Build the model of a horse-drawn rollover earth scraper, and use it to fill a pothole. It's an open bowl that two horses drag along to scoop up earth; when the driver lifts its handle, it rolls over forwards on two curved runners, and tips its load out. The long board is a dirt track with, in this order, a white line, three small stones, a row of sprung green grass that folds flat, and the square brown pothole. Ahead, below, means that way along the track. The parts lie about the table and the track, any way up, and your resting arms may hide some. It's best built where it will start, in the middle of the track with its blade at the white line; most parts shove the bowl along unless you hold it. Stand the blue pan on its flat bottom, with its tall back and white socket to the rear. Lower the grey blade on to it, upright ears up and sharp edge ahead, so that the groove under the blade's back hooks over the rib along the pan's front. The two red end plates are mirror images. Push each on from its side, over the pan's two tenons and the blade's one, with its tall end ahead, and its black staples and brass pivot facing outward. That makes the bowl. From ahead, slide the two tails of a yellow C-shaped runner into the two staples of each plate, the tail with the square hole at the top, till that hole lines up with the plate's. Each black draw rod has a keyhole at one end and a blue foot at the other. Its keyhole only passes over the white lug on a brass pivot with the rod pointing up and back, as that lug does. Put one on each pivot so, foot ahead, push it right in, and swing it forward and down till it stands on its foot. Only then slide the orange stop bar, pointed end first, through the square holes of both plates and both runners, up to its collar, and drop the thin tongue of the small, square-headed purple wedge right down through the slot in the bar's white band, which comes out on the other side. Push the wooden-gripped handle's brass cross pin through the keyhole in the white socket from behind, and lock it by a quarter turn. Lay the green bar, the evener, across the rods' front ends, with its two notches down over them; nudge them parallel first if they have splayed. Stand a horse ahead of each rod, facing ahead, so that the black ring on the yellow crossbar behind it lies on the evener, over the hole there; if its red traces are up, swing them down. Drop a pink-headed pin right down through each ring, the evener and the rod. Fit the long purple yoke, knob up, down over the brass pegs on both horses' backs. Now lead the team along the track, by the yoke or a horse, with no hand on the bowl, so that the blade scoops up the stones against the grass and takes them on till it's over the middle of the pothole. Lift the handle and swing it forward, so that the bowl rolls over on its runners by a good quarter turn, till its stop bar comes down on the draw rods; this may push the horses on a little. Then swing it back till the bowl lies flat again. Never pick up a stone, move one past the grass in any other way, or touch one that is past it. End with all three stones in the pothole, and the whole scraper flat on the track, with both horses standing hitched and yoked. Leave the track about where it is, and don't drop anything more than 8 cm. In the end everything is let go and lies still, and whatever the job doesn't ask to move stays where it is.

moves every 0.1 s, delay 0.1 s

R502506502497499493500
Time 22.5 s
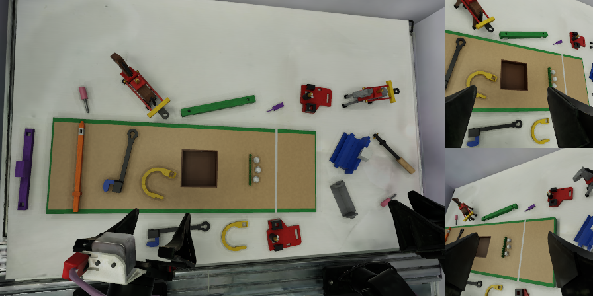C578 R607603243478519596588546511087 L500618236518539590592461499087

R504512504494498486500
R506516507491497479500
R508514510489496475500
R509506511490494475467
R509503510491493475467
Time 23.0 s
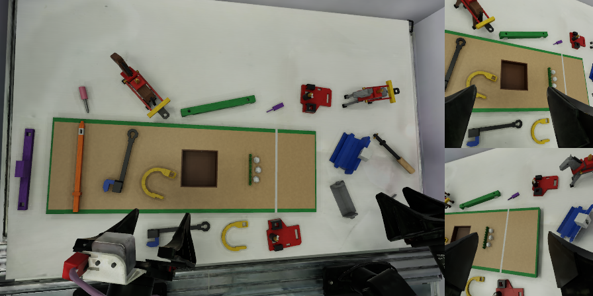C578 R609611246482537591596529507079 L500618236518539590592461499087

R509503509490491476476
R509505508490490476500
R510505509489489476500
R510505509488489477500
R510505509488488478500
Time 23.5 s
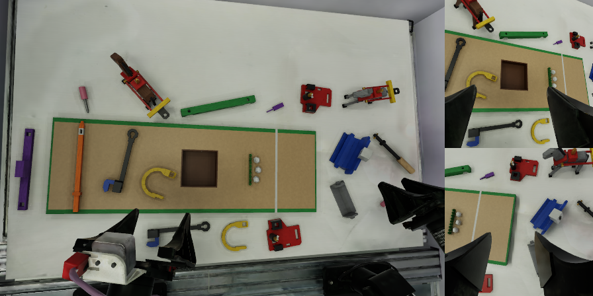C578 R613616250488557581599503513054 L500618236518539590592461499087

R510504509488487479500
R512506508487486480500
R512505507487485480500
R512504508486484481500
R511506507485483482500
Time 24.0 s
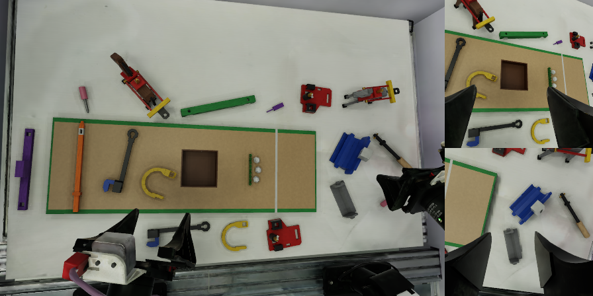C578 R617622255494574566595483528054 L500618236518539590592461499087

R512507507484483484500
R512508506484482485500
R512508506483481486500
R512508506483481487500
R512509506482480488500
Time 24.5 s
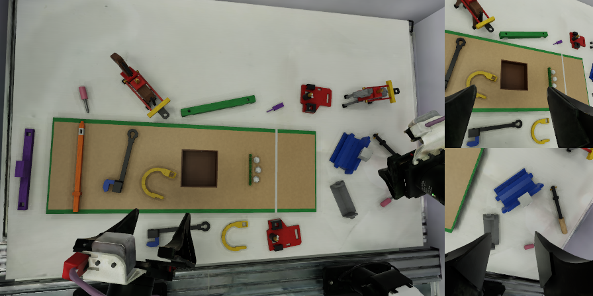C578 R622628259498588547584476549054 L500618236518539590592461499087

R513511505482480490500
R513512504481480491500
R513513504480479493500
R512513504480479494500
R511515504480479496500
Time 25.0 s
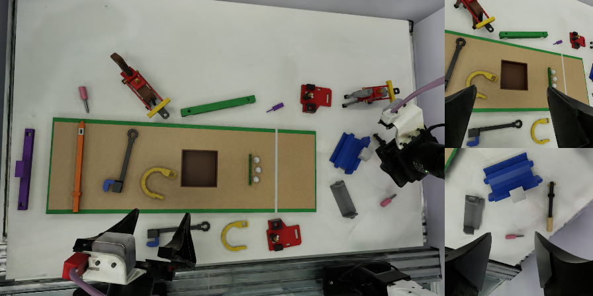C578 R627635263502597525569481570054 L500618236518539590592461499087

R511516504481481498500
R509516503484484499500
R507512503487487500500
R504510499491491501500
R501507498493493502500
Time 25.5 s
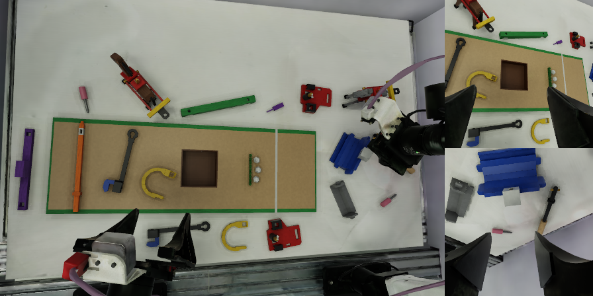C578 R631644266502600507557493582054 L500618236518539590592461499087

R500506497495495502500
R500506497495496502500
R500508497495497502500
R500509496496497502500
R500510496496498502500
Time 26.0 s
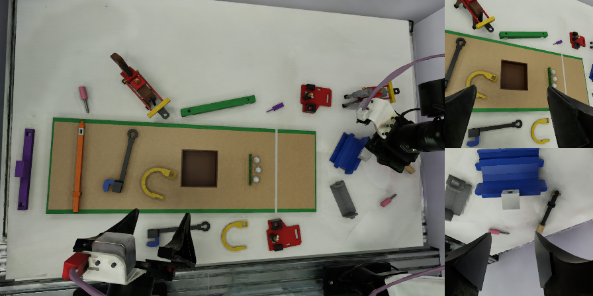C578 R632646266502600504554496584054 L500618236518539590592461499087

R499509496496498502500
R499506496496498502500
R498505496497498502500
R498503496497498502500
R498502496497499502500
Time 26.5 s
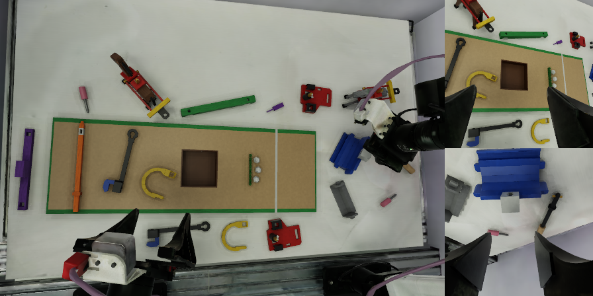C578 R632648266502600503553497585054 L500618236518539590592461499087

R498502495497499502500
R499502496497499501500
R500501496
R500501496
R500500496
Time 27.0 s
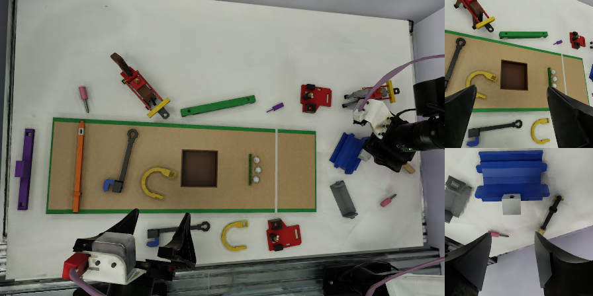C578 R632649266500600501552499585054 L500618236518539590592461499087

R500499498
R500498499
hold
hold
hold
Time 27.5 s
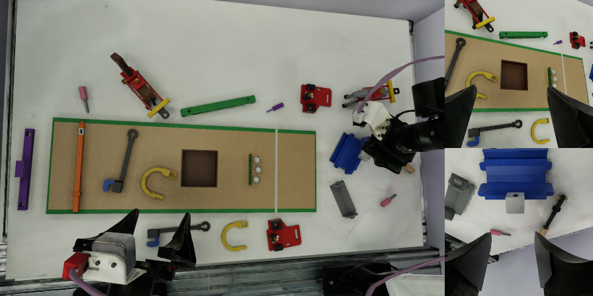C578 R632649265500600499552500585054 L500618236518539590592461499087

R500499502
R500499502
R500499502
R500499502
R500499502
R500509505503500501500
R499519509505500501500
R499529508504500501500
R499536504
R500533502
R500530501501500501500
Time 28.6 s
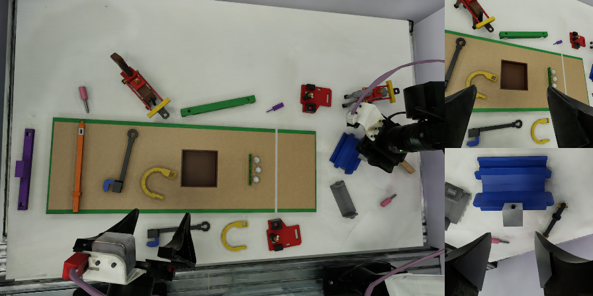C578 R632656265500600501552499585054 L500618236518539590592461499087

R500524500500500501500
R500521499499500501500
R500516498
R500512498
R500509498500500501476
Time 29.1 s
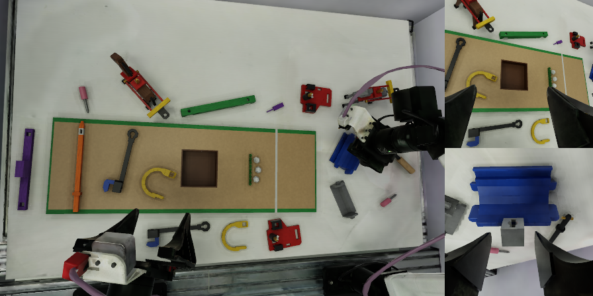C578 R632662265500600501552500585054 L500618236518539590592461499087

R500507498500500501476
R500507497499500501482
R500507497
R500506497
R500504498
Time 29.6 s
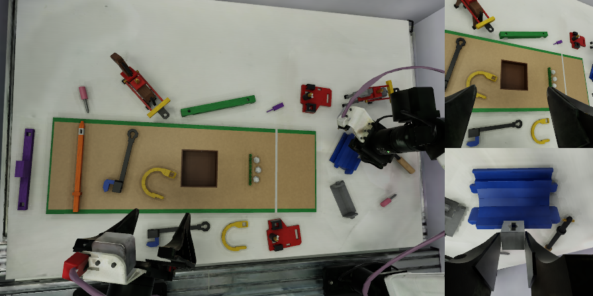C578 R632663265499600500552500585030 L500618236518539590592461499087

R500502499
R500501501500500500484
R500500500500500500484
R500500500500500499488
R500500500500500499489
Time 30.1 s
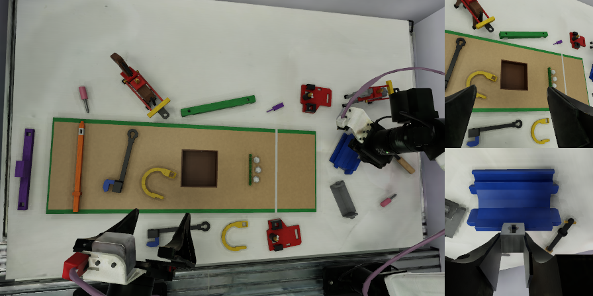C578 R632664265499600500552500585026 L500618236518539590592461499087

R500500499500500500489
R500500499500500500489
R500489495498500499490
R501477490496500499490
R500467495498500499490
R500457502501500500490
R500462506503500500490
R500471504504500500490
R500480499
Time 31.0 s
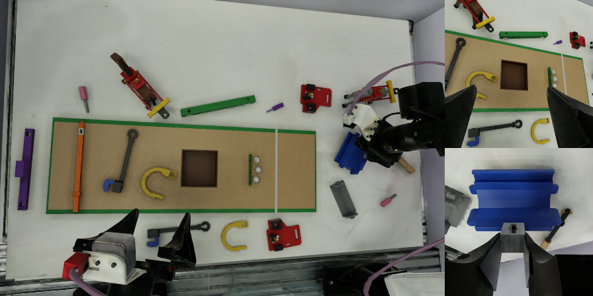C578 R632657266499600499552501585026 L500618236518539590592461499087

R500483497
R500483499
R500483500
R500484501503500500490
R500486503503500500490
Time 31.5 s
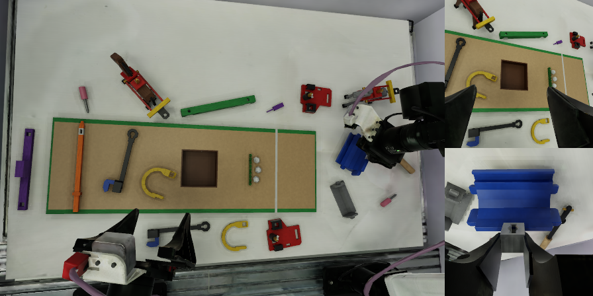C578 R632655264499600498552502585026 L500618236518539590592461499087

R500491503
R500497502
hold
R501502500
R501502501
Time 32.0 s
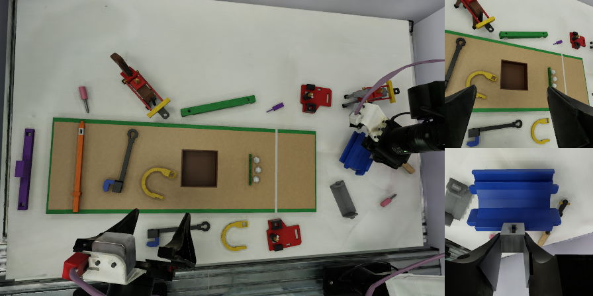C578 R632652264499600500552500585026 L500618236518539590592461499087

R501502501
R500502501
R500502501
R500502501
R500502501
R500502501
R500502501
R492493500500497499490
R483484499500493499490
R469484497500488499490
R457488492499484499490
R452495487498482499490
R453497484499482499490
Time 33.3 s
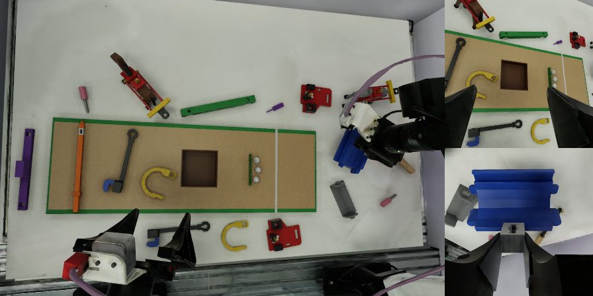C578 R621649265499600502540499591026 L500618236518539590592461499087

R456498484499482500490
R457499484500482500490
R458500481500482500490
R462502480500483500490
R467503480500485500490
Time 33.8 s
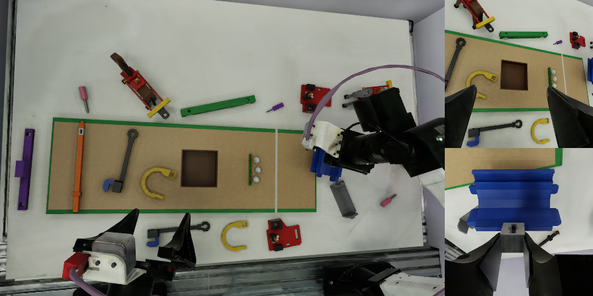C578 R603649261500600501519499598026 L500618236518539590592461499087

R474503482500488500490
R482502486501491500490
R487504489501493500490
R491507490501495500490
R493508490501495500490
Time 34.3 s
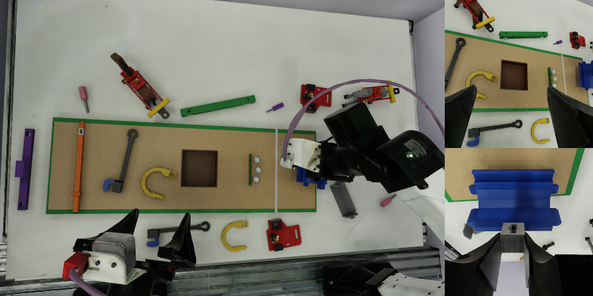C578 R596650257500600500508500600026 L500618236518539590592461499087

R493508491501495500490
R493507492501495500490
R493506492501496501490
R493507492501496501490
R495506492501496500490
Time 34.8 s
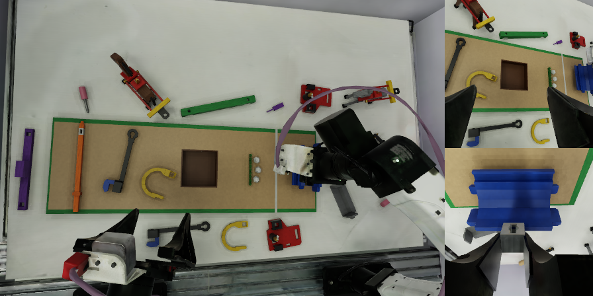C578 R594653255500600500505500600026 L500618236518539590592461499087

R495503493501497500490
R496501495
R498500495
R499500495
R499500495
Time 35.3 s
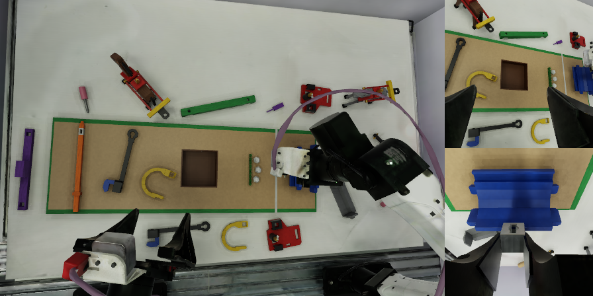C578 R593654255500600500503500600026 L500618236518539590592461499087

R499500495
R500499497
hold
hold
hold
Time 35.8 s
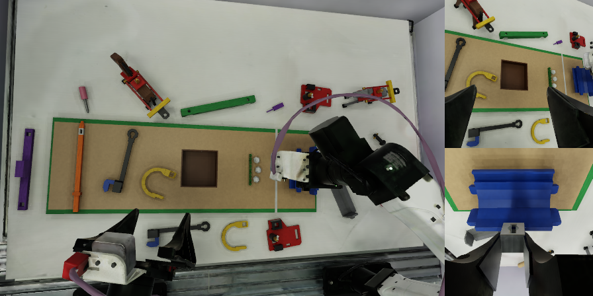C578 R592654253500600501502499600026 L500618236518539590592461499087

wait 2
R500504501
R500506502500500501490
R500507503
R500508502
R501508501
R502509500499501500490
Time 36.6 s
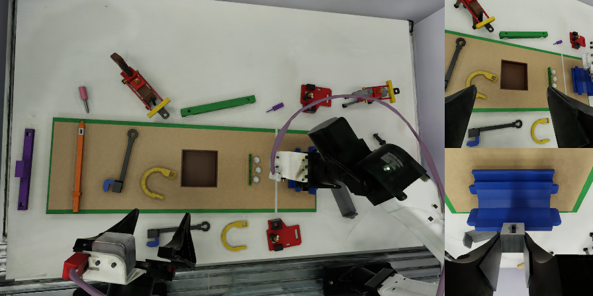C578 R592656253500600501502499600026 L500618236518539590592461499087

R502507500
R501504501
R501503502
R501503501
R502502501
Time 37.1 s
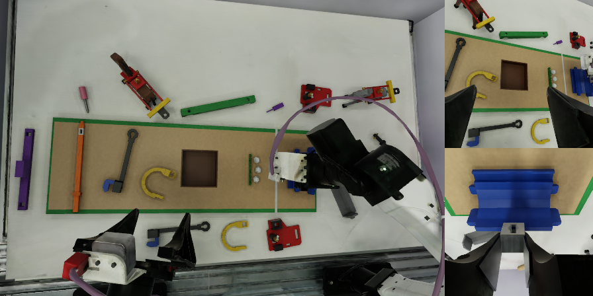C578 R593657253500600501502499600026 L500618236518539590592461499087

R502502501
R502502501
R501502500
R500502500
R500502500
R500502500
R500502500
R500502500
R500502500
R500502500
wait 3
R500500500
R500500500500500500517
R500500500500500500517
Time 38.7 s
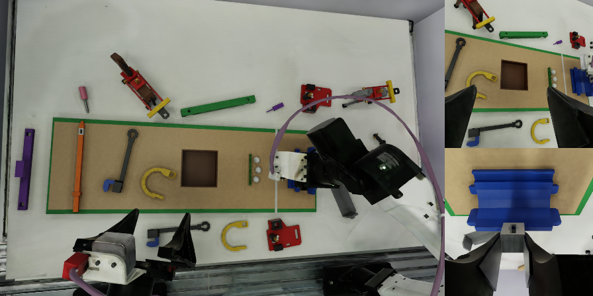C578 R593657253500600501502499600027 L500618236518539590592461499087

R500500500500500500515
hold
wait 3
R502491497499500499500
R504482494497500498500
R502474497499500499500
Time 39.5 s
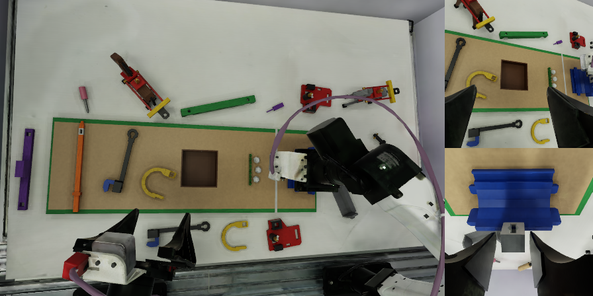C578 R593657253500600500502500600042 L500618236518539590592461499087

R499467502501500501500
R499475502
R501482499
R502489497
R502490497
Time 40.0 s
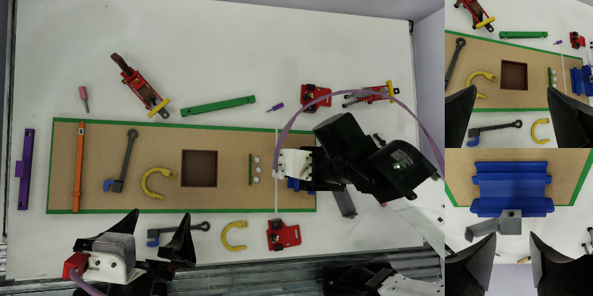C578 R593651254500600500502500600042 L500618236518539590592461499087

R501490498
R500490499
R500491500
R500492500
R500494500
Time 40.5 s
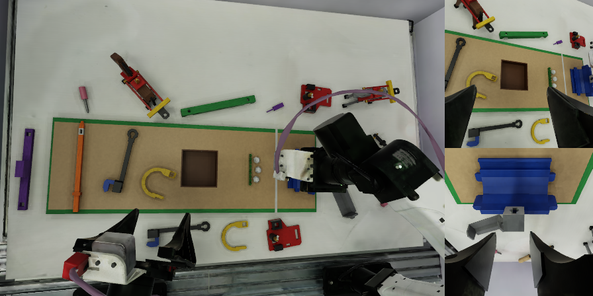C578 R593650253500600499502501600042 L500618236518539590592461499087

R500496500
hold
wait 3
R504492495501497496500
R508483489502495493500
R515484476503491490500
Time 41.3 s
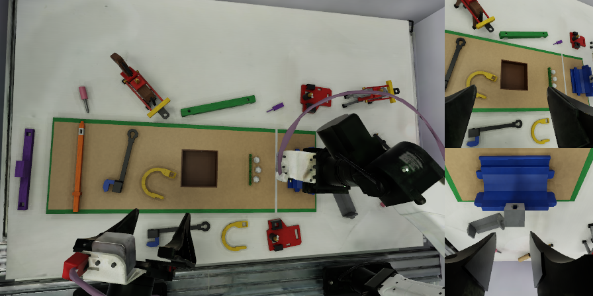C578 R594648253501600500502500600042 L500618236518539590592461499087

R522488466504488487500
R524496460503487485500
R529507458502486483500
R532513461502487482500
R531516465502487483500
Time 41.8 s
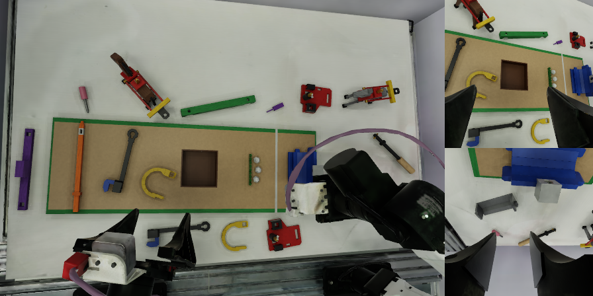C578 R601644238512599504487497599042 L500618236518539590592461499087

R531516469504487484500
R530517473505486485500
R531518474505486486500
R531521477504487486500
R529521482504488488500
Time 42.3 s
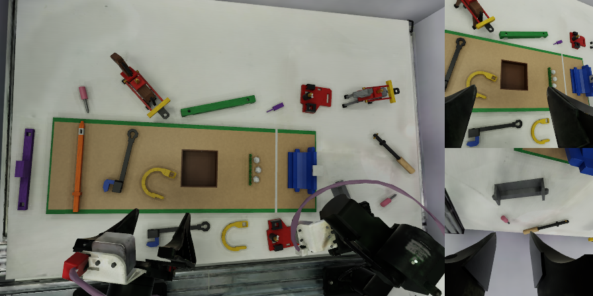C578 R612649225525596509472498596042 L500618236518539590592461499087

R527522486503489489500
R523520489503490490500
R516514494503492492500
R513514498503494493500
R511514500502496494500
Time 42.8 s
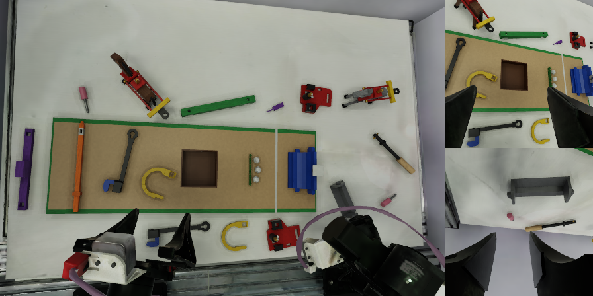C578 R619654219530595513463498593042 L500618236518539590592461499087

R512515500501497494500
R512514500501497494500
R512513501501498494500
R512513501501498494500
R513513501501499494500
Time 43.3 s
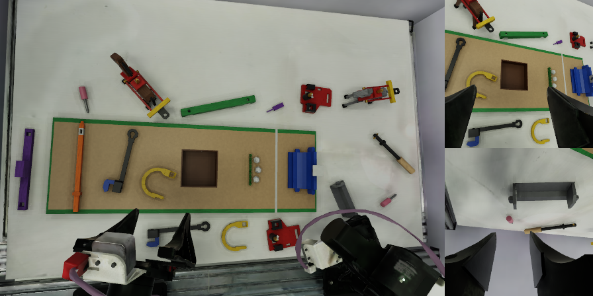C578 R620658219531594514461499592042 L500618236518539590592461499087

R512512500501499494500
R511509500501499494500
R509507500501499495500
R509506500501499495500
R509506500501499495500
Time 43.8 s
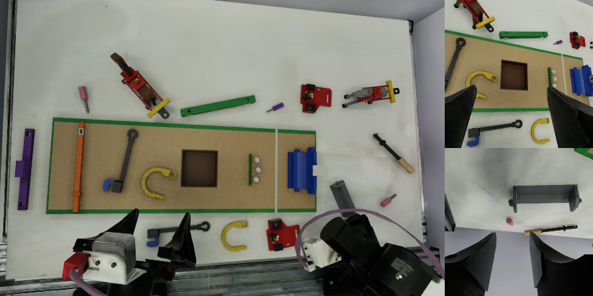C578 R621659219531594515461498592042 L500618236518539590592461499087

R510505499500499494500
R508504499500499495500
R505502500500500497500
R503502500
hold
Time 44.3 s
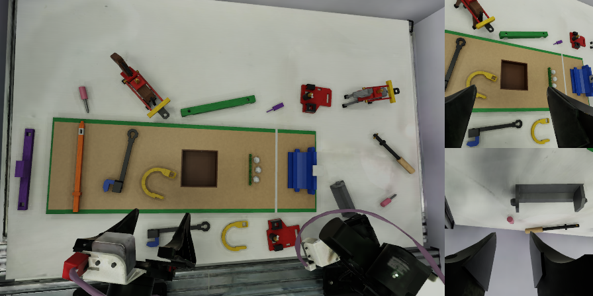C578 R623661219535593515460499592042 L500618236518539590592461499087

hold
hold
hold
hold
hold
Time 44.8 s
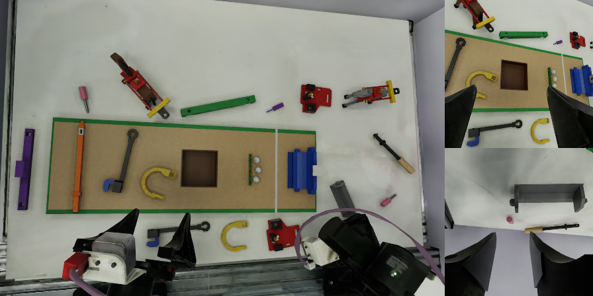C578 R623661219535592516460499592042 L500618236518539590592461499087

R500507503501499501500
R500515507502498502500
R502520508502498502500
R502521509502498502500
R502520510502499502500
R503519509
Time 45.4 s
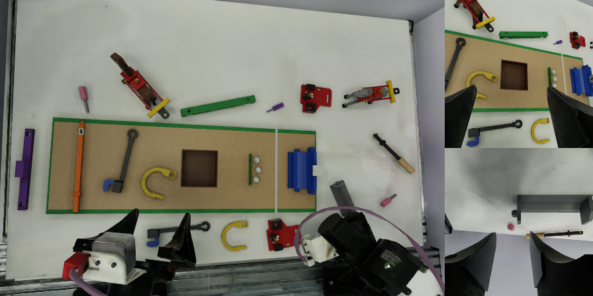C578 R626668220535593515460500592042 L500618236518539590592461499087

R503516508
R502512506502499501500
R500509506
R499508506
R501507504501499500500
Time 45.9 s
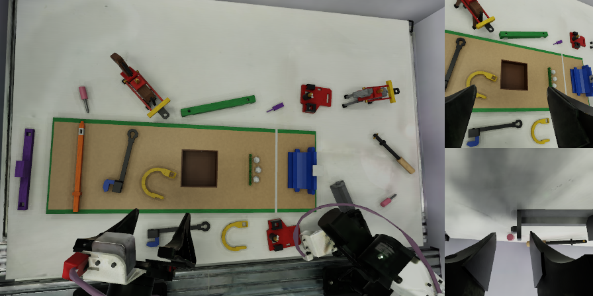C578 R628673220535593515460500592042 L500618236518539590592461499087

R503507503
R502504502
R500502502
R498500503501500500475
R498500503501500500475
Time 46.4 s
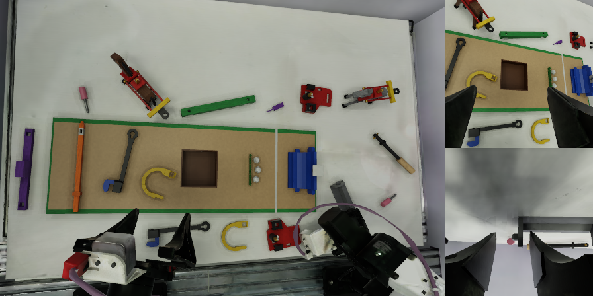C578 R629675220535593515460501592036 L500618236518539590592461499087

R499499502501500500481
R498499503
R498499502
R498499502
R499499502
R499499502501501500483
R499499501500501500483
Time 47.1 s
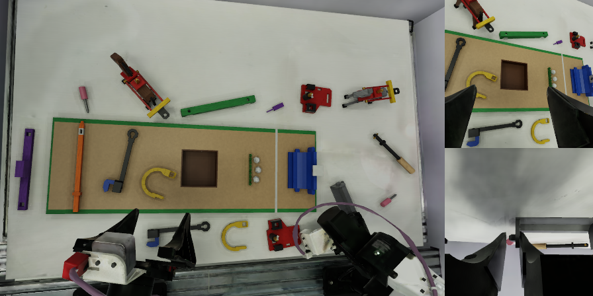C578 R629675221535592515460501592012 L500618236518539590592461499087

R498499501500500501489
R499499501500500500489
R499499501500500501489
R503487497498500499490
R507474492496500497490
R502465497498500499490
R498462501501500501490
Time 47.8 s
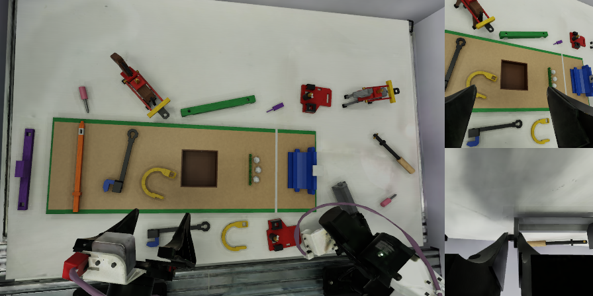C578 R629670221535592516460500592012 L500618236518539590592461499087

R500474499
R503486496
R505495493497500497490
R504498494497500498490
R503498496
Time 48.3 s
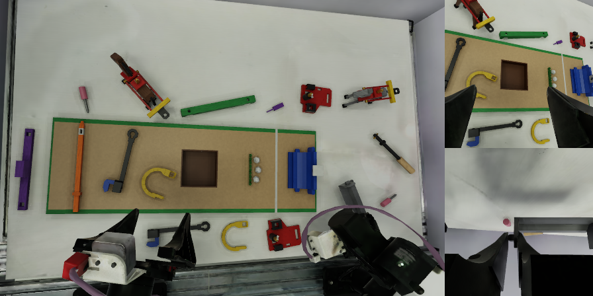C578 R628664222534593517460498592012 L500618236518539590592461499087

R502498497
R501499498
hold
hold
hold
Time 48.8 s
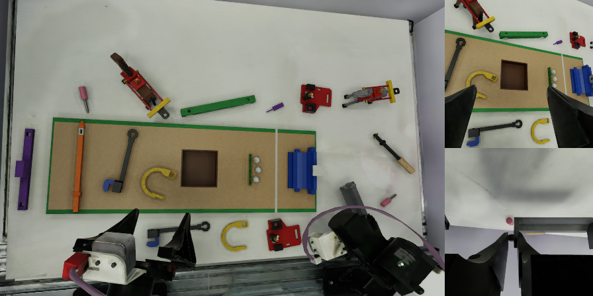C578 R629664221535592515460500592012 L500618236518539590592461499087

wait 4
R497487499499503500490
R494474498497505499490
R478462508498510500490
R466459515498513501490
R461468515498513500490
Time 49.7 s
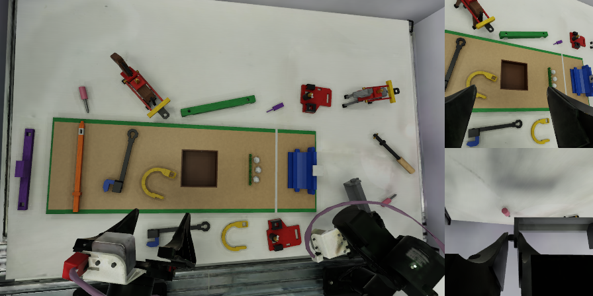C578 R622653226533593515466497594012 L500618236518539590592461499087

R464477511498513500490
R468482506498513499490
R478487502497510499490
R475490503497510499490
R472492504498510499490
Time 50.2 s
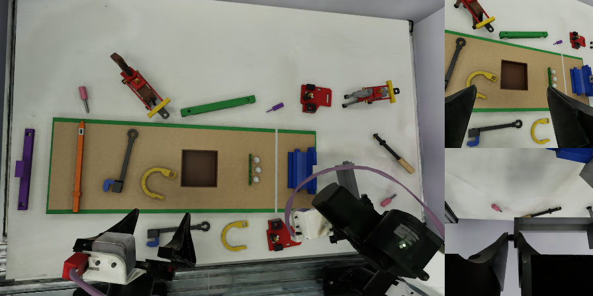C578 R608644234532594511478496597012 L500618236518539590592461499087

R465490507498511499490
R470494505499509499490
R470497503498510499490
R470500501498511498490
R462501504498512499490
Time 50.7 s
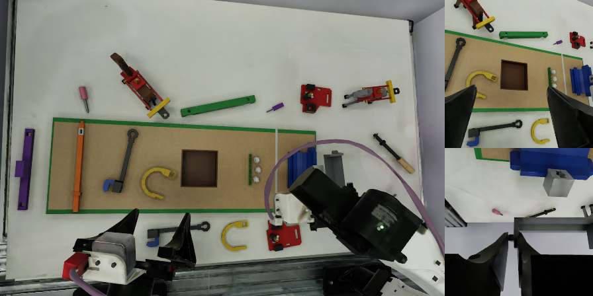C578 R595641240532594508489496599012 L500618236518539590592461499087

R467503502499510499490
R468510499498509498490
R469515497498509497490
R463520498497510497490
R469519497498508497490
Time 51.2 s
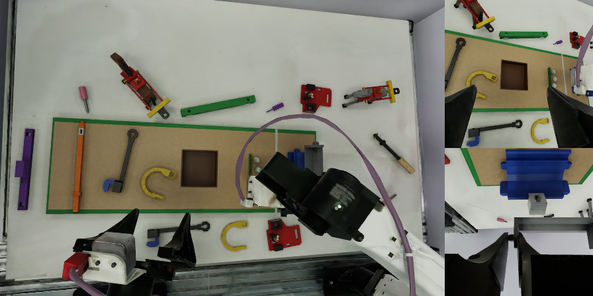C578 R581644244532595505499495600012 L500618236518539590592461499087

R481528495497505497490
R493532492497503496490
R497536493497501496490
R497540494497500496490
R497536495498499497490
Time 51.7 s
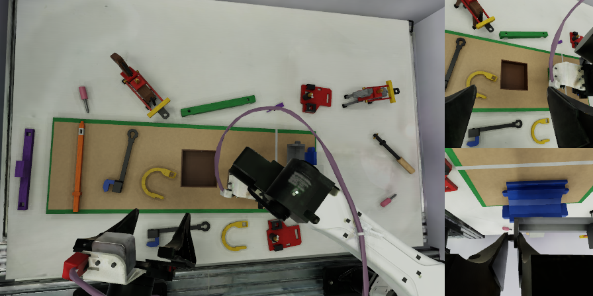C578 R576653244535594502503497600012 L500618236518539590592461499087

R498531494
R500526493499499498490
R501524492
R502521492498499497490
R502520492498500497490
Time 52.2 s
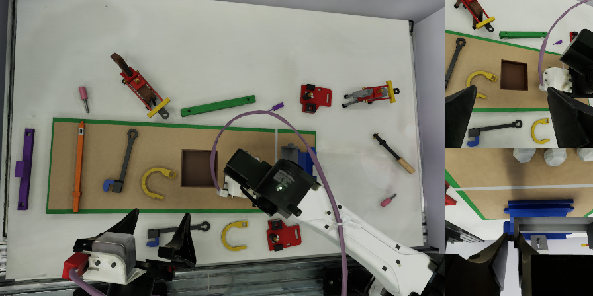C578 R576660244535594501502498600012 L500618236518539590592461499087

R503520492498500497490
R504521492497500496490
R504521491497500496490
R503518492497500497490
R503515492498500497490
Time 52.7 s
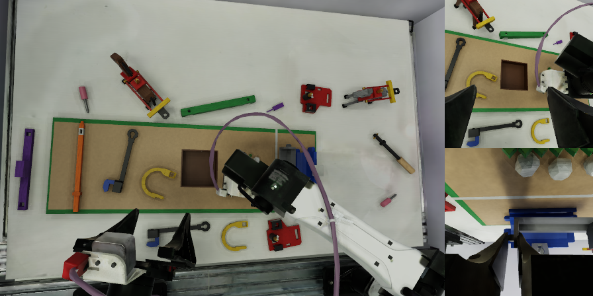C578 R576663244536593500503499600012 L500618236518539590592461499087

R503512492498500497490
R503511492498499497490
R503510492498499497490
R504510492498500497490
R503508493498500497490
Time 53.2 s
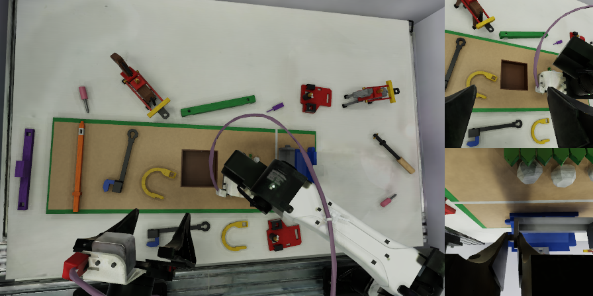C578 R577665243537593500502499600012 L500618236518539590592461499087

R501506496
R500503498
hold
hold
hold
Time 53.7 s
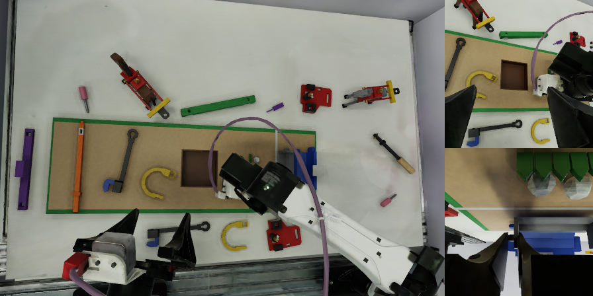C578 R577666242538592499502500600012 L500618236518539590592461499087

R500502500
R500504500
R501505500
R502505500
R503504501
R504502502501501500490
R503500502
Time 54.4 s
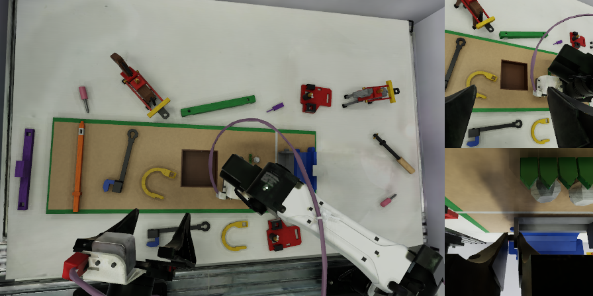C578 R578668241539592498502501600012 L500618236518539590592461499087

R503499502
R502498503
R502497503
R502498503
R501499503
R502500503
R502501503
R502501503
R502501503
R502500503
R502500503
R502500502
R501500502
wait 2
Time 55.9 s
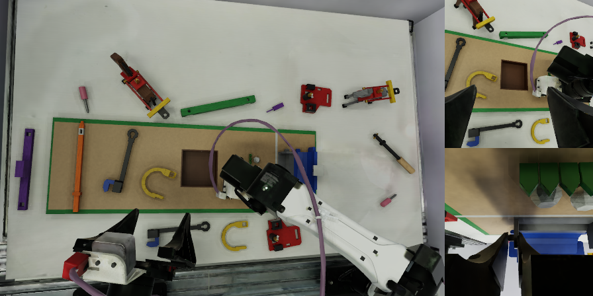C578 R578669241539592499503500600012 L500618236518539590592461499087

R500500500
R501500500500500500517
R501500500500500500517
R500500500500500500516
R499498501
R499497501
R499497501
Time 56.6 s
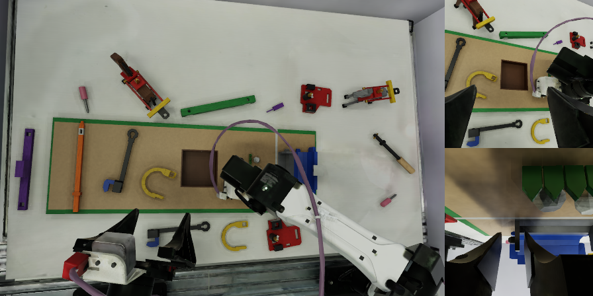C578 R578669241539592499503500600028 L500618236518539590592461499087

R499497501
R497488498499500499500
R496478495498500498500
R490472497499500499500
R487472499500500501500
R490481497
R495490494
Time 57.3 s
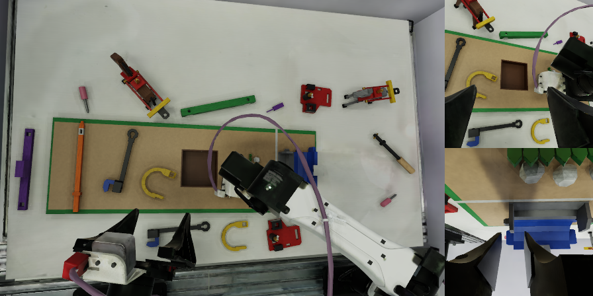C578 R575662243537593501503498600028 L500618236518539590592461499087

R498496491497500498500
R498498491497499498500
R497499492
R496499493
R496500494
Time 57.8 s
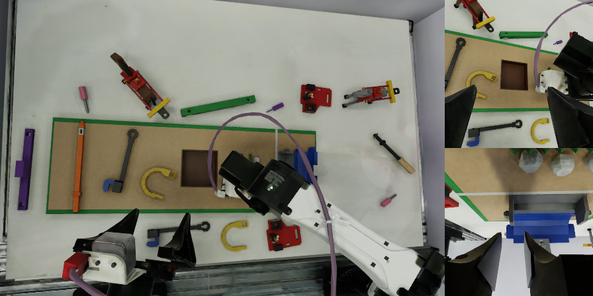C578 R575660242538592500503499600028 L500618236518539590592461499087

R497501496
R499502497
R501503499
R501502500
hold
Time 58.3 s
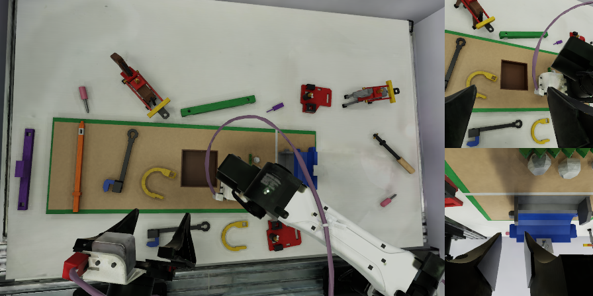C578 R575660241539592499502500600028 L500618236518539590592461499087

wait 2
R499490501501503502500
R497480503501506504500
R498478507503511510500
R502480512505515514500
R509487514506517518518
R510487519509519521518
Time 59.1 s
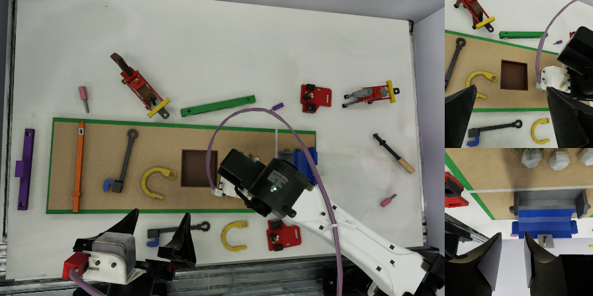C578 R574657243531595497513499599033 L500618236518539590592461499087

R507490520511519523514
R502492522512518525500
R500495522512517525500
R500496524513517525500
R500494526514517525500
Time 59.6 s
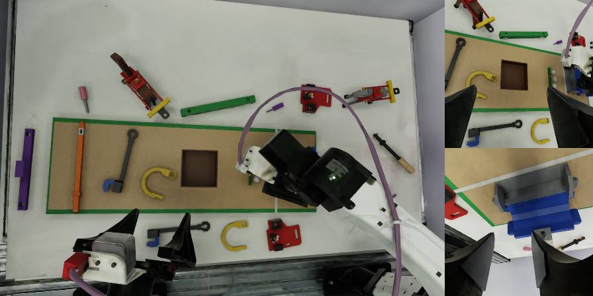C578 R580654248510599501535495593046 L500618236518539590592461499087

R500492527515517526500
R501490528516517526500
R501488529517516526500
R502487529518516526500
R502486530518515526500
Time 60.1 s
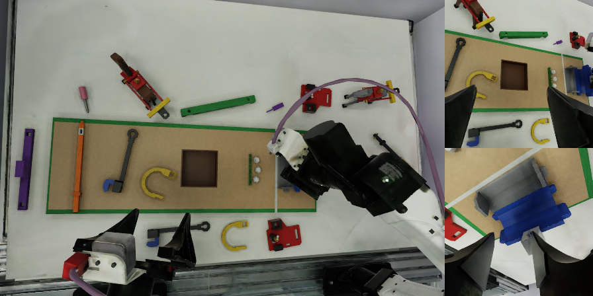C578 R585653253489598514555494583046 L500618236518539590592461499087

R503484530519515526500
R504482531520514526500
R505480531522514526500
R506478531523513526500
R507476531524512526500
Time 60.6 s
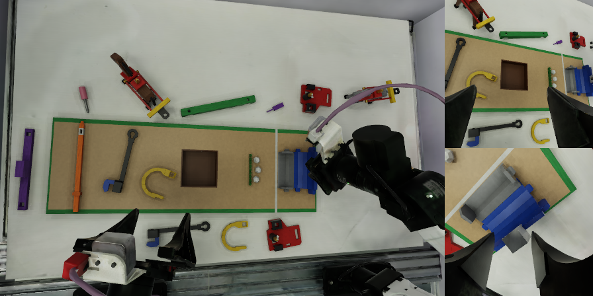C578 R591651257472590533571497570046 L500618236518539590592461499087

R508474532525512525500
R509474531526511525500
R510472531527510524500
R512471530529510523500
R513469530530509522500
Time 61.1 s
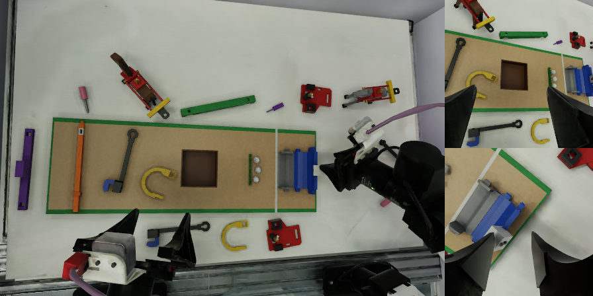C578 R599649262461574555582502557046 L500618236518539590592461499087

R515468529532508521500
R516467528533508520500
R517467527535507519500
R518467526536506517500
R516475534538505515500
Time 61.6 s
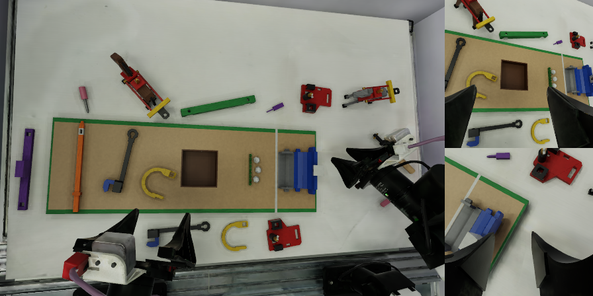C578 R607649265458551575589506546046 L500618236518539590592461499087

R514481541540505513500
R505490545536503508500
R500494545533502505500
R498489544531502503500
R495490540527502502500
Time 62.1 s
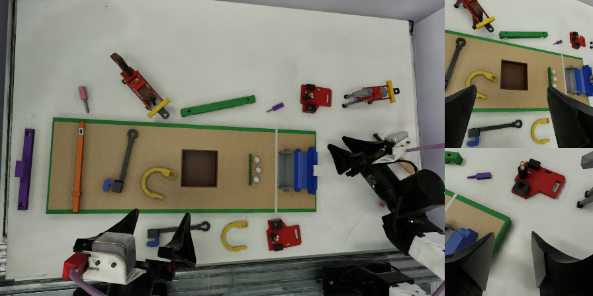C578 R610661276458534584590506542046 L500618236518539590592461499087

R493488535524502502500
R491485532522501501500
R492481532520501501500
R494477527518501501500
R491476524516500502500
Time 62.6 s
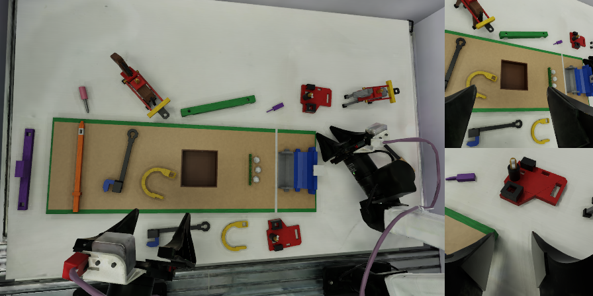C578 R609670283460529587591503541046 L500618236518539590592461499087

R489476522514499502500
R487477521513498502500
R487477518511497501500
R487478515511497501500
R486480514510497501500
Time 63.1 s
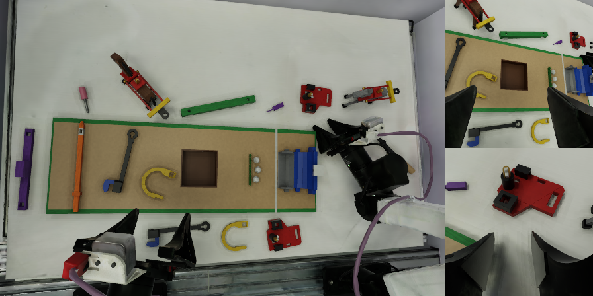C578 R608671288462527588592502539046 L500618236518539590592461499087

R486483513509497502500
R485484513508496502500
R485483510508496502500
R486482508508495502500
R486481505508495502500
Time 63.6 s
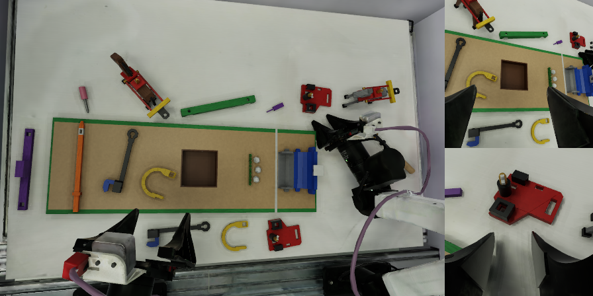C578 R608671291463527589592502538046 L500618236518539590592461499087

R486481505508495502500
R486481505508495502500
R486481505508495502500
R487482505508495502500
R487482505508495502500
R487482505508495502500
R487482505508495502500
R487482505508496502500
R487482505508495502500
R488482505508496502500
R487482505508495502500
R488482504508495502500
R488482504508495502500
R488482504508495502500
R500500500500500500500
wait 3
R500497499499500500500
R500494498498500500500
R500487499499500500500
R500480500501500500500
R495476502506498501500
R490474505511496502500
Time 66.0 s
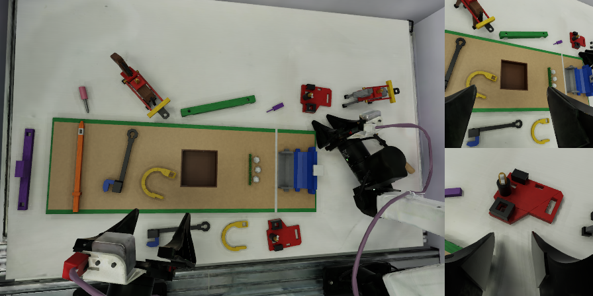C578 R608670291463529588593502538046 L500618236518539590592461499087

R489480505511495503500
R487483505511494503500
R486486504510494503500
R492489504508497502500
R506491505506502501500
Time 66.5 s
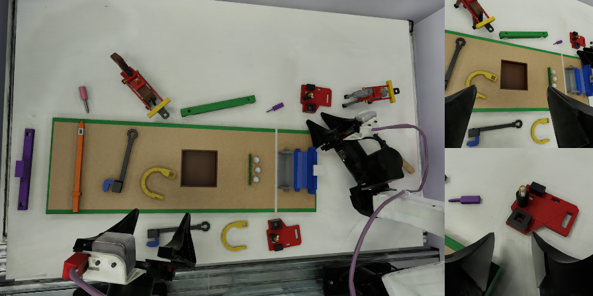C578 R600669290454523586589502546046 L500618236518539590592461499087

R512491507505504500500
R513491507505504500500
R513492506504505500500
R514493506504505500500
R514495505503505500500
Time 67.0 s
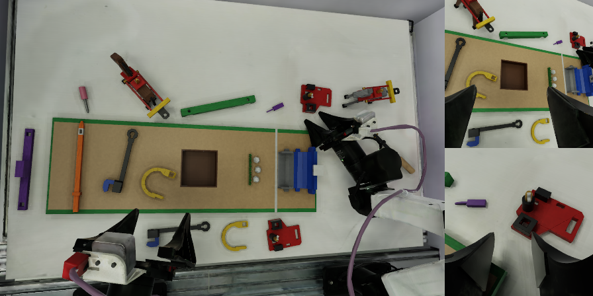C578 R600667291454520586588502547046 L500618236518539590592461499087

R512497504502505499500
R511500502501504499500
R507502501500503499500
R504502499
R502503498
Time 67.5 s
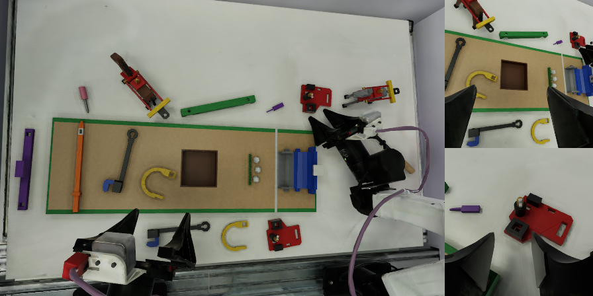C578 R602665293456518588590501544046 L500618236518539590592461499087

R501504497
R500504497
R500503497
R500503497
R500502498
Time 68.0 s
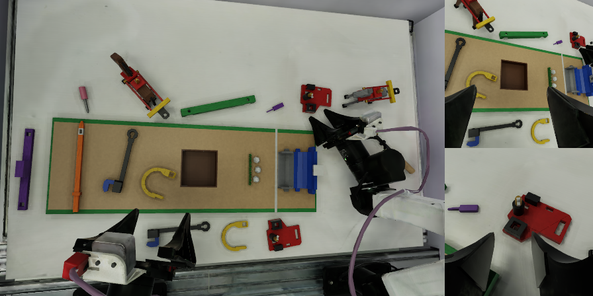C578 R603666292457518588590501544046 L500618236518539590592461499087

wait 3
R499503504499500500500
R498505507498501499500
R497507512
R496506517498501499500
R492504526
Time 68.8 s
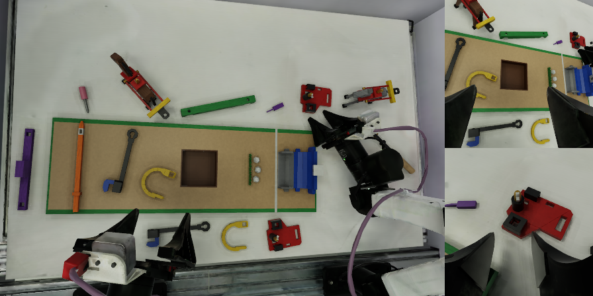C578 R603668293458520588590501543046 L500618236518539590592461499087

R487504530
R484504528
R483504523
R483504517499499500500
R485502516
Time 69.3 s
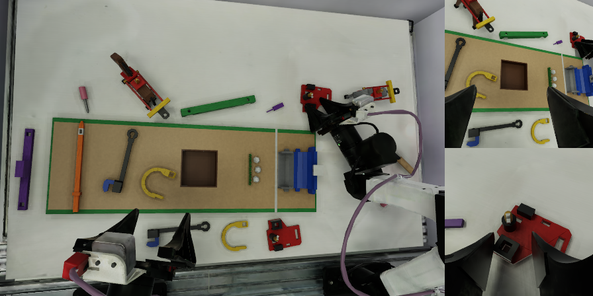C578 R601669302459520589591500542046 L500618236518539590592461499087

R487501512
R489500508
R491500504499498501476
R491499504500498501476
R491499504500498501482
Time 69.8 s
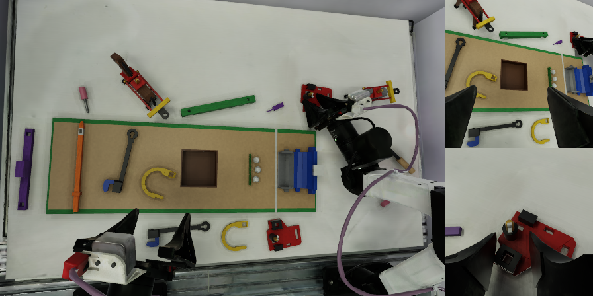C578 R600669305459519589591500542024 L500618236518539590592461499087

R492501503
R493501502
R495500501
R497499501
R498499500499500501486
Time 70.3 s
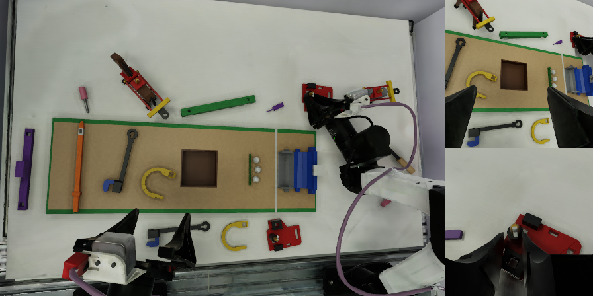C578 R598670306459520589591500542023 L500618236518539590592461499087

R498499500500500501486
R499500499500500500489
R500500499500500500491
R500500499500500500491
R500500499500500500491
R500493498498500500490
R501487496495500499490
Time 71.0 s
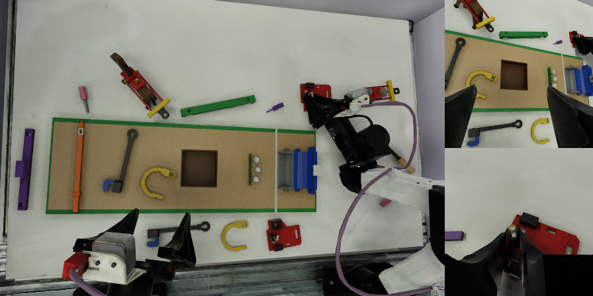C578 R598670306459520589591500542019 L500618236518539590592461499087

R500471498498500500490
R500457500501500500490
R500459502504500501490
R500467503505500501490
R501479503504500500490
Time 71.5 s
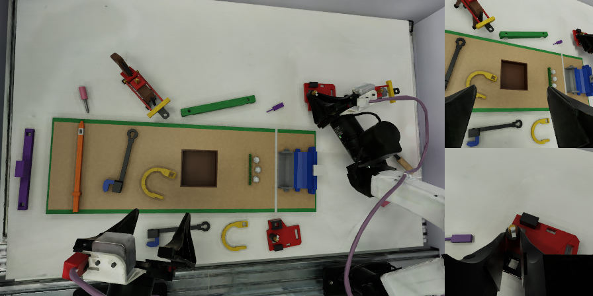C578 R598662305458522588591502542019 L500618236518539590592461499087

R501486502503500500490
R501484503504500500490
R501482504505500501490
R500482504505500501490
R500487503504500500490
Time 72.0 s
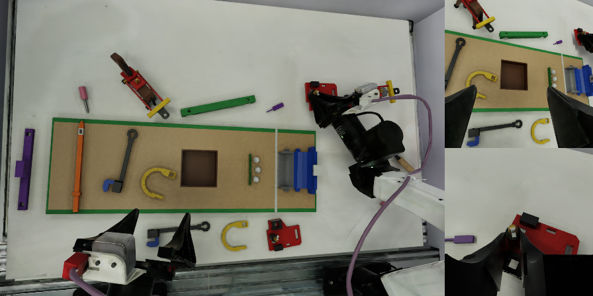C578 R598661305458523588591502542019 L500618236518539590592461499087

R501493503
R501497502
R501498502
R501498502
R501498502
R500498502
R500498502
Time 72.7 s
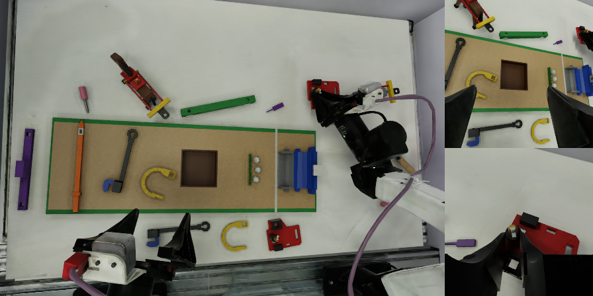C578 R598659305458521588591501542019 L500618236518539590592461499087

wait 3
R501502500
R501502500
R499504500494500500490
R498506500489499500490
R493508507484498500490
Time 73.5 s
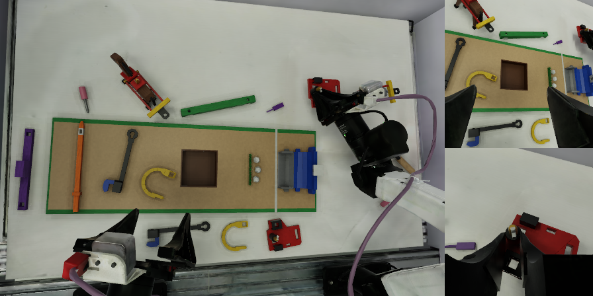C578 R597658307458521588591501542019 L500618236518539590592461499087

R488511511479497501490
R484514513477497501490
R482520510474497502490
R480532503470497502490
R479543498466496501490
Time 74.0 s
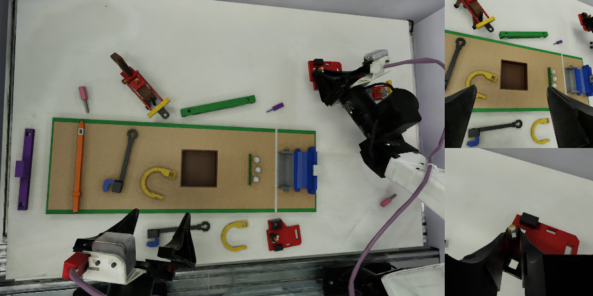C578 R594651318457530585590506544019 L500618236518539590592461499087

R479546492464496501490
R479542489464497501490
R481535485465497501490
R481532482465498501490
R482530477465498501490
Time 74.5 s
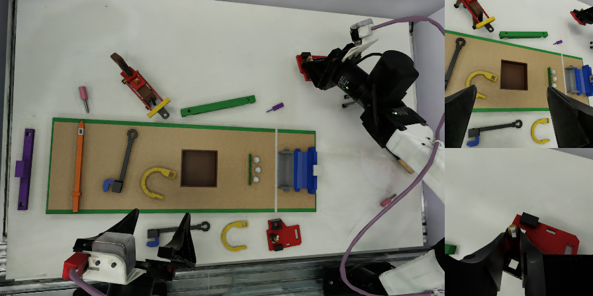C578 R588654324454550573588519543019 L500618236518539590592461499087

R483530473465498501490
R483529468464498501490
R484527465464499500490
R485524461464499500490
R486521457464499500490
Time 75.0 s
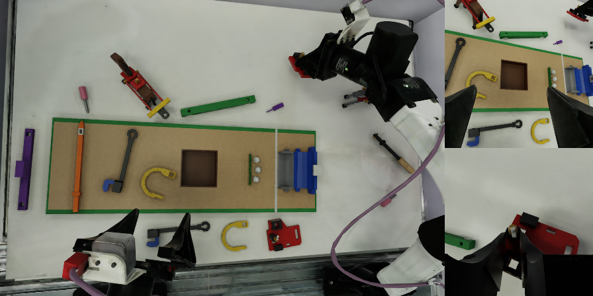C578 R583653323452565559588529538019 L500618236518539590592461499087

R488520452463500500490
R490518449463500499490
R491517445462501499490
R492516442462501498490
R493514437461501498490
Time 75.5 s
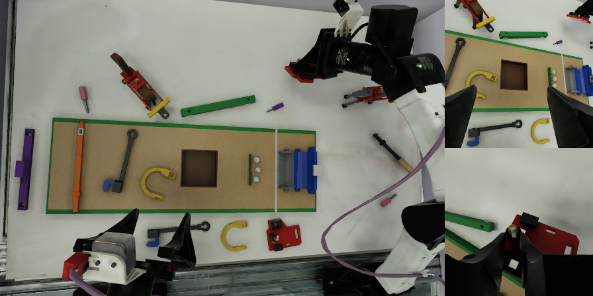C578 R579649317452577542588538530019 L500618236518539590592461499087

R494513433460501498490
R496511429459502497490
R497509426458502496490
R498510430461502496490
R497510435464502497490
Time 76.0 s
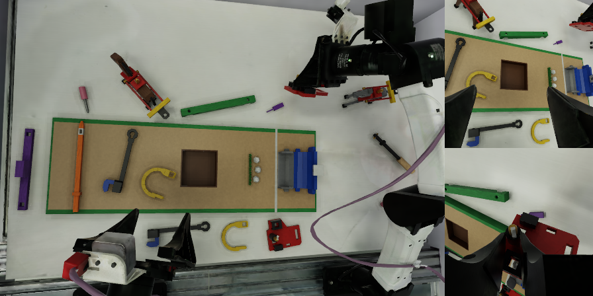C578 R578646305453586521588543519019 L500618236518539590592461499087

R500524434462502495490
R502532437462502494490
R502534444465502494490
R502536450470502495490
R501534455474502496490
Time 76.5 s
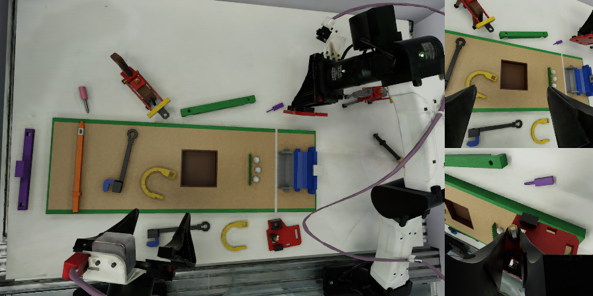C578 R578653293457590500590543508019 L500618236518539590592461499087

R500530460478502497490
R496511471487502499490
R494497479492502501490
R495498476491501500490
R497500474490501500490
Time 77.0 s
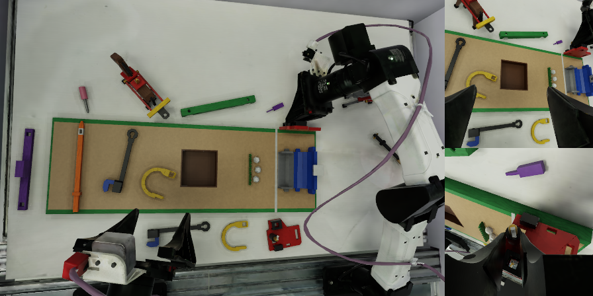C578 R579662287460591490591541502019 L500618236518539590592461499087

R498502471489501499490
R498503468488501499490
R498504466486501499490
R498505467486501498490
R498505469485501498490
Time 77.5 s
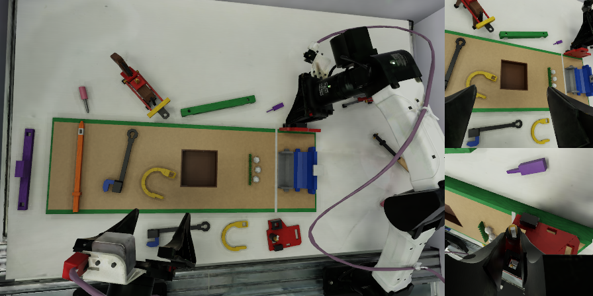C578 R579662286459591492591541503019 L500618236518539590592461499087

R498505470485501498490
R498505470485501498490
R498505470485501498490
R498505470485501498490
R498505471485501498490
R499504474487501499490
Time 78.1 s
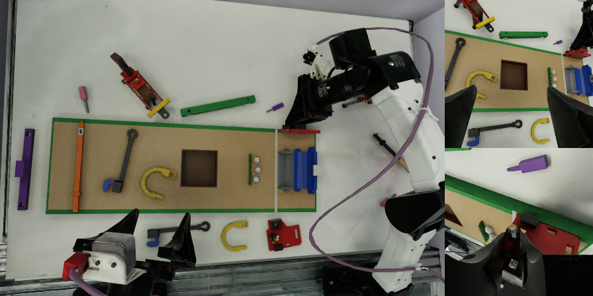C578 R578662284458590490591542501019 L500618236518539590592461499087

R501503479489501498490
R504502487493500498490
R505501493496500498490
R505501497
R505501501
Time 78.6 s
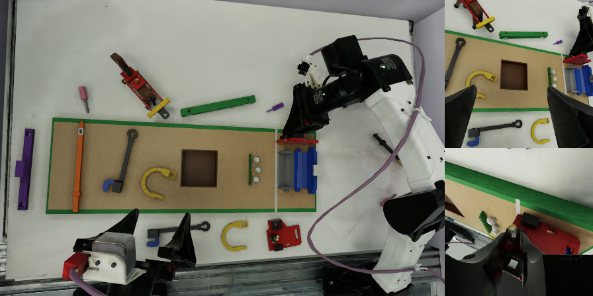C578 R577662278459589481591541497019 L500618236518539590592461499087

R504502502
R504501503
R503501504
R503501504
R503501504
R502501503
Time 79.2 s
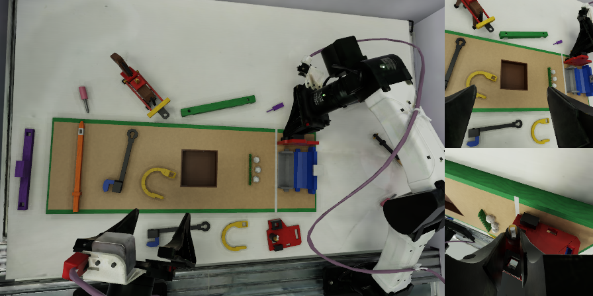C578 R577663278459589480591541497019 L500618236518539590592461499087

R501500503
R501499503
R501499503
R500499503
R500499503
R500499502
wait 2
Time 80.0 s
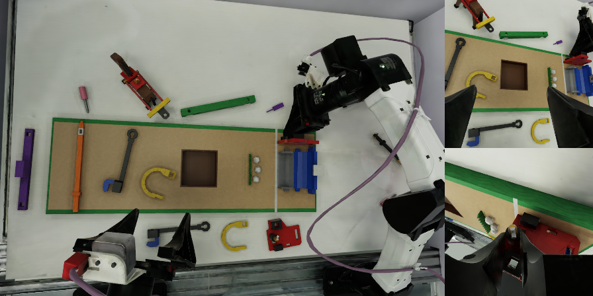C578 R578663278460589481591541497019 L500618236518539590592461499087

hold
R501500499
R502500499
R502500497500501501490
R503500495
R503500495
R502500495
R502500496
R502500496
R500500494
R498501492
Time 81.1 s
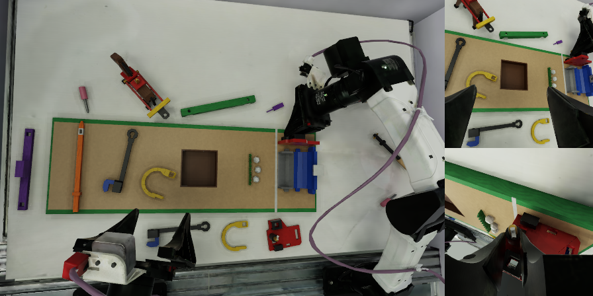C578 R578663278458589481590542496019 L500618236518539590592461499087

R498501491
R499501492
R499501491
R498501490
R498501488
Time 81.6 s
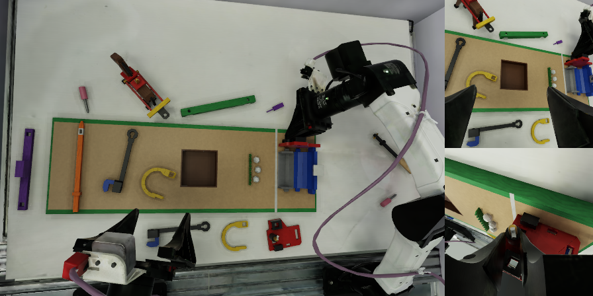C578 R579663276458589482590542496019 L500618236518539590592461499087

R498501486499499498490
R498501488
R497501491
R497500493
R497500493
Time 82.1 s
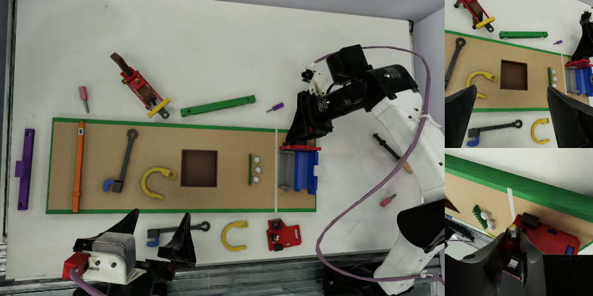C578 R579663274457589482590542496019 L500618236518539590592461499087

R497500493
R497501493
R497500493
R497500494
R498501496
R498501497
R499501498
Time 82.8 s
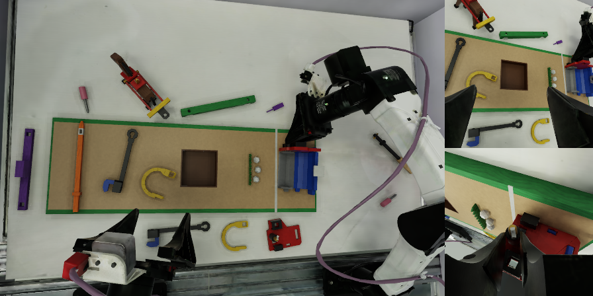C578 R579663273459590482591541497019 L500618236518539590592461499087

R499501498
R499501498
R499501499
R499501499
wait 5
R501501499499502501490
R504501500499504501490
R504501500499504501490
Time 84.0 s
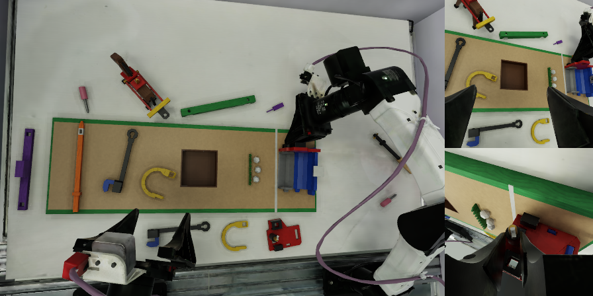C578 R578663272459589482591541496019 L500618236518539590592461499087

R504500502500503501490
R504500504
R505500504
R505500504
R505500504
R505500504
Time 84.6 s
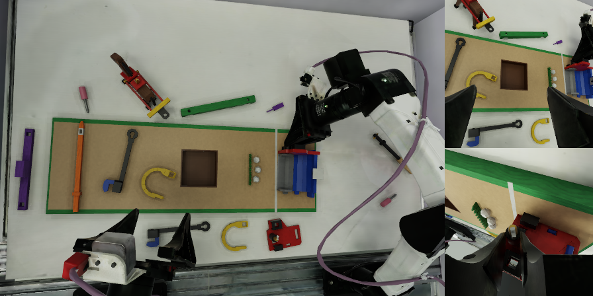C578 R578663272458589481591541494019 L500618236518539590592461499087

R504500504
R504500503
R504500503
R503499503
R502500502
R502499502
R502500502
R502499502
R502499502
R501499502
R501499502
R501499502
R501499502
R501499502
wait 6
R499500500
hold
R499500499500500500517
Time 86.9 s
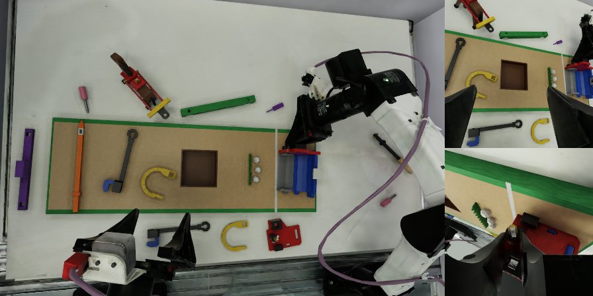C578 R579663272457588481590542493019 L500618236518539590592461499087

R499500499500500500517
R499500499500500500515
R496499498
R494498498
R494498498
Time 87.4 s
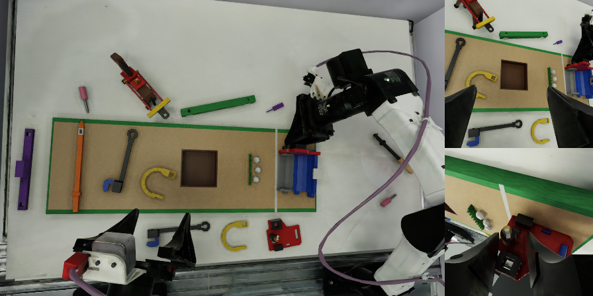C578 R580664272460590482591540493035 L500618236518539590592461499087

R494498498
R498495501498500502500
R501492503497499502500
R503489508497499502500
R503491510498499501500
R505497508496499501500
R505502503495499500500
R504502503495499500500
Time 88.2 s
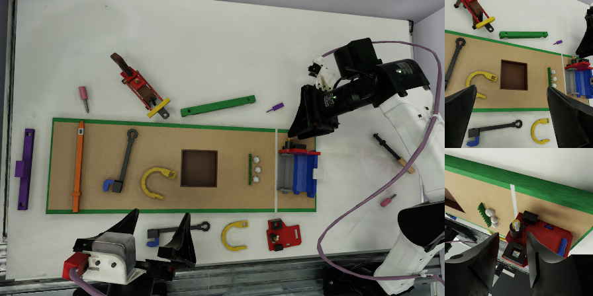C578 R581659277458589484591541494035 L500618236518539590592461499087

R502503503496499500500
R501502505498499501500
R502502506
R502503503
R502505502
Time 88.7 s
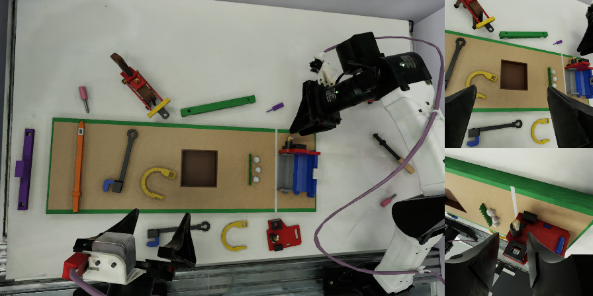C578 R581657280458590484591541494035 L500618236518539590592461499087

R501506499497499501500
R501506498497499501500
R500506499497499501500
R500506499497499501500
R500506499
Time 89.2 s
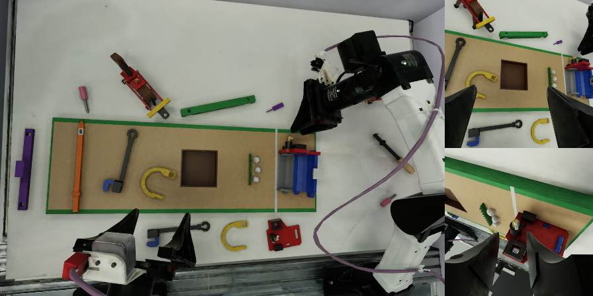C578 R582658279458589483591541494035 L500618236518539590592461499087

R500504499
hold
hold
hold
L509503498494503499500
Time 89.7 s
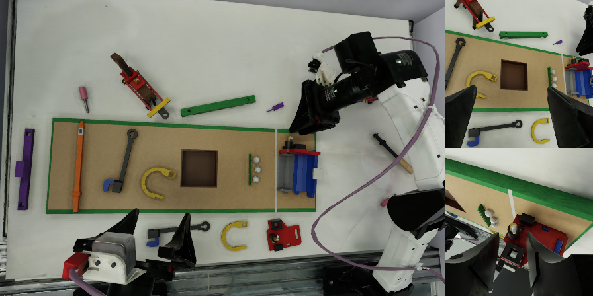C578 R582659279458589481591542494035 L500619236518539590592461499087

L519506496487506498500
L531506496480508497500
L540503495475510496500
L545502494474510496460
L545503493473509496460
L546506490472508498471
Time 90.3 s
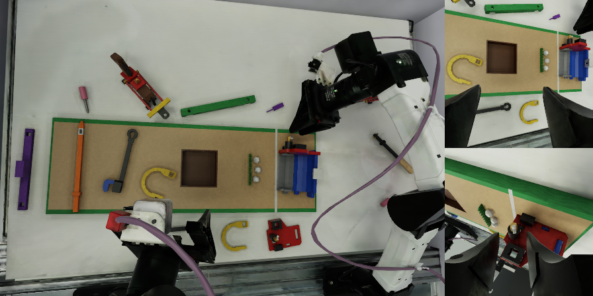C578 R582659279458589481591542494035 L514621237527562573592461500048

L546507488472507498500
L545509485472506500500
L544510483472505501500
L530508484478503501500
L529510482479502502500
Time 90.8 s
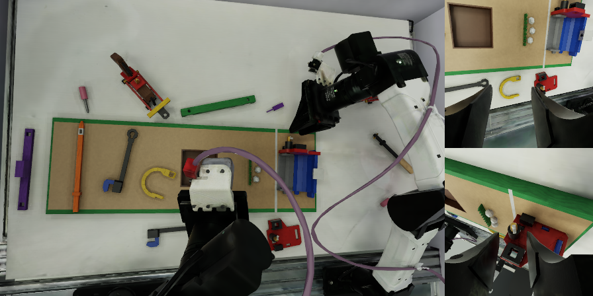C578 R582659279458589481591542494035 L533625236531583547593463503047

L529511480478501503500
L527507483481501503500
L530513482479501504500
L529516479478501506500
L526512479481501505500
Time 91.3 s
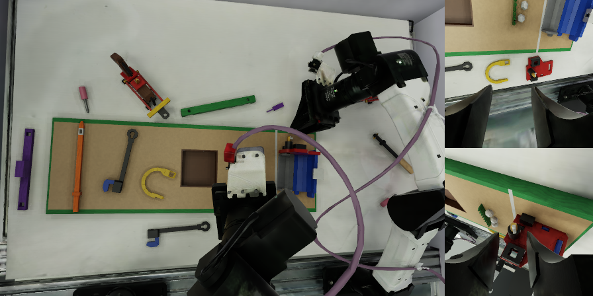C578 R582659279458589481590542494035 L544630233528592528595469509047

L528516477480500506500
L526518474479499508500
L525515476480499508500
L526519474480499509500
L523522471480499510500
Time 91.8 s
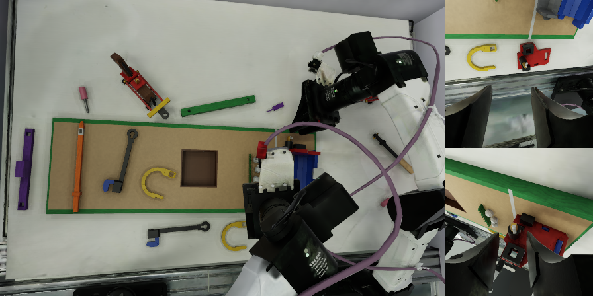C578 R582659279458589481590542494035 L557638228520598508597479512047

L521520471482499510500
L521523471483499510500
L518523472484499510500
L515521474486499510500
L512518477488499509500
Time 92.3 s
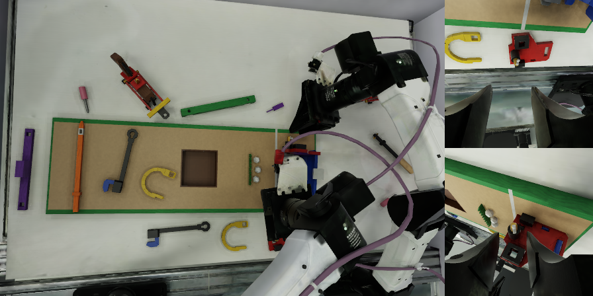C578 R582659279458589481590542494035 L568649222511599492599490513047

L505509481490499507500
L500507483492499506500
L497506485493498505500
L497507484494499505500
L497509484494499506500
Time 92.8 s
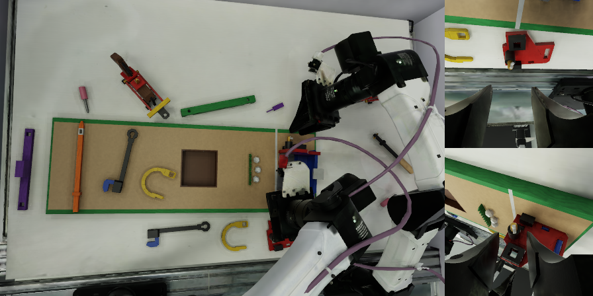C578 R582659279458589481590542494035 L571654219508599487599494514047

L497511485494499506500
L496511486494499505500
L496511487494499505500
L496510486495499505500
L494510486495500505500
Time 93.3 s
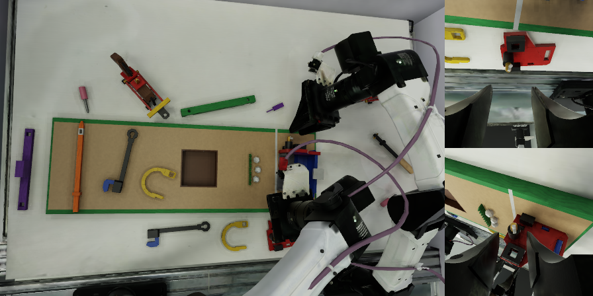C578 R582659279458589481590542494035 L572657218507599486599495514047

L493508486495500505500
L492506487495500505500
L492505488495499505500
L492505488495499505500
L491505488495499505500
L492504489495500505500
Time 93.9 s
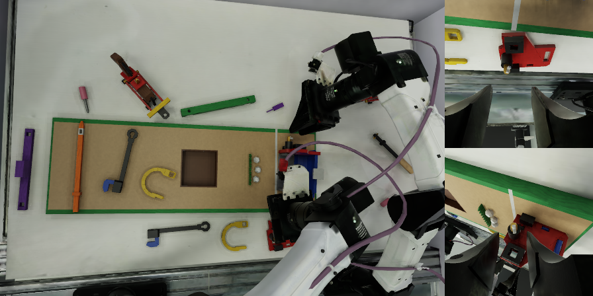C578 R582659279458589481590542494035 L572658217506599485599496514047

L493503491496500504500
L494501494497500503500
L496499497
L497498498
L499498500
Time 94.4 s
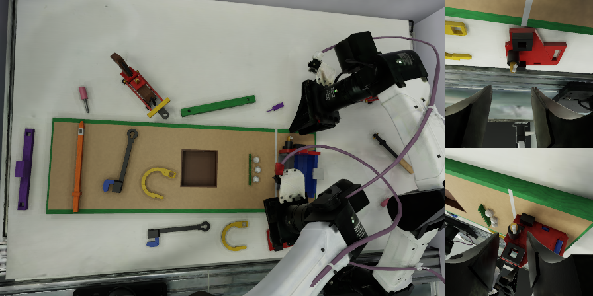C578 R582659279458589481590542494035 L570659214502598481599500514047

L500499500
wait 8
L505508501501500498500
L510518502502499496500
L509527499502499496500
L508532498502500497500
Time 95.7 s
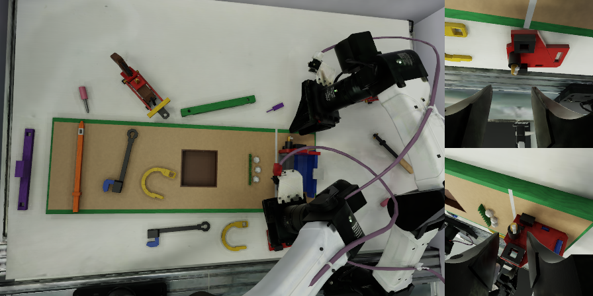C578 R582659279458589481590542494035 L570663214502598481599501515047

L507528498
L508524499501500498500
L505521499
L503520498500500500500
L501515498
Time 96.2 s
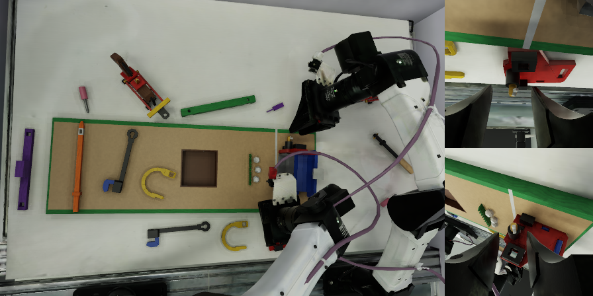C578 R582659279458589481590542494035 L570670212503598482599500515047

L503510500
L503507501500500500476
L502506501500500500476
L502506501500500500482
L502506501
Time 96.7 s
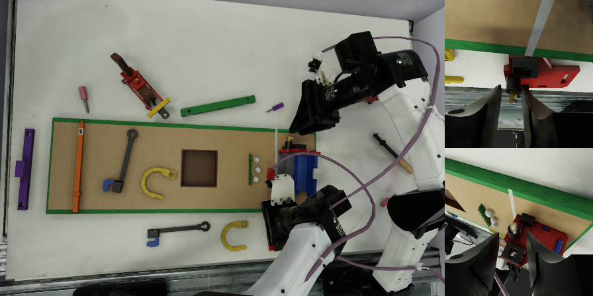C578 R582659279458589481590542494035 L571672212503598482599500514023

L501505501
L501503501
hold
L500500500500500500485
L500500500500500500485
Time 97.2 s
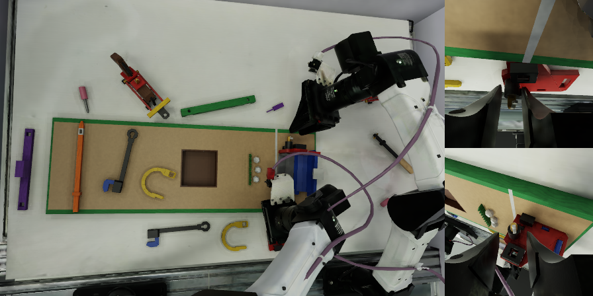C578 R582659279458589481590542494035 L571673212503598482599500514019

L500500500500500500490
L500500500500500500490
L500500500500500500490
L496488498499500502490
L493476496498500504490
L496466498499500502490
L502457501500500499490
L504463503502500497490
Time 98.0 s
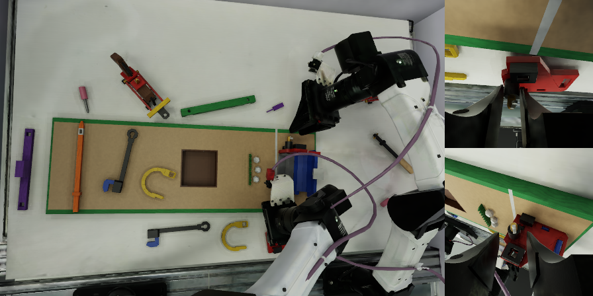C578 R582659279458589481590542494035 L570669211500598480599503514019

L503470502502500497490
L501476501
L501477501502500497490
L503477502502500496490
L504477502502500496490
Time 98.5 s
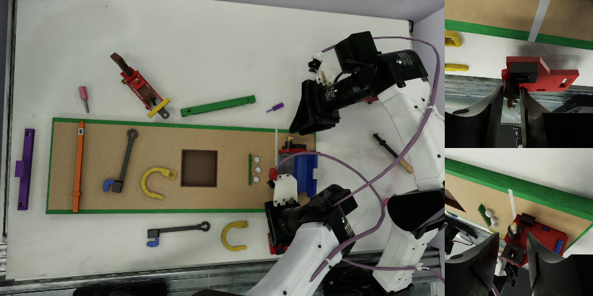C578 R582659279458589481590542494035 L570667211499598480599504514019

L504479502502500496490
L503484502502500497490
L501493501
hold
L499505500
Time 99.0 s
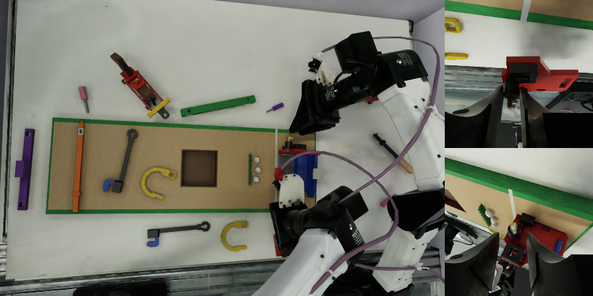C578 R582659279458589481590542494035 L571661212503598482599499514019

L500505500
L500505500
L500505500
L500505500
L500505500
L500505500
L500505500
L500505500
L497490499499500503490
L493476499499500504490
L489467500507502506490
L483464501515504507490
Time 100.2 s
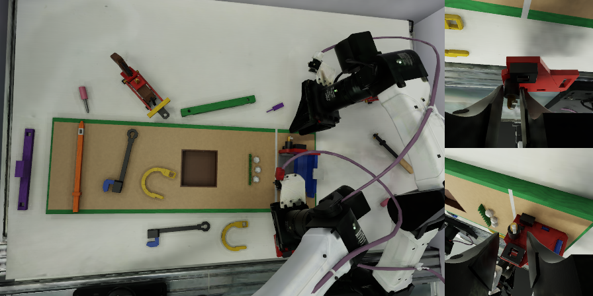C578 R582659279458589481590542494035 L572657212502598482599501514019

L476475499521506509490
L474479500525507508490
L473485503527507506490
L472493507528506507490
L477498513530505505490
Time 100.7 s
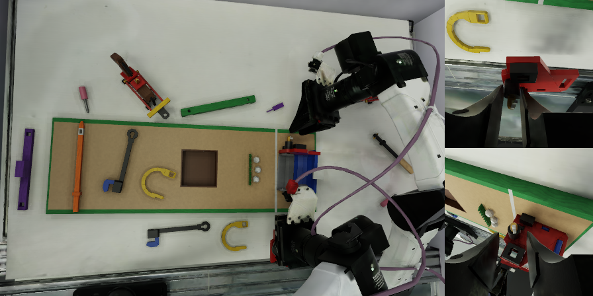C578 R582659279458589481590542494035 L564653209491599506600509505019

L481499516531505503490
L486498520532505501490
L490495522532505499490
L496493525533505498490
L498493527534505498490
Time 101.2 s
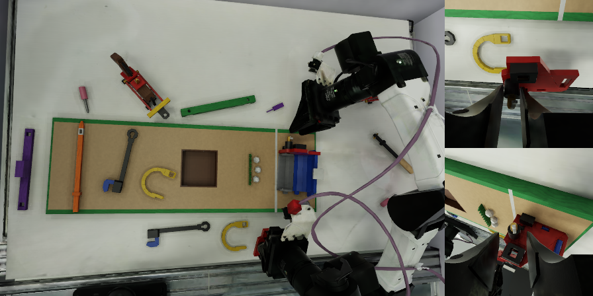C578 R582659279458589481590542494035 L558656211488592537599513499019

L502491528534504497490
L505490528534504496490
L510487528535503495490
L513484528535503494490
L517482527536503493490
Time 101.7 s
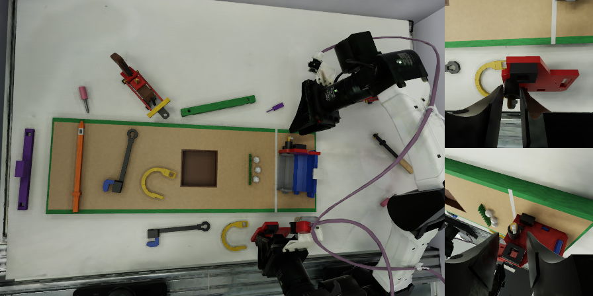C578 R582659279458589481590542494035 L560657215493576565599513495019

L518483526536502493490
L520484524536501493490
L521486522536501494490
L521490520536500494490
L519490519535500494490
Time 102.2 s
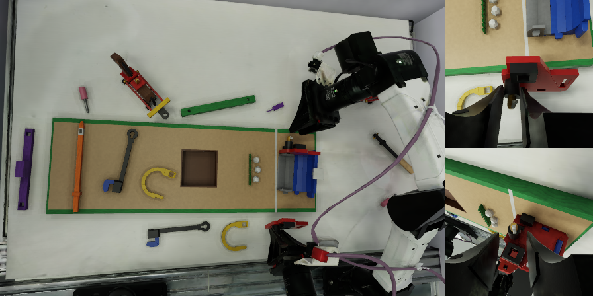C578 R582659279458589481590542494035 L569656219502550586599508493019

L522490519532499491490
L525489519529499488490
L519492523523498490490
L510495524518497493490
L503494521513496495490
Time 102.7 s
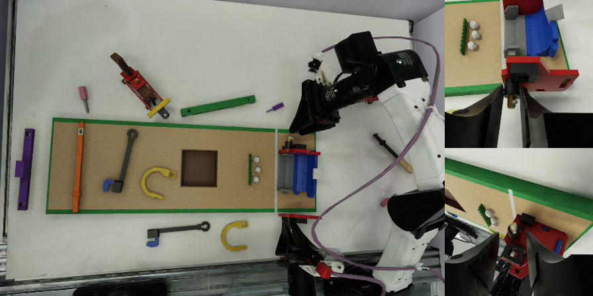C578 R582659279458589481591542494035 L577658223510528595600500490019

L498494520511495497490
L494496521509495498490
L491499521508495500490
L489500519507495501490
L489499517506495501490
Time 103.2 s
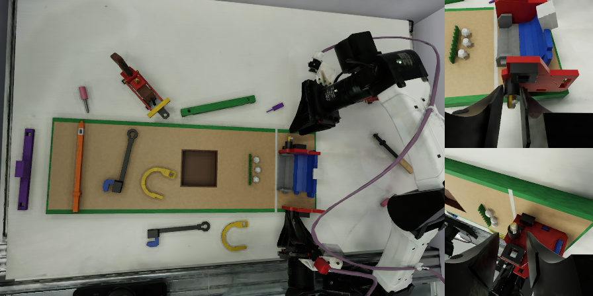C578 R582659279458589481591542494035 L579660227510523597599498490019

L489498515506495501490
L487499514505495502490
L486501514505495502490
L486500513505495502490
L487500511504495502490
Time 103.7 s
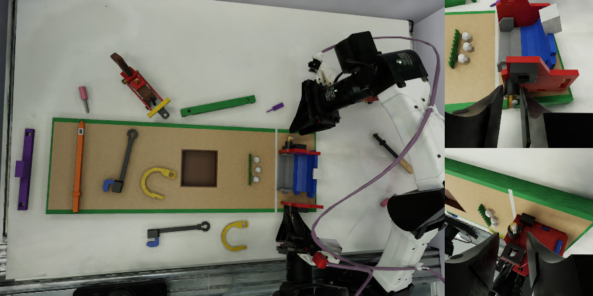C578 R582659279458589481591542494035 L578660229510522597599498490019

L488500510504495502490
L488500509504495502490
L488500509504495502490
L488500509503495502490
L489500508503496502490
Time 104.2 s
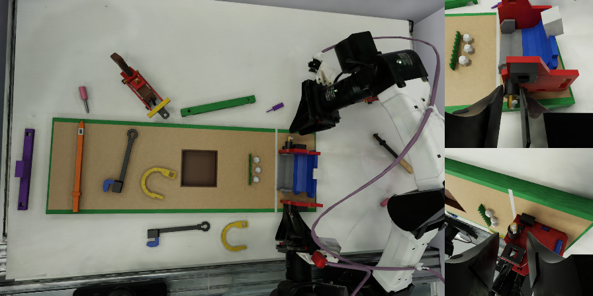C578 R582659279458589481591542494035 L577660230508520598600498492019

L491500505502497502490
L495500501
hold
hold
hold
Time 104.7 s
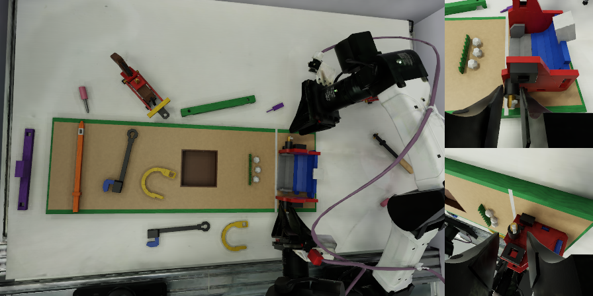C578 R582659279458589481591542494035 L575660232505519598600500495019

hold
L502499501
L504498504500501500490
L504498506
L504499507
L503499508
L503500508
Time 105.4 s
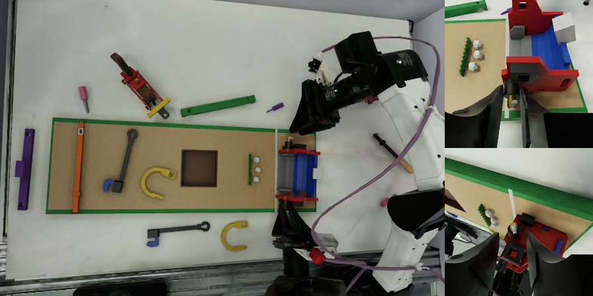C578 R582659279458589481591542494035 L575660233505518598600501495019

L503500508
L504500509
L503500509
L503501509
L503501507
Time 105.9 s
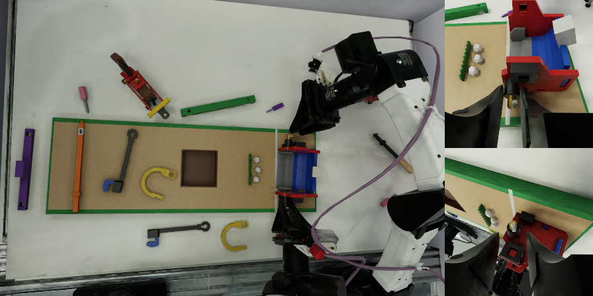C578 R582659279458589481591542494035 L575660235504518598600502495019

L504500505
L504500503
L504501503
L504501503
L504501503
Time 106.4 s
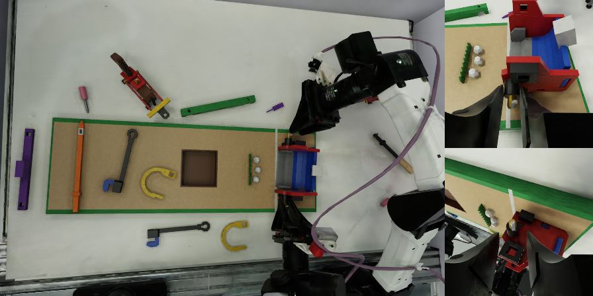C578 R582659279458589481591542494035 L575660236505517598600502495019

L504500502
L503500501
L503500500
L502500499
L502500499
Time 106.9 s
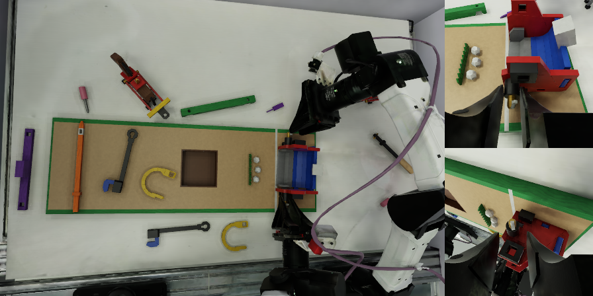C578 R582659279458589481591542494035 L575660237505518598600500494019

L502500499
L501500499
L501500499
hold
hold
hold
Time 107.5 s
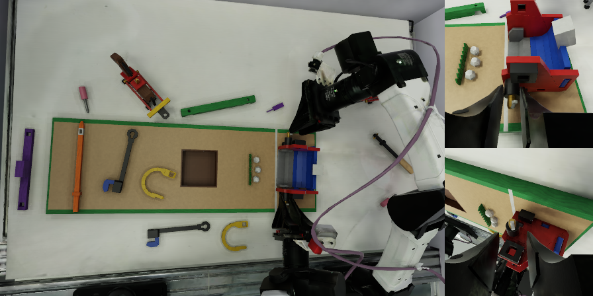C578 R582659279458589481591542494035 L575660237506519598600500494019

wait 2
L501499502
L502498505
L501499506
L499500508
L498500507
L498500505
L498500503
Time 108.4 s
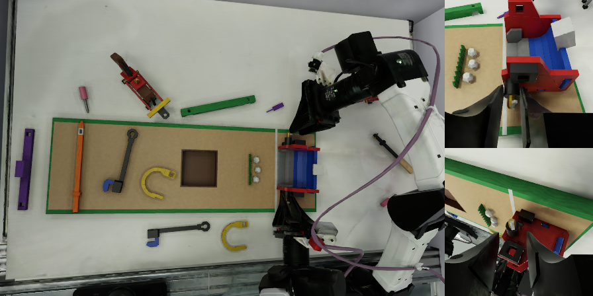C578 R582659279458589481591542494035 L576660238507519598600500493019

L498500503
L498500503
L498500503
L498500503
L498500503
L498500502
L498500502
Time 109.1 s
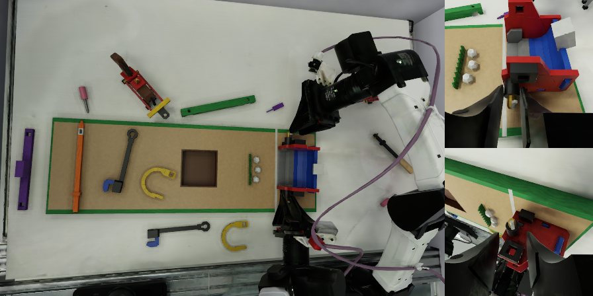C578 R582659279458589481591542494035 L576660239507519598600500493019

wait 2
L499500500
L500499500
L500499500500500500516
L500499500500500500516
L500499500500500500515
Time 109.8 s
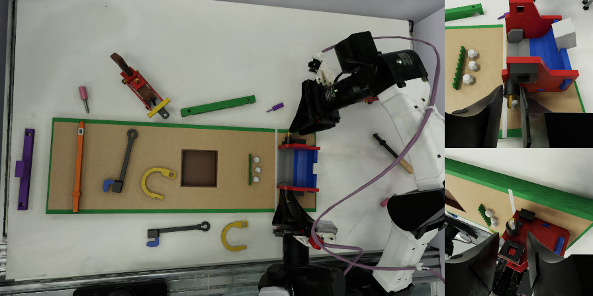C578 R582659279458589481591542494035 L576660239506519598600499494033

L501499498
L502500497
L502499497
L501500497
L499500491
L498500486
L498500486
L498498484
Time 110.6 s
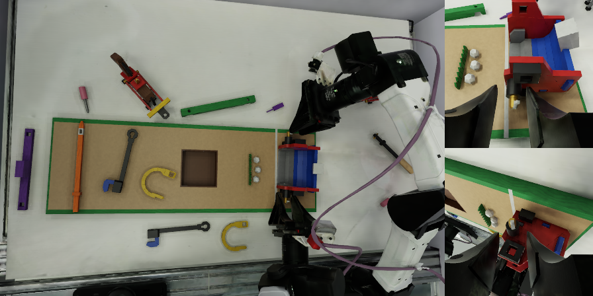C578 R582659279458589481591542494035 L575661237506519598600500494034

L498496485
L497494486
L498492486
L500490490
L502487491
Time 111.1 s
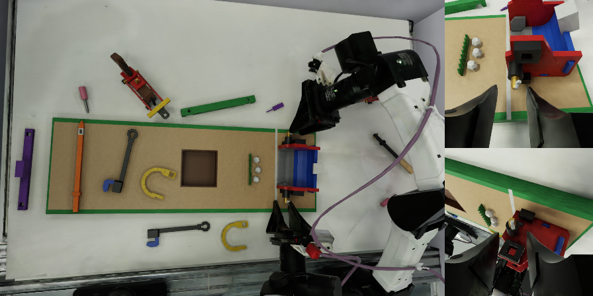C578 R582659279458589481591542494035 L574663233506520598600503493034

L503484492501500497500
L506482490501500496500
L507481492501501495500
L508480494501500495500
L506481497501500495500
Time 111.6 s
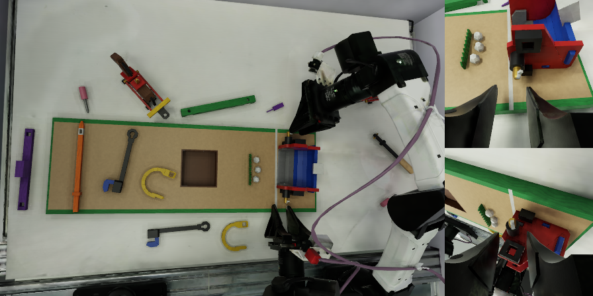C578 R582659279458589481591542494035 L574663231506520598600504493034

L506482498501500495500
L506483498501500495500
L506483498501500495500
L506484498501500495500
L505489498501500497500
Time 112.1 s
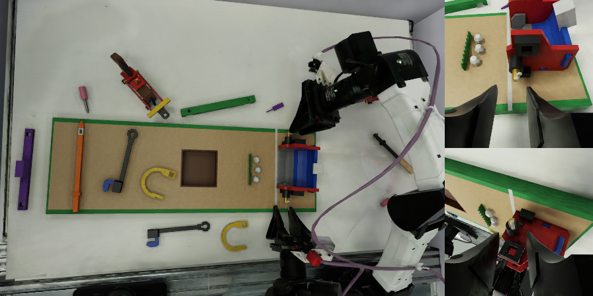C578 R582659279458589481591542494035 L575660230507519598600501493034

L502496499
hold
L498503500
L499503500
L499503500
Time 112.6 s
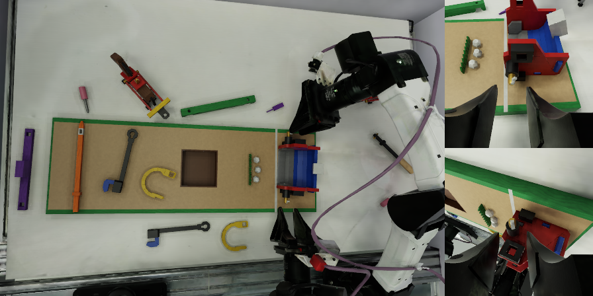C578 R582659279458589481591542494035 L575658230507518598600499493034

L499503500
L499503500
L499503500
L499503500
L499503500
L499502500
R502494501500498500500 L495500496499500502500
R503488501499496500500 L491498492499499504500
R498485502503492502500 L484486497496498504500
R494491500504487503500 L479471504495497503500
R492500495503485502500 L478461511494497500500
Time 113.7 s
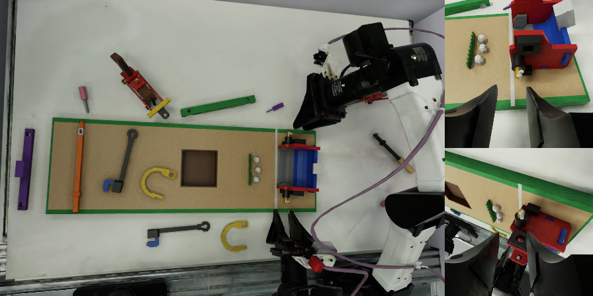C578 R581652282456589486590544500035 L572658228505521598600505494034

R490502496504484503500 L476457515493496497500
R487503495504483504500 L473462518492496496500
R485503493505482504500 L471467517491496497500
R486505494504485504500 L478478512492498498500
R485506494504485504500 L476479510492498498500
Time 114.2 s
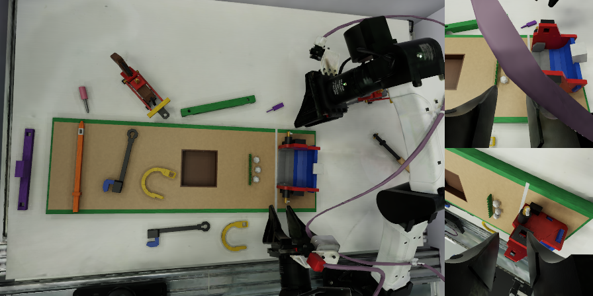C578 R579649282456589486587545518035 L562641235499525597600499501034

R484506496504485505500 L474480509492499498500
R482505497506484506500 L468477511492498497500
R483506497505487505500 L472480509493498497500
R483508494503485505500 L469483506493498499500
R483507492503484505500 L466489504492499501500
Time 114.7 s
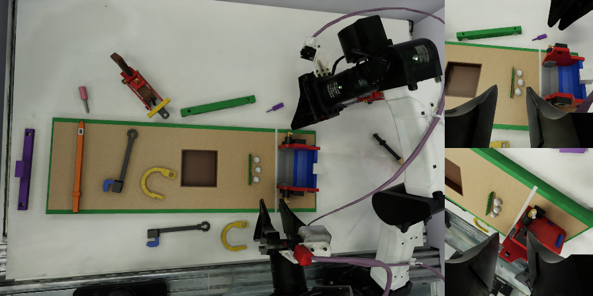C578 R576648281456589486583546532035 L553630239497530595600493505034

R482506491504482506500 L460488505491498500500
R484507491503484506500 L466490504492499499500
R484506489502484506500 L463492501492499499500
R484506488502483506500 L463498499491499500500
R483505487503481506500 L456499499490499501500
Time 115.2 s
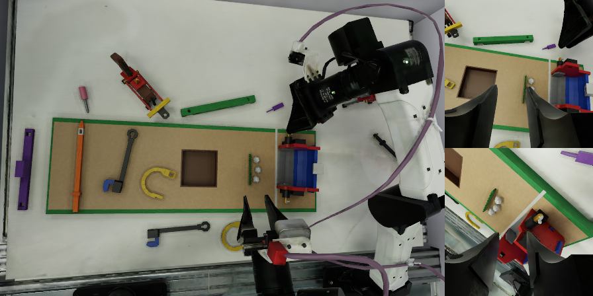C578 R573648280455588484575546547035 L541622241494535594599487510034

R484504487502484505500 L465500499491499501500
R484504485502483506500 L464501497491500500500
R485503484501483506500 L464503496490500500500
R485501483502481506500 L457503496490500499500
R486496488504485507500 L467503495491501500500
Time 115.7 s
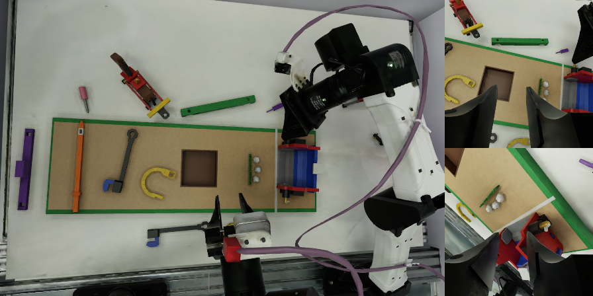C578 R570650276456587479564547560035 L526617243491541591597482517034

R485495485503483507500 L467504493492502498500
R485495484503482508500 L468507493491502497500
R483494485505481509500 L461507494491501496500
R483494482504480509500 L457504492493500495500
R483493481504480509500 L460505491495501494500
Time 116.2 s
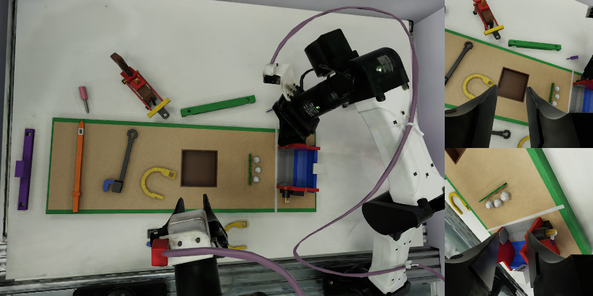C578 R567651272457586474551547572035 L509612242490545589594474524034

R483493482504480509500 L461508490495502495500
R486494484503484508500 L474510492495503497500
R486495483503483508500 L476508492497503497500
R486495482502482508500 L476506492500503497500
R485495480503481509500 L469506492502501496500
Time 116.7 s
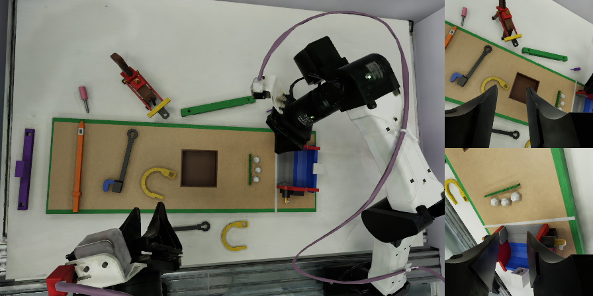C578 R564651268458586470534546582035 L493611239487545589589467530034

R486495483502485508500 L479504495502502497500
R485495480502482510500 L485499495505503497500
R483495478503478511500 L487498496506504498500
R482496474503474512500 L492502499504504499500
R480496471504471514500 L498499502504504499500
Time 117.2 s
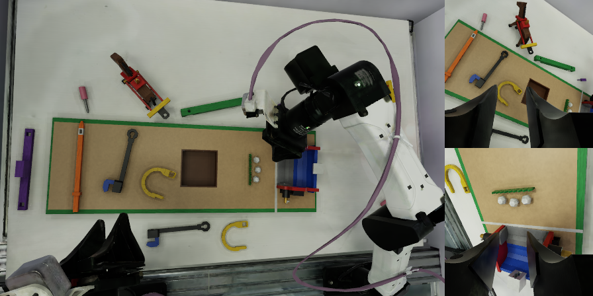C578 R561651263460584464514545588035 L478610234478540589584461538034

R480496469504471515500 L511499507502508500500
R480496470504471515500 L513501508501509500500
R481497471504471516500 L511501508501507500500
R480498472504471517500 L510501508501506500500
R481499470503471517500 L508501507501505500500
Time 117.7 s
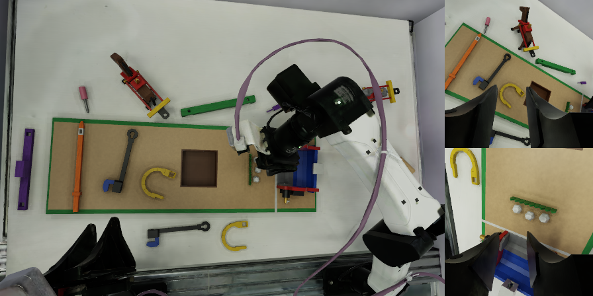C578 R557651253464581455479540589035 L479610234483539591586460533034

R481499470503472517500 L505501506501503500500
R481499470503472518500 L503500503
R481500469502472518500
R482500468502472519500
R482501468502473519500
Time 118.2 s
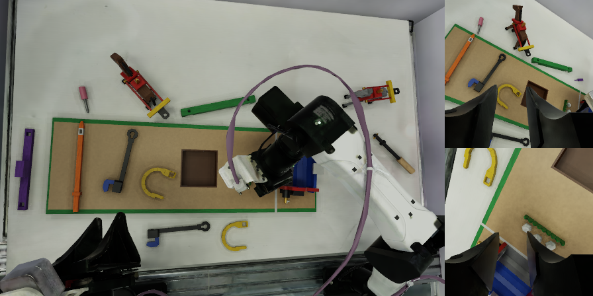C578 R552653244468578447447532578035 L481610236485538591587460530034

R483503467501473519500
R482503468501473520500
R481506467501474520500
R482509467501474520500
R481513469501476521500
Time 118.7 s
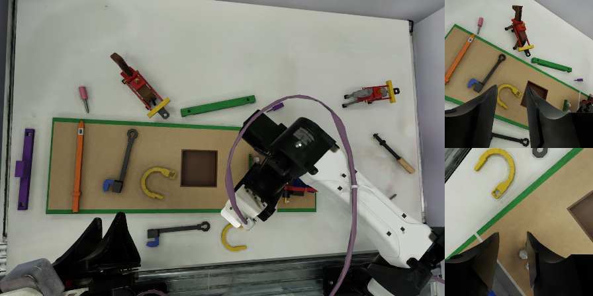C578 R549656233474575439421520558035 L481610236485538591587460530034

R479513473502478521500
R480513477501482519500
R483508483501487515500
R486505484499491512500
R490504484498494509500
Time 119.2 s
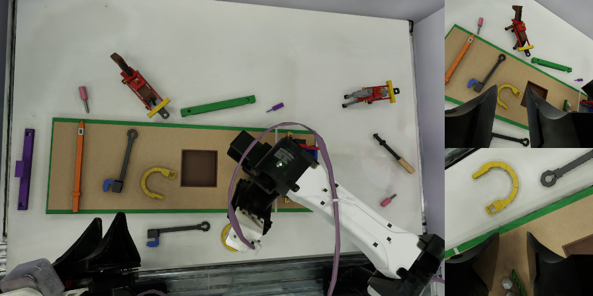C578 R545661228475573437409505541035 L481610236485538591587460530034

R492503482497496507500
R493503481497496505500
R492502482497497505500
R492502482497497505500
R493503482497497504500
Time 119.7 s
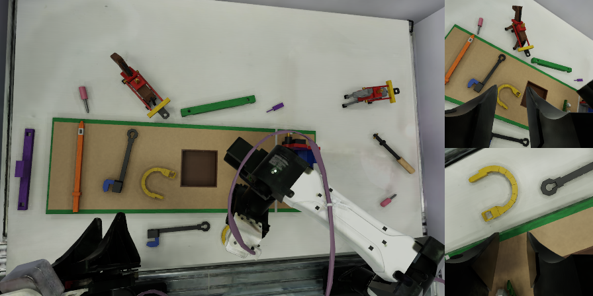C578 R544664225476573436408503538035 L481610235485538591587460530034

R494501484497497504500
R494499486497498504500
R495498488497498504500
R496497489497499503500
R496497489496499503500
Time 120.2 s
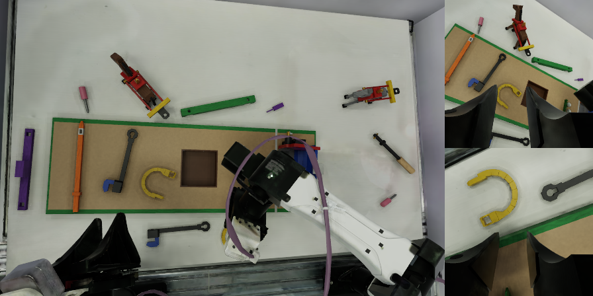C578 R543665224476573436407502537035 L481610235485538591587460530034

R497497488496499503500
R497497489497499503500
R498498492498499502500
R498498497
hold
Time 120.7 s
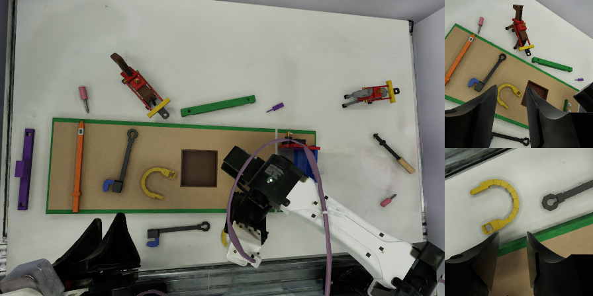C578 R543664220475570434407501536035 L481610235485538591587460531034

hold
hold
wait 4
R494508498501501501500
R488516495502502502500
R487523487
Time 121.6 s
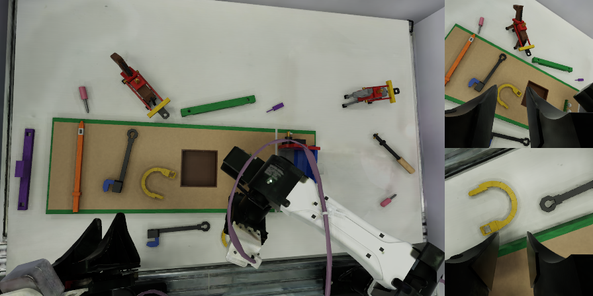C578 R542665221474571434407498536035 L481610235485538591587460531034

R488526479
R490521479500501500500
R491515483500502500500
R493509488500502500500
R497508488499502499500
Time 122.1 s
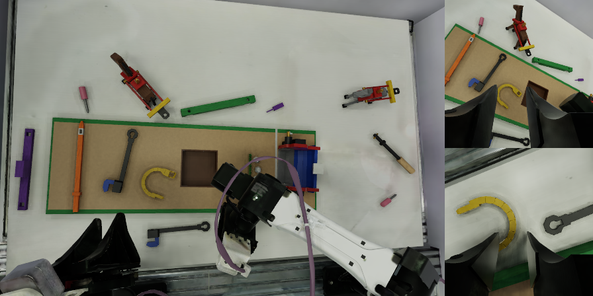C578 R539674213475571434406499535035 L481610235485538591587460531034

R498504491
R498501493
R499500495499502499478
R500500496499501499478
R500500496499501499483
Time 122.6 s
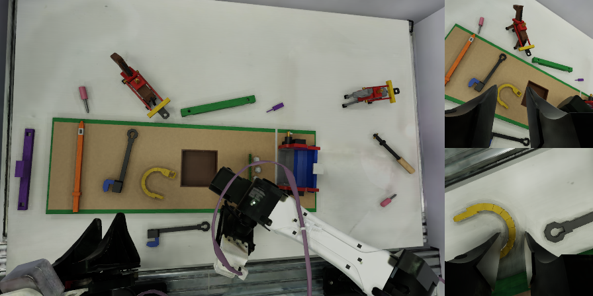C578 R539675212474571434406499535014 L481610235485538591587460531034

R500501496
R500501496
R500500497
R501500498
R501500499500500499488
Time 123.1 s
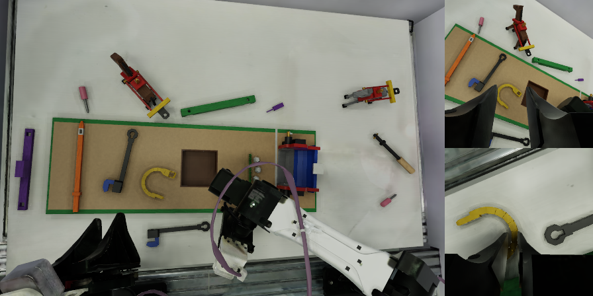C578 R539675211475571434407500536013 L481610235485538591587460531034

R501500500500500500488
R501500500500500500492
R501500501500500500492
R501500501500500500492
R504488499499500498492
R507477497498500497492
R504466498499500498492
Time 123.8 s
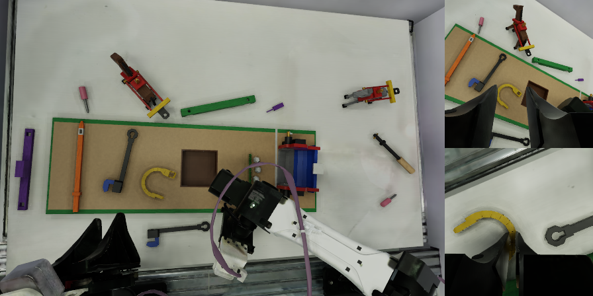C578 R539674210476570433407502536008 L481610235485538591587460531034

R497458502501500501492
R494466505502500503492
R496478504
R500490501
R500496501
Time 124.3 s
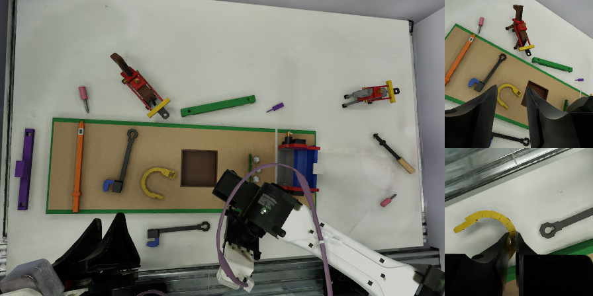C578 R539665211474571434407499536008 L481610235485538591587460531034

R499496502
R498496502
R498498502
hold
hold
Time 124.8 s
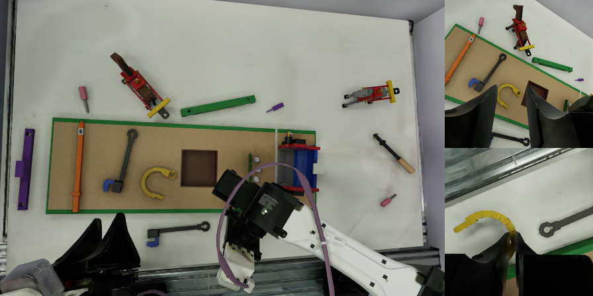C578 R539663211474571434407500536008 L481610235485538591587460531034

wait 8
R502492504504499499493 L507500503496506504500
R505483507508498498493 L514500505493512507500
R506484513516496498493 L523498508490518511500
R509488516523494498493 L529496511489522513500
R509492519528493499493 L532495511489524514513
R507496521531492500493 L531495511489524514513
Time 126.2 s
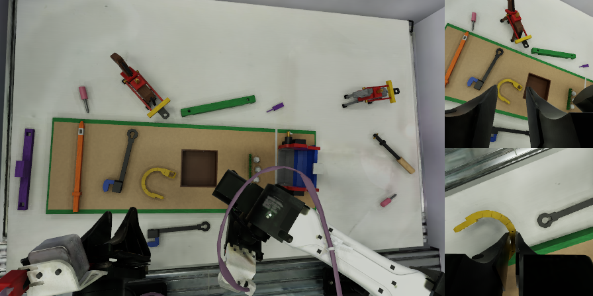C578 R539660214478579443405496532008 L487610239495546588594472520038

R505500524533494501493 L532496510490525514510
R504503528534495501493 L533497510490526514500
R502501531534497502493 L534498509491526514500
R499496533535498504493 L535498508491526513500
R499492534535499505493 L536499507492527513500
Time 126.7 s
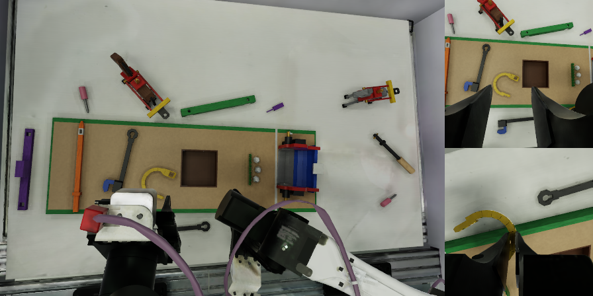C578 R542661220482594470403488521008 L499610245510559580599489495047

R499489534535500505493 L536501507492527512500
R498485533534501505493 L537501506492527512500
R498482534534502506493 L538502506492527512500
R498479533534504507493 L540504505493528511500
R500477532535505507493 L540506503493528511500
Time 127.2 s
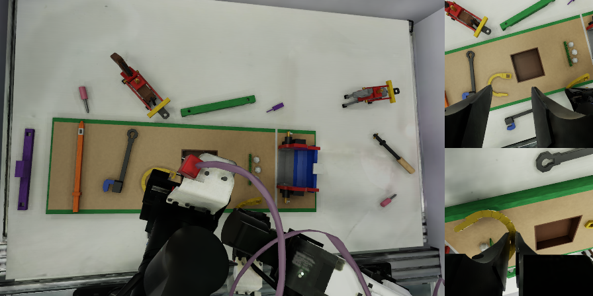C578 R543658228480598502403480513008 L513612249523569568594501466047

R500473531535506509493 L540507502493528510500
R500470531535507510493 L542507501493529510500
R501467530535508511493 L543509500493529509500
R501464529535509512493 L543511498493529509500
R502463527534510513493 L543513496494529509500
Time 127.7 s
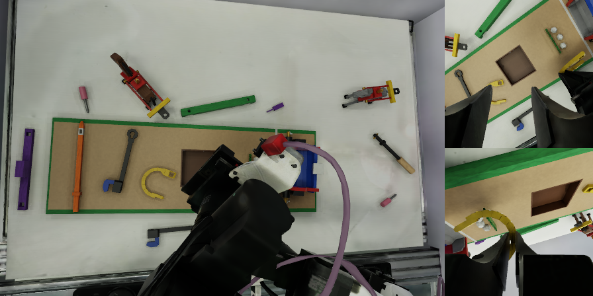C578 R545653235475591534404471507008 L529616252533578553579508439047

R504461525534511514493 L544515495494529508500
R506462523533513516493 L544517493494529508500
R507462520533513518493 L544518492493529507500
R504467517526511516493 L531512492495522505500
R503482512521510515493 L531513490495522505500
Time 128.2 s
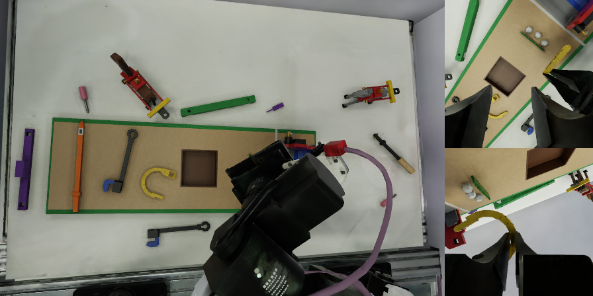C578 R548647239471574560408462503008 L545623252538585536555510417047

R501495509517508515493 L532513488495523505500
R502499506514507513493 L529510490495520503500
R506509505511506509493 L528514488494520503500
R508515507509506507493 L524516487494518503500
R513527507507506505493 L528514487495520503500
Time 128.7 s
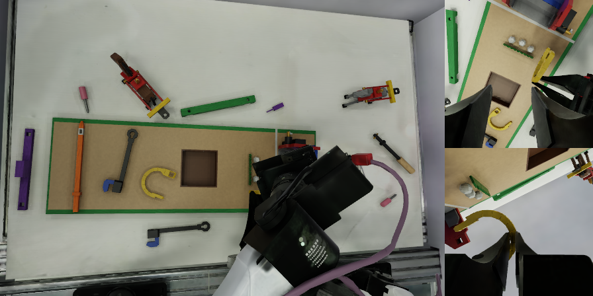C578 R550651239468567568410456502008 L554629250540588525537510408047

R512521506506505504493 L524510487495516502500
R516515506506505504493 L526515485494518502500
R519509507507505505493 L528519483494519503500
R520507507507505505493 L528517484494518502500
R516502507507504504493 L530522481494519503500
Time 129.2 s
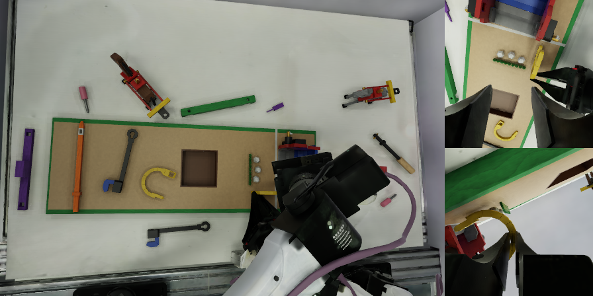C578 R555662238470566568410457502008 L565635248540590515519508402047

R513501507505504503493 L526521481494517503500
R512501506503504501493 L524519483494516502500
R512501505503504500493 L521515484494514501500
R512501505503504500493 L516513486494511501500
R512501505503504500493 L512511487495509500500
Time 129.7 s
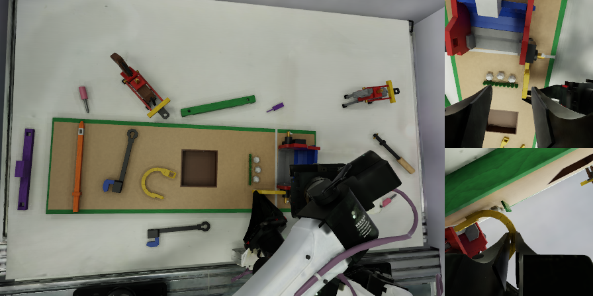C578 R555662239469564570411455501008 L573643245538592506504505400047

R511501505502503500493 L510510487495508500500
R510502504501503499493 L509509488496507500500
R507502502 L510510489496506500500
R504502500 L510510490496506500500
R503501499 L511509490496506499500
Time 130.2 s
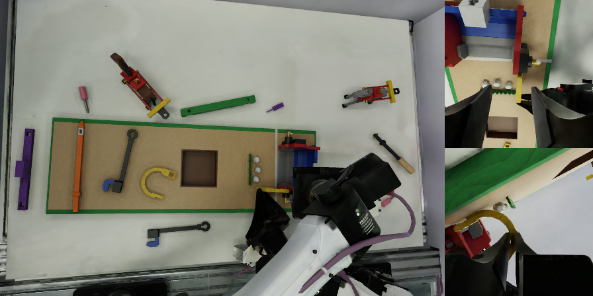C578 R558662240470563572411454503008 L575646243536593503500503400047

R502501499 L511508491497506498500
R502501499 L510504492497505498500
R501501499 L509502493497505498500
R501501499 L507502493497504498500
L506502493497504498500
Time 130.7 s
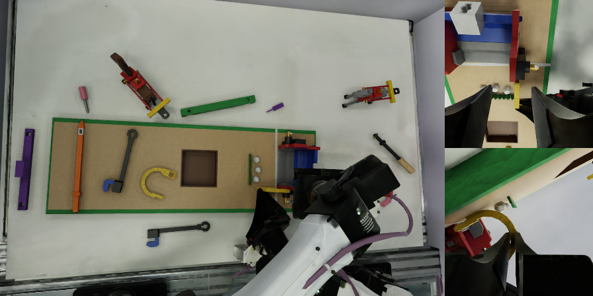C578 R558662240470563572411454503008 L576648242536593502498503400047

L506500493497504498500
L505500493497504498500
L504500493497503499500
L503500495498502499500
L502500497
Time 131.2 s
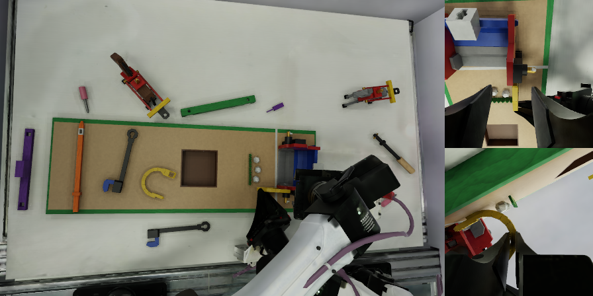C578 R558662240471563572411454503008 L578648241538593499495501400047

L500500498
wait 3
L498501500
L498501500
hold
hold
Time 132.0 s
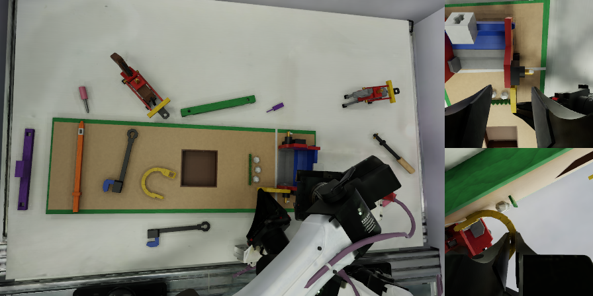C578 R558662240471563572411455504008 L578648241538592498495500400047

hold
L502507501
L505512501500500500500
L508515502500500499500
L508513502
L507513502
L505512501
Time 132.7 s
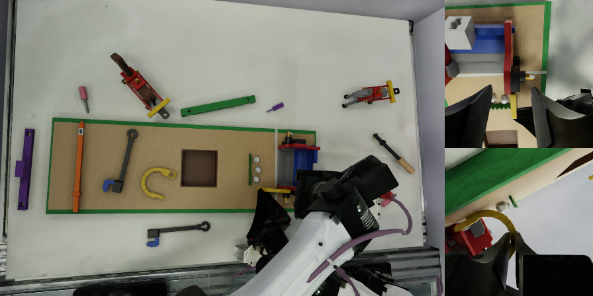C578 R558662240471563572411455504008 L580651241538592498494500400047

L504514500
L503517498
L503518498499500501500
L503517498
L502514498
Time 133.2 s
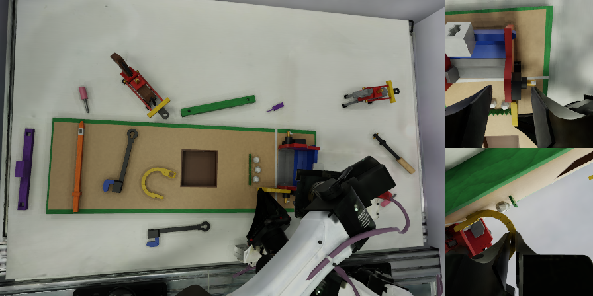C578 R558662240471563572411455504008 L581654241538592498494500400047

L501510499
L501507499500499500476
L500507499500499500476
L500507499500499500482
L499507499
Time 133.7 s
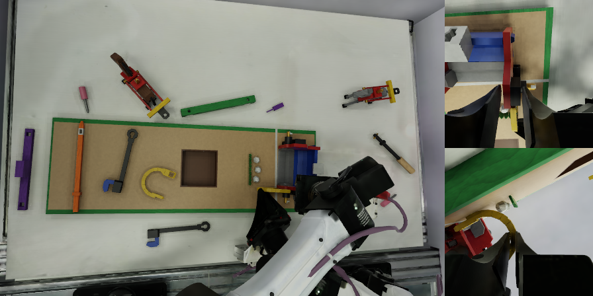C578 R558662240471563572411455504008 L581655241538592498493500400024

L499505499
hold
L501498501
L501498501500500500485
L499498501500500500485
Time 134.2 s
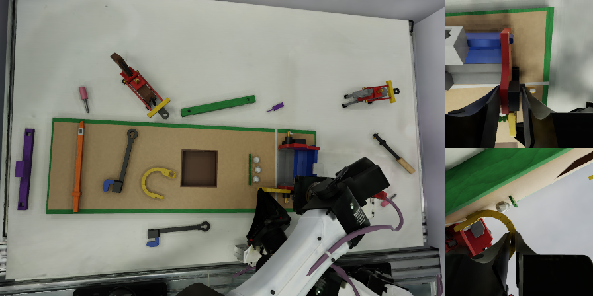C578 R558662240471563572411455504008 L581657240538592498494500400020

L499498500500500500489
L499498500500500500489
L499498500500500500489
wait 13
R501501499
R501501498
R502501498
R502501499
R502501499
R502501499
R504501499500501501493
R506501500
R507501500
R508501500
R509501499
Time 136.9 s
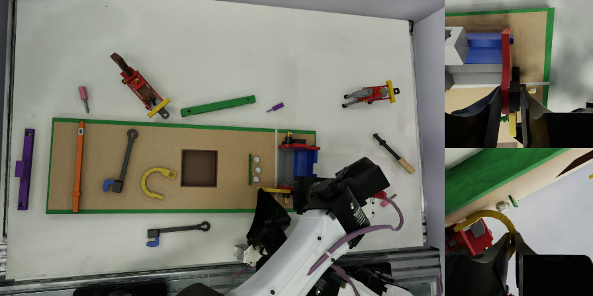C578 R558661240471563572411454504008 L581657240538592498494500400020

R509502499
R509502499
R508502499
R508502499
R508502499
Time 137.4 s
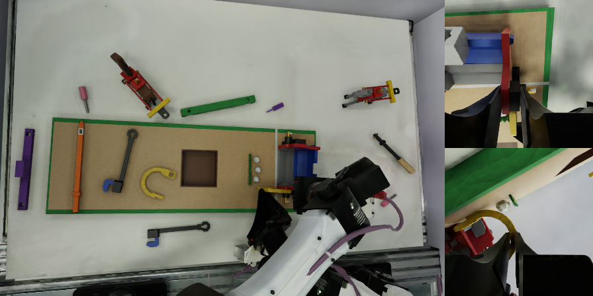C578 R559661240470562573412453504008 L581657240538592498494500400020

R508502499
R508502499
R506502500
R504502500
R502502501
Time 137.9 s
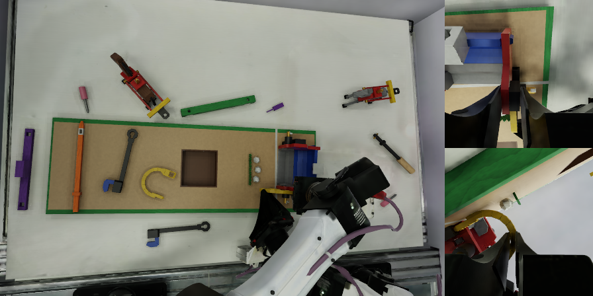C578 R560661239470562572412453504008 L581657240538593498494500400020

R502502501
R502501501
R502501501
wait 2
R504501500
R506501500
R509501499
R511501499
R510501499
R509500499499500500493
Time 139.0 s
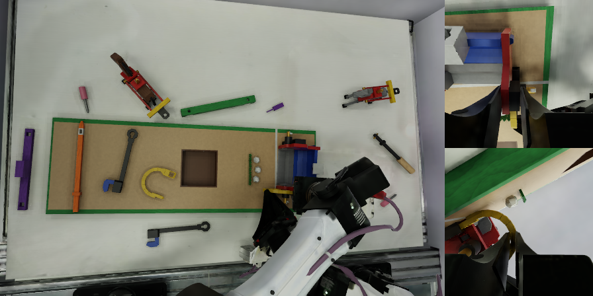C578 R563661239471562573412453504008 L581657240538593498494500400020

R508500499
R506500499
R503500499
hold
hold
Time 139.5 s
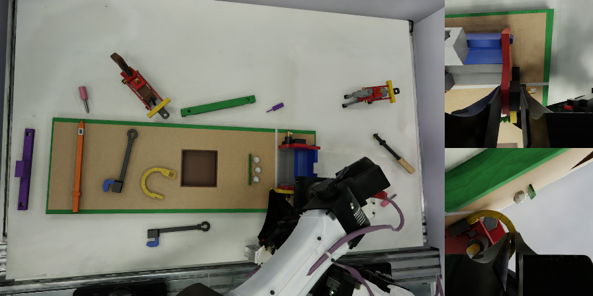C578 R565661239471563572411454505008 L582657240539592498494500400020

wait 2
R499500500
R500501500500500500517
R500501500500500499517
R500501500500500499515
R496497501
R495496501
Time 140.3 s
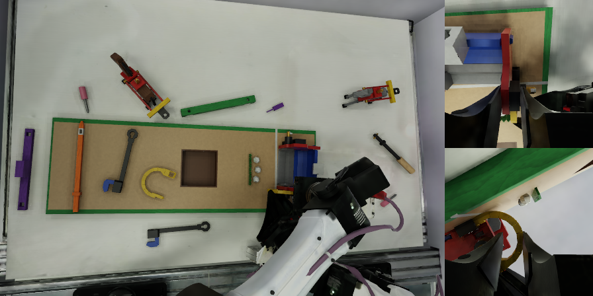C578 R567663239472564571411455505025 L581657240538592497494499400020

R495496501
R496496501
R499493496
R502490491501501500500
R505488489
R506488490
R505482488 L500500503
R503476486503501504500 L498500505
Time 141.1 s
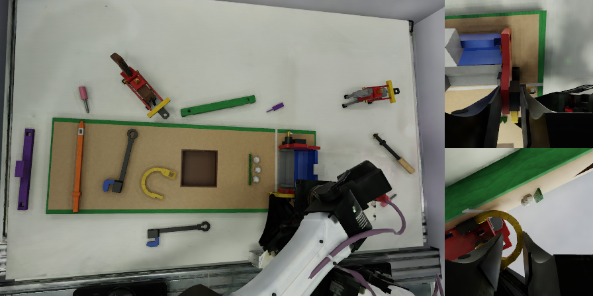C578 R568663236473567569410458505025 L582657238539592495493498400020

R502476489504501504500 L497500507
R501479495504502504500 L497501508
R497483500504502505500 L501501506
R494485501504502506500 L504501502
R493485501504501506500 L504501501
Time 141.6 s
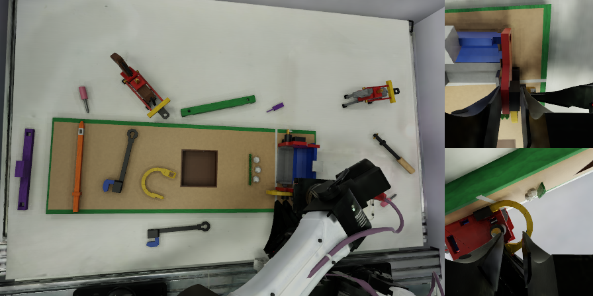C578 R570660233474568569409459506024 L581657239537593498494500400020

R493485501504501506500 L504501501
R493485502504501506500 L504501501
R492486502504500506500 L504501500
R492488502503500505500 L504501500
R492491501502499505500 L504501500
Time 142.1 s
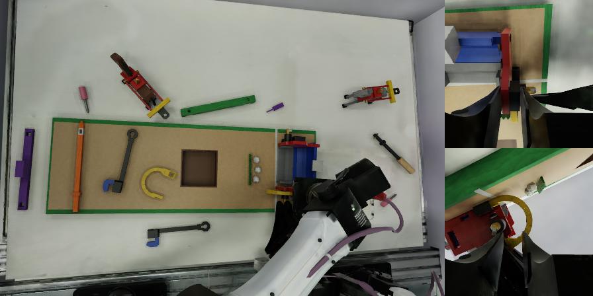C578 R570658233474565571409458506024 L581657240537593498494500400020

R492493501501499504500 L504501500
R492494501501499504500 L504501500
R494496501 L503501499
R496498501 L503501499
R498500500 L502501499
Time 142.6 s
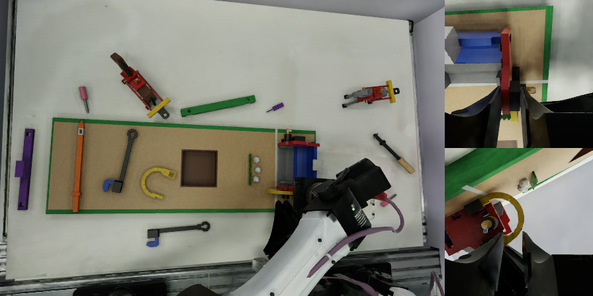C578 R569657233472563572411454505024 L581656240538593498494501400020

L501501498
L501501498
L501502498
L501501498
L501501498
L501501498
L501501498
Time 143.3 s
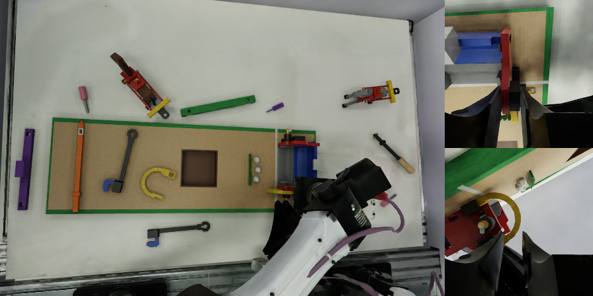C578 R568656233471563572411454505024 L581656240538592498494501400020

L501501498
L501501498
L501502499499499500490
L501502500499497500490
L501503502499496500490
L500503504499496500490
L500503506
L499503507
L499504509
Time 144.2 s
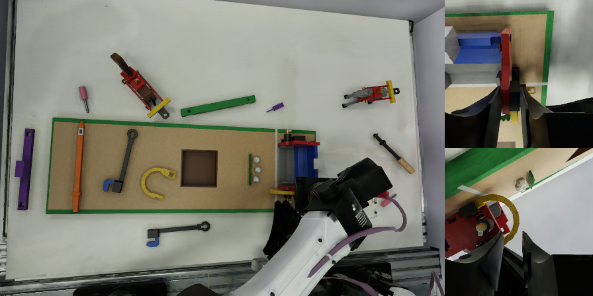C578 R568656233471563572411454505024 L582656241539592499496500400020

L498504510
L496504509
L494505507
L492505505500499503490
L493505504500499503490
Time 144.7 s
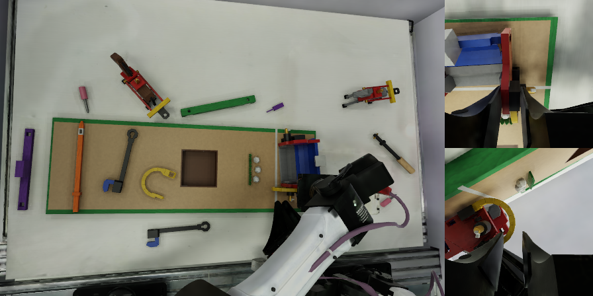C578 R568656233471563572411454505024 L583656242541591498497500400020

L493505504500499503490
L493505504500499503490
L493504504500499503490
L494503503
L495502502
L497501501
L498501501
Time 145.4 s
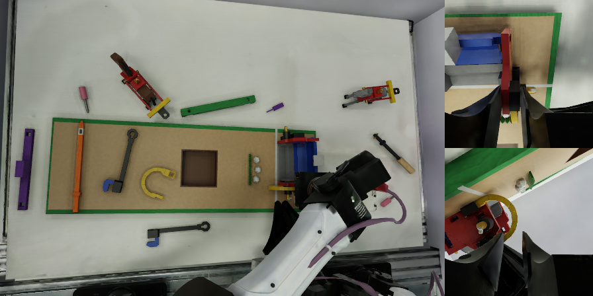C578 R568657233471563572411454505024 L582657243539592498498499400020

hold
hold
hold
hold
hold
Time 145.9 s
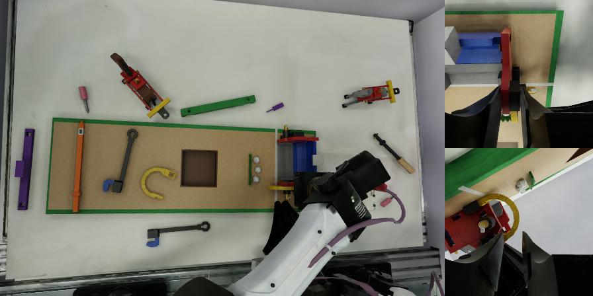C578 R568657233471563572411454505024 L582657243538592499498500400020

hold
hold
L501500500500500500516
L500500500500500500516
L501500499500500500515
L500502498
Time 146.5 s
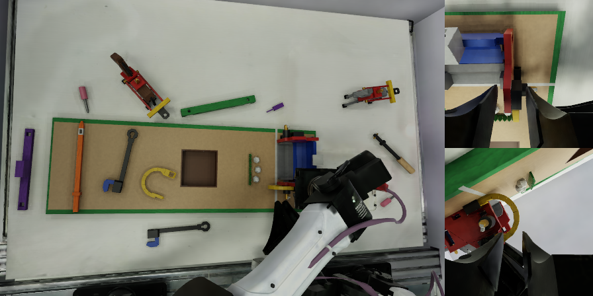C578 R568657233471563572411454505024 L582656244538592500498501400035

L499502497
L499503497
L500502497
L494495495498501501500
L489488494497501502500
L488479495498501501500
L488470498499500499500
L493471499
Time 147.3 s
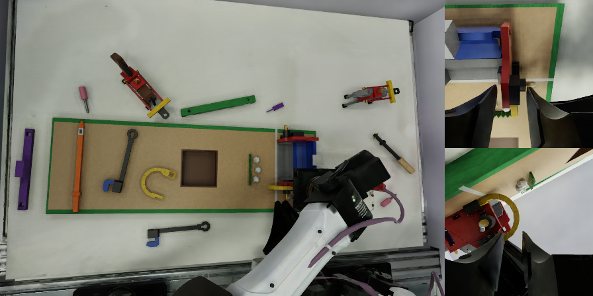C578 R568657233471563572411454505024 L579656243536593498498499400035

L496474499501501497500
L498476497501501497500
L500478496501501496500
L500479497501501496500
L500480497501501496500
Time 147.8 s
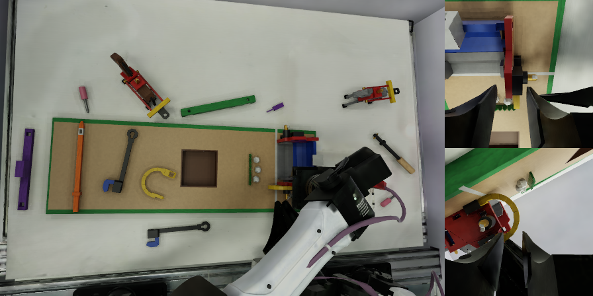C578 R568657233471563572411454505024 L578654244535593498498499400035

L500482497501501497500
L500487497
L501496498
L501502498
L500504499
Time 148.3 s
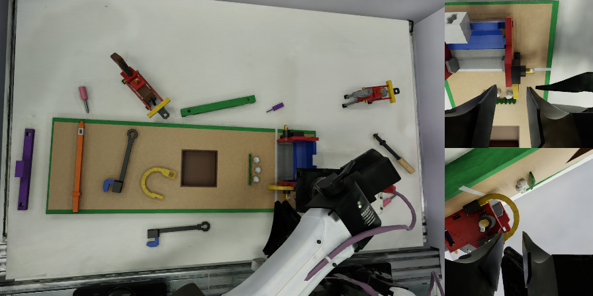C578 R568657233471563572411454505024 L578648243538592499497500400035

L501504499
L501504500
L501504500
L501503500
L501503500
L501503500
L500504500
L500504500
L499504500
L494493498498500502500
L489483497497500503500
R505496497499501497500 L490471506496502497500
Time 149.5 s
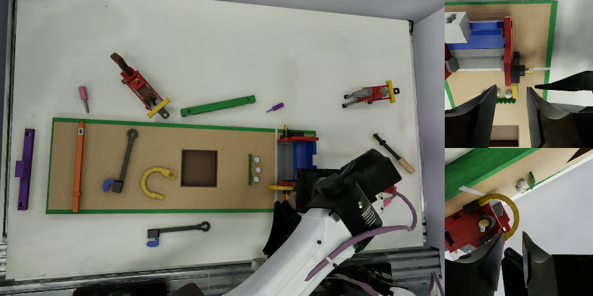C578 R568657233471563572411454505024 L578646243538592499497500400035

R511492493499501494500 L491466515496503491500
R512489492499501493500 L491473518496502490500
R504473494500501497500 L490486526496502488512
R497460498 L493496530497502486512
R493452500501502502500 L495500534498502484509
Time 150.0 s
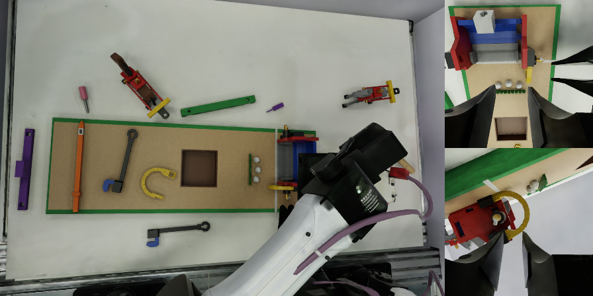C578 R571655230476568570407463504024 L575636251549587496497497400046

R495450501501503502512 L496503542501501482500
R500451501500503501512 L496507544502500482500
R503452501499503500509 L497510544503500482500
R505463501499503500500 L501507532503501485500
R509471503492505502500 L505518528503501488500
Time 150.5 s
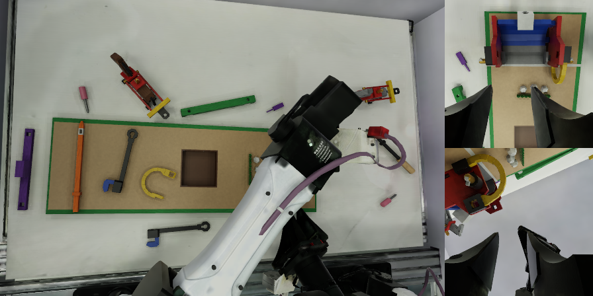C578 R569638231475567570408461505036 L570636268565576500500500400047

R513479506485506502500 L508530525501501491500
R512482506484506503500 L508534521500501494500
R514486507480508505500 L516537511499501496500
R516493505477509506500 L520536503
R517499505474511507500 L518524499
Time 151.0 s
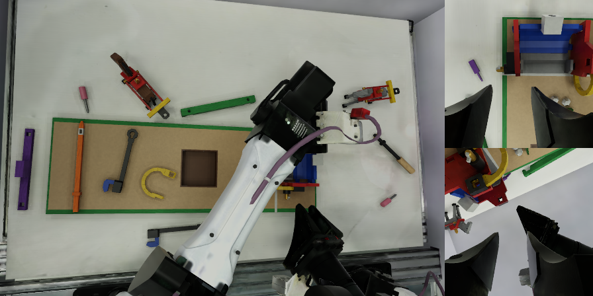C578 R573633233479578559409463518036 L573645275569572501500501400047

R515500505473512510500 L514516498
R512503501472511510500 L510509497
R512505498472511510500 L506508497
R511504496472512511500 L504509497
R511503495473513512500 L503509496
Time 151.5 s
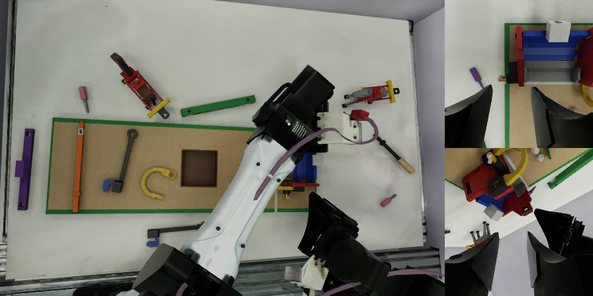C578 R581635238480591537417464544036 L576647275571571502500502400047

R509501493474513513500 L502508496
R508500493474513514500 L502505497
R506497493475513515500 L502502498
R505495493475514516500
R503493493476514517500
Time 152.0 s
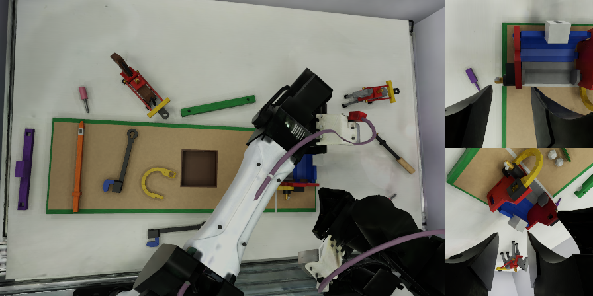C578 R587637238473595516432470566036 L577649274571571501500501400047

R502491492477515518500
R501489492477515519500
R500487493478515520500
R498485495479515521500
R497484496479515522500
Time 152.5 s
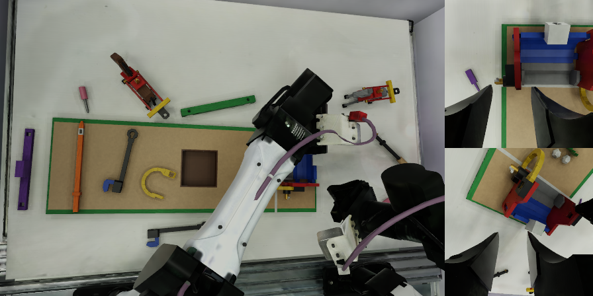C578 R591636239459591501451477584036 L577649274571570501500501400047

R496482497480515523500
R495480499481515524500
R495479500482515524500
R495477503483516525500
R495478505484516526500
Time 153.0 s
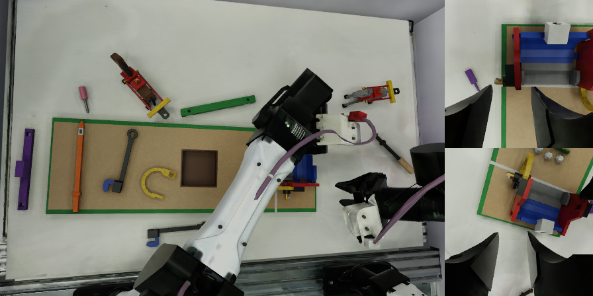C578 R593634241440580495473486595036 L577649274571570501500501400047

R496478508485516526500
R498484513488516526500
R501490519491516525500
R500506516494512520500
R497522512497508516500
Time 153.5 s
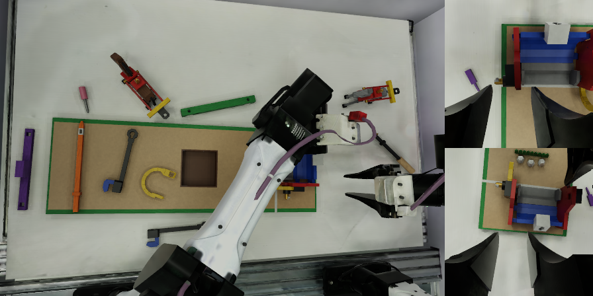C578 R597633247423564501496493600036 L577649274571570501500501400047

R495533508498505512500
R494524508500504510500
R492519507501503509500
R491515504501503508500
R489517499499502507500
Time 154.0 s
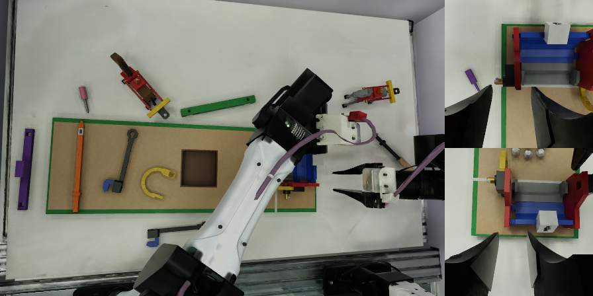C578 R597647247421561502499495600036 L577649274571570501500501400047

R490515498498502507500
R490511499499502507500
R489505499499501507500
R487502498498500507500
R485499498498500507500
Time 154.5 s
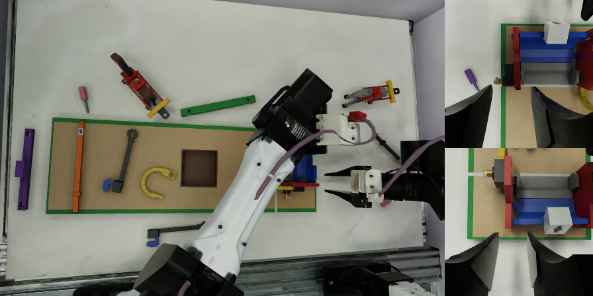C578 R597654246421561503501496600036 L577649274571571500500500400047

R484499496497500507500
R484500494497500507500
R485499495497500506500
R485498496497500506500
R488496497497500506500
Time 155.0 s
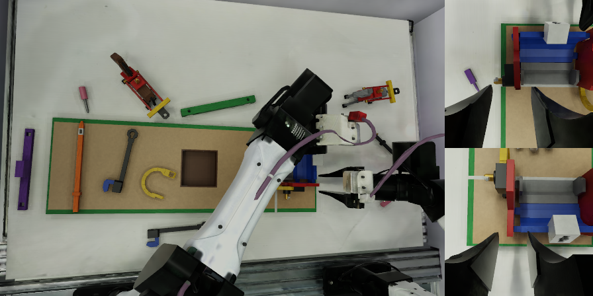C578 R594656245421561502500497600036 L577649274571571500500500400047

R490495497497500506500
R492494497497500506500
R492494497497500506500
R492494497497500506500
R492494497497500506500
R493494497498500506500
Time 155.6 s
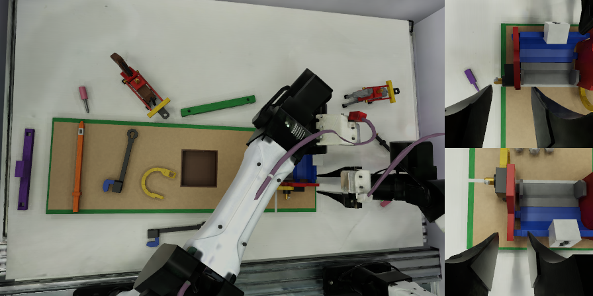C578 R593656245420559501500498600036 L577649274571571500500500400047

R494495498499500504500
R496497498
R498499499
hold
hold
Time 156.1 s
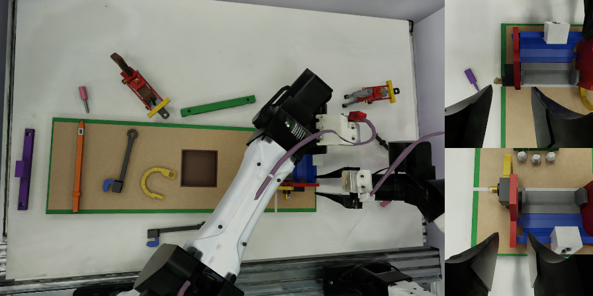C578 R591655245417556500500500600036 L577649274571571500500500400047

hold
R495502503501501500500 L505507500499500501500
R490504505501502501500 L510512500
R489504505 L511512500
R490505505 L510505501
R491505505 L507494505503499498500
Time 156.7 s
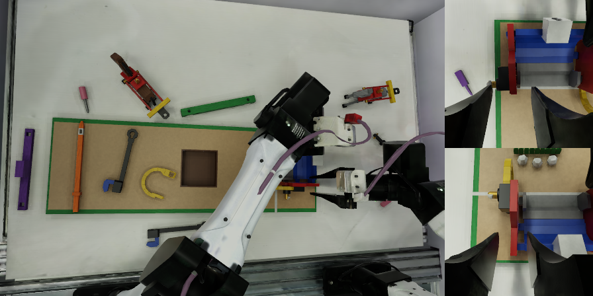C578 R589657245417556501501500600036 L578656272569573496499496400047

R492505504 L508490508504499498500
R493504503 L510492509504498497500
R495503504501500499500 L512493509504498497500
R496504503 L513495509504498497500
R496505502 L514496508504499498500
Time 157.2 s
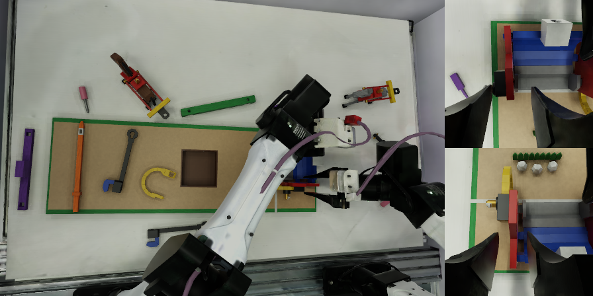C578 R586658244416555501501500600036 L579657272569572496499496400047

R496506501 L513496508504499498500
R498506501 L511494509504499498500
R500505502 L509491509505498498500
R502504503500500498477 L507490510504498498477
R502503503501500498477 L506490510504498498477
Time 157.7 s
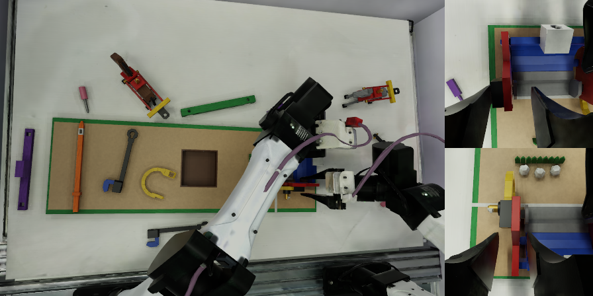C578 R584658244416554500501500600030 L581658272569572496499495400041

R502503503500500498482 L506490510505498498482
R502503503 L506490509504498498500
R502503503 L505490509504499498500
R502502503 L505492508504499499500
R502500504 L503495505
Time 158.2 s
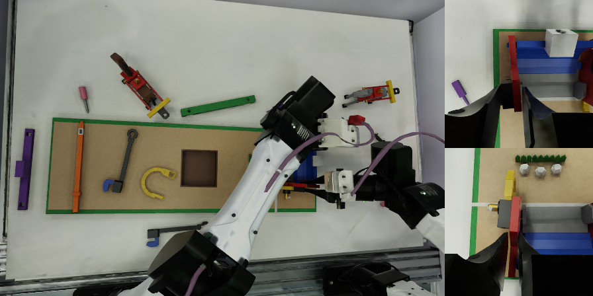C578 R584659244416554500501502600013 L582656274570571498499498400024

R502500504502500498488 L501499502501499500485
R502499504502500499488 L500501500500500500485
R501499503501500499493 L499501501500500500489
R501499502501500499493 L499501500500500500489
R501499502501500499493 L499501500500500500489
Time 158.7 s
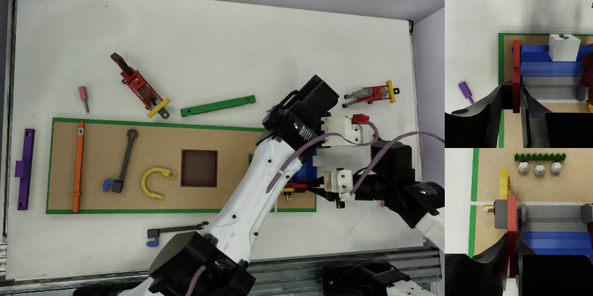C578 R584659244417556500501501600008 L583655274570571500500499400020

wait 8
L499502499
L499501499
L499501499
hold
L499501499
L499501498
L500501497
L500501496
R499500501 L499501495
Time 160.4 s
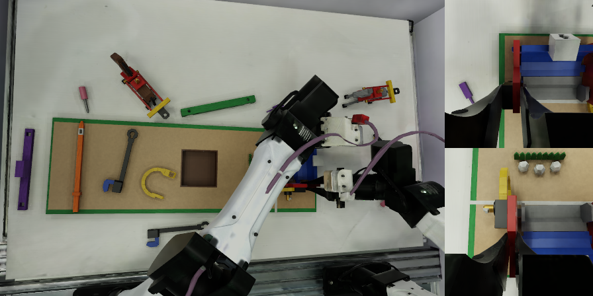C578 R585659244417556500500501600008 L583655274571571500500500400020

L499501494
R499500501501501500493 L499501493
L499501492
L499501492
R499500499 L500501490
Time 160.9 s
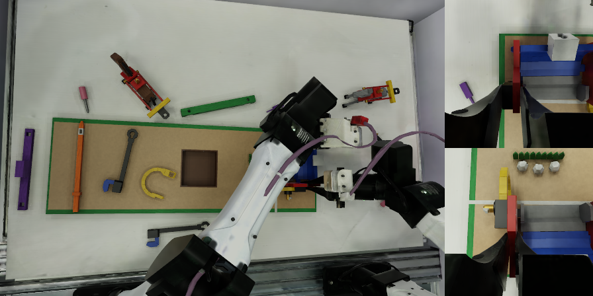C578 R585659245417556500501500600008 L582655274571570501500502400020

R498500498 L500502489
R498500496 L500502486
R498500494 L500502484498501502490
R498500492500501501493 L500502481497502502490
R498501490 L500502480497502503490
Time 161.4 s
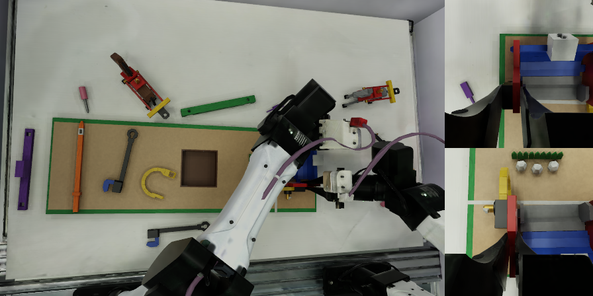C578 R584659244418557502502498600008 L582655274572569503501503400020

R498501489 L500503478496502503490
R498501487497500502493 L500503476495502503490
R498501487496500502493 L499503476494502504490
R498501487495499502493 L499503476494502504490
R498501488495499502493 L499503476493502504490
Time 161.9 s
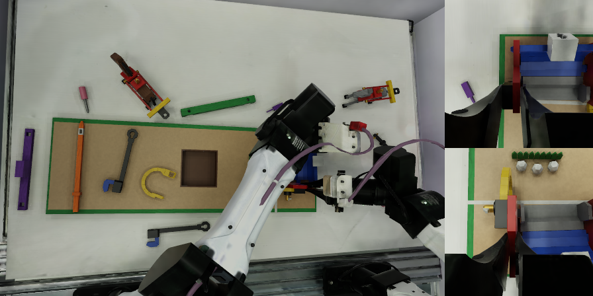C578 R584659244418558505503495600008 L582655273573568505501506400020

R498501489495499502493 L499503477493502504490
R498501489495499502493 L499503477492502504490
R498501489495499502493 L499503477492502504490
R498501489495499502493 L499503477492502504490
R498501490495499502493 L499503478492502504490
R498501491496499502493 L498502481493502503490
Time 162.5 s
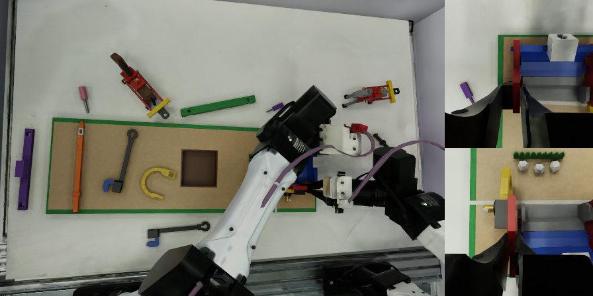C578 R584659243418557504503497600008 L583655272572569504500506400020

R499501493497499502493 L497502483494502503490
R499501495 L497502486494501503490
R499500497 L496502490495501502490
L497501495496500501490
L497501498
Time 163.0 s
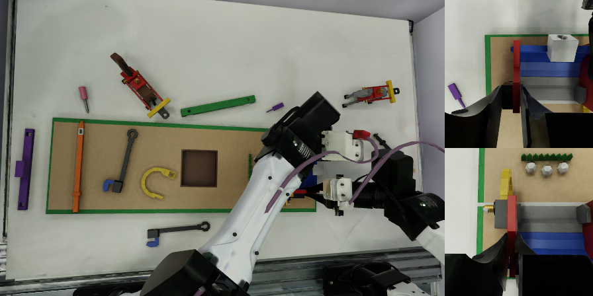C578 R584659240417556502502500600008 L583655268571571500499502400020

L497501500
R500500502 L498501500
R500500503 L498501500
R500500503 L498501500
R500500503 L498501500
R500500503 L498501501
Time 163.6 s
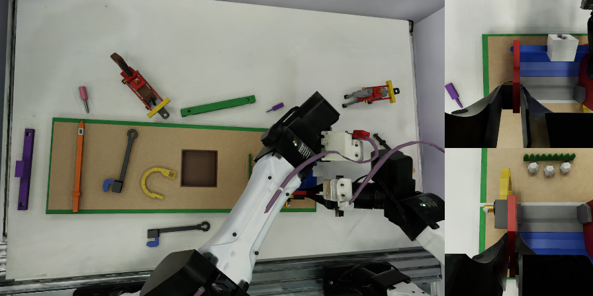C578 R584659240417556501502501600008 L583655267571571499499500400020

R500500504
R500500504
R500500504
R500500504
R500500504
R501500504
R500500504
R500500502 L500500501
R500500501500500500493
R500501501500500500517 L500500500500500500516
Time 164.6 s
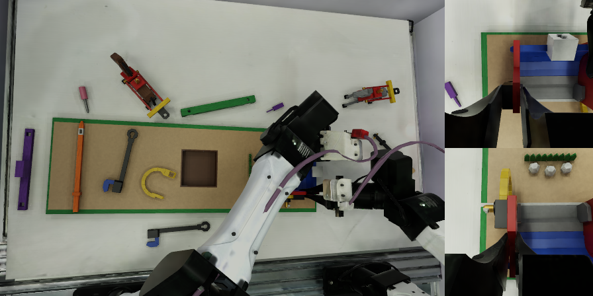C578 R584659240417556501502501600008 L582655267571571499499499400020

R500501501500500500517 L500500500500500500516
R500500501500500500516 L501500501500500500515
R501501497 L506496508504500497500
R502501495 L507495511505499496500
R502501496 L507495511505499496500
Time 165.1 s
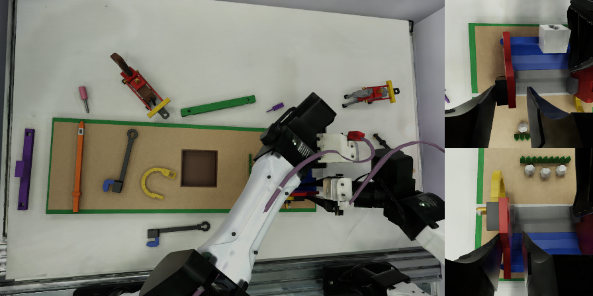C578 R583659241416555502502499600024 L580657264568573495499494400035

R502502496 L507495511505499496500
R505498493496500499500 L500489511505499496500
R508494491496500499500 L493485510504499497500
R508492492497500499500 L490485508503500498500
R509485496 L486479507504500498500
R510479498 L481473507504499498500
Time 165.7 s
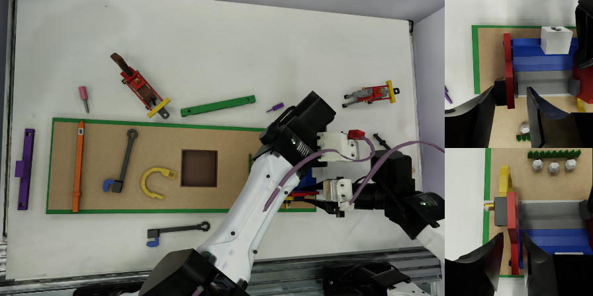C578 R585659238417556499501504600024 L580657265569572495499494400035

R509478501 L484473506504500498500
R506480502 L488473504505500497500
R504484501502500501500 L493477502505501497500
R503486501 L496481501505501498500
R503487502 L496483501504501498500
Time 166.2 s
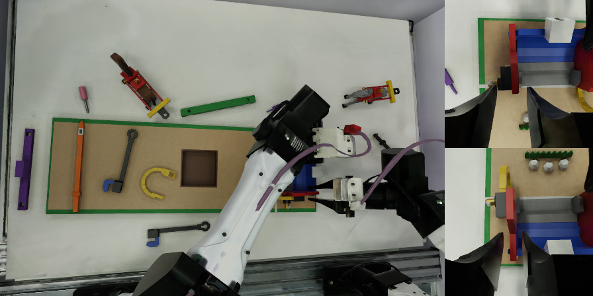C578 R587655239418557500502503600024 L577654267569572496500495400035

R502488502502500502500 L496483501504500498500
R501490502 L496484501504500498500
R500492500 L497488502503500499500
R500492500 L498495503
R500492500 L499503503
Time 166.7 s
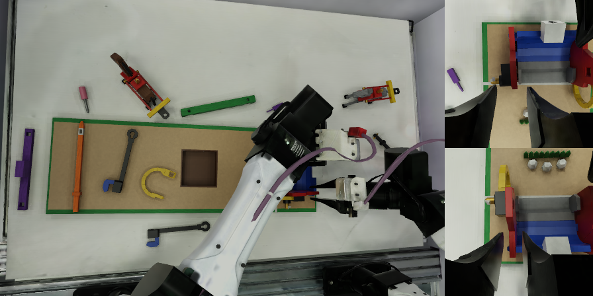C578 R588654240418557500502503600024 L576648266571571498499499400035

R500492501 L499505502
R500493501 L500505501
R499496501 L500505501
L500505501
L500505501
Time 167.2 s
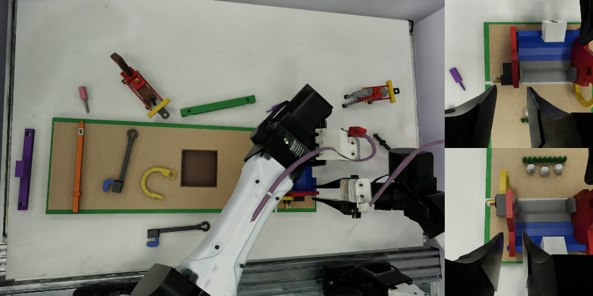C578 R588652240417555501502501600024 L576648267571571498499499400035

L500505501
L500504501
L500504501
L501504501
L501503501
hold
L501498501
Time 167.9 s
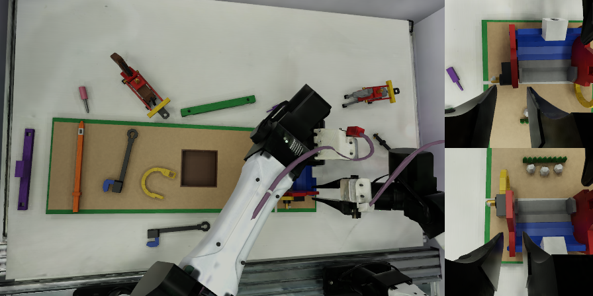C578 R588652240417555501502501600024 L575650267570571497499497400035

L501497501
L501497502
L501497501
L501497501
hold
hold
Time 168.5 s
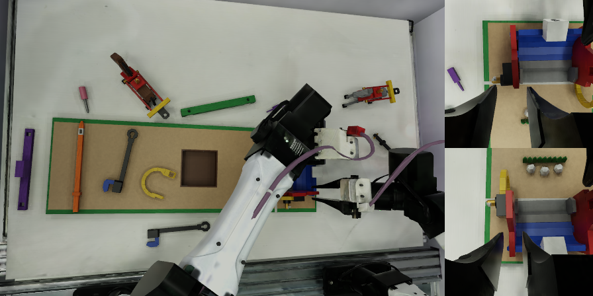C578 R588652240417555501502501600024 L576650267570571498499498400035

L490488501500495501500
L479478502499491502500
L480478502499491502500
R503491500 L468463502500485502500
R506480501 L460453501501479502500
R494471500503504493500 L451450497500474501500
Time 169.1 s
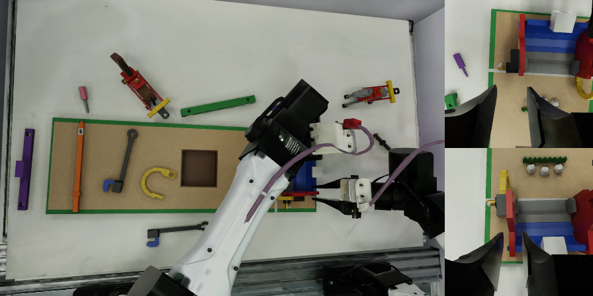C578 R588650240417555501502502600024 L569644269568573506510498401035

R481467498506508487500 L446451495500471501500
R469475501507513487520 L448462494499471501500
R463484513507517491520 L453472493498472501500
R471495527505521495515 L462484492497477501500
R470503532504520499500 L463487491497478500500
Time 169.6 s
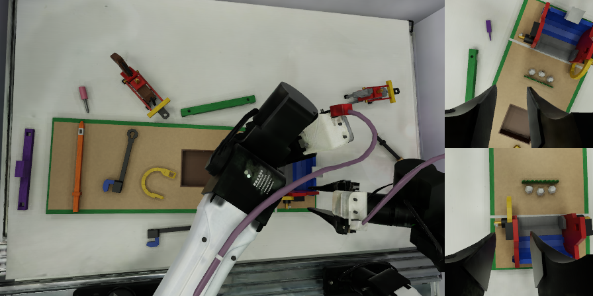C578 R577640240422562511508493599044 L552626269563572529541501409035

R465506530505518502500 L462486490498477499500
R465507525505514503500 L464487490499479499500
R462510522504512504500 L464483490500479498500
R461510522504512506500 L464483490501478497500
R463510520505511506500 L467489490500480498500
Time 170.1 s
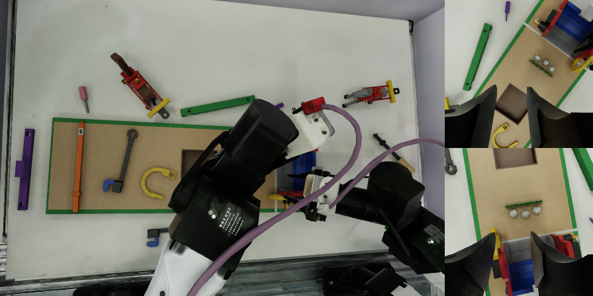C578 R564642246422559521520492598044 L540620266556572542561500421035

R461511517505511507500 L465490488500479497500
R459510515505511509500 L465489489501479496500
R462509515504510509500 L467493489500480497500
R460510512504510510500 L467491489501479496500
R458508510503510511500 L467492488502478496500
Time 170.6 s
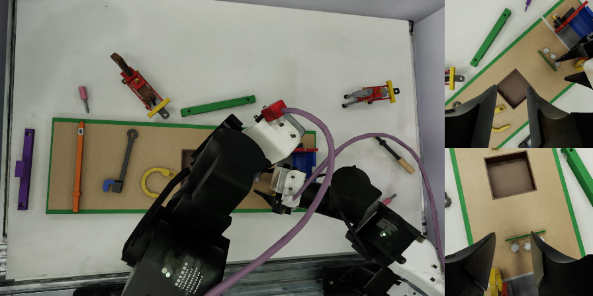C578 R550648249420554526526493596044 L528614262547569555577498436035

R461506508504510511500 L469497488501480496500
R459507504503509512500 L468496488502479495500
R459506503503509514500 L469496489502479495500
R460505502503509514500 L470499489502480495500
R461510498501508512500 L472499489502481495500
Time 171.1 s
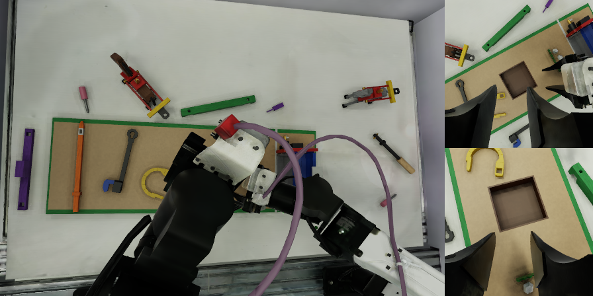C578 R534653248416545529531497595044 L518610257537565566589495455035

R462512496501507510500 L472500489502481494500
R461515496500506509500 L472501489502481494500
R469508499501506507500 L478503492502484495500
R464501509503505508500 L475503490503482494500
R459494517505506509500 L471504488504479493500
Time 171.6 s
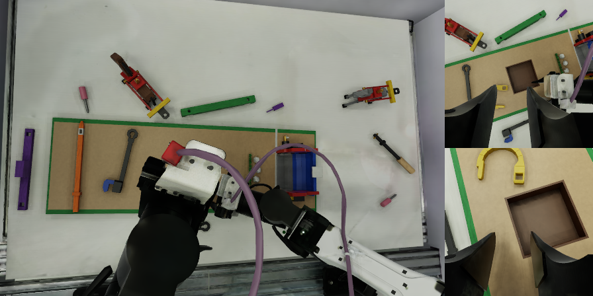C578 R524665242415546527532504595044 L509608252529560574595490471035

R464490519506505509500 L464504484505475491500
R477491513505505506500 L462500483507473490500
R490489507504504505500 L463500484508472489500
R492486507505504505500 L463504485507472489500
R492486507505504505500 L464509485507473489500
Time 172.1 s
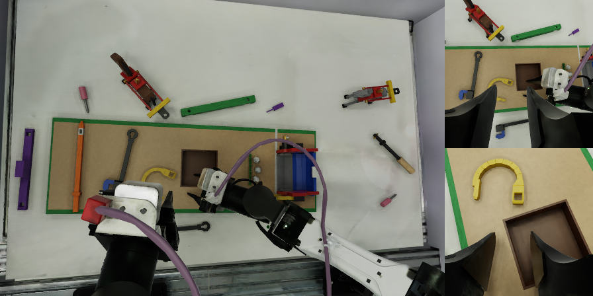C578 R517666245414543528533503594044 L497607244513552584598481497035

R492486507505504505500 L467510487507474489500
R493487506504503505500 L475509492506480492500
R494490504503502504500 L479507495506483493500
R496493503502502502500 L481508497505485494500
R498497502 L482510497504486494500
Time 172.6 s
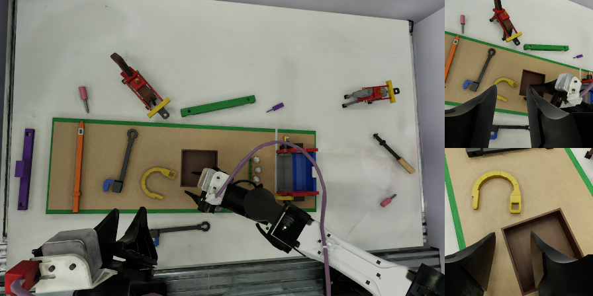C578 R515663247413538533536501593044 L487608238498545589594470517035

L485508497505487494500
L488506500504490496500
R501502499 L490507500503491497500
R501502499 L490507501503492497500
R501502499 L489508499504492497500
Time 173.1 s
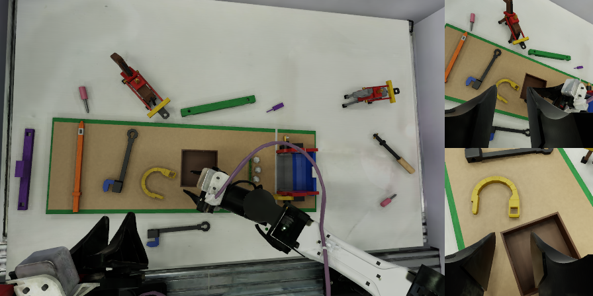C578 R515662248413537534536500593044 L484608236492542590590465524035

R501502499 L489509498504491497500
R501502499 L490507500504492498500
R501502499 L493506503503494498500
R501502499 L495506504502496499500
R502502499 L497506505501497499500
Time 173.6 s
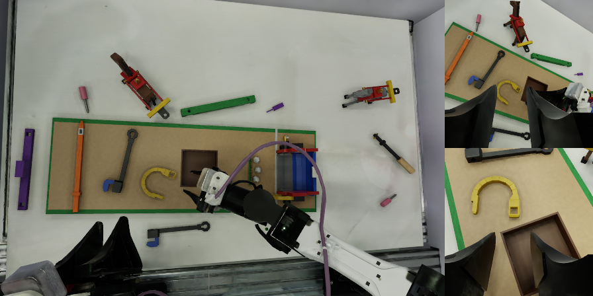C578 R515662248413537534536500593044 L482609234488540591588462528035

R501502499 L497505505502497499500
R501502499 L497504505502497499500
R501502499 L498503504
R501502499 L498500503
L499498502
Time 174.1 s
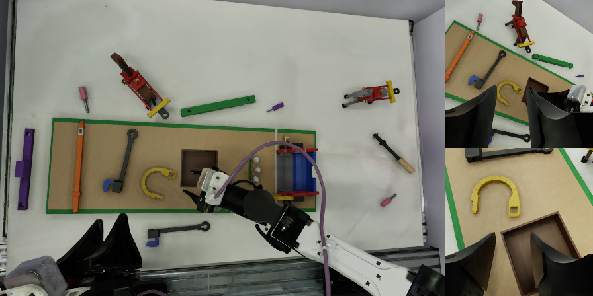C578 R515662247414538534536501593044 L481611235486539591587461530035

hold
hold
hold
hold
hold
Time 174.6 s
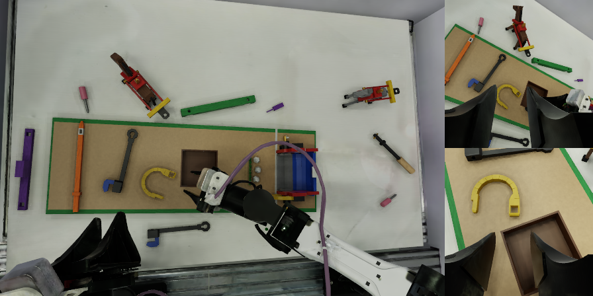C578 R515662247414538533536501593044 L481610236485538591586460531035

R493504503
R485508507499501499500
R476511510
R471514511
R476515509
R481513507
R486511506
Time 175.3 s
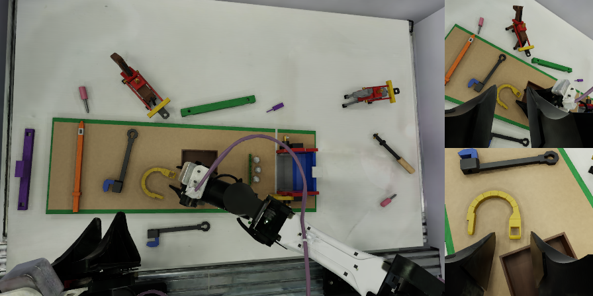C578 R505666251414538533536501593044 L481610236485538591586460531035

R486508506
R490506505
R494505503
R499505501500500500476
R499504501500500500476
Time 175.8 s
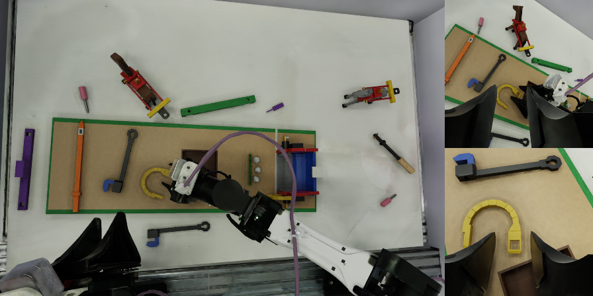C578 R502667252414538533537501593038 L481610236485538591586460531035

R499503501500500500482
R499501501
hold
hold
hold
R500501501500500500487
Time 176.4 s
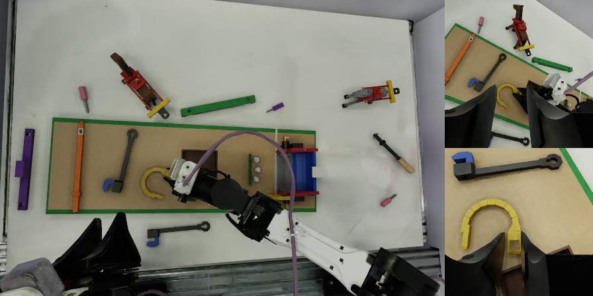C578 R502668252414539533537501593020 L481610235485539591586460531035

R500501501500500500487
R500501501500500500491
R500501500500500500492
R500501500500500500492
R501501500500500500492
R502493499499500499490
R505485498498500497490
R503471499499500499490
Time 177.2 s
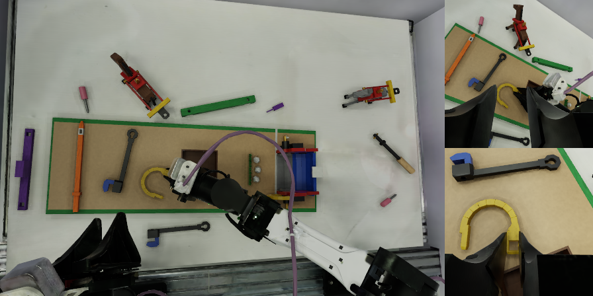C578 R502668252414539534537501593016 L481610235485539591586460531035

R502457499500500500490
R501458500
R499460501502500503490
R498467502502500504490
R500477500502500503490
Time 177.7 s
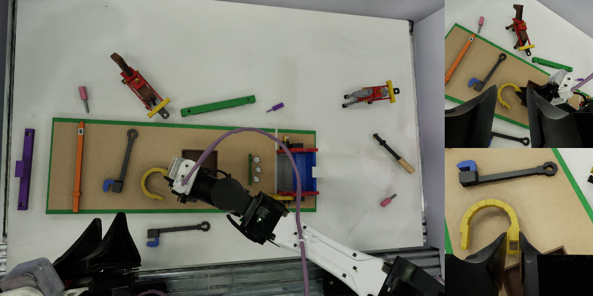C578 R502662252415541533537501593016 L481610235485539591586460531035

R500479500
R500478501502500503490
R500479501502500503490
R499482501
R500491501
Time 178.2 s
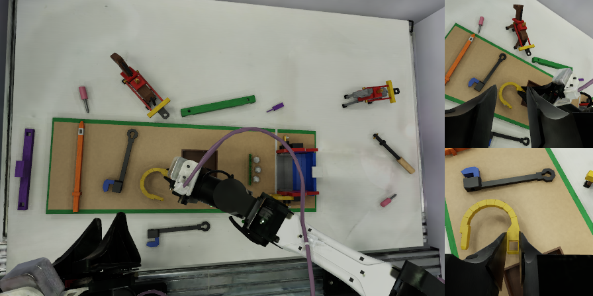C578 R502657252414538534537501593016 L481610235485539591586460531035

hold
R501505500
R501505500
R501505500
R501505500
R501505500
R501505500
R501505500
R501505500
R501505500
R505491501504497498490 L506503499495507504500
R510478503509494498490 L512506498491513507500
R519466503516491498490 L517506499488519510500
R526453502521488500490 L519502499487522511500
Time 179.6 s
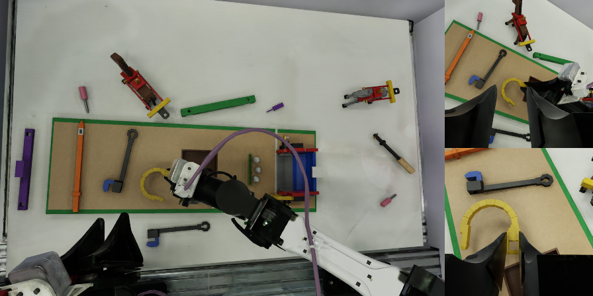C578 R503655252414539533534496594016 L483614235490545589590466527035

R523457503519490501490 L515494499492518508500
R525461502521490502490 L515492498493519508494
R526468500523489500490 L516492498493521508494
R533472496526488499490 L518491498491524508495
R533463498529487501490 L520492499491526508500
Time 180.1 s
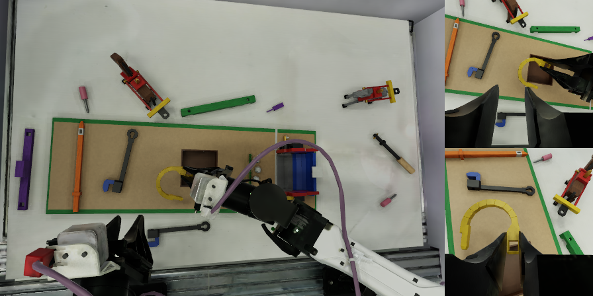C578 R513643252411533531523474594016 L490614235507556583597477507030

R532457498531487503490 L520493499491527507500
R530455496532487504490 L521493497492528507500
R529460494532488504490 L521491497493528505500
R529465492532488503490 L521490497493529504500
R529468490533489503490 L521490497494529503500
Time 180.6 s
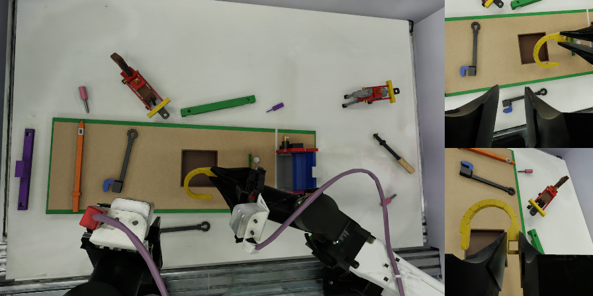C578 R526630251407522529513445583016 L497614235526568569597484480030

R530469489533490503490 L521491497495530502500
R529469488534490503490 L522492497496530500500
R529468487534491503490 L523492497497530498500
R528470486533492503490 L523490498498530496500
R529475485531493503490 L524490499499531495500
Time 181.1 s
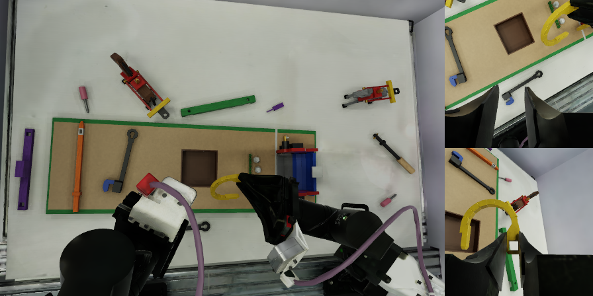C578 R538621247404512526506420559015 L505615236544574550585482451030

R525481486527494502490 L524491500499531493500
R522486487522495502490 L524492500500531491500
R513491491516496501490 L524492500501530488500
R507495494510497501490 L524491500502530486500
R503498497506498500490 L525490501503529484500
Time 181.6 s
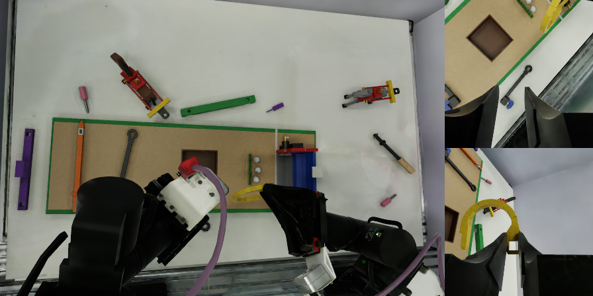C578 R545615243403505523505408539015 L512617237563572528563474427030

R503501498503499500490 L526488502504528482500
R503502499 L526488504505526480500
R503502499 L525487505506524478500
R502501499 L524488506505521479500
L521488506504517480500
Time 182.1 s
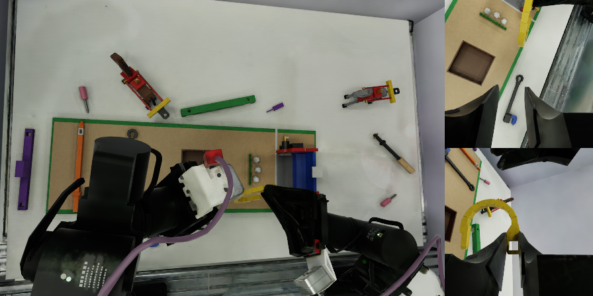C578 R545616242403505523504407538015 L520619239580560508534466412030

R500498499 L519488506503513483500
L514486504503509486500
L513485502503506489500
L512486502504504491500
L513487502503504491500
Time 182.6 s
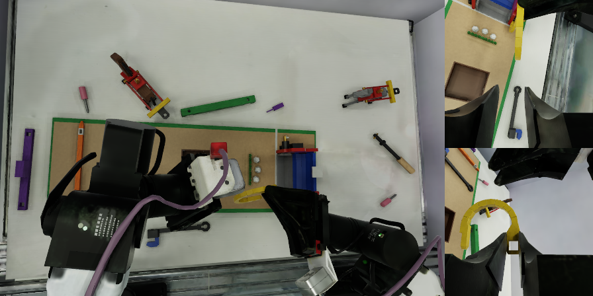C578 R545615242403504522505407537015 L524620241586552501523464410030

L514490500502504492500
L515492498500503492500
L512494498499503493500
L509495497498502494500
L506494496497501494500
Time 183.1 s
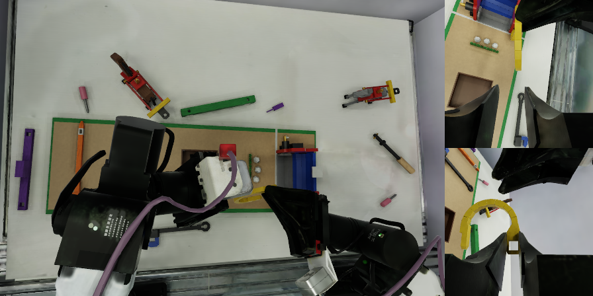C578 R545615242403504522505407537015 L527619242587549501519468407030

L506494495497501495500
L505495495497501495500
L505494494497502495500
L504495495497502496500
L503496496498501497500
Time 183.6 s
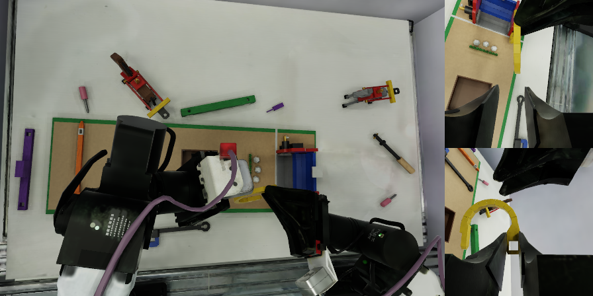C578 R545615242403504522505407537015 L528618242588547500518466408030

L501498497
L500499498
L500501498
hold
hold
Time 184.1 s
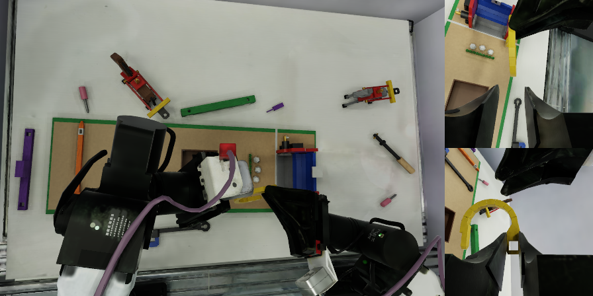C578 R545615242403504522505407537015 L528618241589545499517464408030

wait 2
L505503502500499500506
L511506505501498500506
L511504507502498500505
L512503508504498500500
L510501509506498501500
L509503508505498501500
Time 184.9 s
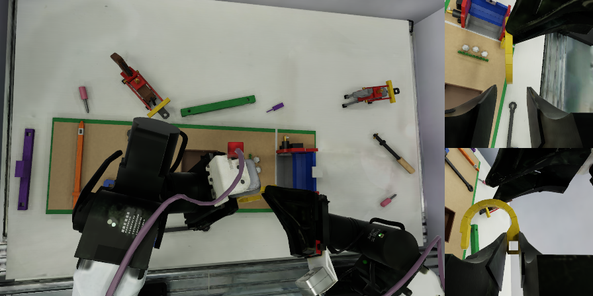C578 R545615242403504522505407537015 L533620240590544496516460410035

L508502507506498502500
L506501509506498502500
L504501509507497502500
L504501508506498502500
L504503506506498502500
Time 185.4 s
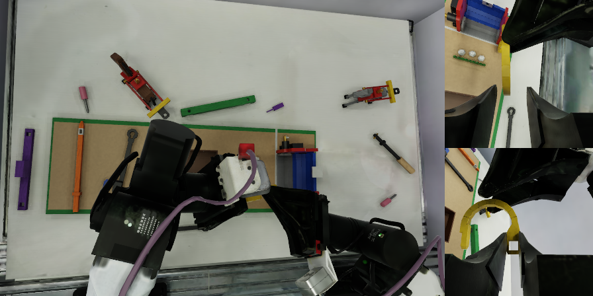C578 R545615242403504522505407537015 L536622240590544495515459410035

L504501506506499502500
L502501507506498502500
L500499508506498502500
L499499509506497502476
L498499508506498502476
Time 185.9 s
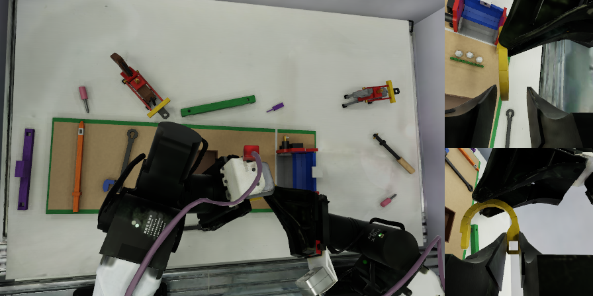C578 R545615242403504522505407537016 L538623239590544495514459410030

L498499508506498502482
L499497506505499501500
L499497505505499501500
L499497505505499500500
L499497504504499500500
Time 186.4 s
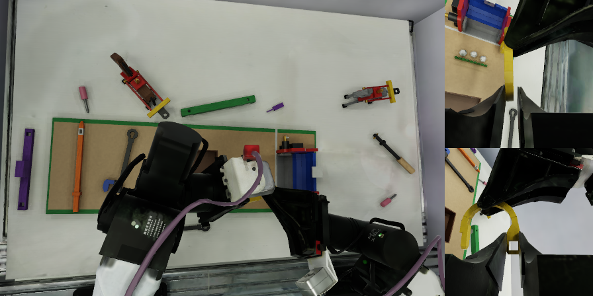C578 R545615242403504522505407537016 L537623240589545497516462409012

L499499503502499500488
L499501502500499501488
L500502500499500500492
L500502500499500500493
L500502500499500500493
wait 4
R500500500500500500517
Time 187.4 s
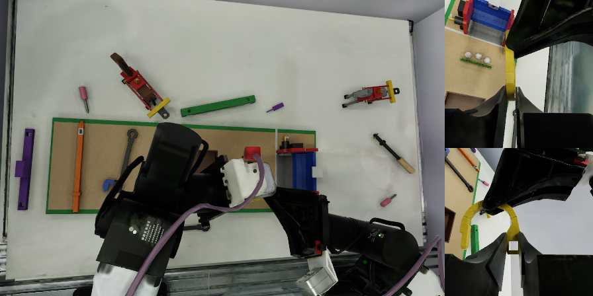C578 R545615242403504522505407537016 L537622241589545499517464408008

R500500500500500500517
R500500500500500500516
hold
hold
hold
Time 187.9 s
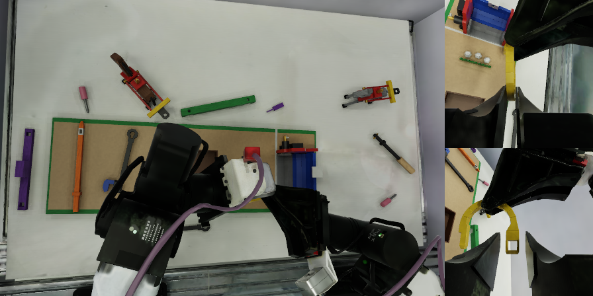C578 R545615242403504522505407537032 L537623241589545499517464408008

hold
R508501497
R514501495500499500500
R518501494
R514497495
R510496494
R508498493500497500500
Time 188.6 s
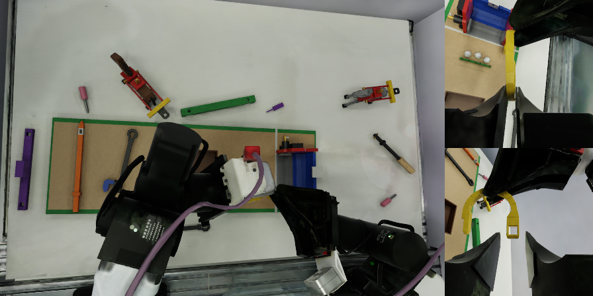C578 R550615242403503524506407537032 L537623241589545499517464408008

R509500494
R509499494
R509498494
R509499494
R507499495
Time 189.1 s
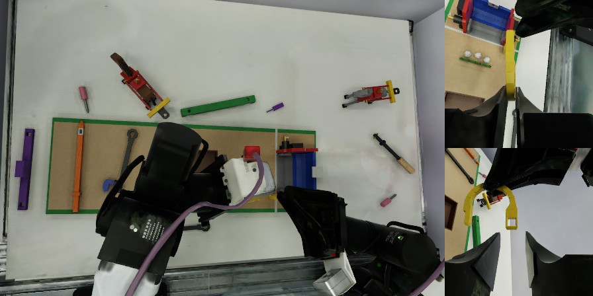C578 R554615241403504524506407537032 L537623241589545499517464408008

R504500495
R501501495
R500502495
R500501495
R500500496
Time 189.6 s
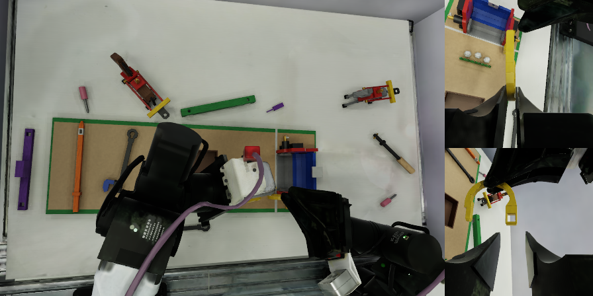C578 R555615241403504524505407537032 L537623241589545499517464408008

R500500497
R500499498
hold
hold
hold
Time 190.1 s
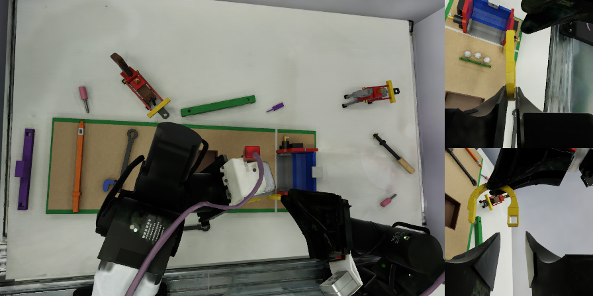C578 R555615240402504522505407538032 L537623241589545499517464408008

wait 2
R509508500497501496500 L491496490499501501493
R518516500493500493500 L483493480497502501493
R521520511487503489500 L475484474502502500493
R519523521483504486500 L470474473508502499493
R513522526480505485500 L480483491515503497493
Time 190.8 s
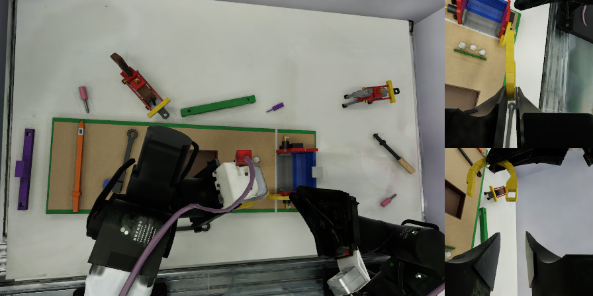C578 R562620243404513525500411546032 L531621237588547499518463409008

R509515528481505486500 L493498508518505496493
R507510520485503489500 L502511518515505497493
R508512518483503489500 L509524525514505497493
R511513518482504488500 L514529528514505497493
R509509516485503491500 L514523523513505497493
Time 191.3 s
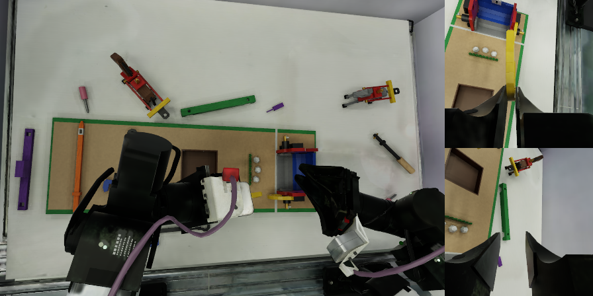C578 R566625253410533528492423564032 L530624241590544502513477404008

R512510515483503490500 L518524524513505497493
R515514513481504490500 L521524524514506497493
R512510511485502492500 L517519519512505497493
R514512509483503492500 L519523520511504497493
R516515507481503492500 L520524521513504497493
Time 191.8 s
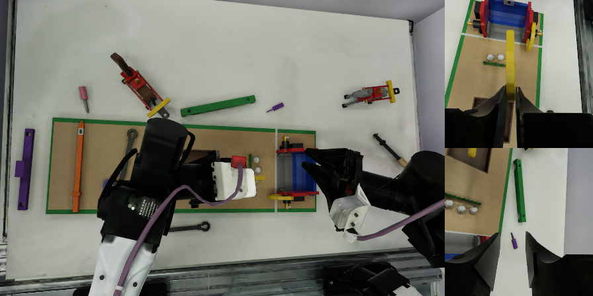C578 R572630259416548526489439578032 L536634249591541502508487401008

R512509506485502494500 L518518517511504497493
R515511507484503494500 L520522518510503497493
R517514504482503494500 L522523521511503497493
R513510504485502495500 L519518517510502497493
R514512504484502495500 L522523519507502498493
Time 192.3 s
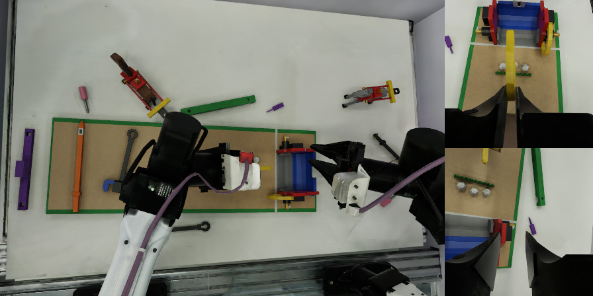C578 R579635263422559521491457590032 L543643255593538501502497400008

R514513501483502496500 L523523521506501499493
R514511502484502496500 L525522523505501499493
R516513502483503497500 L528523526503500500493
R516513500483503497500 L529517533504499500493
R514512500484502498500 L529512537505498500493
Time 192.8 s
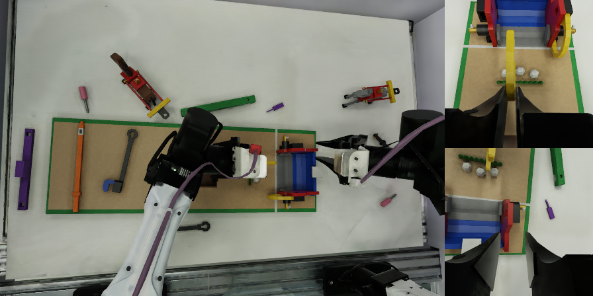C578 R586642265427567513494475597032 L551655259593537497499495400008

R508506499488501499500 L521506529505497500493
R507506501489501500500 L518507520504497501493
R506506502490501500500 L517506515504497501493
R507507505490502500500 L519507515504498501493
R507507505491502501500 L517507514504498501493
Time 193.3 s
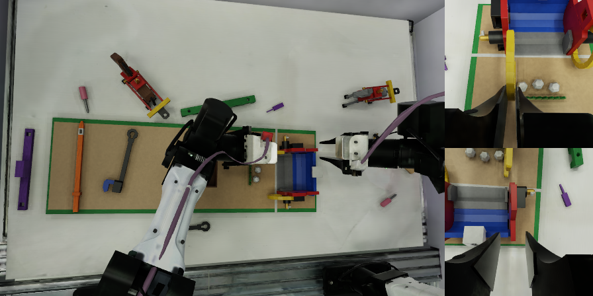C578 R591647266429571507498489599032 L558661264593537496498496400008

R501506501492501501500 L512502513504497501493
R496504500494500501500 L507499512504497501493
R493503499495499502500 L505499510503497501493
R492504499495499502500 L504499510503497501493
R491504499495500502500 L504499510503497501493
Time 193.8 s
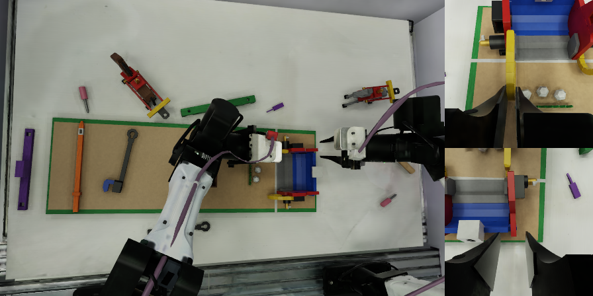C578 R593651266430572504500495600032 L560662265593537497498496400008

R490505499495500502500 L504499509503497501493
R490503499495500502500 L503499509503497501493
R490501500496499502500 L502499507503498501493
R490500500497499502500 L501499505
R490498500 L501499502
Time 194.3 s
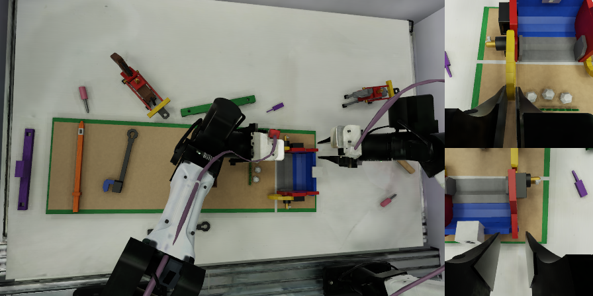C578 R593653266431572502501498600032 L561662267593538500501499400008

R490496500
R490496500
R491496500
R494497500
R497498499
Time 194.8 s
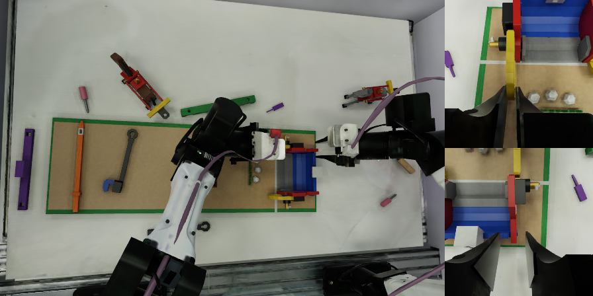C578 R591652267430571501500498600032 L561662267593538501501500400008

R499499498
R500499498
hold
hold
hold
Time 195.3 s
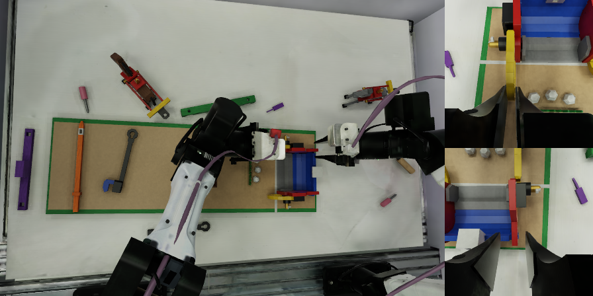C578 R590652266429570500500500600032 L561662267593538501501500400008

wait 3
R495505503
R491510504501501500500
R488512505
R488513504
R491514501
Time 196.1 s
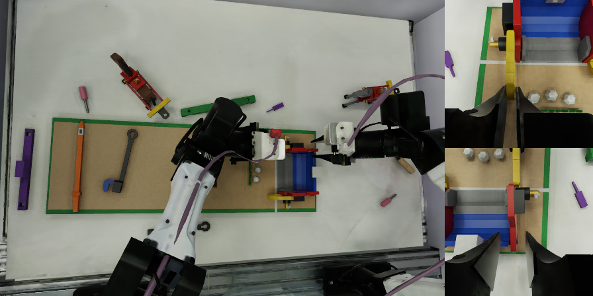C578 R587653267429570500500499600032 L561662267593538501501500400008

R494515499
R495516497
R495516496
R495516495499500498500
R497514496
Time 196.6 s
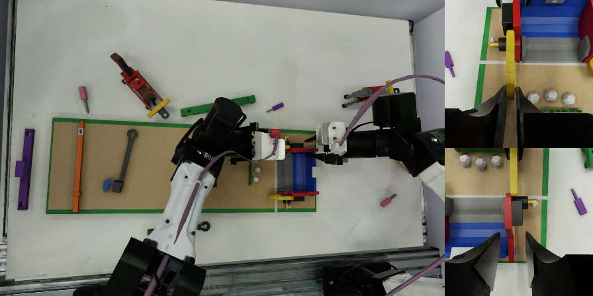C578 R585655267428570501500499600032 L561662267593538501501499400008

R499512497
R502511498500501498480
R502510498500501498480
R503510498500501498485
R503510498
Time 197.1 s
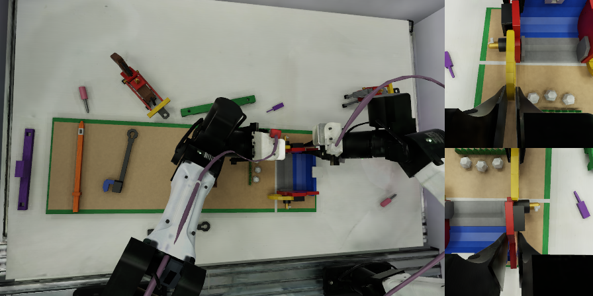C578 R584656266428570500500500600012 L561662267593538500501499400008

R502508498
R502505500
R502503501
hold
R501501499
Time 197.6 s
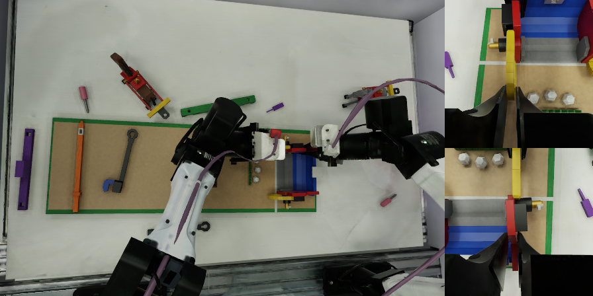C578 R584658266429570501501500600012 L561662267593537500500499400008

R501500498500500500488
R500499497500500500488
R500498497500499500493
R500498498500499500493
R500498498500499500493
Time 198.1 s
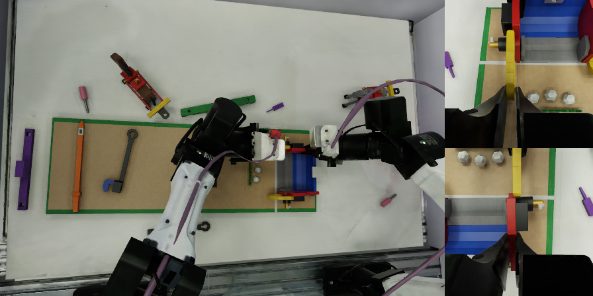C578 R584659266429571500501500600008 L561662267593538500500500400008

R500498498
R500498498
R500498498
R500498498
R500498498
R500498498
R500498498
R500498499
R500498499
R500498499
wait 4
L501500501499500501493
L503500501498499501493
L505500501
R500498501 L506499501
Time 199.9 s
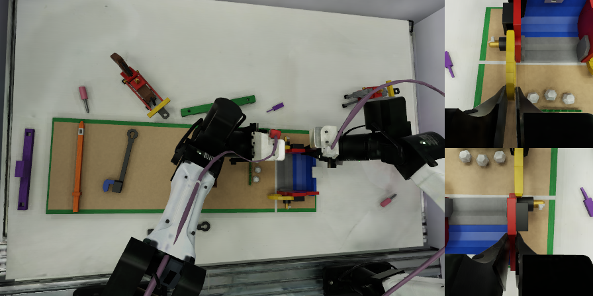C578 R584659265429571500500501600008 L561662267593538500501499400008

L507499502
L508499503
R499499502 L508499503
R499499503 L509499504
R499499503 L508499504
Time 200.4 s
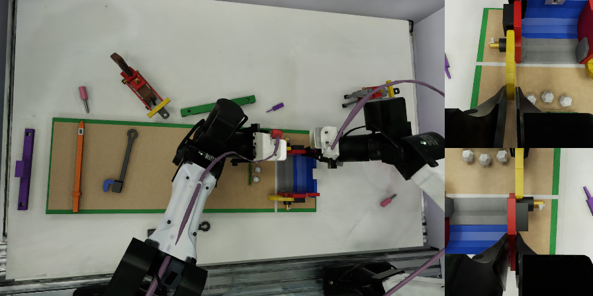C578 R585659264430571499500502600008 L562662266593538500501497400008

R499499503 L508499504
R499499503 L507499504
R499499503 L507500504
R499499503 L507499504
R499499503 L506500504
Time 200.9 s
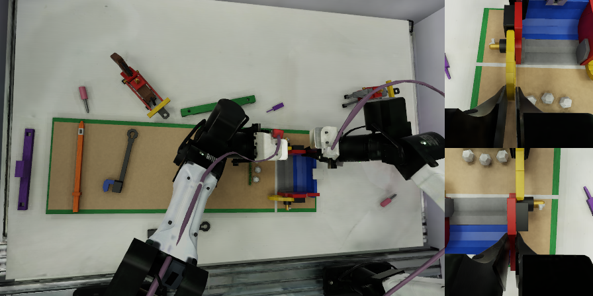C578 R585659264430571499500502600008 L563662266592538500501498400008

R499499503 L504500504
R499499503 L502500504
R499499503 L502500504
R499499503 L500500504
R499499503 L499500503
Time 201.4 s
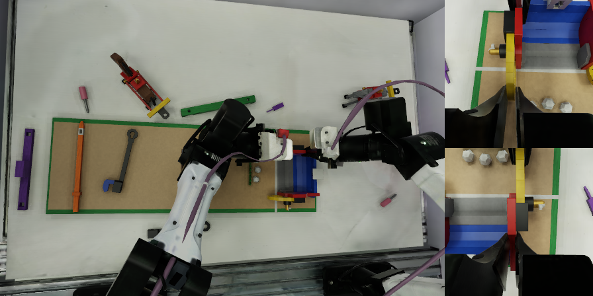C578 R585658265430571499500502600008 L564662266592539500501497400008

R499499503 L498500503
R499499502 L498500502
R499499502 L498500502
R499499502 L499500502
hold
hold
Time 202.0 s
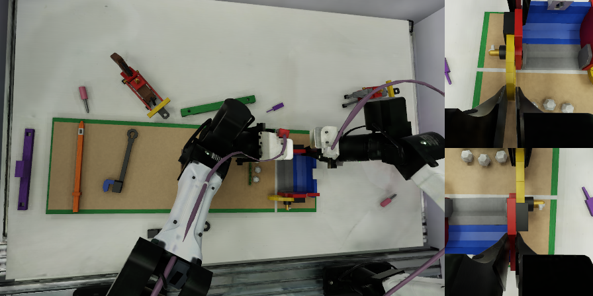C578 R585658265430571499500501600008 L565662267592539500501498400008

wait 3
L503500499
L506500499
L507500499
L508500500
L510499500
L512500499
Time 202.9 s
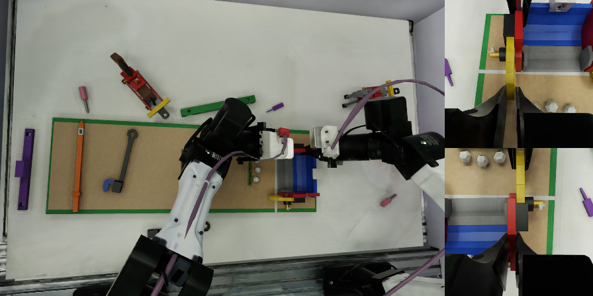C578 R584658265429571500500500600008 L566661267593538500501498400008

L512500498499500500492
L510500498
L508500498
L506500498
L505500498
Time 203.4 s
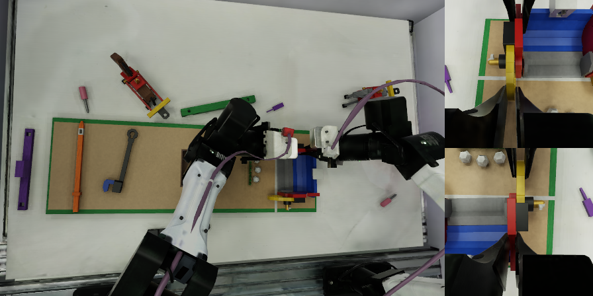C578 R584658265429571500500500600008 L568661267593537499500498400008

L505500498
L505500498
L504500498
L503500498
L502500499
L501500499
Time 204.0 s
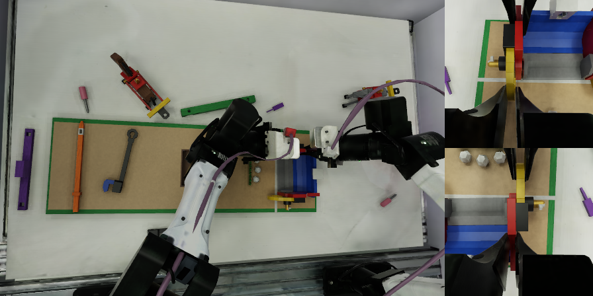C578 R585658265430571500500500600008 L569662267593538500501498400008

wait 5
L499500500
L499500500500500500517
L499500500500500500517
L499500500500500500515
L496501502
L494501505
L494501504
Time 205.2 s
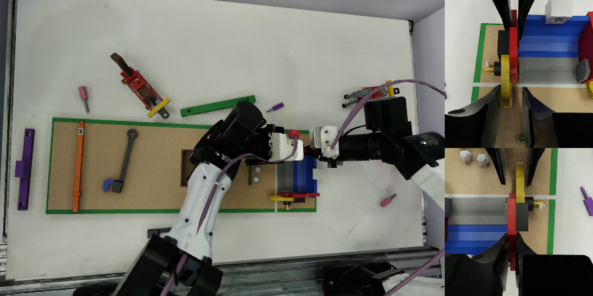C578 R585658265430571500500500600008 L570661266593538499500497400024

L495502503
L488499503
L483498502
L481497500
L485496496
L488493492
L489492491
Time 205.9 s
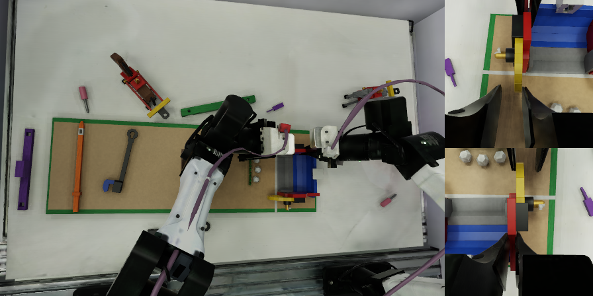C578 R584658265430571500500500600008 L565662269592538501502497400024

L488490491
L487489492
L487490492
L489491491
L492493490
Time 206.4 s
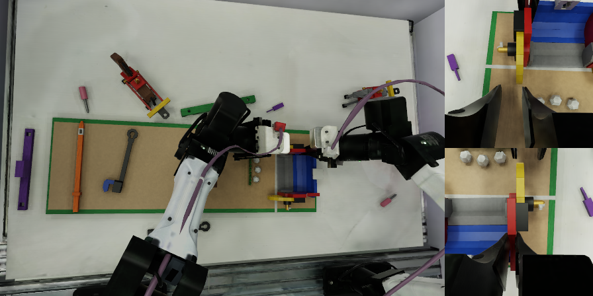C578 R584658265429571500500500600008 L562660269592538501502498400024

L494494490
L496495490
L496495490
L496495491
L496495491
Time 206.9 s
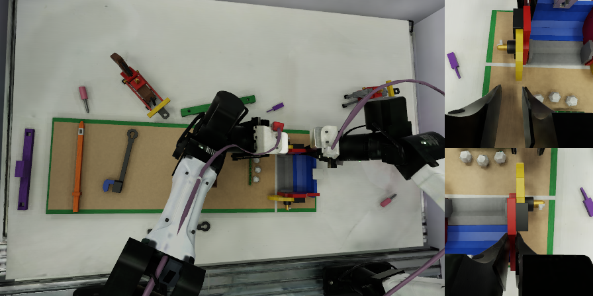C578 R584658265429571500500500600008 L561660269592538500501497400024

L497495493
L498496496
L499499498
L499502499
L500502499
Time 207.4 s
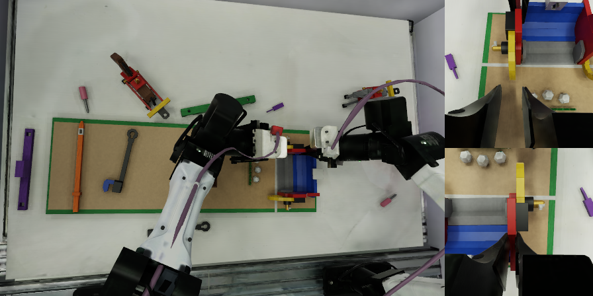C578 R584658265429571500500500600008 L560658267593537499500498400024

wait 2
R500500500500501500517
R500500500500501500517
R500500500500500500516
R502502499
R503502498
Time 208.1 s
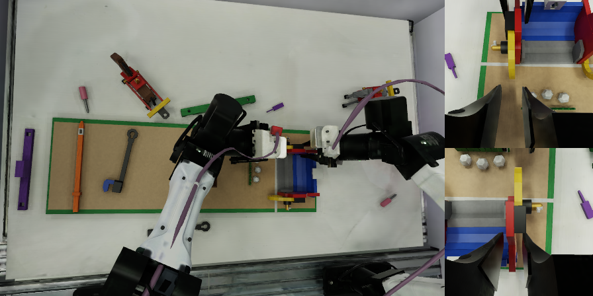C578 R584658266428570500500499600024 L560658267593538499500498400024

R503502498
R503502498
R511497496498500498500
R519491494497500498500
R524484497498501498500
R526478504501502499500
R520483505
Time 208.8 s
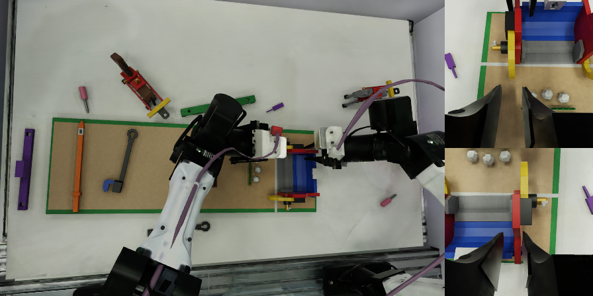C578 R588654265429570500501501600024 L560658267593538499500498400024

R512490501
R507498498
R505501498
R505500499
R505500500
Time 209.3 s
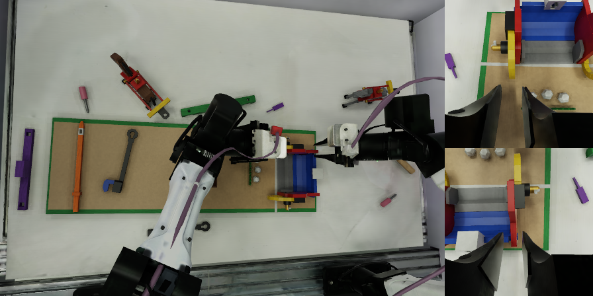C578 R590652265429570501502500600024 L560658267593538499500498400024

R504500500
R503500501
R502500501
hold
hold
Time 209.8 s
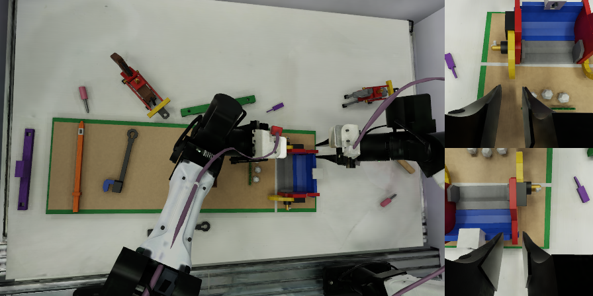C578 R591652265429571500501500600024 L560658267593538499500498400024

hold
L488497502497496503500
L476493502495493505500
L462491506493486509500
L453488510493481511500
L463490509494484509500
L462495507493482510514
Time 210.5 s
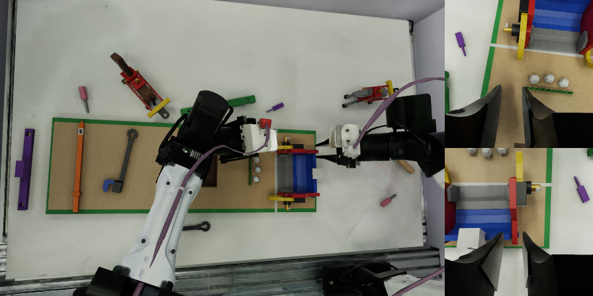C578 R591652265429571500501500600024 L549654270589544510514494401024

L460501505491480511514
L466503503491483509511
L461499505492481509500
L458497504492480510500
L465499501493483508500
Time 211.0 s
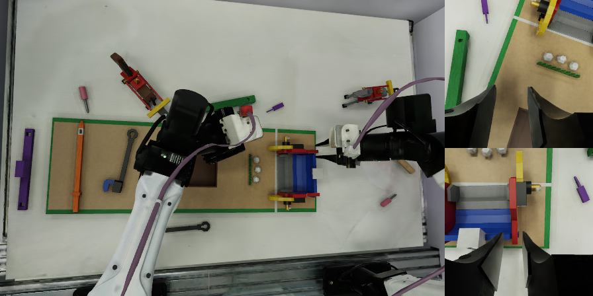C578 R591652265429571500501500600024 L537654272581554523534489407037

L461498500493481509500
L459499498493480509500
L466501497493483508500
L461500497493481508500
L458499496492480509500
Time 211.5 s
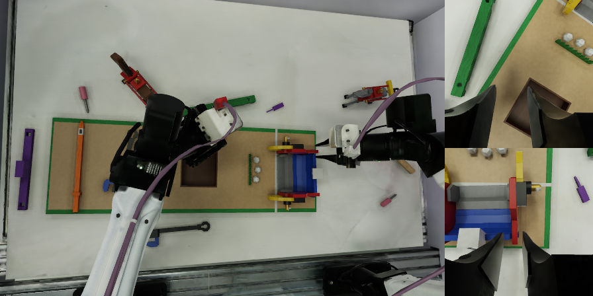C578 R591652265429571500501500600024 L525653273570562535554488416037

L465501494493484507500
L460500493493482508500
L459501490493480509500
L466502490493483507500
L461501489493481508500
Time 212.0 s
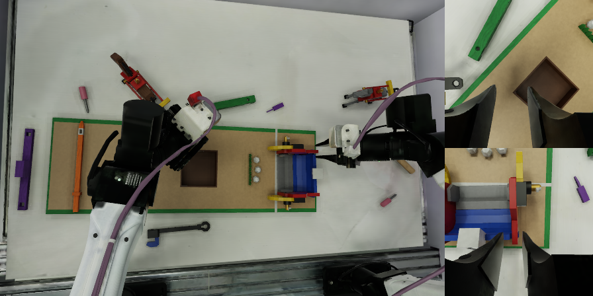C578 R591652265429571500501500600024 L511653270555571544571488430037

L459500488493480508500
L465502488493483507500
L462501485493481508500
L460501483493480508500
L466503484493483507500
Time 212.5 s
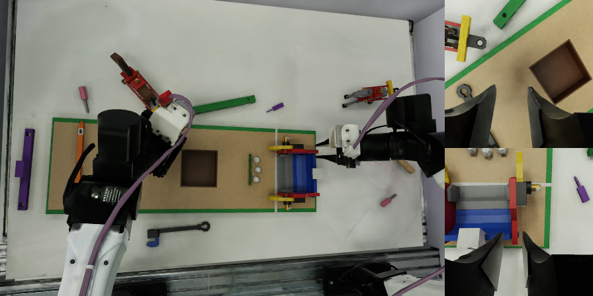C578 R591652265429571500501500600024 L499652267541577549584490446037

L462502483494481508500
L463502483494481508500
L468503483494483507500
L469502485495483506500
L473502487496485506500
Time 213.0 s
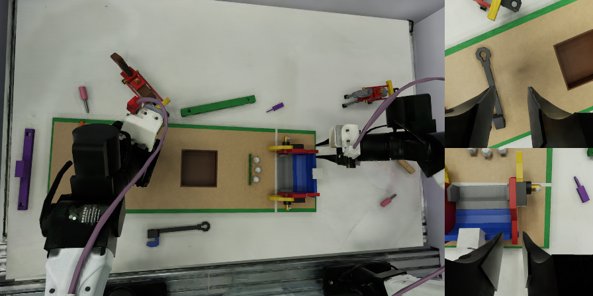C578 R591652265429571500501500600024 L488651262525582552593494464037

L474504486496486505500
L476503488496487505500
L481506492497490504500
L486508496498492503500
L490511497498494503500
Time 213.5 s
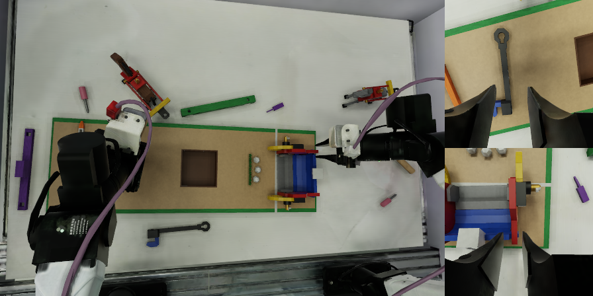C578 R591652265429571501501500600024 L481653259516584551597497475037

L491510501499494503500
L491509504500495503500
L491509506500495502500
L492509505500496502500
L493507504500496502500
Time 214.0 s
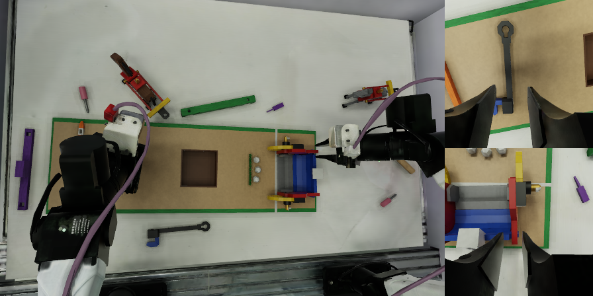C578 R591652265429571501501500600024 L480655258513585551598498478037

L493505504500497502500
L494504504500497502500
L494504504500497501500
L494504504500497501500
L495504503
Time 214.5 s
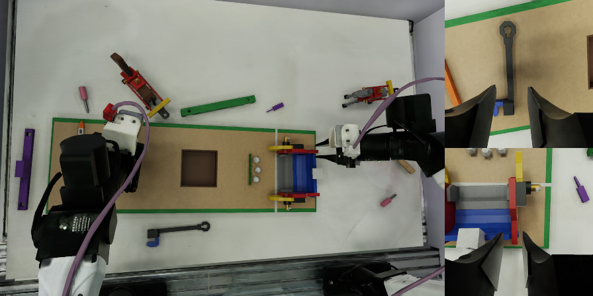C578 R591652265429571501501500600024 L479656258512585551598499480037

L497502502
hold
hold
hold
hold
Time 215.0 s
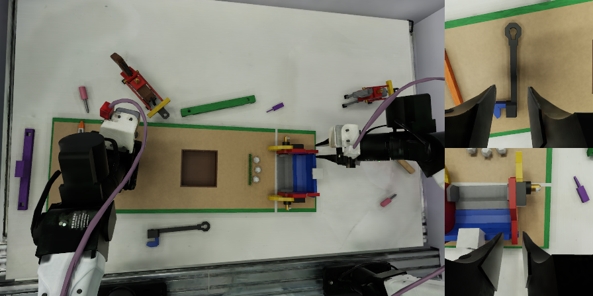C578 R591652265429571501501500600024 L478657259510585551598499482037

L502506508502500500500
L504512517504500500500
L505521521503501500500
L505525521
L506521518
L507516515502501500500
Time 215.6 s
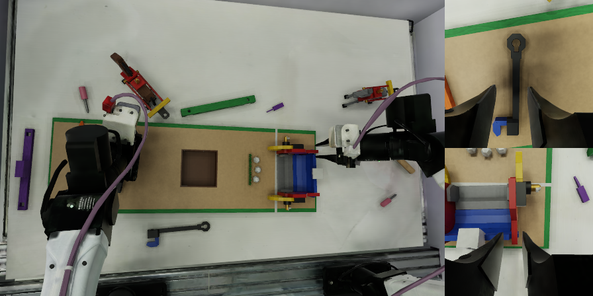C578 R591652265429571501501500600024 L478665264510585551599499483037

L507512512
L506511509501502500500
L505507506
L505503503
L505499502501502500476
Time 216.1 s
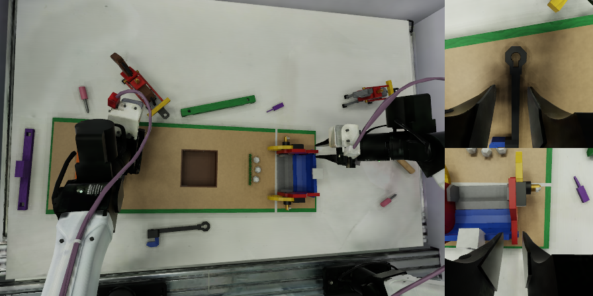C578 R591652265429571501501500600024 L479670266510585551599499483037

L505498502501502500476
L505499501500502500482
L505499501
L505499501
L503499501
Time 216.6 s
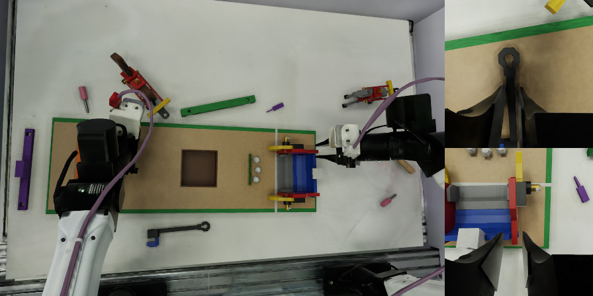C578 R591652265429571501501500600024 L480670267510585551598499482014

L501499501
L500499501500500500486
L500499501500500500486
L500499501500500500491
L500499501500500500491
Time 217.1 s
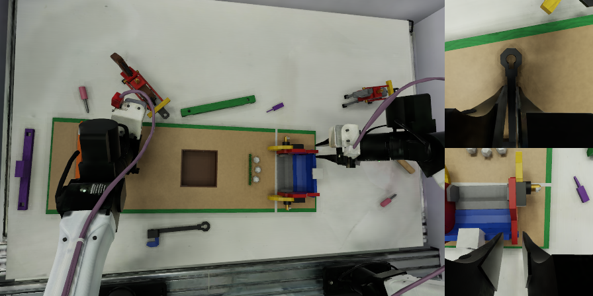C578 R591652265429571501501500600024 L480670267510585551598499482009

L500499501500500500491
L500489496498500500491
L501480491496500500491
L500467496498500500491
L500456504503500501491
L500461506505500501491
L500473503504500501491
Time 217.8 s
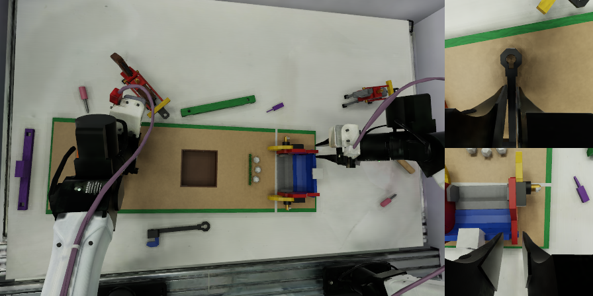C578 R591652265429571501501500600024 L480661267510586551598499481009

L499487498
L499493496
L499492499
L499492500
L499492501
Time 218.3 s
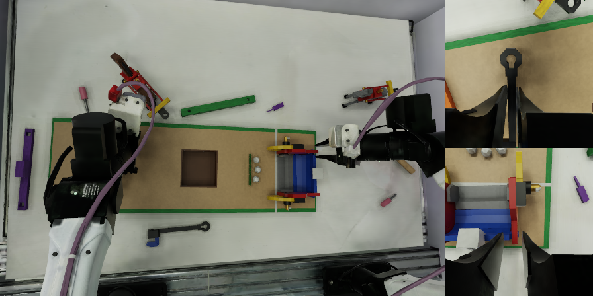C578 R591652265429571501501500600024 L480660266510586550598499481009

L499492502
L500494502
L500497502
hold
hold
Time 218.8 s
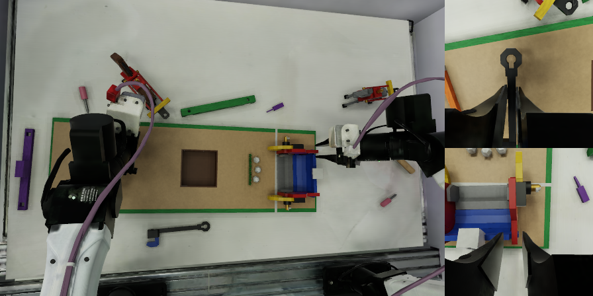C578 R591652265429571501501500600024 L480658267510585551598500481009

hold
R501489496501500499500 L507493495496498495491
R501478493502501498500 L514486489493496490491
R493467488507504499500 L520486487490494485491
R485457485512507500500 L526490485489493482491
R478455482516509501500 L527496483488493481491
R472462479516508503508 L529499483487493480491
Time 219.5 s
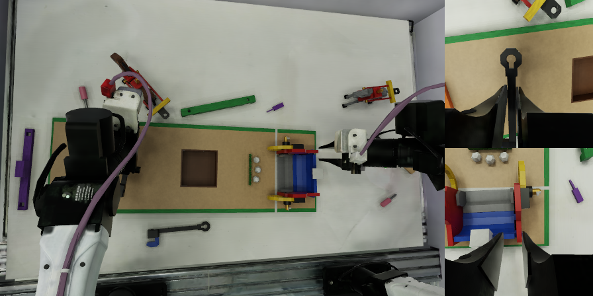C578 R587642261429569509504492600024 L485653265516587547599488488010

R471472481514509505508 L529500484487493480491
R473479484512509505506 L527500486487493481491
R468480489512509508500 L529500485485492480491
R463477494514508511500 L531501484483491478491
R471481500512508509500 L526503486485493482491
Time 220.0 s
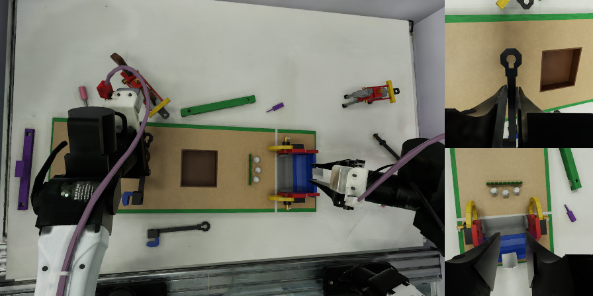C578 R575635251424562520510480598032 L492650262529587540595469500010

R468480504512508512500 L527502485484492481491
R465478506512508514500 L528500484483492481491
R470482506510506512500 L524500487485493483491
R465478504510506514500 L525499487483493482491
R463474506510506516500 L525499486482492482491
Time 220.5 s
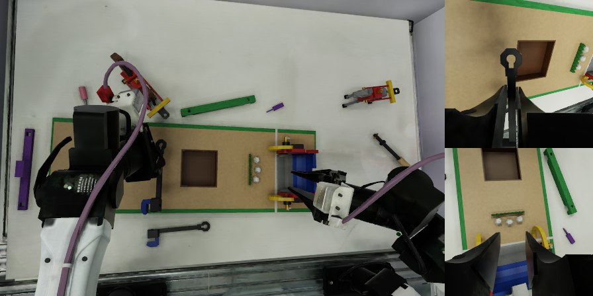C578 R564632249419552527516475596032 L499648259540586532588454514010

R468477505509506514500 L522500487484493484491
R465476501507505516500 L523499486483493483491
R463475500507505518500 L525498486481492482491
R467479499506504516500 L522499488483493484491
R464483494504503515500 L523498488481492484491
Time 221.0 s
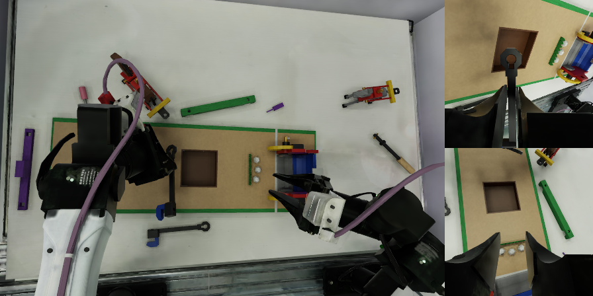C578 R550628246412537529520474595032 L506647256550583524578445529010

R463484492503503515500 L523497487480492483491
R469486494503503513500 L520497489482493485491
R468491498503503511500 L521498489480492483491
R468493506502504509500 L522497488479491483491
R474492508503504507500 L519497490482493485491
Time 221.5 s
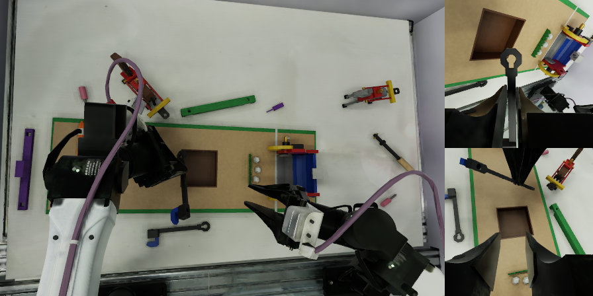C578 R539629242408530527520478595032 L511645254559579516567441546010

R482488507504504506500 L520497489480493484491
R489476509506504508500 L521496489478492483491
R491469510507504509500 L522496489474490481491
R492471508507504508500 L523496489472490481491
R493473508506503507500 L522495490471489481491
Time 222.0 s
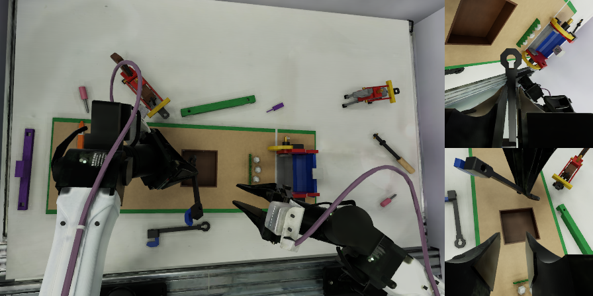C578 R536632242409530527521480596032 L516644253568573508553443563010

R493476506506503506500 L521495490471489481491
R496481504504502505500 L520493491471489481491
R498489502503501503500 L518494491471490482491
R501495500 L515496491475492484491
R501498499 L514497491474492485491
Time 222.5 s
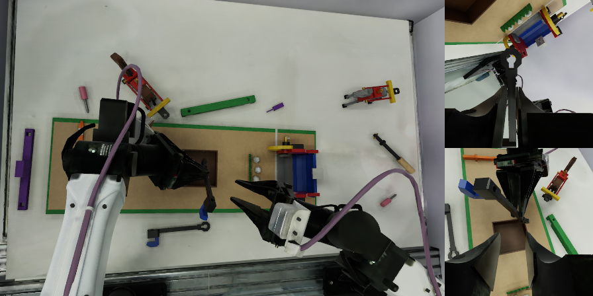C578 R534626244408524531525476594032 L522643253578563501537454581010

L514497490472492484491
R501502499 L511498490476494486491
R501503499 L510502489477495488491
R501504499 L508503488479496490491
R501504499 L507503488482497491491
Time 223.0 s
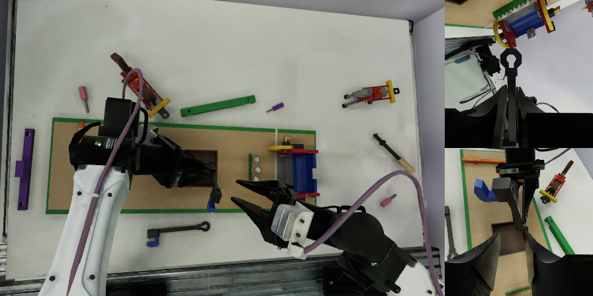C578 R534625244408523531525475594032 L525641253583556497527465590010

R501504499 L505504488484498492491
R501504499 L504504488486498493491
R501504499 L503504488487499493491
R501504499 L503504488488499494491
R501503499 L503505488488499494491
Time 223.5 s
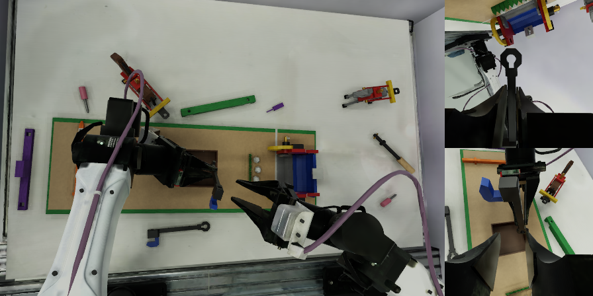C578 R534625244408523531525475594032 L525641253584554495525469592010

R501503499 L502505489489499495491
R501504499 L502502493493499496491
R501503499 L501499497497500497491
R501503499 L500498499
R501503499
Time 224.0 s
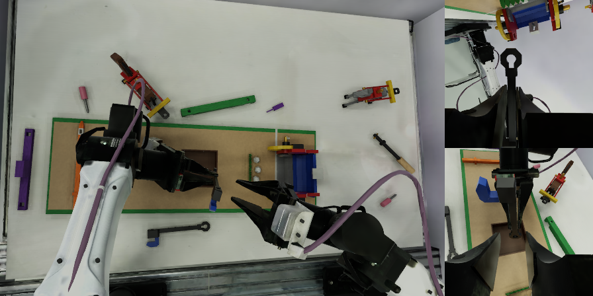C578 R534625244408523531525475594032 L526642250587549491523477595010

R501503499
R501503499
R501503499
R493504502499499499506
R488504503498499499506
R483504505498498499505
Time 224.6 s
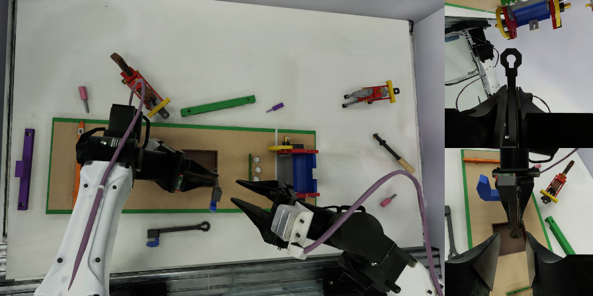C578 R534626244408523530525476594037 L526642250587548491523477595010

R484501505
R483496505
R484493504
R483493505
R485494505
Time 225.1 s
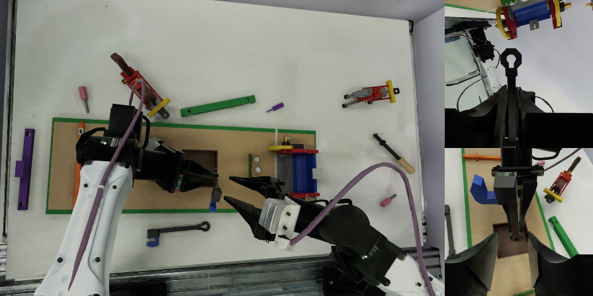C578 R531628245408526528523477595037 L526642249587548491523476594010

R485495505
R485495505
R483495505
R486494505
R488492505502501502500
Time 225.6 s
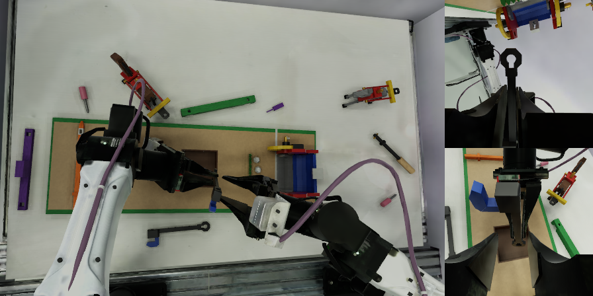C578 R528630245408527527521478595037 L526642249587548491523476594010

R491489506502502503477
R491488506502502503477
R491489507502502503482
R492489507502502503500
R493491506502502503500
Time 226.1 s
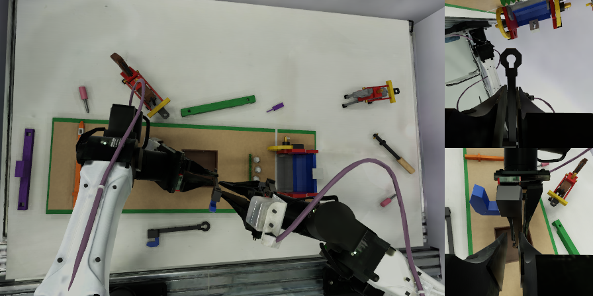C578 R527629246408527528522477595015 L526642250587548491523476594010

R495494504
R496494503
R496493502501500502486
R497493502501500502486 L501499500
R497493500501499502492 L502498500
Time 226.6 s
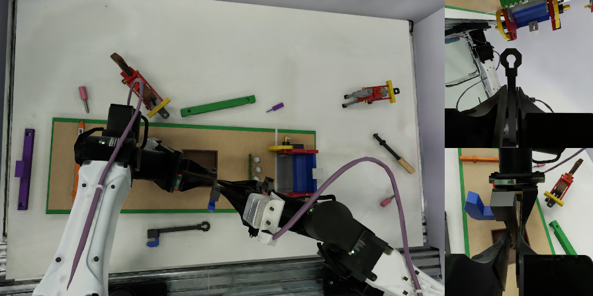C578 R526629247409527530525477594000 L525643250587549491523476594010

R497495498501498502500 L502498500
R497495498501498502500 L502498500
R497495498501498502500 L502498500
R498495498501498502500 L502498500
R498495498501498502500 L502498500
R498495498 L502498500
R498495498 L502499499
R498496497 L502499499
R498496497 L502499499
R498496497
R498496497
R498496498
R498496498
R498497498
R498497498
R498497498
R498497498
R498497498
R498497498
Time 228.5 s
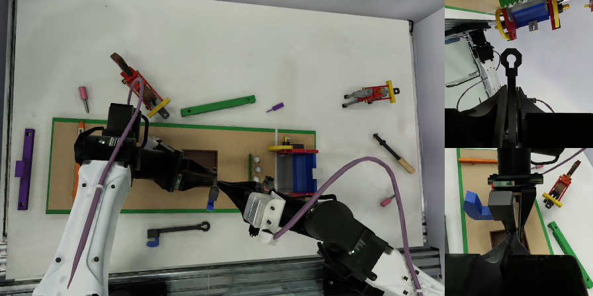C578 R526628247408525530524477594000 L526642250587549491523476594010

R499498499
hold
hold
R501501501
R502502501
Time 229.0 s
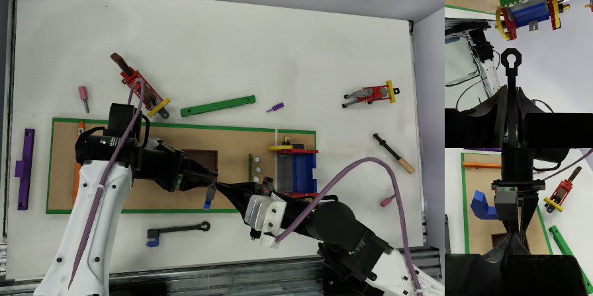C578 R525627246407524528523476595000 L526642250587549491523477594010

R501502501
R501502502
R501502501
R502502501
R501502501
R501502501500501499538
R501502501500501499538
R502502502500501499532
R506505507499503498500 L498500499
R509514506497504495500 L494500502
R510516506497503495500 L493501502
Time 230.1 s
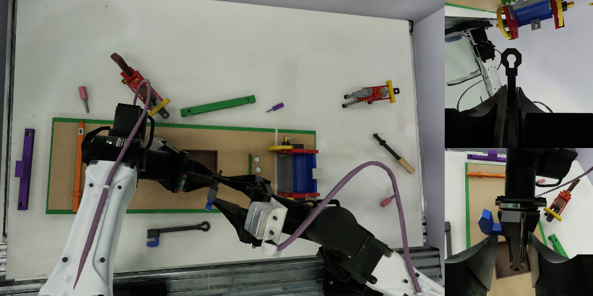C578 R523624245406520526521475594038 L528642249587549489525476594010

R509515504497503495500 L495501502
R516514501497502495500 L495501501
R521512498497501495500 L497501501
R524509495497501496500 L498500499
R519504493498500497500 L500500499
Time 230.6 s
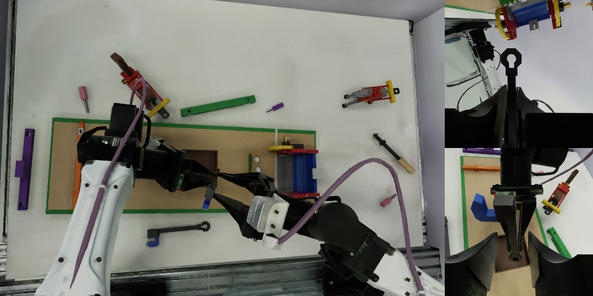C578 R527626247407524530524476594038 L526642250587549491524476594010

R515501491
R513503491
R514506492499498498500
R514506492499498498500
R513505491
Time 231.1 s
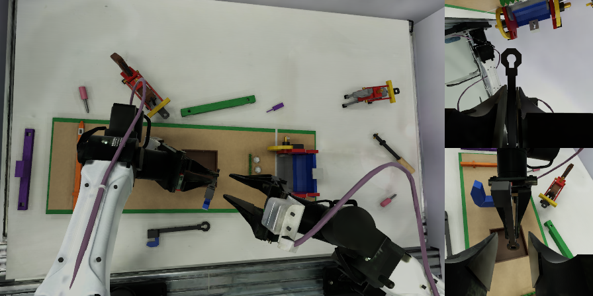C578 R531624246408523531525476594038 L526642250587549491524476594010

R512504490499497499500
R510504491499497499500
R508506492499497499500
R505507493499497498500
R504508493499497498500
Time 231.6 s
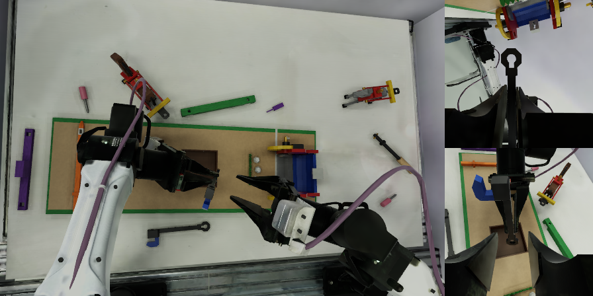C578 R534623245408523531526476594038 L526642250587549491524476594010

R504507493499497498500
R504507493499498498500
R503506494
R502504496
R501502498
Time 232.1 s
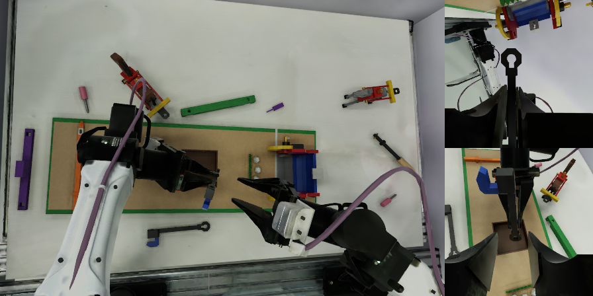C578 R535625244408524529524477594038 L526642250587549491524476594010

R500501498
hold
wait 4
R499502501500501498500
R498504501499502495500
R497504501499502494500
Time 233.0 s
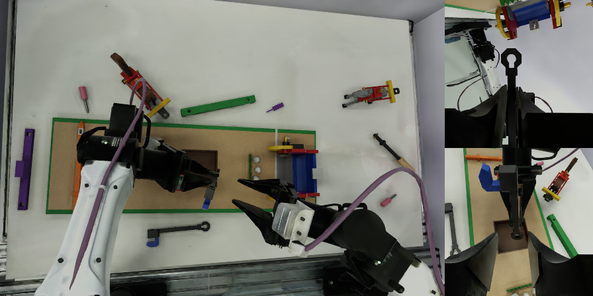C578 R535626244408526529523477595038 L526642250587549491524476594010

R495500502499503494500
R491494502500502495500
R488491503501502495500
R488492504501502496500
R487495504501503495500
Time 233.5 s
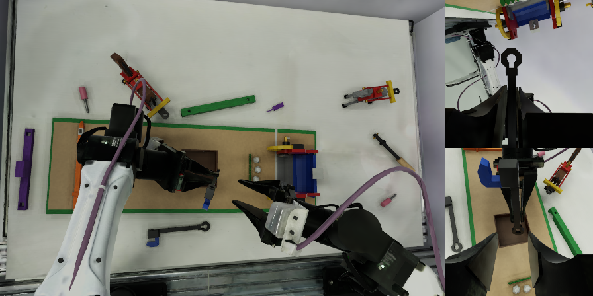C578 R535625244410532530524477594038 L526642250587549491524476594010

R484499505501502496500
R480500506501502496500
R478501507
R479501507
R481500506501501500500
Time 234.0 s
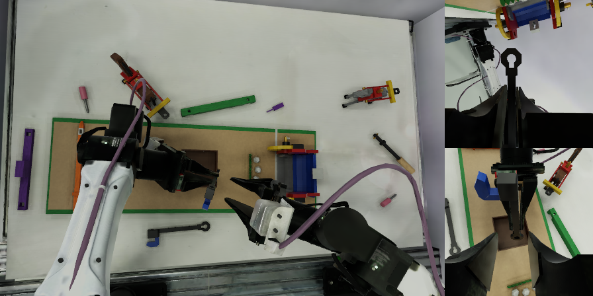C578 R530627245412536531524476594038 L526642250587549491524476594010

R482498506
R482497506
R481496506
R481495505
R482493505502500503500
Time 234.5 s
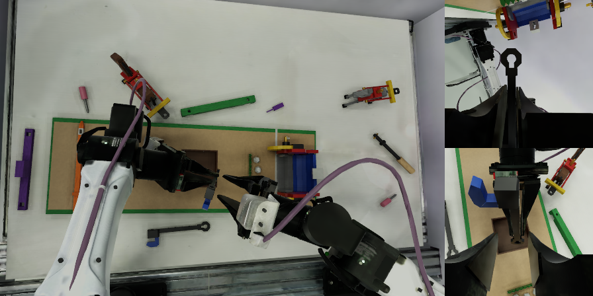C578 R528630246413539531523477594038 L526642250587549491524476594010

R484491504502500503500
R486489504502500504500
R487488504503500504476
R487488504503500504476
R487488504503500504482
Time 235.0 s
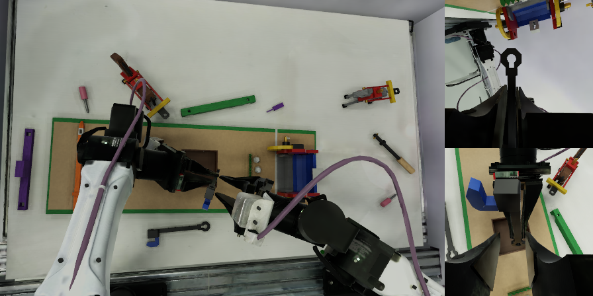C578 R527630246413539531523477594015 L526642250587549491524476594010

R488490503502500504500
R493493502
R497496501
hold
R500500500499501500486
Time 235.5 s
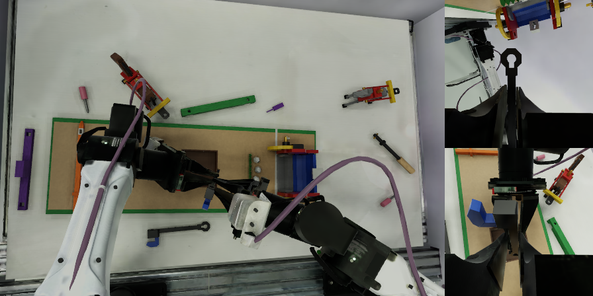C578 R524627247412535532524475594014 L526642250587549491524476594010

R500501500499501500486
R500501500499500499491
R500501500499500499492
R500501499500500499492
hold
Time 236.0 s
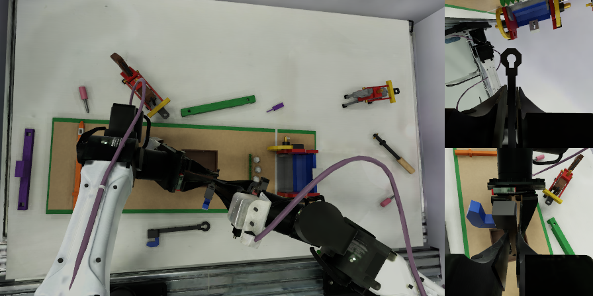C578 R524627247412535532524475594009 L526642250587549491523476594010

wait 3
L500501500500500500517
L500501500500500500517
L500500500500500500515
hold
R502501501
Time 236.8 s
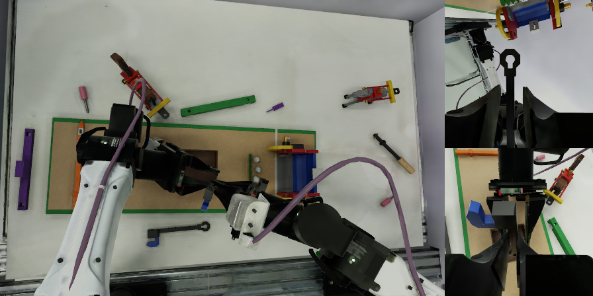C578 R523628247412536532524475594010 L526642250587549491524476594026

R502500501
hold
L494497498
L489494497499501500500
L485491497
L483489500
L485489503
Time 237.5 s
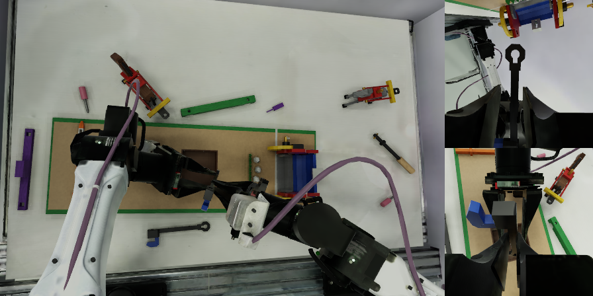C578 R524628247412536532524475594010 L523641248587548490523479595026

L488491503
L489494503501501501500
L490495504
L490496507
L490496508501500500500
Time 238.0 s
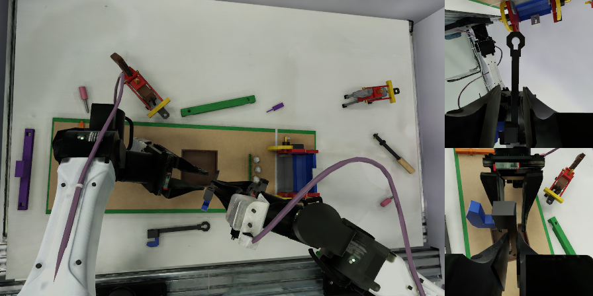C578 R524628247412536532524475594010 L519638249587549491523477595026

L492498507
L494501505
L497502504
L498502504
L498502505
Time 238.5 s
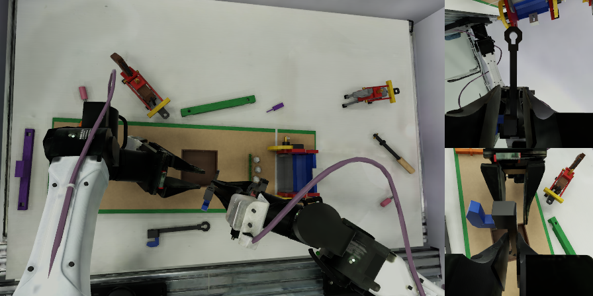C578 R524628247412536532524475594010 L518637249587549491523476594026

L498502505
L498502505
L498502503
hold
hold
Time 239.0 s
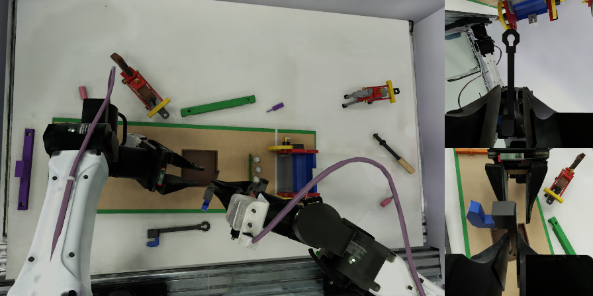C578 R524628247412536532524475594010 L517637251587549491523477594026

hold
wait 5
R513495500496504500491 L495497499504502501500
R527489500492509499491 L489494498508505502500
R527490500493508499491 L489494498508505501500
R533488501492511501491 L495496496510507501500
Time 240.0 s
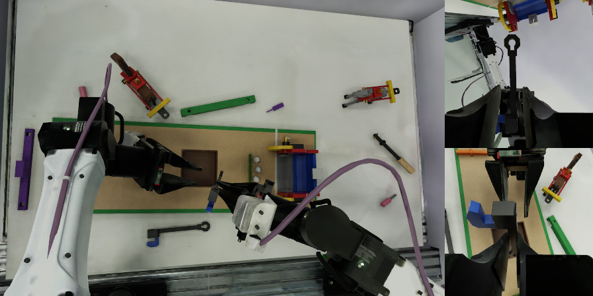C578 R528622246413535534527476593010 L515636252586550492525471592026

R535494501491513501491 L503500493511509501500
R541498501488516500491 L507501493513510502500
R534500502489514500491 L507500495512508502500
R535499507489517502491 L510499496515510502522
R538503510489520504491 L513498497520512502522
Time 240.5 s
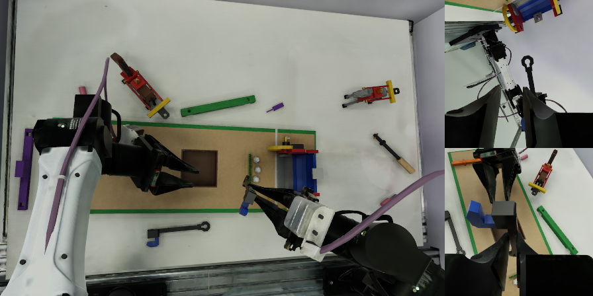C578 R539611246415530543539483590010 L515637250585552490533464587031

R534510510488519503491 L512498498520511502516
R536510515488521505491 L513497499523512502500
R534508519488523508491 L514495498526513502500
R537513522487526510491 L516494498530516501500
R538514524487527512491 L518494498532517501500
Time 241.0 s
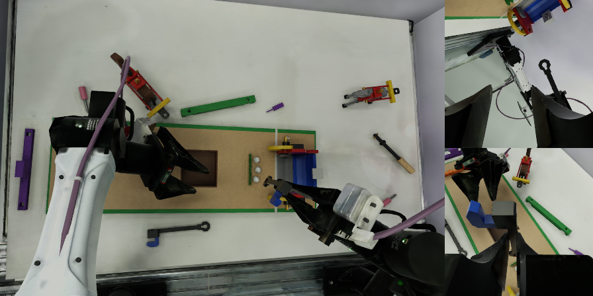C578 R553610250424529558559496580010 L520638249582556488545449573047

R536511524489527514491 L518495499532517501500
R535509526490527515491 L518495500533517501500
R533508526492527517491 L518495500533517500500
R533507526492527518491 L519495500533517500500
R533508526493527519491 L519497501533517499500
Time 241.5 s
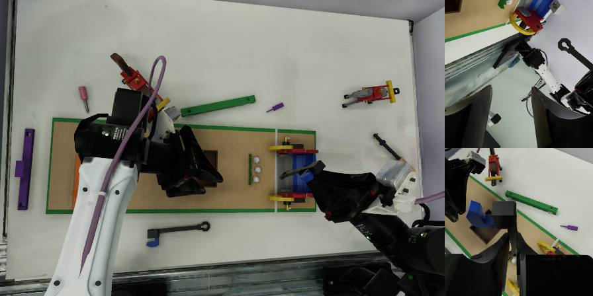C578 R566613256439526575579514560010 L526637247580559489557431544047

R533507526494527520491 L519498501532517499500
R533507527495527521491 L519500502532517499500
R532508528496527521491 L519501501532517499500
R531507530498526522491 L520502501532517498500
R531507532500526523491 L520503501533517497500
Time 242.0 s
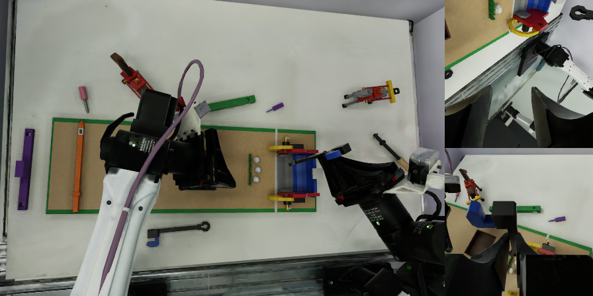C578 R578616264458520589588534534010 L532638247578562492562422510047

R529513536501525523491 L521504501532517497500
R527519540501524523491 L522505502532517497500
R521527540502521520491 L522504503532516496500
R516531539502517517491 L521503503531515496500
R511524531503513513491 L517501503527512496500
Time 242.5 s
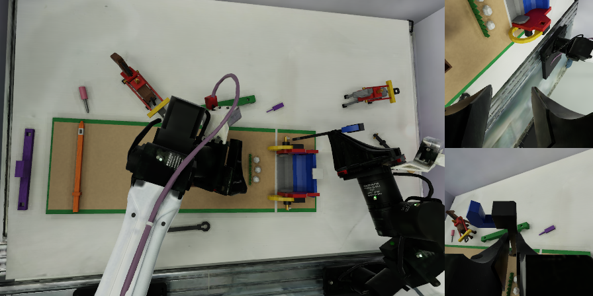C578 R587624276478514596585552512009 L539641246579561494559423476047

R510526523503511510491 L516499504526511496500
R511529516502510508491 L517500504525511496500
R512536512500510506491 L517500503524511496500
R511541499498508504491 L520501502526512495500
R509540487498506503491 L522501502528513494500
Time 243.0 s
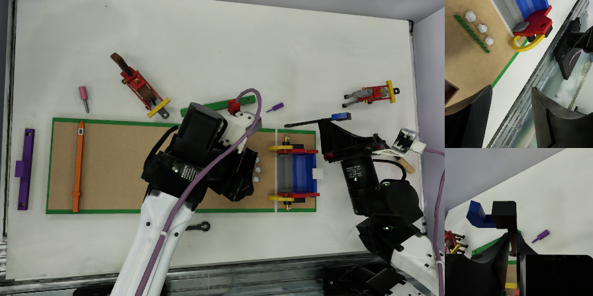C578 R589637282485515598583556504010 L544643247580560497552429453047

R507528485500505503491 L519499502525511495500
R504515491501504503491 L521498503527512494500
R500505497502503503491 L523497504529512493500
R500503499501503503491 L526499501532514492500
R501506498500503502491 L528499500533515492500
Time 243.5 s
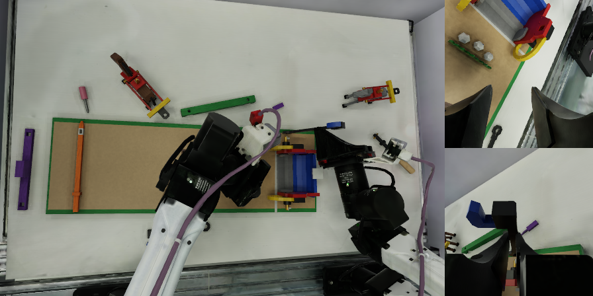C578 R591642279487514598582557503010 L551647245582558499541440432047

R501508498499502502491 L529497500535515491500
R501509497 L529495501535514490500
R501509497 L529494500536514489500
R501508498 L530491500536514488500
R500504499 L530489499536513488500
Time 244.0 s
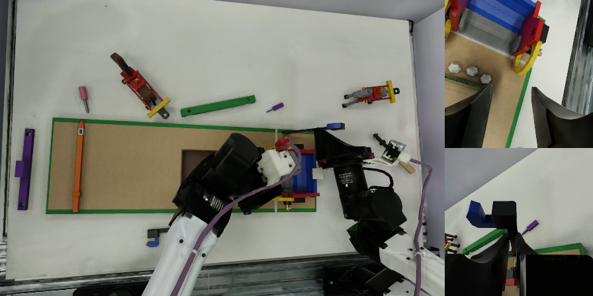C578 R591644278488515598581559501010 L559651242585553500524461411047

L531486498535513487500
L529486494532512488500
L527486493528510488500
L523486494523508489500
L520487496519506491500
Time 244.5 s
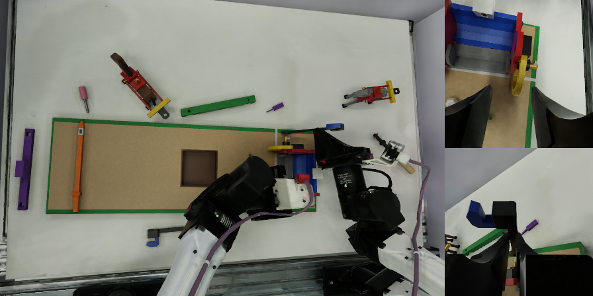C578 R591644278489514598581559501010 L567653238589546500507485401047

L518488498515504492500
L516491498512503494500
L514495497509502495500
L512498496508502495500
L512501496507502496500
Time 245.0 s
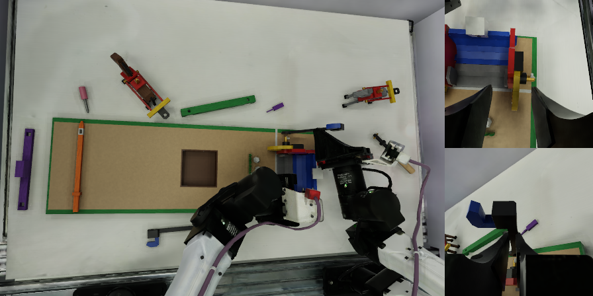C578 R591644278489514598581559501010 L572651237591542500503494400047

L512502496506502496500
L510501496506501496500
L507498498505501496500
L506496498505501496500
L505496499505501496500
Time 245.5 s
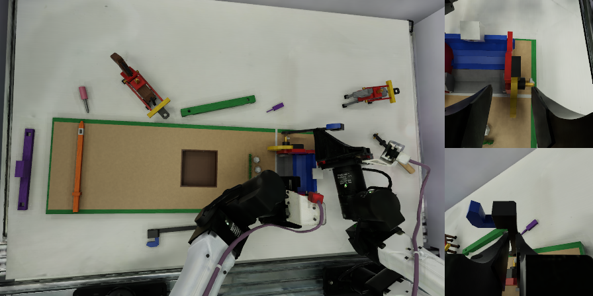C578 R591644278489514598581559501010 L574652237591542500502495400047

L505496498505501496500
L505496498505501496500
L504496498504501497500
L503496500503500497500
L502495502503500498500
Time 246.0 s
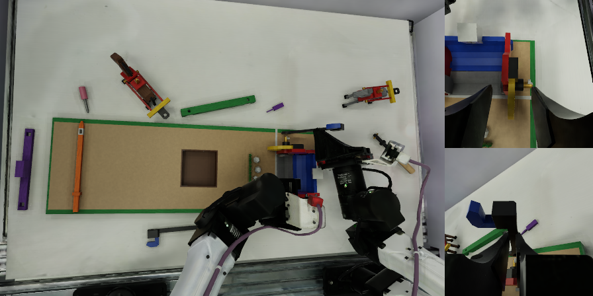C578 R591644278489514598581559501010 L574652236591540500501498400047

L501496502
L501497501
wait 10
L506500501
L512501501500499499500
L516501502
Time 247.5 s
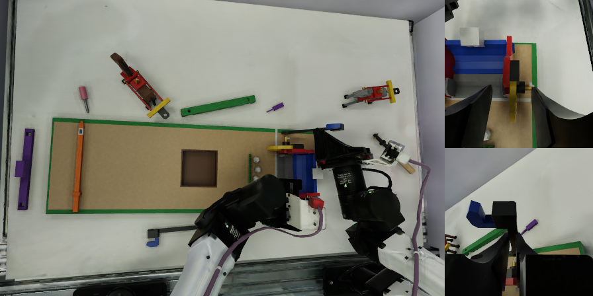C578 R591644278489514598581559501009 L575652236592540501501500400047

L514501505
L514503508
L512504508
L513504506
L514504505
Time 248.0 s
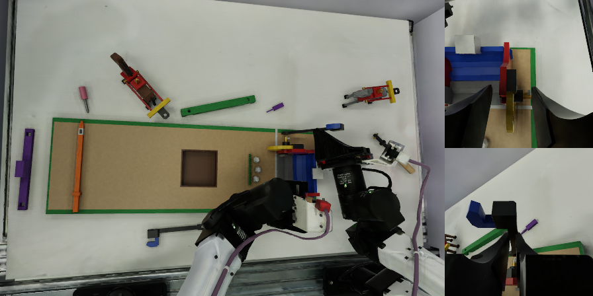C578 R591644278489514598581559501009 L579653235592540501501500400047

L514503505
L514503506500499498500
L511502506
L508501506
L506500506499499498476
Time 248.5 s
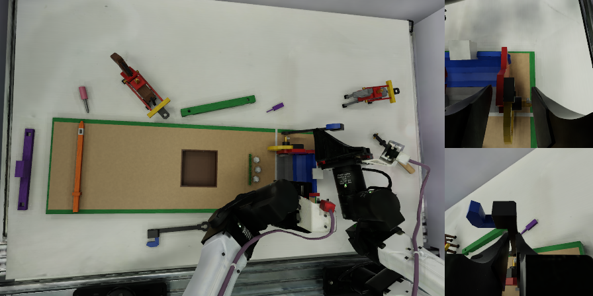C578 R591644278489514598581559501009 L581654235592540500500500400047

L506500506499499499476
L506500506499499499482
L506501505
L504502503
L502502502
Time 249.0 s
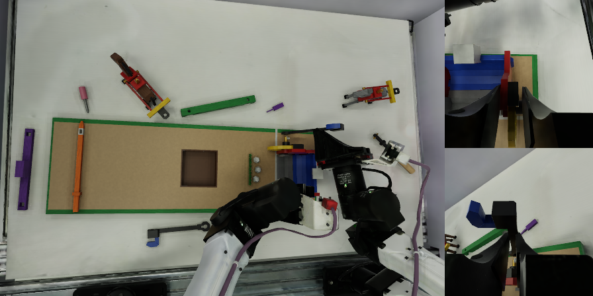C578 R591644278489514598581559501009 L582655236592540501501500400024

hold
L501498501501500499485
L501498501501500499485
L500499500501500499489
L500499500501500499489
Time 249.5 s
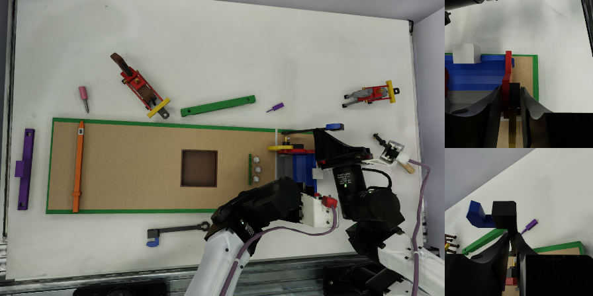C578 R591644278489514598581559501009 L583655237592539501501500400020

L500499500501500499489
hold
hold
hold
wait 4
R500500499
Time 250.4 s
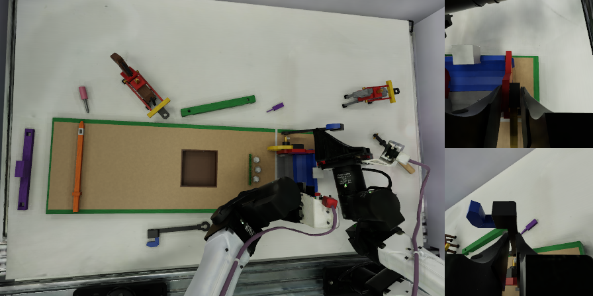C578 R591644278489514598581559501009 L583654237592539501501500400020

R500501497
R500502495
R500501495
R500497496
R500495496
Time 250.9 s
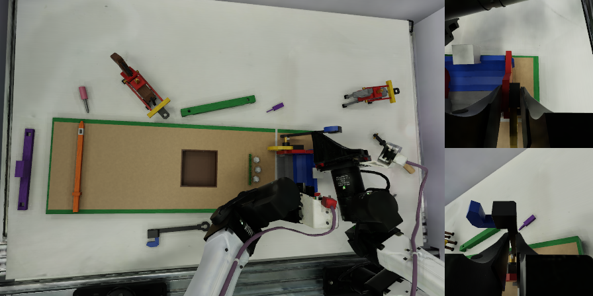C578 R591646276488516598581558500010 L583654237592538501501500400020

R500494497
R501493498
R500492499
R500492499
R500492499
R500492499
R500492499
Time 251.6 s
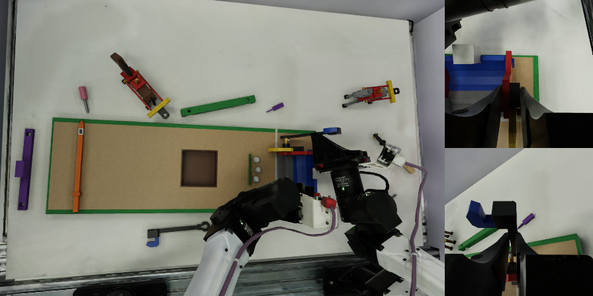C578 R591646276489516598581558500010 L583655236592539501501500400020

R500493500
R499496500
R499498500
hold
hold
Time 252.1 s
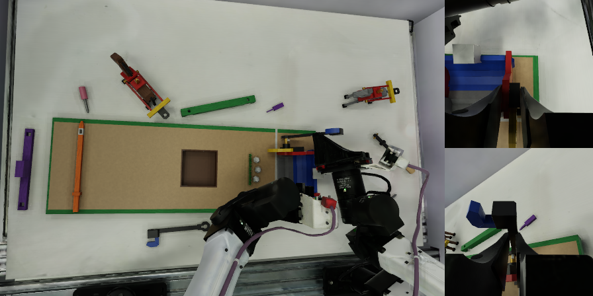C578 R591645276489515598581559501009 L583655236592539501501500400020

R500496501503499501491
R500493502506498501491
R501497502505498501491
R502502502503498500491
R503506502
R503505502
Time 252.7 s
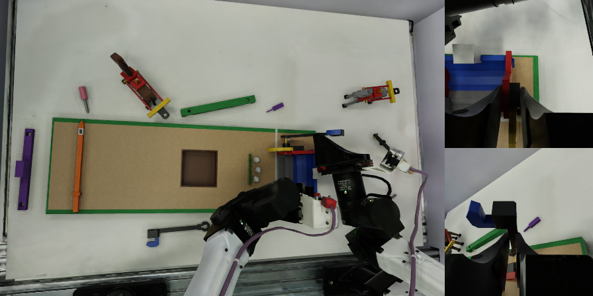C578 R590644275487511599580560504009 L583655236592539501501500400020

R502503502
R501501502
R501499502
R502499502
R502499502
R502499503
R502500502
R502501501
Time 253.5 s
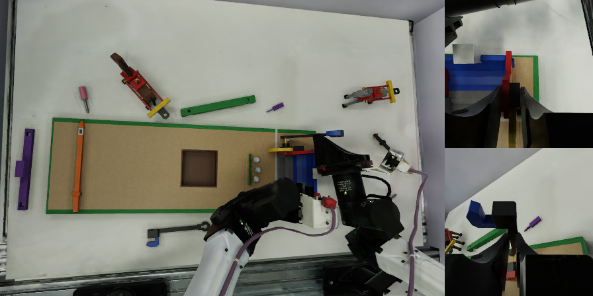C578 R590644275487510599579561505009 L583655236592539501501500400020

R502500500
R502500499
R502501498
R502502498
R502503498
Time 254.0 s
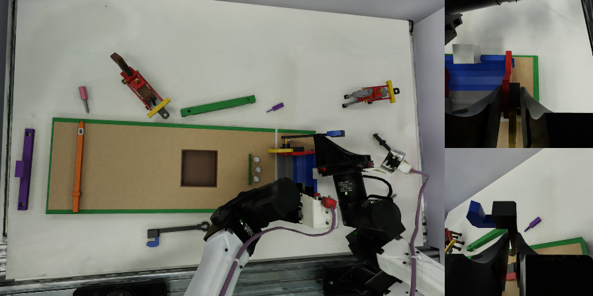C578 R590643275486510599580560505009 L583655236592539501501500400020

R501503499
R501502499
R501503499
R501503499
R501502499
R501502499
R501502499
R501502500
R501502500
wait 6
R501500498501500500491
R501499496
R501499495502499500491
R499497495
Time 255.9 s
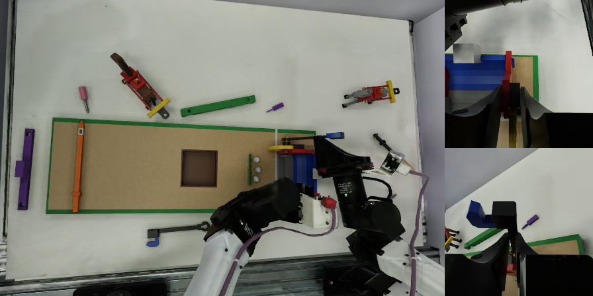C578 R591644273486511598581559505010 L583655236592539501501500400020

R498498494
R498499493502499500491
R498499494
R498499496
R498500498
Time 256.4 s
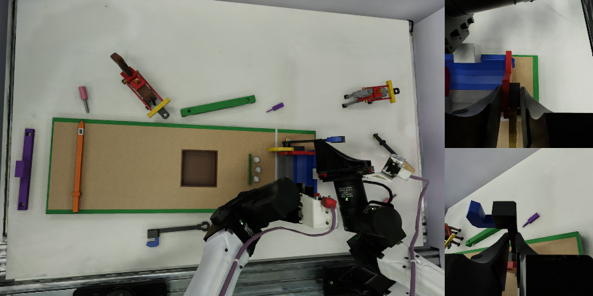C578 R591644271485509598581559507010 L583655236592539501501500400020

R498500498
R498500498
R498500499
hold
hold
hold
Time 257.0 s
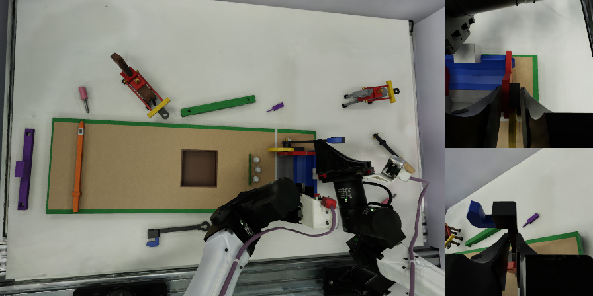C578 R591644271485509599581558507010 L583655236592539501501500400020

L500500501500500500516
L500500501500500500516
L500500501500500500515
hold
hold
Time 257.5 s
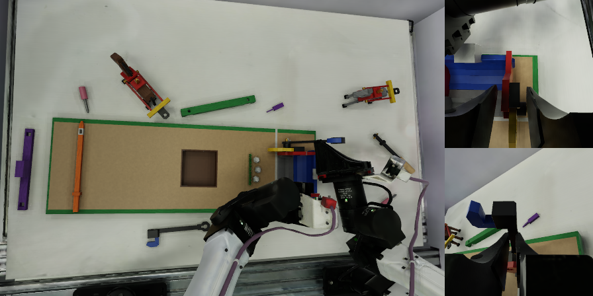C578 R591644271486508599581558507010 L583655236592539501501500400035

hold
hold
L494498500
L488496500
L484495499499501501500
L484499498
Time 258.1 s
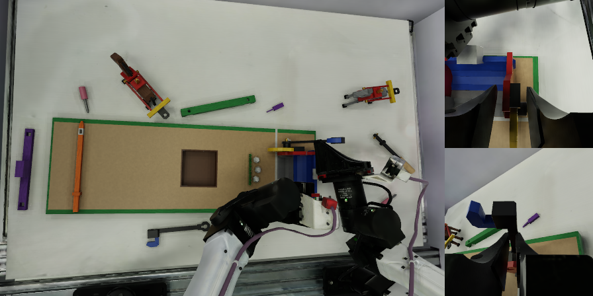C578 R591644271485508599581558507010 L582652237593537502502502400035

L483505495497502502500
L485510492497502503500
L484511491496501503500
L483510491497501503500
L482510492497501503500
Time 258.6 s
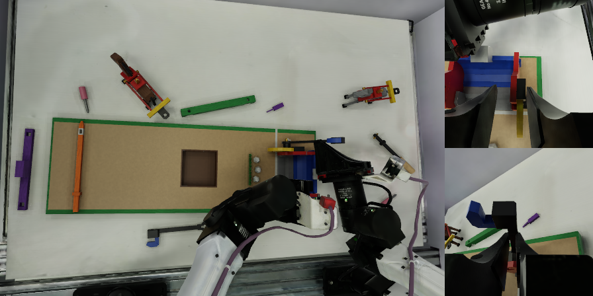C578 R591644271485508599581558507010 L579648238593536503502503400035

L483511492496501503500
L486513492496501503500
L489515490496502503500
L490517490496502504500
L491516490496502504500
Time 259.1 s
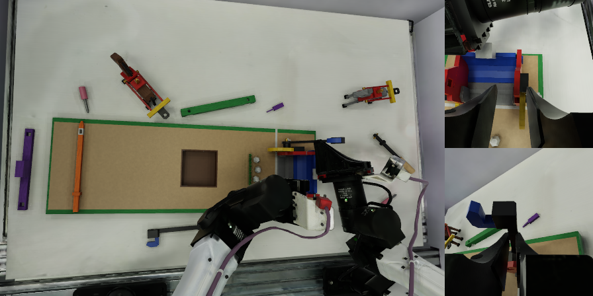C578 R591644271485508599581558507010 L577647239593536504503503400035

L491516490496502503500
L491515491496502503500
L493513492496501502500
L496507496
L499503498
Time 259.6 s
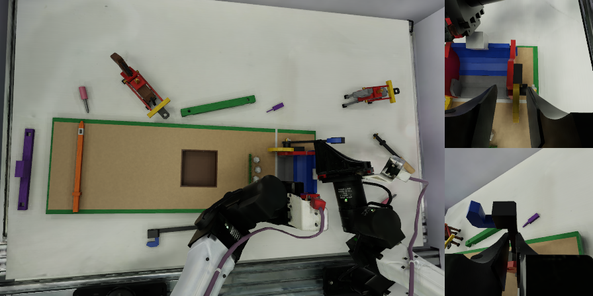C578 R591644271485508599581558507010 L575651237592539501501500400035

hold
hold
hold
L488495500497497503500
L477488500494495505500
L463474505493488506500
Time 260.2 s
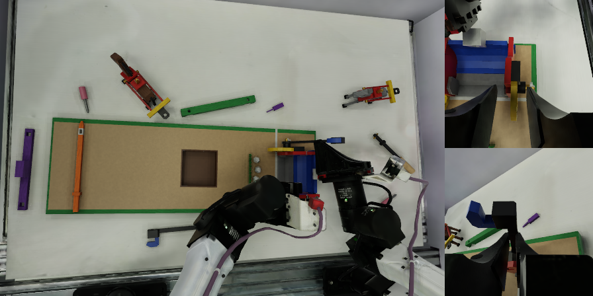C578 R591644271485508599581558507010 L573650237592540502503498400035

L457462510492482505500
L452461510491477505500
L450467510490473506500
L448474508488471507500
L447479505488470507500
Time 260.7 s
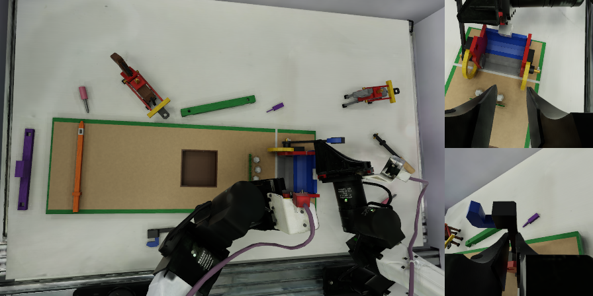C578 R591644271485508599581558507010 L556631241589541522526495404035

L449483503488471506500
L451484501489472505500
L461490501490477504500
L461492500490476504500
L460491500491475503500
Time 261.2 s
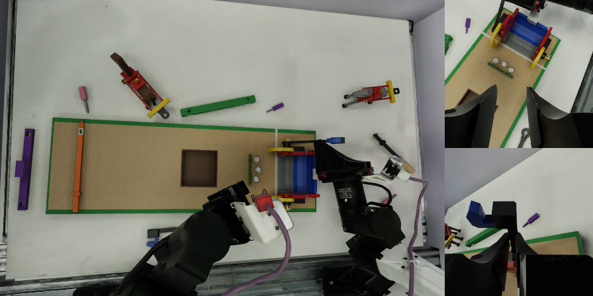C578 R591644271485508599581558507010 L539623240579546542552487416035

L466491501493479502500
L463488500495477501500
L461488499494475501500
L456489498494471500500
L453488498494469499500
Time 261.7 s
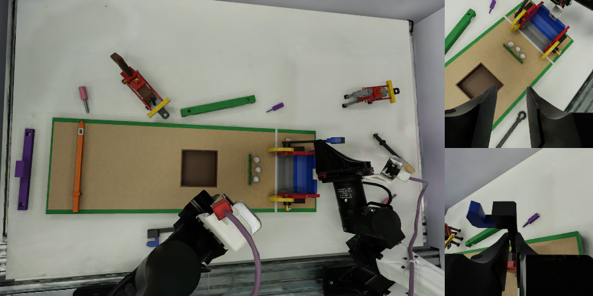C578 R591644271485508599581558507010 L526619238566549557572483432035

L453490499495468499500
L454494500494468498500
L456496501495468498500
L457497502495468497500
L458497502496468497500
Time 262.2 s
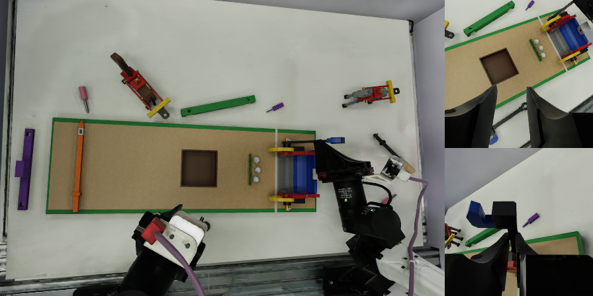C578 R591644271485508599581558507010 L511616236545548575589477461035

L458498503497468497500
L458498503498468496500
L458498503499467496500
L457499502499467495500
L458501502499468495500
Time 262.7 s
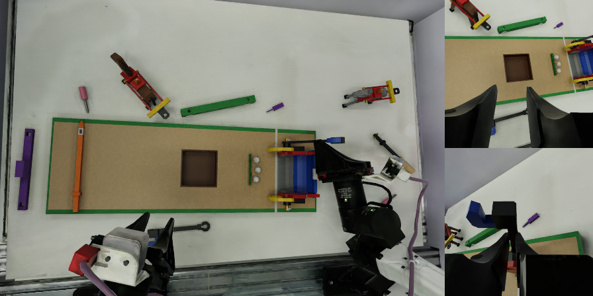C578 R591644271485508599581558507010 L498613235522545586595471491035

L467503502499475497500
L471504501499477498500
L474504501499480498500
L474502500500480498500
L477502500500483498500
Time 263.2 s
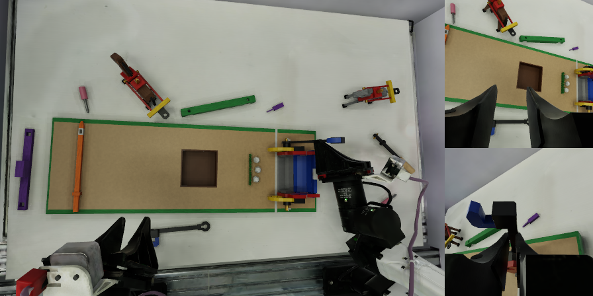C578 R591644271485508599581558507010 L489613234503544590593465513035

L476496503503482498500
L475491506506480497500
L479491506505483498500
L484493506505487498500
L489494506503491499500
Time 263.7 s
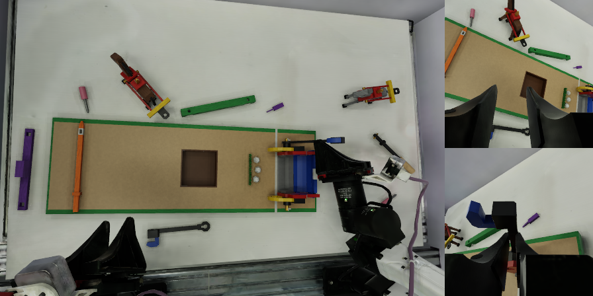C578 R591644271485508599581558507010 L483611234492541591589461525035

L491495506503493500500
L493495506502494501500
L493495506502495501500
L495496506502496501500
L496497505501497500500
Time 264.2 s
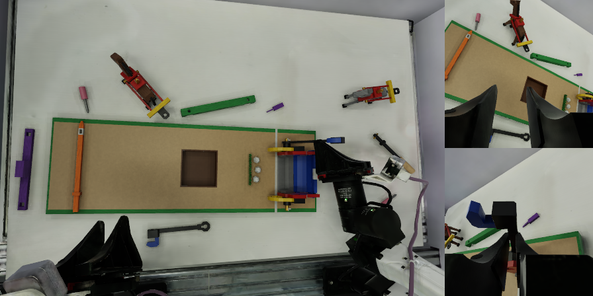C578 R591644271485508599581558507010 L481610235488539591587460529035

L498499503
hold
hold
hold
R502503500497502498491
R504507500495504495491
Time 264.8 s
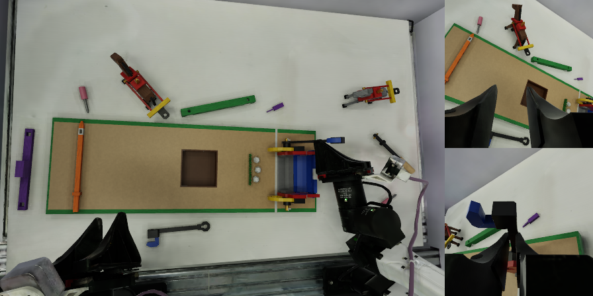C578 R591644271485509599581558507010 L481610236486538591587460530035

R504506500494505494491
R503505499494505494491
R503504499494505494491
R502503499495505495491
R502501499497505494491
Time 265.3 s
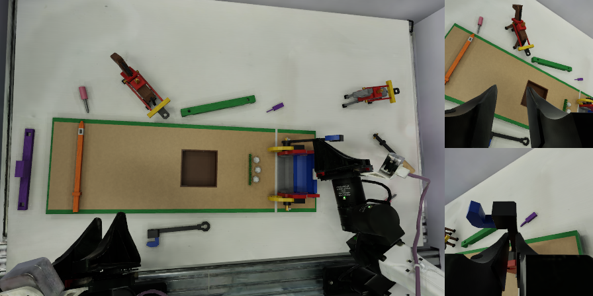C578 R590644272489514598583555502010 L481610236486538591587460530035

R501500498498503493491
R501499498499503492491
R500498498499502491491
R499498498500502490491
R499498498500501490491
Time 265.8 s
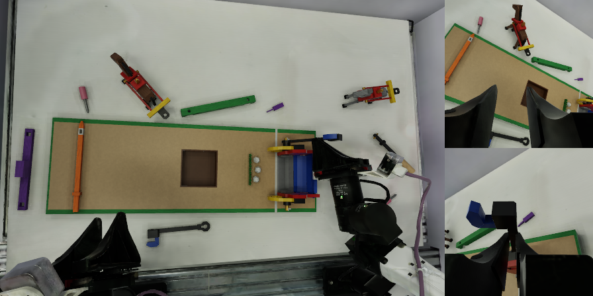C578 R589643272492516598586551499009 L481610236486538591587460530035

R500499498500501490514
R501499498500501490500
R499499499500502487508
R498495501501502485500
R497489504502503484500
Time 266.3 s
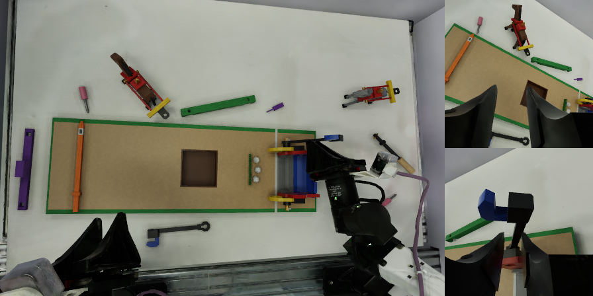C578 R586644271491519598591541500019 L481610235486538591587460530035

R497490504502504483500
R499493504502505482500
R500496504502505480500
R498497504502504476500
R495496505502502473500
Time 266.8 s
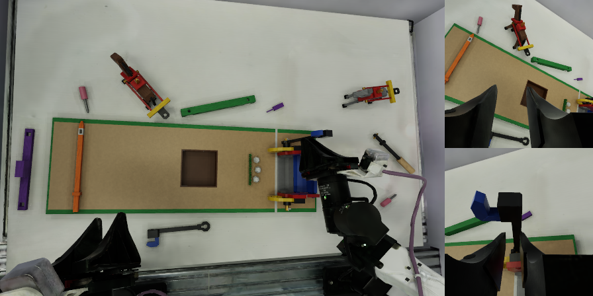C578 R582642272494520598597523501019 L481610235486538591587460530035

R491495505503500470500
R490495504503499469500
R491497502502499469500
R491498501502499469500
R491499501502499469500
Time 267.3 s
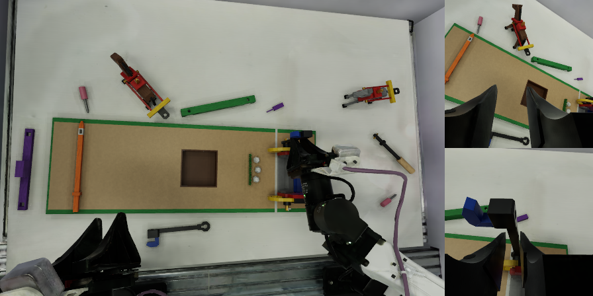C578 R574641273493521598599491509019 L481610235486538591587460530035

R491501501501499468500
R492503501501499468500
R492503501500499468500
R493505501500499468500
R493505501500499468500
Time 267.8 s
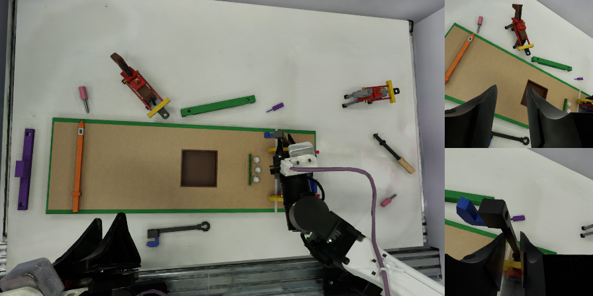C578 R566644274493525597589458517019 L481610235486539591587460530035

R494507500500499468500
R495508500499500468500
R496509500499500469500
R497509500499500469500
R499510500499500469500
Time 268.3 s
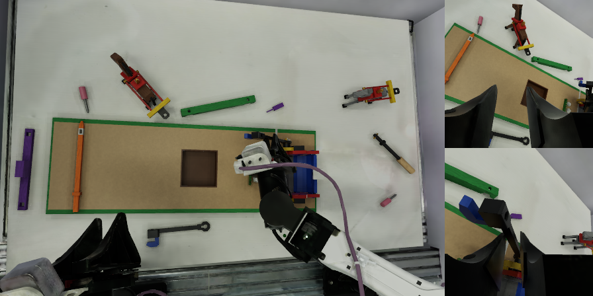C578 R560649274496531595568431525019 L481610235486539591587460530035

R499510500499501468500
R500510500499501468500
R501510500498501468500
R503511499498501469500
R503511499498502469500
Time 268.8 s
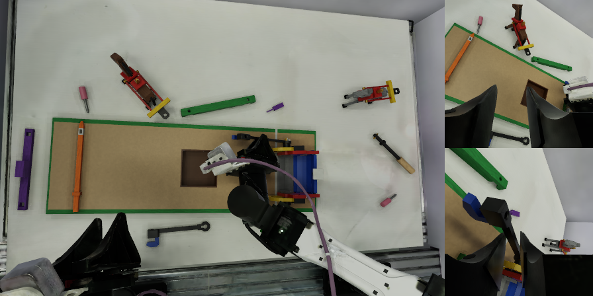C578 R555656274502537593539414533019 L481610235486539591587460530035

R504510500500503472500
R505508500500503475500
R507504500502503479500
R507500500503503482500
R507497500505504484500
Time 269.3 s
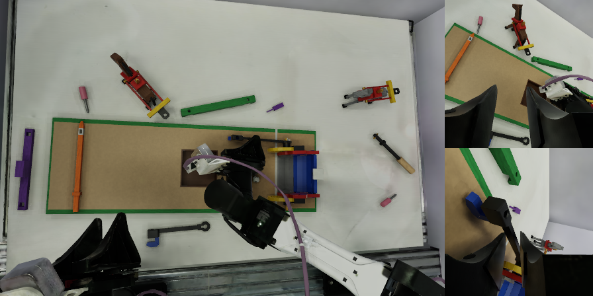C578 R554662274510540591516409538019 L481610235486539591587460530035

R506498500505504484500
R506499500505504486500
R506500500504504487500
R506499500504504489500
R506499499503503492500
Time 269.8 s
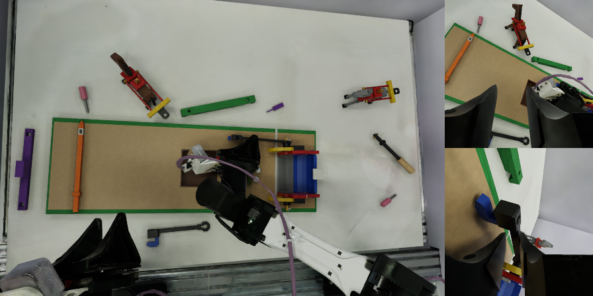C578 R554664275515537592505407537019 L481610235486539591587460530035

R506498498503503494500
R506498498503502495500
R506498498503502495500
R506498498503502495500
R505498498503503496500
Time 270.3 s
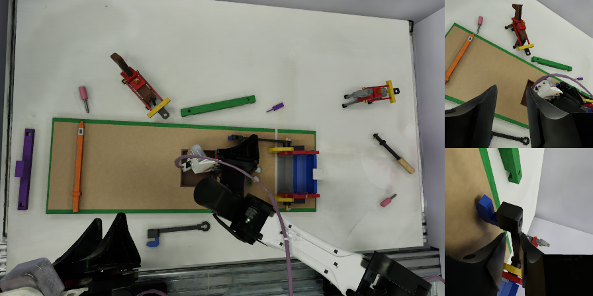C578 R554664275516536592502407537019 L481610235486539591587460530035

R505498498503503497500
R505498499502502498500
R504498500
R503499501
R502499501
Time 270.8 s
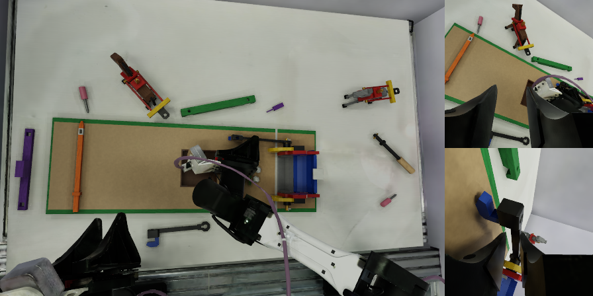C578 R554663274519534592500406535019 L481610235486539591587460530035

R502500501
hold
hold
hold
hold
R501501500
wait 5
R499498493
R499497488500501500500
R500495484
R500495483
R498494483
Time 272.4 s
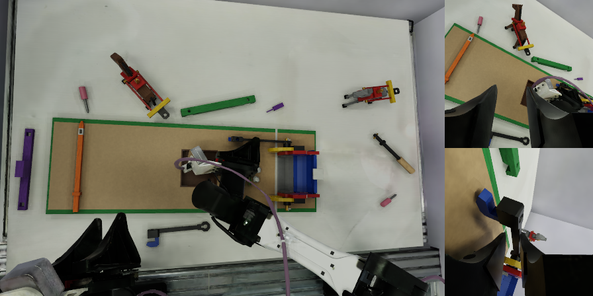C578 R555663272520533592500406533019 L481610235486538591587460530035

R497493484
R496492485
R495491485
R494491485
R494490487499498502500
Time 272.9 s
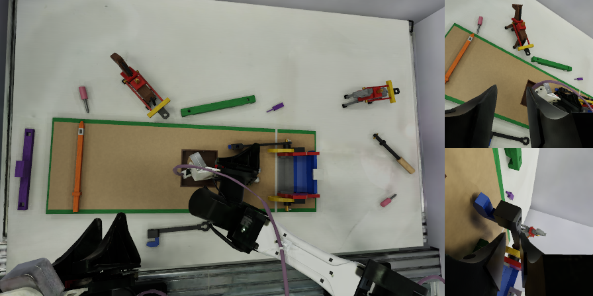C578 R555663269521533592498406534019 L481610235486538591587460530035

R494490490
R494491492499498502500
R495491494499498502500
R495491494
R495491496500499503500
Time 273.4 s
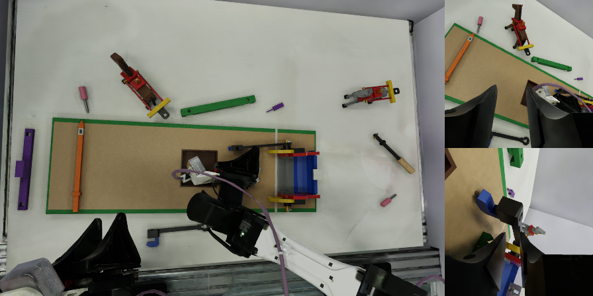C578 R554662267521533592497406534019 L481610235486538591587460530035

R496494497
R498498499
hold
hold
hold
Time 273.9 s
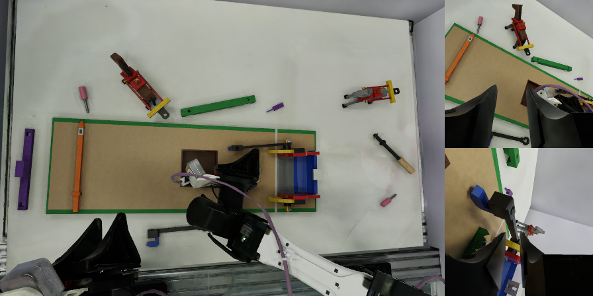C578 R553661266519533592499406534019 L481610235486538591587460530035

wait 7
R502491495499501502500 L505506501495505505500
R505483489498502504500 L510511501491510509500
R512470490498504511500 L515517502487513512500
R516457493498505517500 L518522502484516514500
R516459497499505518500 L516521501486515512500
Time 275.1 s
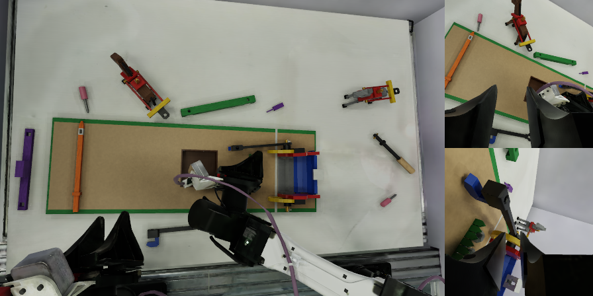C578 R555654264519536591507407535019 L484613236490545589591469526035

R523463498498506519500 L515519500486515512500
R528472498496506518500 L516518499487516513500
R529486498495506513500 L515514499489514511500
R532484497495506515500 L515517498488515512500
R532483495496506516500 L514518497487515512500
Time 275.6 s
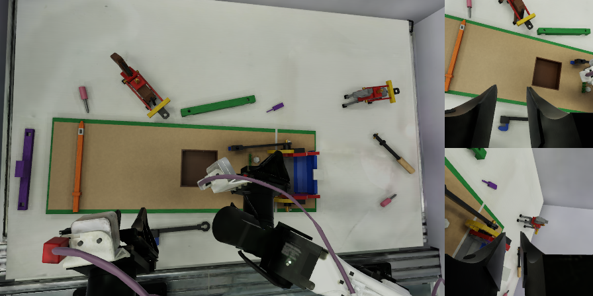C578 R560637263514539591534412533019 L489618237498557582598483514035

R529489494495505513500 L513514497489514511500
R532484494496506515500 L515516496488515511500
R533484492496506517500 L515518495487517512500
R530492492496505513500 L512515495489514511500
R533490491496505516500 L513516495489516512500
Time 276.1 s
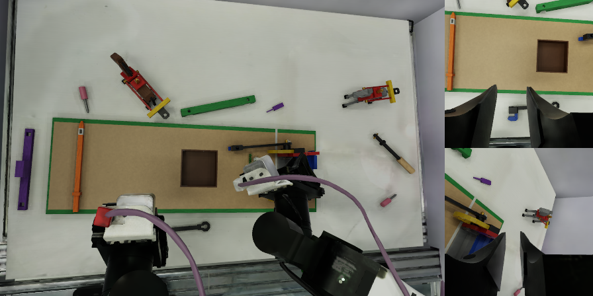C578 R570627261509543590555422531019 L494623237503567574600496499035

R533489490496506518500 L515517493488518513500
R527499491495504513500 L512513493490515510500
R528496491496505515500 L513514493489516510500
R528498489496505517500 L512516492488517511500
R532500487495506520500 L516518490486521513500
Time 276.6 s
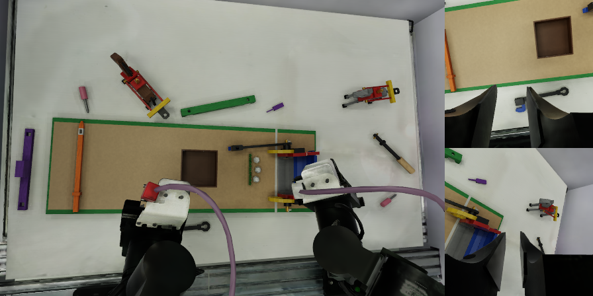C578 R580618258504544589573437528019 L499628237506576565598507483035

R534496487496507523500 L518520489485523515500
R530496487497506525500 L517520487485524515500
R526500487496506525500 L516520487485524515500
R523506487495505524500 L514520486485524514500
R520507489495504524500 L514519485485524514500
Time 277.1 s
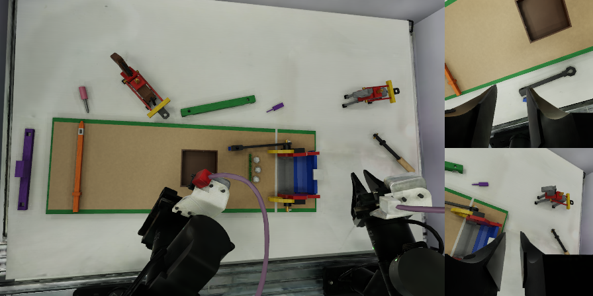C578 R593610252497543590592465520019 L506634235508587549588517456035

R516508490496504525500 L513519484485524514500
R513507491497503525500 L513519483485524514500
R509506492498502526500 L512519482484524514500
R507505494499502526500 L511519481484524514500
R505502495500501527500 L511518480484525514500
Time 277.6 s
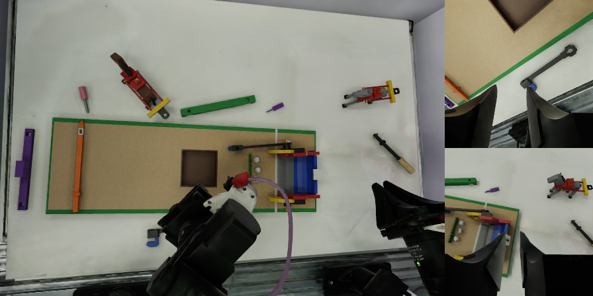C578 R601608248490540591599496513018 L512641232505594533570520432035

R502498497502501528500 L510518479484525514500
R501495498503500528500 L509518479483525514500
R500494498504500527500 L508518478483525514500
R500492497505499526500 L507518477483525514500
R500492497506498525500 L506518476483525514500
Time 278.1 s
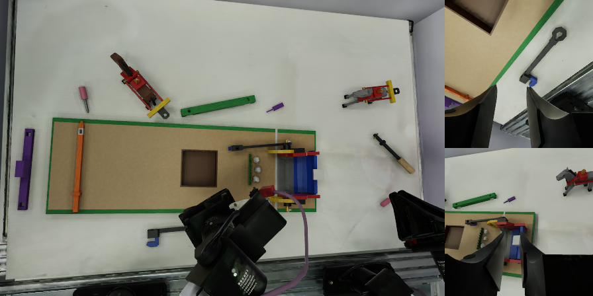C578 R607604244483529594596527509018 L518647228498599517546516413035

R501493498506499521500 L505518475482525514500
R501494499506499518500 L504518476482524514500
R497497501504498512500 L503519475483523514500
R494500504502497507500 L501518476484520513500
R493502506501498503500 L499514478486516511500
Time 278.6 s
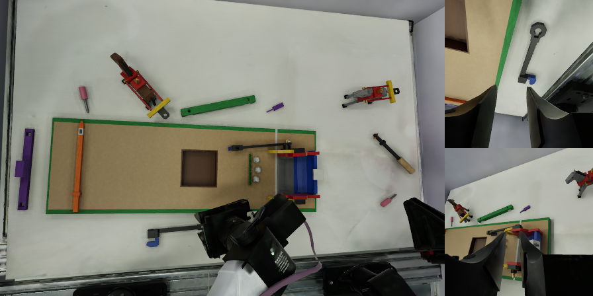C578 R610601241480519596589545509018 L523655223488599504520506402035

R494503507 L495512482489512509500
R495504507 L492511484491508507500
R496504507 L491510485492507506500
R496504507 L490512485493506506500
R497503505 L489514484493505507500
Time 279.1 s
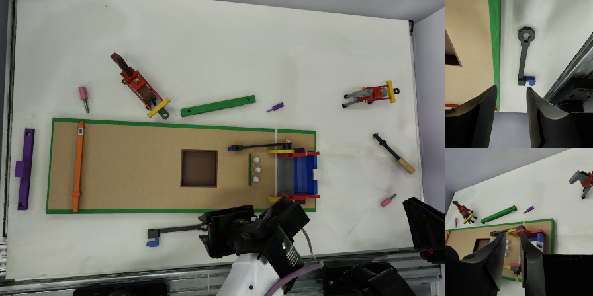C578 R609602242479518596588546510018 L524658221485599500511502401035

R498502503 L488516483493505507500
L487517483492505508500
L487514484492504507500
L488510484493504507500
L488508484494503506500
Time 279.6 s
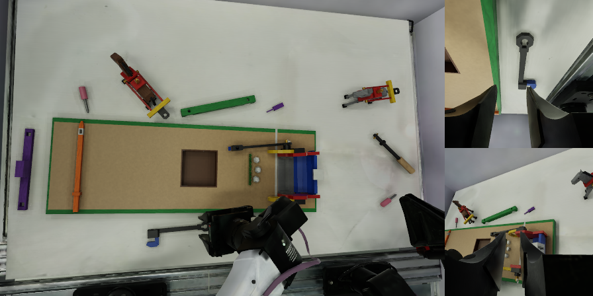C578 R608602243479518596588546511018 L524661221484599499509501400035

L487507484494503506500
L487507484494503506500
L486506485494503506500
L488504486494502506500
L491502490495502504500
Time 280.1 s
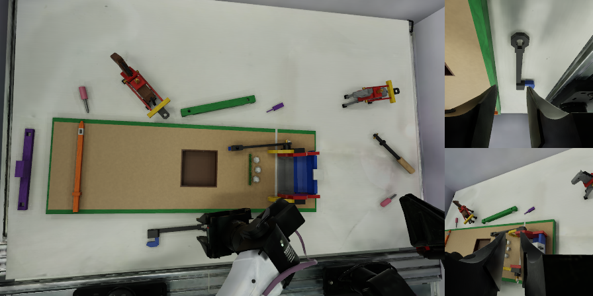C578 R608602243479518596588546511018 L523663219481598497507499400035

L494500494497501503500
L495500496498500502500
L497499498
hold
hold
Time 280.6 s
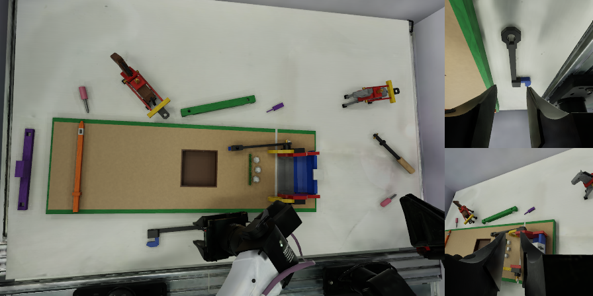C578 R608602243479517596588547511018 L521662217479598495506496400035

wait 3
L502508503503500499500
L503516505505501498500
L501524505505501498500
L501527507505500498500
L501527508505500498500
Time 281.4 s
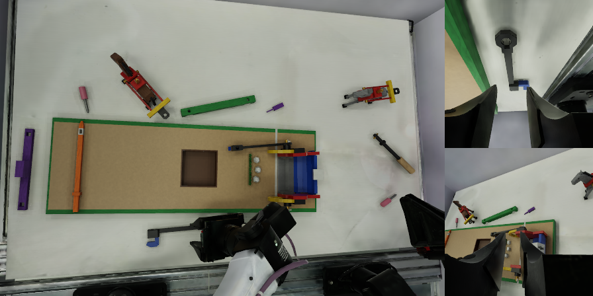C578 R608602243479518596588547511018 L519668215477597494506495400035

L501525508505500498500
L501520509505500498500
L501516509505500497500
L501512509504500498500
L500511507503500499500
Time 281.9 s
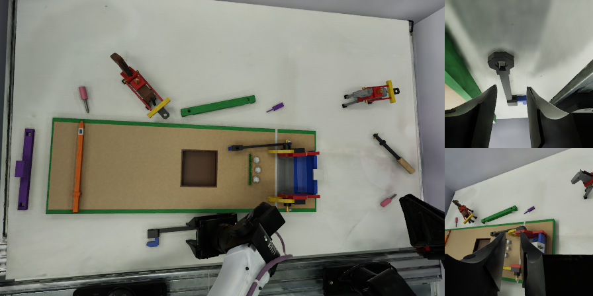C578 R608602243479518596588546511018 L518675215477597494506495400035

L501508508503500499500
L501506508503500499500
L501503508504500499479
L501502509504500499479
L501501508504500499484
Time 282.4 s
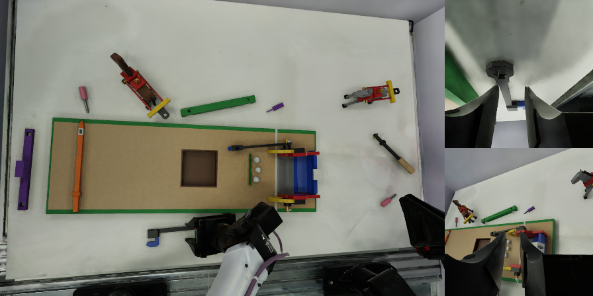C578 R608602243479518596588546511018 L518677215477597494506495400015

L501501508504500499500
L501501507503500499500
L501500505
L500500503
L500500502501500499485
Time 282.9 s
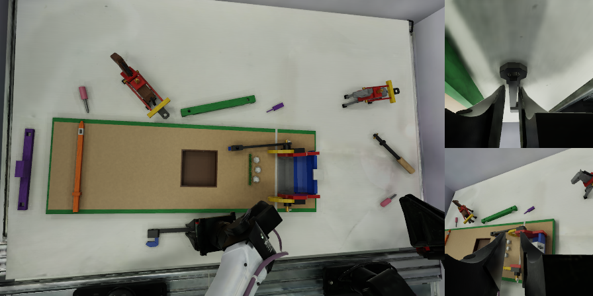C578 R608602243479518596588546511018 L518677216478597497506498400015

L500499501500500499485
L500499500500500500491
L501499500500500500491
L501499500500500500491
L497486497499500501491
L493473494497500503491
L497464497499500501491
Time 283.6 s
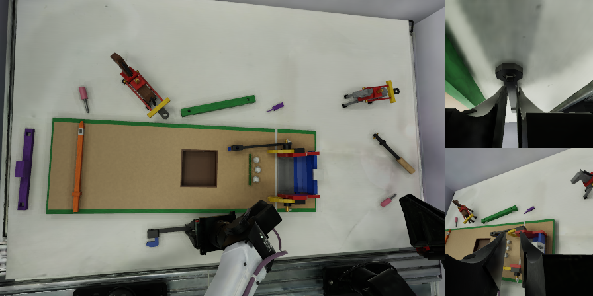C578 R608602243479518596588546511018 L517676216477597496506497400009

L504458502501500499491
L507467505502500497491
L505478503
L500488499
L500491499
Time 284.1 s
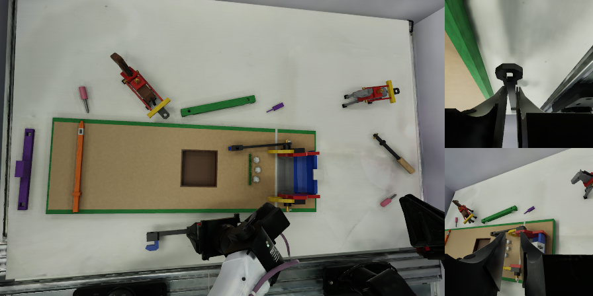C578 R608602243479518596588546511018 L518668216478598497506498400009

L501492500
L502492501
L502493501
L503494502
L502496501
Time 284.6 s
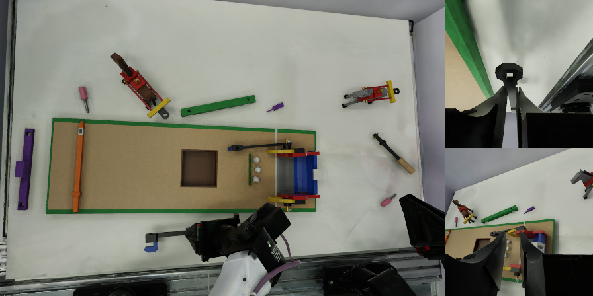C578 R608602243479518596588546511018 L518666216478597497506498400009

L501498500
hold
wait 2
R496507496496497495500 L502491503502495499491
R492515492491494490500 L504481505504491498491
R486519486487490484500 L508476511508484496491
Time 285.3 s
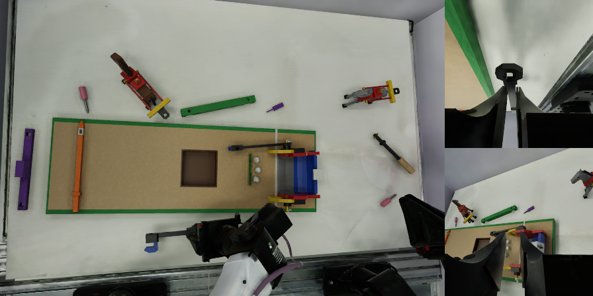C578 R608604242478521595589545510018 L518664217479598497507499400009

R481517483486486481500 L510477515511479494491
R480511480487485479514 L509481517511476493491
R484508479489485479514 L509485519511474492491
R487507478490485478511 L510486521512474492491
R490507478491485477500 L512485522512474491491
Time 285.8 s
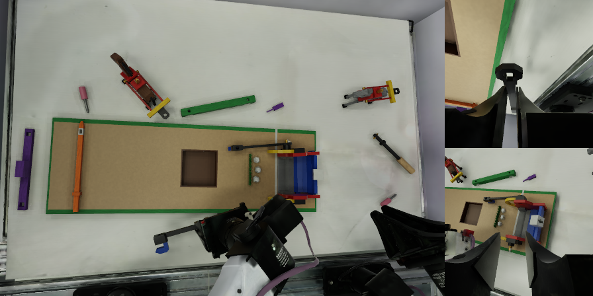C578 R598610235466543584593529523032 L522656223488599505532509406009

R493506477493485476500 L513484523513474490491
R494505477494484476500 L514484524513474489491
R497503477495484476500 L514483526513474488491
R499501479496485476500 L515482527513474487491
R501500480497484476500 L515482529514474487491
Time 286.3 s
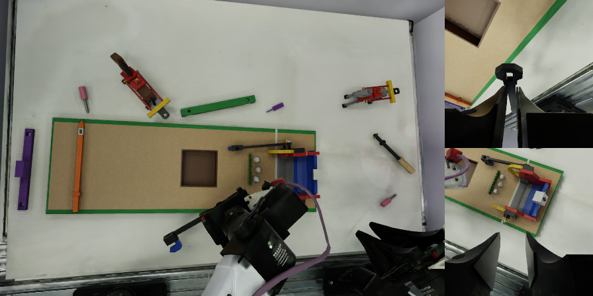C578 R593613227462560570591508542032 L525649230495599515558515420009

R502499480498484476500 L515481529514474486491
R504498482499484475500 L515480530514474486491
R504496483500483475500 L514478531514474485491
R505495485501483475500 L514477533514474484491
R506495486502483475500 L513476533514474484491
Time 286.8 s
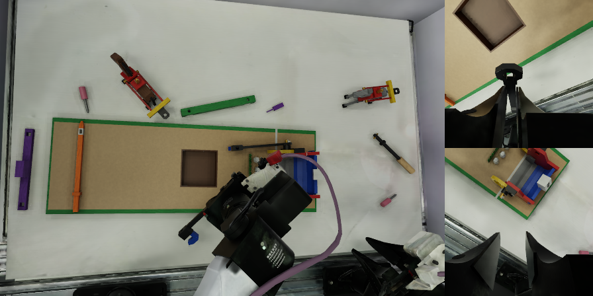C578 R591614220465573559578488561032 L527642238502597526580514442009

R506493488503483476500 L513474533514474484491
R506491490504483476500 L513473534514474483491
R505490493506483476500 L512472534514475483491
R504489495507482476500 L510471534515475483491
R503489497507482476500 L509471532514479484491
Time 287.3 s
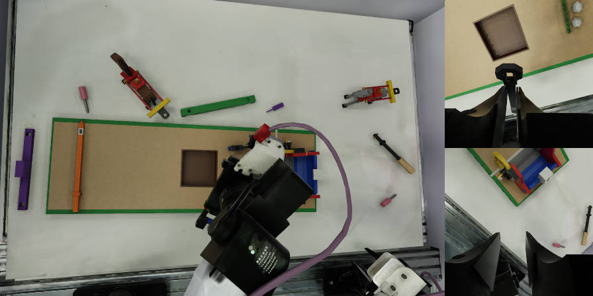C578 R589613215473581553557469576032 L529634246507592538594506468009

R502487500508482476500 L508473530513482486491
R500485502509482477500 L508479525511488489491
R498485503510481477500 L508486520509492492491
R496486505511481476500 L508491515507495494491
R495486506511481476500 L508493514506496495491
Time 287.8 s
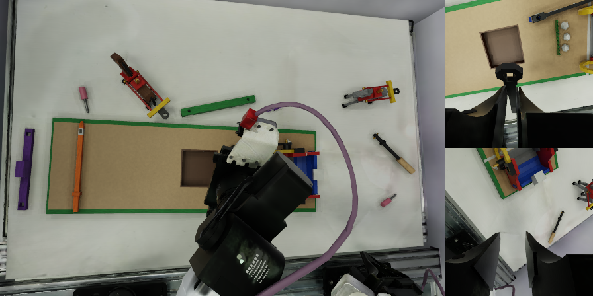C578 R585611214482583553529453584032 L529629250509589544598500480009

R492485508512481476500 L508493514506497495491
R490485509512481476500 L508493514507497495491
R487485510512481476500 L507494513506498496491
R486485510512481476500 L506495510505498497491
R483486511513481477500 L503497507503499498491
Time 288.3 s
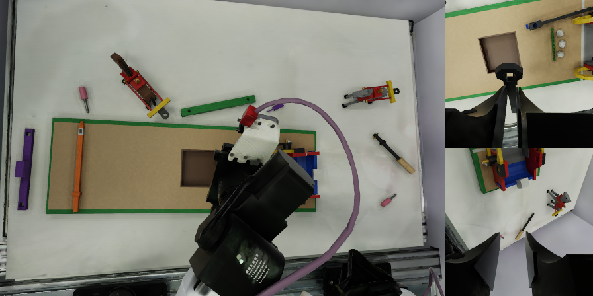C578 R578610216491582557497443582032 L530628253511587548598497483009

R482487512513481476500 L502498503
R479487513514481476500
R477488513514482476500
R475489514514482476500
R474490514514482475500
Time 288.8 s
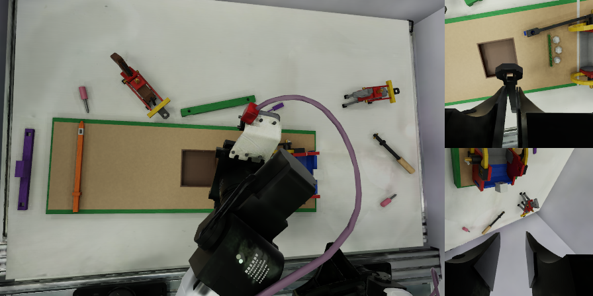C578 R568610220498577564465440572032 L531627254511586550599496483009

R472491516513482475500
R471492516513482474500
R470493516513482474500
R469495515513482474500
R468496515513483474500
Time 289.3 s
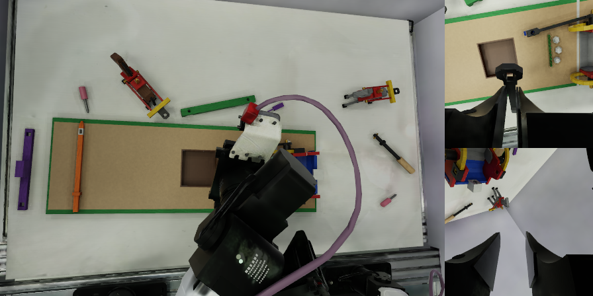C578 R557612226506570571437448557032 L531627254511586550599496483009

R466498514513483474500
R466499514513483474500
R466501513513483474500
R466502512512483473500
R465502512512484474500
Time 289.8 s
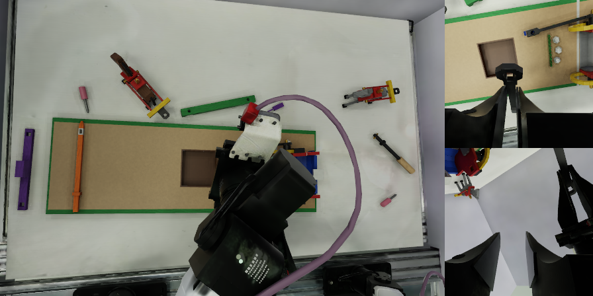C578 R545618231512561578415466540032 L531627254511586550599496483009

R465505511512484474500
R467506510511485474500
R476501507510489480500
R479500506509490482500
R483498506508492485500
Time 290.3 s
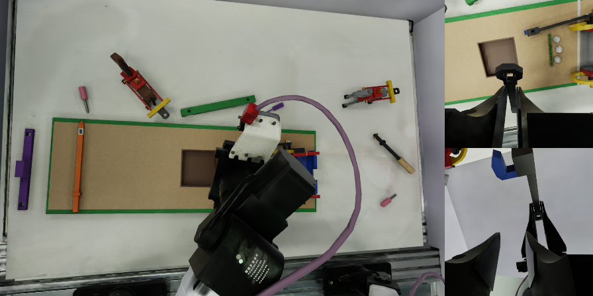C578 R535626235515553584404486526032 L531628254511586549599497483010

R484498506508492486500
R485500505507493487500
R489497504506495489500
R493496506506496491500
R495494507506497493500
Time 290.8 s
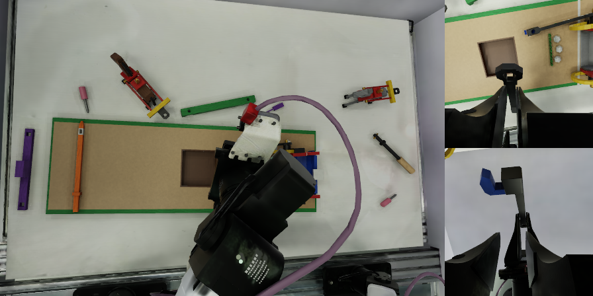C578 R530629236515549586402496520032 L531627253511586549599497483010

R498495509506497493500
R499497509505497492500
R500499510505498492500
R502499510505499492500
R502498508505499492500
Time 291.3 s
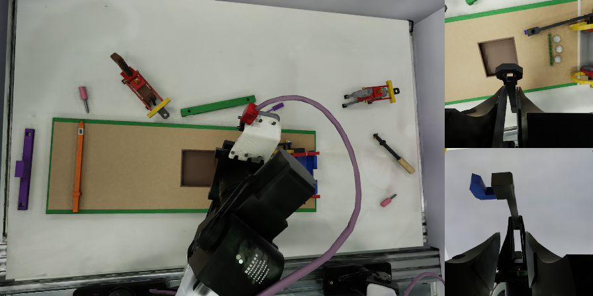C578 R529630238514549586402496518032 L531627253511586549599497483010

R503498505505499492500
R503498504505499492500
R503498503504499492500
R503498503504499492500
R503498503504499493500
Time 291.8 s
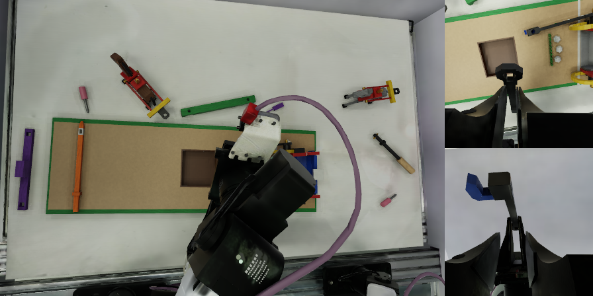C578 R529630238514548587402497517032 L531627253511586549599497483010

R503498503504499493500
R503498502503500495500
R503498502502500496500
R502499501
R501498500
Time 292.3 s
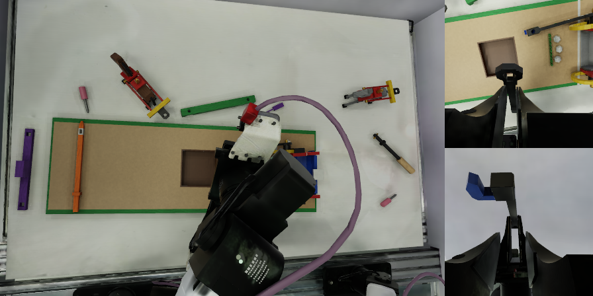C578 R529630239516544589401502516032 L531627253511586549599497483010

hold
hold
hold
hold
hold
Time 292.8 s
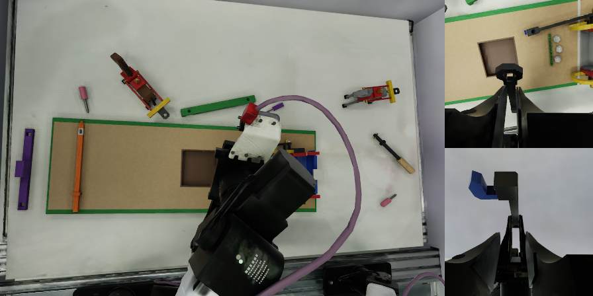C578 R529629239516543589401503517032 L531627253511586549599497483010

R498502506500500502506
R497504512501499502506
R497504512501499502505
R499506513
R499502512501499503500
R499501510501499503500
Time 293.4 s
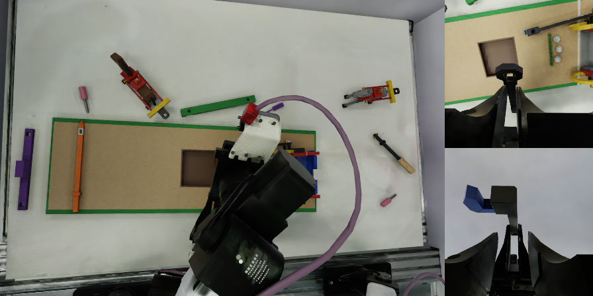C578 R530633243517543589402505516038 L531627253511586549599497483010

R500497509501499504500
R500495509501500505500
R500493507501499505500
R501491506501500505500
R503492506501500504500
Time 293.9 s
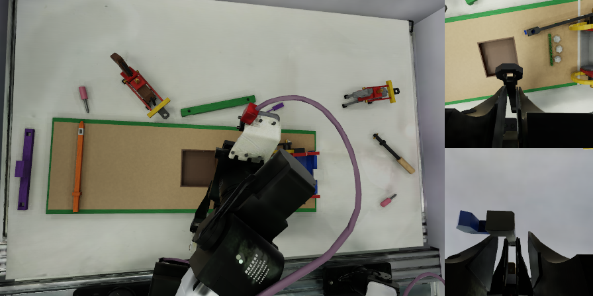C578 R530636246518543588402507517038 L531627253511586549599497483010

R503490506501500504500
R503490504501500504500
R502488502501500505500
R501487501501500505476
R501487500501500505476
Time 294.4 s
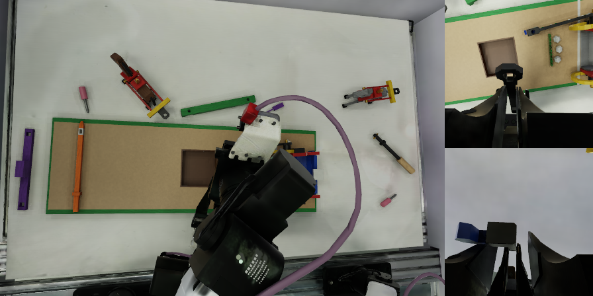C578 R531637248519543588402507517032 L531627254511586549599497483010

R501488500501500505482
R500488500501500506500
R500489500501500505500
R499491500501500505500 L500503501
R498493500501500504483 L500505501
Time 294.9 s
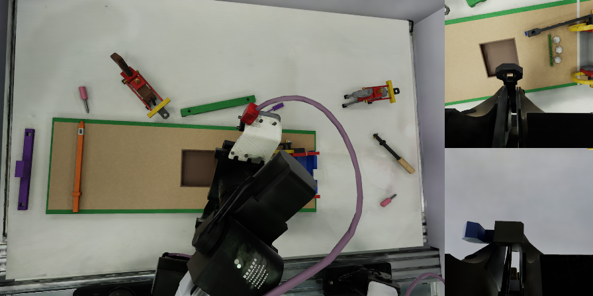C578 R531635248518544588402506517017 L530626254512586551599497483010

R498494500501500503483 L500506500
R498494500501500503484 L501506500
R498494500501500503490 L501506500
R498494500501500503490 L500505500
R499494500502500503490 L500505500
R499495500502500503490 L500505500
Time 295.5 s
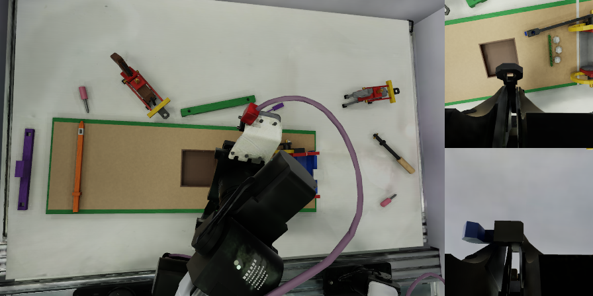C578 R531635248517545588402506516016 L530626254512586551598497483009

R499495501502500502490 L501505500
R499495501502500502490 L501505500
R499495501 L501505500
R499494501 L500505500
R500494501 L500504500
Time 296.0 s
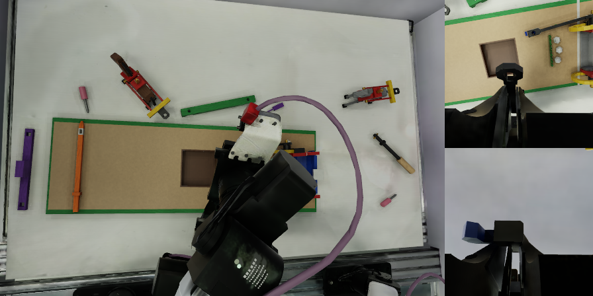C578 R531636248517545588401505516016 L530626254511586550599497483009

R500494501 L501503500
R500494501 L501504499
R500494501 L501504499
R500494501 L501504499
R500494501 L500504499
R500494500 L500504499
R500495500 L500504499
R500495500 L500504499
R500495500502501501523 L501504499
R500495500502501501523 L501504499
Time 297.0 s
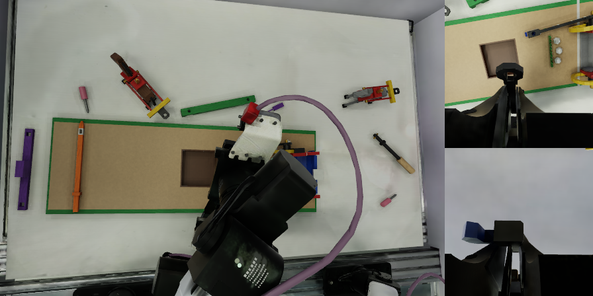C578 R531635248517545588401504517017 L531626254511585551599497483009

R500496500502500500521 L501504498
R500516498495499496500 L498499498
R500530498493499491500 L494496497
R500530498493499491500 L494496497
R500529498493499491500 L495496497
R500524490493499491500 L495496497
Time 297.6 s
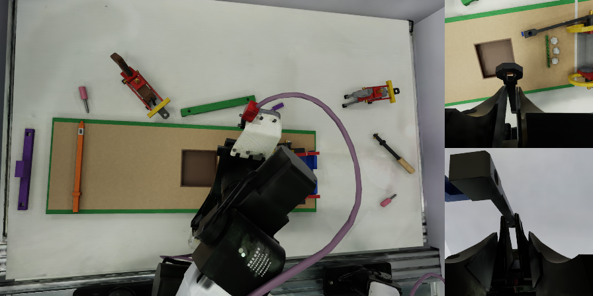C578 R531627249515539591402495518039 L532629254512587548599495484009

R501519484493499491500 L496494498
R501511479494500493500 L497493500
R499505480494500497500 L498493501
R498502483495500499500 L499496502
R500505486495500499500 L500498502
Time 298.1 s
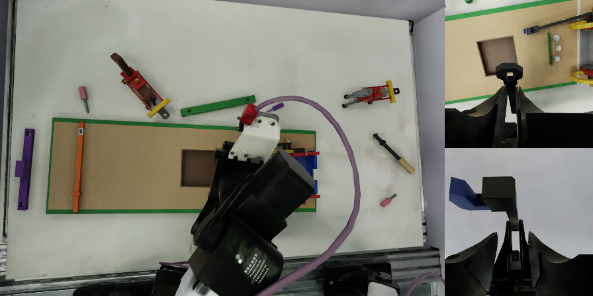C578 R530628244516539591401501517039 L531628253511587549599496483009

R500507488495500499500 L501499502
R498507487495500499500 L501499502
R496507487495500499500 L501499502
R496506487495500499500 L501499502
R498507488495500499500 L502499501
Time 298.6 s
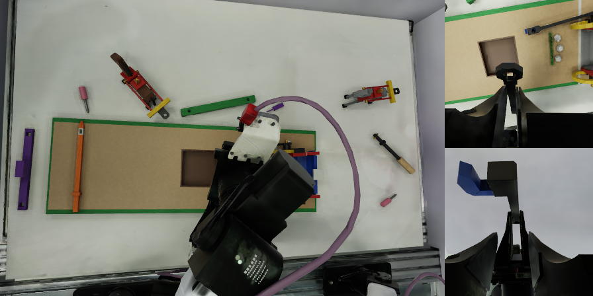C578 R529627241516539591401501517039 L531628253511586549599497483009

R500509491494500498500 L501499501
R500510493494500498500 L501499502
R500510495494500499500 L501499502
R500510495495500499500 L502499501
R500510495495500499500 L501499501
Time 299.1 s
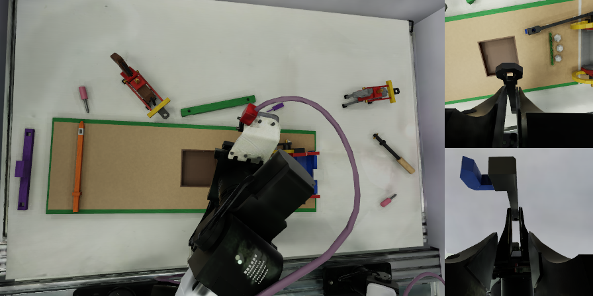C578 R529627240516539591401501517039 L531628253511586549599497483009

R500510495495500499500 L501499501
R500509496495500499500 L501499501
R500507497496500499500 L501499501
R500505498 L501499501
R500502499 L501499501
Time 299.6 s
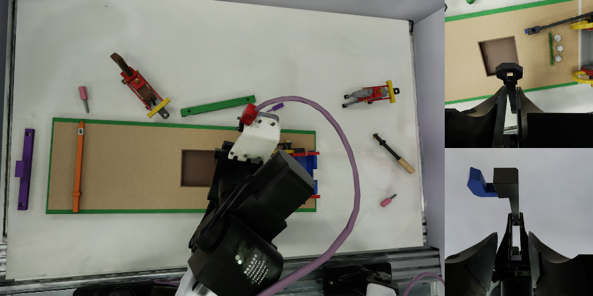C578 R529629239516543589401503517039 L531628253511586549599497483010

L501499501
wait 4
R499502508
R499504514500500501500
R499506519
R500506518
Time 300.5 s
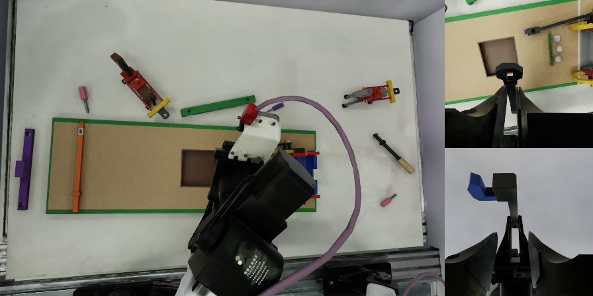C578 R528630239515544589401502516039 L531627253511586549599497483010

R503507519
R504505517500501500500
R505505516
R505503513
R506502513
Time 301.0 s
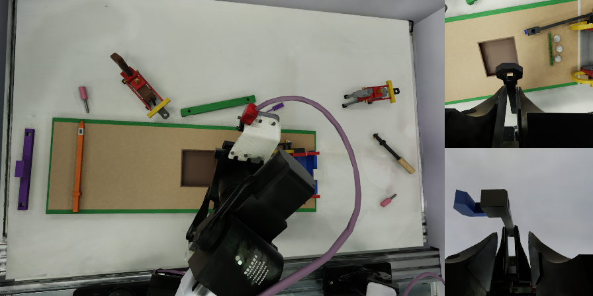C578 R528633244516544588401502516039 L531627253511586549599497483010

R507500513
R508500514500501500500
R508498513
R507494511
R506494508
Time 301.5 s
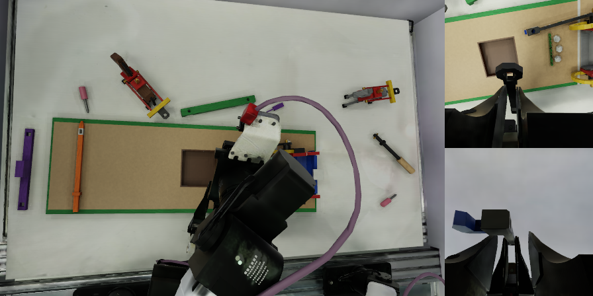C578 R529635246517544588402503517039 L531627253511586549599497483010

R506493506500500501475
R506493506500500500475
R506493506500500501482
R505492505
R503493504
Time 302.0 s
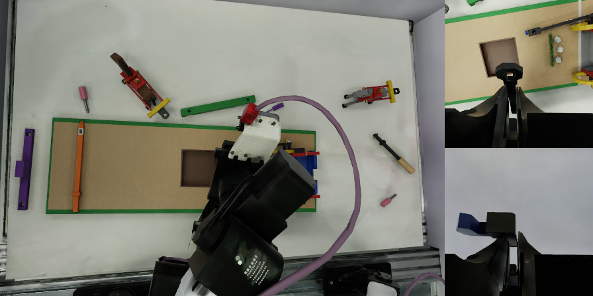C578 R530635247517544588402504517014 L530627254511586550599497483010

R501495502
hold
R500502500500500499486
R500503499500500499486
R500503499500501499491
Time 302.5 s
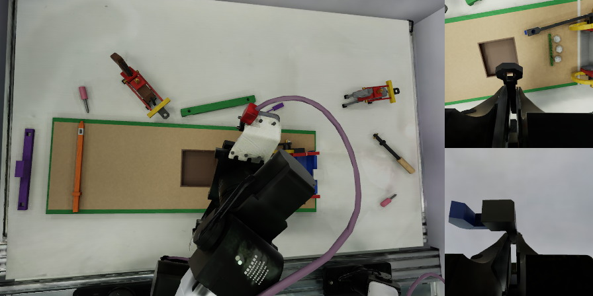C578 R531633248516544588401502517009 L531627253511586550599497483010

R500503499500501499492
R500502499500501499492
R500502500
R500502500
R499502500
R498502500
R498502500
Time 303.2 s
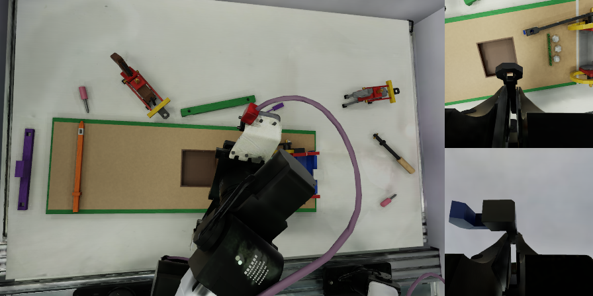C578 R531633248517544588402503517009 L531627253512586549598496483010

R499502501
R500502500
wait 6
L499500500500499501517
L499500500500499501517
L499500500500499500516
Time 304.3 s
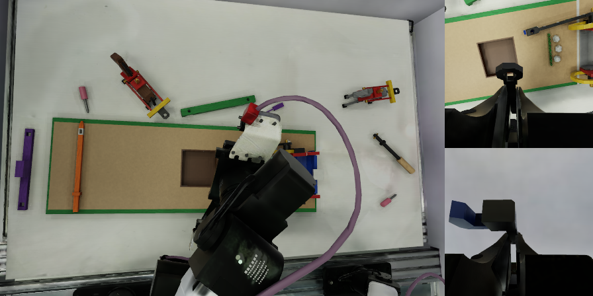C578 R531633248517544588402502518009 L531627254511586550599496484024

hold
hold
hold
hold
L498494490498501502500
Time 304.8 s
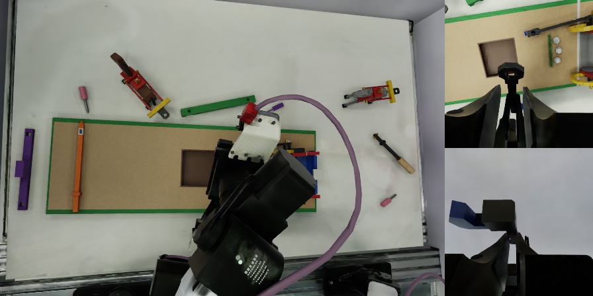C578 R531634248517544588402502518009 L531627254511586550599496484026

L495486482497501503500
L496476481498501501500
L499470483501501499500
L499477487
L498484490
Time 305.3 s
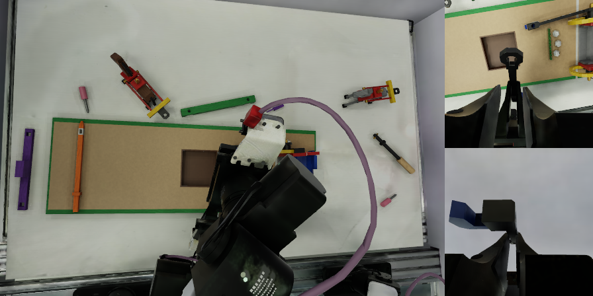C578 R531634248517544588402502518009 L531621250511587549599497484026

L497491492
L498493494
L499493495
L499492496
L500493497
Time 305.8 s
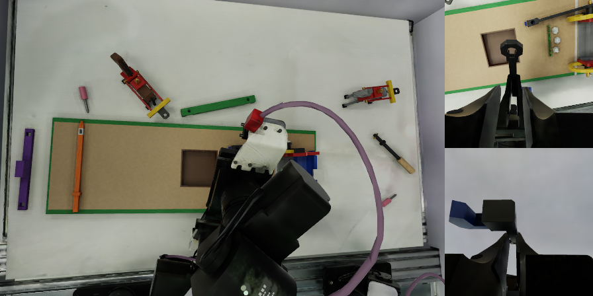C578 R531634248517544588402502518010 L530620249510587548599497484026

L500494498
L500497499
hold
hold
hold
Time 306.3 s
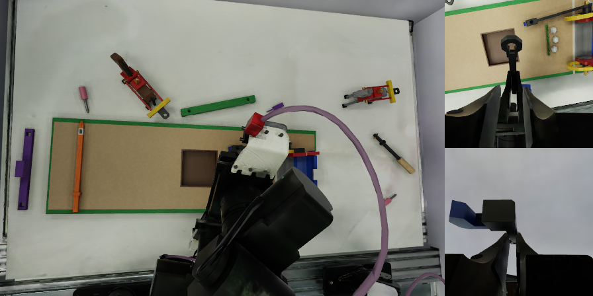C578 R531634248517544588402502518010 L530619248511586549599497484026

R510491494501503507491
R520483487502506514491
R530475481503508520491
R533465477504508525491
R529466476504507524491
R530470476504507525491 L504496497499506501500
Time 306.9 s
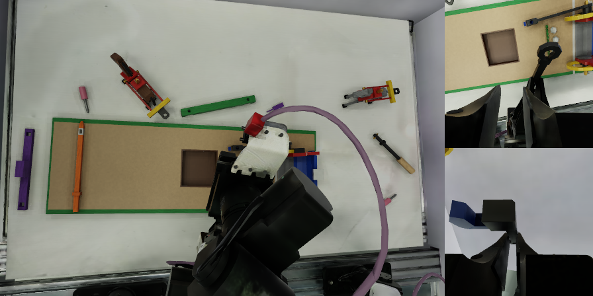C578 R541627243517544588404486525010 L530619248511586549599497484026

R531476476504508526491 L508491494498511502500
R526485481503507521491 L508491494498512502500
R526485480503508523491 L516500498496518503500
R527485479504508526491 L521513502493523505500
R531487477504509529491 L529521506492528505522
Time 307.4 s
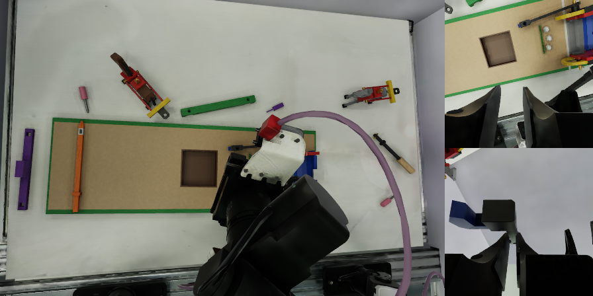C578 R551620236514544589413463532010 L533613248517585549596497472026

R532487476504510531491 L533524508492531505522
R529488478504510532491 L534523508494533503516
R527493480504511532491 L536521510495534501500
R526497481504511531491 L536521511497534500500
R525498481504511531491 L539521514498534498500
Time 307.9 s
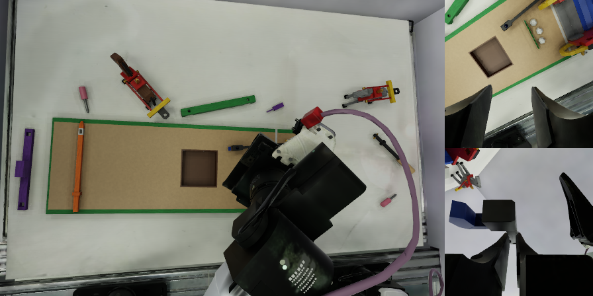C578 R563617229509544589434436538010 L542620252525590536582500443047

R523499482503511532491 L539523514499534497500
R523499482503510532491 L540524514499535496500
R521500483503510533491 L541525514500535496500
R520501484503510532491 L541525514501535495500
R518503485503510532491 L542526513501535494500
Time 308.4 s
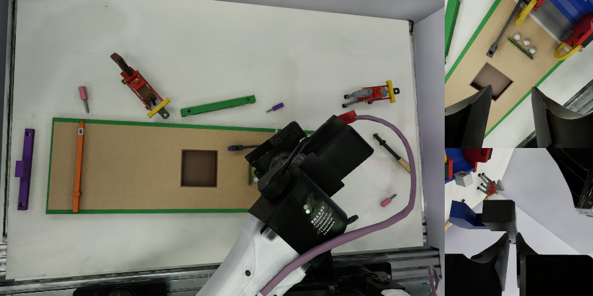C578 R572617223505544590464417542010 L554628257536590524558499418047

R517504486503511532491 L541527512502535493500
R516505486502510532491 L542528512502535492500
R515504487502510532491 L542529511503534491500
R514505488502510532491 L543530511503533490500
R513505488502510532491 L544531511503531489500
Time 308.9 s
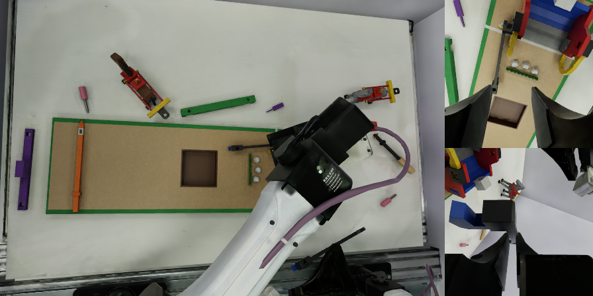C578 R580619218500543590499410543010 L565637262546588512526499403047

R512506489502510532491 L542534509502526490500
R511507489501510532491 L541537505501522491500
R510506490501510533491 L530528500500516493500
R509506491500510533491 L522517498500512494500
R508507491500509532491 L515506499500508494500
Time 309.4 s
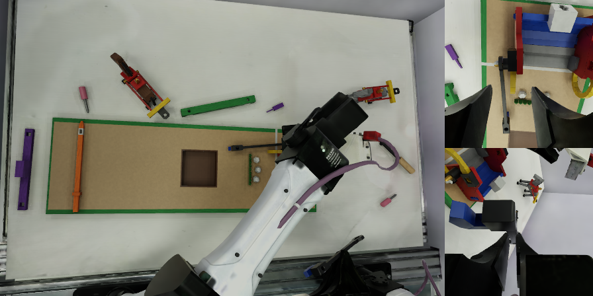C578 R586622214496542591535416541010 L575648264551586504506501400047

R507508492500509532491 L511503499499506494500
R505508492500509531491 L510504499498505495500
R504508493499509531491 L509504498498505495500
R503508494499509531491 L507504498498504496500
R503508495499509531491 L505506499498502498500
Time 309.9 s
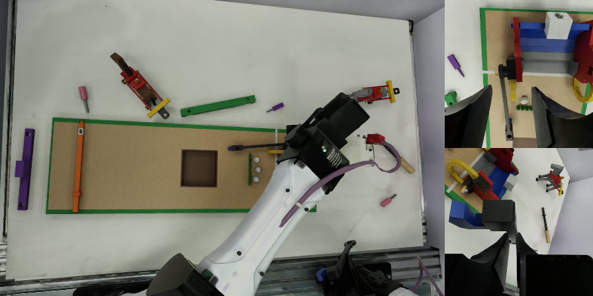C578 R590625212491542590565434537010 L577647265555583502501502400047

R502508496498509531491 L502506499
R500509496498509531491 L499506499
R499509497497509531491 L498502500
R497510497497508531491
R495510497496508532491
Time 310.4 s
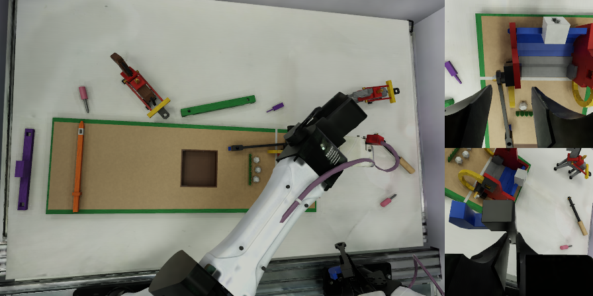C578 R593629211488541590586460530009 L578649264556583500500500400047

R493511497496508532491
R491511497495508532491
R490512498495509532491
R488512498495509532491
R487513499494509532491
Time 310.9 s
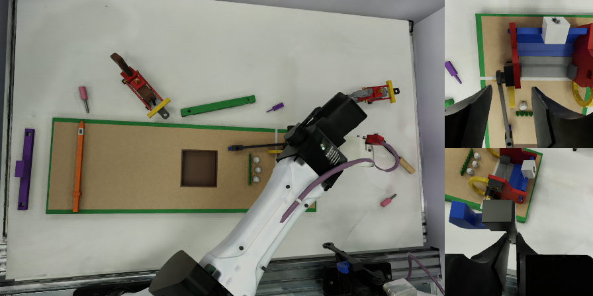C578 R594634211484542589597493521010 L578649264556583500500500400047

R484513500494508532491
R482513501493508532491
R480513504494508531491
R479514507494508529491
R478513510496507525491
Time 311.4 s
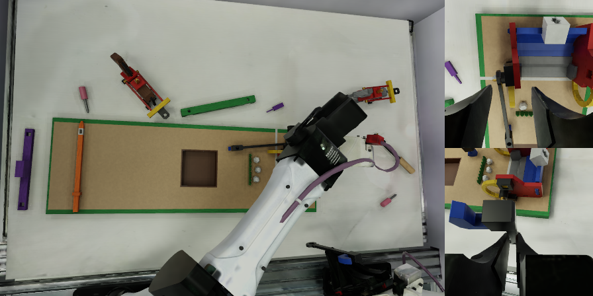C578 R592641212478542588596527511009 L578649264556583500500500400047

R477510512497506522491
R476505513499504520491
R477503514500503519491
R478500515501502519491
R478497516501502519491
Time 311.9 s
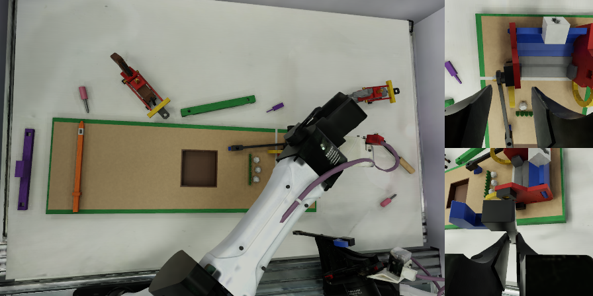C578 R590646218479536591588547501009 L578649264556583500500500400047

R481497516501501516491
R482497514501500513491
R484497511501498511491
R484496506501496508491
R486496504500496506491
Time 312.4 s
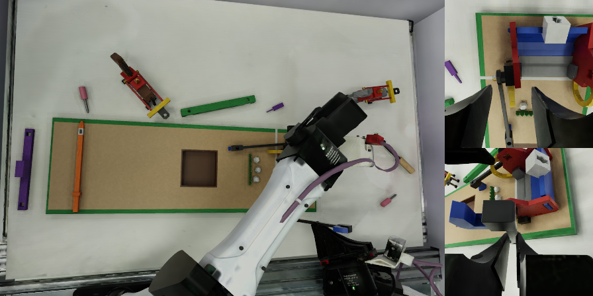C578 R590648225481532593582557498010 L578649264555583500500500400047

R488497503500496505491
R491500504500497503491
R493503504499498503491
R492502504499498503491
R490499502499497503491
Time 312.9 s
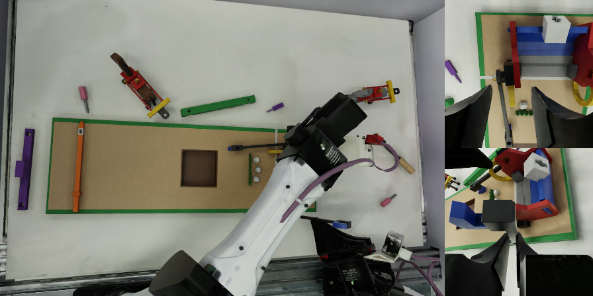C578 R590649226481531593582557497010 L578649264555583500500500400047

R489498500500497503491
R489498499500496503491
R490498499499497503491
R491499500499497502491
R490497499499497503491
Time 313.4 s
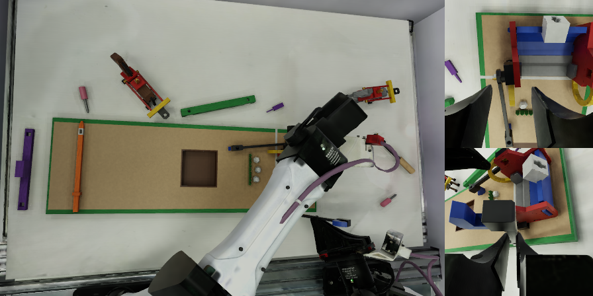C578 R590649227481531593582558498010 L578649264555583500500500400047

R491497499500497503491
R493497500
R495498500
R498499500
hold
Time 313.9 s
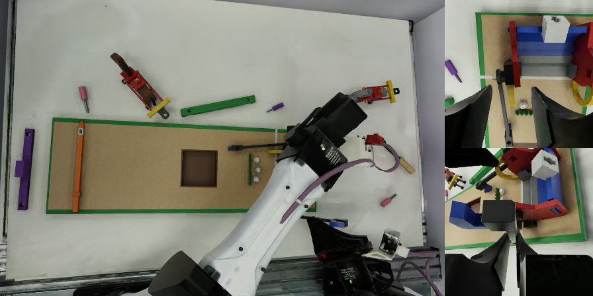C578 R587648227477530593580560500010 L578649264555583500500500400047

hold
R502501500
hold
hold
hold
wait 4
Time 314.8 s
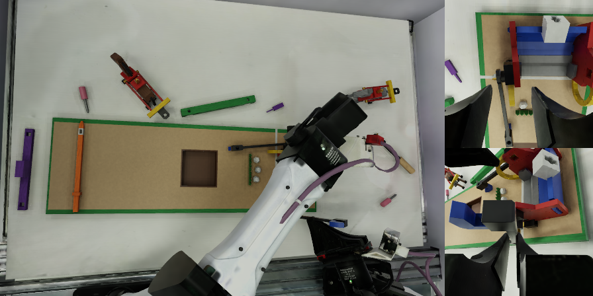C578 R587648227477530593580560500009 L578649264555583500500500400047

L506507501
L510512502
L510514503501500500500
L512517503
L514521502
L512522501
L511524500
L510526501
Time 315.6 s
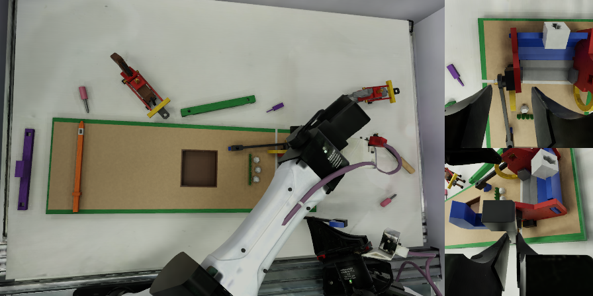C578 R588648227477531592580560500009 L580649264556582502500502400047

L509528500497500502500
L508526500497500502500
L507525500497500502500
L507520501498500501476
L507518501499500501476
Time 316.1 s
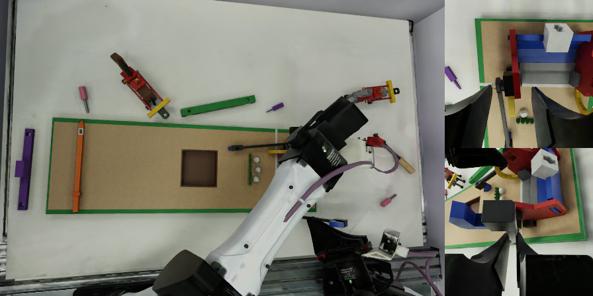C578 R588648227477531592580560500009 L580652264556583501500501400042

L507517501499500501482
L507517500
L506516500
L504511501
L502504502
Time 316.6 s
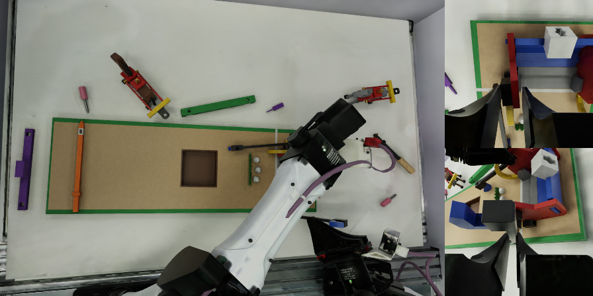C578 R588648227477531592580560500009 L582656264555584500500500400024

L499498503
L498496505
L498496506500500499485
L499496507500500499485
L499496505500500499488
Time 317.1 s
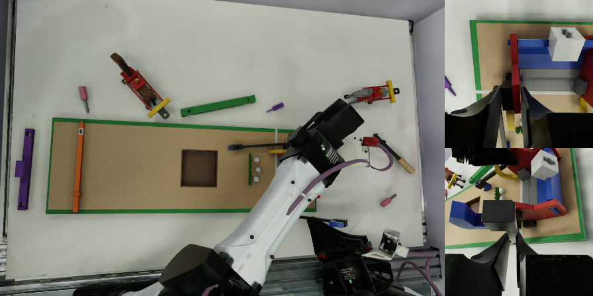C578 R588648227477531592580560500009 L582657264555584500500500400020

L499496503500500499489
L499496502500500499489
L499496503
L499496503
L499496502
L500496502
L500496502
L500496502
L500496502
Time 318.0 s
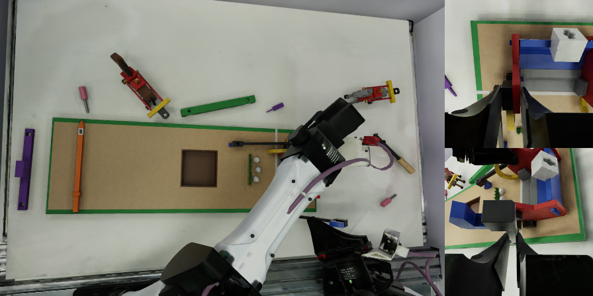C578 R588648227478531593580560500009 L582657265554584500501500400020

L500496501
L500497501
L501497500
L501497500
L501497500
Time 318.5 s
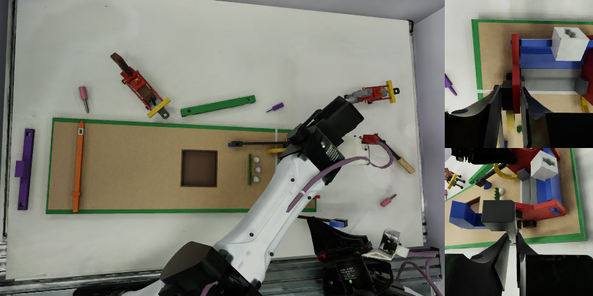C578 R588648227478531593580560500009 L582657265555584500501499400020

L501497500
L501497500
L501498500
L501497500
L501498500
L501498500
R499500501 L501498500
R498500502 L501498500
R498500503 L501498500
R497501503 L501498500
R497501502 L501498500
R496501501 L501498500
R496501501500497498491 L501498500
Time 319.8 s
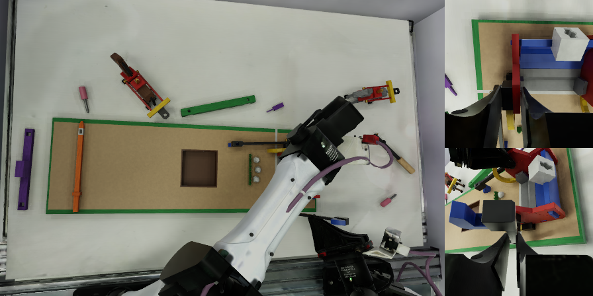C578 R588648228480530593580561498009 L582657265555584500501499400020

R496501501500497498491 L501498500
R496501501499497498491 L501498500
R496501501
R496501501
R497501501
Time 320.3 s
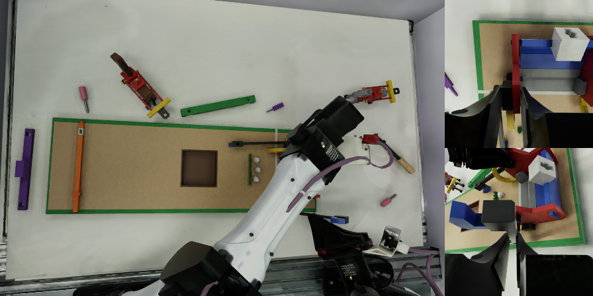C578 R588649229479531593580560498010 L582657265555584500501500400020

R497501501
R497500501
R497500500
R497500500
R497500500
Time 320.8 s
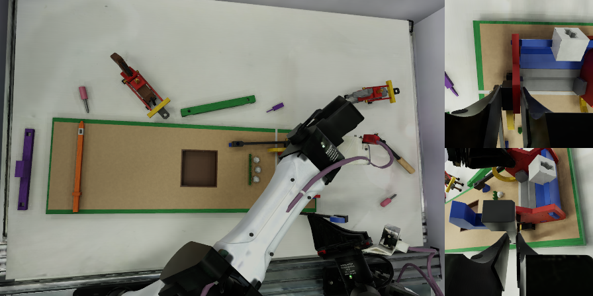C578 R588649229479531593580560498009 L582657265555584500501500400020

R497500500
R498500500
hold
hold
hold
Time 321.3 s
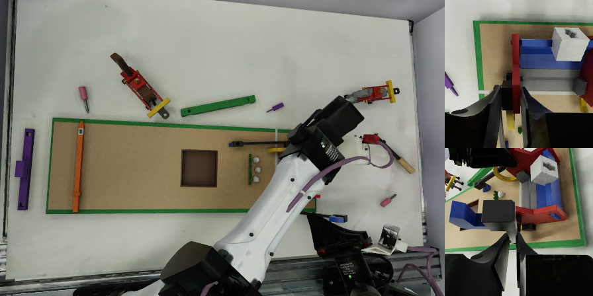C578 R588649229478531593581559499010 L582657265555584500501500400020

R500501499500501500491
hold
R501501498500502500491
R502500499500503501491
R502500498500504501491
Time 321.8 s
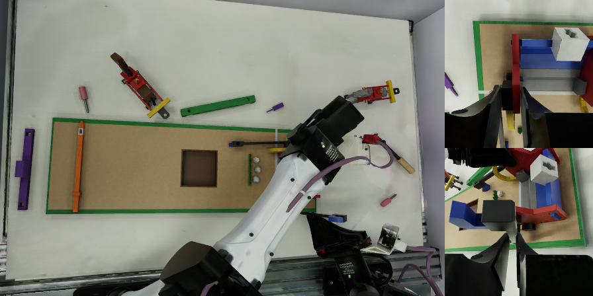C578 R588649229479531593581559499010 L582657265555583500501500400020

R502500498499504500491
R501499497499503500491
R500498498
R500498499
R499498499
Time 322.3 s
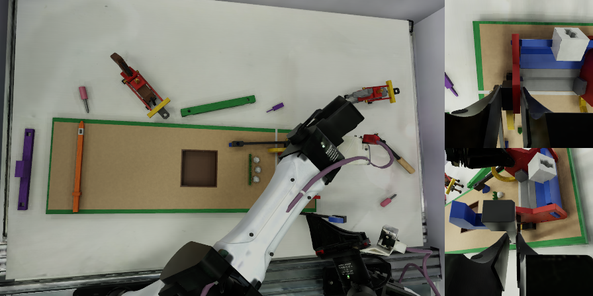C578 R588649229480531593579561496009 L582657265555583500501500400020

R500498499
R500498499
R500498499
R500498499
R500498500
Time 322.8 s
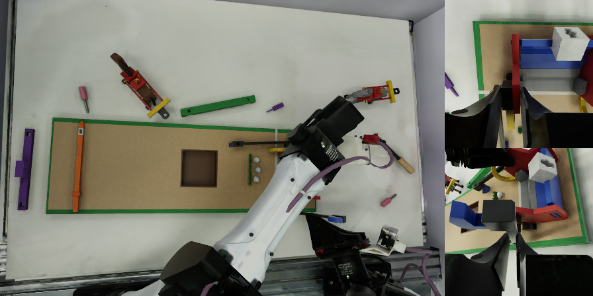C578 R587649229481532593580560496009 L582656265555583500500500400020

R500498501
R500498502
R500498502
R500498503
R500498503
R500498504
R500498504
R500498504
R500498504
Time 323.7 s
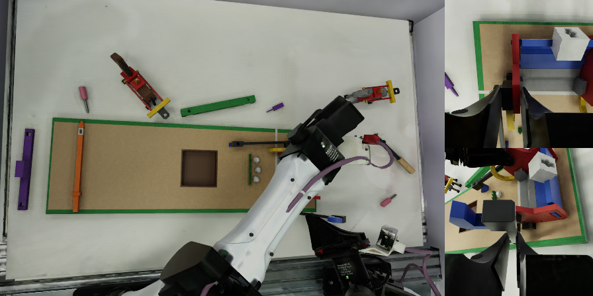C578 R587649229481532593580559496010 L582656265555583500500500400020

R500498503
R500498503
R501498503
R501498502
R501499502
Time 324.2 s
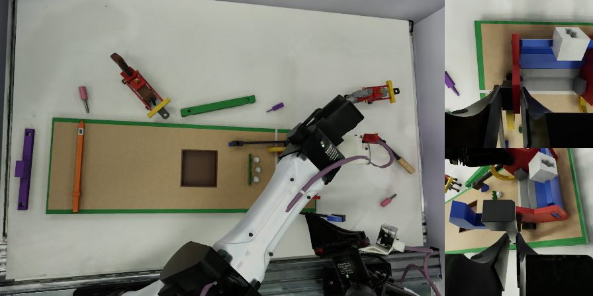C578 R587649229481533593581559496010 L582656266555583501501500400020

hold
hold
hold
hold
hold
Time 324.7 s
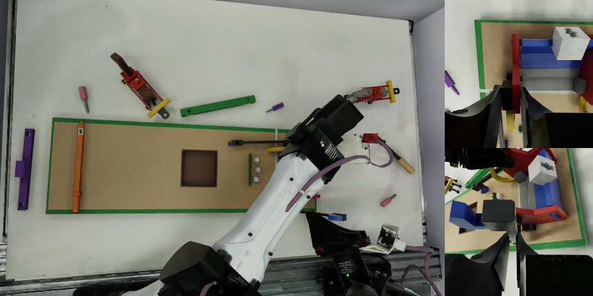C578 R587649230481532593581559496010 L582656266555583500501500400020

hold
R499501498
R499502497
R500502498
R500502497500501500491
R500502497500502500491
R500502496
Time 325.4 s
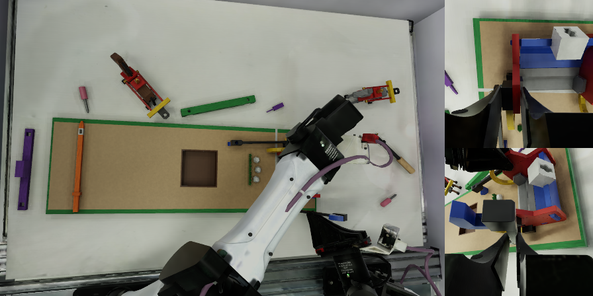C578 R588648230482531593581559496010 L581656265555584500501499400020

R500502496
R500502497500502500491
R499502496
R499502496
R499501497
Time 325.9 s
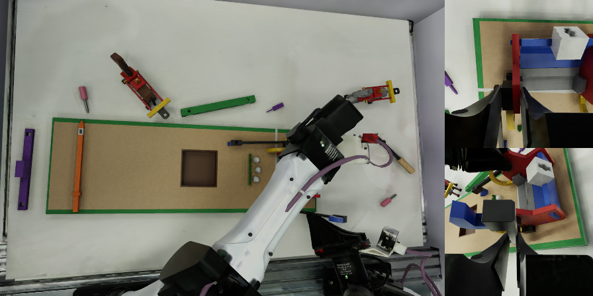C578 R588649229484530594580559495010 L581656265555584500501499400020

R499500498
R499500498
R499500498
R499500498
R499500498
R499499498
R498499499
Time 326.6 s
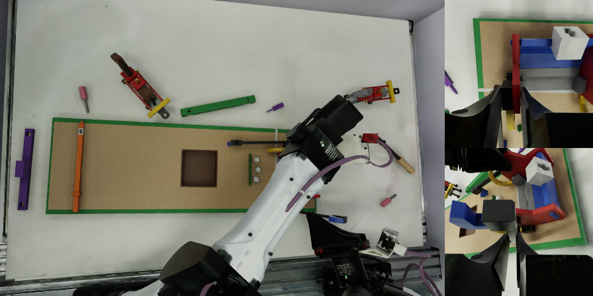C578 R588649229484530594580560494009 L581656265555584500501499400020

hold
R498500500
R499500501
hold
R499500502
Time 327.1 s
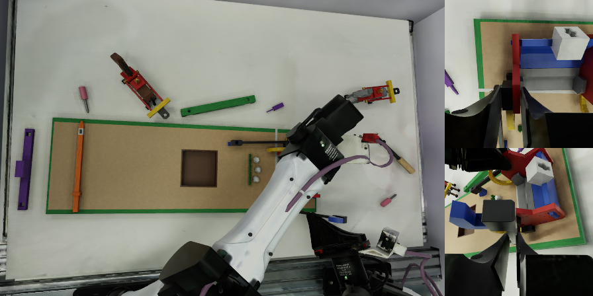C578 R588649229485531594581559494009 L582656266555583500501500400020

R499500502
R499500503
R499500503
R499500503
R499500502
R499500502
R499500502
R498500502
hold
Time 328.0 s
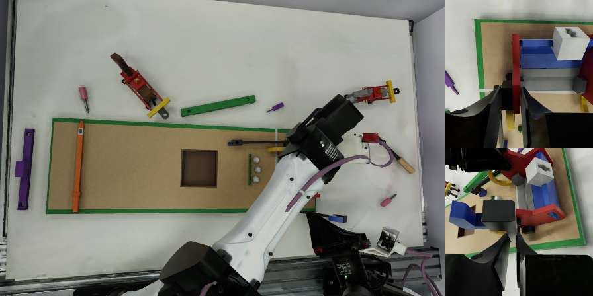C578 R588649230485531594581558494009 L582656266555583500501500400020

hold
hold
hold
hold
hold
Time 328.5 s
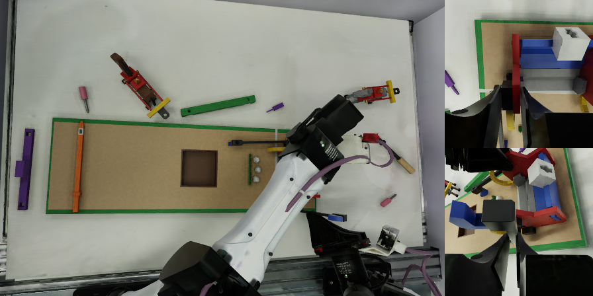C578 R587648230484531594581558495009 L582656266555583501501500400020

hold
hold
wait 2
R500500500
R498500501500498500491
R499500502
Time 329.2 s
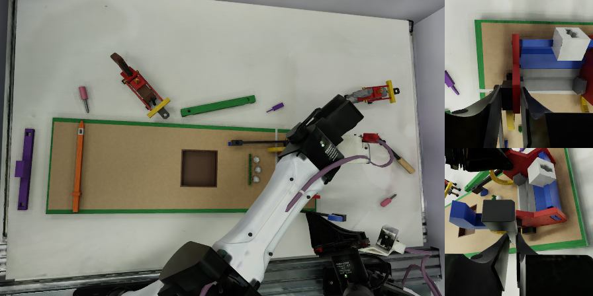C578 R587649230484531594581559495009 L582656266555583501501500400020

R499500503
R499500503
R499500503
R499500503
R499500503
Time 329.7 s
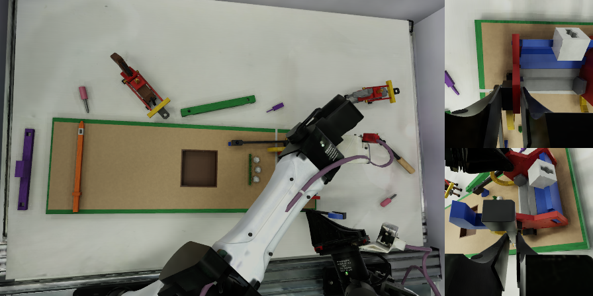C578 R587649231483531593580560495009 L582656266555583501501500400020

R500500503
R501501503
R501501502
hold
hold
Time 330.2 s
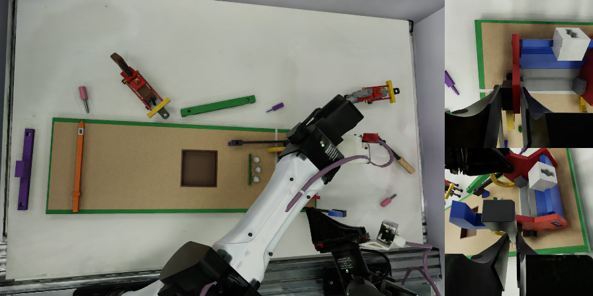C578 R587649232482531593580560496010 L582656266555583501501500400020

hold
hold
R499499500501499498491
R497498500502498497491
R497498499503497496491
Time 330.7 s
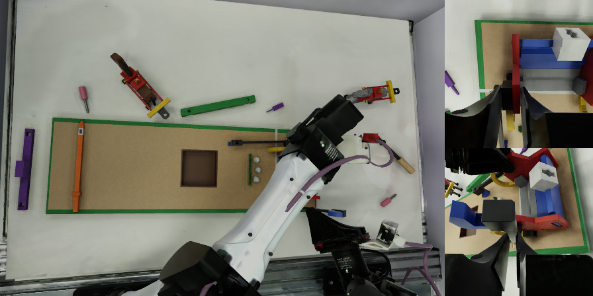C578 R587649232481531593581559497009 L582656266555583501501500400020

R497498499503497495491
R498498500503498495491
R498499499503498495491
R498499499502499494491
R498499499502500494491
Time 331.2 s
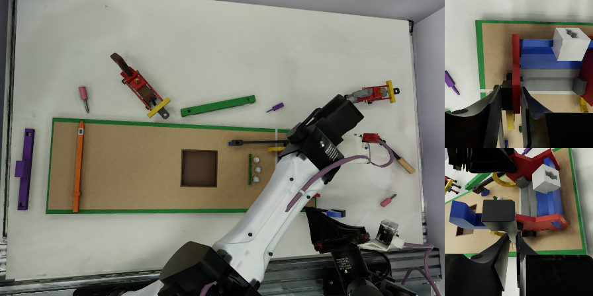C578 R587648232480529594583555500010 L582656266555583501501500400020

R498499499501500493491
R497498499501500492491
R497498499501500490491
R497498499500500490491
R498498499500501489514
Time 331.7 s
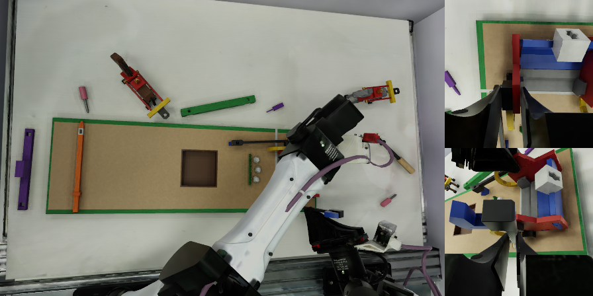C578 R585648232482529594586551501010 L582656266555583501501501400020

R499498498500501489500 L499501498
R498498499500501486508 L499501498
R496495500501501485500 L499501498
R494490501502501485500 L499501498
R493490501502501485500 L499501498
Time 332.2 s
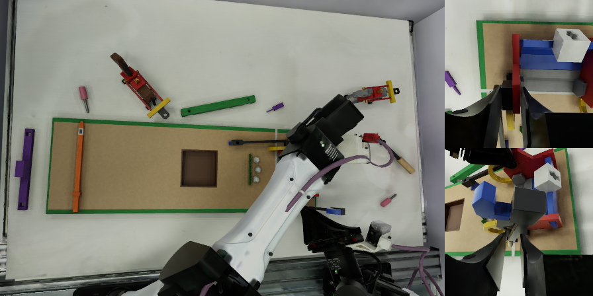C578 R584649232486533593592538500018 L582656266555583501501501400020

R494490501502501484500
R494491502502501484500 L499501498
R491490502503499480500
R489489502504497477500 L499501498
R486490502504495473500 L499501498
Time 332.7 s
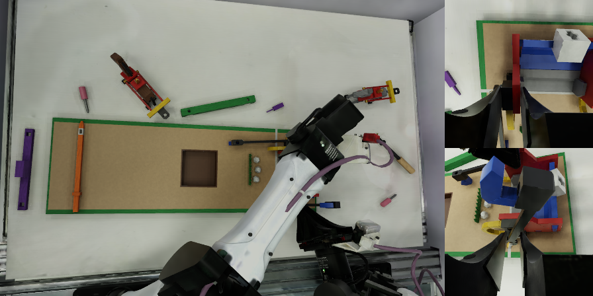C578 R581649233492536593598518501018 L582656266555583501501501400020

R486490502504493472500
R487491501503492471500
R489492499503491471500
R489493498502491470500
R489494498502491470500
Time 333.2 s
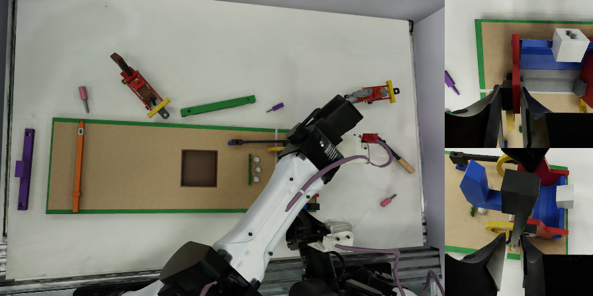C578 R575649234493538592598488512018 L582656266555584501501500400020

R489496498501491470500
R489496498500491470500
R490497498499491470500
R490498497498491470500
R490500497497491470500
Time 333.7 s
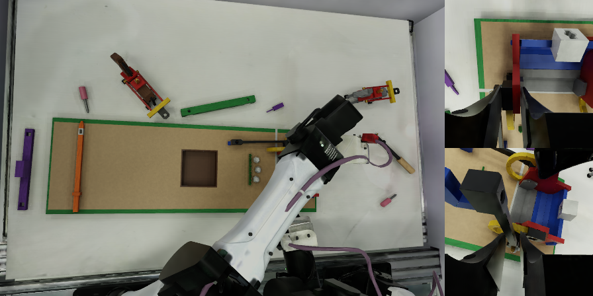C578 R570650235497542591588457523018 L582657266555584501501500400020

R490502496496491470500
R491504495495491470500
R491504494494491470500
R493505494493492470500
R494505494493492470500
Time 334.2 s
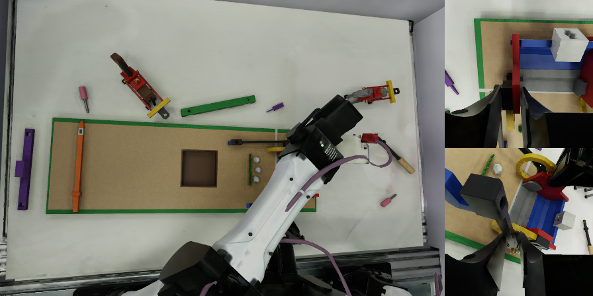C578 R566653235504549587567434534018 L582657266555584501501500400020

R495505494493493470500
R497505494492493470500
R498505495492494470500
R500505495491495470500
R500505495491496470500
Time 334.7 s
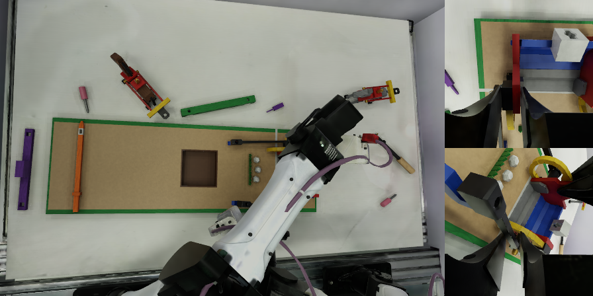C578 R563658235515555582541421545018 L582656266555584501501500400020

R501504495491496470500
R502503496493497473500
R503500496494498476500
R504498496496499480500
R503496496498499482500
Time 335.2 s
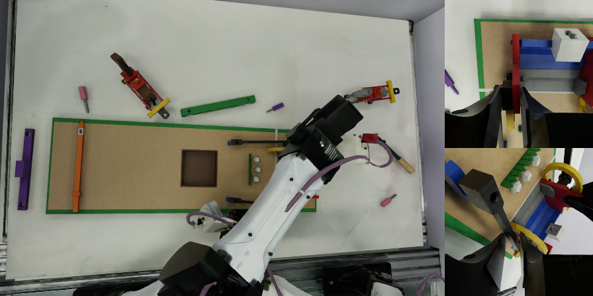C578 R560663235527557578519418554018 L582656266555584501501500400020

R504496496499499483500
R504496495500499483500
R502497496501499485500
R500497496501499487500
R498497496502499490500
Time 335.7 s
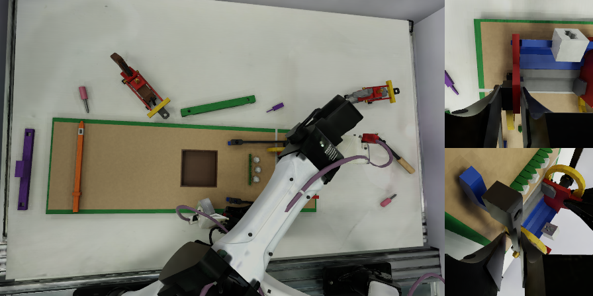C578 R561665235536554576506417556018 L582656266555584500501500400020

R498497495502499493500
R498496495502499495500
R498497494502500497500
R498497494
R498497494
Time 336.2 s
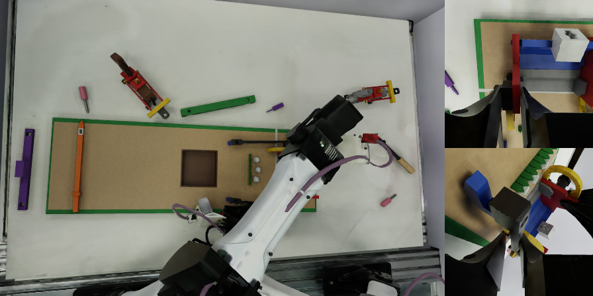C578 R561665235538552576501417556018 L582656266555584500501500400020

R498497495
R498497496
R499497498
R500498500
R501498501
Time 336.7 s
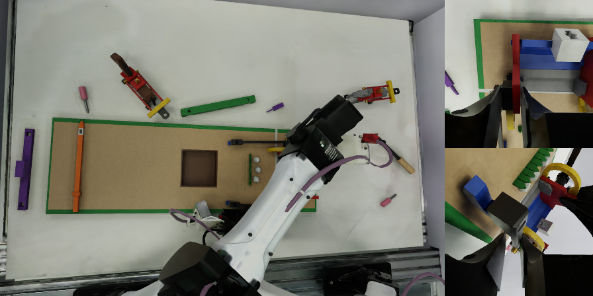C578 R560665234538550577501416554018 L582656266555583500501500400020

R501498501
R501498501
R501498501
R501498501
R501499501
hold
hold
hold
hold
R500500500
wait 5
R502490500
R504481500499500498500
R502474500500500499500
R499468501500500502500
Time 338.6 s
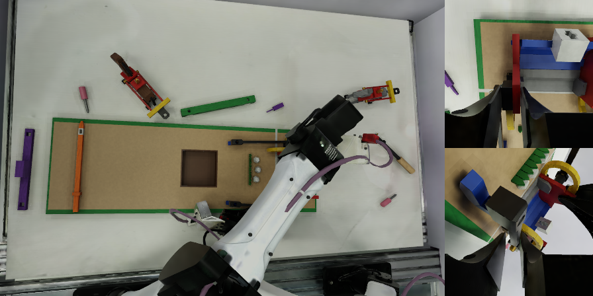C578 R561663234540550577498417555018 L582656266555583500501500400020

R498472501500500503500
R499477501501500504500
R500484501
R501489500
R501490500
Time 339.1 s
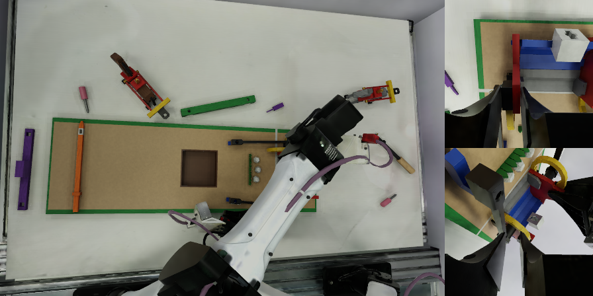C578 R560658234540550577499416555018 L582656266555583500501500400020

R501490500
R500491500
R501493500
R501497500
hold
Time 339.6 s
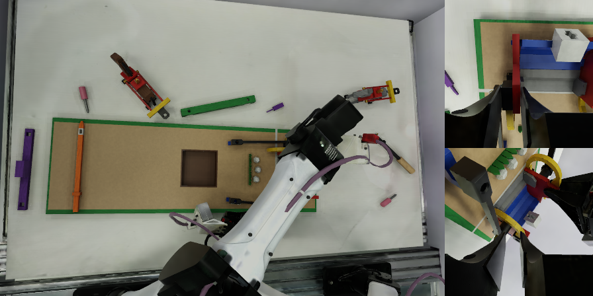C578 R560655234538551577501416554018 L582656266555583500501500400020

R501503500
R501503500
R501503500
R501503500
R501503500
R501502500
R501502500
R501502500
R501502500 L500500501500500500516
R501502500 L500500501500500500516
R501502500 L500500501500500500515
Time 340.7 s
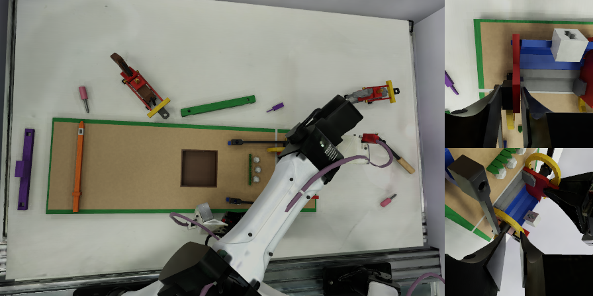C578 R560655234538551577501416554018 L582656266555583500501500400034

hold
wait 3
L493495499499500501500
L486488498499500502500
L483480500
L482473501500500500500
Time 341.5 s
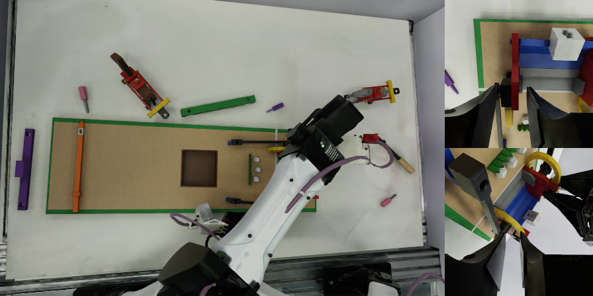C578 R560655234538550577501416554018 L581654265555584500501499400035

L485478503
L487487503
L491495501
L494501499
L494503499
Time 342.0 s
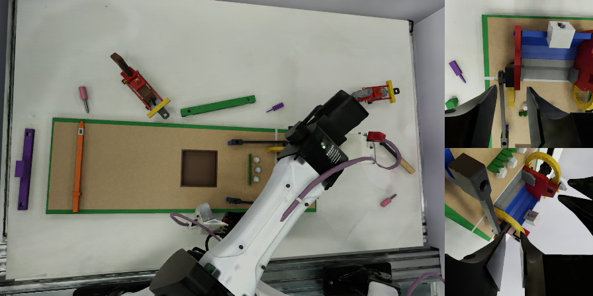C578 R560655234538550577501416554018 L578648266556583502502501400035

L495503499
L495502500
L496502501
L497502501
hold
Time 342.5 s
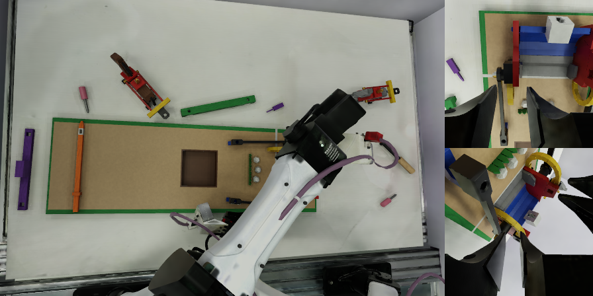C578 R560656234538550577501416554018 L577649266555583500501500400035

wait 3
L494488496
L487475492
L471463482
L457454473
L449461478501497498500
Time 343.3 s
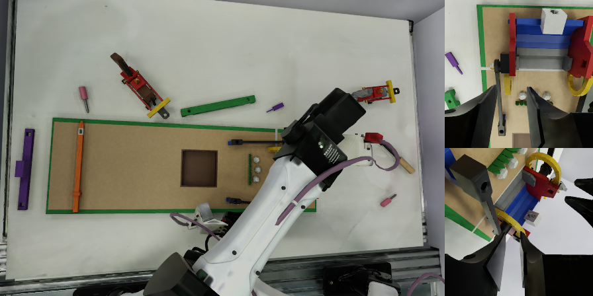C578 R560656234538550577501416554018 L571641262555583500501500400035

L448475488500495498500
L452492501498493498500
L465508504496495501500
L466512504496494501500
L466508502497494500500
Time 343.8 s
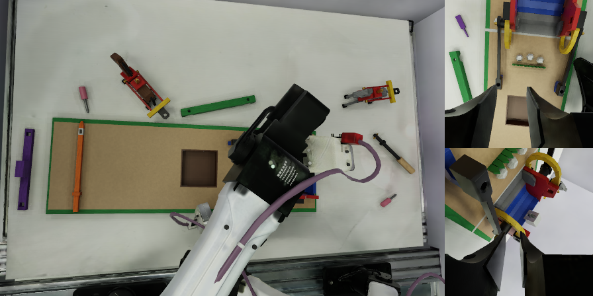C578 R560656234538550577501416554018 L553632263558582506510501401035

L458504501498493499500
L466499504500494498500
L465498505501493497500
L466502502500493497500
L460506500499492497500
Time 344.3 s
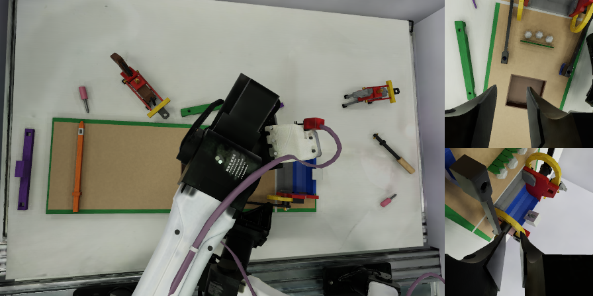C578 R560656234538550577501416554018 L538631264558581511520499402035

L466505502499493498500
L466504502500493497500
L467505500500493497500
L460507496499491497500
L466506498500493498500
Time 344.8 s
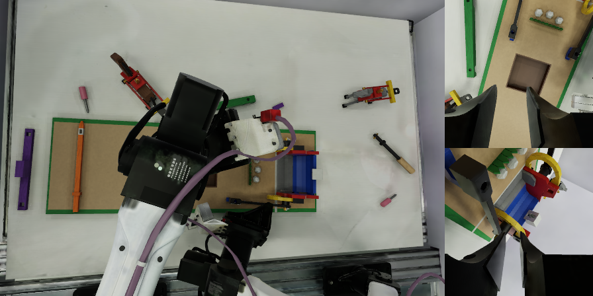C578 R560656234538550577501416554018 L522631264558579518532497405035

L467505497501492497500
L467507495501492497500
L461510492500491497500
L467508495500492497500
L468508493501492497500
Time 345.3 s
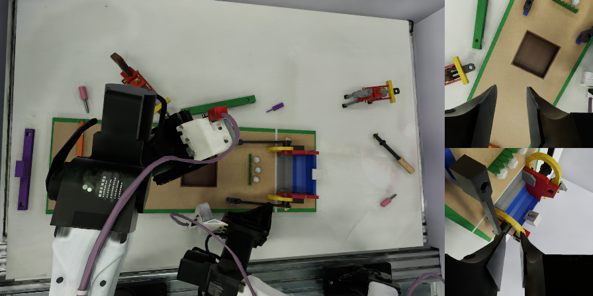C578 R560656234538550577501416554018 L506630263557577527546498411035

L469510490501492496500
L463512486500490496500
L469509490501491497500
L471510489501491497500
L471512486501491496500
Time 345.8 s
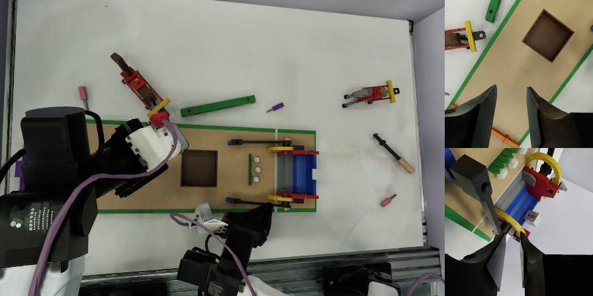C578 R560656234538550577501416554018 L492631260555575537557499418035

L466515481501488496500
L470513485501490496500
L474513484502490496500
L474514482502490496500
L469518477502487496500
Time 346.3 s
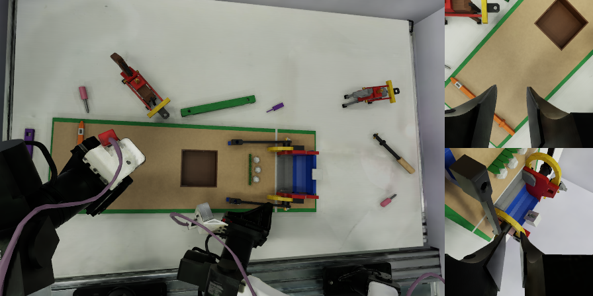C578 R560656234538550577501416554018 L479633253551572548570498429035

L477514483501490497500
L480514482502490496500
L480517479503489496500
L477521474502487495500
L475522471503484496500
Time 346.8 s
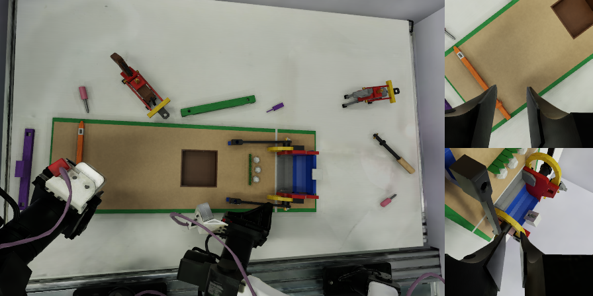C578 R560656234538550577501416554018 L467637243541569560583499444035

L478521472505484496500
L484522475504486496500
L485523475505485496500
L485524475505484497500
L489523479504486496500
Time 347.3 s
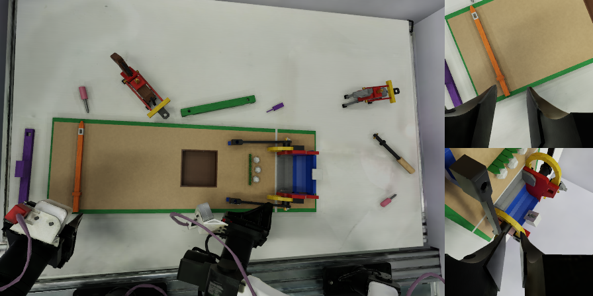C578 R560656234538550577501416554018 L458642232526564572594500466035

L489525478504485497500
L491526481505486498500
L493528481504487498500
L494527486504487498500
L496524493504490498500
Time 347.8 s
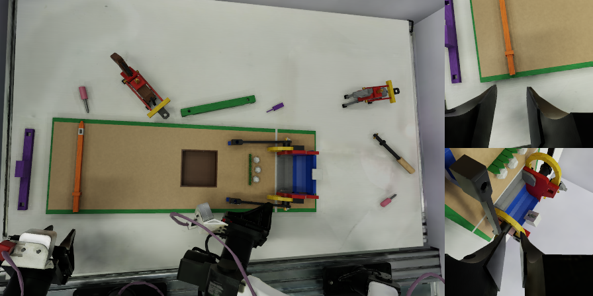C578 R560656234538550577501416554018 L452650223508560579599503487035

L497524496503490496500
L498521497503491496500
L498517499502492495500
L501515502502495495500
L504514505501497494500
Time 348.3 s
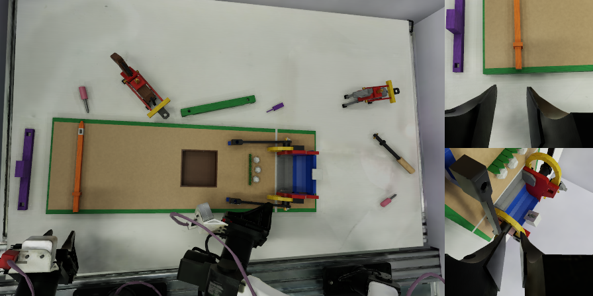C578 R560656234538550577501416554018 L451654222500557582600505497035

L507515506500499494500
L509516506499500494500
L508516505499500495500
L506515502498499495500
L503513500498498496500
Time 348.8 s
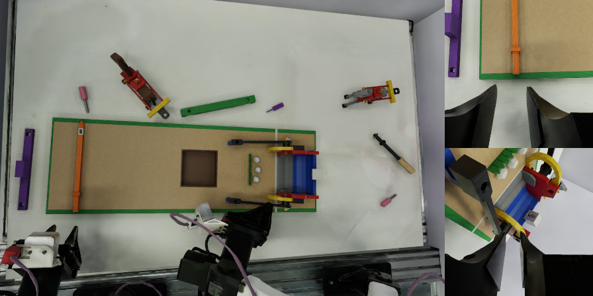C578 R560656234538550577501416554018 L452656224501556583600503497035

L503512499497498496500
L503513499497498496500
L504513498497499496500
L503512498497499496500
L501507498498499498500
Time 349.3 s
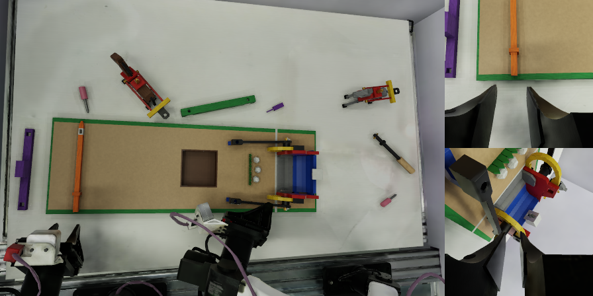C578 R560656234538550577501416554018 L453657224502556583600501497035

L500505499
L500502499
hold
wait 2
L497502505500499500500
L493504509501497501500
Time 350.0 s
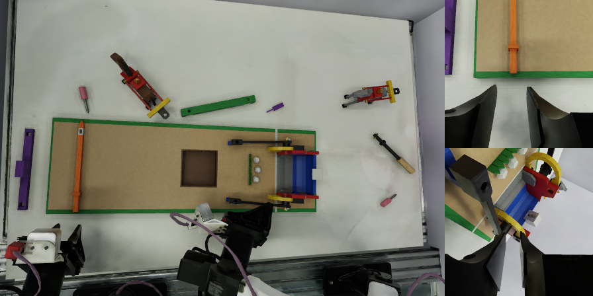C578 R560656234538550577501416554018 L452659224501557582600500498035

L493507512
L494508513501497501500
L493506514501497502500
L493505514501498502500
L493505514502497502500
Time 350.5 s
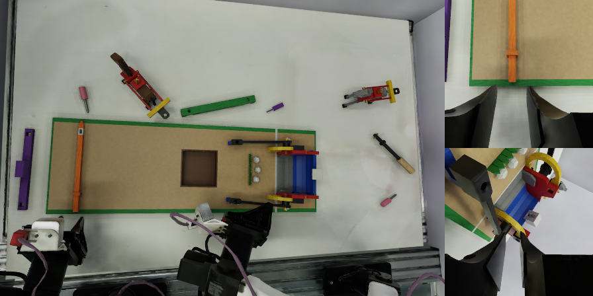C578 R560656234538550577501416554018 L453663228502558582600499498035

L493505514502497502500
L495505514502498502500
L495504514
L495502512502499502500
L496502509
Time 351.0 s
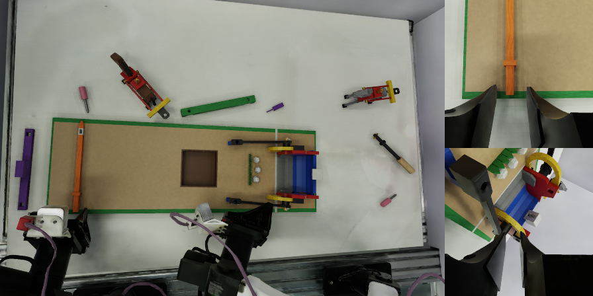C578 R560656234538550577501416554018 L453667232503558581600497498035

L495501508
L496501508
L496501508
L496500507
L497501506501499501500
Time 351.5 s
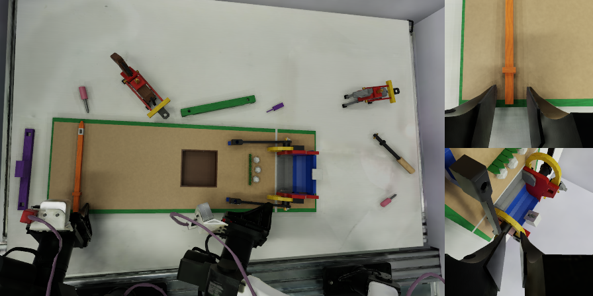C578 R560656234538550577501416554018 L453668235503558581600498498035

L498502506500499501500
L498501504
L498500503
L497500501500499501478
L497500501500499501478
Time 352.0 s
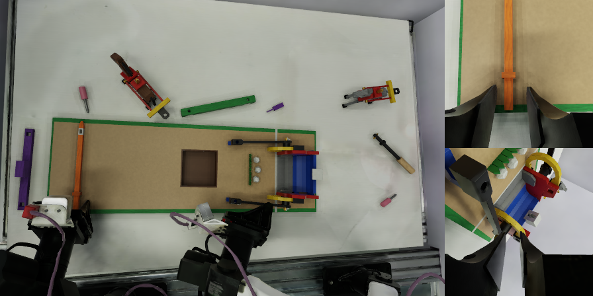C578 R560656234538550577501416554018 L453669236503558581600498498030

L498499501500499501484
hold
hold
hold
hold
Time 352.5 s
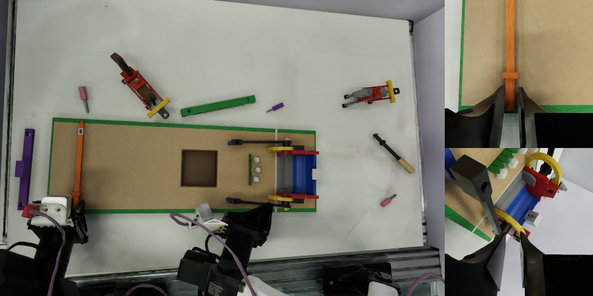C578 R560656234538550577501416554018 L453669236502558581600498499014

L499499500501500500486
L499499500501500500486
L500499500501500500491
L500499500501501500491
L500499500501501500491
L504492496498501497491
L509485492496501495491
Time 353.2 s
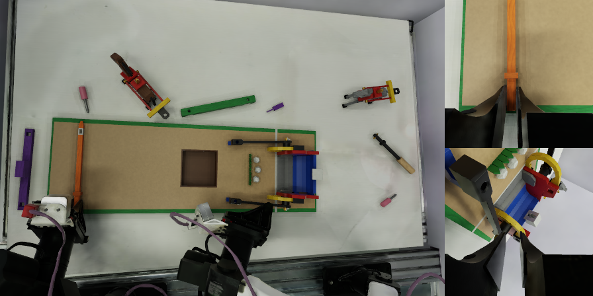C578 R560656234538550577501416554018 L453669236502559581600498499010

L504470497498501497491
L497457504502501501491
L495465506
L498479503
L502493500
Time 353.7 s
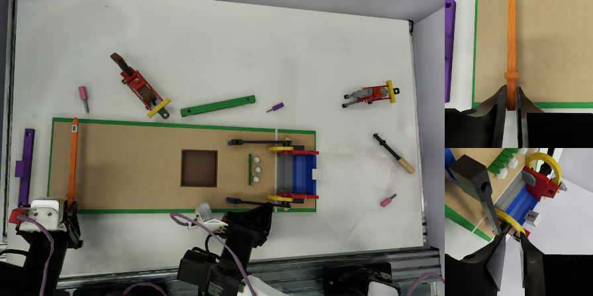C578 R560656234538550577501416554018 L453659236501557582600500499010

L501495500
L499493502
L499493503
L498492503
L498494503
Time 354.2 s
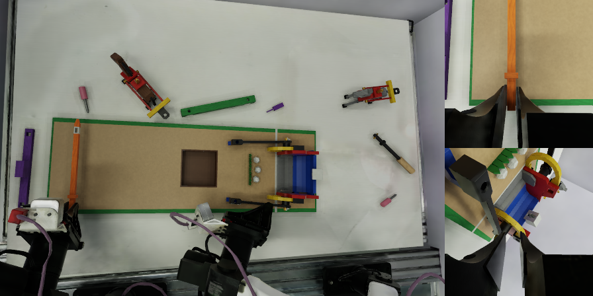C578 R560656234538550577501416554018 L453658236502559581600498499010

L499496502
hold
hold
hold
hold
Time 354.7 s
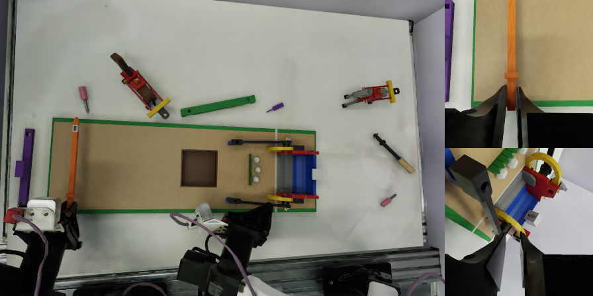C578 R560656234538550577501416554018 L453657236503558581600497498010

hold
R507487500494501497500 L504493495497501498491
R514474500489503495500 L508487489495501496491
R523468503481505495500 L507473485495502496491
R529462505475508499500 L507465481496503498491
R530466506472509504518 L509463477497503497491
R530474503471508506518 L513465474497503496491
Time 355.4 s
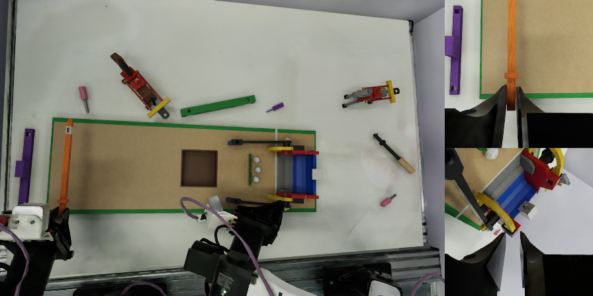C578 R569649236547560565502426567022 L452645233502559580600498498010

R519485497476504505514 L516479477496503495491
R517494494475501506500 L521481477495502492491
R517499493473500508500 L525479477494501490491
R514499493477500508500 L521482480495500491491
R514498495477500512500 L529480483491500488491
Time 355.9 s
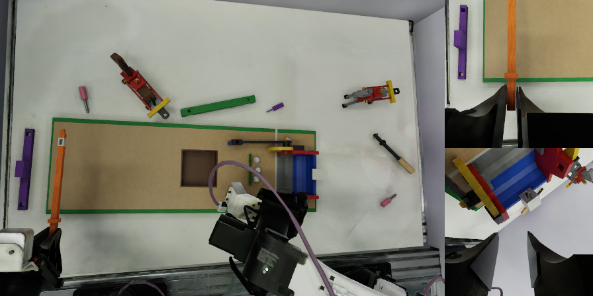C578 R578646238547576544512445583036 L454633226504561579600495499010

R513500495476499515500 L539484484485500482491
R508502493480498513500 L533490487486499484491
R507501494480497516500 L531493489482497483491
R506502494479496519500 L528501489477493482491
R507503493477494523500 L531499491472494483491
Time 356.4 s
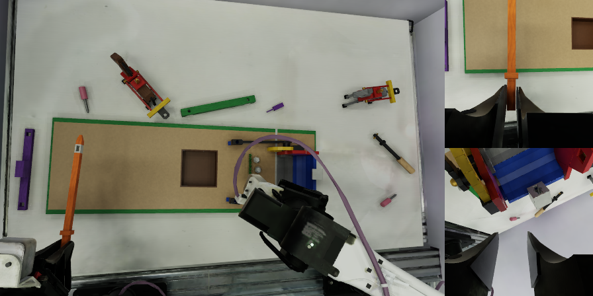C578 R585646237539589525519465592036 L465625224515569571598481497010

R507501494477494526500 L531497492470493485491
R502499494480492529500 L530500491469491490491
R496499494482490531500 L529501490467489494491
R493499494485488533500 L529503492467488500491
R490498496487487535500 L528502494468486505491
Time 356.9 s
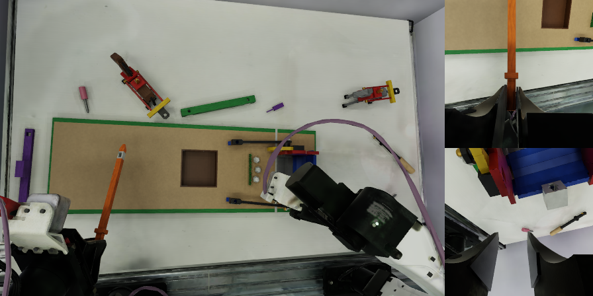C578 R593646236515599505524492597036 L479622225527585545595469502010

R488496497491486535500 L530503498472484511491
R485495499494486535500 L530503501475483516491
R482494500497487530500 L521504500481484516491
R480494501500487528500 L519504502488483517491
R480494503502487527500 L521505501493483518491
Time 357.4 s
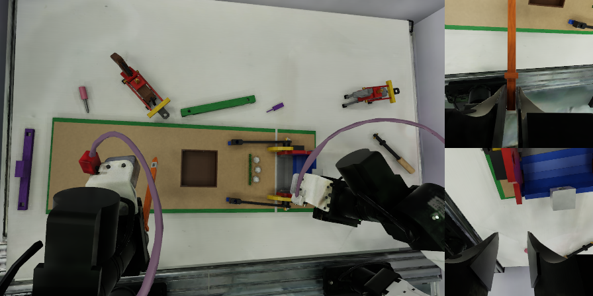C578 R595645236487599497518506598036 L494621227516596521597481513010

R481494503503488527500 L528503503496486520491
R482492504503490524500 L521503503498488517491
R481491507506489527500 L517504504501487516491
R480492508508488530500 L515504501504488516491
R485500509511490531500 L521502500507490516491
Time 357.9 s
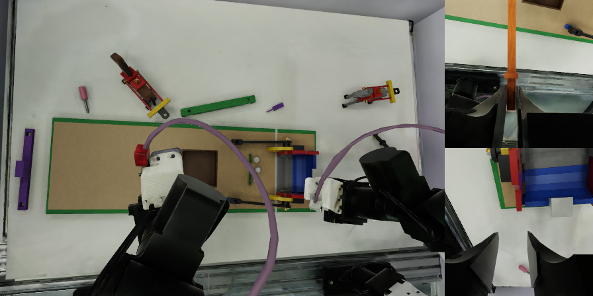C578 R595646236468595497511507599036 L507622228501598519598496520010

R488504511513492530500 L526502501508492516491
R480512507511491525500 L524503500510491515491
R472515504508491521500 L523503500511492514491
R469508506507491517500 L523502498513492513491
R472499507507492515500 L523501499514493512491
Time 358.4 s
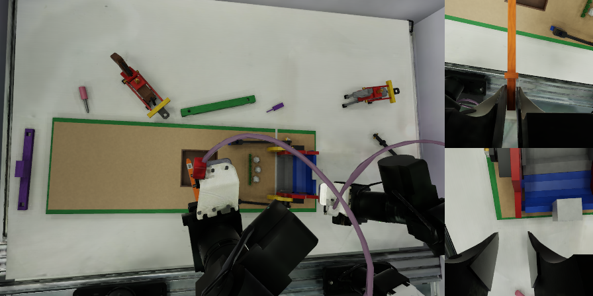C578 R597654235454589501509504600036 L523623226491596526598504519010

R475492508507493513500 L523501498516493511491
R478491506505493512500 L523501496517494510491
R480492503504493511500 L522501495518495509491
R480492501503493510500 L522500495518495508491
R482493501503494509500 L521500495519496507491
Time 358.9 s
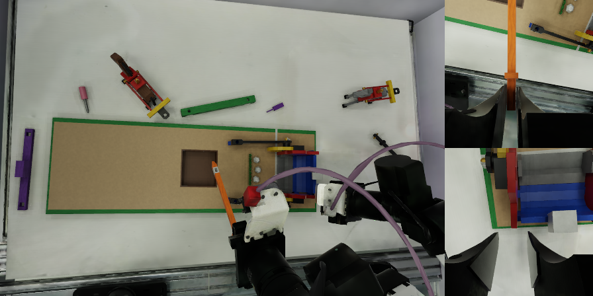C578 R594654237449586503506500600036 L538624220488592538598505520010

R486494500502496507500 L521499493519496505491
R491495500501498505500 L521499492520497504491
R496497499500499503500 L521498492520497503491
R499498498 L520498491521498502491
L520498490521499502491
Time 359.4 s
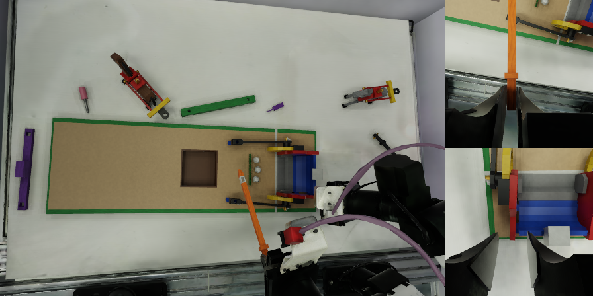C578 R590653237444583503502498600036 L552625213489586550598501519010

L519497488521500501491
R502501499 L520496489521500500491
R502501499 L519496488521500499491
R502501499 L518496487521501498491
R502501499 L517496486520501497491
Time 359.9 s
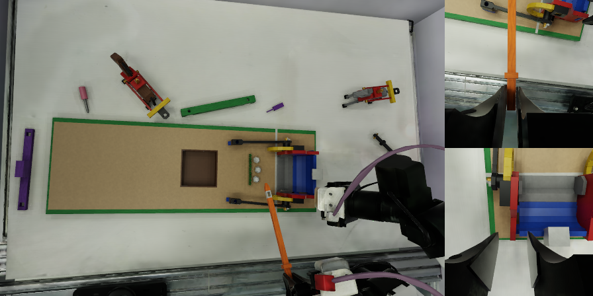C578 R590652237443582503502498600036 L563627202495579562599495515010

R502501499 L517496485520502496491
R502501499 L517496484520502496491
R502501499 L517498483520503496491
R502501499 L517498482520504495491
R502501499 L516498482521504495491
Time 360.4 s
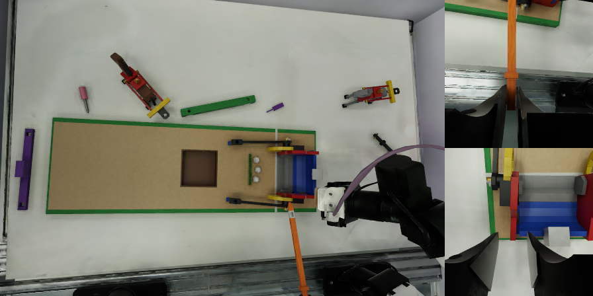C578 R590652237443582503502498600036 L572630190504571570599486508010

L516504483520505496491
L516512484519505498491
L515519485518505501491
L512514491516504500491
L509517504515503503491
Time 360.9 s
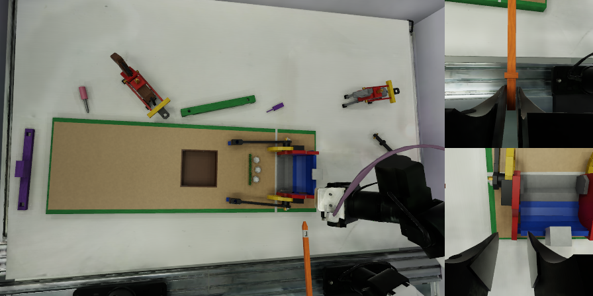C578 R590652237443582502502499600036 L578638179509564576599485501010

L505518515515501504491
L503521521515501506491
L501524522515501508491
L499518522514501507491
L496514522512501507491
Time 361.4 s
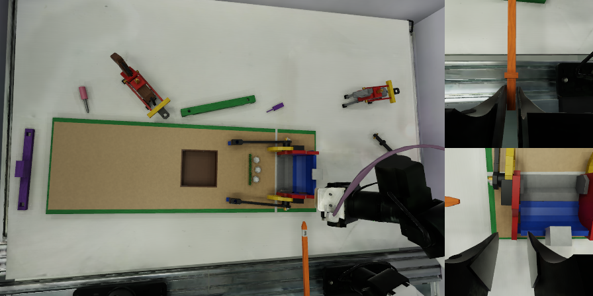C578 R590652237444583502502498600036 L581648180505561579599490501010

L494510520511502507491
L492510519510503507491
L491510518509503508491
L491510517509504508491
L492508516509503508491
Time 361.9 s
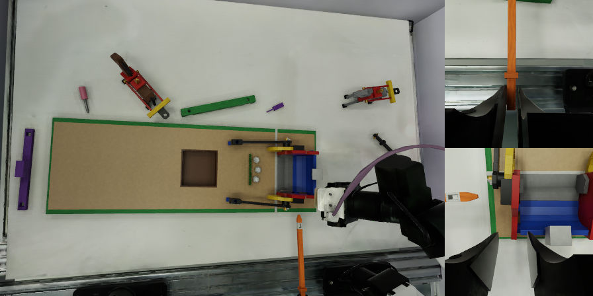C578 R590652237444583502502498600036 L581652183503561579600493501010

L491508516508503508491
L491508515508503508491
L491507514508503507491
L490505513508503507490
L490503511508503506491
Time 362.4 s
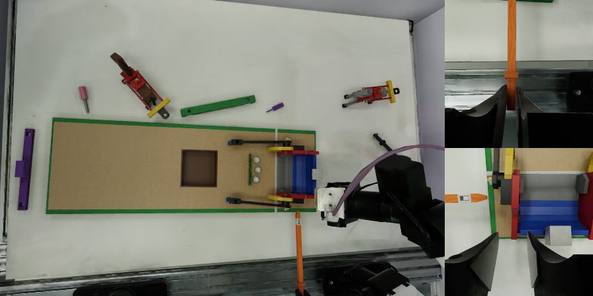C578 R590652237444583502502498600036 L581654184503561579600495500010

L490501511508502506491
L490500511508502506491
L490499511508502506490
L491499511508502505491
L493498510508502504491
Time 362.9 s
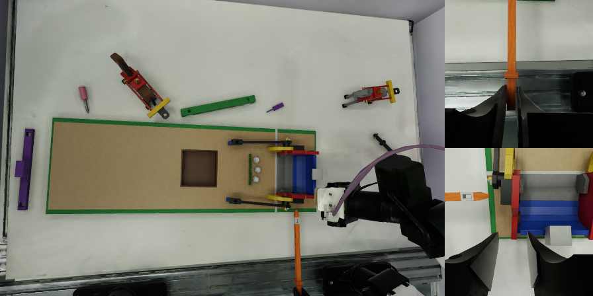C578 R590652237444583502502498600036 L579656185502560580600498499010

L496496508506501503491
L498496505504501502491
L499497502
hold
hold
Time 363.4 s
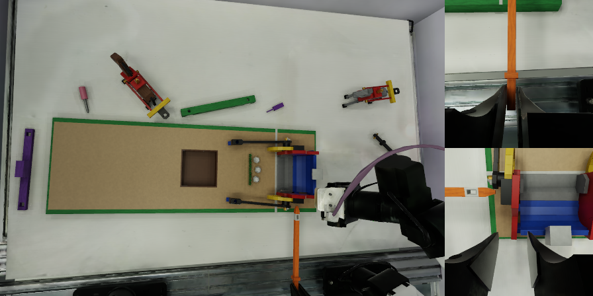C578 R590652237444583502502498600036 L578655187501555584600501498010

L502500499
L502500498
L503500498
L503499498
L503499498
L502499498
L502499499
hold
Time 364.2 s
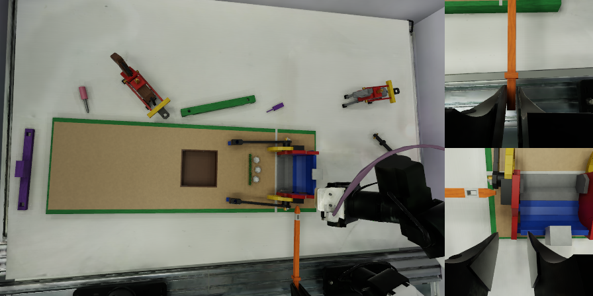C578 R590652237444583502502498600036 L578655187501555584600501498010

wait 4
R494506503500501501500 L499500499
R491510505 L499499500498500499490
R488513506500502501500 L498499500
R486513505 L498499500
R487511504 L498499500
R490507504 L497498500
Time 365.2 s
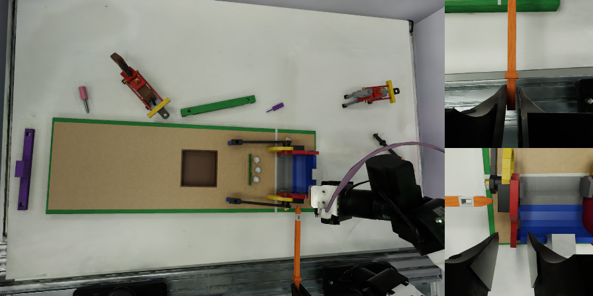C578 R588656237444583502503500600036 L579655187502555583600501498010

R491506504 L497498501
R492507502500500500500 L497498501
R492508500 L497497501
R493507500 L499496500
R494504501 L500497499
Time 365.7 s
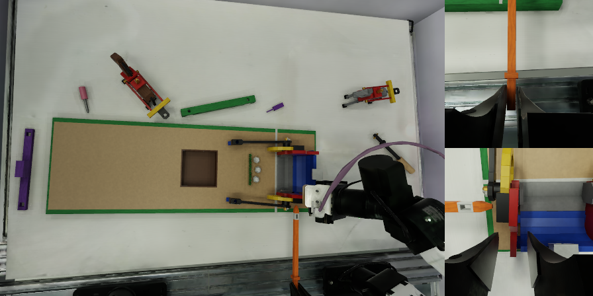C578 R587659237444583501503500600036 L578655187502556583600500498010

R495502502501500500476
R495501502501500500476
R495501502501500500482
R495501502
R496501502
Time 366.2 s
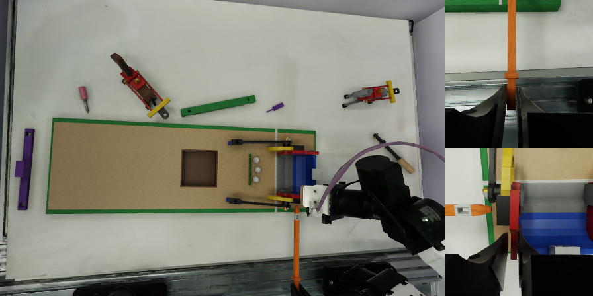C578 R586659237444583502503500600012 L578654187502557582600500498010

R498501502
hold
R500500502
R501500502
R501499503500500500488
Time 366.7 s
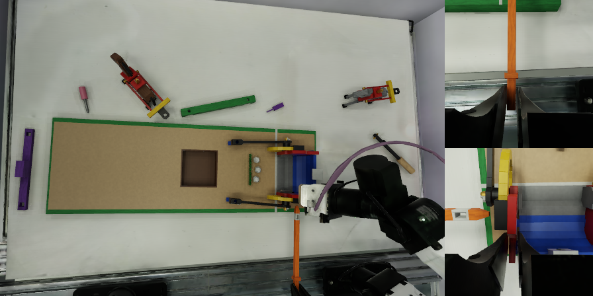C578 R586660237444583502503499600012 L578654187502557582600500498010

R501499504500500500488
R501498504500500500493
R501498503500500500493
R501498503500500500493
R501498503
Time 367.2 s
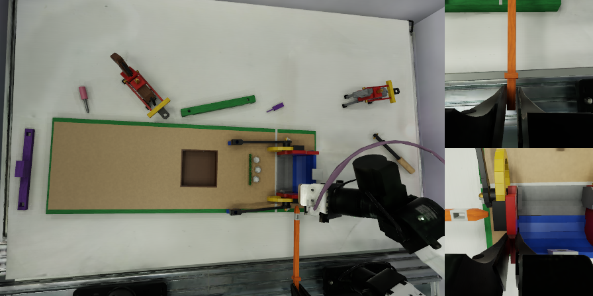C578 R586660238444583502503500600008 L578654187502557582600500498010

R501498503
R501498503
R501498503
R501498502
R500498502
R500498501
R500498502
R500498501
R500499501
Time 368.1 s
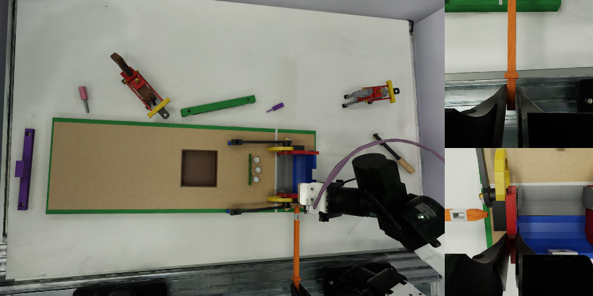C578 R586660238444583501503500600008 L578654187502557582600500498010

R500498501
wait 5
L501499502499499500490
L502499503
L503498503499498500491
L505498504498497499490
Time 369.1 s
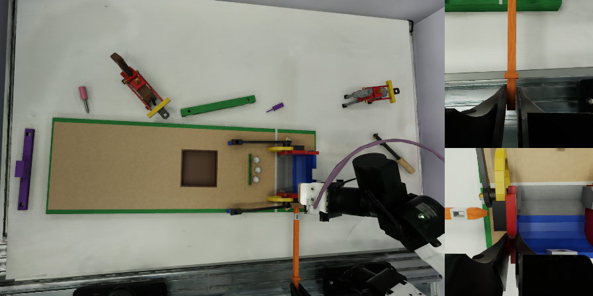C578 R586660238444583502503500600008 L578655187501556583600500498010

L505497505498497499490
L503497506
L502497505
L502498505
L502498505
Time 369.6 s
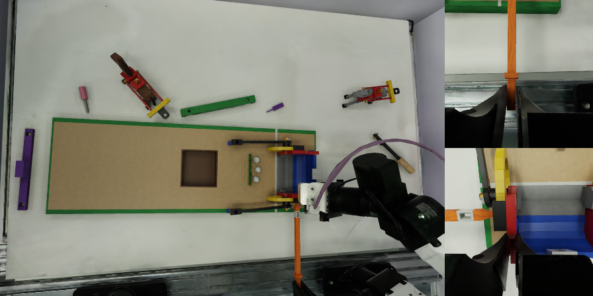C578 R586660238444583502503500600008 L579654189500557582600500500010

L502498505
L501498505
L501498505
L502498504
L502498503
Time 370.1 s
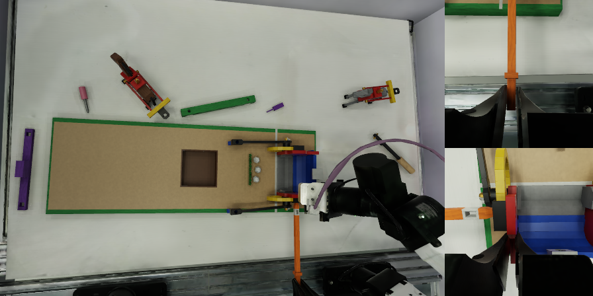C578 R586659238444583502503500600008 L579654190499557582600501501010

L502498502
L502498502
L502498501
L502498501
L501498501
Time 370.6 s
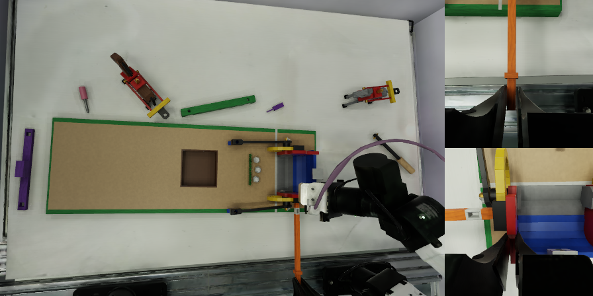C578 R586659238444583502503500600008 L579654190499557582600501500010

L500498501
L500498500
L500498500
L500498500
L500498500
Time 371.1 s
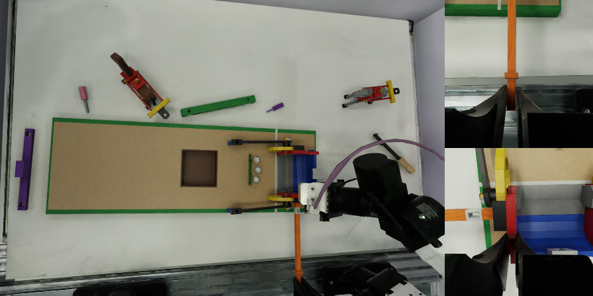C578 R586659238445583502503500600008 L580654191500557582600500501010

hold
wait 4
L500500502500501500490
L502500504500502499490
L501500505
L501500507
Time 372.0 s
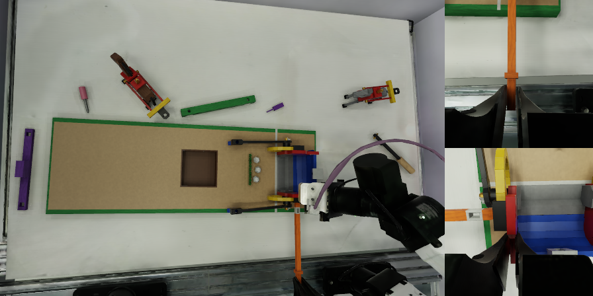C578 R586659238445583502503500600008 L579654191501558581600499500010

L500500508
L499501509
L499501507
L500502506
L501502504
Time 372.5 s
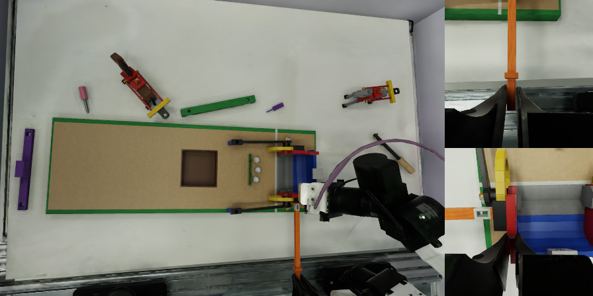C578 R586659238445583502503500600008 L579653193502559581600498499010

L501502503
L501502503
L501502503
L501502503
L501502502
L501502502
L501502501
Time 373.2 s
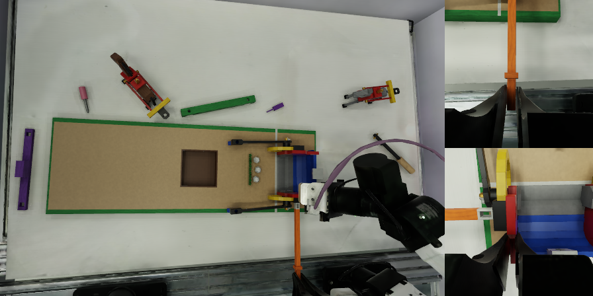C578 R586659238444583502503500600008 L579653194502559581600498499010

hold
hold
hold
hold
hold
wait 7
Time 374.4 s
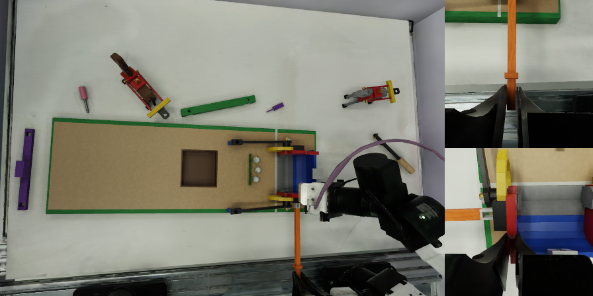C578 R586659238444583502503500600008 L579654194502558582600498499010

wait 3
L502499507499501500490
L505499514499502499490
L505499521
L505497527499501497491
L505493528499501496491
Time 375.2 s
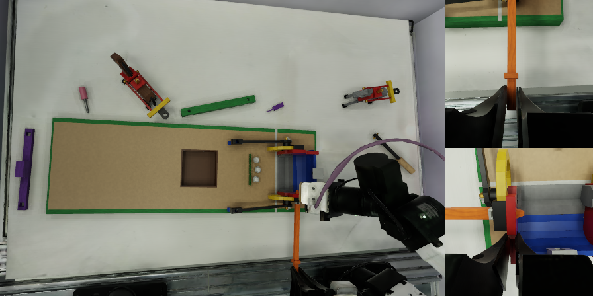C578 R586659239444583503504498600008 L579656198501558582600502498010

R500501497 L506489528499501495491
R500502492497499500493 L505488531499500494491
R501503491496499500493 L505488532500500494491
R501503490495499500493 L505488531501500494491
R501503488495499500493 L505487530501499494491
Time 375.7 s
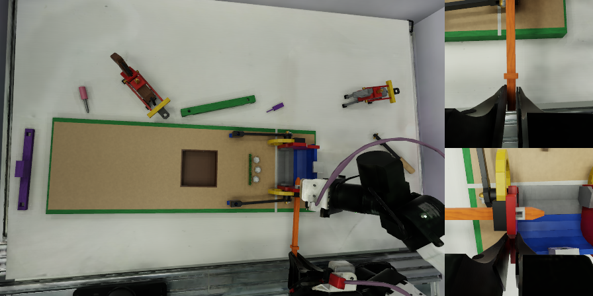C578 R586659242444583507505494600008 L578657206501560580600503496010

R500503488495499500493 L505487529502499494491
R500503487494499500493 L504486526502498494491
R499503486494498500493 L503486526503498494491
R499503485494498500493 L503486526503497494491
R499503485494498500493 L502486527503497494491
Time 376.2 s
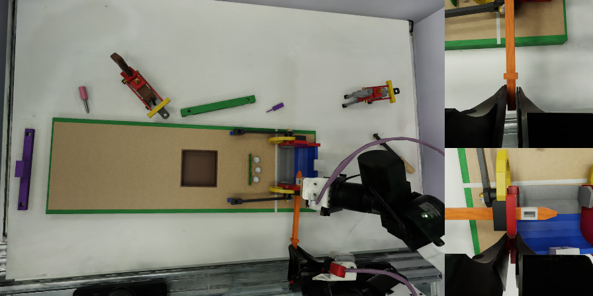C578 R586659243444583509505493600008 L578657209502561580600504494010

R499503485494498500493 L502486529503496494491
R499503485493498501493 L501486530503496494491
R498503484493498501493 L501486528503496493491
R498503484493498501493 L501487524503496493491
R498503484493498501493 L501487522503496494491
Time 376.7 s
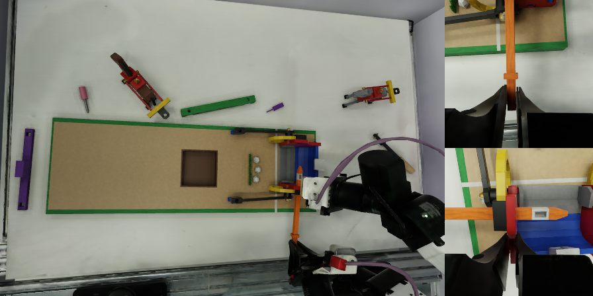C578 R587659243445583509506493600008 L579657212502561579600504495010

R498503484493498501493 L500487520503496494491
R498503484493498501493 L500487518503496495491
R498503485494498501493 L500487517503496495491
R498503486494498501493 L500487517503496495491
R498503486494498501493 L500487517503496495491
R498503486494498501493 L500487517503496495491
R498503486494498501493 L500487517503496495491
R498503486494498501493 L500487518503496495491
R498502486494498501493 L500487518503496495491
R498503486494498501493 L500487518503496495491
R498503486494498501493 L500487518503496495491
R498503486494498501493 L500487518503496495491
R498503486494498501493 L500500500500500500491
R498503486494498501493
R498503486494498501493
R498502487495498501493 L500499503
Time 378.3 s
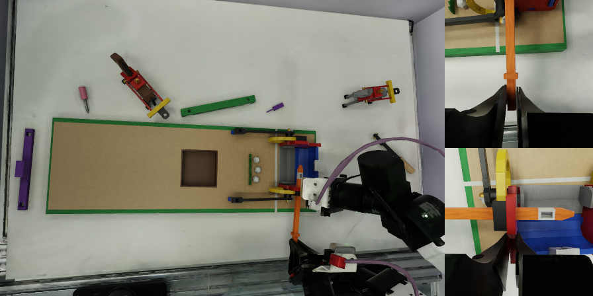C578 R587659242445583508505494600008 L579657212502561579600503495010

R498502489495499501493 L500499504
R498502490496499501493 L500499504
R498502490496499501493 L500499505
R498502491496499501493 L500499505
R498502491496499501493 L500499505
R498502491496499501493 L500499505
R498502491496499501493 L501498509499499499491
R498502491496499501493 L502496512497499498491
R498502491496499501493 L502495516496498497491
R498502492496499501493 L502493518495498496491
R498502492496499501493 L502492520495497495491
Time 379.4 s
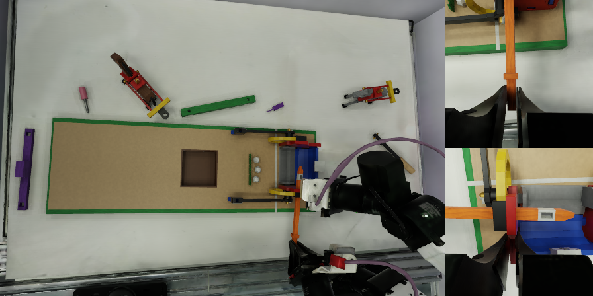C578 R587659241445583507505495600008 L579658211502563578600504494010

R498502492496499501493 L503491522496497494491
R498502491496499501493 L503490525497496494490
R498502492496499501493 L503488527499495493491
R498502491496499501493 L503487528500495493491
R499502490496499501493 L504486527502495493490
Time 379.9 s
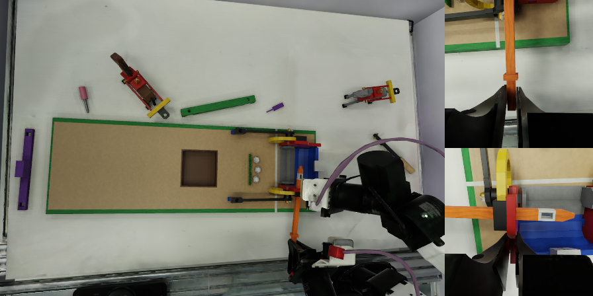C578 R587659242445583507505494600008 L578658212502568573600504493010

R499502489495499500493 L504486526503495493491
R499503489495499500493 L504486526504495493490
R499502489495499500493 L504485526504495493491
R499503489495499500493 L504485525504495493491
R499502489495499500493 L504485525504495493491
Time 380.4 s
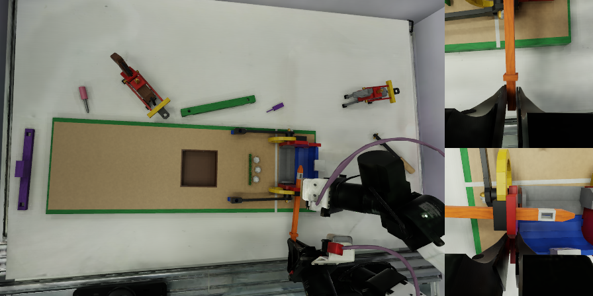C578 R587659242444583508505494600008 L578658212502570572600504493010

R499502489495499500493 L504485526505495493491
R499502489495499500493 L504485526505495493491
R499503489495499500493 L504485526505495493491
R499503489495499500493 L504485525505495493491
R499503489495499500493 L504485525505495493491
R499502489495499500493 L504485525505495493491
R499502489495499500493 L504485526505495493491
R499502489495499500493 L500500500500500500491
R499502489495499500493
R499503489495499500493
R499502491496500501493 L500499503
R499502493497500501493 L499499505
R499501494497500501493 L500499506
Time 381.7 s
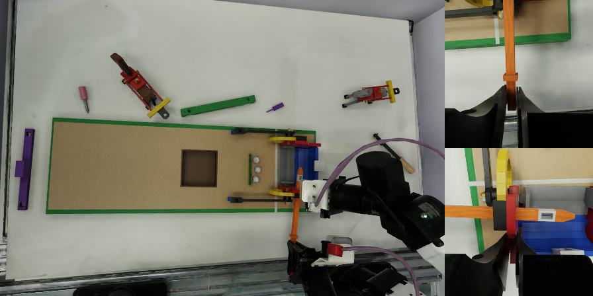C578 R587659241445583506504496600008 L578658211502570571600504493010

R499501494497500501493 L500499506
R499501494497500501493 L500498509498500500491
R499501494497500501493 L500497512496501501491
R499501495 L500495516494502501491
R499501495 L500493520493501501491
R499501495 L500490524492501500490
R499501495 L501488527493500499490
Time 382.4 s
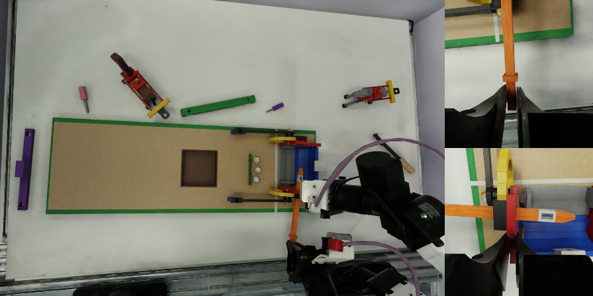C578 R587659241445583505504496600008 L578659211502575566599506490010

R499501495 L501485531495499498490
R499501495 L502485530499499497490
R499502494 L503485529502498496490
R500502494497500501492 L504484528505498495490
R500502494497500501492 L505484528506497495490
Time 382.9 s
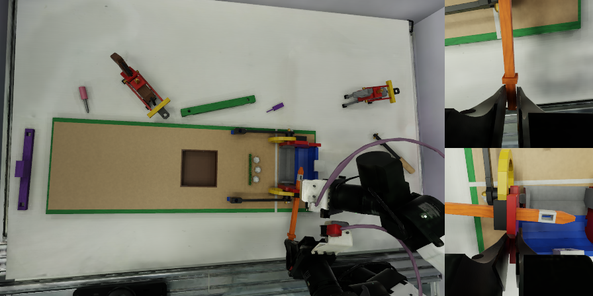C578 R586659241445583506504495600008 L577659211501582558599508487010

R500502494497500501492 L505484528506497495490
R500502494497500501492 L505484528507497495490
R500502494497500501492 L505484528507497495490
R500502494497500501492 L505484528507496495490
R500502494497500501492 L505484528507496495490
R500502494497500501492 L505484528507496495490
R500502494497500501492 L506484528507496494490
R500502494497500501492 L506484528507496494490
R500502494497500501492 L506484528507496494490
R500502494497500501492 L500500500500500500490
R500502494497500501492
R500502494497500501492
R500502495 L500499503
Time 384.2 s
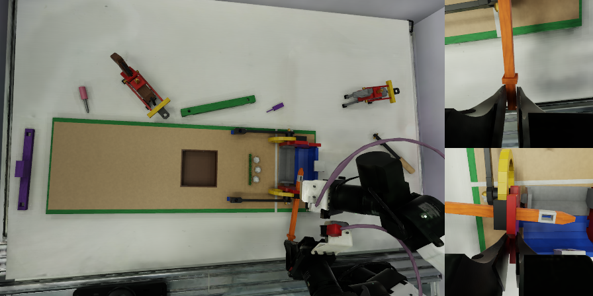C578 R586659240444583504504497600009 L576659210501582557599509487010

R499501498 L500499506
L500499507
L500499508
L500499507
L500499508
L500499508
L500499508
L500499508
L500499508
L500499508
L500498508
L500498508
L501498508
L501499508
L501499508
L501498508
L501498508
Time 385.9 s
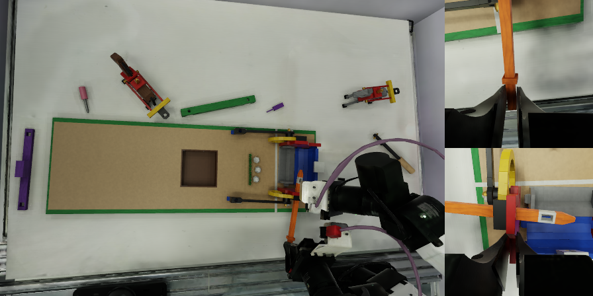C578 R586659239444582504504498600009 L576660210500583556599510486010

L501498508
L501499508
L501499508
L501498508
L502498508
L502498508
L501498508
L502498508
L502498508
L502498508
L502498508
L502498508
L502498508
L502498508
L502498508
L502498508
L502498508
L502498508
L502498508
L502498508
L502498508
L502498508
L502498508
L502498508
L502498508
L502498508
L502498508
L502498508
L502498508
L502498508
L502498508
L502498508
L502498508
L502498508
L502498508
L502498508
L502498508
L502498508
L502498508
L502498508
L502498508
L502499508
L502498507
L502498508
L502498508
L502498507
L502498507
L502498507
L502498507
L502498507
L502498507
L502498507
L502498507
L502498507
L502498507
L502498507
L502498507
L502498507
L502498507
L502498507
L502498507
L502498507
L502498507
L502498507
L503498507
L502498507
L502498507
L502498507
L502498507
L502498507
L502498507
L503498507
L502498507
L502498507
L503498507
L503498507
L502498507
L503498507
L503498507
L502498507
L503498507
L503498507
L503498507
L502498507
L502498507
L503498507
L503498507
L503498507
L503498507
L503498507
L502498507
L503498507
L503498507
L503498507
L503498507
L503498507
L503498507
L503498507
L503498507
L503498507
L503498507
L503498507
L503498507
L503498507
L503498507
L503498507
L503498507
L503498507
L503498507
L503498507
L503498507
L503498507
L503498507
L503498507
L503498507
L503498507
L503498507
L503498507
L503498507
L503498507
L503498507
L503498507
L503498507
L503498507
L503498507
L503498507
L503498507
L503498507
L503498507
L503498507
L503498507
L503498507
L503498507
L503498507
L503498507
L503498507
L503498507
L503498507
L503498507
L503498507
L503498507
L503498507
L503498507
L503498507
L503498507
L503498507
L503498507
L503498507
L503498507
L503498507
L503498507
L503498507
L503498507
L503498507
L503498507
L503498507
L503498507
L503498507
L503498507
L503498507
L503498507
L503498507
L503498507
L503498507
L503498507
L503498507
L503498507
L503498507
L503498507
L503498507502499498516
L503498507502499498516
L503498507502499498515
R502500509504500499493
R503500516508501499493 L496502496497498501500
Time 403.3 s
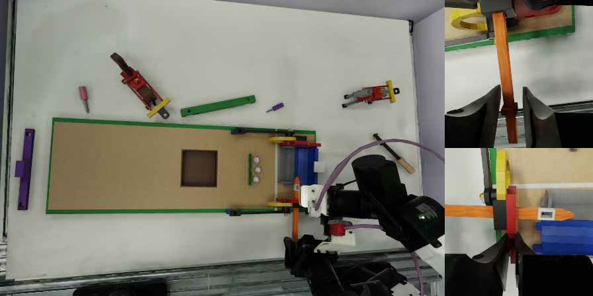C578 R585659234443582496503507600008 L578659213503580560599507485025

R503500519509501499493 L494503493496498501500
R502500519509501499493 L494503493496498502500
R502500518509501499493 L492498486496498502500
R503500517508501498493 L491494479496498503500
R503500514506501498493 L492490475496499503500
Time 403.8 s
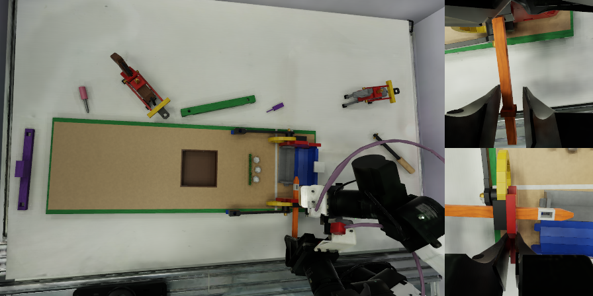C578 R585659236443582499502503600008 L577658213501580560599508487025

R503500509504501498493 L495486471497500502500
R502500506 L501482471
R502500506 L503480469499504500500
R502500506 L503483473499506500500
R502500505 L503488480499506500500
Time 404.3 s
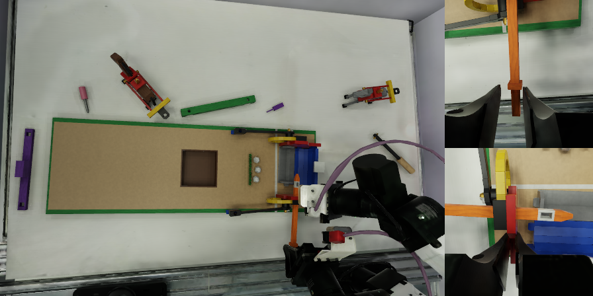C578 R585659237443582500502501600008 L575655207497582558599510491026

R502500504 L505490486500505498500
R501500504 L506490488500505498500
R501500503 L506490488500505498500
R501500502 L506490488500505498500
L506490489500505498500
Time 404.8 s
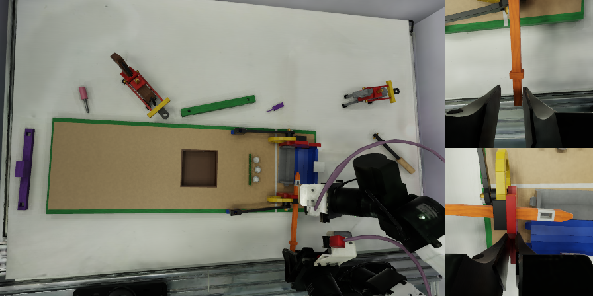C578 R586659238444583502502499600008 L575655206497582558599510490026

L505490492500504498500
L505491497500502497500
L504492501
L503494502
L502497502
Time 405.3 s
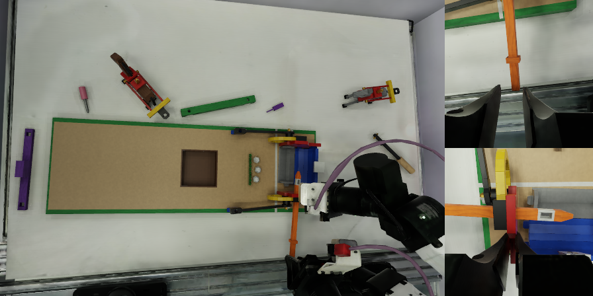C578 R586659238444583502502499600008 L576652204501582557599509487026

L502500502
L502502502
L502502502
L501502501
L501502501
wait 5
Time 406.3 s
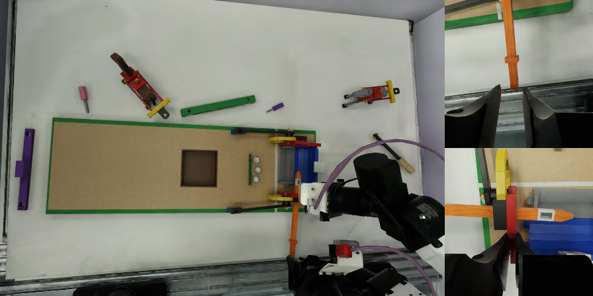C578 R586659238444583502503499600008 L577652204502582557599508487026

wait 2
L493487499500500504500
L487472497499500507500
L473457502495498507500
L458452507490496507500
L444462510487494508522
L441466512487493506522
L444472508487493504516
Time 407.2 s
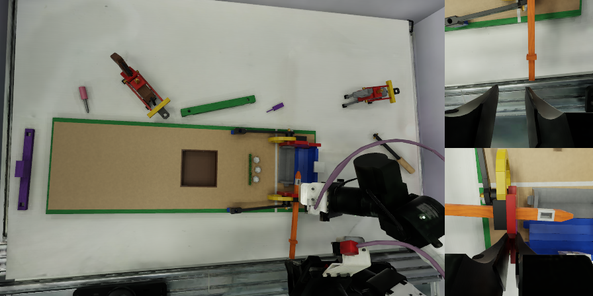C578 R586659238444583502503499600008 L567636208497586550599508492046

L444482501486495504500
L442491497485495506500
L442495496485495506500
L457498494488497505500
L457499491487498504500
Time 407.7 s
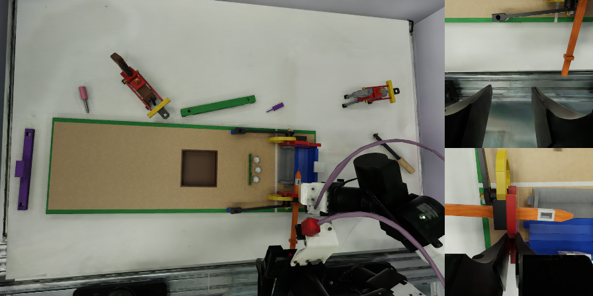C578 R586659238444583502503499600008 L549628211494592538600507500047

L456500489485499502500
L449501489483498501500
L451499493481502495500
L457499495481507489500
L474502501484514485500
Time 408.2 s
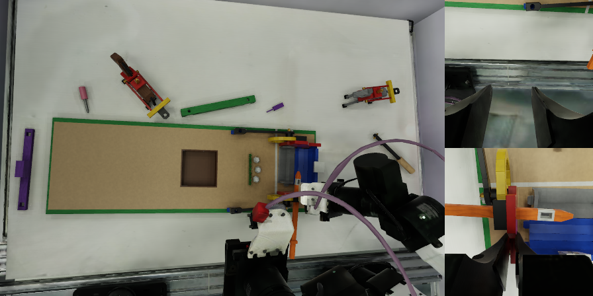C578 R586659238444583502503499600008 L533626211497597523600502502047

L491504507487520482500
L507505510493522483500
L514507512496521486500
L515506512499519487500
L514504512500517488500
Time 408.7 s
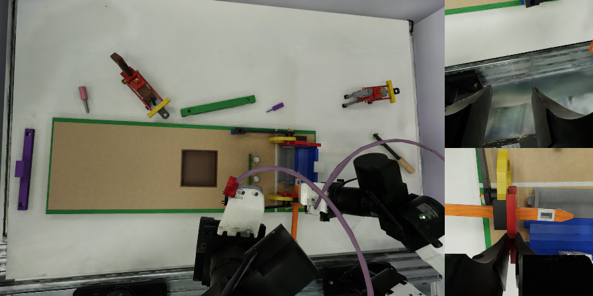C578 R586659238444583502503499600008 L530625216518597514598484486047

L513504515501515489500
L513504516503515490500
L513504517503515490500
L513505518504514490500
L513505520504514491500
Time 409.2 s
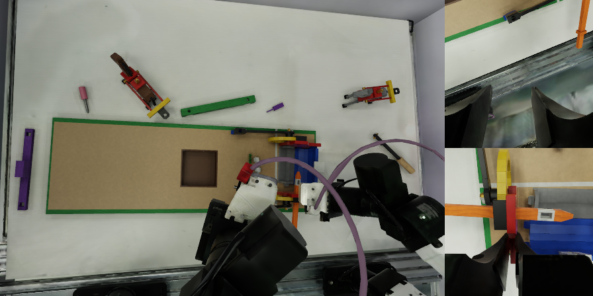C578 R586659238444583502503499600008 L532624222531594516592475470047

L514506521505514491500
L515506521505514491500
L515505522506514491500
L515504522506514492500
L514504523507514492500
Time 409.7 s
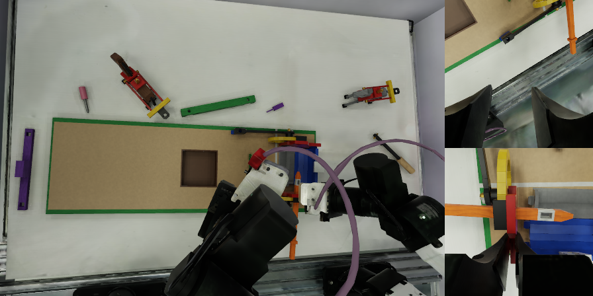C578 R586659238444583502503499600008 L535624230541589519585470456047

L515504524507513492500
L515501525508513491500
L515500526509513491500
L515499526509513491500
L515498526510513491500
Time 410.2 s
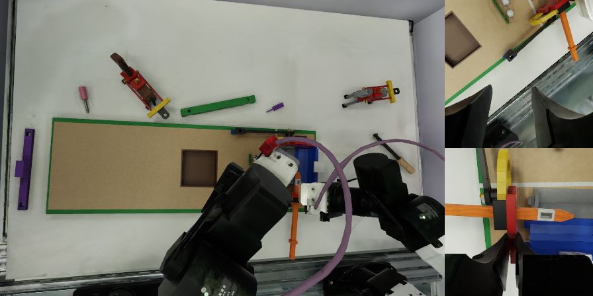C578 R586659238444583502503499600008 L537624238549585522577470443047

L515497526510514491500
L516495535515515490500
L516494544519516490500
L515493540517513491500
L517492541518516490500
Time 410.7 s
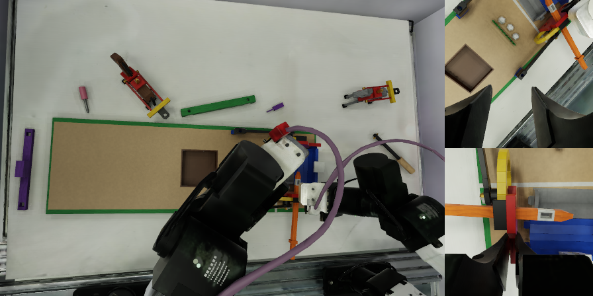C578 R586659238444583502503499600008 L539624248556578527567475430047

L519490541519518489500
L520489545522521488500
L521490547524523487500
L523491546525524487500
L525491544525525487500
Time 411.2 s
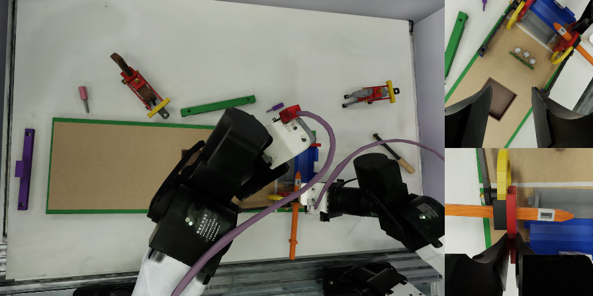C578 R586659238444583502503499600008 L542624262568568530551486415047

L528495540524526486500
L530498537523527485500
L536507528519528483500
L540513520516529482500
L535509512512524485500
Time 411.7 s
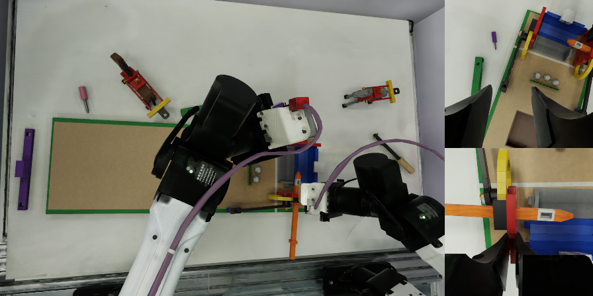C578 R586659238444583502503499600008 L550629274582553522526499404047

L534513507508522486500
L534517503506520486500
L533518502504519487500
L537524499503517488500
L539522495503516490500
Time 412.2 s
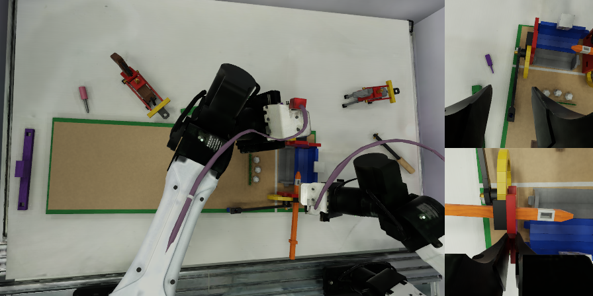C578 R586659238444583502503499600008 L558640277589545509509501400047

L540517495503514490500
L536514495503513491500
L527507497502510492500
L523503497502507493500
L522500496501506494500
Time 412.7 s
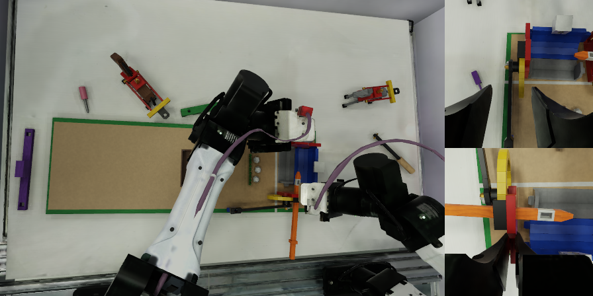C578 R586659238444583502503499600008 L567648276591541501500502400047

L523500495500506494500
L522503494499505495500
L519505495498504496500
L517504495498504496500
L516504496498503497500
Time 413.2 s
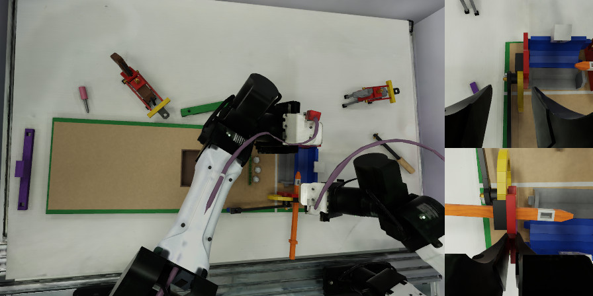C578 R586659238444583502503499600008 L572648275592539499498504400047

L516505497498503497500
L514504497498503497500
L511503498499502497500
L509502499499502497500
L508501499499502498500
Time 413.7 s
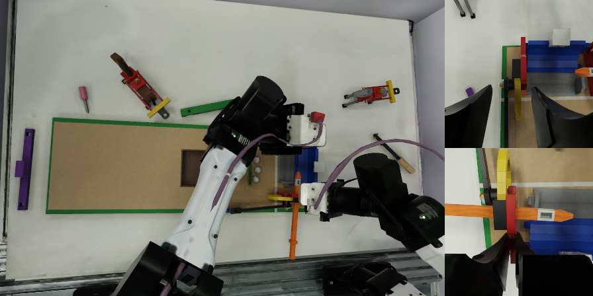C578 R586659238444583502503499600008 L575649274592538498497503400047

L507502498498502498500
L507502498498502498500
L506502497498502498500
L504501497
L503498498
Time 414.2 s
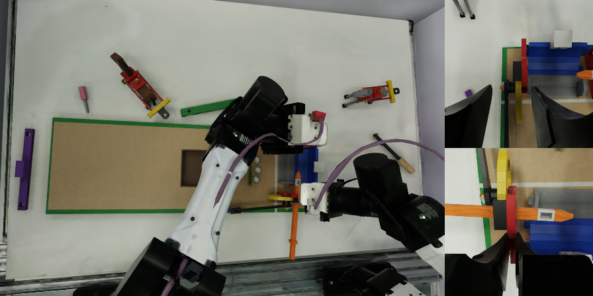C578 R586659238444583502503499600008 L576650274592538498497502400047

L502496498
L501497499
hold
hold
hold
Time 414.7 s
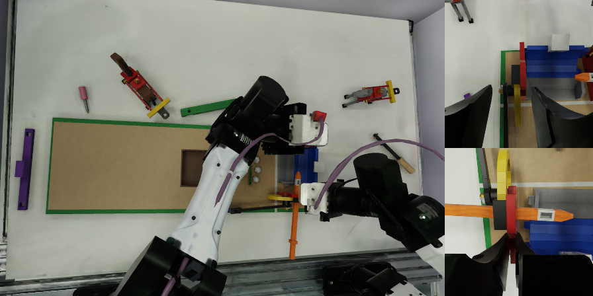C578 R586659238444583502503499600008 L577649274593536496495502400047

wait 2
R500500502500501501493 L501504499500500501500
R500501503500502502493 L503508497499499502500
R501501503500502502493 L506511496499499503500
R502501504501503502493 L508513494498499503500
R501501504501503501493 L511512497499499503500
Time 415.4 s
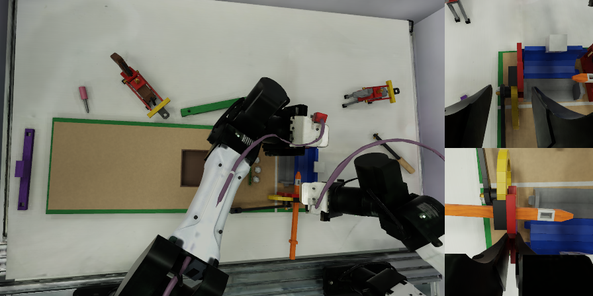C578 R586659238443582502504500600008 L578651272593537494494500400047

R501501504 L511511501500498503500
R501501504 L511508504501497502500
R501500504 L507505505501497502500
R501500504 L506504505501497502500
R501500504 L506504505501497502500
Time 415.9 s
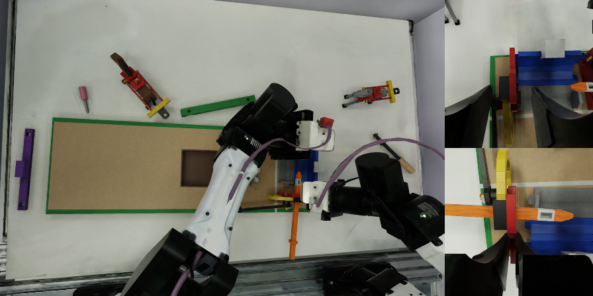C578 R586659238442582502505501600008 L582653271593537492492499400047

R501500504 L507506504501497502500
R501500504 L505507503501497502500
R501500504 L503505503501497502500
R501500504 L501503505501497502500
R501500504 L500502506501497501476
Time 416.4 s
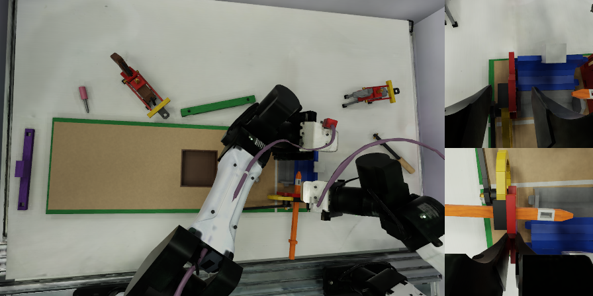C578 R586659238442582502506501600008 L584654270592537492492499400047

R501500504 L499502505501497501476
R501500504 L499503505501497502482
R501500504 L499503504501497502500
R501500503 L499503502
R501500503 L499502501
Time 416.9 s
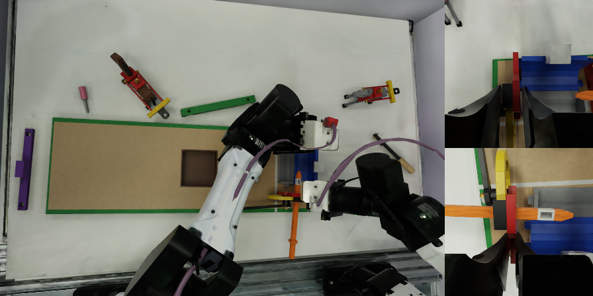C578 R586659239442582504506500600008 L584654272592538495494500400024

hold
L500501498
L499501497
L499501496500500500485
L499501495500500500485
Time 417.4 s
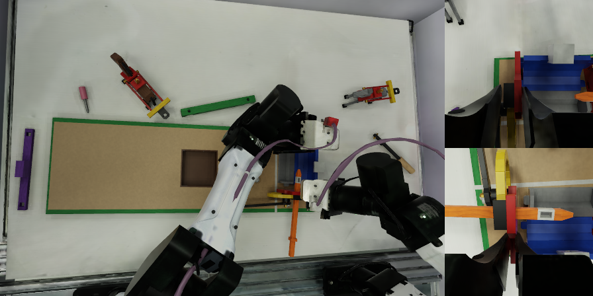C578 R586659239442582504506499600008 L585655272592539495495500400020

L499501495500500500489
R501500498 L498501496500500500489
L498501495500501500489
L498501496
L498500495
L498501496
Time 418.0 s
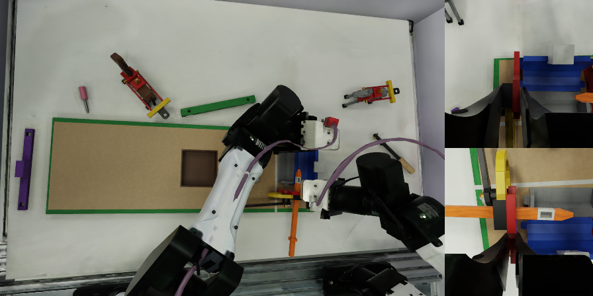C578 R586659239442582504506499600008 L585655272592539496495500400020

L498501496
L498501496
L498501496
L499501496
L498501497
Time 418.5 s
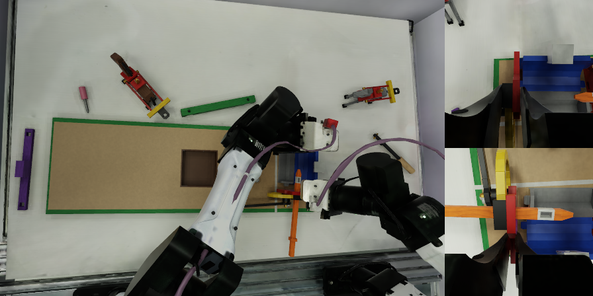C578 R586659239442582504506499600008 L585655271592538496495501400020

L499501497
L499501497
L498501497
L499501497
L499501498
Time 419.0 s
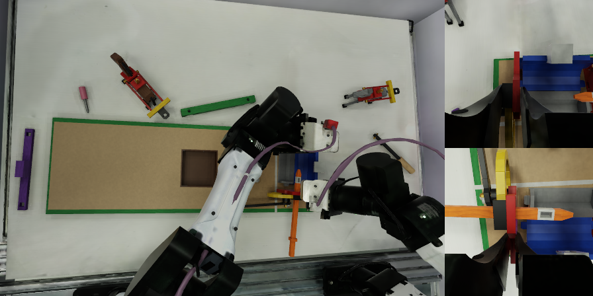C578 R586659239442582504506499600008 L585655271592538496494502400020

L499501498
L499501498
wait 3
R500501500 L499501501
R501501501 L499501502499499500490
hold
L500500501
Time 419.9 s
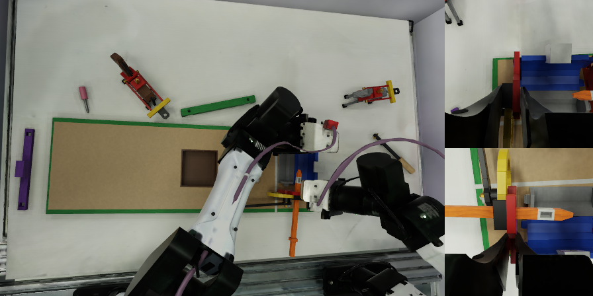C578 R586659239443582504506499600008 L584655271592539495494501400020

R500501502 L500501500
R500501503 L500501499
R500500503 L500501498
R499501504 L500501497
R498501504 L500501496
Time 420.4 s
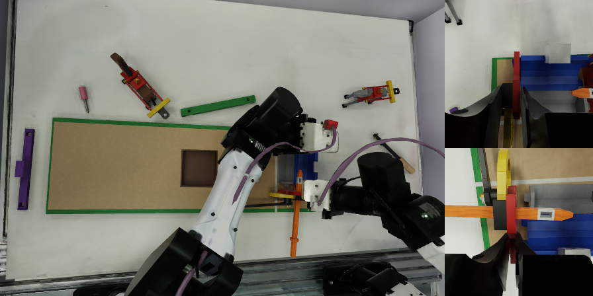C578 R587659239443582504506500600008 L584655271592539495495500400020

R498501505 L501501496
R498501506 L501501496
R498501506 L502501496
R498501507 L502501494
R498501508 L502501493
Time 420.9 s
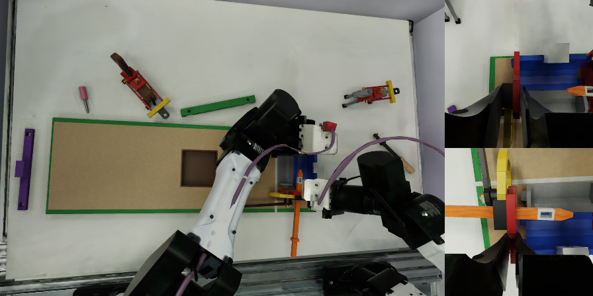C578 R587659239443582503506501600008 L583655270592539496495500400020

R498501509 L503501492
R498501509 L503501493
R498501509 L504501495
R498501509503499501493 L504501495
R498501509503499501493 L504501496
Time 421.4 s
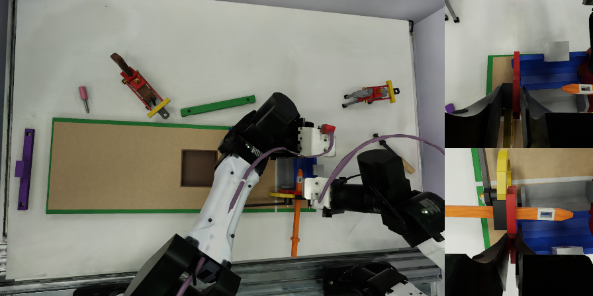C578 R587659239443582502506502600008 L583655269592539496496500400020

R498501508503499501493 L504501496
R498500508503500500493 L504501496
R498500508504500500493 L504501496
R498500508503500500493 L504501497
R497500507503500501493 L503501499
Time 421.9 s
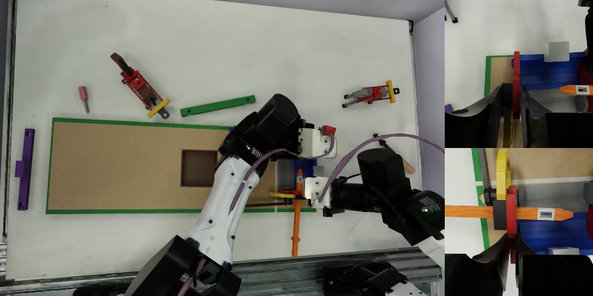C578 R587659240442582501505502600008 L583655268592539496495500400020

R497500507503500501493 L502501500
R497500506503500501493
R497500506503500501493
R497500506503500501493
R497500506503500501493
R498500506503500501493
R497500506503500501493
R497500506503500501493
R497500506503500501493
R497500506503500501493
R497500504
R497500501501499500493 L499501501
R498500501
R499500501 L499501501
L499501501500500500514
L499501501500500500512
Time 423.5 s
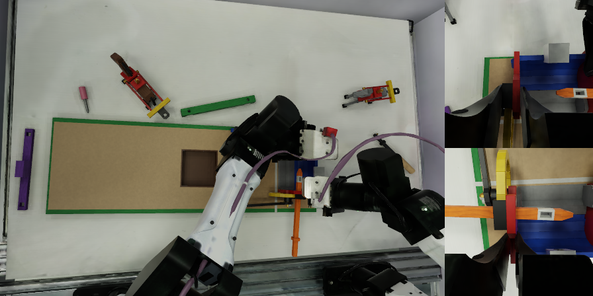C578 R587659240442582501505502600008 L584655267592539496495500400020

L499501501500500500510
L499497505
L498496507
L498496507
L490496507
L484495507
L478494506501499499500
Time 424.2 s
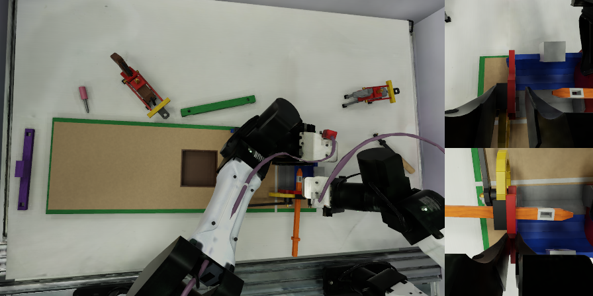C578 R587659240442582501505502600008 L583656266592539495495499400031

L473493505
L475491503502499498500
L477491502
L479493502
L485492502
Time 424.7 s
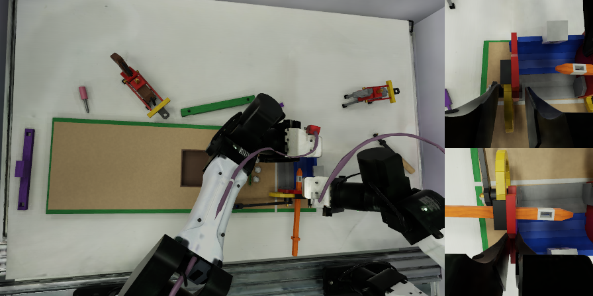C578 R587659240442582501505502600008 L575659268592540496497497400031

L489488501503500499500
L491485501504500498500
L490485502504500498500
L488485503504500497500
L488483504504500497500
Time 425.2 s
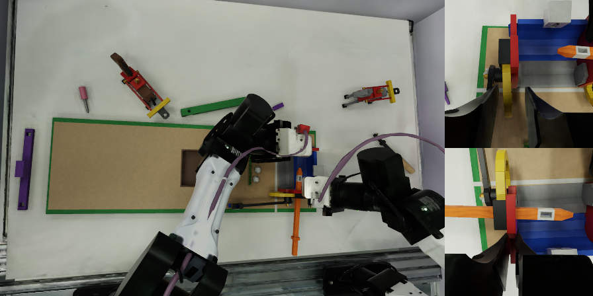C578 R587659240442582502505501600008 L572661268591541497499496400031

L491482502504500497500
L495481502504500497500
R500501498 L497481501504501497500
R500501498 L498481502504501497500
R500501498 L498482502504501497500
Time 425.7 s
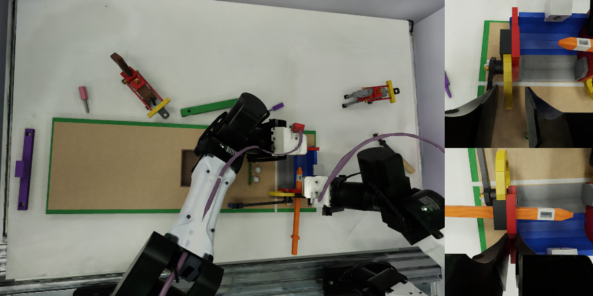C578 R587659241443582502505501600008 L570661268591541498499496400031

R500501498 L498481502504501497500
R500501498 L498483501504501497500
R500501498 L499487500503501498500
R500501498 L500496499
R501501498 L500503499
L500505499
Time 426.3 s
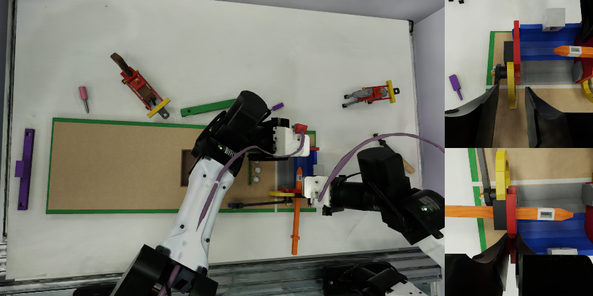C578 R587659241443582502505501600008 L570655269592539498498500400031

L500505499
R501501498 L500505500
L500505500
L500505500
L500505500
L500505500
L500504500
L500503500500500500489
L500502501500500500489
L500502501500500500484
L500502501500500500491
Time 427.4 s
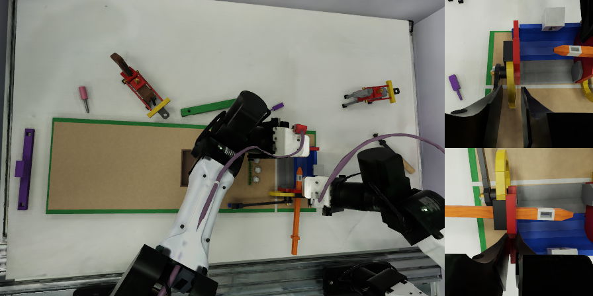C578 R587659241442582502505500600008 L570655269592539498498500400018

L500502501500500500494
hold
hold
hold
L500499501501500500487
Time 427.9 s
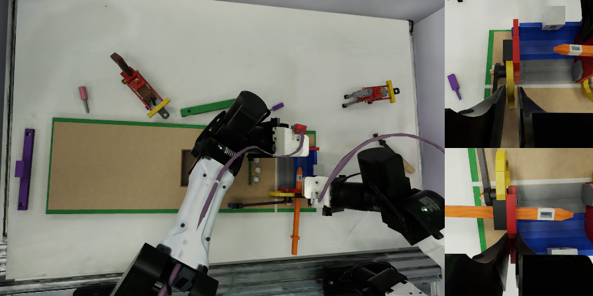C578 R587659241442582502505500600008 L570656268592539498498500400013

L500499501501500500487
L500498501501500500492
L500498500500500500492
L500499500500500500493
L503498500
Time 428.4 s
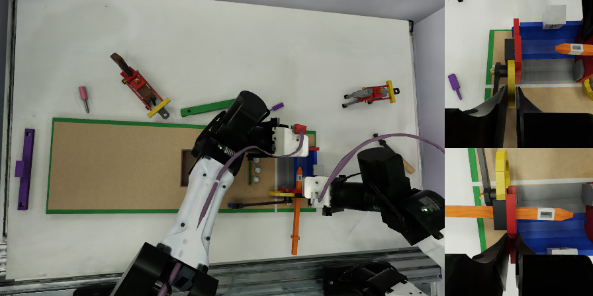C578 R587659241442582502505500600008 L570656269592539498498500400008

L505499499
L507499499
L508498500
L508498501
L510498501
L510498501
L510498501
L509498501
L509498501
L508498501
L505498501
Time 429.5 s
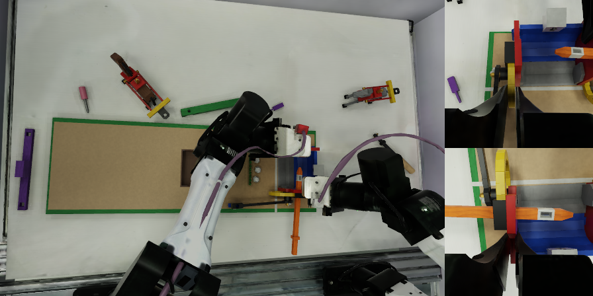C578 R587659241442582502505500600008 L572656269592539498498500400008

L503498501
L501498501
hold
L500498501
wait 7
L500500501
L499501501
L499501501500500500517
L499501501500500500517
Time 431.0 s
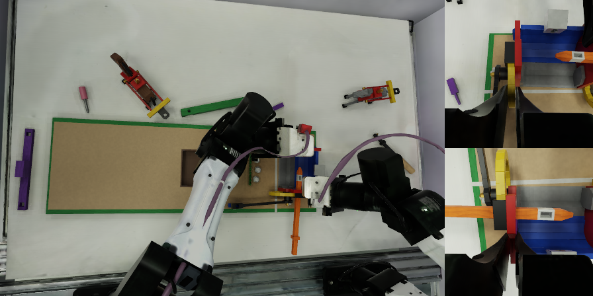C578 R587659241442582502505500600008 L572656269592539499499500400008

L499501500500500500515
hold
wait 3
L492499500
L486497500
L482496499
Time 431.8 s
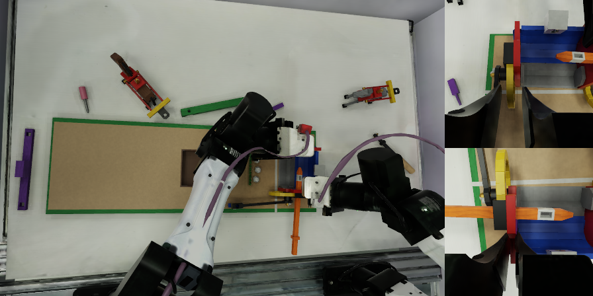C578 R587659241442582502505500600008 L572656269592539499499501400024

L483496497
L482494496
L483492494
L484490492
L483488492
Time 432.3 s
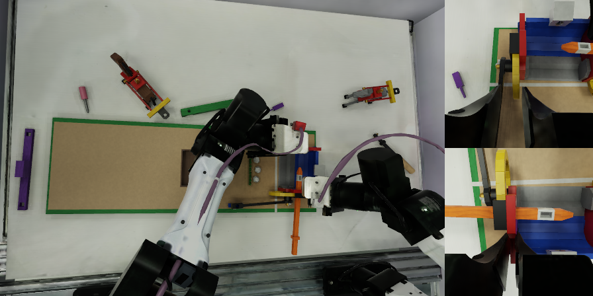C578 R587659241442582502505500600008 L569656271592540500499501400024

L483487492
L484488492
L486491491
L489493490
L491493490
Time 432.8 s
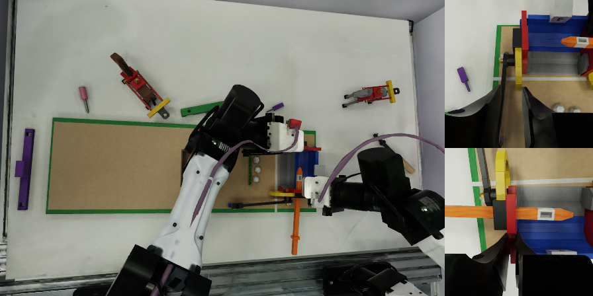C578 R587659241442582502505500600008 L566655271592540500499501400024

L492493490
L492493490
L492493491
L493493492
L495495496
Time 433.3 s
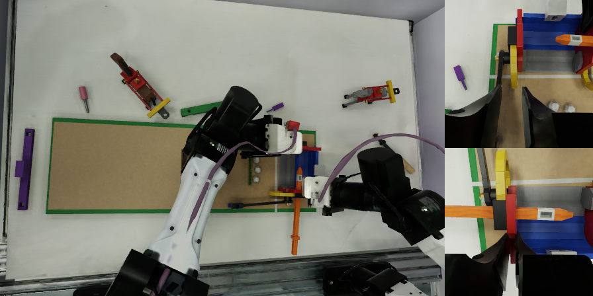C578 R587659241442582502505500600008 L565653269592539499499500400024

L498499497
L499503498
L500504499
L500503500
L500502501
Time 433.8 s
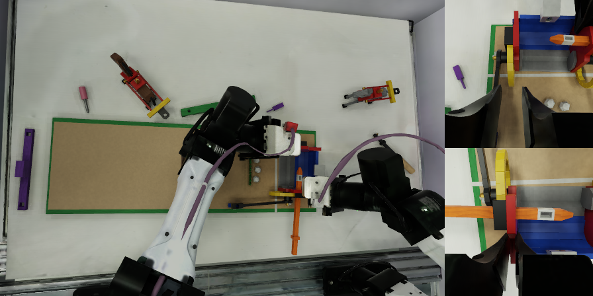C578 R587659241442582502505500600008 L564652269592539498498500400024

hold
hold
L501502501
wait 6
L491494496498500502500
L482487492495500504500
L481471489496501506500
L485450488499501507500
L494431486503503507514
L497424483505503508514
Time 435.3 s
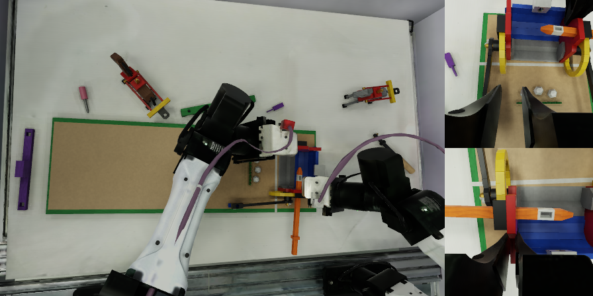C578 R587659241442582502505500600008 L559645266589544495498494400027

L495430475504503510511
L494439466502503513500
L495447458504504517500
L496449456506505519500
L501454452511508521500
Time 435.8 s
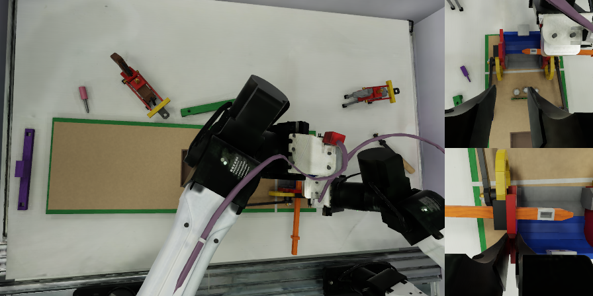C578 R587659241442582502505500600008 L560621257584554494492501400037

L503458450514510522500
L505468452516511523500
L505474456518511523500
L505481463520511522500
L506489469520510522500
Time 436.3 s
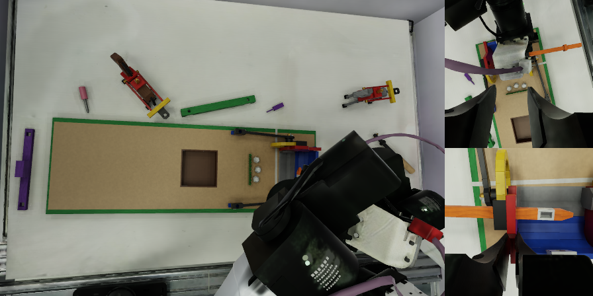C578 R587659241442582502505500600008 L568604239571570494473519406037

L509497474521510521500
L510499477522510520500
L511497477524510518500
L513492478525511516500
L516490479527511513500
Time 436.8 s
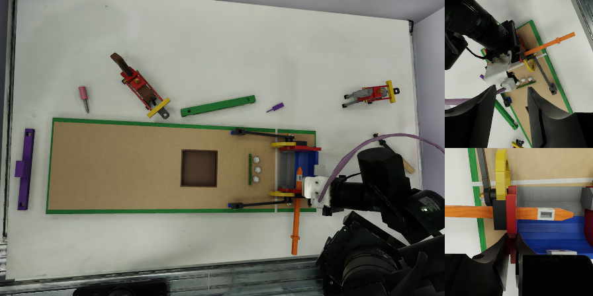C578 R587659241442582502505500600008 L576601225557582502452535420037

L518489480528510512500
L518491480529509510500
L520488481529509508500
L516491479529509509500
L514492478528509509500
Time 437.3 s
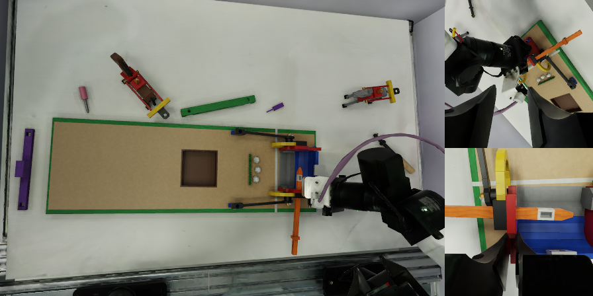C578 R587659241442582502505500600008 L586598212552584517435551443037

L509499477527509512500
L507502476527510513500
L505506478526510513500
L504510480525509514500
L501518483524509516500
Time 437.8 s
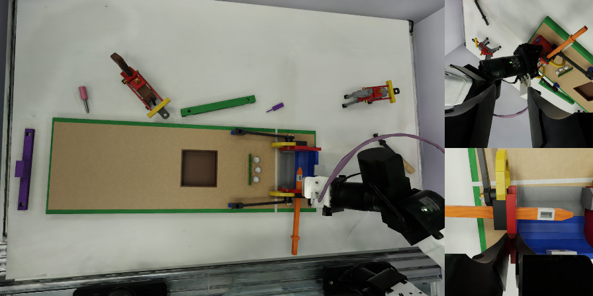C578 R587659241442582502505500600008 L591600198545584530420553470037

L501524487523508517500
L496535492521507520500
L495537496520507520500
L496526501515504514500
L494524503515505513500
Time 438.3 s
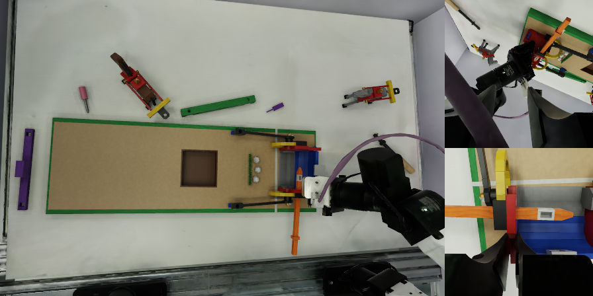C578 R587659241442582502505500600008 L589614191527587541407534489037

L493526504515505513500
L491525504514505512500
L489523503513506512500
L488521504513506511500
L487517505513506510500
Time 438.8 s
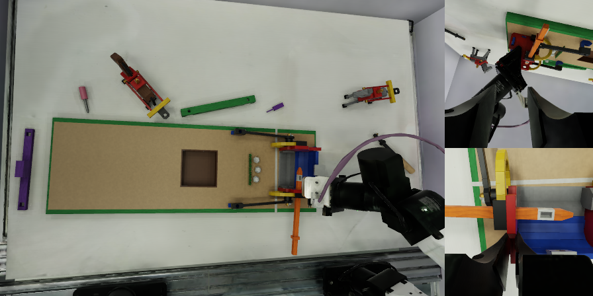C578 R587659241442582502505500600008 L586629191513587548401516497037

L484517509512506509500
L486514512511506507500
L486512513511505506500
L489507513510505505500
L494499512509504502500
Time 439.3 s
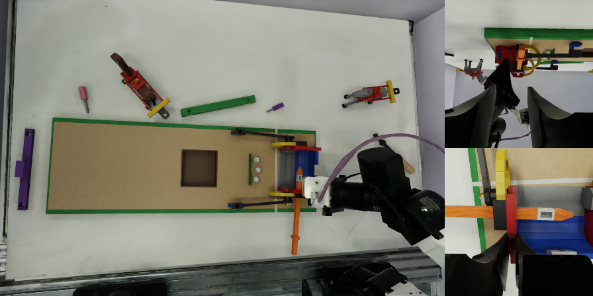C578 R587659241442582502505500600008 L580643193503584554400501504037

L495495514508503500500
L497492514507502499500
L496492515507501499500
L496492516506501499500
L495492516507500499500
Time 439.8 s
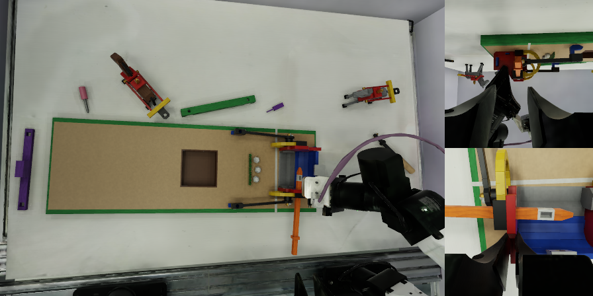C578 R587659241442582502505500600008 L579647194502584555400499506037

L495491515506501499500
L496490514506501499500
L496490514506501499500
L496488513506500499500
L496487511506500499500
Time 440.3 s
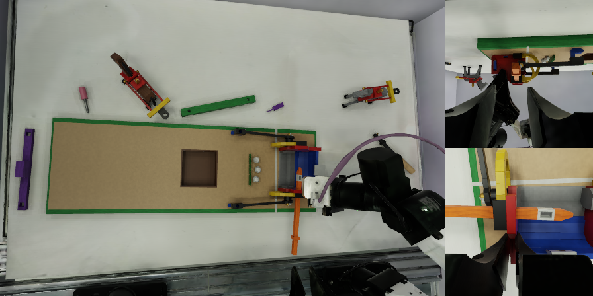C578 R587659241442582502505500600008 L578650197502584555400499506037

L496485510507500499500
L496485509507501500500
L496485509507501500500
L495485509506500500500
L495486508505500500500
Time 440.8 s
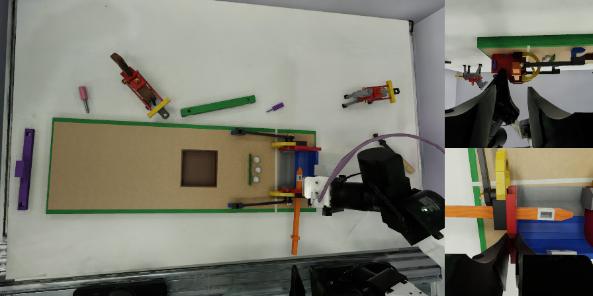C578 R587659241442582502505500600008 L579649197503582556400499506037

L496489506504500500500
L496494505503500501500
L496499503
L497502501
L499502500
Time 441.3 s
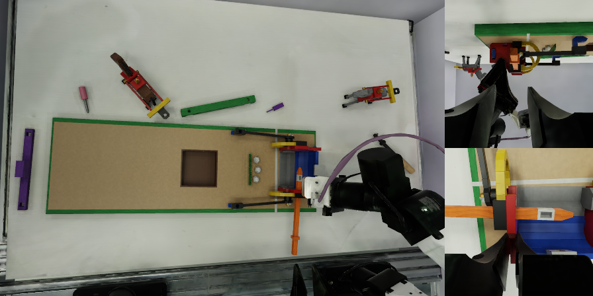C578 R587659241442582502505500600008 L578645199504580560400500506037

L500502499
L501502499
L501502499
L501502499
L501502499
L501502499
L501502499
L501502499
L501502499
L505509505499501499500
L509517510499501498500
L508523514
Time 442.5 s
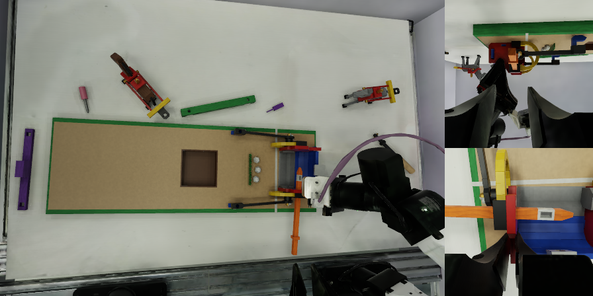C578 R587659241442582502505500600008 L578646200504580560400500507037

L506525515
L505524512
L506518507
L506515505
L505514504
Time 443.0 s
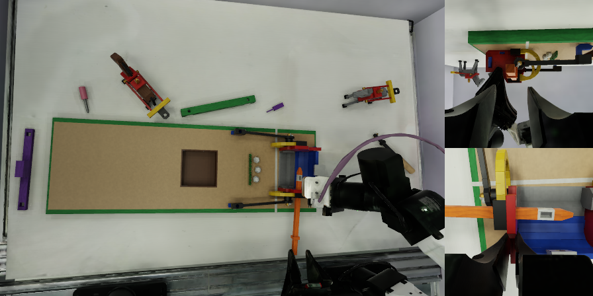C578 R587659241442582502505500600008 L578652205504580560400500506037

L503515505500500500500
L502513504
L502513504
L501515504
L500516505500500502500
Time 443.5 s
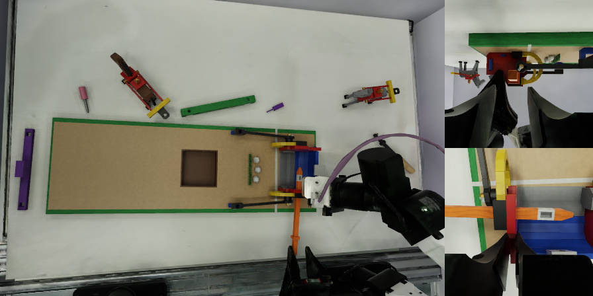C578 R587659241442582502505500600008 L578654207504580560400501506037

L500514505
L501511503
L502509501
L501509500500500500476
L501509500500500500476
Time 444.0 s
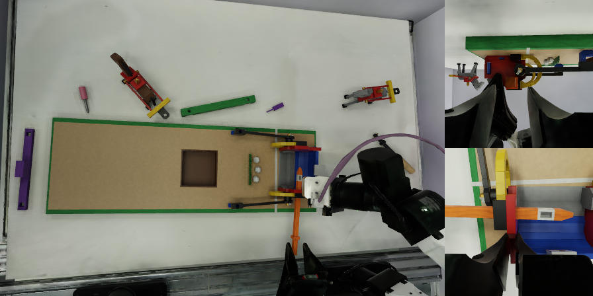C578 R587659241442582502505500600008 L578655208503580560400500506032

L501509500500500500482
L501507500
L501505500
L501502500
hold
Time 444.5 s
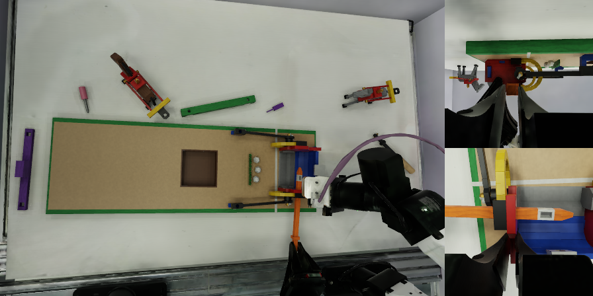C578 R587659241442582502505500600008 L578658208503580560400500506014

L500500500500500500486
L499500500500500501486
L499500500500500501491
L499500500500500501491
L500500500500500501491
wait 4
L500499499498500500491
L500499498496499501491
L501498498495499500491
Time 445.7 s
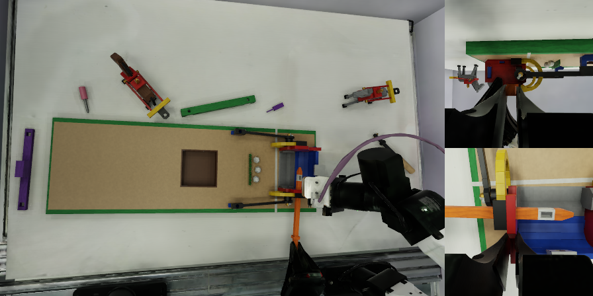C578 R587659241442582502505500600008 L578658208503580560400499506010

L502496499494499499491
L502496501495499498491
L502495503496500498491
L503495505496500498491
L503496507496500497491
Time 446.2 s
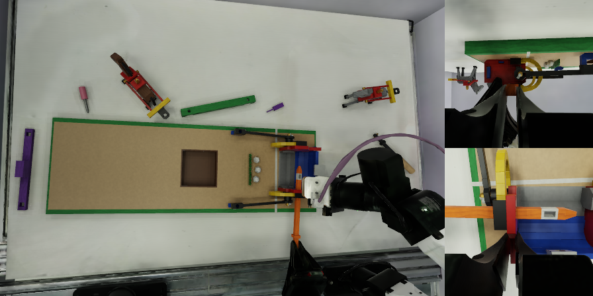C578 R587659241442582502505500600008 L578657209502581559400498506010

L503496505496500497491
L503496505497500497491
L504496506497499496491
L503496508497499496491
L503496510497498496491
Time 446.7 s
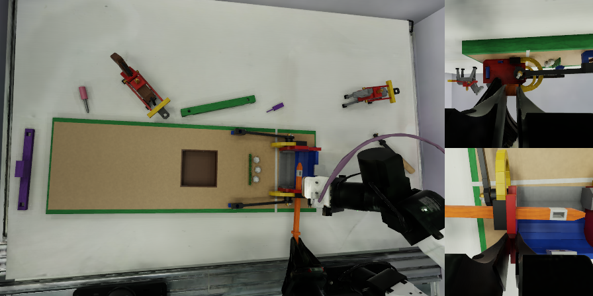C578 R587659241442582502505500600008 L578657211501581558400496506010

L503496509497498495491
L503496509497498495491
L503496509497498495491
L503496509497498495491
L503496509497498495491
L503495509497498495491
L503495509498498495491
L503495509498498495491
L503495509498498495491
L503495509498498495491
L503495509498498495491
L503495509497498495491
L503495509497498495491
L503495509498498495491
L503496506498499496491
L502498504498499497491
L502499501498499498491
L501499500
L502499500497499498491
L502498499496498497491
L503497500496498496491
L503496501496498495491
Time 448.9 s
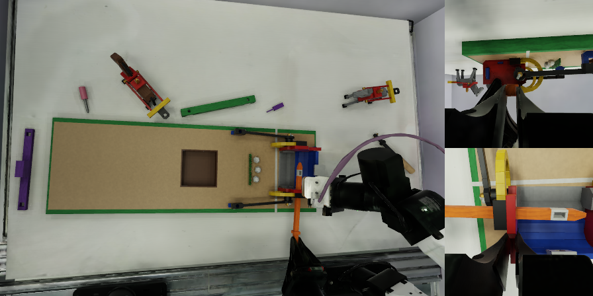C578 R587659241442582502505500600008 L578657211501582557400496506010

L503496501496498495491
L503496501496498495491
L503496501496498495491
L503496500496498495491
L503496500496498495491
L503496500496498495491
L503496500496498496491
L502497498497499497491
L501498497
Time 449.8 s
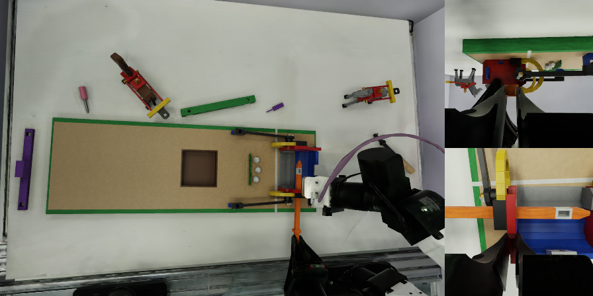C578 R587659241442582502505500600008 L579657212502584555400500504010

L500499496
L500499496
L500499497
L500499497
L500499497
L500500498
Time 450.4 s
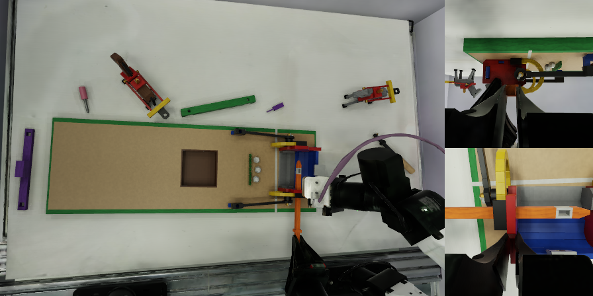C578 R587659241442582502505500600008 L579656212503584554400501504010

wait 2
L500500502
L500501505
L500501507
L501500508
L501500508
L500499510
L500500510
L500500510
L500501509
L499501508
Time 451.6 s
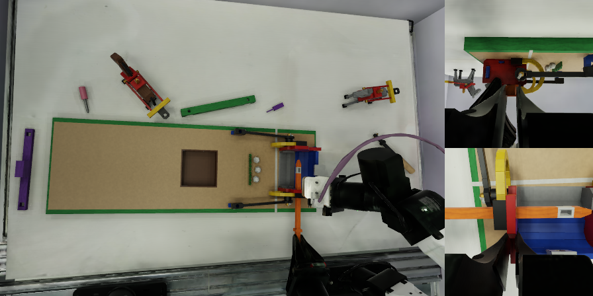C578 R587659241442582502505500600008 L579656212503585553400502503010

L499501508
L499501508
L499501507
L499501505
L499501502
hold
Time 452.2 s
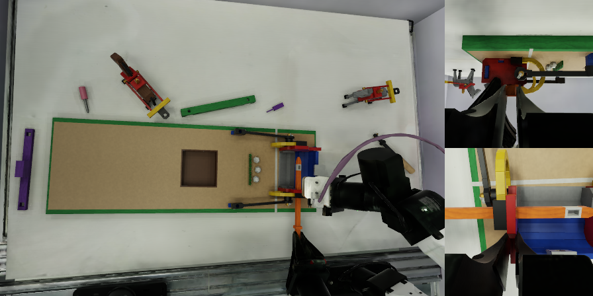C578 R587659241442582502505500600008 L579656214503585553400501504010

hold
hold
hold
hold
hold
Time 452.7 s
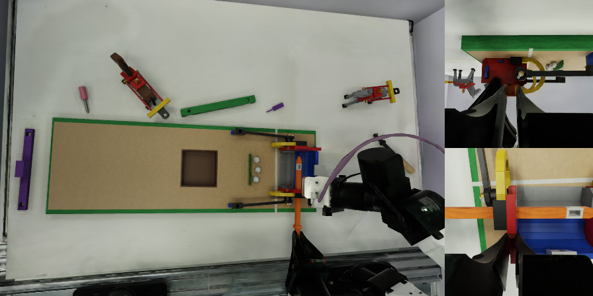C578 R587659241442582502505500600008 L579656214503585553400501504010

L501500502
L501501504
L501500506
L501500508
L501500510
L500500511
L501500508
L501500506
L501500503
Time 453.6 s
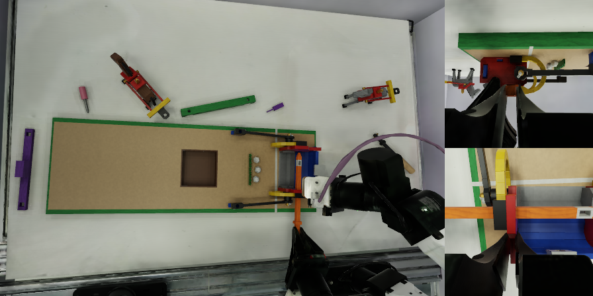C578 R587659241442582502505500600008 L579656217503585553400501504010

L500500503
L500499503
L500500503
L500499502
L500499502
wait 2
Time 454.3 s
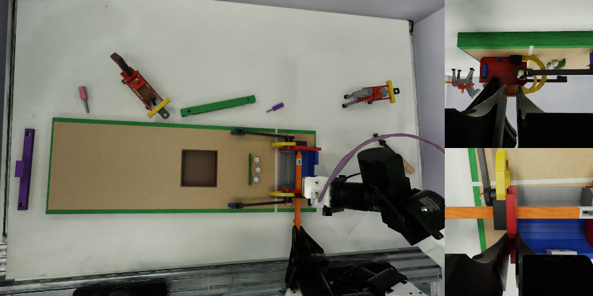C578 R587659241442582502505500600008 L579656217503585553400501504010

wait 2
L501500502
L501501503
L502501505
L502500506500501499491
L501500507
L501500507
L500500504
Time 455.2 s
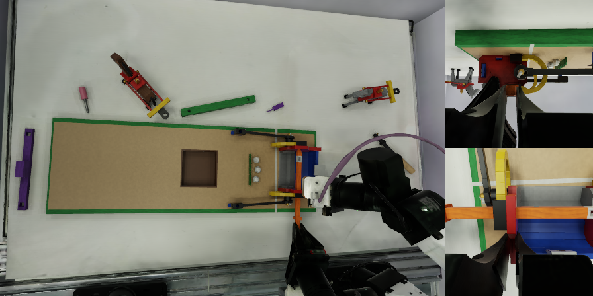C578 R587659241442582502505500600008 L579656220503584553400501504010

hold
hold
hold
hold
L500500499
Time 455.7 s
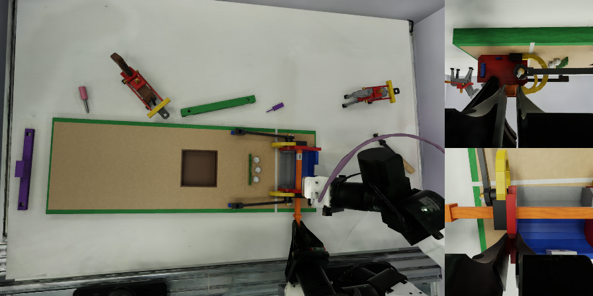C578 R587659241442582502505500600008 L579656221503584554400501505010

L500501499
L501501499500499500516
L500501499500499500516
L500501499500499500515
hold
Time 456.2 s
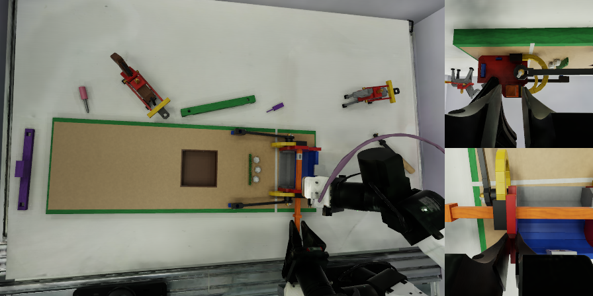C578 R587659241442582502505500600008 L579657220503585553400501505025

hold
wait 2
L498493495500499501500
L495486489500499503500
L498478485500500501500
L504471483501501499500
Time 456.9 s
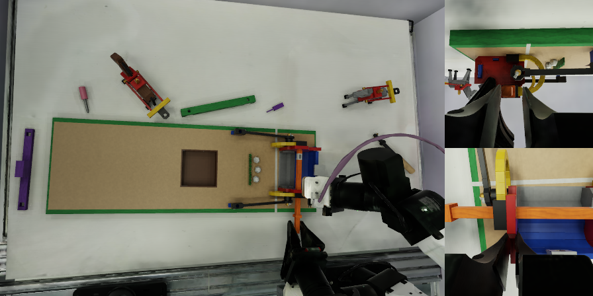C578 R587659241442582502505500600008 L577656219501585553400499503025

L507474486501501497500
L505479492
L502483497
L501485499
L502485499
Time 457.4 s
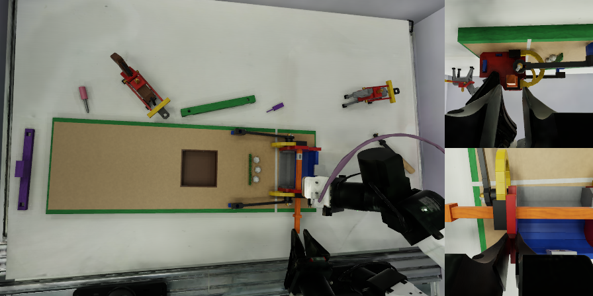C578 R587659241442582502505500600008 L578653216501585553400499504025

L503485499
L503486499
L503490499
L501495499
hold
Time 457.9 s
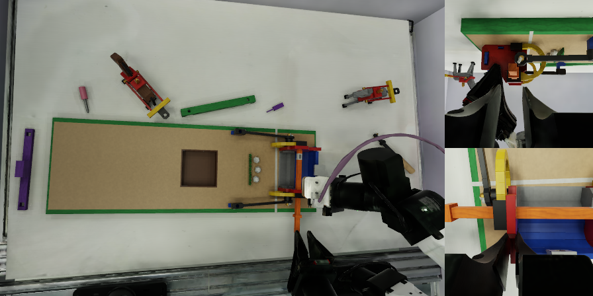C578 R587659241442582502505500600008 L579649216504585553400502504025

hold
hold
L500502501
L500502501
L500502500
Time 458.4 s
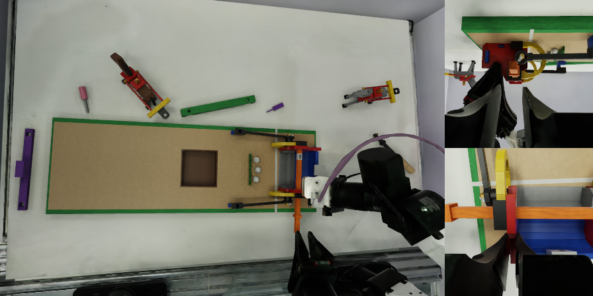C578 R587659241442582502505500600008 L579649216504584554400502504025

L500502500
L500502500
L500502500
L500502500
R500500500499501500517 L500502500
R500500500499501500517 L500502500
R500500501499501500516 L500502500
R495493506502500503500 L500502500
R494492507503500503500
R494492507503500503500 L500502500
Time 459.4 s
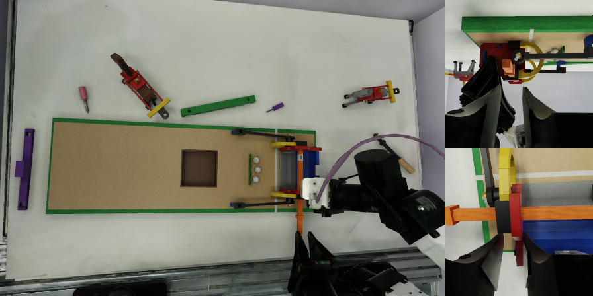C578 R589662239445584500505504600024 L579649216504584554400502504025

R495492507503500503500
R501486503501499503500
R508480499500499502500
R511473502501499502500
R511468507504500503500
R507474506505499504500
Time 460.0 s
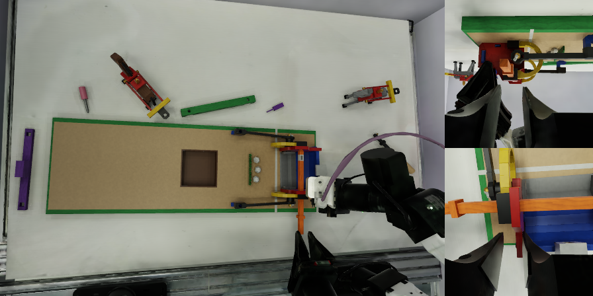C578 R592657239446584500507505600024 L579649216504584554400502504025

R502481505505498504500
R498488502504496503500
R496490503503496504500
R495490505504497504500
R494490506504497504500
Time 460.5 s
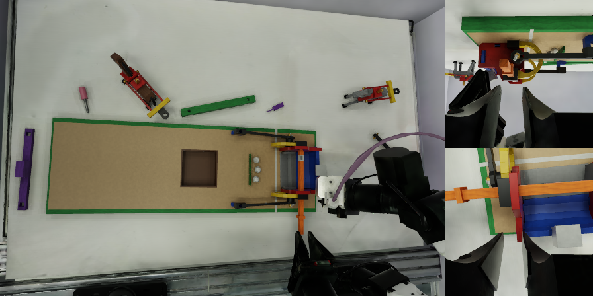C578 R594655239446584500507505600024 L579649216504584554400502504025

R494491505504498504500
R495492504503498504500
R497495502502499503500
R498497502
hold
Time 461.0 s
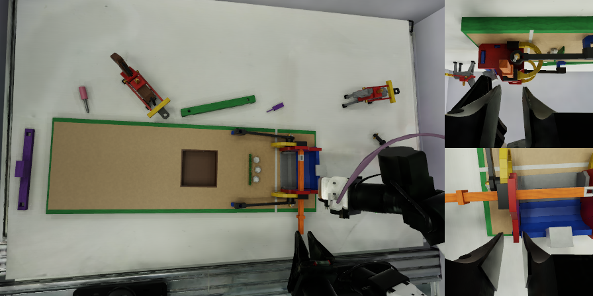C578 R592653240443582501505502600024 L579649216503584554400501504025

hold
hold
hold
R504488497499500499500 L497494499497496497500
R509477493497499498500 L494488498494491494500
R510463496498499499500 L493488499491487491500
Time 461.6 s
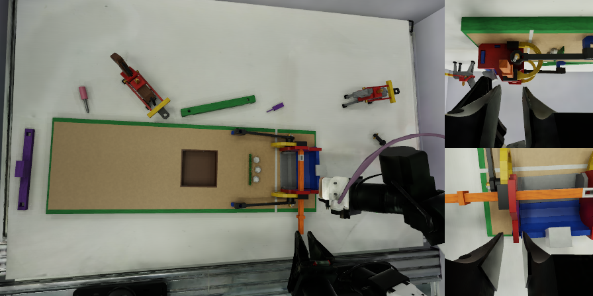C578 R593650240443582502505502600024 L579649216503585553400502502025

R510457497499499499500 L492487501489485489500
R509458496499499499500 L492487503489485487500
R509459493499499499506 L491486506489484487540
R509460491500499500506 L492483505489484486540
R509459491500499500505 L492483504489484485540
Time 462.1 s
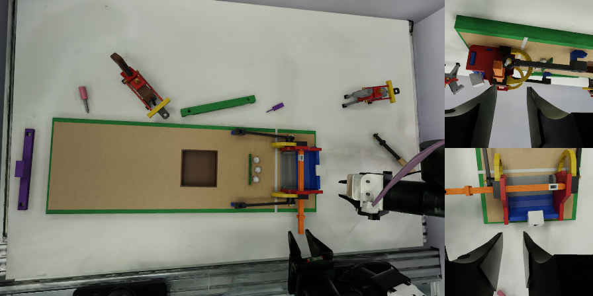C578 R595631244442581507505495600029 L576650217503589545402510485063

R507472490 L495483501491488487515
R507472488499498500500 L495484502491488487511
R508472486499498500500 L495486501491487487500
R509464487501498500500 L494487503490486486500
R506471489 L494488502492489488500
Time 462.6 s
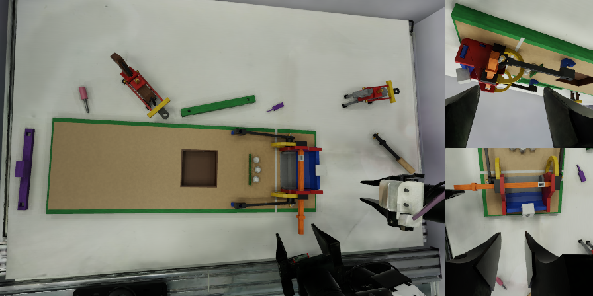C578 R597617244440579512504488599030 L574648218506592538406518470078

R505471488501496502500 L495488502492488488500
R505471488501494504500 L495489501491488488500
R506463490503493506500 L494490501490487487500
R504472492502493506500 L495490502491489488500
R502486498500492507500 L495488502490486486500
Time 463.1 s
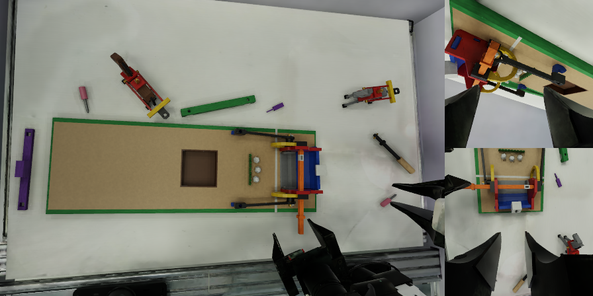C578 R600600243435573519501476597030 L572647219509594532413523456078

R502498505498492508500 L495488501488483484500
R503500514499492509500 L494488501486480482500
R502497518502492511500 L493487501484478481500
R503502524504491514500 L496486500484479481500
R504508530504491518500 L498486499485480481500
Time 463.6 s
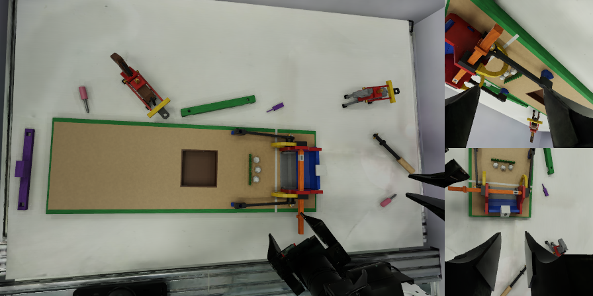C578 R602597249427565518497471596030 L569646222516596523429528435078

R504511530503492517500 L500488497487484484500
R503519531501494517500 L501489496488486485500
R501524530501496516500 L502488496488487485500
R502529531500497517500 L501487497488487485500
R502527527499498514500 L501487498490489487500
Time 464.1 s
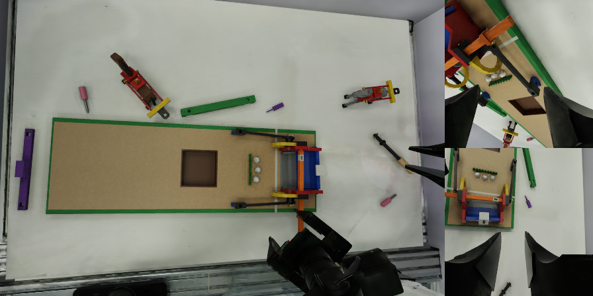C578 R606602261415550518499465594030 L568645222524596515446526420078

R501533525497499512500 L503485498490489486500
R498538520495500510500 L504485498490489486500
R497545519493501510500 L503485498489488485500
R498540516493501508500 L503485498491490487500
R496543513491501506500 L504484498491490486500
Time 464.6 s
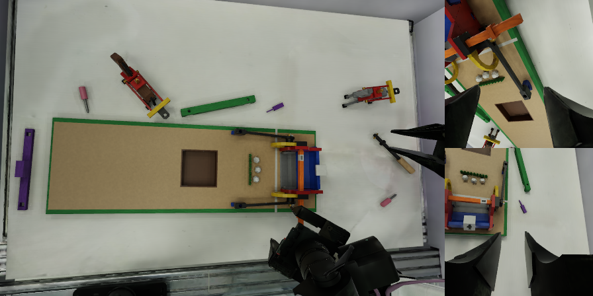C578 R607614269411542517502467594030 L567644223530595510460522411078

R494546508489501505500 L506484498490490486500
R491552505485501505500 L506483499489489485500
R492546503485502504500 L505484499491490486500
R488547499484501504500 L507483499490490486500
R484548493483501504500 L508482498490490485500
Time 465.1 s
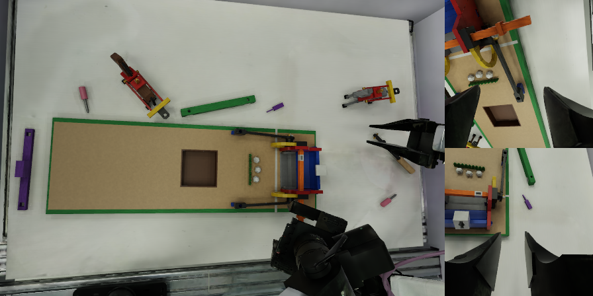C578 R607628273410540516505474596030 L567642223536593506473517405078

R481553489481500504500 L509481500489489484500
R484546490483500503500 L509481501491491485500
R482545489483500503500 L511481503491491485500
R480545486484500503500 L513481506492491485500
R477547482483499503500 L514481508492490485500
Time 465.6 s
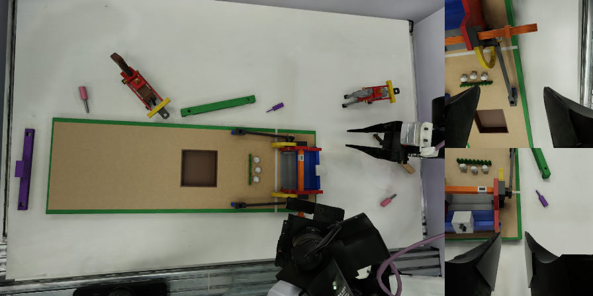C578 R603641271409540511506486599030 L568641225543590503487509401078

R477541483485499503500 L524488514493492486500
R480529487488499503500 L532495517495495487500
R483519489491500502500 L538499519497498489500
R485514489491500502500 L537501518498499490500
R487513488491500502500 L528495514498500491500
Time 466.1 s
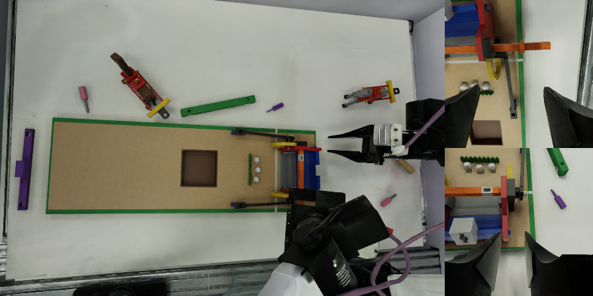C578 R598650269409540508505493600030 L574644230547588501495504400078

R490510488492500502500 L523493510499500490500
R492509488492500502500 L520493507499501490500
R492508487492499502500 L518496506500501491500
R492507487492499502500 L517499506499501492500
R492507487492499502500 L515500505499501493500
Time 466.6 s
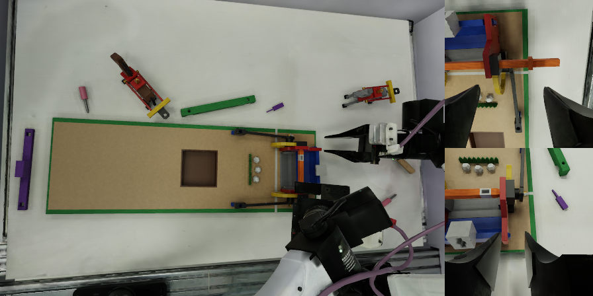C578 R597651270409540508506494600030 L578646232549587502495505400078

R493507488493499502500 L514501504498501494500
R496506491494500501500 L514501503498501494500
R499504495496500501500 L514501503498501494500
R500503498 L514497502499501493500
R500502499 L513494502499501493500
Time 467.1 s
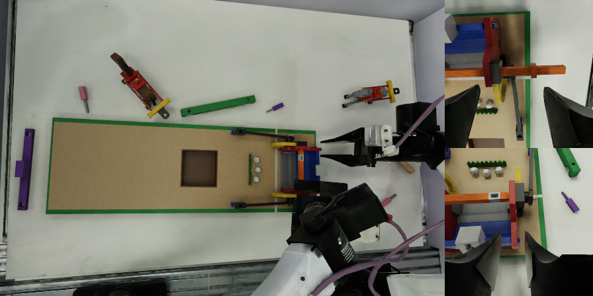C578 R595652267408538505505499600030 L579650232548588501496504400078

L512491501499501493500
L510492501499501493500
L510492501499501493500
L510492501499501493500
L508493500499501494500
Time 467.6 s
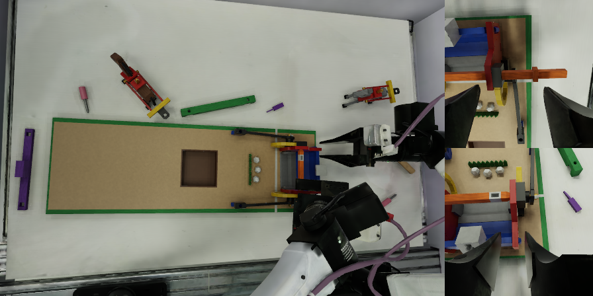C578 R595653266408538504505501600030 L581649233551586501495504400078

L505494500499501496500
L502495500
L500496501
L499497501
L499497502
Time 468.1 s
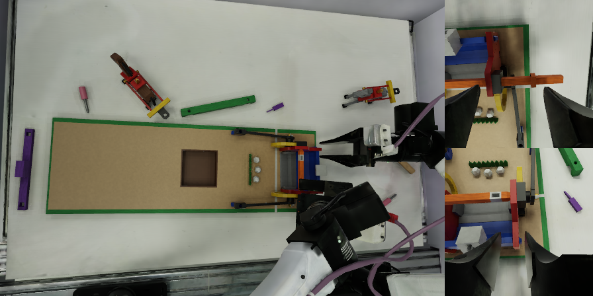C578 R595653266408538504505501600030 L583649232554584499495503400078

L499497501
L499497501
L499497500
L500497500
L499498500
L499498500
L499498500
L500498500
L500498500
L499498500
R497500501501498500500 L499498500
R494501501501496500500
R491503502501495500500
R487504501501495500500
R486504500501497500500 L499502500
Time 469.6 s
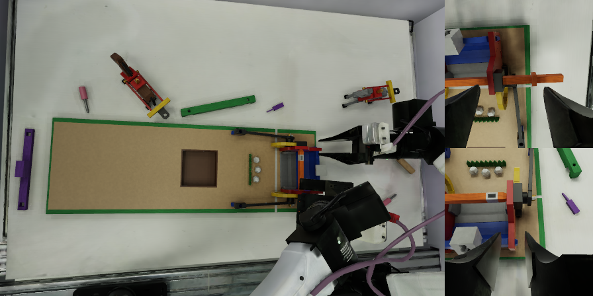C578 R593654268408538502502500600030 L583648233554584500495503400078

R486503500 L499502500
R490502501 L499502500
R491503499
R492505497 L499502500
R491506494 L499502500
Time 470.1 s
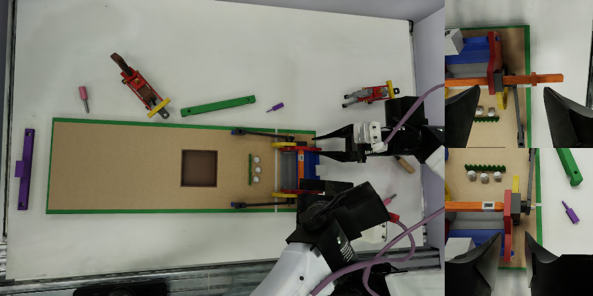C578 R590654269408538501500498600030 L583648233554584500495503400078

R490505492497500500500 L499502500
R492503493
R494501494
R497501495
R498501495499500500482
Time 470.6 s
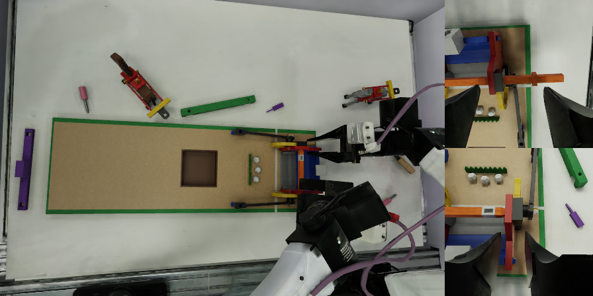C578 R588656268408538500500499600030 L583648233554584500495504400078

R498500494499500500482
R498500494499500500487
R498500495
R498498498
R499496500
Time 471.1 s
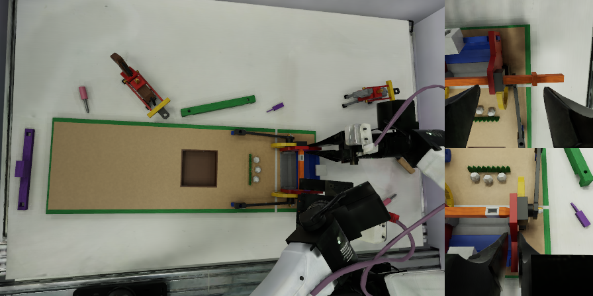C578 R587657266408538499500501600012 L582648233554584500495503400078

R500496500
R500498499
R500500499500500500488
R500501498499500500488
R500501499499500500493
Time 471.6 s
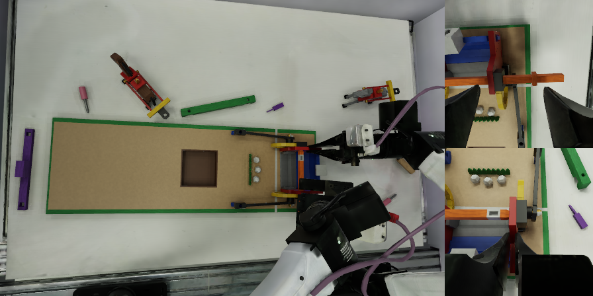C578 R587655267407538500500499600008 L582648233554584500495503400078

R500502499499500500493
R500502499499500500493
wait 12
L505504501500497499500
L510507501501495499500
L510510501501495499500
L510512502501496498500
L508514500
L506515499500499499500
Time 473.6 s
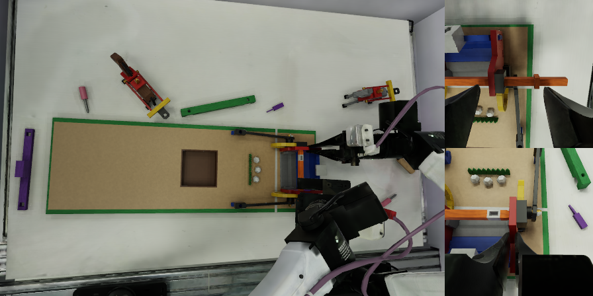C578 R587655267407538500500499600008 L582651233553585502499504400078

L507510499
L508506500
L509503500
L508502500
L507502502500499499492
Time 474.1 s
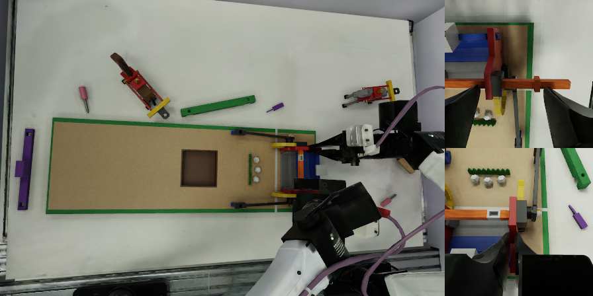C578 R587655267407538500500499600008 L582652233553585503499503400078

L506502505500499499492
L506502506500499499488
L506501509501500499493
L506501510501500499489
L506500511501500499493
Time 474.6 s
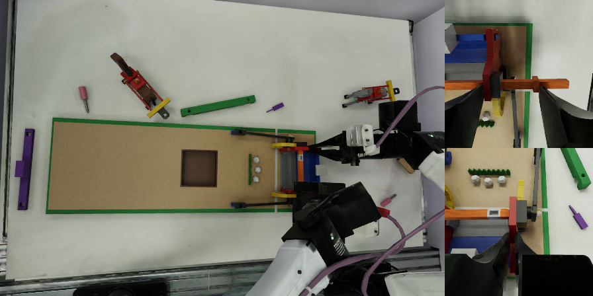C578 R587655267407537500500500600008 L582653233553585502500502400065

L506501511501500499488
L506501512502500499492
L506501513502500498487
L506502514502500499491
R501501498 L506502516502500499486
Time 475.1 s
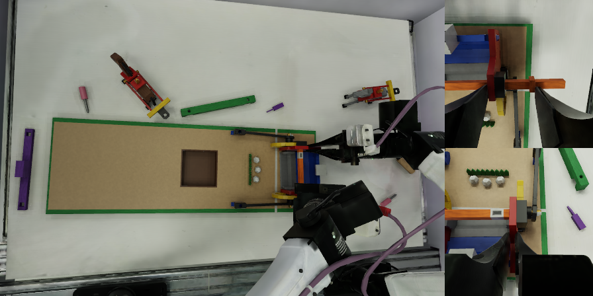C578 R587655267407537500500498600008 L583653233553585501500501400054

R501501498 L506502516502500499488
R501501498 L505501515502500499487
L505501511502501499492
L506501510502501498488
L505501510502501499492
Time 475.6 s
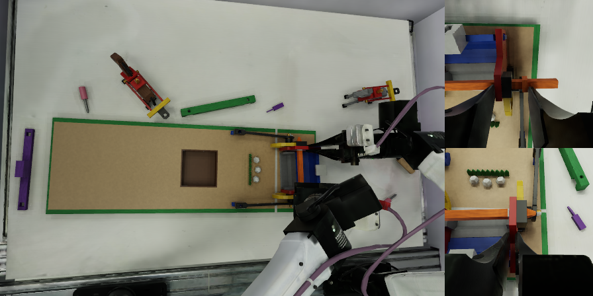C578 R587655267407537500500499600008 L583653236553585502501502400038

L505501509502501499488
L505501509502501499490
L505501508502501499493
L505502508
L505501507
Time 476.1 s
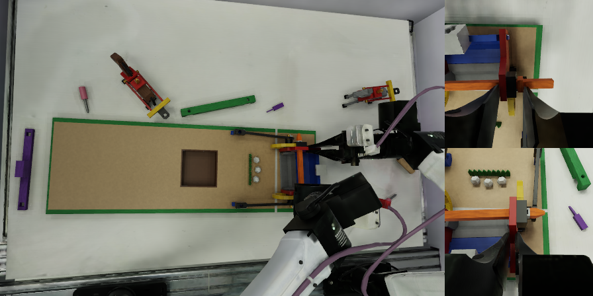C578 R587655267407537500500500600008 L583653237553585503501503400028

L505501504
L504501502
L504500502501501499492
L504500502501501499492
L504500502501501499493
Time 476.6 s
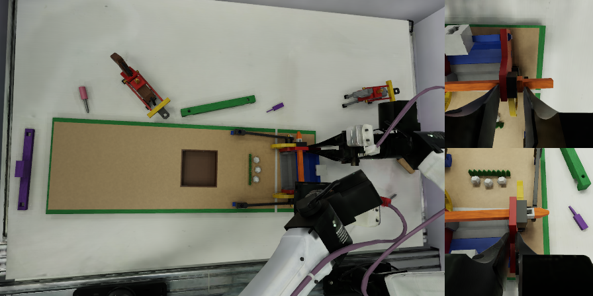C578 R587655267407537500500500600008 L583653238553585503501503400027

L504500502
L504500502
L504500504
L504500506
L504500506501501498504
L504500506
L504500505501501498490
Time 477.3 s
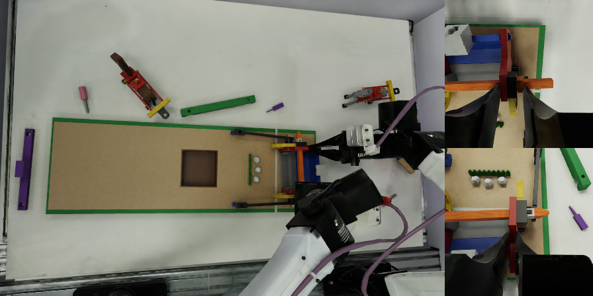C578 R587655267407537500500500600008 L583653238552585502501502400027

L504500506502501498504
L504500506
L504500506502501498500
L504500506502501497500
L504500506502501498500
L504500505502501497500
L504500506502501497500
L504500506
L504500506502501498500
L504500505
L504500505502501498500
L504500506502501498500
L502500503501500499500
L500500500500500500500
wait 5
R500500497500499500493
R500500495499497500493
R500500495499497500493
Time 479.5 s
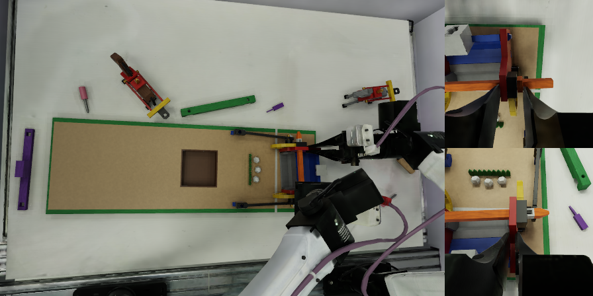C578 R587655266407537499499499600008 L583653238552585502500502400027

R501501496499497500493
R500501497
R499501498
R499501498497500501493
R499501498497500501493
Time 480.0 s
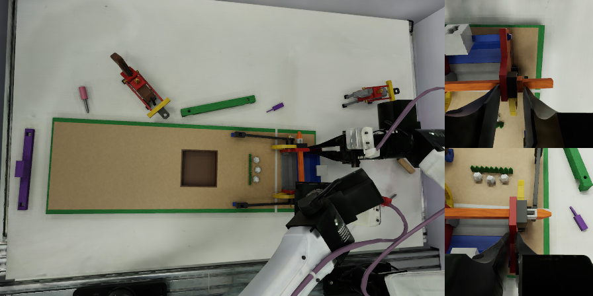C578 R587655266408538498496497600008 L583653238552585502500502400026

R499501498497500501493
R499501498497500501493
R499501498
R499501498
R500501498
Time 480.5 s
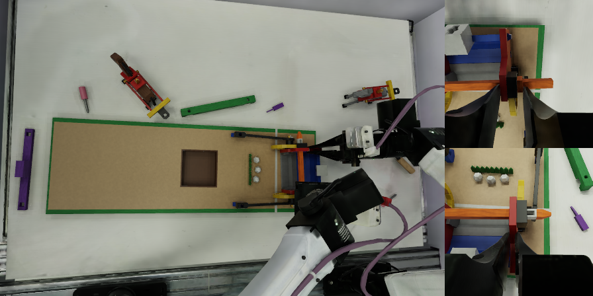C578 R587655266408538497496498600008 L583653238552585502500502400026

R500501498
R499501498
R499501498
R500501498
R500501499
R500500500500500500493
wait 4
L500500501500500500514
L500500501500500500514
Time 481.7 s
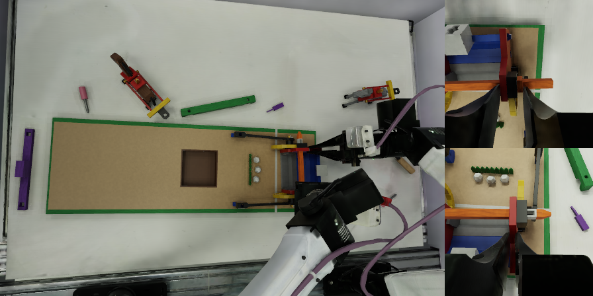C578 R587655266408538497496499600008 L583653238552585502500502400027

L500500500500500500512
L499500496
L499500495
L499500495
L499500496
L492494495499501501500
L486488493498501502500
L483480494
L481472494499500501500
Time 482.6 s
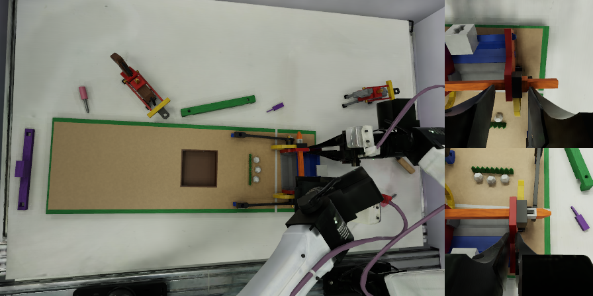C578 R587655266408538497496499600008 L583653239552585503501503400040

L483472495
L488469497
L493470497502501497500
L494471497502501496500
L495473498502501496500
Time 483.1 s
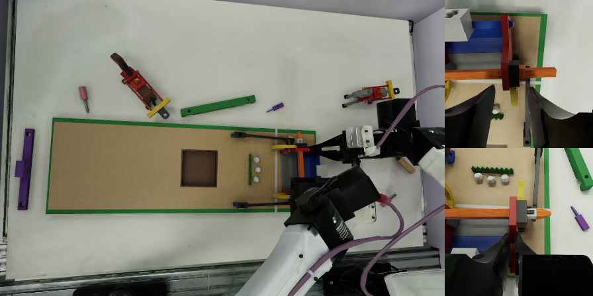C578 R587655266408538497496499600008 L580653238549587501501501400040

L495472498502501496500
L496475498501501497500
L497483498
L500493498
L501501498
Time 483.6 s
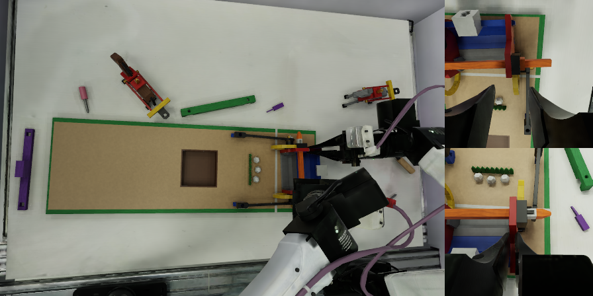C578 R587655266408538497496499600008 L579645238552585503501503400040

L501503498
L502503500
L502502500
L502503501
L502503501
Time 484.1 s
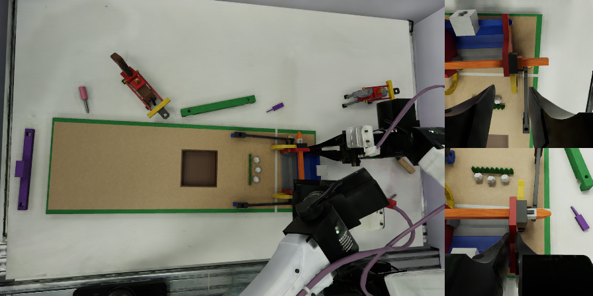C578 R587655266408538497496499600008 L579645238552585502500502400040

L501503501
L501503501
L501504501
L501504501
L496495506500498499500
L490486513500495497500
L486483526501491494500
L484482537502488491500
L486480542503486488500
L485480542504485487500
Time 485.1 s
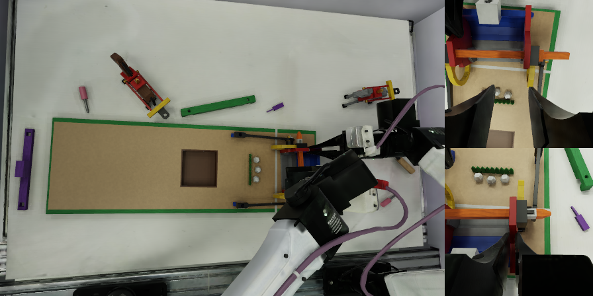C578 R587655266408538497496499600008 L574644248555583507511502401040

L484482539504485487500
L481486537503486488500
L479490537503486489500
L478492538503486489500
L478494537503486489500
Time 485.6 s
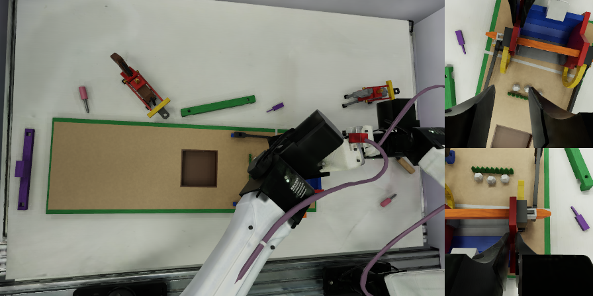C578 R587655266408538497496499600008 L566642265561576521529503404040

L482498537504487490500
L487502538504489491500
L490506538504490492500
L500520535502493495500
L508533533500495497500
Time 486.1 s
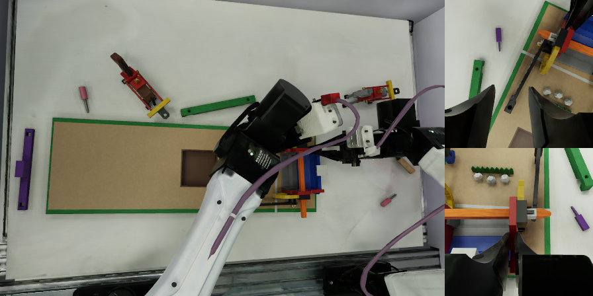C578 R587655266408538497496499600008 L559642280564570533543504410040

L514535530499497498500
L519530527500498498500
L521521524502498497500
L520515520503499497500
L519513516502499497500
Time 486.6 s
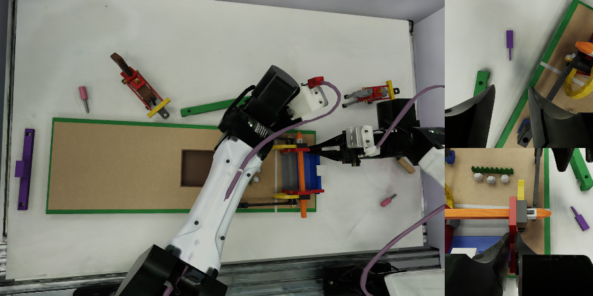C578 R587655266408538497496499600008 L563658289562572532544501410040

L514509512502499498500
L514507509
L514505506
L515504506
L515505505
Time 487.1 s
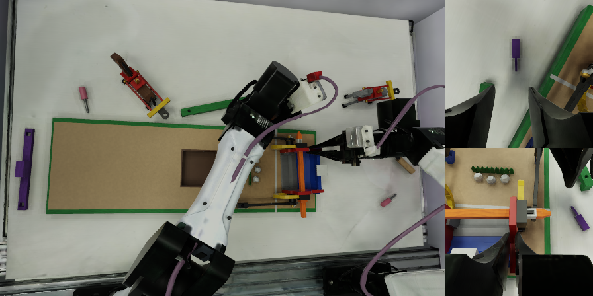C578 R587655266408538497496499600008 L566662293563571532545501410040

L514505503
L513505503
L513505504
L512503504
L511501504
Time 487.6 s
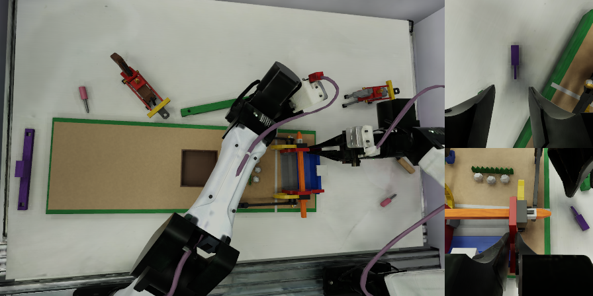C578 R587655266408538497496499600008 L568665294563571531544501410040

L509499502
L508497502
L507497502
L507498501
L506498502
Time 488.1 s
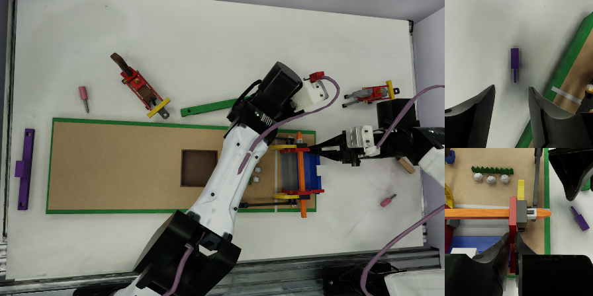C578 R587655266408538497496499600008 L569665294563570532544501410040

L504499502
L501500502
L499501502
L498501501
L498501500
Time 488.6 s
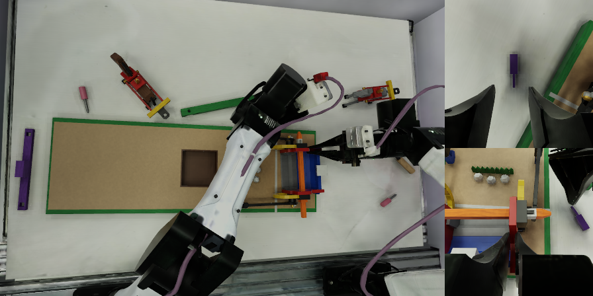C578 R587655266408538497496499600008 L571665294563570534545502411040

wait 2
L505507503499500500500
L511514506498499500500
L517520509
L520525507
L518521503
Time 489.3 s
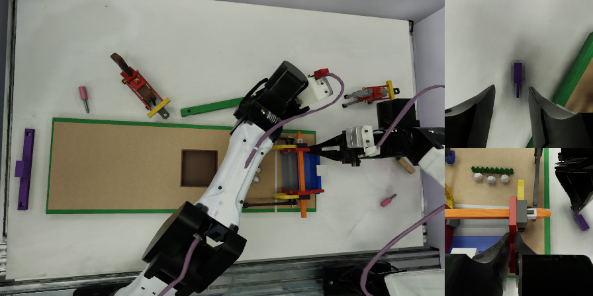C578 R587655266408538497496499600008 L575670298563570534546501411040

L515515502
L511509502
L510506504500501500500
L507504501
L504504498
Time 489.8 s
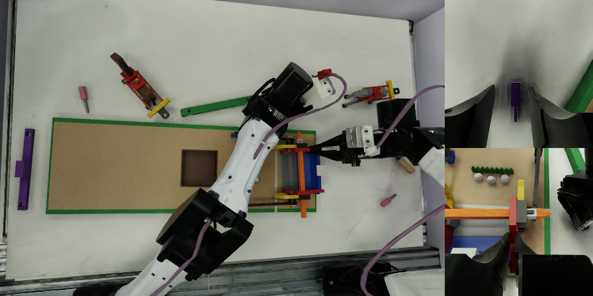C578 R587655266408538497496499600008 L580674300564569534546502411040

L501503494498501501476
L501502495498501501476
L500502495498501501482
L500502495
L500502495
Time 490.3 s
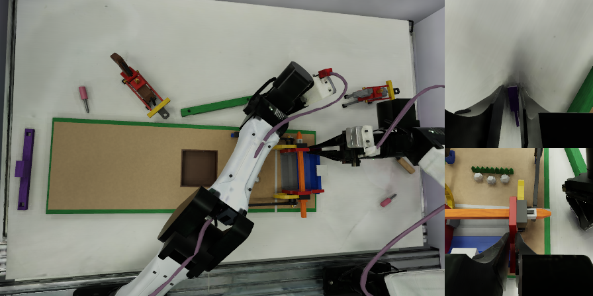C578 R587655266408538497496499600008 L580674300564569534546501411016

L500502495
L501501497
L501500498500500500484
L500499499500500500484
L500499500500500500489
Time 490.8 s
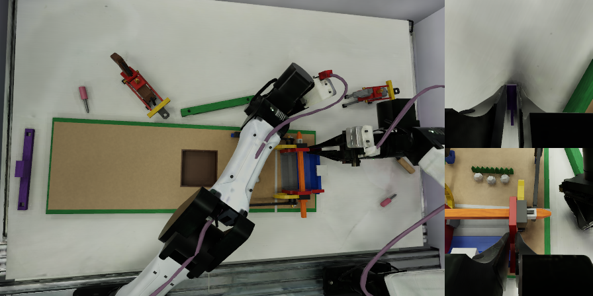C578 R587655266408538497496499600008 L580675299563570533545501411011

L500499500500500500489
L500500500500500500489
L498491498499500501490
L496481495498500502490
L498468498499500501490
L501456502502500499490
L502458504503500498490
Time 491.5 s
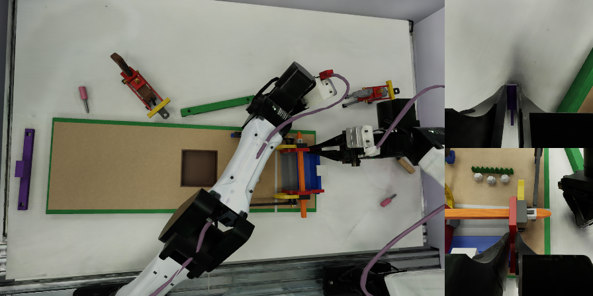C578 R587655266408538497496499600008 L579672298562572531545499411011

L501467503503500498490
L500475501503500498490
L500477501503500498490
L501476502503500498490
L501476502503500498490
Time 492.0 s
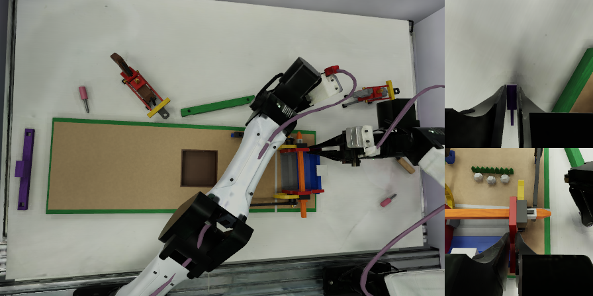C578 R587655266408538497496499600008 L580670298562573531545499411011

L501477502503500498490
L502479503504500498490
L502484503503500498490
L501494502
L500503501
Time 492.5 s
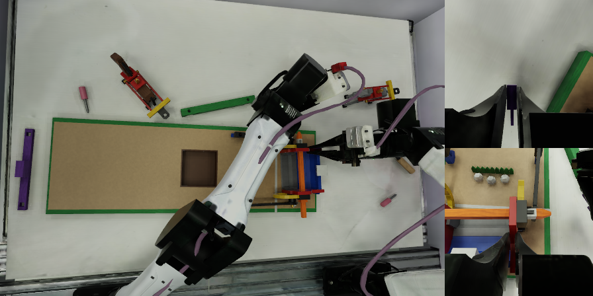C578 R587655266408538497496499600008 L580662299563570533545501411011

L500507501
L500507501
L500507501
L500507500
L500507501
L500507500
L500507500
L500507501
L500507500
L499507500
L499507500
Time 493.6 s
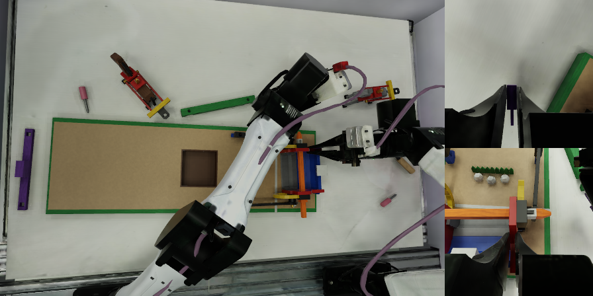C578 R587655266408538497496499600008 L580662299564570533545501411011

L499507499
L499505499
L499503499
hold
hold
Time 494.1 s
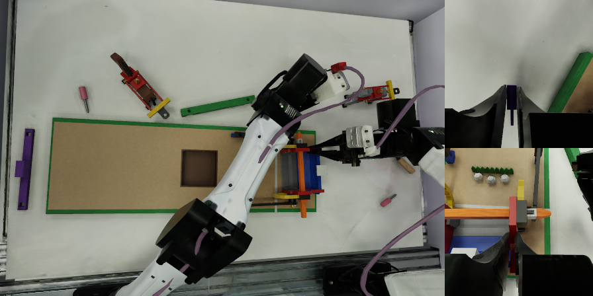C578 R587655266408538497496499600008 L580664299563570533545501411011

hold
L498486499
L498472498
L488457488
L478443479501500499490
L473446465501502499490
L473446458503504499490
L479450459505506497490
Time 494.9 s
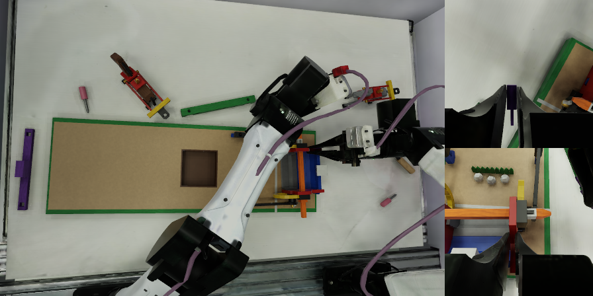C578 R587655266408538497496499600008 L574654290562572531545499411011

L483464460504509498490
L484477458503510498490
L486483455502512499490
L490485463502510498490
L493481463503511497490
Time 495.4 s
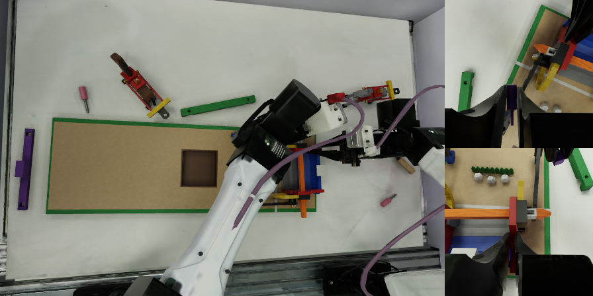C578 R587655266408538497496499600008 L566649276563573526538500407011

L493482461503512497490
L489486452502513498490
L493486461502511498490
L493487461502511497490
L492491460502512497490
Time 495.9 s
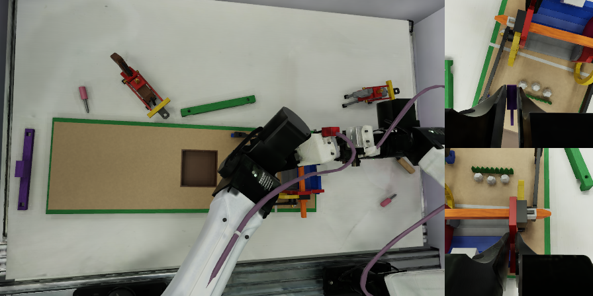C578 R587655266408538497496499600008 L562646263566572520528502404011

L487497452500513498490
L491494461500511498490
L492493462501511497490
L490496460501512497490
L485503450500513498490
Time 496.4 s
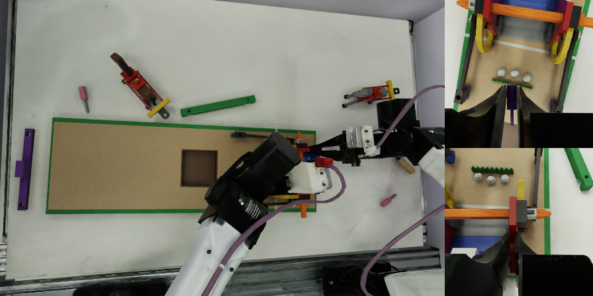C578 R587655266408538497496499600008 L557648250567573513518501402011

L489499460500511497490
L491499462501512496490
L490501462501512496490
L485508454500513497490
L489504462500511497490
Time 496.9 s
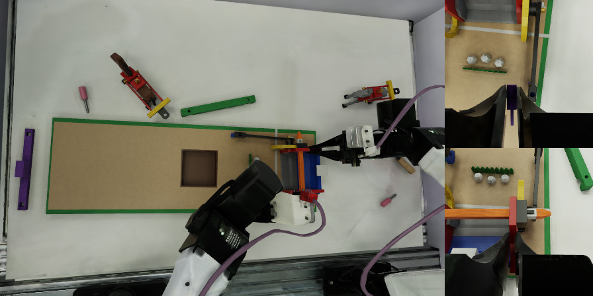C578 R587655266408538497496499600008 L551651236568573505506501400011

L490504464500511496490
L489507464501511496490
L485514456500512497490
L484519455500512497490
L485521459500512496490
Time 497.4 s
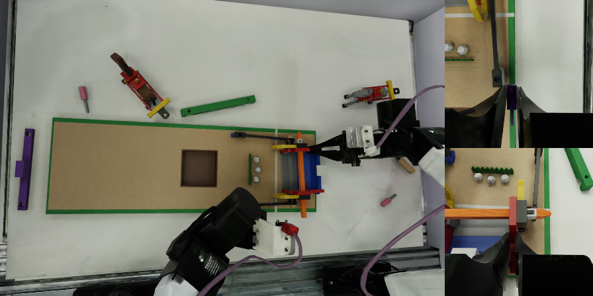C578 R587655266408538497496499600008 L545656223569572499496502400011

L487522465500510496490
L491525473500508497490
L497523482500506496490
L501516489500505496490
L501513492499504497490
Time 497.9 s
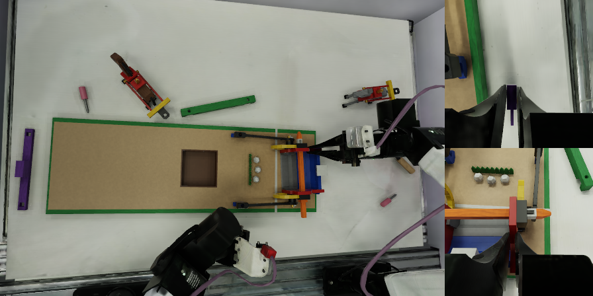C578 R587655266408538497496499600008 L540666215570571495490502401011

L500511492498503498490
L499512491497503499490
L498513490496503499490
L499513490497503499490
L499512490497502499490
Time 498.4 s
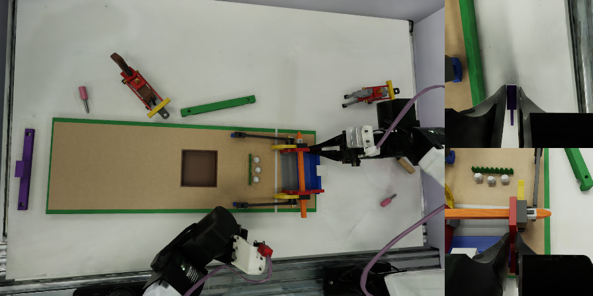C578 R587655266408538497496499600008 L541670215570571494489503401011

L498512491497502499490
L499511492497502499490
L498512490497502500490
L497512489496502500490
L496511488496502501490
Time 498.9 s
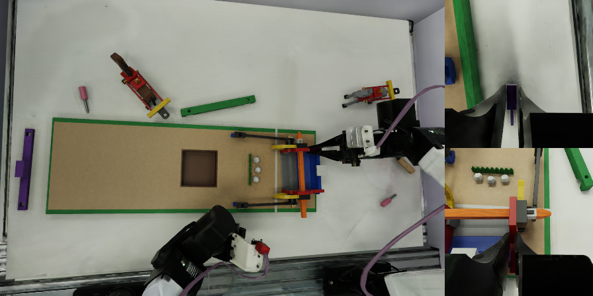C578 R587655266408538497496499600008 L541673215570571494489503401011

L496509489496502501490
L497506489496502500490
L497504490496502500490
L497504489496502500490
L497504489496502500490
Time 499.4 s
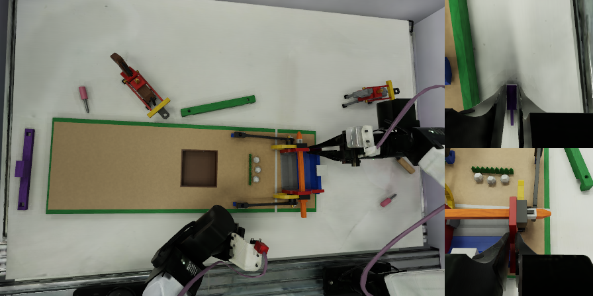C578 R587655266408538497496499600008 L541674215570571494489503401011

L496504489496502500490
L497504490496502500490
L498502493497502500490
L498502495
L498502497
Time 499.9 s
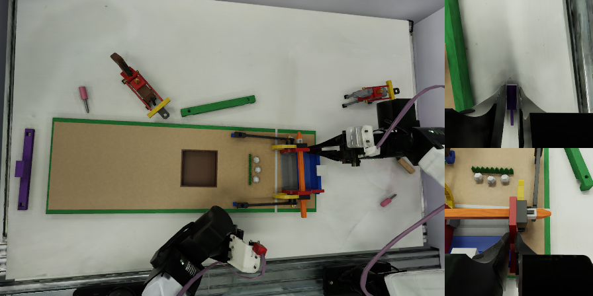C578 R587655266408538497496499600008 L540675213571570491487500401011

L498502498
L498502498
L498502499
L498502499
L498502499
L498502499
L498502499
L498501499
L498501499
L498501499
L498501499
L498501499
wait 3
L499501500500499501517
L499501500500499501517
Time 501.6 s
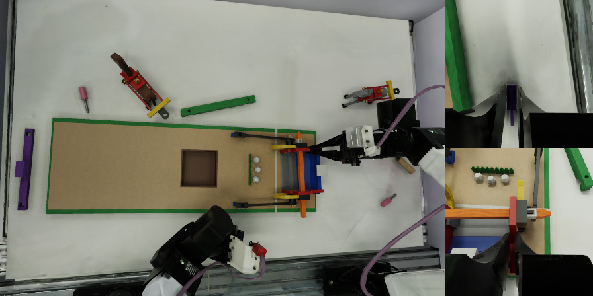C578 R587655266408538497496499600008 L540675212571570490486500401012

L499501500500499501516
L500500503
L500500504
L500500504
L501500504
L495497503501499501500
L489495501500500502500
L490494502
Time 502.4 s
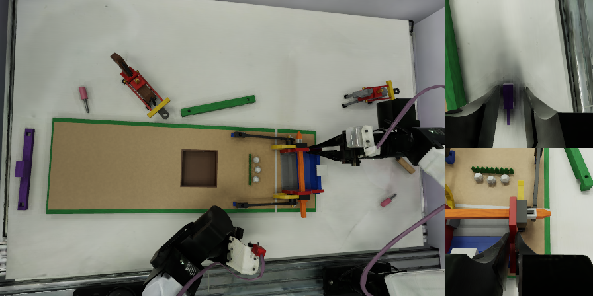C578 R587655266408538497496499600008 L539675211570571488486497401027

L488490503
L490485506503500499500
L491480510504499497500
L495477513506499496500
L502478515507500494500
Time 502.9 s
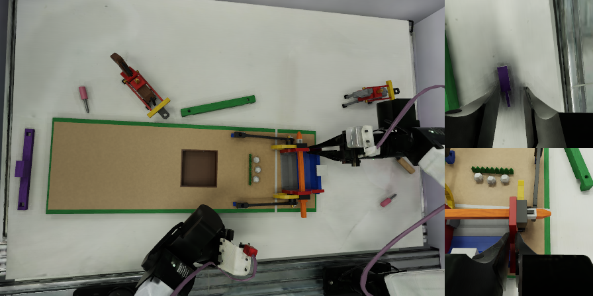C578 R587655266408538497496499600008 L532674209566574487488492401027

L508481515507501494500
L511483515508502493500
L513483516508502492500
L514483517508501492500
L514483517508501492500
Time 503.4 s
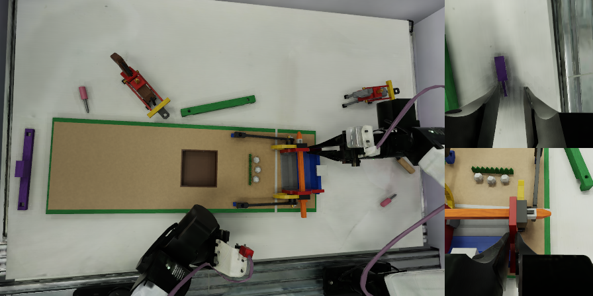C578 R587655266407538497496499600008 L530673209565575486488492401027

L514483516508501492500
L512487513507501493500
L508492508504501495500
L504497504
hold
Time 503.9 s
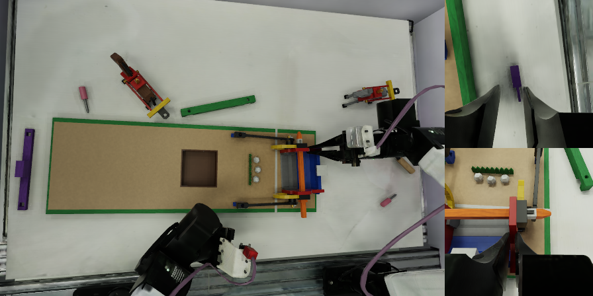C578 R587655266407538497496499600008 L534669213570571490487499401027

hold
L499502499
L499502498
L499502498
L499502499
L499502499
L499502499
L499501499
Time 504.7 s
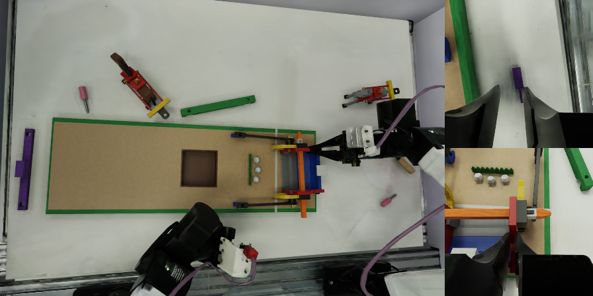C578 R587655266407538497496499600008 L534669213570570490487500401027

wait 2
L492496494496500504500
L486492489493499507500
L486485491490498514500
L487482494489496520500
L491481497489495526512
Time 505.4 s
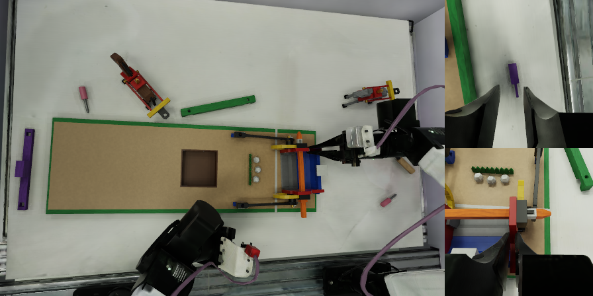C578 R587655266407538497496499600008 L533664214566574487488494401027

L490487495487494531512
L489492491487494534509
L487492491489493535500
L488491491492494535500
L488491492494494535500
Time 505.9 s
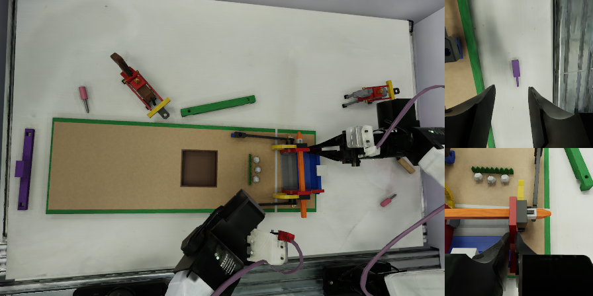C578 R587655266407538497496499600008 L537656215543588481494481402039

L488493492496494535500
L487494492498495535500
L487496492501496535500
L488496493503497535500
L489498494505498535500
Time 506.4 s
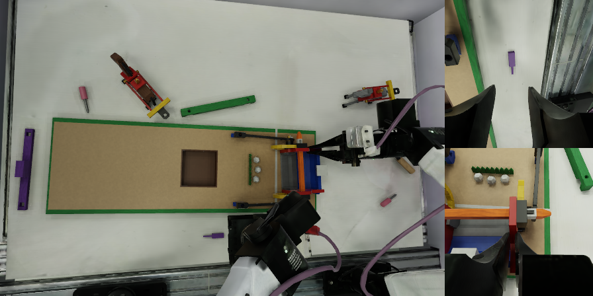C578 R587655266407538497496499600008 L541653215513597480502480402039

L490500495507498535500
L491502495510499534500
L491503496512500534500
L494506495512502530500
L495507496512503525500
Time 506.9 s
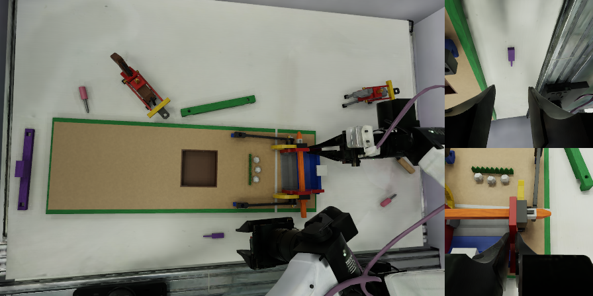C578 R587655266407538497496499600008 L547656213482598488505489401039

L494507497510503521500
L489506499508502516500
L485505501507501513500
L482504501505501511500
L482505500505501510500
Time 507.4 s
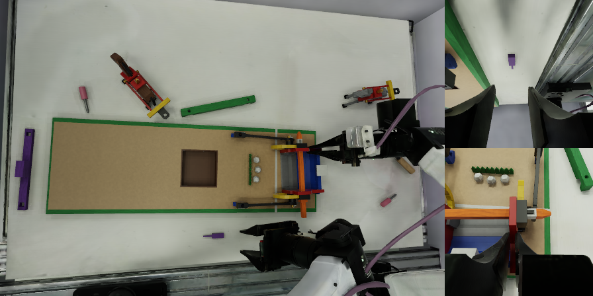C578 R587655266407538497496499600008 L549660212471595495504496400039

L482508499504502510500
L482510498504502510500
L483511498504502510500
L484509498503502509500
L485507499503502508500
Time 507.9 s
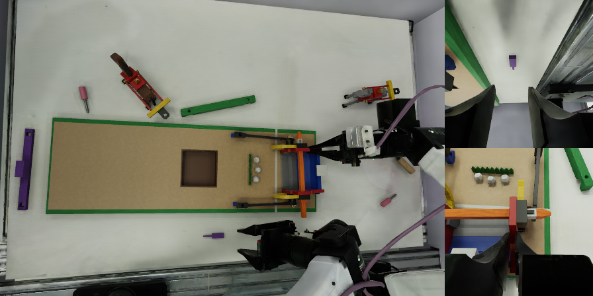C578 R587655266407538497496499600008 L547663212468595496504497400039

L485504499503501508500
L485503499503501508500
L485502499503501508500
L485502499503502508500
L487501499502502507500
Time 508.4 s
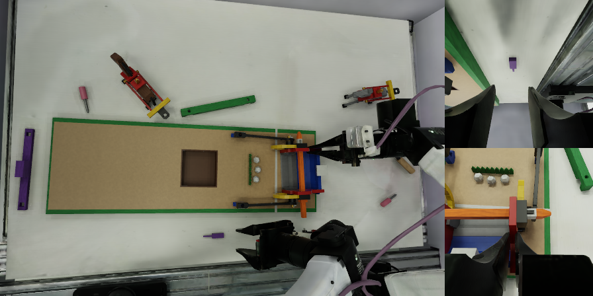C578 R587655266407538497496499600008 L546664211466594497504499400039

L491499499502501505500
L494498500501500504500
L495498499500500503500
L496498499
L498499499
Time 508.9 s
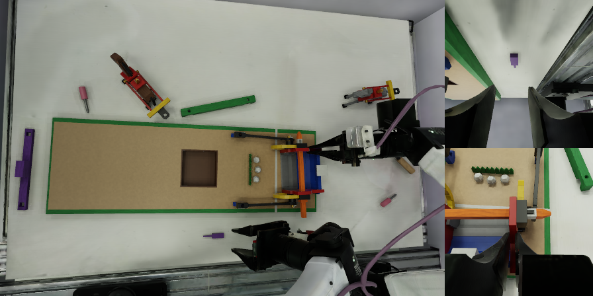C578 R587655266407538497496499600008 L544664212462593500502501400039

hold
hold
hold
hold
L500511501500500498500
L499522503500500496500
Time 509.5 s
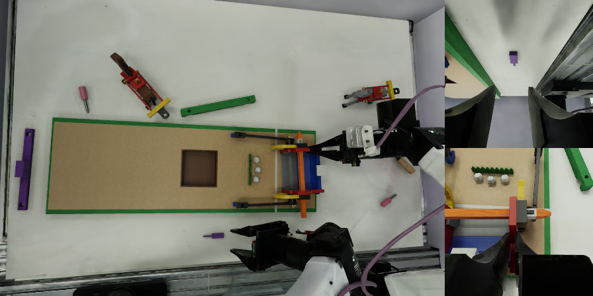C578 R587655266407538497496499600008 L543664211461592500502501400039

L495531503500500497500
L495533505501500496500
L498528505501500495500
L499524506501500495500
L499519506501500496500
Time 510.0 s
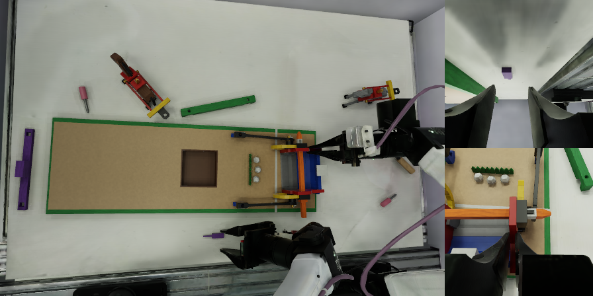C578 R587655266407538497496499600008 L538673210459591499502500400039

L498517506500500497500
L500512505
L502509506
L504506506501500497476
L504505506501500497476
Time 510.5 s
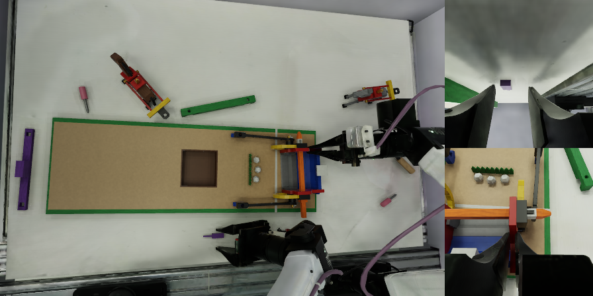C578 R587655266407538497496499600008 L537676210459591498503499400033

L503504505501500497483
L503504505
L502503505
L502502504
L501501502
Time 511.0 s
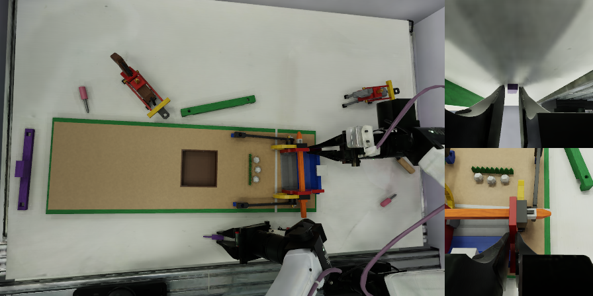C578 R587655266407538497496499600008 L538677211461592499503500400016

L500500501500500500484
L500499500500500500484
L500499500500500500489
L500499500500500500489
L500499500500500500489
L496486498499500502490
L493473497498500504490
L496464498499500502490
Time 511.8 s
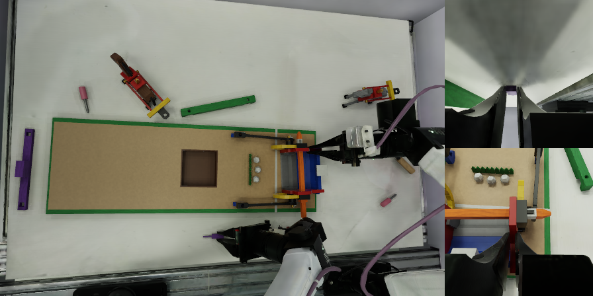C578 R587655266407538497496499600008 L537677211460592498503499400011

L503457501501500499490
L508463503502500496490
L507470503502500495490
L504480501
L502485501
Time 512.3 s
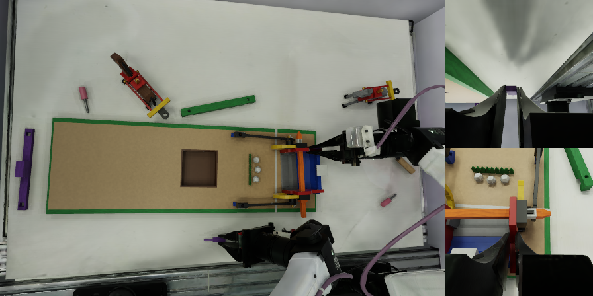C578 R587655266407538497496499600008 L537670211460592498502499400011

L503487501
L503487501
L504488501
L504490501
L503495501
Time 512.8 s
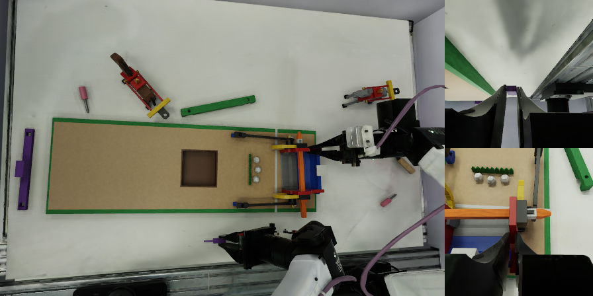C578 R587655266407538497496499600008 L538666211462592499502500400011

hold
L499502500
L500503500
L500503500
L500503500
L500503499
L500503499
L500503500
L500502500
L500502500
R500500500500500500517 L500502500
R500500500500500500517 L500502500
R500500500500500500516 L500502500
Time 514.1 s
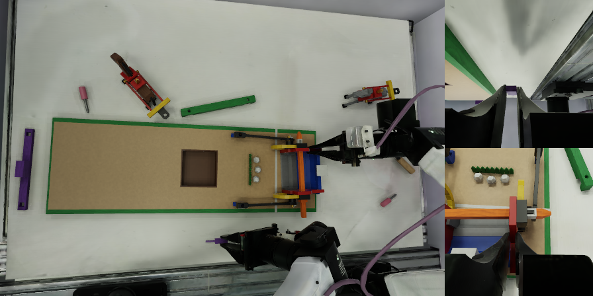C578 R588657265409541496497502600023 L538666211462593499502500400011

R497493506503500503500 L500502500
R496490507504500504500 L500502500
R496490507504500504500 L500502500
R496491507503500504500
R502489504502499504500
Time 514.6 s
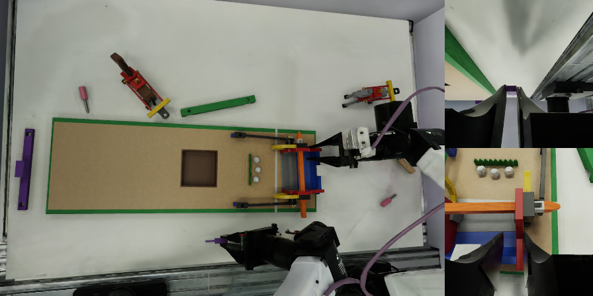C578 R588658264409541496497503600024 L538666211462592499502500400011

R507487502502499504500
R511486502502499504500
R514487501501500504500
R516489503501501503500
R514490503502501503500
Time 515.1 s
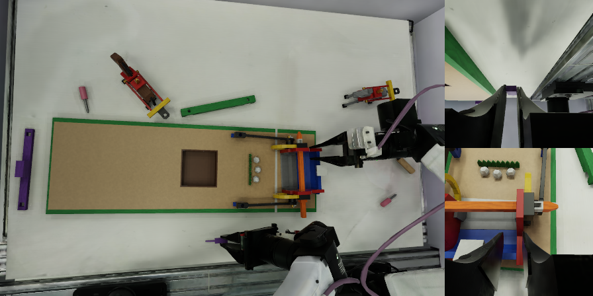C578 R591655264409541495495503600024 L538666211462592499502500400011

R512491503502501503500
R510491505503501503500
R511491507503501503500
R511492508503501503500
R509493506503501503500
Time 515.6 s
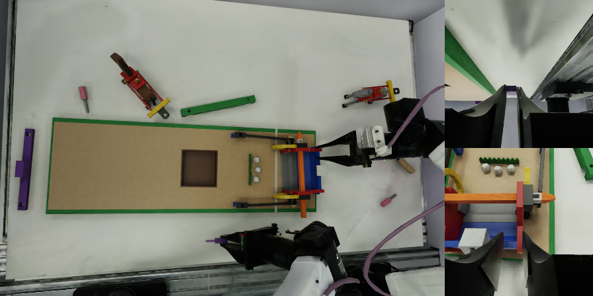C578 R594654265409540495495502600024 L538666211462592499502500400011

R506494504502501502500
R504494503502501502500
R503495504503501502500
R504495504503501502500
R503495504503501502500
R503495504503501502500
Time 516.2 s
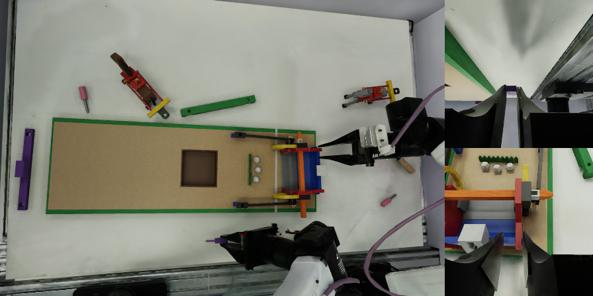C578 R595654265408540495495502600024 L538666211462592499502500400011

R502495504502501502500
R501496503
R500496502
R499498500
hold
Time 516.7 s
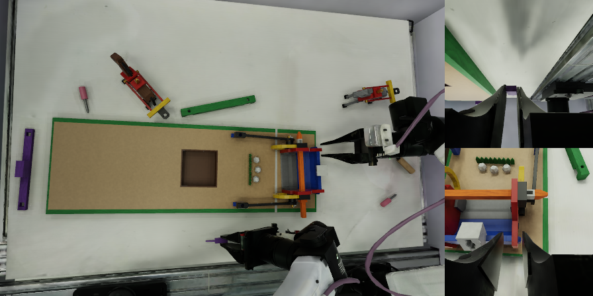C578 R595652266408538497496500600024 L538666211462592499502500400011

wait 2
R508496498499501496500 L500485501501499501490
R516492496498501493500 L501470502
R516492496498501493500 L501470502
R522488493497504487500 L508467511508496497490
R525486488496507481500 L512468518514492494490
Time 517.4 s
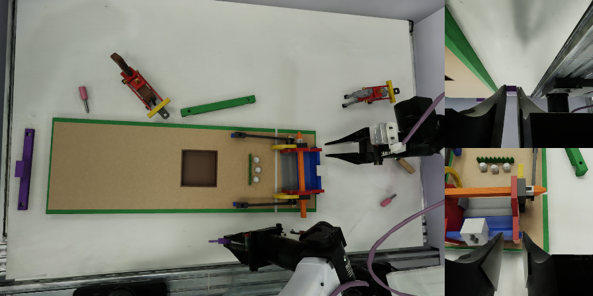C578 R599650266408540498499502600024 L539662212462593500503501400011

R529484486494511477500 L519469526520489490490
R532486484492516475500 L524472531523487487490
R533494484490520475500 L524476532525485486490
R533501486489522476500 L527478534526485484490
R533501490490525478500 L531479536526484482490
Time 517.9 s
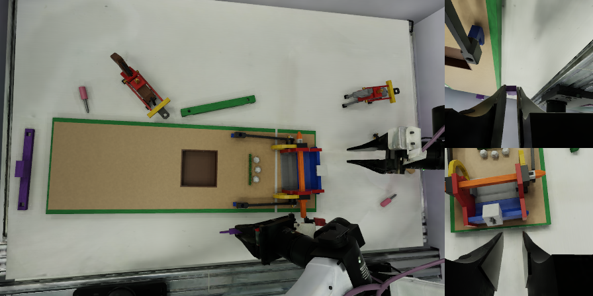C578 R607641261420559509515505599024 L546656221470594515515520403011

R534500493492527479500 L533478538527484481490
R533498494494529481500 L533478538526483480490
R533497496495530482500 L533478538526482480490
R532496497497531484500 L532478538525482479490
R532495499498531485500 L532477538525482479490
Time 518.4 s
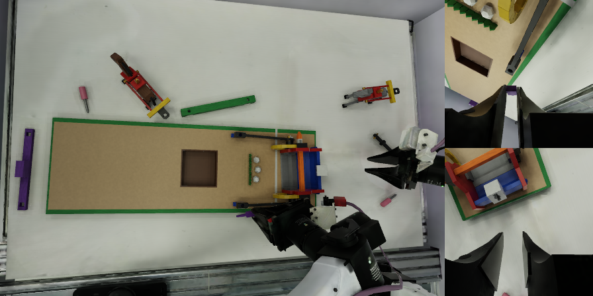C578 R615636257437573526543506590024 L555652231482592534536539415011

R532495500500532487500 L531477538525482479490
R531493501501533489500 L532475538525482478490
R531493502503534491500 L532474539525481478490
R531491503504534492500 L531473539524481477490
R530490504505534493500 L530472539524481477490
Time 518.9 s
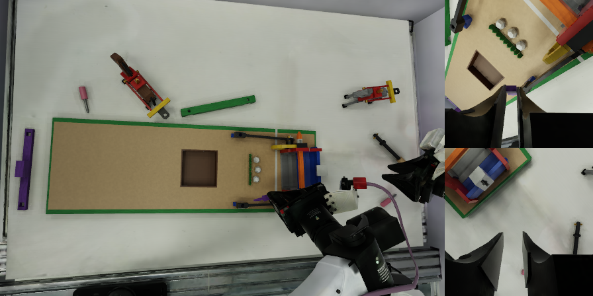C578 R623630254455578544570500572024 L564646242492585552558546433011

R530489505507534494500 L528473539524481477490
R529488505508535496500 L528471538523481477490
R529487505509535497500 L527469538523481476490
R529485507510535499500 L526467538523481475490
R529484508511534500500 L524465537523481474490
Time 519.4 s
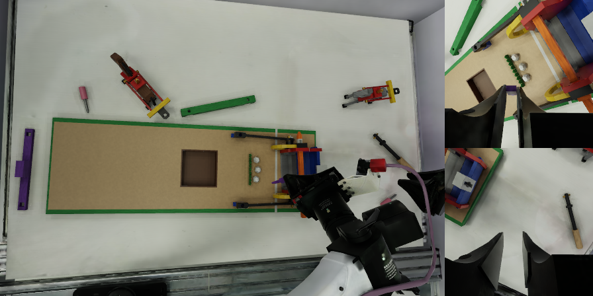C578 R629624251474575561589495545024 L570641252497574567578544455011

R529484507512534501500 L524463537523480474490
R529483507513534501500 L523461536523480473490
R528482506515534502500 L522460536523480473490
R528480506516534503500 L519461534523481473490
R528479506517533504500 L517460534522481472490
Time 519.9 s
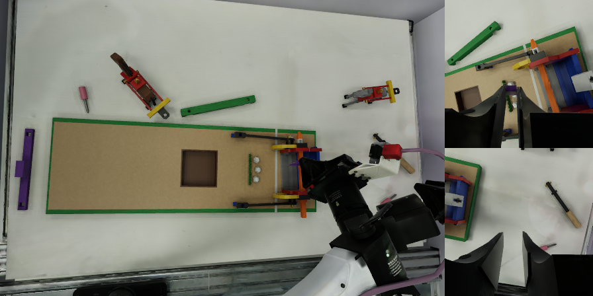C578 R634619248492567574599496514024 L576633261499560580593531478011

R528477507518533505500 L516459533522481472490
R529477507519532506500 L515461532522481471490
R529476506520532507500 L514463531522481471490
R527477506519529507500 L513485525518485476490
R525478506518527506500 L512506519514490481490
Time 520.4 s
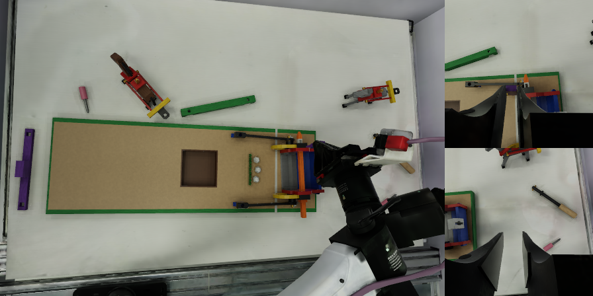C578 R639612245509555583599505486024 L580625270497546589600508499011

R524479506518524506500 L510527513511493486490
R524479505518525507500 L506536508508495491490
R524478504519524507500 L506528507507496491490
R523478505518522506500 L506517507507496491490
R523476503520523507500 L506504506507496492490
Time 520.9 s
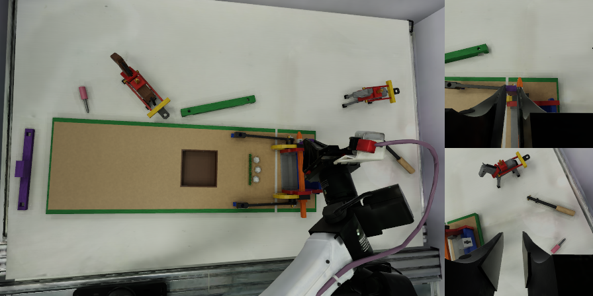C578 R642607242521544587593517469024 L580640271496543590600505502011

R524475502520523507500 L506499505506497492490
R522478502518521506500 L505499504504498494490
R522477502518520506500 L504498503504498495490
R521479503517519505500 L504496503504498495490
R520480502517518505500 L504495503504498495490
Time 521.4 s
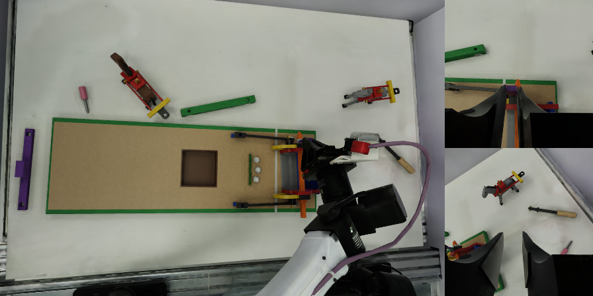C578 R645603240531534588586530458024 L581641272496541591600502503011

R520480502516517504500 L503496503503498495490
R518482504514514503500 L502496502503498497490
R516482504514513504500 L500497501502498498490
R514482504515512504500
R514481502516512505500
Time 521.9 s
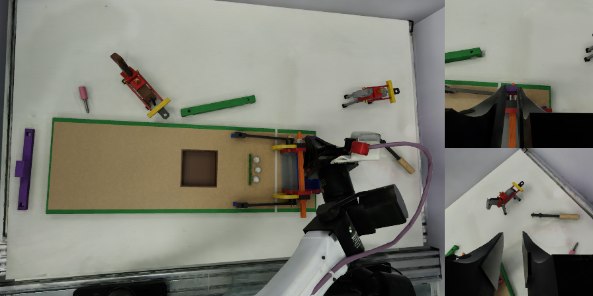C578 R647600238537529589580538454024 L581640273496538592600498505011

R514482503515511504500
R514484504512510502500
R513487506510509501500
R512488507508508500500
R512488506508508500500
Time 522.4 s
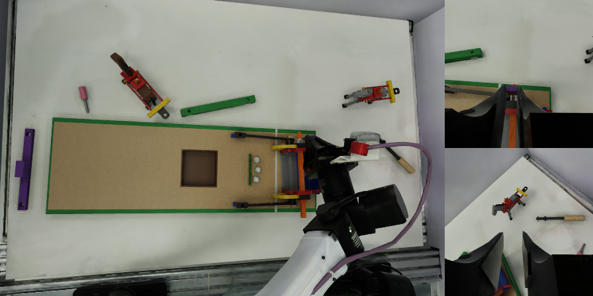C578 R647598237538525589577544454024 L581640273496538592600497505011

R513488506508508499500
R512489506507508499500
R509489505506506499500
R506489504505504499500
R503492503504501499500
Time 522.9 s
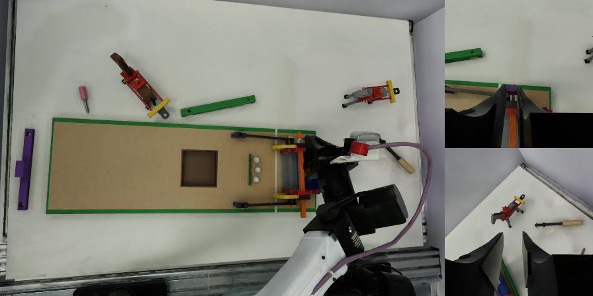C578 R650596238545520587574546451024 L581640273496538592600498505011

R500496503
R498500502
R498503501
R498504500
R498504500
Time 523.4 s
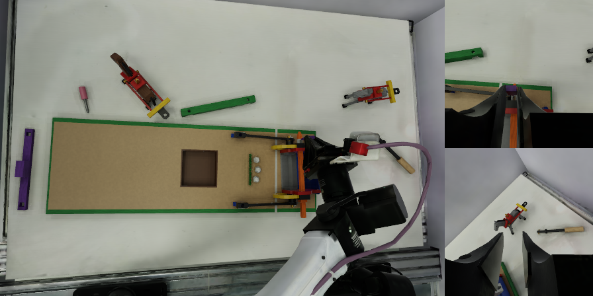C578 R651595239546517587574547452024 L581640273496538592600498506011

R499503500
R499503500
R499503500
R499502500
hold
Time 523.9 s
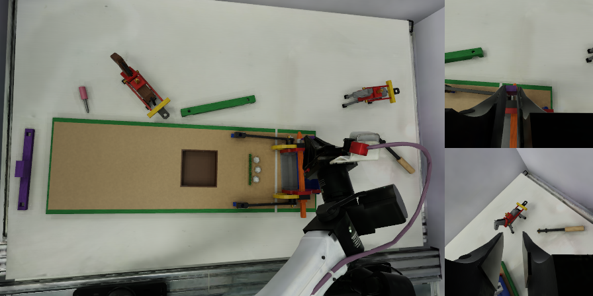C578 R650595239545517587574547452024 L581640273496538592600498506011

hold
L502501499
L503503498500501500490
L503503498
L501503499
L502502499
L502501499
L503500500
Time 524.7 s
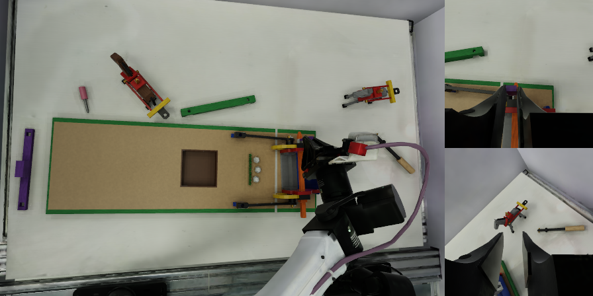C578 R650595239545518587574547452024 L581641272495539592600499506011

L503500500
L503500500
L503500500
L503500500
L502500500
hold
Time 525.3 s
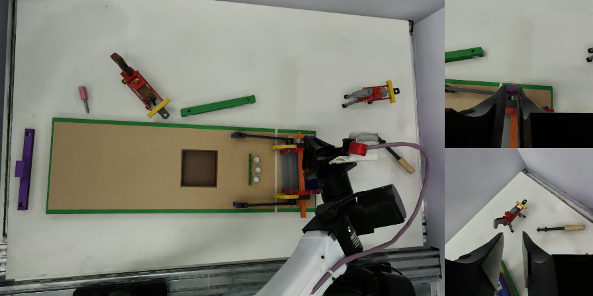C578 R650596239545518587574547452024 L581641273496538592600498506011

hold
hold
L501502499
L501503499500501500490
L501503499
L500503499
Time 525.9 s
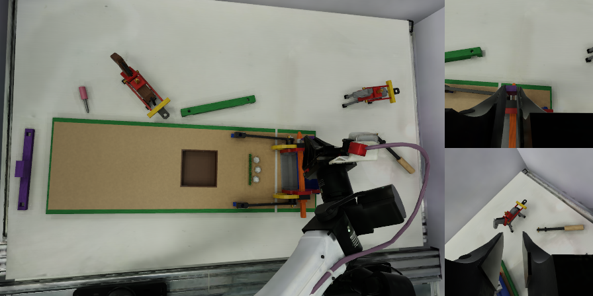C578 R650596239545518587574547452024 L581642272496538592600498505011

hold
hold
L501500500
L502502500
L501504500
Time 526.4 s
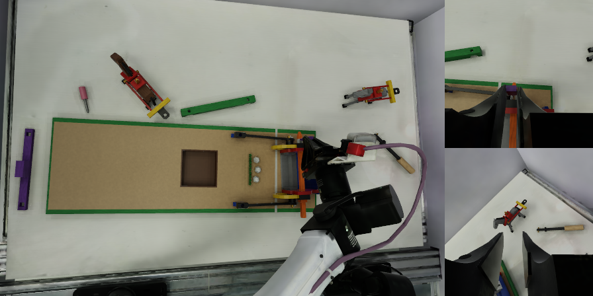C578 R650596239545518587574547452024 L581642273496538592600498505011

L501506499
L500506499
L500506499
L499506499
L499506498
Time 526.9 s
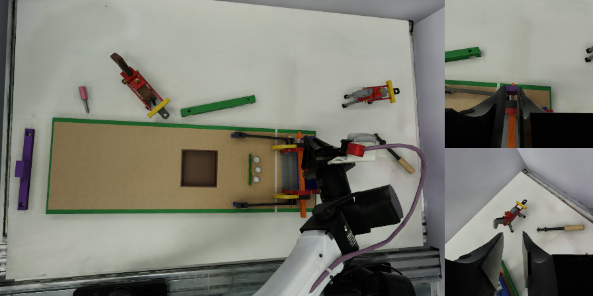C578 R650596239545518587574547452024 L582642273497537593600497505011

L499506498
L499506498
L499505498
L499506499
L499505498
L499505498
L499505499
L499505499
L499505499
L499501500
L499496501500500500490
L499497501
L499497501
L499497501
L499497500
L499496500499501501490
L499496499498501502490
L499496499498501502490
L499495499
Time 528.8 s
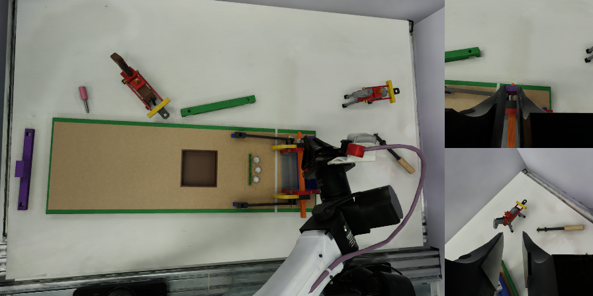C578 R650596239545518587574547452024 L582642273497537593600497505011

L499495500
L499495500
L499495500
L499495500
L499496501
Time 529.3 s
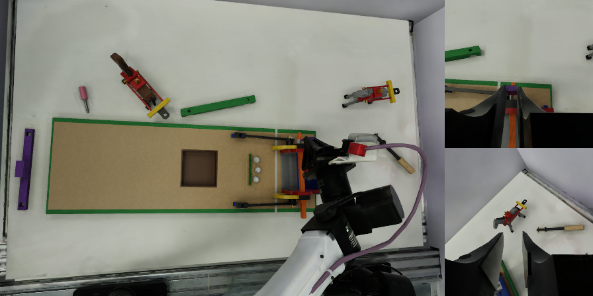C578 R650596239545518587574547452024 L581643272497540592600500503011

L500494502
L501491504503499497490
L501490504504498497490
L501490504504499497490
L502490504504499497490
L501491504503499497490
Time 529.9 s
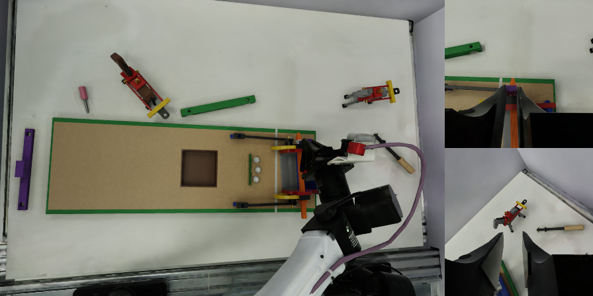C578 R650596239545518587574547452024 L581643271498541591600501502011

L501492503503498497490
L500493502502499498490
L501494502
L500495501
L501496500
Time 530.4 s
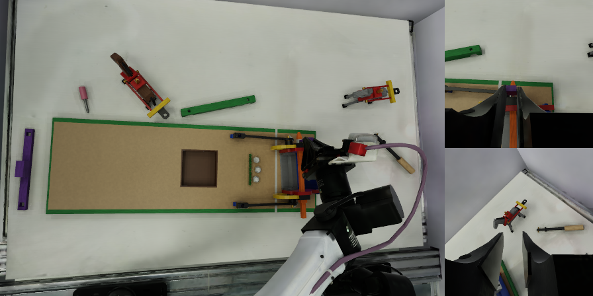C578 R650596239545518587574547452024 L581642272497539592600500503011

L501496500
L501496500
L501496500
L501496500
L501497500
L501497500
L501497500
L500497500
L501497500
L501497500
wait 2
L499502500
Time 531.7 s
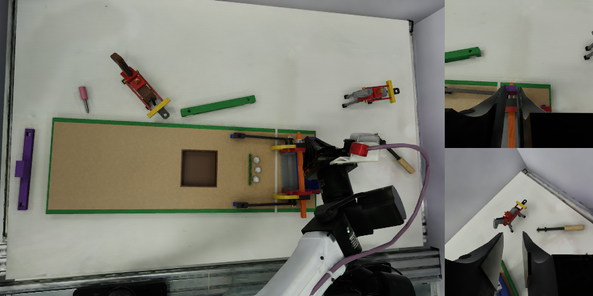C578 R650596239545518587574547452024 L582641272498539592600498503011

L499502500
L498502500
L497501501499499500490
L498501501
L498501500
hold
L498501500
hold
hold
L499501500
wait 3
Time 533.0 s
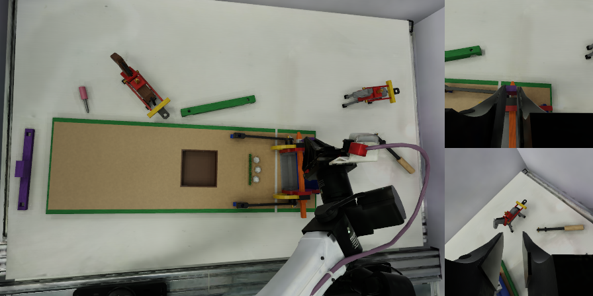C578 R650596239545518587574547452024 L581641272497539592600498504011

hold
L499501501
L499502501
L499502501
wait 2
L500502499
L501503500500499500490
L501504500
L500504500
L500505500
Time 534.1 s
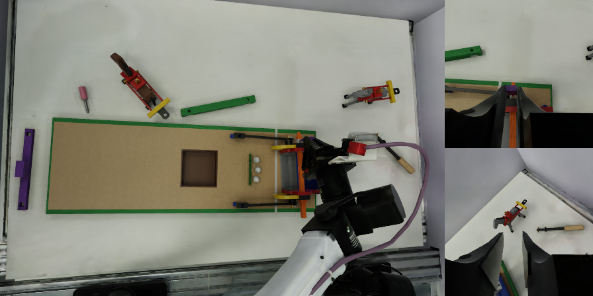C578 R650596239545518587574547452024 L581641272497539592600498505011

L500506499
L499506499
L501506499
L503506498
L502506498
L502505498
L501506499
L501507499
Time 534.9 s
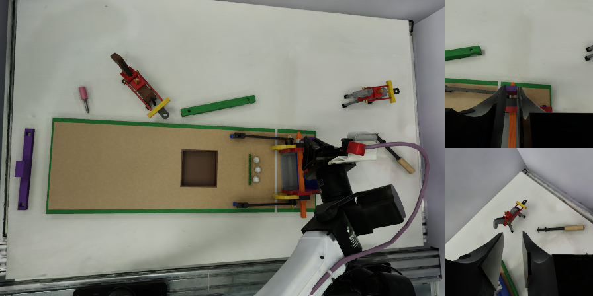C578 R650596239545518587574547452024 L581641272497539592600497505011

L501508499
L501509498
L501509498
L501509498
L501509498
L501509498
L500509499
L500509500
L499509500
L499509500
L499509500
L499507499
L499505499
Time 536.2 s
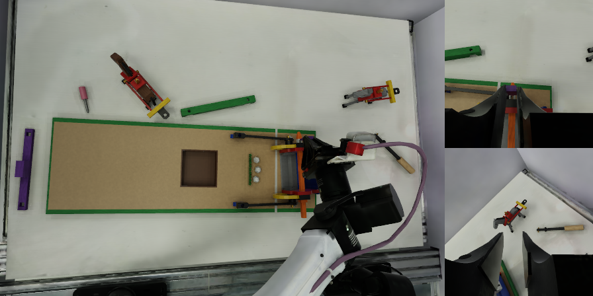C578 R650596239545518587574547452024 L581642273496538592600497506011

L499505499
L499504499
L499504499
L499504499
L499504499
L499504499
L499504499
L499504499
L499504499
L499500499
L500496500500500500490
L500496500
L500496500
L500496500
L500496500
L500496499499501501490
L500495498
L500495498
L500495498
L500496498
L500495498
L500496498
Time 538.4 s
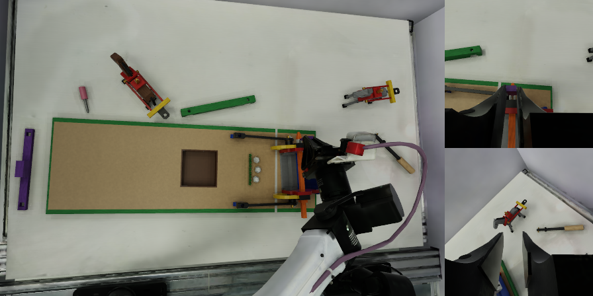C578 R650596239545518587574547452024 L581642273495539592600497506011

L500496498
L501496499
L501496499
L501496499
L501496499
L501496499
L501496499
L501496499
L501496500
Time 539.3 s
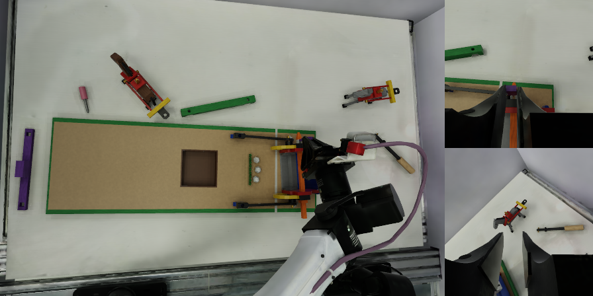C578 R650596239545518587574547452024 L581642272495539592600498506011

L501497500
L502497500
L502497500
L501496500
L501496500
L501496501
L501496501
L501496501
L501496501
L501496501
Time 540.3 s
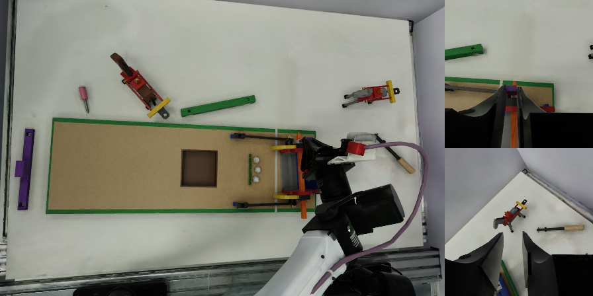C578 R650596239545518587574547452024 L581642272496540592600499505011

L501496501
L500496501
L501497501
L501498501
L501498501
L501499501
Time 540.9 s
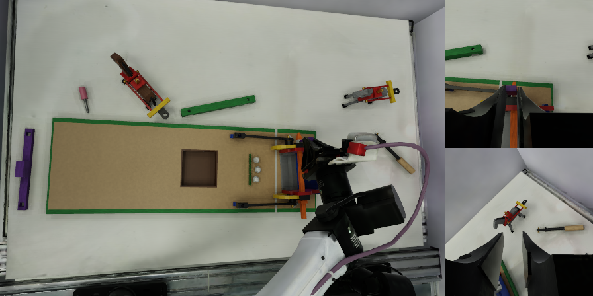C578 R650596239545518587574547452024 L581641272496540592600498505011

hold
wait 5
L499501501
L499502501
L499503501
L499503501
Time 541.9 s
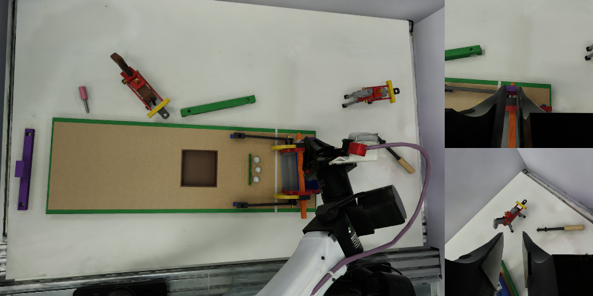C578 R650596239545518587574547452024 L581641272497539592600497505011

L498503501
L498504501
L498505501
L498506501
L498506501
L497507501
L495508501
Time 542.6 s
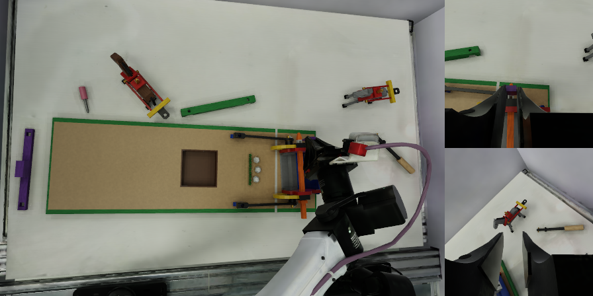C578 R650596239545518587574547452024 L582641272497539592600496505011

L493508501
L494509500499500503490
L496509499499500503490
L498506499
L500506499
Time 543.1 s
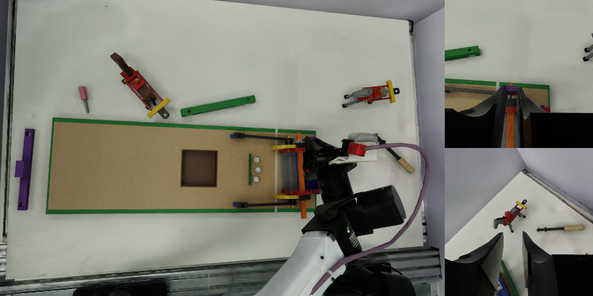C578 R650596239545518587574547452024 L582641272497538592600496505011

L499506500
L498506501
L497506501
L496507501
L496508501
L496510501
L496510501
L495511500499499503490
L495511500498499503490
L495511500498499503490
L495511500498499503490
L495511500498499503490
L495511500498499503490
L495511500498499503490
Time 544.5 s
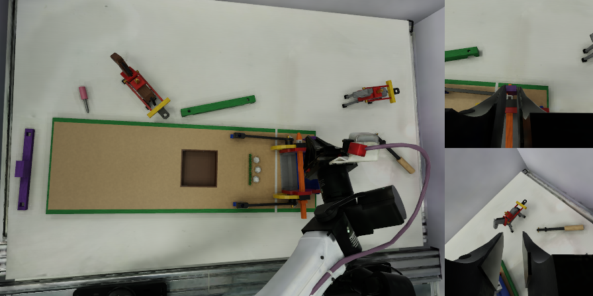C578 R650596239545518587574547452024 L582641272497538592600496505011

L496510500499500503490
L497509499
L498509499
L500506500
L500505500
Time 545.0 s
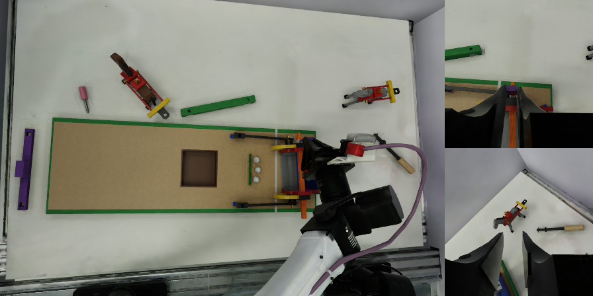C578 R650596239545518587574547452024 L581642272497539592600497505011

L500505500
L500505500
L500505500
L500505500
L500505499
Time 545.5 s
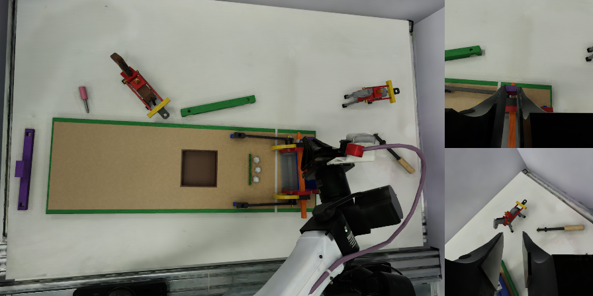C578 R650596239545518587574547452024 L581642272496538592600497505011

L500505499
L501505499
L500504499
L500504499
L500500500
L500496500500500500490
L500496500
L500497500
L500497500
L500497500
L500496500499500500490
L500496499497500501490
L500496499
L500496499
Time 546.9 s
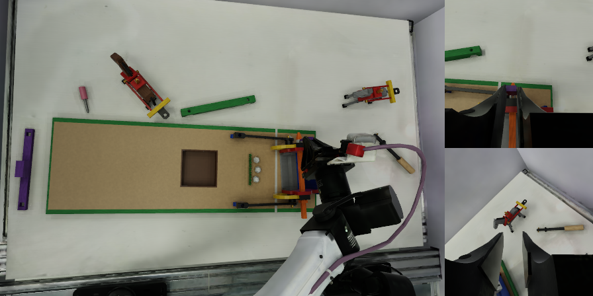C578 R650595239545518587574547452024 L581642272496538592600498505011

L499496499
L499496499
L499496500
L500496500
L500496501
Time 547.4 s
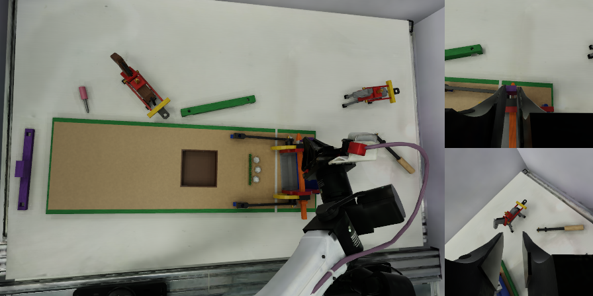C578 R650595239545518587574547452024 L581642272496540591600499505011

L500496501
L501495502
L501496502
L501495502
L501496502
L501496502
L501495501
L502495500502500498490
L502495500
L502495500
L502495500
L502495500
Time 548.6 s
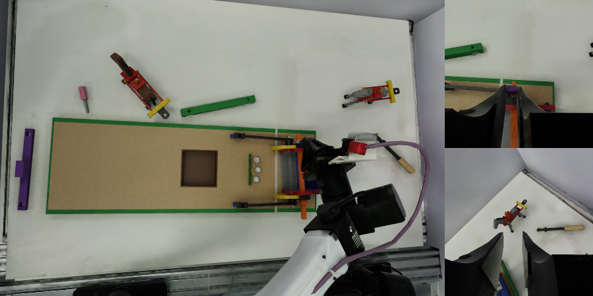C578 R650595239545518587574547452024 L581642272496541591600500505011

L502495500
L502495500
L501496500
L500496500
L499497499
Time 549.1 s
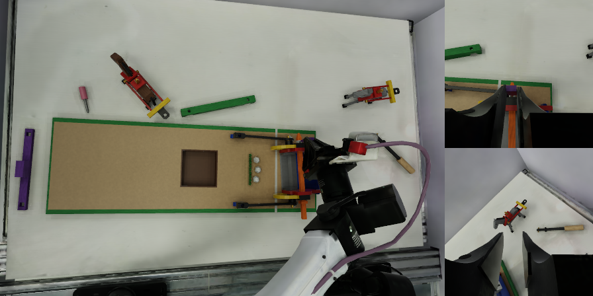C578 R650595239545518587574547452024 L582642272497540592600498505011

L499497499
L499497499
L499496500
L499496500
L499496500
L499496500
L499497499
L499497499
L499498499
hold
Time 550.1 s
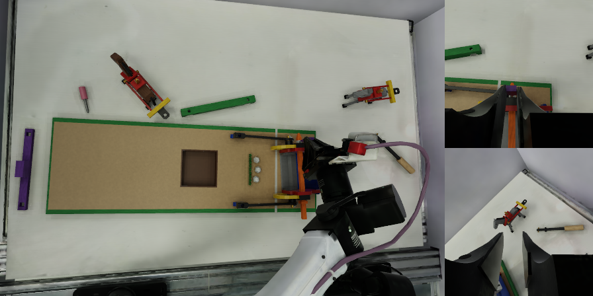C578 R650595239545518587574547452024 L581641272496540592600498505011

hold
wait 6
L500502499
hold
hold
hold
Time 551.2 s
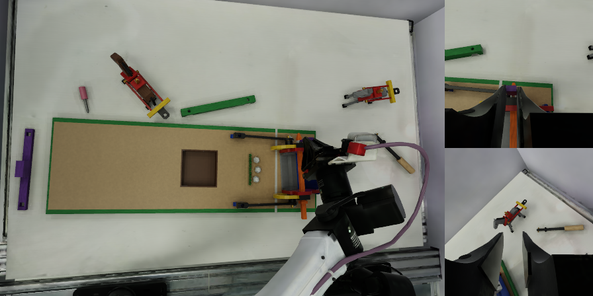C578 R650595239545518587574547452024 L581642272496540592600498505011

hold
L501501500
L501502500
L501503500
L500503501
L499503501
L497503502
L498502502
L500502500
L503502499
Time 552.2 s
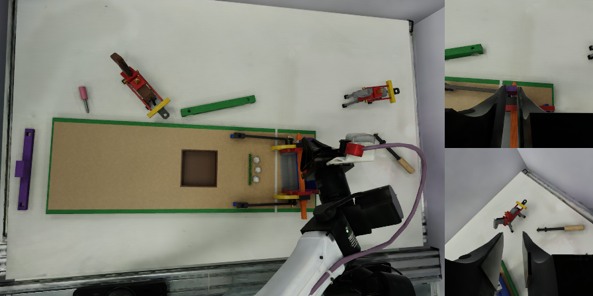C578 R650595239545518587574547452024 L580642272496539592600498505011

L504502498
L504502500
L505502501
L503502502
L502501502
L501502502
L500503503500500500490
L501504502
L501505502
L501505501
L501506501
L501505501
L501505501
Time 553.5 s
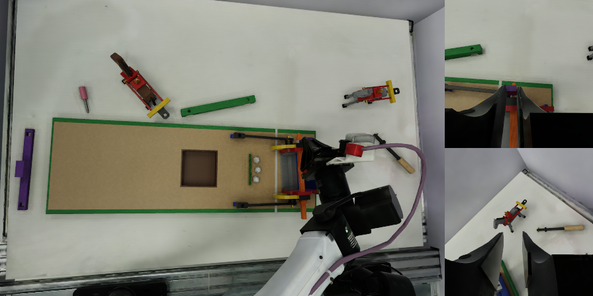C578 R650595239545518587574547452024 L581642272496539592600497505011

L500505501
L501505501
L501505500
L501505500
L501505500
L500505500
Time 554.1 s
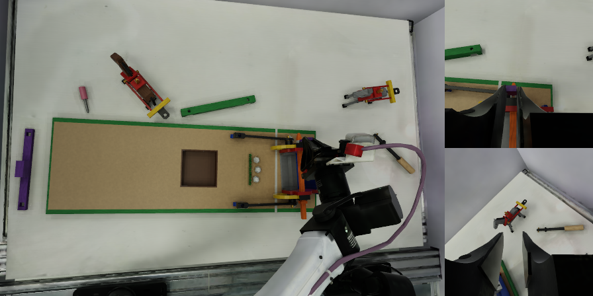C578 R650595239545518587574547452024 L581642272496539592600497505011

L501505500
L501505500
L500505500
L500500500
L500496500500500500490
L500496499
L500496499
L500496500
L500496500
L501496499
L502495497499501501490
L502495498
L501495499
L501495499
L501495499
L501495499
L501495499
L502496500
L503496500
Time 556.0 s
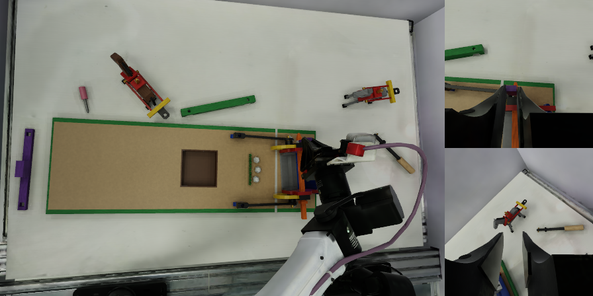C578 R650595239545518587574547452024 L580642272495540592600499505011

L503497500
L503498500
L503499500
L502499500
L502499500
L502499500
L502499500
L502499500
hold
L502499500
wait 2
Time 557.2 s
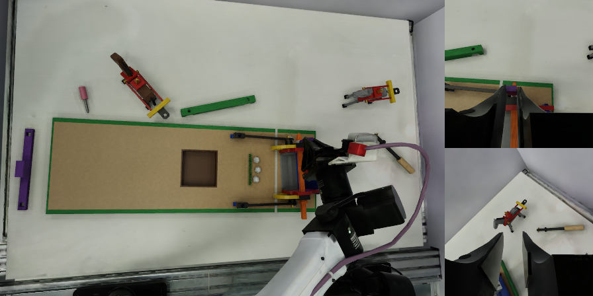C578 R650595239545518587574547452024 L581641272496539592600498505011

hold
hold
hold
hold
L499500500
L499500500
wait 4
L499501500
L500503500
L500502500
L500502500
L499503500
L500503500
L500503500
L500504500
L499506500
L499507500
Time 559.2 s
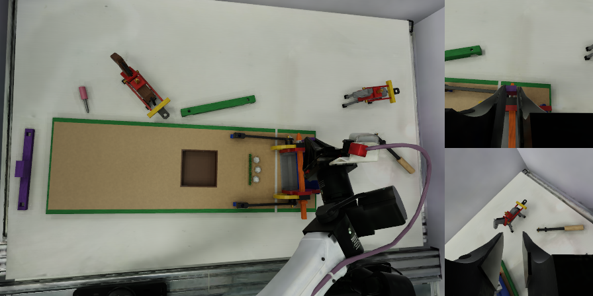C578 R650595239545518587574547452024 L581641272497539592600497505011

L496507501
L493508501
L493508500
L493509500
L496506499
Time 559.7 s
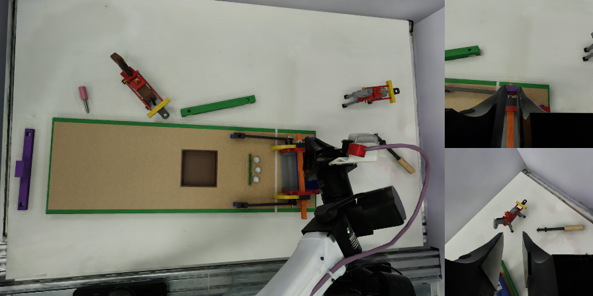C578 R650595239545518587574547452024 L582641272497538592600496505011

L497506498
L498506499
L499506499
L500505499
L500505499
L499503500
L497501501
L496501501
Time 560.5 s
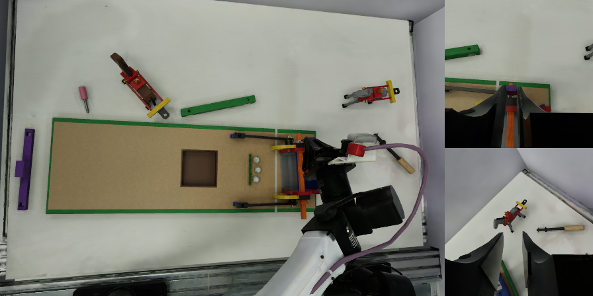C578 R650595239545518587574547452024 L582642272497539592600496505011

L496502501
L495503501
L495505501
L495505500
L495505500
L495505500
L495506500
L495505500
L495506500
L495505500
L495505500
L496504499
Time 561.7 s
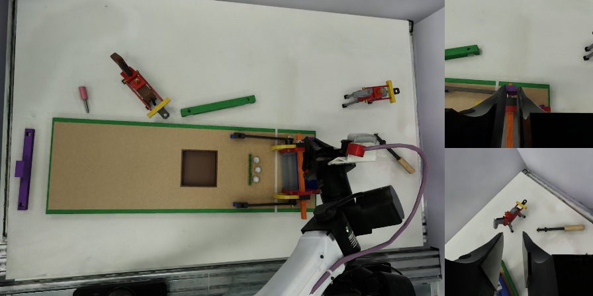C578 R650595239545518587574547452024 L582642272497538592600496505011

L496504498
L497505498
L497504498
L497504498
L497504498
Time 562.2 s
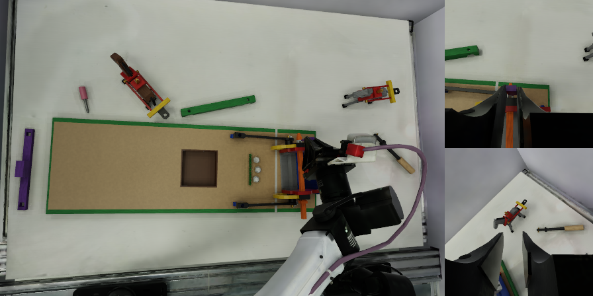C578 R650595239545518587574547452024 L582642272498538592600496504011

L497504498
L497504498
L497504498
L497504498
L498504499
L498503499
L498503499
L498503499
L498503499
L498503499
L499503499
L498503499
L499503499
L499503499
L499503499
L499499500500500501490
L500495500500500500490
L500495500
L500495500
L501495501
L501495501
L501495499500500501490
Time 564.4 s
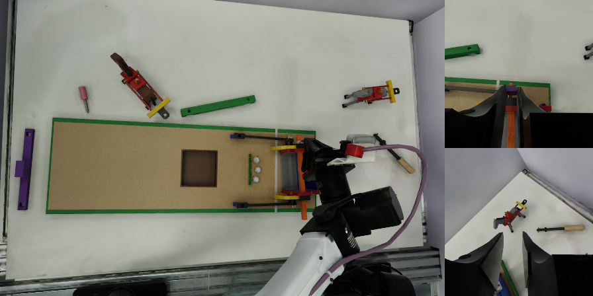C578 R650595239545518587574547452024 L581642272497539592600496504011

L500494497500499502490
L500494497
L501494498
L502493501
L502493501
L502494502
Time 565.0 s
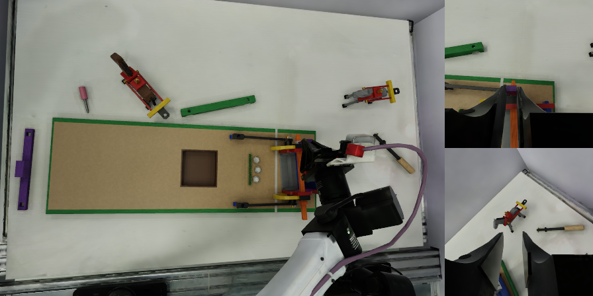C578 R650595239545518587574547452024 L580642271496541591600499505011

L503494503
L504494503502499498490
L504494503502499498490
L504494503503499498490
L505495503503499497490
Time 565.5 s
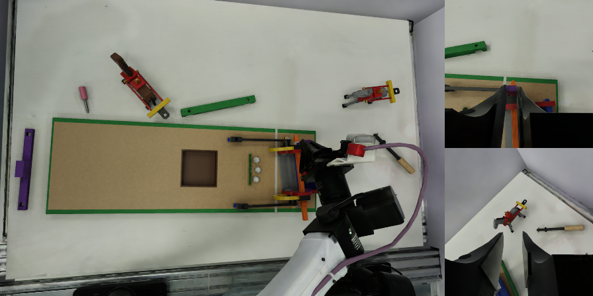C578 R650595239545518587574547452024 L579642271495542591600502505011

L505495503503500497490
L505495503503500497490
L504495503502500497490
L504495502502500497490
L504495502502500497490
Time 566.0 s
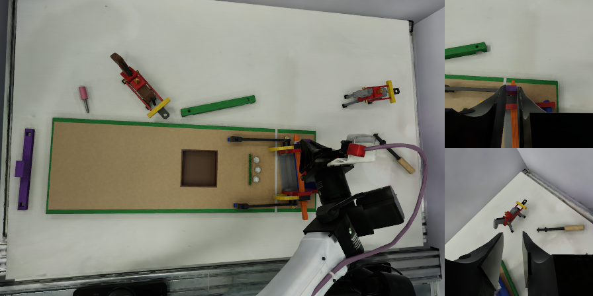C578 R650595239545518587574547452024 L580642271494541591600502505011

L504495502502500497490
L503495501501500497490
L502496501
L501497500
L501497500
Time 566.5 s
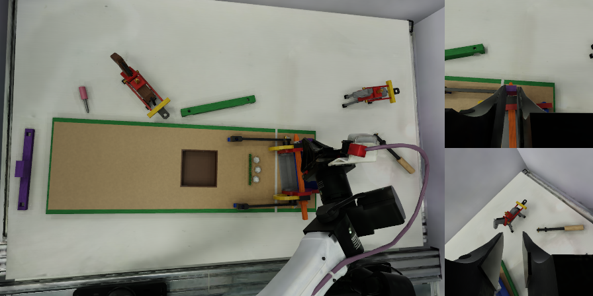C578 R650596239545518587574547452024 L580642271495540592600500506011

R494506501493495499500 L501497500
R487512503487490497500 L501497500
R482515506481485496500 L501497500
R479516507478482495500 L501498500
R475515506477479495500 L501498500
R472515504477477496500 L501498500
R471515501477477496500 L501498500
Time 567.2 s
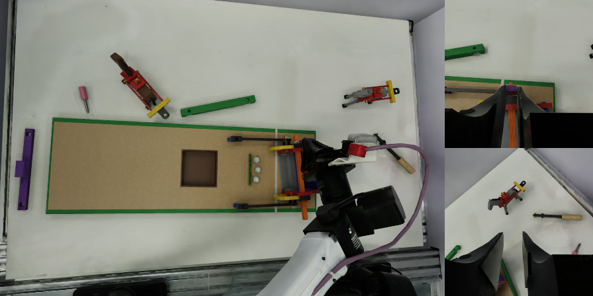C578 R645600243531537587583534456024 L580642271495540592600500506011

R471514499478476497500 L501498500
R471514498478476498500
R472513497479476499500
R471512497479475499500
R469512497480474500500
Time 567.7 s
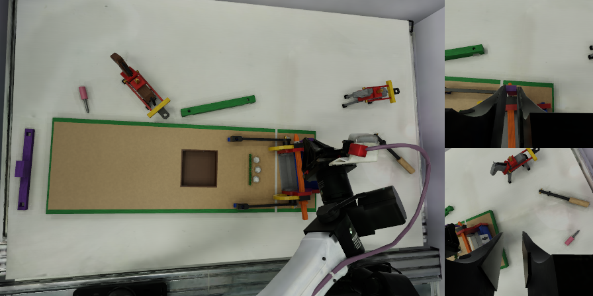C578 R637603246510559580593523471024 L581641271495539592600499506011

R469511498480474501500
R469511498481474502500
R469510499482474503500
R468511500482474504500
R467511502483473505500
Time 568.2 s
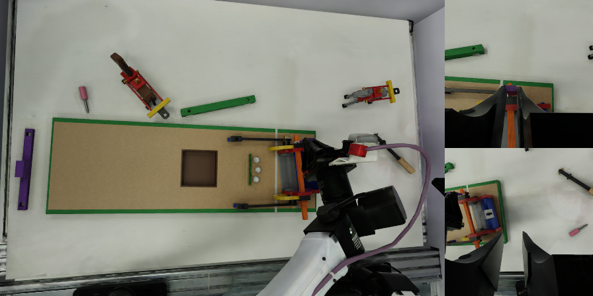C578 R629608251489576564597522491024 L581641271495539592600499506011

R466510505484473506500
R466514508484474508500
R465516509483474509500
R464519511484475510500
R462521512484475511500
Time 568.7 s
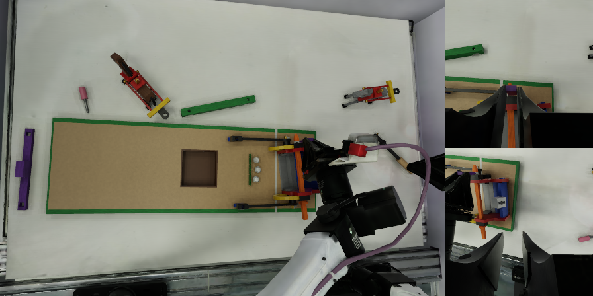C578 R619615260468585542595530512024 L581641271495540592600499506011

R469514504488480509500
R470514503489482509500
R469515502489482510500
R471512503490484510500
R469520504488484510500
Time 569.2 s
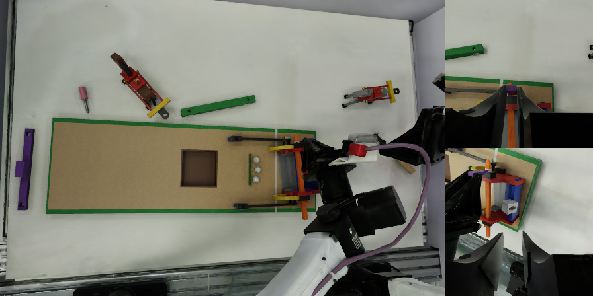C578 R611624269454586523588540526024 L581641271495540592600499505011

R469524502486484511500
R469521502487485511500
R468524501487485511500
R470523498487487511500
R471519496489488510500
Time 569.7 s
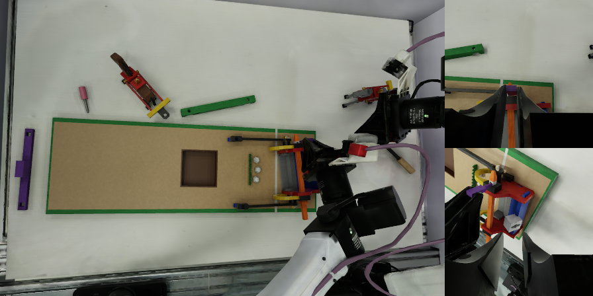C578 R603637275445583505580551532024 L581641271495540592600499505011

R474514494490490509500
R480505491492492508500
R482501490493493507500
R484500489493494507500
R484501489492494507500
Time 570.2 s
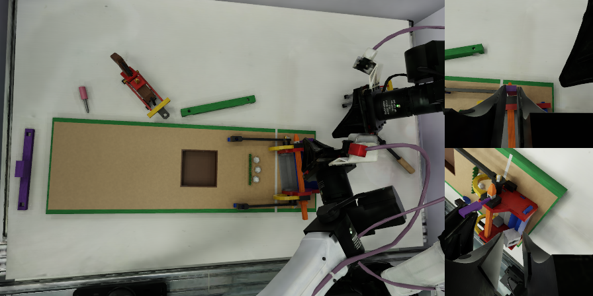C578 R598644278441581496575556534024 L581641271495540592600499505011

R484503488492495506500
R485502487492495506500
R485500487492495506500
R485498488493495506500
R485499488493496506500
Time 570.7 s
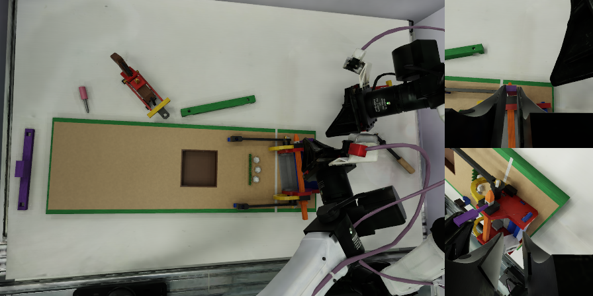C578 R596648278439579492572560535024 L581641271495540592600499505011

R487497487493496505500
R489494486494497505500
R490493487494497504500
R490492486494497504500
R490492486494497504500
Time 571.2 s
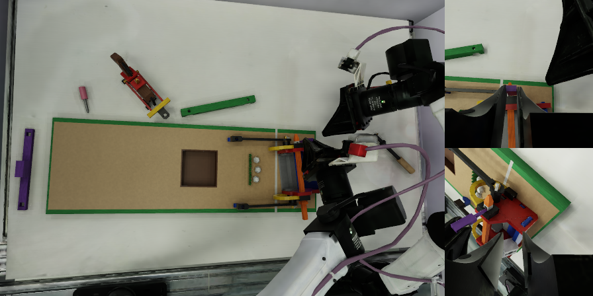C578 R596650278439578490572561535024 L581641271495540592600499505011

R490492486494497504500
R491493487495498504500
R494494490496499502500
R498496494497500501500
R500498497
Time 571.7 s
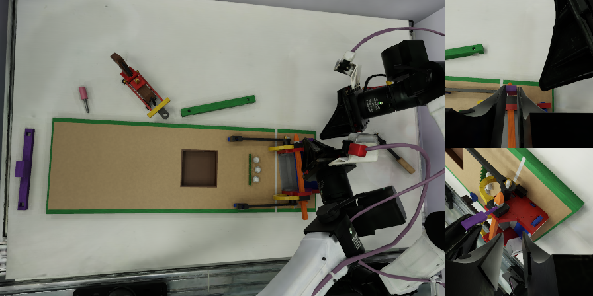C578 R593648276436576486569564534024 L581641271495540592600499505011

hold
hold
R501500502
R501500502
R501500502
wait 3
L497500499501498500490
L495501499501495500490
L495500499501495499490
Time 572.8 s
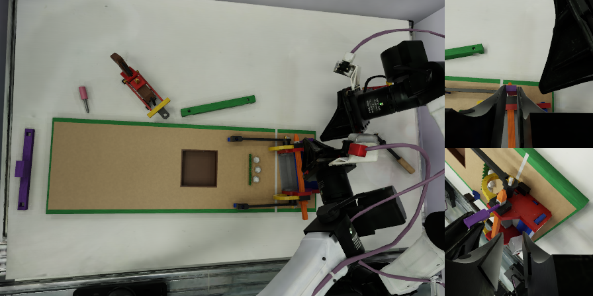C578 R593648275436575485568565533024 L581641271495540592600499506011

L495499499502494500490
L496501499502495500490
L497502499502496501490
L497504499501497502490
L497504500501498502490
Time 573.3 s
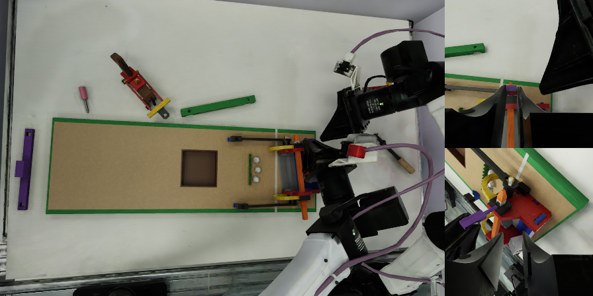C578 R593648275436575485568565533024 L580640271493539592600496509011

L498504499
L499506499
L499506498
L500507499
L499507499
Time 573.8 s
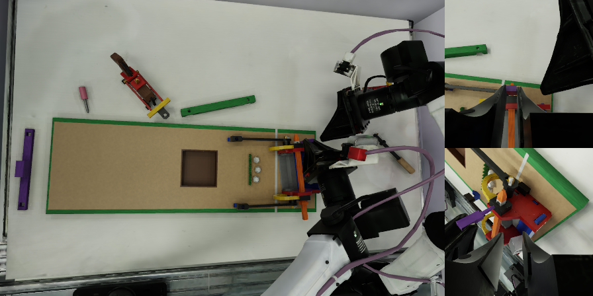C578 R593648275436575485568565533024 L580639271492538592599496511011

L499507500
L499507500
L499507500
L499507500
L499507500
L499507500
L499505500
L499503500
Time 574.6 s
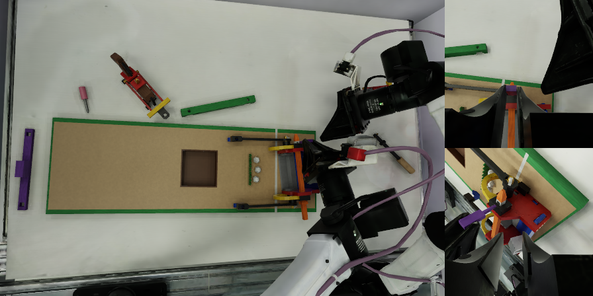C578 R593648275436575485569565533024 L580641271491538592599497511011

L499502500
L499502499
L499502500
L499502500
hold
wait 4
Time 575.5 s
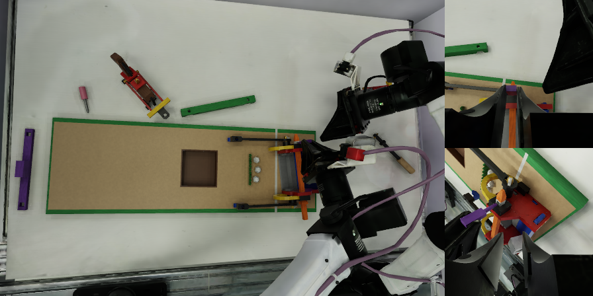C578 R593648275436575485569565533024 L579641270491538592599498511011

hold
hold
L500500500
L499501500
L499502501
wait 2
L501498500
L501498500
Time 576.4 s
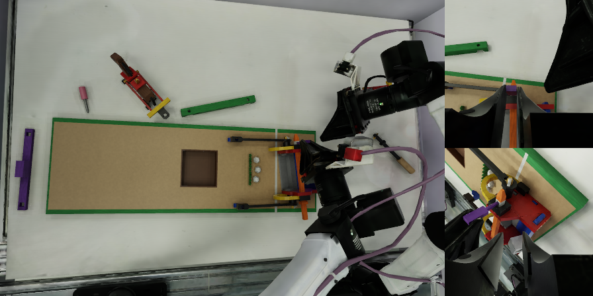C578 R593648275436575485569565533024 L579642270491538592599498511011

L501498498
L502498497
L502497497
L501497497
L500497498
L500497498
L500497498
L500497498
L500497498
L500497498
L500497498
L500497498
L500497498
L500497499
L500497499
L500497499
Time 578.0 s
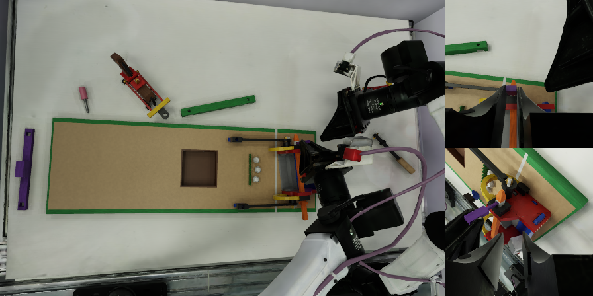C578 R593648275436575485569565533024 L579643270491539592599498511011

L500497499
L500501500
L500504502500499499490
L500507503
L500509503
L500511503
L500514503
L500516503
L499518503
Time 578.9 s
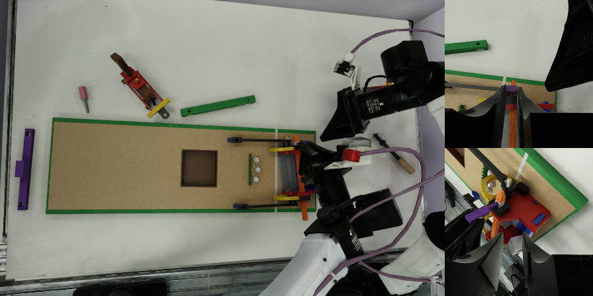C578 R593648275436575485569565533024 L579643270491538592599497511011

L500517503
L500516503
L500514503
L500514503
L500513503
L500513503
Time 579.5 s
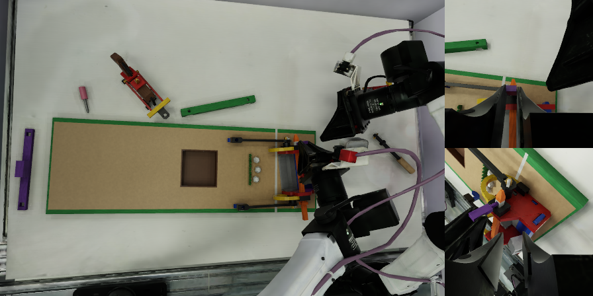C578 R593648275436575485569565533024 L579644270491538592599497511011

L500513503
L500512502
L500511502
L500509502
L500506501
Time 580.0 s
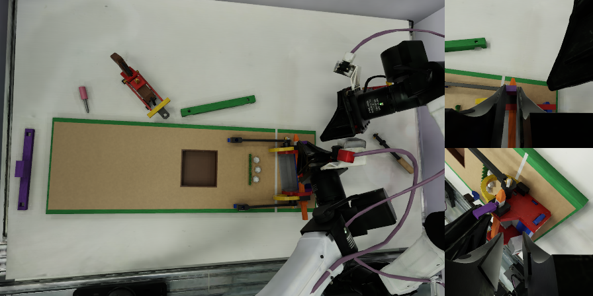C578 R593648275436575485569565533024 L579647270491538592599497511011

L500503500
hold
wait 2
L500500499499500501517
L500500499499500501517
L500500499499500501516
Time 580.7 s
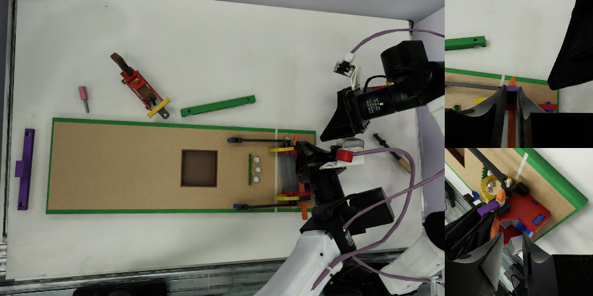C578 R593648275436575485569565533024 L579648270491539591599498511026

L500497501
L500494502
L500494502
L500494502
L500492495
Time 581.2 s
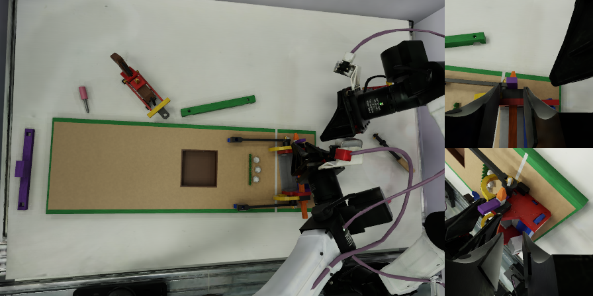C578 R593648275436575485569565533024 L579649270491540591599499511027

L501490490
L501489486
L501489487
L501487486
L502486487
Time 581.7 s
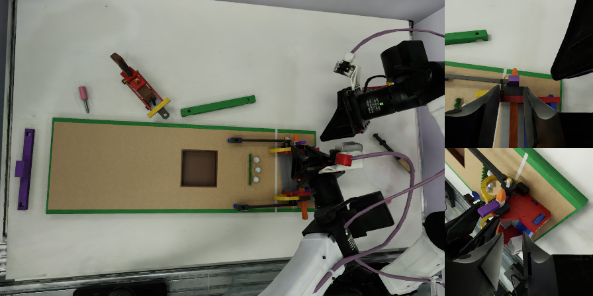C578 R593648275436575485569565533024 L579649267489540591599499512027

L502485487
L503484485
L504483485
L503482488
L503481492502501497500
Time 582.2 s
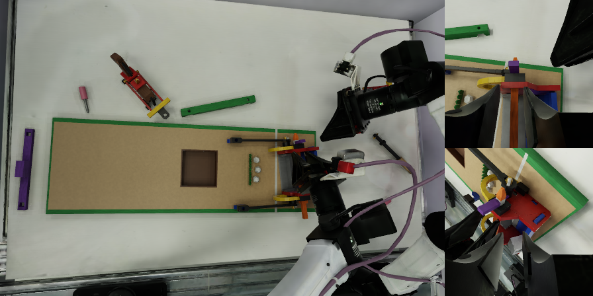C578 R593648275436575485569565533024 L579650263489541591599502512027

L503479496503500496500
L502479499503500495500
L503479499503500495500
L503479499503500495500
L503479499503500495500
L503479499503500496500
L502482499503500496500
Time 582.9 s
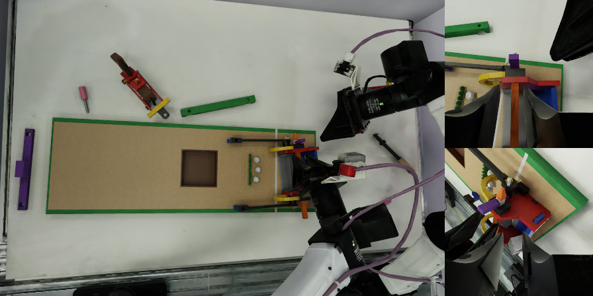C578 R593648275436575485569565533024 L580647262489541591599500511027

L502488500502500498500
L500496501
L500502501
L499504501
L500504501
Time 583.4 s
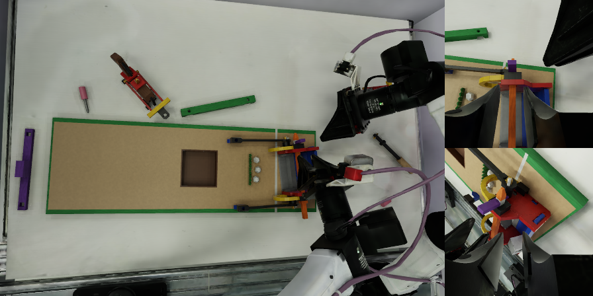C578 R593648275436575485569565533024 L580643262491539591599497511027

L500504501
L500504501
L500504501
L500504501
L500504501
L500504500
R514503504506497498500 L500504500
R529507508511495496500 L500504500
R530507508512494496500 L500504500
R540508506513493494500 L500504500
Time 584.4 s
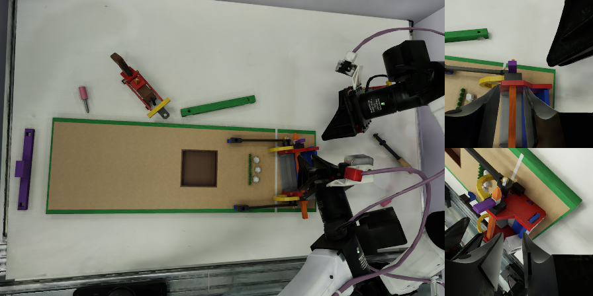C578 R597649277438577488569562538024 L580643262491539592599497511027

R544507503514492493500 L500504500
R547508502515491492500 L500503500
R535506500511493494500
R537506500511493493521
R539507499511492492521
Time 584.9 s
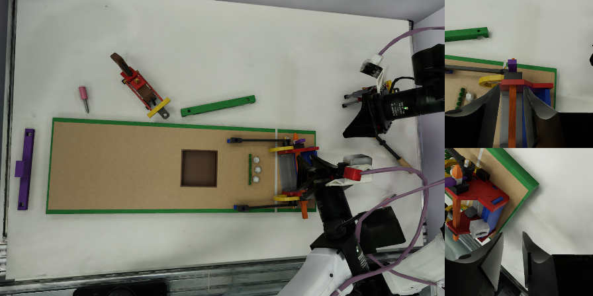C578 R612650279443582497572551548029 L580644262490539592599498511027

R545508497511491491516
R535506497509493493500
R539505496509493492500
R540506494509492491500
R545507493510491490500
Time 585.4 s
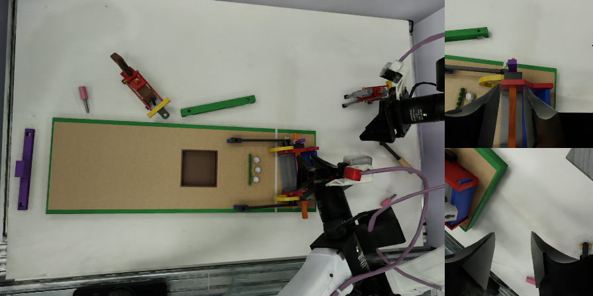C578 R626652278450587503573540556045 L580644262490539592599498511027

R534505494508492492500
R538505493507492491500
R539506491507491490500
R544507488507491489500
R534505489505492491500
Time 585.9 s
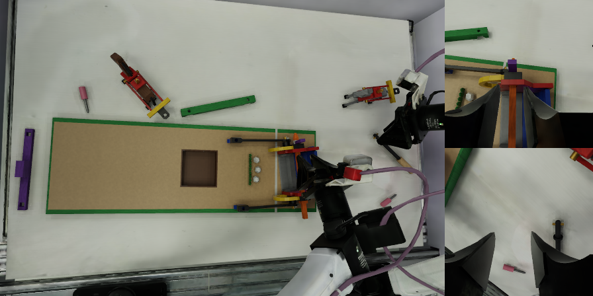C578 R640653276459591508572528563045 L580644262490539592599498511027

R537504489506493490500
R538505488506491489500
R543506484505490488500
R534504487504492491500
R537505485504493490500
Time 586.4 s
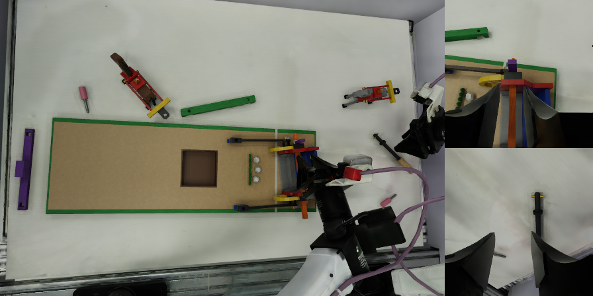C578 R654653272468594513572515568045 L580644262490539592599498511027

R536506482503492490500
R539506478502492489500
R541506478502492489500
R539507478502494489500
R532509479501494490500
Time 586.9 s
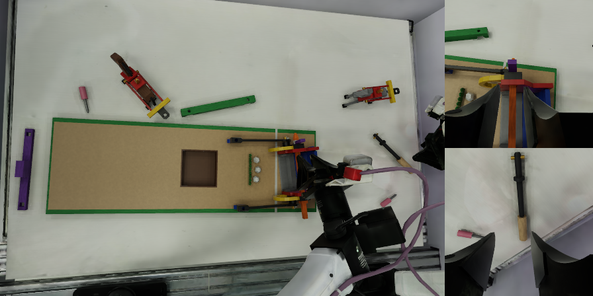C578 R668654266477596515570505571045 L580644262490539592599498511027

R525508482500494492500
R519507487500494493500
R513510490499495495500
R508513490499496496500
R505514491498496497500
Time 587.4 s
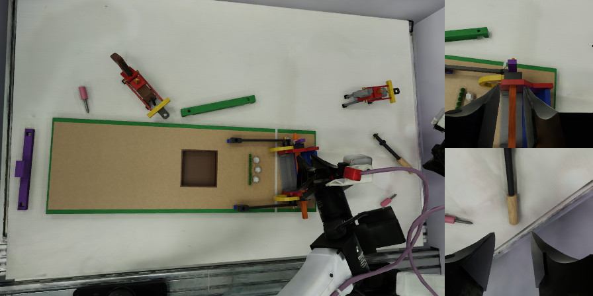C578 R674656262483597515568500573045 L580644262490539592599498511027

R504514491498497498500
R505512492499497498500
R504513491499498498500
R504514491498498498500
R503510493498498498500
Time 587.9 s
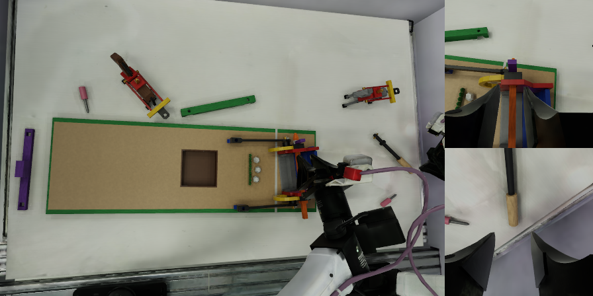C578 R675660260484598515567500574045 L580644262490539592599498511027

R502506494499498498500
R502506494
R501506493498498499500
R501505493498498499500
R501505493498498499500
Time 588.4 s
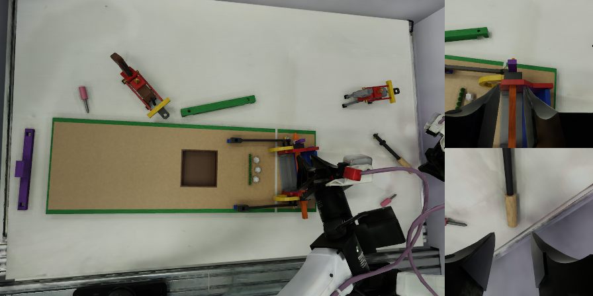C578 R676660261485598515567499574045 L580644262490539592599498511027

R500504493
R500502496
hold
hold
hold
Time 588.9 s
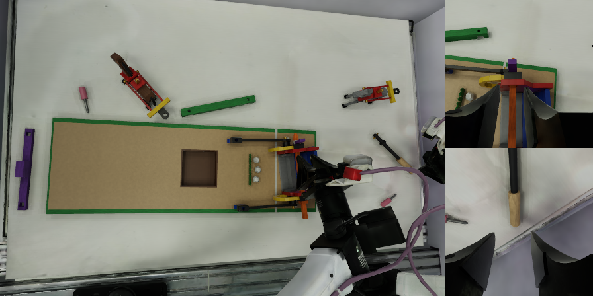C578 R676661259485598513566500575045 L580644262490539592599498511027

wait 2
R499509506502500500500
R498519512503500499500
R496528512
R495534510
R493534508500500501500
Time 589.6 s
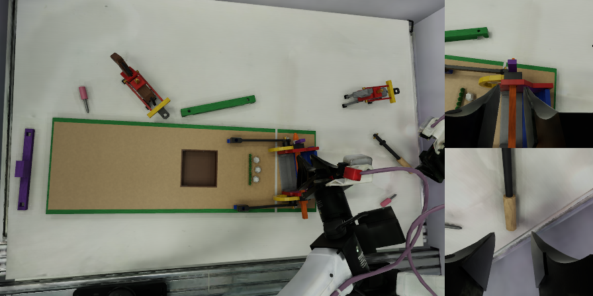C578 R676665260487598517566496575045 L580644262490539592599498511027

R491534506498500502500
R490530504497501503500
R489528502496501503500
R489522501496501503500
R490517500497501503500
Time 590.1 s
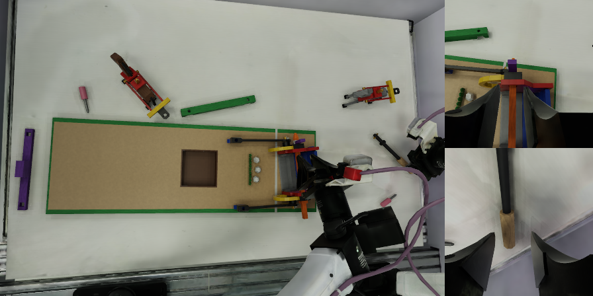C578 R676673261487598516565496576045 L580644262490539592599498511027

R491514500497501502476
R492512500497501502476
R492511500497501502482
R492511500497501502500
R492511500497500502500
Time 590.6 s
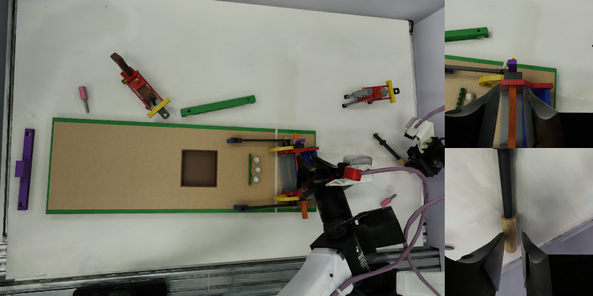C578 R675673261487598515565497576022 L580644262490539592599498511027

R493510500498500503500
R494509500499500503500
R496507502500500502486
R498502501500500502486
R499497501501500501491
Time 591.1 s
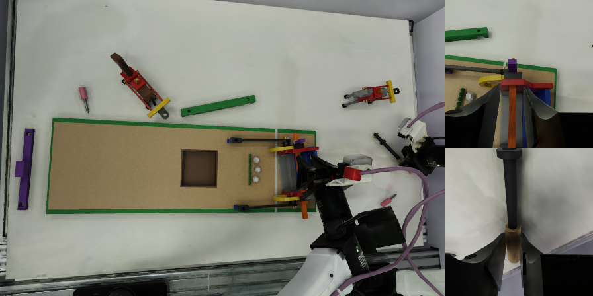C578 R674677261486598513566500575016 L580644262490539592599498511027

R499497501501500501492
R499497502501500501492
R499497501501500501492
R497486497499500502490
R495474493497500503490
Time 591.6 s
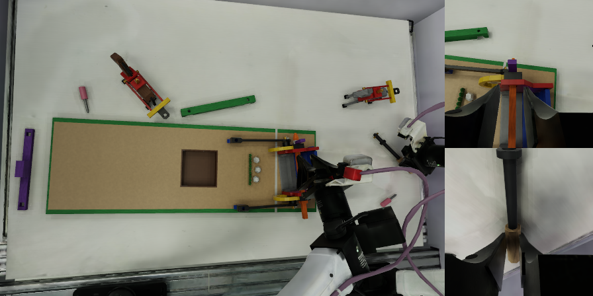C578 R674677261486598513566500575016 L580644262490539592599498511027

R497464497499500502490
R502454504502500499490
R505461505504500497490
R504471503503500497490
R503482498
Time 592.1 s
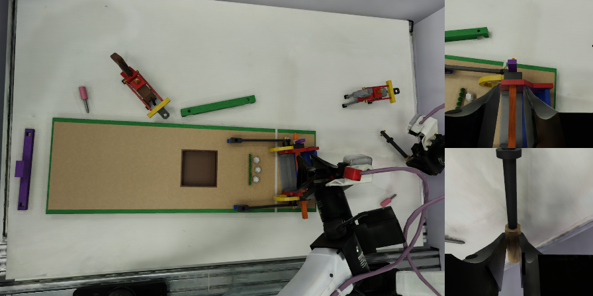C578 R673668262483598514566500575016 L580644262490539592599498511027

R503488497
R504489499
R504489500
R505489501501500497490
R505490501501500497490
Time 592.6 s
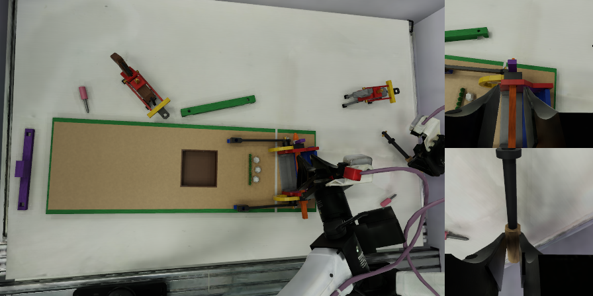C578 R672667261482598513566502575016 L580644262490539592599498511027

R504493500
R503497499
R503501498
R502502499
R501502499
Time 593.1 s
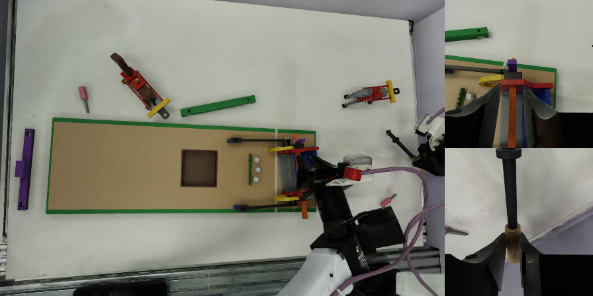C578 R673664261484598514566500575016 L580644262490539592599498511027

R501502500
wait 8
R491490499500501503490 L501491493500500498500
R482477497500503506490 L502482487499499497500
R469470498503504509490 L501478487496501492500
R458465500505504512490 L502473489494502488500
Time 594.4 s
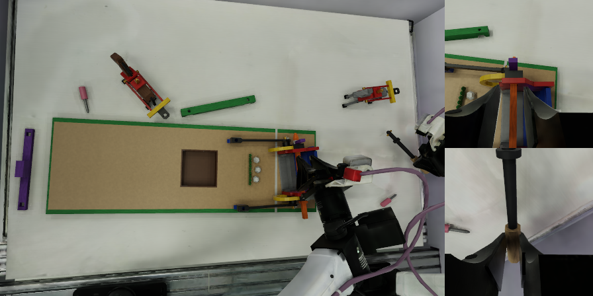C578 R672662261483598513567502575016 L581644261490540591599498511027

R450464501508505514490 L500472493491503484500
R459474500506504512490 L499474495492503485500
R459479496504504513490 L499475498492504484500
R456482492503504514490 L498478502492504483500
R450481490503504516490 L498481502491505482500
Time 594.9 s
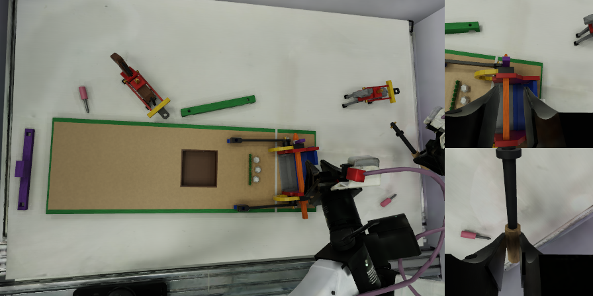C578 R659651263475594523569500573016 L581636259500547588599485508027

R457485490502503513490 L500484501493504484500
R457484491502503514490 L502481501494505483500
R455486490501503516490 L504479501495506482500
R449485489501502518490 L502477501494506480500
R457487490501502515490 L502477502496505483500
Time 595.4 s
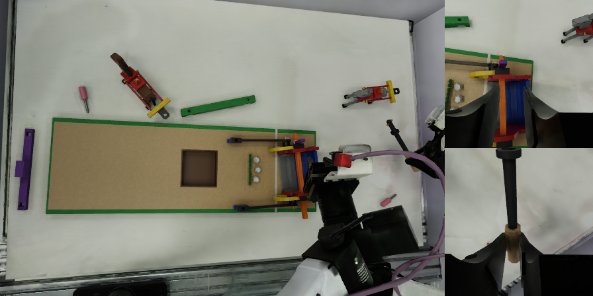C578 R646644262465589528570505572016 L580633261511553584596471506027

R456485494501501516490 L502473501496506482500
R454486496501501517490 L503473500496507481500
R448486497500501519490 L501473500496508480500
R457488497500501516490 L501475500497506483500
R457487501501501516490 L502472500498507482500
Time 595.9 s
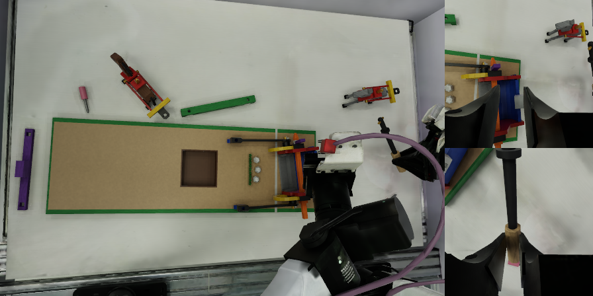C578 R631639262453583530568513572016 L579626263523554581590457503027

R456487505501500517490 L504470499498508481500
R450486508501499519490 L502469499498509480500
R459488507501499516490 L502471500498507483500
R459487509501499516490 L501471504500506483500
R458487511500498516490 L501474507500506484500
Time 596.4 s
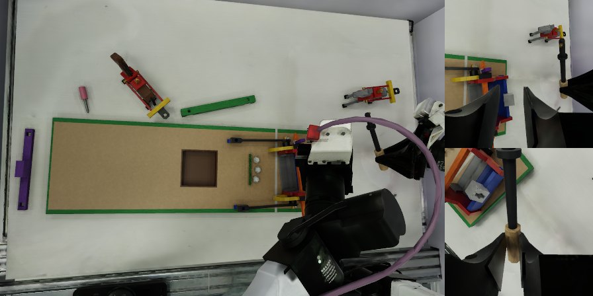C578 R618635263442576529565522573016 L578619264535551578583444499027

R451485514500497518490 L497475511501505484500
R448485514499495518490 L501482515501504487500
R452486514499496517490 L507488515501504489500
R458487512499496515490 L512493513501504491500
R464488510499497514490 L514497512500504493500
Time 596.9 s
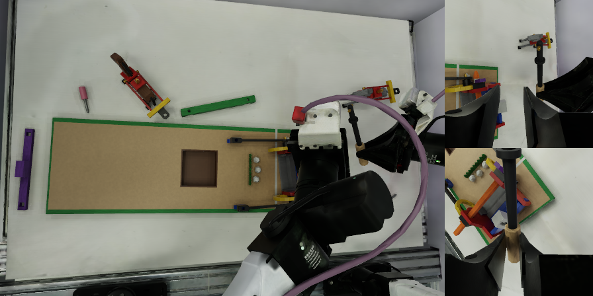C578 R603632266431568524558533575016 L576616270541548578577437498027

R473489509500497511490 L513499511500503494500
R476490508500497510490 L511494508500503495500
R478491507501497509490 L510487505502503494500
R479492506501497509490 L509483504502503493500
R480492505501497509490 L508485504502502494500
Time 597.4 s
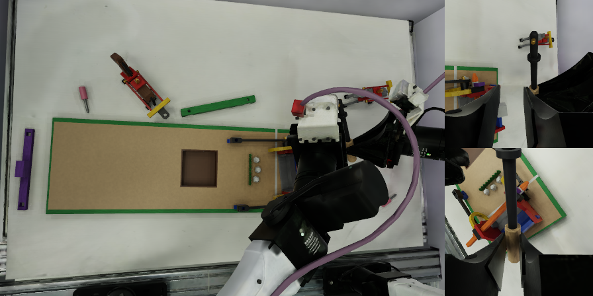C578 R596631267426564521554538576017 L578620272541549577578437499027

R481493505500497508490 L507485504502502494500
R482493505500497508490 L506487504502502495500
R482493505500497508490 L505491503501501496500
R484493505501497508490 L503496501
R487493505501498507490
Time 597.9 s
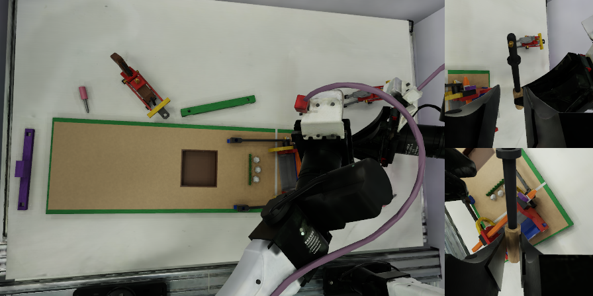C578 R593630268423562518551541576017 L579616273545545577574433496027

R489494505502498506490
R490494505502498506490 L500503499
R491494504502498505490 L500503499
R491494504502498505490 L500503499
R492495504501499505490 L500502499
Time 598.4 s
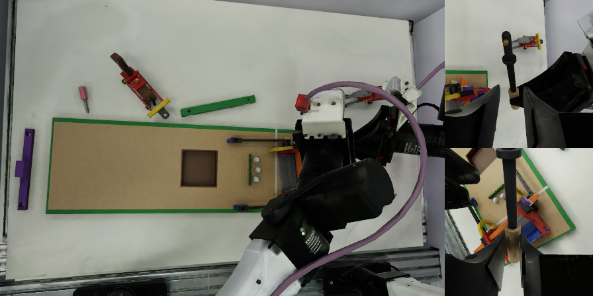C578 R591629268422560518549542576017 L580616273545545577574433496027

R495497503501499503490 L499502499
R498498502 L499502499
L499502499
hold
L499502500
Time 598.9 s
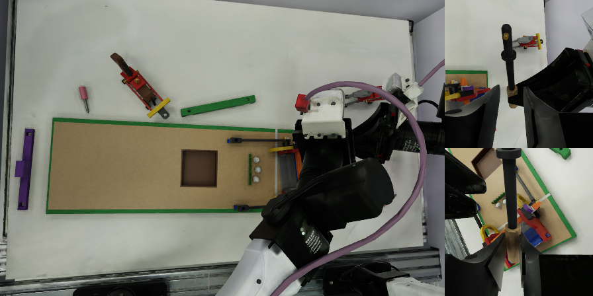C578 R590628269420557518547542577017 L580616273545545577574433496027

L499502500
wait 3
L502505506500500500510
L504507512500499500510
L507508515500499499507
L506503514
L505496513502499497500
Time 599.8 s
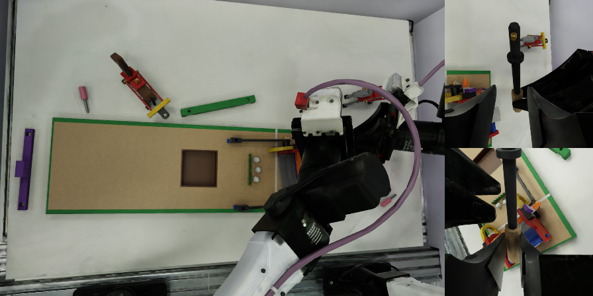C578 R590628269420557518547542577017 L581622275544548576576435498037

L505490512503500497500
L506489513503500496500
L505491512502500497500
L505494511502500498500
L505495510
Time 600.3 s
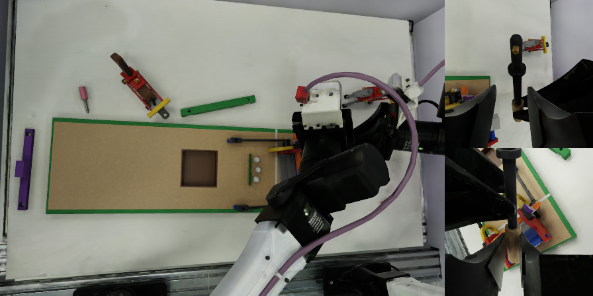C578 R590628269420557518547542577017 L582622278543547577575434498037

L506495510
L505494509
L503493508502501498500
L502491506502501497476
L502490505502501497476
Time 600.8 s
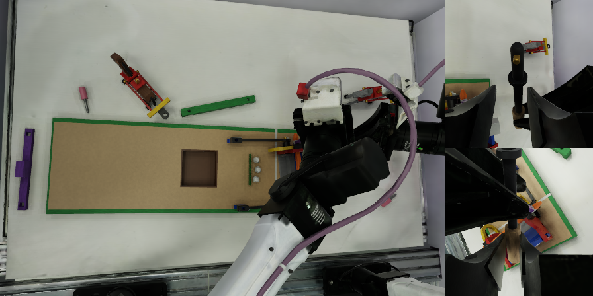C578 R590628269420557518547543577017 L583623279543548577575434499031

L502490504502501498482
L499494504
L499494504
L499496503
hold
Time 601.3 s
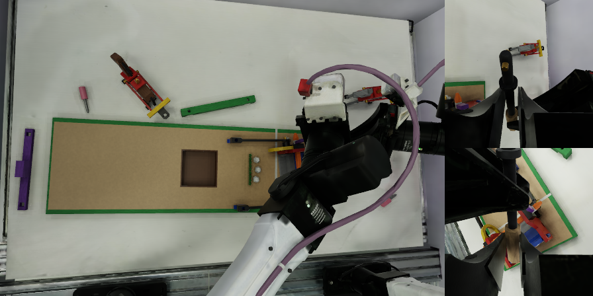C578 R589628269420557518547543577017 L584620281545545577573432497014

L500501500500500501486
L500501499500500500486
L501500499500500500491
L501500499500500500491
L501500499500500500491
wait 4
R500500500500500500517
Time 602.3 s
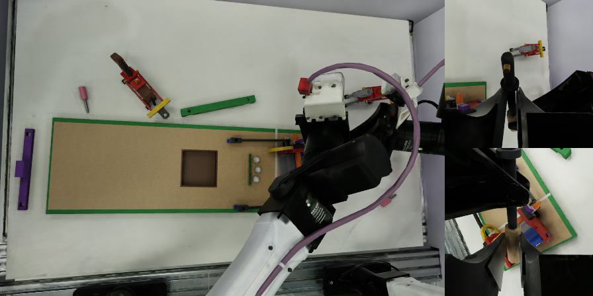C578 R590628269420557518548542577017 L583621281544546577574433497010

R500500500500500500517
R500500500500500500516
hold
hold
hold
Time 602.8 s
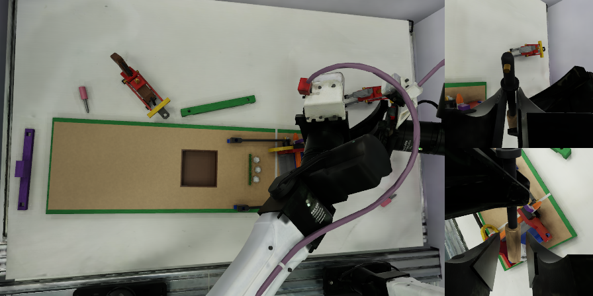C578 R590628269420557518548542577033 L583621281544545577574433498010

hold
R507496497
R512493495
R515491493499499500500
R513490494
R514485495501499501500
R517483496
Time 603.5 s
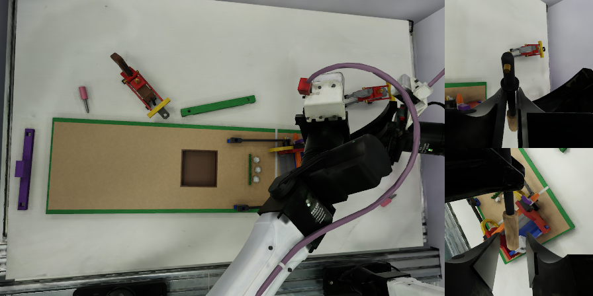C578 R594627268421559518549543576033 L583621281544545577574433498010

R513485496
R507489497501499502500
R499497494500498503500
R496499494499497503500
R496498495500497503500
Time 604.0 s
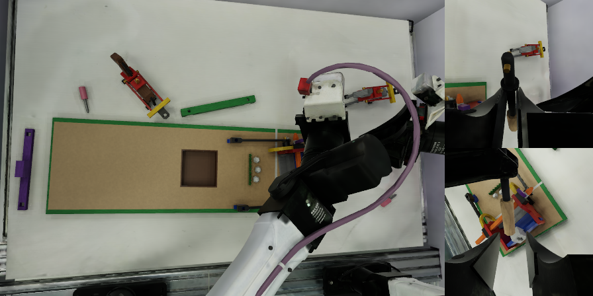C578 R599623269422559520551541576033 L583621281544545577574433498010

R496498495499497503500
R496498496500498503500
R496499497500499503500
R497500499
hold
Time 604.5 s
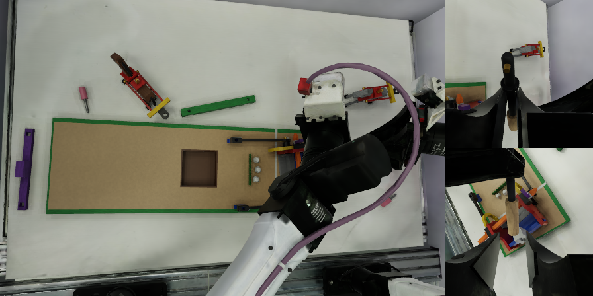C578 R598623267420557519548542577033 L583621281544545577574433498010

hold
hold
hold
hold
hold
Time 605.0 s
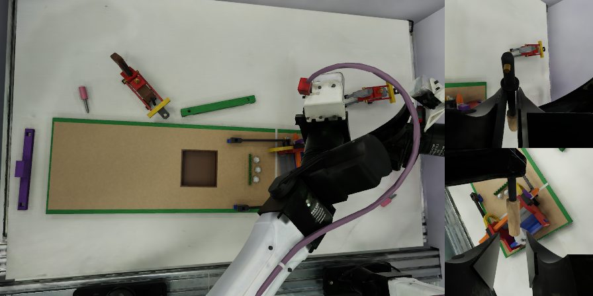C578 R598623267420557518548543577033 L583621281544546577574433498010

hold
hold
R500498499
R500498499
hold
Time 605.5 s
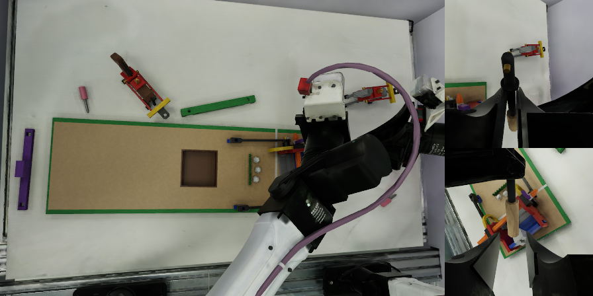C578 R598623268420556519548542577033 L583621281544546577574433498010

hold
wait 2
R508492497499499499500 L497503502494497495491
R516483495 L495507504489494490491
R519470502504499499500 L493509505486492487491
R520462512509499499500 L491511507485492486491
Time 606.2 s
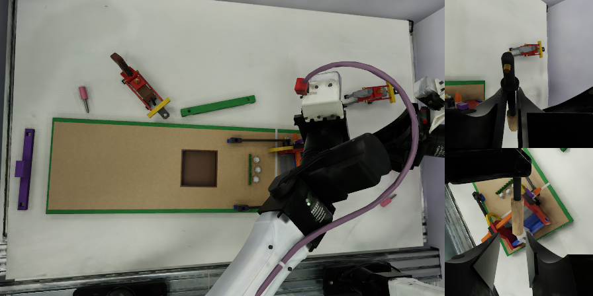C578 R600618267420557519548541578033 L583622281543548577571429504010

R517462517511499499500 L491511507485492486491
R511475514507498499500 L494509504488494489491
R510476513508498499506 L495509503488494489491
R511474513509499499506 L494509503487494489491
R513466517512499499505 L492510504486493488491
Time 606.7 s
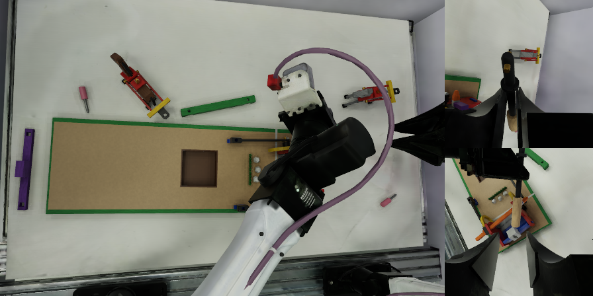C578 R604604272421555527548528583038 L580624284542552574560423520010

R512472514510500499500 L493509504488494491491
R511474513510500499500 L491509506487492489491
R510477511509500499500 L490510507484490486491
R511472514511500499500 L486511509482487484491
R512468515514500498500 L483512511480485483491
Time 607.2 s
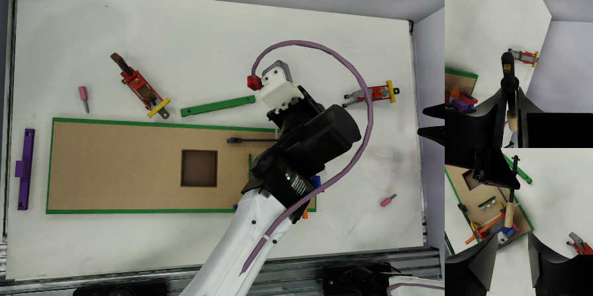C578 R607590276423551537549512586038 L575628288541558570547421538010

R511465513508507501500 L483511510481485483491
R510464511502513504500 L485510509481486483491
R508473509498514505500 L489508505485489487491
R505485511491517508500 L488509505485489487491
R503497515485519509500 L486509506485488487491
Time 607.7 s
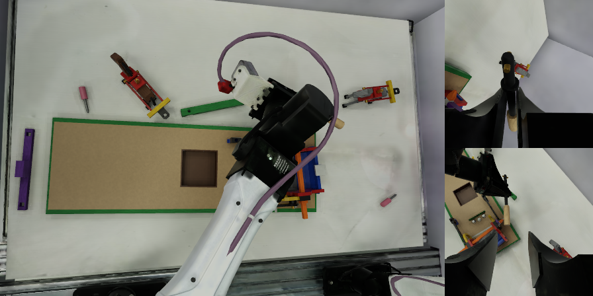C578 R608575278424544548556507582038 L569631292538565566527424559010

R501502518482521511500 L485509507485488487491
R500504518481522511500 L484509508486489488491
R496508517481521512500 L490507504490492492491
R493507515482520512500 L496504500493496494491
R492506513483520512500 L501501497496499496491
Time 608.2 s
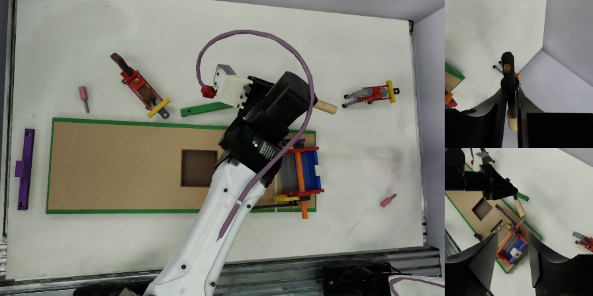C578 R607579281428546552569536563038 L564634296536569563511430570010

R492504514485520512500 L502500497497500497491
R492506515485520512500 L501501497497500498491
R492508516484520512500 L501501497497500498491
R492510516485520512500 L501501497
R492511516485520512500 L500501498
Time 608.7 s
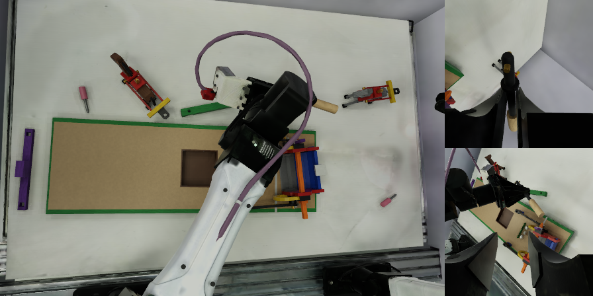C578 R602583282431548555571560537038 L564634295537569562509431572010

R491513515485520512500
R491511515486520512500
R491511515486520513500
R491513514486520513500
R492513514486520513500
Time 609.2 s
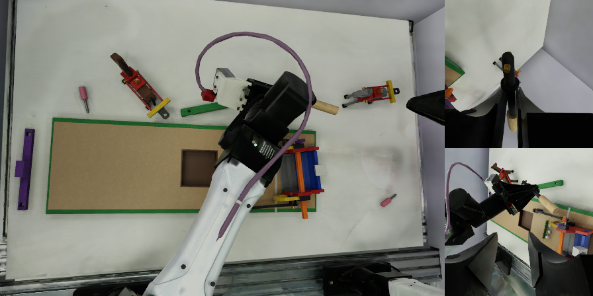C578 R597591282434551555563577506038 L564634295538570561509432573010

R492513514486520513500
R492513514487521513500
R492514514487521513500
R492515513487521513500
R492514513488521513500
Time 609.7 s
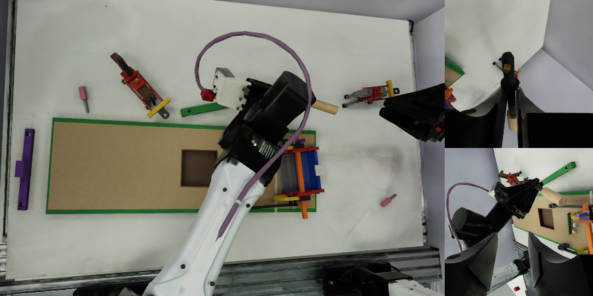C578 R593600282436553556547584474038 L564634295538570561509432573010

R493515513488521514500
R494516513488522514500
R495516513489522514500
R495516513489522514500
R495516512489522514500
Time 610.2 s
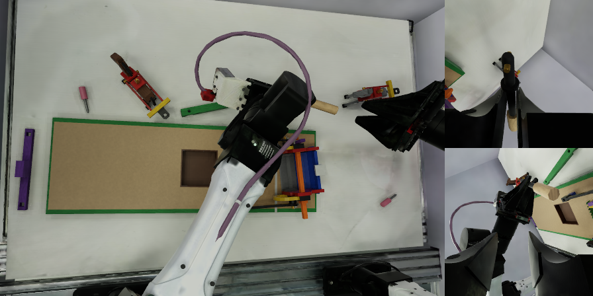C578 R589610281439555557524582448038 L564634295538570561509432573010

R496516511489522514500
R496517510491520513500
R497517510493518510500
R498513510496515508500
R498509513499512505500
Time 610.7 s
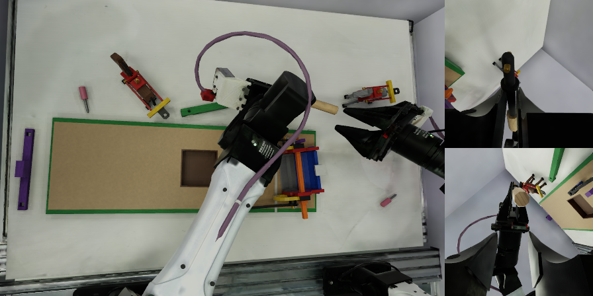C578 R586620279441556558501572431038 L564634295538570561509432573010

R498506515501509503500
R498504516502507501500
R497505515502506500500
R498509514501505499500
R498514513500505498500
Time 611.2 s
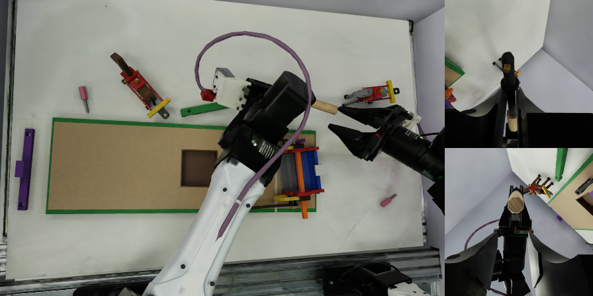C578 R584620280441554560494571430038 L564634295538570561509432573010

R498517513500505498500
R499516513500505498500
R500513512500504498500
R502509512501504498500
R502508512502504497500
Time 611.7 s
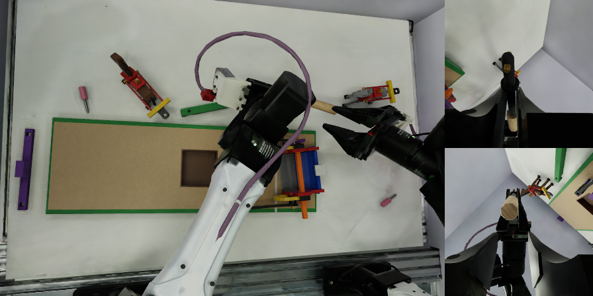C578 R583623281442555560492569428038 L564634295538570561509432573010

R502508512502503497500
R502508511502503497500
R502507509501503498500
R502504506502502498500
R501500503
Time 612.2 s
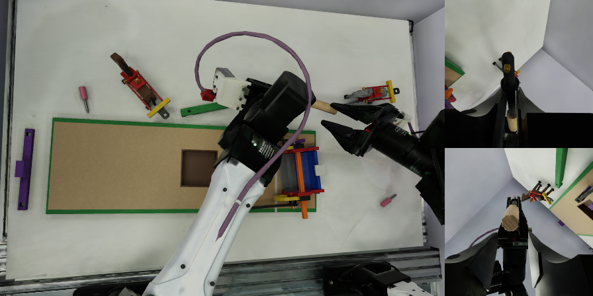C578 R584625283444556562492570429038 L564634295538570561509432573010

hold
hold
R500501499
R500501498
hold
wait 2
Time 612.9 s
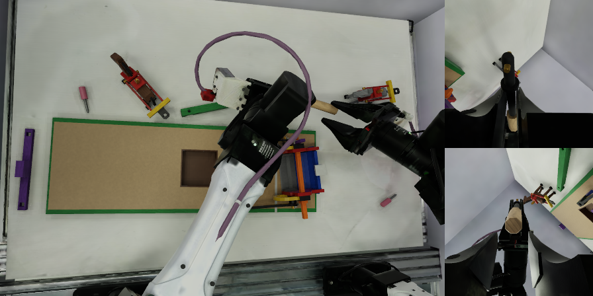C578 R584625284445555563492571430038 L564634295538570561509432573010

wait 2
R495503505500500501507
R491506509500500501507
R489508513500500501505
R492505512
R494500512
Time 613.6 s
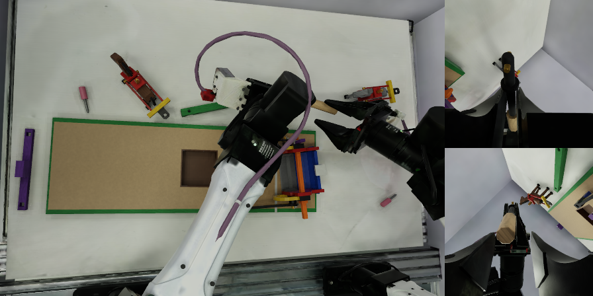C578 R581629285444557560493569428045 L564634295538570561509432573010

R495495513503502501500
R494494514503502501500
R495495513503502501500
R495494513503502501500
R495492513503501501500
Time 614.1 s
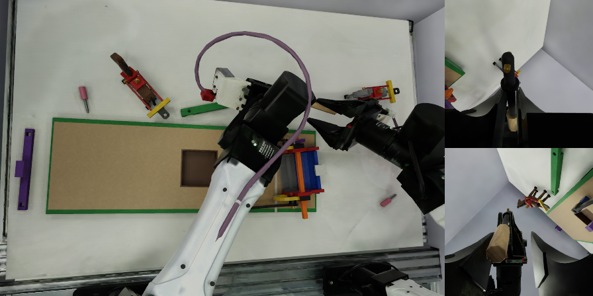C578 R580632286445558560493569428045 L564634295538570561509432573010

R494494513503501501500
R495492513503501501500
R497491511503501501500
R498489509503501501500
R498489509503501501476
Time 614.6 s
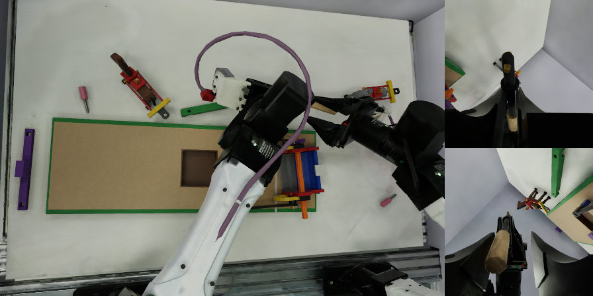C578 R579633287444558560493569428045 L564634295538570561509432573010

R498488509503501501476
R498490508502501501482
R498495503 L501498502
R499497501
R500498500
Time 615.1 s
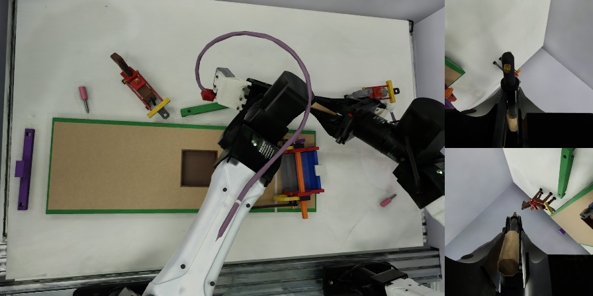C578 R578631289445556562492571430021 L564634295538570561509432573010

hold
R500499500499500500486
R500499500500500500487
R500499500500500500491
R500500499500500500492
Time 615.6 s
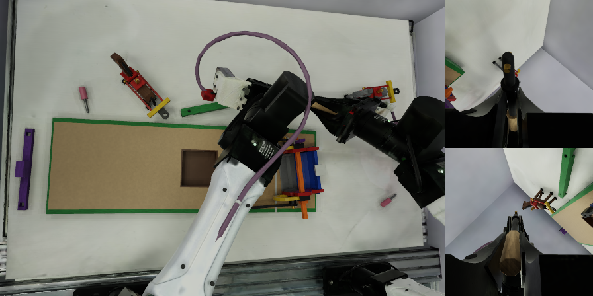C578 R578630290445556562492571430017 L564634295539570561509432573010

R500500499500500500492
R500500499500500500492
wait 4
L500500500501500500516
L500500500501500500516
L499500501500500500515
L500501499
L500501498
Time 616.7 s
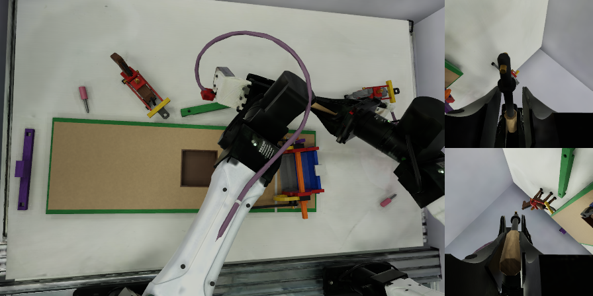C578 R578630290445556562492570429017 L564634295538569562508431572025

L501502498
L501502498
L497496491
L494490484
L491483478
L488476472
L489478476
L491487482
L494500487
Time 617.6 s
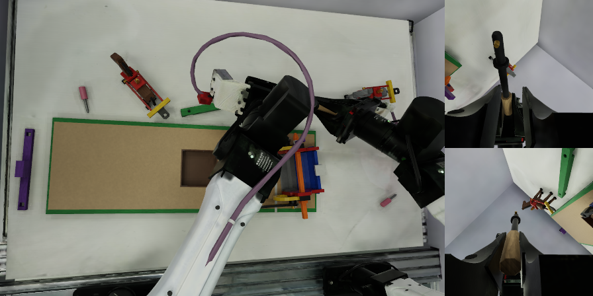C578 R578630290445556562492570429017 L562625292539566564507429570025

L495509489496501502500
L495510489496501502500
L496509489497501502500
L496507491497501502500
L498499494
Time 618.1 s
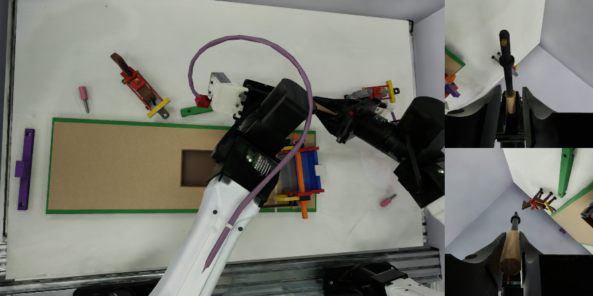C578 R578630290445556562492570429017 L560629290537570561509432573025

L500493497
L500492499
L501495500
hold
L502501500
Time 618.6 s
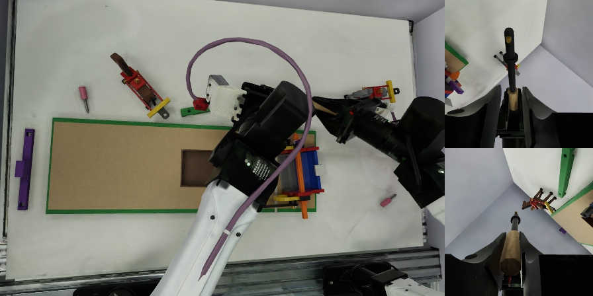C578 R578630289445556562492570429017 L560627289538570561509432572025

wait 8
R509507497495499496490 L497499491499501506500
R518514494489499492490 L493497481498502511500
R529514494485499489490 L499494475499506518500
R538509496484499488490 L506487475501508522500
R545504497484499488490 L511482477504511524513
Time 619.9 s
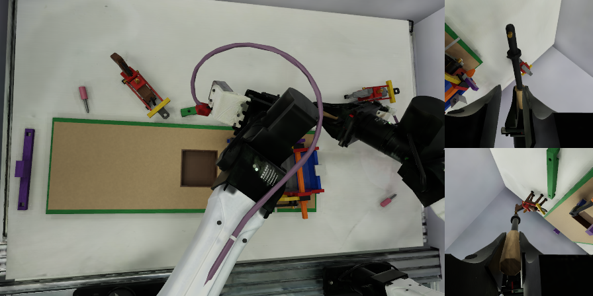C578 R583632288449564557496564423017 L562627282533575557521435573025

R546508492481498488490 L512489479504511526513
R544513483478496488490 L508507479502511529509
R543515476476495489490 L505519480500510531500
R543515468475494491490 L503522480501510531500
R544513464474494493490 L502518480502510529500
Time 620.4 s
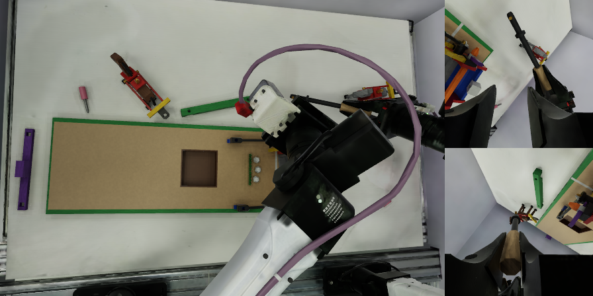C578 R599630286458578546502551414017 L572620273525578557549439562037

R532512468478495495490 L496515487502506523500
R530514465478494497490 L495515489503506521500
R530515462477494499490 L495516491503505520500
R530514463477494500490 L497516492504505519500
R535516464477495502490 L502517490504507519500
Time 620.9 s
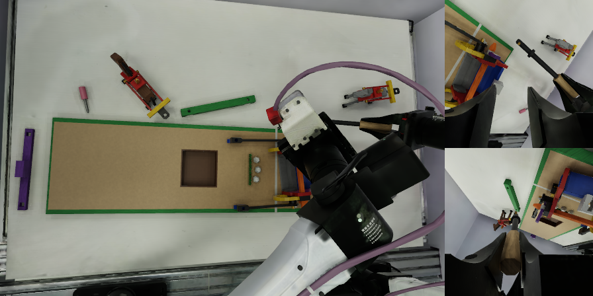C578 R612632277460588527507532406017 L575623266516580558568448552037

R534518462477495503490 L501520490505508520500
R529517463479495504490 L500518493505507519500
R529518462478496507490 L500521492506507520500
R528517461479497509490 L501522491506508520500
R523515465481498509490 L499520493506506518500
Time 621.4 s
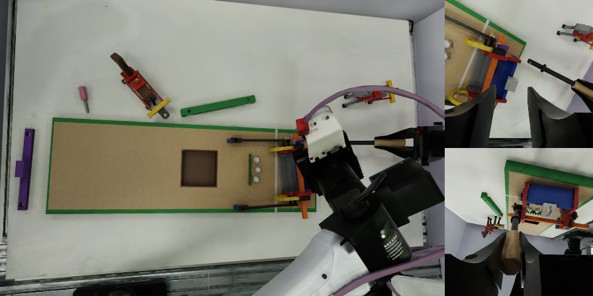C578 R624639267458590510508514401017 L579628260510579560582459540037

R514517465481498509490 L499525490506507520500
R504520463481497510490 L499530489507508523500
R498517467482497510490 L499537486507510525500
R497511474485498509490 L498542483507511527500
R498504482489499507490 L493535490506508522500
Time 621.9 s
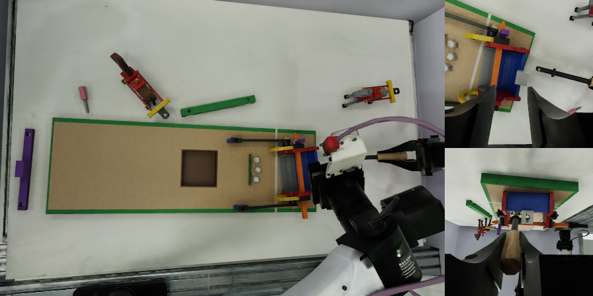C578 R628644261454589499508504400017 L583635252504577564593474525037

R498501484491500506490 L493531494506506519500
R498501484491500506490 L494526498506505516500
R498501485490500505490 L495526498506505516500
R498500486491500505490 L495526497505504514500
R498500489492500504490 L493526501505502513500
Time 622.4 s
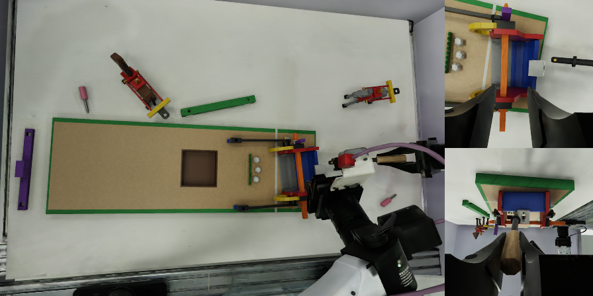C578 R628645259451587496508500400017 L584642247500575566598487514037

R498498492495500503490 L491523507504500510500
R499497495 L490521511504499509500
R499498498 L490522511504499509500
L489522511504499509500
L488522511504498508500
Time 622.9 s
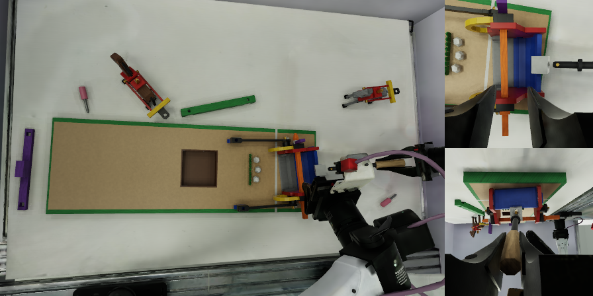C578 R628645256448585492509496400017 L584645247499574567599492510037

L488521511503498508500
L489517511503498507500
L490514510503498506500
L490513509503497506500
L489513508503497506500
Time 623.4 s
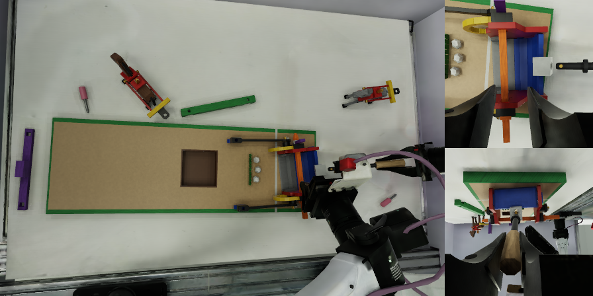C578 R628645256448585492509496400017 L584648247499574568599493509037

L489512508503497506500
L489512508503497506500
L490512507502497506500
L492508506502498504500
L494503504501498502500
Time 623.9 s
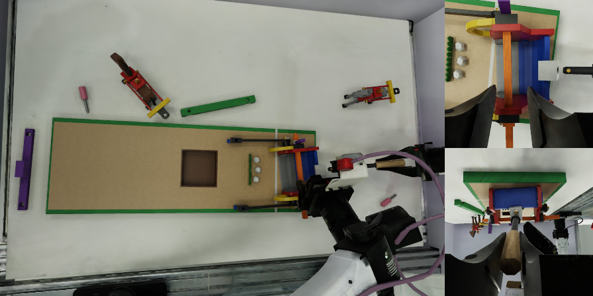C578 R628645256448585492509496400017 L583651249494572569599498510037

L496499502
L500496501
L501496500
L501496499
L501496499
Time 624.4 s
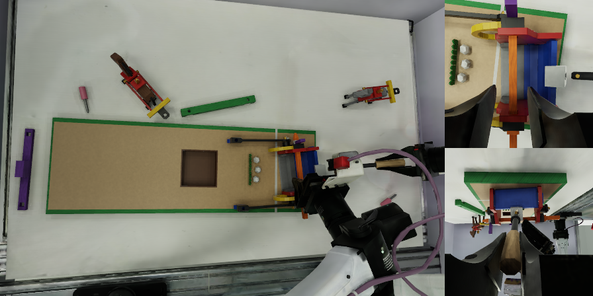C578 R628645257449585492509496400017 L581652249492571570599500511037

L501496499
L501496499
L501496499
L501497499
L501497499
L502496499
L502496500
L503501505
L504504509
L504508512501501498500
L504508511
L504512510
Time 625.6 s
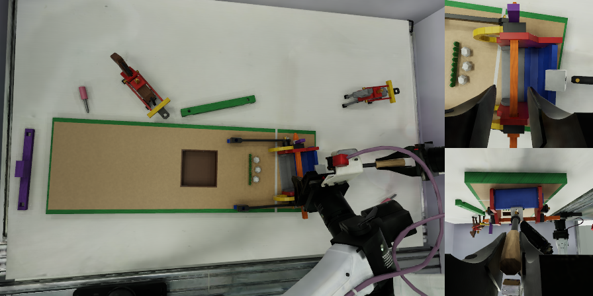C578 R628645257449585492509496400017 L581651252493571570599497513037

L502515507
L500517506
L498520506498502503500
L497521505498502503500
L497522505497501503500
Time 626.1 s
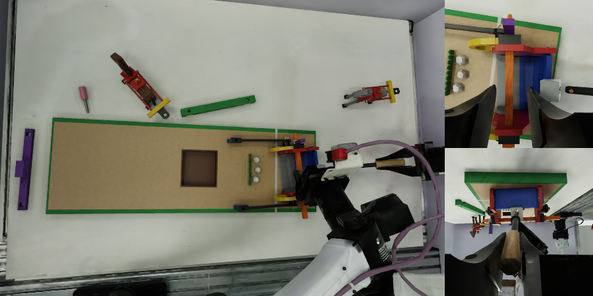C578 R628645257449585492509496400017 L582651255494570571599495513037

L498522502497502503500
L499522500497502504500
L500521499497502504476
L499522498497502504476
L500520498497502503483
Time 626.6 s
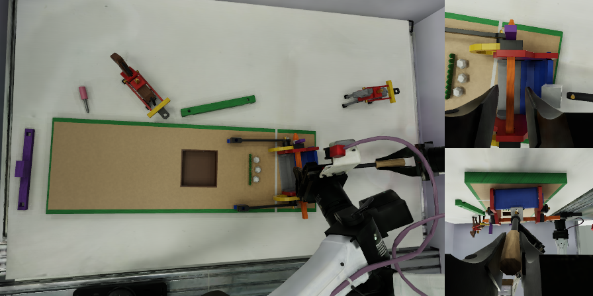C578 R628645257449585492509496400017 L581652256494570571599495513014

L500519498497502503500
L500518498497502503500
L499515498498502502500
L499509499
L500501500500500500486
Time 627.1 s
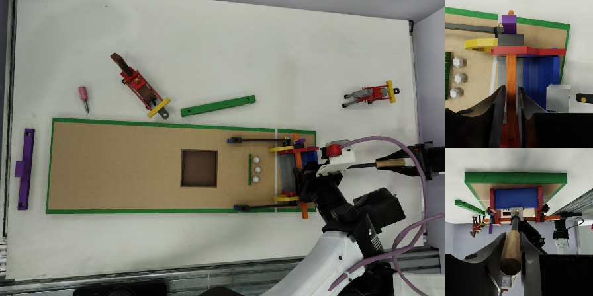C578 R628645257449585492509496400017 L581658255492572569599500511014

L502494502501500499486
L500493501501499499491
L500493501501499499491
L500494501501499499491
L500494501
L500494501
L500494501
L500494501
L501494502
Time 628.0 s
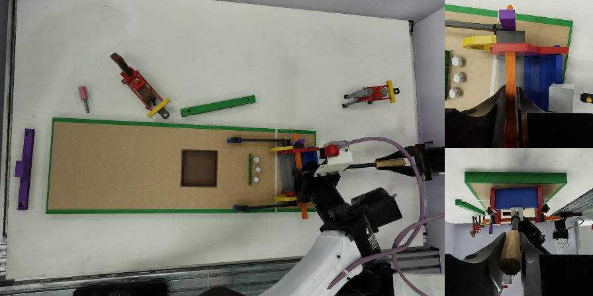C578 R628645257449585492509496400017 L581658255493572569599499511010

L501494502
L501495502
L502495502
L503496502
L502496502
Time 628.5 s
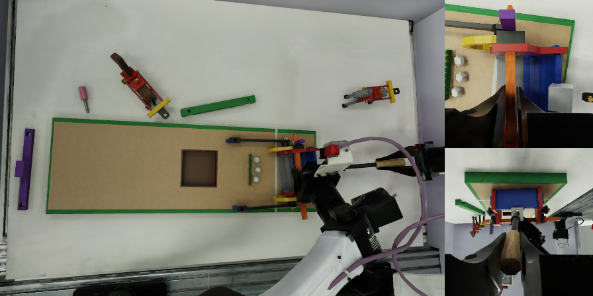C578 R628645257449585492509496400017 L581658255492572569599500511010

L502496502
L502496502
L502496502
L502496502
L502496502
L502496502
L502497502
L502497502
L502497502
L501497501
L501497501
L500498501
L500498501
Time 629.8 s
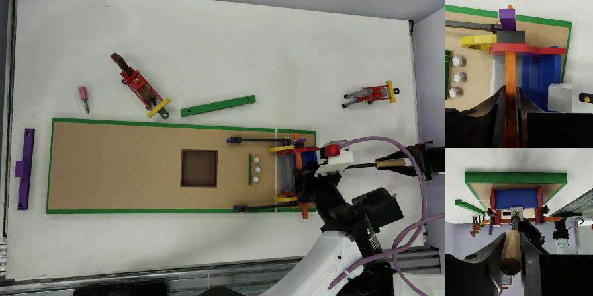C578 R628645257449585492509496400017 L581657255493571570599498512010

L500498501
L500498501
L500498501
L500498501
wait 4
R499501501500500501490
R498503501501499503490
R497505500500499504490
R497507500499499504490
R496507500499499504490
R497507500499499504490
R497507500499499504490
R497507500499499504490
R495508500499499504490
R493509500499499504490
R492510499499499503490
R491511498499499503490
R491510498498499503490
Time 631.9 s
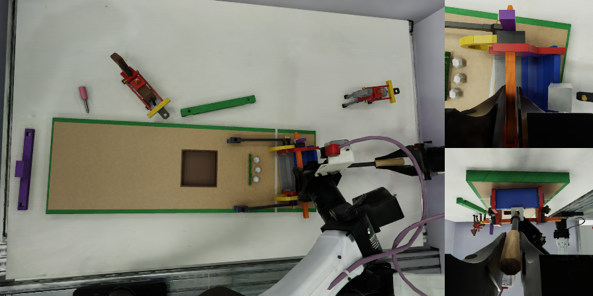C578 R627645257447585493508497400017 L581657255493571570599498512010

R490509498499499503490
R489507498499499502490
R488508496498499502490
R489505497498499502490
R490504498
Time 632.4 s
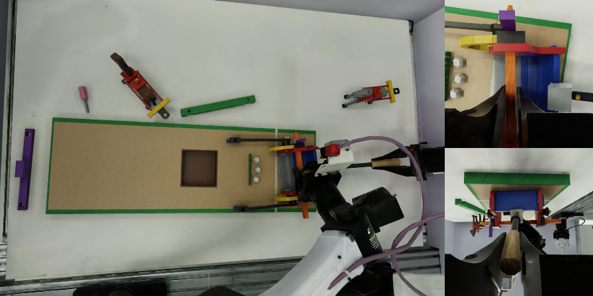C578 R626647257447584493508497400017 L581657255492571570599499512010

R491504498
R491504498
R491504498
R491504498
R492503498
R493503498 L503499499
R495502497 L504499500
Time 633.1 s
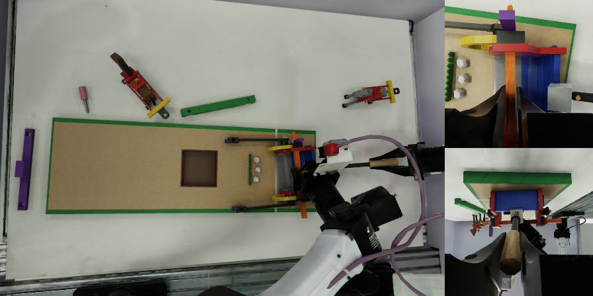C578 R625647257446584493508497400017 L579657256491572569599501512010

R496502497 L505499500
R498502497 L506499500
R498502497 L506499500
R498502497 L506499500
R498502497 L506499500
R498501497 L506499500
R498502497 L506499500
R498502497 L506499500
R498502497 L506499500
R498501497 L505499500
R500500498 L503499500500500499491
R501499500499499500490 L500500500
R501498500
R502497500499498500490
R502497501
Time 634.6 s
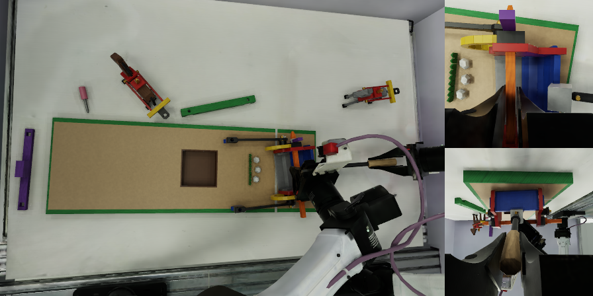C578 R625647257446584494508498400017 L579657256490571569599501512010

R502496501
R502497501
R501497501
R501498500 L498501499
R500498500 L498501499
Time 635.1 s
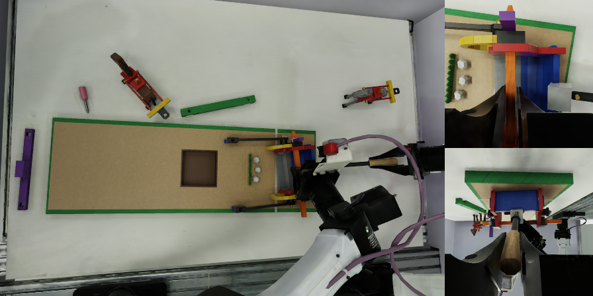C578 R625647258446584494508498400017 L580657256491571570599500512010

R500498500 L498501498
R500498500 L498501498
R500498499 L498501498
R500498499 L497501498
R499498498 L497501498
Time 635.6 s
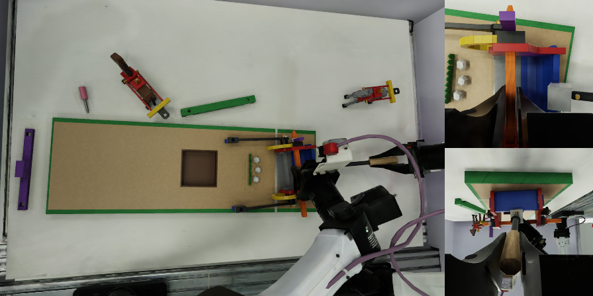C578 R625647258446584492509497400017 L580657256492571570599499512010

R499498498 L497501498
R499498498 L497501498
R499498498 L497501498
R499498498 L497501498
R502500500 L500502500500500500491
R504501501500500502490 L502502501501500499491
R504500501500499502490 L501504501
R505501502500499500490 L497506501500500501491
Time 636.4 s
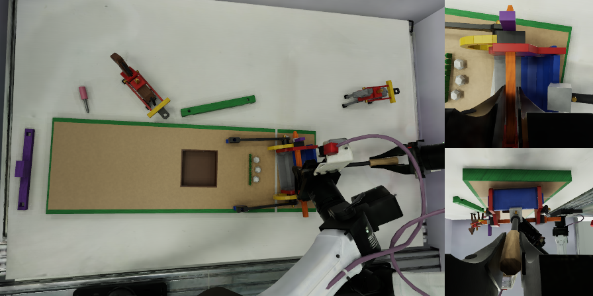C578 R625647258444583491511496401017 L582657256494571570599496512010

R505499502500500497490 L493507500500500504491
R504497502500501495490 L492507501500499505491
R503496501501501494490 L491507500499500506491
R503494501501501494490 L490508500499500506491
R504495500502502495490 L490508500499500506491
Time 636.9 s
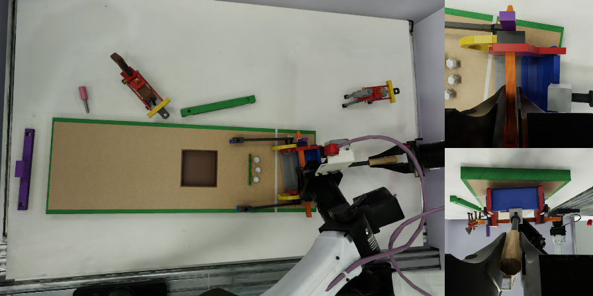C578 R624646258445583489513496401017 L583656256496571570599493512010

R505494501502502495490 L489508501499500506491
R506495500502502495490 L489508501499500506491
R506495500502502496490 L489508501499500506491
R506495501502502496490 L490507500499500506491
R506495501502502496490 L491507499499500506491
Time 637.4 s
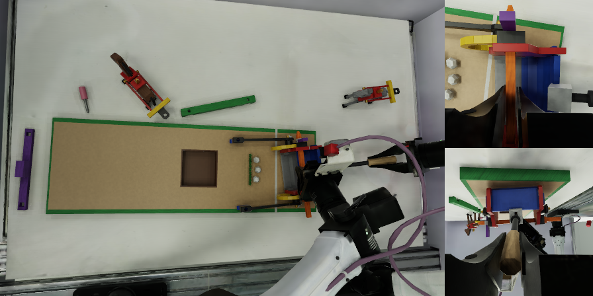C578 R624646258446584489513495401017 L582657256496571570599493512010

R506495501502502496490 L492507499499500506491
R506496501502502497490 L492507499499500505491
R505498501501502498490 L492506499499500505491
R505500502 L492507499499500506491
R504501502 L491507499499500506491
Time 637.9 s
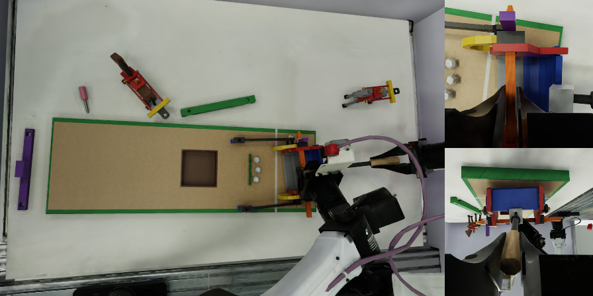C578 R624645258449585490512496401017 L583656256496571570599493512010

R503501502 L492506499499500505491
R503501502 L493506499500500505491
R503501502 L493506499500500505491
R503501502 L493506499499500505491
R502501502 L493506499499500504491
R502501502 L493506499499500504491
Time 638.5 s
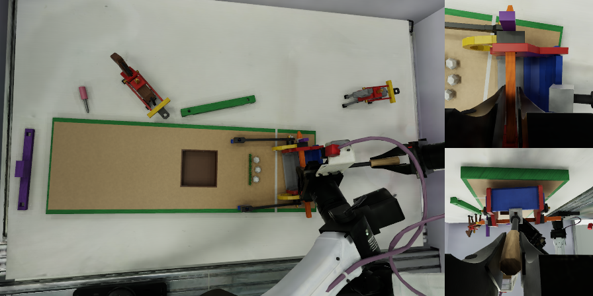C578 R624645257448585490512496401016 L583656256496570571599494512010

R502501502 L493506500499500504491
R502501502 L493506499499500504491
R502501502 L493506499499499504491
R502501502 L494506499499499504491
R502501502 L494505499499499503491
R502501502 L494505499499499503491
R502501502 L494504499499499503491
R502501502 L493504499499499503491
R502501502 L493503499499499503491
R502501502 L493503499499500503491
R502501502 L494503499499500503491
R502501502 L494503499499500503491
R502501502 L494504499499499503491
R502501502 L494503499499500503491
R502501502 L494503499
R502501502 L494503499
R499502501 L494503499
R495502501502500500490 L494503499
R495504501 L494503499
R494505501503499500490 L494503499
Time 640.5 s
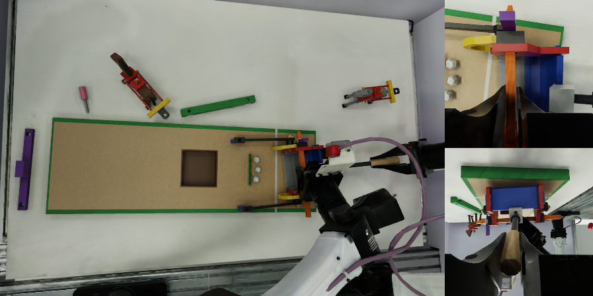C578 R624645258448585490512496401016 L583657256495570571599495512010

R493506499 L495504499
R492506499 L495503499
R492506499503499499490 L496502499
R492505499504500499490 L498501500
R489506498 L508498502500500495491
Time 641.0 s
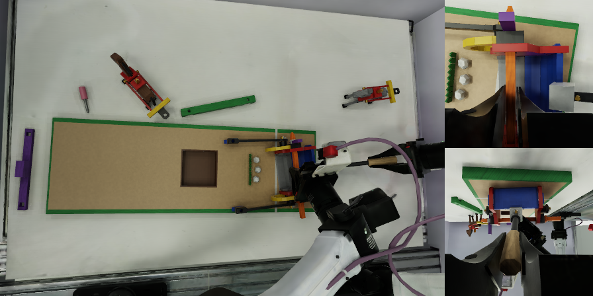C578 R624646259449586494512500401016 L577658256487570571599505512010

R485508495 L517498500500500491491
R482509494 L519498500500500489491
R481509494 L519498500500500490491
R481507494498498501490 L518498500500500490491
R479506492498497502490 L517498500499500491491
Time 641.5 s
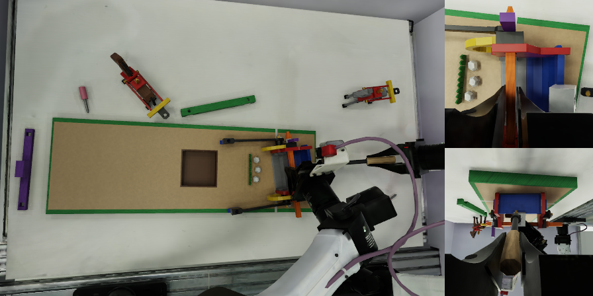C578 R623647259450586497509502400016 L576658256487570571599506512010

R478506491497497502490 L517498500499500491491
R478507489497497502490 L517498500500501491491
R480506490497497502490 L516498500500501491491
R480506490497497502490 L516498500500501492491
R480506491496496503490 L515498500500501492491
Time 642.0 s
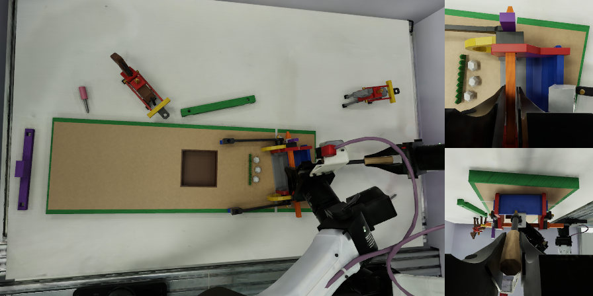C578 R623647259450587498509502400016 L576658256487570571599506513010

R480506491496496503490 L515498500500501492491
R480506491496496503490 L515498501500501492491
R480506491496496503490 L515498500500501492491
R480506491496497503490 L515498500500501492491
R481506491496497503490 L515498500500501492491
R481506491496497503490 L515498500500501492491
R481506491496496503490 L516498500500501492491
R481507491496496503490 L515498500500501492491
R481507491496496503490 L515498500500501492491
R481507491496496503490 L515498500500501492491
R500500500500500500490 L515498500500501492491
L515498500500501492491
L516498500500501492491
L515498500500501492491
R503500499 L515498500500501492491
R507500499 L515498500500501492491
R510500499 L515498500500501492491
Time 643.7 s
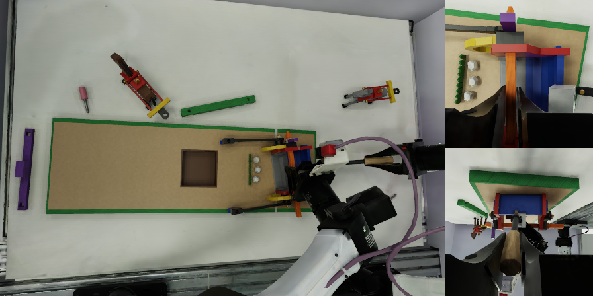C578 R623647259451587498508503400017 L577658256487570571599505513010

R511500499 L515498500500501492491
R508500499 L511498500500501495491
R505498497498497501490 L506498499
R502498496496496502490 L502498499
R501497494495495503490
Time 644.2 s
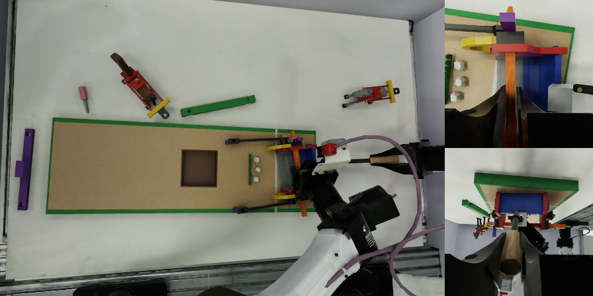C578 R626646259451587500508504400017 L580658256492570571599498513010

R500497493494495503490 L498499500
R499497494495495503490 L499498500
R499496496495495503490 L499499500
R499498496496496502490 L499499500
R499500496496497502490 L499498500
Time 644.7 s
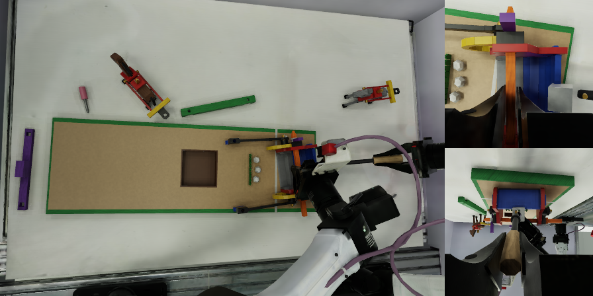C578 R626644260450586496511502401017 L580658256492570571599498513010

R498502494497497502490 L499498500
R499502495497498502490
R498502496497498502490
R499503496497498502490
R499502497498498501490
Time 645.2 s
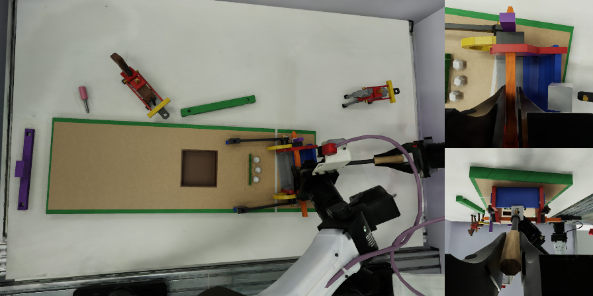C578 R626644259449586494512500401017 L581658256493571570599498513010

R499501498 L498499500
L498500500
L498500501
L498500501
L498499501
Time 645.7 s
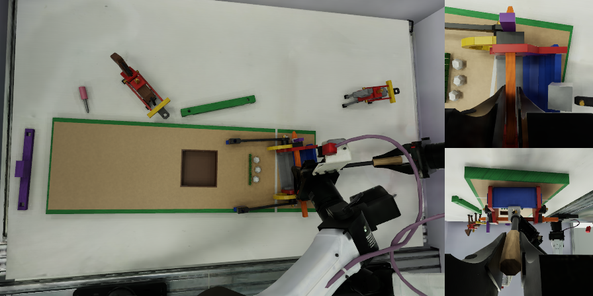C578 R626644258449586492514499401017 L581658256493571570599498512010

L498500501
R499500502499501501490 L498499501
R498501503 L498500501
R498501503 L498500501
R498502501
R498501501
R498501501 L498500501
R498501501 L498499501
R498501501
R498501501
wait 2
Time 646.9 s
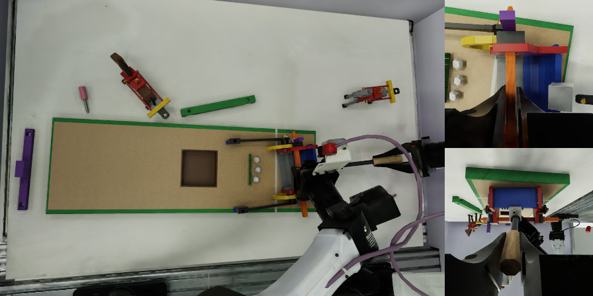C578 R626645259449585492514499401017 L580658256493571570599498512010

hold
hold
hold
hold
hold
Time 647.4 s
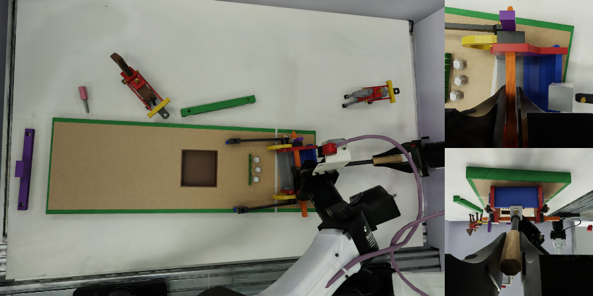C578 R626645259448585492512499401017 L580658256492571570599498513010

R499501500
R498502500
R496502500500501500490
R495503500
R494504499
R493504498499501500490
R493503497
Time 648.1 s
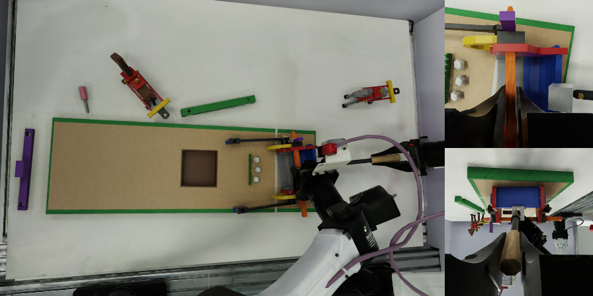C578 R625645259448585492511498401017 L580658256492571570599499513010

R493503496
R494502496 L502500500
R495501497 L504500500
R496500497 L505500500500500497491
R496500497 L505500501500500497491
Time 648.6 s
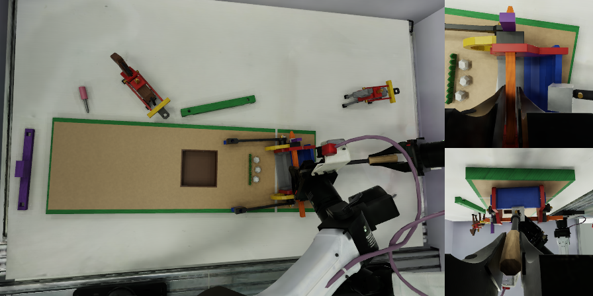C578 R624646259447584492509497400017 L579658256490571570599501513010

R496500497 L504500500
R496501498 L505500500
R497501498 L504500500
R497501498 L504500500
R498502498 L505500500
R498502498 L505500500
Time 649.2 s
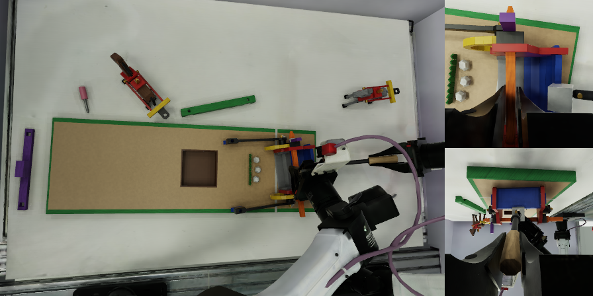C578 R624645259448585494510499400017 L579658256490571570599501513010

R498502498 L505500500
R498502498 L505500500
R498502498 L505500500
R498502498 L505500500
R498502498 L505500500
R498502497 L504500500
R499502496 L504500500
R500502495 L504500500
R500502494 L505499500
R500502494 L505499499
R500502494 L505499499
R500502494 L505499499
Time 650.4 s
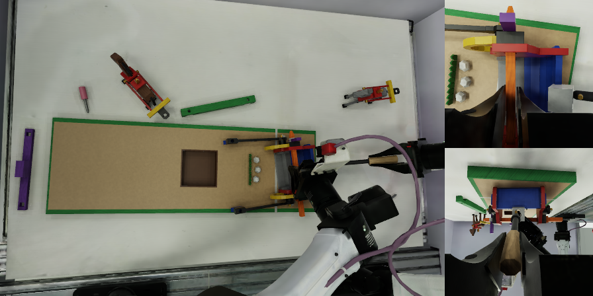C578 R624645259448585495510500400017 L579658256490570570599501513010

R500502494 L505499499
R500502494 L504499499
R500502494497500500490 L504499499
R500502494497500500490 L504499499
R500502494497500500490 L504499499
R500503495497499500490 L504499499
R500503495497499501490 L504499499
R500503495497499501490 L504499499
R500503495497499501490 L504499499
R500502495497499501490 L504499499
R502502495497499501490 L504499499
R503501495497499501490 L504499499
R504501495497500501490 L505499499
R504501495497500500490 L504499499
R504501495497500500490 L504499499
R504501495497500501490 L504499499
R504500495497500501490 L504499499
R504501495497500501490 L504499499
R504501495497500500490 L504499499
R503500496 L504499499
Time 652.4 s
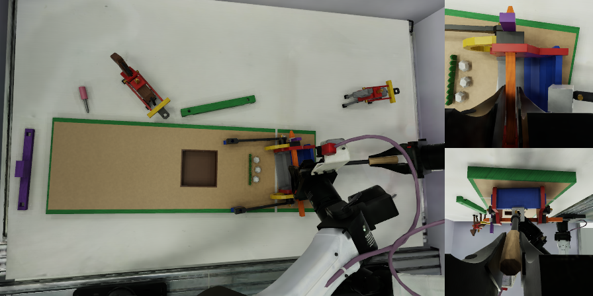C578 R624645258448585495509499400017 L579658256491570570599501513010

R502500496 L503499499
R502499497 L503499499
R501498500 L495500498
R501496501 L489500498500499505491
R500496501 L488500498500499506490
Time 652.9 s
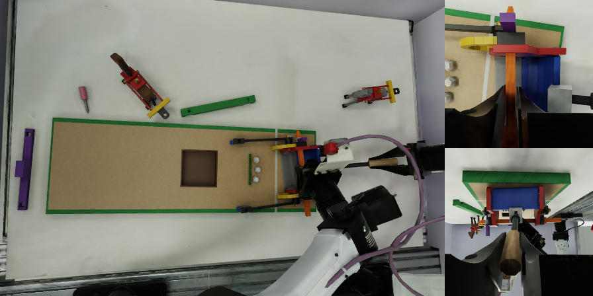C578 R625646257449585492510497401016 L583658257496571570599494511010

R500496501 L488500498500499506491
R500497501 L488500498500499506490
R500497501 L488500499500499505491
R500497502 L489500499500499505491
R500497502 L489500499499499505491
R500497503 L490500500499499504490
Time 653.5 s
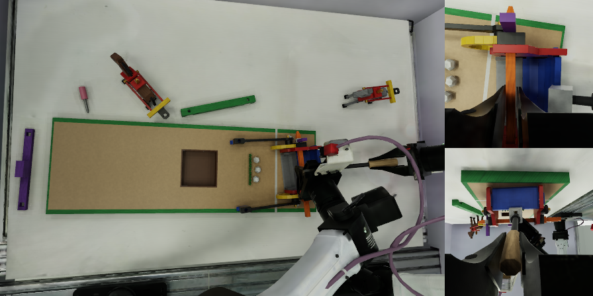C578 R624646257448585491510496401016 L583658256495571571599495512010

R501497503 L492500500499499504490
R501498503 L494500500
R501498503 L495500499
R501498503 L496500499
R501499503 L496500499
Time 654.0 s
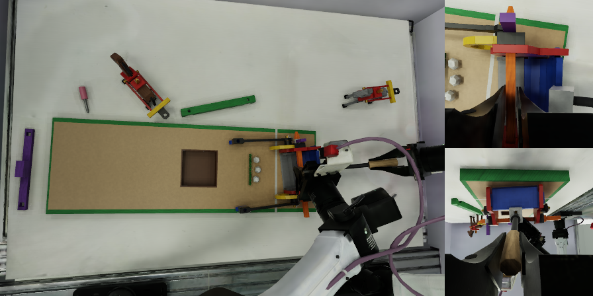C578 R624646257448585491510496401016 L582658256494570571599497512010

R501499503 L497500500
R501499504 L501500502
R501499504 L504499503
R502499503 L505499503
R501500502 L505499503501501497491
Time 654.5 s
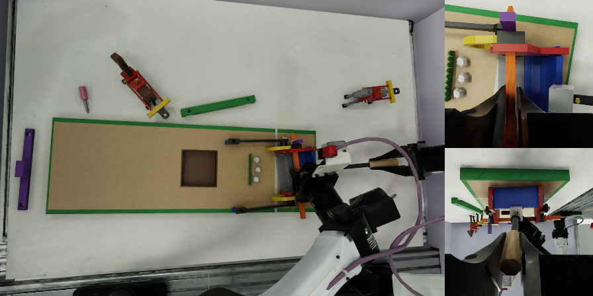C578 R624645257448585492510496401016 L579658255491571570599501513010

R501501502 L506499503501501497491
R501502502 L505500502
R501502502 L506500502501501497491
R501502502 L506500501
R501502502 L505500501
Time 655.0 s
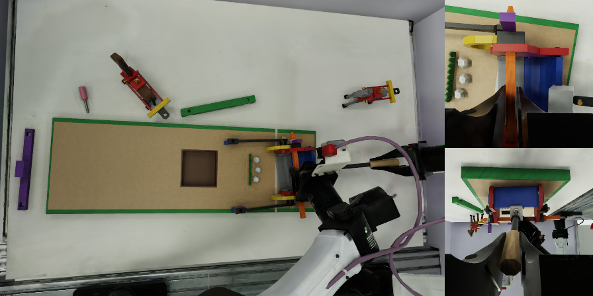C578 R624645257448585492510497401016 L579658256491571570599500513010

R501502502 L505500500
R501502501 L504500500
L503500499
L503500499
L502500499
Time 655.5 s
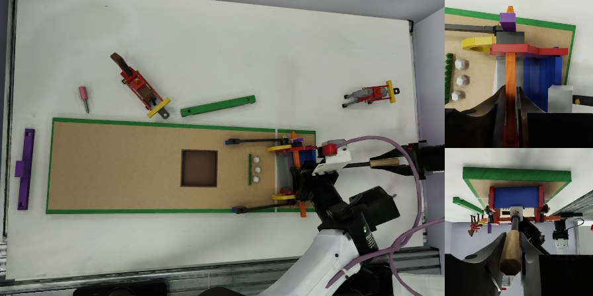C578 R624645257448585493510498401016 L580658256492571570599499512010

L502500499
L502500499
L502500499
L502500499
hold
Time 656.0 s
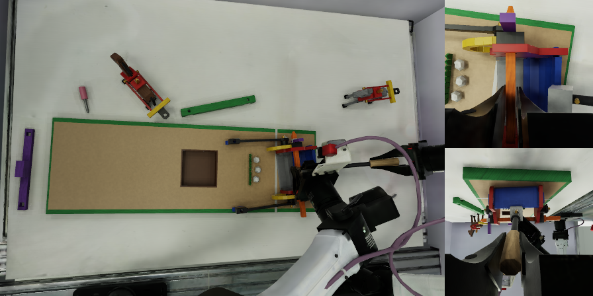C578 R624645257448585493510498401017 L580658256493571570599499512010

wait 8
R497501500
R496502500
R495502500
R494503499
R493503499
R492504498
R491504497
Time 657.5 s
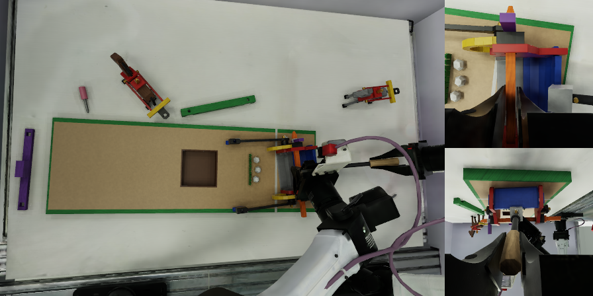C578 R624645257448585493509497400017 L580658256493571570599498512010

R490504496500499501490
R491503497
R493502497
R494501497
R494501497
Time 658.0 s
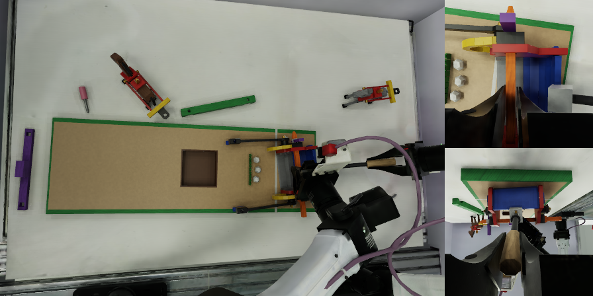C578 R623646257448585492509497400017 L580658256493571570599498512010

R494500497
R495500498
R498499499
R500498499
R501498498
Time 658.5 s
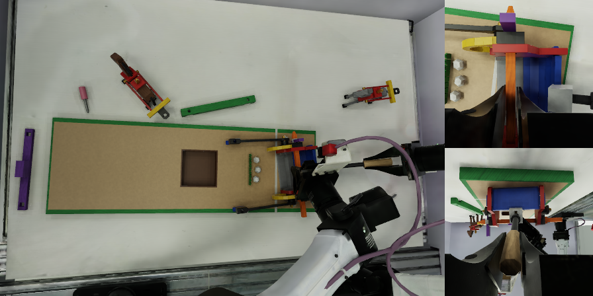C578 R622647257448585493510498401017 L580658256493571570599498512010

R501498498
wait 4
R498501499
R495502500
R493503500
R491504500
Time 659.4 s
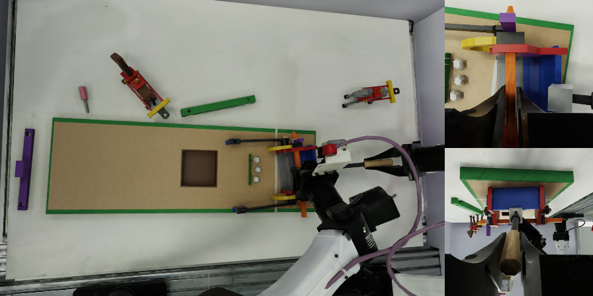C578 R621647257448585493510498401017 L580658256493571570599498512010

R490504500
R490504499
R490504499
R490504498
R492503498
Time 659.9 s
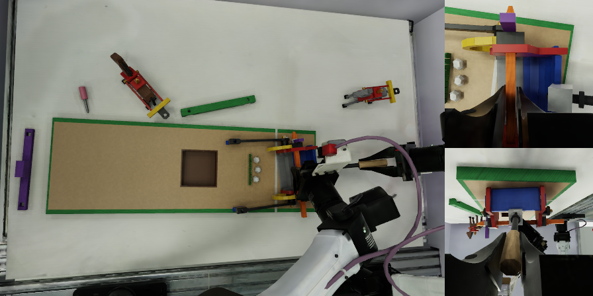C578 R618648256448585493510498400017 L580658256493571570599498512010

R495502499
R496501499
R497500499
R497500499
R497500499
R497500500
R497500500
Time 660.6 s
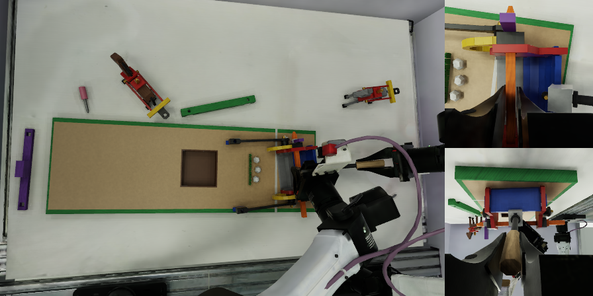C578 R618649256448585493510498400017 L580658256493571570599498512010

R498500499
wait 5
R498501502503498501490
R498502505507496502490
R499502506512494502490
R499501507517492503490
R500501507519491503490
R501501508520490503490
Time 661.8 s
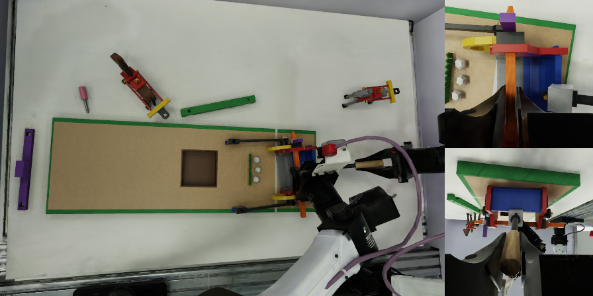C578 R617649257448585499515508401017 L580658256492571570599499512010

R501501508520490503490 L502500501
R501501508520491503490 L502500501
R501501507520491503490 L502500501
R501501507520490503490 L502500501
R501501507520490504490 L502500501
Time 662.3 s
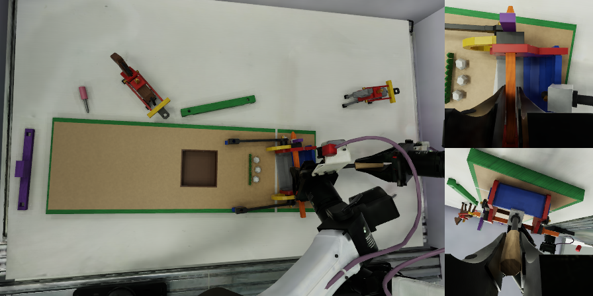C578 R617648257446584511524528407017 L580658256492571570599500512010

R501501507520490504490 L502500501
R501500506520490504490 L502500500
R501500506521490503490 L502500500
R501499506521490503490 L502500500
R500499506521490503490 L502500501
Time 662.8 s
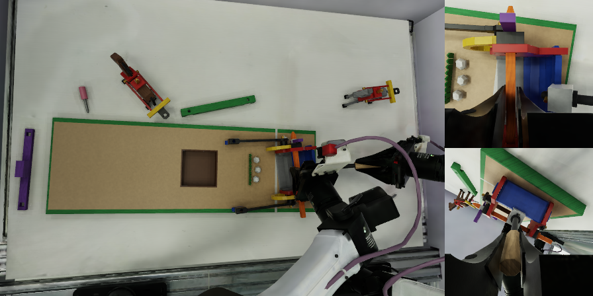C578 R617648258442579522531546417017 L580658256492571570599500512010

R500499506521490503490 L502500501
R501499506521490503490 L502500501
R501499506521489503490 L502500500
R500499506521489503490 L502500500
R500499505521489503490 L502500501
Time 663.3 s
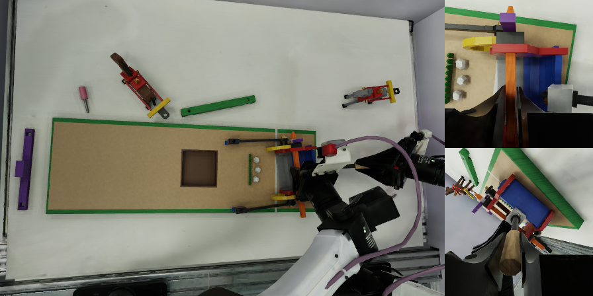C578 R616648258438572531538562431017 L580658256492571570599500512010

R500498505521490503490
R500498504521490503490
R500498504521490503490
R500498504522489503490
R500498504522489503490
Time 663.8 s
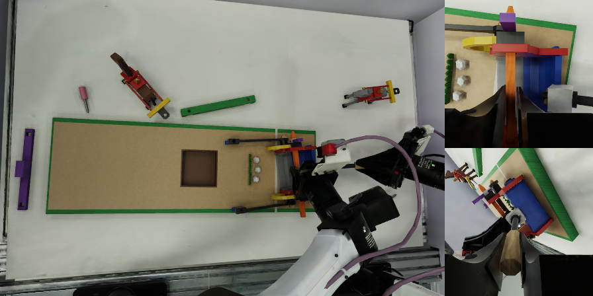C578 R616648259433564539542575448017 L580658256492571570599499512010

R500498503522489503490
R500498503522489503490
R500497503522490503490
R500497502522490503490
R500497502522490503490
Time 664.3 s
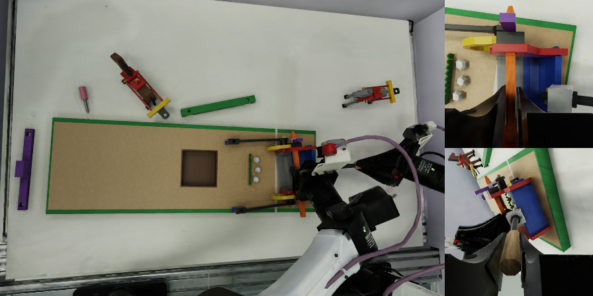C578 R616647259428554544544584469017 L580658256492571570599499512010

R500497502522489502490
R500497502522489502490
R500498501522490503490
R501500501519491504490
R501501500516492504490
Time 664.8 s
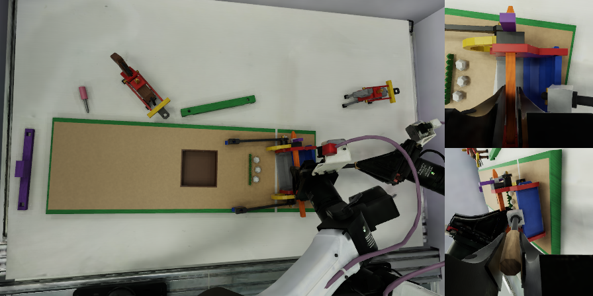C578 R616646259423544547545589491017 L580658256492571570599500512010

R501502501511494503490
R501502500508496503490
R501502500505498503490
R501502500504498503490
R501503500503498503490
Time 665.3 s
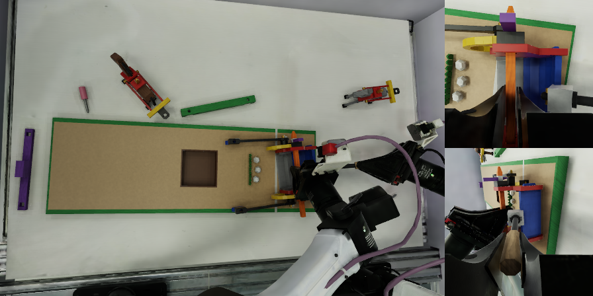C578 R616646259421540547545589499017 L580658256492571570599499512010

R501502500503498503490
R501502500502499502490
R501502500
hold
hold
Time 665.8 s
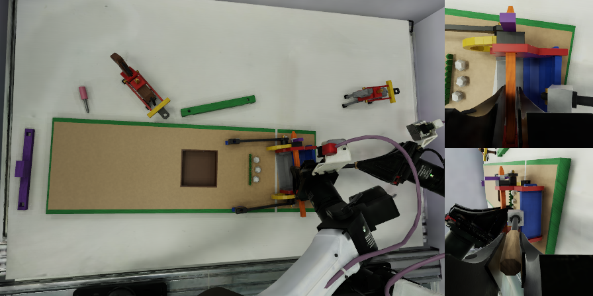C578 R616646259420537547543590503017 L580658256492571570599499512010

hold
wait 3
R500500501
R500500501500501500517
R500500501500501500517
R500500501500501500516
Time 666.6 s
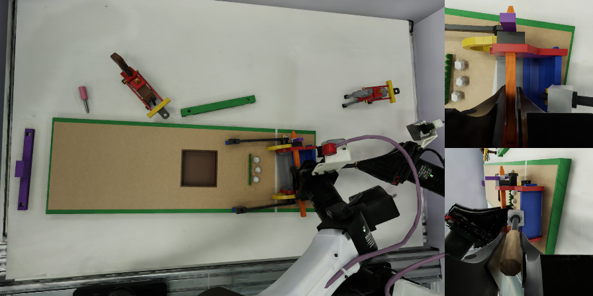C578 R615647258419537546542591502031 L583658257496570571599493513010

R502496505 L490502496498500506491
R502495506 L483504494497501510491
R502495506 L482504493497501511491
R502495506 L483503494497501510491
R505494500502499499500 L485502495498501509491
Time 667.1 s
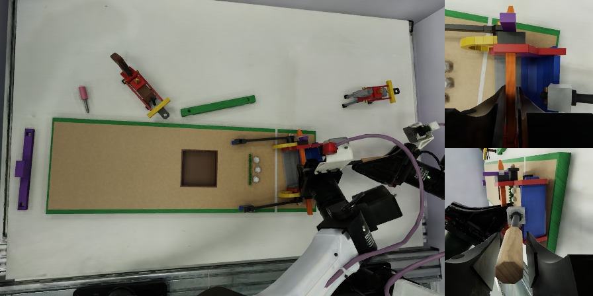C578 R615648258419537546542591501033 L583658257496571571599492513010

R508493495 L488501496499501507491
R512491492 L491500497499500506491
R514492491 L491500498499500505491
R515492491 L492500498499500505491
R512493492 L495500499500500503491
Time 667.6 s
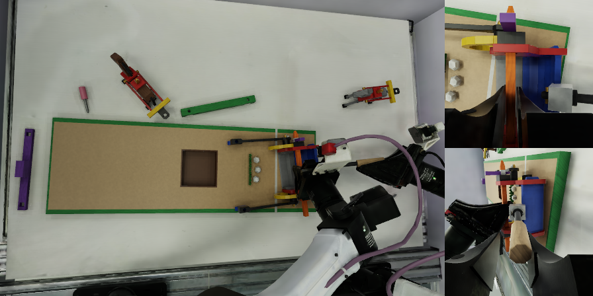C578 R618645257419537546543590502033 L581658256493571570599496513010

R510495493 L497500499
R510496495500500501500
R511496496
R511495497
R508496498
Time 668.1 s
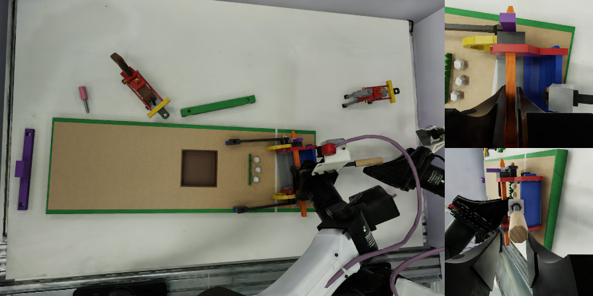C578 R621644256420537546543590503033 L580658256492571570599498513010

R505497498
R503498497
R503498498
R504498498
R503498499
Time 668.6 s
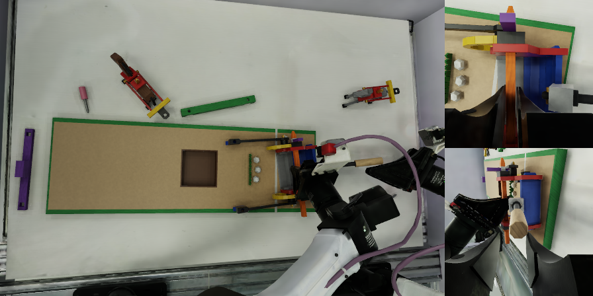C578 R622644255419537546543590503033 L580658256492571570599498513010

R502498500
R500499500
hold
hold
hold
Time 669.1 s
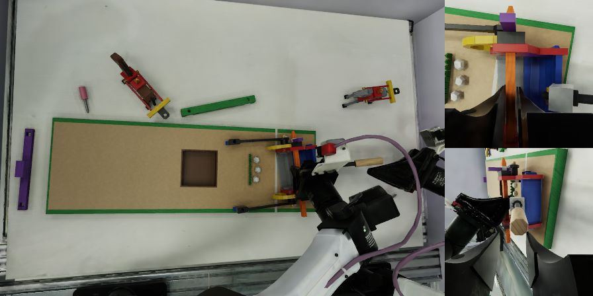C578 R622643255419536546542591503033 L580658256492571570599498513010

L501499502500502499491
L502499503500504499491
L501499503500506499491
L501499503500506498491
L500499502500507498491
L500499500499507498491
L500500499499507499491
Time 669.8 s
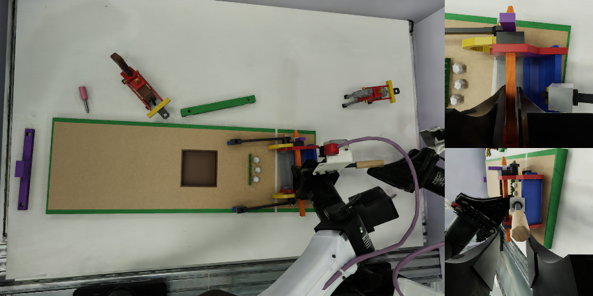C578 R622643255419536546542591503033 L581658257496570572600498507010

L499500499498508499491
L497501499498507499491
L495501498497506499491
L495500499497505499491
L496500500497503499491
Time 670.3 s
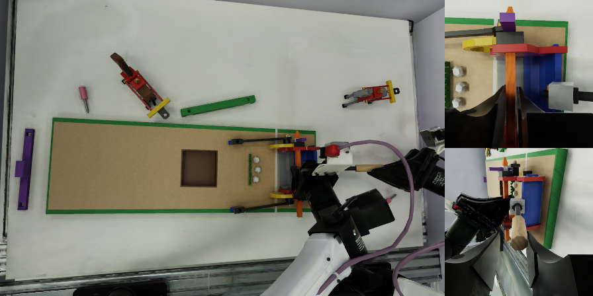C578 R622643255419536546542591503033 L580658256500569572600500501010

L497500500497502498491
L497500500497502498491
L497500500497502498491
L497500500497502498491
L497500500497501498491
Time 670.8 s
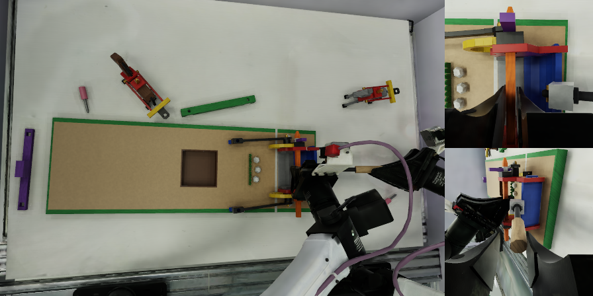C578 R622643255419536546542590503033 L580658256501569572600499499010

hold
hold
hold
hold
hold
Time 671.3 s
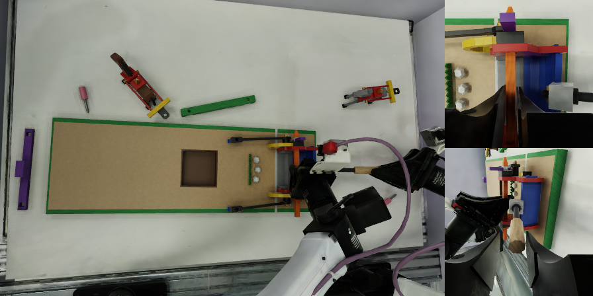C578 R622643255419536546542590503033 L579658256502571571600498499010

hold
L500501499500500500517
L500501499500500500517
L500500499500500500515
hold
L502499499
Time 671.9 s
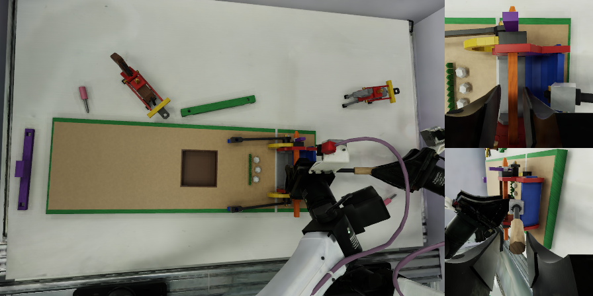C578 R622643255419536546542590503033 L579658256502571570600499499025

L502500500
L502500499
L501494492
L501489484500500501500
L501482480
L503478477500500500500
L504482483
L504486492
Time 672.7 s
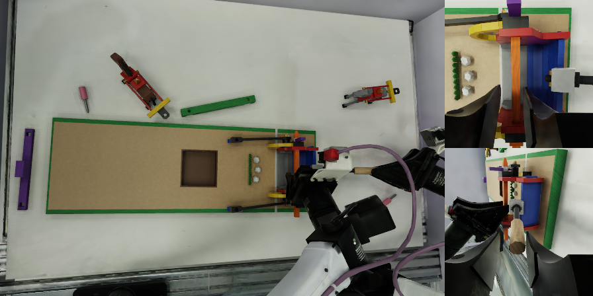C578 R622643255419536546542590503033 L578655250501573569600500498025

L504489500503499498500
L505491502503499498500
L505491502503499498500
L505491502503499498500
L505491502503499498500
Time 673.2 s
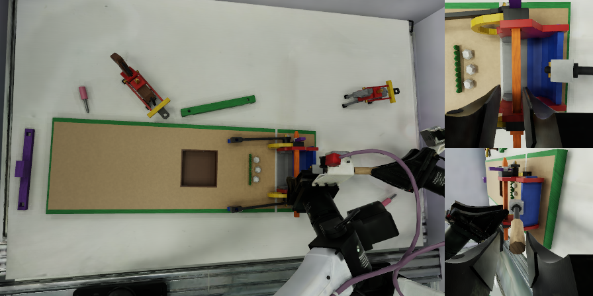C578 R622643255419536546542590503033 L578654250501573569600500499025

L505492502
L503495501
L501498500
hold
hold
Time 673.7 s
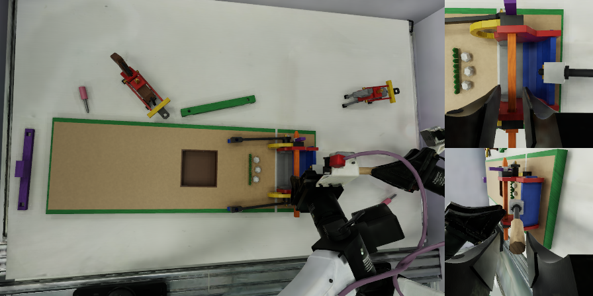C578 R622643255419536546542590503033 L579652250502571571600498499025

hold
L495490498499501503500
L491479496498500505500
L496466499499500502500
L501458501500500499500
L499471500
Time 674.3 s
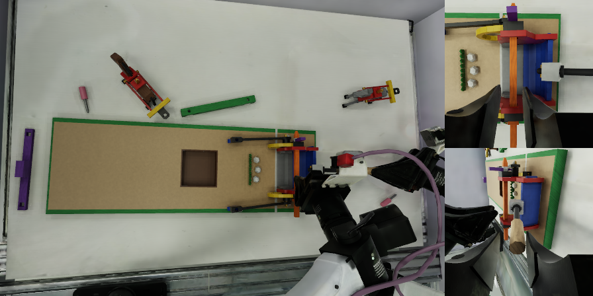C578 R622643255419536546542591503033 L580643250502571571600498499025

L497487499
L494502498498500503500
L495507498498500503500
L497507499
L498506500
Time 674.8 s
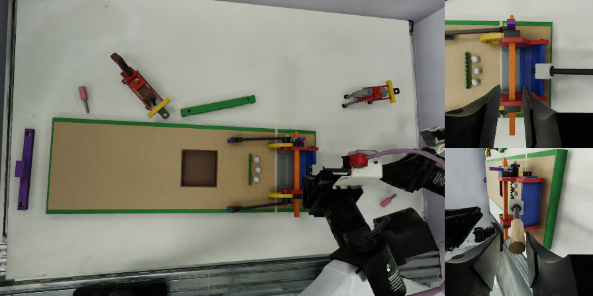C578 R622643255419536546542591503033 L579638250503570571600497499025

L498506500
L499506500
L499506500
L499506500
L499506500
L499506500
L499506500
L500505499
L500505499
L500505499
L500505499
L500505499
L500504500
L500504500
L501503500
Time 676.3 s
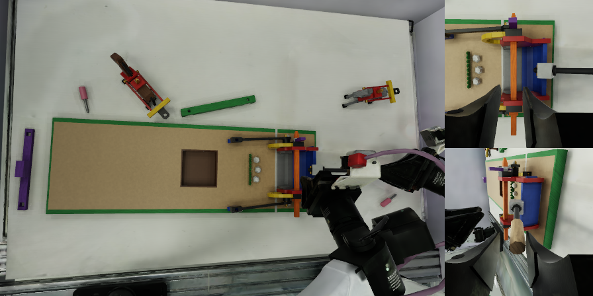C578 R622643255419536546542591503033 L579639250502571571600498499025

L502502500
hold
hold
L501498500
L501497500
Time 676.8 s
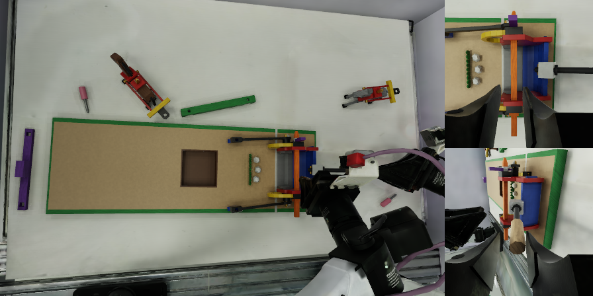C578 R622643255419536546542591503033 L579640250501571570600499499025

L501497500
L501497500
R500500489 L501497501
R500500481 L501497501
R499500475 L501497501
R497500474 L501497500
R496500475 L501497500
R496500478 L501497500
R496501479 L500497501
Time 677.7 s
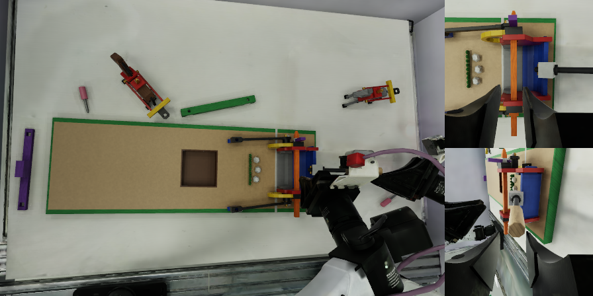C578 R623643250420537547542591502033 L579640250501571570600499499025

R496500480 L501497501
R496500481 L500498501
R497500482500500500500 L501498500
R497500482 L501498500
R496500485 L501498500
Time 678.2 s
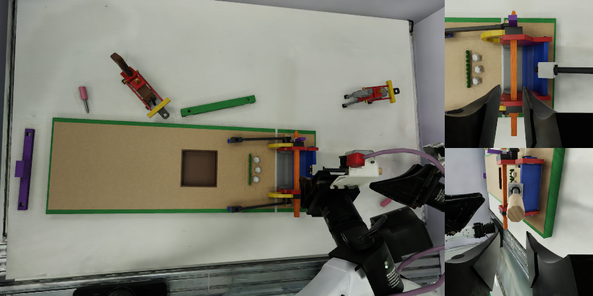C578 R624643246420536548542591502033 L579640250501571570600499499025

R496500488 L500498501
R495501491 L500498501
R495501491 L501498500
R496501491 L501498500
R496501492 L501498500
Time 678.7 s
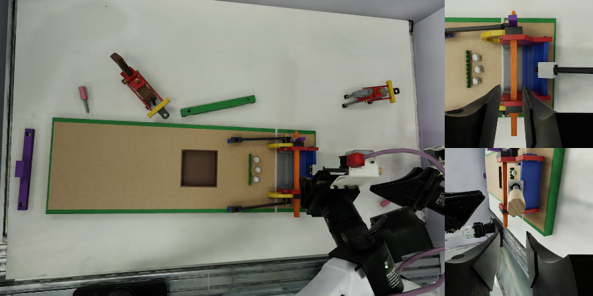C578 R623643245420536548542591502033 L579640250501571570600499499025

R497500493 L500498501
R498500496 L501498500
R499500498 L501498500
L500498500
L500498500
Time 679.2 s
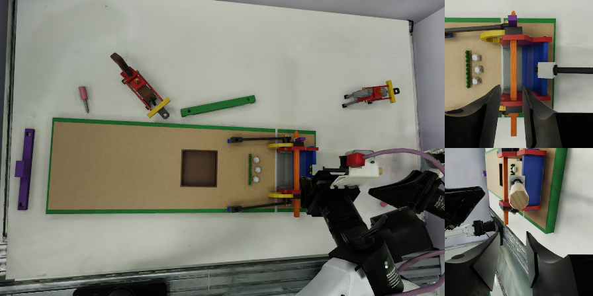C578 R622643243420536547542591503033 L579640250502571570600499499025

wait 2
L488489496500500501500
L476480491
L460468483
L445461475
L450471477499500503500
L461486483498500505500
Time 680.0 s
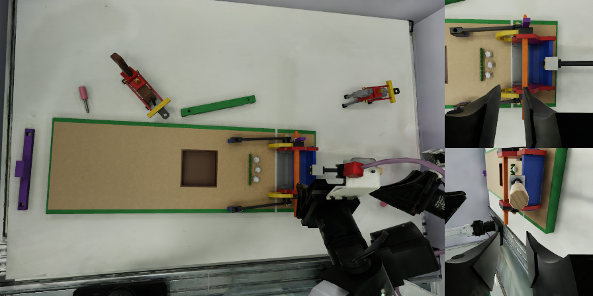C578 R622643243420536547542591503033 L569625245506569572600493499025

L473505489497500507500
L479517492496500509500
L480518493496500509500
L481511493497500507500
L481506493498500506500
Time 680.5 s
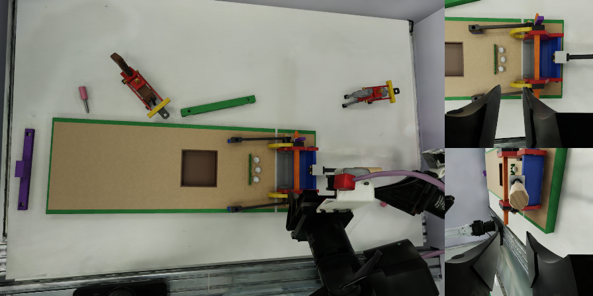C578 R622643243420536547542591503033 L564623243505569572600494499025

L480505493498500505500
L483507494498500506500
L485510496497500506500
L488512497497500506500
L489513497497500507500
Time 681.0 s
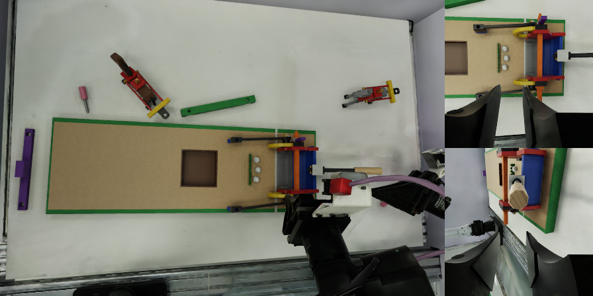C578 R622643243420536547542590503033 L562621242506569572600493499025

L489513497497500506500
L489513497497500506500
L490512498498500506500
L493508498498500504500
L496503499
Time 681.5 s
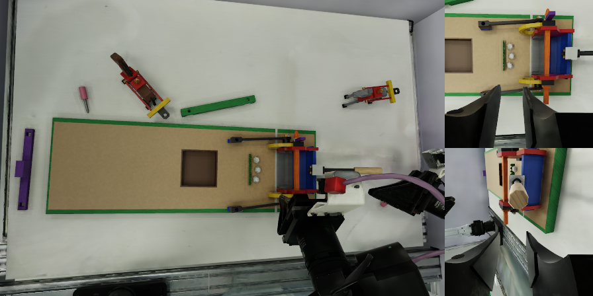C578 R622643243420536547542590503033 L560624241502571571600497499025

hold
hold
hold
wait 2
R503496490501498497500 L492502495
R506492481502497495500 L482504491501500499500
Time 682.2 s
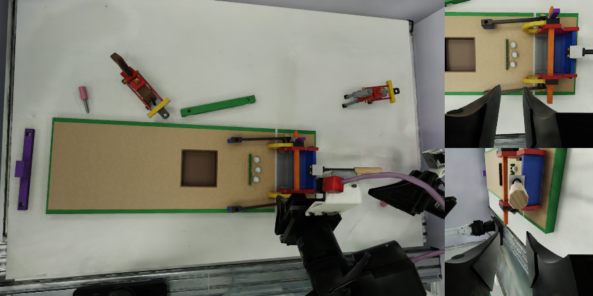C578 R622643243420537547543590502033 L559625241501571570600499499025

R510485476505497493500 L471508486
R512480477508497491500 L469506485502500496500
R513477480509496491500 L471505487503500495500
R515474491514491488513 L474508489503500496500
R518473499517487486513 L475512490502500497500
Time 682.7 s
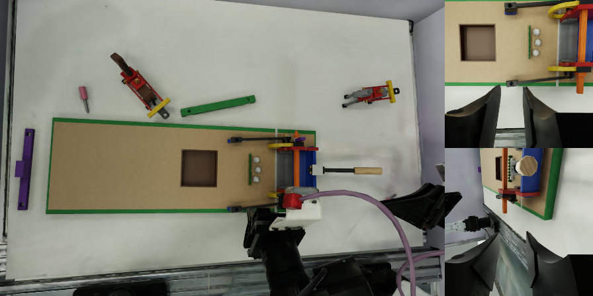C578 R627638235422540548549587507036 L543630234500572569600501499025

R517477516520483485510 L486509495502500497500
R515483529520481486500 L497503500502500497500
R509493538518480489500 L507498504502500497500
R503497544518479490500 L509499505502500497500
R500499536515484492500 L507499504
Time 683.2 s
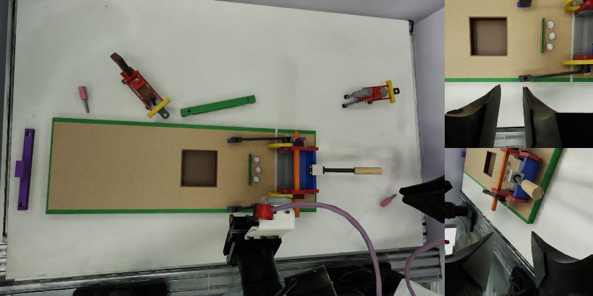C578 R633632246420543541558573535046 L538632231501572570600500499025

R497501537515485493500 L507500504
R494502540515485493500 L505500503
R494502541515485493500 L504501502
R490504544516484494500 L502501501
R486506544516485495500 L501502501
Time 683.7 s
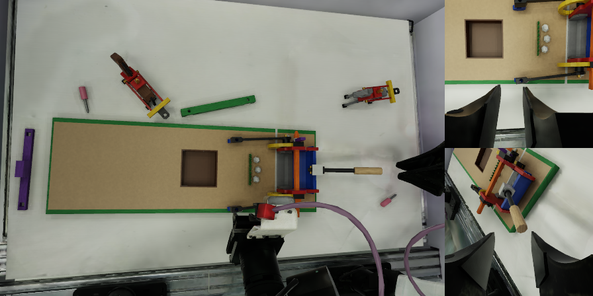C578 R631633258416544532555564554046 L540632232503571571600497499025

R485506544516485495500
R479508545517485496500
R477508545517485497500
R474508545517485497500
R481505535515489498500
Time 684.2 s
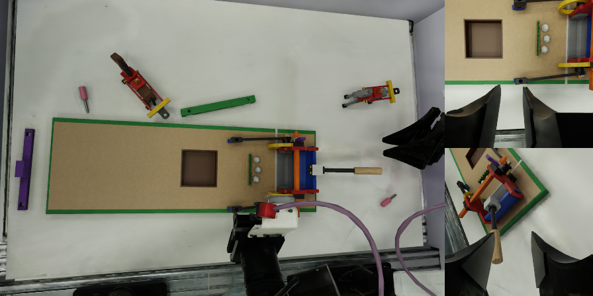C578 R624637272414545522546554571046 L540632232502571570600498499025

R477505533514489499500
R474505533515489500500
R468507539516486500500
R470507533514488501500
R468508531514488502500
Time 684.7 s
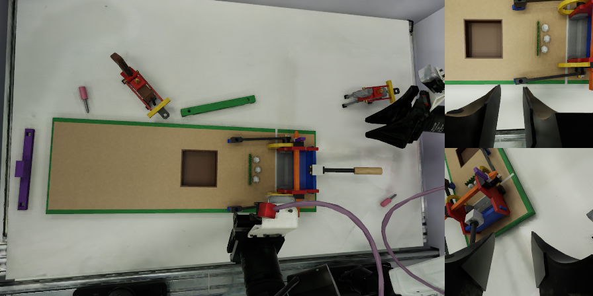C578 R615641283412546514536544582046 L540632232502571570600498499025

R466507529514488502500
R461507533516487503500
R465505528514489503500
R462506524514489504500
R461506523514489504500
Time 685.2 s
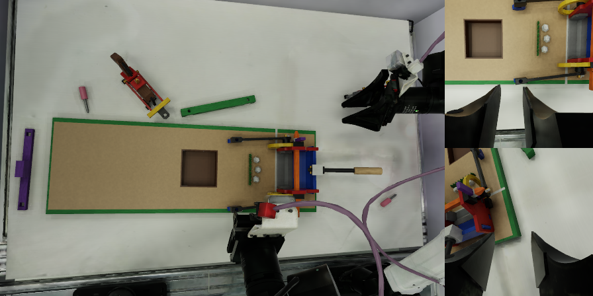C578 R604646290411546507526536590046 L540632232502571570600498499025

R456506527516487505500
R460505524514489505500
R457506520513488506500
R457507516512489506500
R452506519514488506500
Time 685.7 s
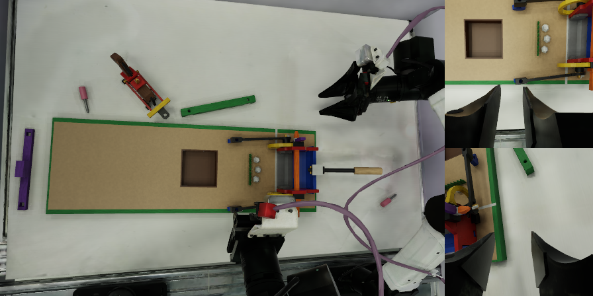C578 R592651297411545501514527595046 L540632232502571571600498499025

R458505515513489506500
R455506513513489506500
R454506511512489507500
R451507512513488508500
R456505511512489507500
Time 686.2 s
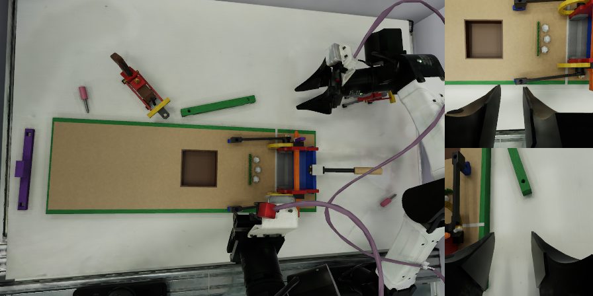C578 R577656300411544494502518598046 L540632233502571571600498499025

R454506506511489507500
R454506503511489507500
R450507503512488508500
R456505503511490508500
R454507500510490508500
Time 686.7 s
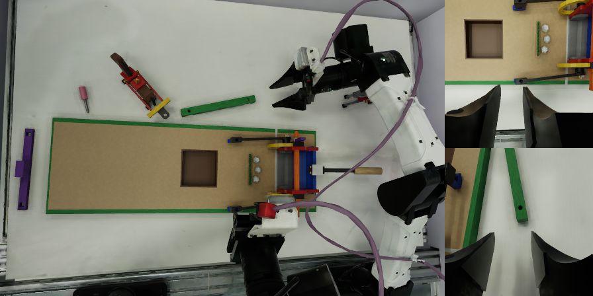C578 R563661300411543487490510599046 L540632233502571571600498499025

R457506498509491508500
R458505499509491508500
R460505499508491508500
R465502499507492507500
R471500498505494507500
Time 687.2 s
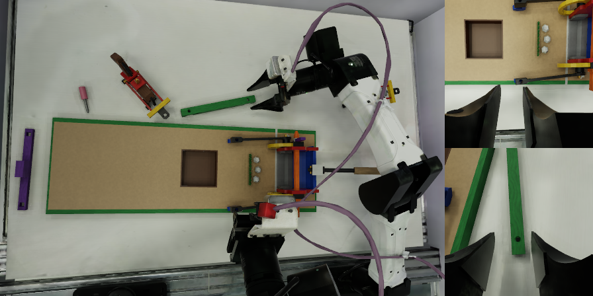C578 R551666299411542482482504598046 L540632233502571571600498499025

R476499497504496506500
R478498497503496506500
R480499496502497506500
R480497496502497506500
R480498496502497505500
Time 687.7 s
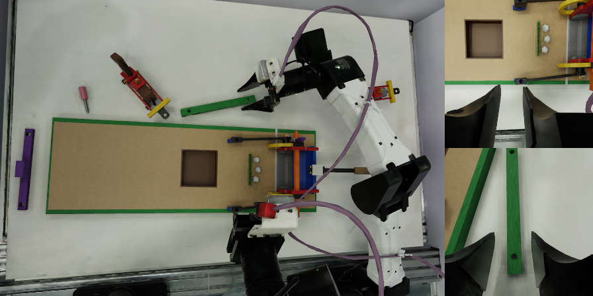C578 R547668298411542481480502598046 L540632232502571571600498499025

R480495495502497505500
R481493496502497505500
R484494497502497505500
R487492498502497505500
R489493498502497505500
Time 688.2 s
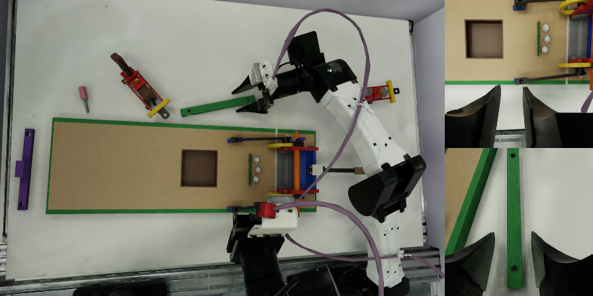C578 R544669297411541480479501598046 L540632232502571571600498499025

R490492499502498505500
R490492499502498505500
R490493499501498504500
R492495497500498503500
R495496498
R498498500
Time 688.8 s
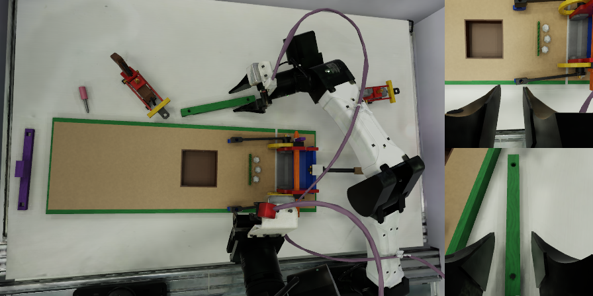C578 R541667297410538479477499597046 L540632232502571571600498499025

hold
R502502501
R503505500
R503505499
R503505499
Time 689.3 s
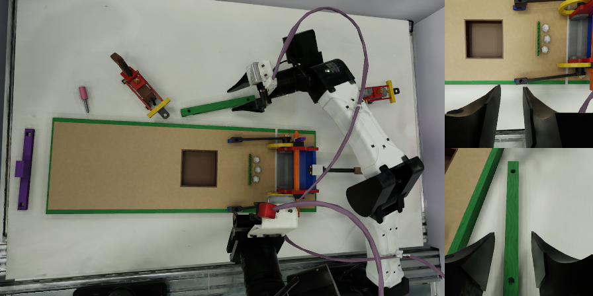C578 R541667297410537479476498597046 L540632232502571571600498499025

R503503500
R503502500
R502502500
R502501501
R502500501
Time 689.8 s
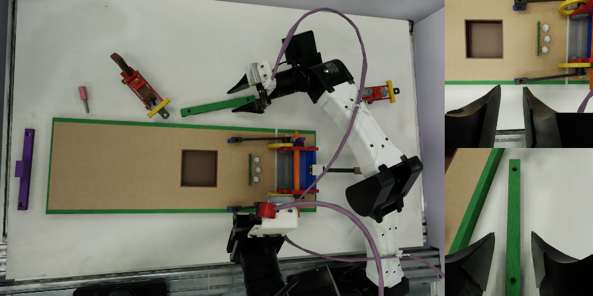C578 R541667297410538478476499597046 L540632232502571571600498499025

R502500501
R494503502502501500500
R486507504502502500500
R477511500502502500500
R468511497503501500500
R466511493
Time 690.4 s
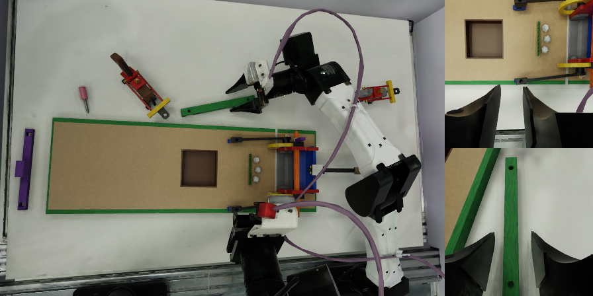C578 R539671297409537479478502598046 L540632232502571571600498499025

R468507493504500500500
R475507495504500499500
R482507498503501499500
R488502502504501499500
R491502503504501499500
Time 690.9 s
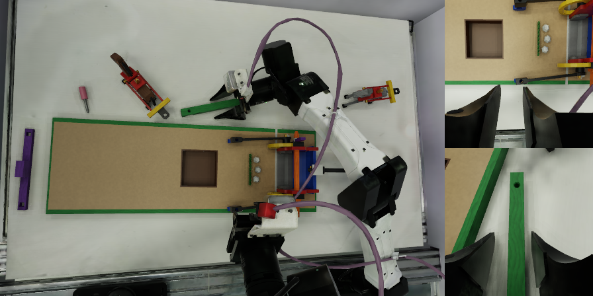C578 R530673293410537478477502597046 L540632232502571571600498499025

R493503502504501499476
R494503502504500499476
R494503502504500499482
R494503501503500499500
R494502501503500499500
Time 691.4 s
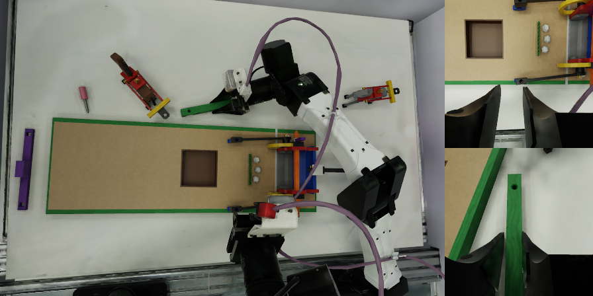C578 R530673294410537478477502597022 L540632232502571571600498499025

R495501501503500500500
R497500502
R500500502501500500486
R501500501500500500486
R502500501500500500490
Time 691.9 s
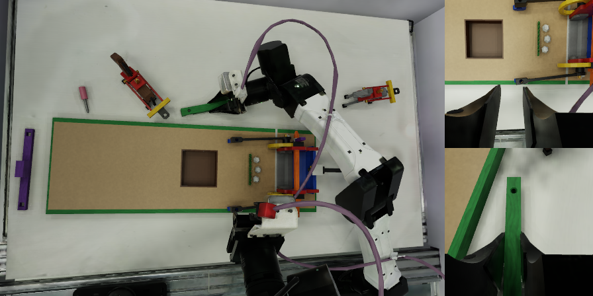C578 R528674294410538479477499597018 L540632232502571571600498499025

R502500501500500500491
R502500501500500500491
hold
R503490498498500499490
R504480496497500498490
R503468498498500499490
R501458501501500501490
R500464502
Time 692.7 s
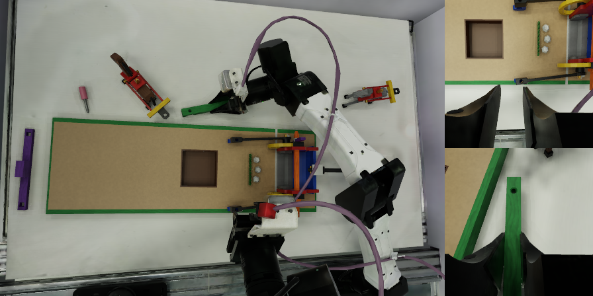C578 R528670294410539478477501597018 L540632232502571571600498499025

R501472501
R501478500
R501479500
R500478501503500502490
R500478502503500502490
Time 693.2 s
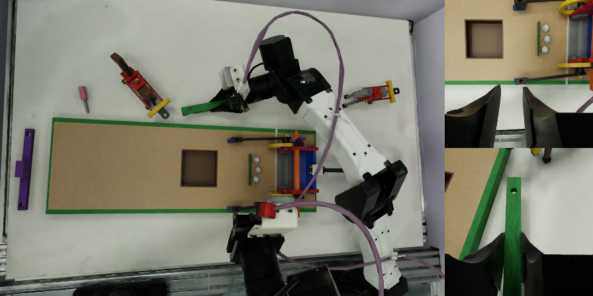C578 R528668293411539478477502597018 L540632232502571571600498499025

R500479502503500502490
R500480501503500502490
R500483502502500502490
R501490501
R501500500
R501507499
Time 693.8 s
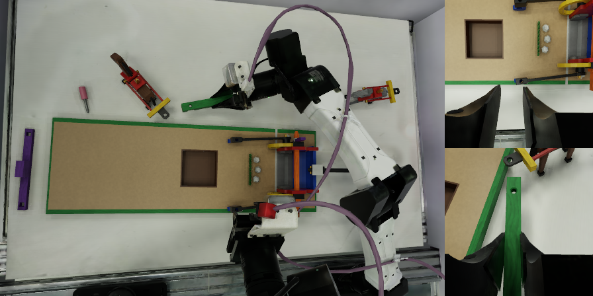C578 R528661294410538480477498597018 L540632232502571571600498499025

R500508498
R501508498
R500507498
R501507499
R500507498
R500507498
R500507498
R500506499
R502494495496500498490 L491495505500499498500
R504482490493500496490 L481490510500497495500
R501466492496501496490 L469484514501495492500
R498453496500502497490 L463480514502495489500
R497452498502503498490 L464484510502496490500
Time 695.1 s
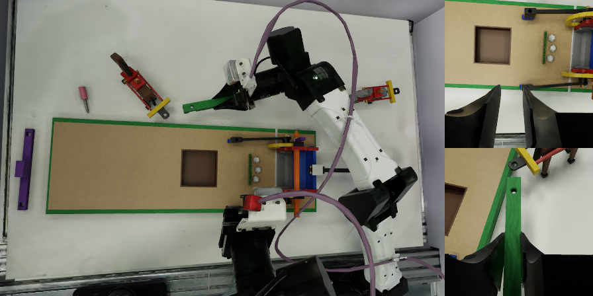C578 R528654293410539479477501597018 L531627237501569572600493506025

R495467494501506492490 L466488507502497490500
R494485490498509487490 L467491506503497491500
R492495487497511483490 L466492505503497491500
R490491486498513482490 L465490503505496491500
R491482489501515483490 L465489502507496491500
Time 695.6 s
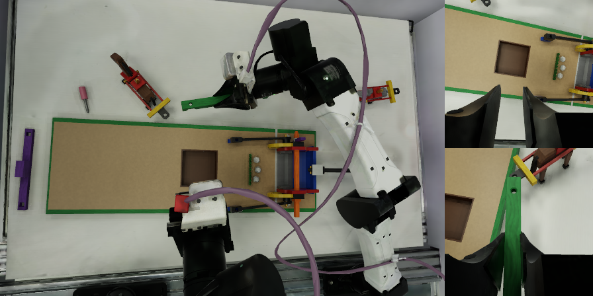C578 R526651290414548483484507598018 L514620241499565576597481517025

R493476492503516484490 L466490501507497491500
R495474495505517486490 L465491499508496492500
R495475498506518487490 L466490497510496493500
R496479498506519487490 L468491496511496494500
R495478500508520488490 L467491493512496495500
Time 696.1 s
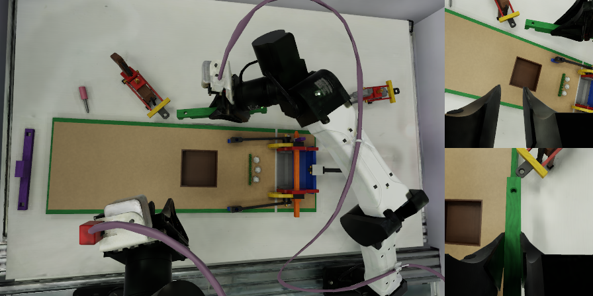C578 R525650285423564493501512599018 L497615240494555583592471526025

R495477500509521489490 L467491493513495495500
R495475502509520491490 L473493493512496496500
R495471502511523492490 L478494493511497498500
R496469502512526492490 L481495494511497499500
R499469499513530492490 L491499498507500499500
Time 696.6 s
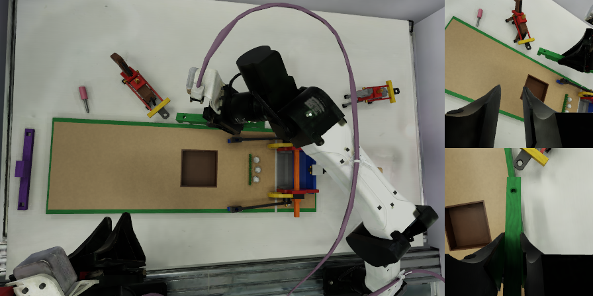C578 R524650281435576507522510597018 L481610235484542589587462533025

R498465499515531494490 L499500501505502499500
R500462501517533496490 L507500505503505499500
R502461503518534498490 L509502506502505499500
R504461504519535500490 L508502506502505499500
R506460504520535502490 L508502506502505499500
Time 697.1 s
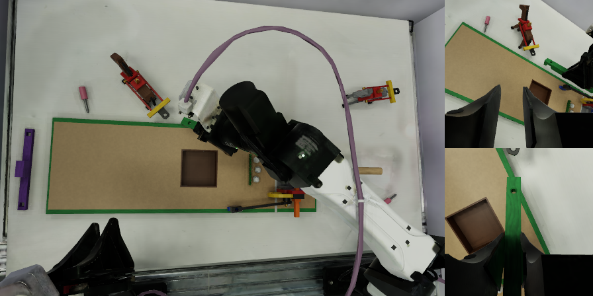C578 R525647274452582531550497587018 L479610234482540590586462534025

R507460503521535505490 L506501505502504499500
R508458502522535507490 L505498504502503499500
R510456502522535509490 L502497502
R510454502523535511490 L500498501
R512454501524534513490
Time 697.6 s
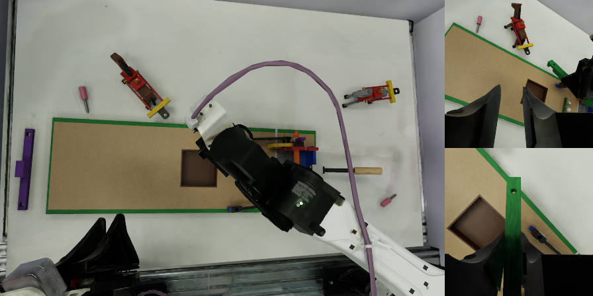C578 R529643268467577555574485565018 L481610235487538591587460529025

R514455500525534514490
R517455499525533516490
R517455499526533517490
R519456498526532519490 L499502499
R520456497527531520490
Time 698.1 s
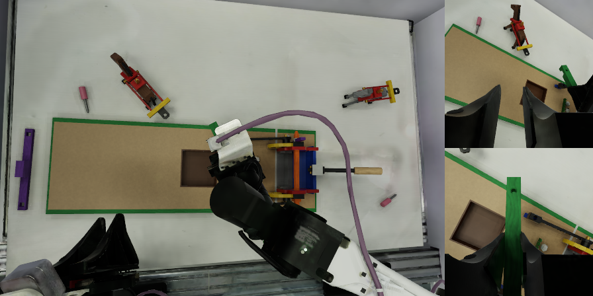C578 R535638262482563575591481538018 L481610235487538592587460529025

R522459496527530521490
R524461495527530522490
R519474498526527525490
R514487500526525526490
R509502504521519522490
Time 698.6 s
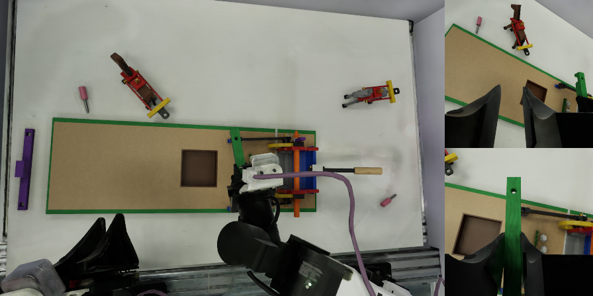C578 R542638257493545589599491512018 L481610235487538592587460529025

R504509507517515517490
R501509508514511513490
R500511508512510510490
R502512505510508506490
R504509504509508504490
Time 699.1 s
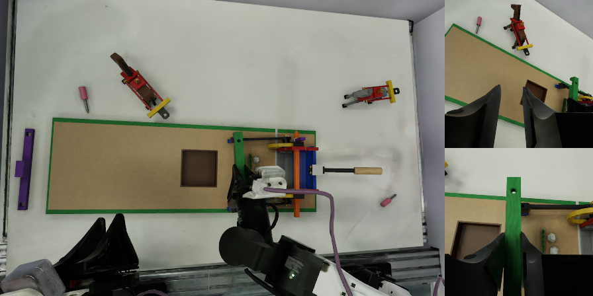C578 R543648257495538592600499505018 L481610235487538592587460529025

R504503503508507504490
R505500503508507503490
R505499502508507502490
R506499502507507502490
R506500502507507501490
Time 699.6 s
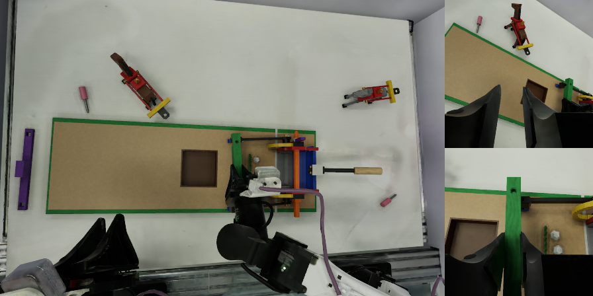C578 R543653257496538593600500505018 L481610235486538591587460530025

R507500502507507501490
R506500502507507501490
R506497502507507501490
R506494502508507502490
R505491502508506502490
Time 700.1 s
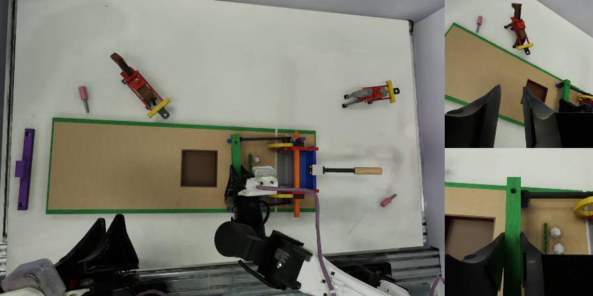C578 R543656257496538592600499505018 L481610235486538591587460530025

R505490502508506502490
R505490502508506502490
R505489502508506502490
R505490502507506501490
R506491503505506500490
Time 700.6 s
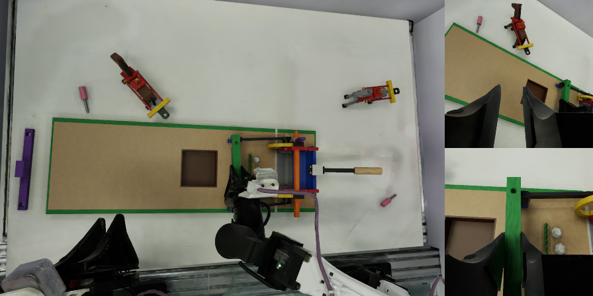C578 R543656257497535594600500503018 L481610235486538591587460530025

R506493503504505500490
R504495503503504500490
R502497502
hold
hold
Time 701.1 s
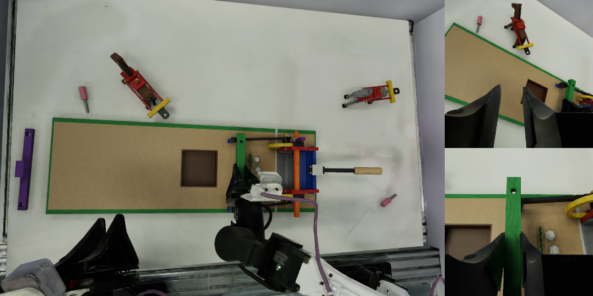C578 R545654258502531595600500498018 L481610235486538591587460530025

R498500500
R498501500
R498500500
R498500500
R498499500
R498499500
R498499500
R498499500
R497501500
R497503500499499502490
R497506500
R497508499
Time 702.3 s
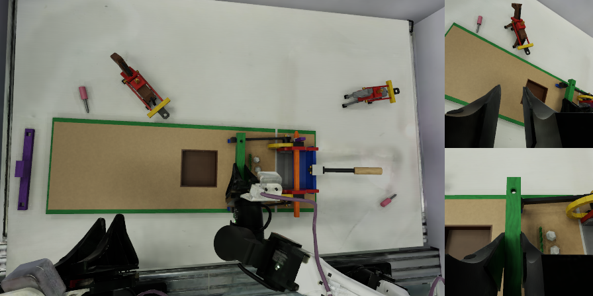C578 R545654258502531595600500498018 L481610235486538591587460530025

R497510501
R498511502
R499509505
R500507507
R502508506497499500490
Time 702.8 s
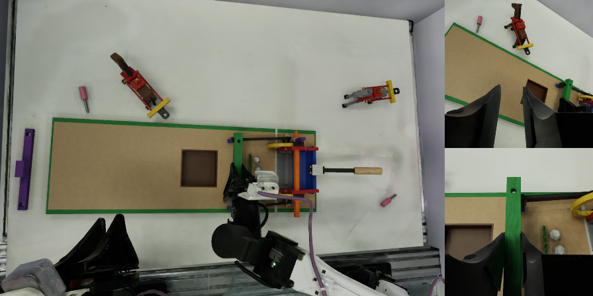C578 R544656258501531595600502499018 L481610235486538591587460530025

R504510505495499499490
R505511504493499498490
R506510505493499498490
R505508506493500498490
R504507507494500499490
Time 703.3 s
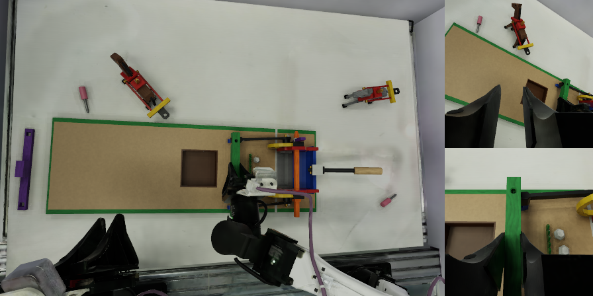C578 R543658259499535594600502500018 L481610235486538591587460530025

R504506509496500499490
R505507511497501499490
R506507509498501498490
R505505508
R504503505
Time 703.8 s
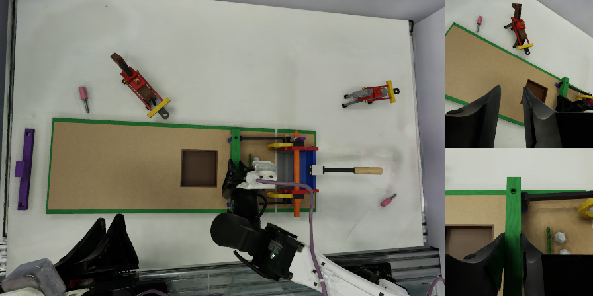C578 R543659260500537593600502499018 L481610235486538591587460530025

R504502505
R504502505
R504502505
R504502504
R503502503
R502501501
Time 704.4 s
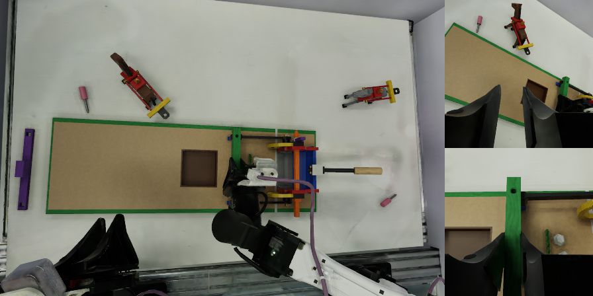C578 R544660262501538593600502498018 L481610235486538591587460530025

hold
hold
hold
R500500500
hold
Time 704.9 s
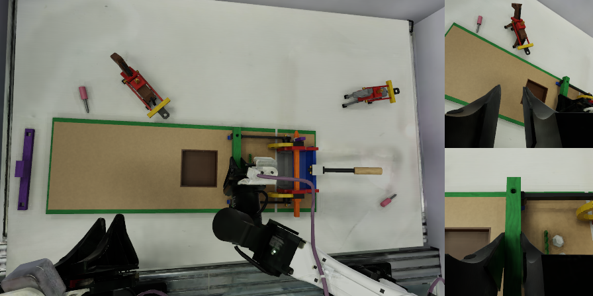C578 R544660262500538592600501499018 L481610235486538591587460530025

R499500500500500501517
R499500500500500501517
R500500500500500501516
hold
hold
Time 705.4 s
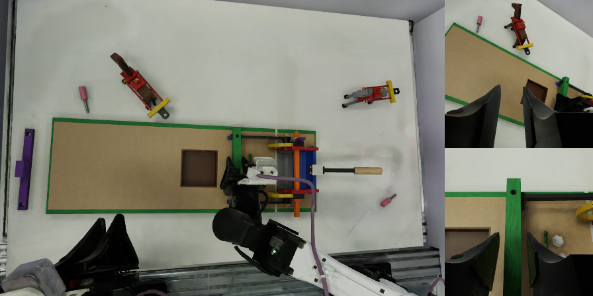C578 R544660262500538592600501499034 L481610235486538591587460530025

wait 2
R501498493
R501496488500501500500
R502495483
R504495484
R502492483
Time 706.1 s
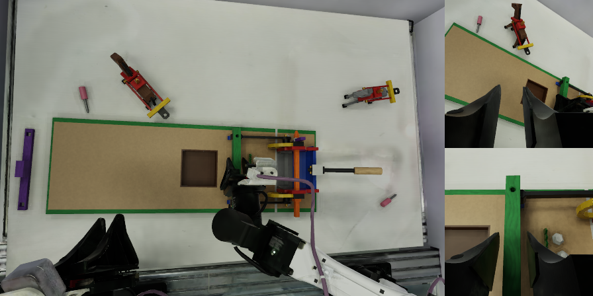C578 R544661260500539592600501499034 L481610235486538591587460530025

R503489485
R504486486
R504485486
R503484486
R503484487502501501500
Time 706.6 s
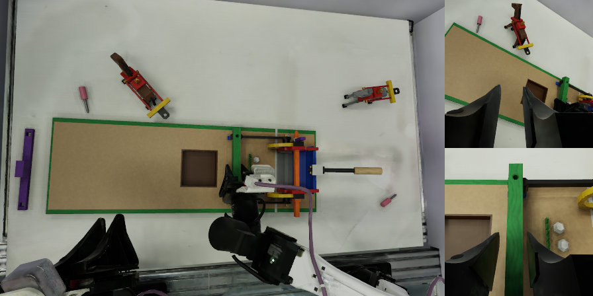C578 R544660257500540592600501500034 L481610235486538591587460530025

R503486490
R503486493503501501500
R504488494503502501500
R504490494503502500500
R504490494
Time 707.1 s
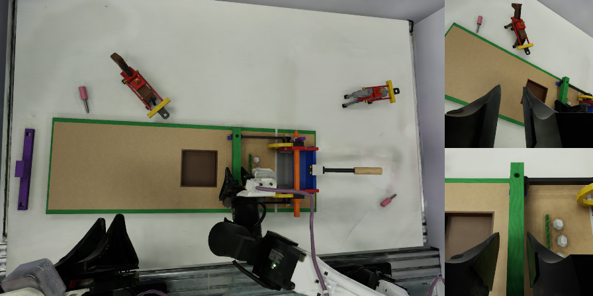C578 R543659256500540592600501500034 L481610235486538591587460530025

R504490494
R504491495
R504494497
R504499499
R504504499
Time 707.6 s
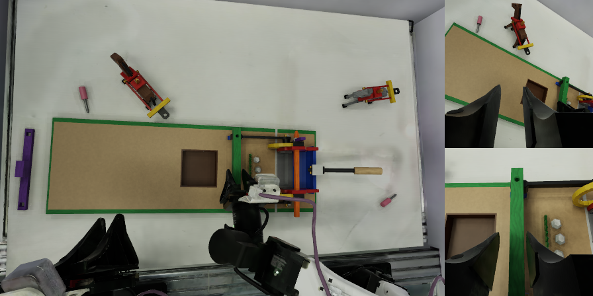C578 R544655254501537593600503498034 L481610235486538591587460530025

R502505499
R501504499
R500503500
R499502500
R499502500
R499502500
R499502500
R499502500
R499502500
R499502500
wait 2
R502495493498499498500
R505489486498499496500
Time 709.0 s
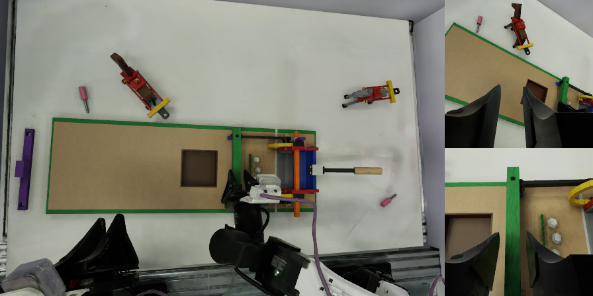C578 R545656254501538593600501498034 L481610235486538591587460530025

R492477490495494498500
R476462497494490502500
R461462510494486506521
R453470519495484508521
R454485523495482506516
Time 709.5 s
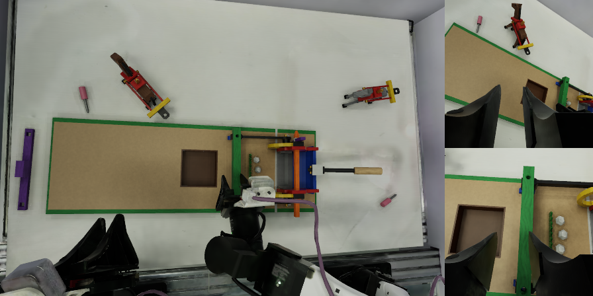C578 R537650252492543590600501509054 L481610235486538591587460530025

R464493522496486505500
R460497524499485506500
R456496525501483507500
R449492530502480509500
R457487526503484509500
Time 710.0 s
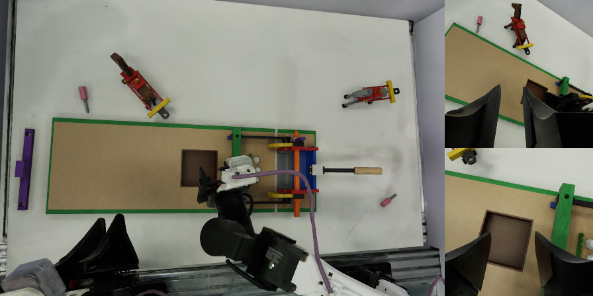C578 R526653259476547585597504525055 L481610235486538591587460530025

R458484529505483509500
R456482530508481510500
R456482532508482510500
R456483536511480509500
R457481539513479509500
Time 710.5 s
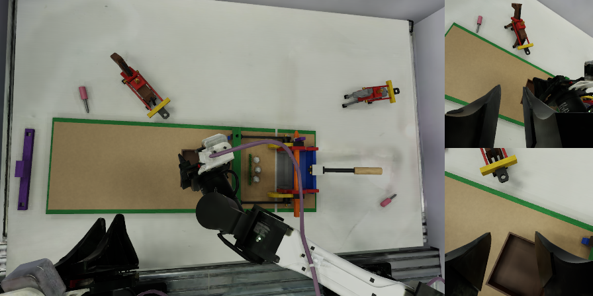C578 R515655268460543581591507541055 L481610235486538591587460530025

R463478532512482509500
R464477534514481509500
R466476534516481508500
R469475529514484508500
R474478531514487507500
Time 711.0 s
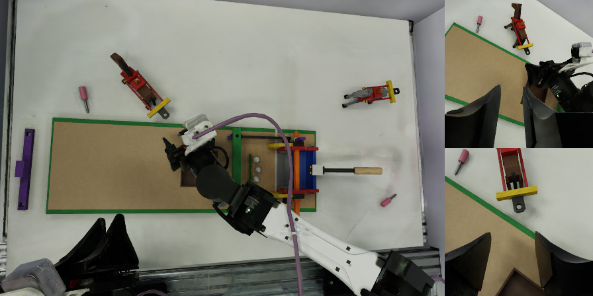C578 R505656278444534576581505558055 L481610235486538591587460530025

R478480529512489507500
R478479529512489507500
R482480527511491507500
R485480523510493506500
R485478520509494507500
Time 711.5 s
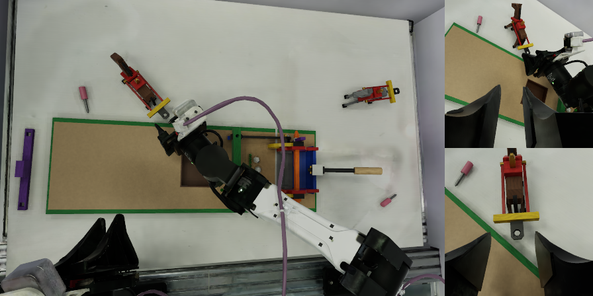C578 R501658286438528573577502564055 L481610235486538591587460530025

R484477518508495507500
R485477518507496507500
R487478518506497506500
R489480518506497506500
R491482517506497505500
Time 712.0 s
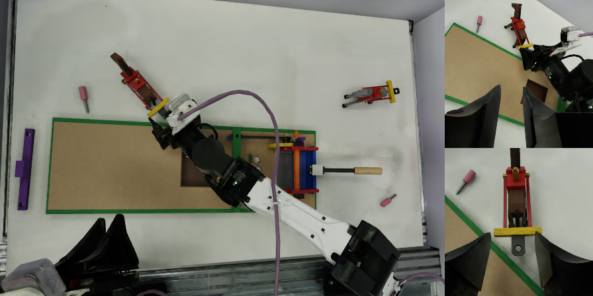C578 R497656289436524573575501566055 L481610235486538591587460530025

R493484514505497504500
R495484512504497504500
R495483511504497504500
R495482511504498504500
R496483511504498504500
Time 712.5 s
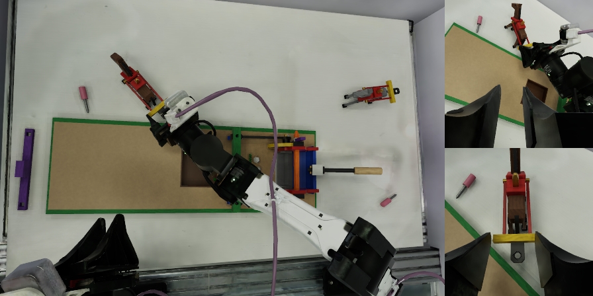C578 R497656290435523572575501567055 L481610235486538591587460530025

R496484510504498504500
R498488509503498503500
R498491506503499502500
R498494502
R497495499
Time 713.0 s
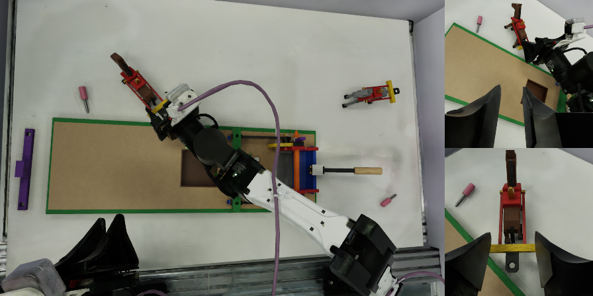C578 R497653293434520572574501567055 L481610235486538591587460530025

R497497498
R498498498
hold
hold
hold
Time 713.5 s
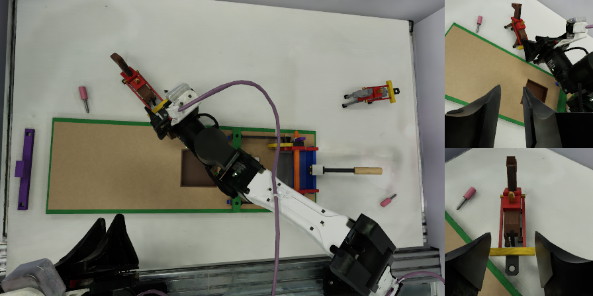C578 R496652293433519572574501568055 L481610235486538591587460530025

hold
R494506504498500499500
R488512509497499497500
R482513516497499497500
R483517519496500496500
R488517516496500496500
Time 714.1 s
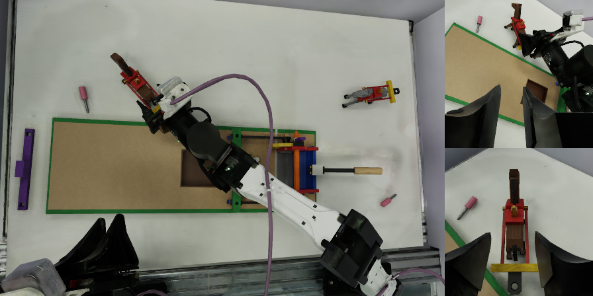C578 R490652298433516572573501568055 L481610235486538591587460530025

R491515511496500496500
R496514508496500496500
R497511508497500496500
R498508508497500497500
R498507508498500498500
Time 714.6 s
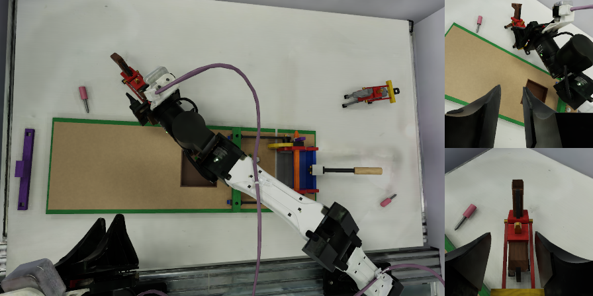C578 R485653301432516572573501568055 L481610235486538591587460530025

R501508506498500497500
R503509505497500497500
R504509503497500497477
R504508502497500497477
R504507502497500497482
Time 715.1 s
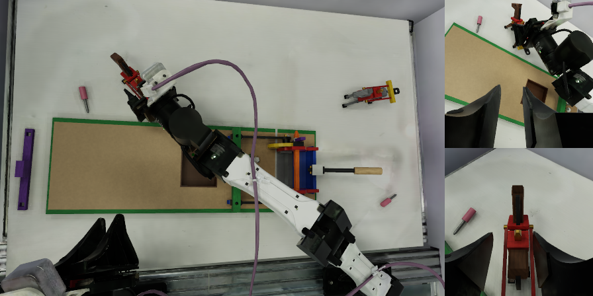C578 R484653303432516572573501568033 L481610235486538591587460530025

R504507502497500497500
R503506501498500498500
R503505501
R502504500
R501503499499500499484
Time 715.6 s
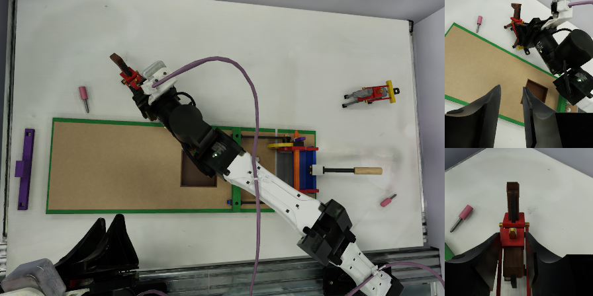C578 R485655303433518572573501568032 L481610235486538591587460530025

R500503499499500499484
R500503499499500500488
R501502499500500500490
R501503499500501500490
R501503499500500499490
R502495499499500498490
R503487498498500497490
R502472498499500498490
R501458499500500500490
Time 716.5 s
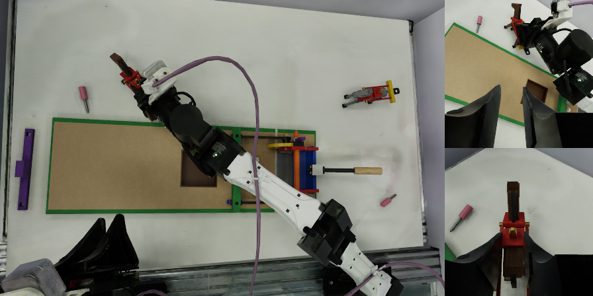C578 R485655303433519571573501568026 L481610235486538591587460530025

R501459499
R501461499
R500461500502500503490
R500461500502500503490
R500461500502500503490
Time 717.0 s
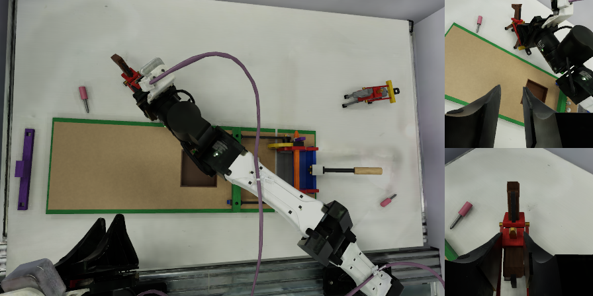C578 R486654303433523571573500568026 L481610235486538591587460530025

R500462500503500504490
R499463501503500504490
R498464502504500505490
R497467502505500506490
R497472503505500506490
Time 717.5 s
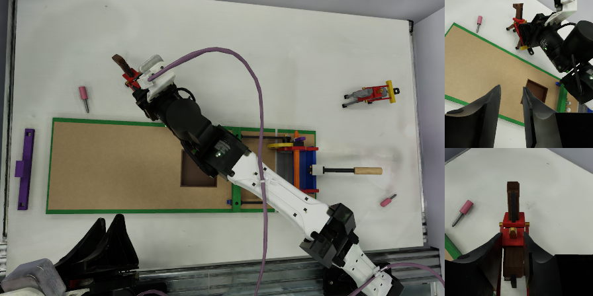C578 R487650302434525571573500568026 L481610235486538591587460530025

R497480502504500505490
R497489502503501504490
R498497502502501503490
R498501502
R499503501
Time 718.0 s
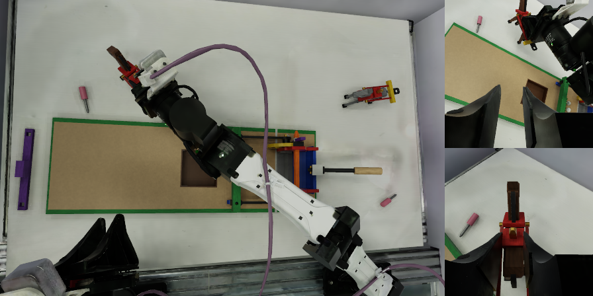C578 R486643303433519571573501568026 L481610235486538591587460530025

R499505500
R499507500
R500509499
R500509499
R500509500
R501509500
R501509500
R504498498
R507487495
R515476487500500500490
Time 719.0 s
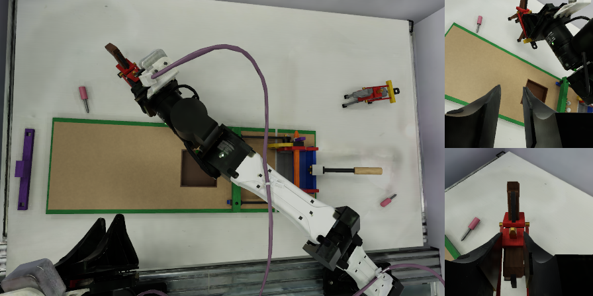C578 R486643303433518572573501568026 L481610235486538591587460530025

R521464480501500501490
R528455473502495502490
R528444471505490505490
R520451478505490505490
R521464477504485503490
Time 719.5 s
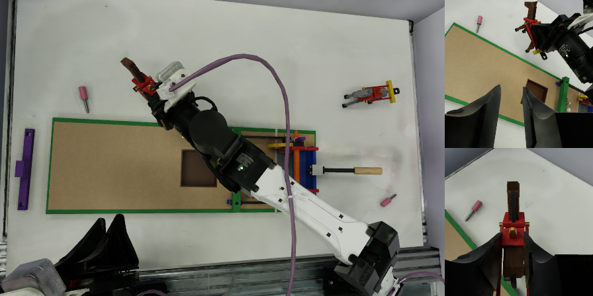C578 R495635293430522568570501571026 L481610235486538591587460530025

R526480478503481500490
R530497476501481496490
R533498473501478495490
R531492470503475497490
R523490470503477498490
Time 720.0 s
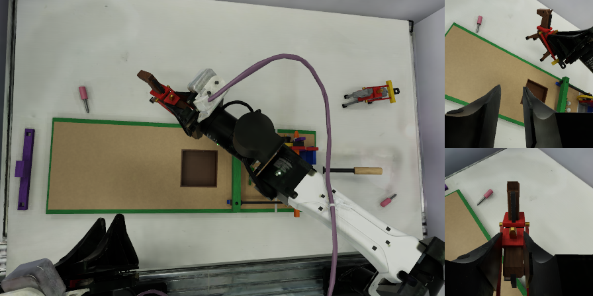C578 R507633287420524555557501582026 L481610235486538591587460530025

R524487468503475500490
R526488465503473501490
R522495467502477500490
R526496466502476500490
R527496463502474501490
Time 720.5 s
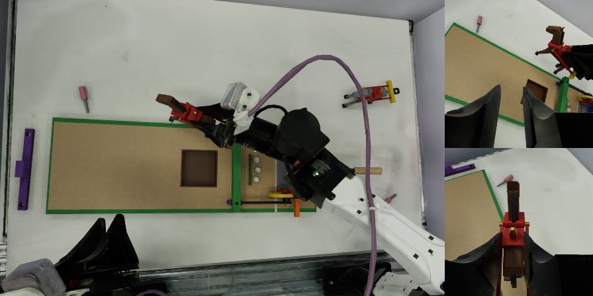C578 R517630280410523536537500593026 L481610235486538591587460530025

R524499465502477501490
R527499462502475502490
R528498460502474503490
R521507470501475503490
R513514483500479503490
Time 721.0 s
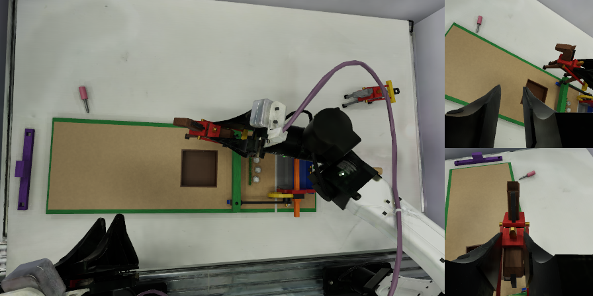C578 R526629271403520514515499599026 L481610235486538591587460530025

R495523496500485502490
R483533502499489501490
R477538506498491499490
R479533505498493499490
R484520498499493499490
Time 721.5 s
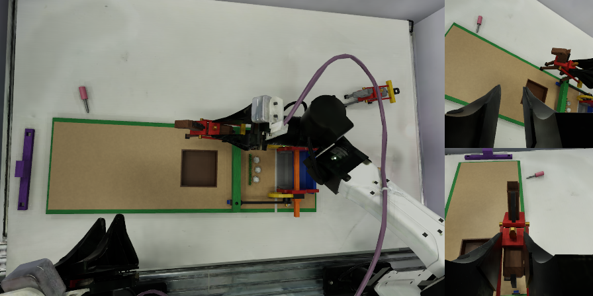C578 R524637276402518507507499600026 L481610235486538591587460530025

R488515492500494500490
R491516489499494500490
R492520489499494499490
R493526489497494498490
R494528488496494497490
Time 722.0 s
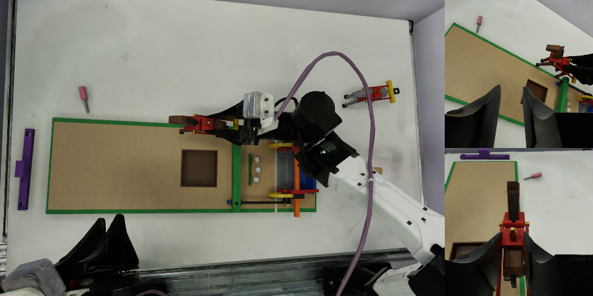C578 R522638277402516507507497600026 L481610235486538591587460530025

R495527487496494498490
R495525487497494498490
R495524487497494498490
R496524486496494498490
R496523485496494497490
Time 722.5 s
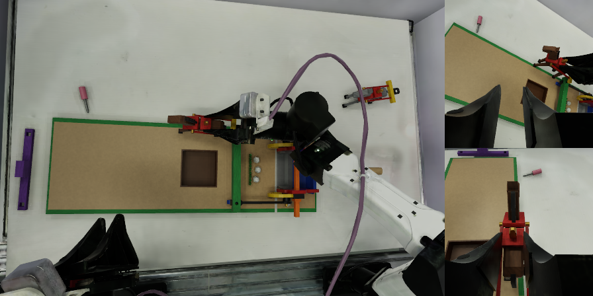C578 R522641278401516507507497600026 L481610235486538591587460530025

R496521485496494497490
R497520484496494497490
R497520484496494497490
R497520484496494497490
R497519486496495497490
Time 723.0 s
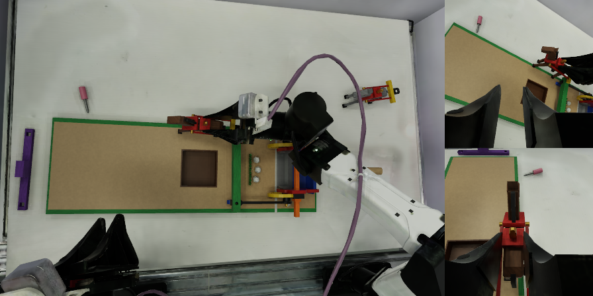C578 R521642277401516505505497600026 L481610235486538591587460530025

R499516489496496497490
R501511493497498498490
R503507497497500498490
R503505499
R502502500
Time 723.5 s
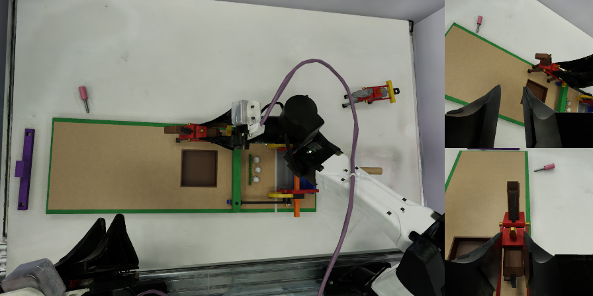C578 R520646274402518501501500600026 L481610235486538591587460530025

R502500501
hold
R501499502
R501498502
R501497502
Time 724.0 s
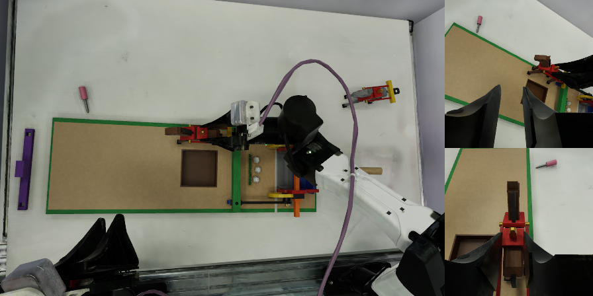C578 R520647274402518501501501600026 L481610235486538591587460530025

R501498502
R500497502
R501498502
R501498502
R501500503501501501490
R501502504
R501504504
R501505504
R500505504
R500505504
R500504504
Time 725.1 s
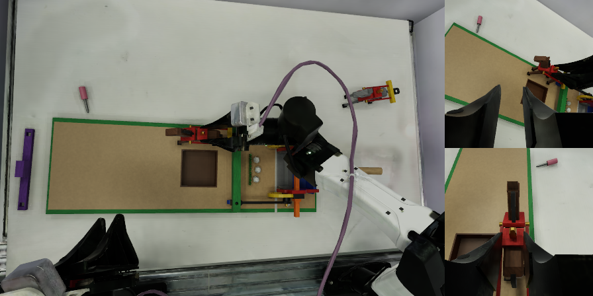C578 R521648273402518501501501600026 L481610235486538591587460530025

R500504504
R499504503
R500505503
R500504502
hold
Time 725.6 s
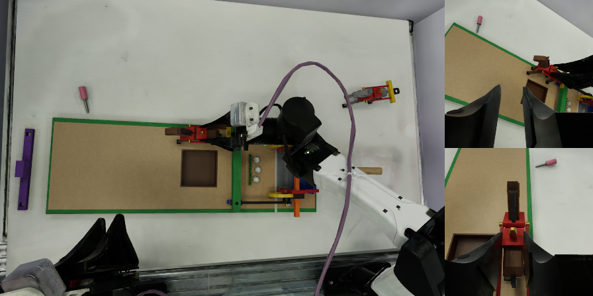C578 R520649274402518501501500600026 L481610235486538591587460530025

hold
hold
hold
R501500501500500499518
R501500501500500499518
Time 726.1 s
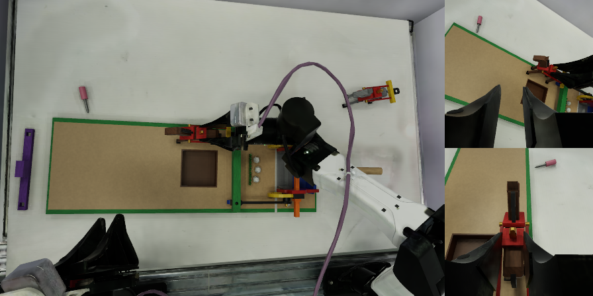C578 R520649274402517501501499600027 L481610235486538591587460530025

R501500500500500499516
hold
hold
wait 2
R507499499
R512498498500499500500
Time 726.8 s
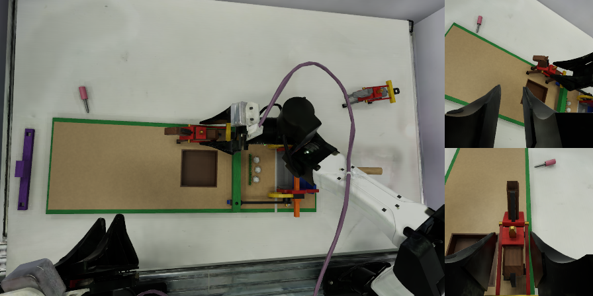C578 R521649274402518501501500600043 L481610235486538591587460530025

R516497498
R513495496
R510489495501497501500
R508486494502497502500
R509487493502497501500
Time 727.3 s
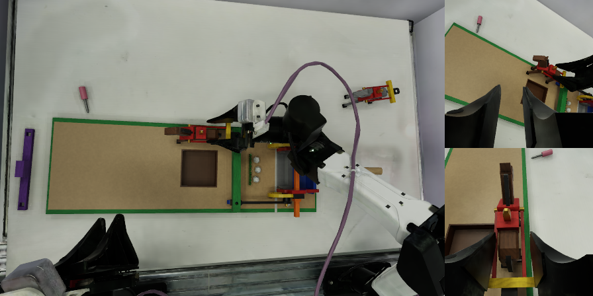C578 R525651275402519503503501600043 L481610235486538591587460530025

R511488493501498501500
R511488494
R510489494501497501500
R507490493501497501500
R504491493501497501500
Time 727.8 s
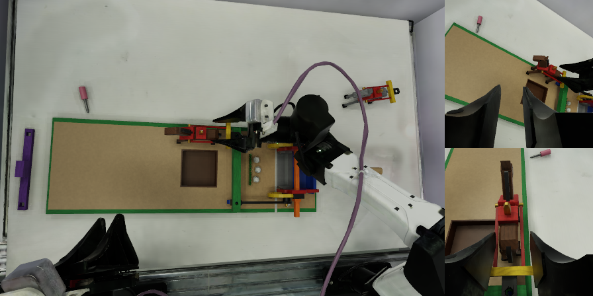C578 R528649276402519503503500600043 L481610235486538591587460530025

R502492492500497501500
R501492492501497501500
R501492492501497501500
R501492492501497501500
R501492493500497501500
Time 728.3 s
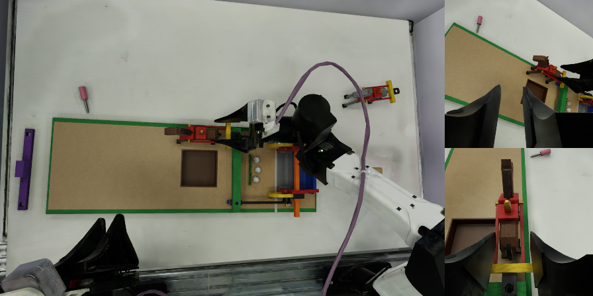C578 R529649275402519503503500600043 L481610235486538591587460530025

R500494495
R500498497
R500502499
R500503500
R500502500
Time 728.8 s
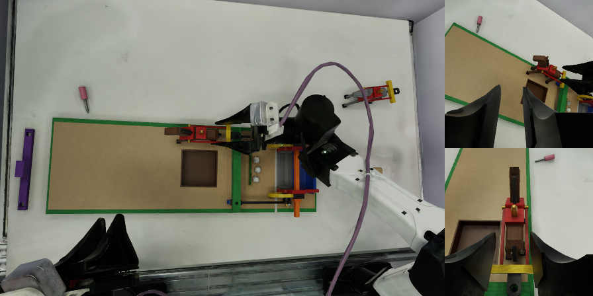C578 R529647274402518500500500600043 L481610235486538591587460530025

R500502500
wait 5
R512497505498503498500
R524492508496505497500
R534488517495510495500
R539482526497514495500
R538481530498516495500
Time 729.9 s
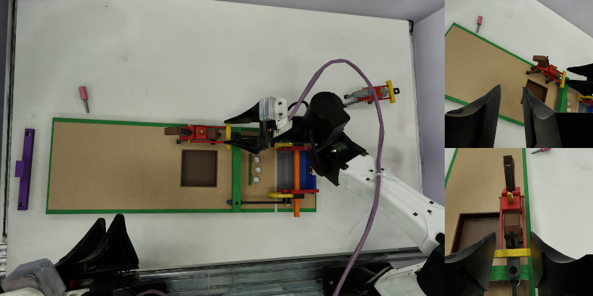C578 R537645277402521506507504600043 L481610235486538591587460530025

R526489522498513496500
R527494521497513495481
R530495523497515494481
R537492527496517494486
R530490523498514495500
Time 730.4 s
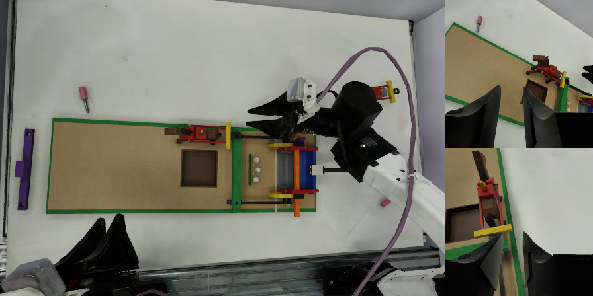C578 R548642285406527521523507597024 L481610235486538591587460530025

R533488523498515495500
R533488522498516495500
R538486524498518494500
R530486521500514496500
R534487521499515496500
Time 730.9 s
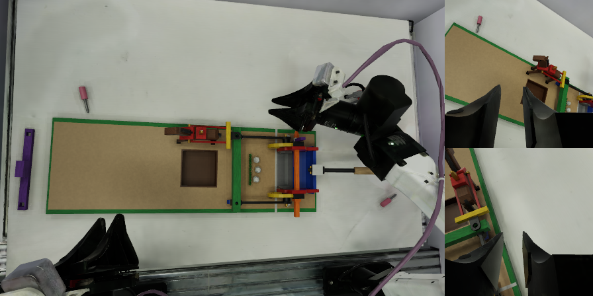C578 R562639291413534536540508591024 L481610235486538591587460530025

R536488520499515496500
R541487521498517495500
R546485520498519495500
R549485519498520495500
R548486517498519495500
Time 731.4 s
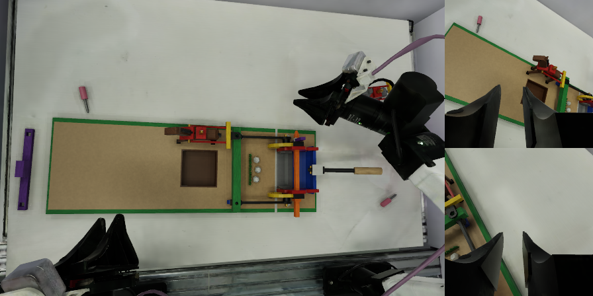C578 R577637297423540549557508582024 L481610235486538591587460530025

R548489514497519495500
R550493511496519495500
R549494510496519495500
R550496507496519495500
R551498504496520495500
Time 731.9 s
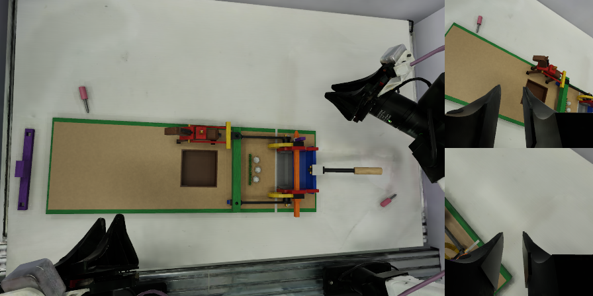C578 R595635300437546563573506568024 L481610235486538591587460530025

R550500502495519495500
R551504499495520495500
R551506498494520495500
R551508496494520495500
R551507494494520495500
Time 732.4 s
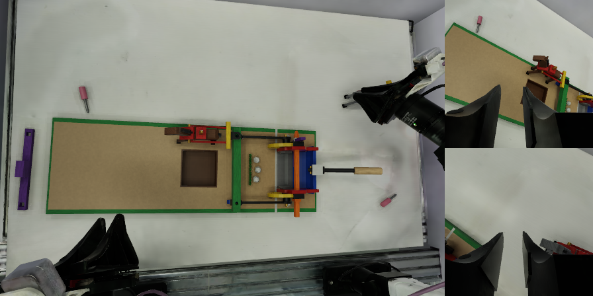C578 R614635299455553572586504551024 L481610235486538591587460530025

R551506493495520495500
R549506491495519496500
R546506492495518496500
R542507493495517496500
R536507494496515497500
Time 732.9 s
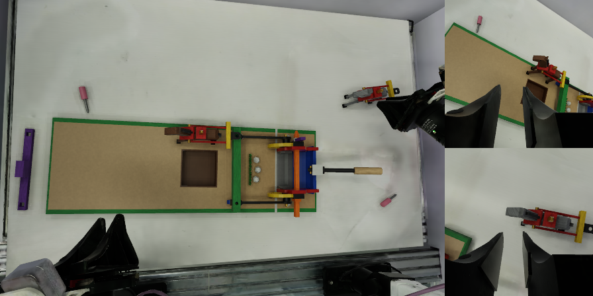C578 R631638295473559576594501533024 L481610235486538591587460530025

R530506494497513498500
R524504495498510498500
R518504500499509499500
R513504504499507499500
R510506507499506499500
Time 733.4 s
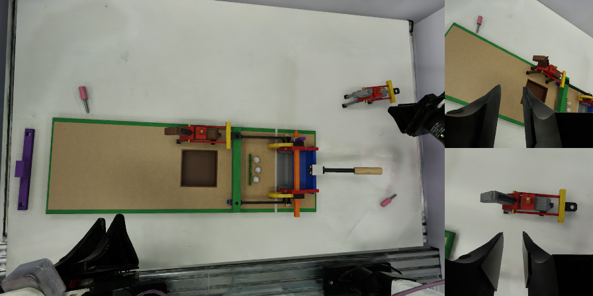C578 R638640293481563576597500524024 L481610235486538591587460530025

R510508508499506500500
R510509510499506500500
R510511511499506500500
R510511512500506500500
R509507512501505500500
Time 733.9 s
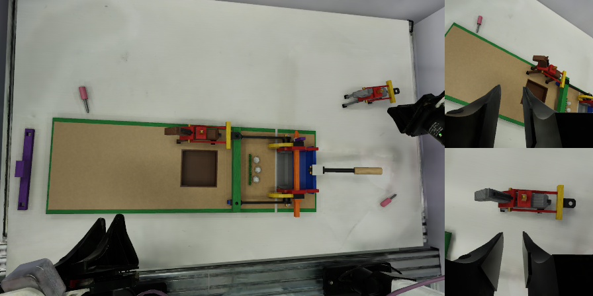C578 R639643293483565574598500522024 L481610235486538591587460530025

R508503512502505500500
R508502511502504500500
R507502510502504500500
R507502510501504500500
R507502510501504500500
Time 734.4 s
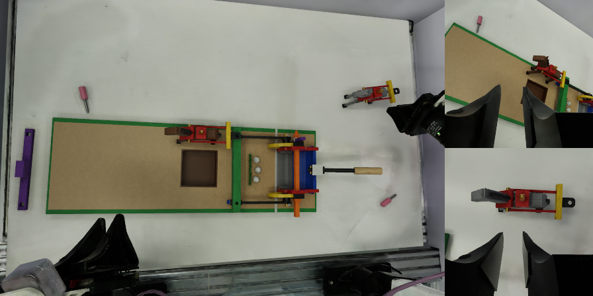C578 R640643294484564575598500521024 L481610235486538591587460530025

R506501509501504500500
R505497508502503500500
R503492507503501499500
R501492506503500499500
R500493504
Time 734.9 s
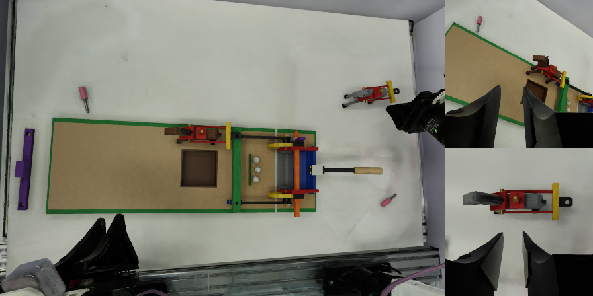C578 R642644296487564575598500518024 L481610235486538591587460530025

R500496502
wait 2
R499501498
R499501498
R499501498
R499501498
R499501498
R499501498
R499501498
R499501498
R497506507500500500500
R496511516501500500500
R495518523
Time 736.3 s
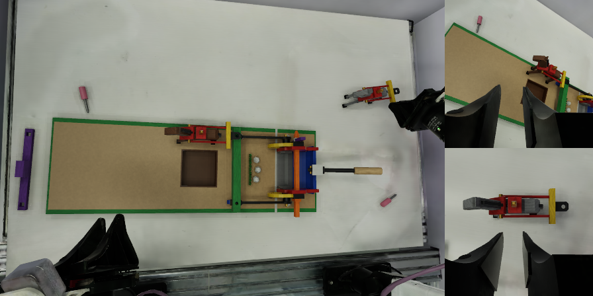C578 R642644297487564576598500517024 L481610235486538591587460530025

R494522529
R492517527
R491510525
R492504521503500500500
R494503520503500501500
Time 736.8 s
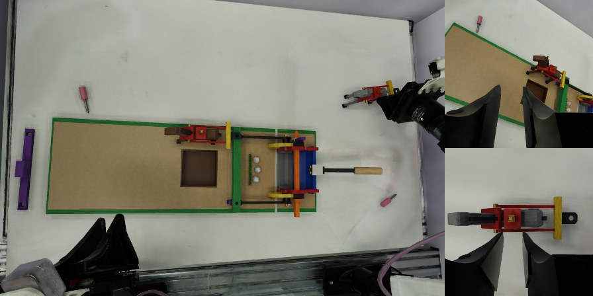C578 R641653303487565575598499518024 L481610235486538591587460530025

R494502515
R494502510
R494500507501501501488
R494498506502501501488
R494498506502500501491
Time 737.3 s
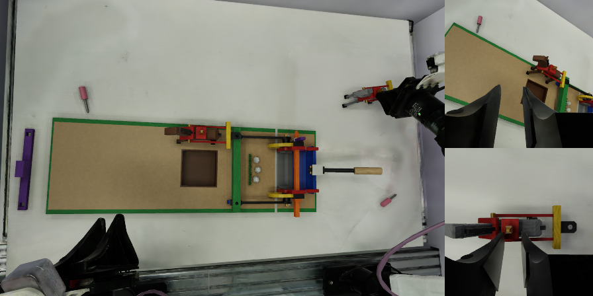C578 R641654306487565575598499518013 L481610235486538591587460530025

R494499506
R495499505
R497500504
R499500503500501500488
R501499502500501500488
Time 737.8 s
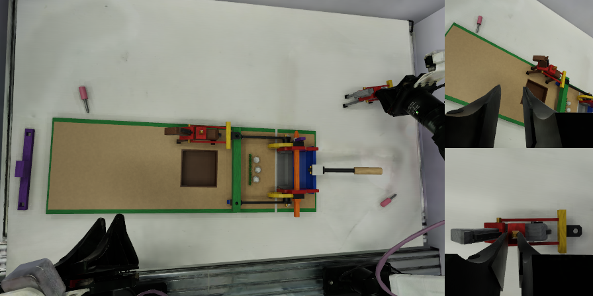C578 R640653307486564576598500518008 L481610235486538591587460530025

R500499501500500500493
R500500499500500500493
R500500499500500500493
R500491496498500500493
R499483492496500500493
R500469495498500500493
R500457500502500500493
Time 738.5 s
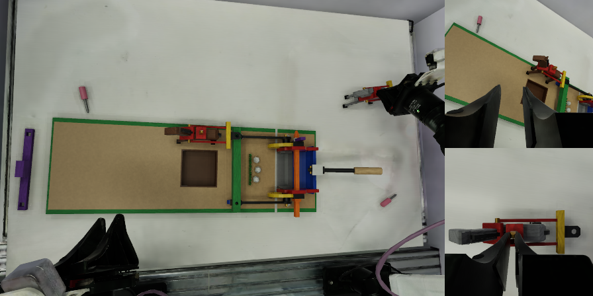C578 R640652307487566574598501517008 L481610235486538591587460530025

R500460501504500500493
R499467499504500500493
R499476497503499500493
R499481496
R499482497
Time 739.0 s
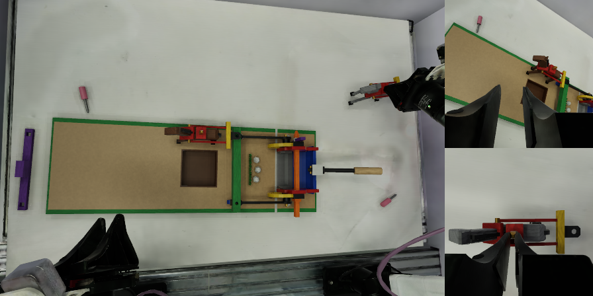C578 R640647308487566574599501517008 L481610235486538591587460530025

R499481499503499499493
R500481500504499499493
R500483501504499499493
R500490501
hold
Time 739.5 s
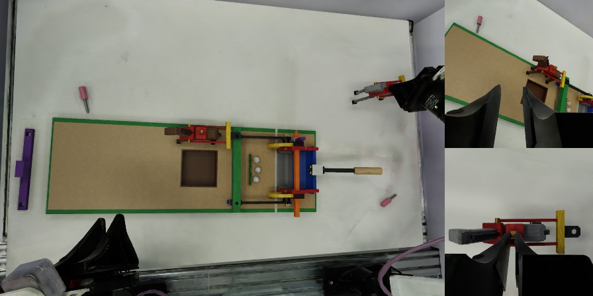C578 R640641307487563576599500517008 L481610235486538591587460530025

R500504500
R500505500
R499505500
R499505500
R500505500
R500505500
R499505500
R500505500
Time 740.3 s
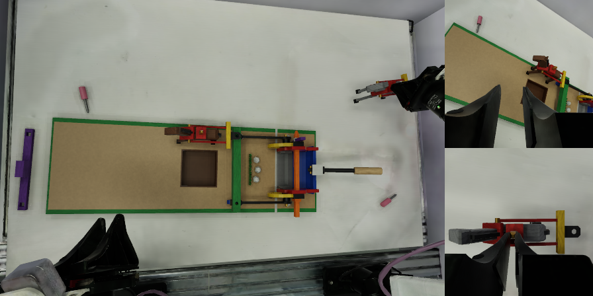C578 R640641307487563576598499518008 L481610235486538591587460530025

R500505500
R492500497495503502493 L492500500500496500500
R485495495491506503493 L485500500500492500500
R472492496489507504493 L477500499500488500500
R462490499489509504493 L474500498500487500500
R461494498489510504493 L473500498500486500500
R461499495488511504493 L473500497500486500500
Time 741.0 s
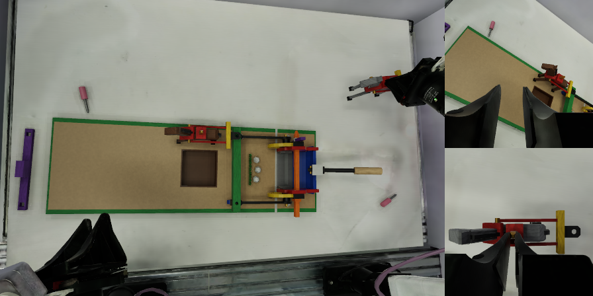C578 R628635309485566573598503517008 L473610235474538589582460541025

R464502493488511503493 L475500496500487500500
R465500493489511502493 L474501495500487500500
R478501494491510501493 L482501496500491500500
R477500493492510500493 L486501496500493500500
R475499491492511500493 L489501497500494500500
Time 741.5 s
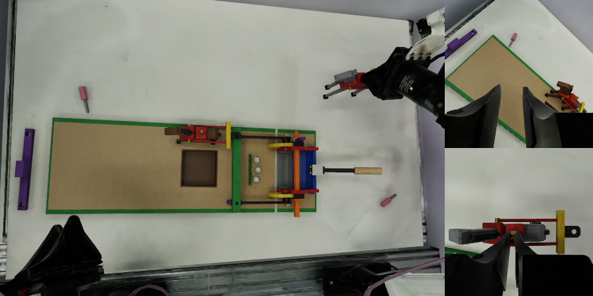C578 R612634309485572568599508514008 L465610233461539584575460553025

R469498491492511499493 L486501496500493500500
R476499492494509500493 L489500497500494500500
R475499489494509499493 L494501498500497500500
R477500487493510499493
R473497487493511498493
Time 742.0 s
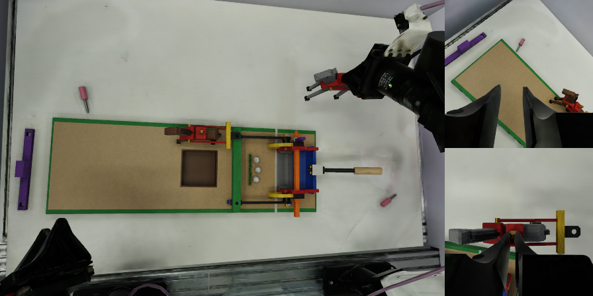C578 R599632307487575565599509509008 L461610233456539581571460558025

R478498490495509498493
R477499486495509498493
R479500484495510497493
R475498483495511497493
R480499486496510497493
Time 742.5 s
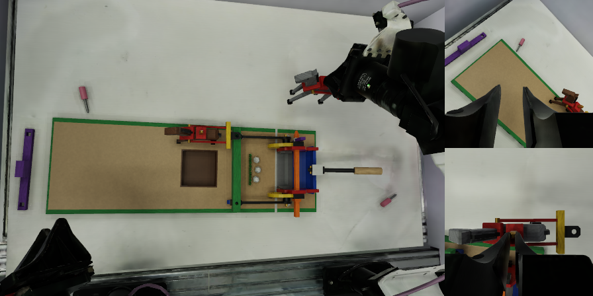C578 R584629303489576564599509506008 L461610232456538581571460558025

R479499483496510497493
R481499481496511496493
R478498480497511496493
R485499484497509496493
R484499481498509496493
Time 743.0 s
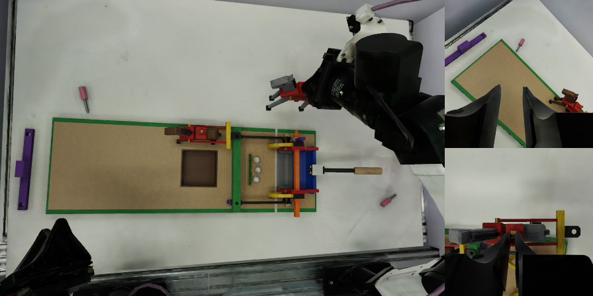C578 R570626297489577563599510505008 L461610232456538581571460558025

R486498480498510495493
R482497477499511495493
R486498481499510495493
R486498478500510495493
R488499478500511495493
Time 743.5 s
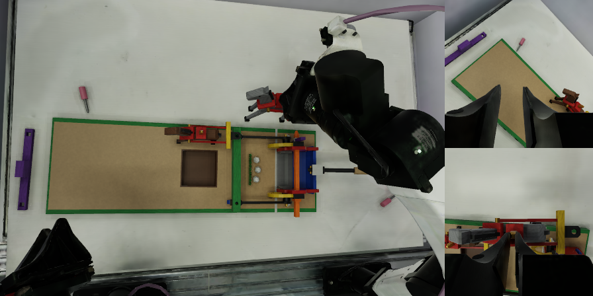C578 R558624290490577563599510503008 L461611232456539581571460558025

R486497475501511494493
R491498481501510494493
R490498478501509494493
R492499476502510494493
R490498473503511494493
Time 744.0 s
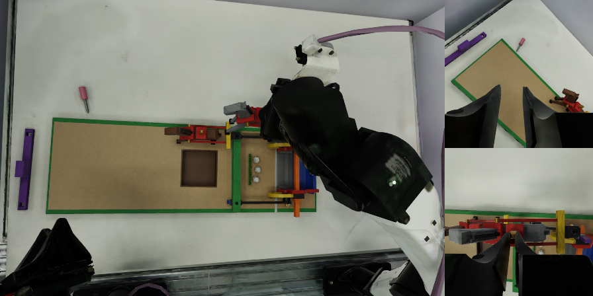C578 R547621281492576564599510500008 L461611233456539581571460558025

R495499479503510494493
R494498477503509495493
R496498477504510494493
R494496473506510494493
R497497479505509494493
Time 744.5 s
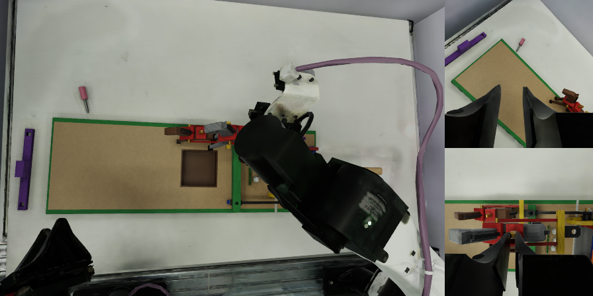C578 R537619271493575566599511498008 L461611233456538581571460558025

R496498475506508494493
R498498476506509495493
R497497474508510494493
R499497479507509495493
R498497478508508496493
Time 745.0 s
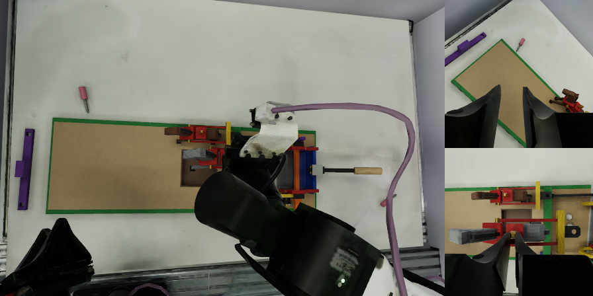C578 R527617258492572569599513499008 L461611233456538581571460558025

R500499477509509495493
R498497475511509496493
R500498480510508496493
R499502477509506495493
R501505478509506494493
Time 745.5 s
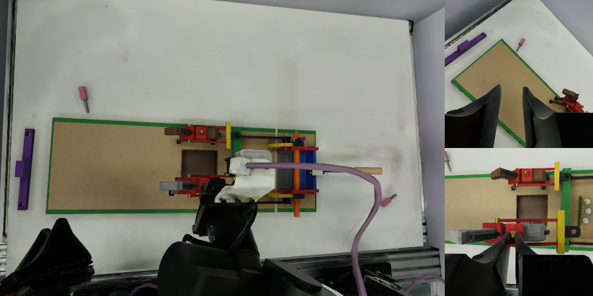C578 R519617246489568573599516500008 L461611233456538581571460558025

R500509476510505493493
R501508479509505494493
R502519487508504494493
R504532498507505493493
R507535506507506493493
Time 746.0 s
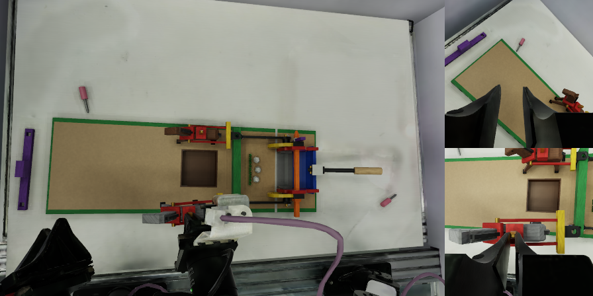C578 R514625235491567574599511503008 L461611233456538581571460558025

R511525507508506496493
R513514507509505499493
R517511506509505498493
R518504507508505498493
R515498508509505499493
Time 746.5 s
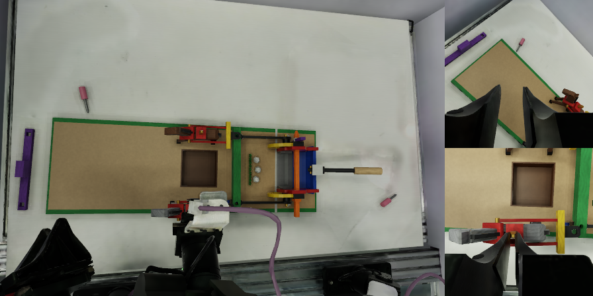C578 R516641234496569572600503502008 L461611233456538581571460558025

R516496508509505499493
R517495508509504498493
R517492508509504498493
R517490508509504498493
R517489508509504498493
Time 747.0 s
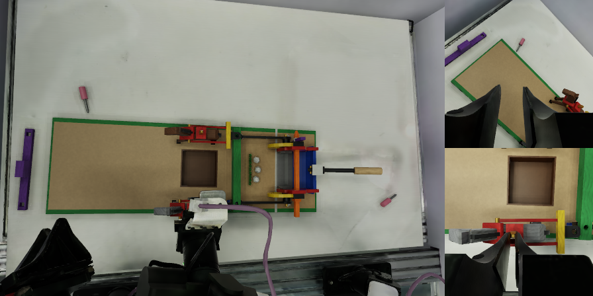C578 R517646234496569572600503502008 L461611233456538581571460558025

R518490508508504497493
R518492508508504497493
R518492508508504496493
R518492508508504496493
R517492508508504495493
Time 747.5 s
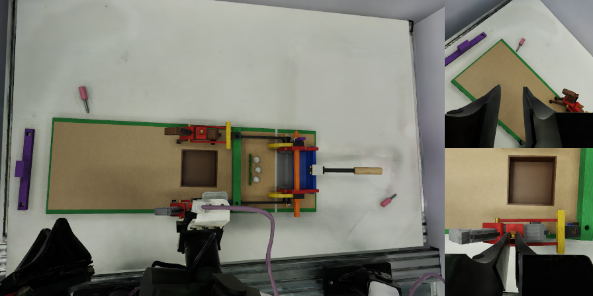C578 R517647234495568573600505502008 L461611233456538581571460558025

R517492508508504495493
R517492508508504495493
R517492508507504495493
R516492507507504496493
R514492507506504496493
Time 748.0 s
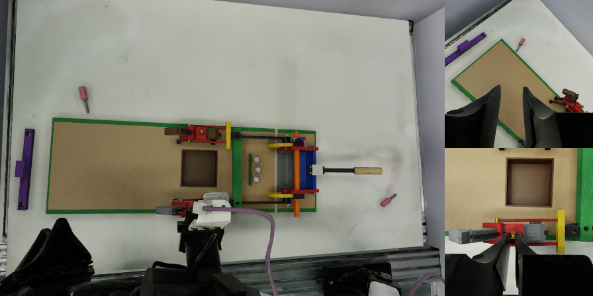C578 R519647234497567575600503501008 L461611233456538581571460558025

R512492505505503497493
R510493504504502497493
R506494502
R501496501
R498499500
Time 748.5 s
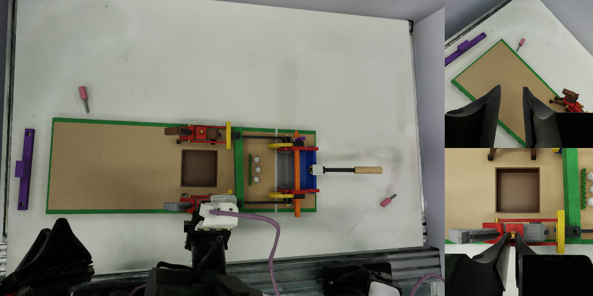C578 R522644236502563578600500498008 L461611233456538581571460558025

R497501499
R497501499
R497501499
R497501499
R497501499
R497501499
R497501499
R497501499
R497501500
R498501501499498502493
R499501502500497502493
R503502501500497501493
R507503500499496499493
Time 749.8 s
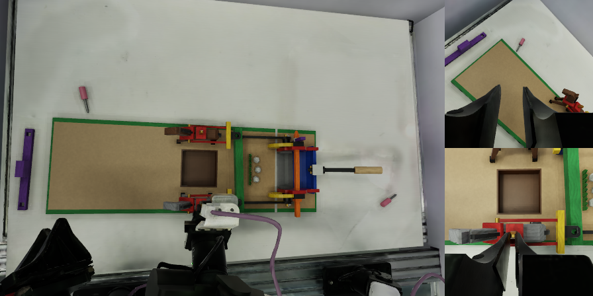C578 R522645236500562578600502499008 L461611233456538581571460558025

R508502500498496499493
R506502500498497499493
R504502501498498499493
R502502502
R503503502
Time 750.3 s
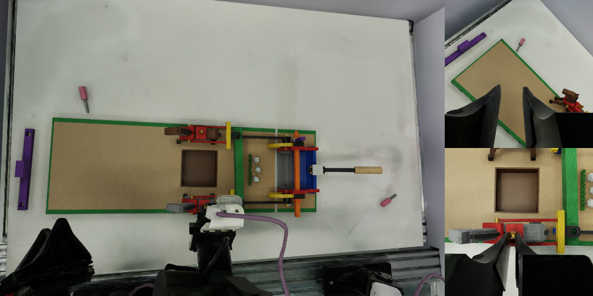C578 R523645235498562578600502500008 L461611233456538581571460558025

R503503502
R503503502
R503502501
R503502500
R502500501
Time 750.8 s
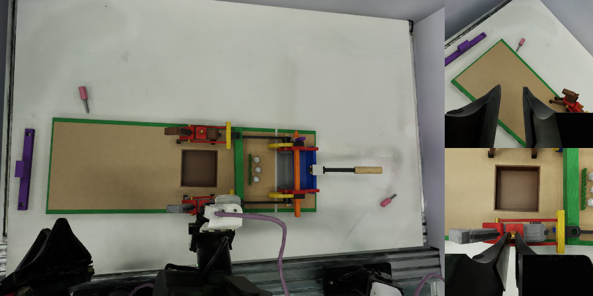C578 R524646235498563577600501502008 L461611233456538581571460558025

R501499502
R501498502
hold
hold
hold
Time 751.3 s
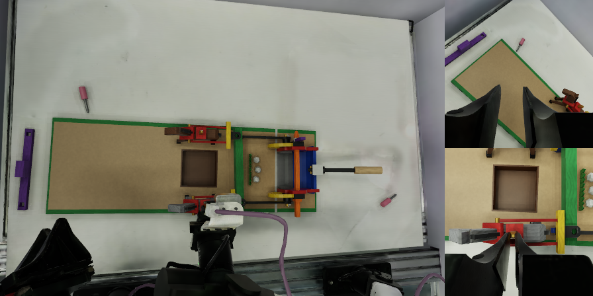C578 R524645235498564577600500502008 L461611233456538581571460558025

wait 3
R498502499
R498503499500499501493
R498505499
R499508499500499500493
R499506498
R499503498
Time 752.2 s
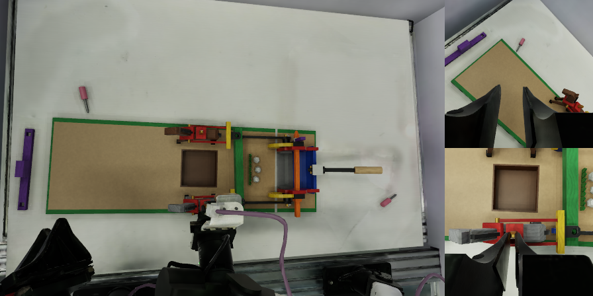C578 R524647235498563577600501502008 L461611233456538581571460558025

R499502499
R499502499
R499502499
R499502499
R500502499
R500502500
R500502499
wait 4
R500501500
R500500501
R500500501500500500517
R500500501500500500517
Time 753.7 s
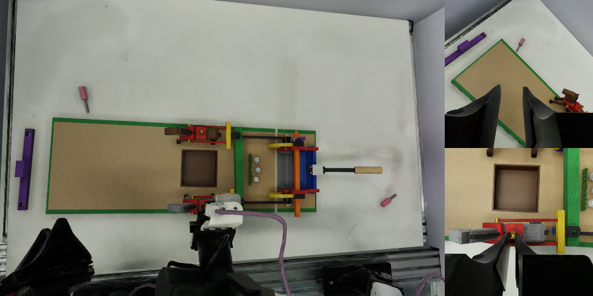C578 R524647235497563577600501503008 L461611233456538581571460558025

R499500500500500500516
hold
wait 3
R503495493
R505490486500501499500
R504484480
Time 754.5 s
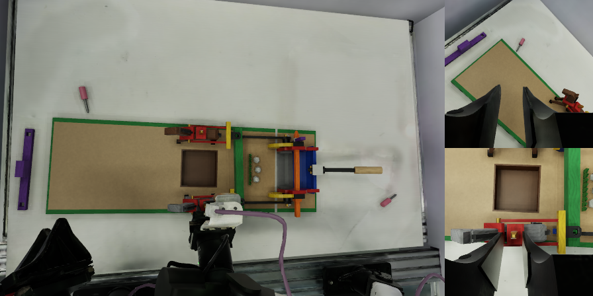C578 R524647235498564577600500503024 L461611233456538581571460558025

R501478475500500501500
R498479480
R500486488
R503491495
R502493498
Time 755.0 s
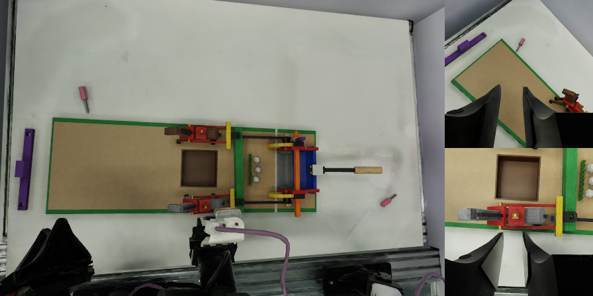C578 R524643229497564576600500504024 L461611233456538581571460558025

R501493498
R500493498
R500493498
R499494499
R500496499
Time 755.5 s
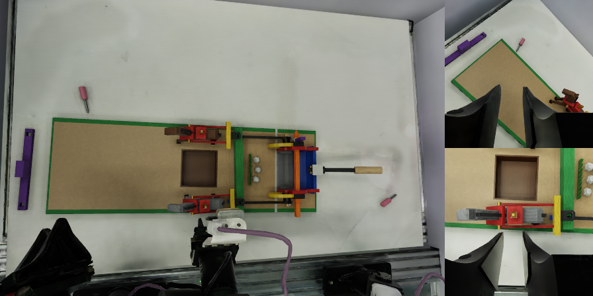C578 R524642229497564577600501503024 L461611233456538581571460558025

R500498499
hold
hold
hold
hold
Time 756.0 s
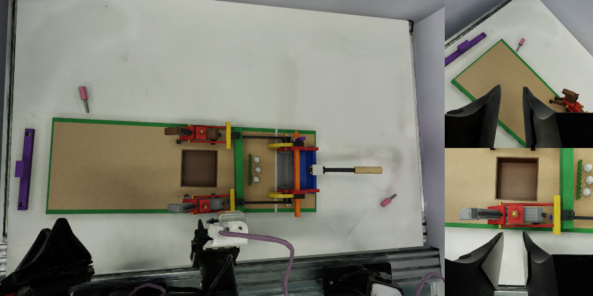C578 R524641229497563577600502503024 L461611233456538581571460558025

R511493498500503498500
R523485495499506498500
R536482498499510498500
R545482502500512500500
R551487507500514500500
R542499508500511498500
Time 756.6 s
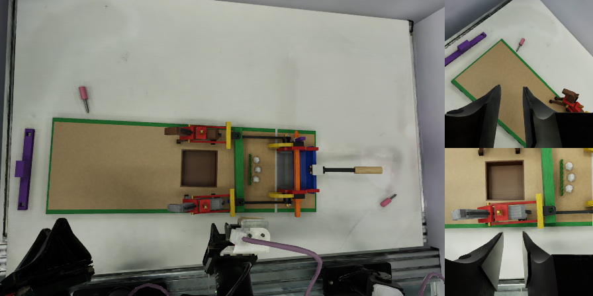C578 R534633227502563577600504494024 L461611233456538581571460558025

R542506509499512496518
R545510510499512495518
R553511510499514494513
R544508508499511495500
R544505508500511497500
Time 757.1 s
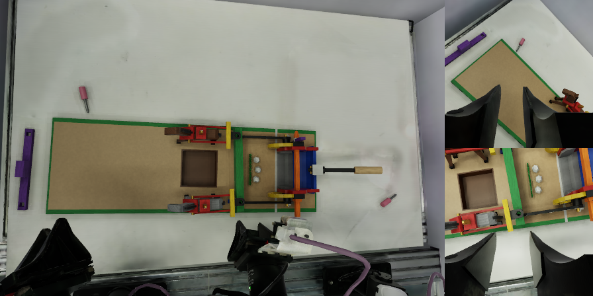C578 R548632229512564576598504481042 L461611233456538581571460558025

R546508506500511496500
R555511506500513495500
R544510506500511495500
R544510506500511495500
R546512505500512495500
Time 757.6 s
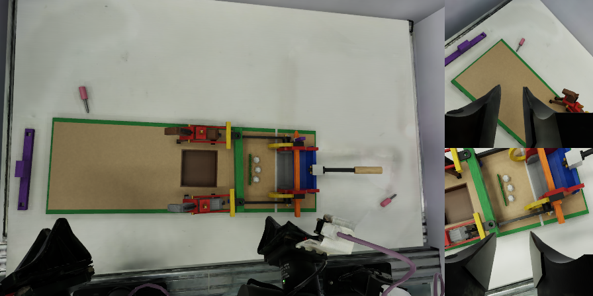C578 R562630230519563575595506471042 L461611233456538581571460558025

R554516505500513494500
R544513505500511495500
R544513504500511495500
R545515504500512495500
R553520504500514494500
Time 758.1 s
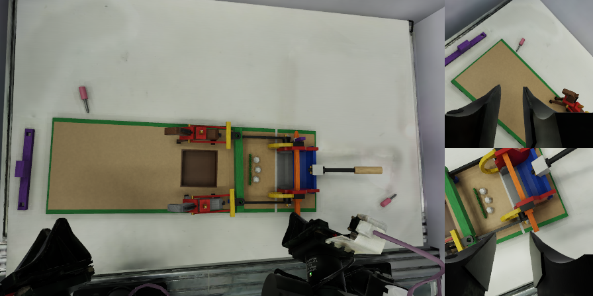C578 R576632230528562574591507459042 L461611233456538581571460558025

R542517503500511494500
R541517502500511494500
R543519502500511494500
R552523501500514493500
R543519502500512494500
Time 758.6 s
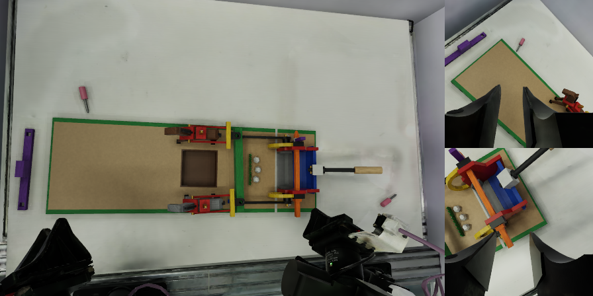C578 R592637231539560570585506447042 L461611233456538581571460558025

R540520502501512495500
R541523501501512495500
R549529500501514495500
R550530500501515495500
R547530500501515496500
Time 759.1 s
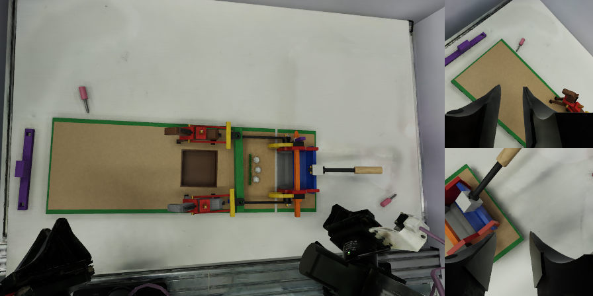C578 R607642231551557564576506435042 L461611233456538581571460558025

R545531500501515496500
R533525500500511496500
R533525497500511496500
R535526495500511496500
R544531492500513495500
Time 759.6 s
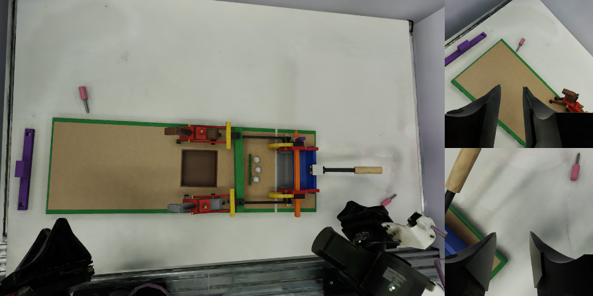C578 R620650230560555558566507425042 L461611233456538581571460558025

R537526492499511496500
R534525491499510496500
R534525490498509495500
R539528486497510494500
R537526486496509494500
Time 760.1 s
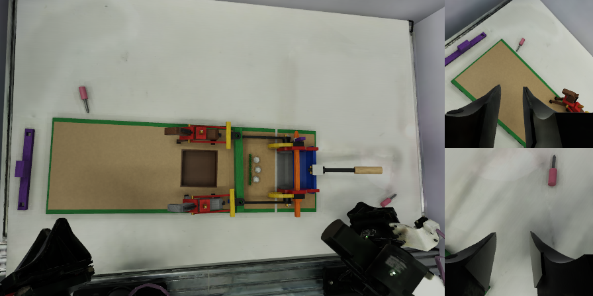C578 R633658227569553549553508416042 L461611233456538581571460558025

R531522490496506494500
R526519493495504495500
R524517494495502494500
R520516494494501495500
R517515494494500494500
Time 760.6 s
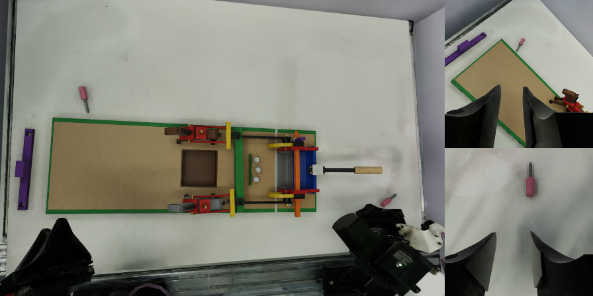C578 R641663226573552544547509412042 L461611233456538581571460558025

R514513494493500495500
R514512494493500495500
R515511493494501495500
R517511492494501495500
R517511491493501494500
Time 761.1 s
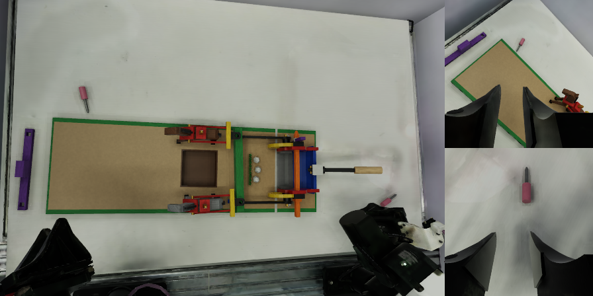C578 R644664226574551543546508411042 L461611233456538581571460558025

R514510492493501495500
R510509492493500495500
R508509492493500495500
R508510491493500495500
R508510490493500496500
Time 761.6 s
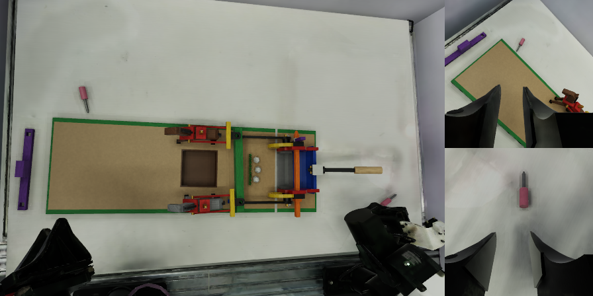C578 R646664226575551543545508411042 L461611233456538581571460558025

R508509490493500496500
R507508491494500496500
R505505494496500497500
R502503497
hold
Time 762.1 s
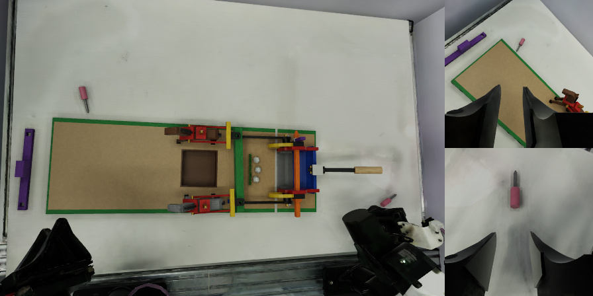C578 R648667223577550540546500411042 L461611233456538581571460558025

hold
hold
R501501507501499501500
R502502513501498501500
R505504515
R506505515501497501500
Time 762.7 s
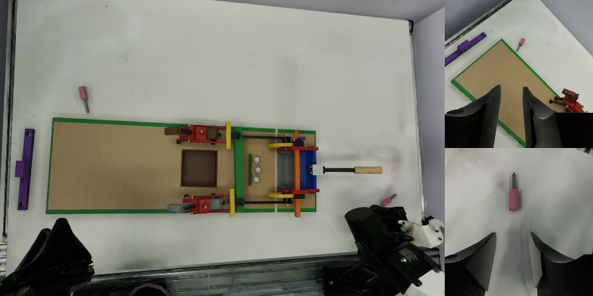C578 R649667225577550539545501411042 L461611233456538581571460558025

R506506514501497501500
R506506513501497502500
R505506514501496503500
R504507515502496503500
R503508514502496504500
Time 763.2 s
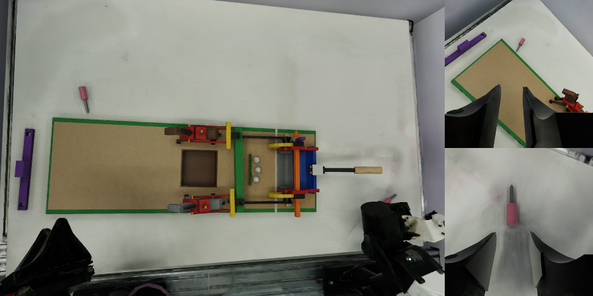C578 R655669227579548538543500410042 L461611233456538581571460558025

R502509514501496504500
R501508513501497504500
R499508511501497504500
R497507511501496504500
R497507510502496505500
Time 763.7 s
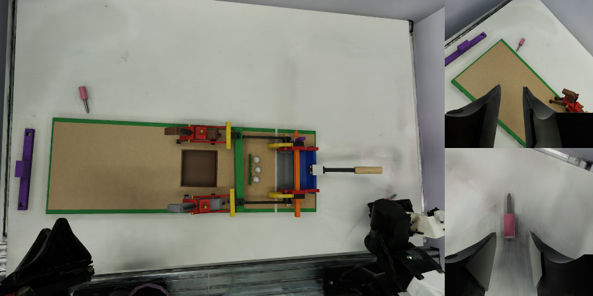C578 R658672228580548537543498410042 L461611233456538581571460558025

R497505511502496505500
R498505512502496505500
R498506510502497505500
R498508508501497505500
R496507507501497504500
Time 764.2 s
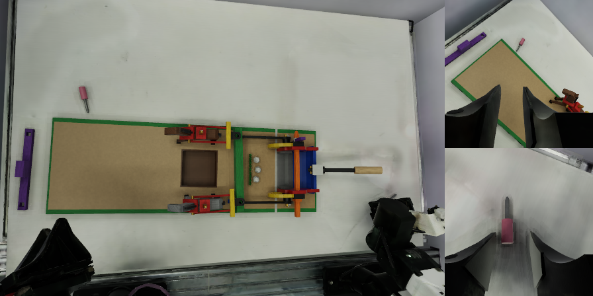C578 R660673228580548536542498409042 L461611233456538581571460558025

R494505508502497504500
R493503509502497504476
R494502508502497505476
R494502508502497504483
R494502508503497504500
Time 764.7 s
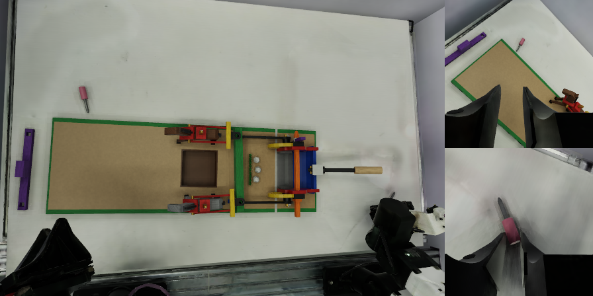C578 R660674228579549536543497410018 L461611233456538581571460558025

R494501508503497504500
R496501505502498503500
R497501503501499502488
R498500501500499501488
R500500500500500500492
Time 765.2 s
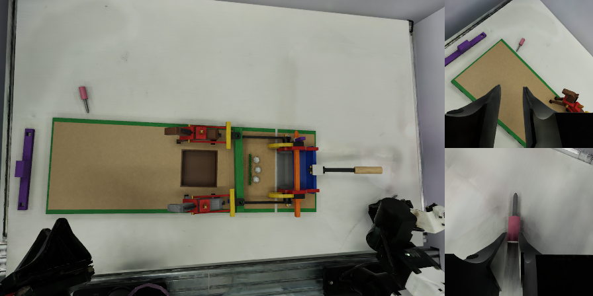C578 R659674230577551539545501411014 L461611233456538581571460558025

R500500500500500500493
R500500500500500500493
R500500500500500500493
R501492493496500500490
R502484487492500499490
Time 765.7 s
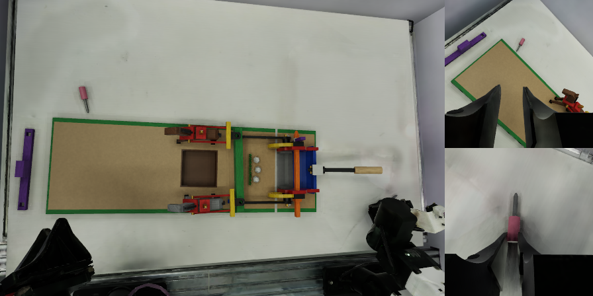C578 R659674230577551539545501411014 L461611233456538581571460558025

R501470493496500499490
R501459504501501499490
R501470504
R501484499497501499490
R502496494495501499490
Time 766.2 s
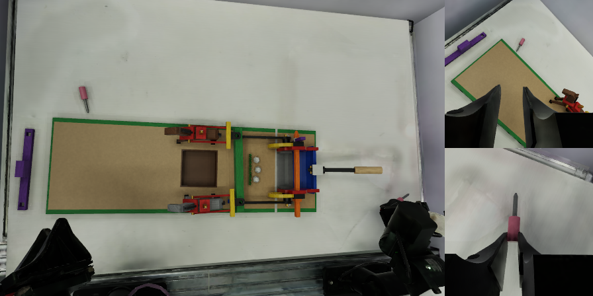C578 R659663231576549542546506411014 L461611233456538581571460558025

R502499495495501499490
R502497498
R501496500
R501495501
R501495502
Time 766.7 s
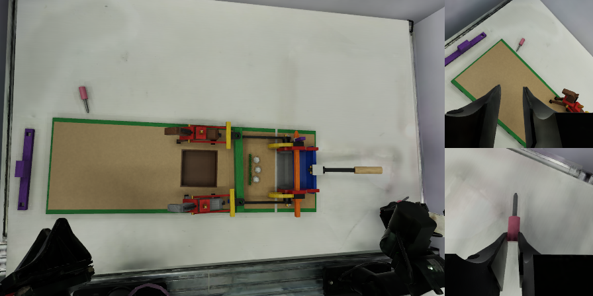C578 R659663230576551540546501411013 L461611233456538581571460558025

R501497501
hold
hold
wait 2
R501493495497501499490
R501486489493500499490
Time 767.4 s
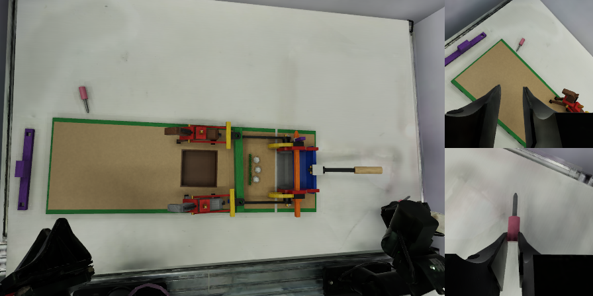C578 R659663230576551539546500411013 L461611233456538581571460558025

R494474491495500502490
R486467493497499505490
R479466492498497507490
R473470489497495508490
R470475482494494510490
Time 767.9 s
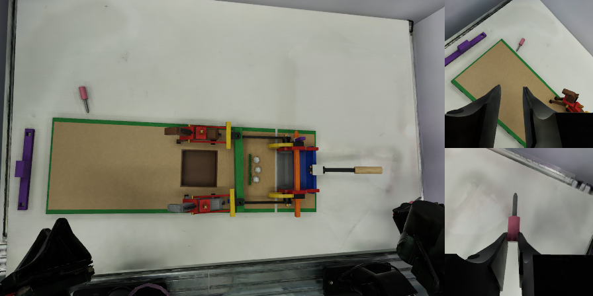C578 R655649231574554541548502412013 L461611233456538581571460558025

R470477478493494511490
R466477475490493514490
R462477472487492516490
R456478473483491519490
R451480475480491520490
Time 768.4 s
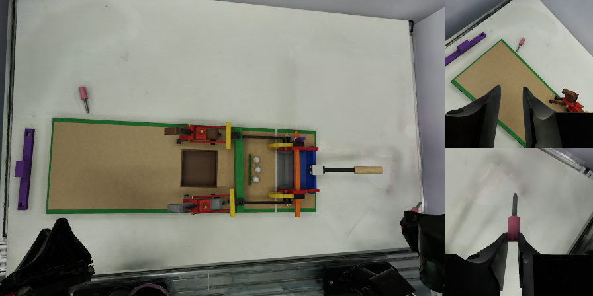C578 R641635227559566546557507418013 L461611233456538581571460558025

R450487479479491520490
R450492482479491520490
R459496484482493517490
R458495486483493517490
R455494488483492518490
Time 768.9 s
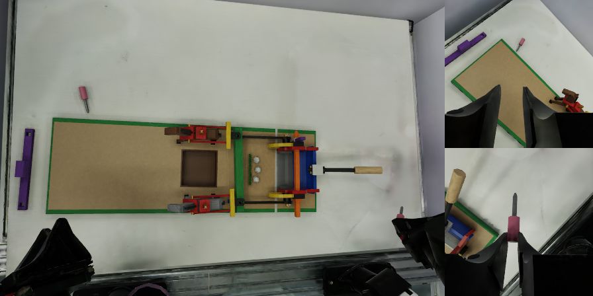C578 R625628226539584537564504423013 L461611233456538581571460558025

R458495490485493516490
R456494491485493517490
R454494490484492517490
R458494491485493516490
R455494492484492516490
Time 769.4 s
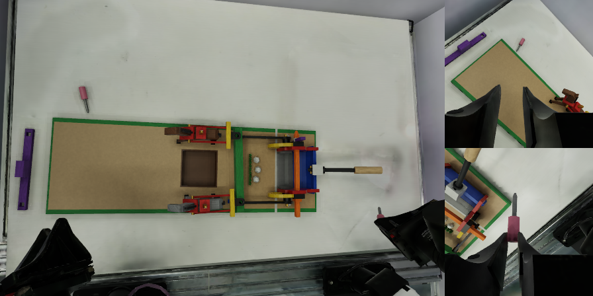C578 R610625228521594527569506427013 L461611233456538581571460558025

R453494490483492517490
R455493490485492516490
R453493490484491516490
R452492489484491517490
R453492490484492516490
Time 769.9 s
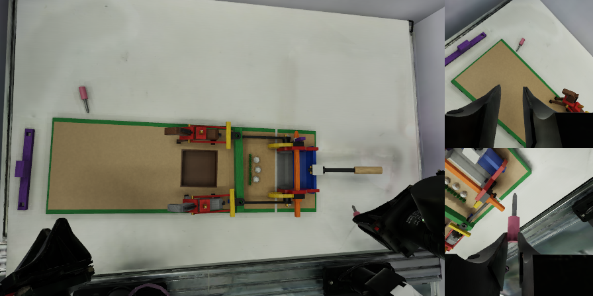C578 R596622230503599514571508430013 L461611233456538581571460558025

R451493491484492516490
R449494490484491516490
R449494490484491516490
R447497491484492516490
R447500492484494515490
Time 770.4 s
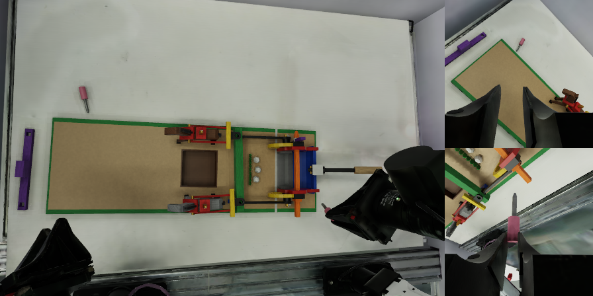C578 R579621233487599500574510434013 L461611233456538581571460558025

R446501494484494514490
R457500493487496512490
R458504494489497510490
R458509494490498508490
R452513497490498508490
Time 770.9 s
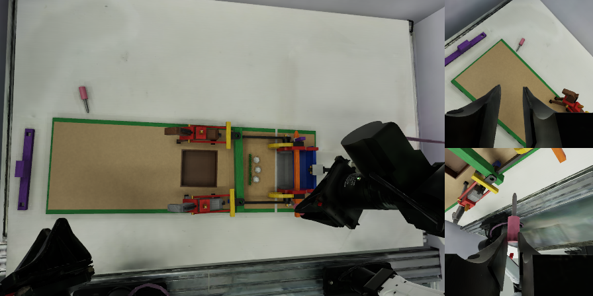C578 R565625235479597488576509436013 L461611233456538581571460558025

R458512497491498507490
R461517495491498506490
R465517493492499506490
R465517492492499506490
R467517492492498506490
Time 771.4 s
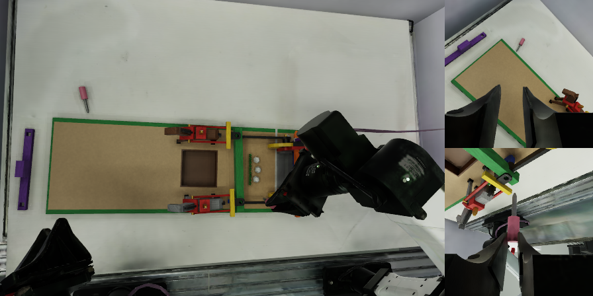C578 R554634237477595480578506437013 L461611233456538581571460558025

R474511492493499505490
R480508492495499505490
R485506490496500505490
R487506489495500504490
R490509486494500503490
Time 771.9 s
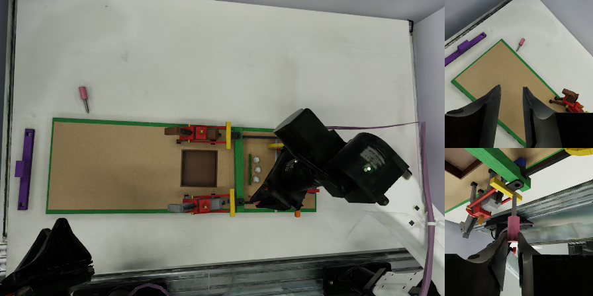C578 R549639239475595479578506438013 L461611233456538581571460558025

R492511485493499502490
R493513484493499502490
R492512484493499502490
R492512484493499502490
R492509484493499502490
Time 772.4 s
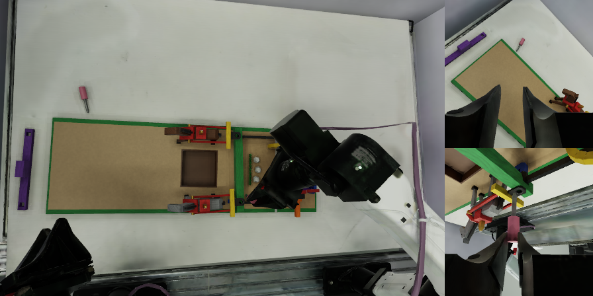C578 R549642239475594478578506438013 L461611233456538581571460558025

R493507485493499502490
R493505485493499502490
R494504484493499501490
R494504484493499501490
R495504484493499501490
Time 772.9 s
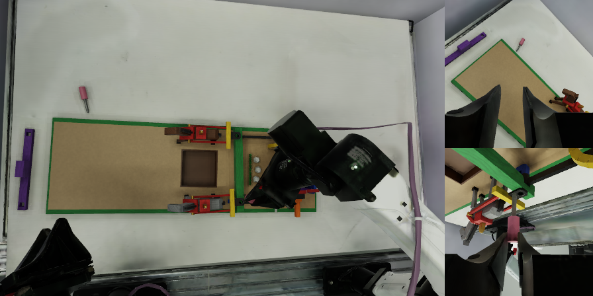C578 R548643238475594478578506438013 L461611233456538581571460558025

R496503486494500501490
R497502490496500501490
R498500496
hold
hold
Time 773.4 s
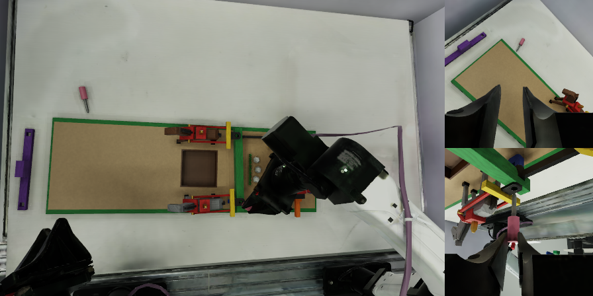C578 R547644234474593472578504438013 L461611233456538581571460558025

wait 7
R501501500500501499490
R501502500499501498490
R501504500498501497490
R500504500498501497490
R500504500499501497490
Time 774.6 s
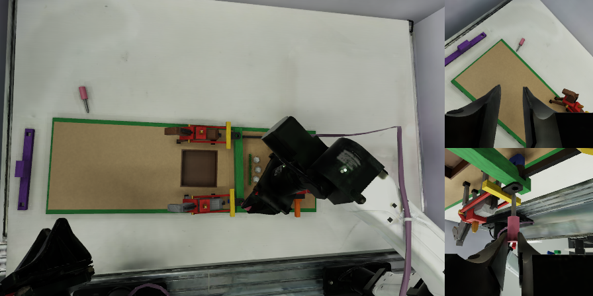C578 R546644235474592472578503437013 L461611233456538581571460558025

R500503501
R500502501
R500502501
R501502501
hold
hold
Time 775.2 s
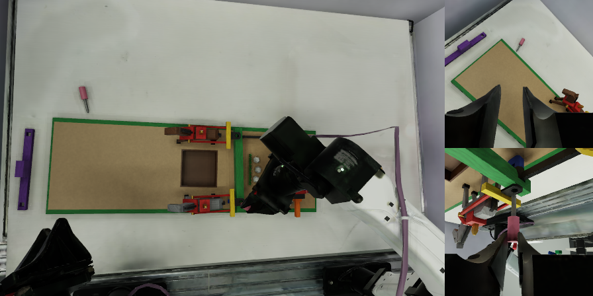C578 R546645234475593472577502437013 L461611233456538581571460558025

hold
hold
hold
hold
R499498500
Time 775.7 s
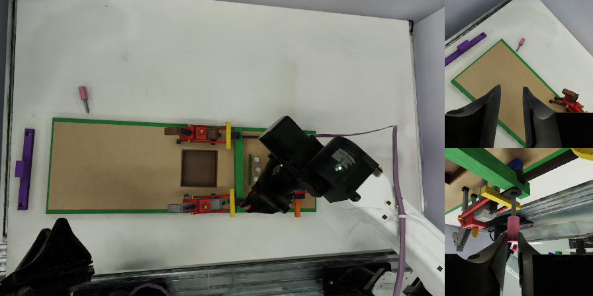C578 R547645235476593472577501437013 L461611233456538581571460558025

R499498500
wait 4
R500501499
R500503499
R500503499
R500504498
R500505498
R500506498
R501508498
R501510498
R501511498
R501512498499500499490
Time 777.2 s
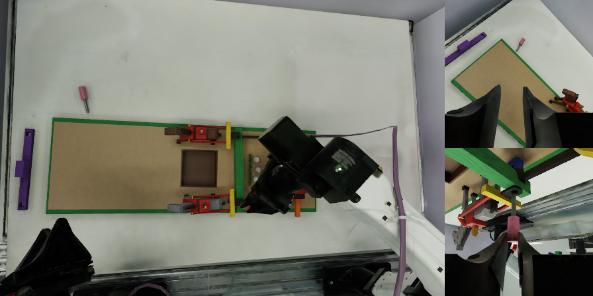C578 R546645234476593472578501437013 L461611233456538581571460558025

R501511498
R500509498
R500508498
R500508498
R501508499
R501508499
R500507499
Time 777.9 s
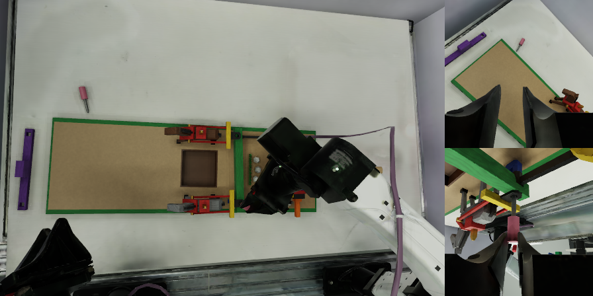C578 R547647234477593472577500437013 L461611233456538581571460558025

R500504499
R500502499
hold
hold
hold
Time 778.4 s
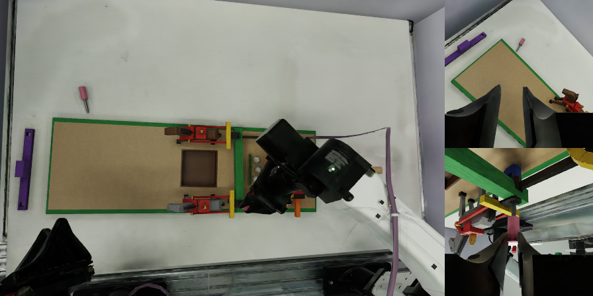C578 R547648234477593472577500437013 L461611233456538581571460558025

hold
R499499500
R497500500500501500490
R496499500
R495499500
R495499500
R494499501
R494499501
R495499501
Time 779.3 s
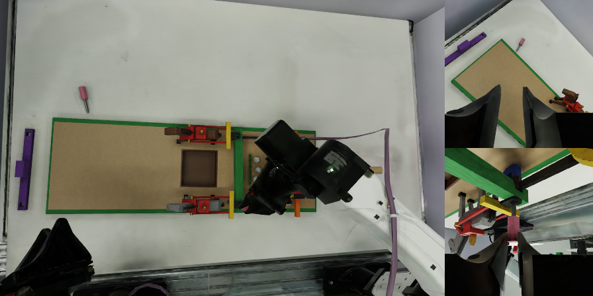C578 R546648234477593471577499436013 L461611233456538581571460558025

R495499501
R495499501
R495499501
R496498502
R498496502
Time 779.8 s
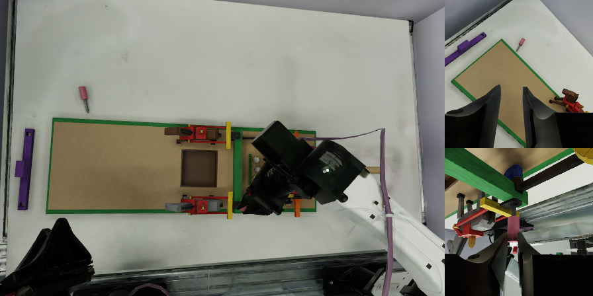C578 R545649233478593471577499436013 L461611233456538581571460558025

R499495502
R500496502
R500496501
R500496501
R500496501
R500496501
R500497501
R500497501
R500497501
R500497500
R501498500
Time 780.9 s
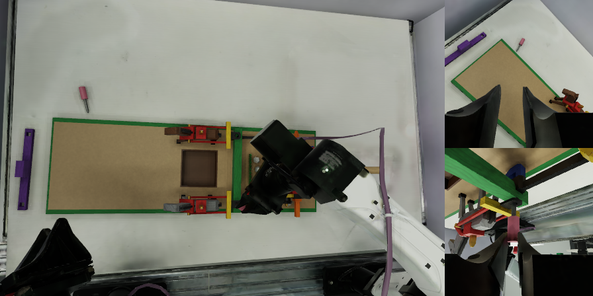C578 R545649234477593472577500436013 L461611233456538581571460558025

hold
hold
hold
hold
hold
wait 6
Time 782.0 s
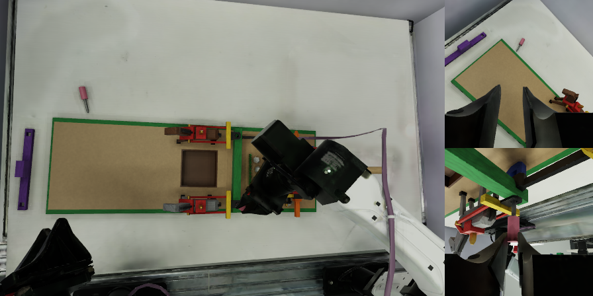C578 R544648234476593472577500436013 L461611233456538581571460558025

R501501501499501500490
R500501502500503500490
R501500502499503501490
R501500502499504501490
R502501502499503501490
R502502502499503500490
R502504502
R502504502
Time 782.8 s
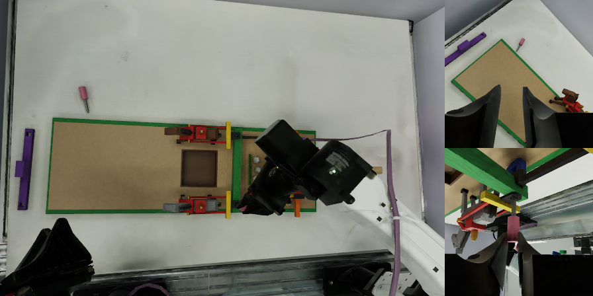C578 R545647234474592472575501434013 L461611233456538581571460558025

R502504502
R502504502
R501506502
R500508503501501500490
R500508502
R501509501
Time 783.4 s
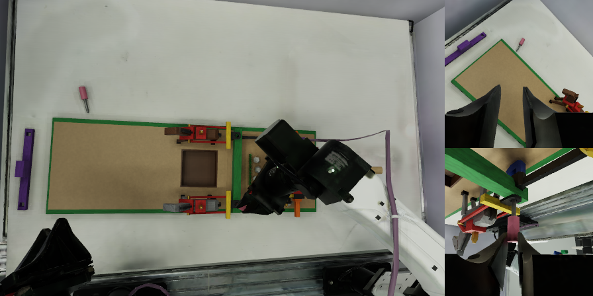C578 R545648234474592471575500433013 L461611233456538581571460558025

R501506501
R500503502
R500502502
R500502502
R500502502
R500502502
R500502502
R500502502
R500502502
R500502502
R500502502
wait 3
R499504501
R498506501
R498509500
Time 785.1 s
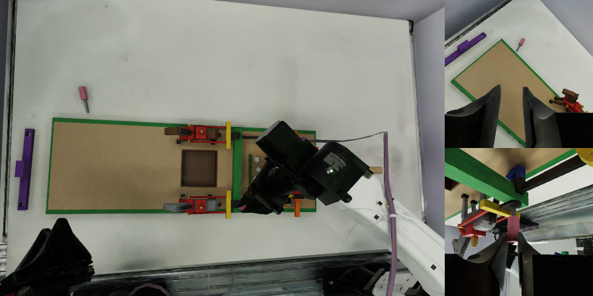C578 R545650234473592472574501433013 L461611233456538581571460558025

R498511500501500499490
R498512500
R499511499500499498490
R500508500
R500508500
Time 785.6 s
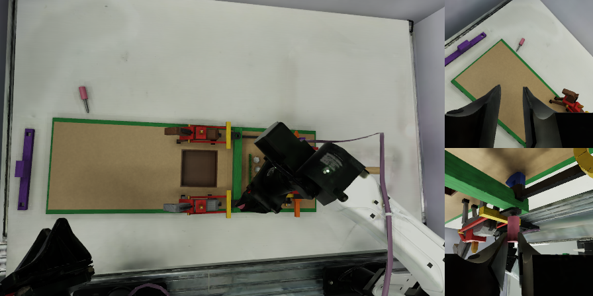C578 R545652234473592473574501433013 L461611233456538581571460558025

R500508500
R500508500
R500507500
R500507500
R500507500
R499507499
R499506499
R499505499
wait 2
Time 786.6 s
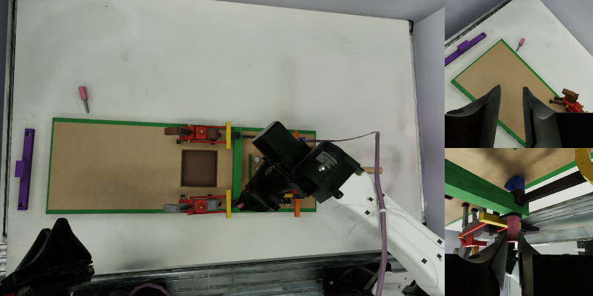C578 R545653235474592472574500433013 L461611233456538581571460558025

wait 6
R500500499
R500500500500500500490
R500500500500500500518
R500500500500500500518
R500500500500500500516
R500497500
R500496500
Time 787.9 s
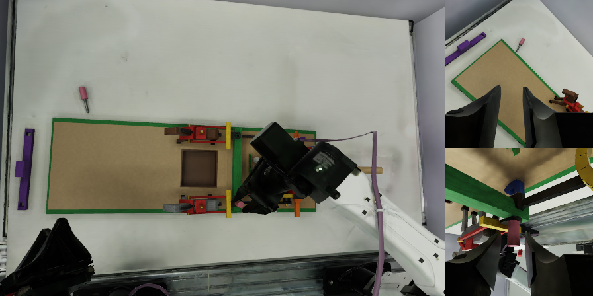C578 R545655235476593473574500433030 L461611233456538581571460558025

R500496500
R500496500
R505488500498501500500
R510480501497501499500
R509472506498501500500
R507467510500501502500
R506474509
R506484504
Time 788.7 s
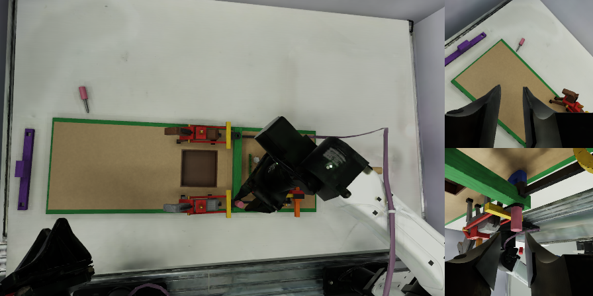C578 R546648238475593474574502433030 L461611233456538581571460558025

R506491499
R504493498
R503493500
R503493500
R502493500
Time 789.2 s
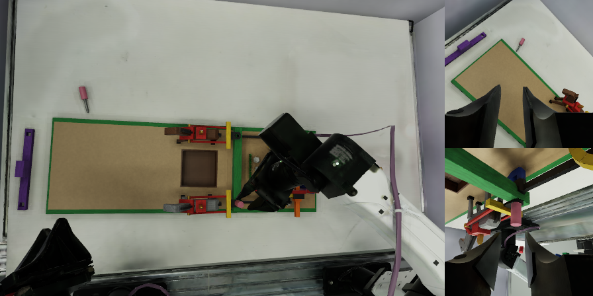C578 R547647237476593473574500433030 L461611233456538581571460558025

R502494501
R500494501
R500495501
R499496500
R500497500
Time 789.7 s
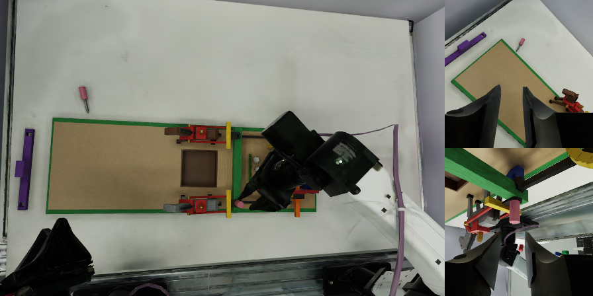C578 R547646237475593472574500433030 L461611233456538581571460558025

R500498500
hold
hold
hold
hold
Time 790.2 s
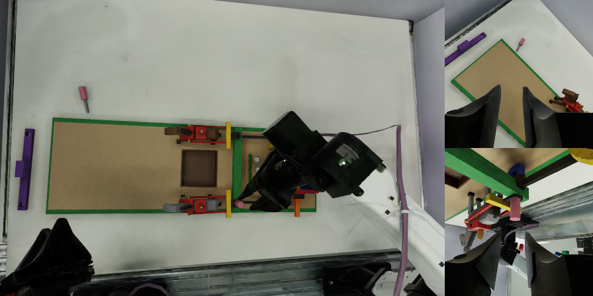C578 R547645237474593473574501433030 L461611233456538581571460558025

hold
L501498505494502501500
L501496509488505502500
L500491521481508503500
L499488529477510503500
L499490535475511503516
L497494537475512503516
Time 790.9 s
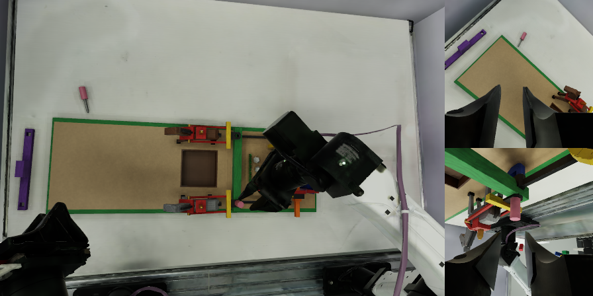C578 R547645237474593473574501433030 L461607242461553575576473559029

L498498523482509502512
L497502522483509502500
L497503522484509501500
L496499524486508501500
L495508530484509500500
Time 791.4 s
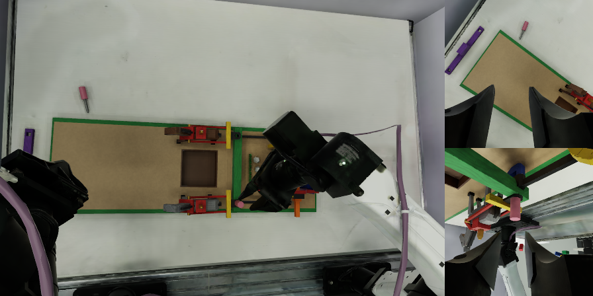C578 R547645237474593473574501433030 L460607257467569565582487555041

L495514527483509500500
L495510527484509500500
L494516529484509499500
L494520527484510499500
L494522526484509498500
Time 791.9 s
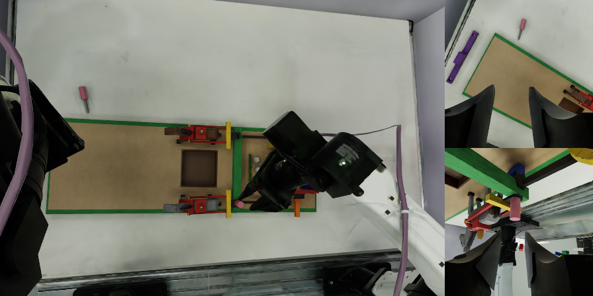C578 R547646237474593473574501433030 L458613271474580554587496549041

L494526525484510498500
L494529524484509497500
L494531522484509497500
L494533520485509496500
L495535518485509496500
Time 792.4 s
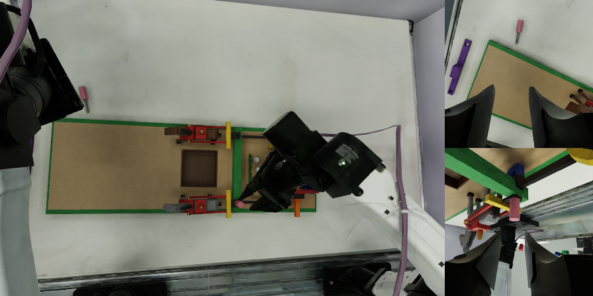C578 R547646237474593473574500433030 L456625285481589541591501540041

L495536515485509496500
L495537513486508496500
L496539511486508495500
L496540509487508495500
L497527503490506496500
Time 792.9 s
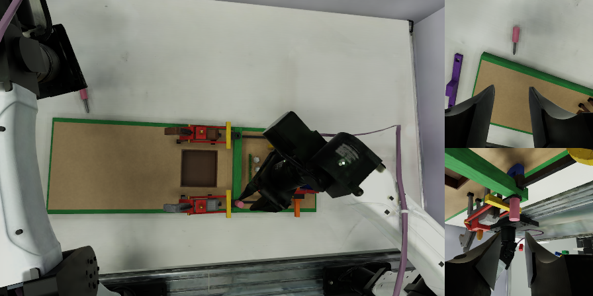C578 R547646237474593473574500433030 L454641294488595528595502532041

L498527501490505496500
L498525499491505496500
L497526502492505496500
L497528499491504496500
L498521496492503496500
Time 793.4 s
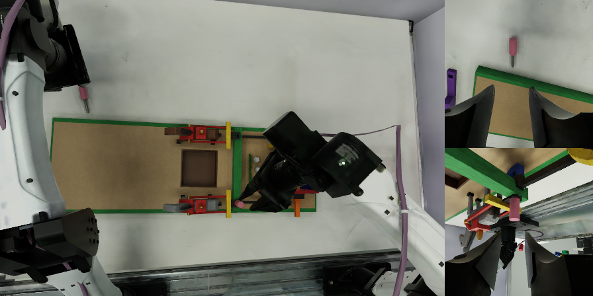C578 R547646237474593473574500433030 L453653298492597521596502527041

L499515495493503497500
L500510494494503497500
L500509494495503497500
L500510493495502497500
L500511492494502497500
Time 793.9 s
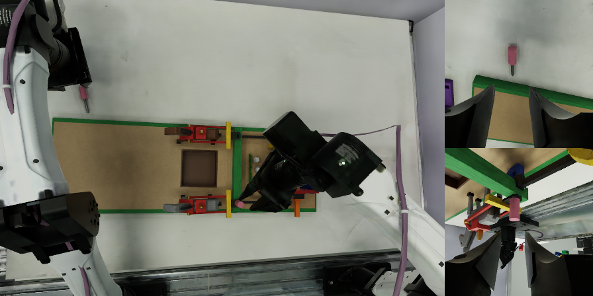C578 R547646237474593473574500433030 L452658299494598518597501525041

L500511493494502497500
L499511494494502497500
L500510492495502497500
L500506491495501498500
L500502490496501498500
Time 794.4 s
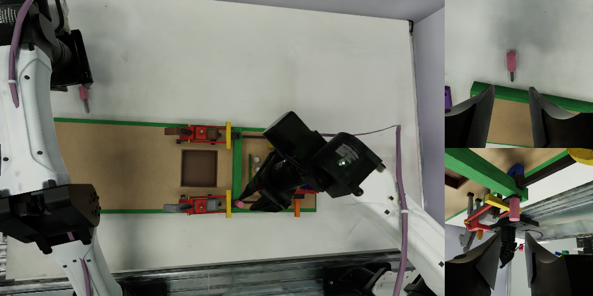C578 R547646237474593473574500433030 L452662300496599516597500524041

L500502490496501498500
L500502490496501498500
L501502490496501498500
L501502490496501498500
L501502490496501498500
L501501491496500499500
L501500494
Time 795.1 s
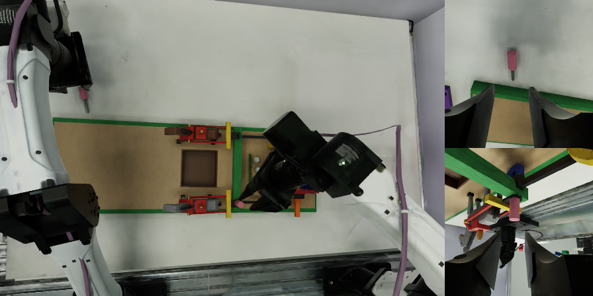C578 R547646237474593473574500433030 L452662298497599514597500523041

L501499497
hold
hold
L500499503
L500499503
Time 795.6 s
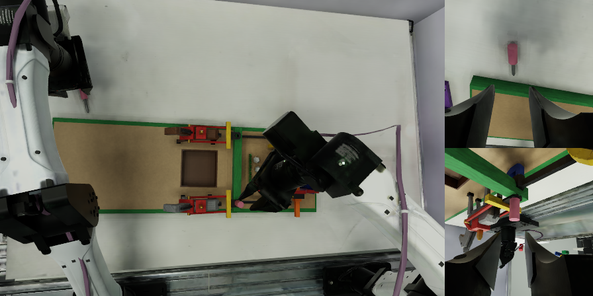C578 R547646237474593473574500433030 L452662297497599511597500523041

L500499503
L500499503
L500499503
L499499503
L499500503
L499501502
L499502501
L499503500
L499502500
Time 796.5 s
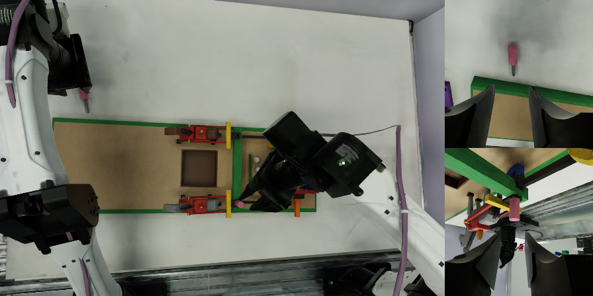C578 R547646237474593473574500433030 L452662298497599512597500523041

hold
hold
hold
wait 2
L499506506503500500500
L499513512505501501500
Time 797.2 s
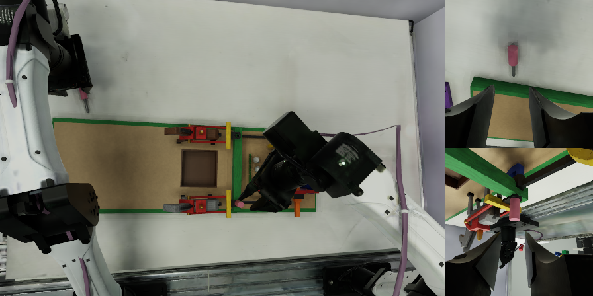C578 R547646237474593473574500433030 L452662298497599513597500523041

L499524511504501501500
L499530507
L499528505501500500500
L499524503
L499520502500500500500
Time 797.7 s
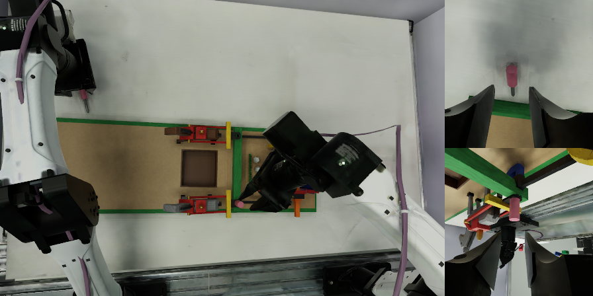C578 R547646237474593473574500433030 L451671301497599515597500523041

L500522497
L501515496
L501512495
L501507496498500500477
L501505496498500500477
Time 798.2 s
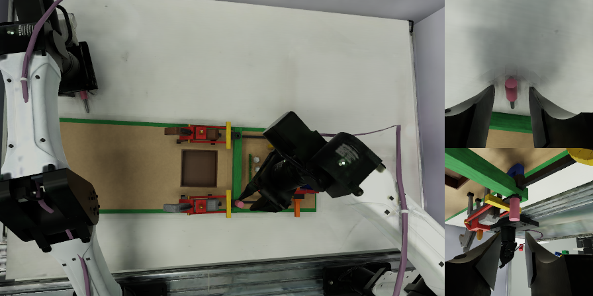C578 R547646237474593473574500433030 L451676301497599515597500523036

L501504496498500499482
L501504496
L501504496
L502503496
L501502496
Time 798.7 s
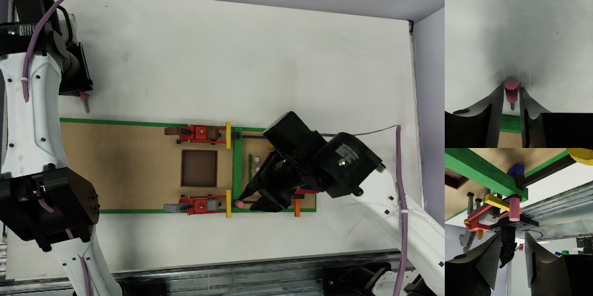C578 R547646237474593473574500433030 L451676301497599515597500523018

L501502496498500500488
L501502497498500500488
L501501497499500500492
L500501497499500500493
L500501497499500500493
L501501497
L502493493497500499490
L503484489495500499490
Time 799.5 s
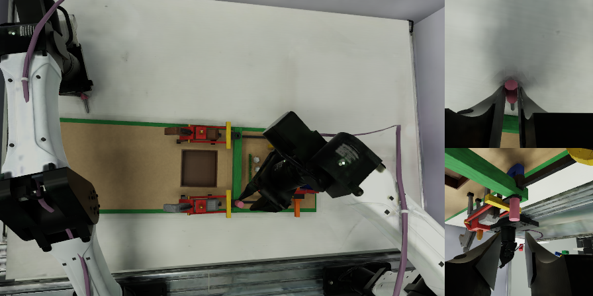C578 R547646237474593473574500433030 L451677300497599514597500523013

L501475494497500499490
L499467503502500500490
L497470511505500501490
L498479509505500501490
L499485507504500501490
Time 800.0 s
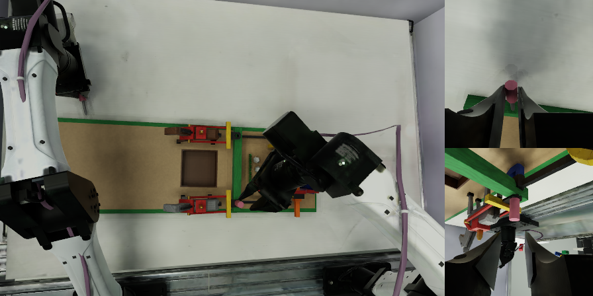C578 R547646237474593473574500433030 L452671299497599511597500523013

L499490505
L499490505503500501490
L499491505503500501490
L499491505503500501490
L498491506503500501490
L498491506503500501490
L499492505
L500498502
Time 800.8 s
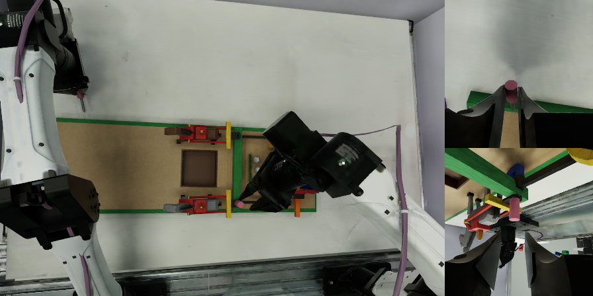C578 R547646237474593473574500433030 L451668300497599513597500523013

hold
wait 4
L511497500499493499490
L521494499498486498490
L534490502498482498490
L545489505499481498490
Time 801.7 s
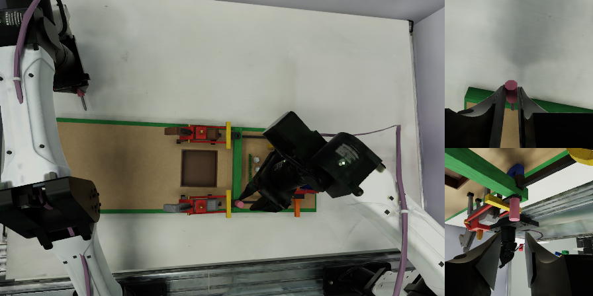C578 R547646237474593473574500433030 L454665300496599513595500532013

L538493504499486498490
L539495500497483498490
L537495498496479498490
L530496498497481498490
L534496495496479498490
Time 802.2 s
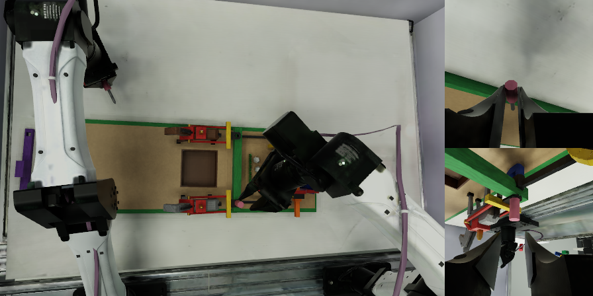C578 R547646237474593473574500433030 L469660303496599515587497549013

L540497492495477498490
L532497493496480499490
L536497496497479499490
L538500495497476499490
L542501495497472500490
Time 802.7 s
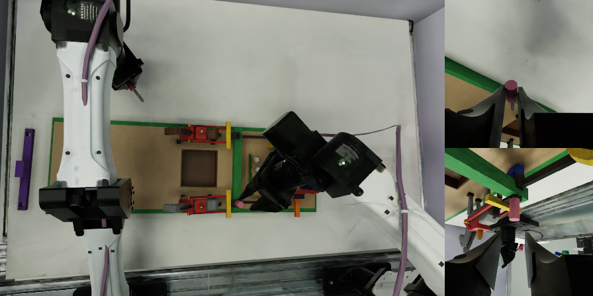C578 R547646237474593473574500433030 L482657302495599511574496567013

L547504493496471500490
L547506491496470501490
L545508491496469501490
L541512490497468502490
L538514488497468502490
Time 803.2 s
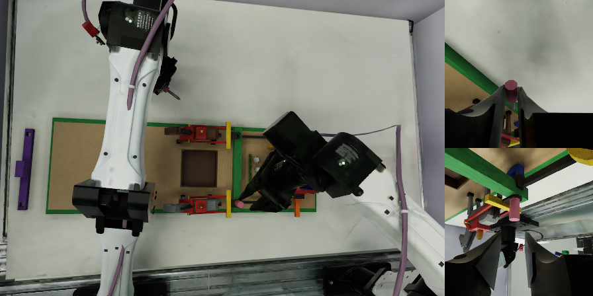C578 R547646237474593473574500433030 L501659301493599507549497587013

L536516488499467503490
L536507496505467503490
L528506503508474503490
L519507506509481502490
L509507507507488501490
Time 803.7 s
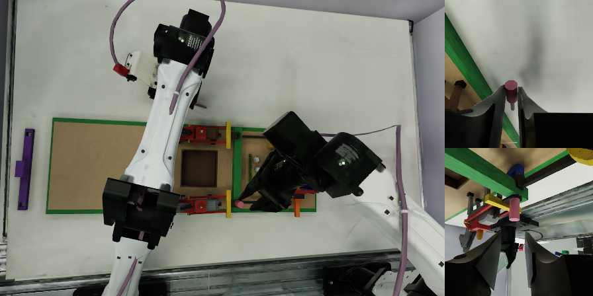C578 R547646237474593473574500433030 L514668295488599500520502598013

L501506504505492501490
L499502503504496501490
L498503501503498501490
L498502500503499501490
L498502500503499501490
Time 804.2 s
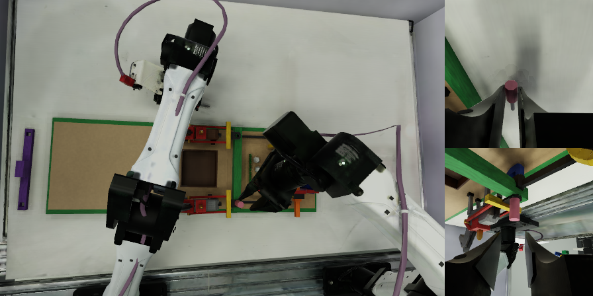C578 R547646237474593473574500433030 L515674296488599501515501599013

L498501500503499501490
L498497501503499501490
L498497500
L498498498
L497500496501500502490
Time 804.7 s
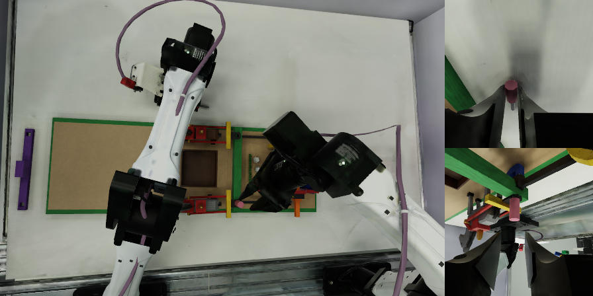C578 R547646237474593473574500433030 L515677296488599502514500599013

L497500496
L497500496
L497500496
L497500496
L497500496
L497500497
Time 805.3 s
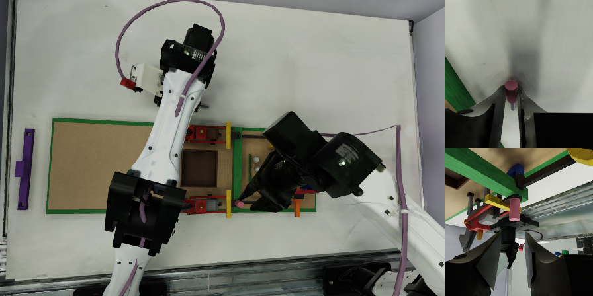C578 R547646237474593473574500433030 L515677296488599503514499599014

L497500497
L498500497
L498500497
L498500497
L499500498
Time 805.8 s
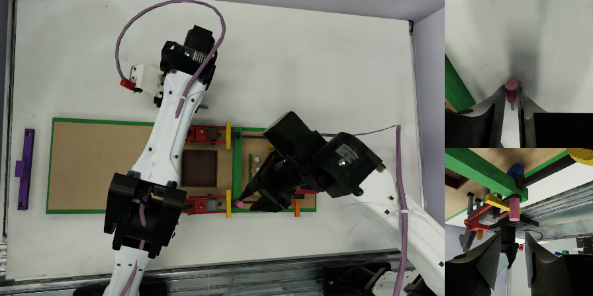C578 R547646237474593473574500433030 L514677296487599503514499599013

hold
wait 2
L500500498499500500517
L500500498499500500517
L500500498499500500516
hold
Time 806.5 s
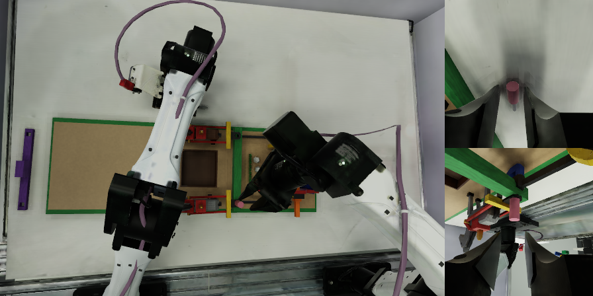C578 R547646237475593473574500433030 L513677295485599502514500599029

L503500501
L503500502
L503500502
L503491498499499499500
L503482494497499499500
L505474498499499499500
L509468504502500498500
L508478504
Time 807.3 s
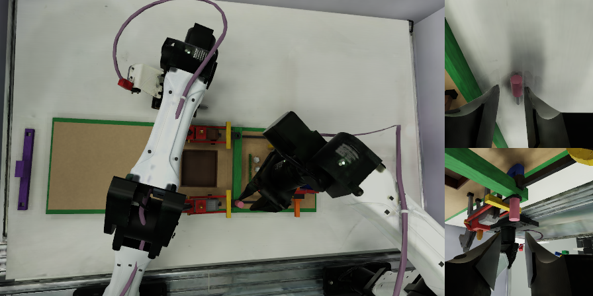C578 R547646237475593473574500433030 L513671295485599502513500599029

L506488501
L503497498
L503499499
L503499501
L503499502
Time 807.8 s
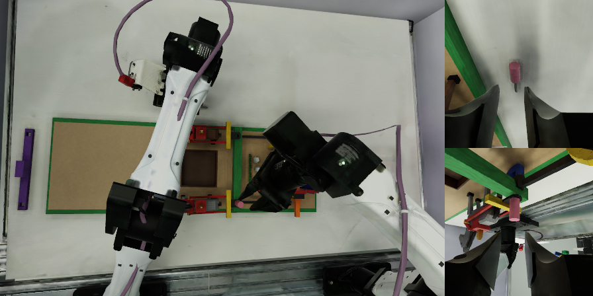C578 R547646237475593473574500433030 L514668295485599502514500599029

L503499502
L503499502
L502501501
L501502500
L500503500
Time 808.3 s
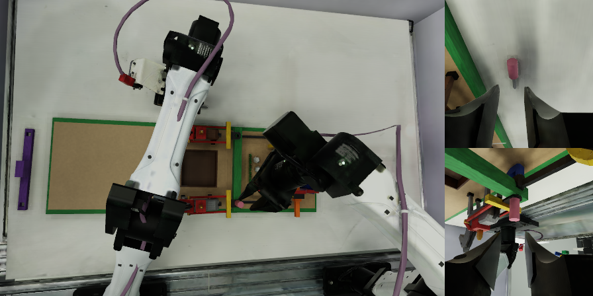C578 R547646237475593473574500433030 L515667295487599502513499599029

L500504500
L500504500
L500497496497507498500
L500489493495513496500
L501485492495520494500
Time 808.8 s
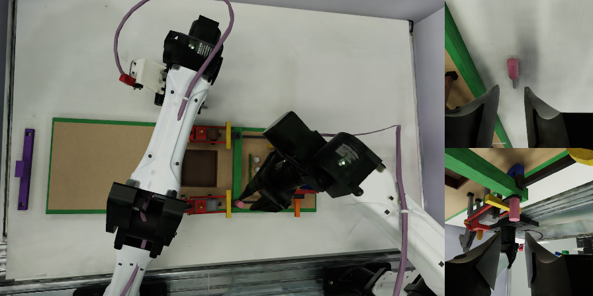C578 R547646237475593473574500433030 L516667295488599502516500599029

L499485492496525492500
L498489491496529491512
L496491492496530491512
L494489496499530490509
L493490497500531490500
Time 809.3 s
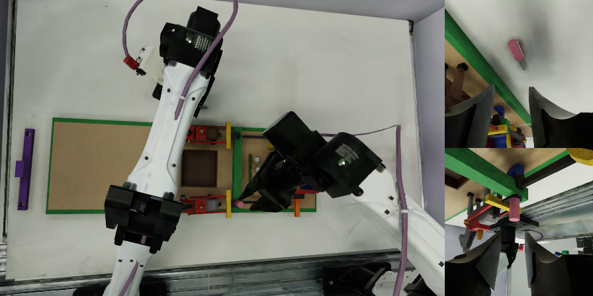C578 R547646237475593473574500433030 L518661294498600501545500589041

L493492495500531490500
L494491497501531490500
L494491498503531489500
L493492498503531489500
L491493499503527491500
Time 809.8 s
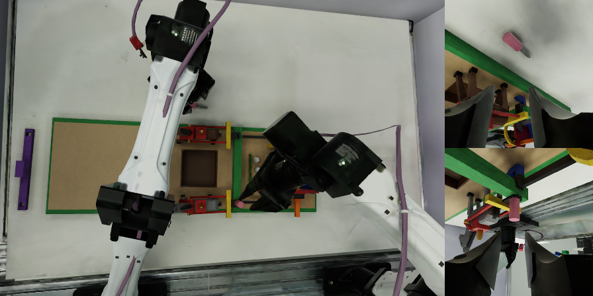C578 R547646237475593473574500433030 L517658292510600500572493569041

L490492503505523492500
L490493503506524492500
L490494500505526491500
L491494500507528490500
L491493501508529489500
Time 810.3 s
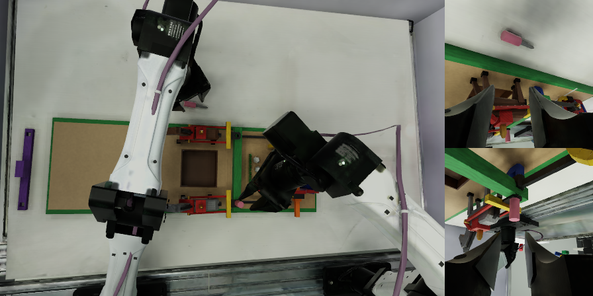C578 R547646237475593473574500433030 L514656292519598501587483546041

L490495501508530489500
L491492502509530489500
L491493503511530489500
L491496502510530489500
L490499500509530488500
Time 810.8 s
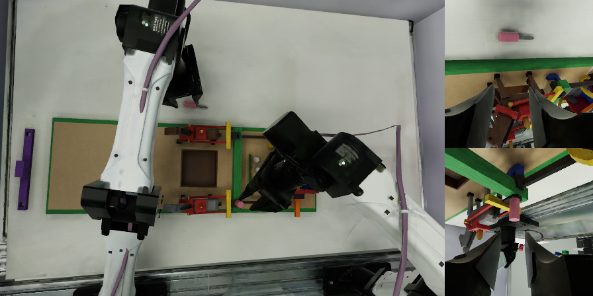C578 R547646237475593473574500433030 L512655292529596499595472515041

L490496502511530488500
L491498503512529487500
L491500503512529487500
L492502503512529487500
L492501503513529487500
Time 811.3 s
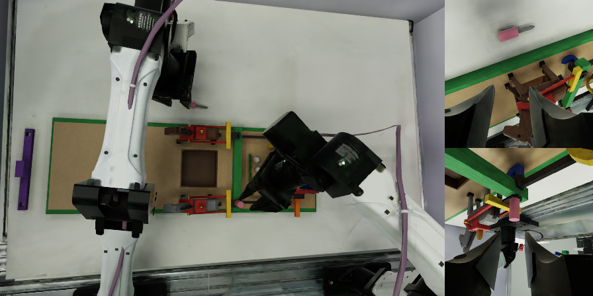C578 R547646237475593473574500433030 L509655292539592498590461481041

L493503504513528486500
L493506503513528486500
L494508502513528485500
L494509502513528485500
L495509503514527484500
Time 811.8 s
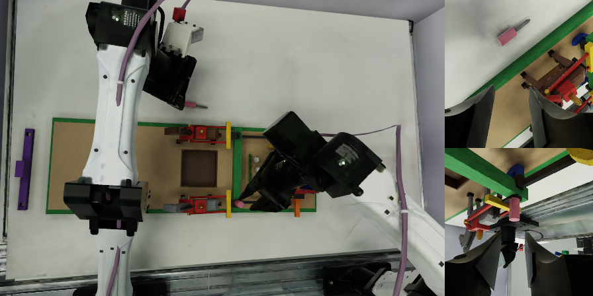C578 R547646237475593473574500433030 L506657292549587496574456450041

L496509504515526483500
L496509503515526483500
L497510502515525483500
L498510502516525482500
L499511501515524482500
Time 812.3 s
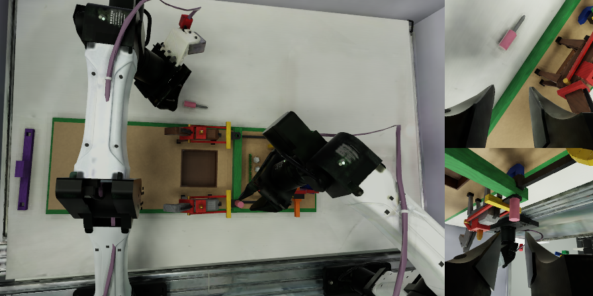C578 R547646237475593473574500433030 L504660294559580493549457424041

L500511502516523481500
L500511502517522480500
L500509502518521480500
L501507502519520480500
L502506503520518479500
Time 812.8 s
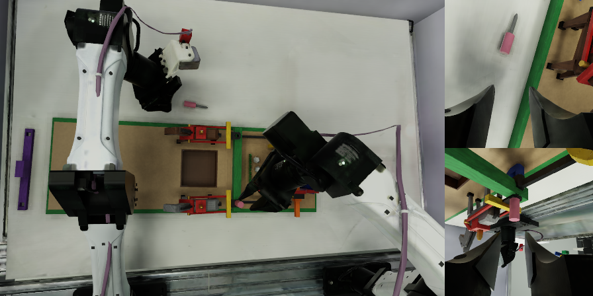C578 R547646237475593473574500433030 L502664294569571489521466408041

L503506504521518479500
L503505505522516479500
L503503507524515479500
L503502506521512480500
L503500508521510482500
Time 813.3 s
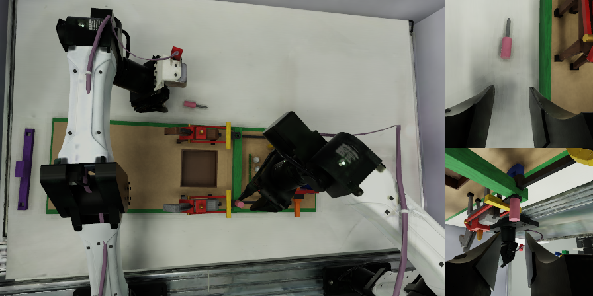C578 R547646237475593473574500433030 L503667295579560488496485401041

L503498507516506485500
L503499504510503489500
L502498503506501491500
L501497503504500493500
L501496503503499493500
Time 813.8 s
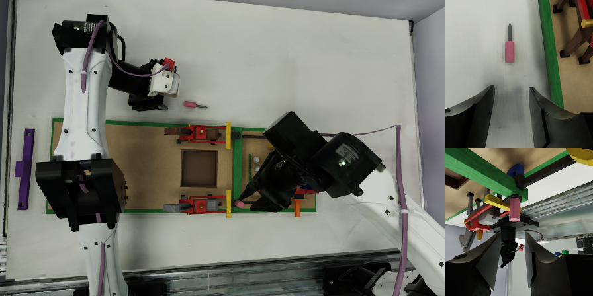C578 R547646237475593473574500433030 L503667296582556489488497401041

L500497502502498493500
L500497501501498494500
L500499500500499496500
L501498501
L502498501
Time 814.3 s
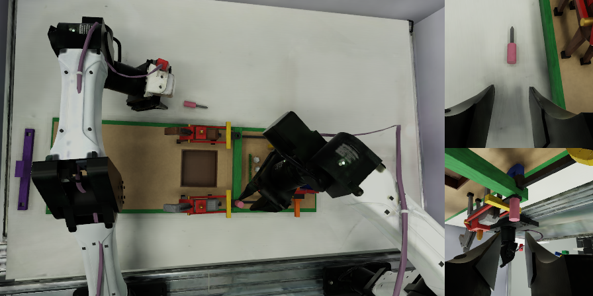C578 R547646237475593473574500433030 L503667296586551491490499401041

hold
hold
hold
hold
hold
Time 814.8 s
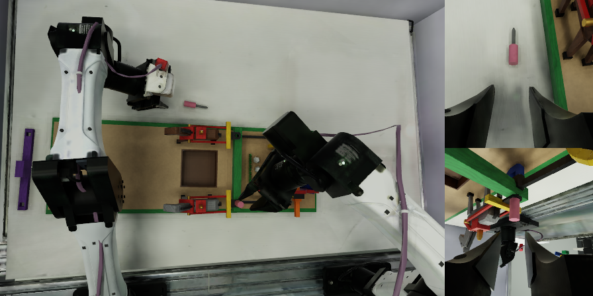C578 R547646237475593473574500433030 L503667297586551491490500401041

hold
hold
hold
hold
hold
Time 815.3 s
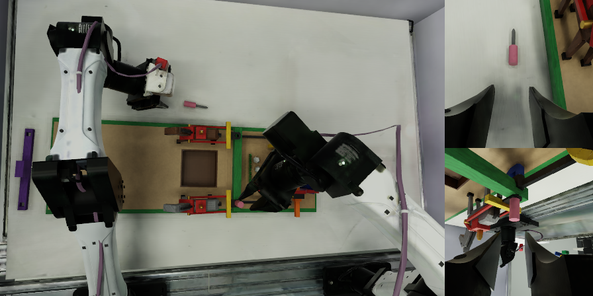C578 R547646237475593473574500433030 L503666296586550491490499401041

L505504503502499501500
L510508506503499501500
L517512505503499501500
L524507506505499501500
L528503504505500500500
L528496505506500500500
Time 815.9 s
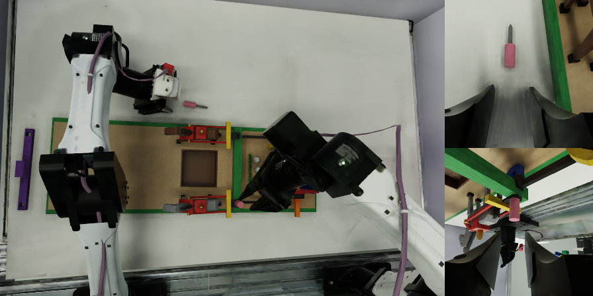C578 R547646237475593473574500433030 L508675295586550489490495401041

L522493506507500500500
L518495504505499500500
L515497502504500500500
L515498500503500501500
L513498499
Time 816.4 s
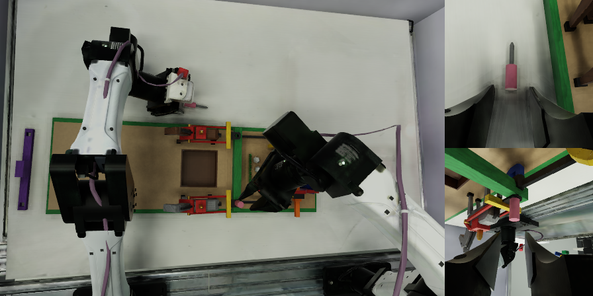C578 R547646237475593473574500433030 L514675295586550491491498400041

L510498498
L506498499502501502477
L504498499501501502477
L503498498501501502482
L503498499
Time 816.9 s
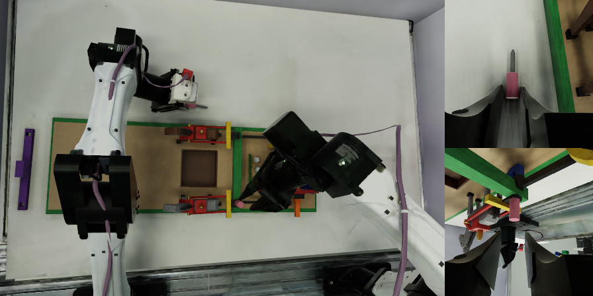C578 R547646237475593473574500433030 L516675295586549491490499400019

L502498499
L502498499
L501498499
L500498500501500501488
L498498501501500501488
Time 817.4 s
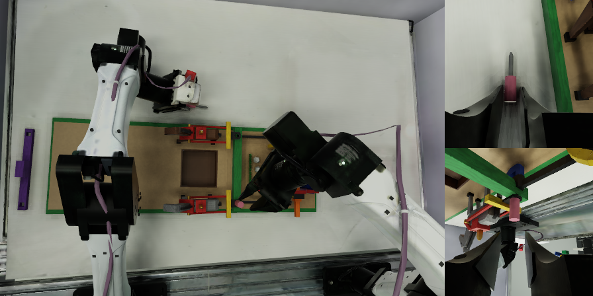C578 R547646237475593473574500433030 L517675295586551491490499401014

L498498501501499500492
L498498502501500500493
L498498502501500500493
L499498502501500500493
L498486499499500500490
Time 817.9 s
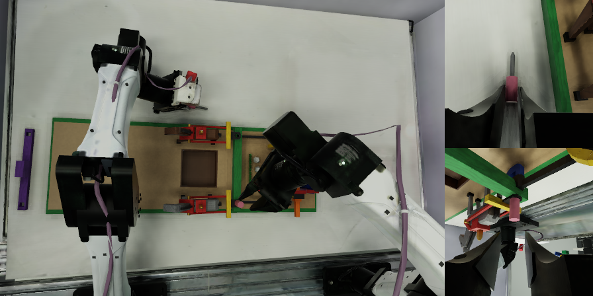C578 R547646237475593473574500433030 L516675294585551491490499401013

L499475496497500500490
L499464499499500500490
L500456504502500499490
L500462505503499498490
L500473503502499498490
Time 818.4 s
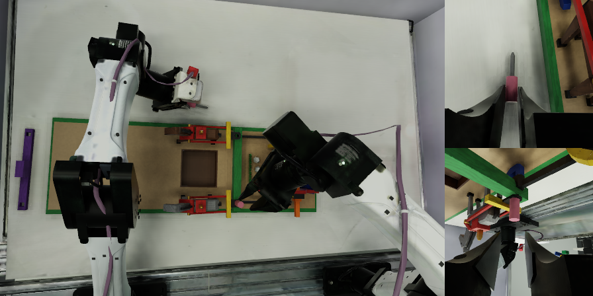C578 R547646237475593473574500433030 L516667295585552491490499401013

L500485499
L500492499
L500493500
L500494500
L501494500
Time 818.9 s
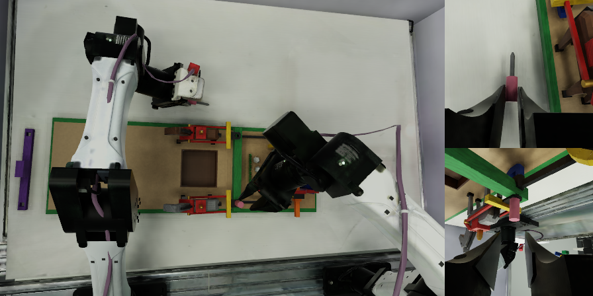C578 R547646237475593473574500433030 L516665295585552491490499401013

L502494501
L502494502
L502494502
L502495502
L502496501
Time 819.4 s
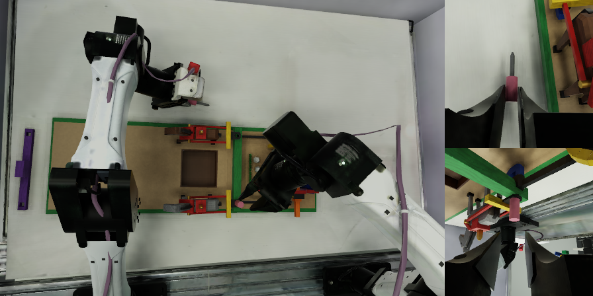C578 R547646237475593473574500433030 L516664295585552491490499401013

L501497501
L501497501
hold
hold
hold
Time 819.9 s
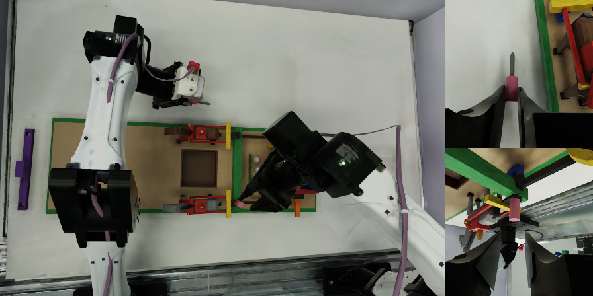C578 R547646237475593473574500433030 L517663295586551491490499401013

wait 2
R505489504504498501500 L502492497502503505490
R510479507508496502500 L505484494503506509490
R517470511515494505500 L510478494507510514490
R522460514521492508500 L516477492511514519490
R526456515527491510500 L520482490513516522490
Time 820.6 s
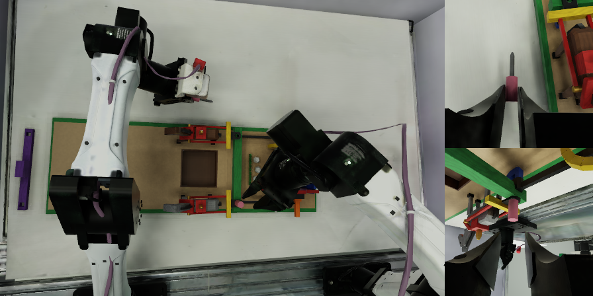C578 R551642239474594479576506435030 L519655295582556490485505401014

R527461513528491510500 L519487490514516524490
R526470513529491508500 L514489492515515524490
R524475516529491507500 L510488496517514524490
R524477518530492506500 L508486497518514524490
R524476519532493506500 L508483498519514524490
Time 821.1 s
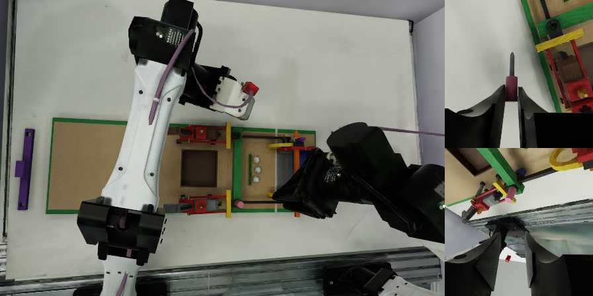C578 R562629240466594504579531448030 L530645292566574489465518408014

R525475519533493505500 L509480498520513524490
R525474519534494504500 L508478497520513524490
R524474519534495503500 L507476497521512524490
R525475519534496502500 L506472499522511523490
R525476519534496501500 L506470498523510523490
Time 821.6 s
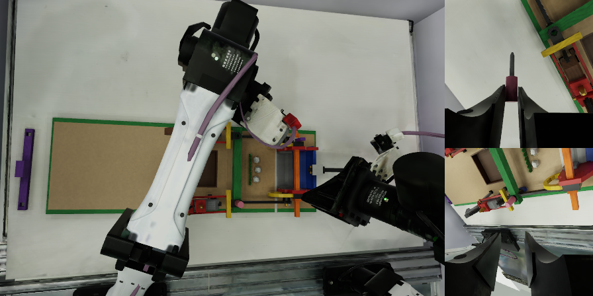C578 R573621242461586532581549466030 L538633289549587499445530422014

R526475520534497501500 L506467498524510522490
R516481519527498501500 L500479501518507518490
R515481518526499500500 L502478502518506515490
R515481518526499499500 L504477505519505514490
R515484516524500499500 L505480505517504512490
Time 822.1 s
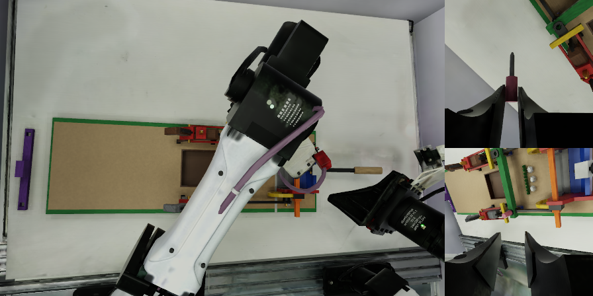C578 R582616243461575553582555482030 L543621285537592513433536435014

R519479515526501499500 L508472502520505513490
R521476515529502499500 L508467498522506515490
R517479515525502499500 L503473501520504514490
R519478515526503498500 L502469500521504515490
R521476515528503498500 L501467500523503516490
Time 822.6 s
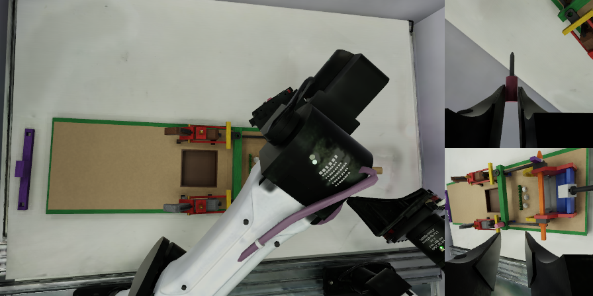C578 R591612242464562570583556494030 L548609280531591528424542449014

R517481515524503498500 L499475504520502515490
R521477513527504497500 L503475500521502517490
R522471514530505497500 L503472498523502518490
R527472512532507497500 L506483503524503521490
R530472510532509496500 L511496506523504523490
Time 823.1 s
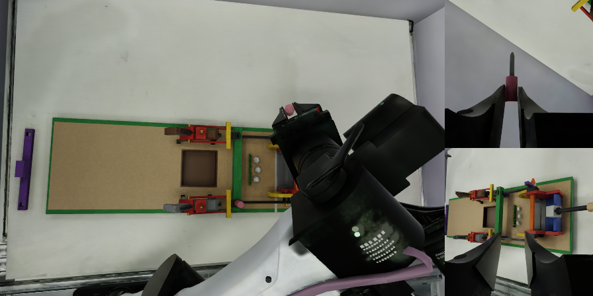C578 R600610242469544584585552504030 L552599274521587544415539463014

R524471509529508497500 L505519515517501521490
R518473509524506498500 L502532525512499516490
R513480510518505498500 L499544528507497514490
R510483509514504499500 L500535525506498510490
R506483508512503500500 L497534521505498509490
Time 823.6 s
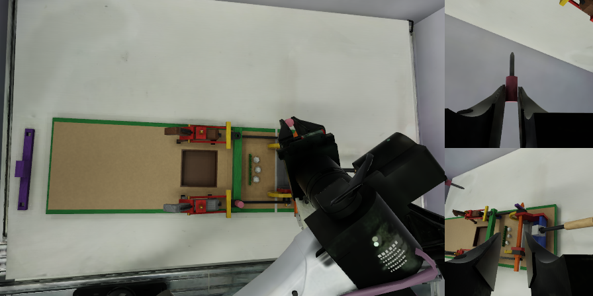C578 R607607241476527593588548509030 L553611273507589545408523469014

R503482508510502501500 L493536517504498509490
R501484508509502501500 L488543514502498511490
R501485508508502501500 L489535515503498510490
R500485507508501501500 L488535514504498510490
R501485507508501501500 L487535512504499509490
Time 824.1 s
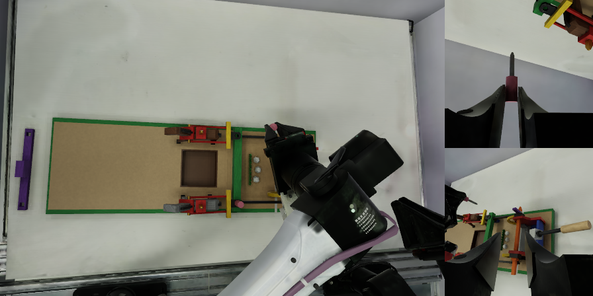C578 R608606241478524594588547509030 L551625273501591540406515468014

R500486506507501501500 L484540509502499510490
R500488505506501501500 L484536509503499510490
R500491504504501501500 L489523512505499508490
R500495502 L490519511505499507490
L490516511505499507490
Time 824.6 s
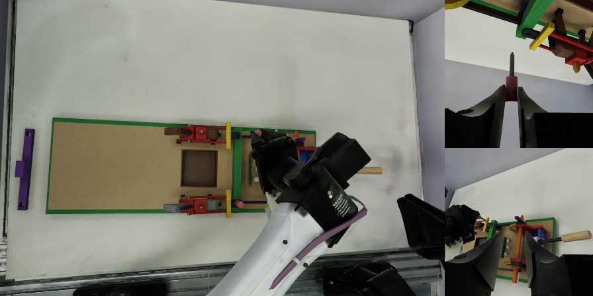C578 R608602243479518596588547511030 L548636271496593536406508468014

L488518509504499507490
R499502500 L487518508504499508490
R499502500 L488517509504499508490
R499502499 L489515509505499507490
R499502499 L489514509505499507490
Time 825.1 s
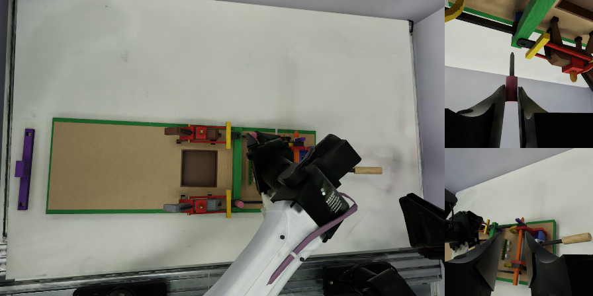C578 R608602243479517596588547511030 L547640270494594535406506467014

R499502499 L488515509505499507490
R499502499 L489513509505499507490
R499502499 L489510510505499507490
R499502499 L490507510505499507490
R499502499 L490506510505499507490
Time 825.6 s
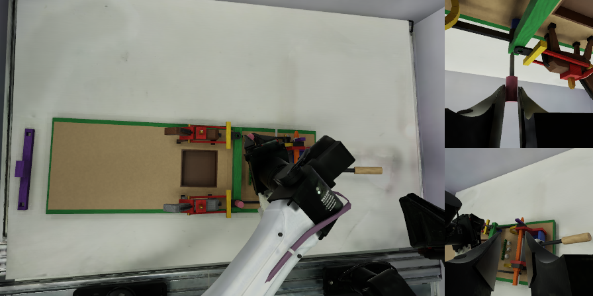C578 R608602243479517596588547511030 L546643269493594534406505467014

R499502499 L490506510505499507490
R499502499 L490506510505499507490
L490506510505499507490
L490507510505499506490
L492506508504500505490
L495505506503500504490
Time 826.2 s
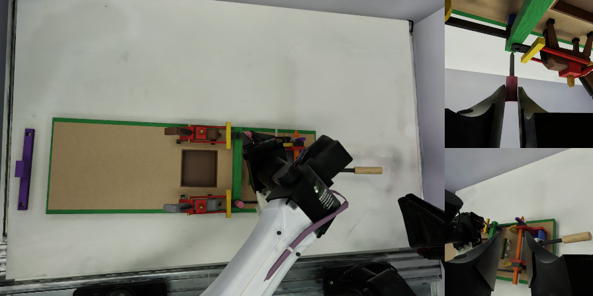C578 R608602243479518596588547511030 L544644271489592537406502467014

L499502503
L501502501
L501503499
L501503498
L501504498
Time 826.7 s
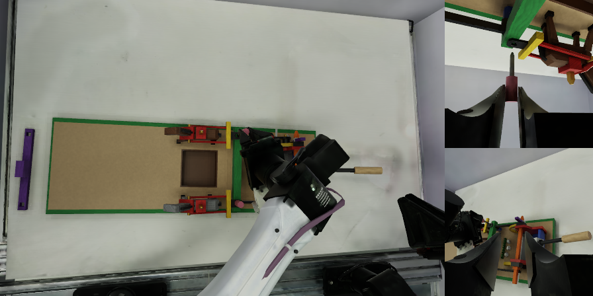C578 R608603243479518596588547511030 L543644273488591540406502467014

L501504498
L501504498
L501504498
L500504499
L500503499
L500502499
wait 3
L501501499
L502503499
L502504499
L502505498499501500490
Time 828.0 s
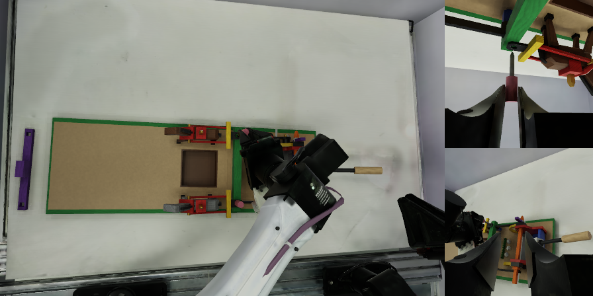C578 R608603243479518596588547511030 L544645273487591539406501467014

L502504498
L502503498
L502501499
L502501500
L502501500
L502501500
L502501500
hold
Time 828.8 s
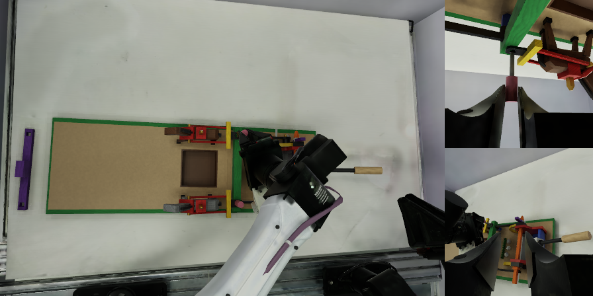C578 R608603243479518596588547511030 L543646272487592538406500467014

L502500500
hold
hold
hold
hold
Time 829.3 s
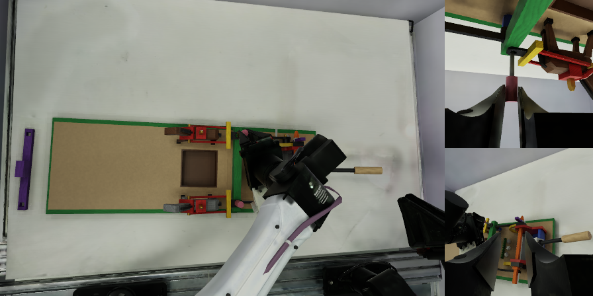C578 R608603243479518596588547511030 L544646272488592538405501468014

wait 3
L500500500
L500501501
L500502501
L501503501
L501504501
L501504501
L501505501
L501507501
L500508501
L499510501
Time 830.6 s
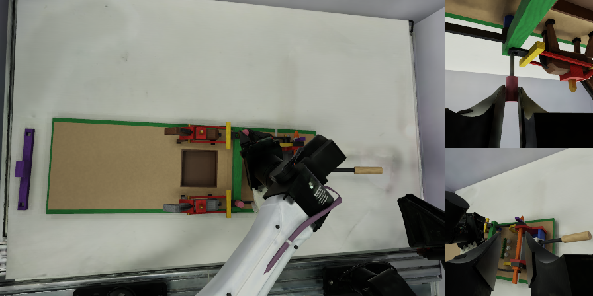C578 R608603243479518596588547511030 L544647272487591538405500467014

L500508501
L500505501
L500504501
L500503501
L500502501
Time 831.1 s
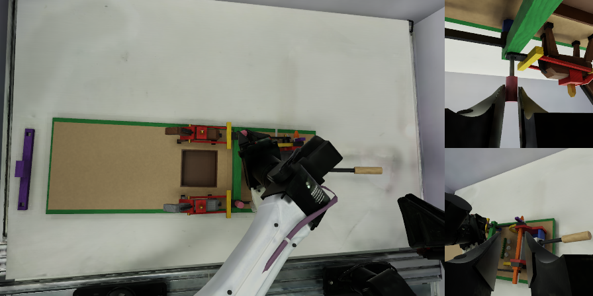C578 R608603243479518596588547511030 L544649272487591539405500468014

L500502501
L500502501
L500502501
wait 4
L500502501
L500504501500499499490
L500506501
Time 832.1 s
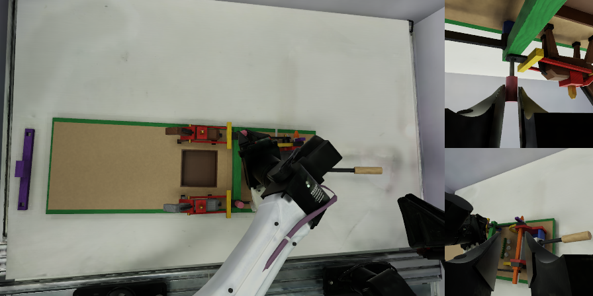C578 R608603243479518596588547511030 L544649272487591538405500468014

L500506501500499498490
L500507501
L500507501
L500508501
L501509501
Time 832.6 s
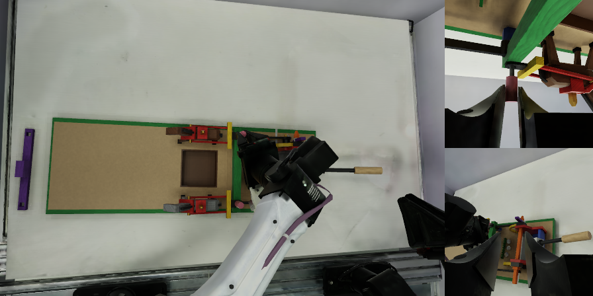C578 R608603243479518596588547511030 L544652272488592538405501468014

L500509501
L499510500
L499507500
L499504500
hold
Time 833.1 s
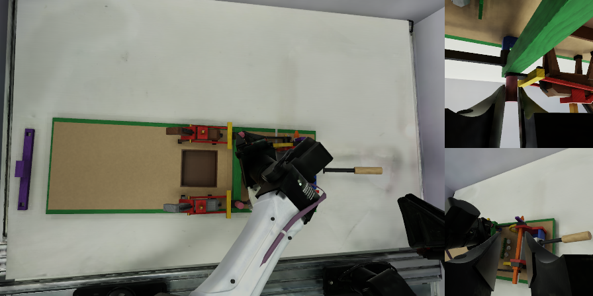C578 R608603243479518596588547511030 L544655272488592538405501468014

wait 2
L500500500
hold
L500500500500500500517
L500500500500500500517
L500500500500500500515
hold
L499498500
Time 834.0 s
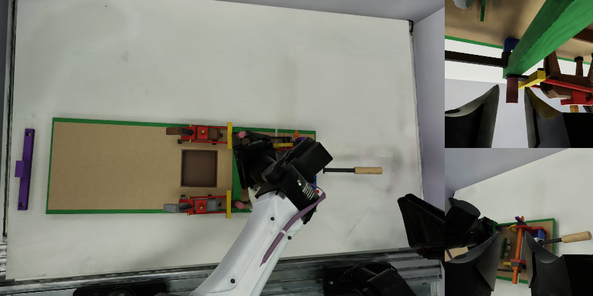C578 R608603243479518596588547511030 L544656272489592538405502468030

L499498500
L499498500
L499491494499499502500
L498484488498499503500
L502475488499500501500
L507466491502500499500
L509468495503500497500
L506472497504499497500
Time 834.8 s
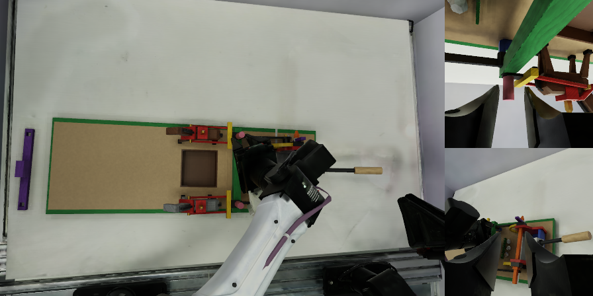C578 R608603243479518596588547511030 L545653269487593535405498469030

L503476499503499497500
L502477499503499497500
L503477500504499497500
L504477501504499497500
L504478501504499497500
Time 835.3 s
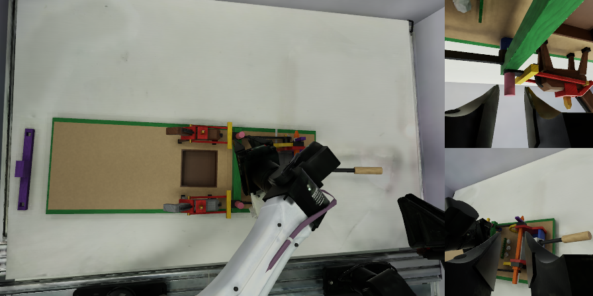C578 R608603243479518596588547511030 L545651269487593535405499468030

L503484501503500497500
L500493500
hold
L498505500
L498506500
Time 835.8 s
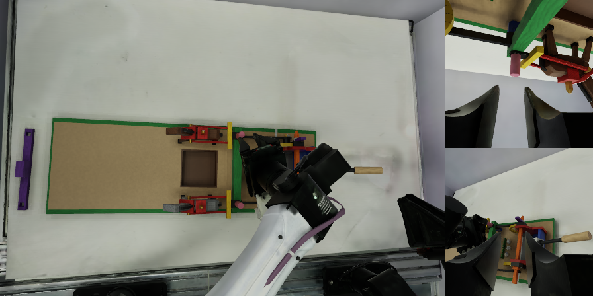C578 R608603243479518596588547511030 L546646269490592538405503468030

L498506500
L498506500
L498506500
L498506500
L498506499
L498505499
L499504500
L499503500
L499503500
L500503500
L500502500
L500502500
L500502500
L500502500
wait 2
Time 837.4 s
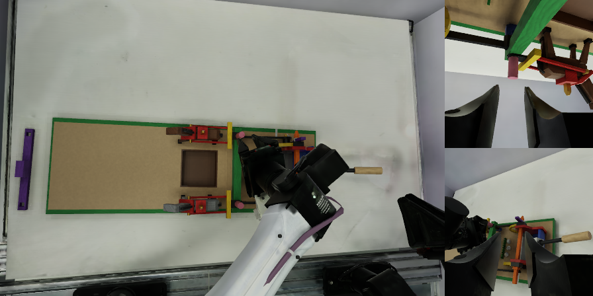C578 R608603243479518596588547511030 L545647269489592537405502468030

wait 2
L490490498499497502500
L480480495498494503500
L468474497499491502500
L459468501501488500500
L454463505503485497500
L451461503505485496534
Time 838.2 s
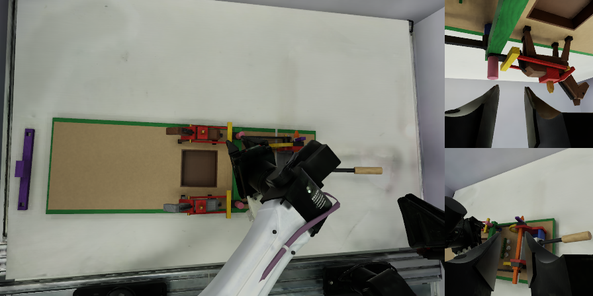C578 R608603243479518596588547511030 L536645269482593533408496461030

L450465499504485497534
L450471495502485498525
L464478495502489499500
L463481493502488499500
L461481491502488499500
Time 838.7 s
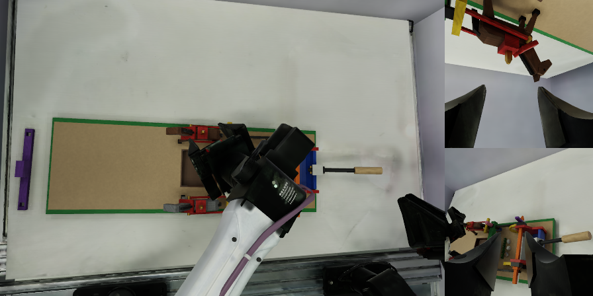C578 R608603243479518596588547511030 L520637270478592532415498448063

L454479490502486498500
L462478493503488498500
L462480492504488498500
L462483491503487498500
L455485490503485498500
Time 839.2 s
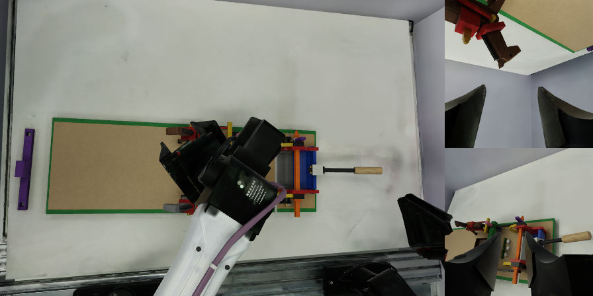C578 R608603243479518596588547511030 L506634268474592529422497437063

L450485490503483498500
L450487488503483498500
L451490487503483499500
L465491490503487499500
L465494492504486499500
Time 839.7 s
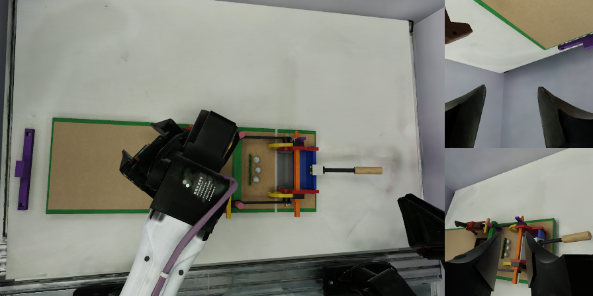C578 R608603243479518596588547511030 L487633265469592523436498423063

L463496494504486499500
L456498494505483498500
L452499496506481498500
L455501498507482499500
L457504499508483499500
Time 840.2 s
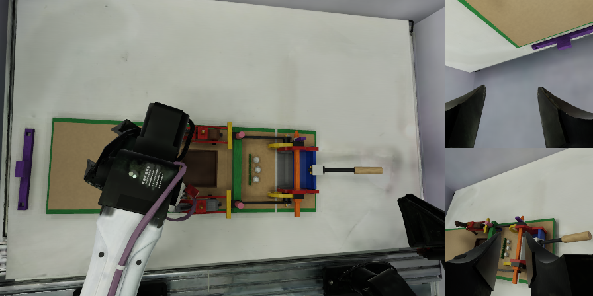C578 R608603243479518596588547511030 L471636262464592515452496412063

L470501501507488499500
L469502501508488499500
L468503502508487500500
L461508500507485500500
L468504501506488500500
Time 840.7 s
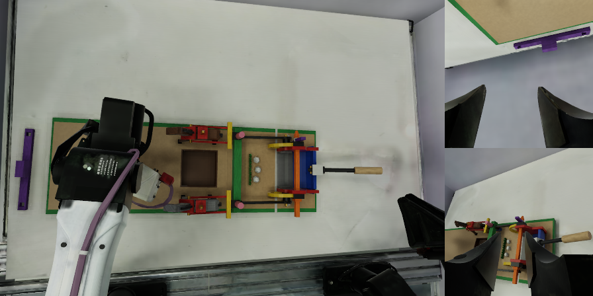C578 R608603243479518596588547511030 L458641261462592511467497406063

L469507500506488500500
L469512498504489500500
L463518494503487500500
L469514496502489500500
L471515495503490500500
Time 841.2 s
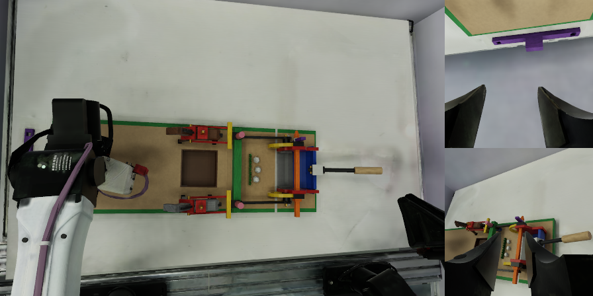C578 R608603243479518596588547511030 L444647257461592505483498401063

L474514495503491501500
L473516493502491501500
L473514493502491501500
L481509498503494501500
L486508500503496501500
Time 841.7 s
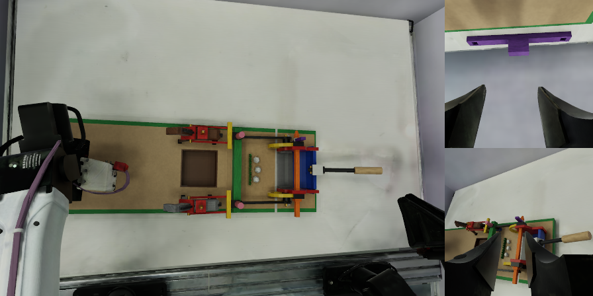C578 R608603243479518596588547511030 L435653254460592500494498400063

L490507501502498501500
L490509501
L491509500501498500500
L491507500
L492506501
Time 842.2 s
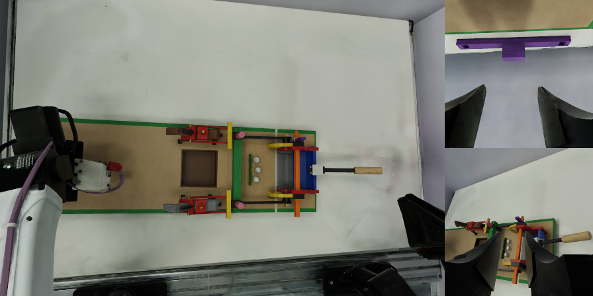C578 R608603243479518596588547511030 L432656253460592499496497400063

L493506500
L494506500
L495504501
L496502503
L497500504
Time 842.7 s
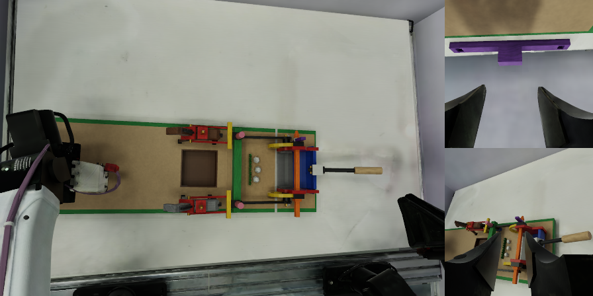C578 R608603243479518596588547511030 L431659252460592499497497400063

L497500503
L498499502
L498499502
L498499502
hold
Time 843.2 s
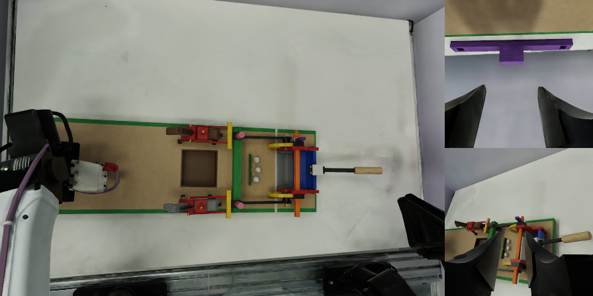C578 R608603243479518596588547511030 L430659252460592500497498400063

hold
hold
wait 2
L496507505502500499500
L490515508504501499500
L486524507504501499500
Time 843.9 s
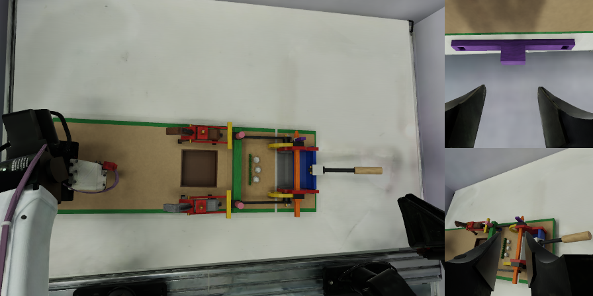C578 R608603243479518596588547511030 L429660253460592501497500400063

L486531503502500499500
L489528502
L492523503501501500500
L494517502500501500500
L495515500
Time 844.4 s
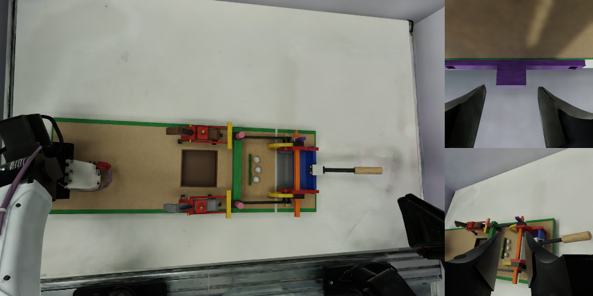C578 R608603243479518596588547511030 L425670253461592501498500400063

L497511499
L499507499
L500503500500500500476
L500502501500500500476
L500502500499500500483
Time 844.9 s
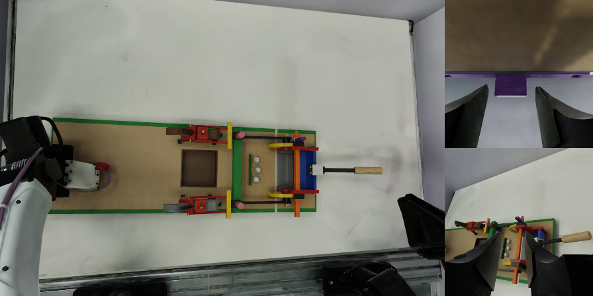C578 R608603243479518596588547511030 L424672253461592501497500400041

L501502500
hold
hold
hold
L500499501500500500484
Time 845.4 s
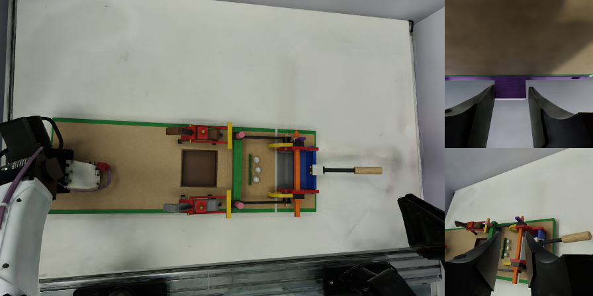C578 R608603243479518596588547511030 L424673252461592500497499400040

L500499501500500500484
L500499501500500500488
L500499501500500500489
L500499501500500500489
L501489497499499499490
L503479493497500498490
L501467498499500499490
L499456503502500501490
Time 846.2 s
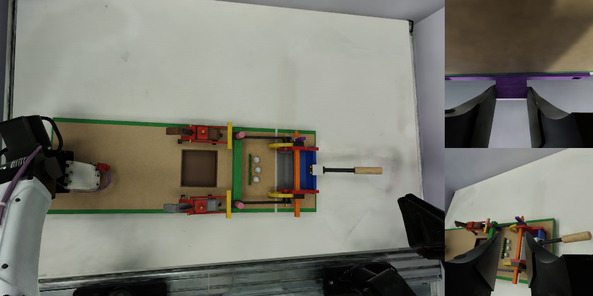C578 R608603243479518596588547511030 L425671251463593497497496400036

L497460506504500502490
L498470504504500502490
L499483500
L500490498
L500489500
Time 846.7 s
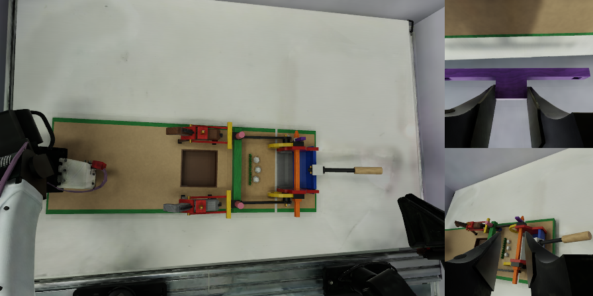C578 R608603243479518596588547511030 L424664253462593499497498400036

L499489501
L499489501
L498490502
L499494502
L499498502
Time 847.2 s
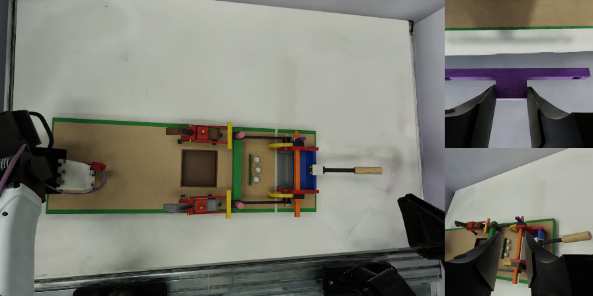C578 R608603243479518596588547511030 L424661253462592501497500400036

hold
hold
L502487496498499499490
L505473492496498498490
L513462489500491496490
L520458487504484495490
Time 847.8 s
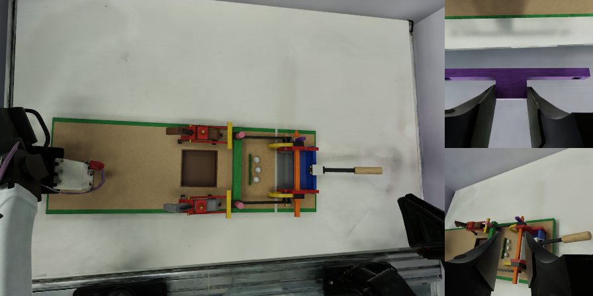C578 R608603243479518596588547511030 L424655253462592500499500400036

L527469482507479493490
L532481482508476491490
L533491481508474490490
L532494482508472490490
L532494485509472490490
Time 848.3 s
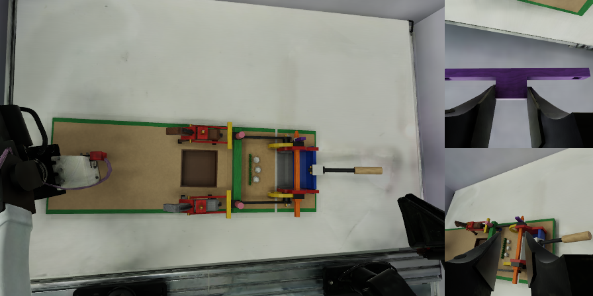C578 R608603243479518596588547511030 L432644248468595501524510403036

L533493486510471490490
L534493486510471490490
L534494486509470490490
L535495486508470490490
L535496486508470489490
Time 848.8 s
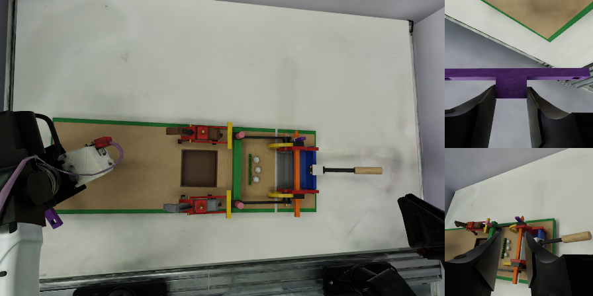C578 R608603243479518596588547511030 L442641244476597504554517418036

L536497486507470489490
L536496487507470489490
L537497488506470489490
L537497489505470488490
L537497490504469488490
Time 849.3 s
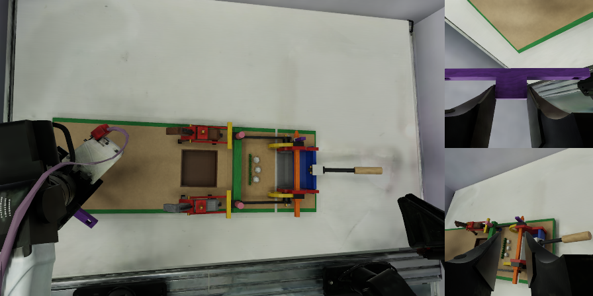C578 R608603243479518596588547511030 L454639239484599506579516441036

L536497491504469488490
L537496493503469488490
L537496493503469488490
L538496495502469488490
L537496496502469488490
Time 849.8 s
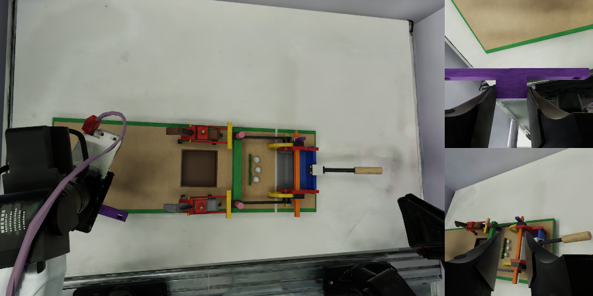C578 R608603243479518596588547511030 L464637236493600507596509472036

L537495497501469488490
L537495499500469488490
L537494500499469488490
L538494501498469488490
L537495502497469488490
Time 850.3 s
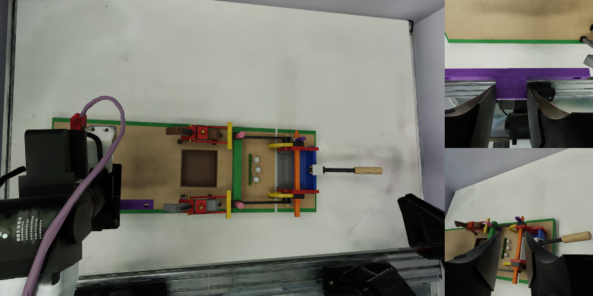C578 R608603243479518596588547511030 L476634235501600507600498506036

L537495503497469488490
L536495505496469488490
L536495506495469488490
L536495508494470488490
L536497509492470487490
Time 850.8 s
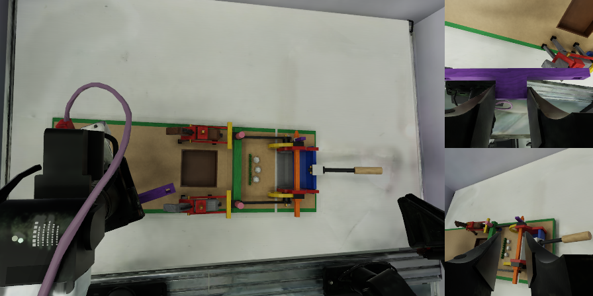C578 R608603243479518596588547511030 L486631237510599508591488539036

L535498511491470487490
L535499512490470488490
L535498513489470488490
L535498514489470489490
L534499514488470489490
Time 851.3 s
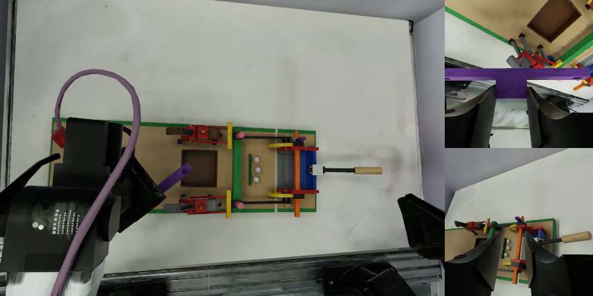C578 R608603243479518596588547511030 L497629241519598506572482567036

L533499514488470489490
L532499514487470489490
L532499514486471489490
L532500515486471490490
L532502514485471490490
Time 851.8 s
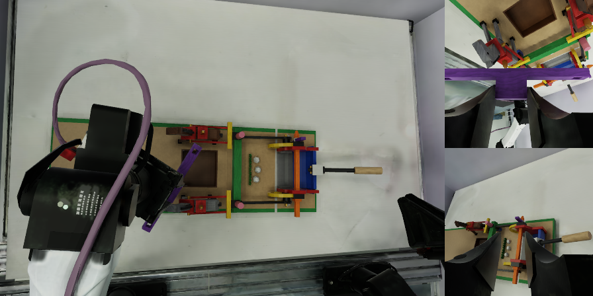C578 R608603243479518596588547511030 L507627245527596503544485588036

L531504514484471490490
L530505515484471490490
L529510522488474490490
L528514525491477490490
L526516528495480491490
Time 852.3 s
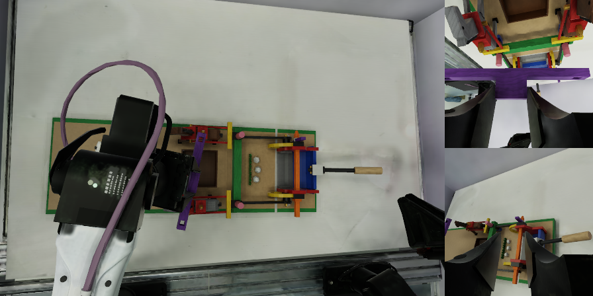C578 R608603243479518596588547511030 L515628250534594500514495599036

L520515521496486493490
L514520511495491495490
L510524503494495496490
L508528498493497497490
L507526497494498497490
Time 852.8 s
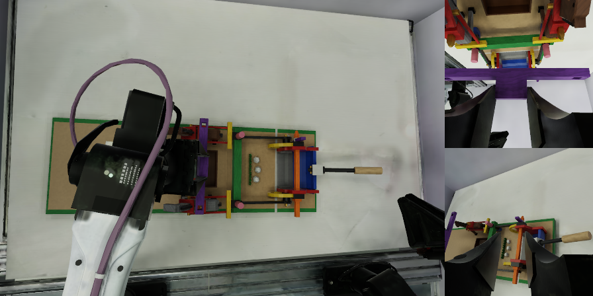C578 R608603243479518596588547511030 L518631255537593504502495600036

L507523498495499497490
L508522498495500497490
L508521497495500497490
L507522496495500497490
L507521496495500497490
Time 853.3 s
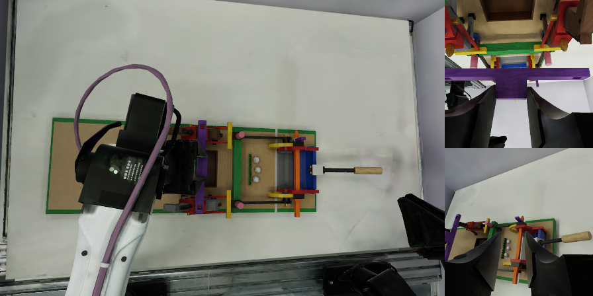C578 R608603243479518596588547511030 L518635255537593503501496600036

L507517496495500497490
L507514497495500497490
L507513497495500497490
L507513496495500497490
L507513496495500497490
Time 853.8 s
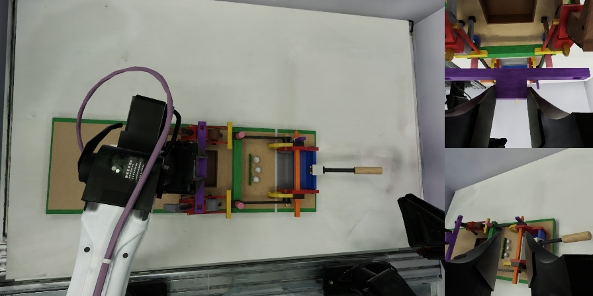C578 R608603243479518596588547511030 L519636255538593503501496600036

L506512496495500498490
L504507498497500498490
L502502499
hold
hold
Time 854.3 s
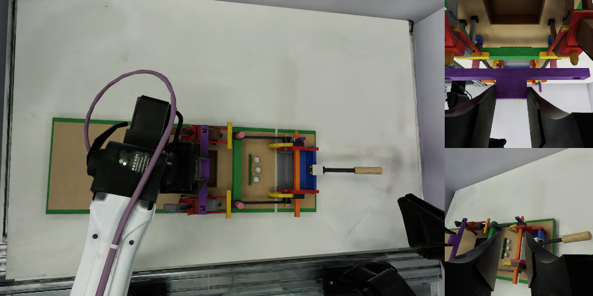C578 R608603243479518596588547511030 L520639254540592499501500600036

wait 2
L499501501
L500503502501499501490
L499504502
L499506501
L499506501
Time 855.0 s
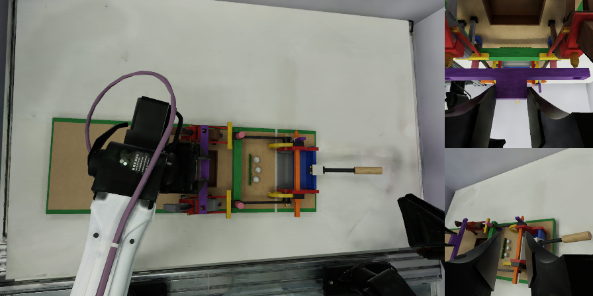C578 R608602243479518596588547511030 L520640254540592499501501600036

L499506501
L499505502
L499505502
L499506501
L499507501
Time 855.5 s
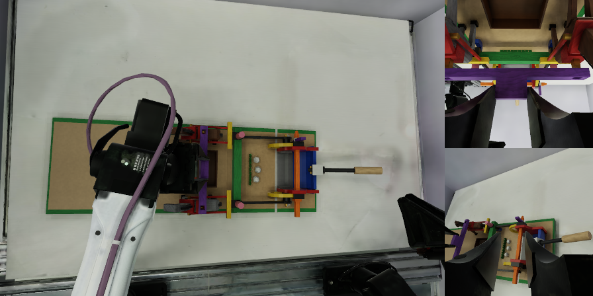C578 R608602243479518596588547511030 L520642254540592499500501600036

L499506500
L499503501
hold
hold
hold
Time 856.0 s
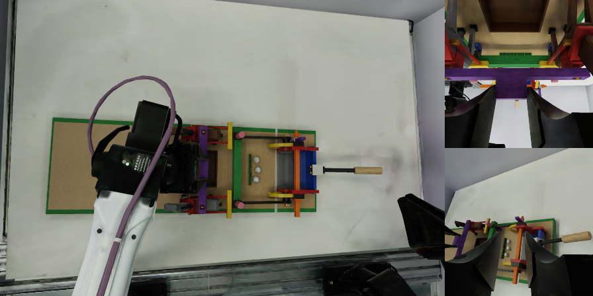C578 R608602243479518596588547511030 L520644254540592500500500600036

L500502501
L500504502
L500506501
L500508500
L500507500
L500504500
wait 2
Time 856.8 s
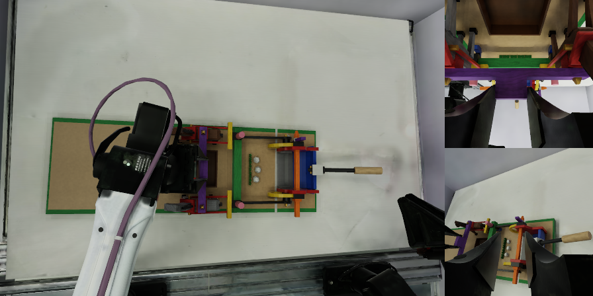C578 R608602243479518596588547511030 L520645253540592500500500600036

hold
hold
hold
L500502501
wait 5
L499501500499500503490
L498500499499500504490
L497500499499500505490
L497499499499501506490
L494498499499501506490
L490498499500502506490
L479498500500503505490
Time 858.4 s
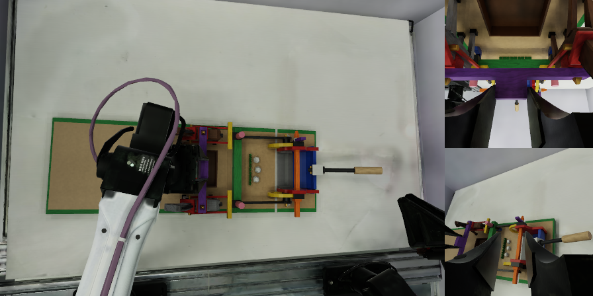C578 R608602243479518596588547511030 L521645253537593500500500600036

L467498500500504504490
L456498499500504504490
L448498499500503504490
L445499498499502505490
L445499497499502505490
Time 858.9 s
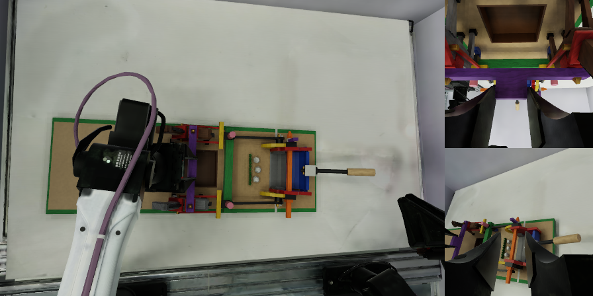C578 R608602243479518596588547511030 L511645254539592500502499600036

L446499496499503506490
L446499496499503506490
L445499497498503506490
L445499497498502506490
L444500498498502506490
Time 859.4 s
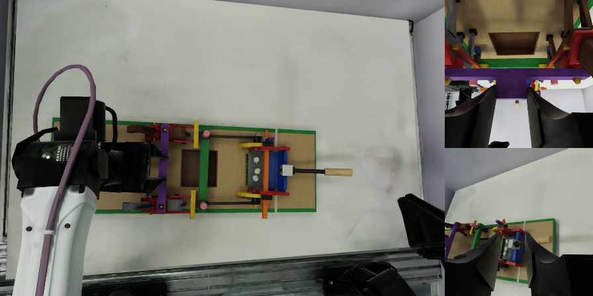C578 R608602243479518596588547511030 L497645254539592500502499600036

L444500497499501506490
L455500497499502506490
L458500497499502506490
L461500498499502507490
L460499499499501506490
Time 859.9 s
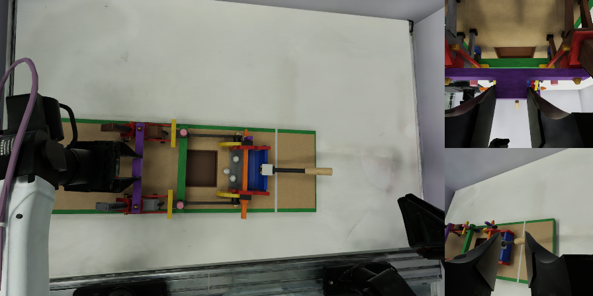C578 R608602243479518596588547511030 L486645254539592500502499600036

L463499500499500507490
L465500500499500507490
L468500500499500507490
L469499500499499506490
L468500501499499506490
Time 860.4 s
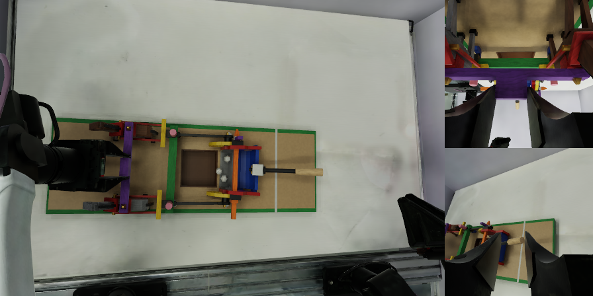C578 R608602243479518596588547511030 L480645254539592499502500600036

L468500501500498507490
L469500501500499507490
L469500501500498507490
L471500501500499507490
L474500501500499507490
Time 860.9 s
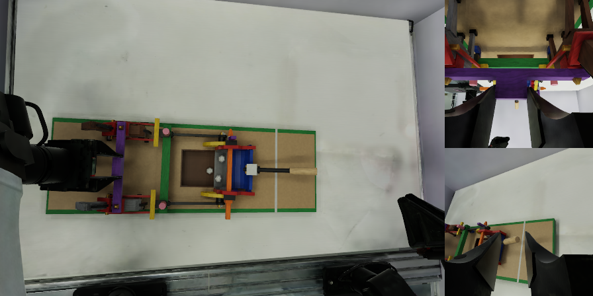C578 R608602243479518596588547511030 L477645255539592500501500600036

L476500501500499507490
L477500501500499506490
L477500501500499506490
L478500501500499506490
L480500501500499506490
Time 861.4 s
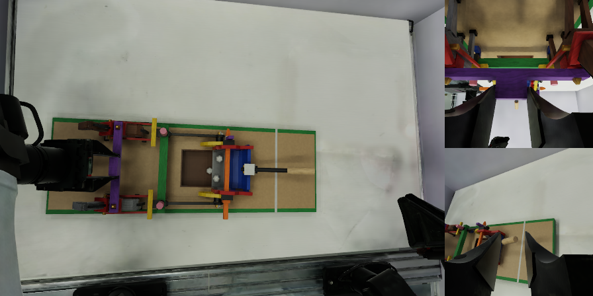C578 R608602243479518596588547511030 L474645255538592500501500600036

L486500500500500505490
L494500500500501503490
hold
hold
L502500501
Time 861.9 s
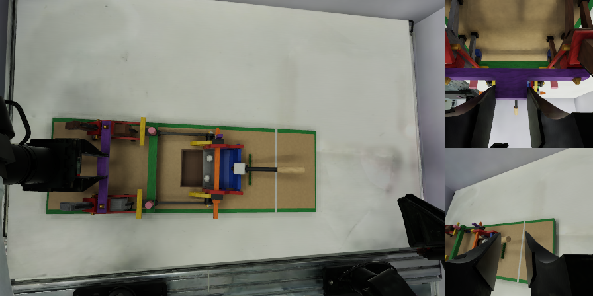C578 R608602243479518596588547511030 L470645255534594500500500600036

L502500501
L502500501
L502499501
L502499501
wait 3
L502500501500500498490
L502500500500501497490
L501501500500500496490
L501502500500500496490
L500501500500499497490
L500501500500499497490
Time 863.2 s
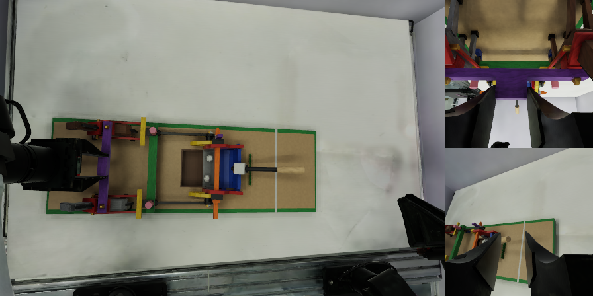C578 R608602243479518596588547511030 L470645255535594499501501600036

hold
hold
L500500500500499498517
L500500500500499498517
L501500500500499498515
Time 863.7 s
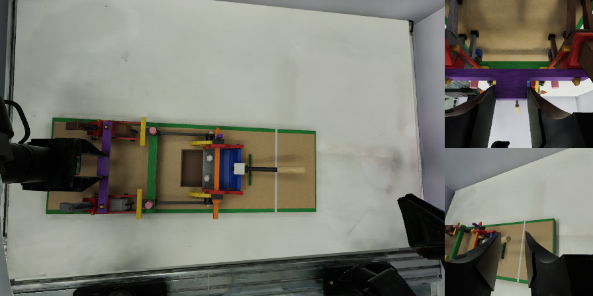C578 R608602243479518596588547511030 L469646255535594499501501600050

L504498499
L507497499
L507497499
L506497499
L504488495498500497500
L501480491496500497500
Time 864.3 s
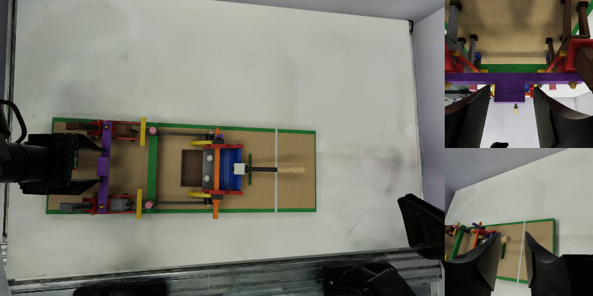C578 R608602243479518596588547511030 L469646255536593500501500600052

L495474495498500498500
L491472499500500499500
L492482498
L497491496
L501499493497500498500
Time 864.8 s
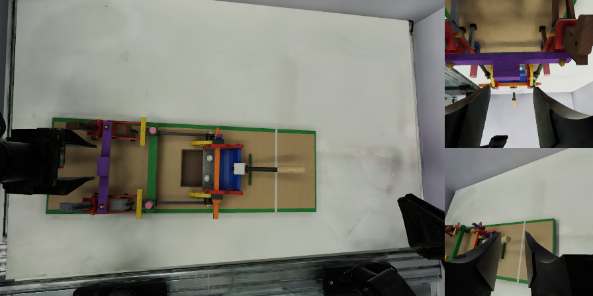C578 R608602243479518596588547511030 L466638256535594502500498600052

L502500494497500499500
L501500496
L501501496
L501501497
L501501498
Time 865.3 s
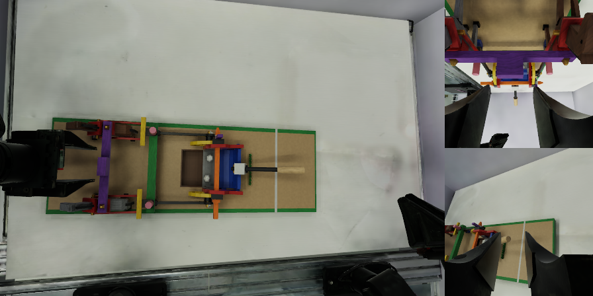C578 R608602243479518596588547511030 L467637255536593500501500600052

L500501498
hold
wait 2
R501500496499496499500 L501492496500505502500
R501501492497492498500 L501483492500511505500
R508496488496492498500 L504476492504517509500
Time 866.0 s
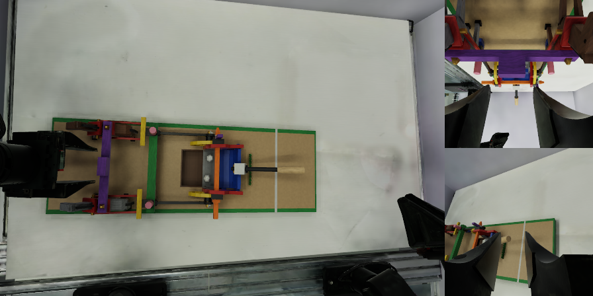C578 R608603243477519596587547511030 L467636254536593498502501600052

R514490484496492498500 L505472493507521513500
R514483479497492498500 L509473492509525514493
R512482475498492499500 L510470492511526516493
R507483472498492499500 L507471493513526517494
R504484471499492499500 L506474495513526517500
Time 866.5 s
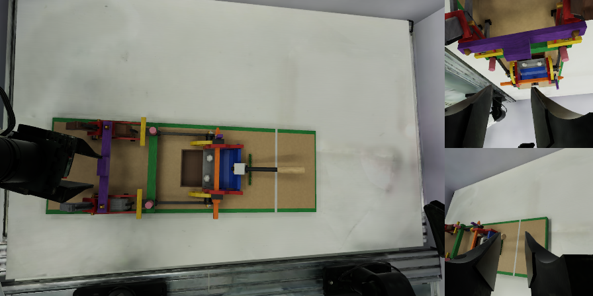C578 R618596239479521595587548509030 L470629252524597498529495596045

R502483471500493499500 L505481498512526517500
R500483472501494500500 L504486502511526518500
R498485475501496499500 L504490507512525518500
R496486479501497499500 L503491511513525518500
R492493484500495499500 L502492516515525518500
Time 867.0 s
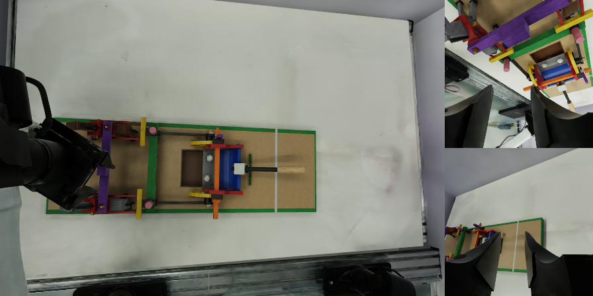C578 R623588232482518597588547508030 L475626251509600499557496582045

R492498489500495499500 L502493519516525518500
R493502492499496500500 L503495521516525519500
R493502493499496500500 L504496522515525519500
R494502494499497499500 L506498523515525519500
R495502495 L506498524514525518500
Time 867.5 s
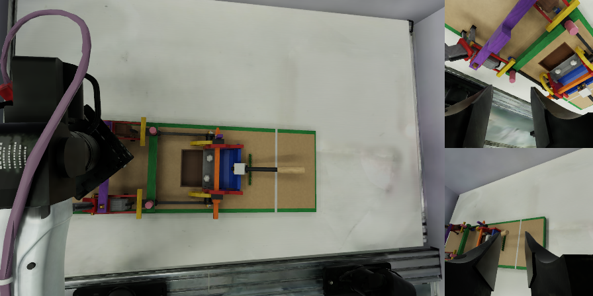C578 R621588230479518596587547510030 L479626255493599510580499560045

R496501496 L507498525515524518500
R498499497 L508495527516524518500
R499499498 L511494528517524518500
L513492529517524518500
L516491530518523518500
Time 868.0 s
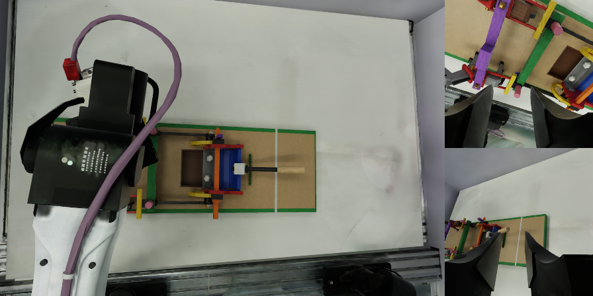C578 R620588229478518596588546511030 L485629260482596523594510533045

L517490530518523518500
L519489529519522518500
L521487529520522518500
L524484529521521518500
L526482529521521517500
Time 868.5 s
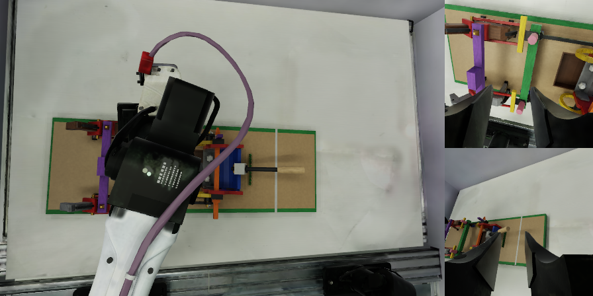C578 R620588229478518596588546511030 L494630266475589539597525505045

L529480527522520517500
L531480525522520516500
L534478522523519516500
L537475521524519516500
L540473518525518515500
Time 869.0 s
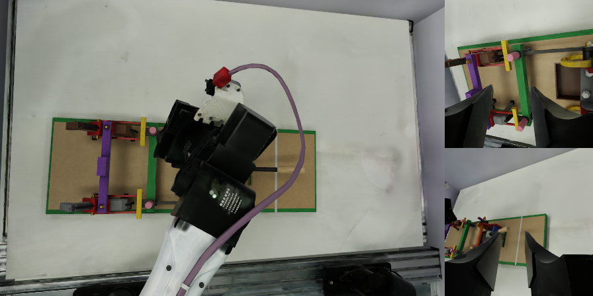C578 R620588229478518596588546511030 L508630270473577558588544482045

L542472515525518514500
L543470511526517513500
L544469508526516513500
L532469508523510508500
L532469505523508507500
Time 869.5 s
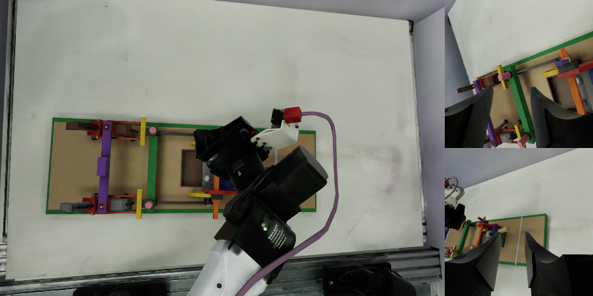C578 R620588229478518596588546511030 L525629269479561576570564468045

L533470501523508506500
L530473499521507506500
L537473493522508505500
L538471493523507504500
L537471491523505503500
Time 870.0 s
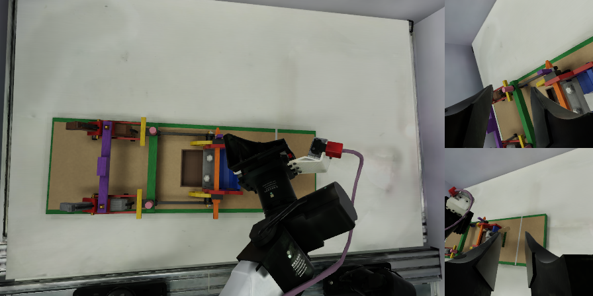C578 R620588229478518596588546511030 L537625267485546587558576470045

L538473486523505502500
L538476483523503501500
L538481480523503501500
L528483486519500500500
L525488484517500499500
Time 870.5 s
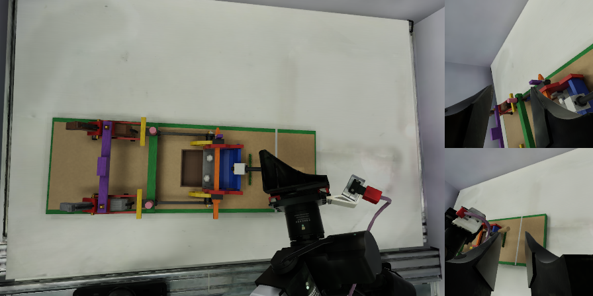C578 R620588229478518596588546511030 L552622258495528596548585478045

L525491481515500498500
L528497475515501498500
L533506472513502498500
L531512474512501497500
L525510480511499496500
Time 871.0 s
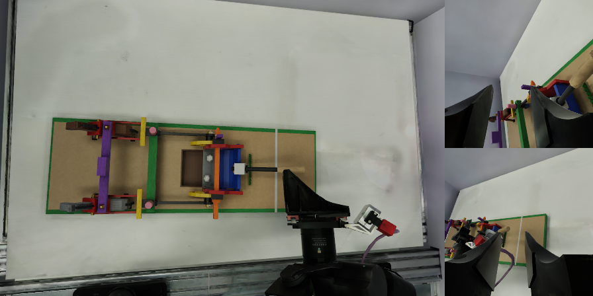C578 R620588229478518596588546511030 L564625250501516599541590485045

L522514482510498495500
L521517483509499494500
L517516484508499493500
L514519486507499495500
L510517489506499495500
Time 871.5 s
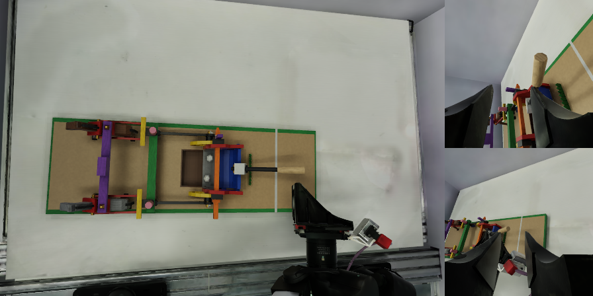C578 R620588229478518596588546511030 L572636245504510599536593489045

L508515491505498495500
L506511492504498495500
L503505498504498494500
L501499503503498493500
L500496507503498493500
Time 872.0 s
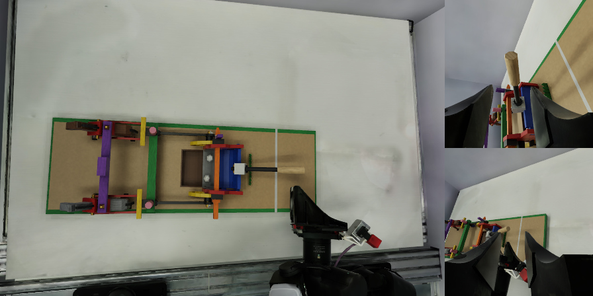C578 R620588229478518596588546511030 L575643244504508600533594491045

L499496508503498493500
L500497510502498493500
L500498511502499493500
L501497510502499493500
L502496509502499493500
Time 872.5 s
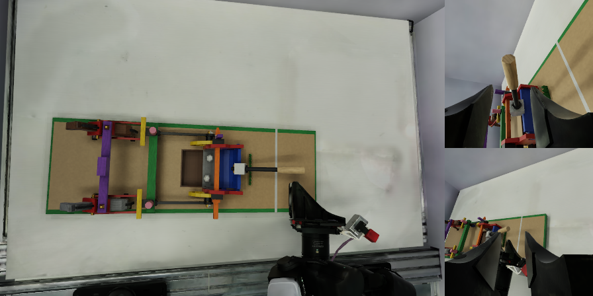C578 R620588229478518596588546511030 L574644247503507600533594492045

L503495506502499493500
L503494504502500493500
L504492502502500492500
L504491501502500492500
L503491501502499492500
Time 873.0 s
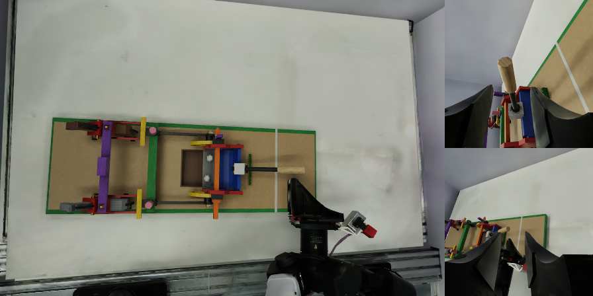C578 R620588229478518596588546511030 L574645248503508600532594492045

L503491501502499492500
L503491501502499492500
L503492501502499493500
L502493501502499494500
L501495501501499496500
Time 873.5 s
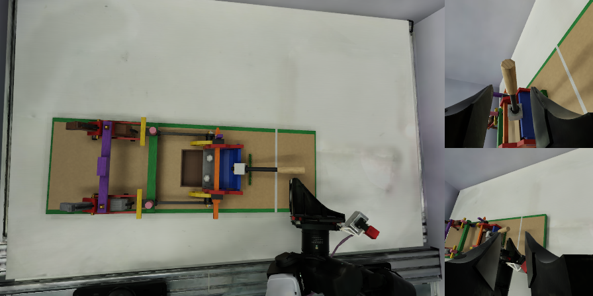C578 R620588229478518596588546511030 L575644248504506600537592493045

L500498500
hold
hold
hold
hold
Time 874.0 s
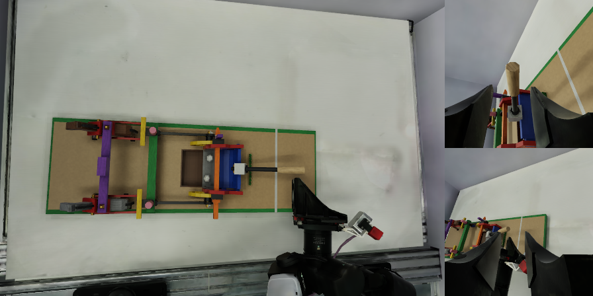C578 R620588229478518596588546511030 L575643248503505600539592494045

hold
hold
L500502507
L501502512499501500500
L502502516
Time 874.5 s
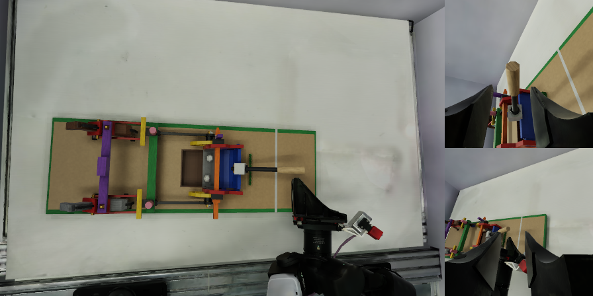C578 R620588229478518596588546511030 L575642249502505600540591494045

L503503513
L504505510499503501500
L505505508499504502500
L505505508500503502500
L504504510500503501500
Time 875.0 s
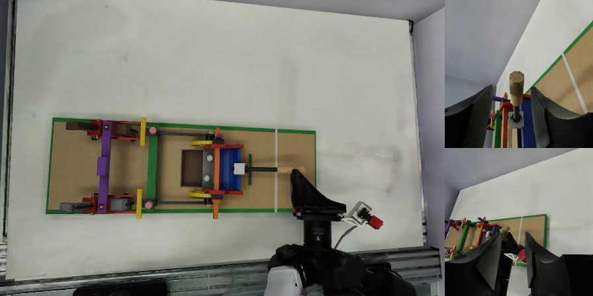C578 R620588229478518596588546511030 L574642253501506600541591495045

L504504510
L504502509
L505500506
L506500504
L506500502500502501476
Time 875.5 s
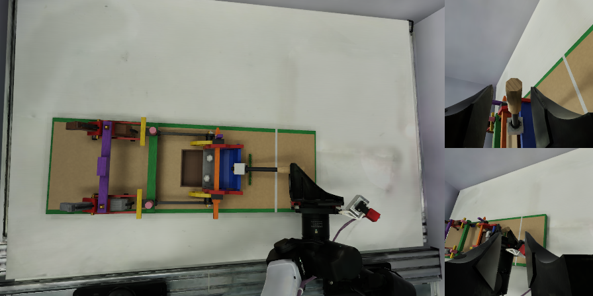C578 R620588229478518596588546511030 L573643256501506600540591494045

L505501501500502501476
L505501501500502501483
L503503501
L503502501
L502501500
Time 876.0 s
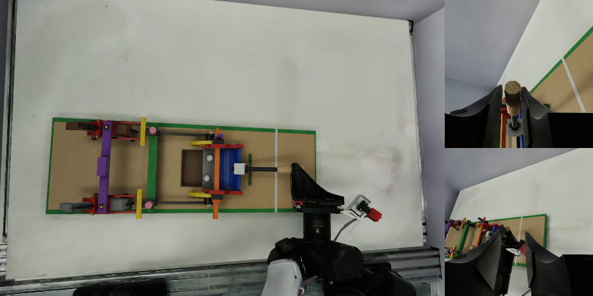C578 R620588229478518596588546511030 L574644256502506600540591494021

hold
L501499500500501499486
L500500500500500499486
L500500500500500499490
L500500500500500499491
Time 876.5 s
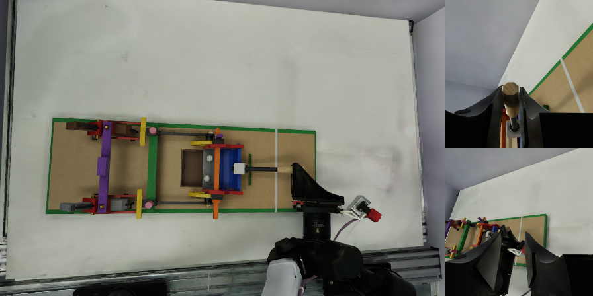C578 R620588229478518596588546511030 L575644256503506600539592493017

L500500500500500499491
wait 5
L496492500500500493490
L492484500500500486490
L487475500500501481490
L482467500499501476490
L479464499499501476490
L478463499499501475490
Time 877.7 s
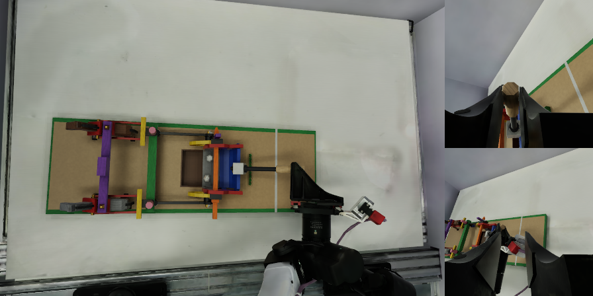C578 R620588229478518596588546511030 L571637257503506600555584493017

L477466498499502476490
L476468497499502477490
L475470498500502477490
L474471498500502477490
L472473497500502477490
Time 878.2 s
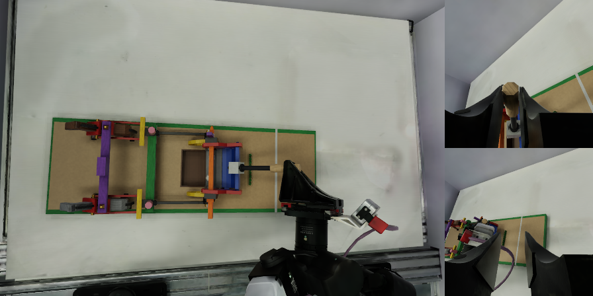C578 R620588229478518596588546511030 L562625257505505600575566493017

L471474497499502477490
L469476497499502476490
L469479497499502477490
L465481497499502475490
L462482496498503473490
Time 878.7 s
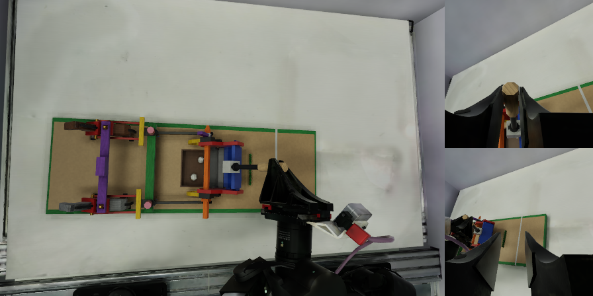C578 R620588229478518596588546511030 L550616258506504600590543492017

L458484496498503472490
L457487496498503471490
L458491496498504472490
L458494496498504472490
L459498495498505472490
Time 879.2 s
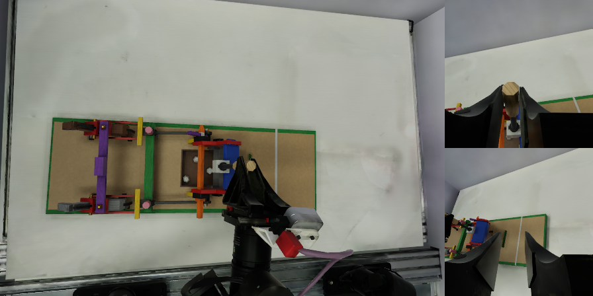C578 R620588229478518596588546511030 L532609258508502600599509492017

L459501495498505472490
L461505495498506472490
L462507495498506471490
L463510495498506471490
L465511494499507471490
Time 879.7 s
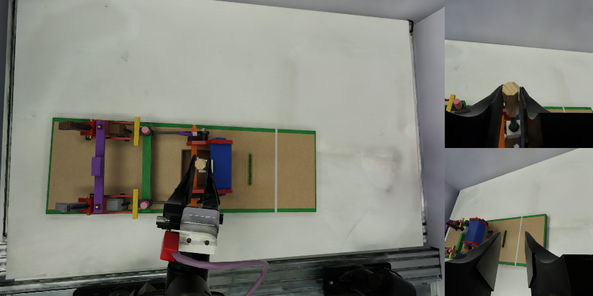C578 R620588229478518596588546511030 L512609258508500600596474492017

L481509495499507479490
L483510495500506481490
L482509496501505482490
L479511496502504481490
L479511497502504483490
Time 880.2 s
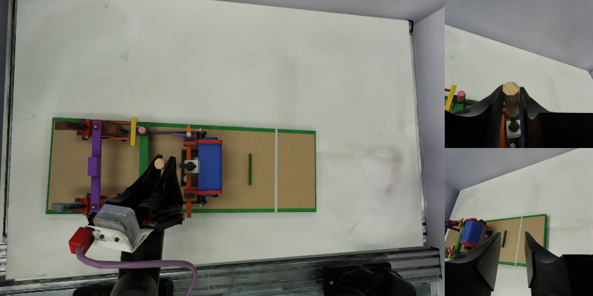C578 R620588229478518596588546511030 L498614258507500600587451494017

L486509498502504486490
L489508498502504488490
L493506497503503490490
L495506497503503492490
L496505497502502494490
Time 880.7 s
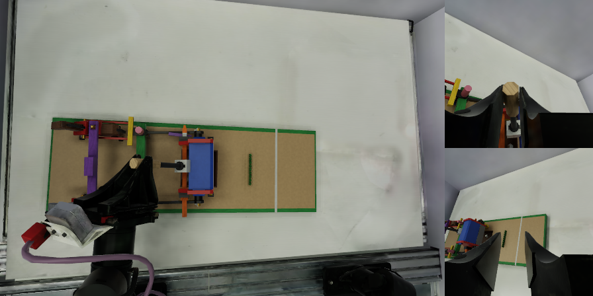C578 R620588229478518596588546511030 L491618258506499600579439494017

L496505498502502495490
L495506498501501495490
L494508498500500495490
L493509499500499495490
L493510499499498495490
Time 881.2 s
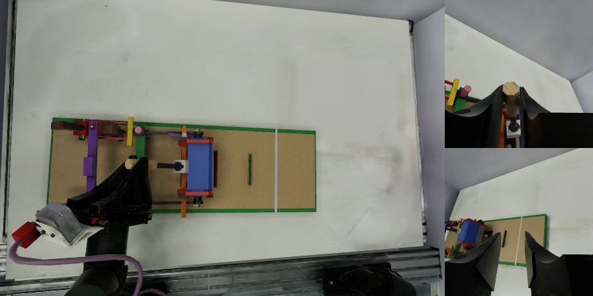C578 R620588229478518596588546511030 L489618258508497600577436491017

L494510499499498496490
L495509499499498497490
L496508499499498497490
L496508499499498498490
L496508499499498498490
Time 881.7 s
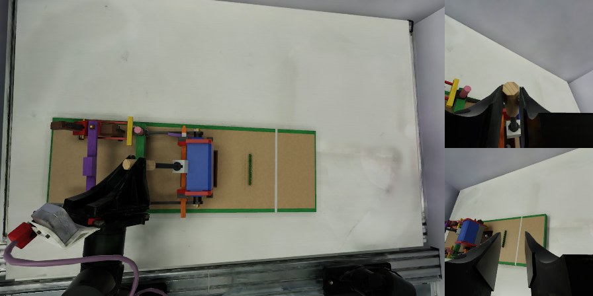C578 R620588229478518596588546511030 L489618258509496600576436491017

L496508499499498498490
L497508499498498498490
L497507499498498498490
L498507499498498499490
L498508500497498499490
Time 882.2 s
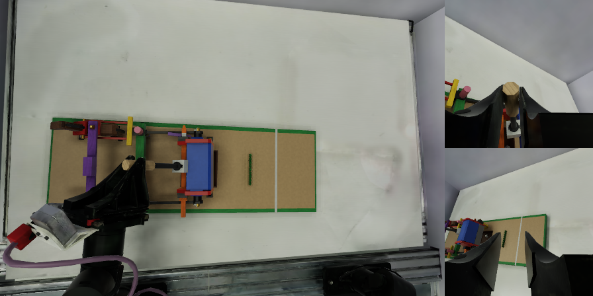C578 R620588229478518596588546511030 L489618258508494599575435490017

L498507500497498499490
L498507500497499499490
L499507500
L499506500
L499506500
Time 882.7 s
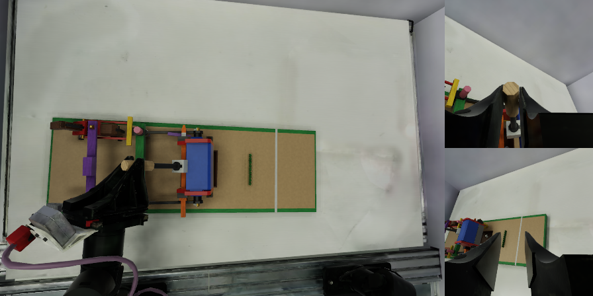C578 R620588229478518596588546511030 L488618258507494600574434491017

L500506500
L500506500
L500506500
L500506500
L500506500
L500506500
L500506500
L500505500
L500505500
L500504500
L500504500
L500504500
L501504500
L501504500
L501504500
L501503500
L501503500
L500503500
L500503500
L501503500
L500504500
L500504500499501499490
L499505500
L499507500499501498490
L499508499
L498509499499501498490
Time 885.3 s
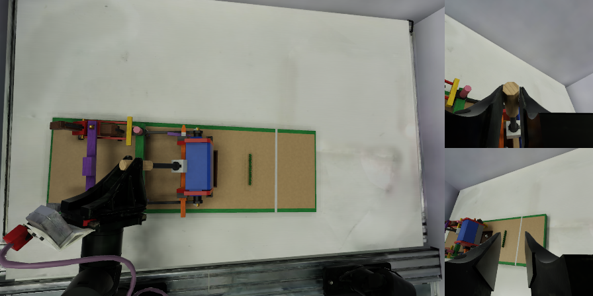C578 R620588229478518596588546511030 L487618258507495600573433491017

L497511499498500498490
L496513499498500498490
L497513499
L498513499
L507506499497498507490
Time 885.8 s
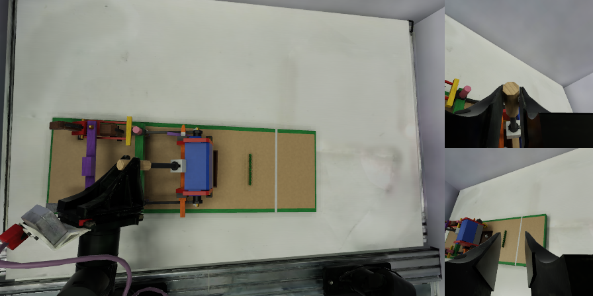C578 R620588229478518596588546511030 L486618258507494600572431491017

L515500499496496516490
L526492500496496524490
L532485499496496528490
L536481499498497530490
L541479498500499532490
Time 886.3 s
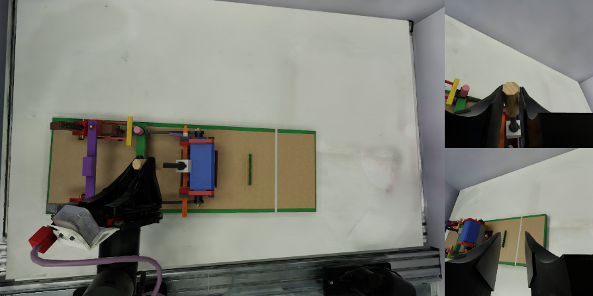C578 R620588229478518596588546511030 L496615258504500600585447496017

L528485499501499525490
L528488499501499525490
L530489499501499527490
L528490499501501524490
L531490499502500527490
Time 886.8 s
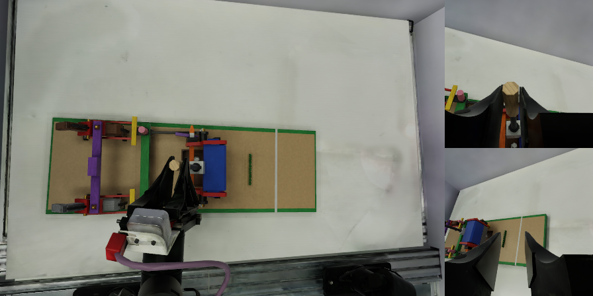C578 R620588229478518596588546511030 L511610258505502600595471496017

L530490499503498528490
L539489498503498533490
L542490499503498535490
L525492499503497527490
L522495499503497526490
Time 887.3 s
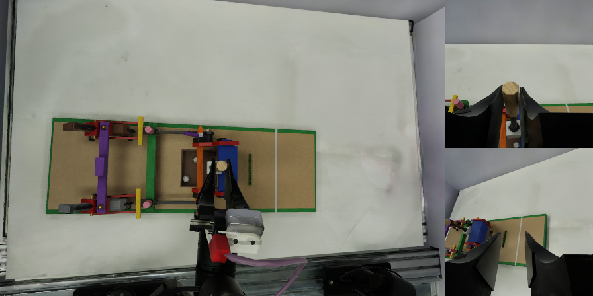C578 R620588229478518596588546511030 L528609258507502600600499493017

L522500498503497527490
L518501498502496524490
L522502499503496526490
L523506499502496528490
L516506499502495524490
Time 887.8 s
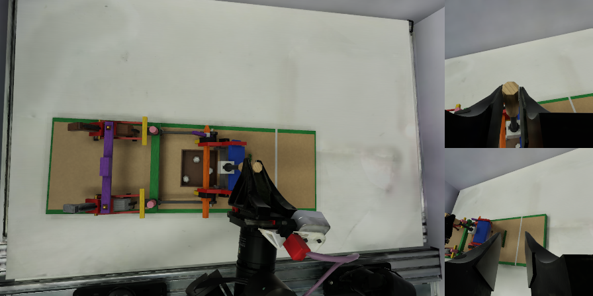C578 R620588229478518596588546511030 L541611257510502599597521490017

L518510499501495526490
L518513499501494527490
L512511499502493523490
L513514499502493525490
L512515500503492524490
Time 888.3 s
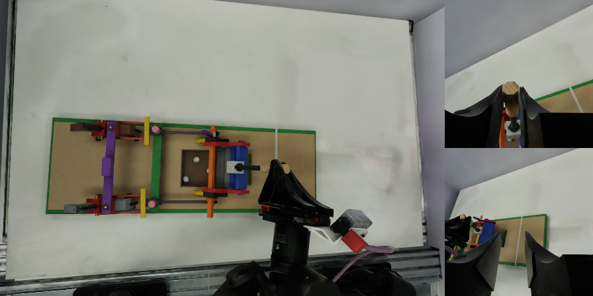C578 R620588229478518596588546511030 L555617256514505599587547486017

L507509501503491519490
L509512501503491519490
L508512501504490519490
L503505502505489513490
L507507502505490514490
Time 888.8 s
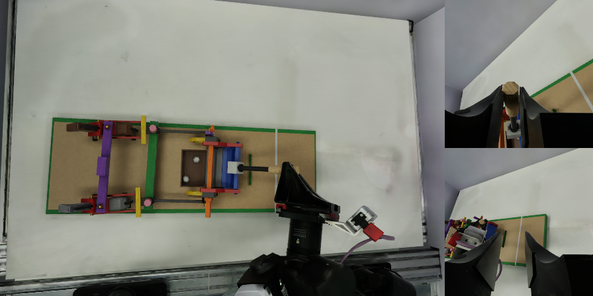C578 R620588229478518596588546511030 L565630256513510599566574484017

L509503502507491511490
L508493503507491505490
L511491501508493502490
L511484501509493497490
L508477502509492493490
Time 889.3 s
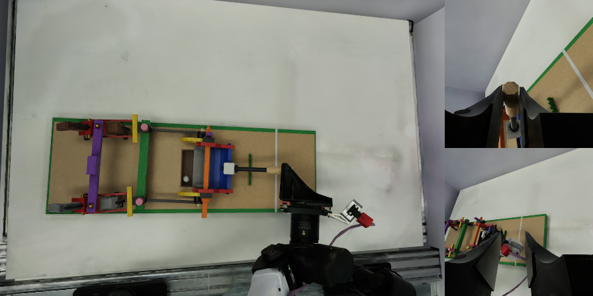C578 R620588229478518596588546511030 L568642256509514599543589484017

L509478502509493492490
L510478502509494490490
L509476501508495489490
L510479500508496490490
L510480500507497489490
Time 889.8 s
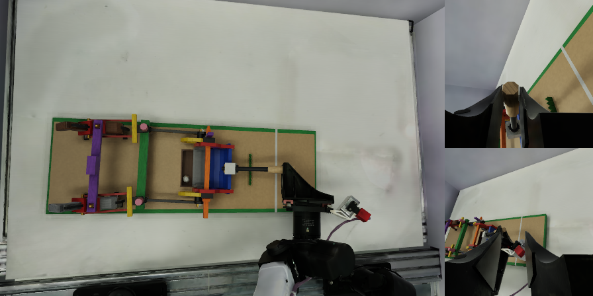C578 R620588229478518596588546511030 L570645256505512599535593487017

L511482500507497490490
L511483500507497490490
L511484500507497489490
L510485500506498489490
L510486500506498488490
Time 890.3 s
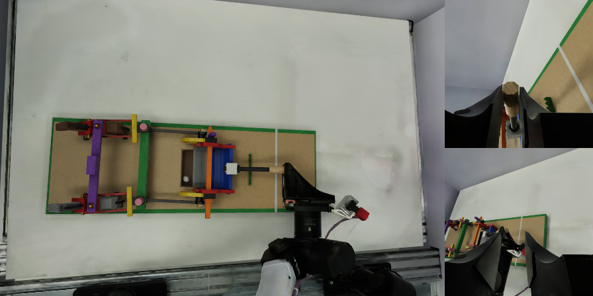C578 R620588229478518596588546511030 L572648256504512599528595488017

L509484500506498487490
L508483500506498486490
L507481501506498484490
L507480501506497483490
L507480501506497483490
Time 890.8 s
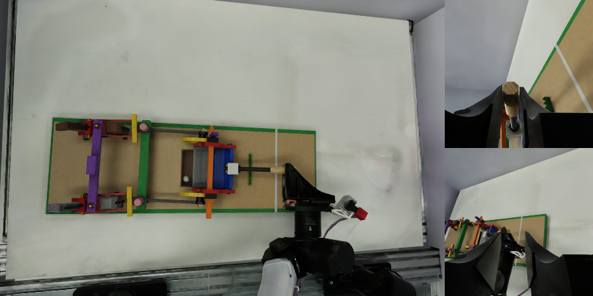C578 R620588229478518596588546511030 L572649256505512599525596488017

L507480501506497483490
L507480501506498483490
L507480501506499483490
L507481501505499484490
L508483501504500486490
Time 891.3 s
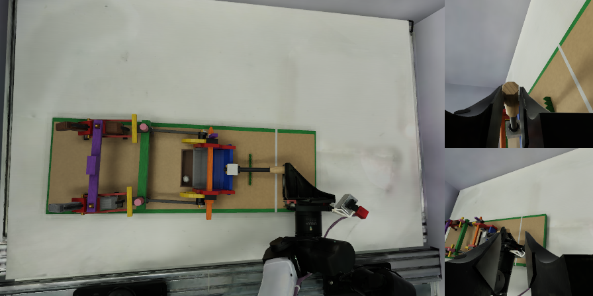C578 R620588229478518596588546511030 L572648256501509600529595491017

L508485501504501488490
L508487501503502489490
L509489500502503491490
L509491500502504493490
L509493500501504494490
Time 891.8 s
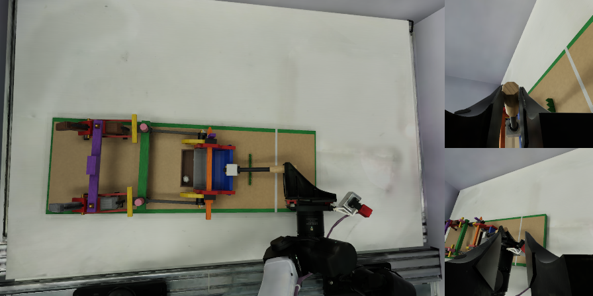C578 R620588229478518596588546511030 L571645257498507600535593494017

L509494500501504495490
L508496500500504497490
L508496500500504497490
L508496500500504498490
L507497500500504498490
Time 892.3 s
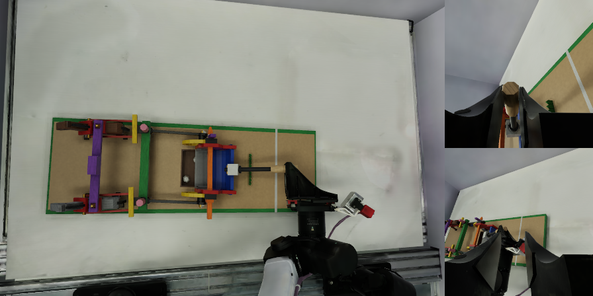C578 R620588229478518596588546511030 L571645257498506600538593495017

L507497500500504499490
L506498500500504499490
L506498500500503499490
L505498499
L503498499
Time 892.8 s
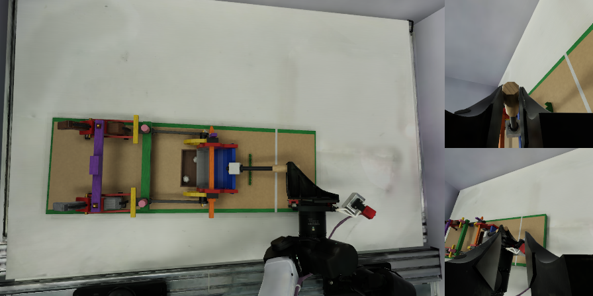C578 R620588229478518596588546511030 L572644257500506600538592494017

L502499499
L502499499
hold
hold
hold
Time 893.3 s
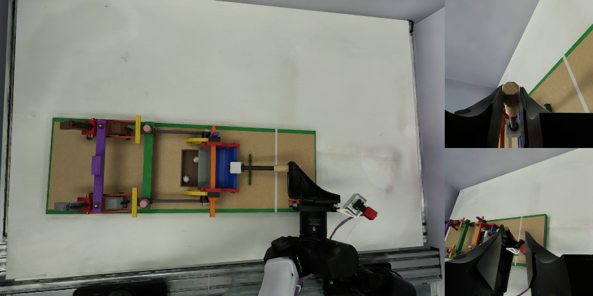C578 R620588229478518596588546511030 L573644257502506600539592494017

hold
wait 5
L498500500500500501517
L498500500500499501517
L498500500500499501515
L489501501500495504500
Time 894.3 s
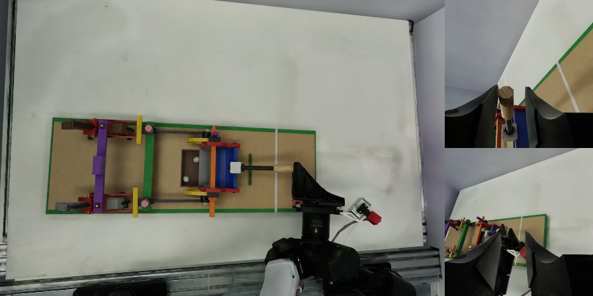C578 R620588229478518596588546511030 L578643256509506599543590491032

L482503504500493506500
L482503504500493506500
L484503503499493506500
L483503494499493505500
L484503485499494505500
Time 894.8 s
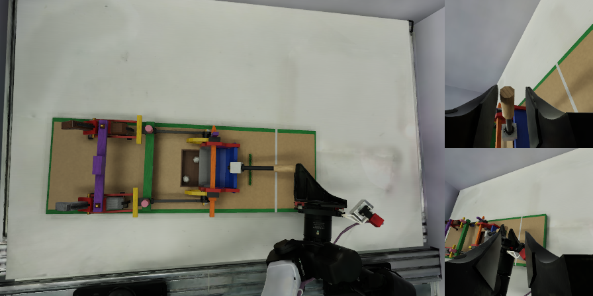C578 R620588229478518596588546511030 L576643256505505600542591493032

L489503476499496504500
L493504473499498503500
L498506472
L498507477
L497508482
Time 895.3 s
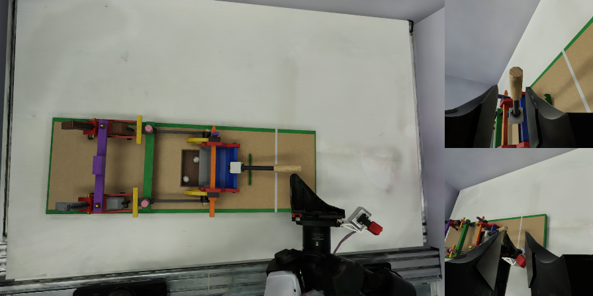C578 R620588229478518596588546511030 L573642249502505600541591495032

L497507485
L498507485
L499506485499502502500
L499506485499502502500
L498506486
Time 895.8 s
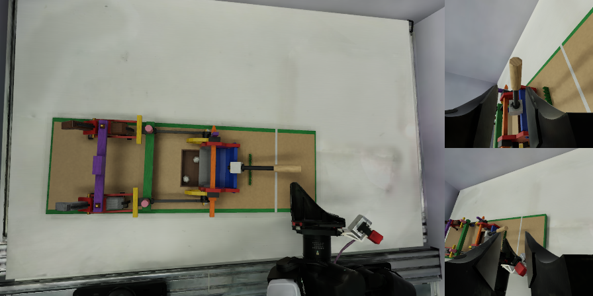C578 R620588229478518596588546511030 L573642245502505600541591495032

L499506489
L498507491
L498508494
L498508494
L498508494499501503500
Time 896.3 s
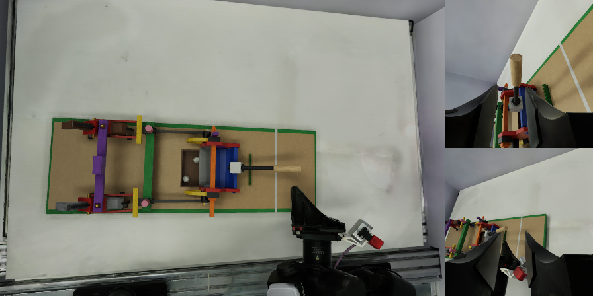C578 R620588229478518596588546511030 L573641244502505600541591495032

L498507494
L499507495
L500504497
hold
hold
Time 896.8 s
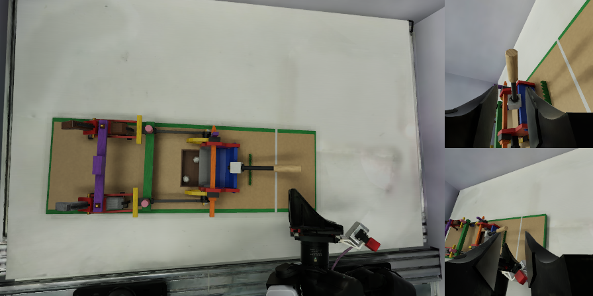C578 R620588229478518596588546511030 L573643242503506600539592493032

hold
hold
hold
hold
hold
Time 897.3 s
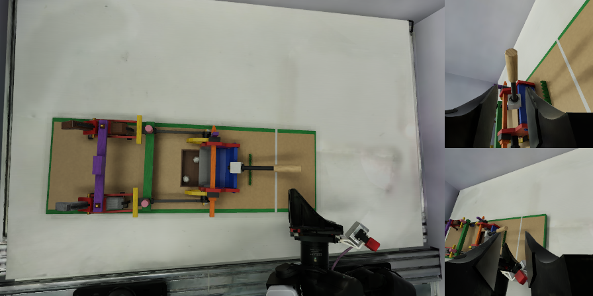C578 R620588229478518596588546511030 L573643242503506600539592493032

hold
hold
hold
hold
hold
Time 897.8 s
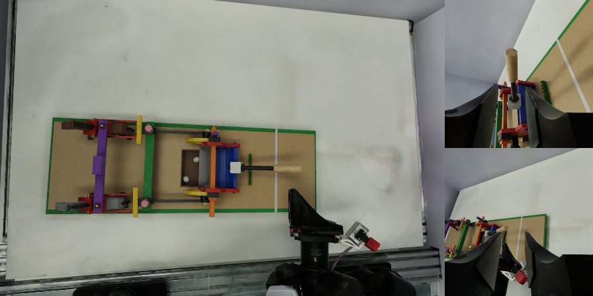C578 R620588229478518596588546511030 L573643242503506600539592493032

hold
hold
hold
hold
hold
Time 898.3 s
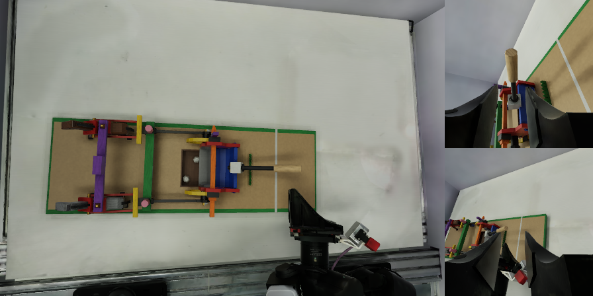C578 R620588229478518596588546511030 L573643242503506600539592493032

done
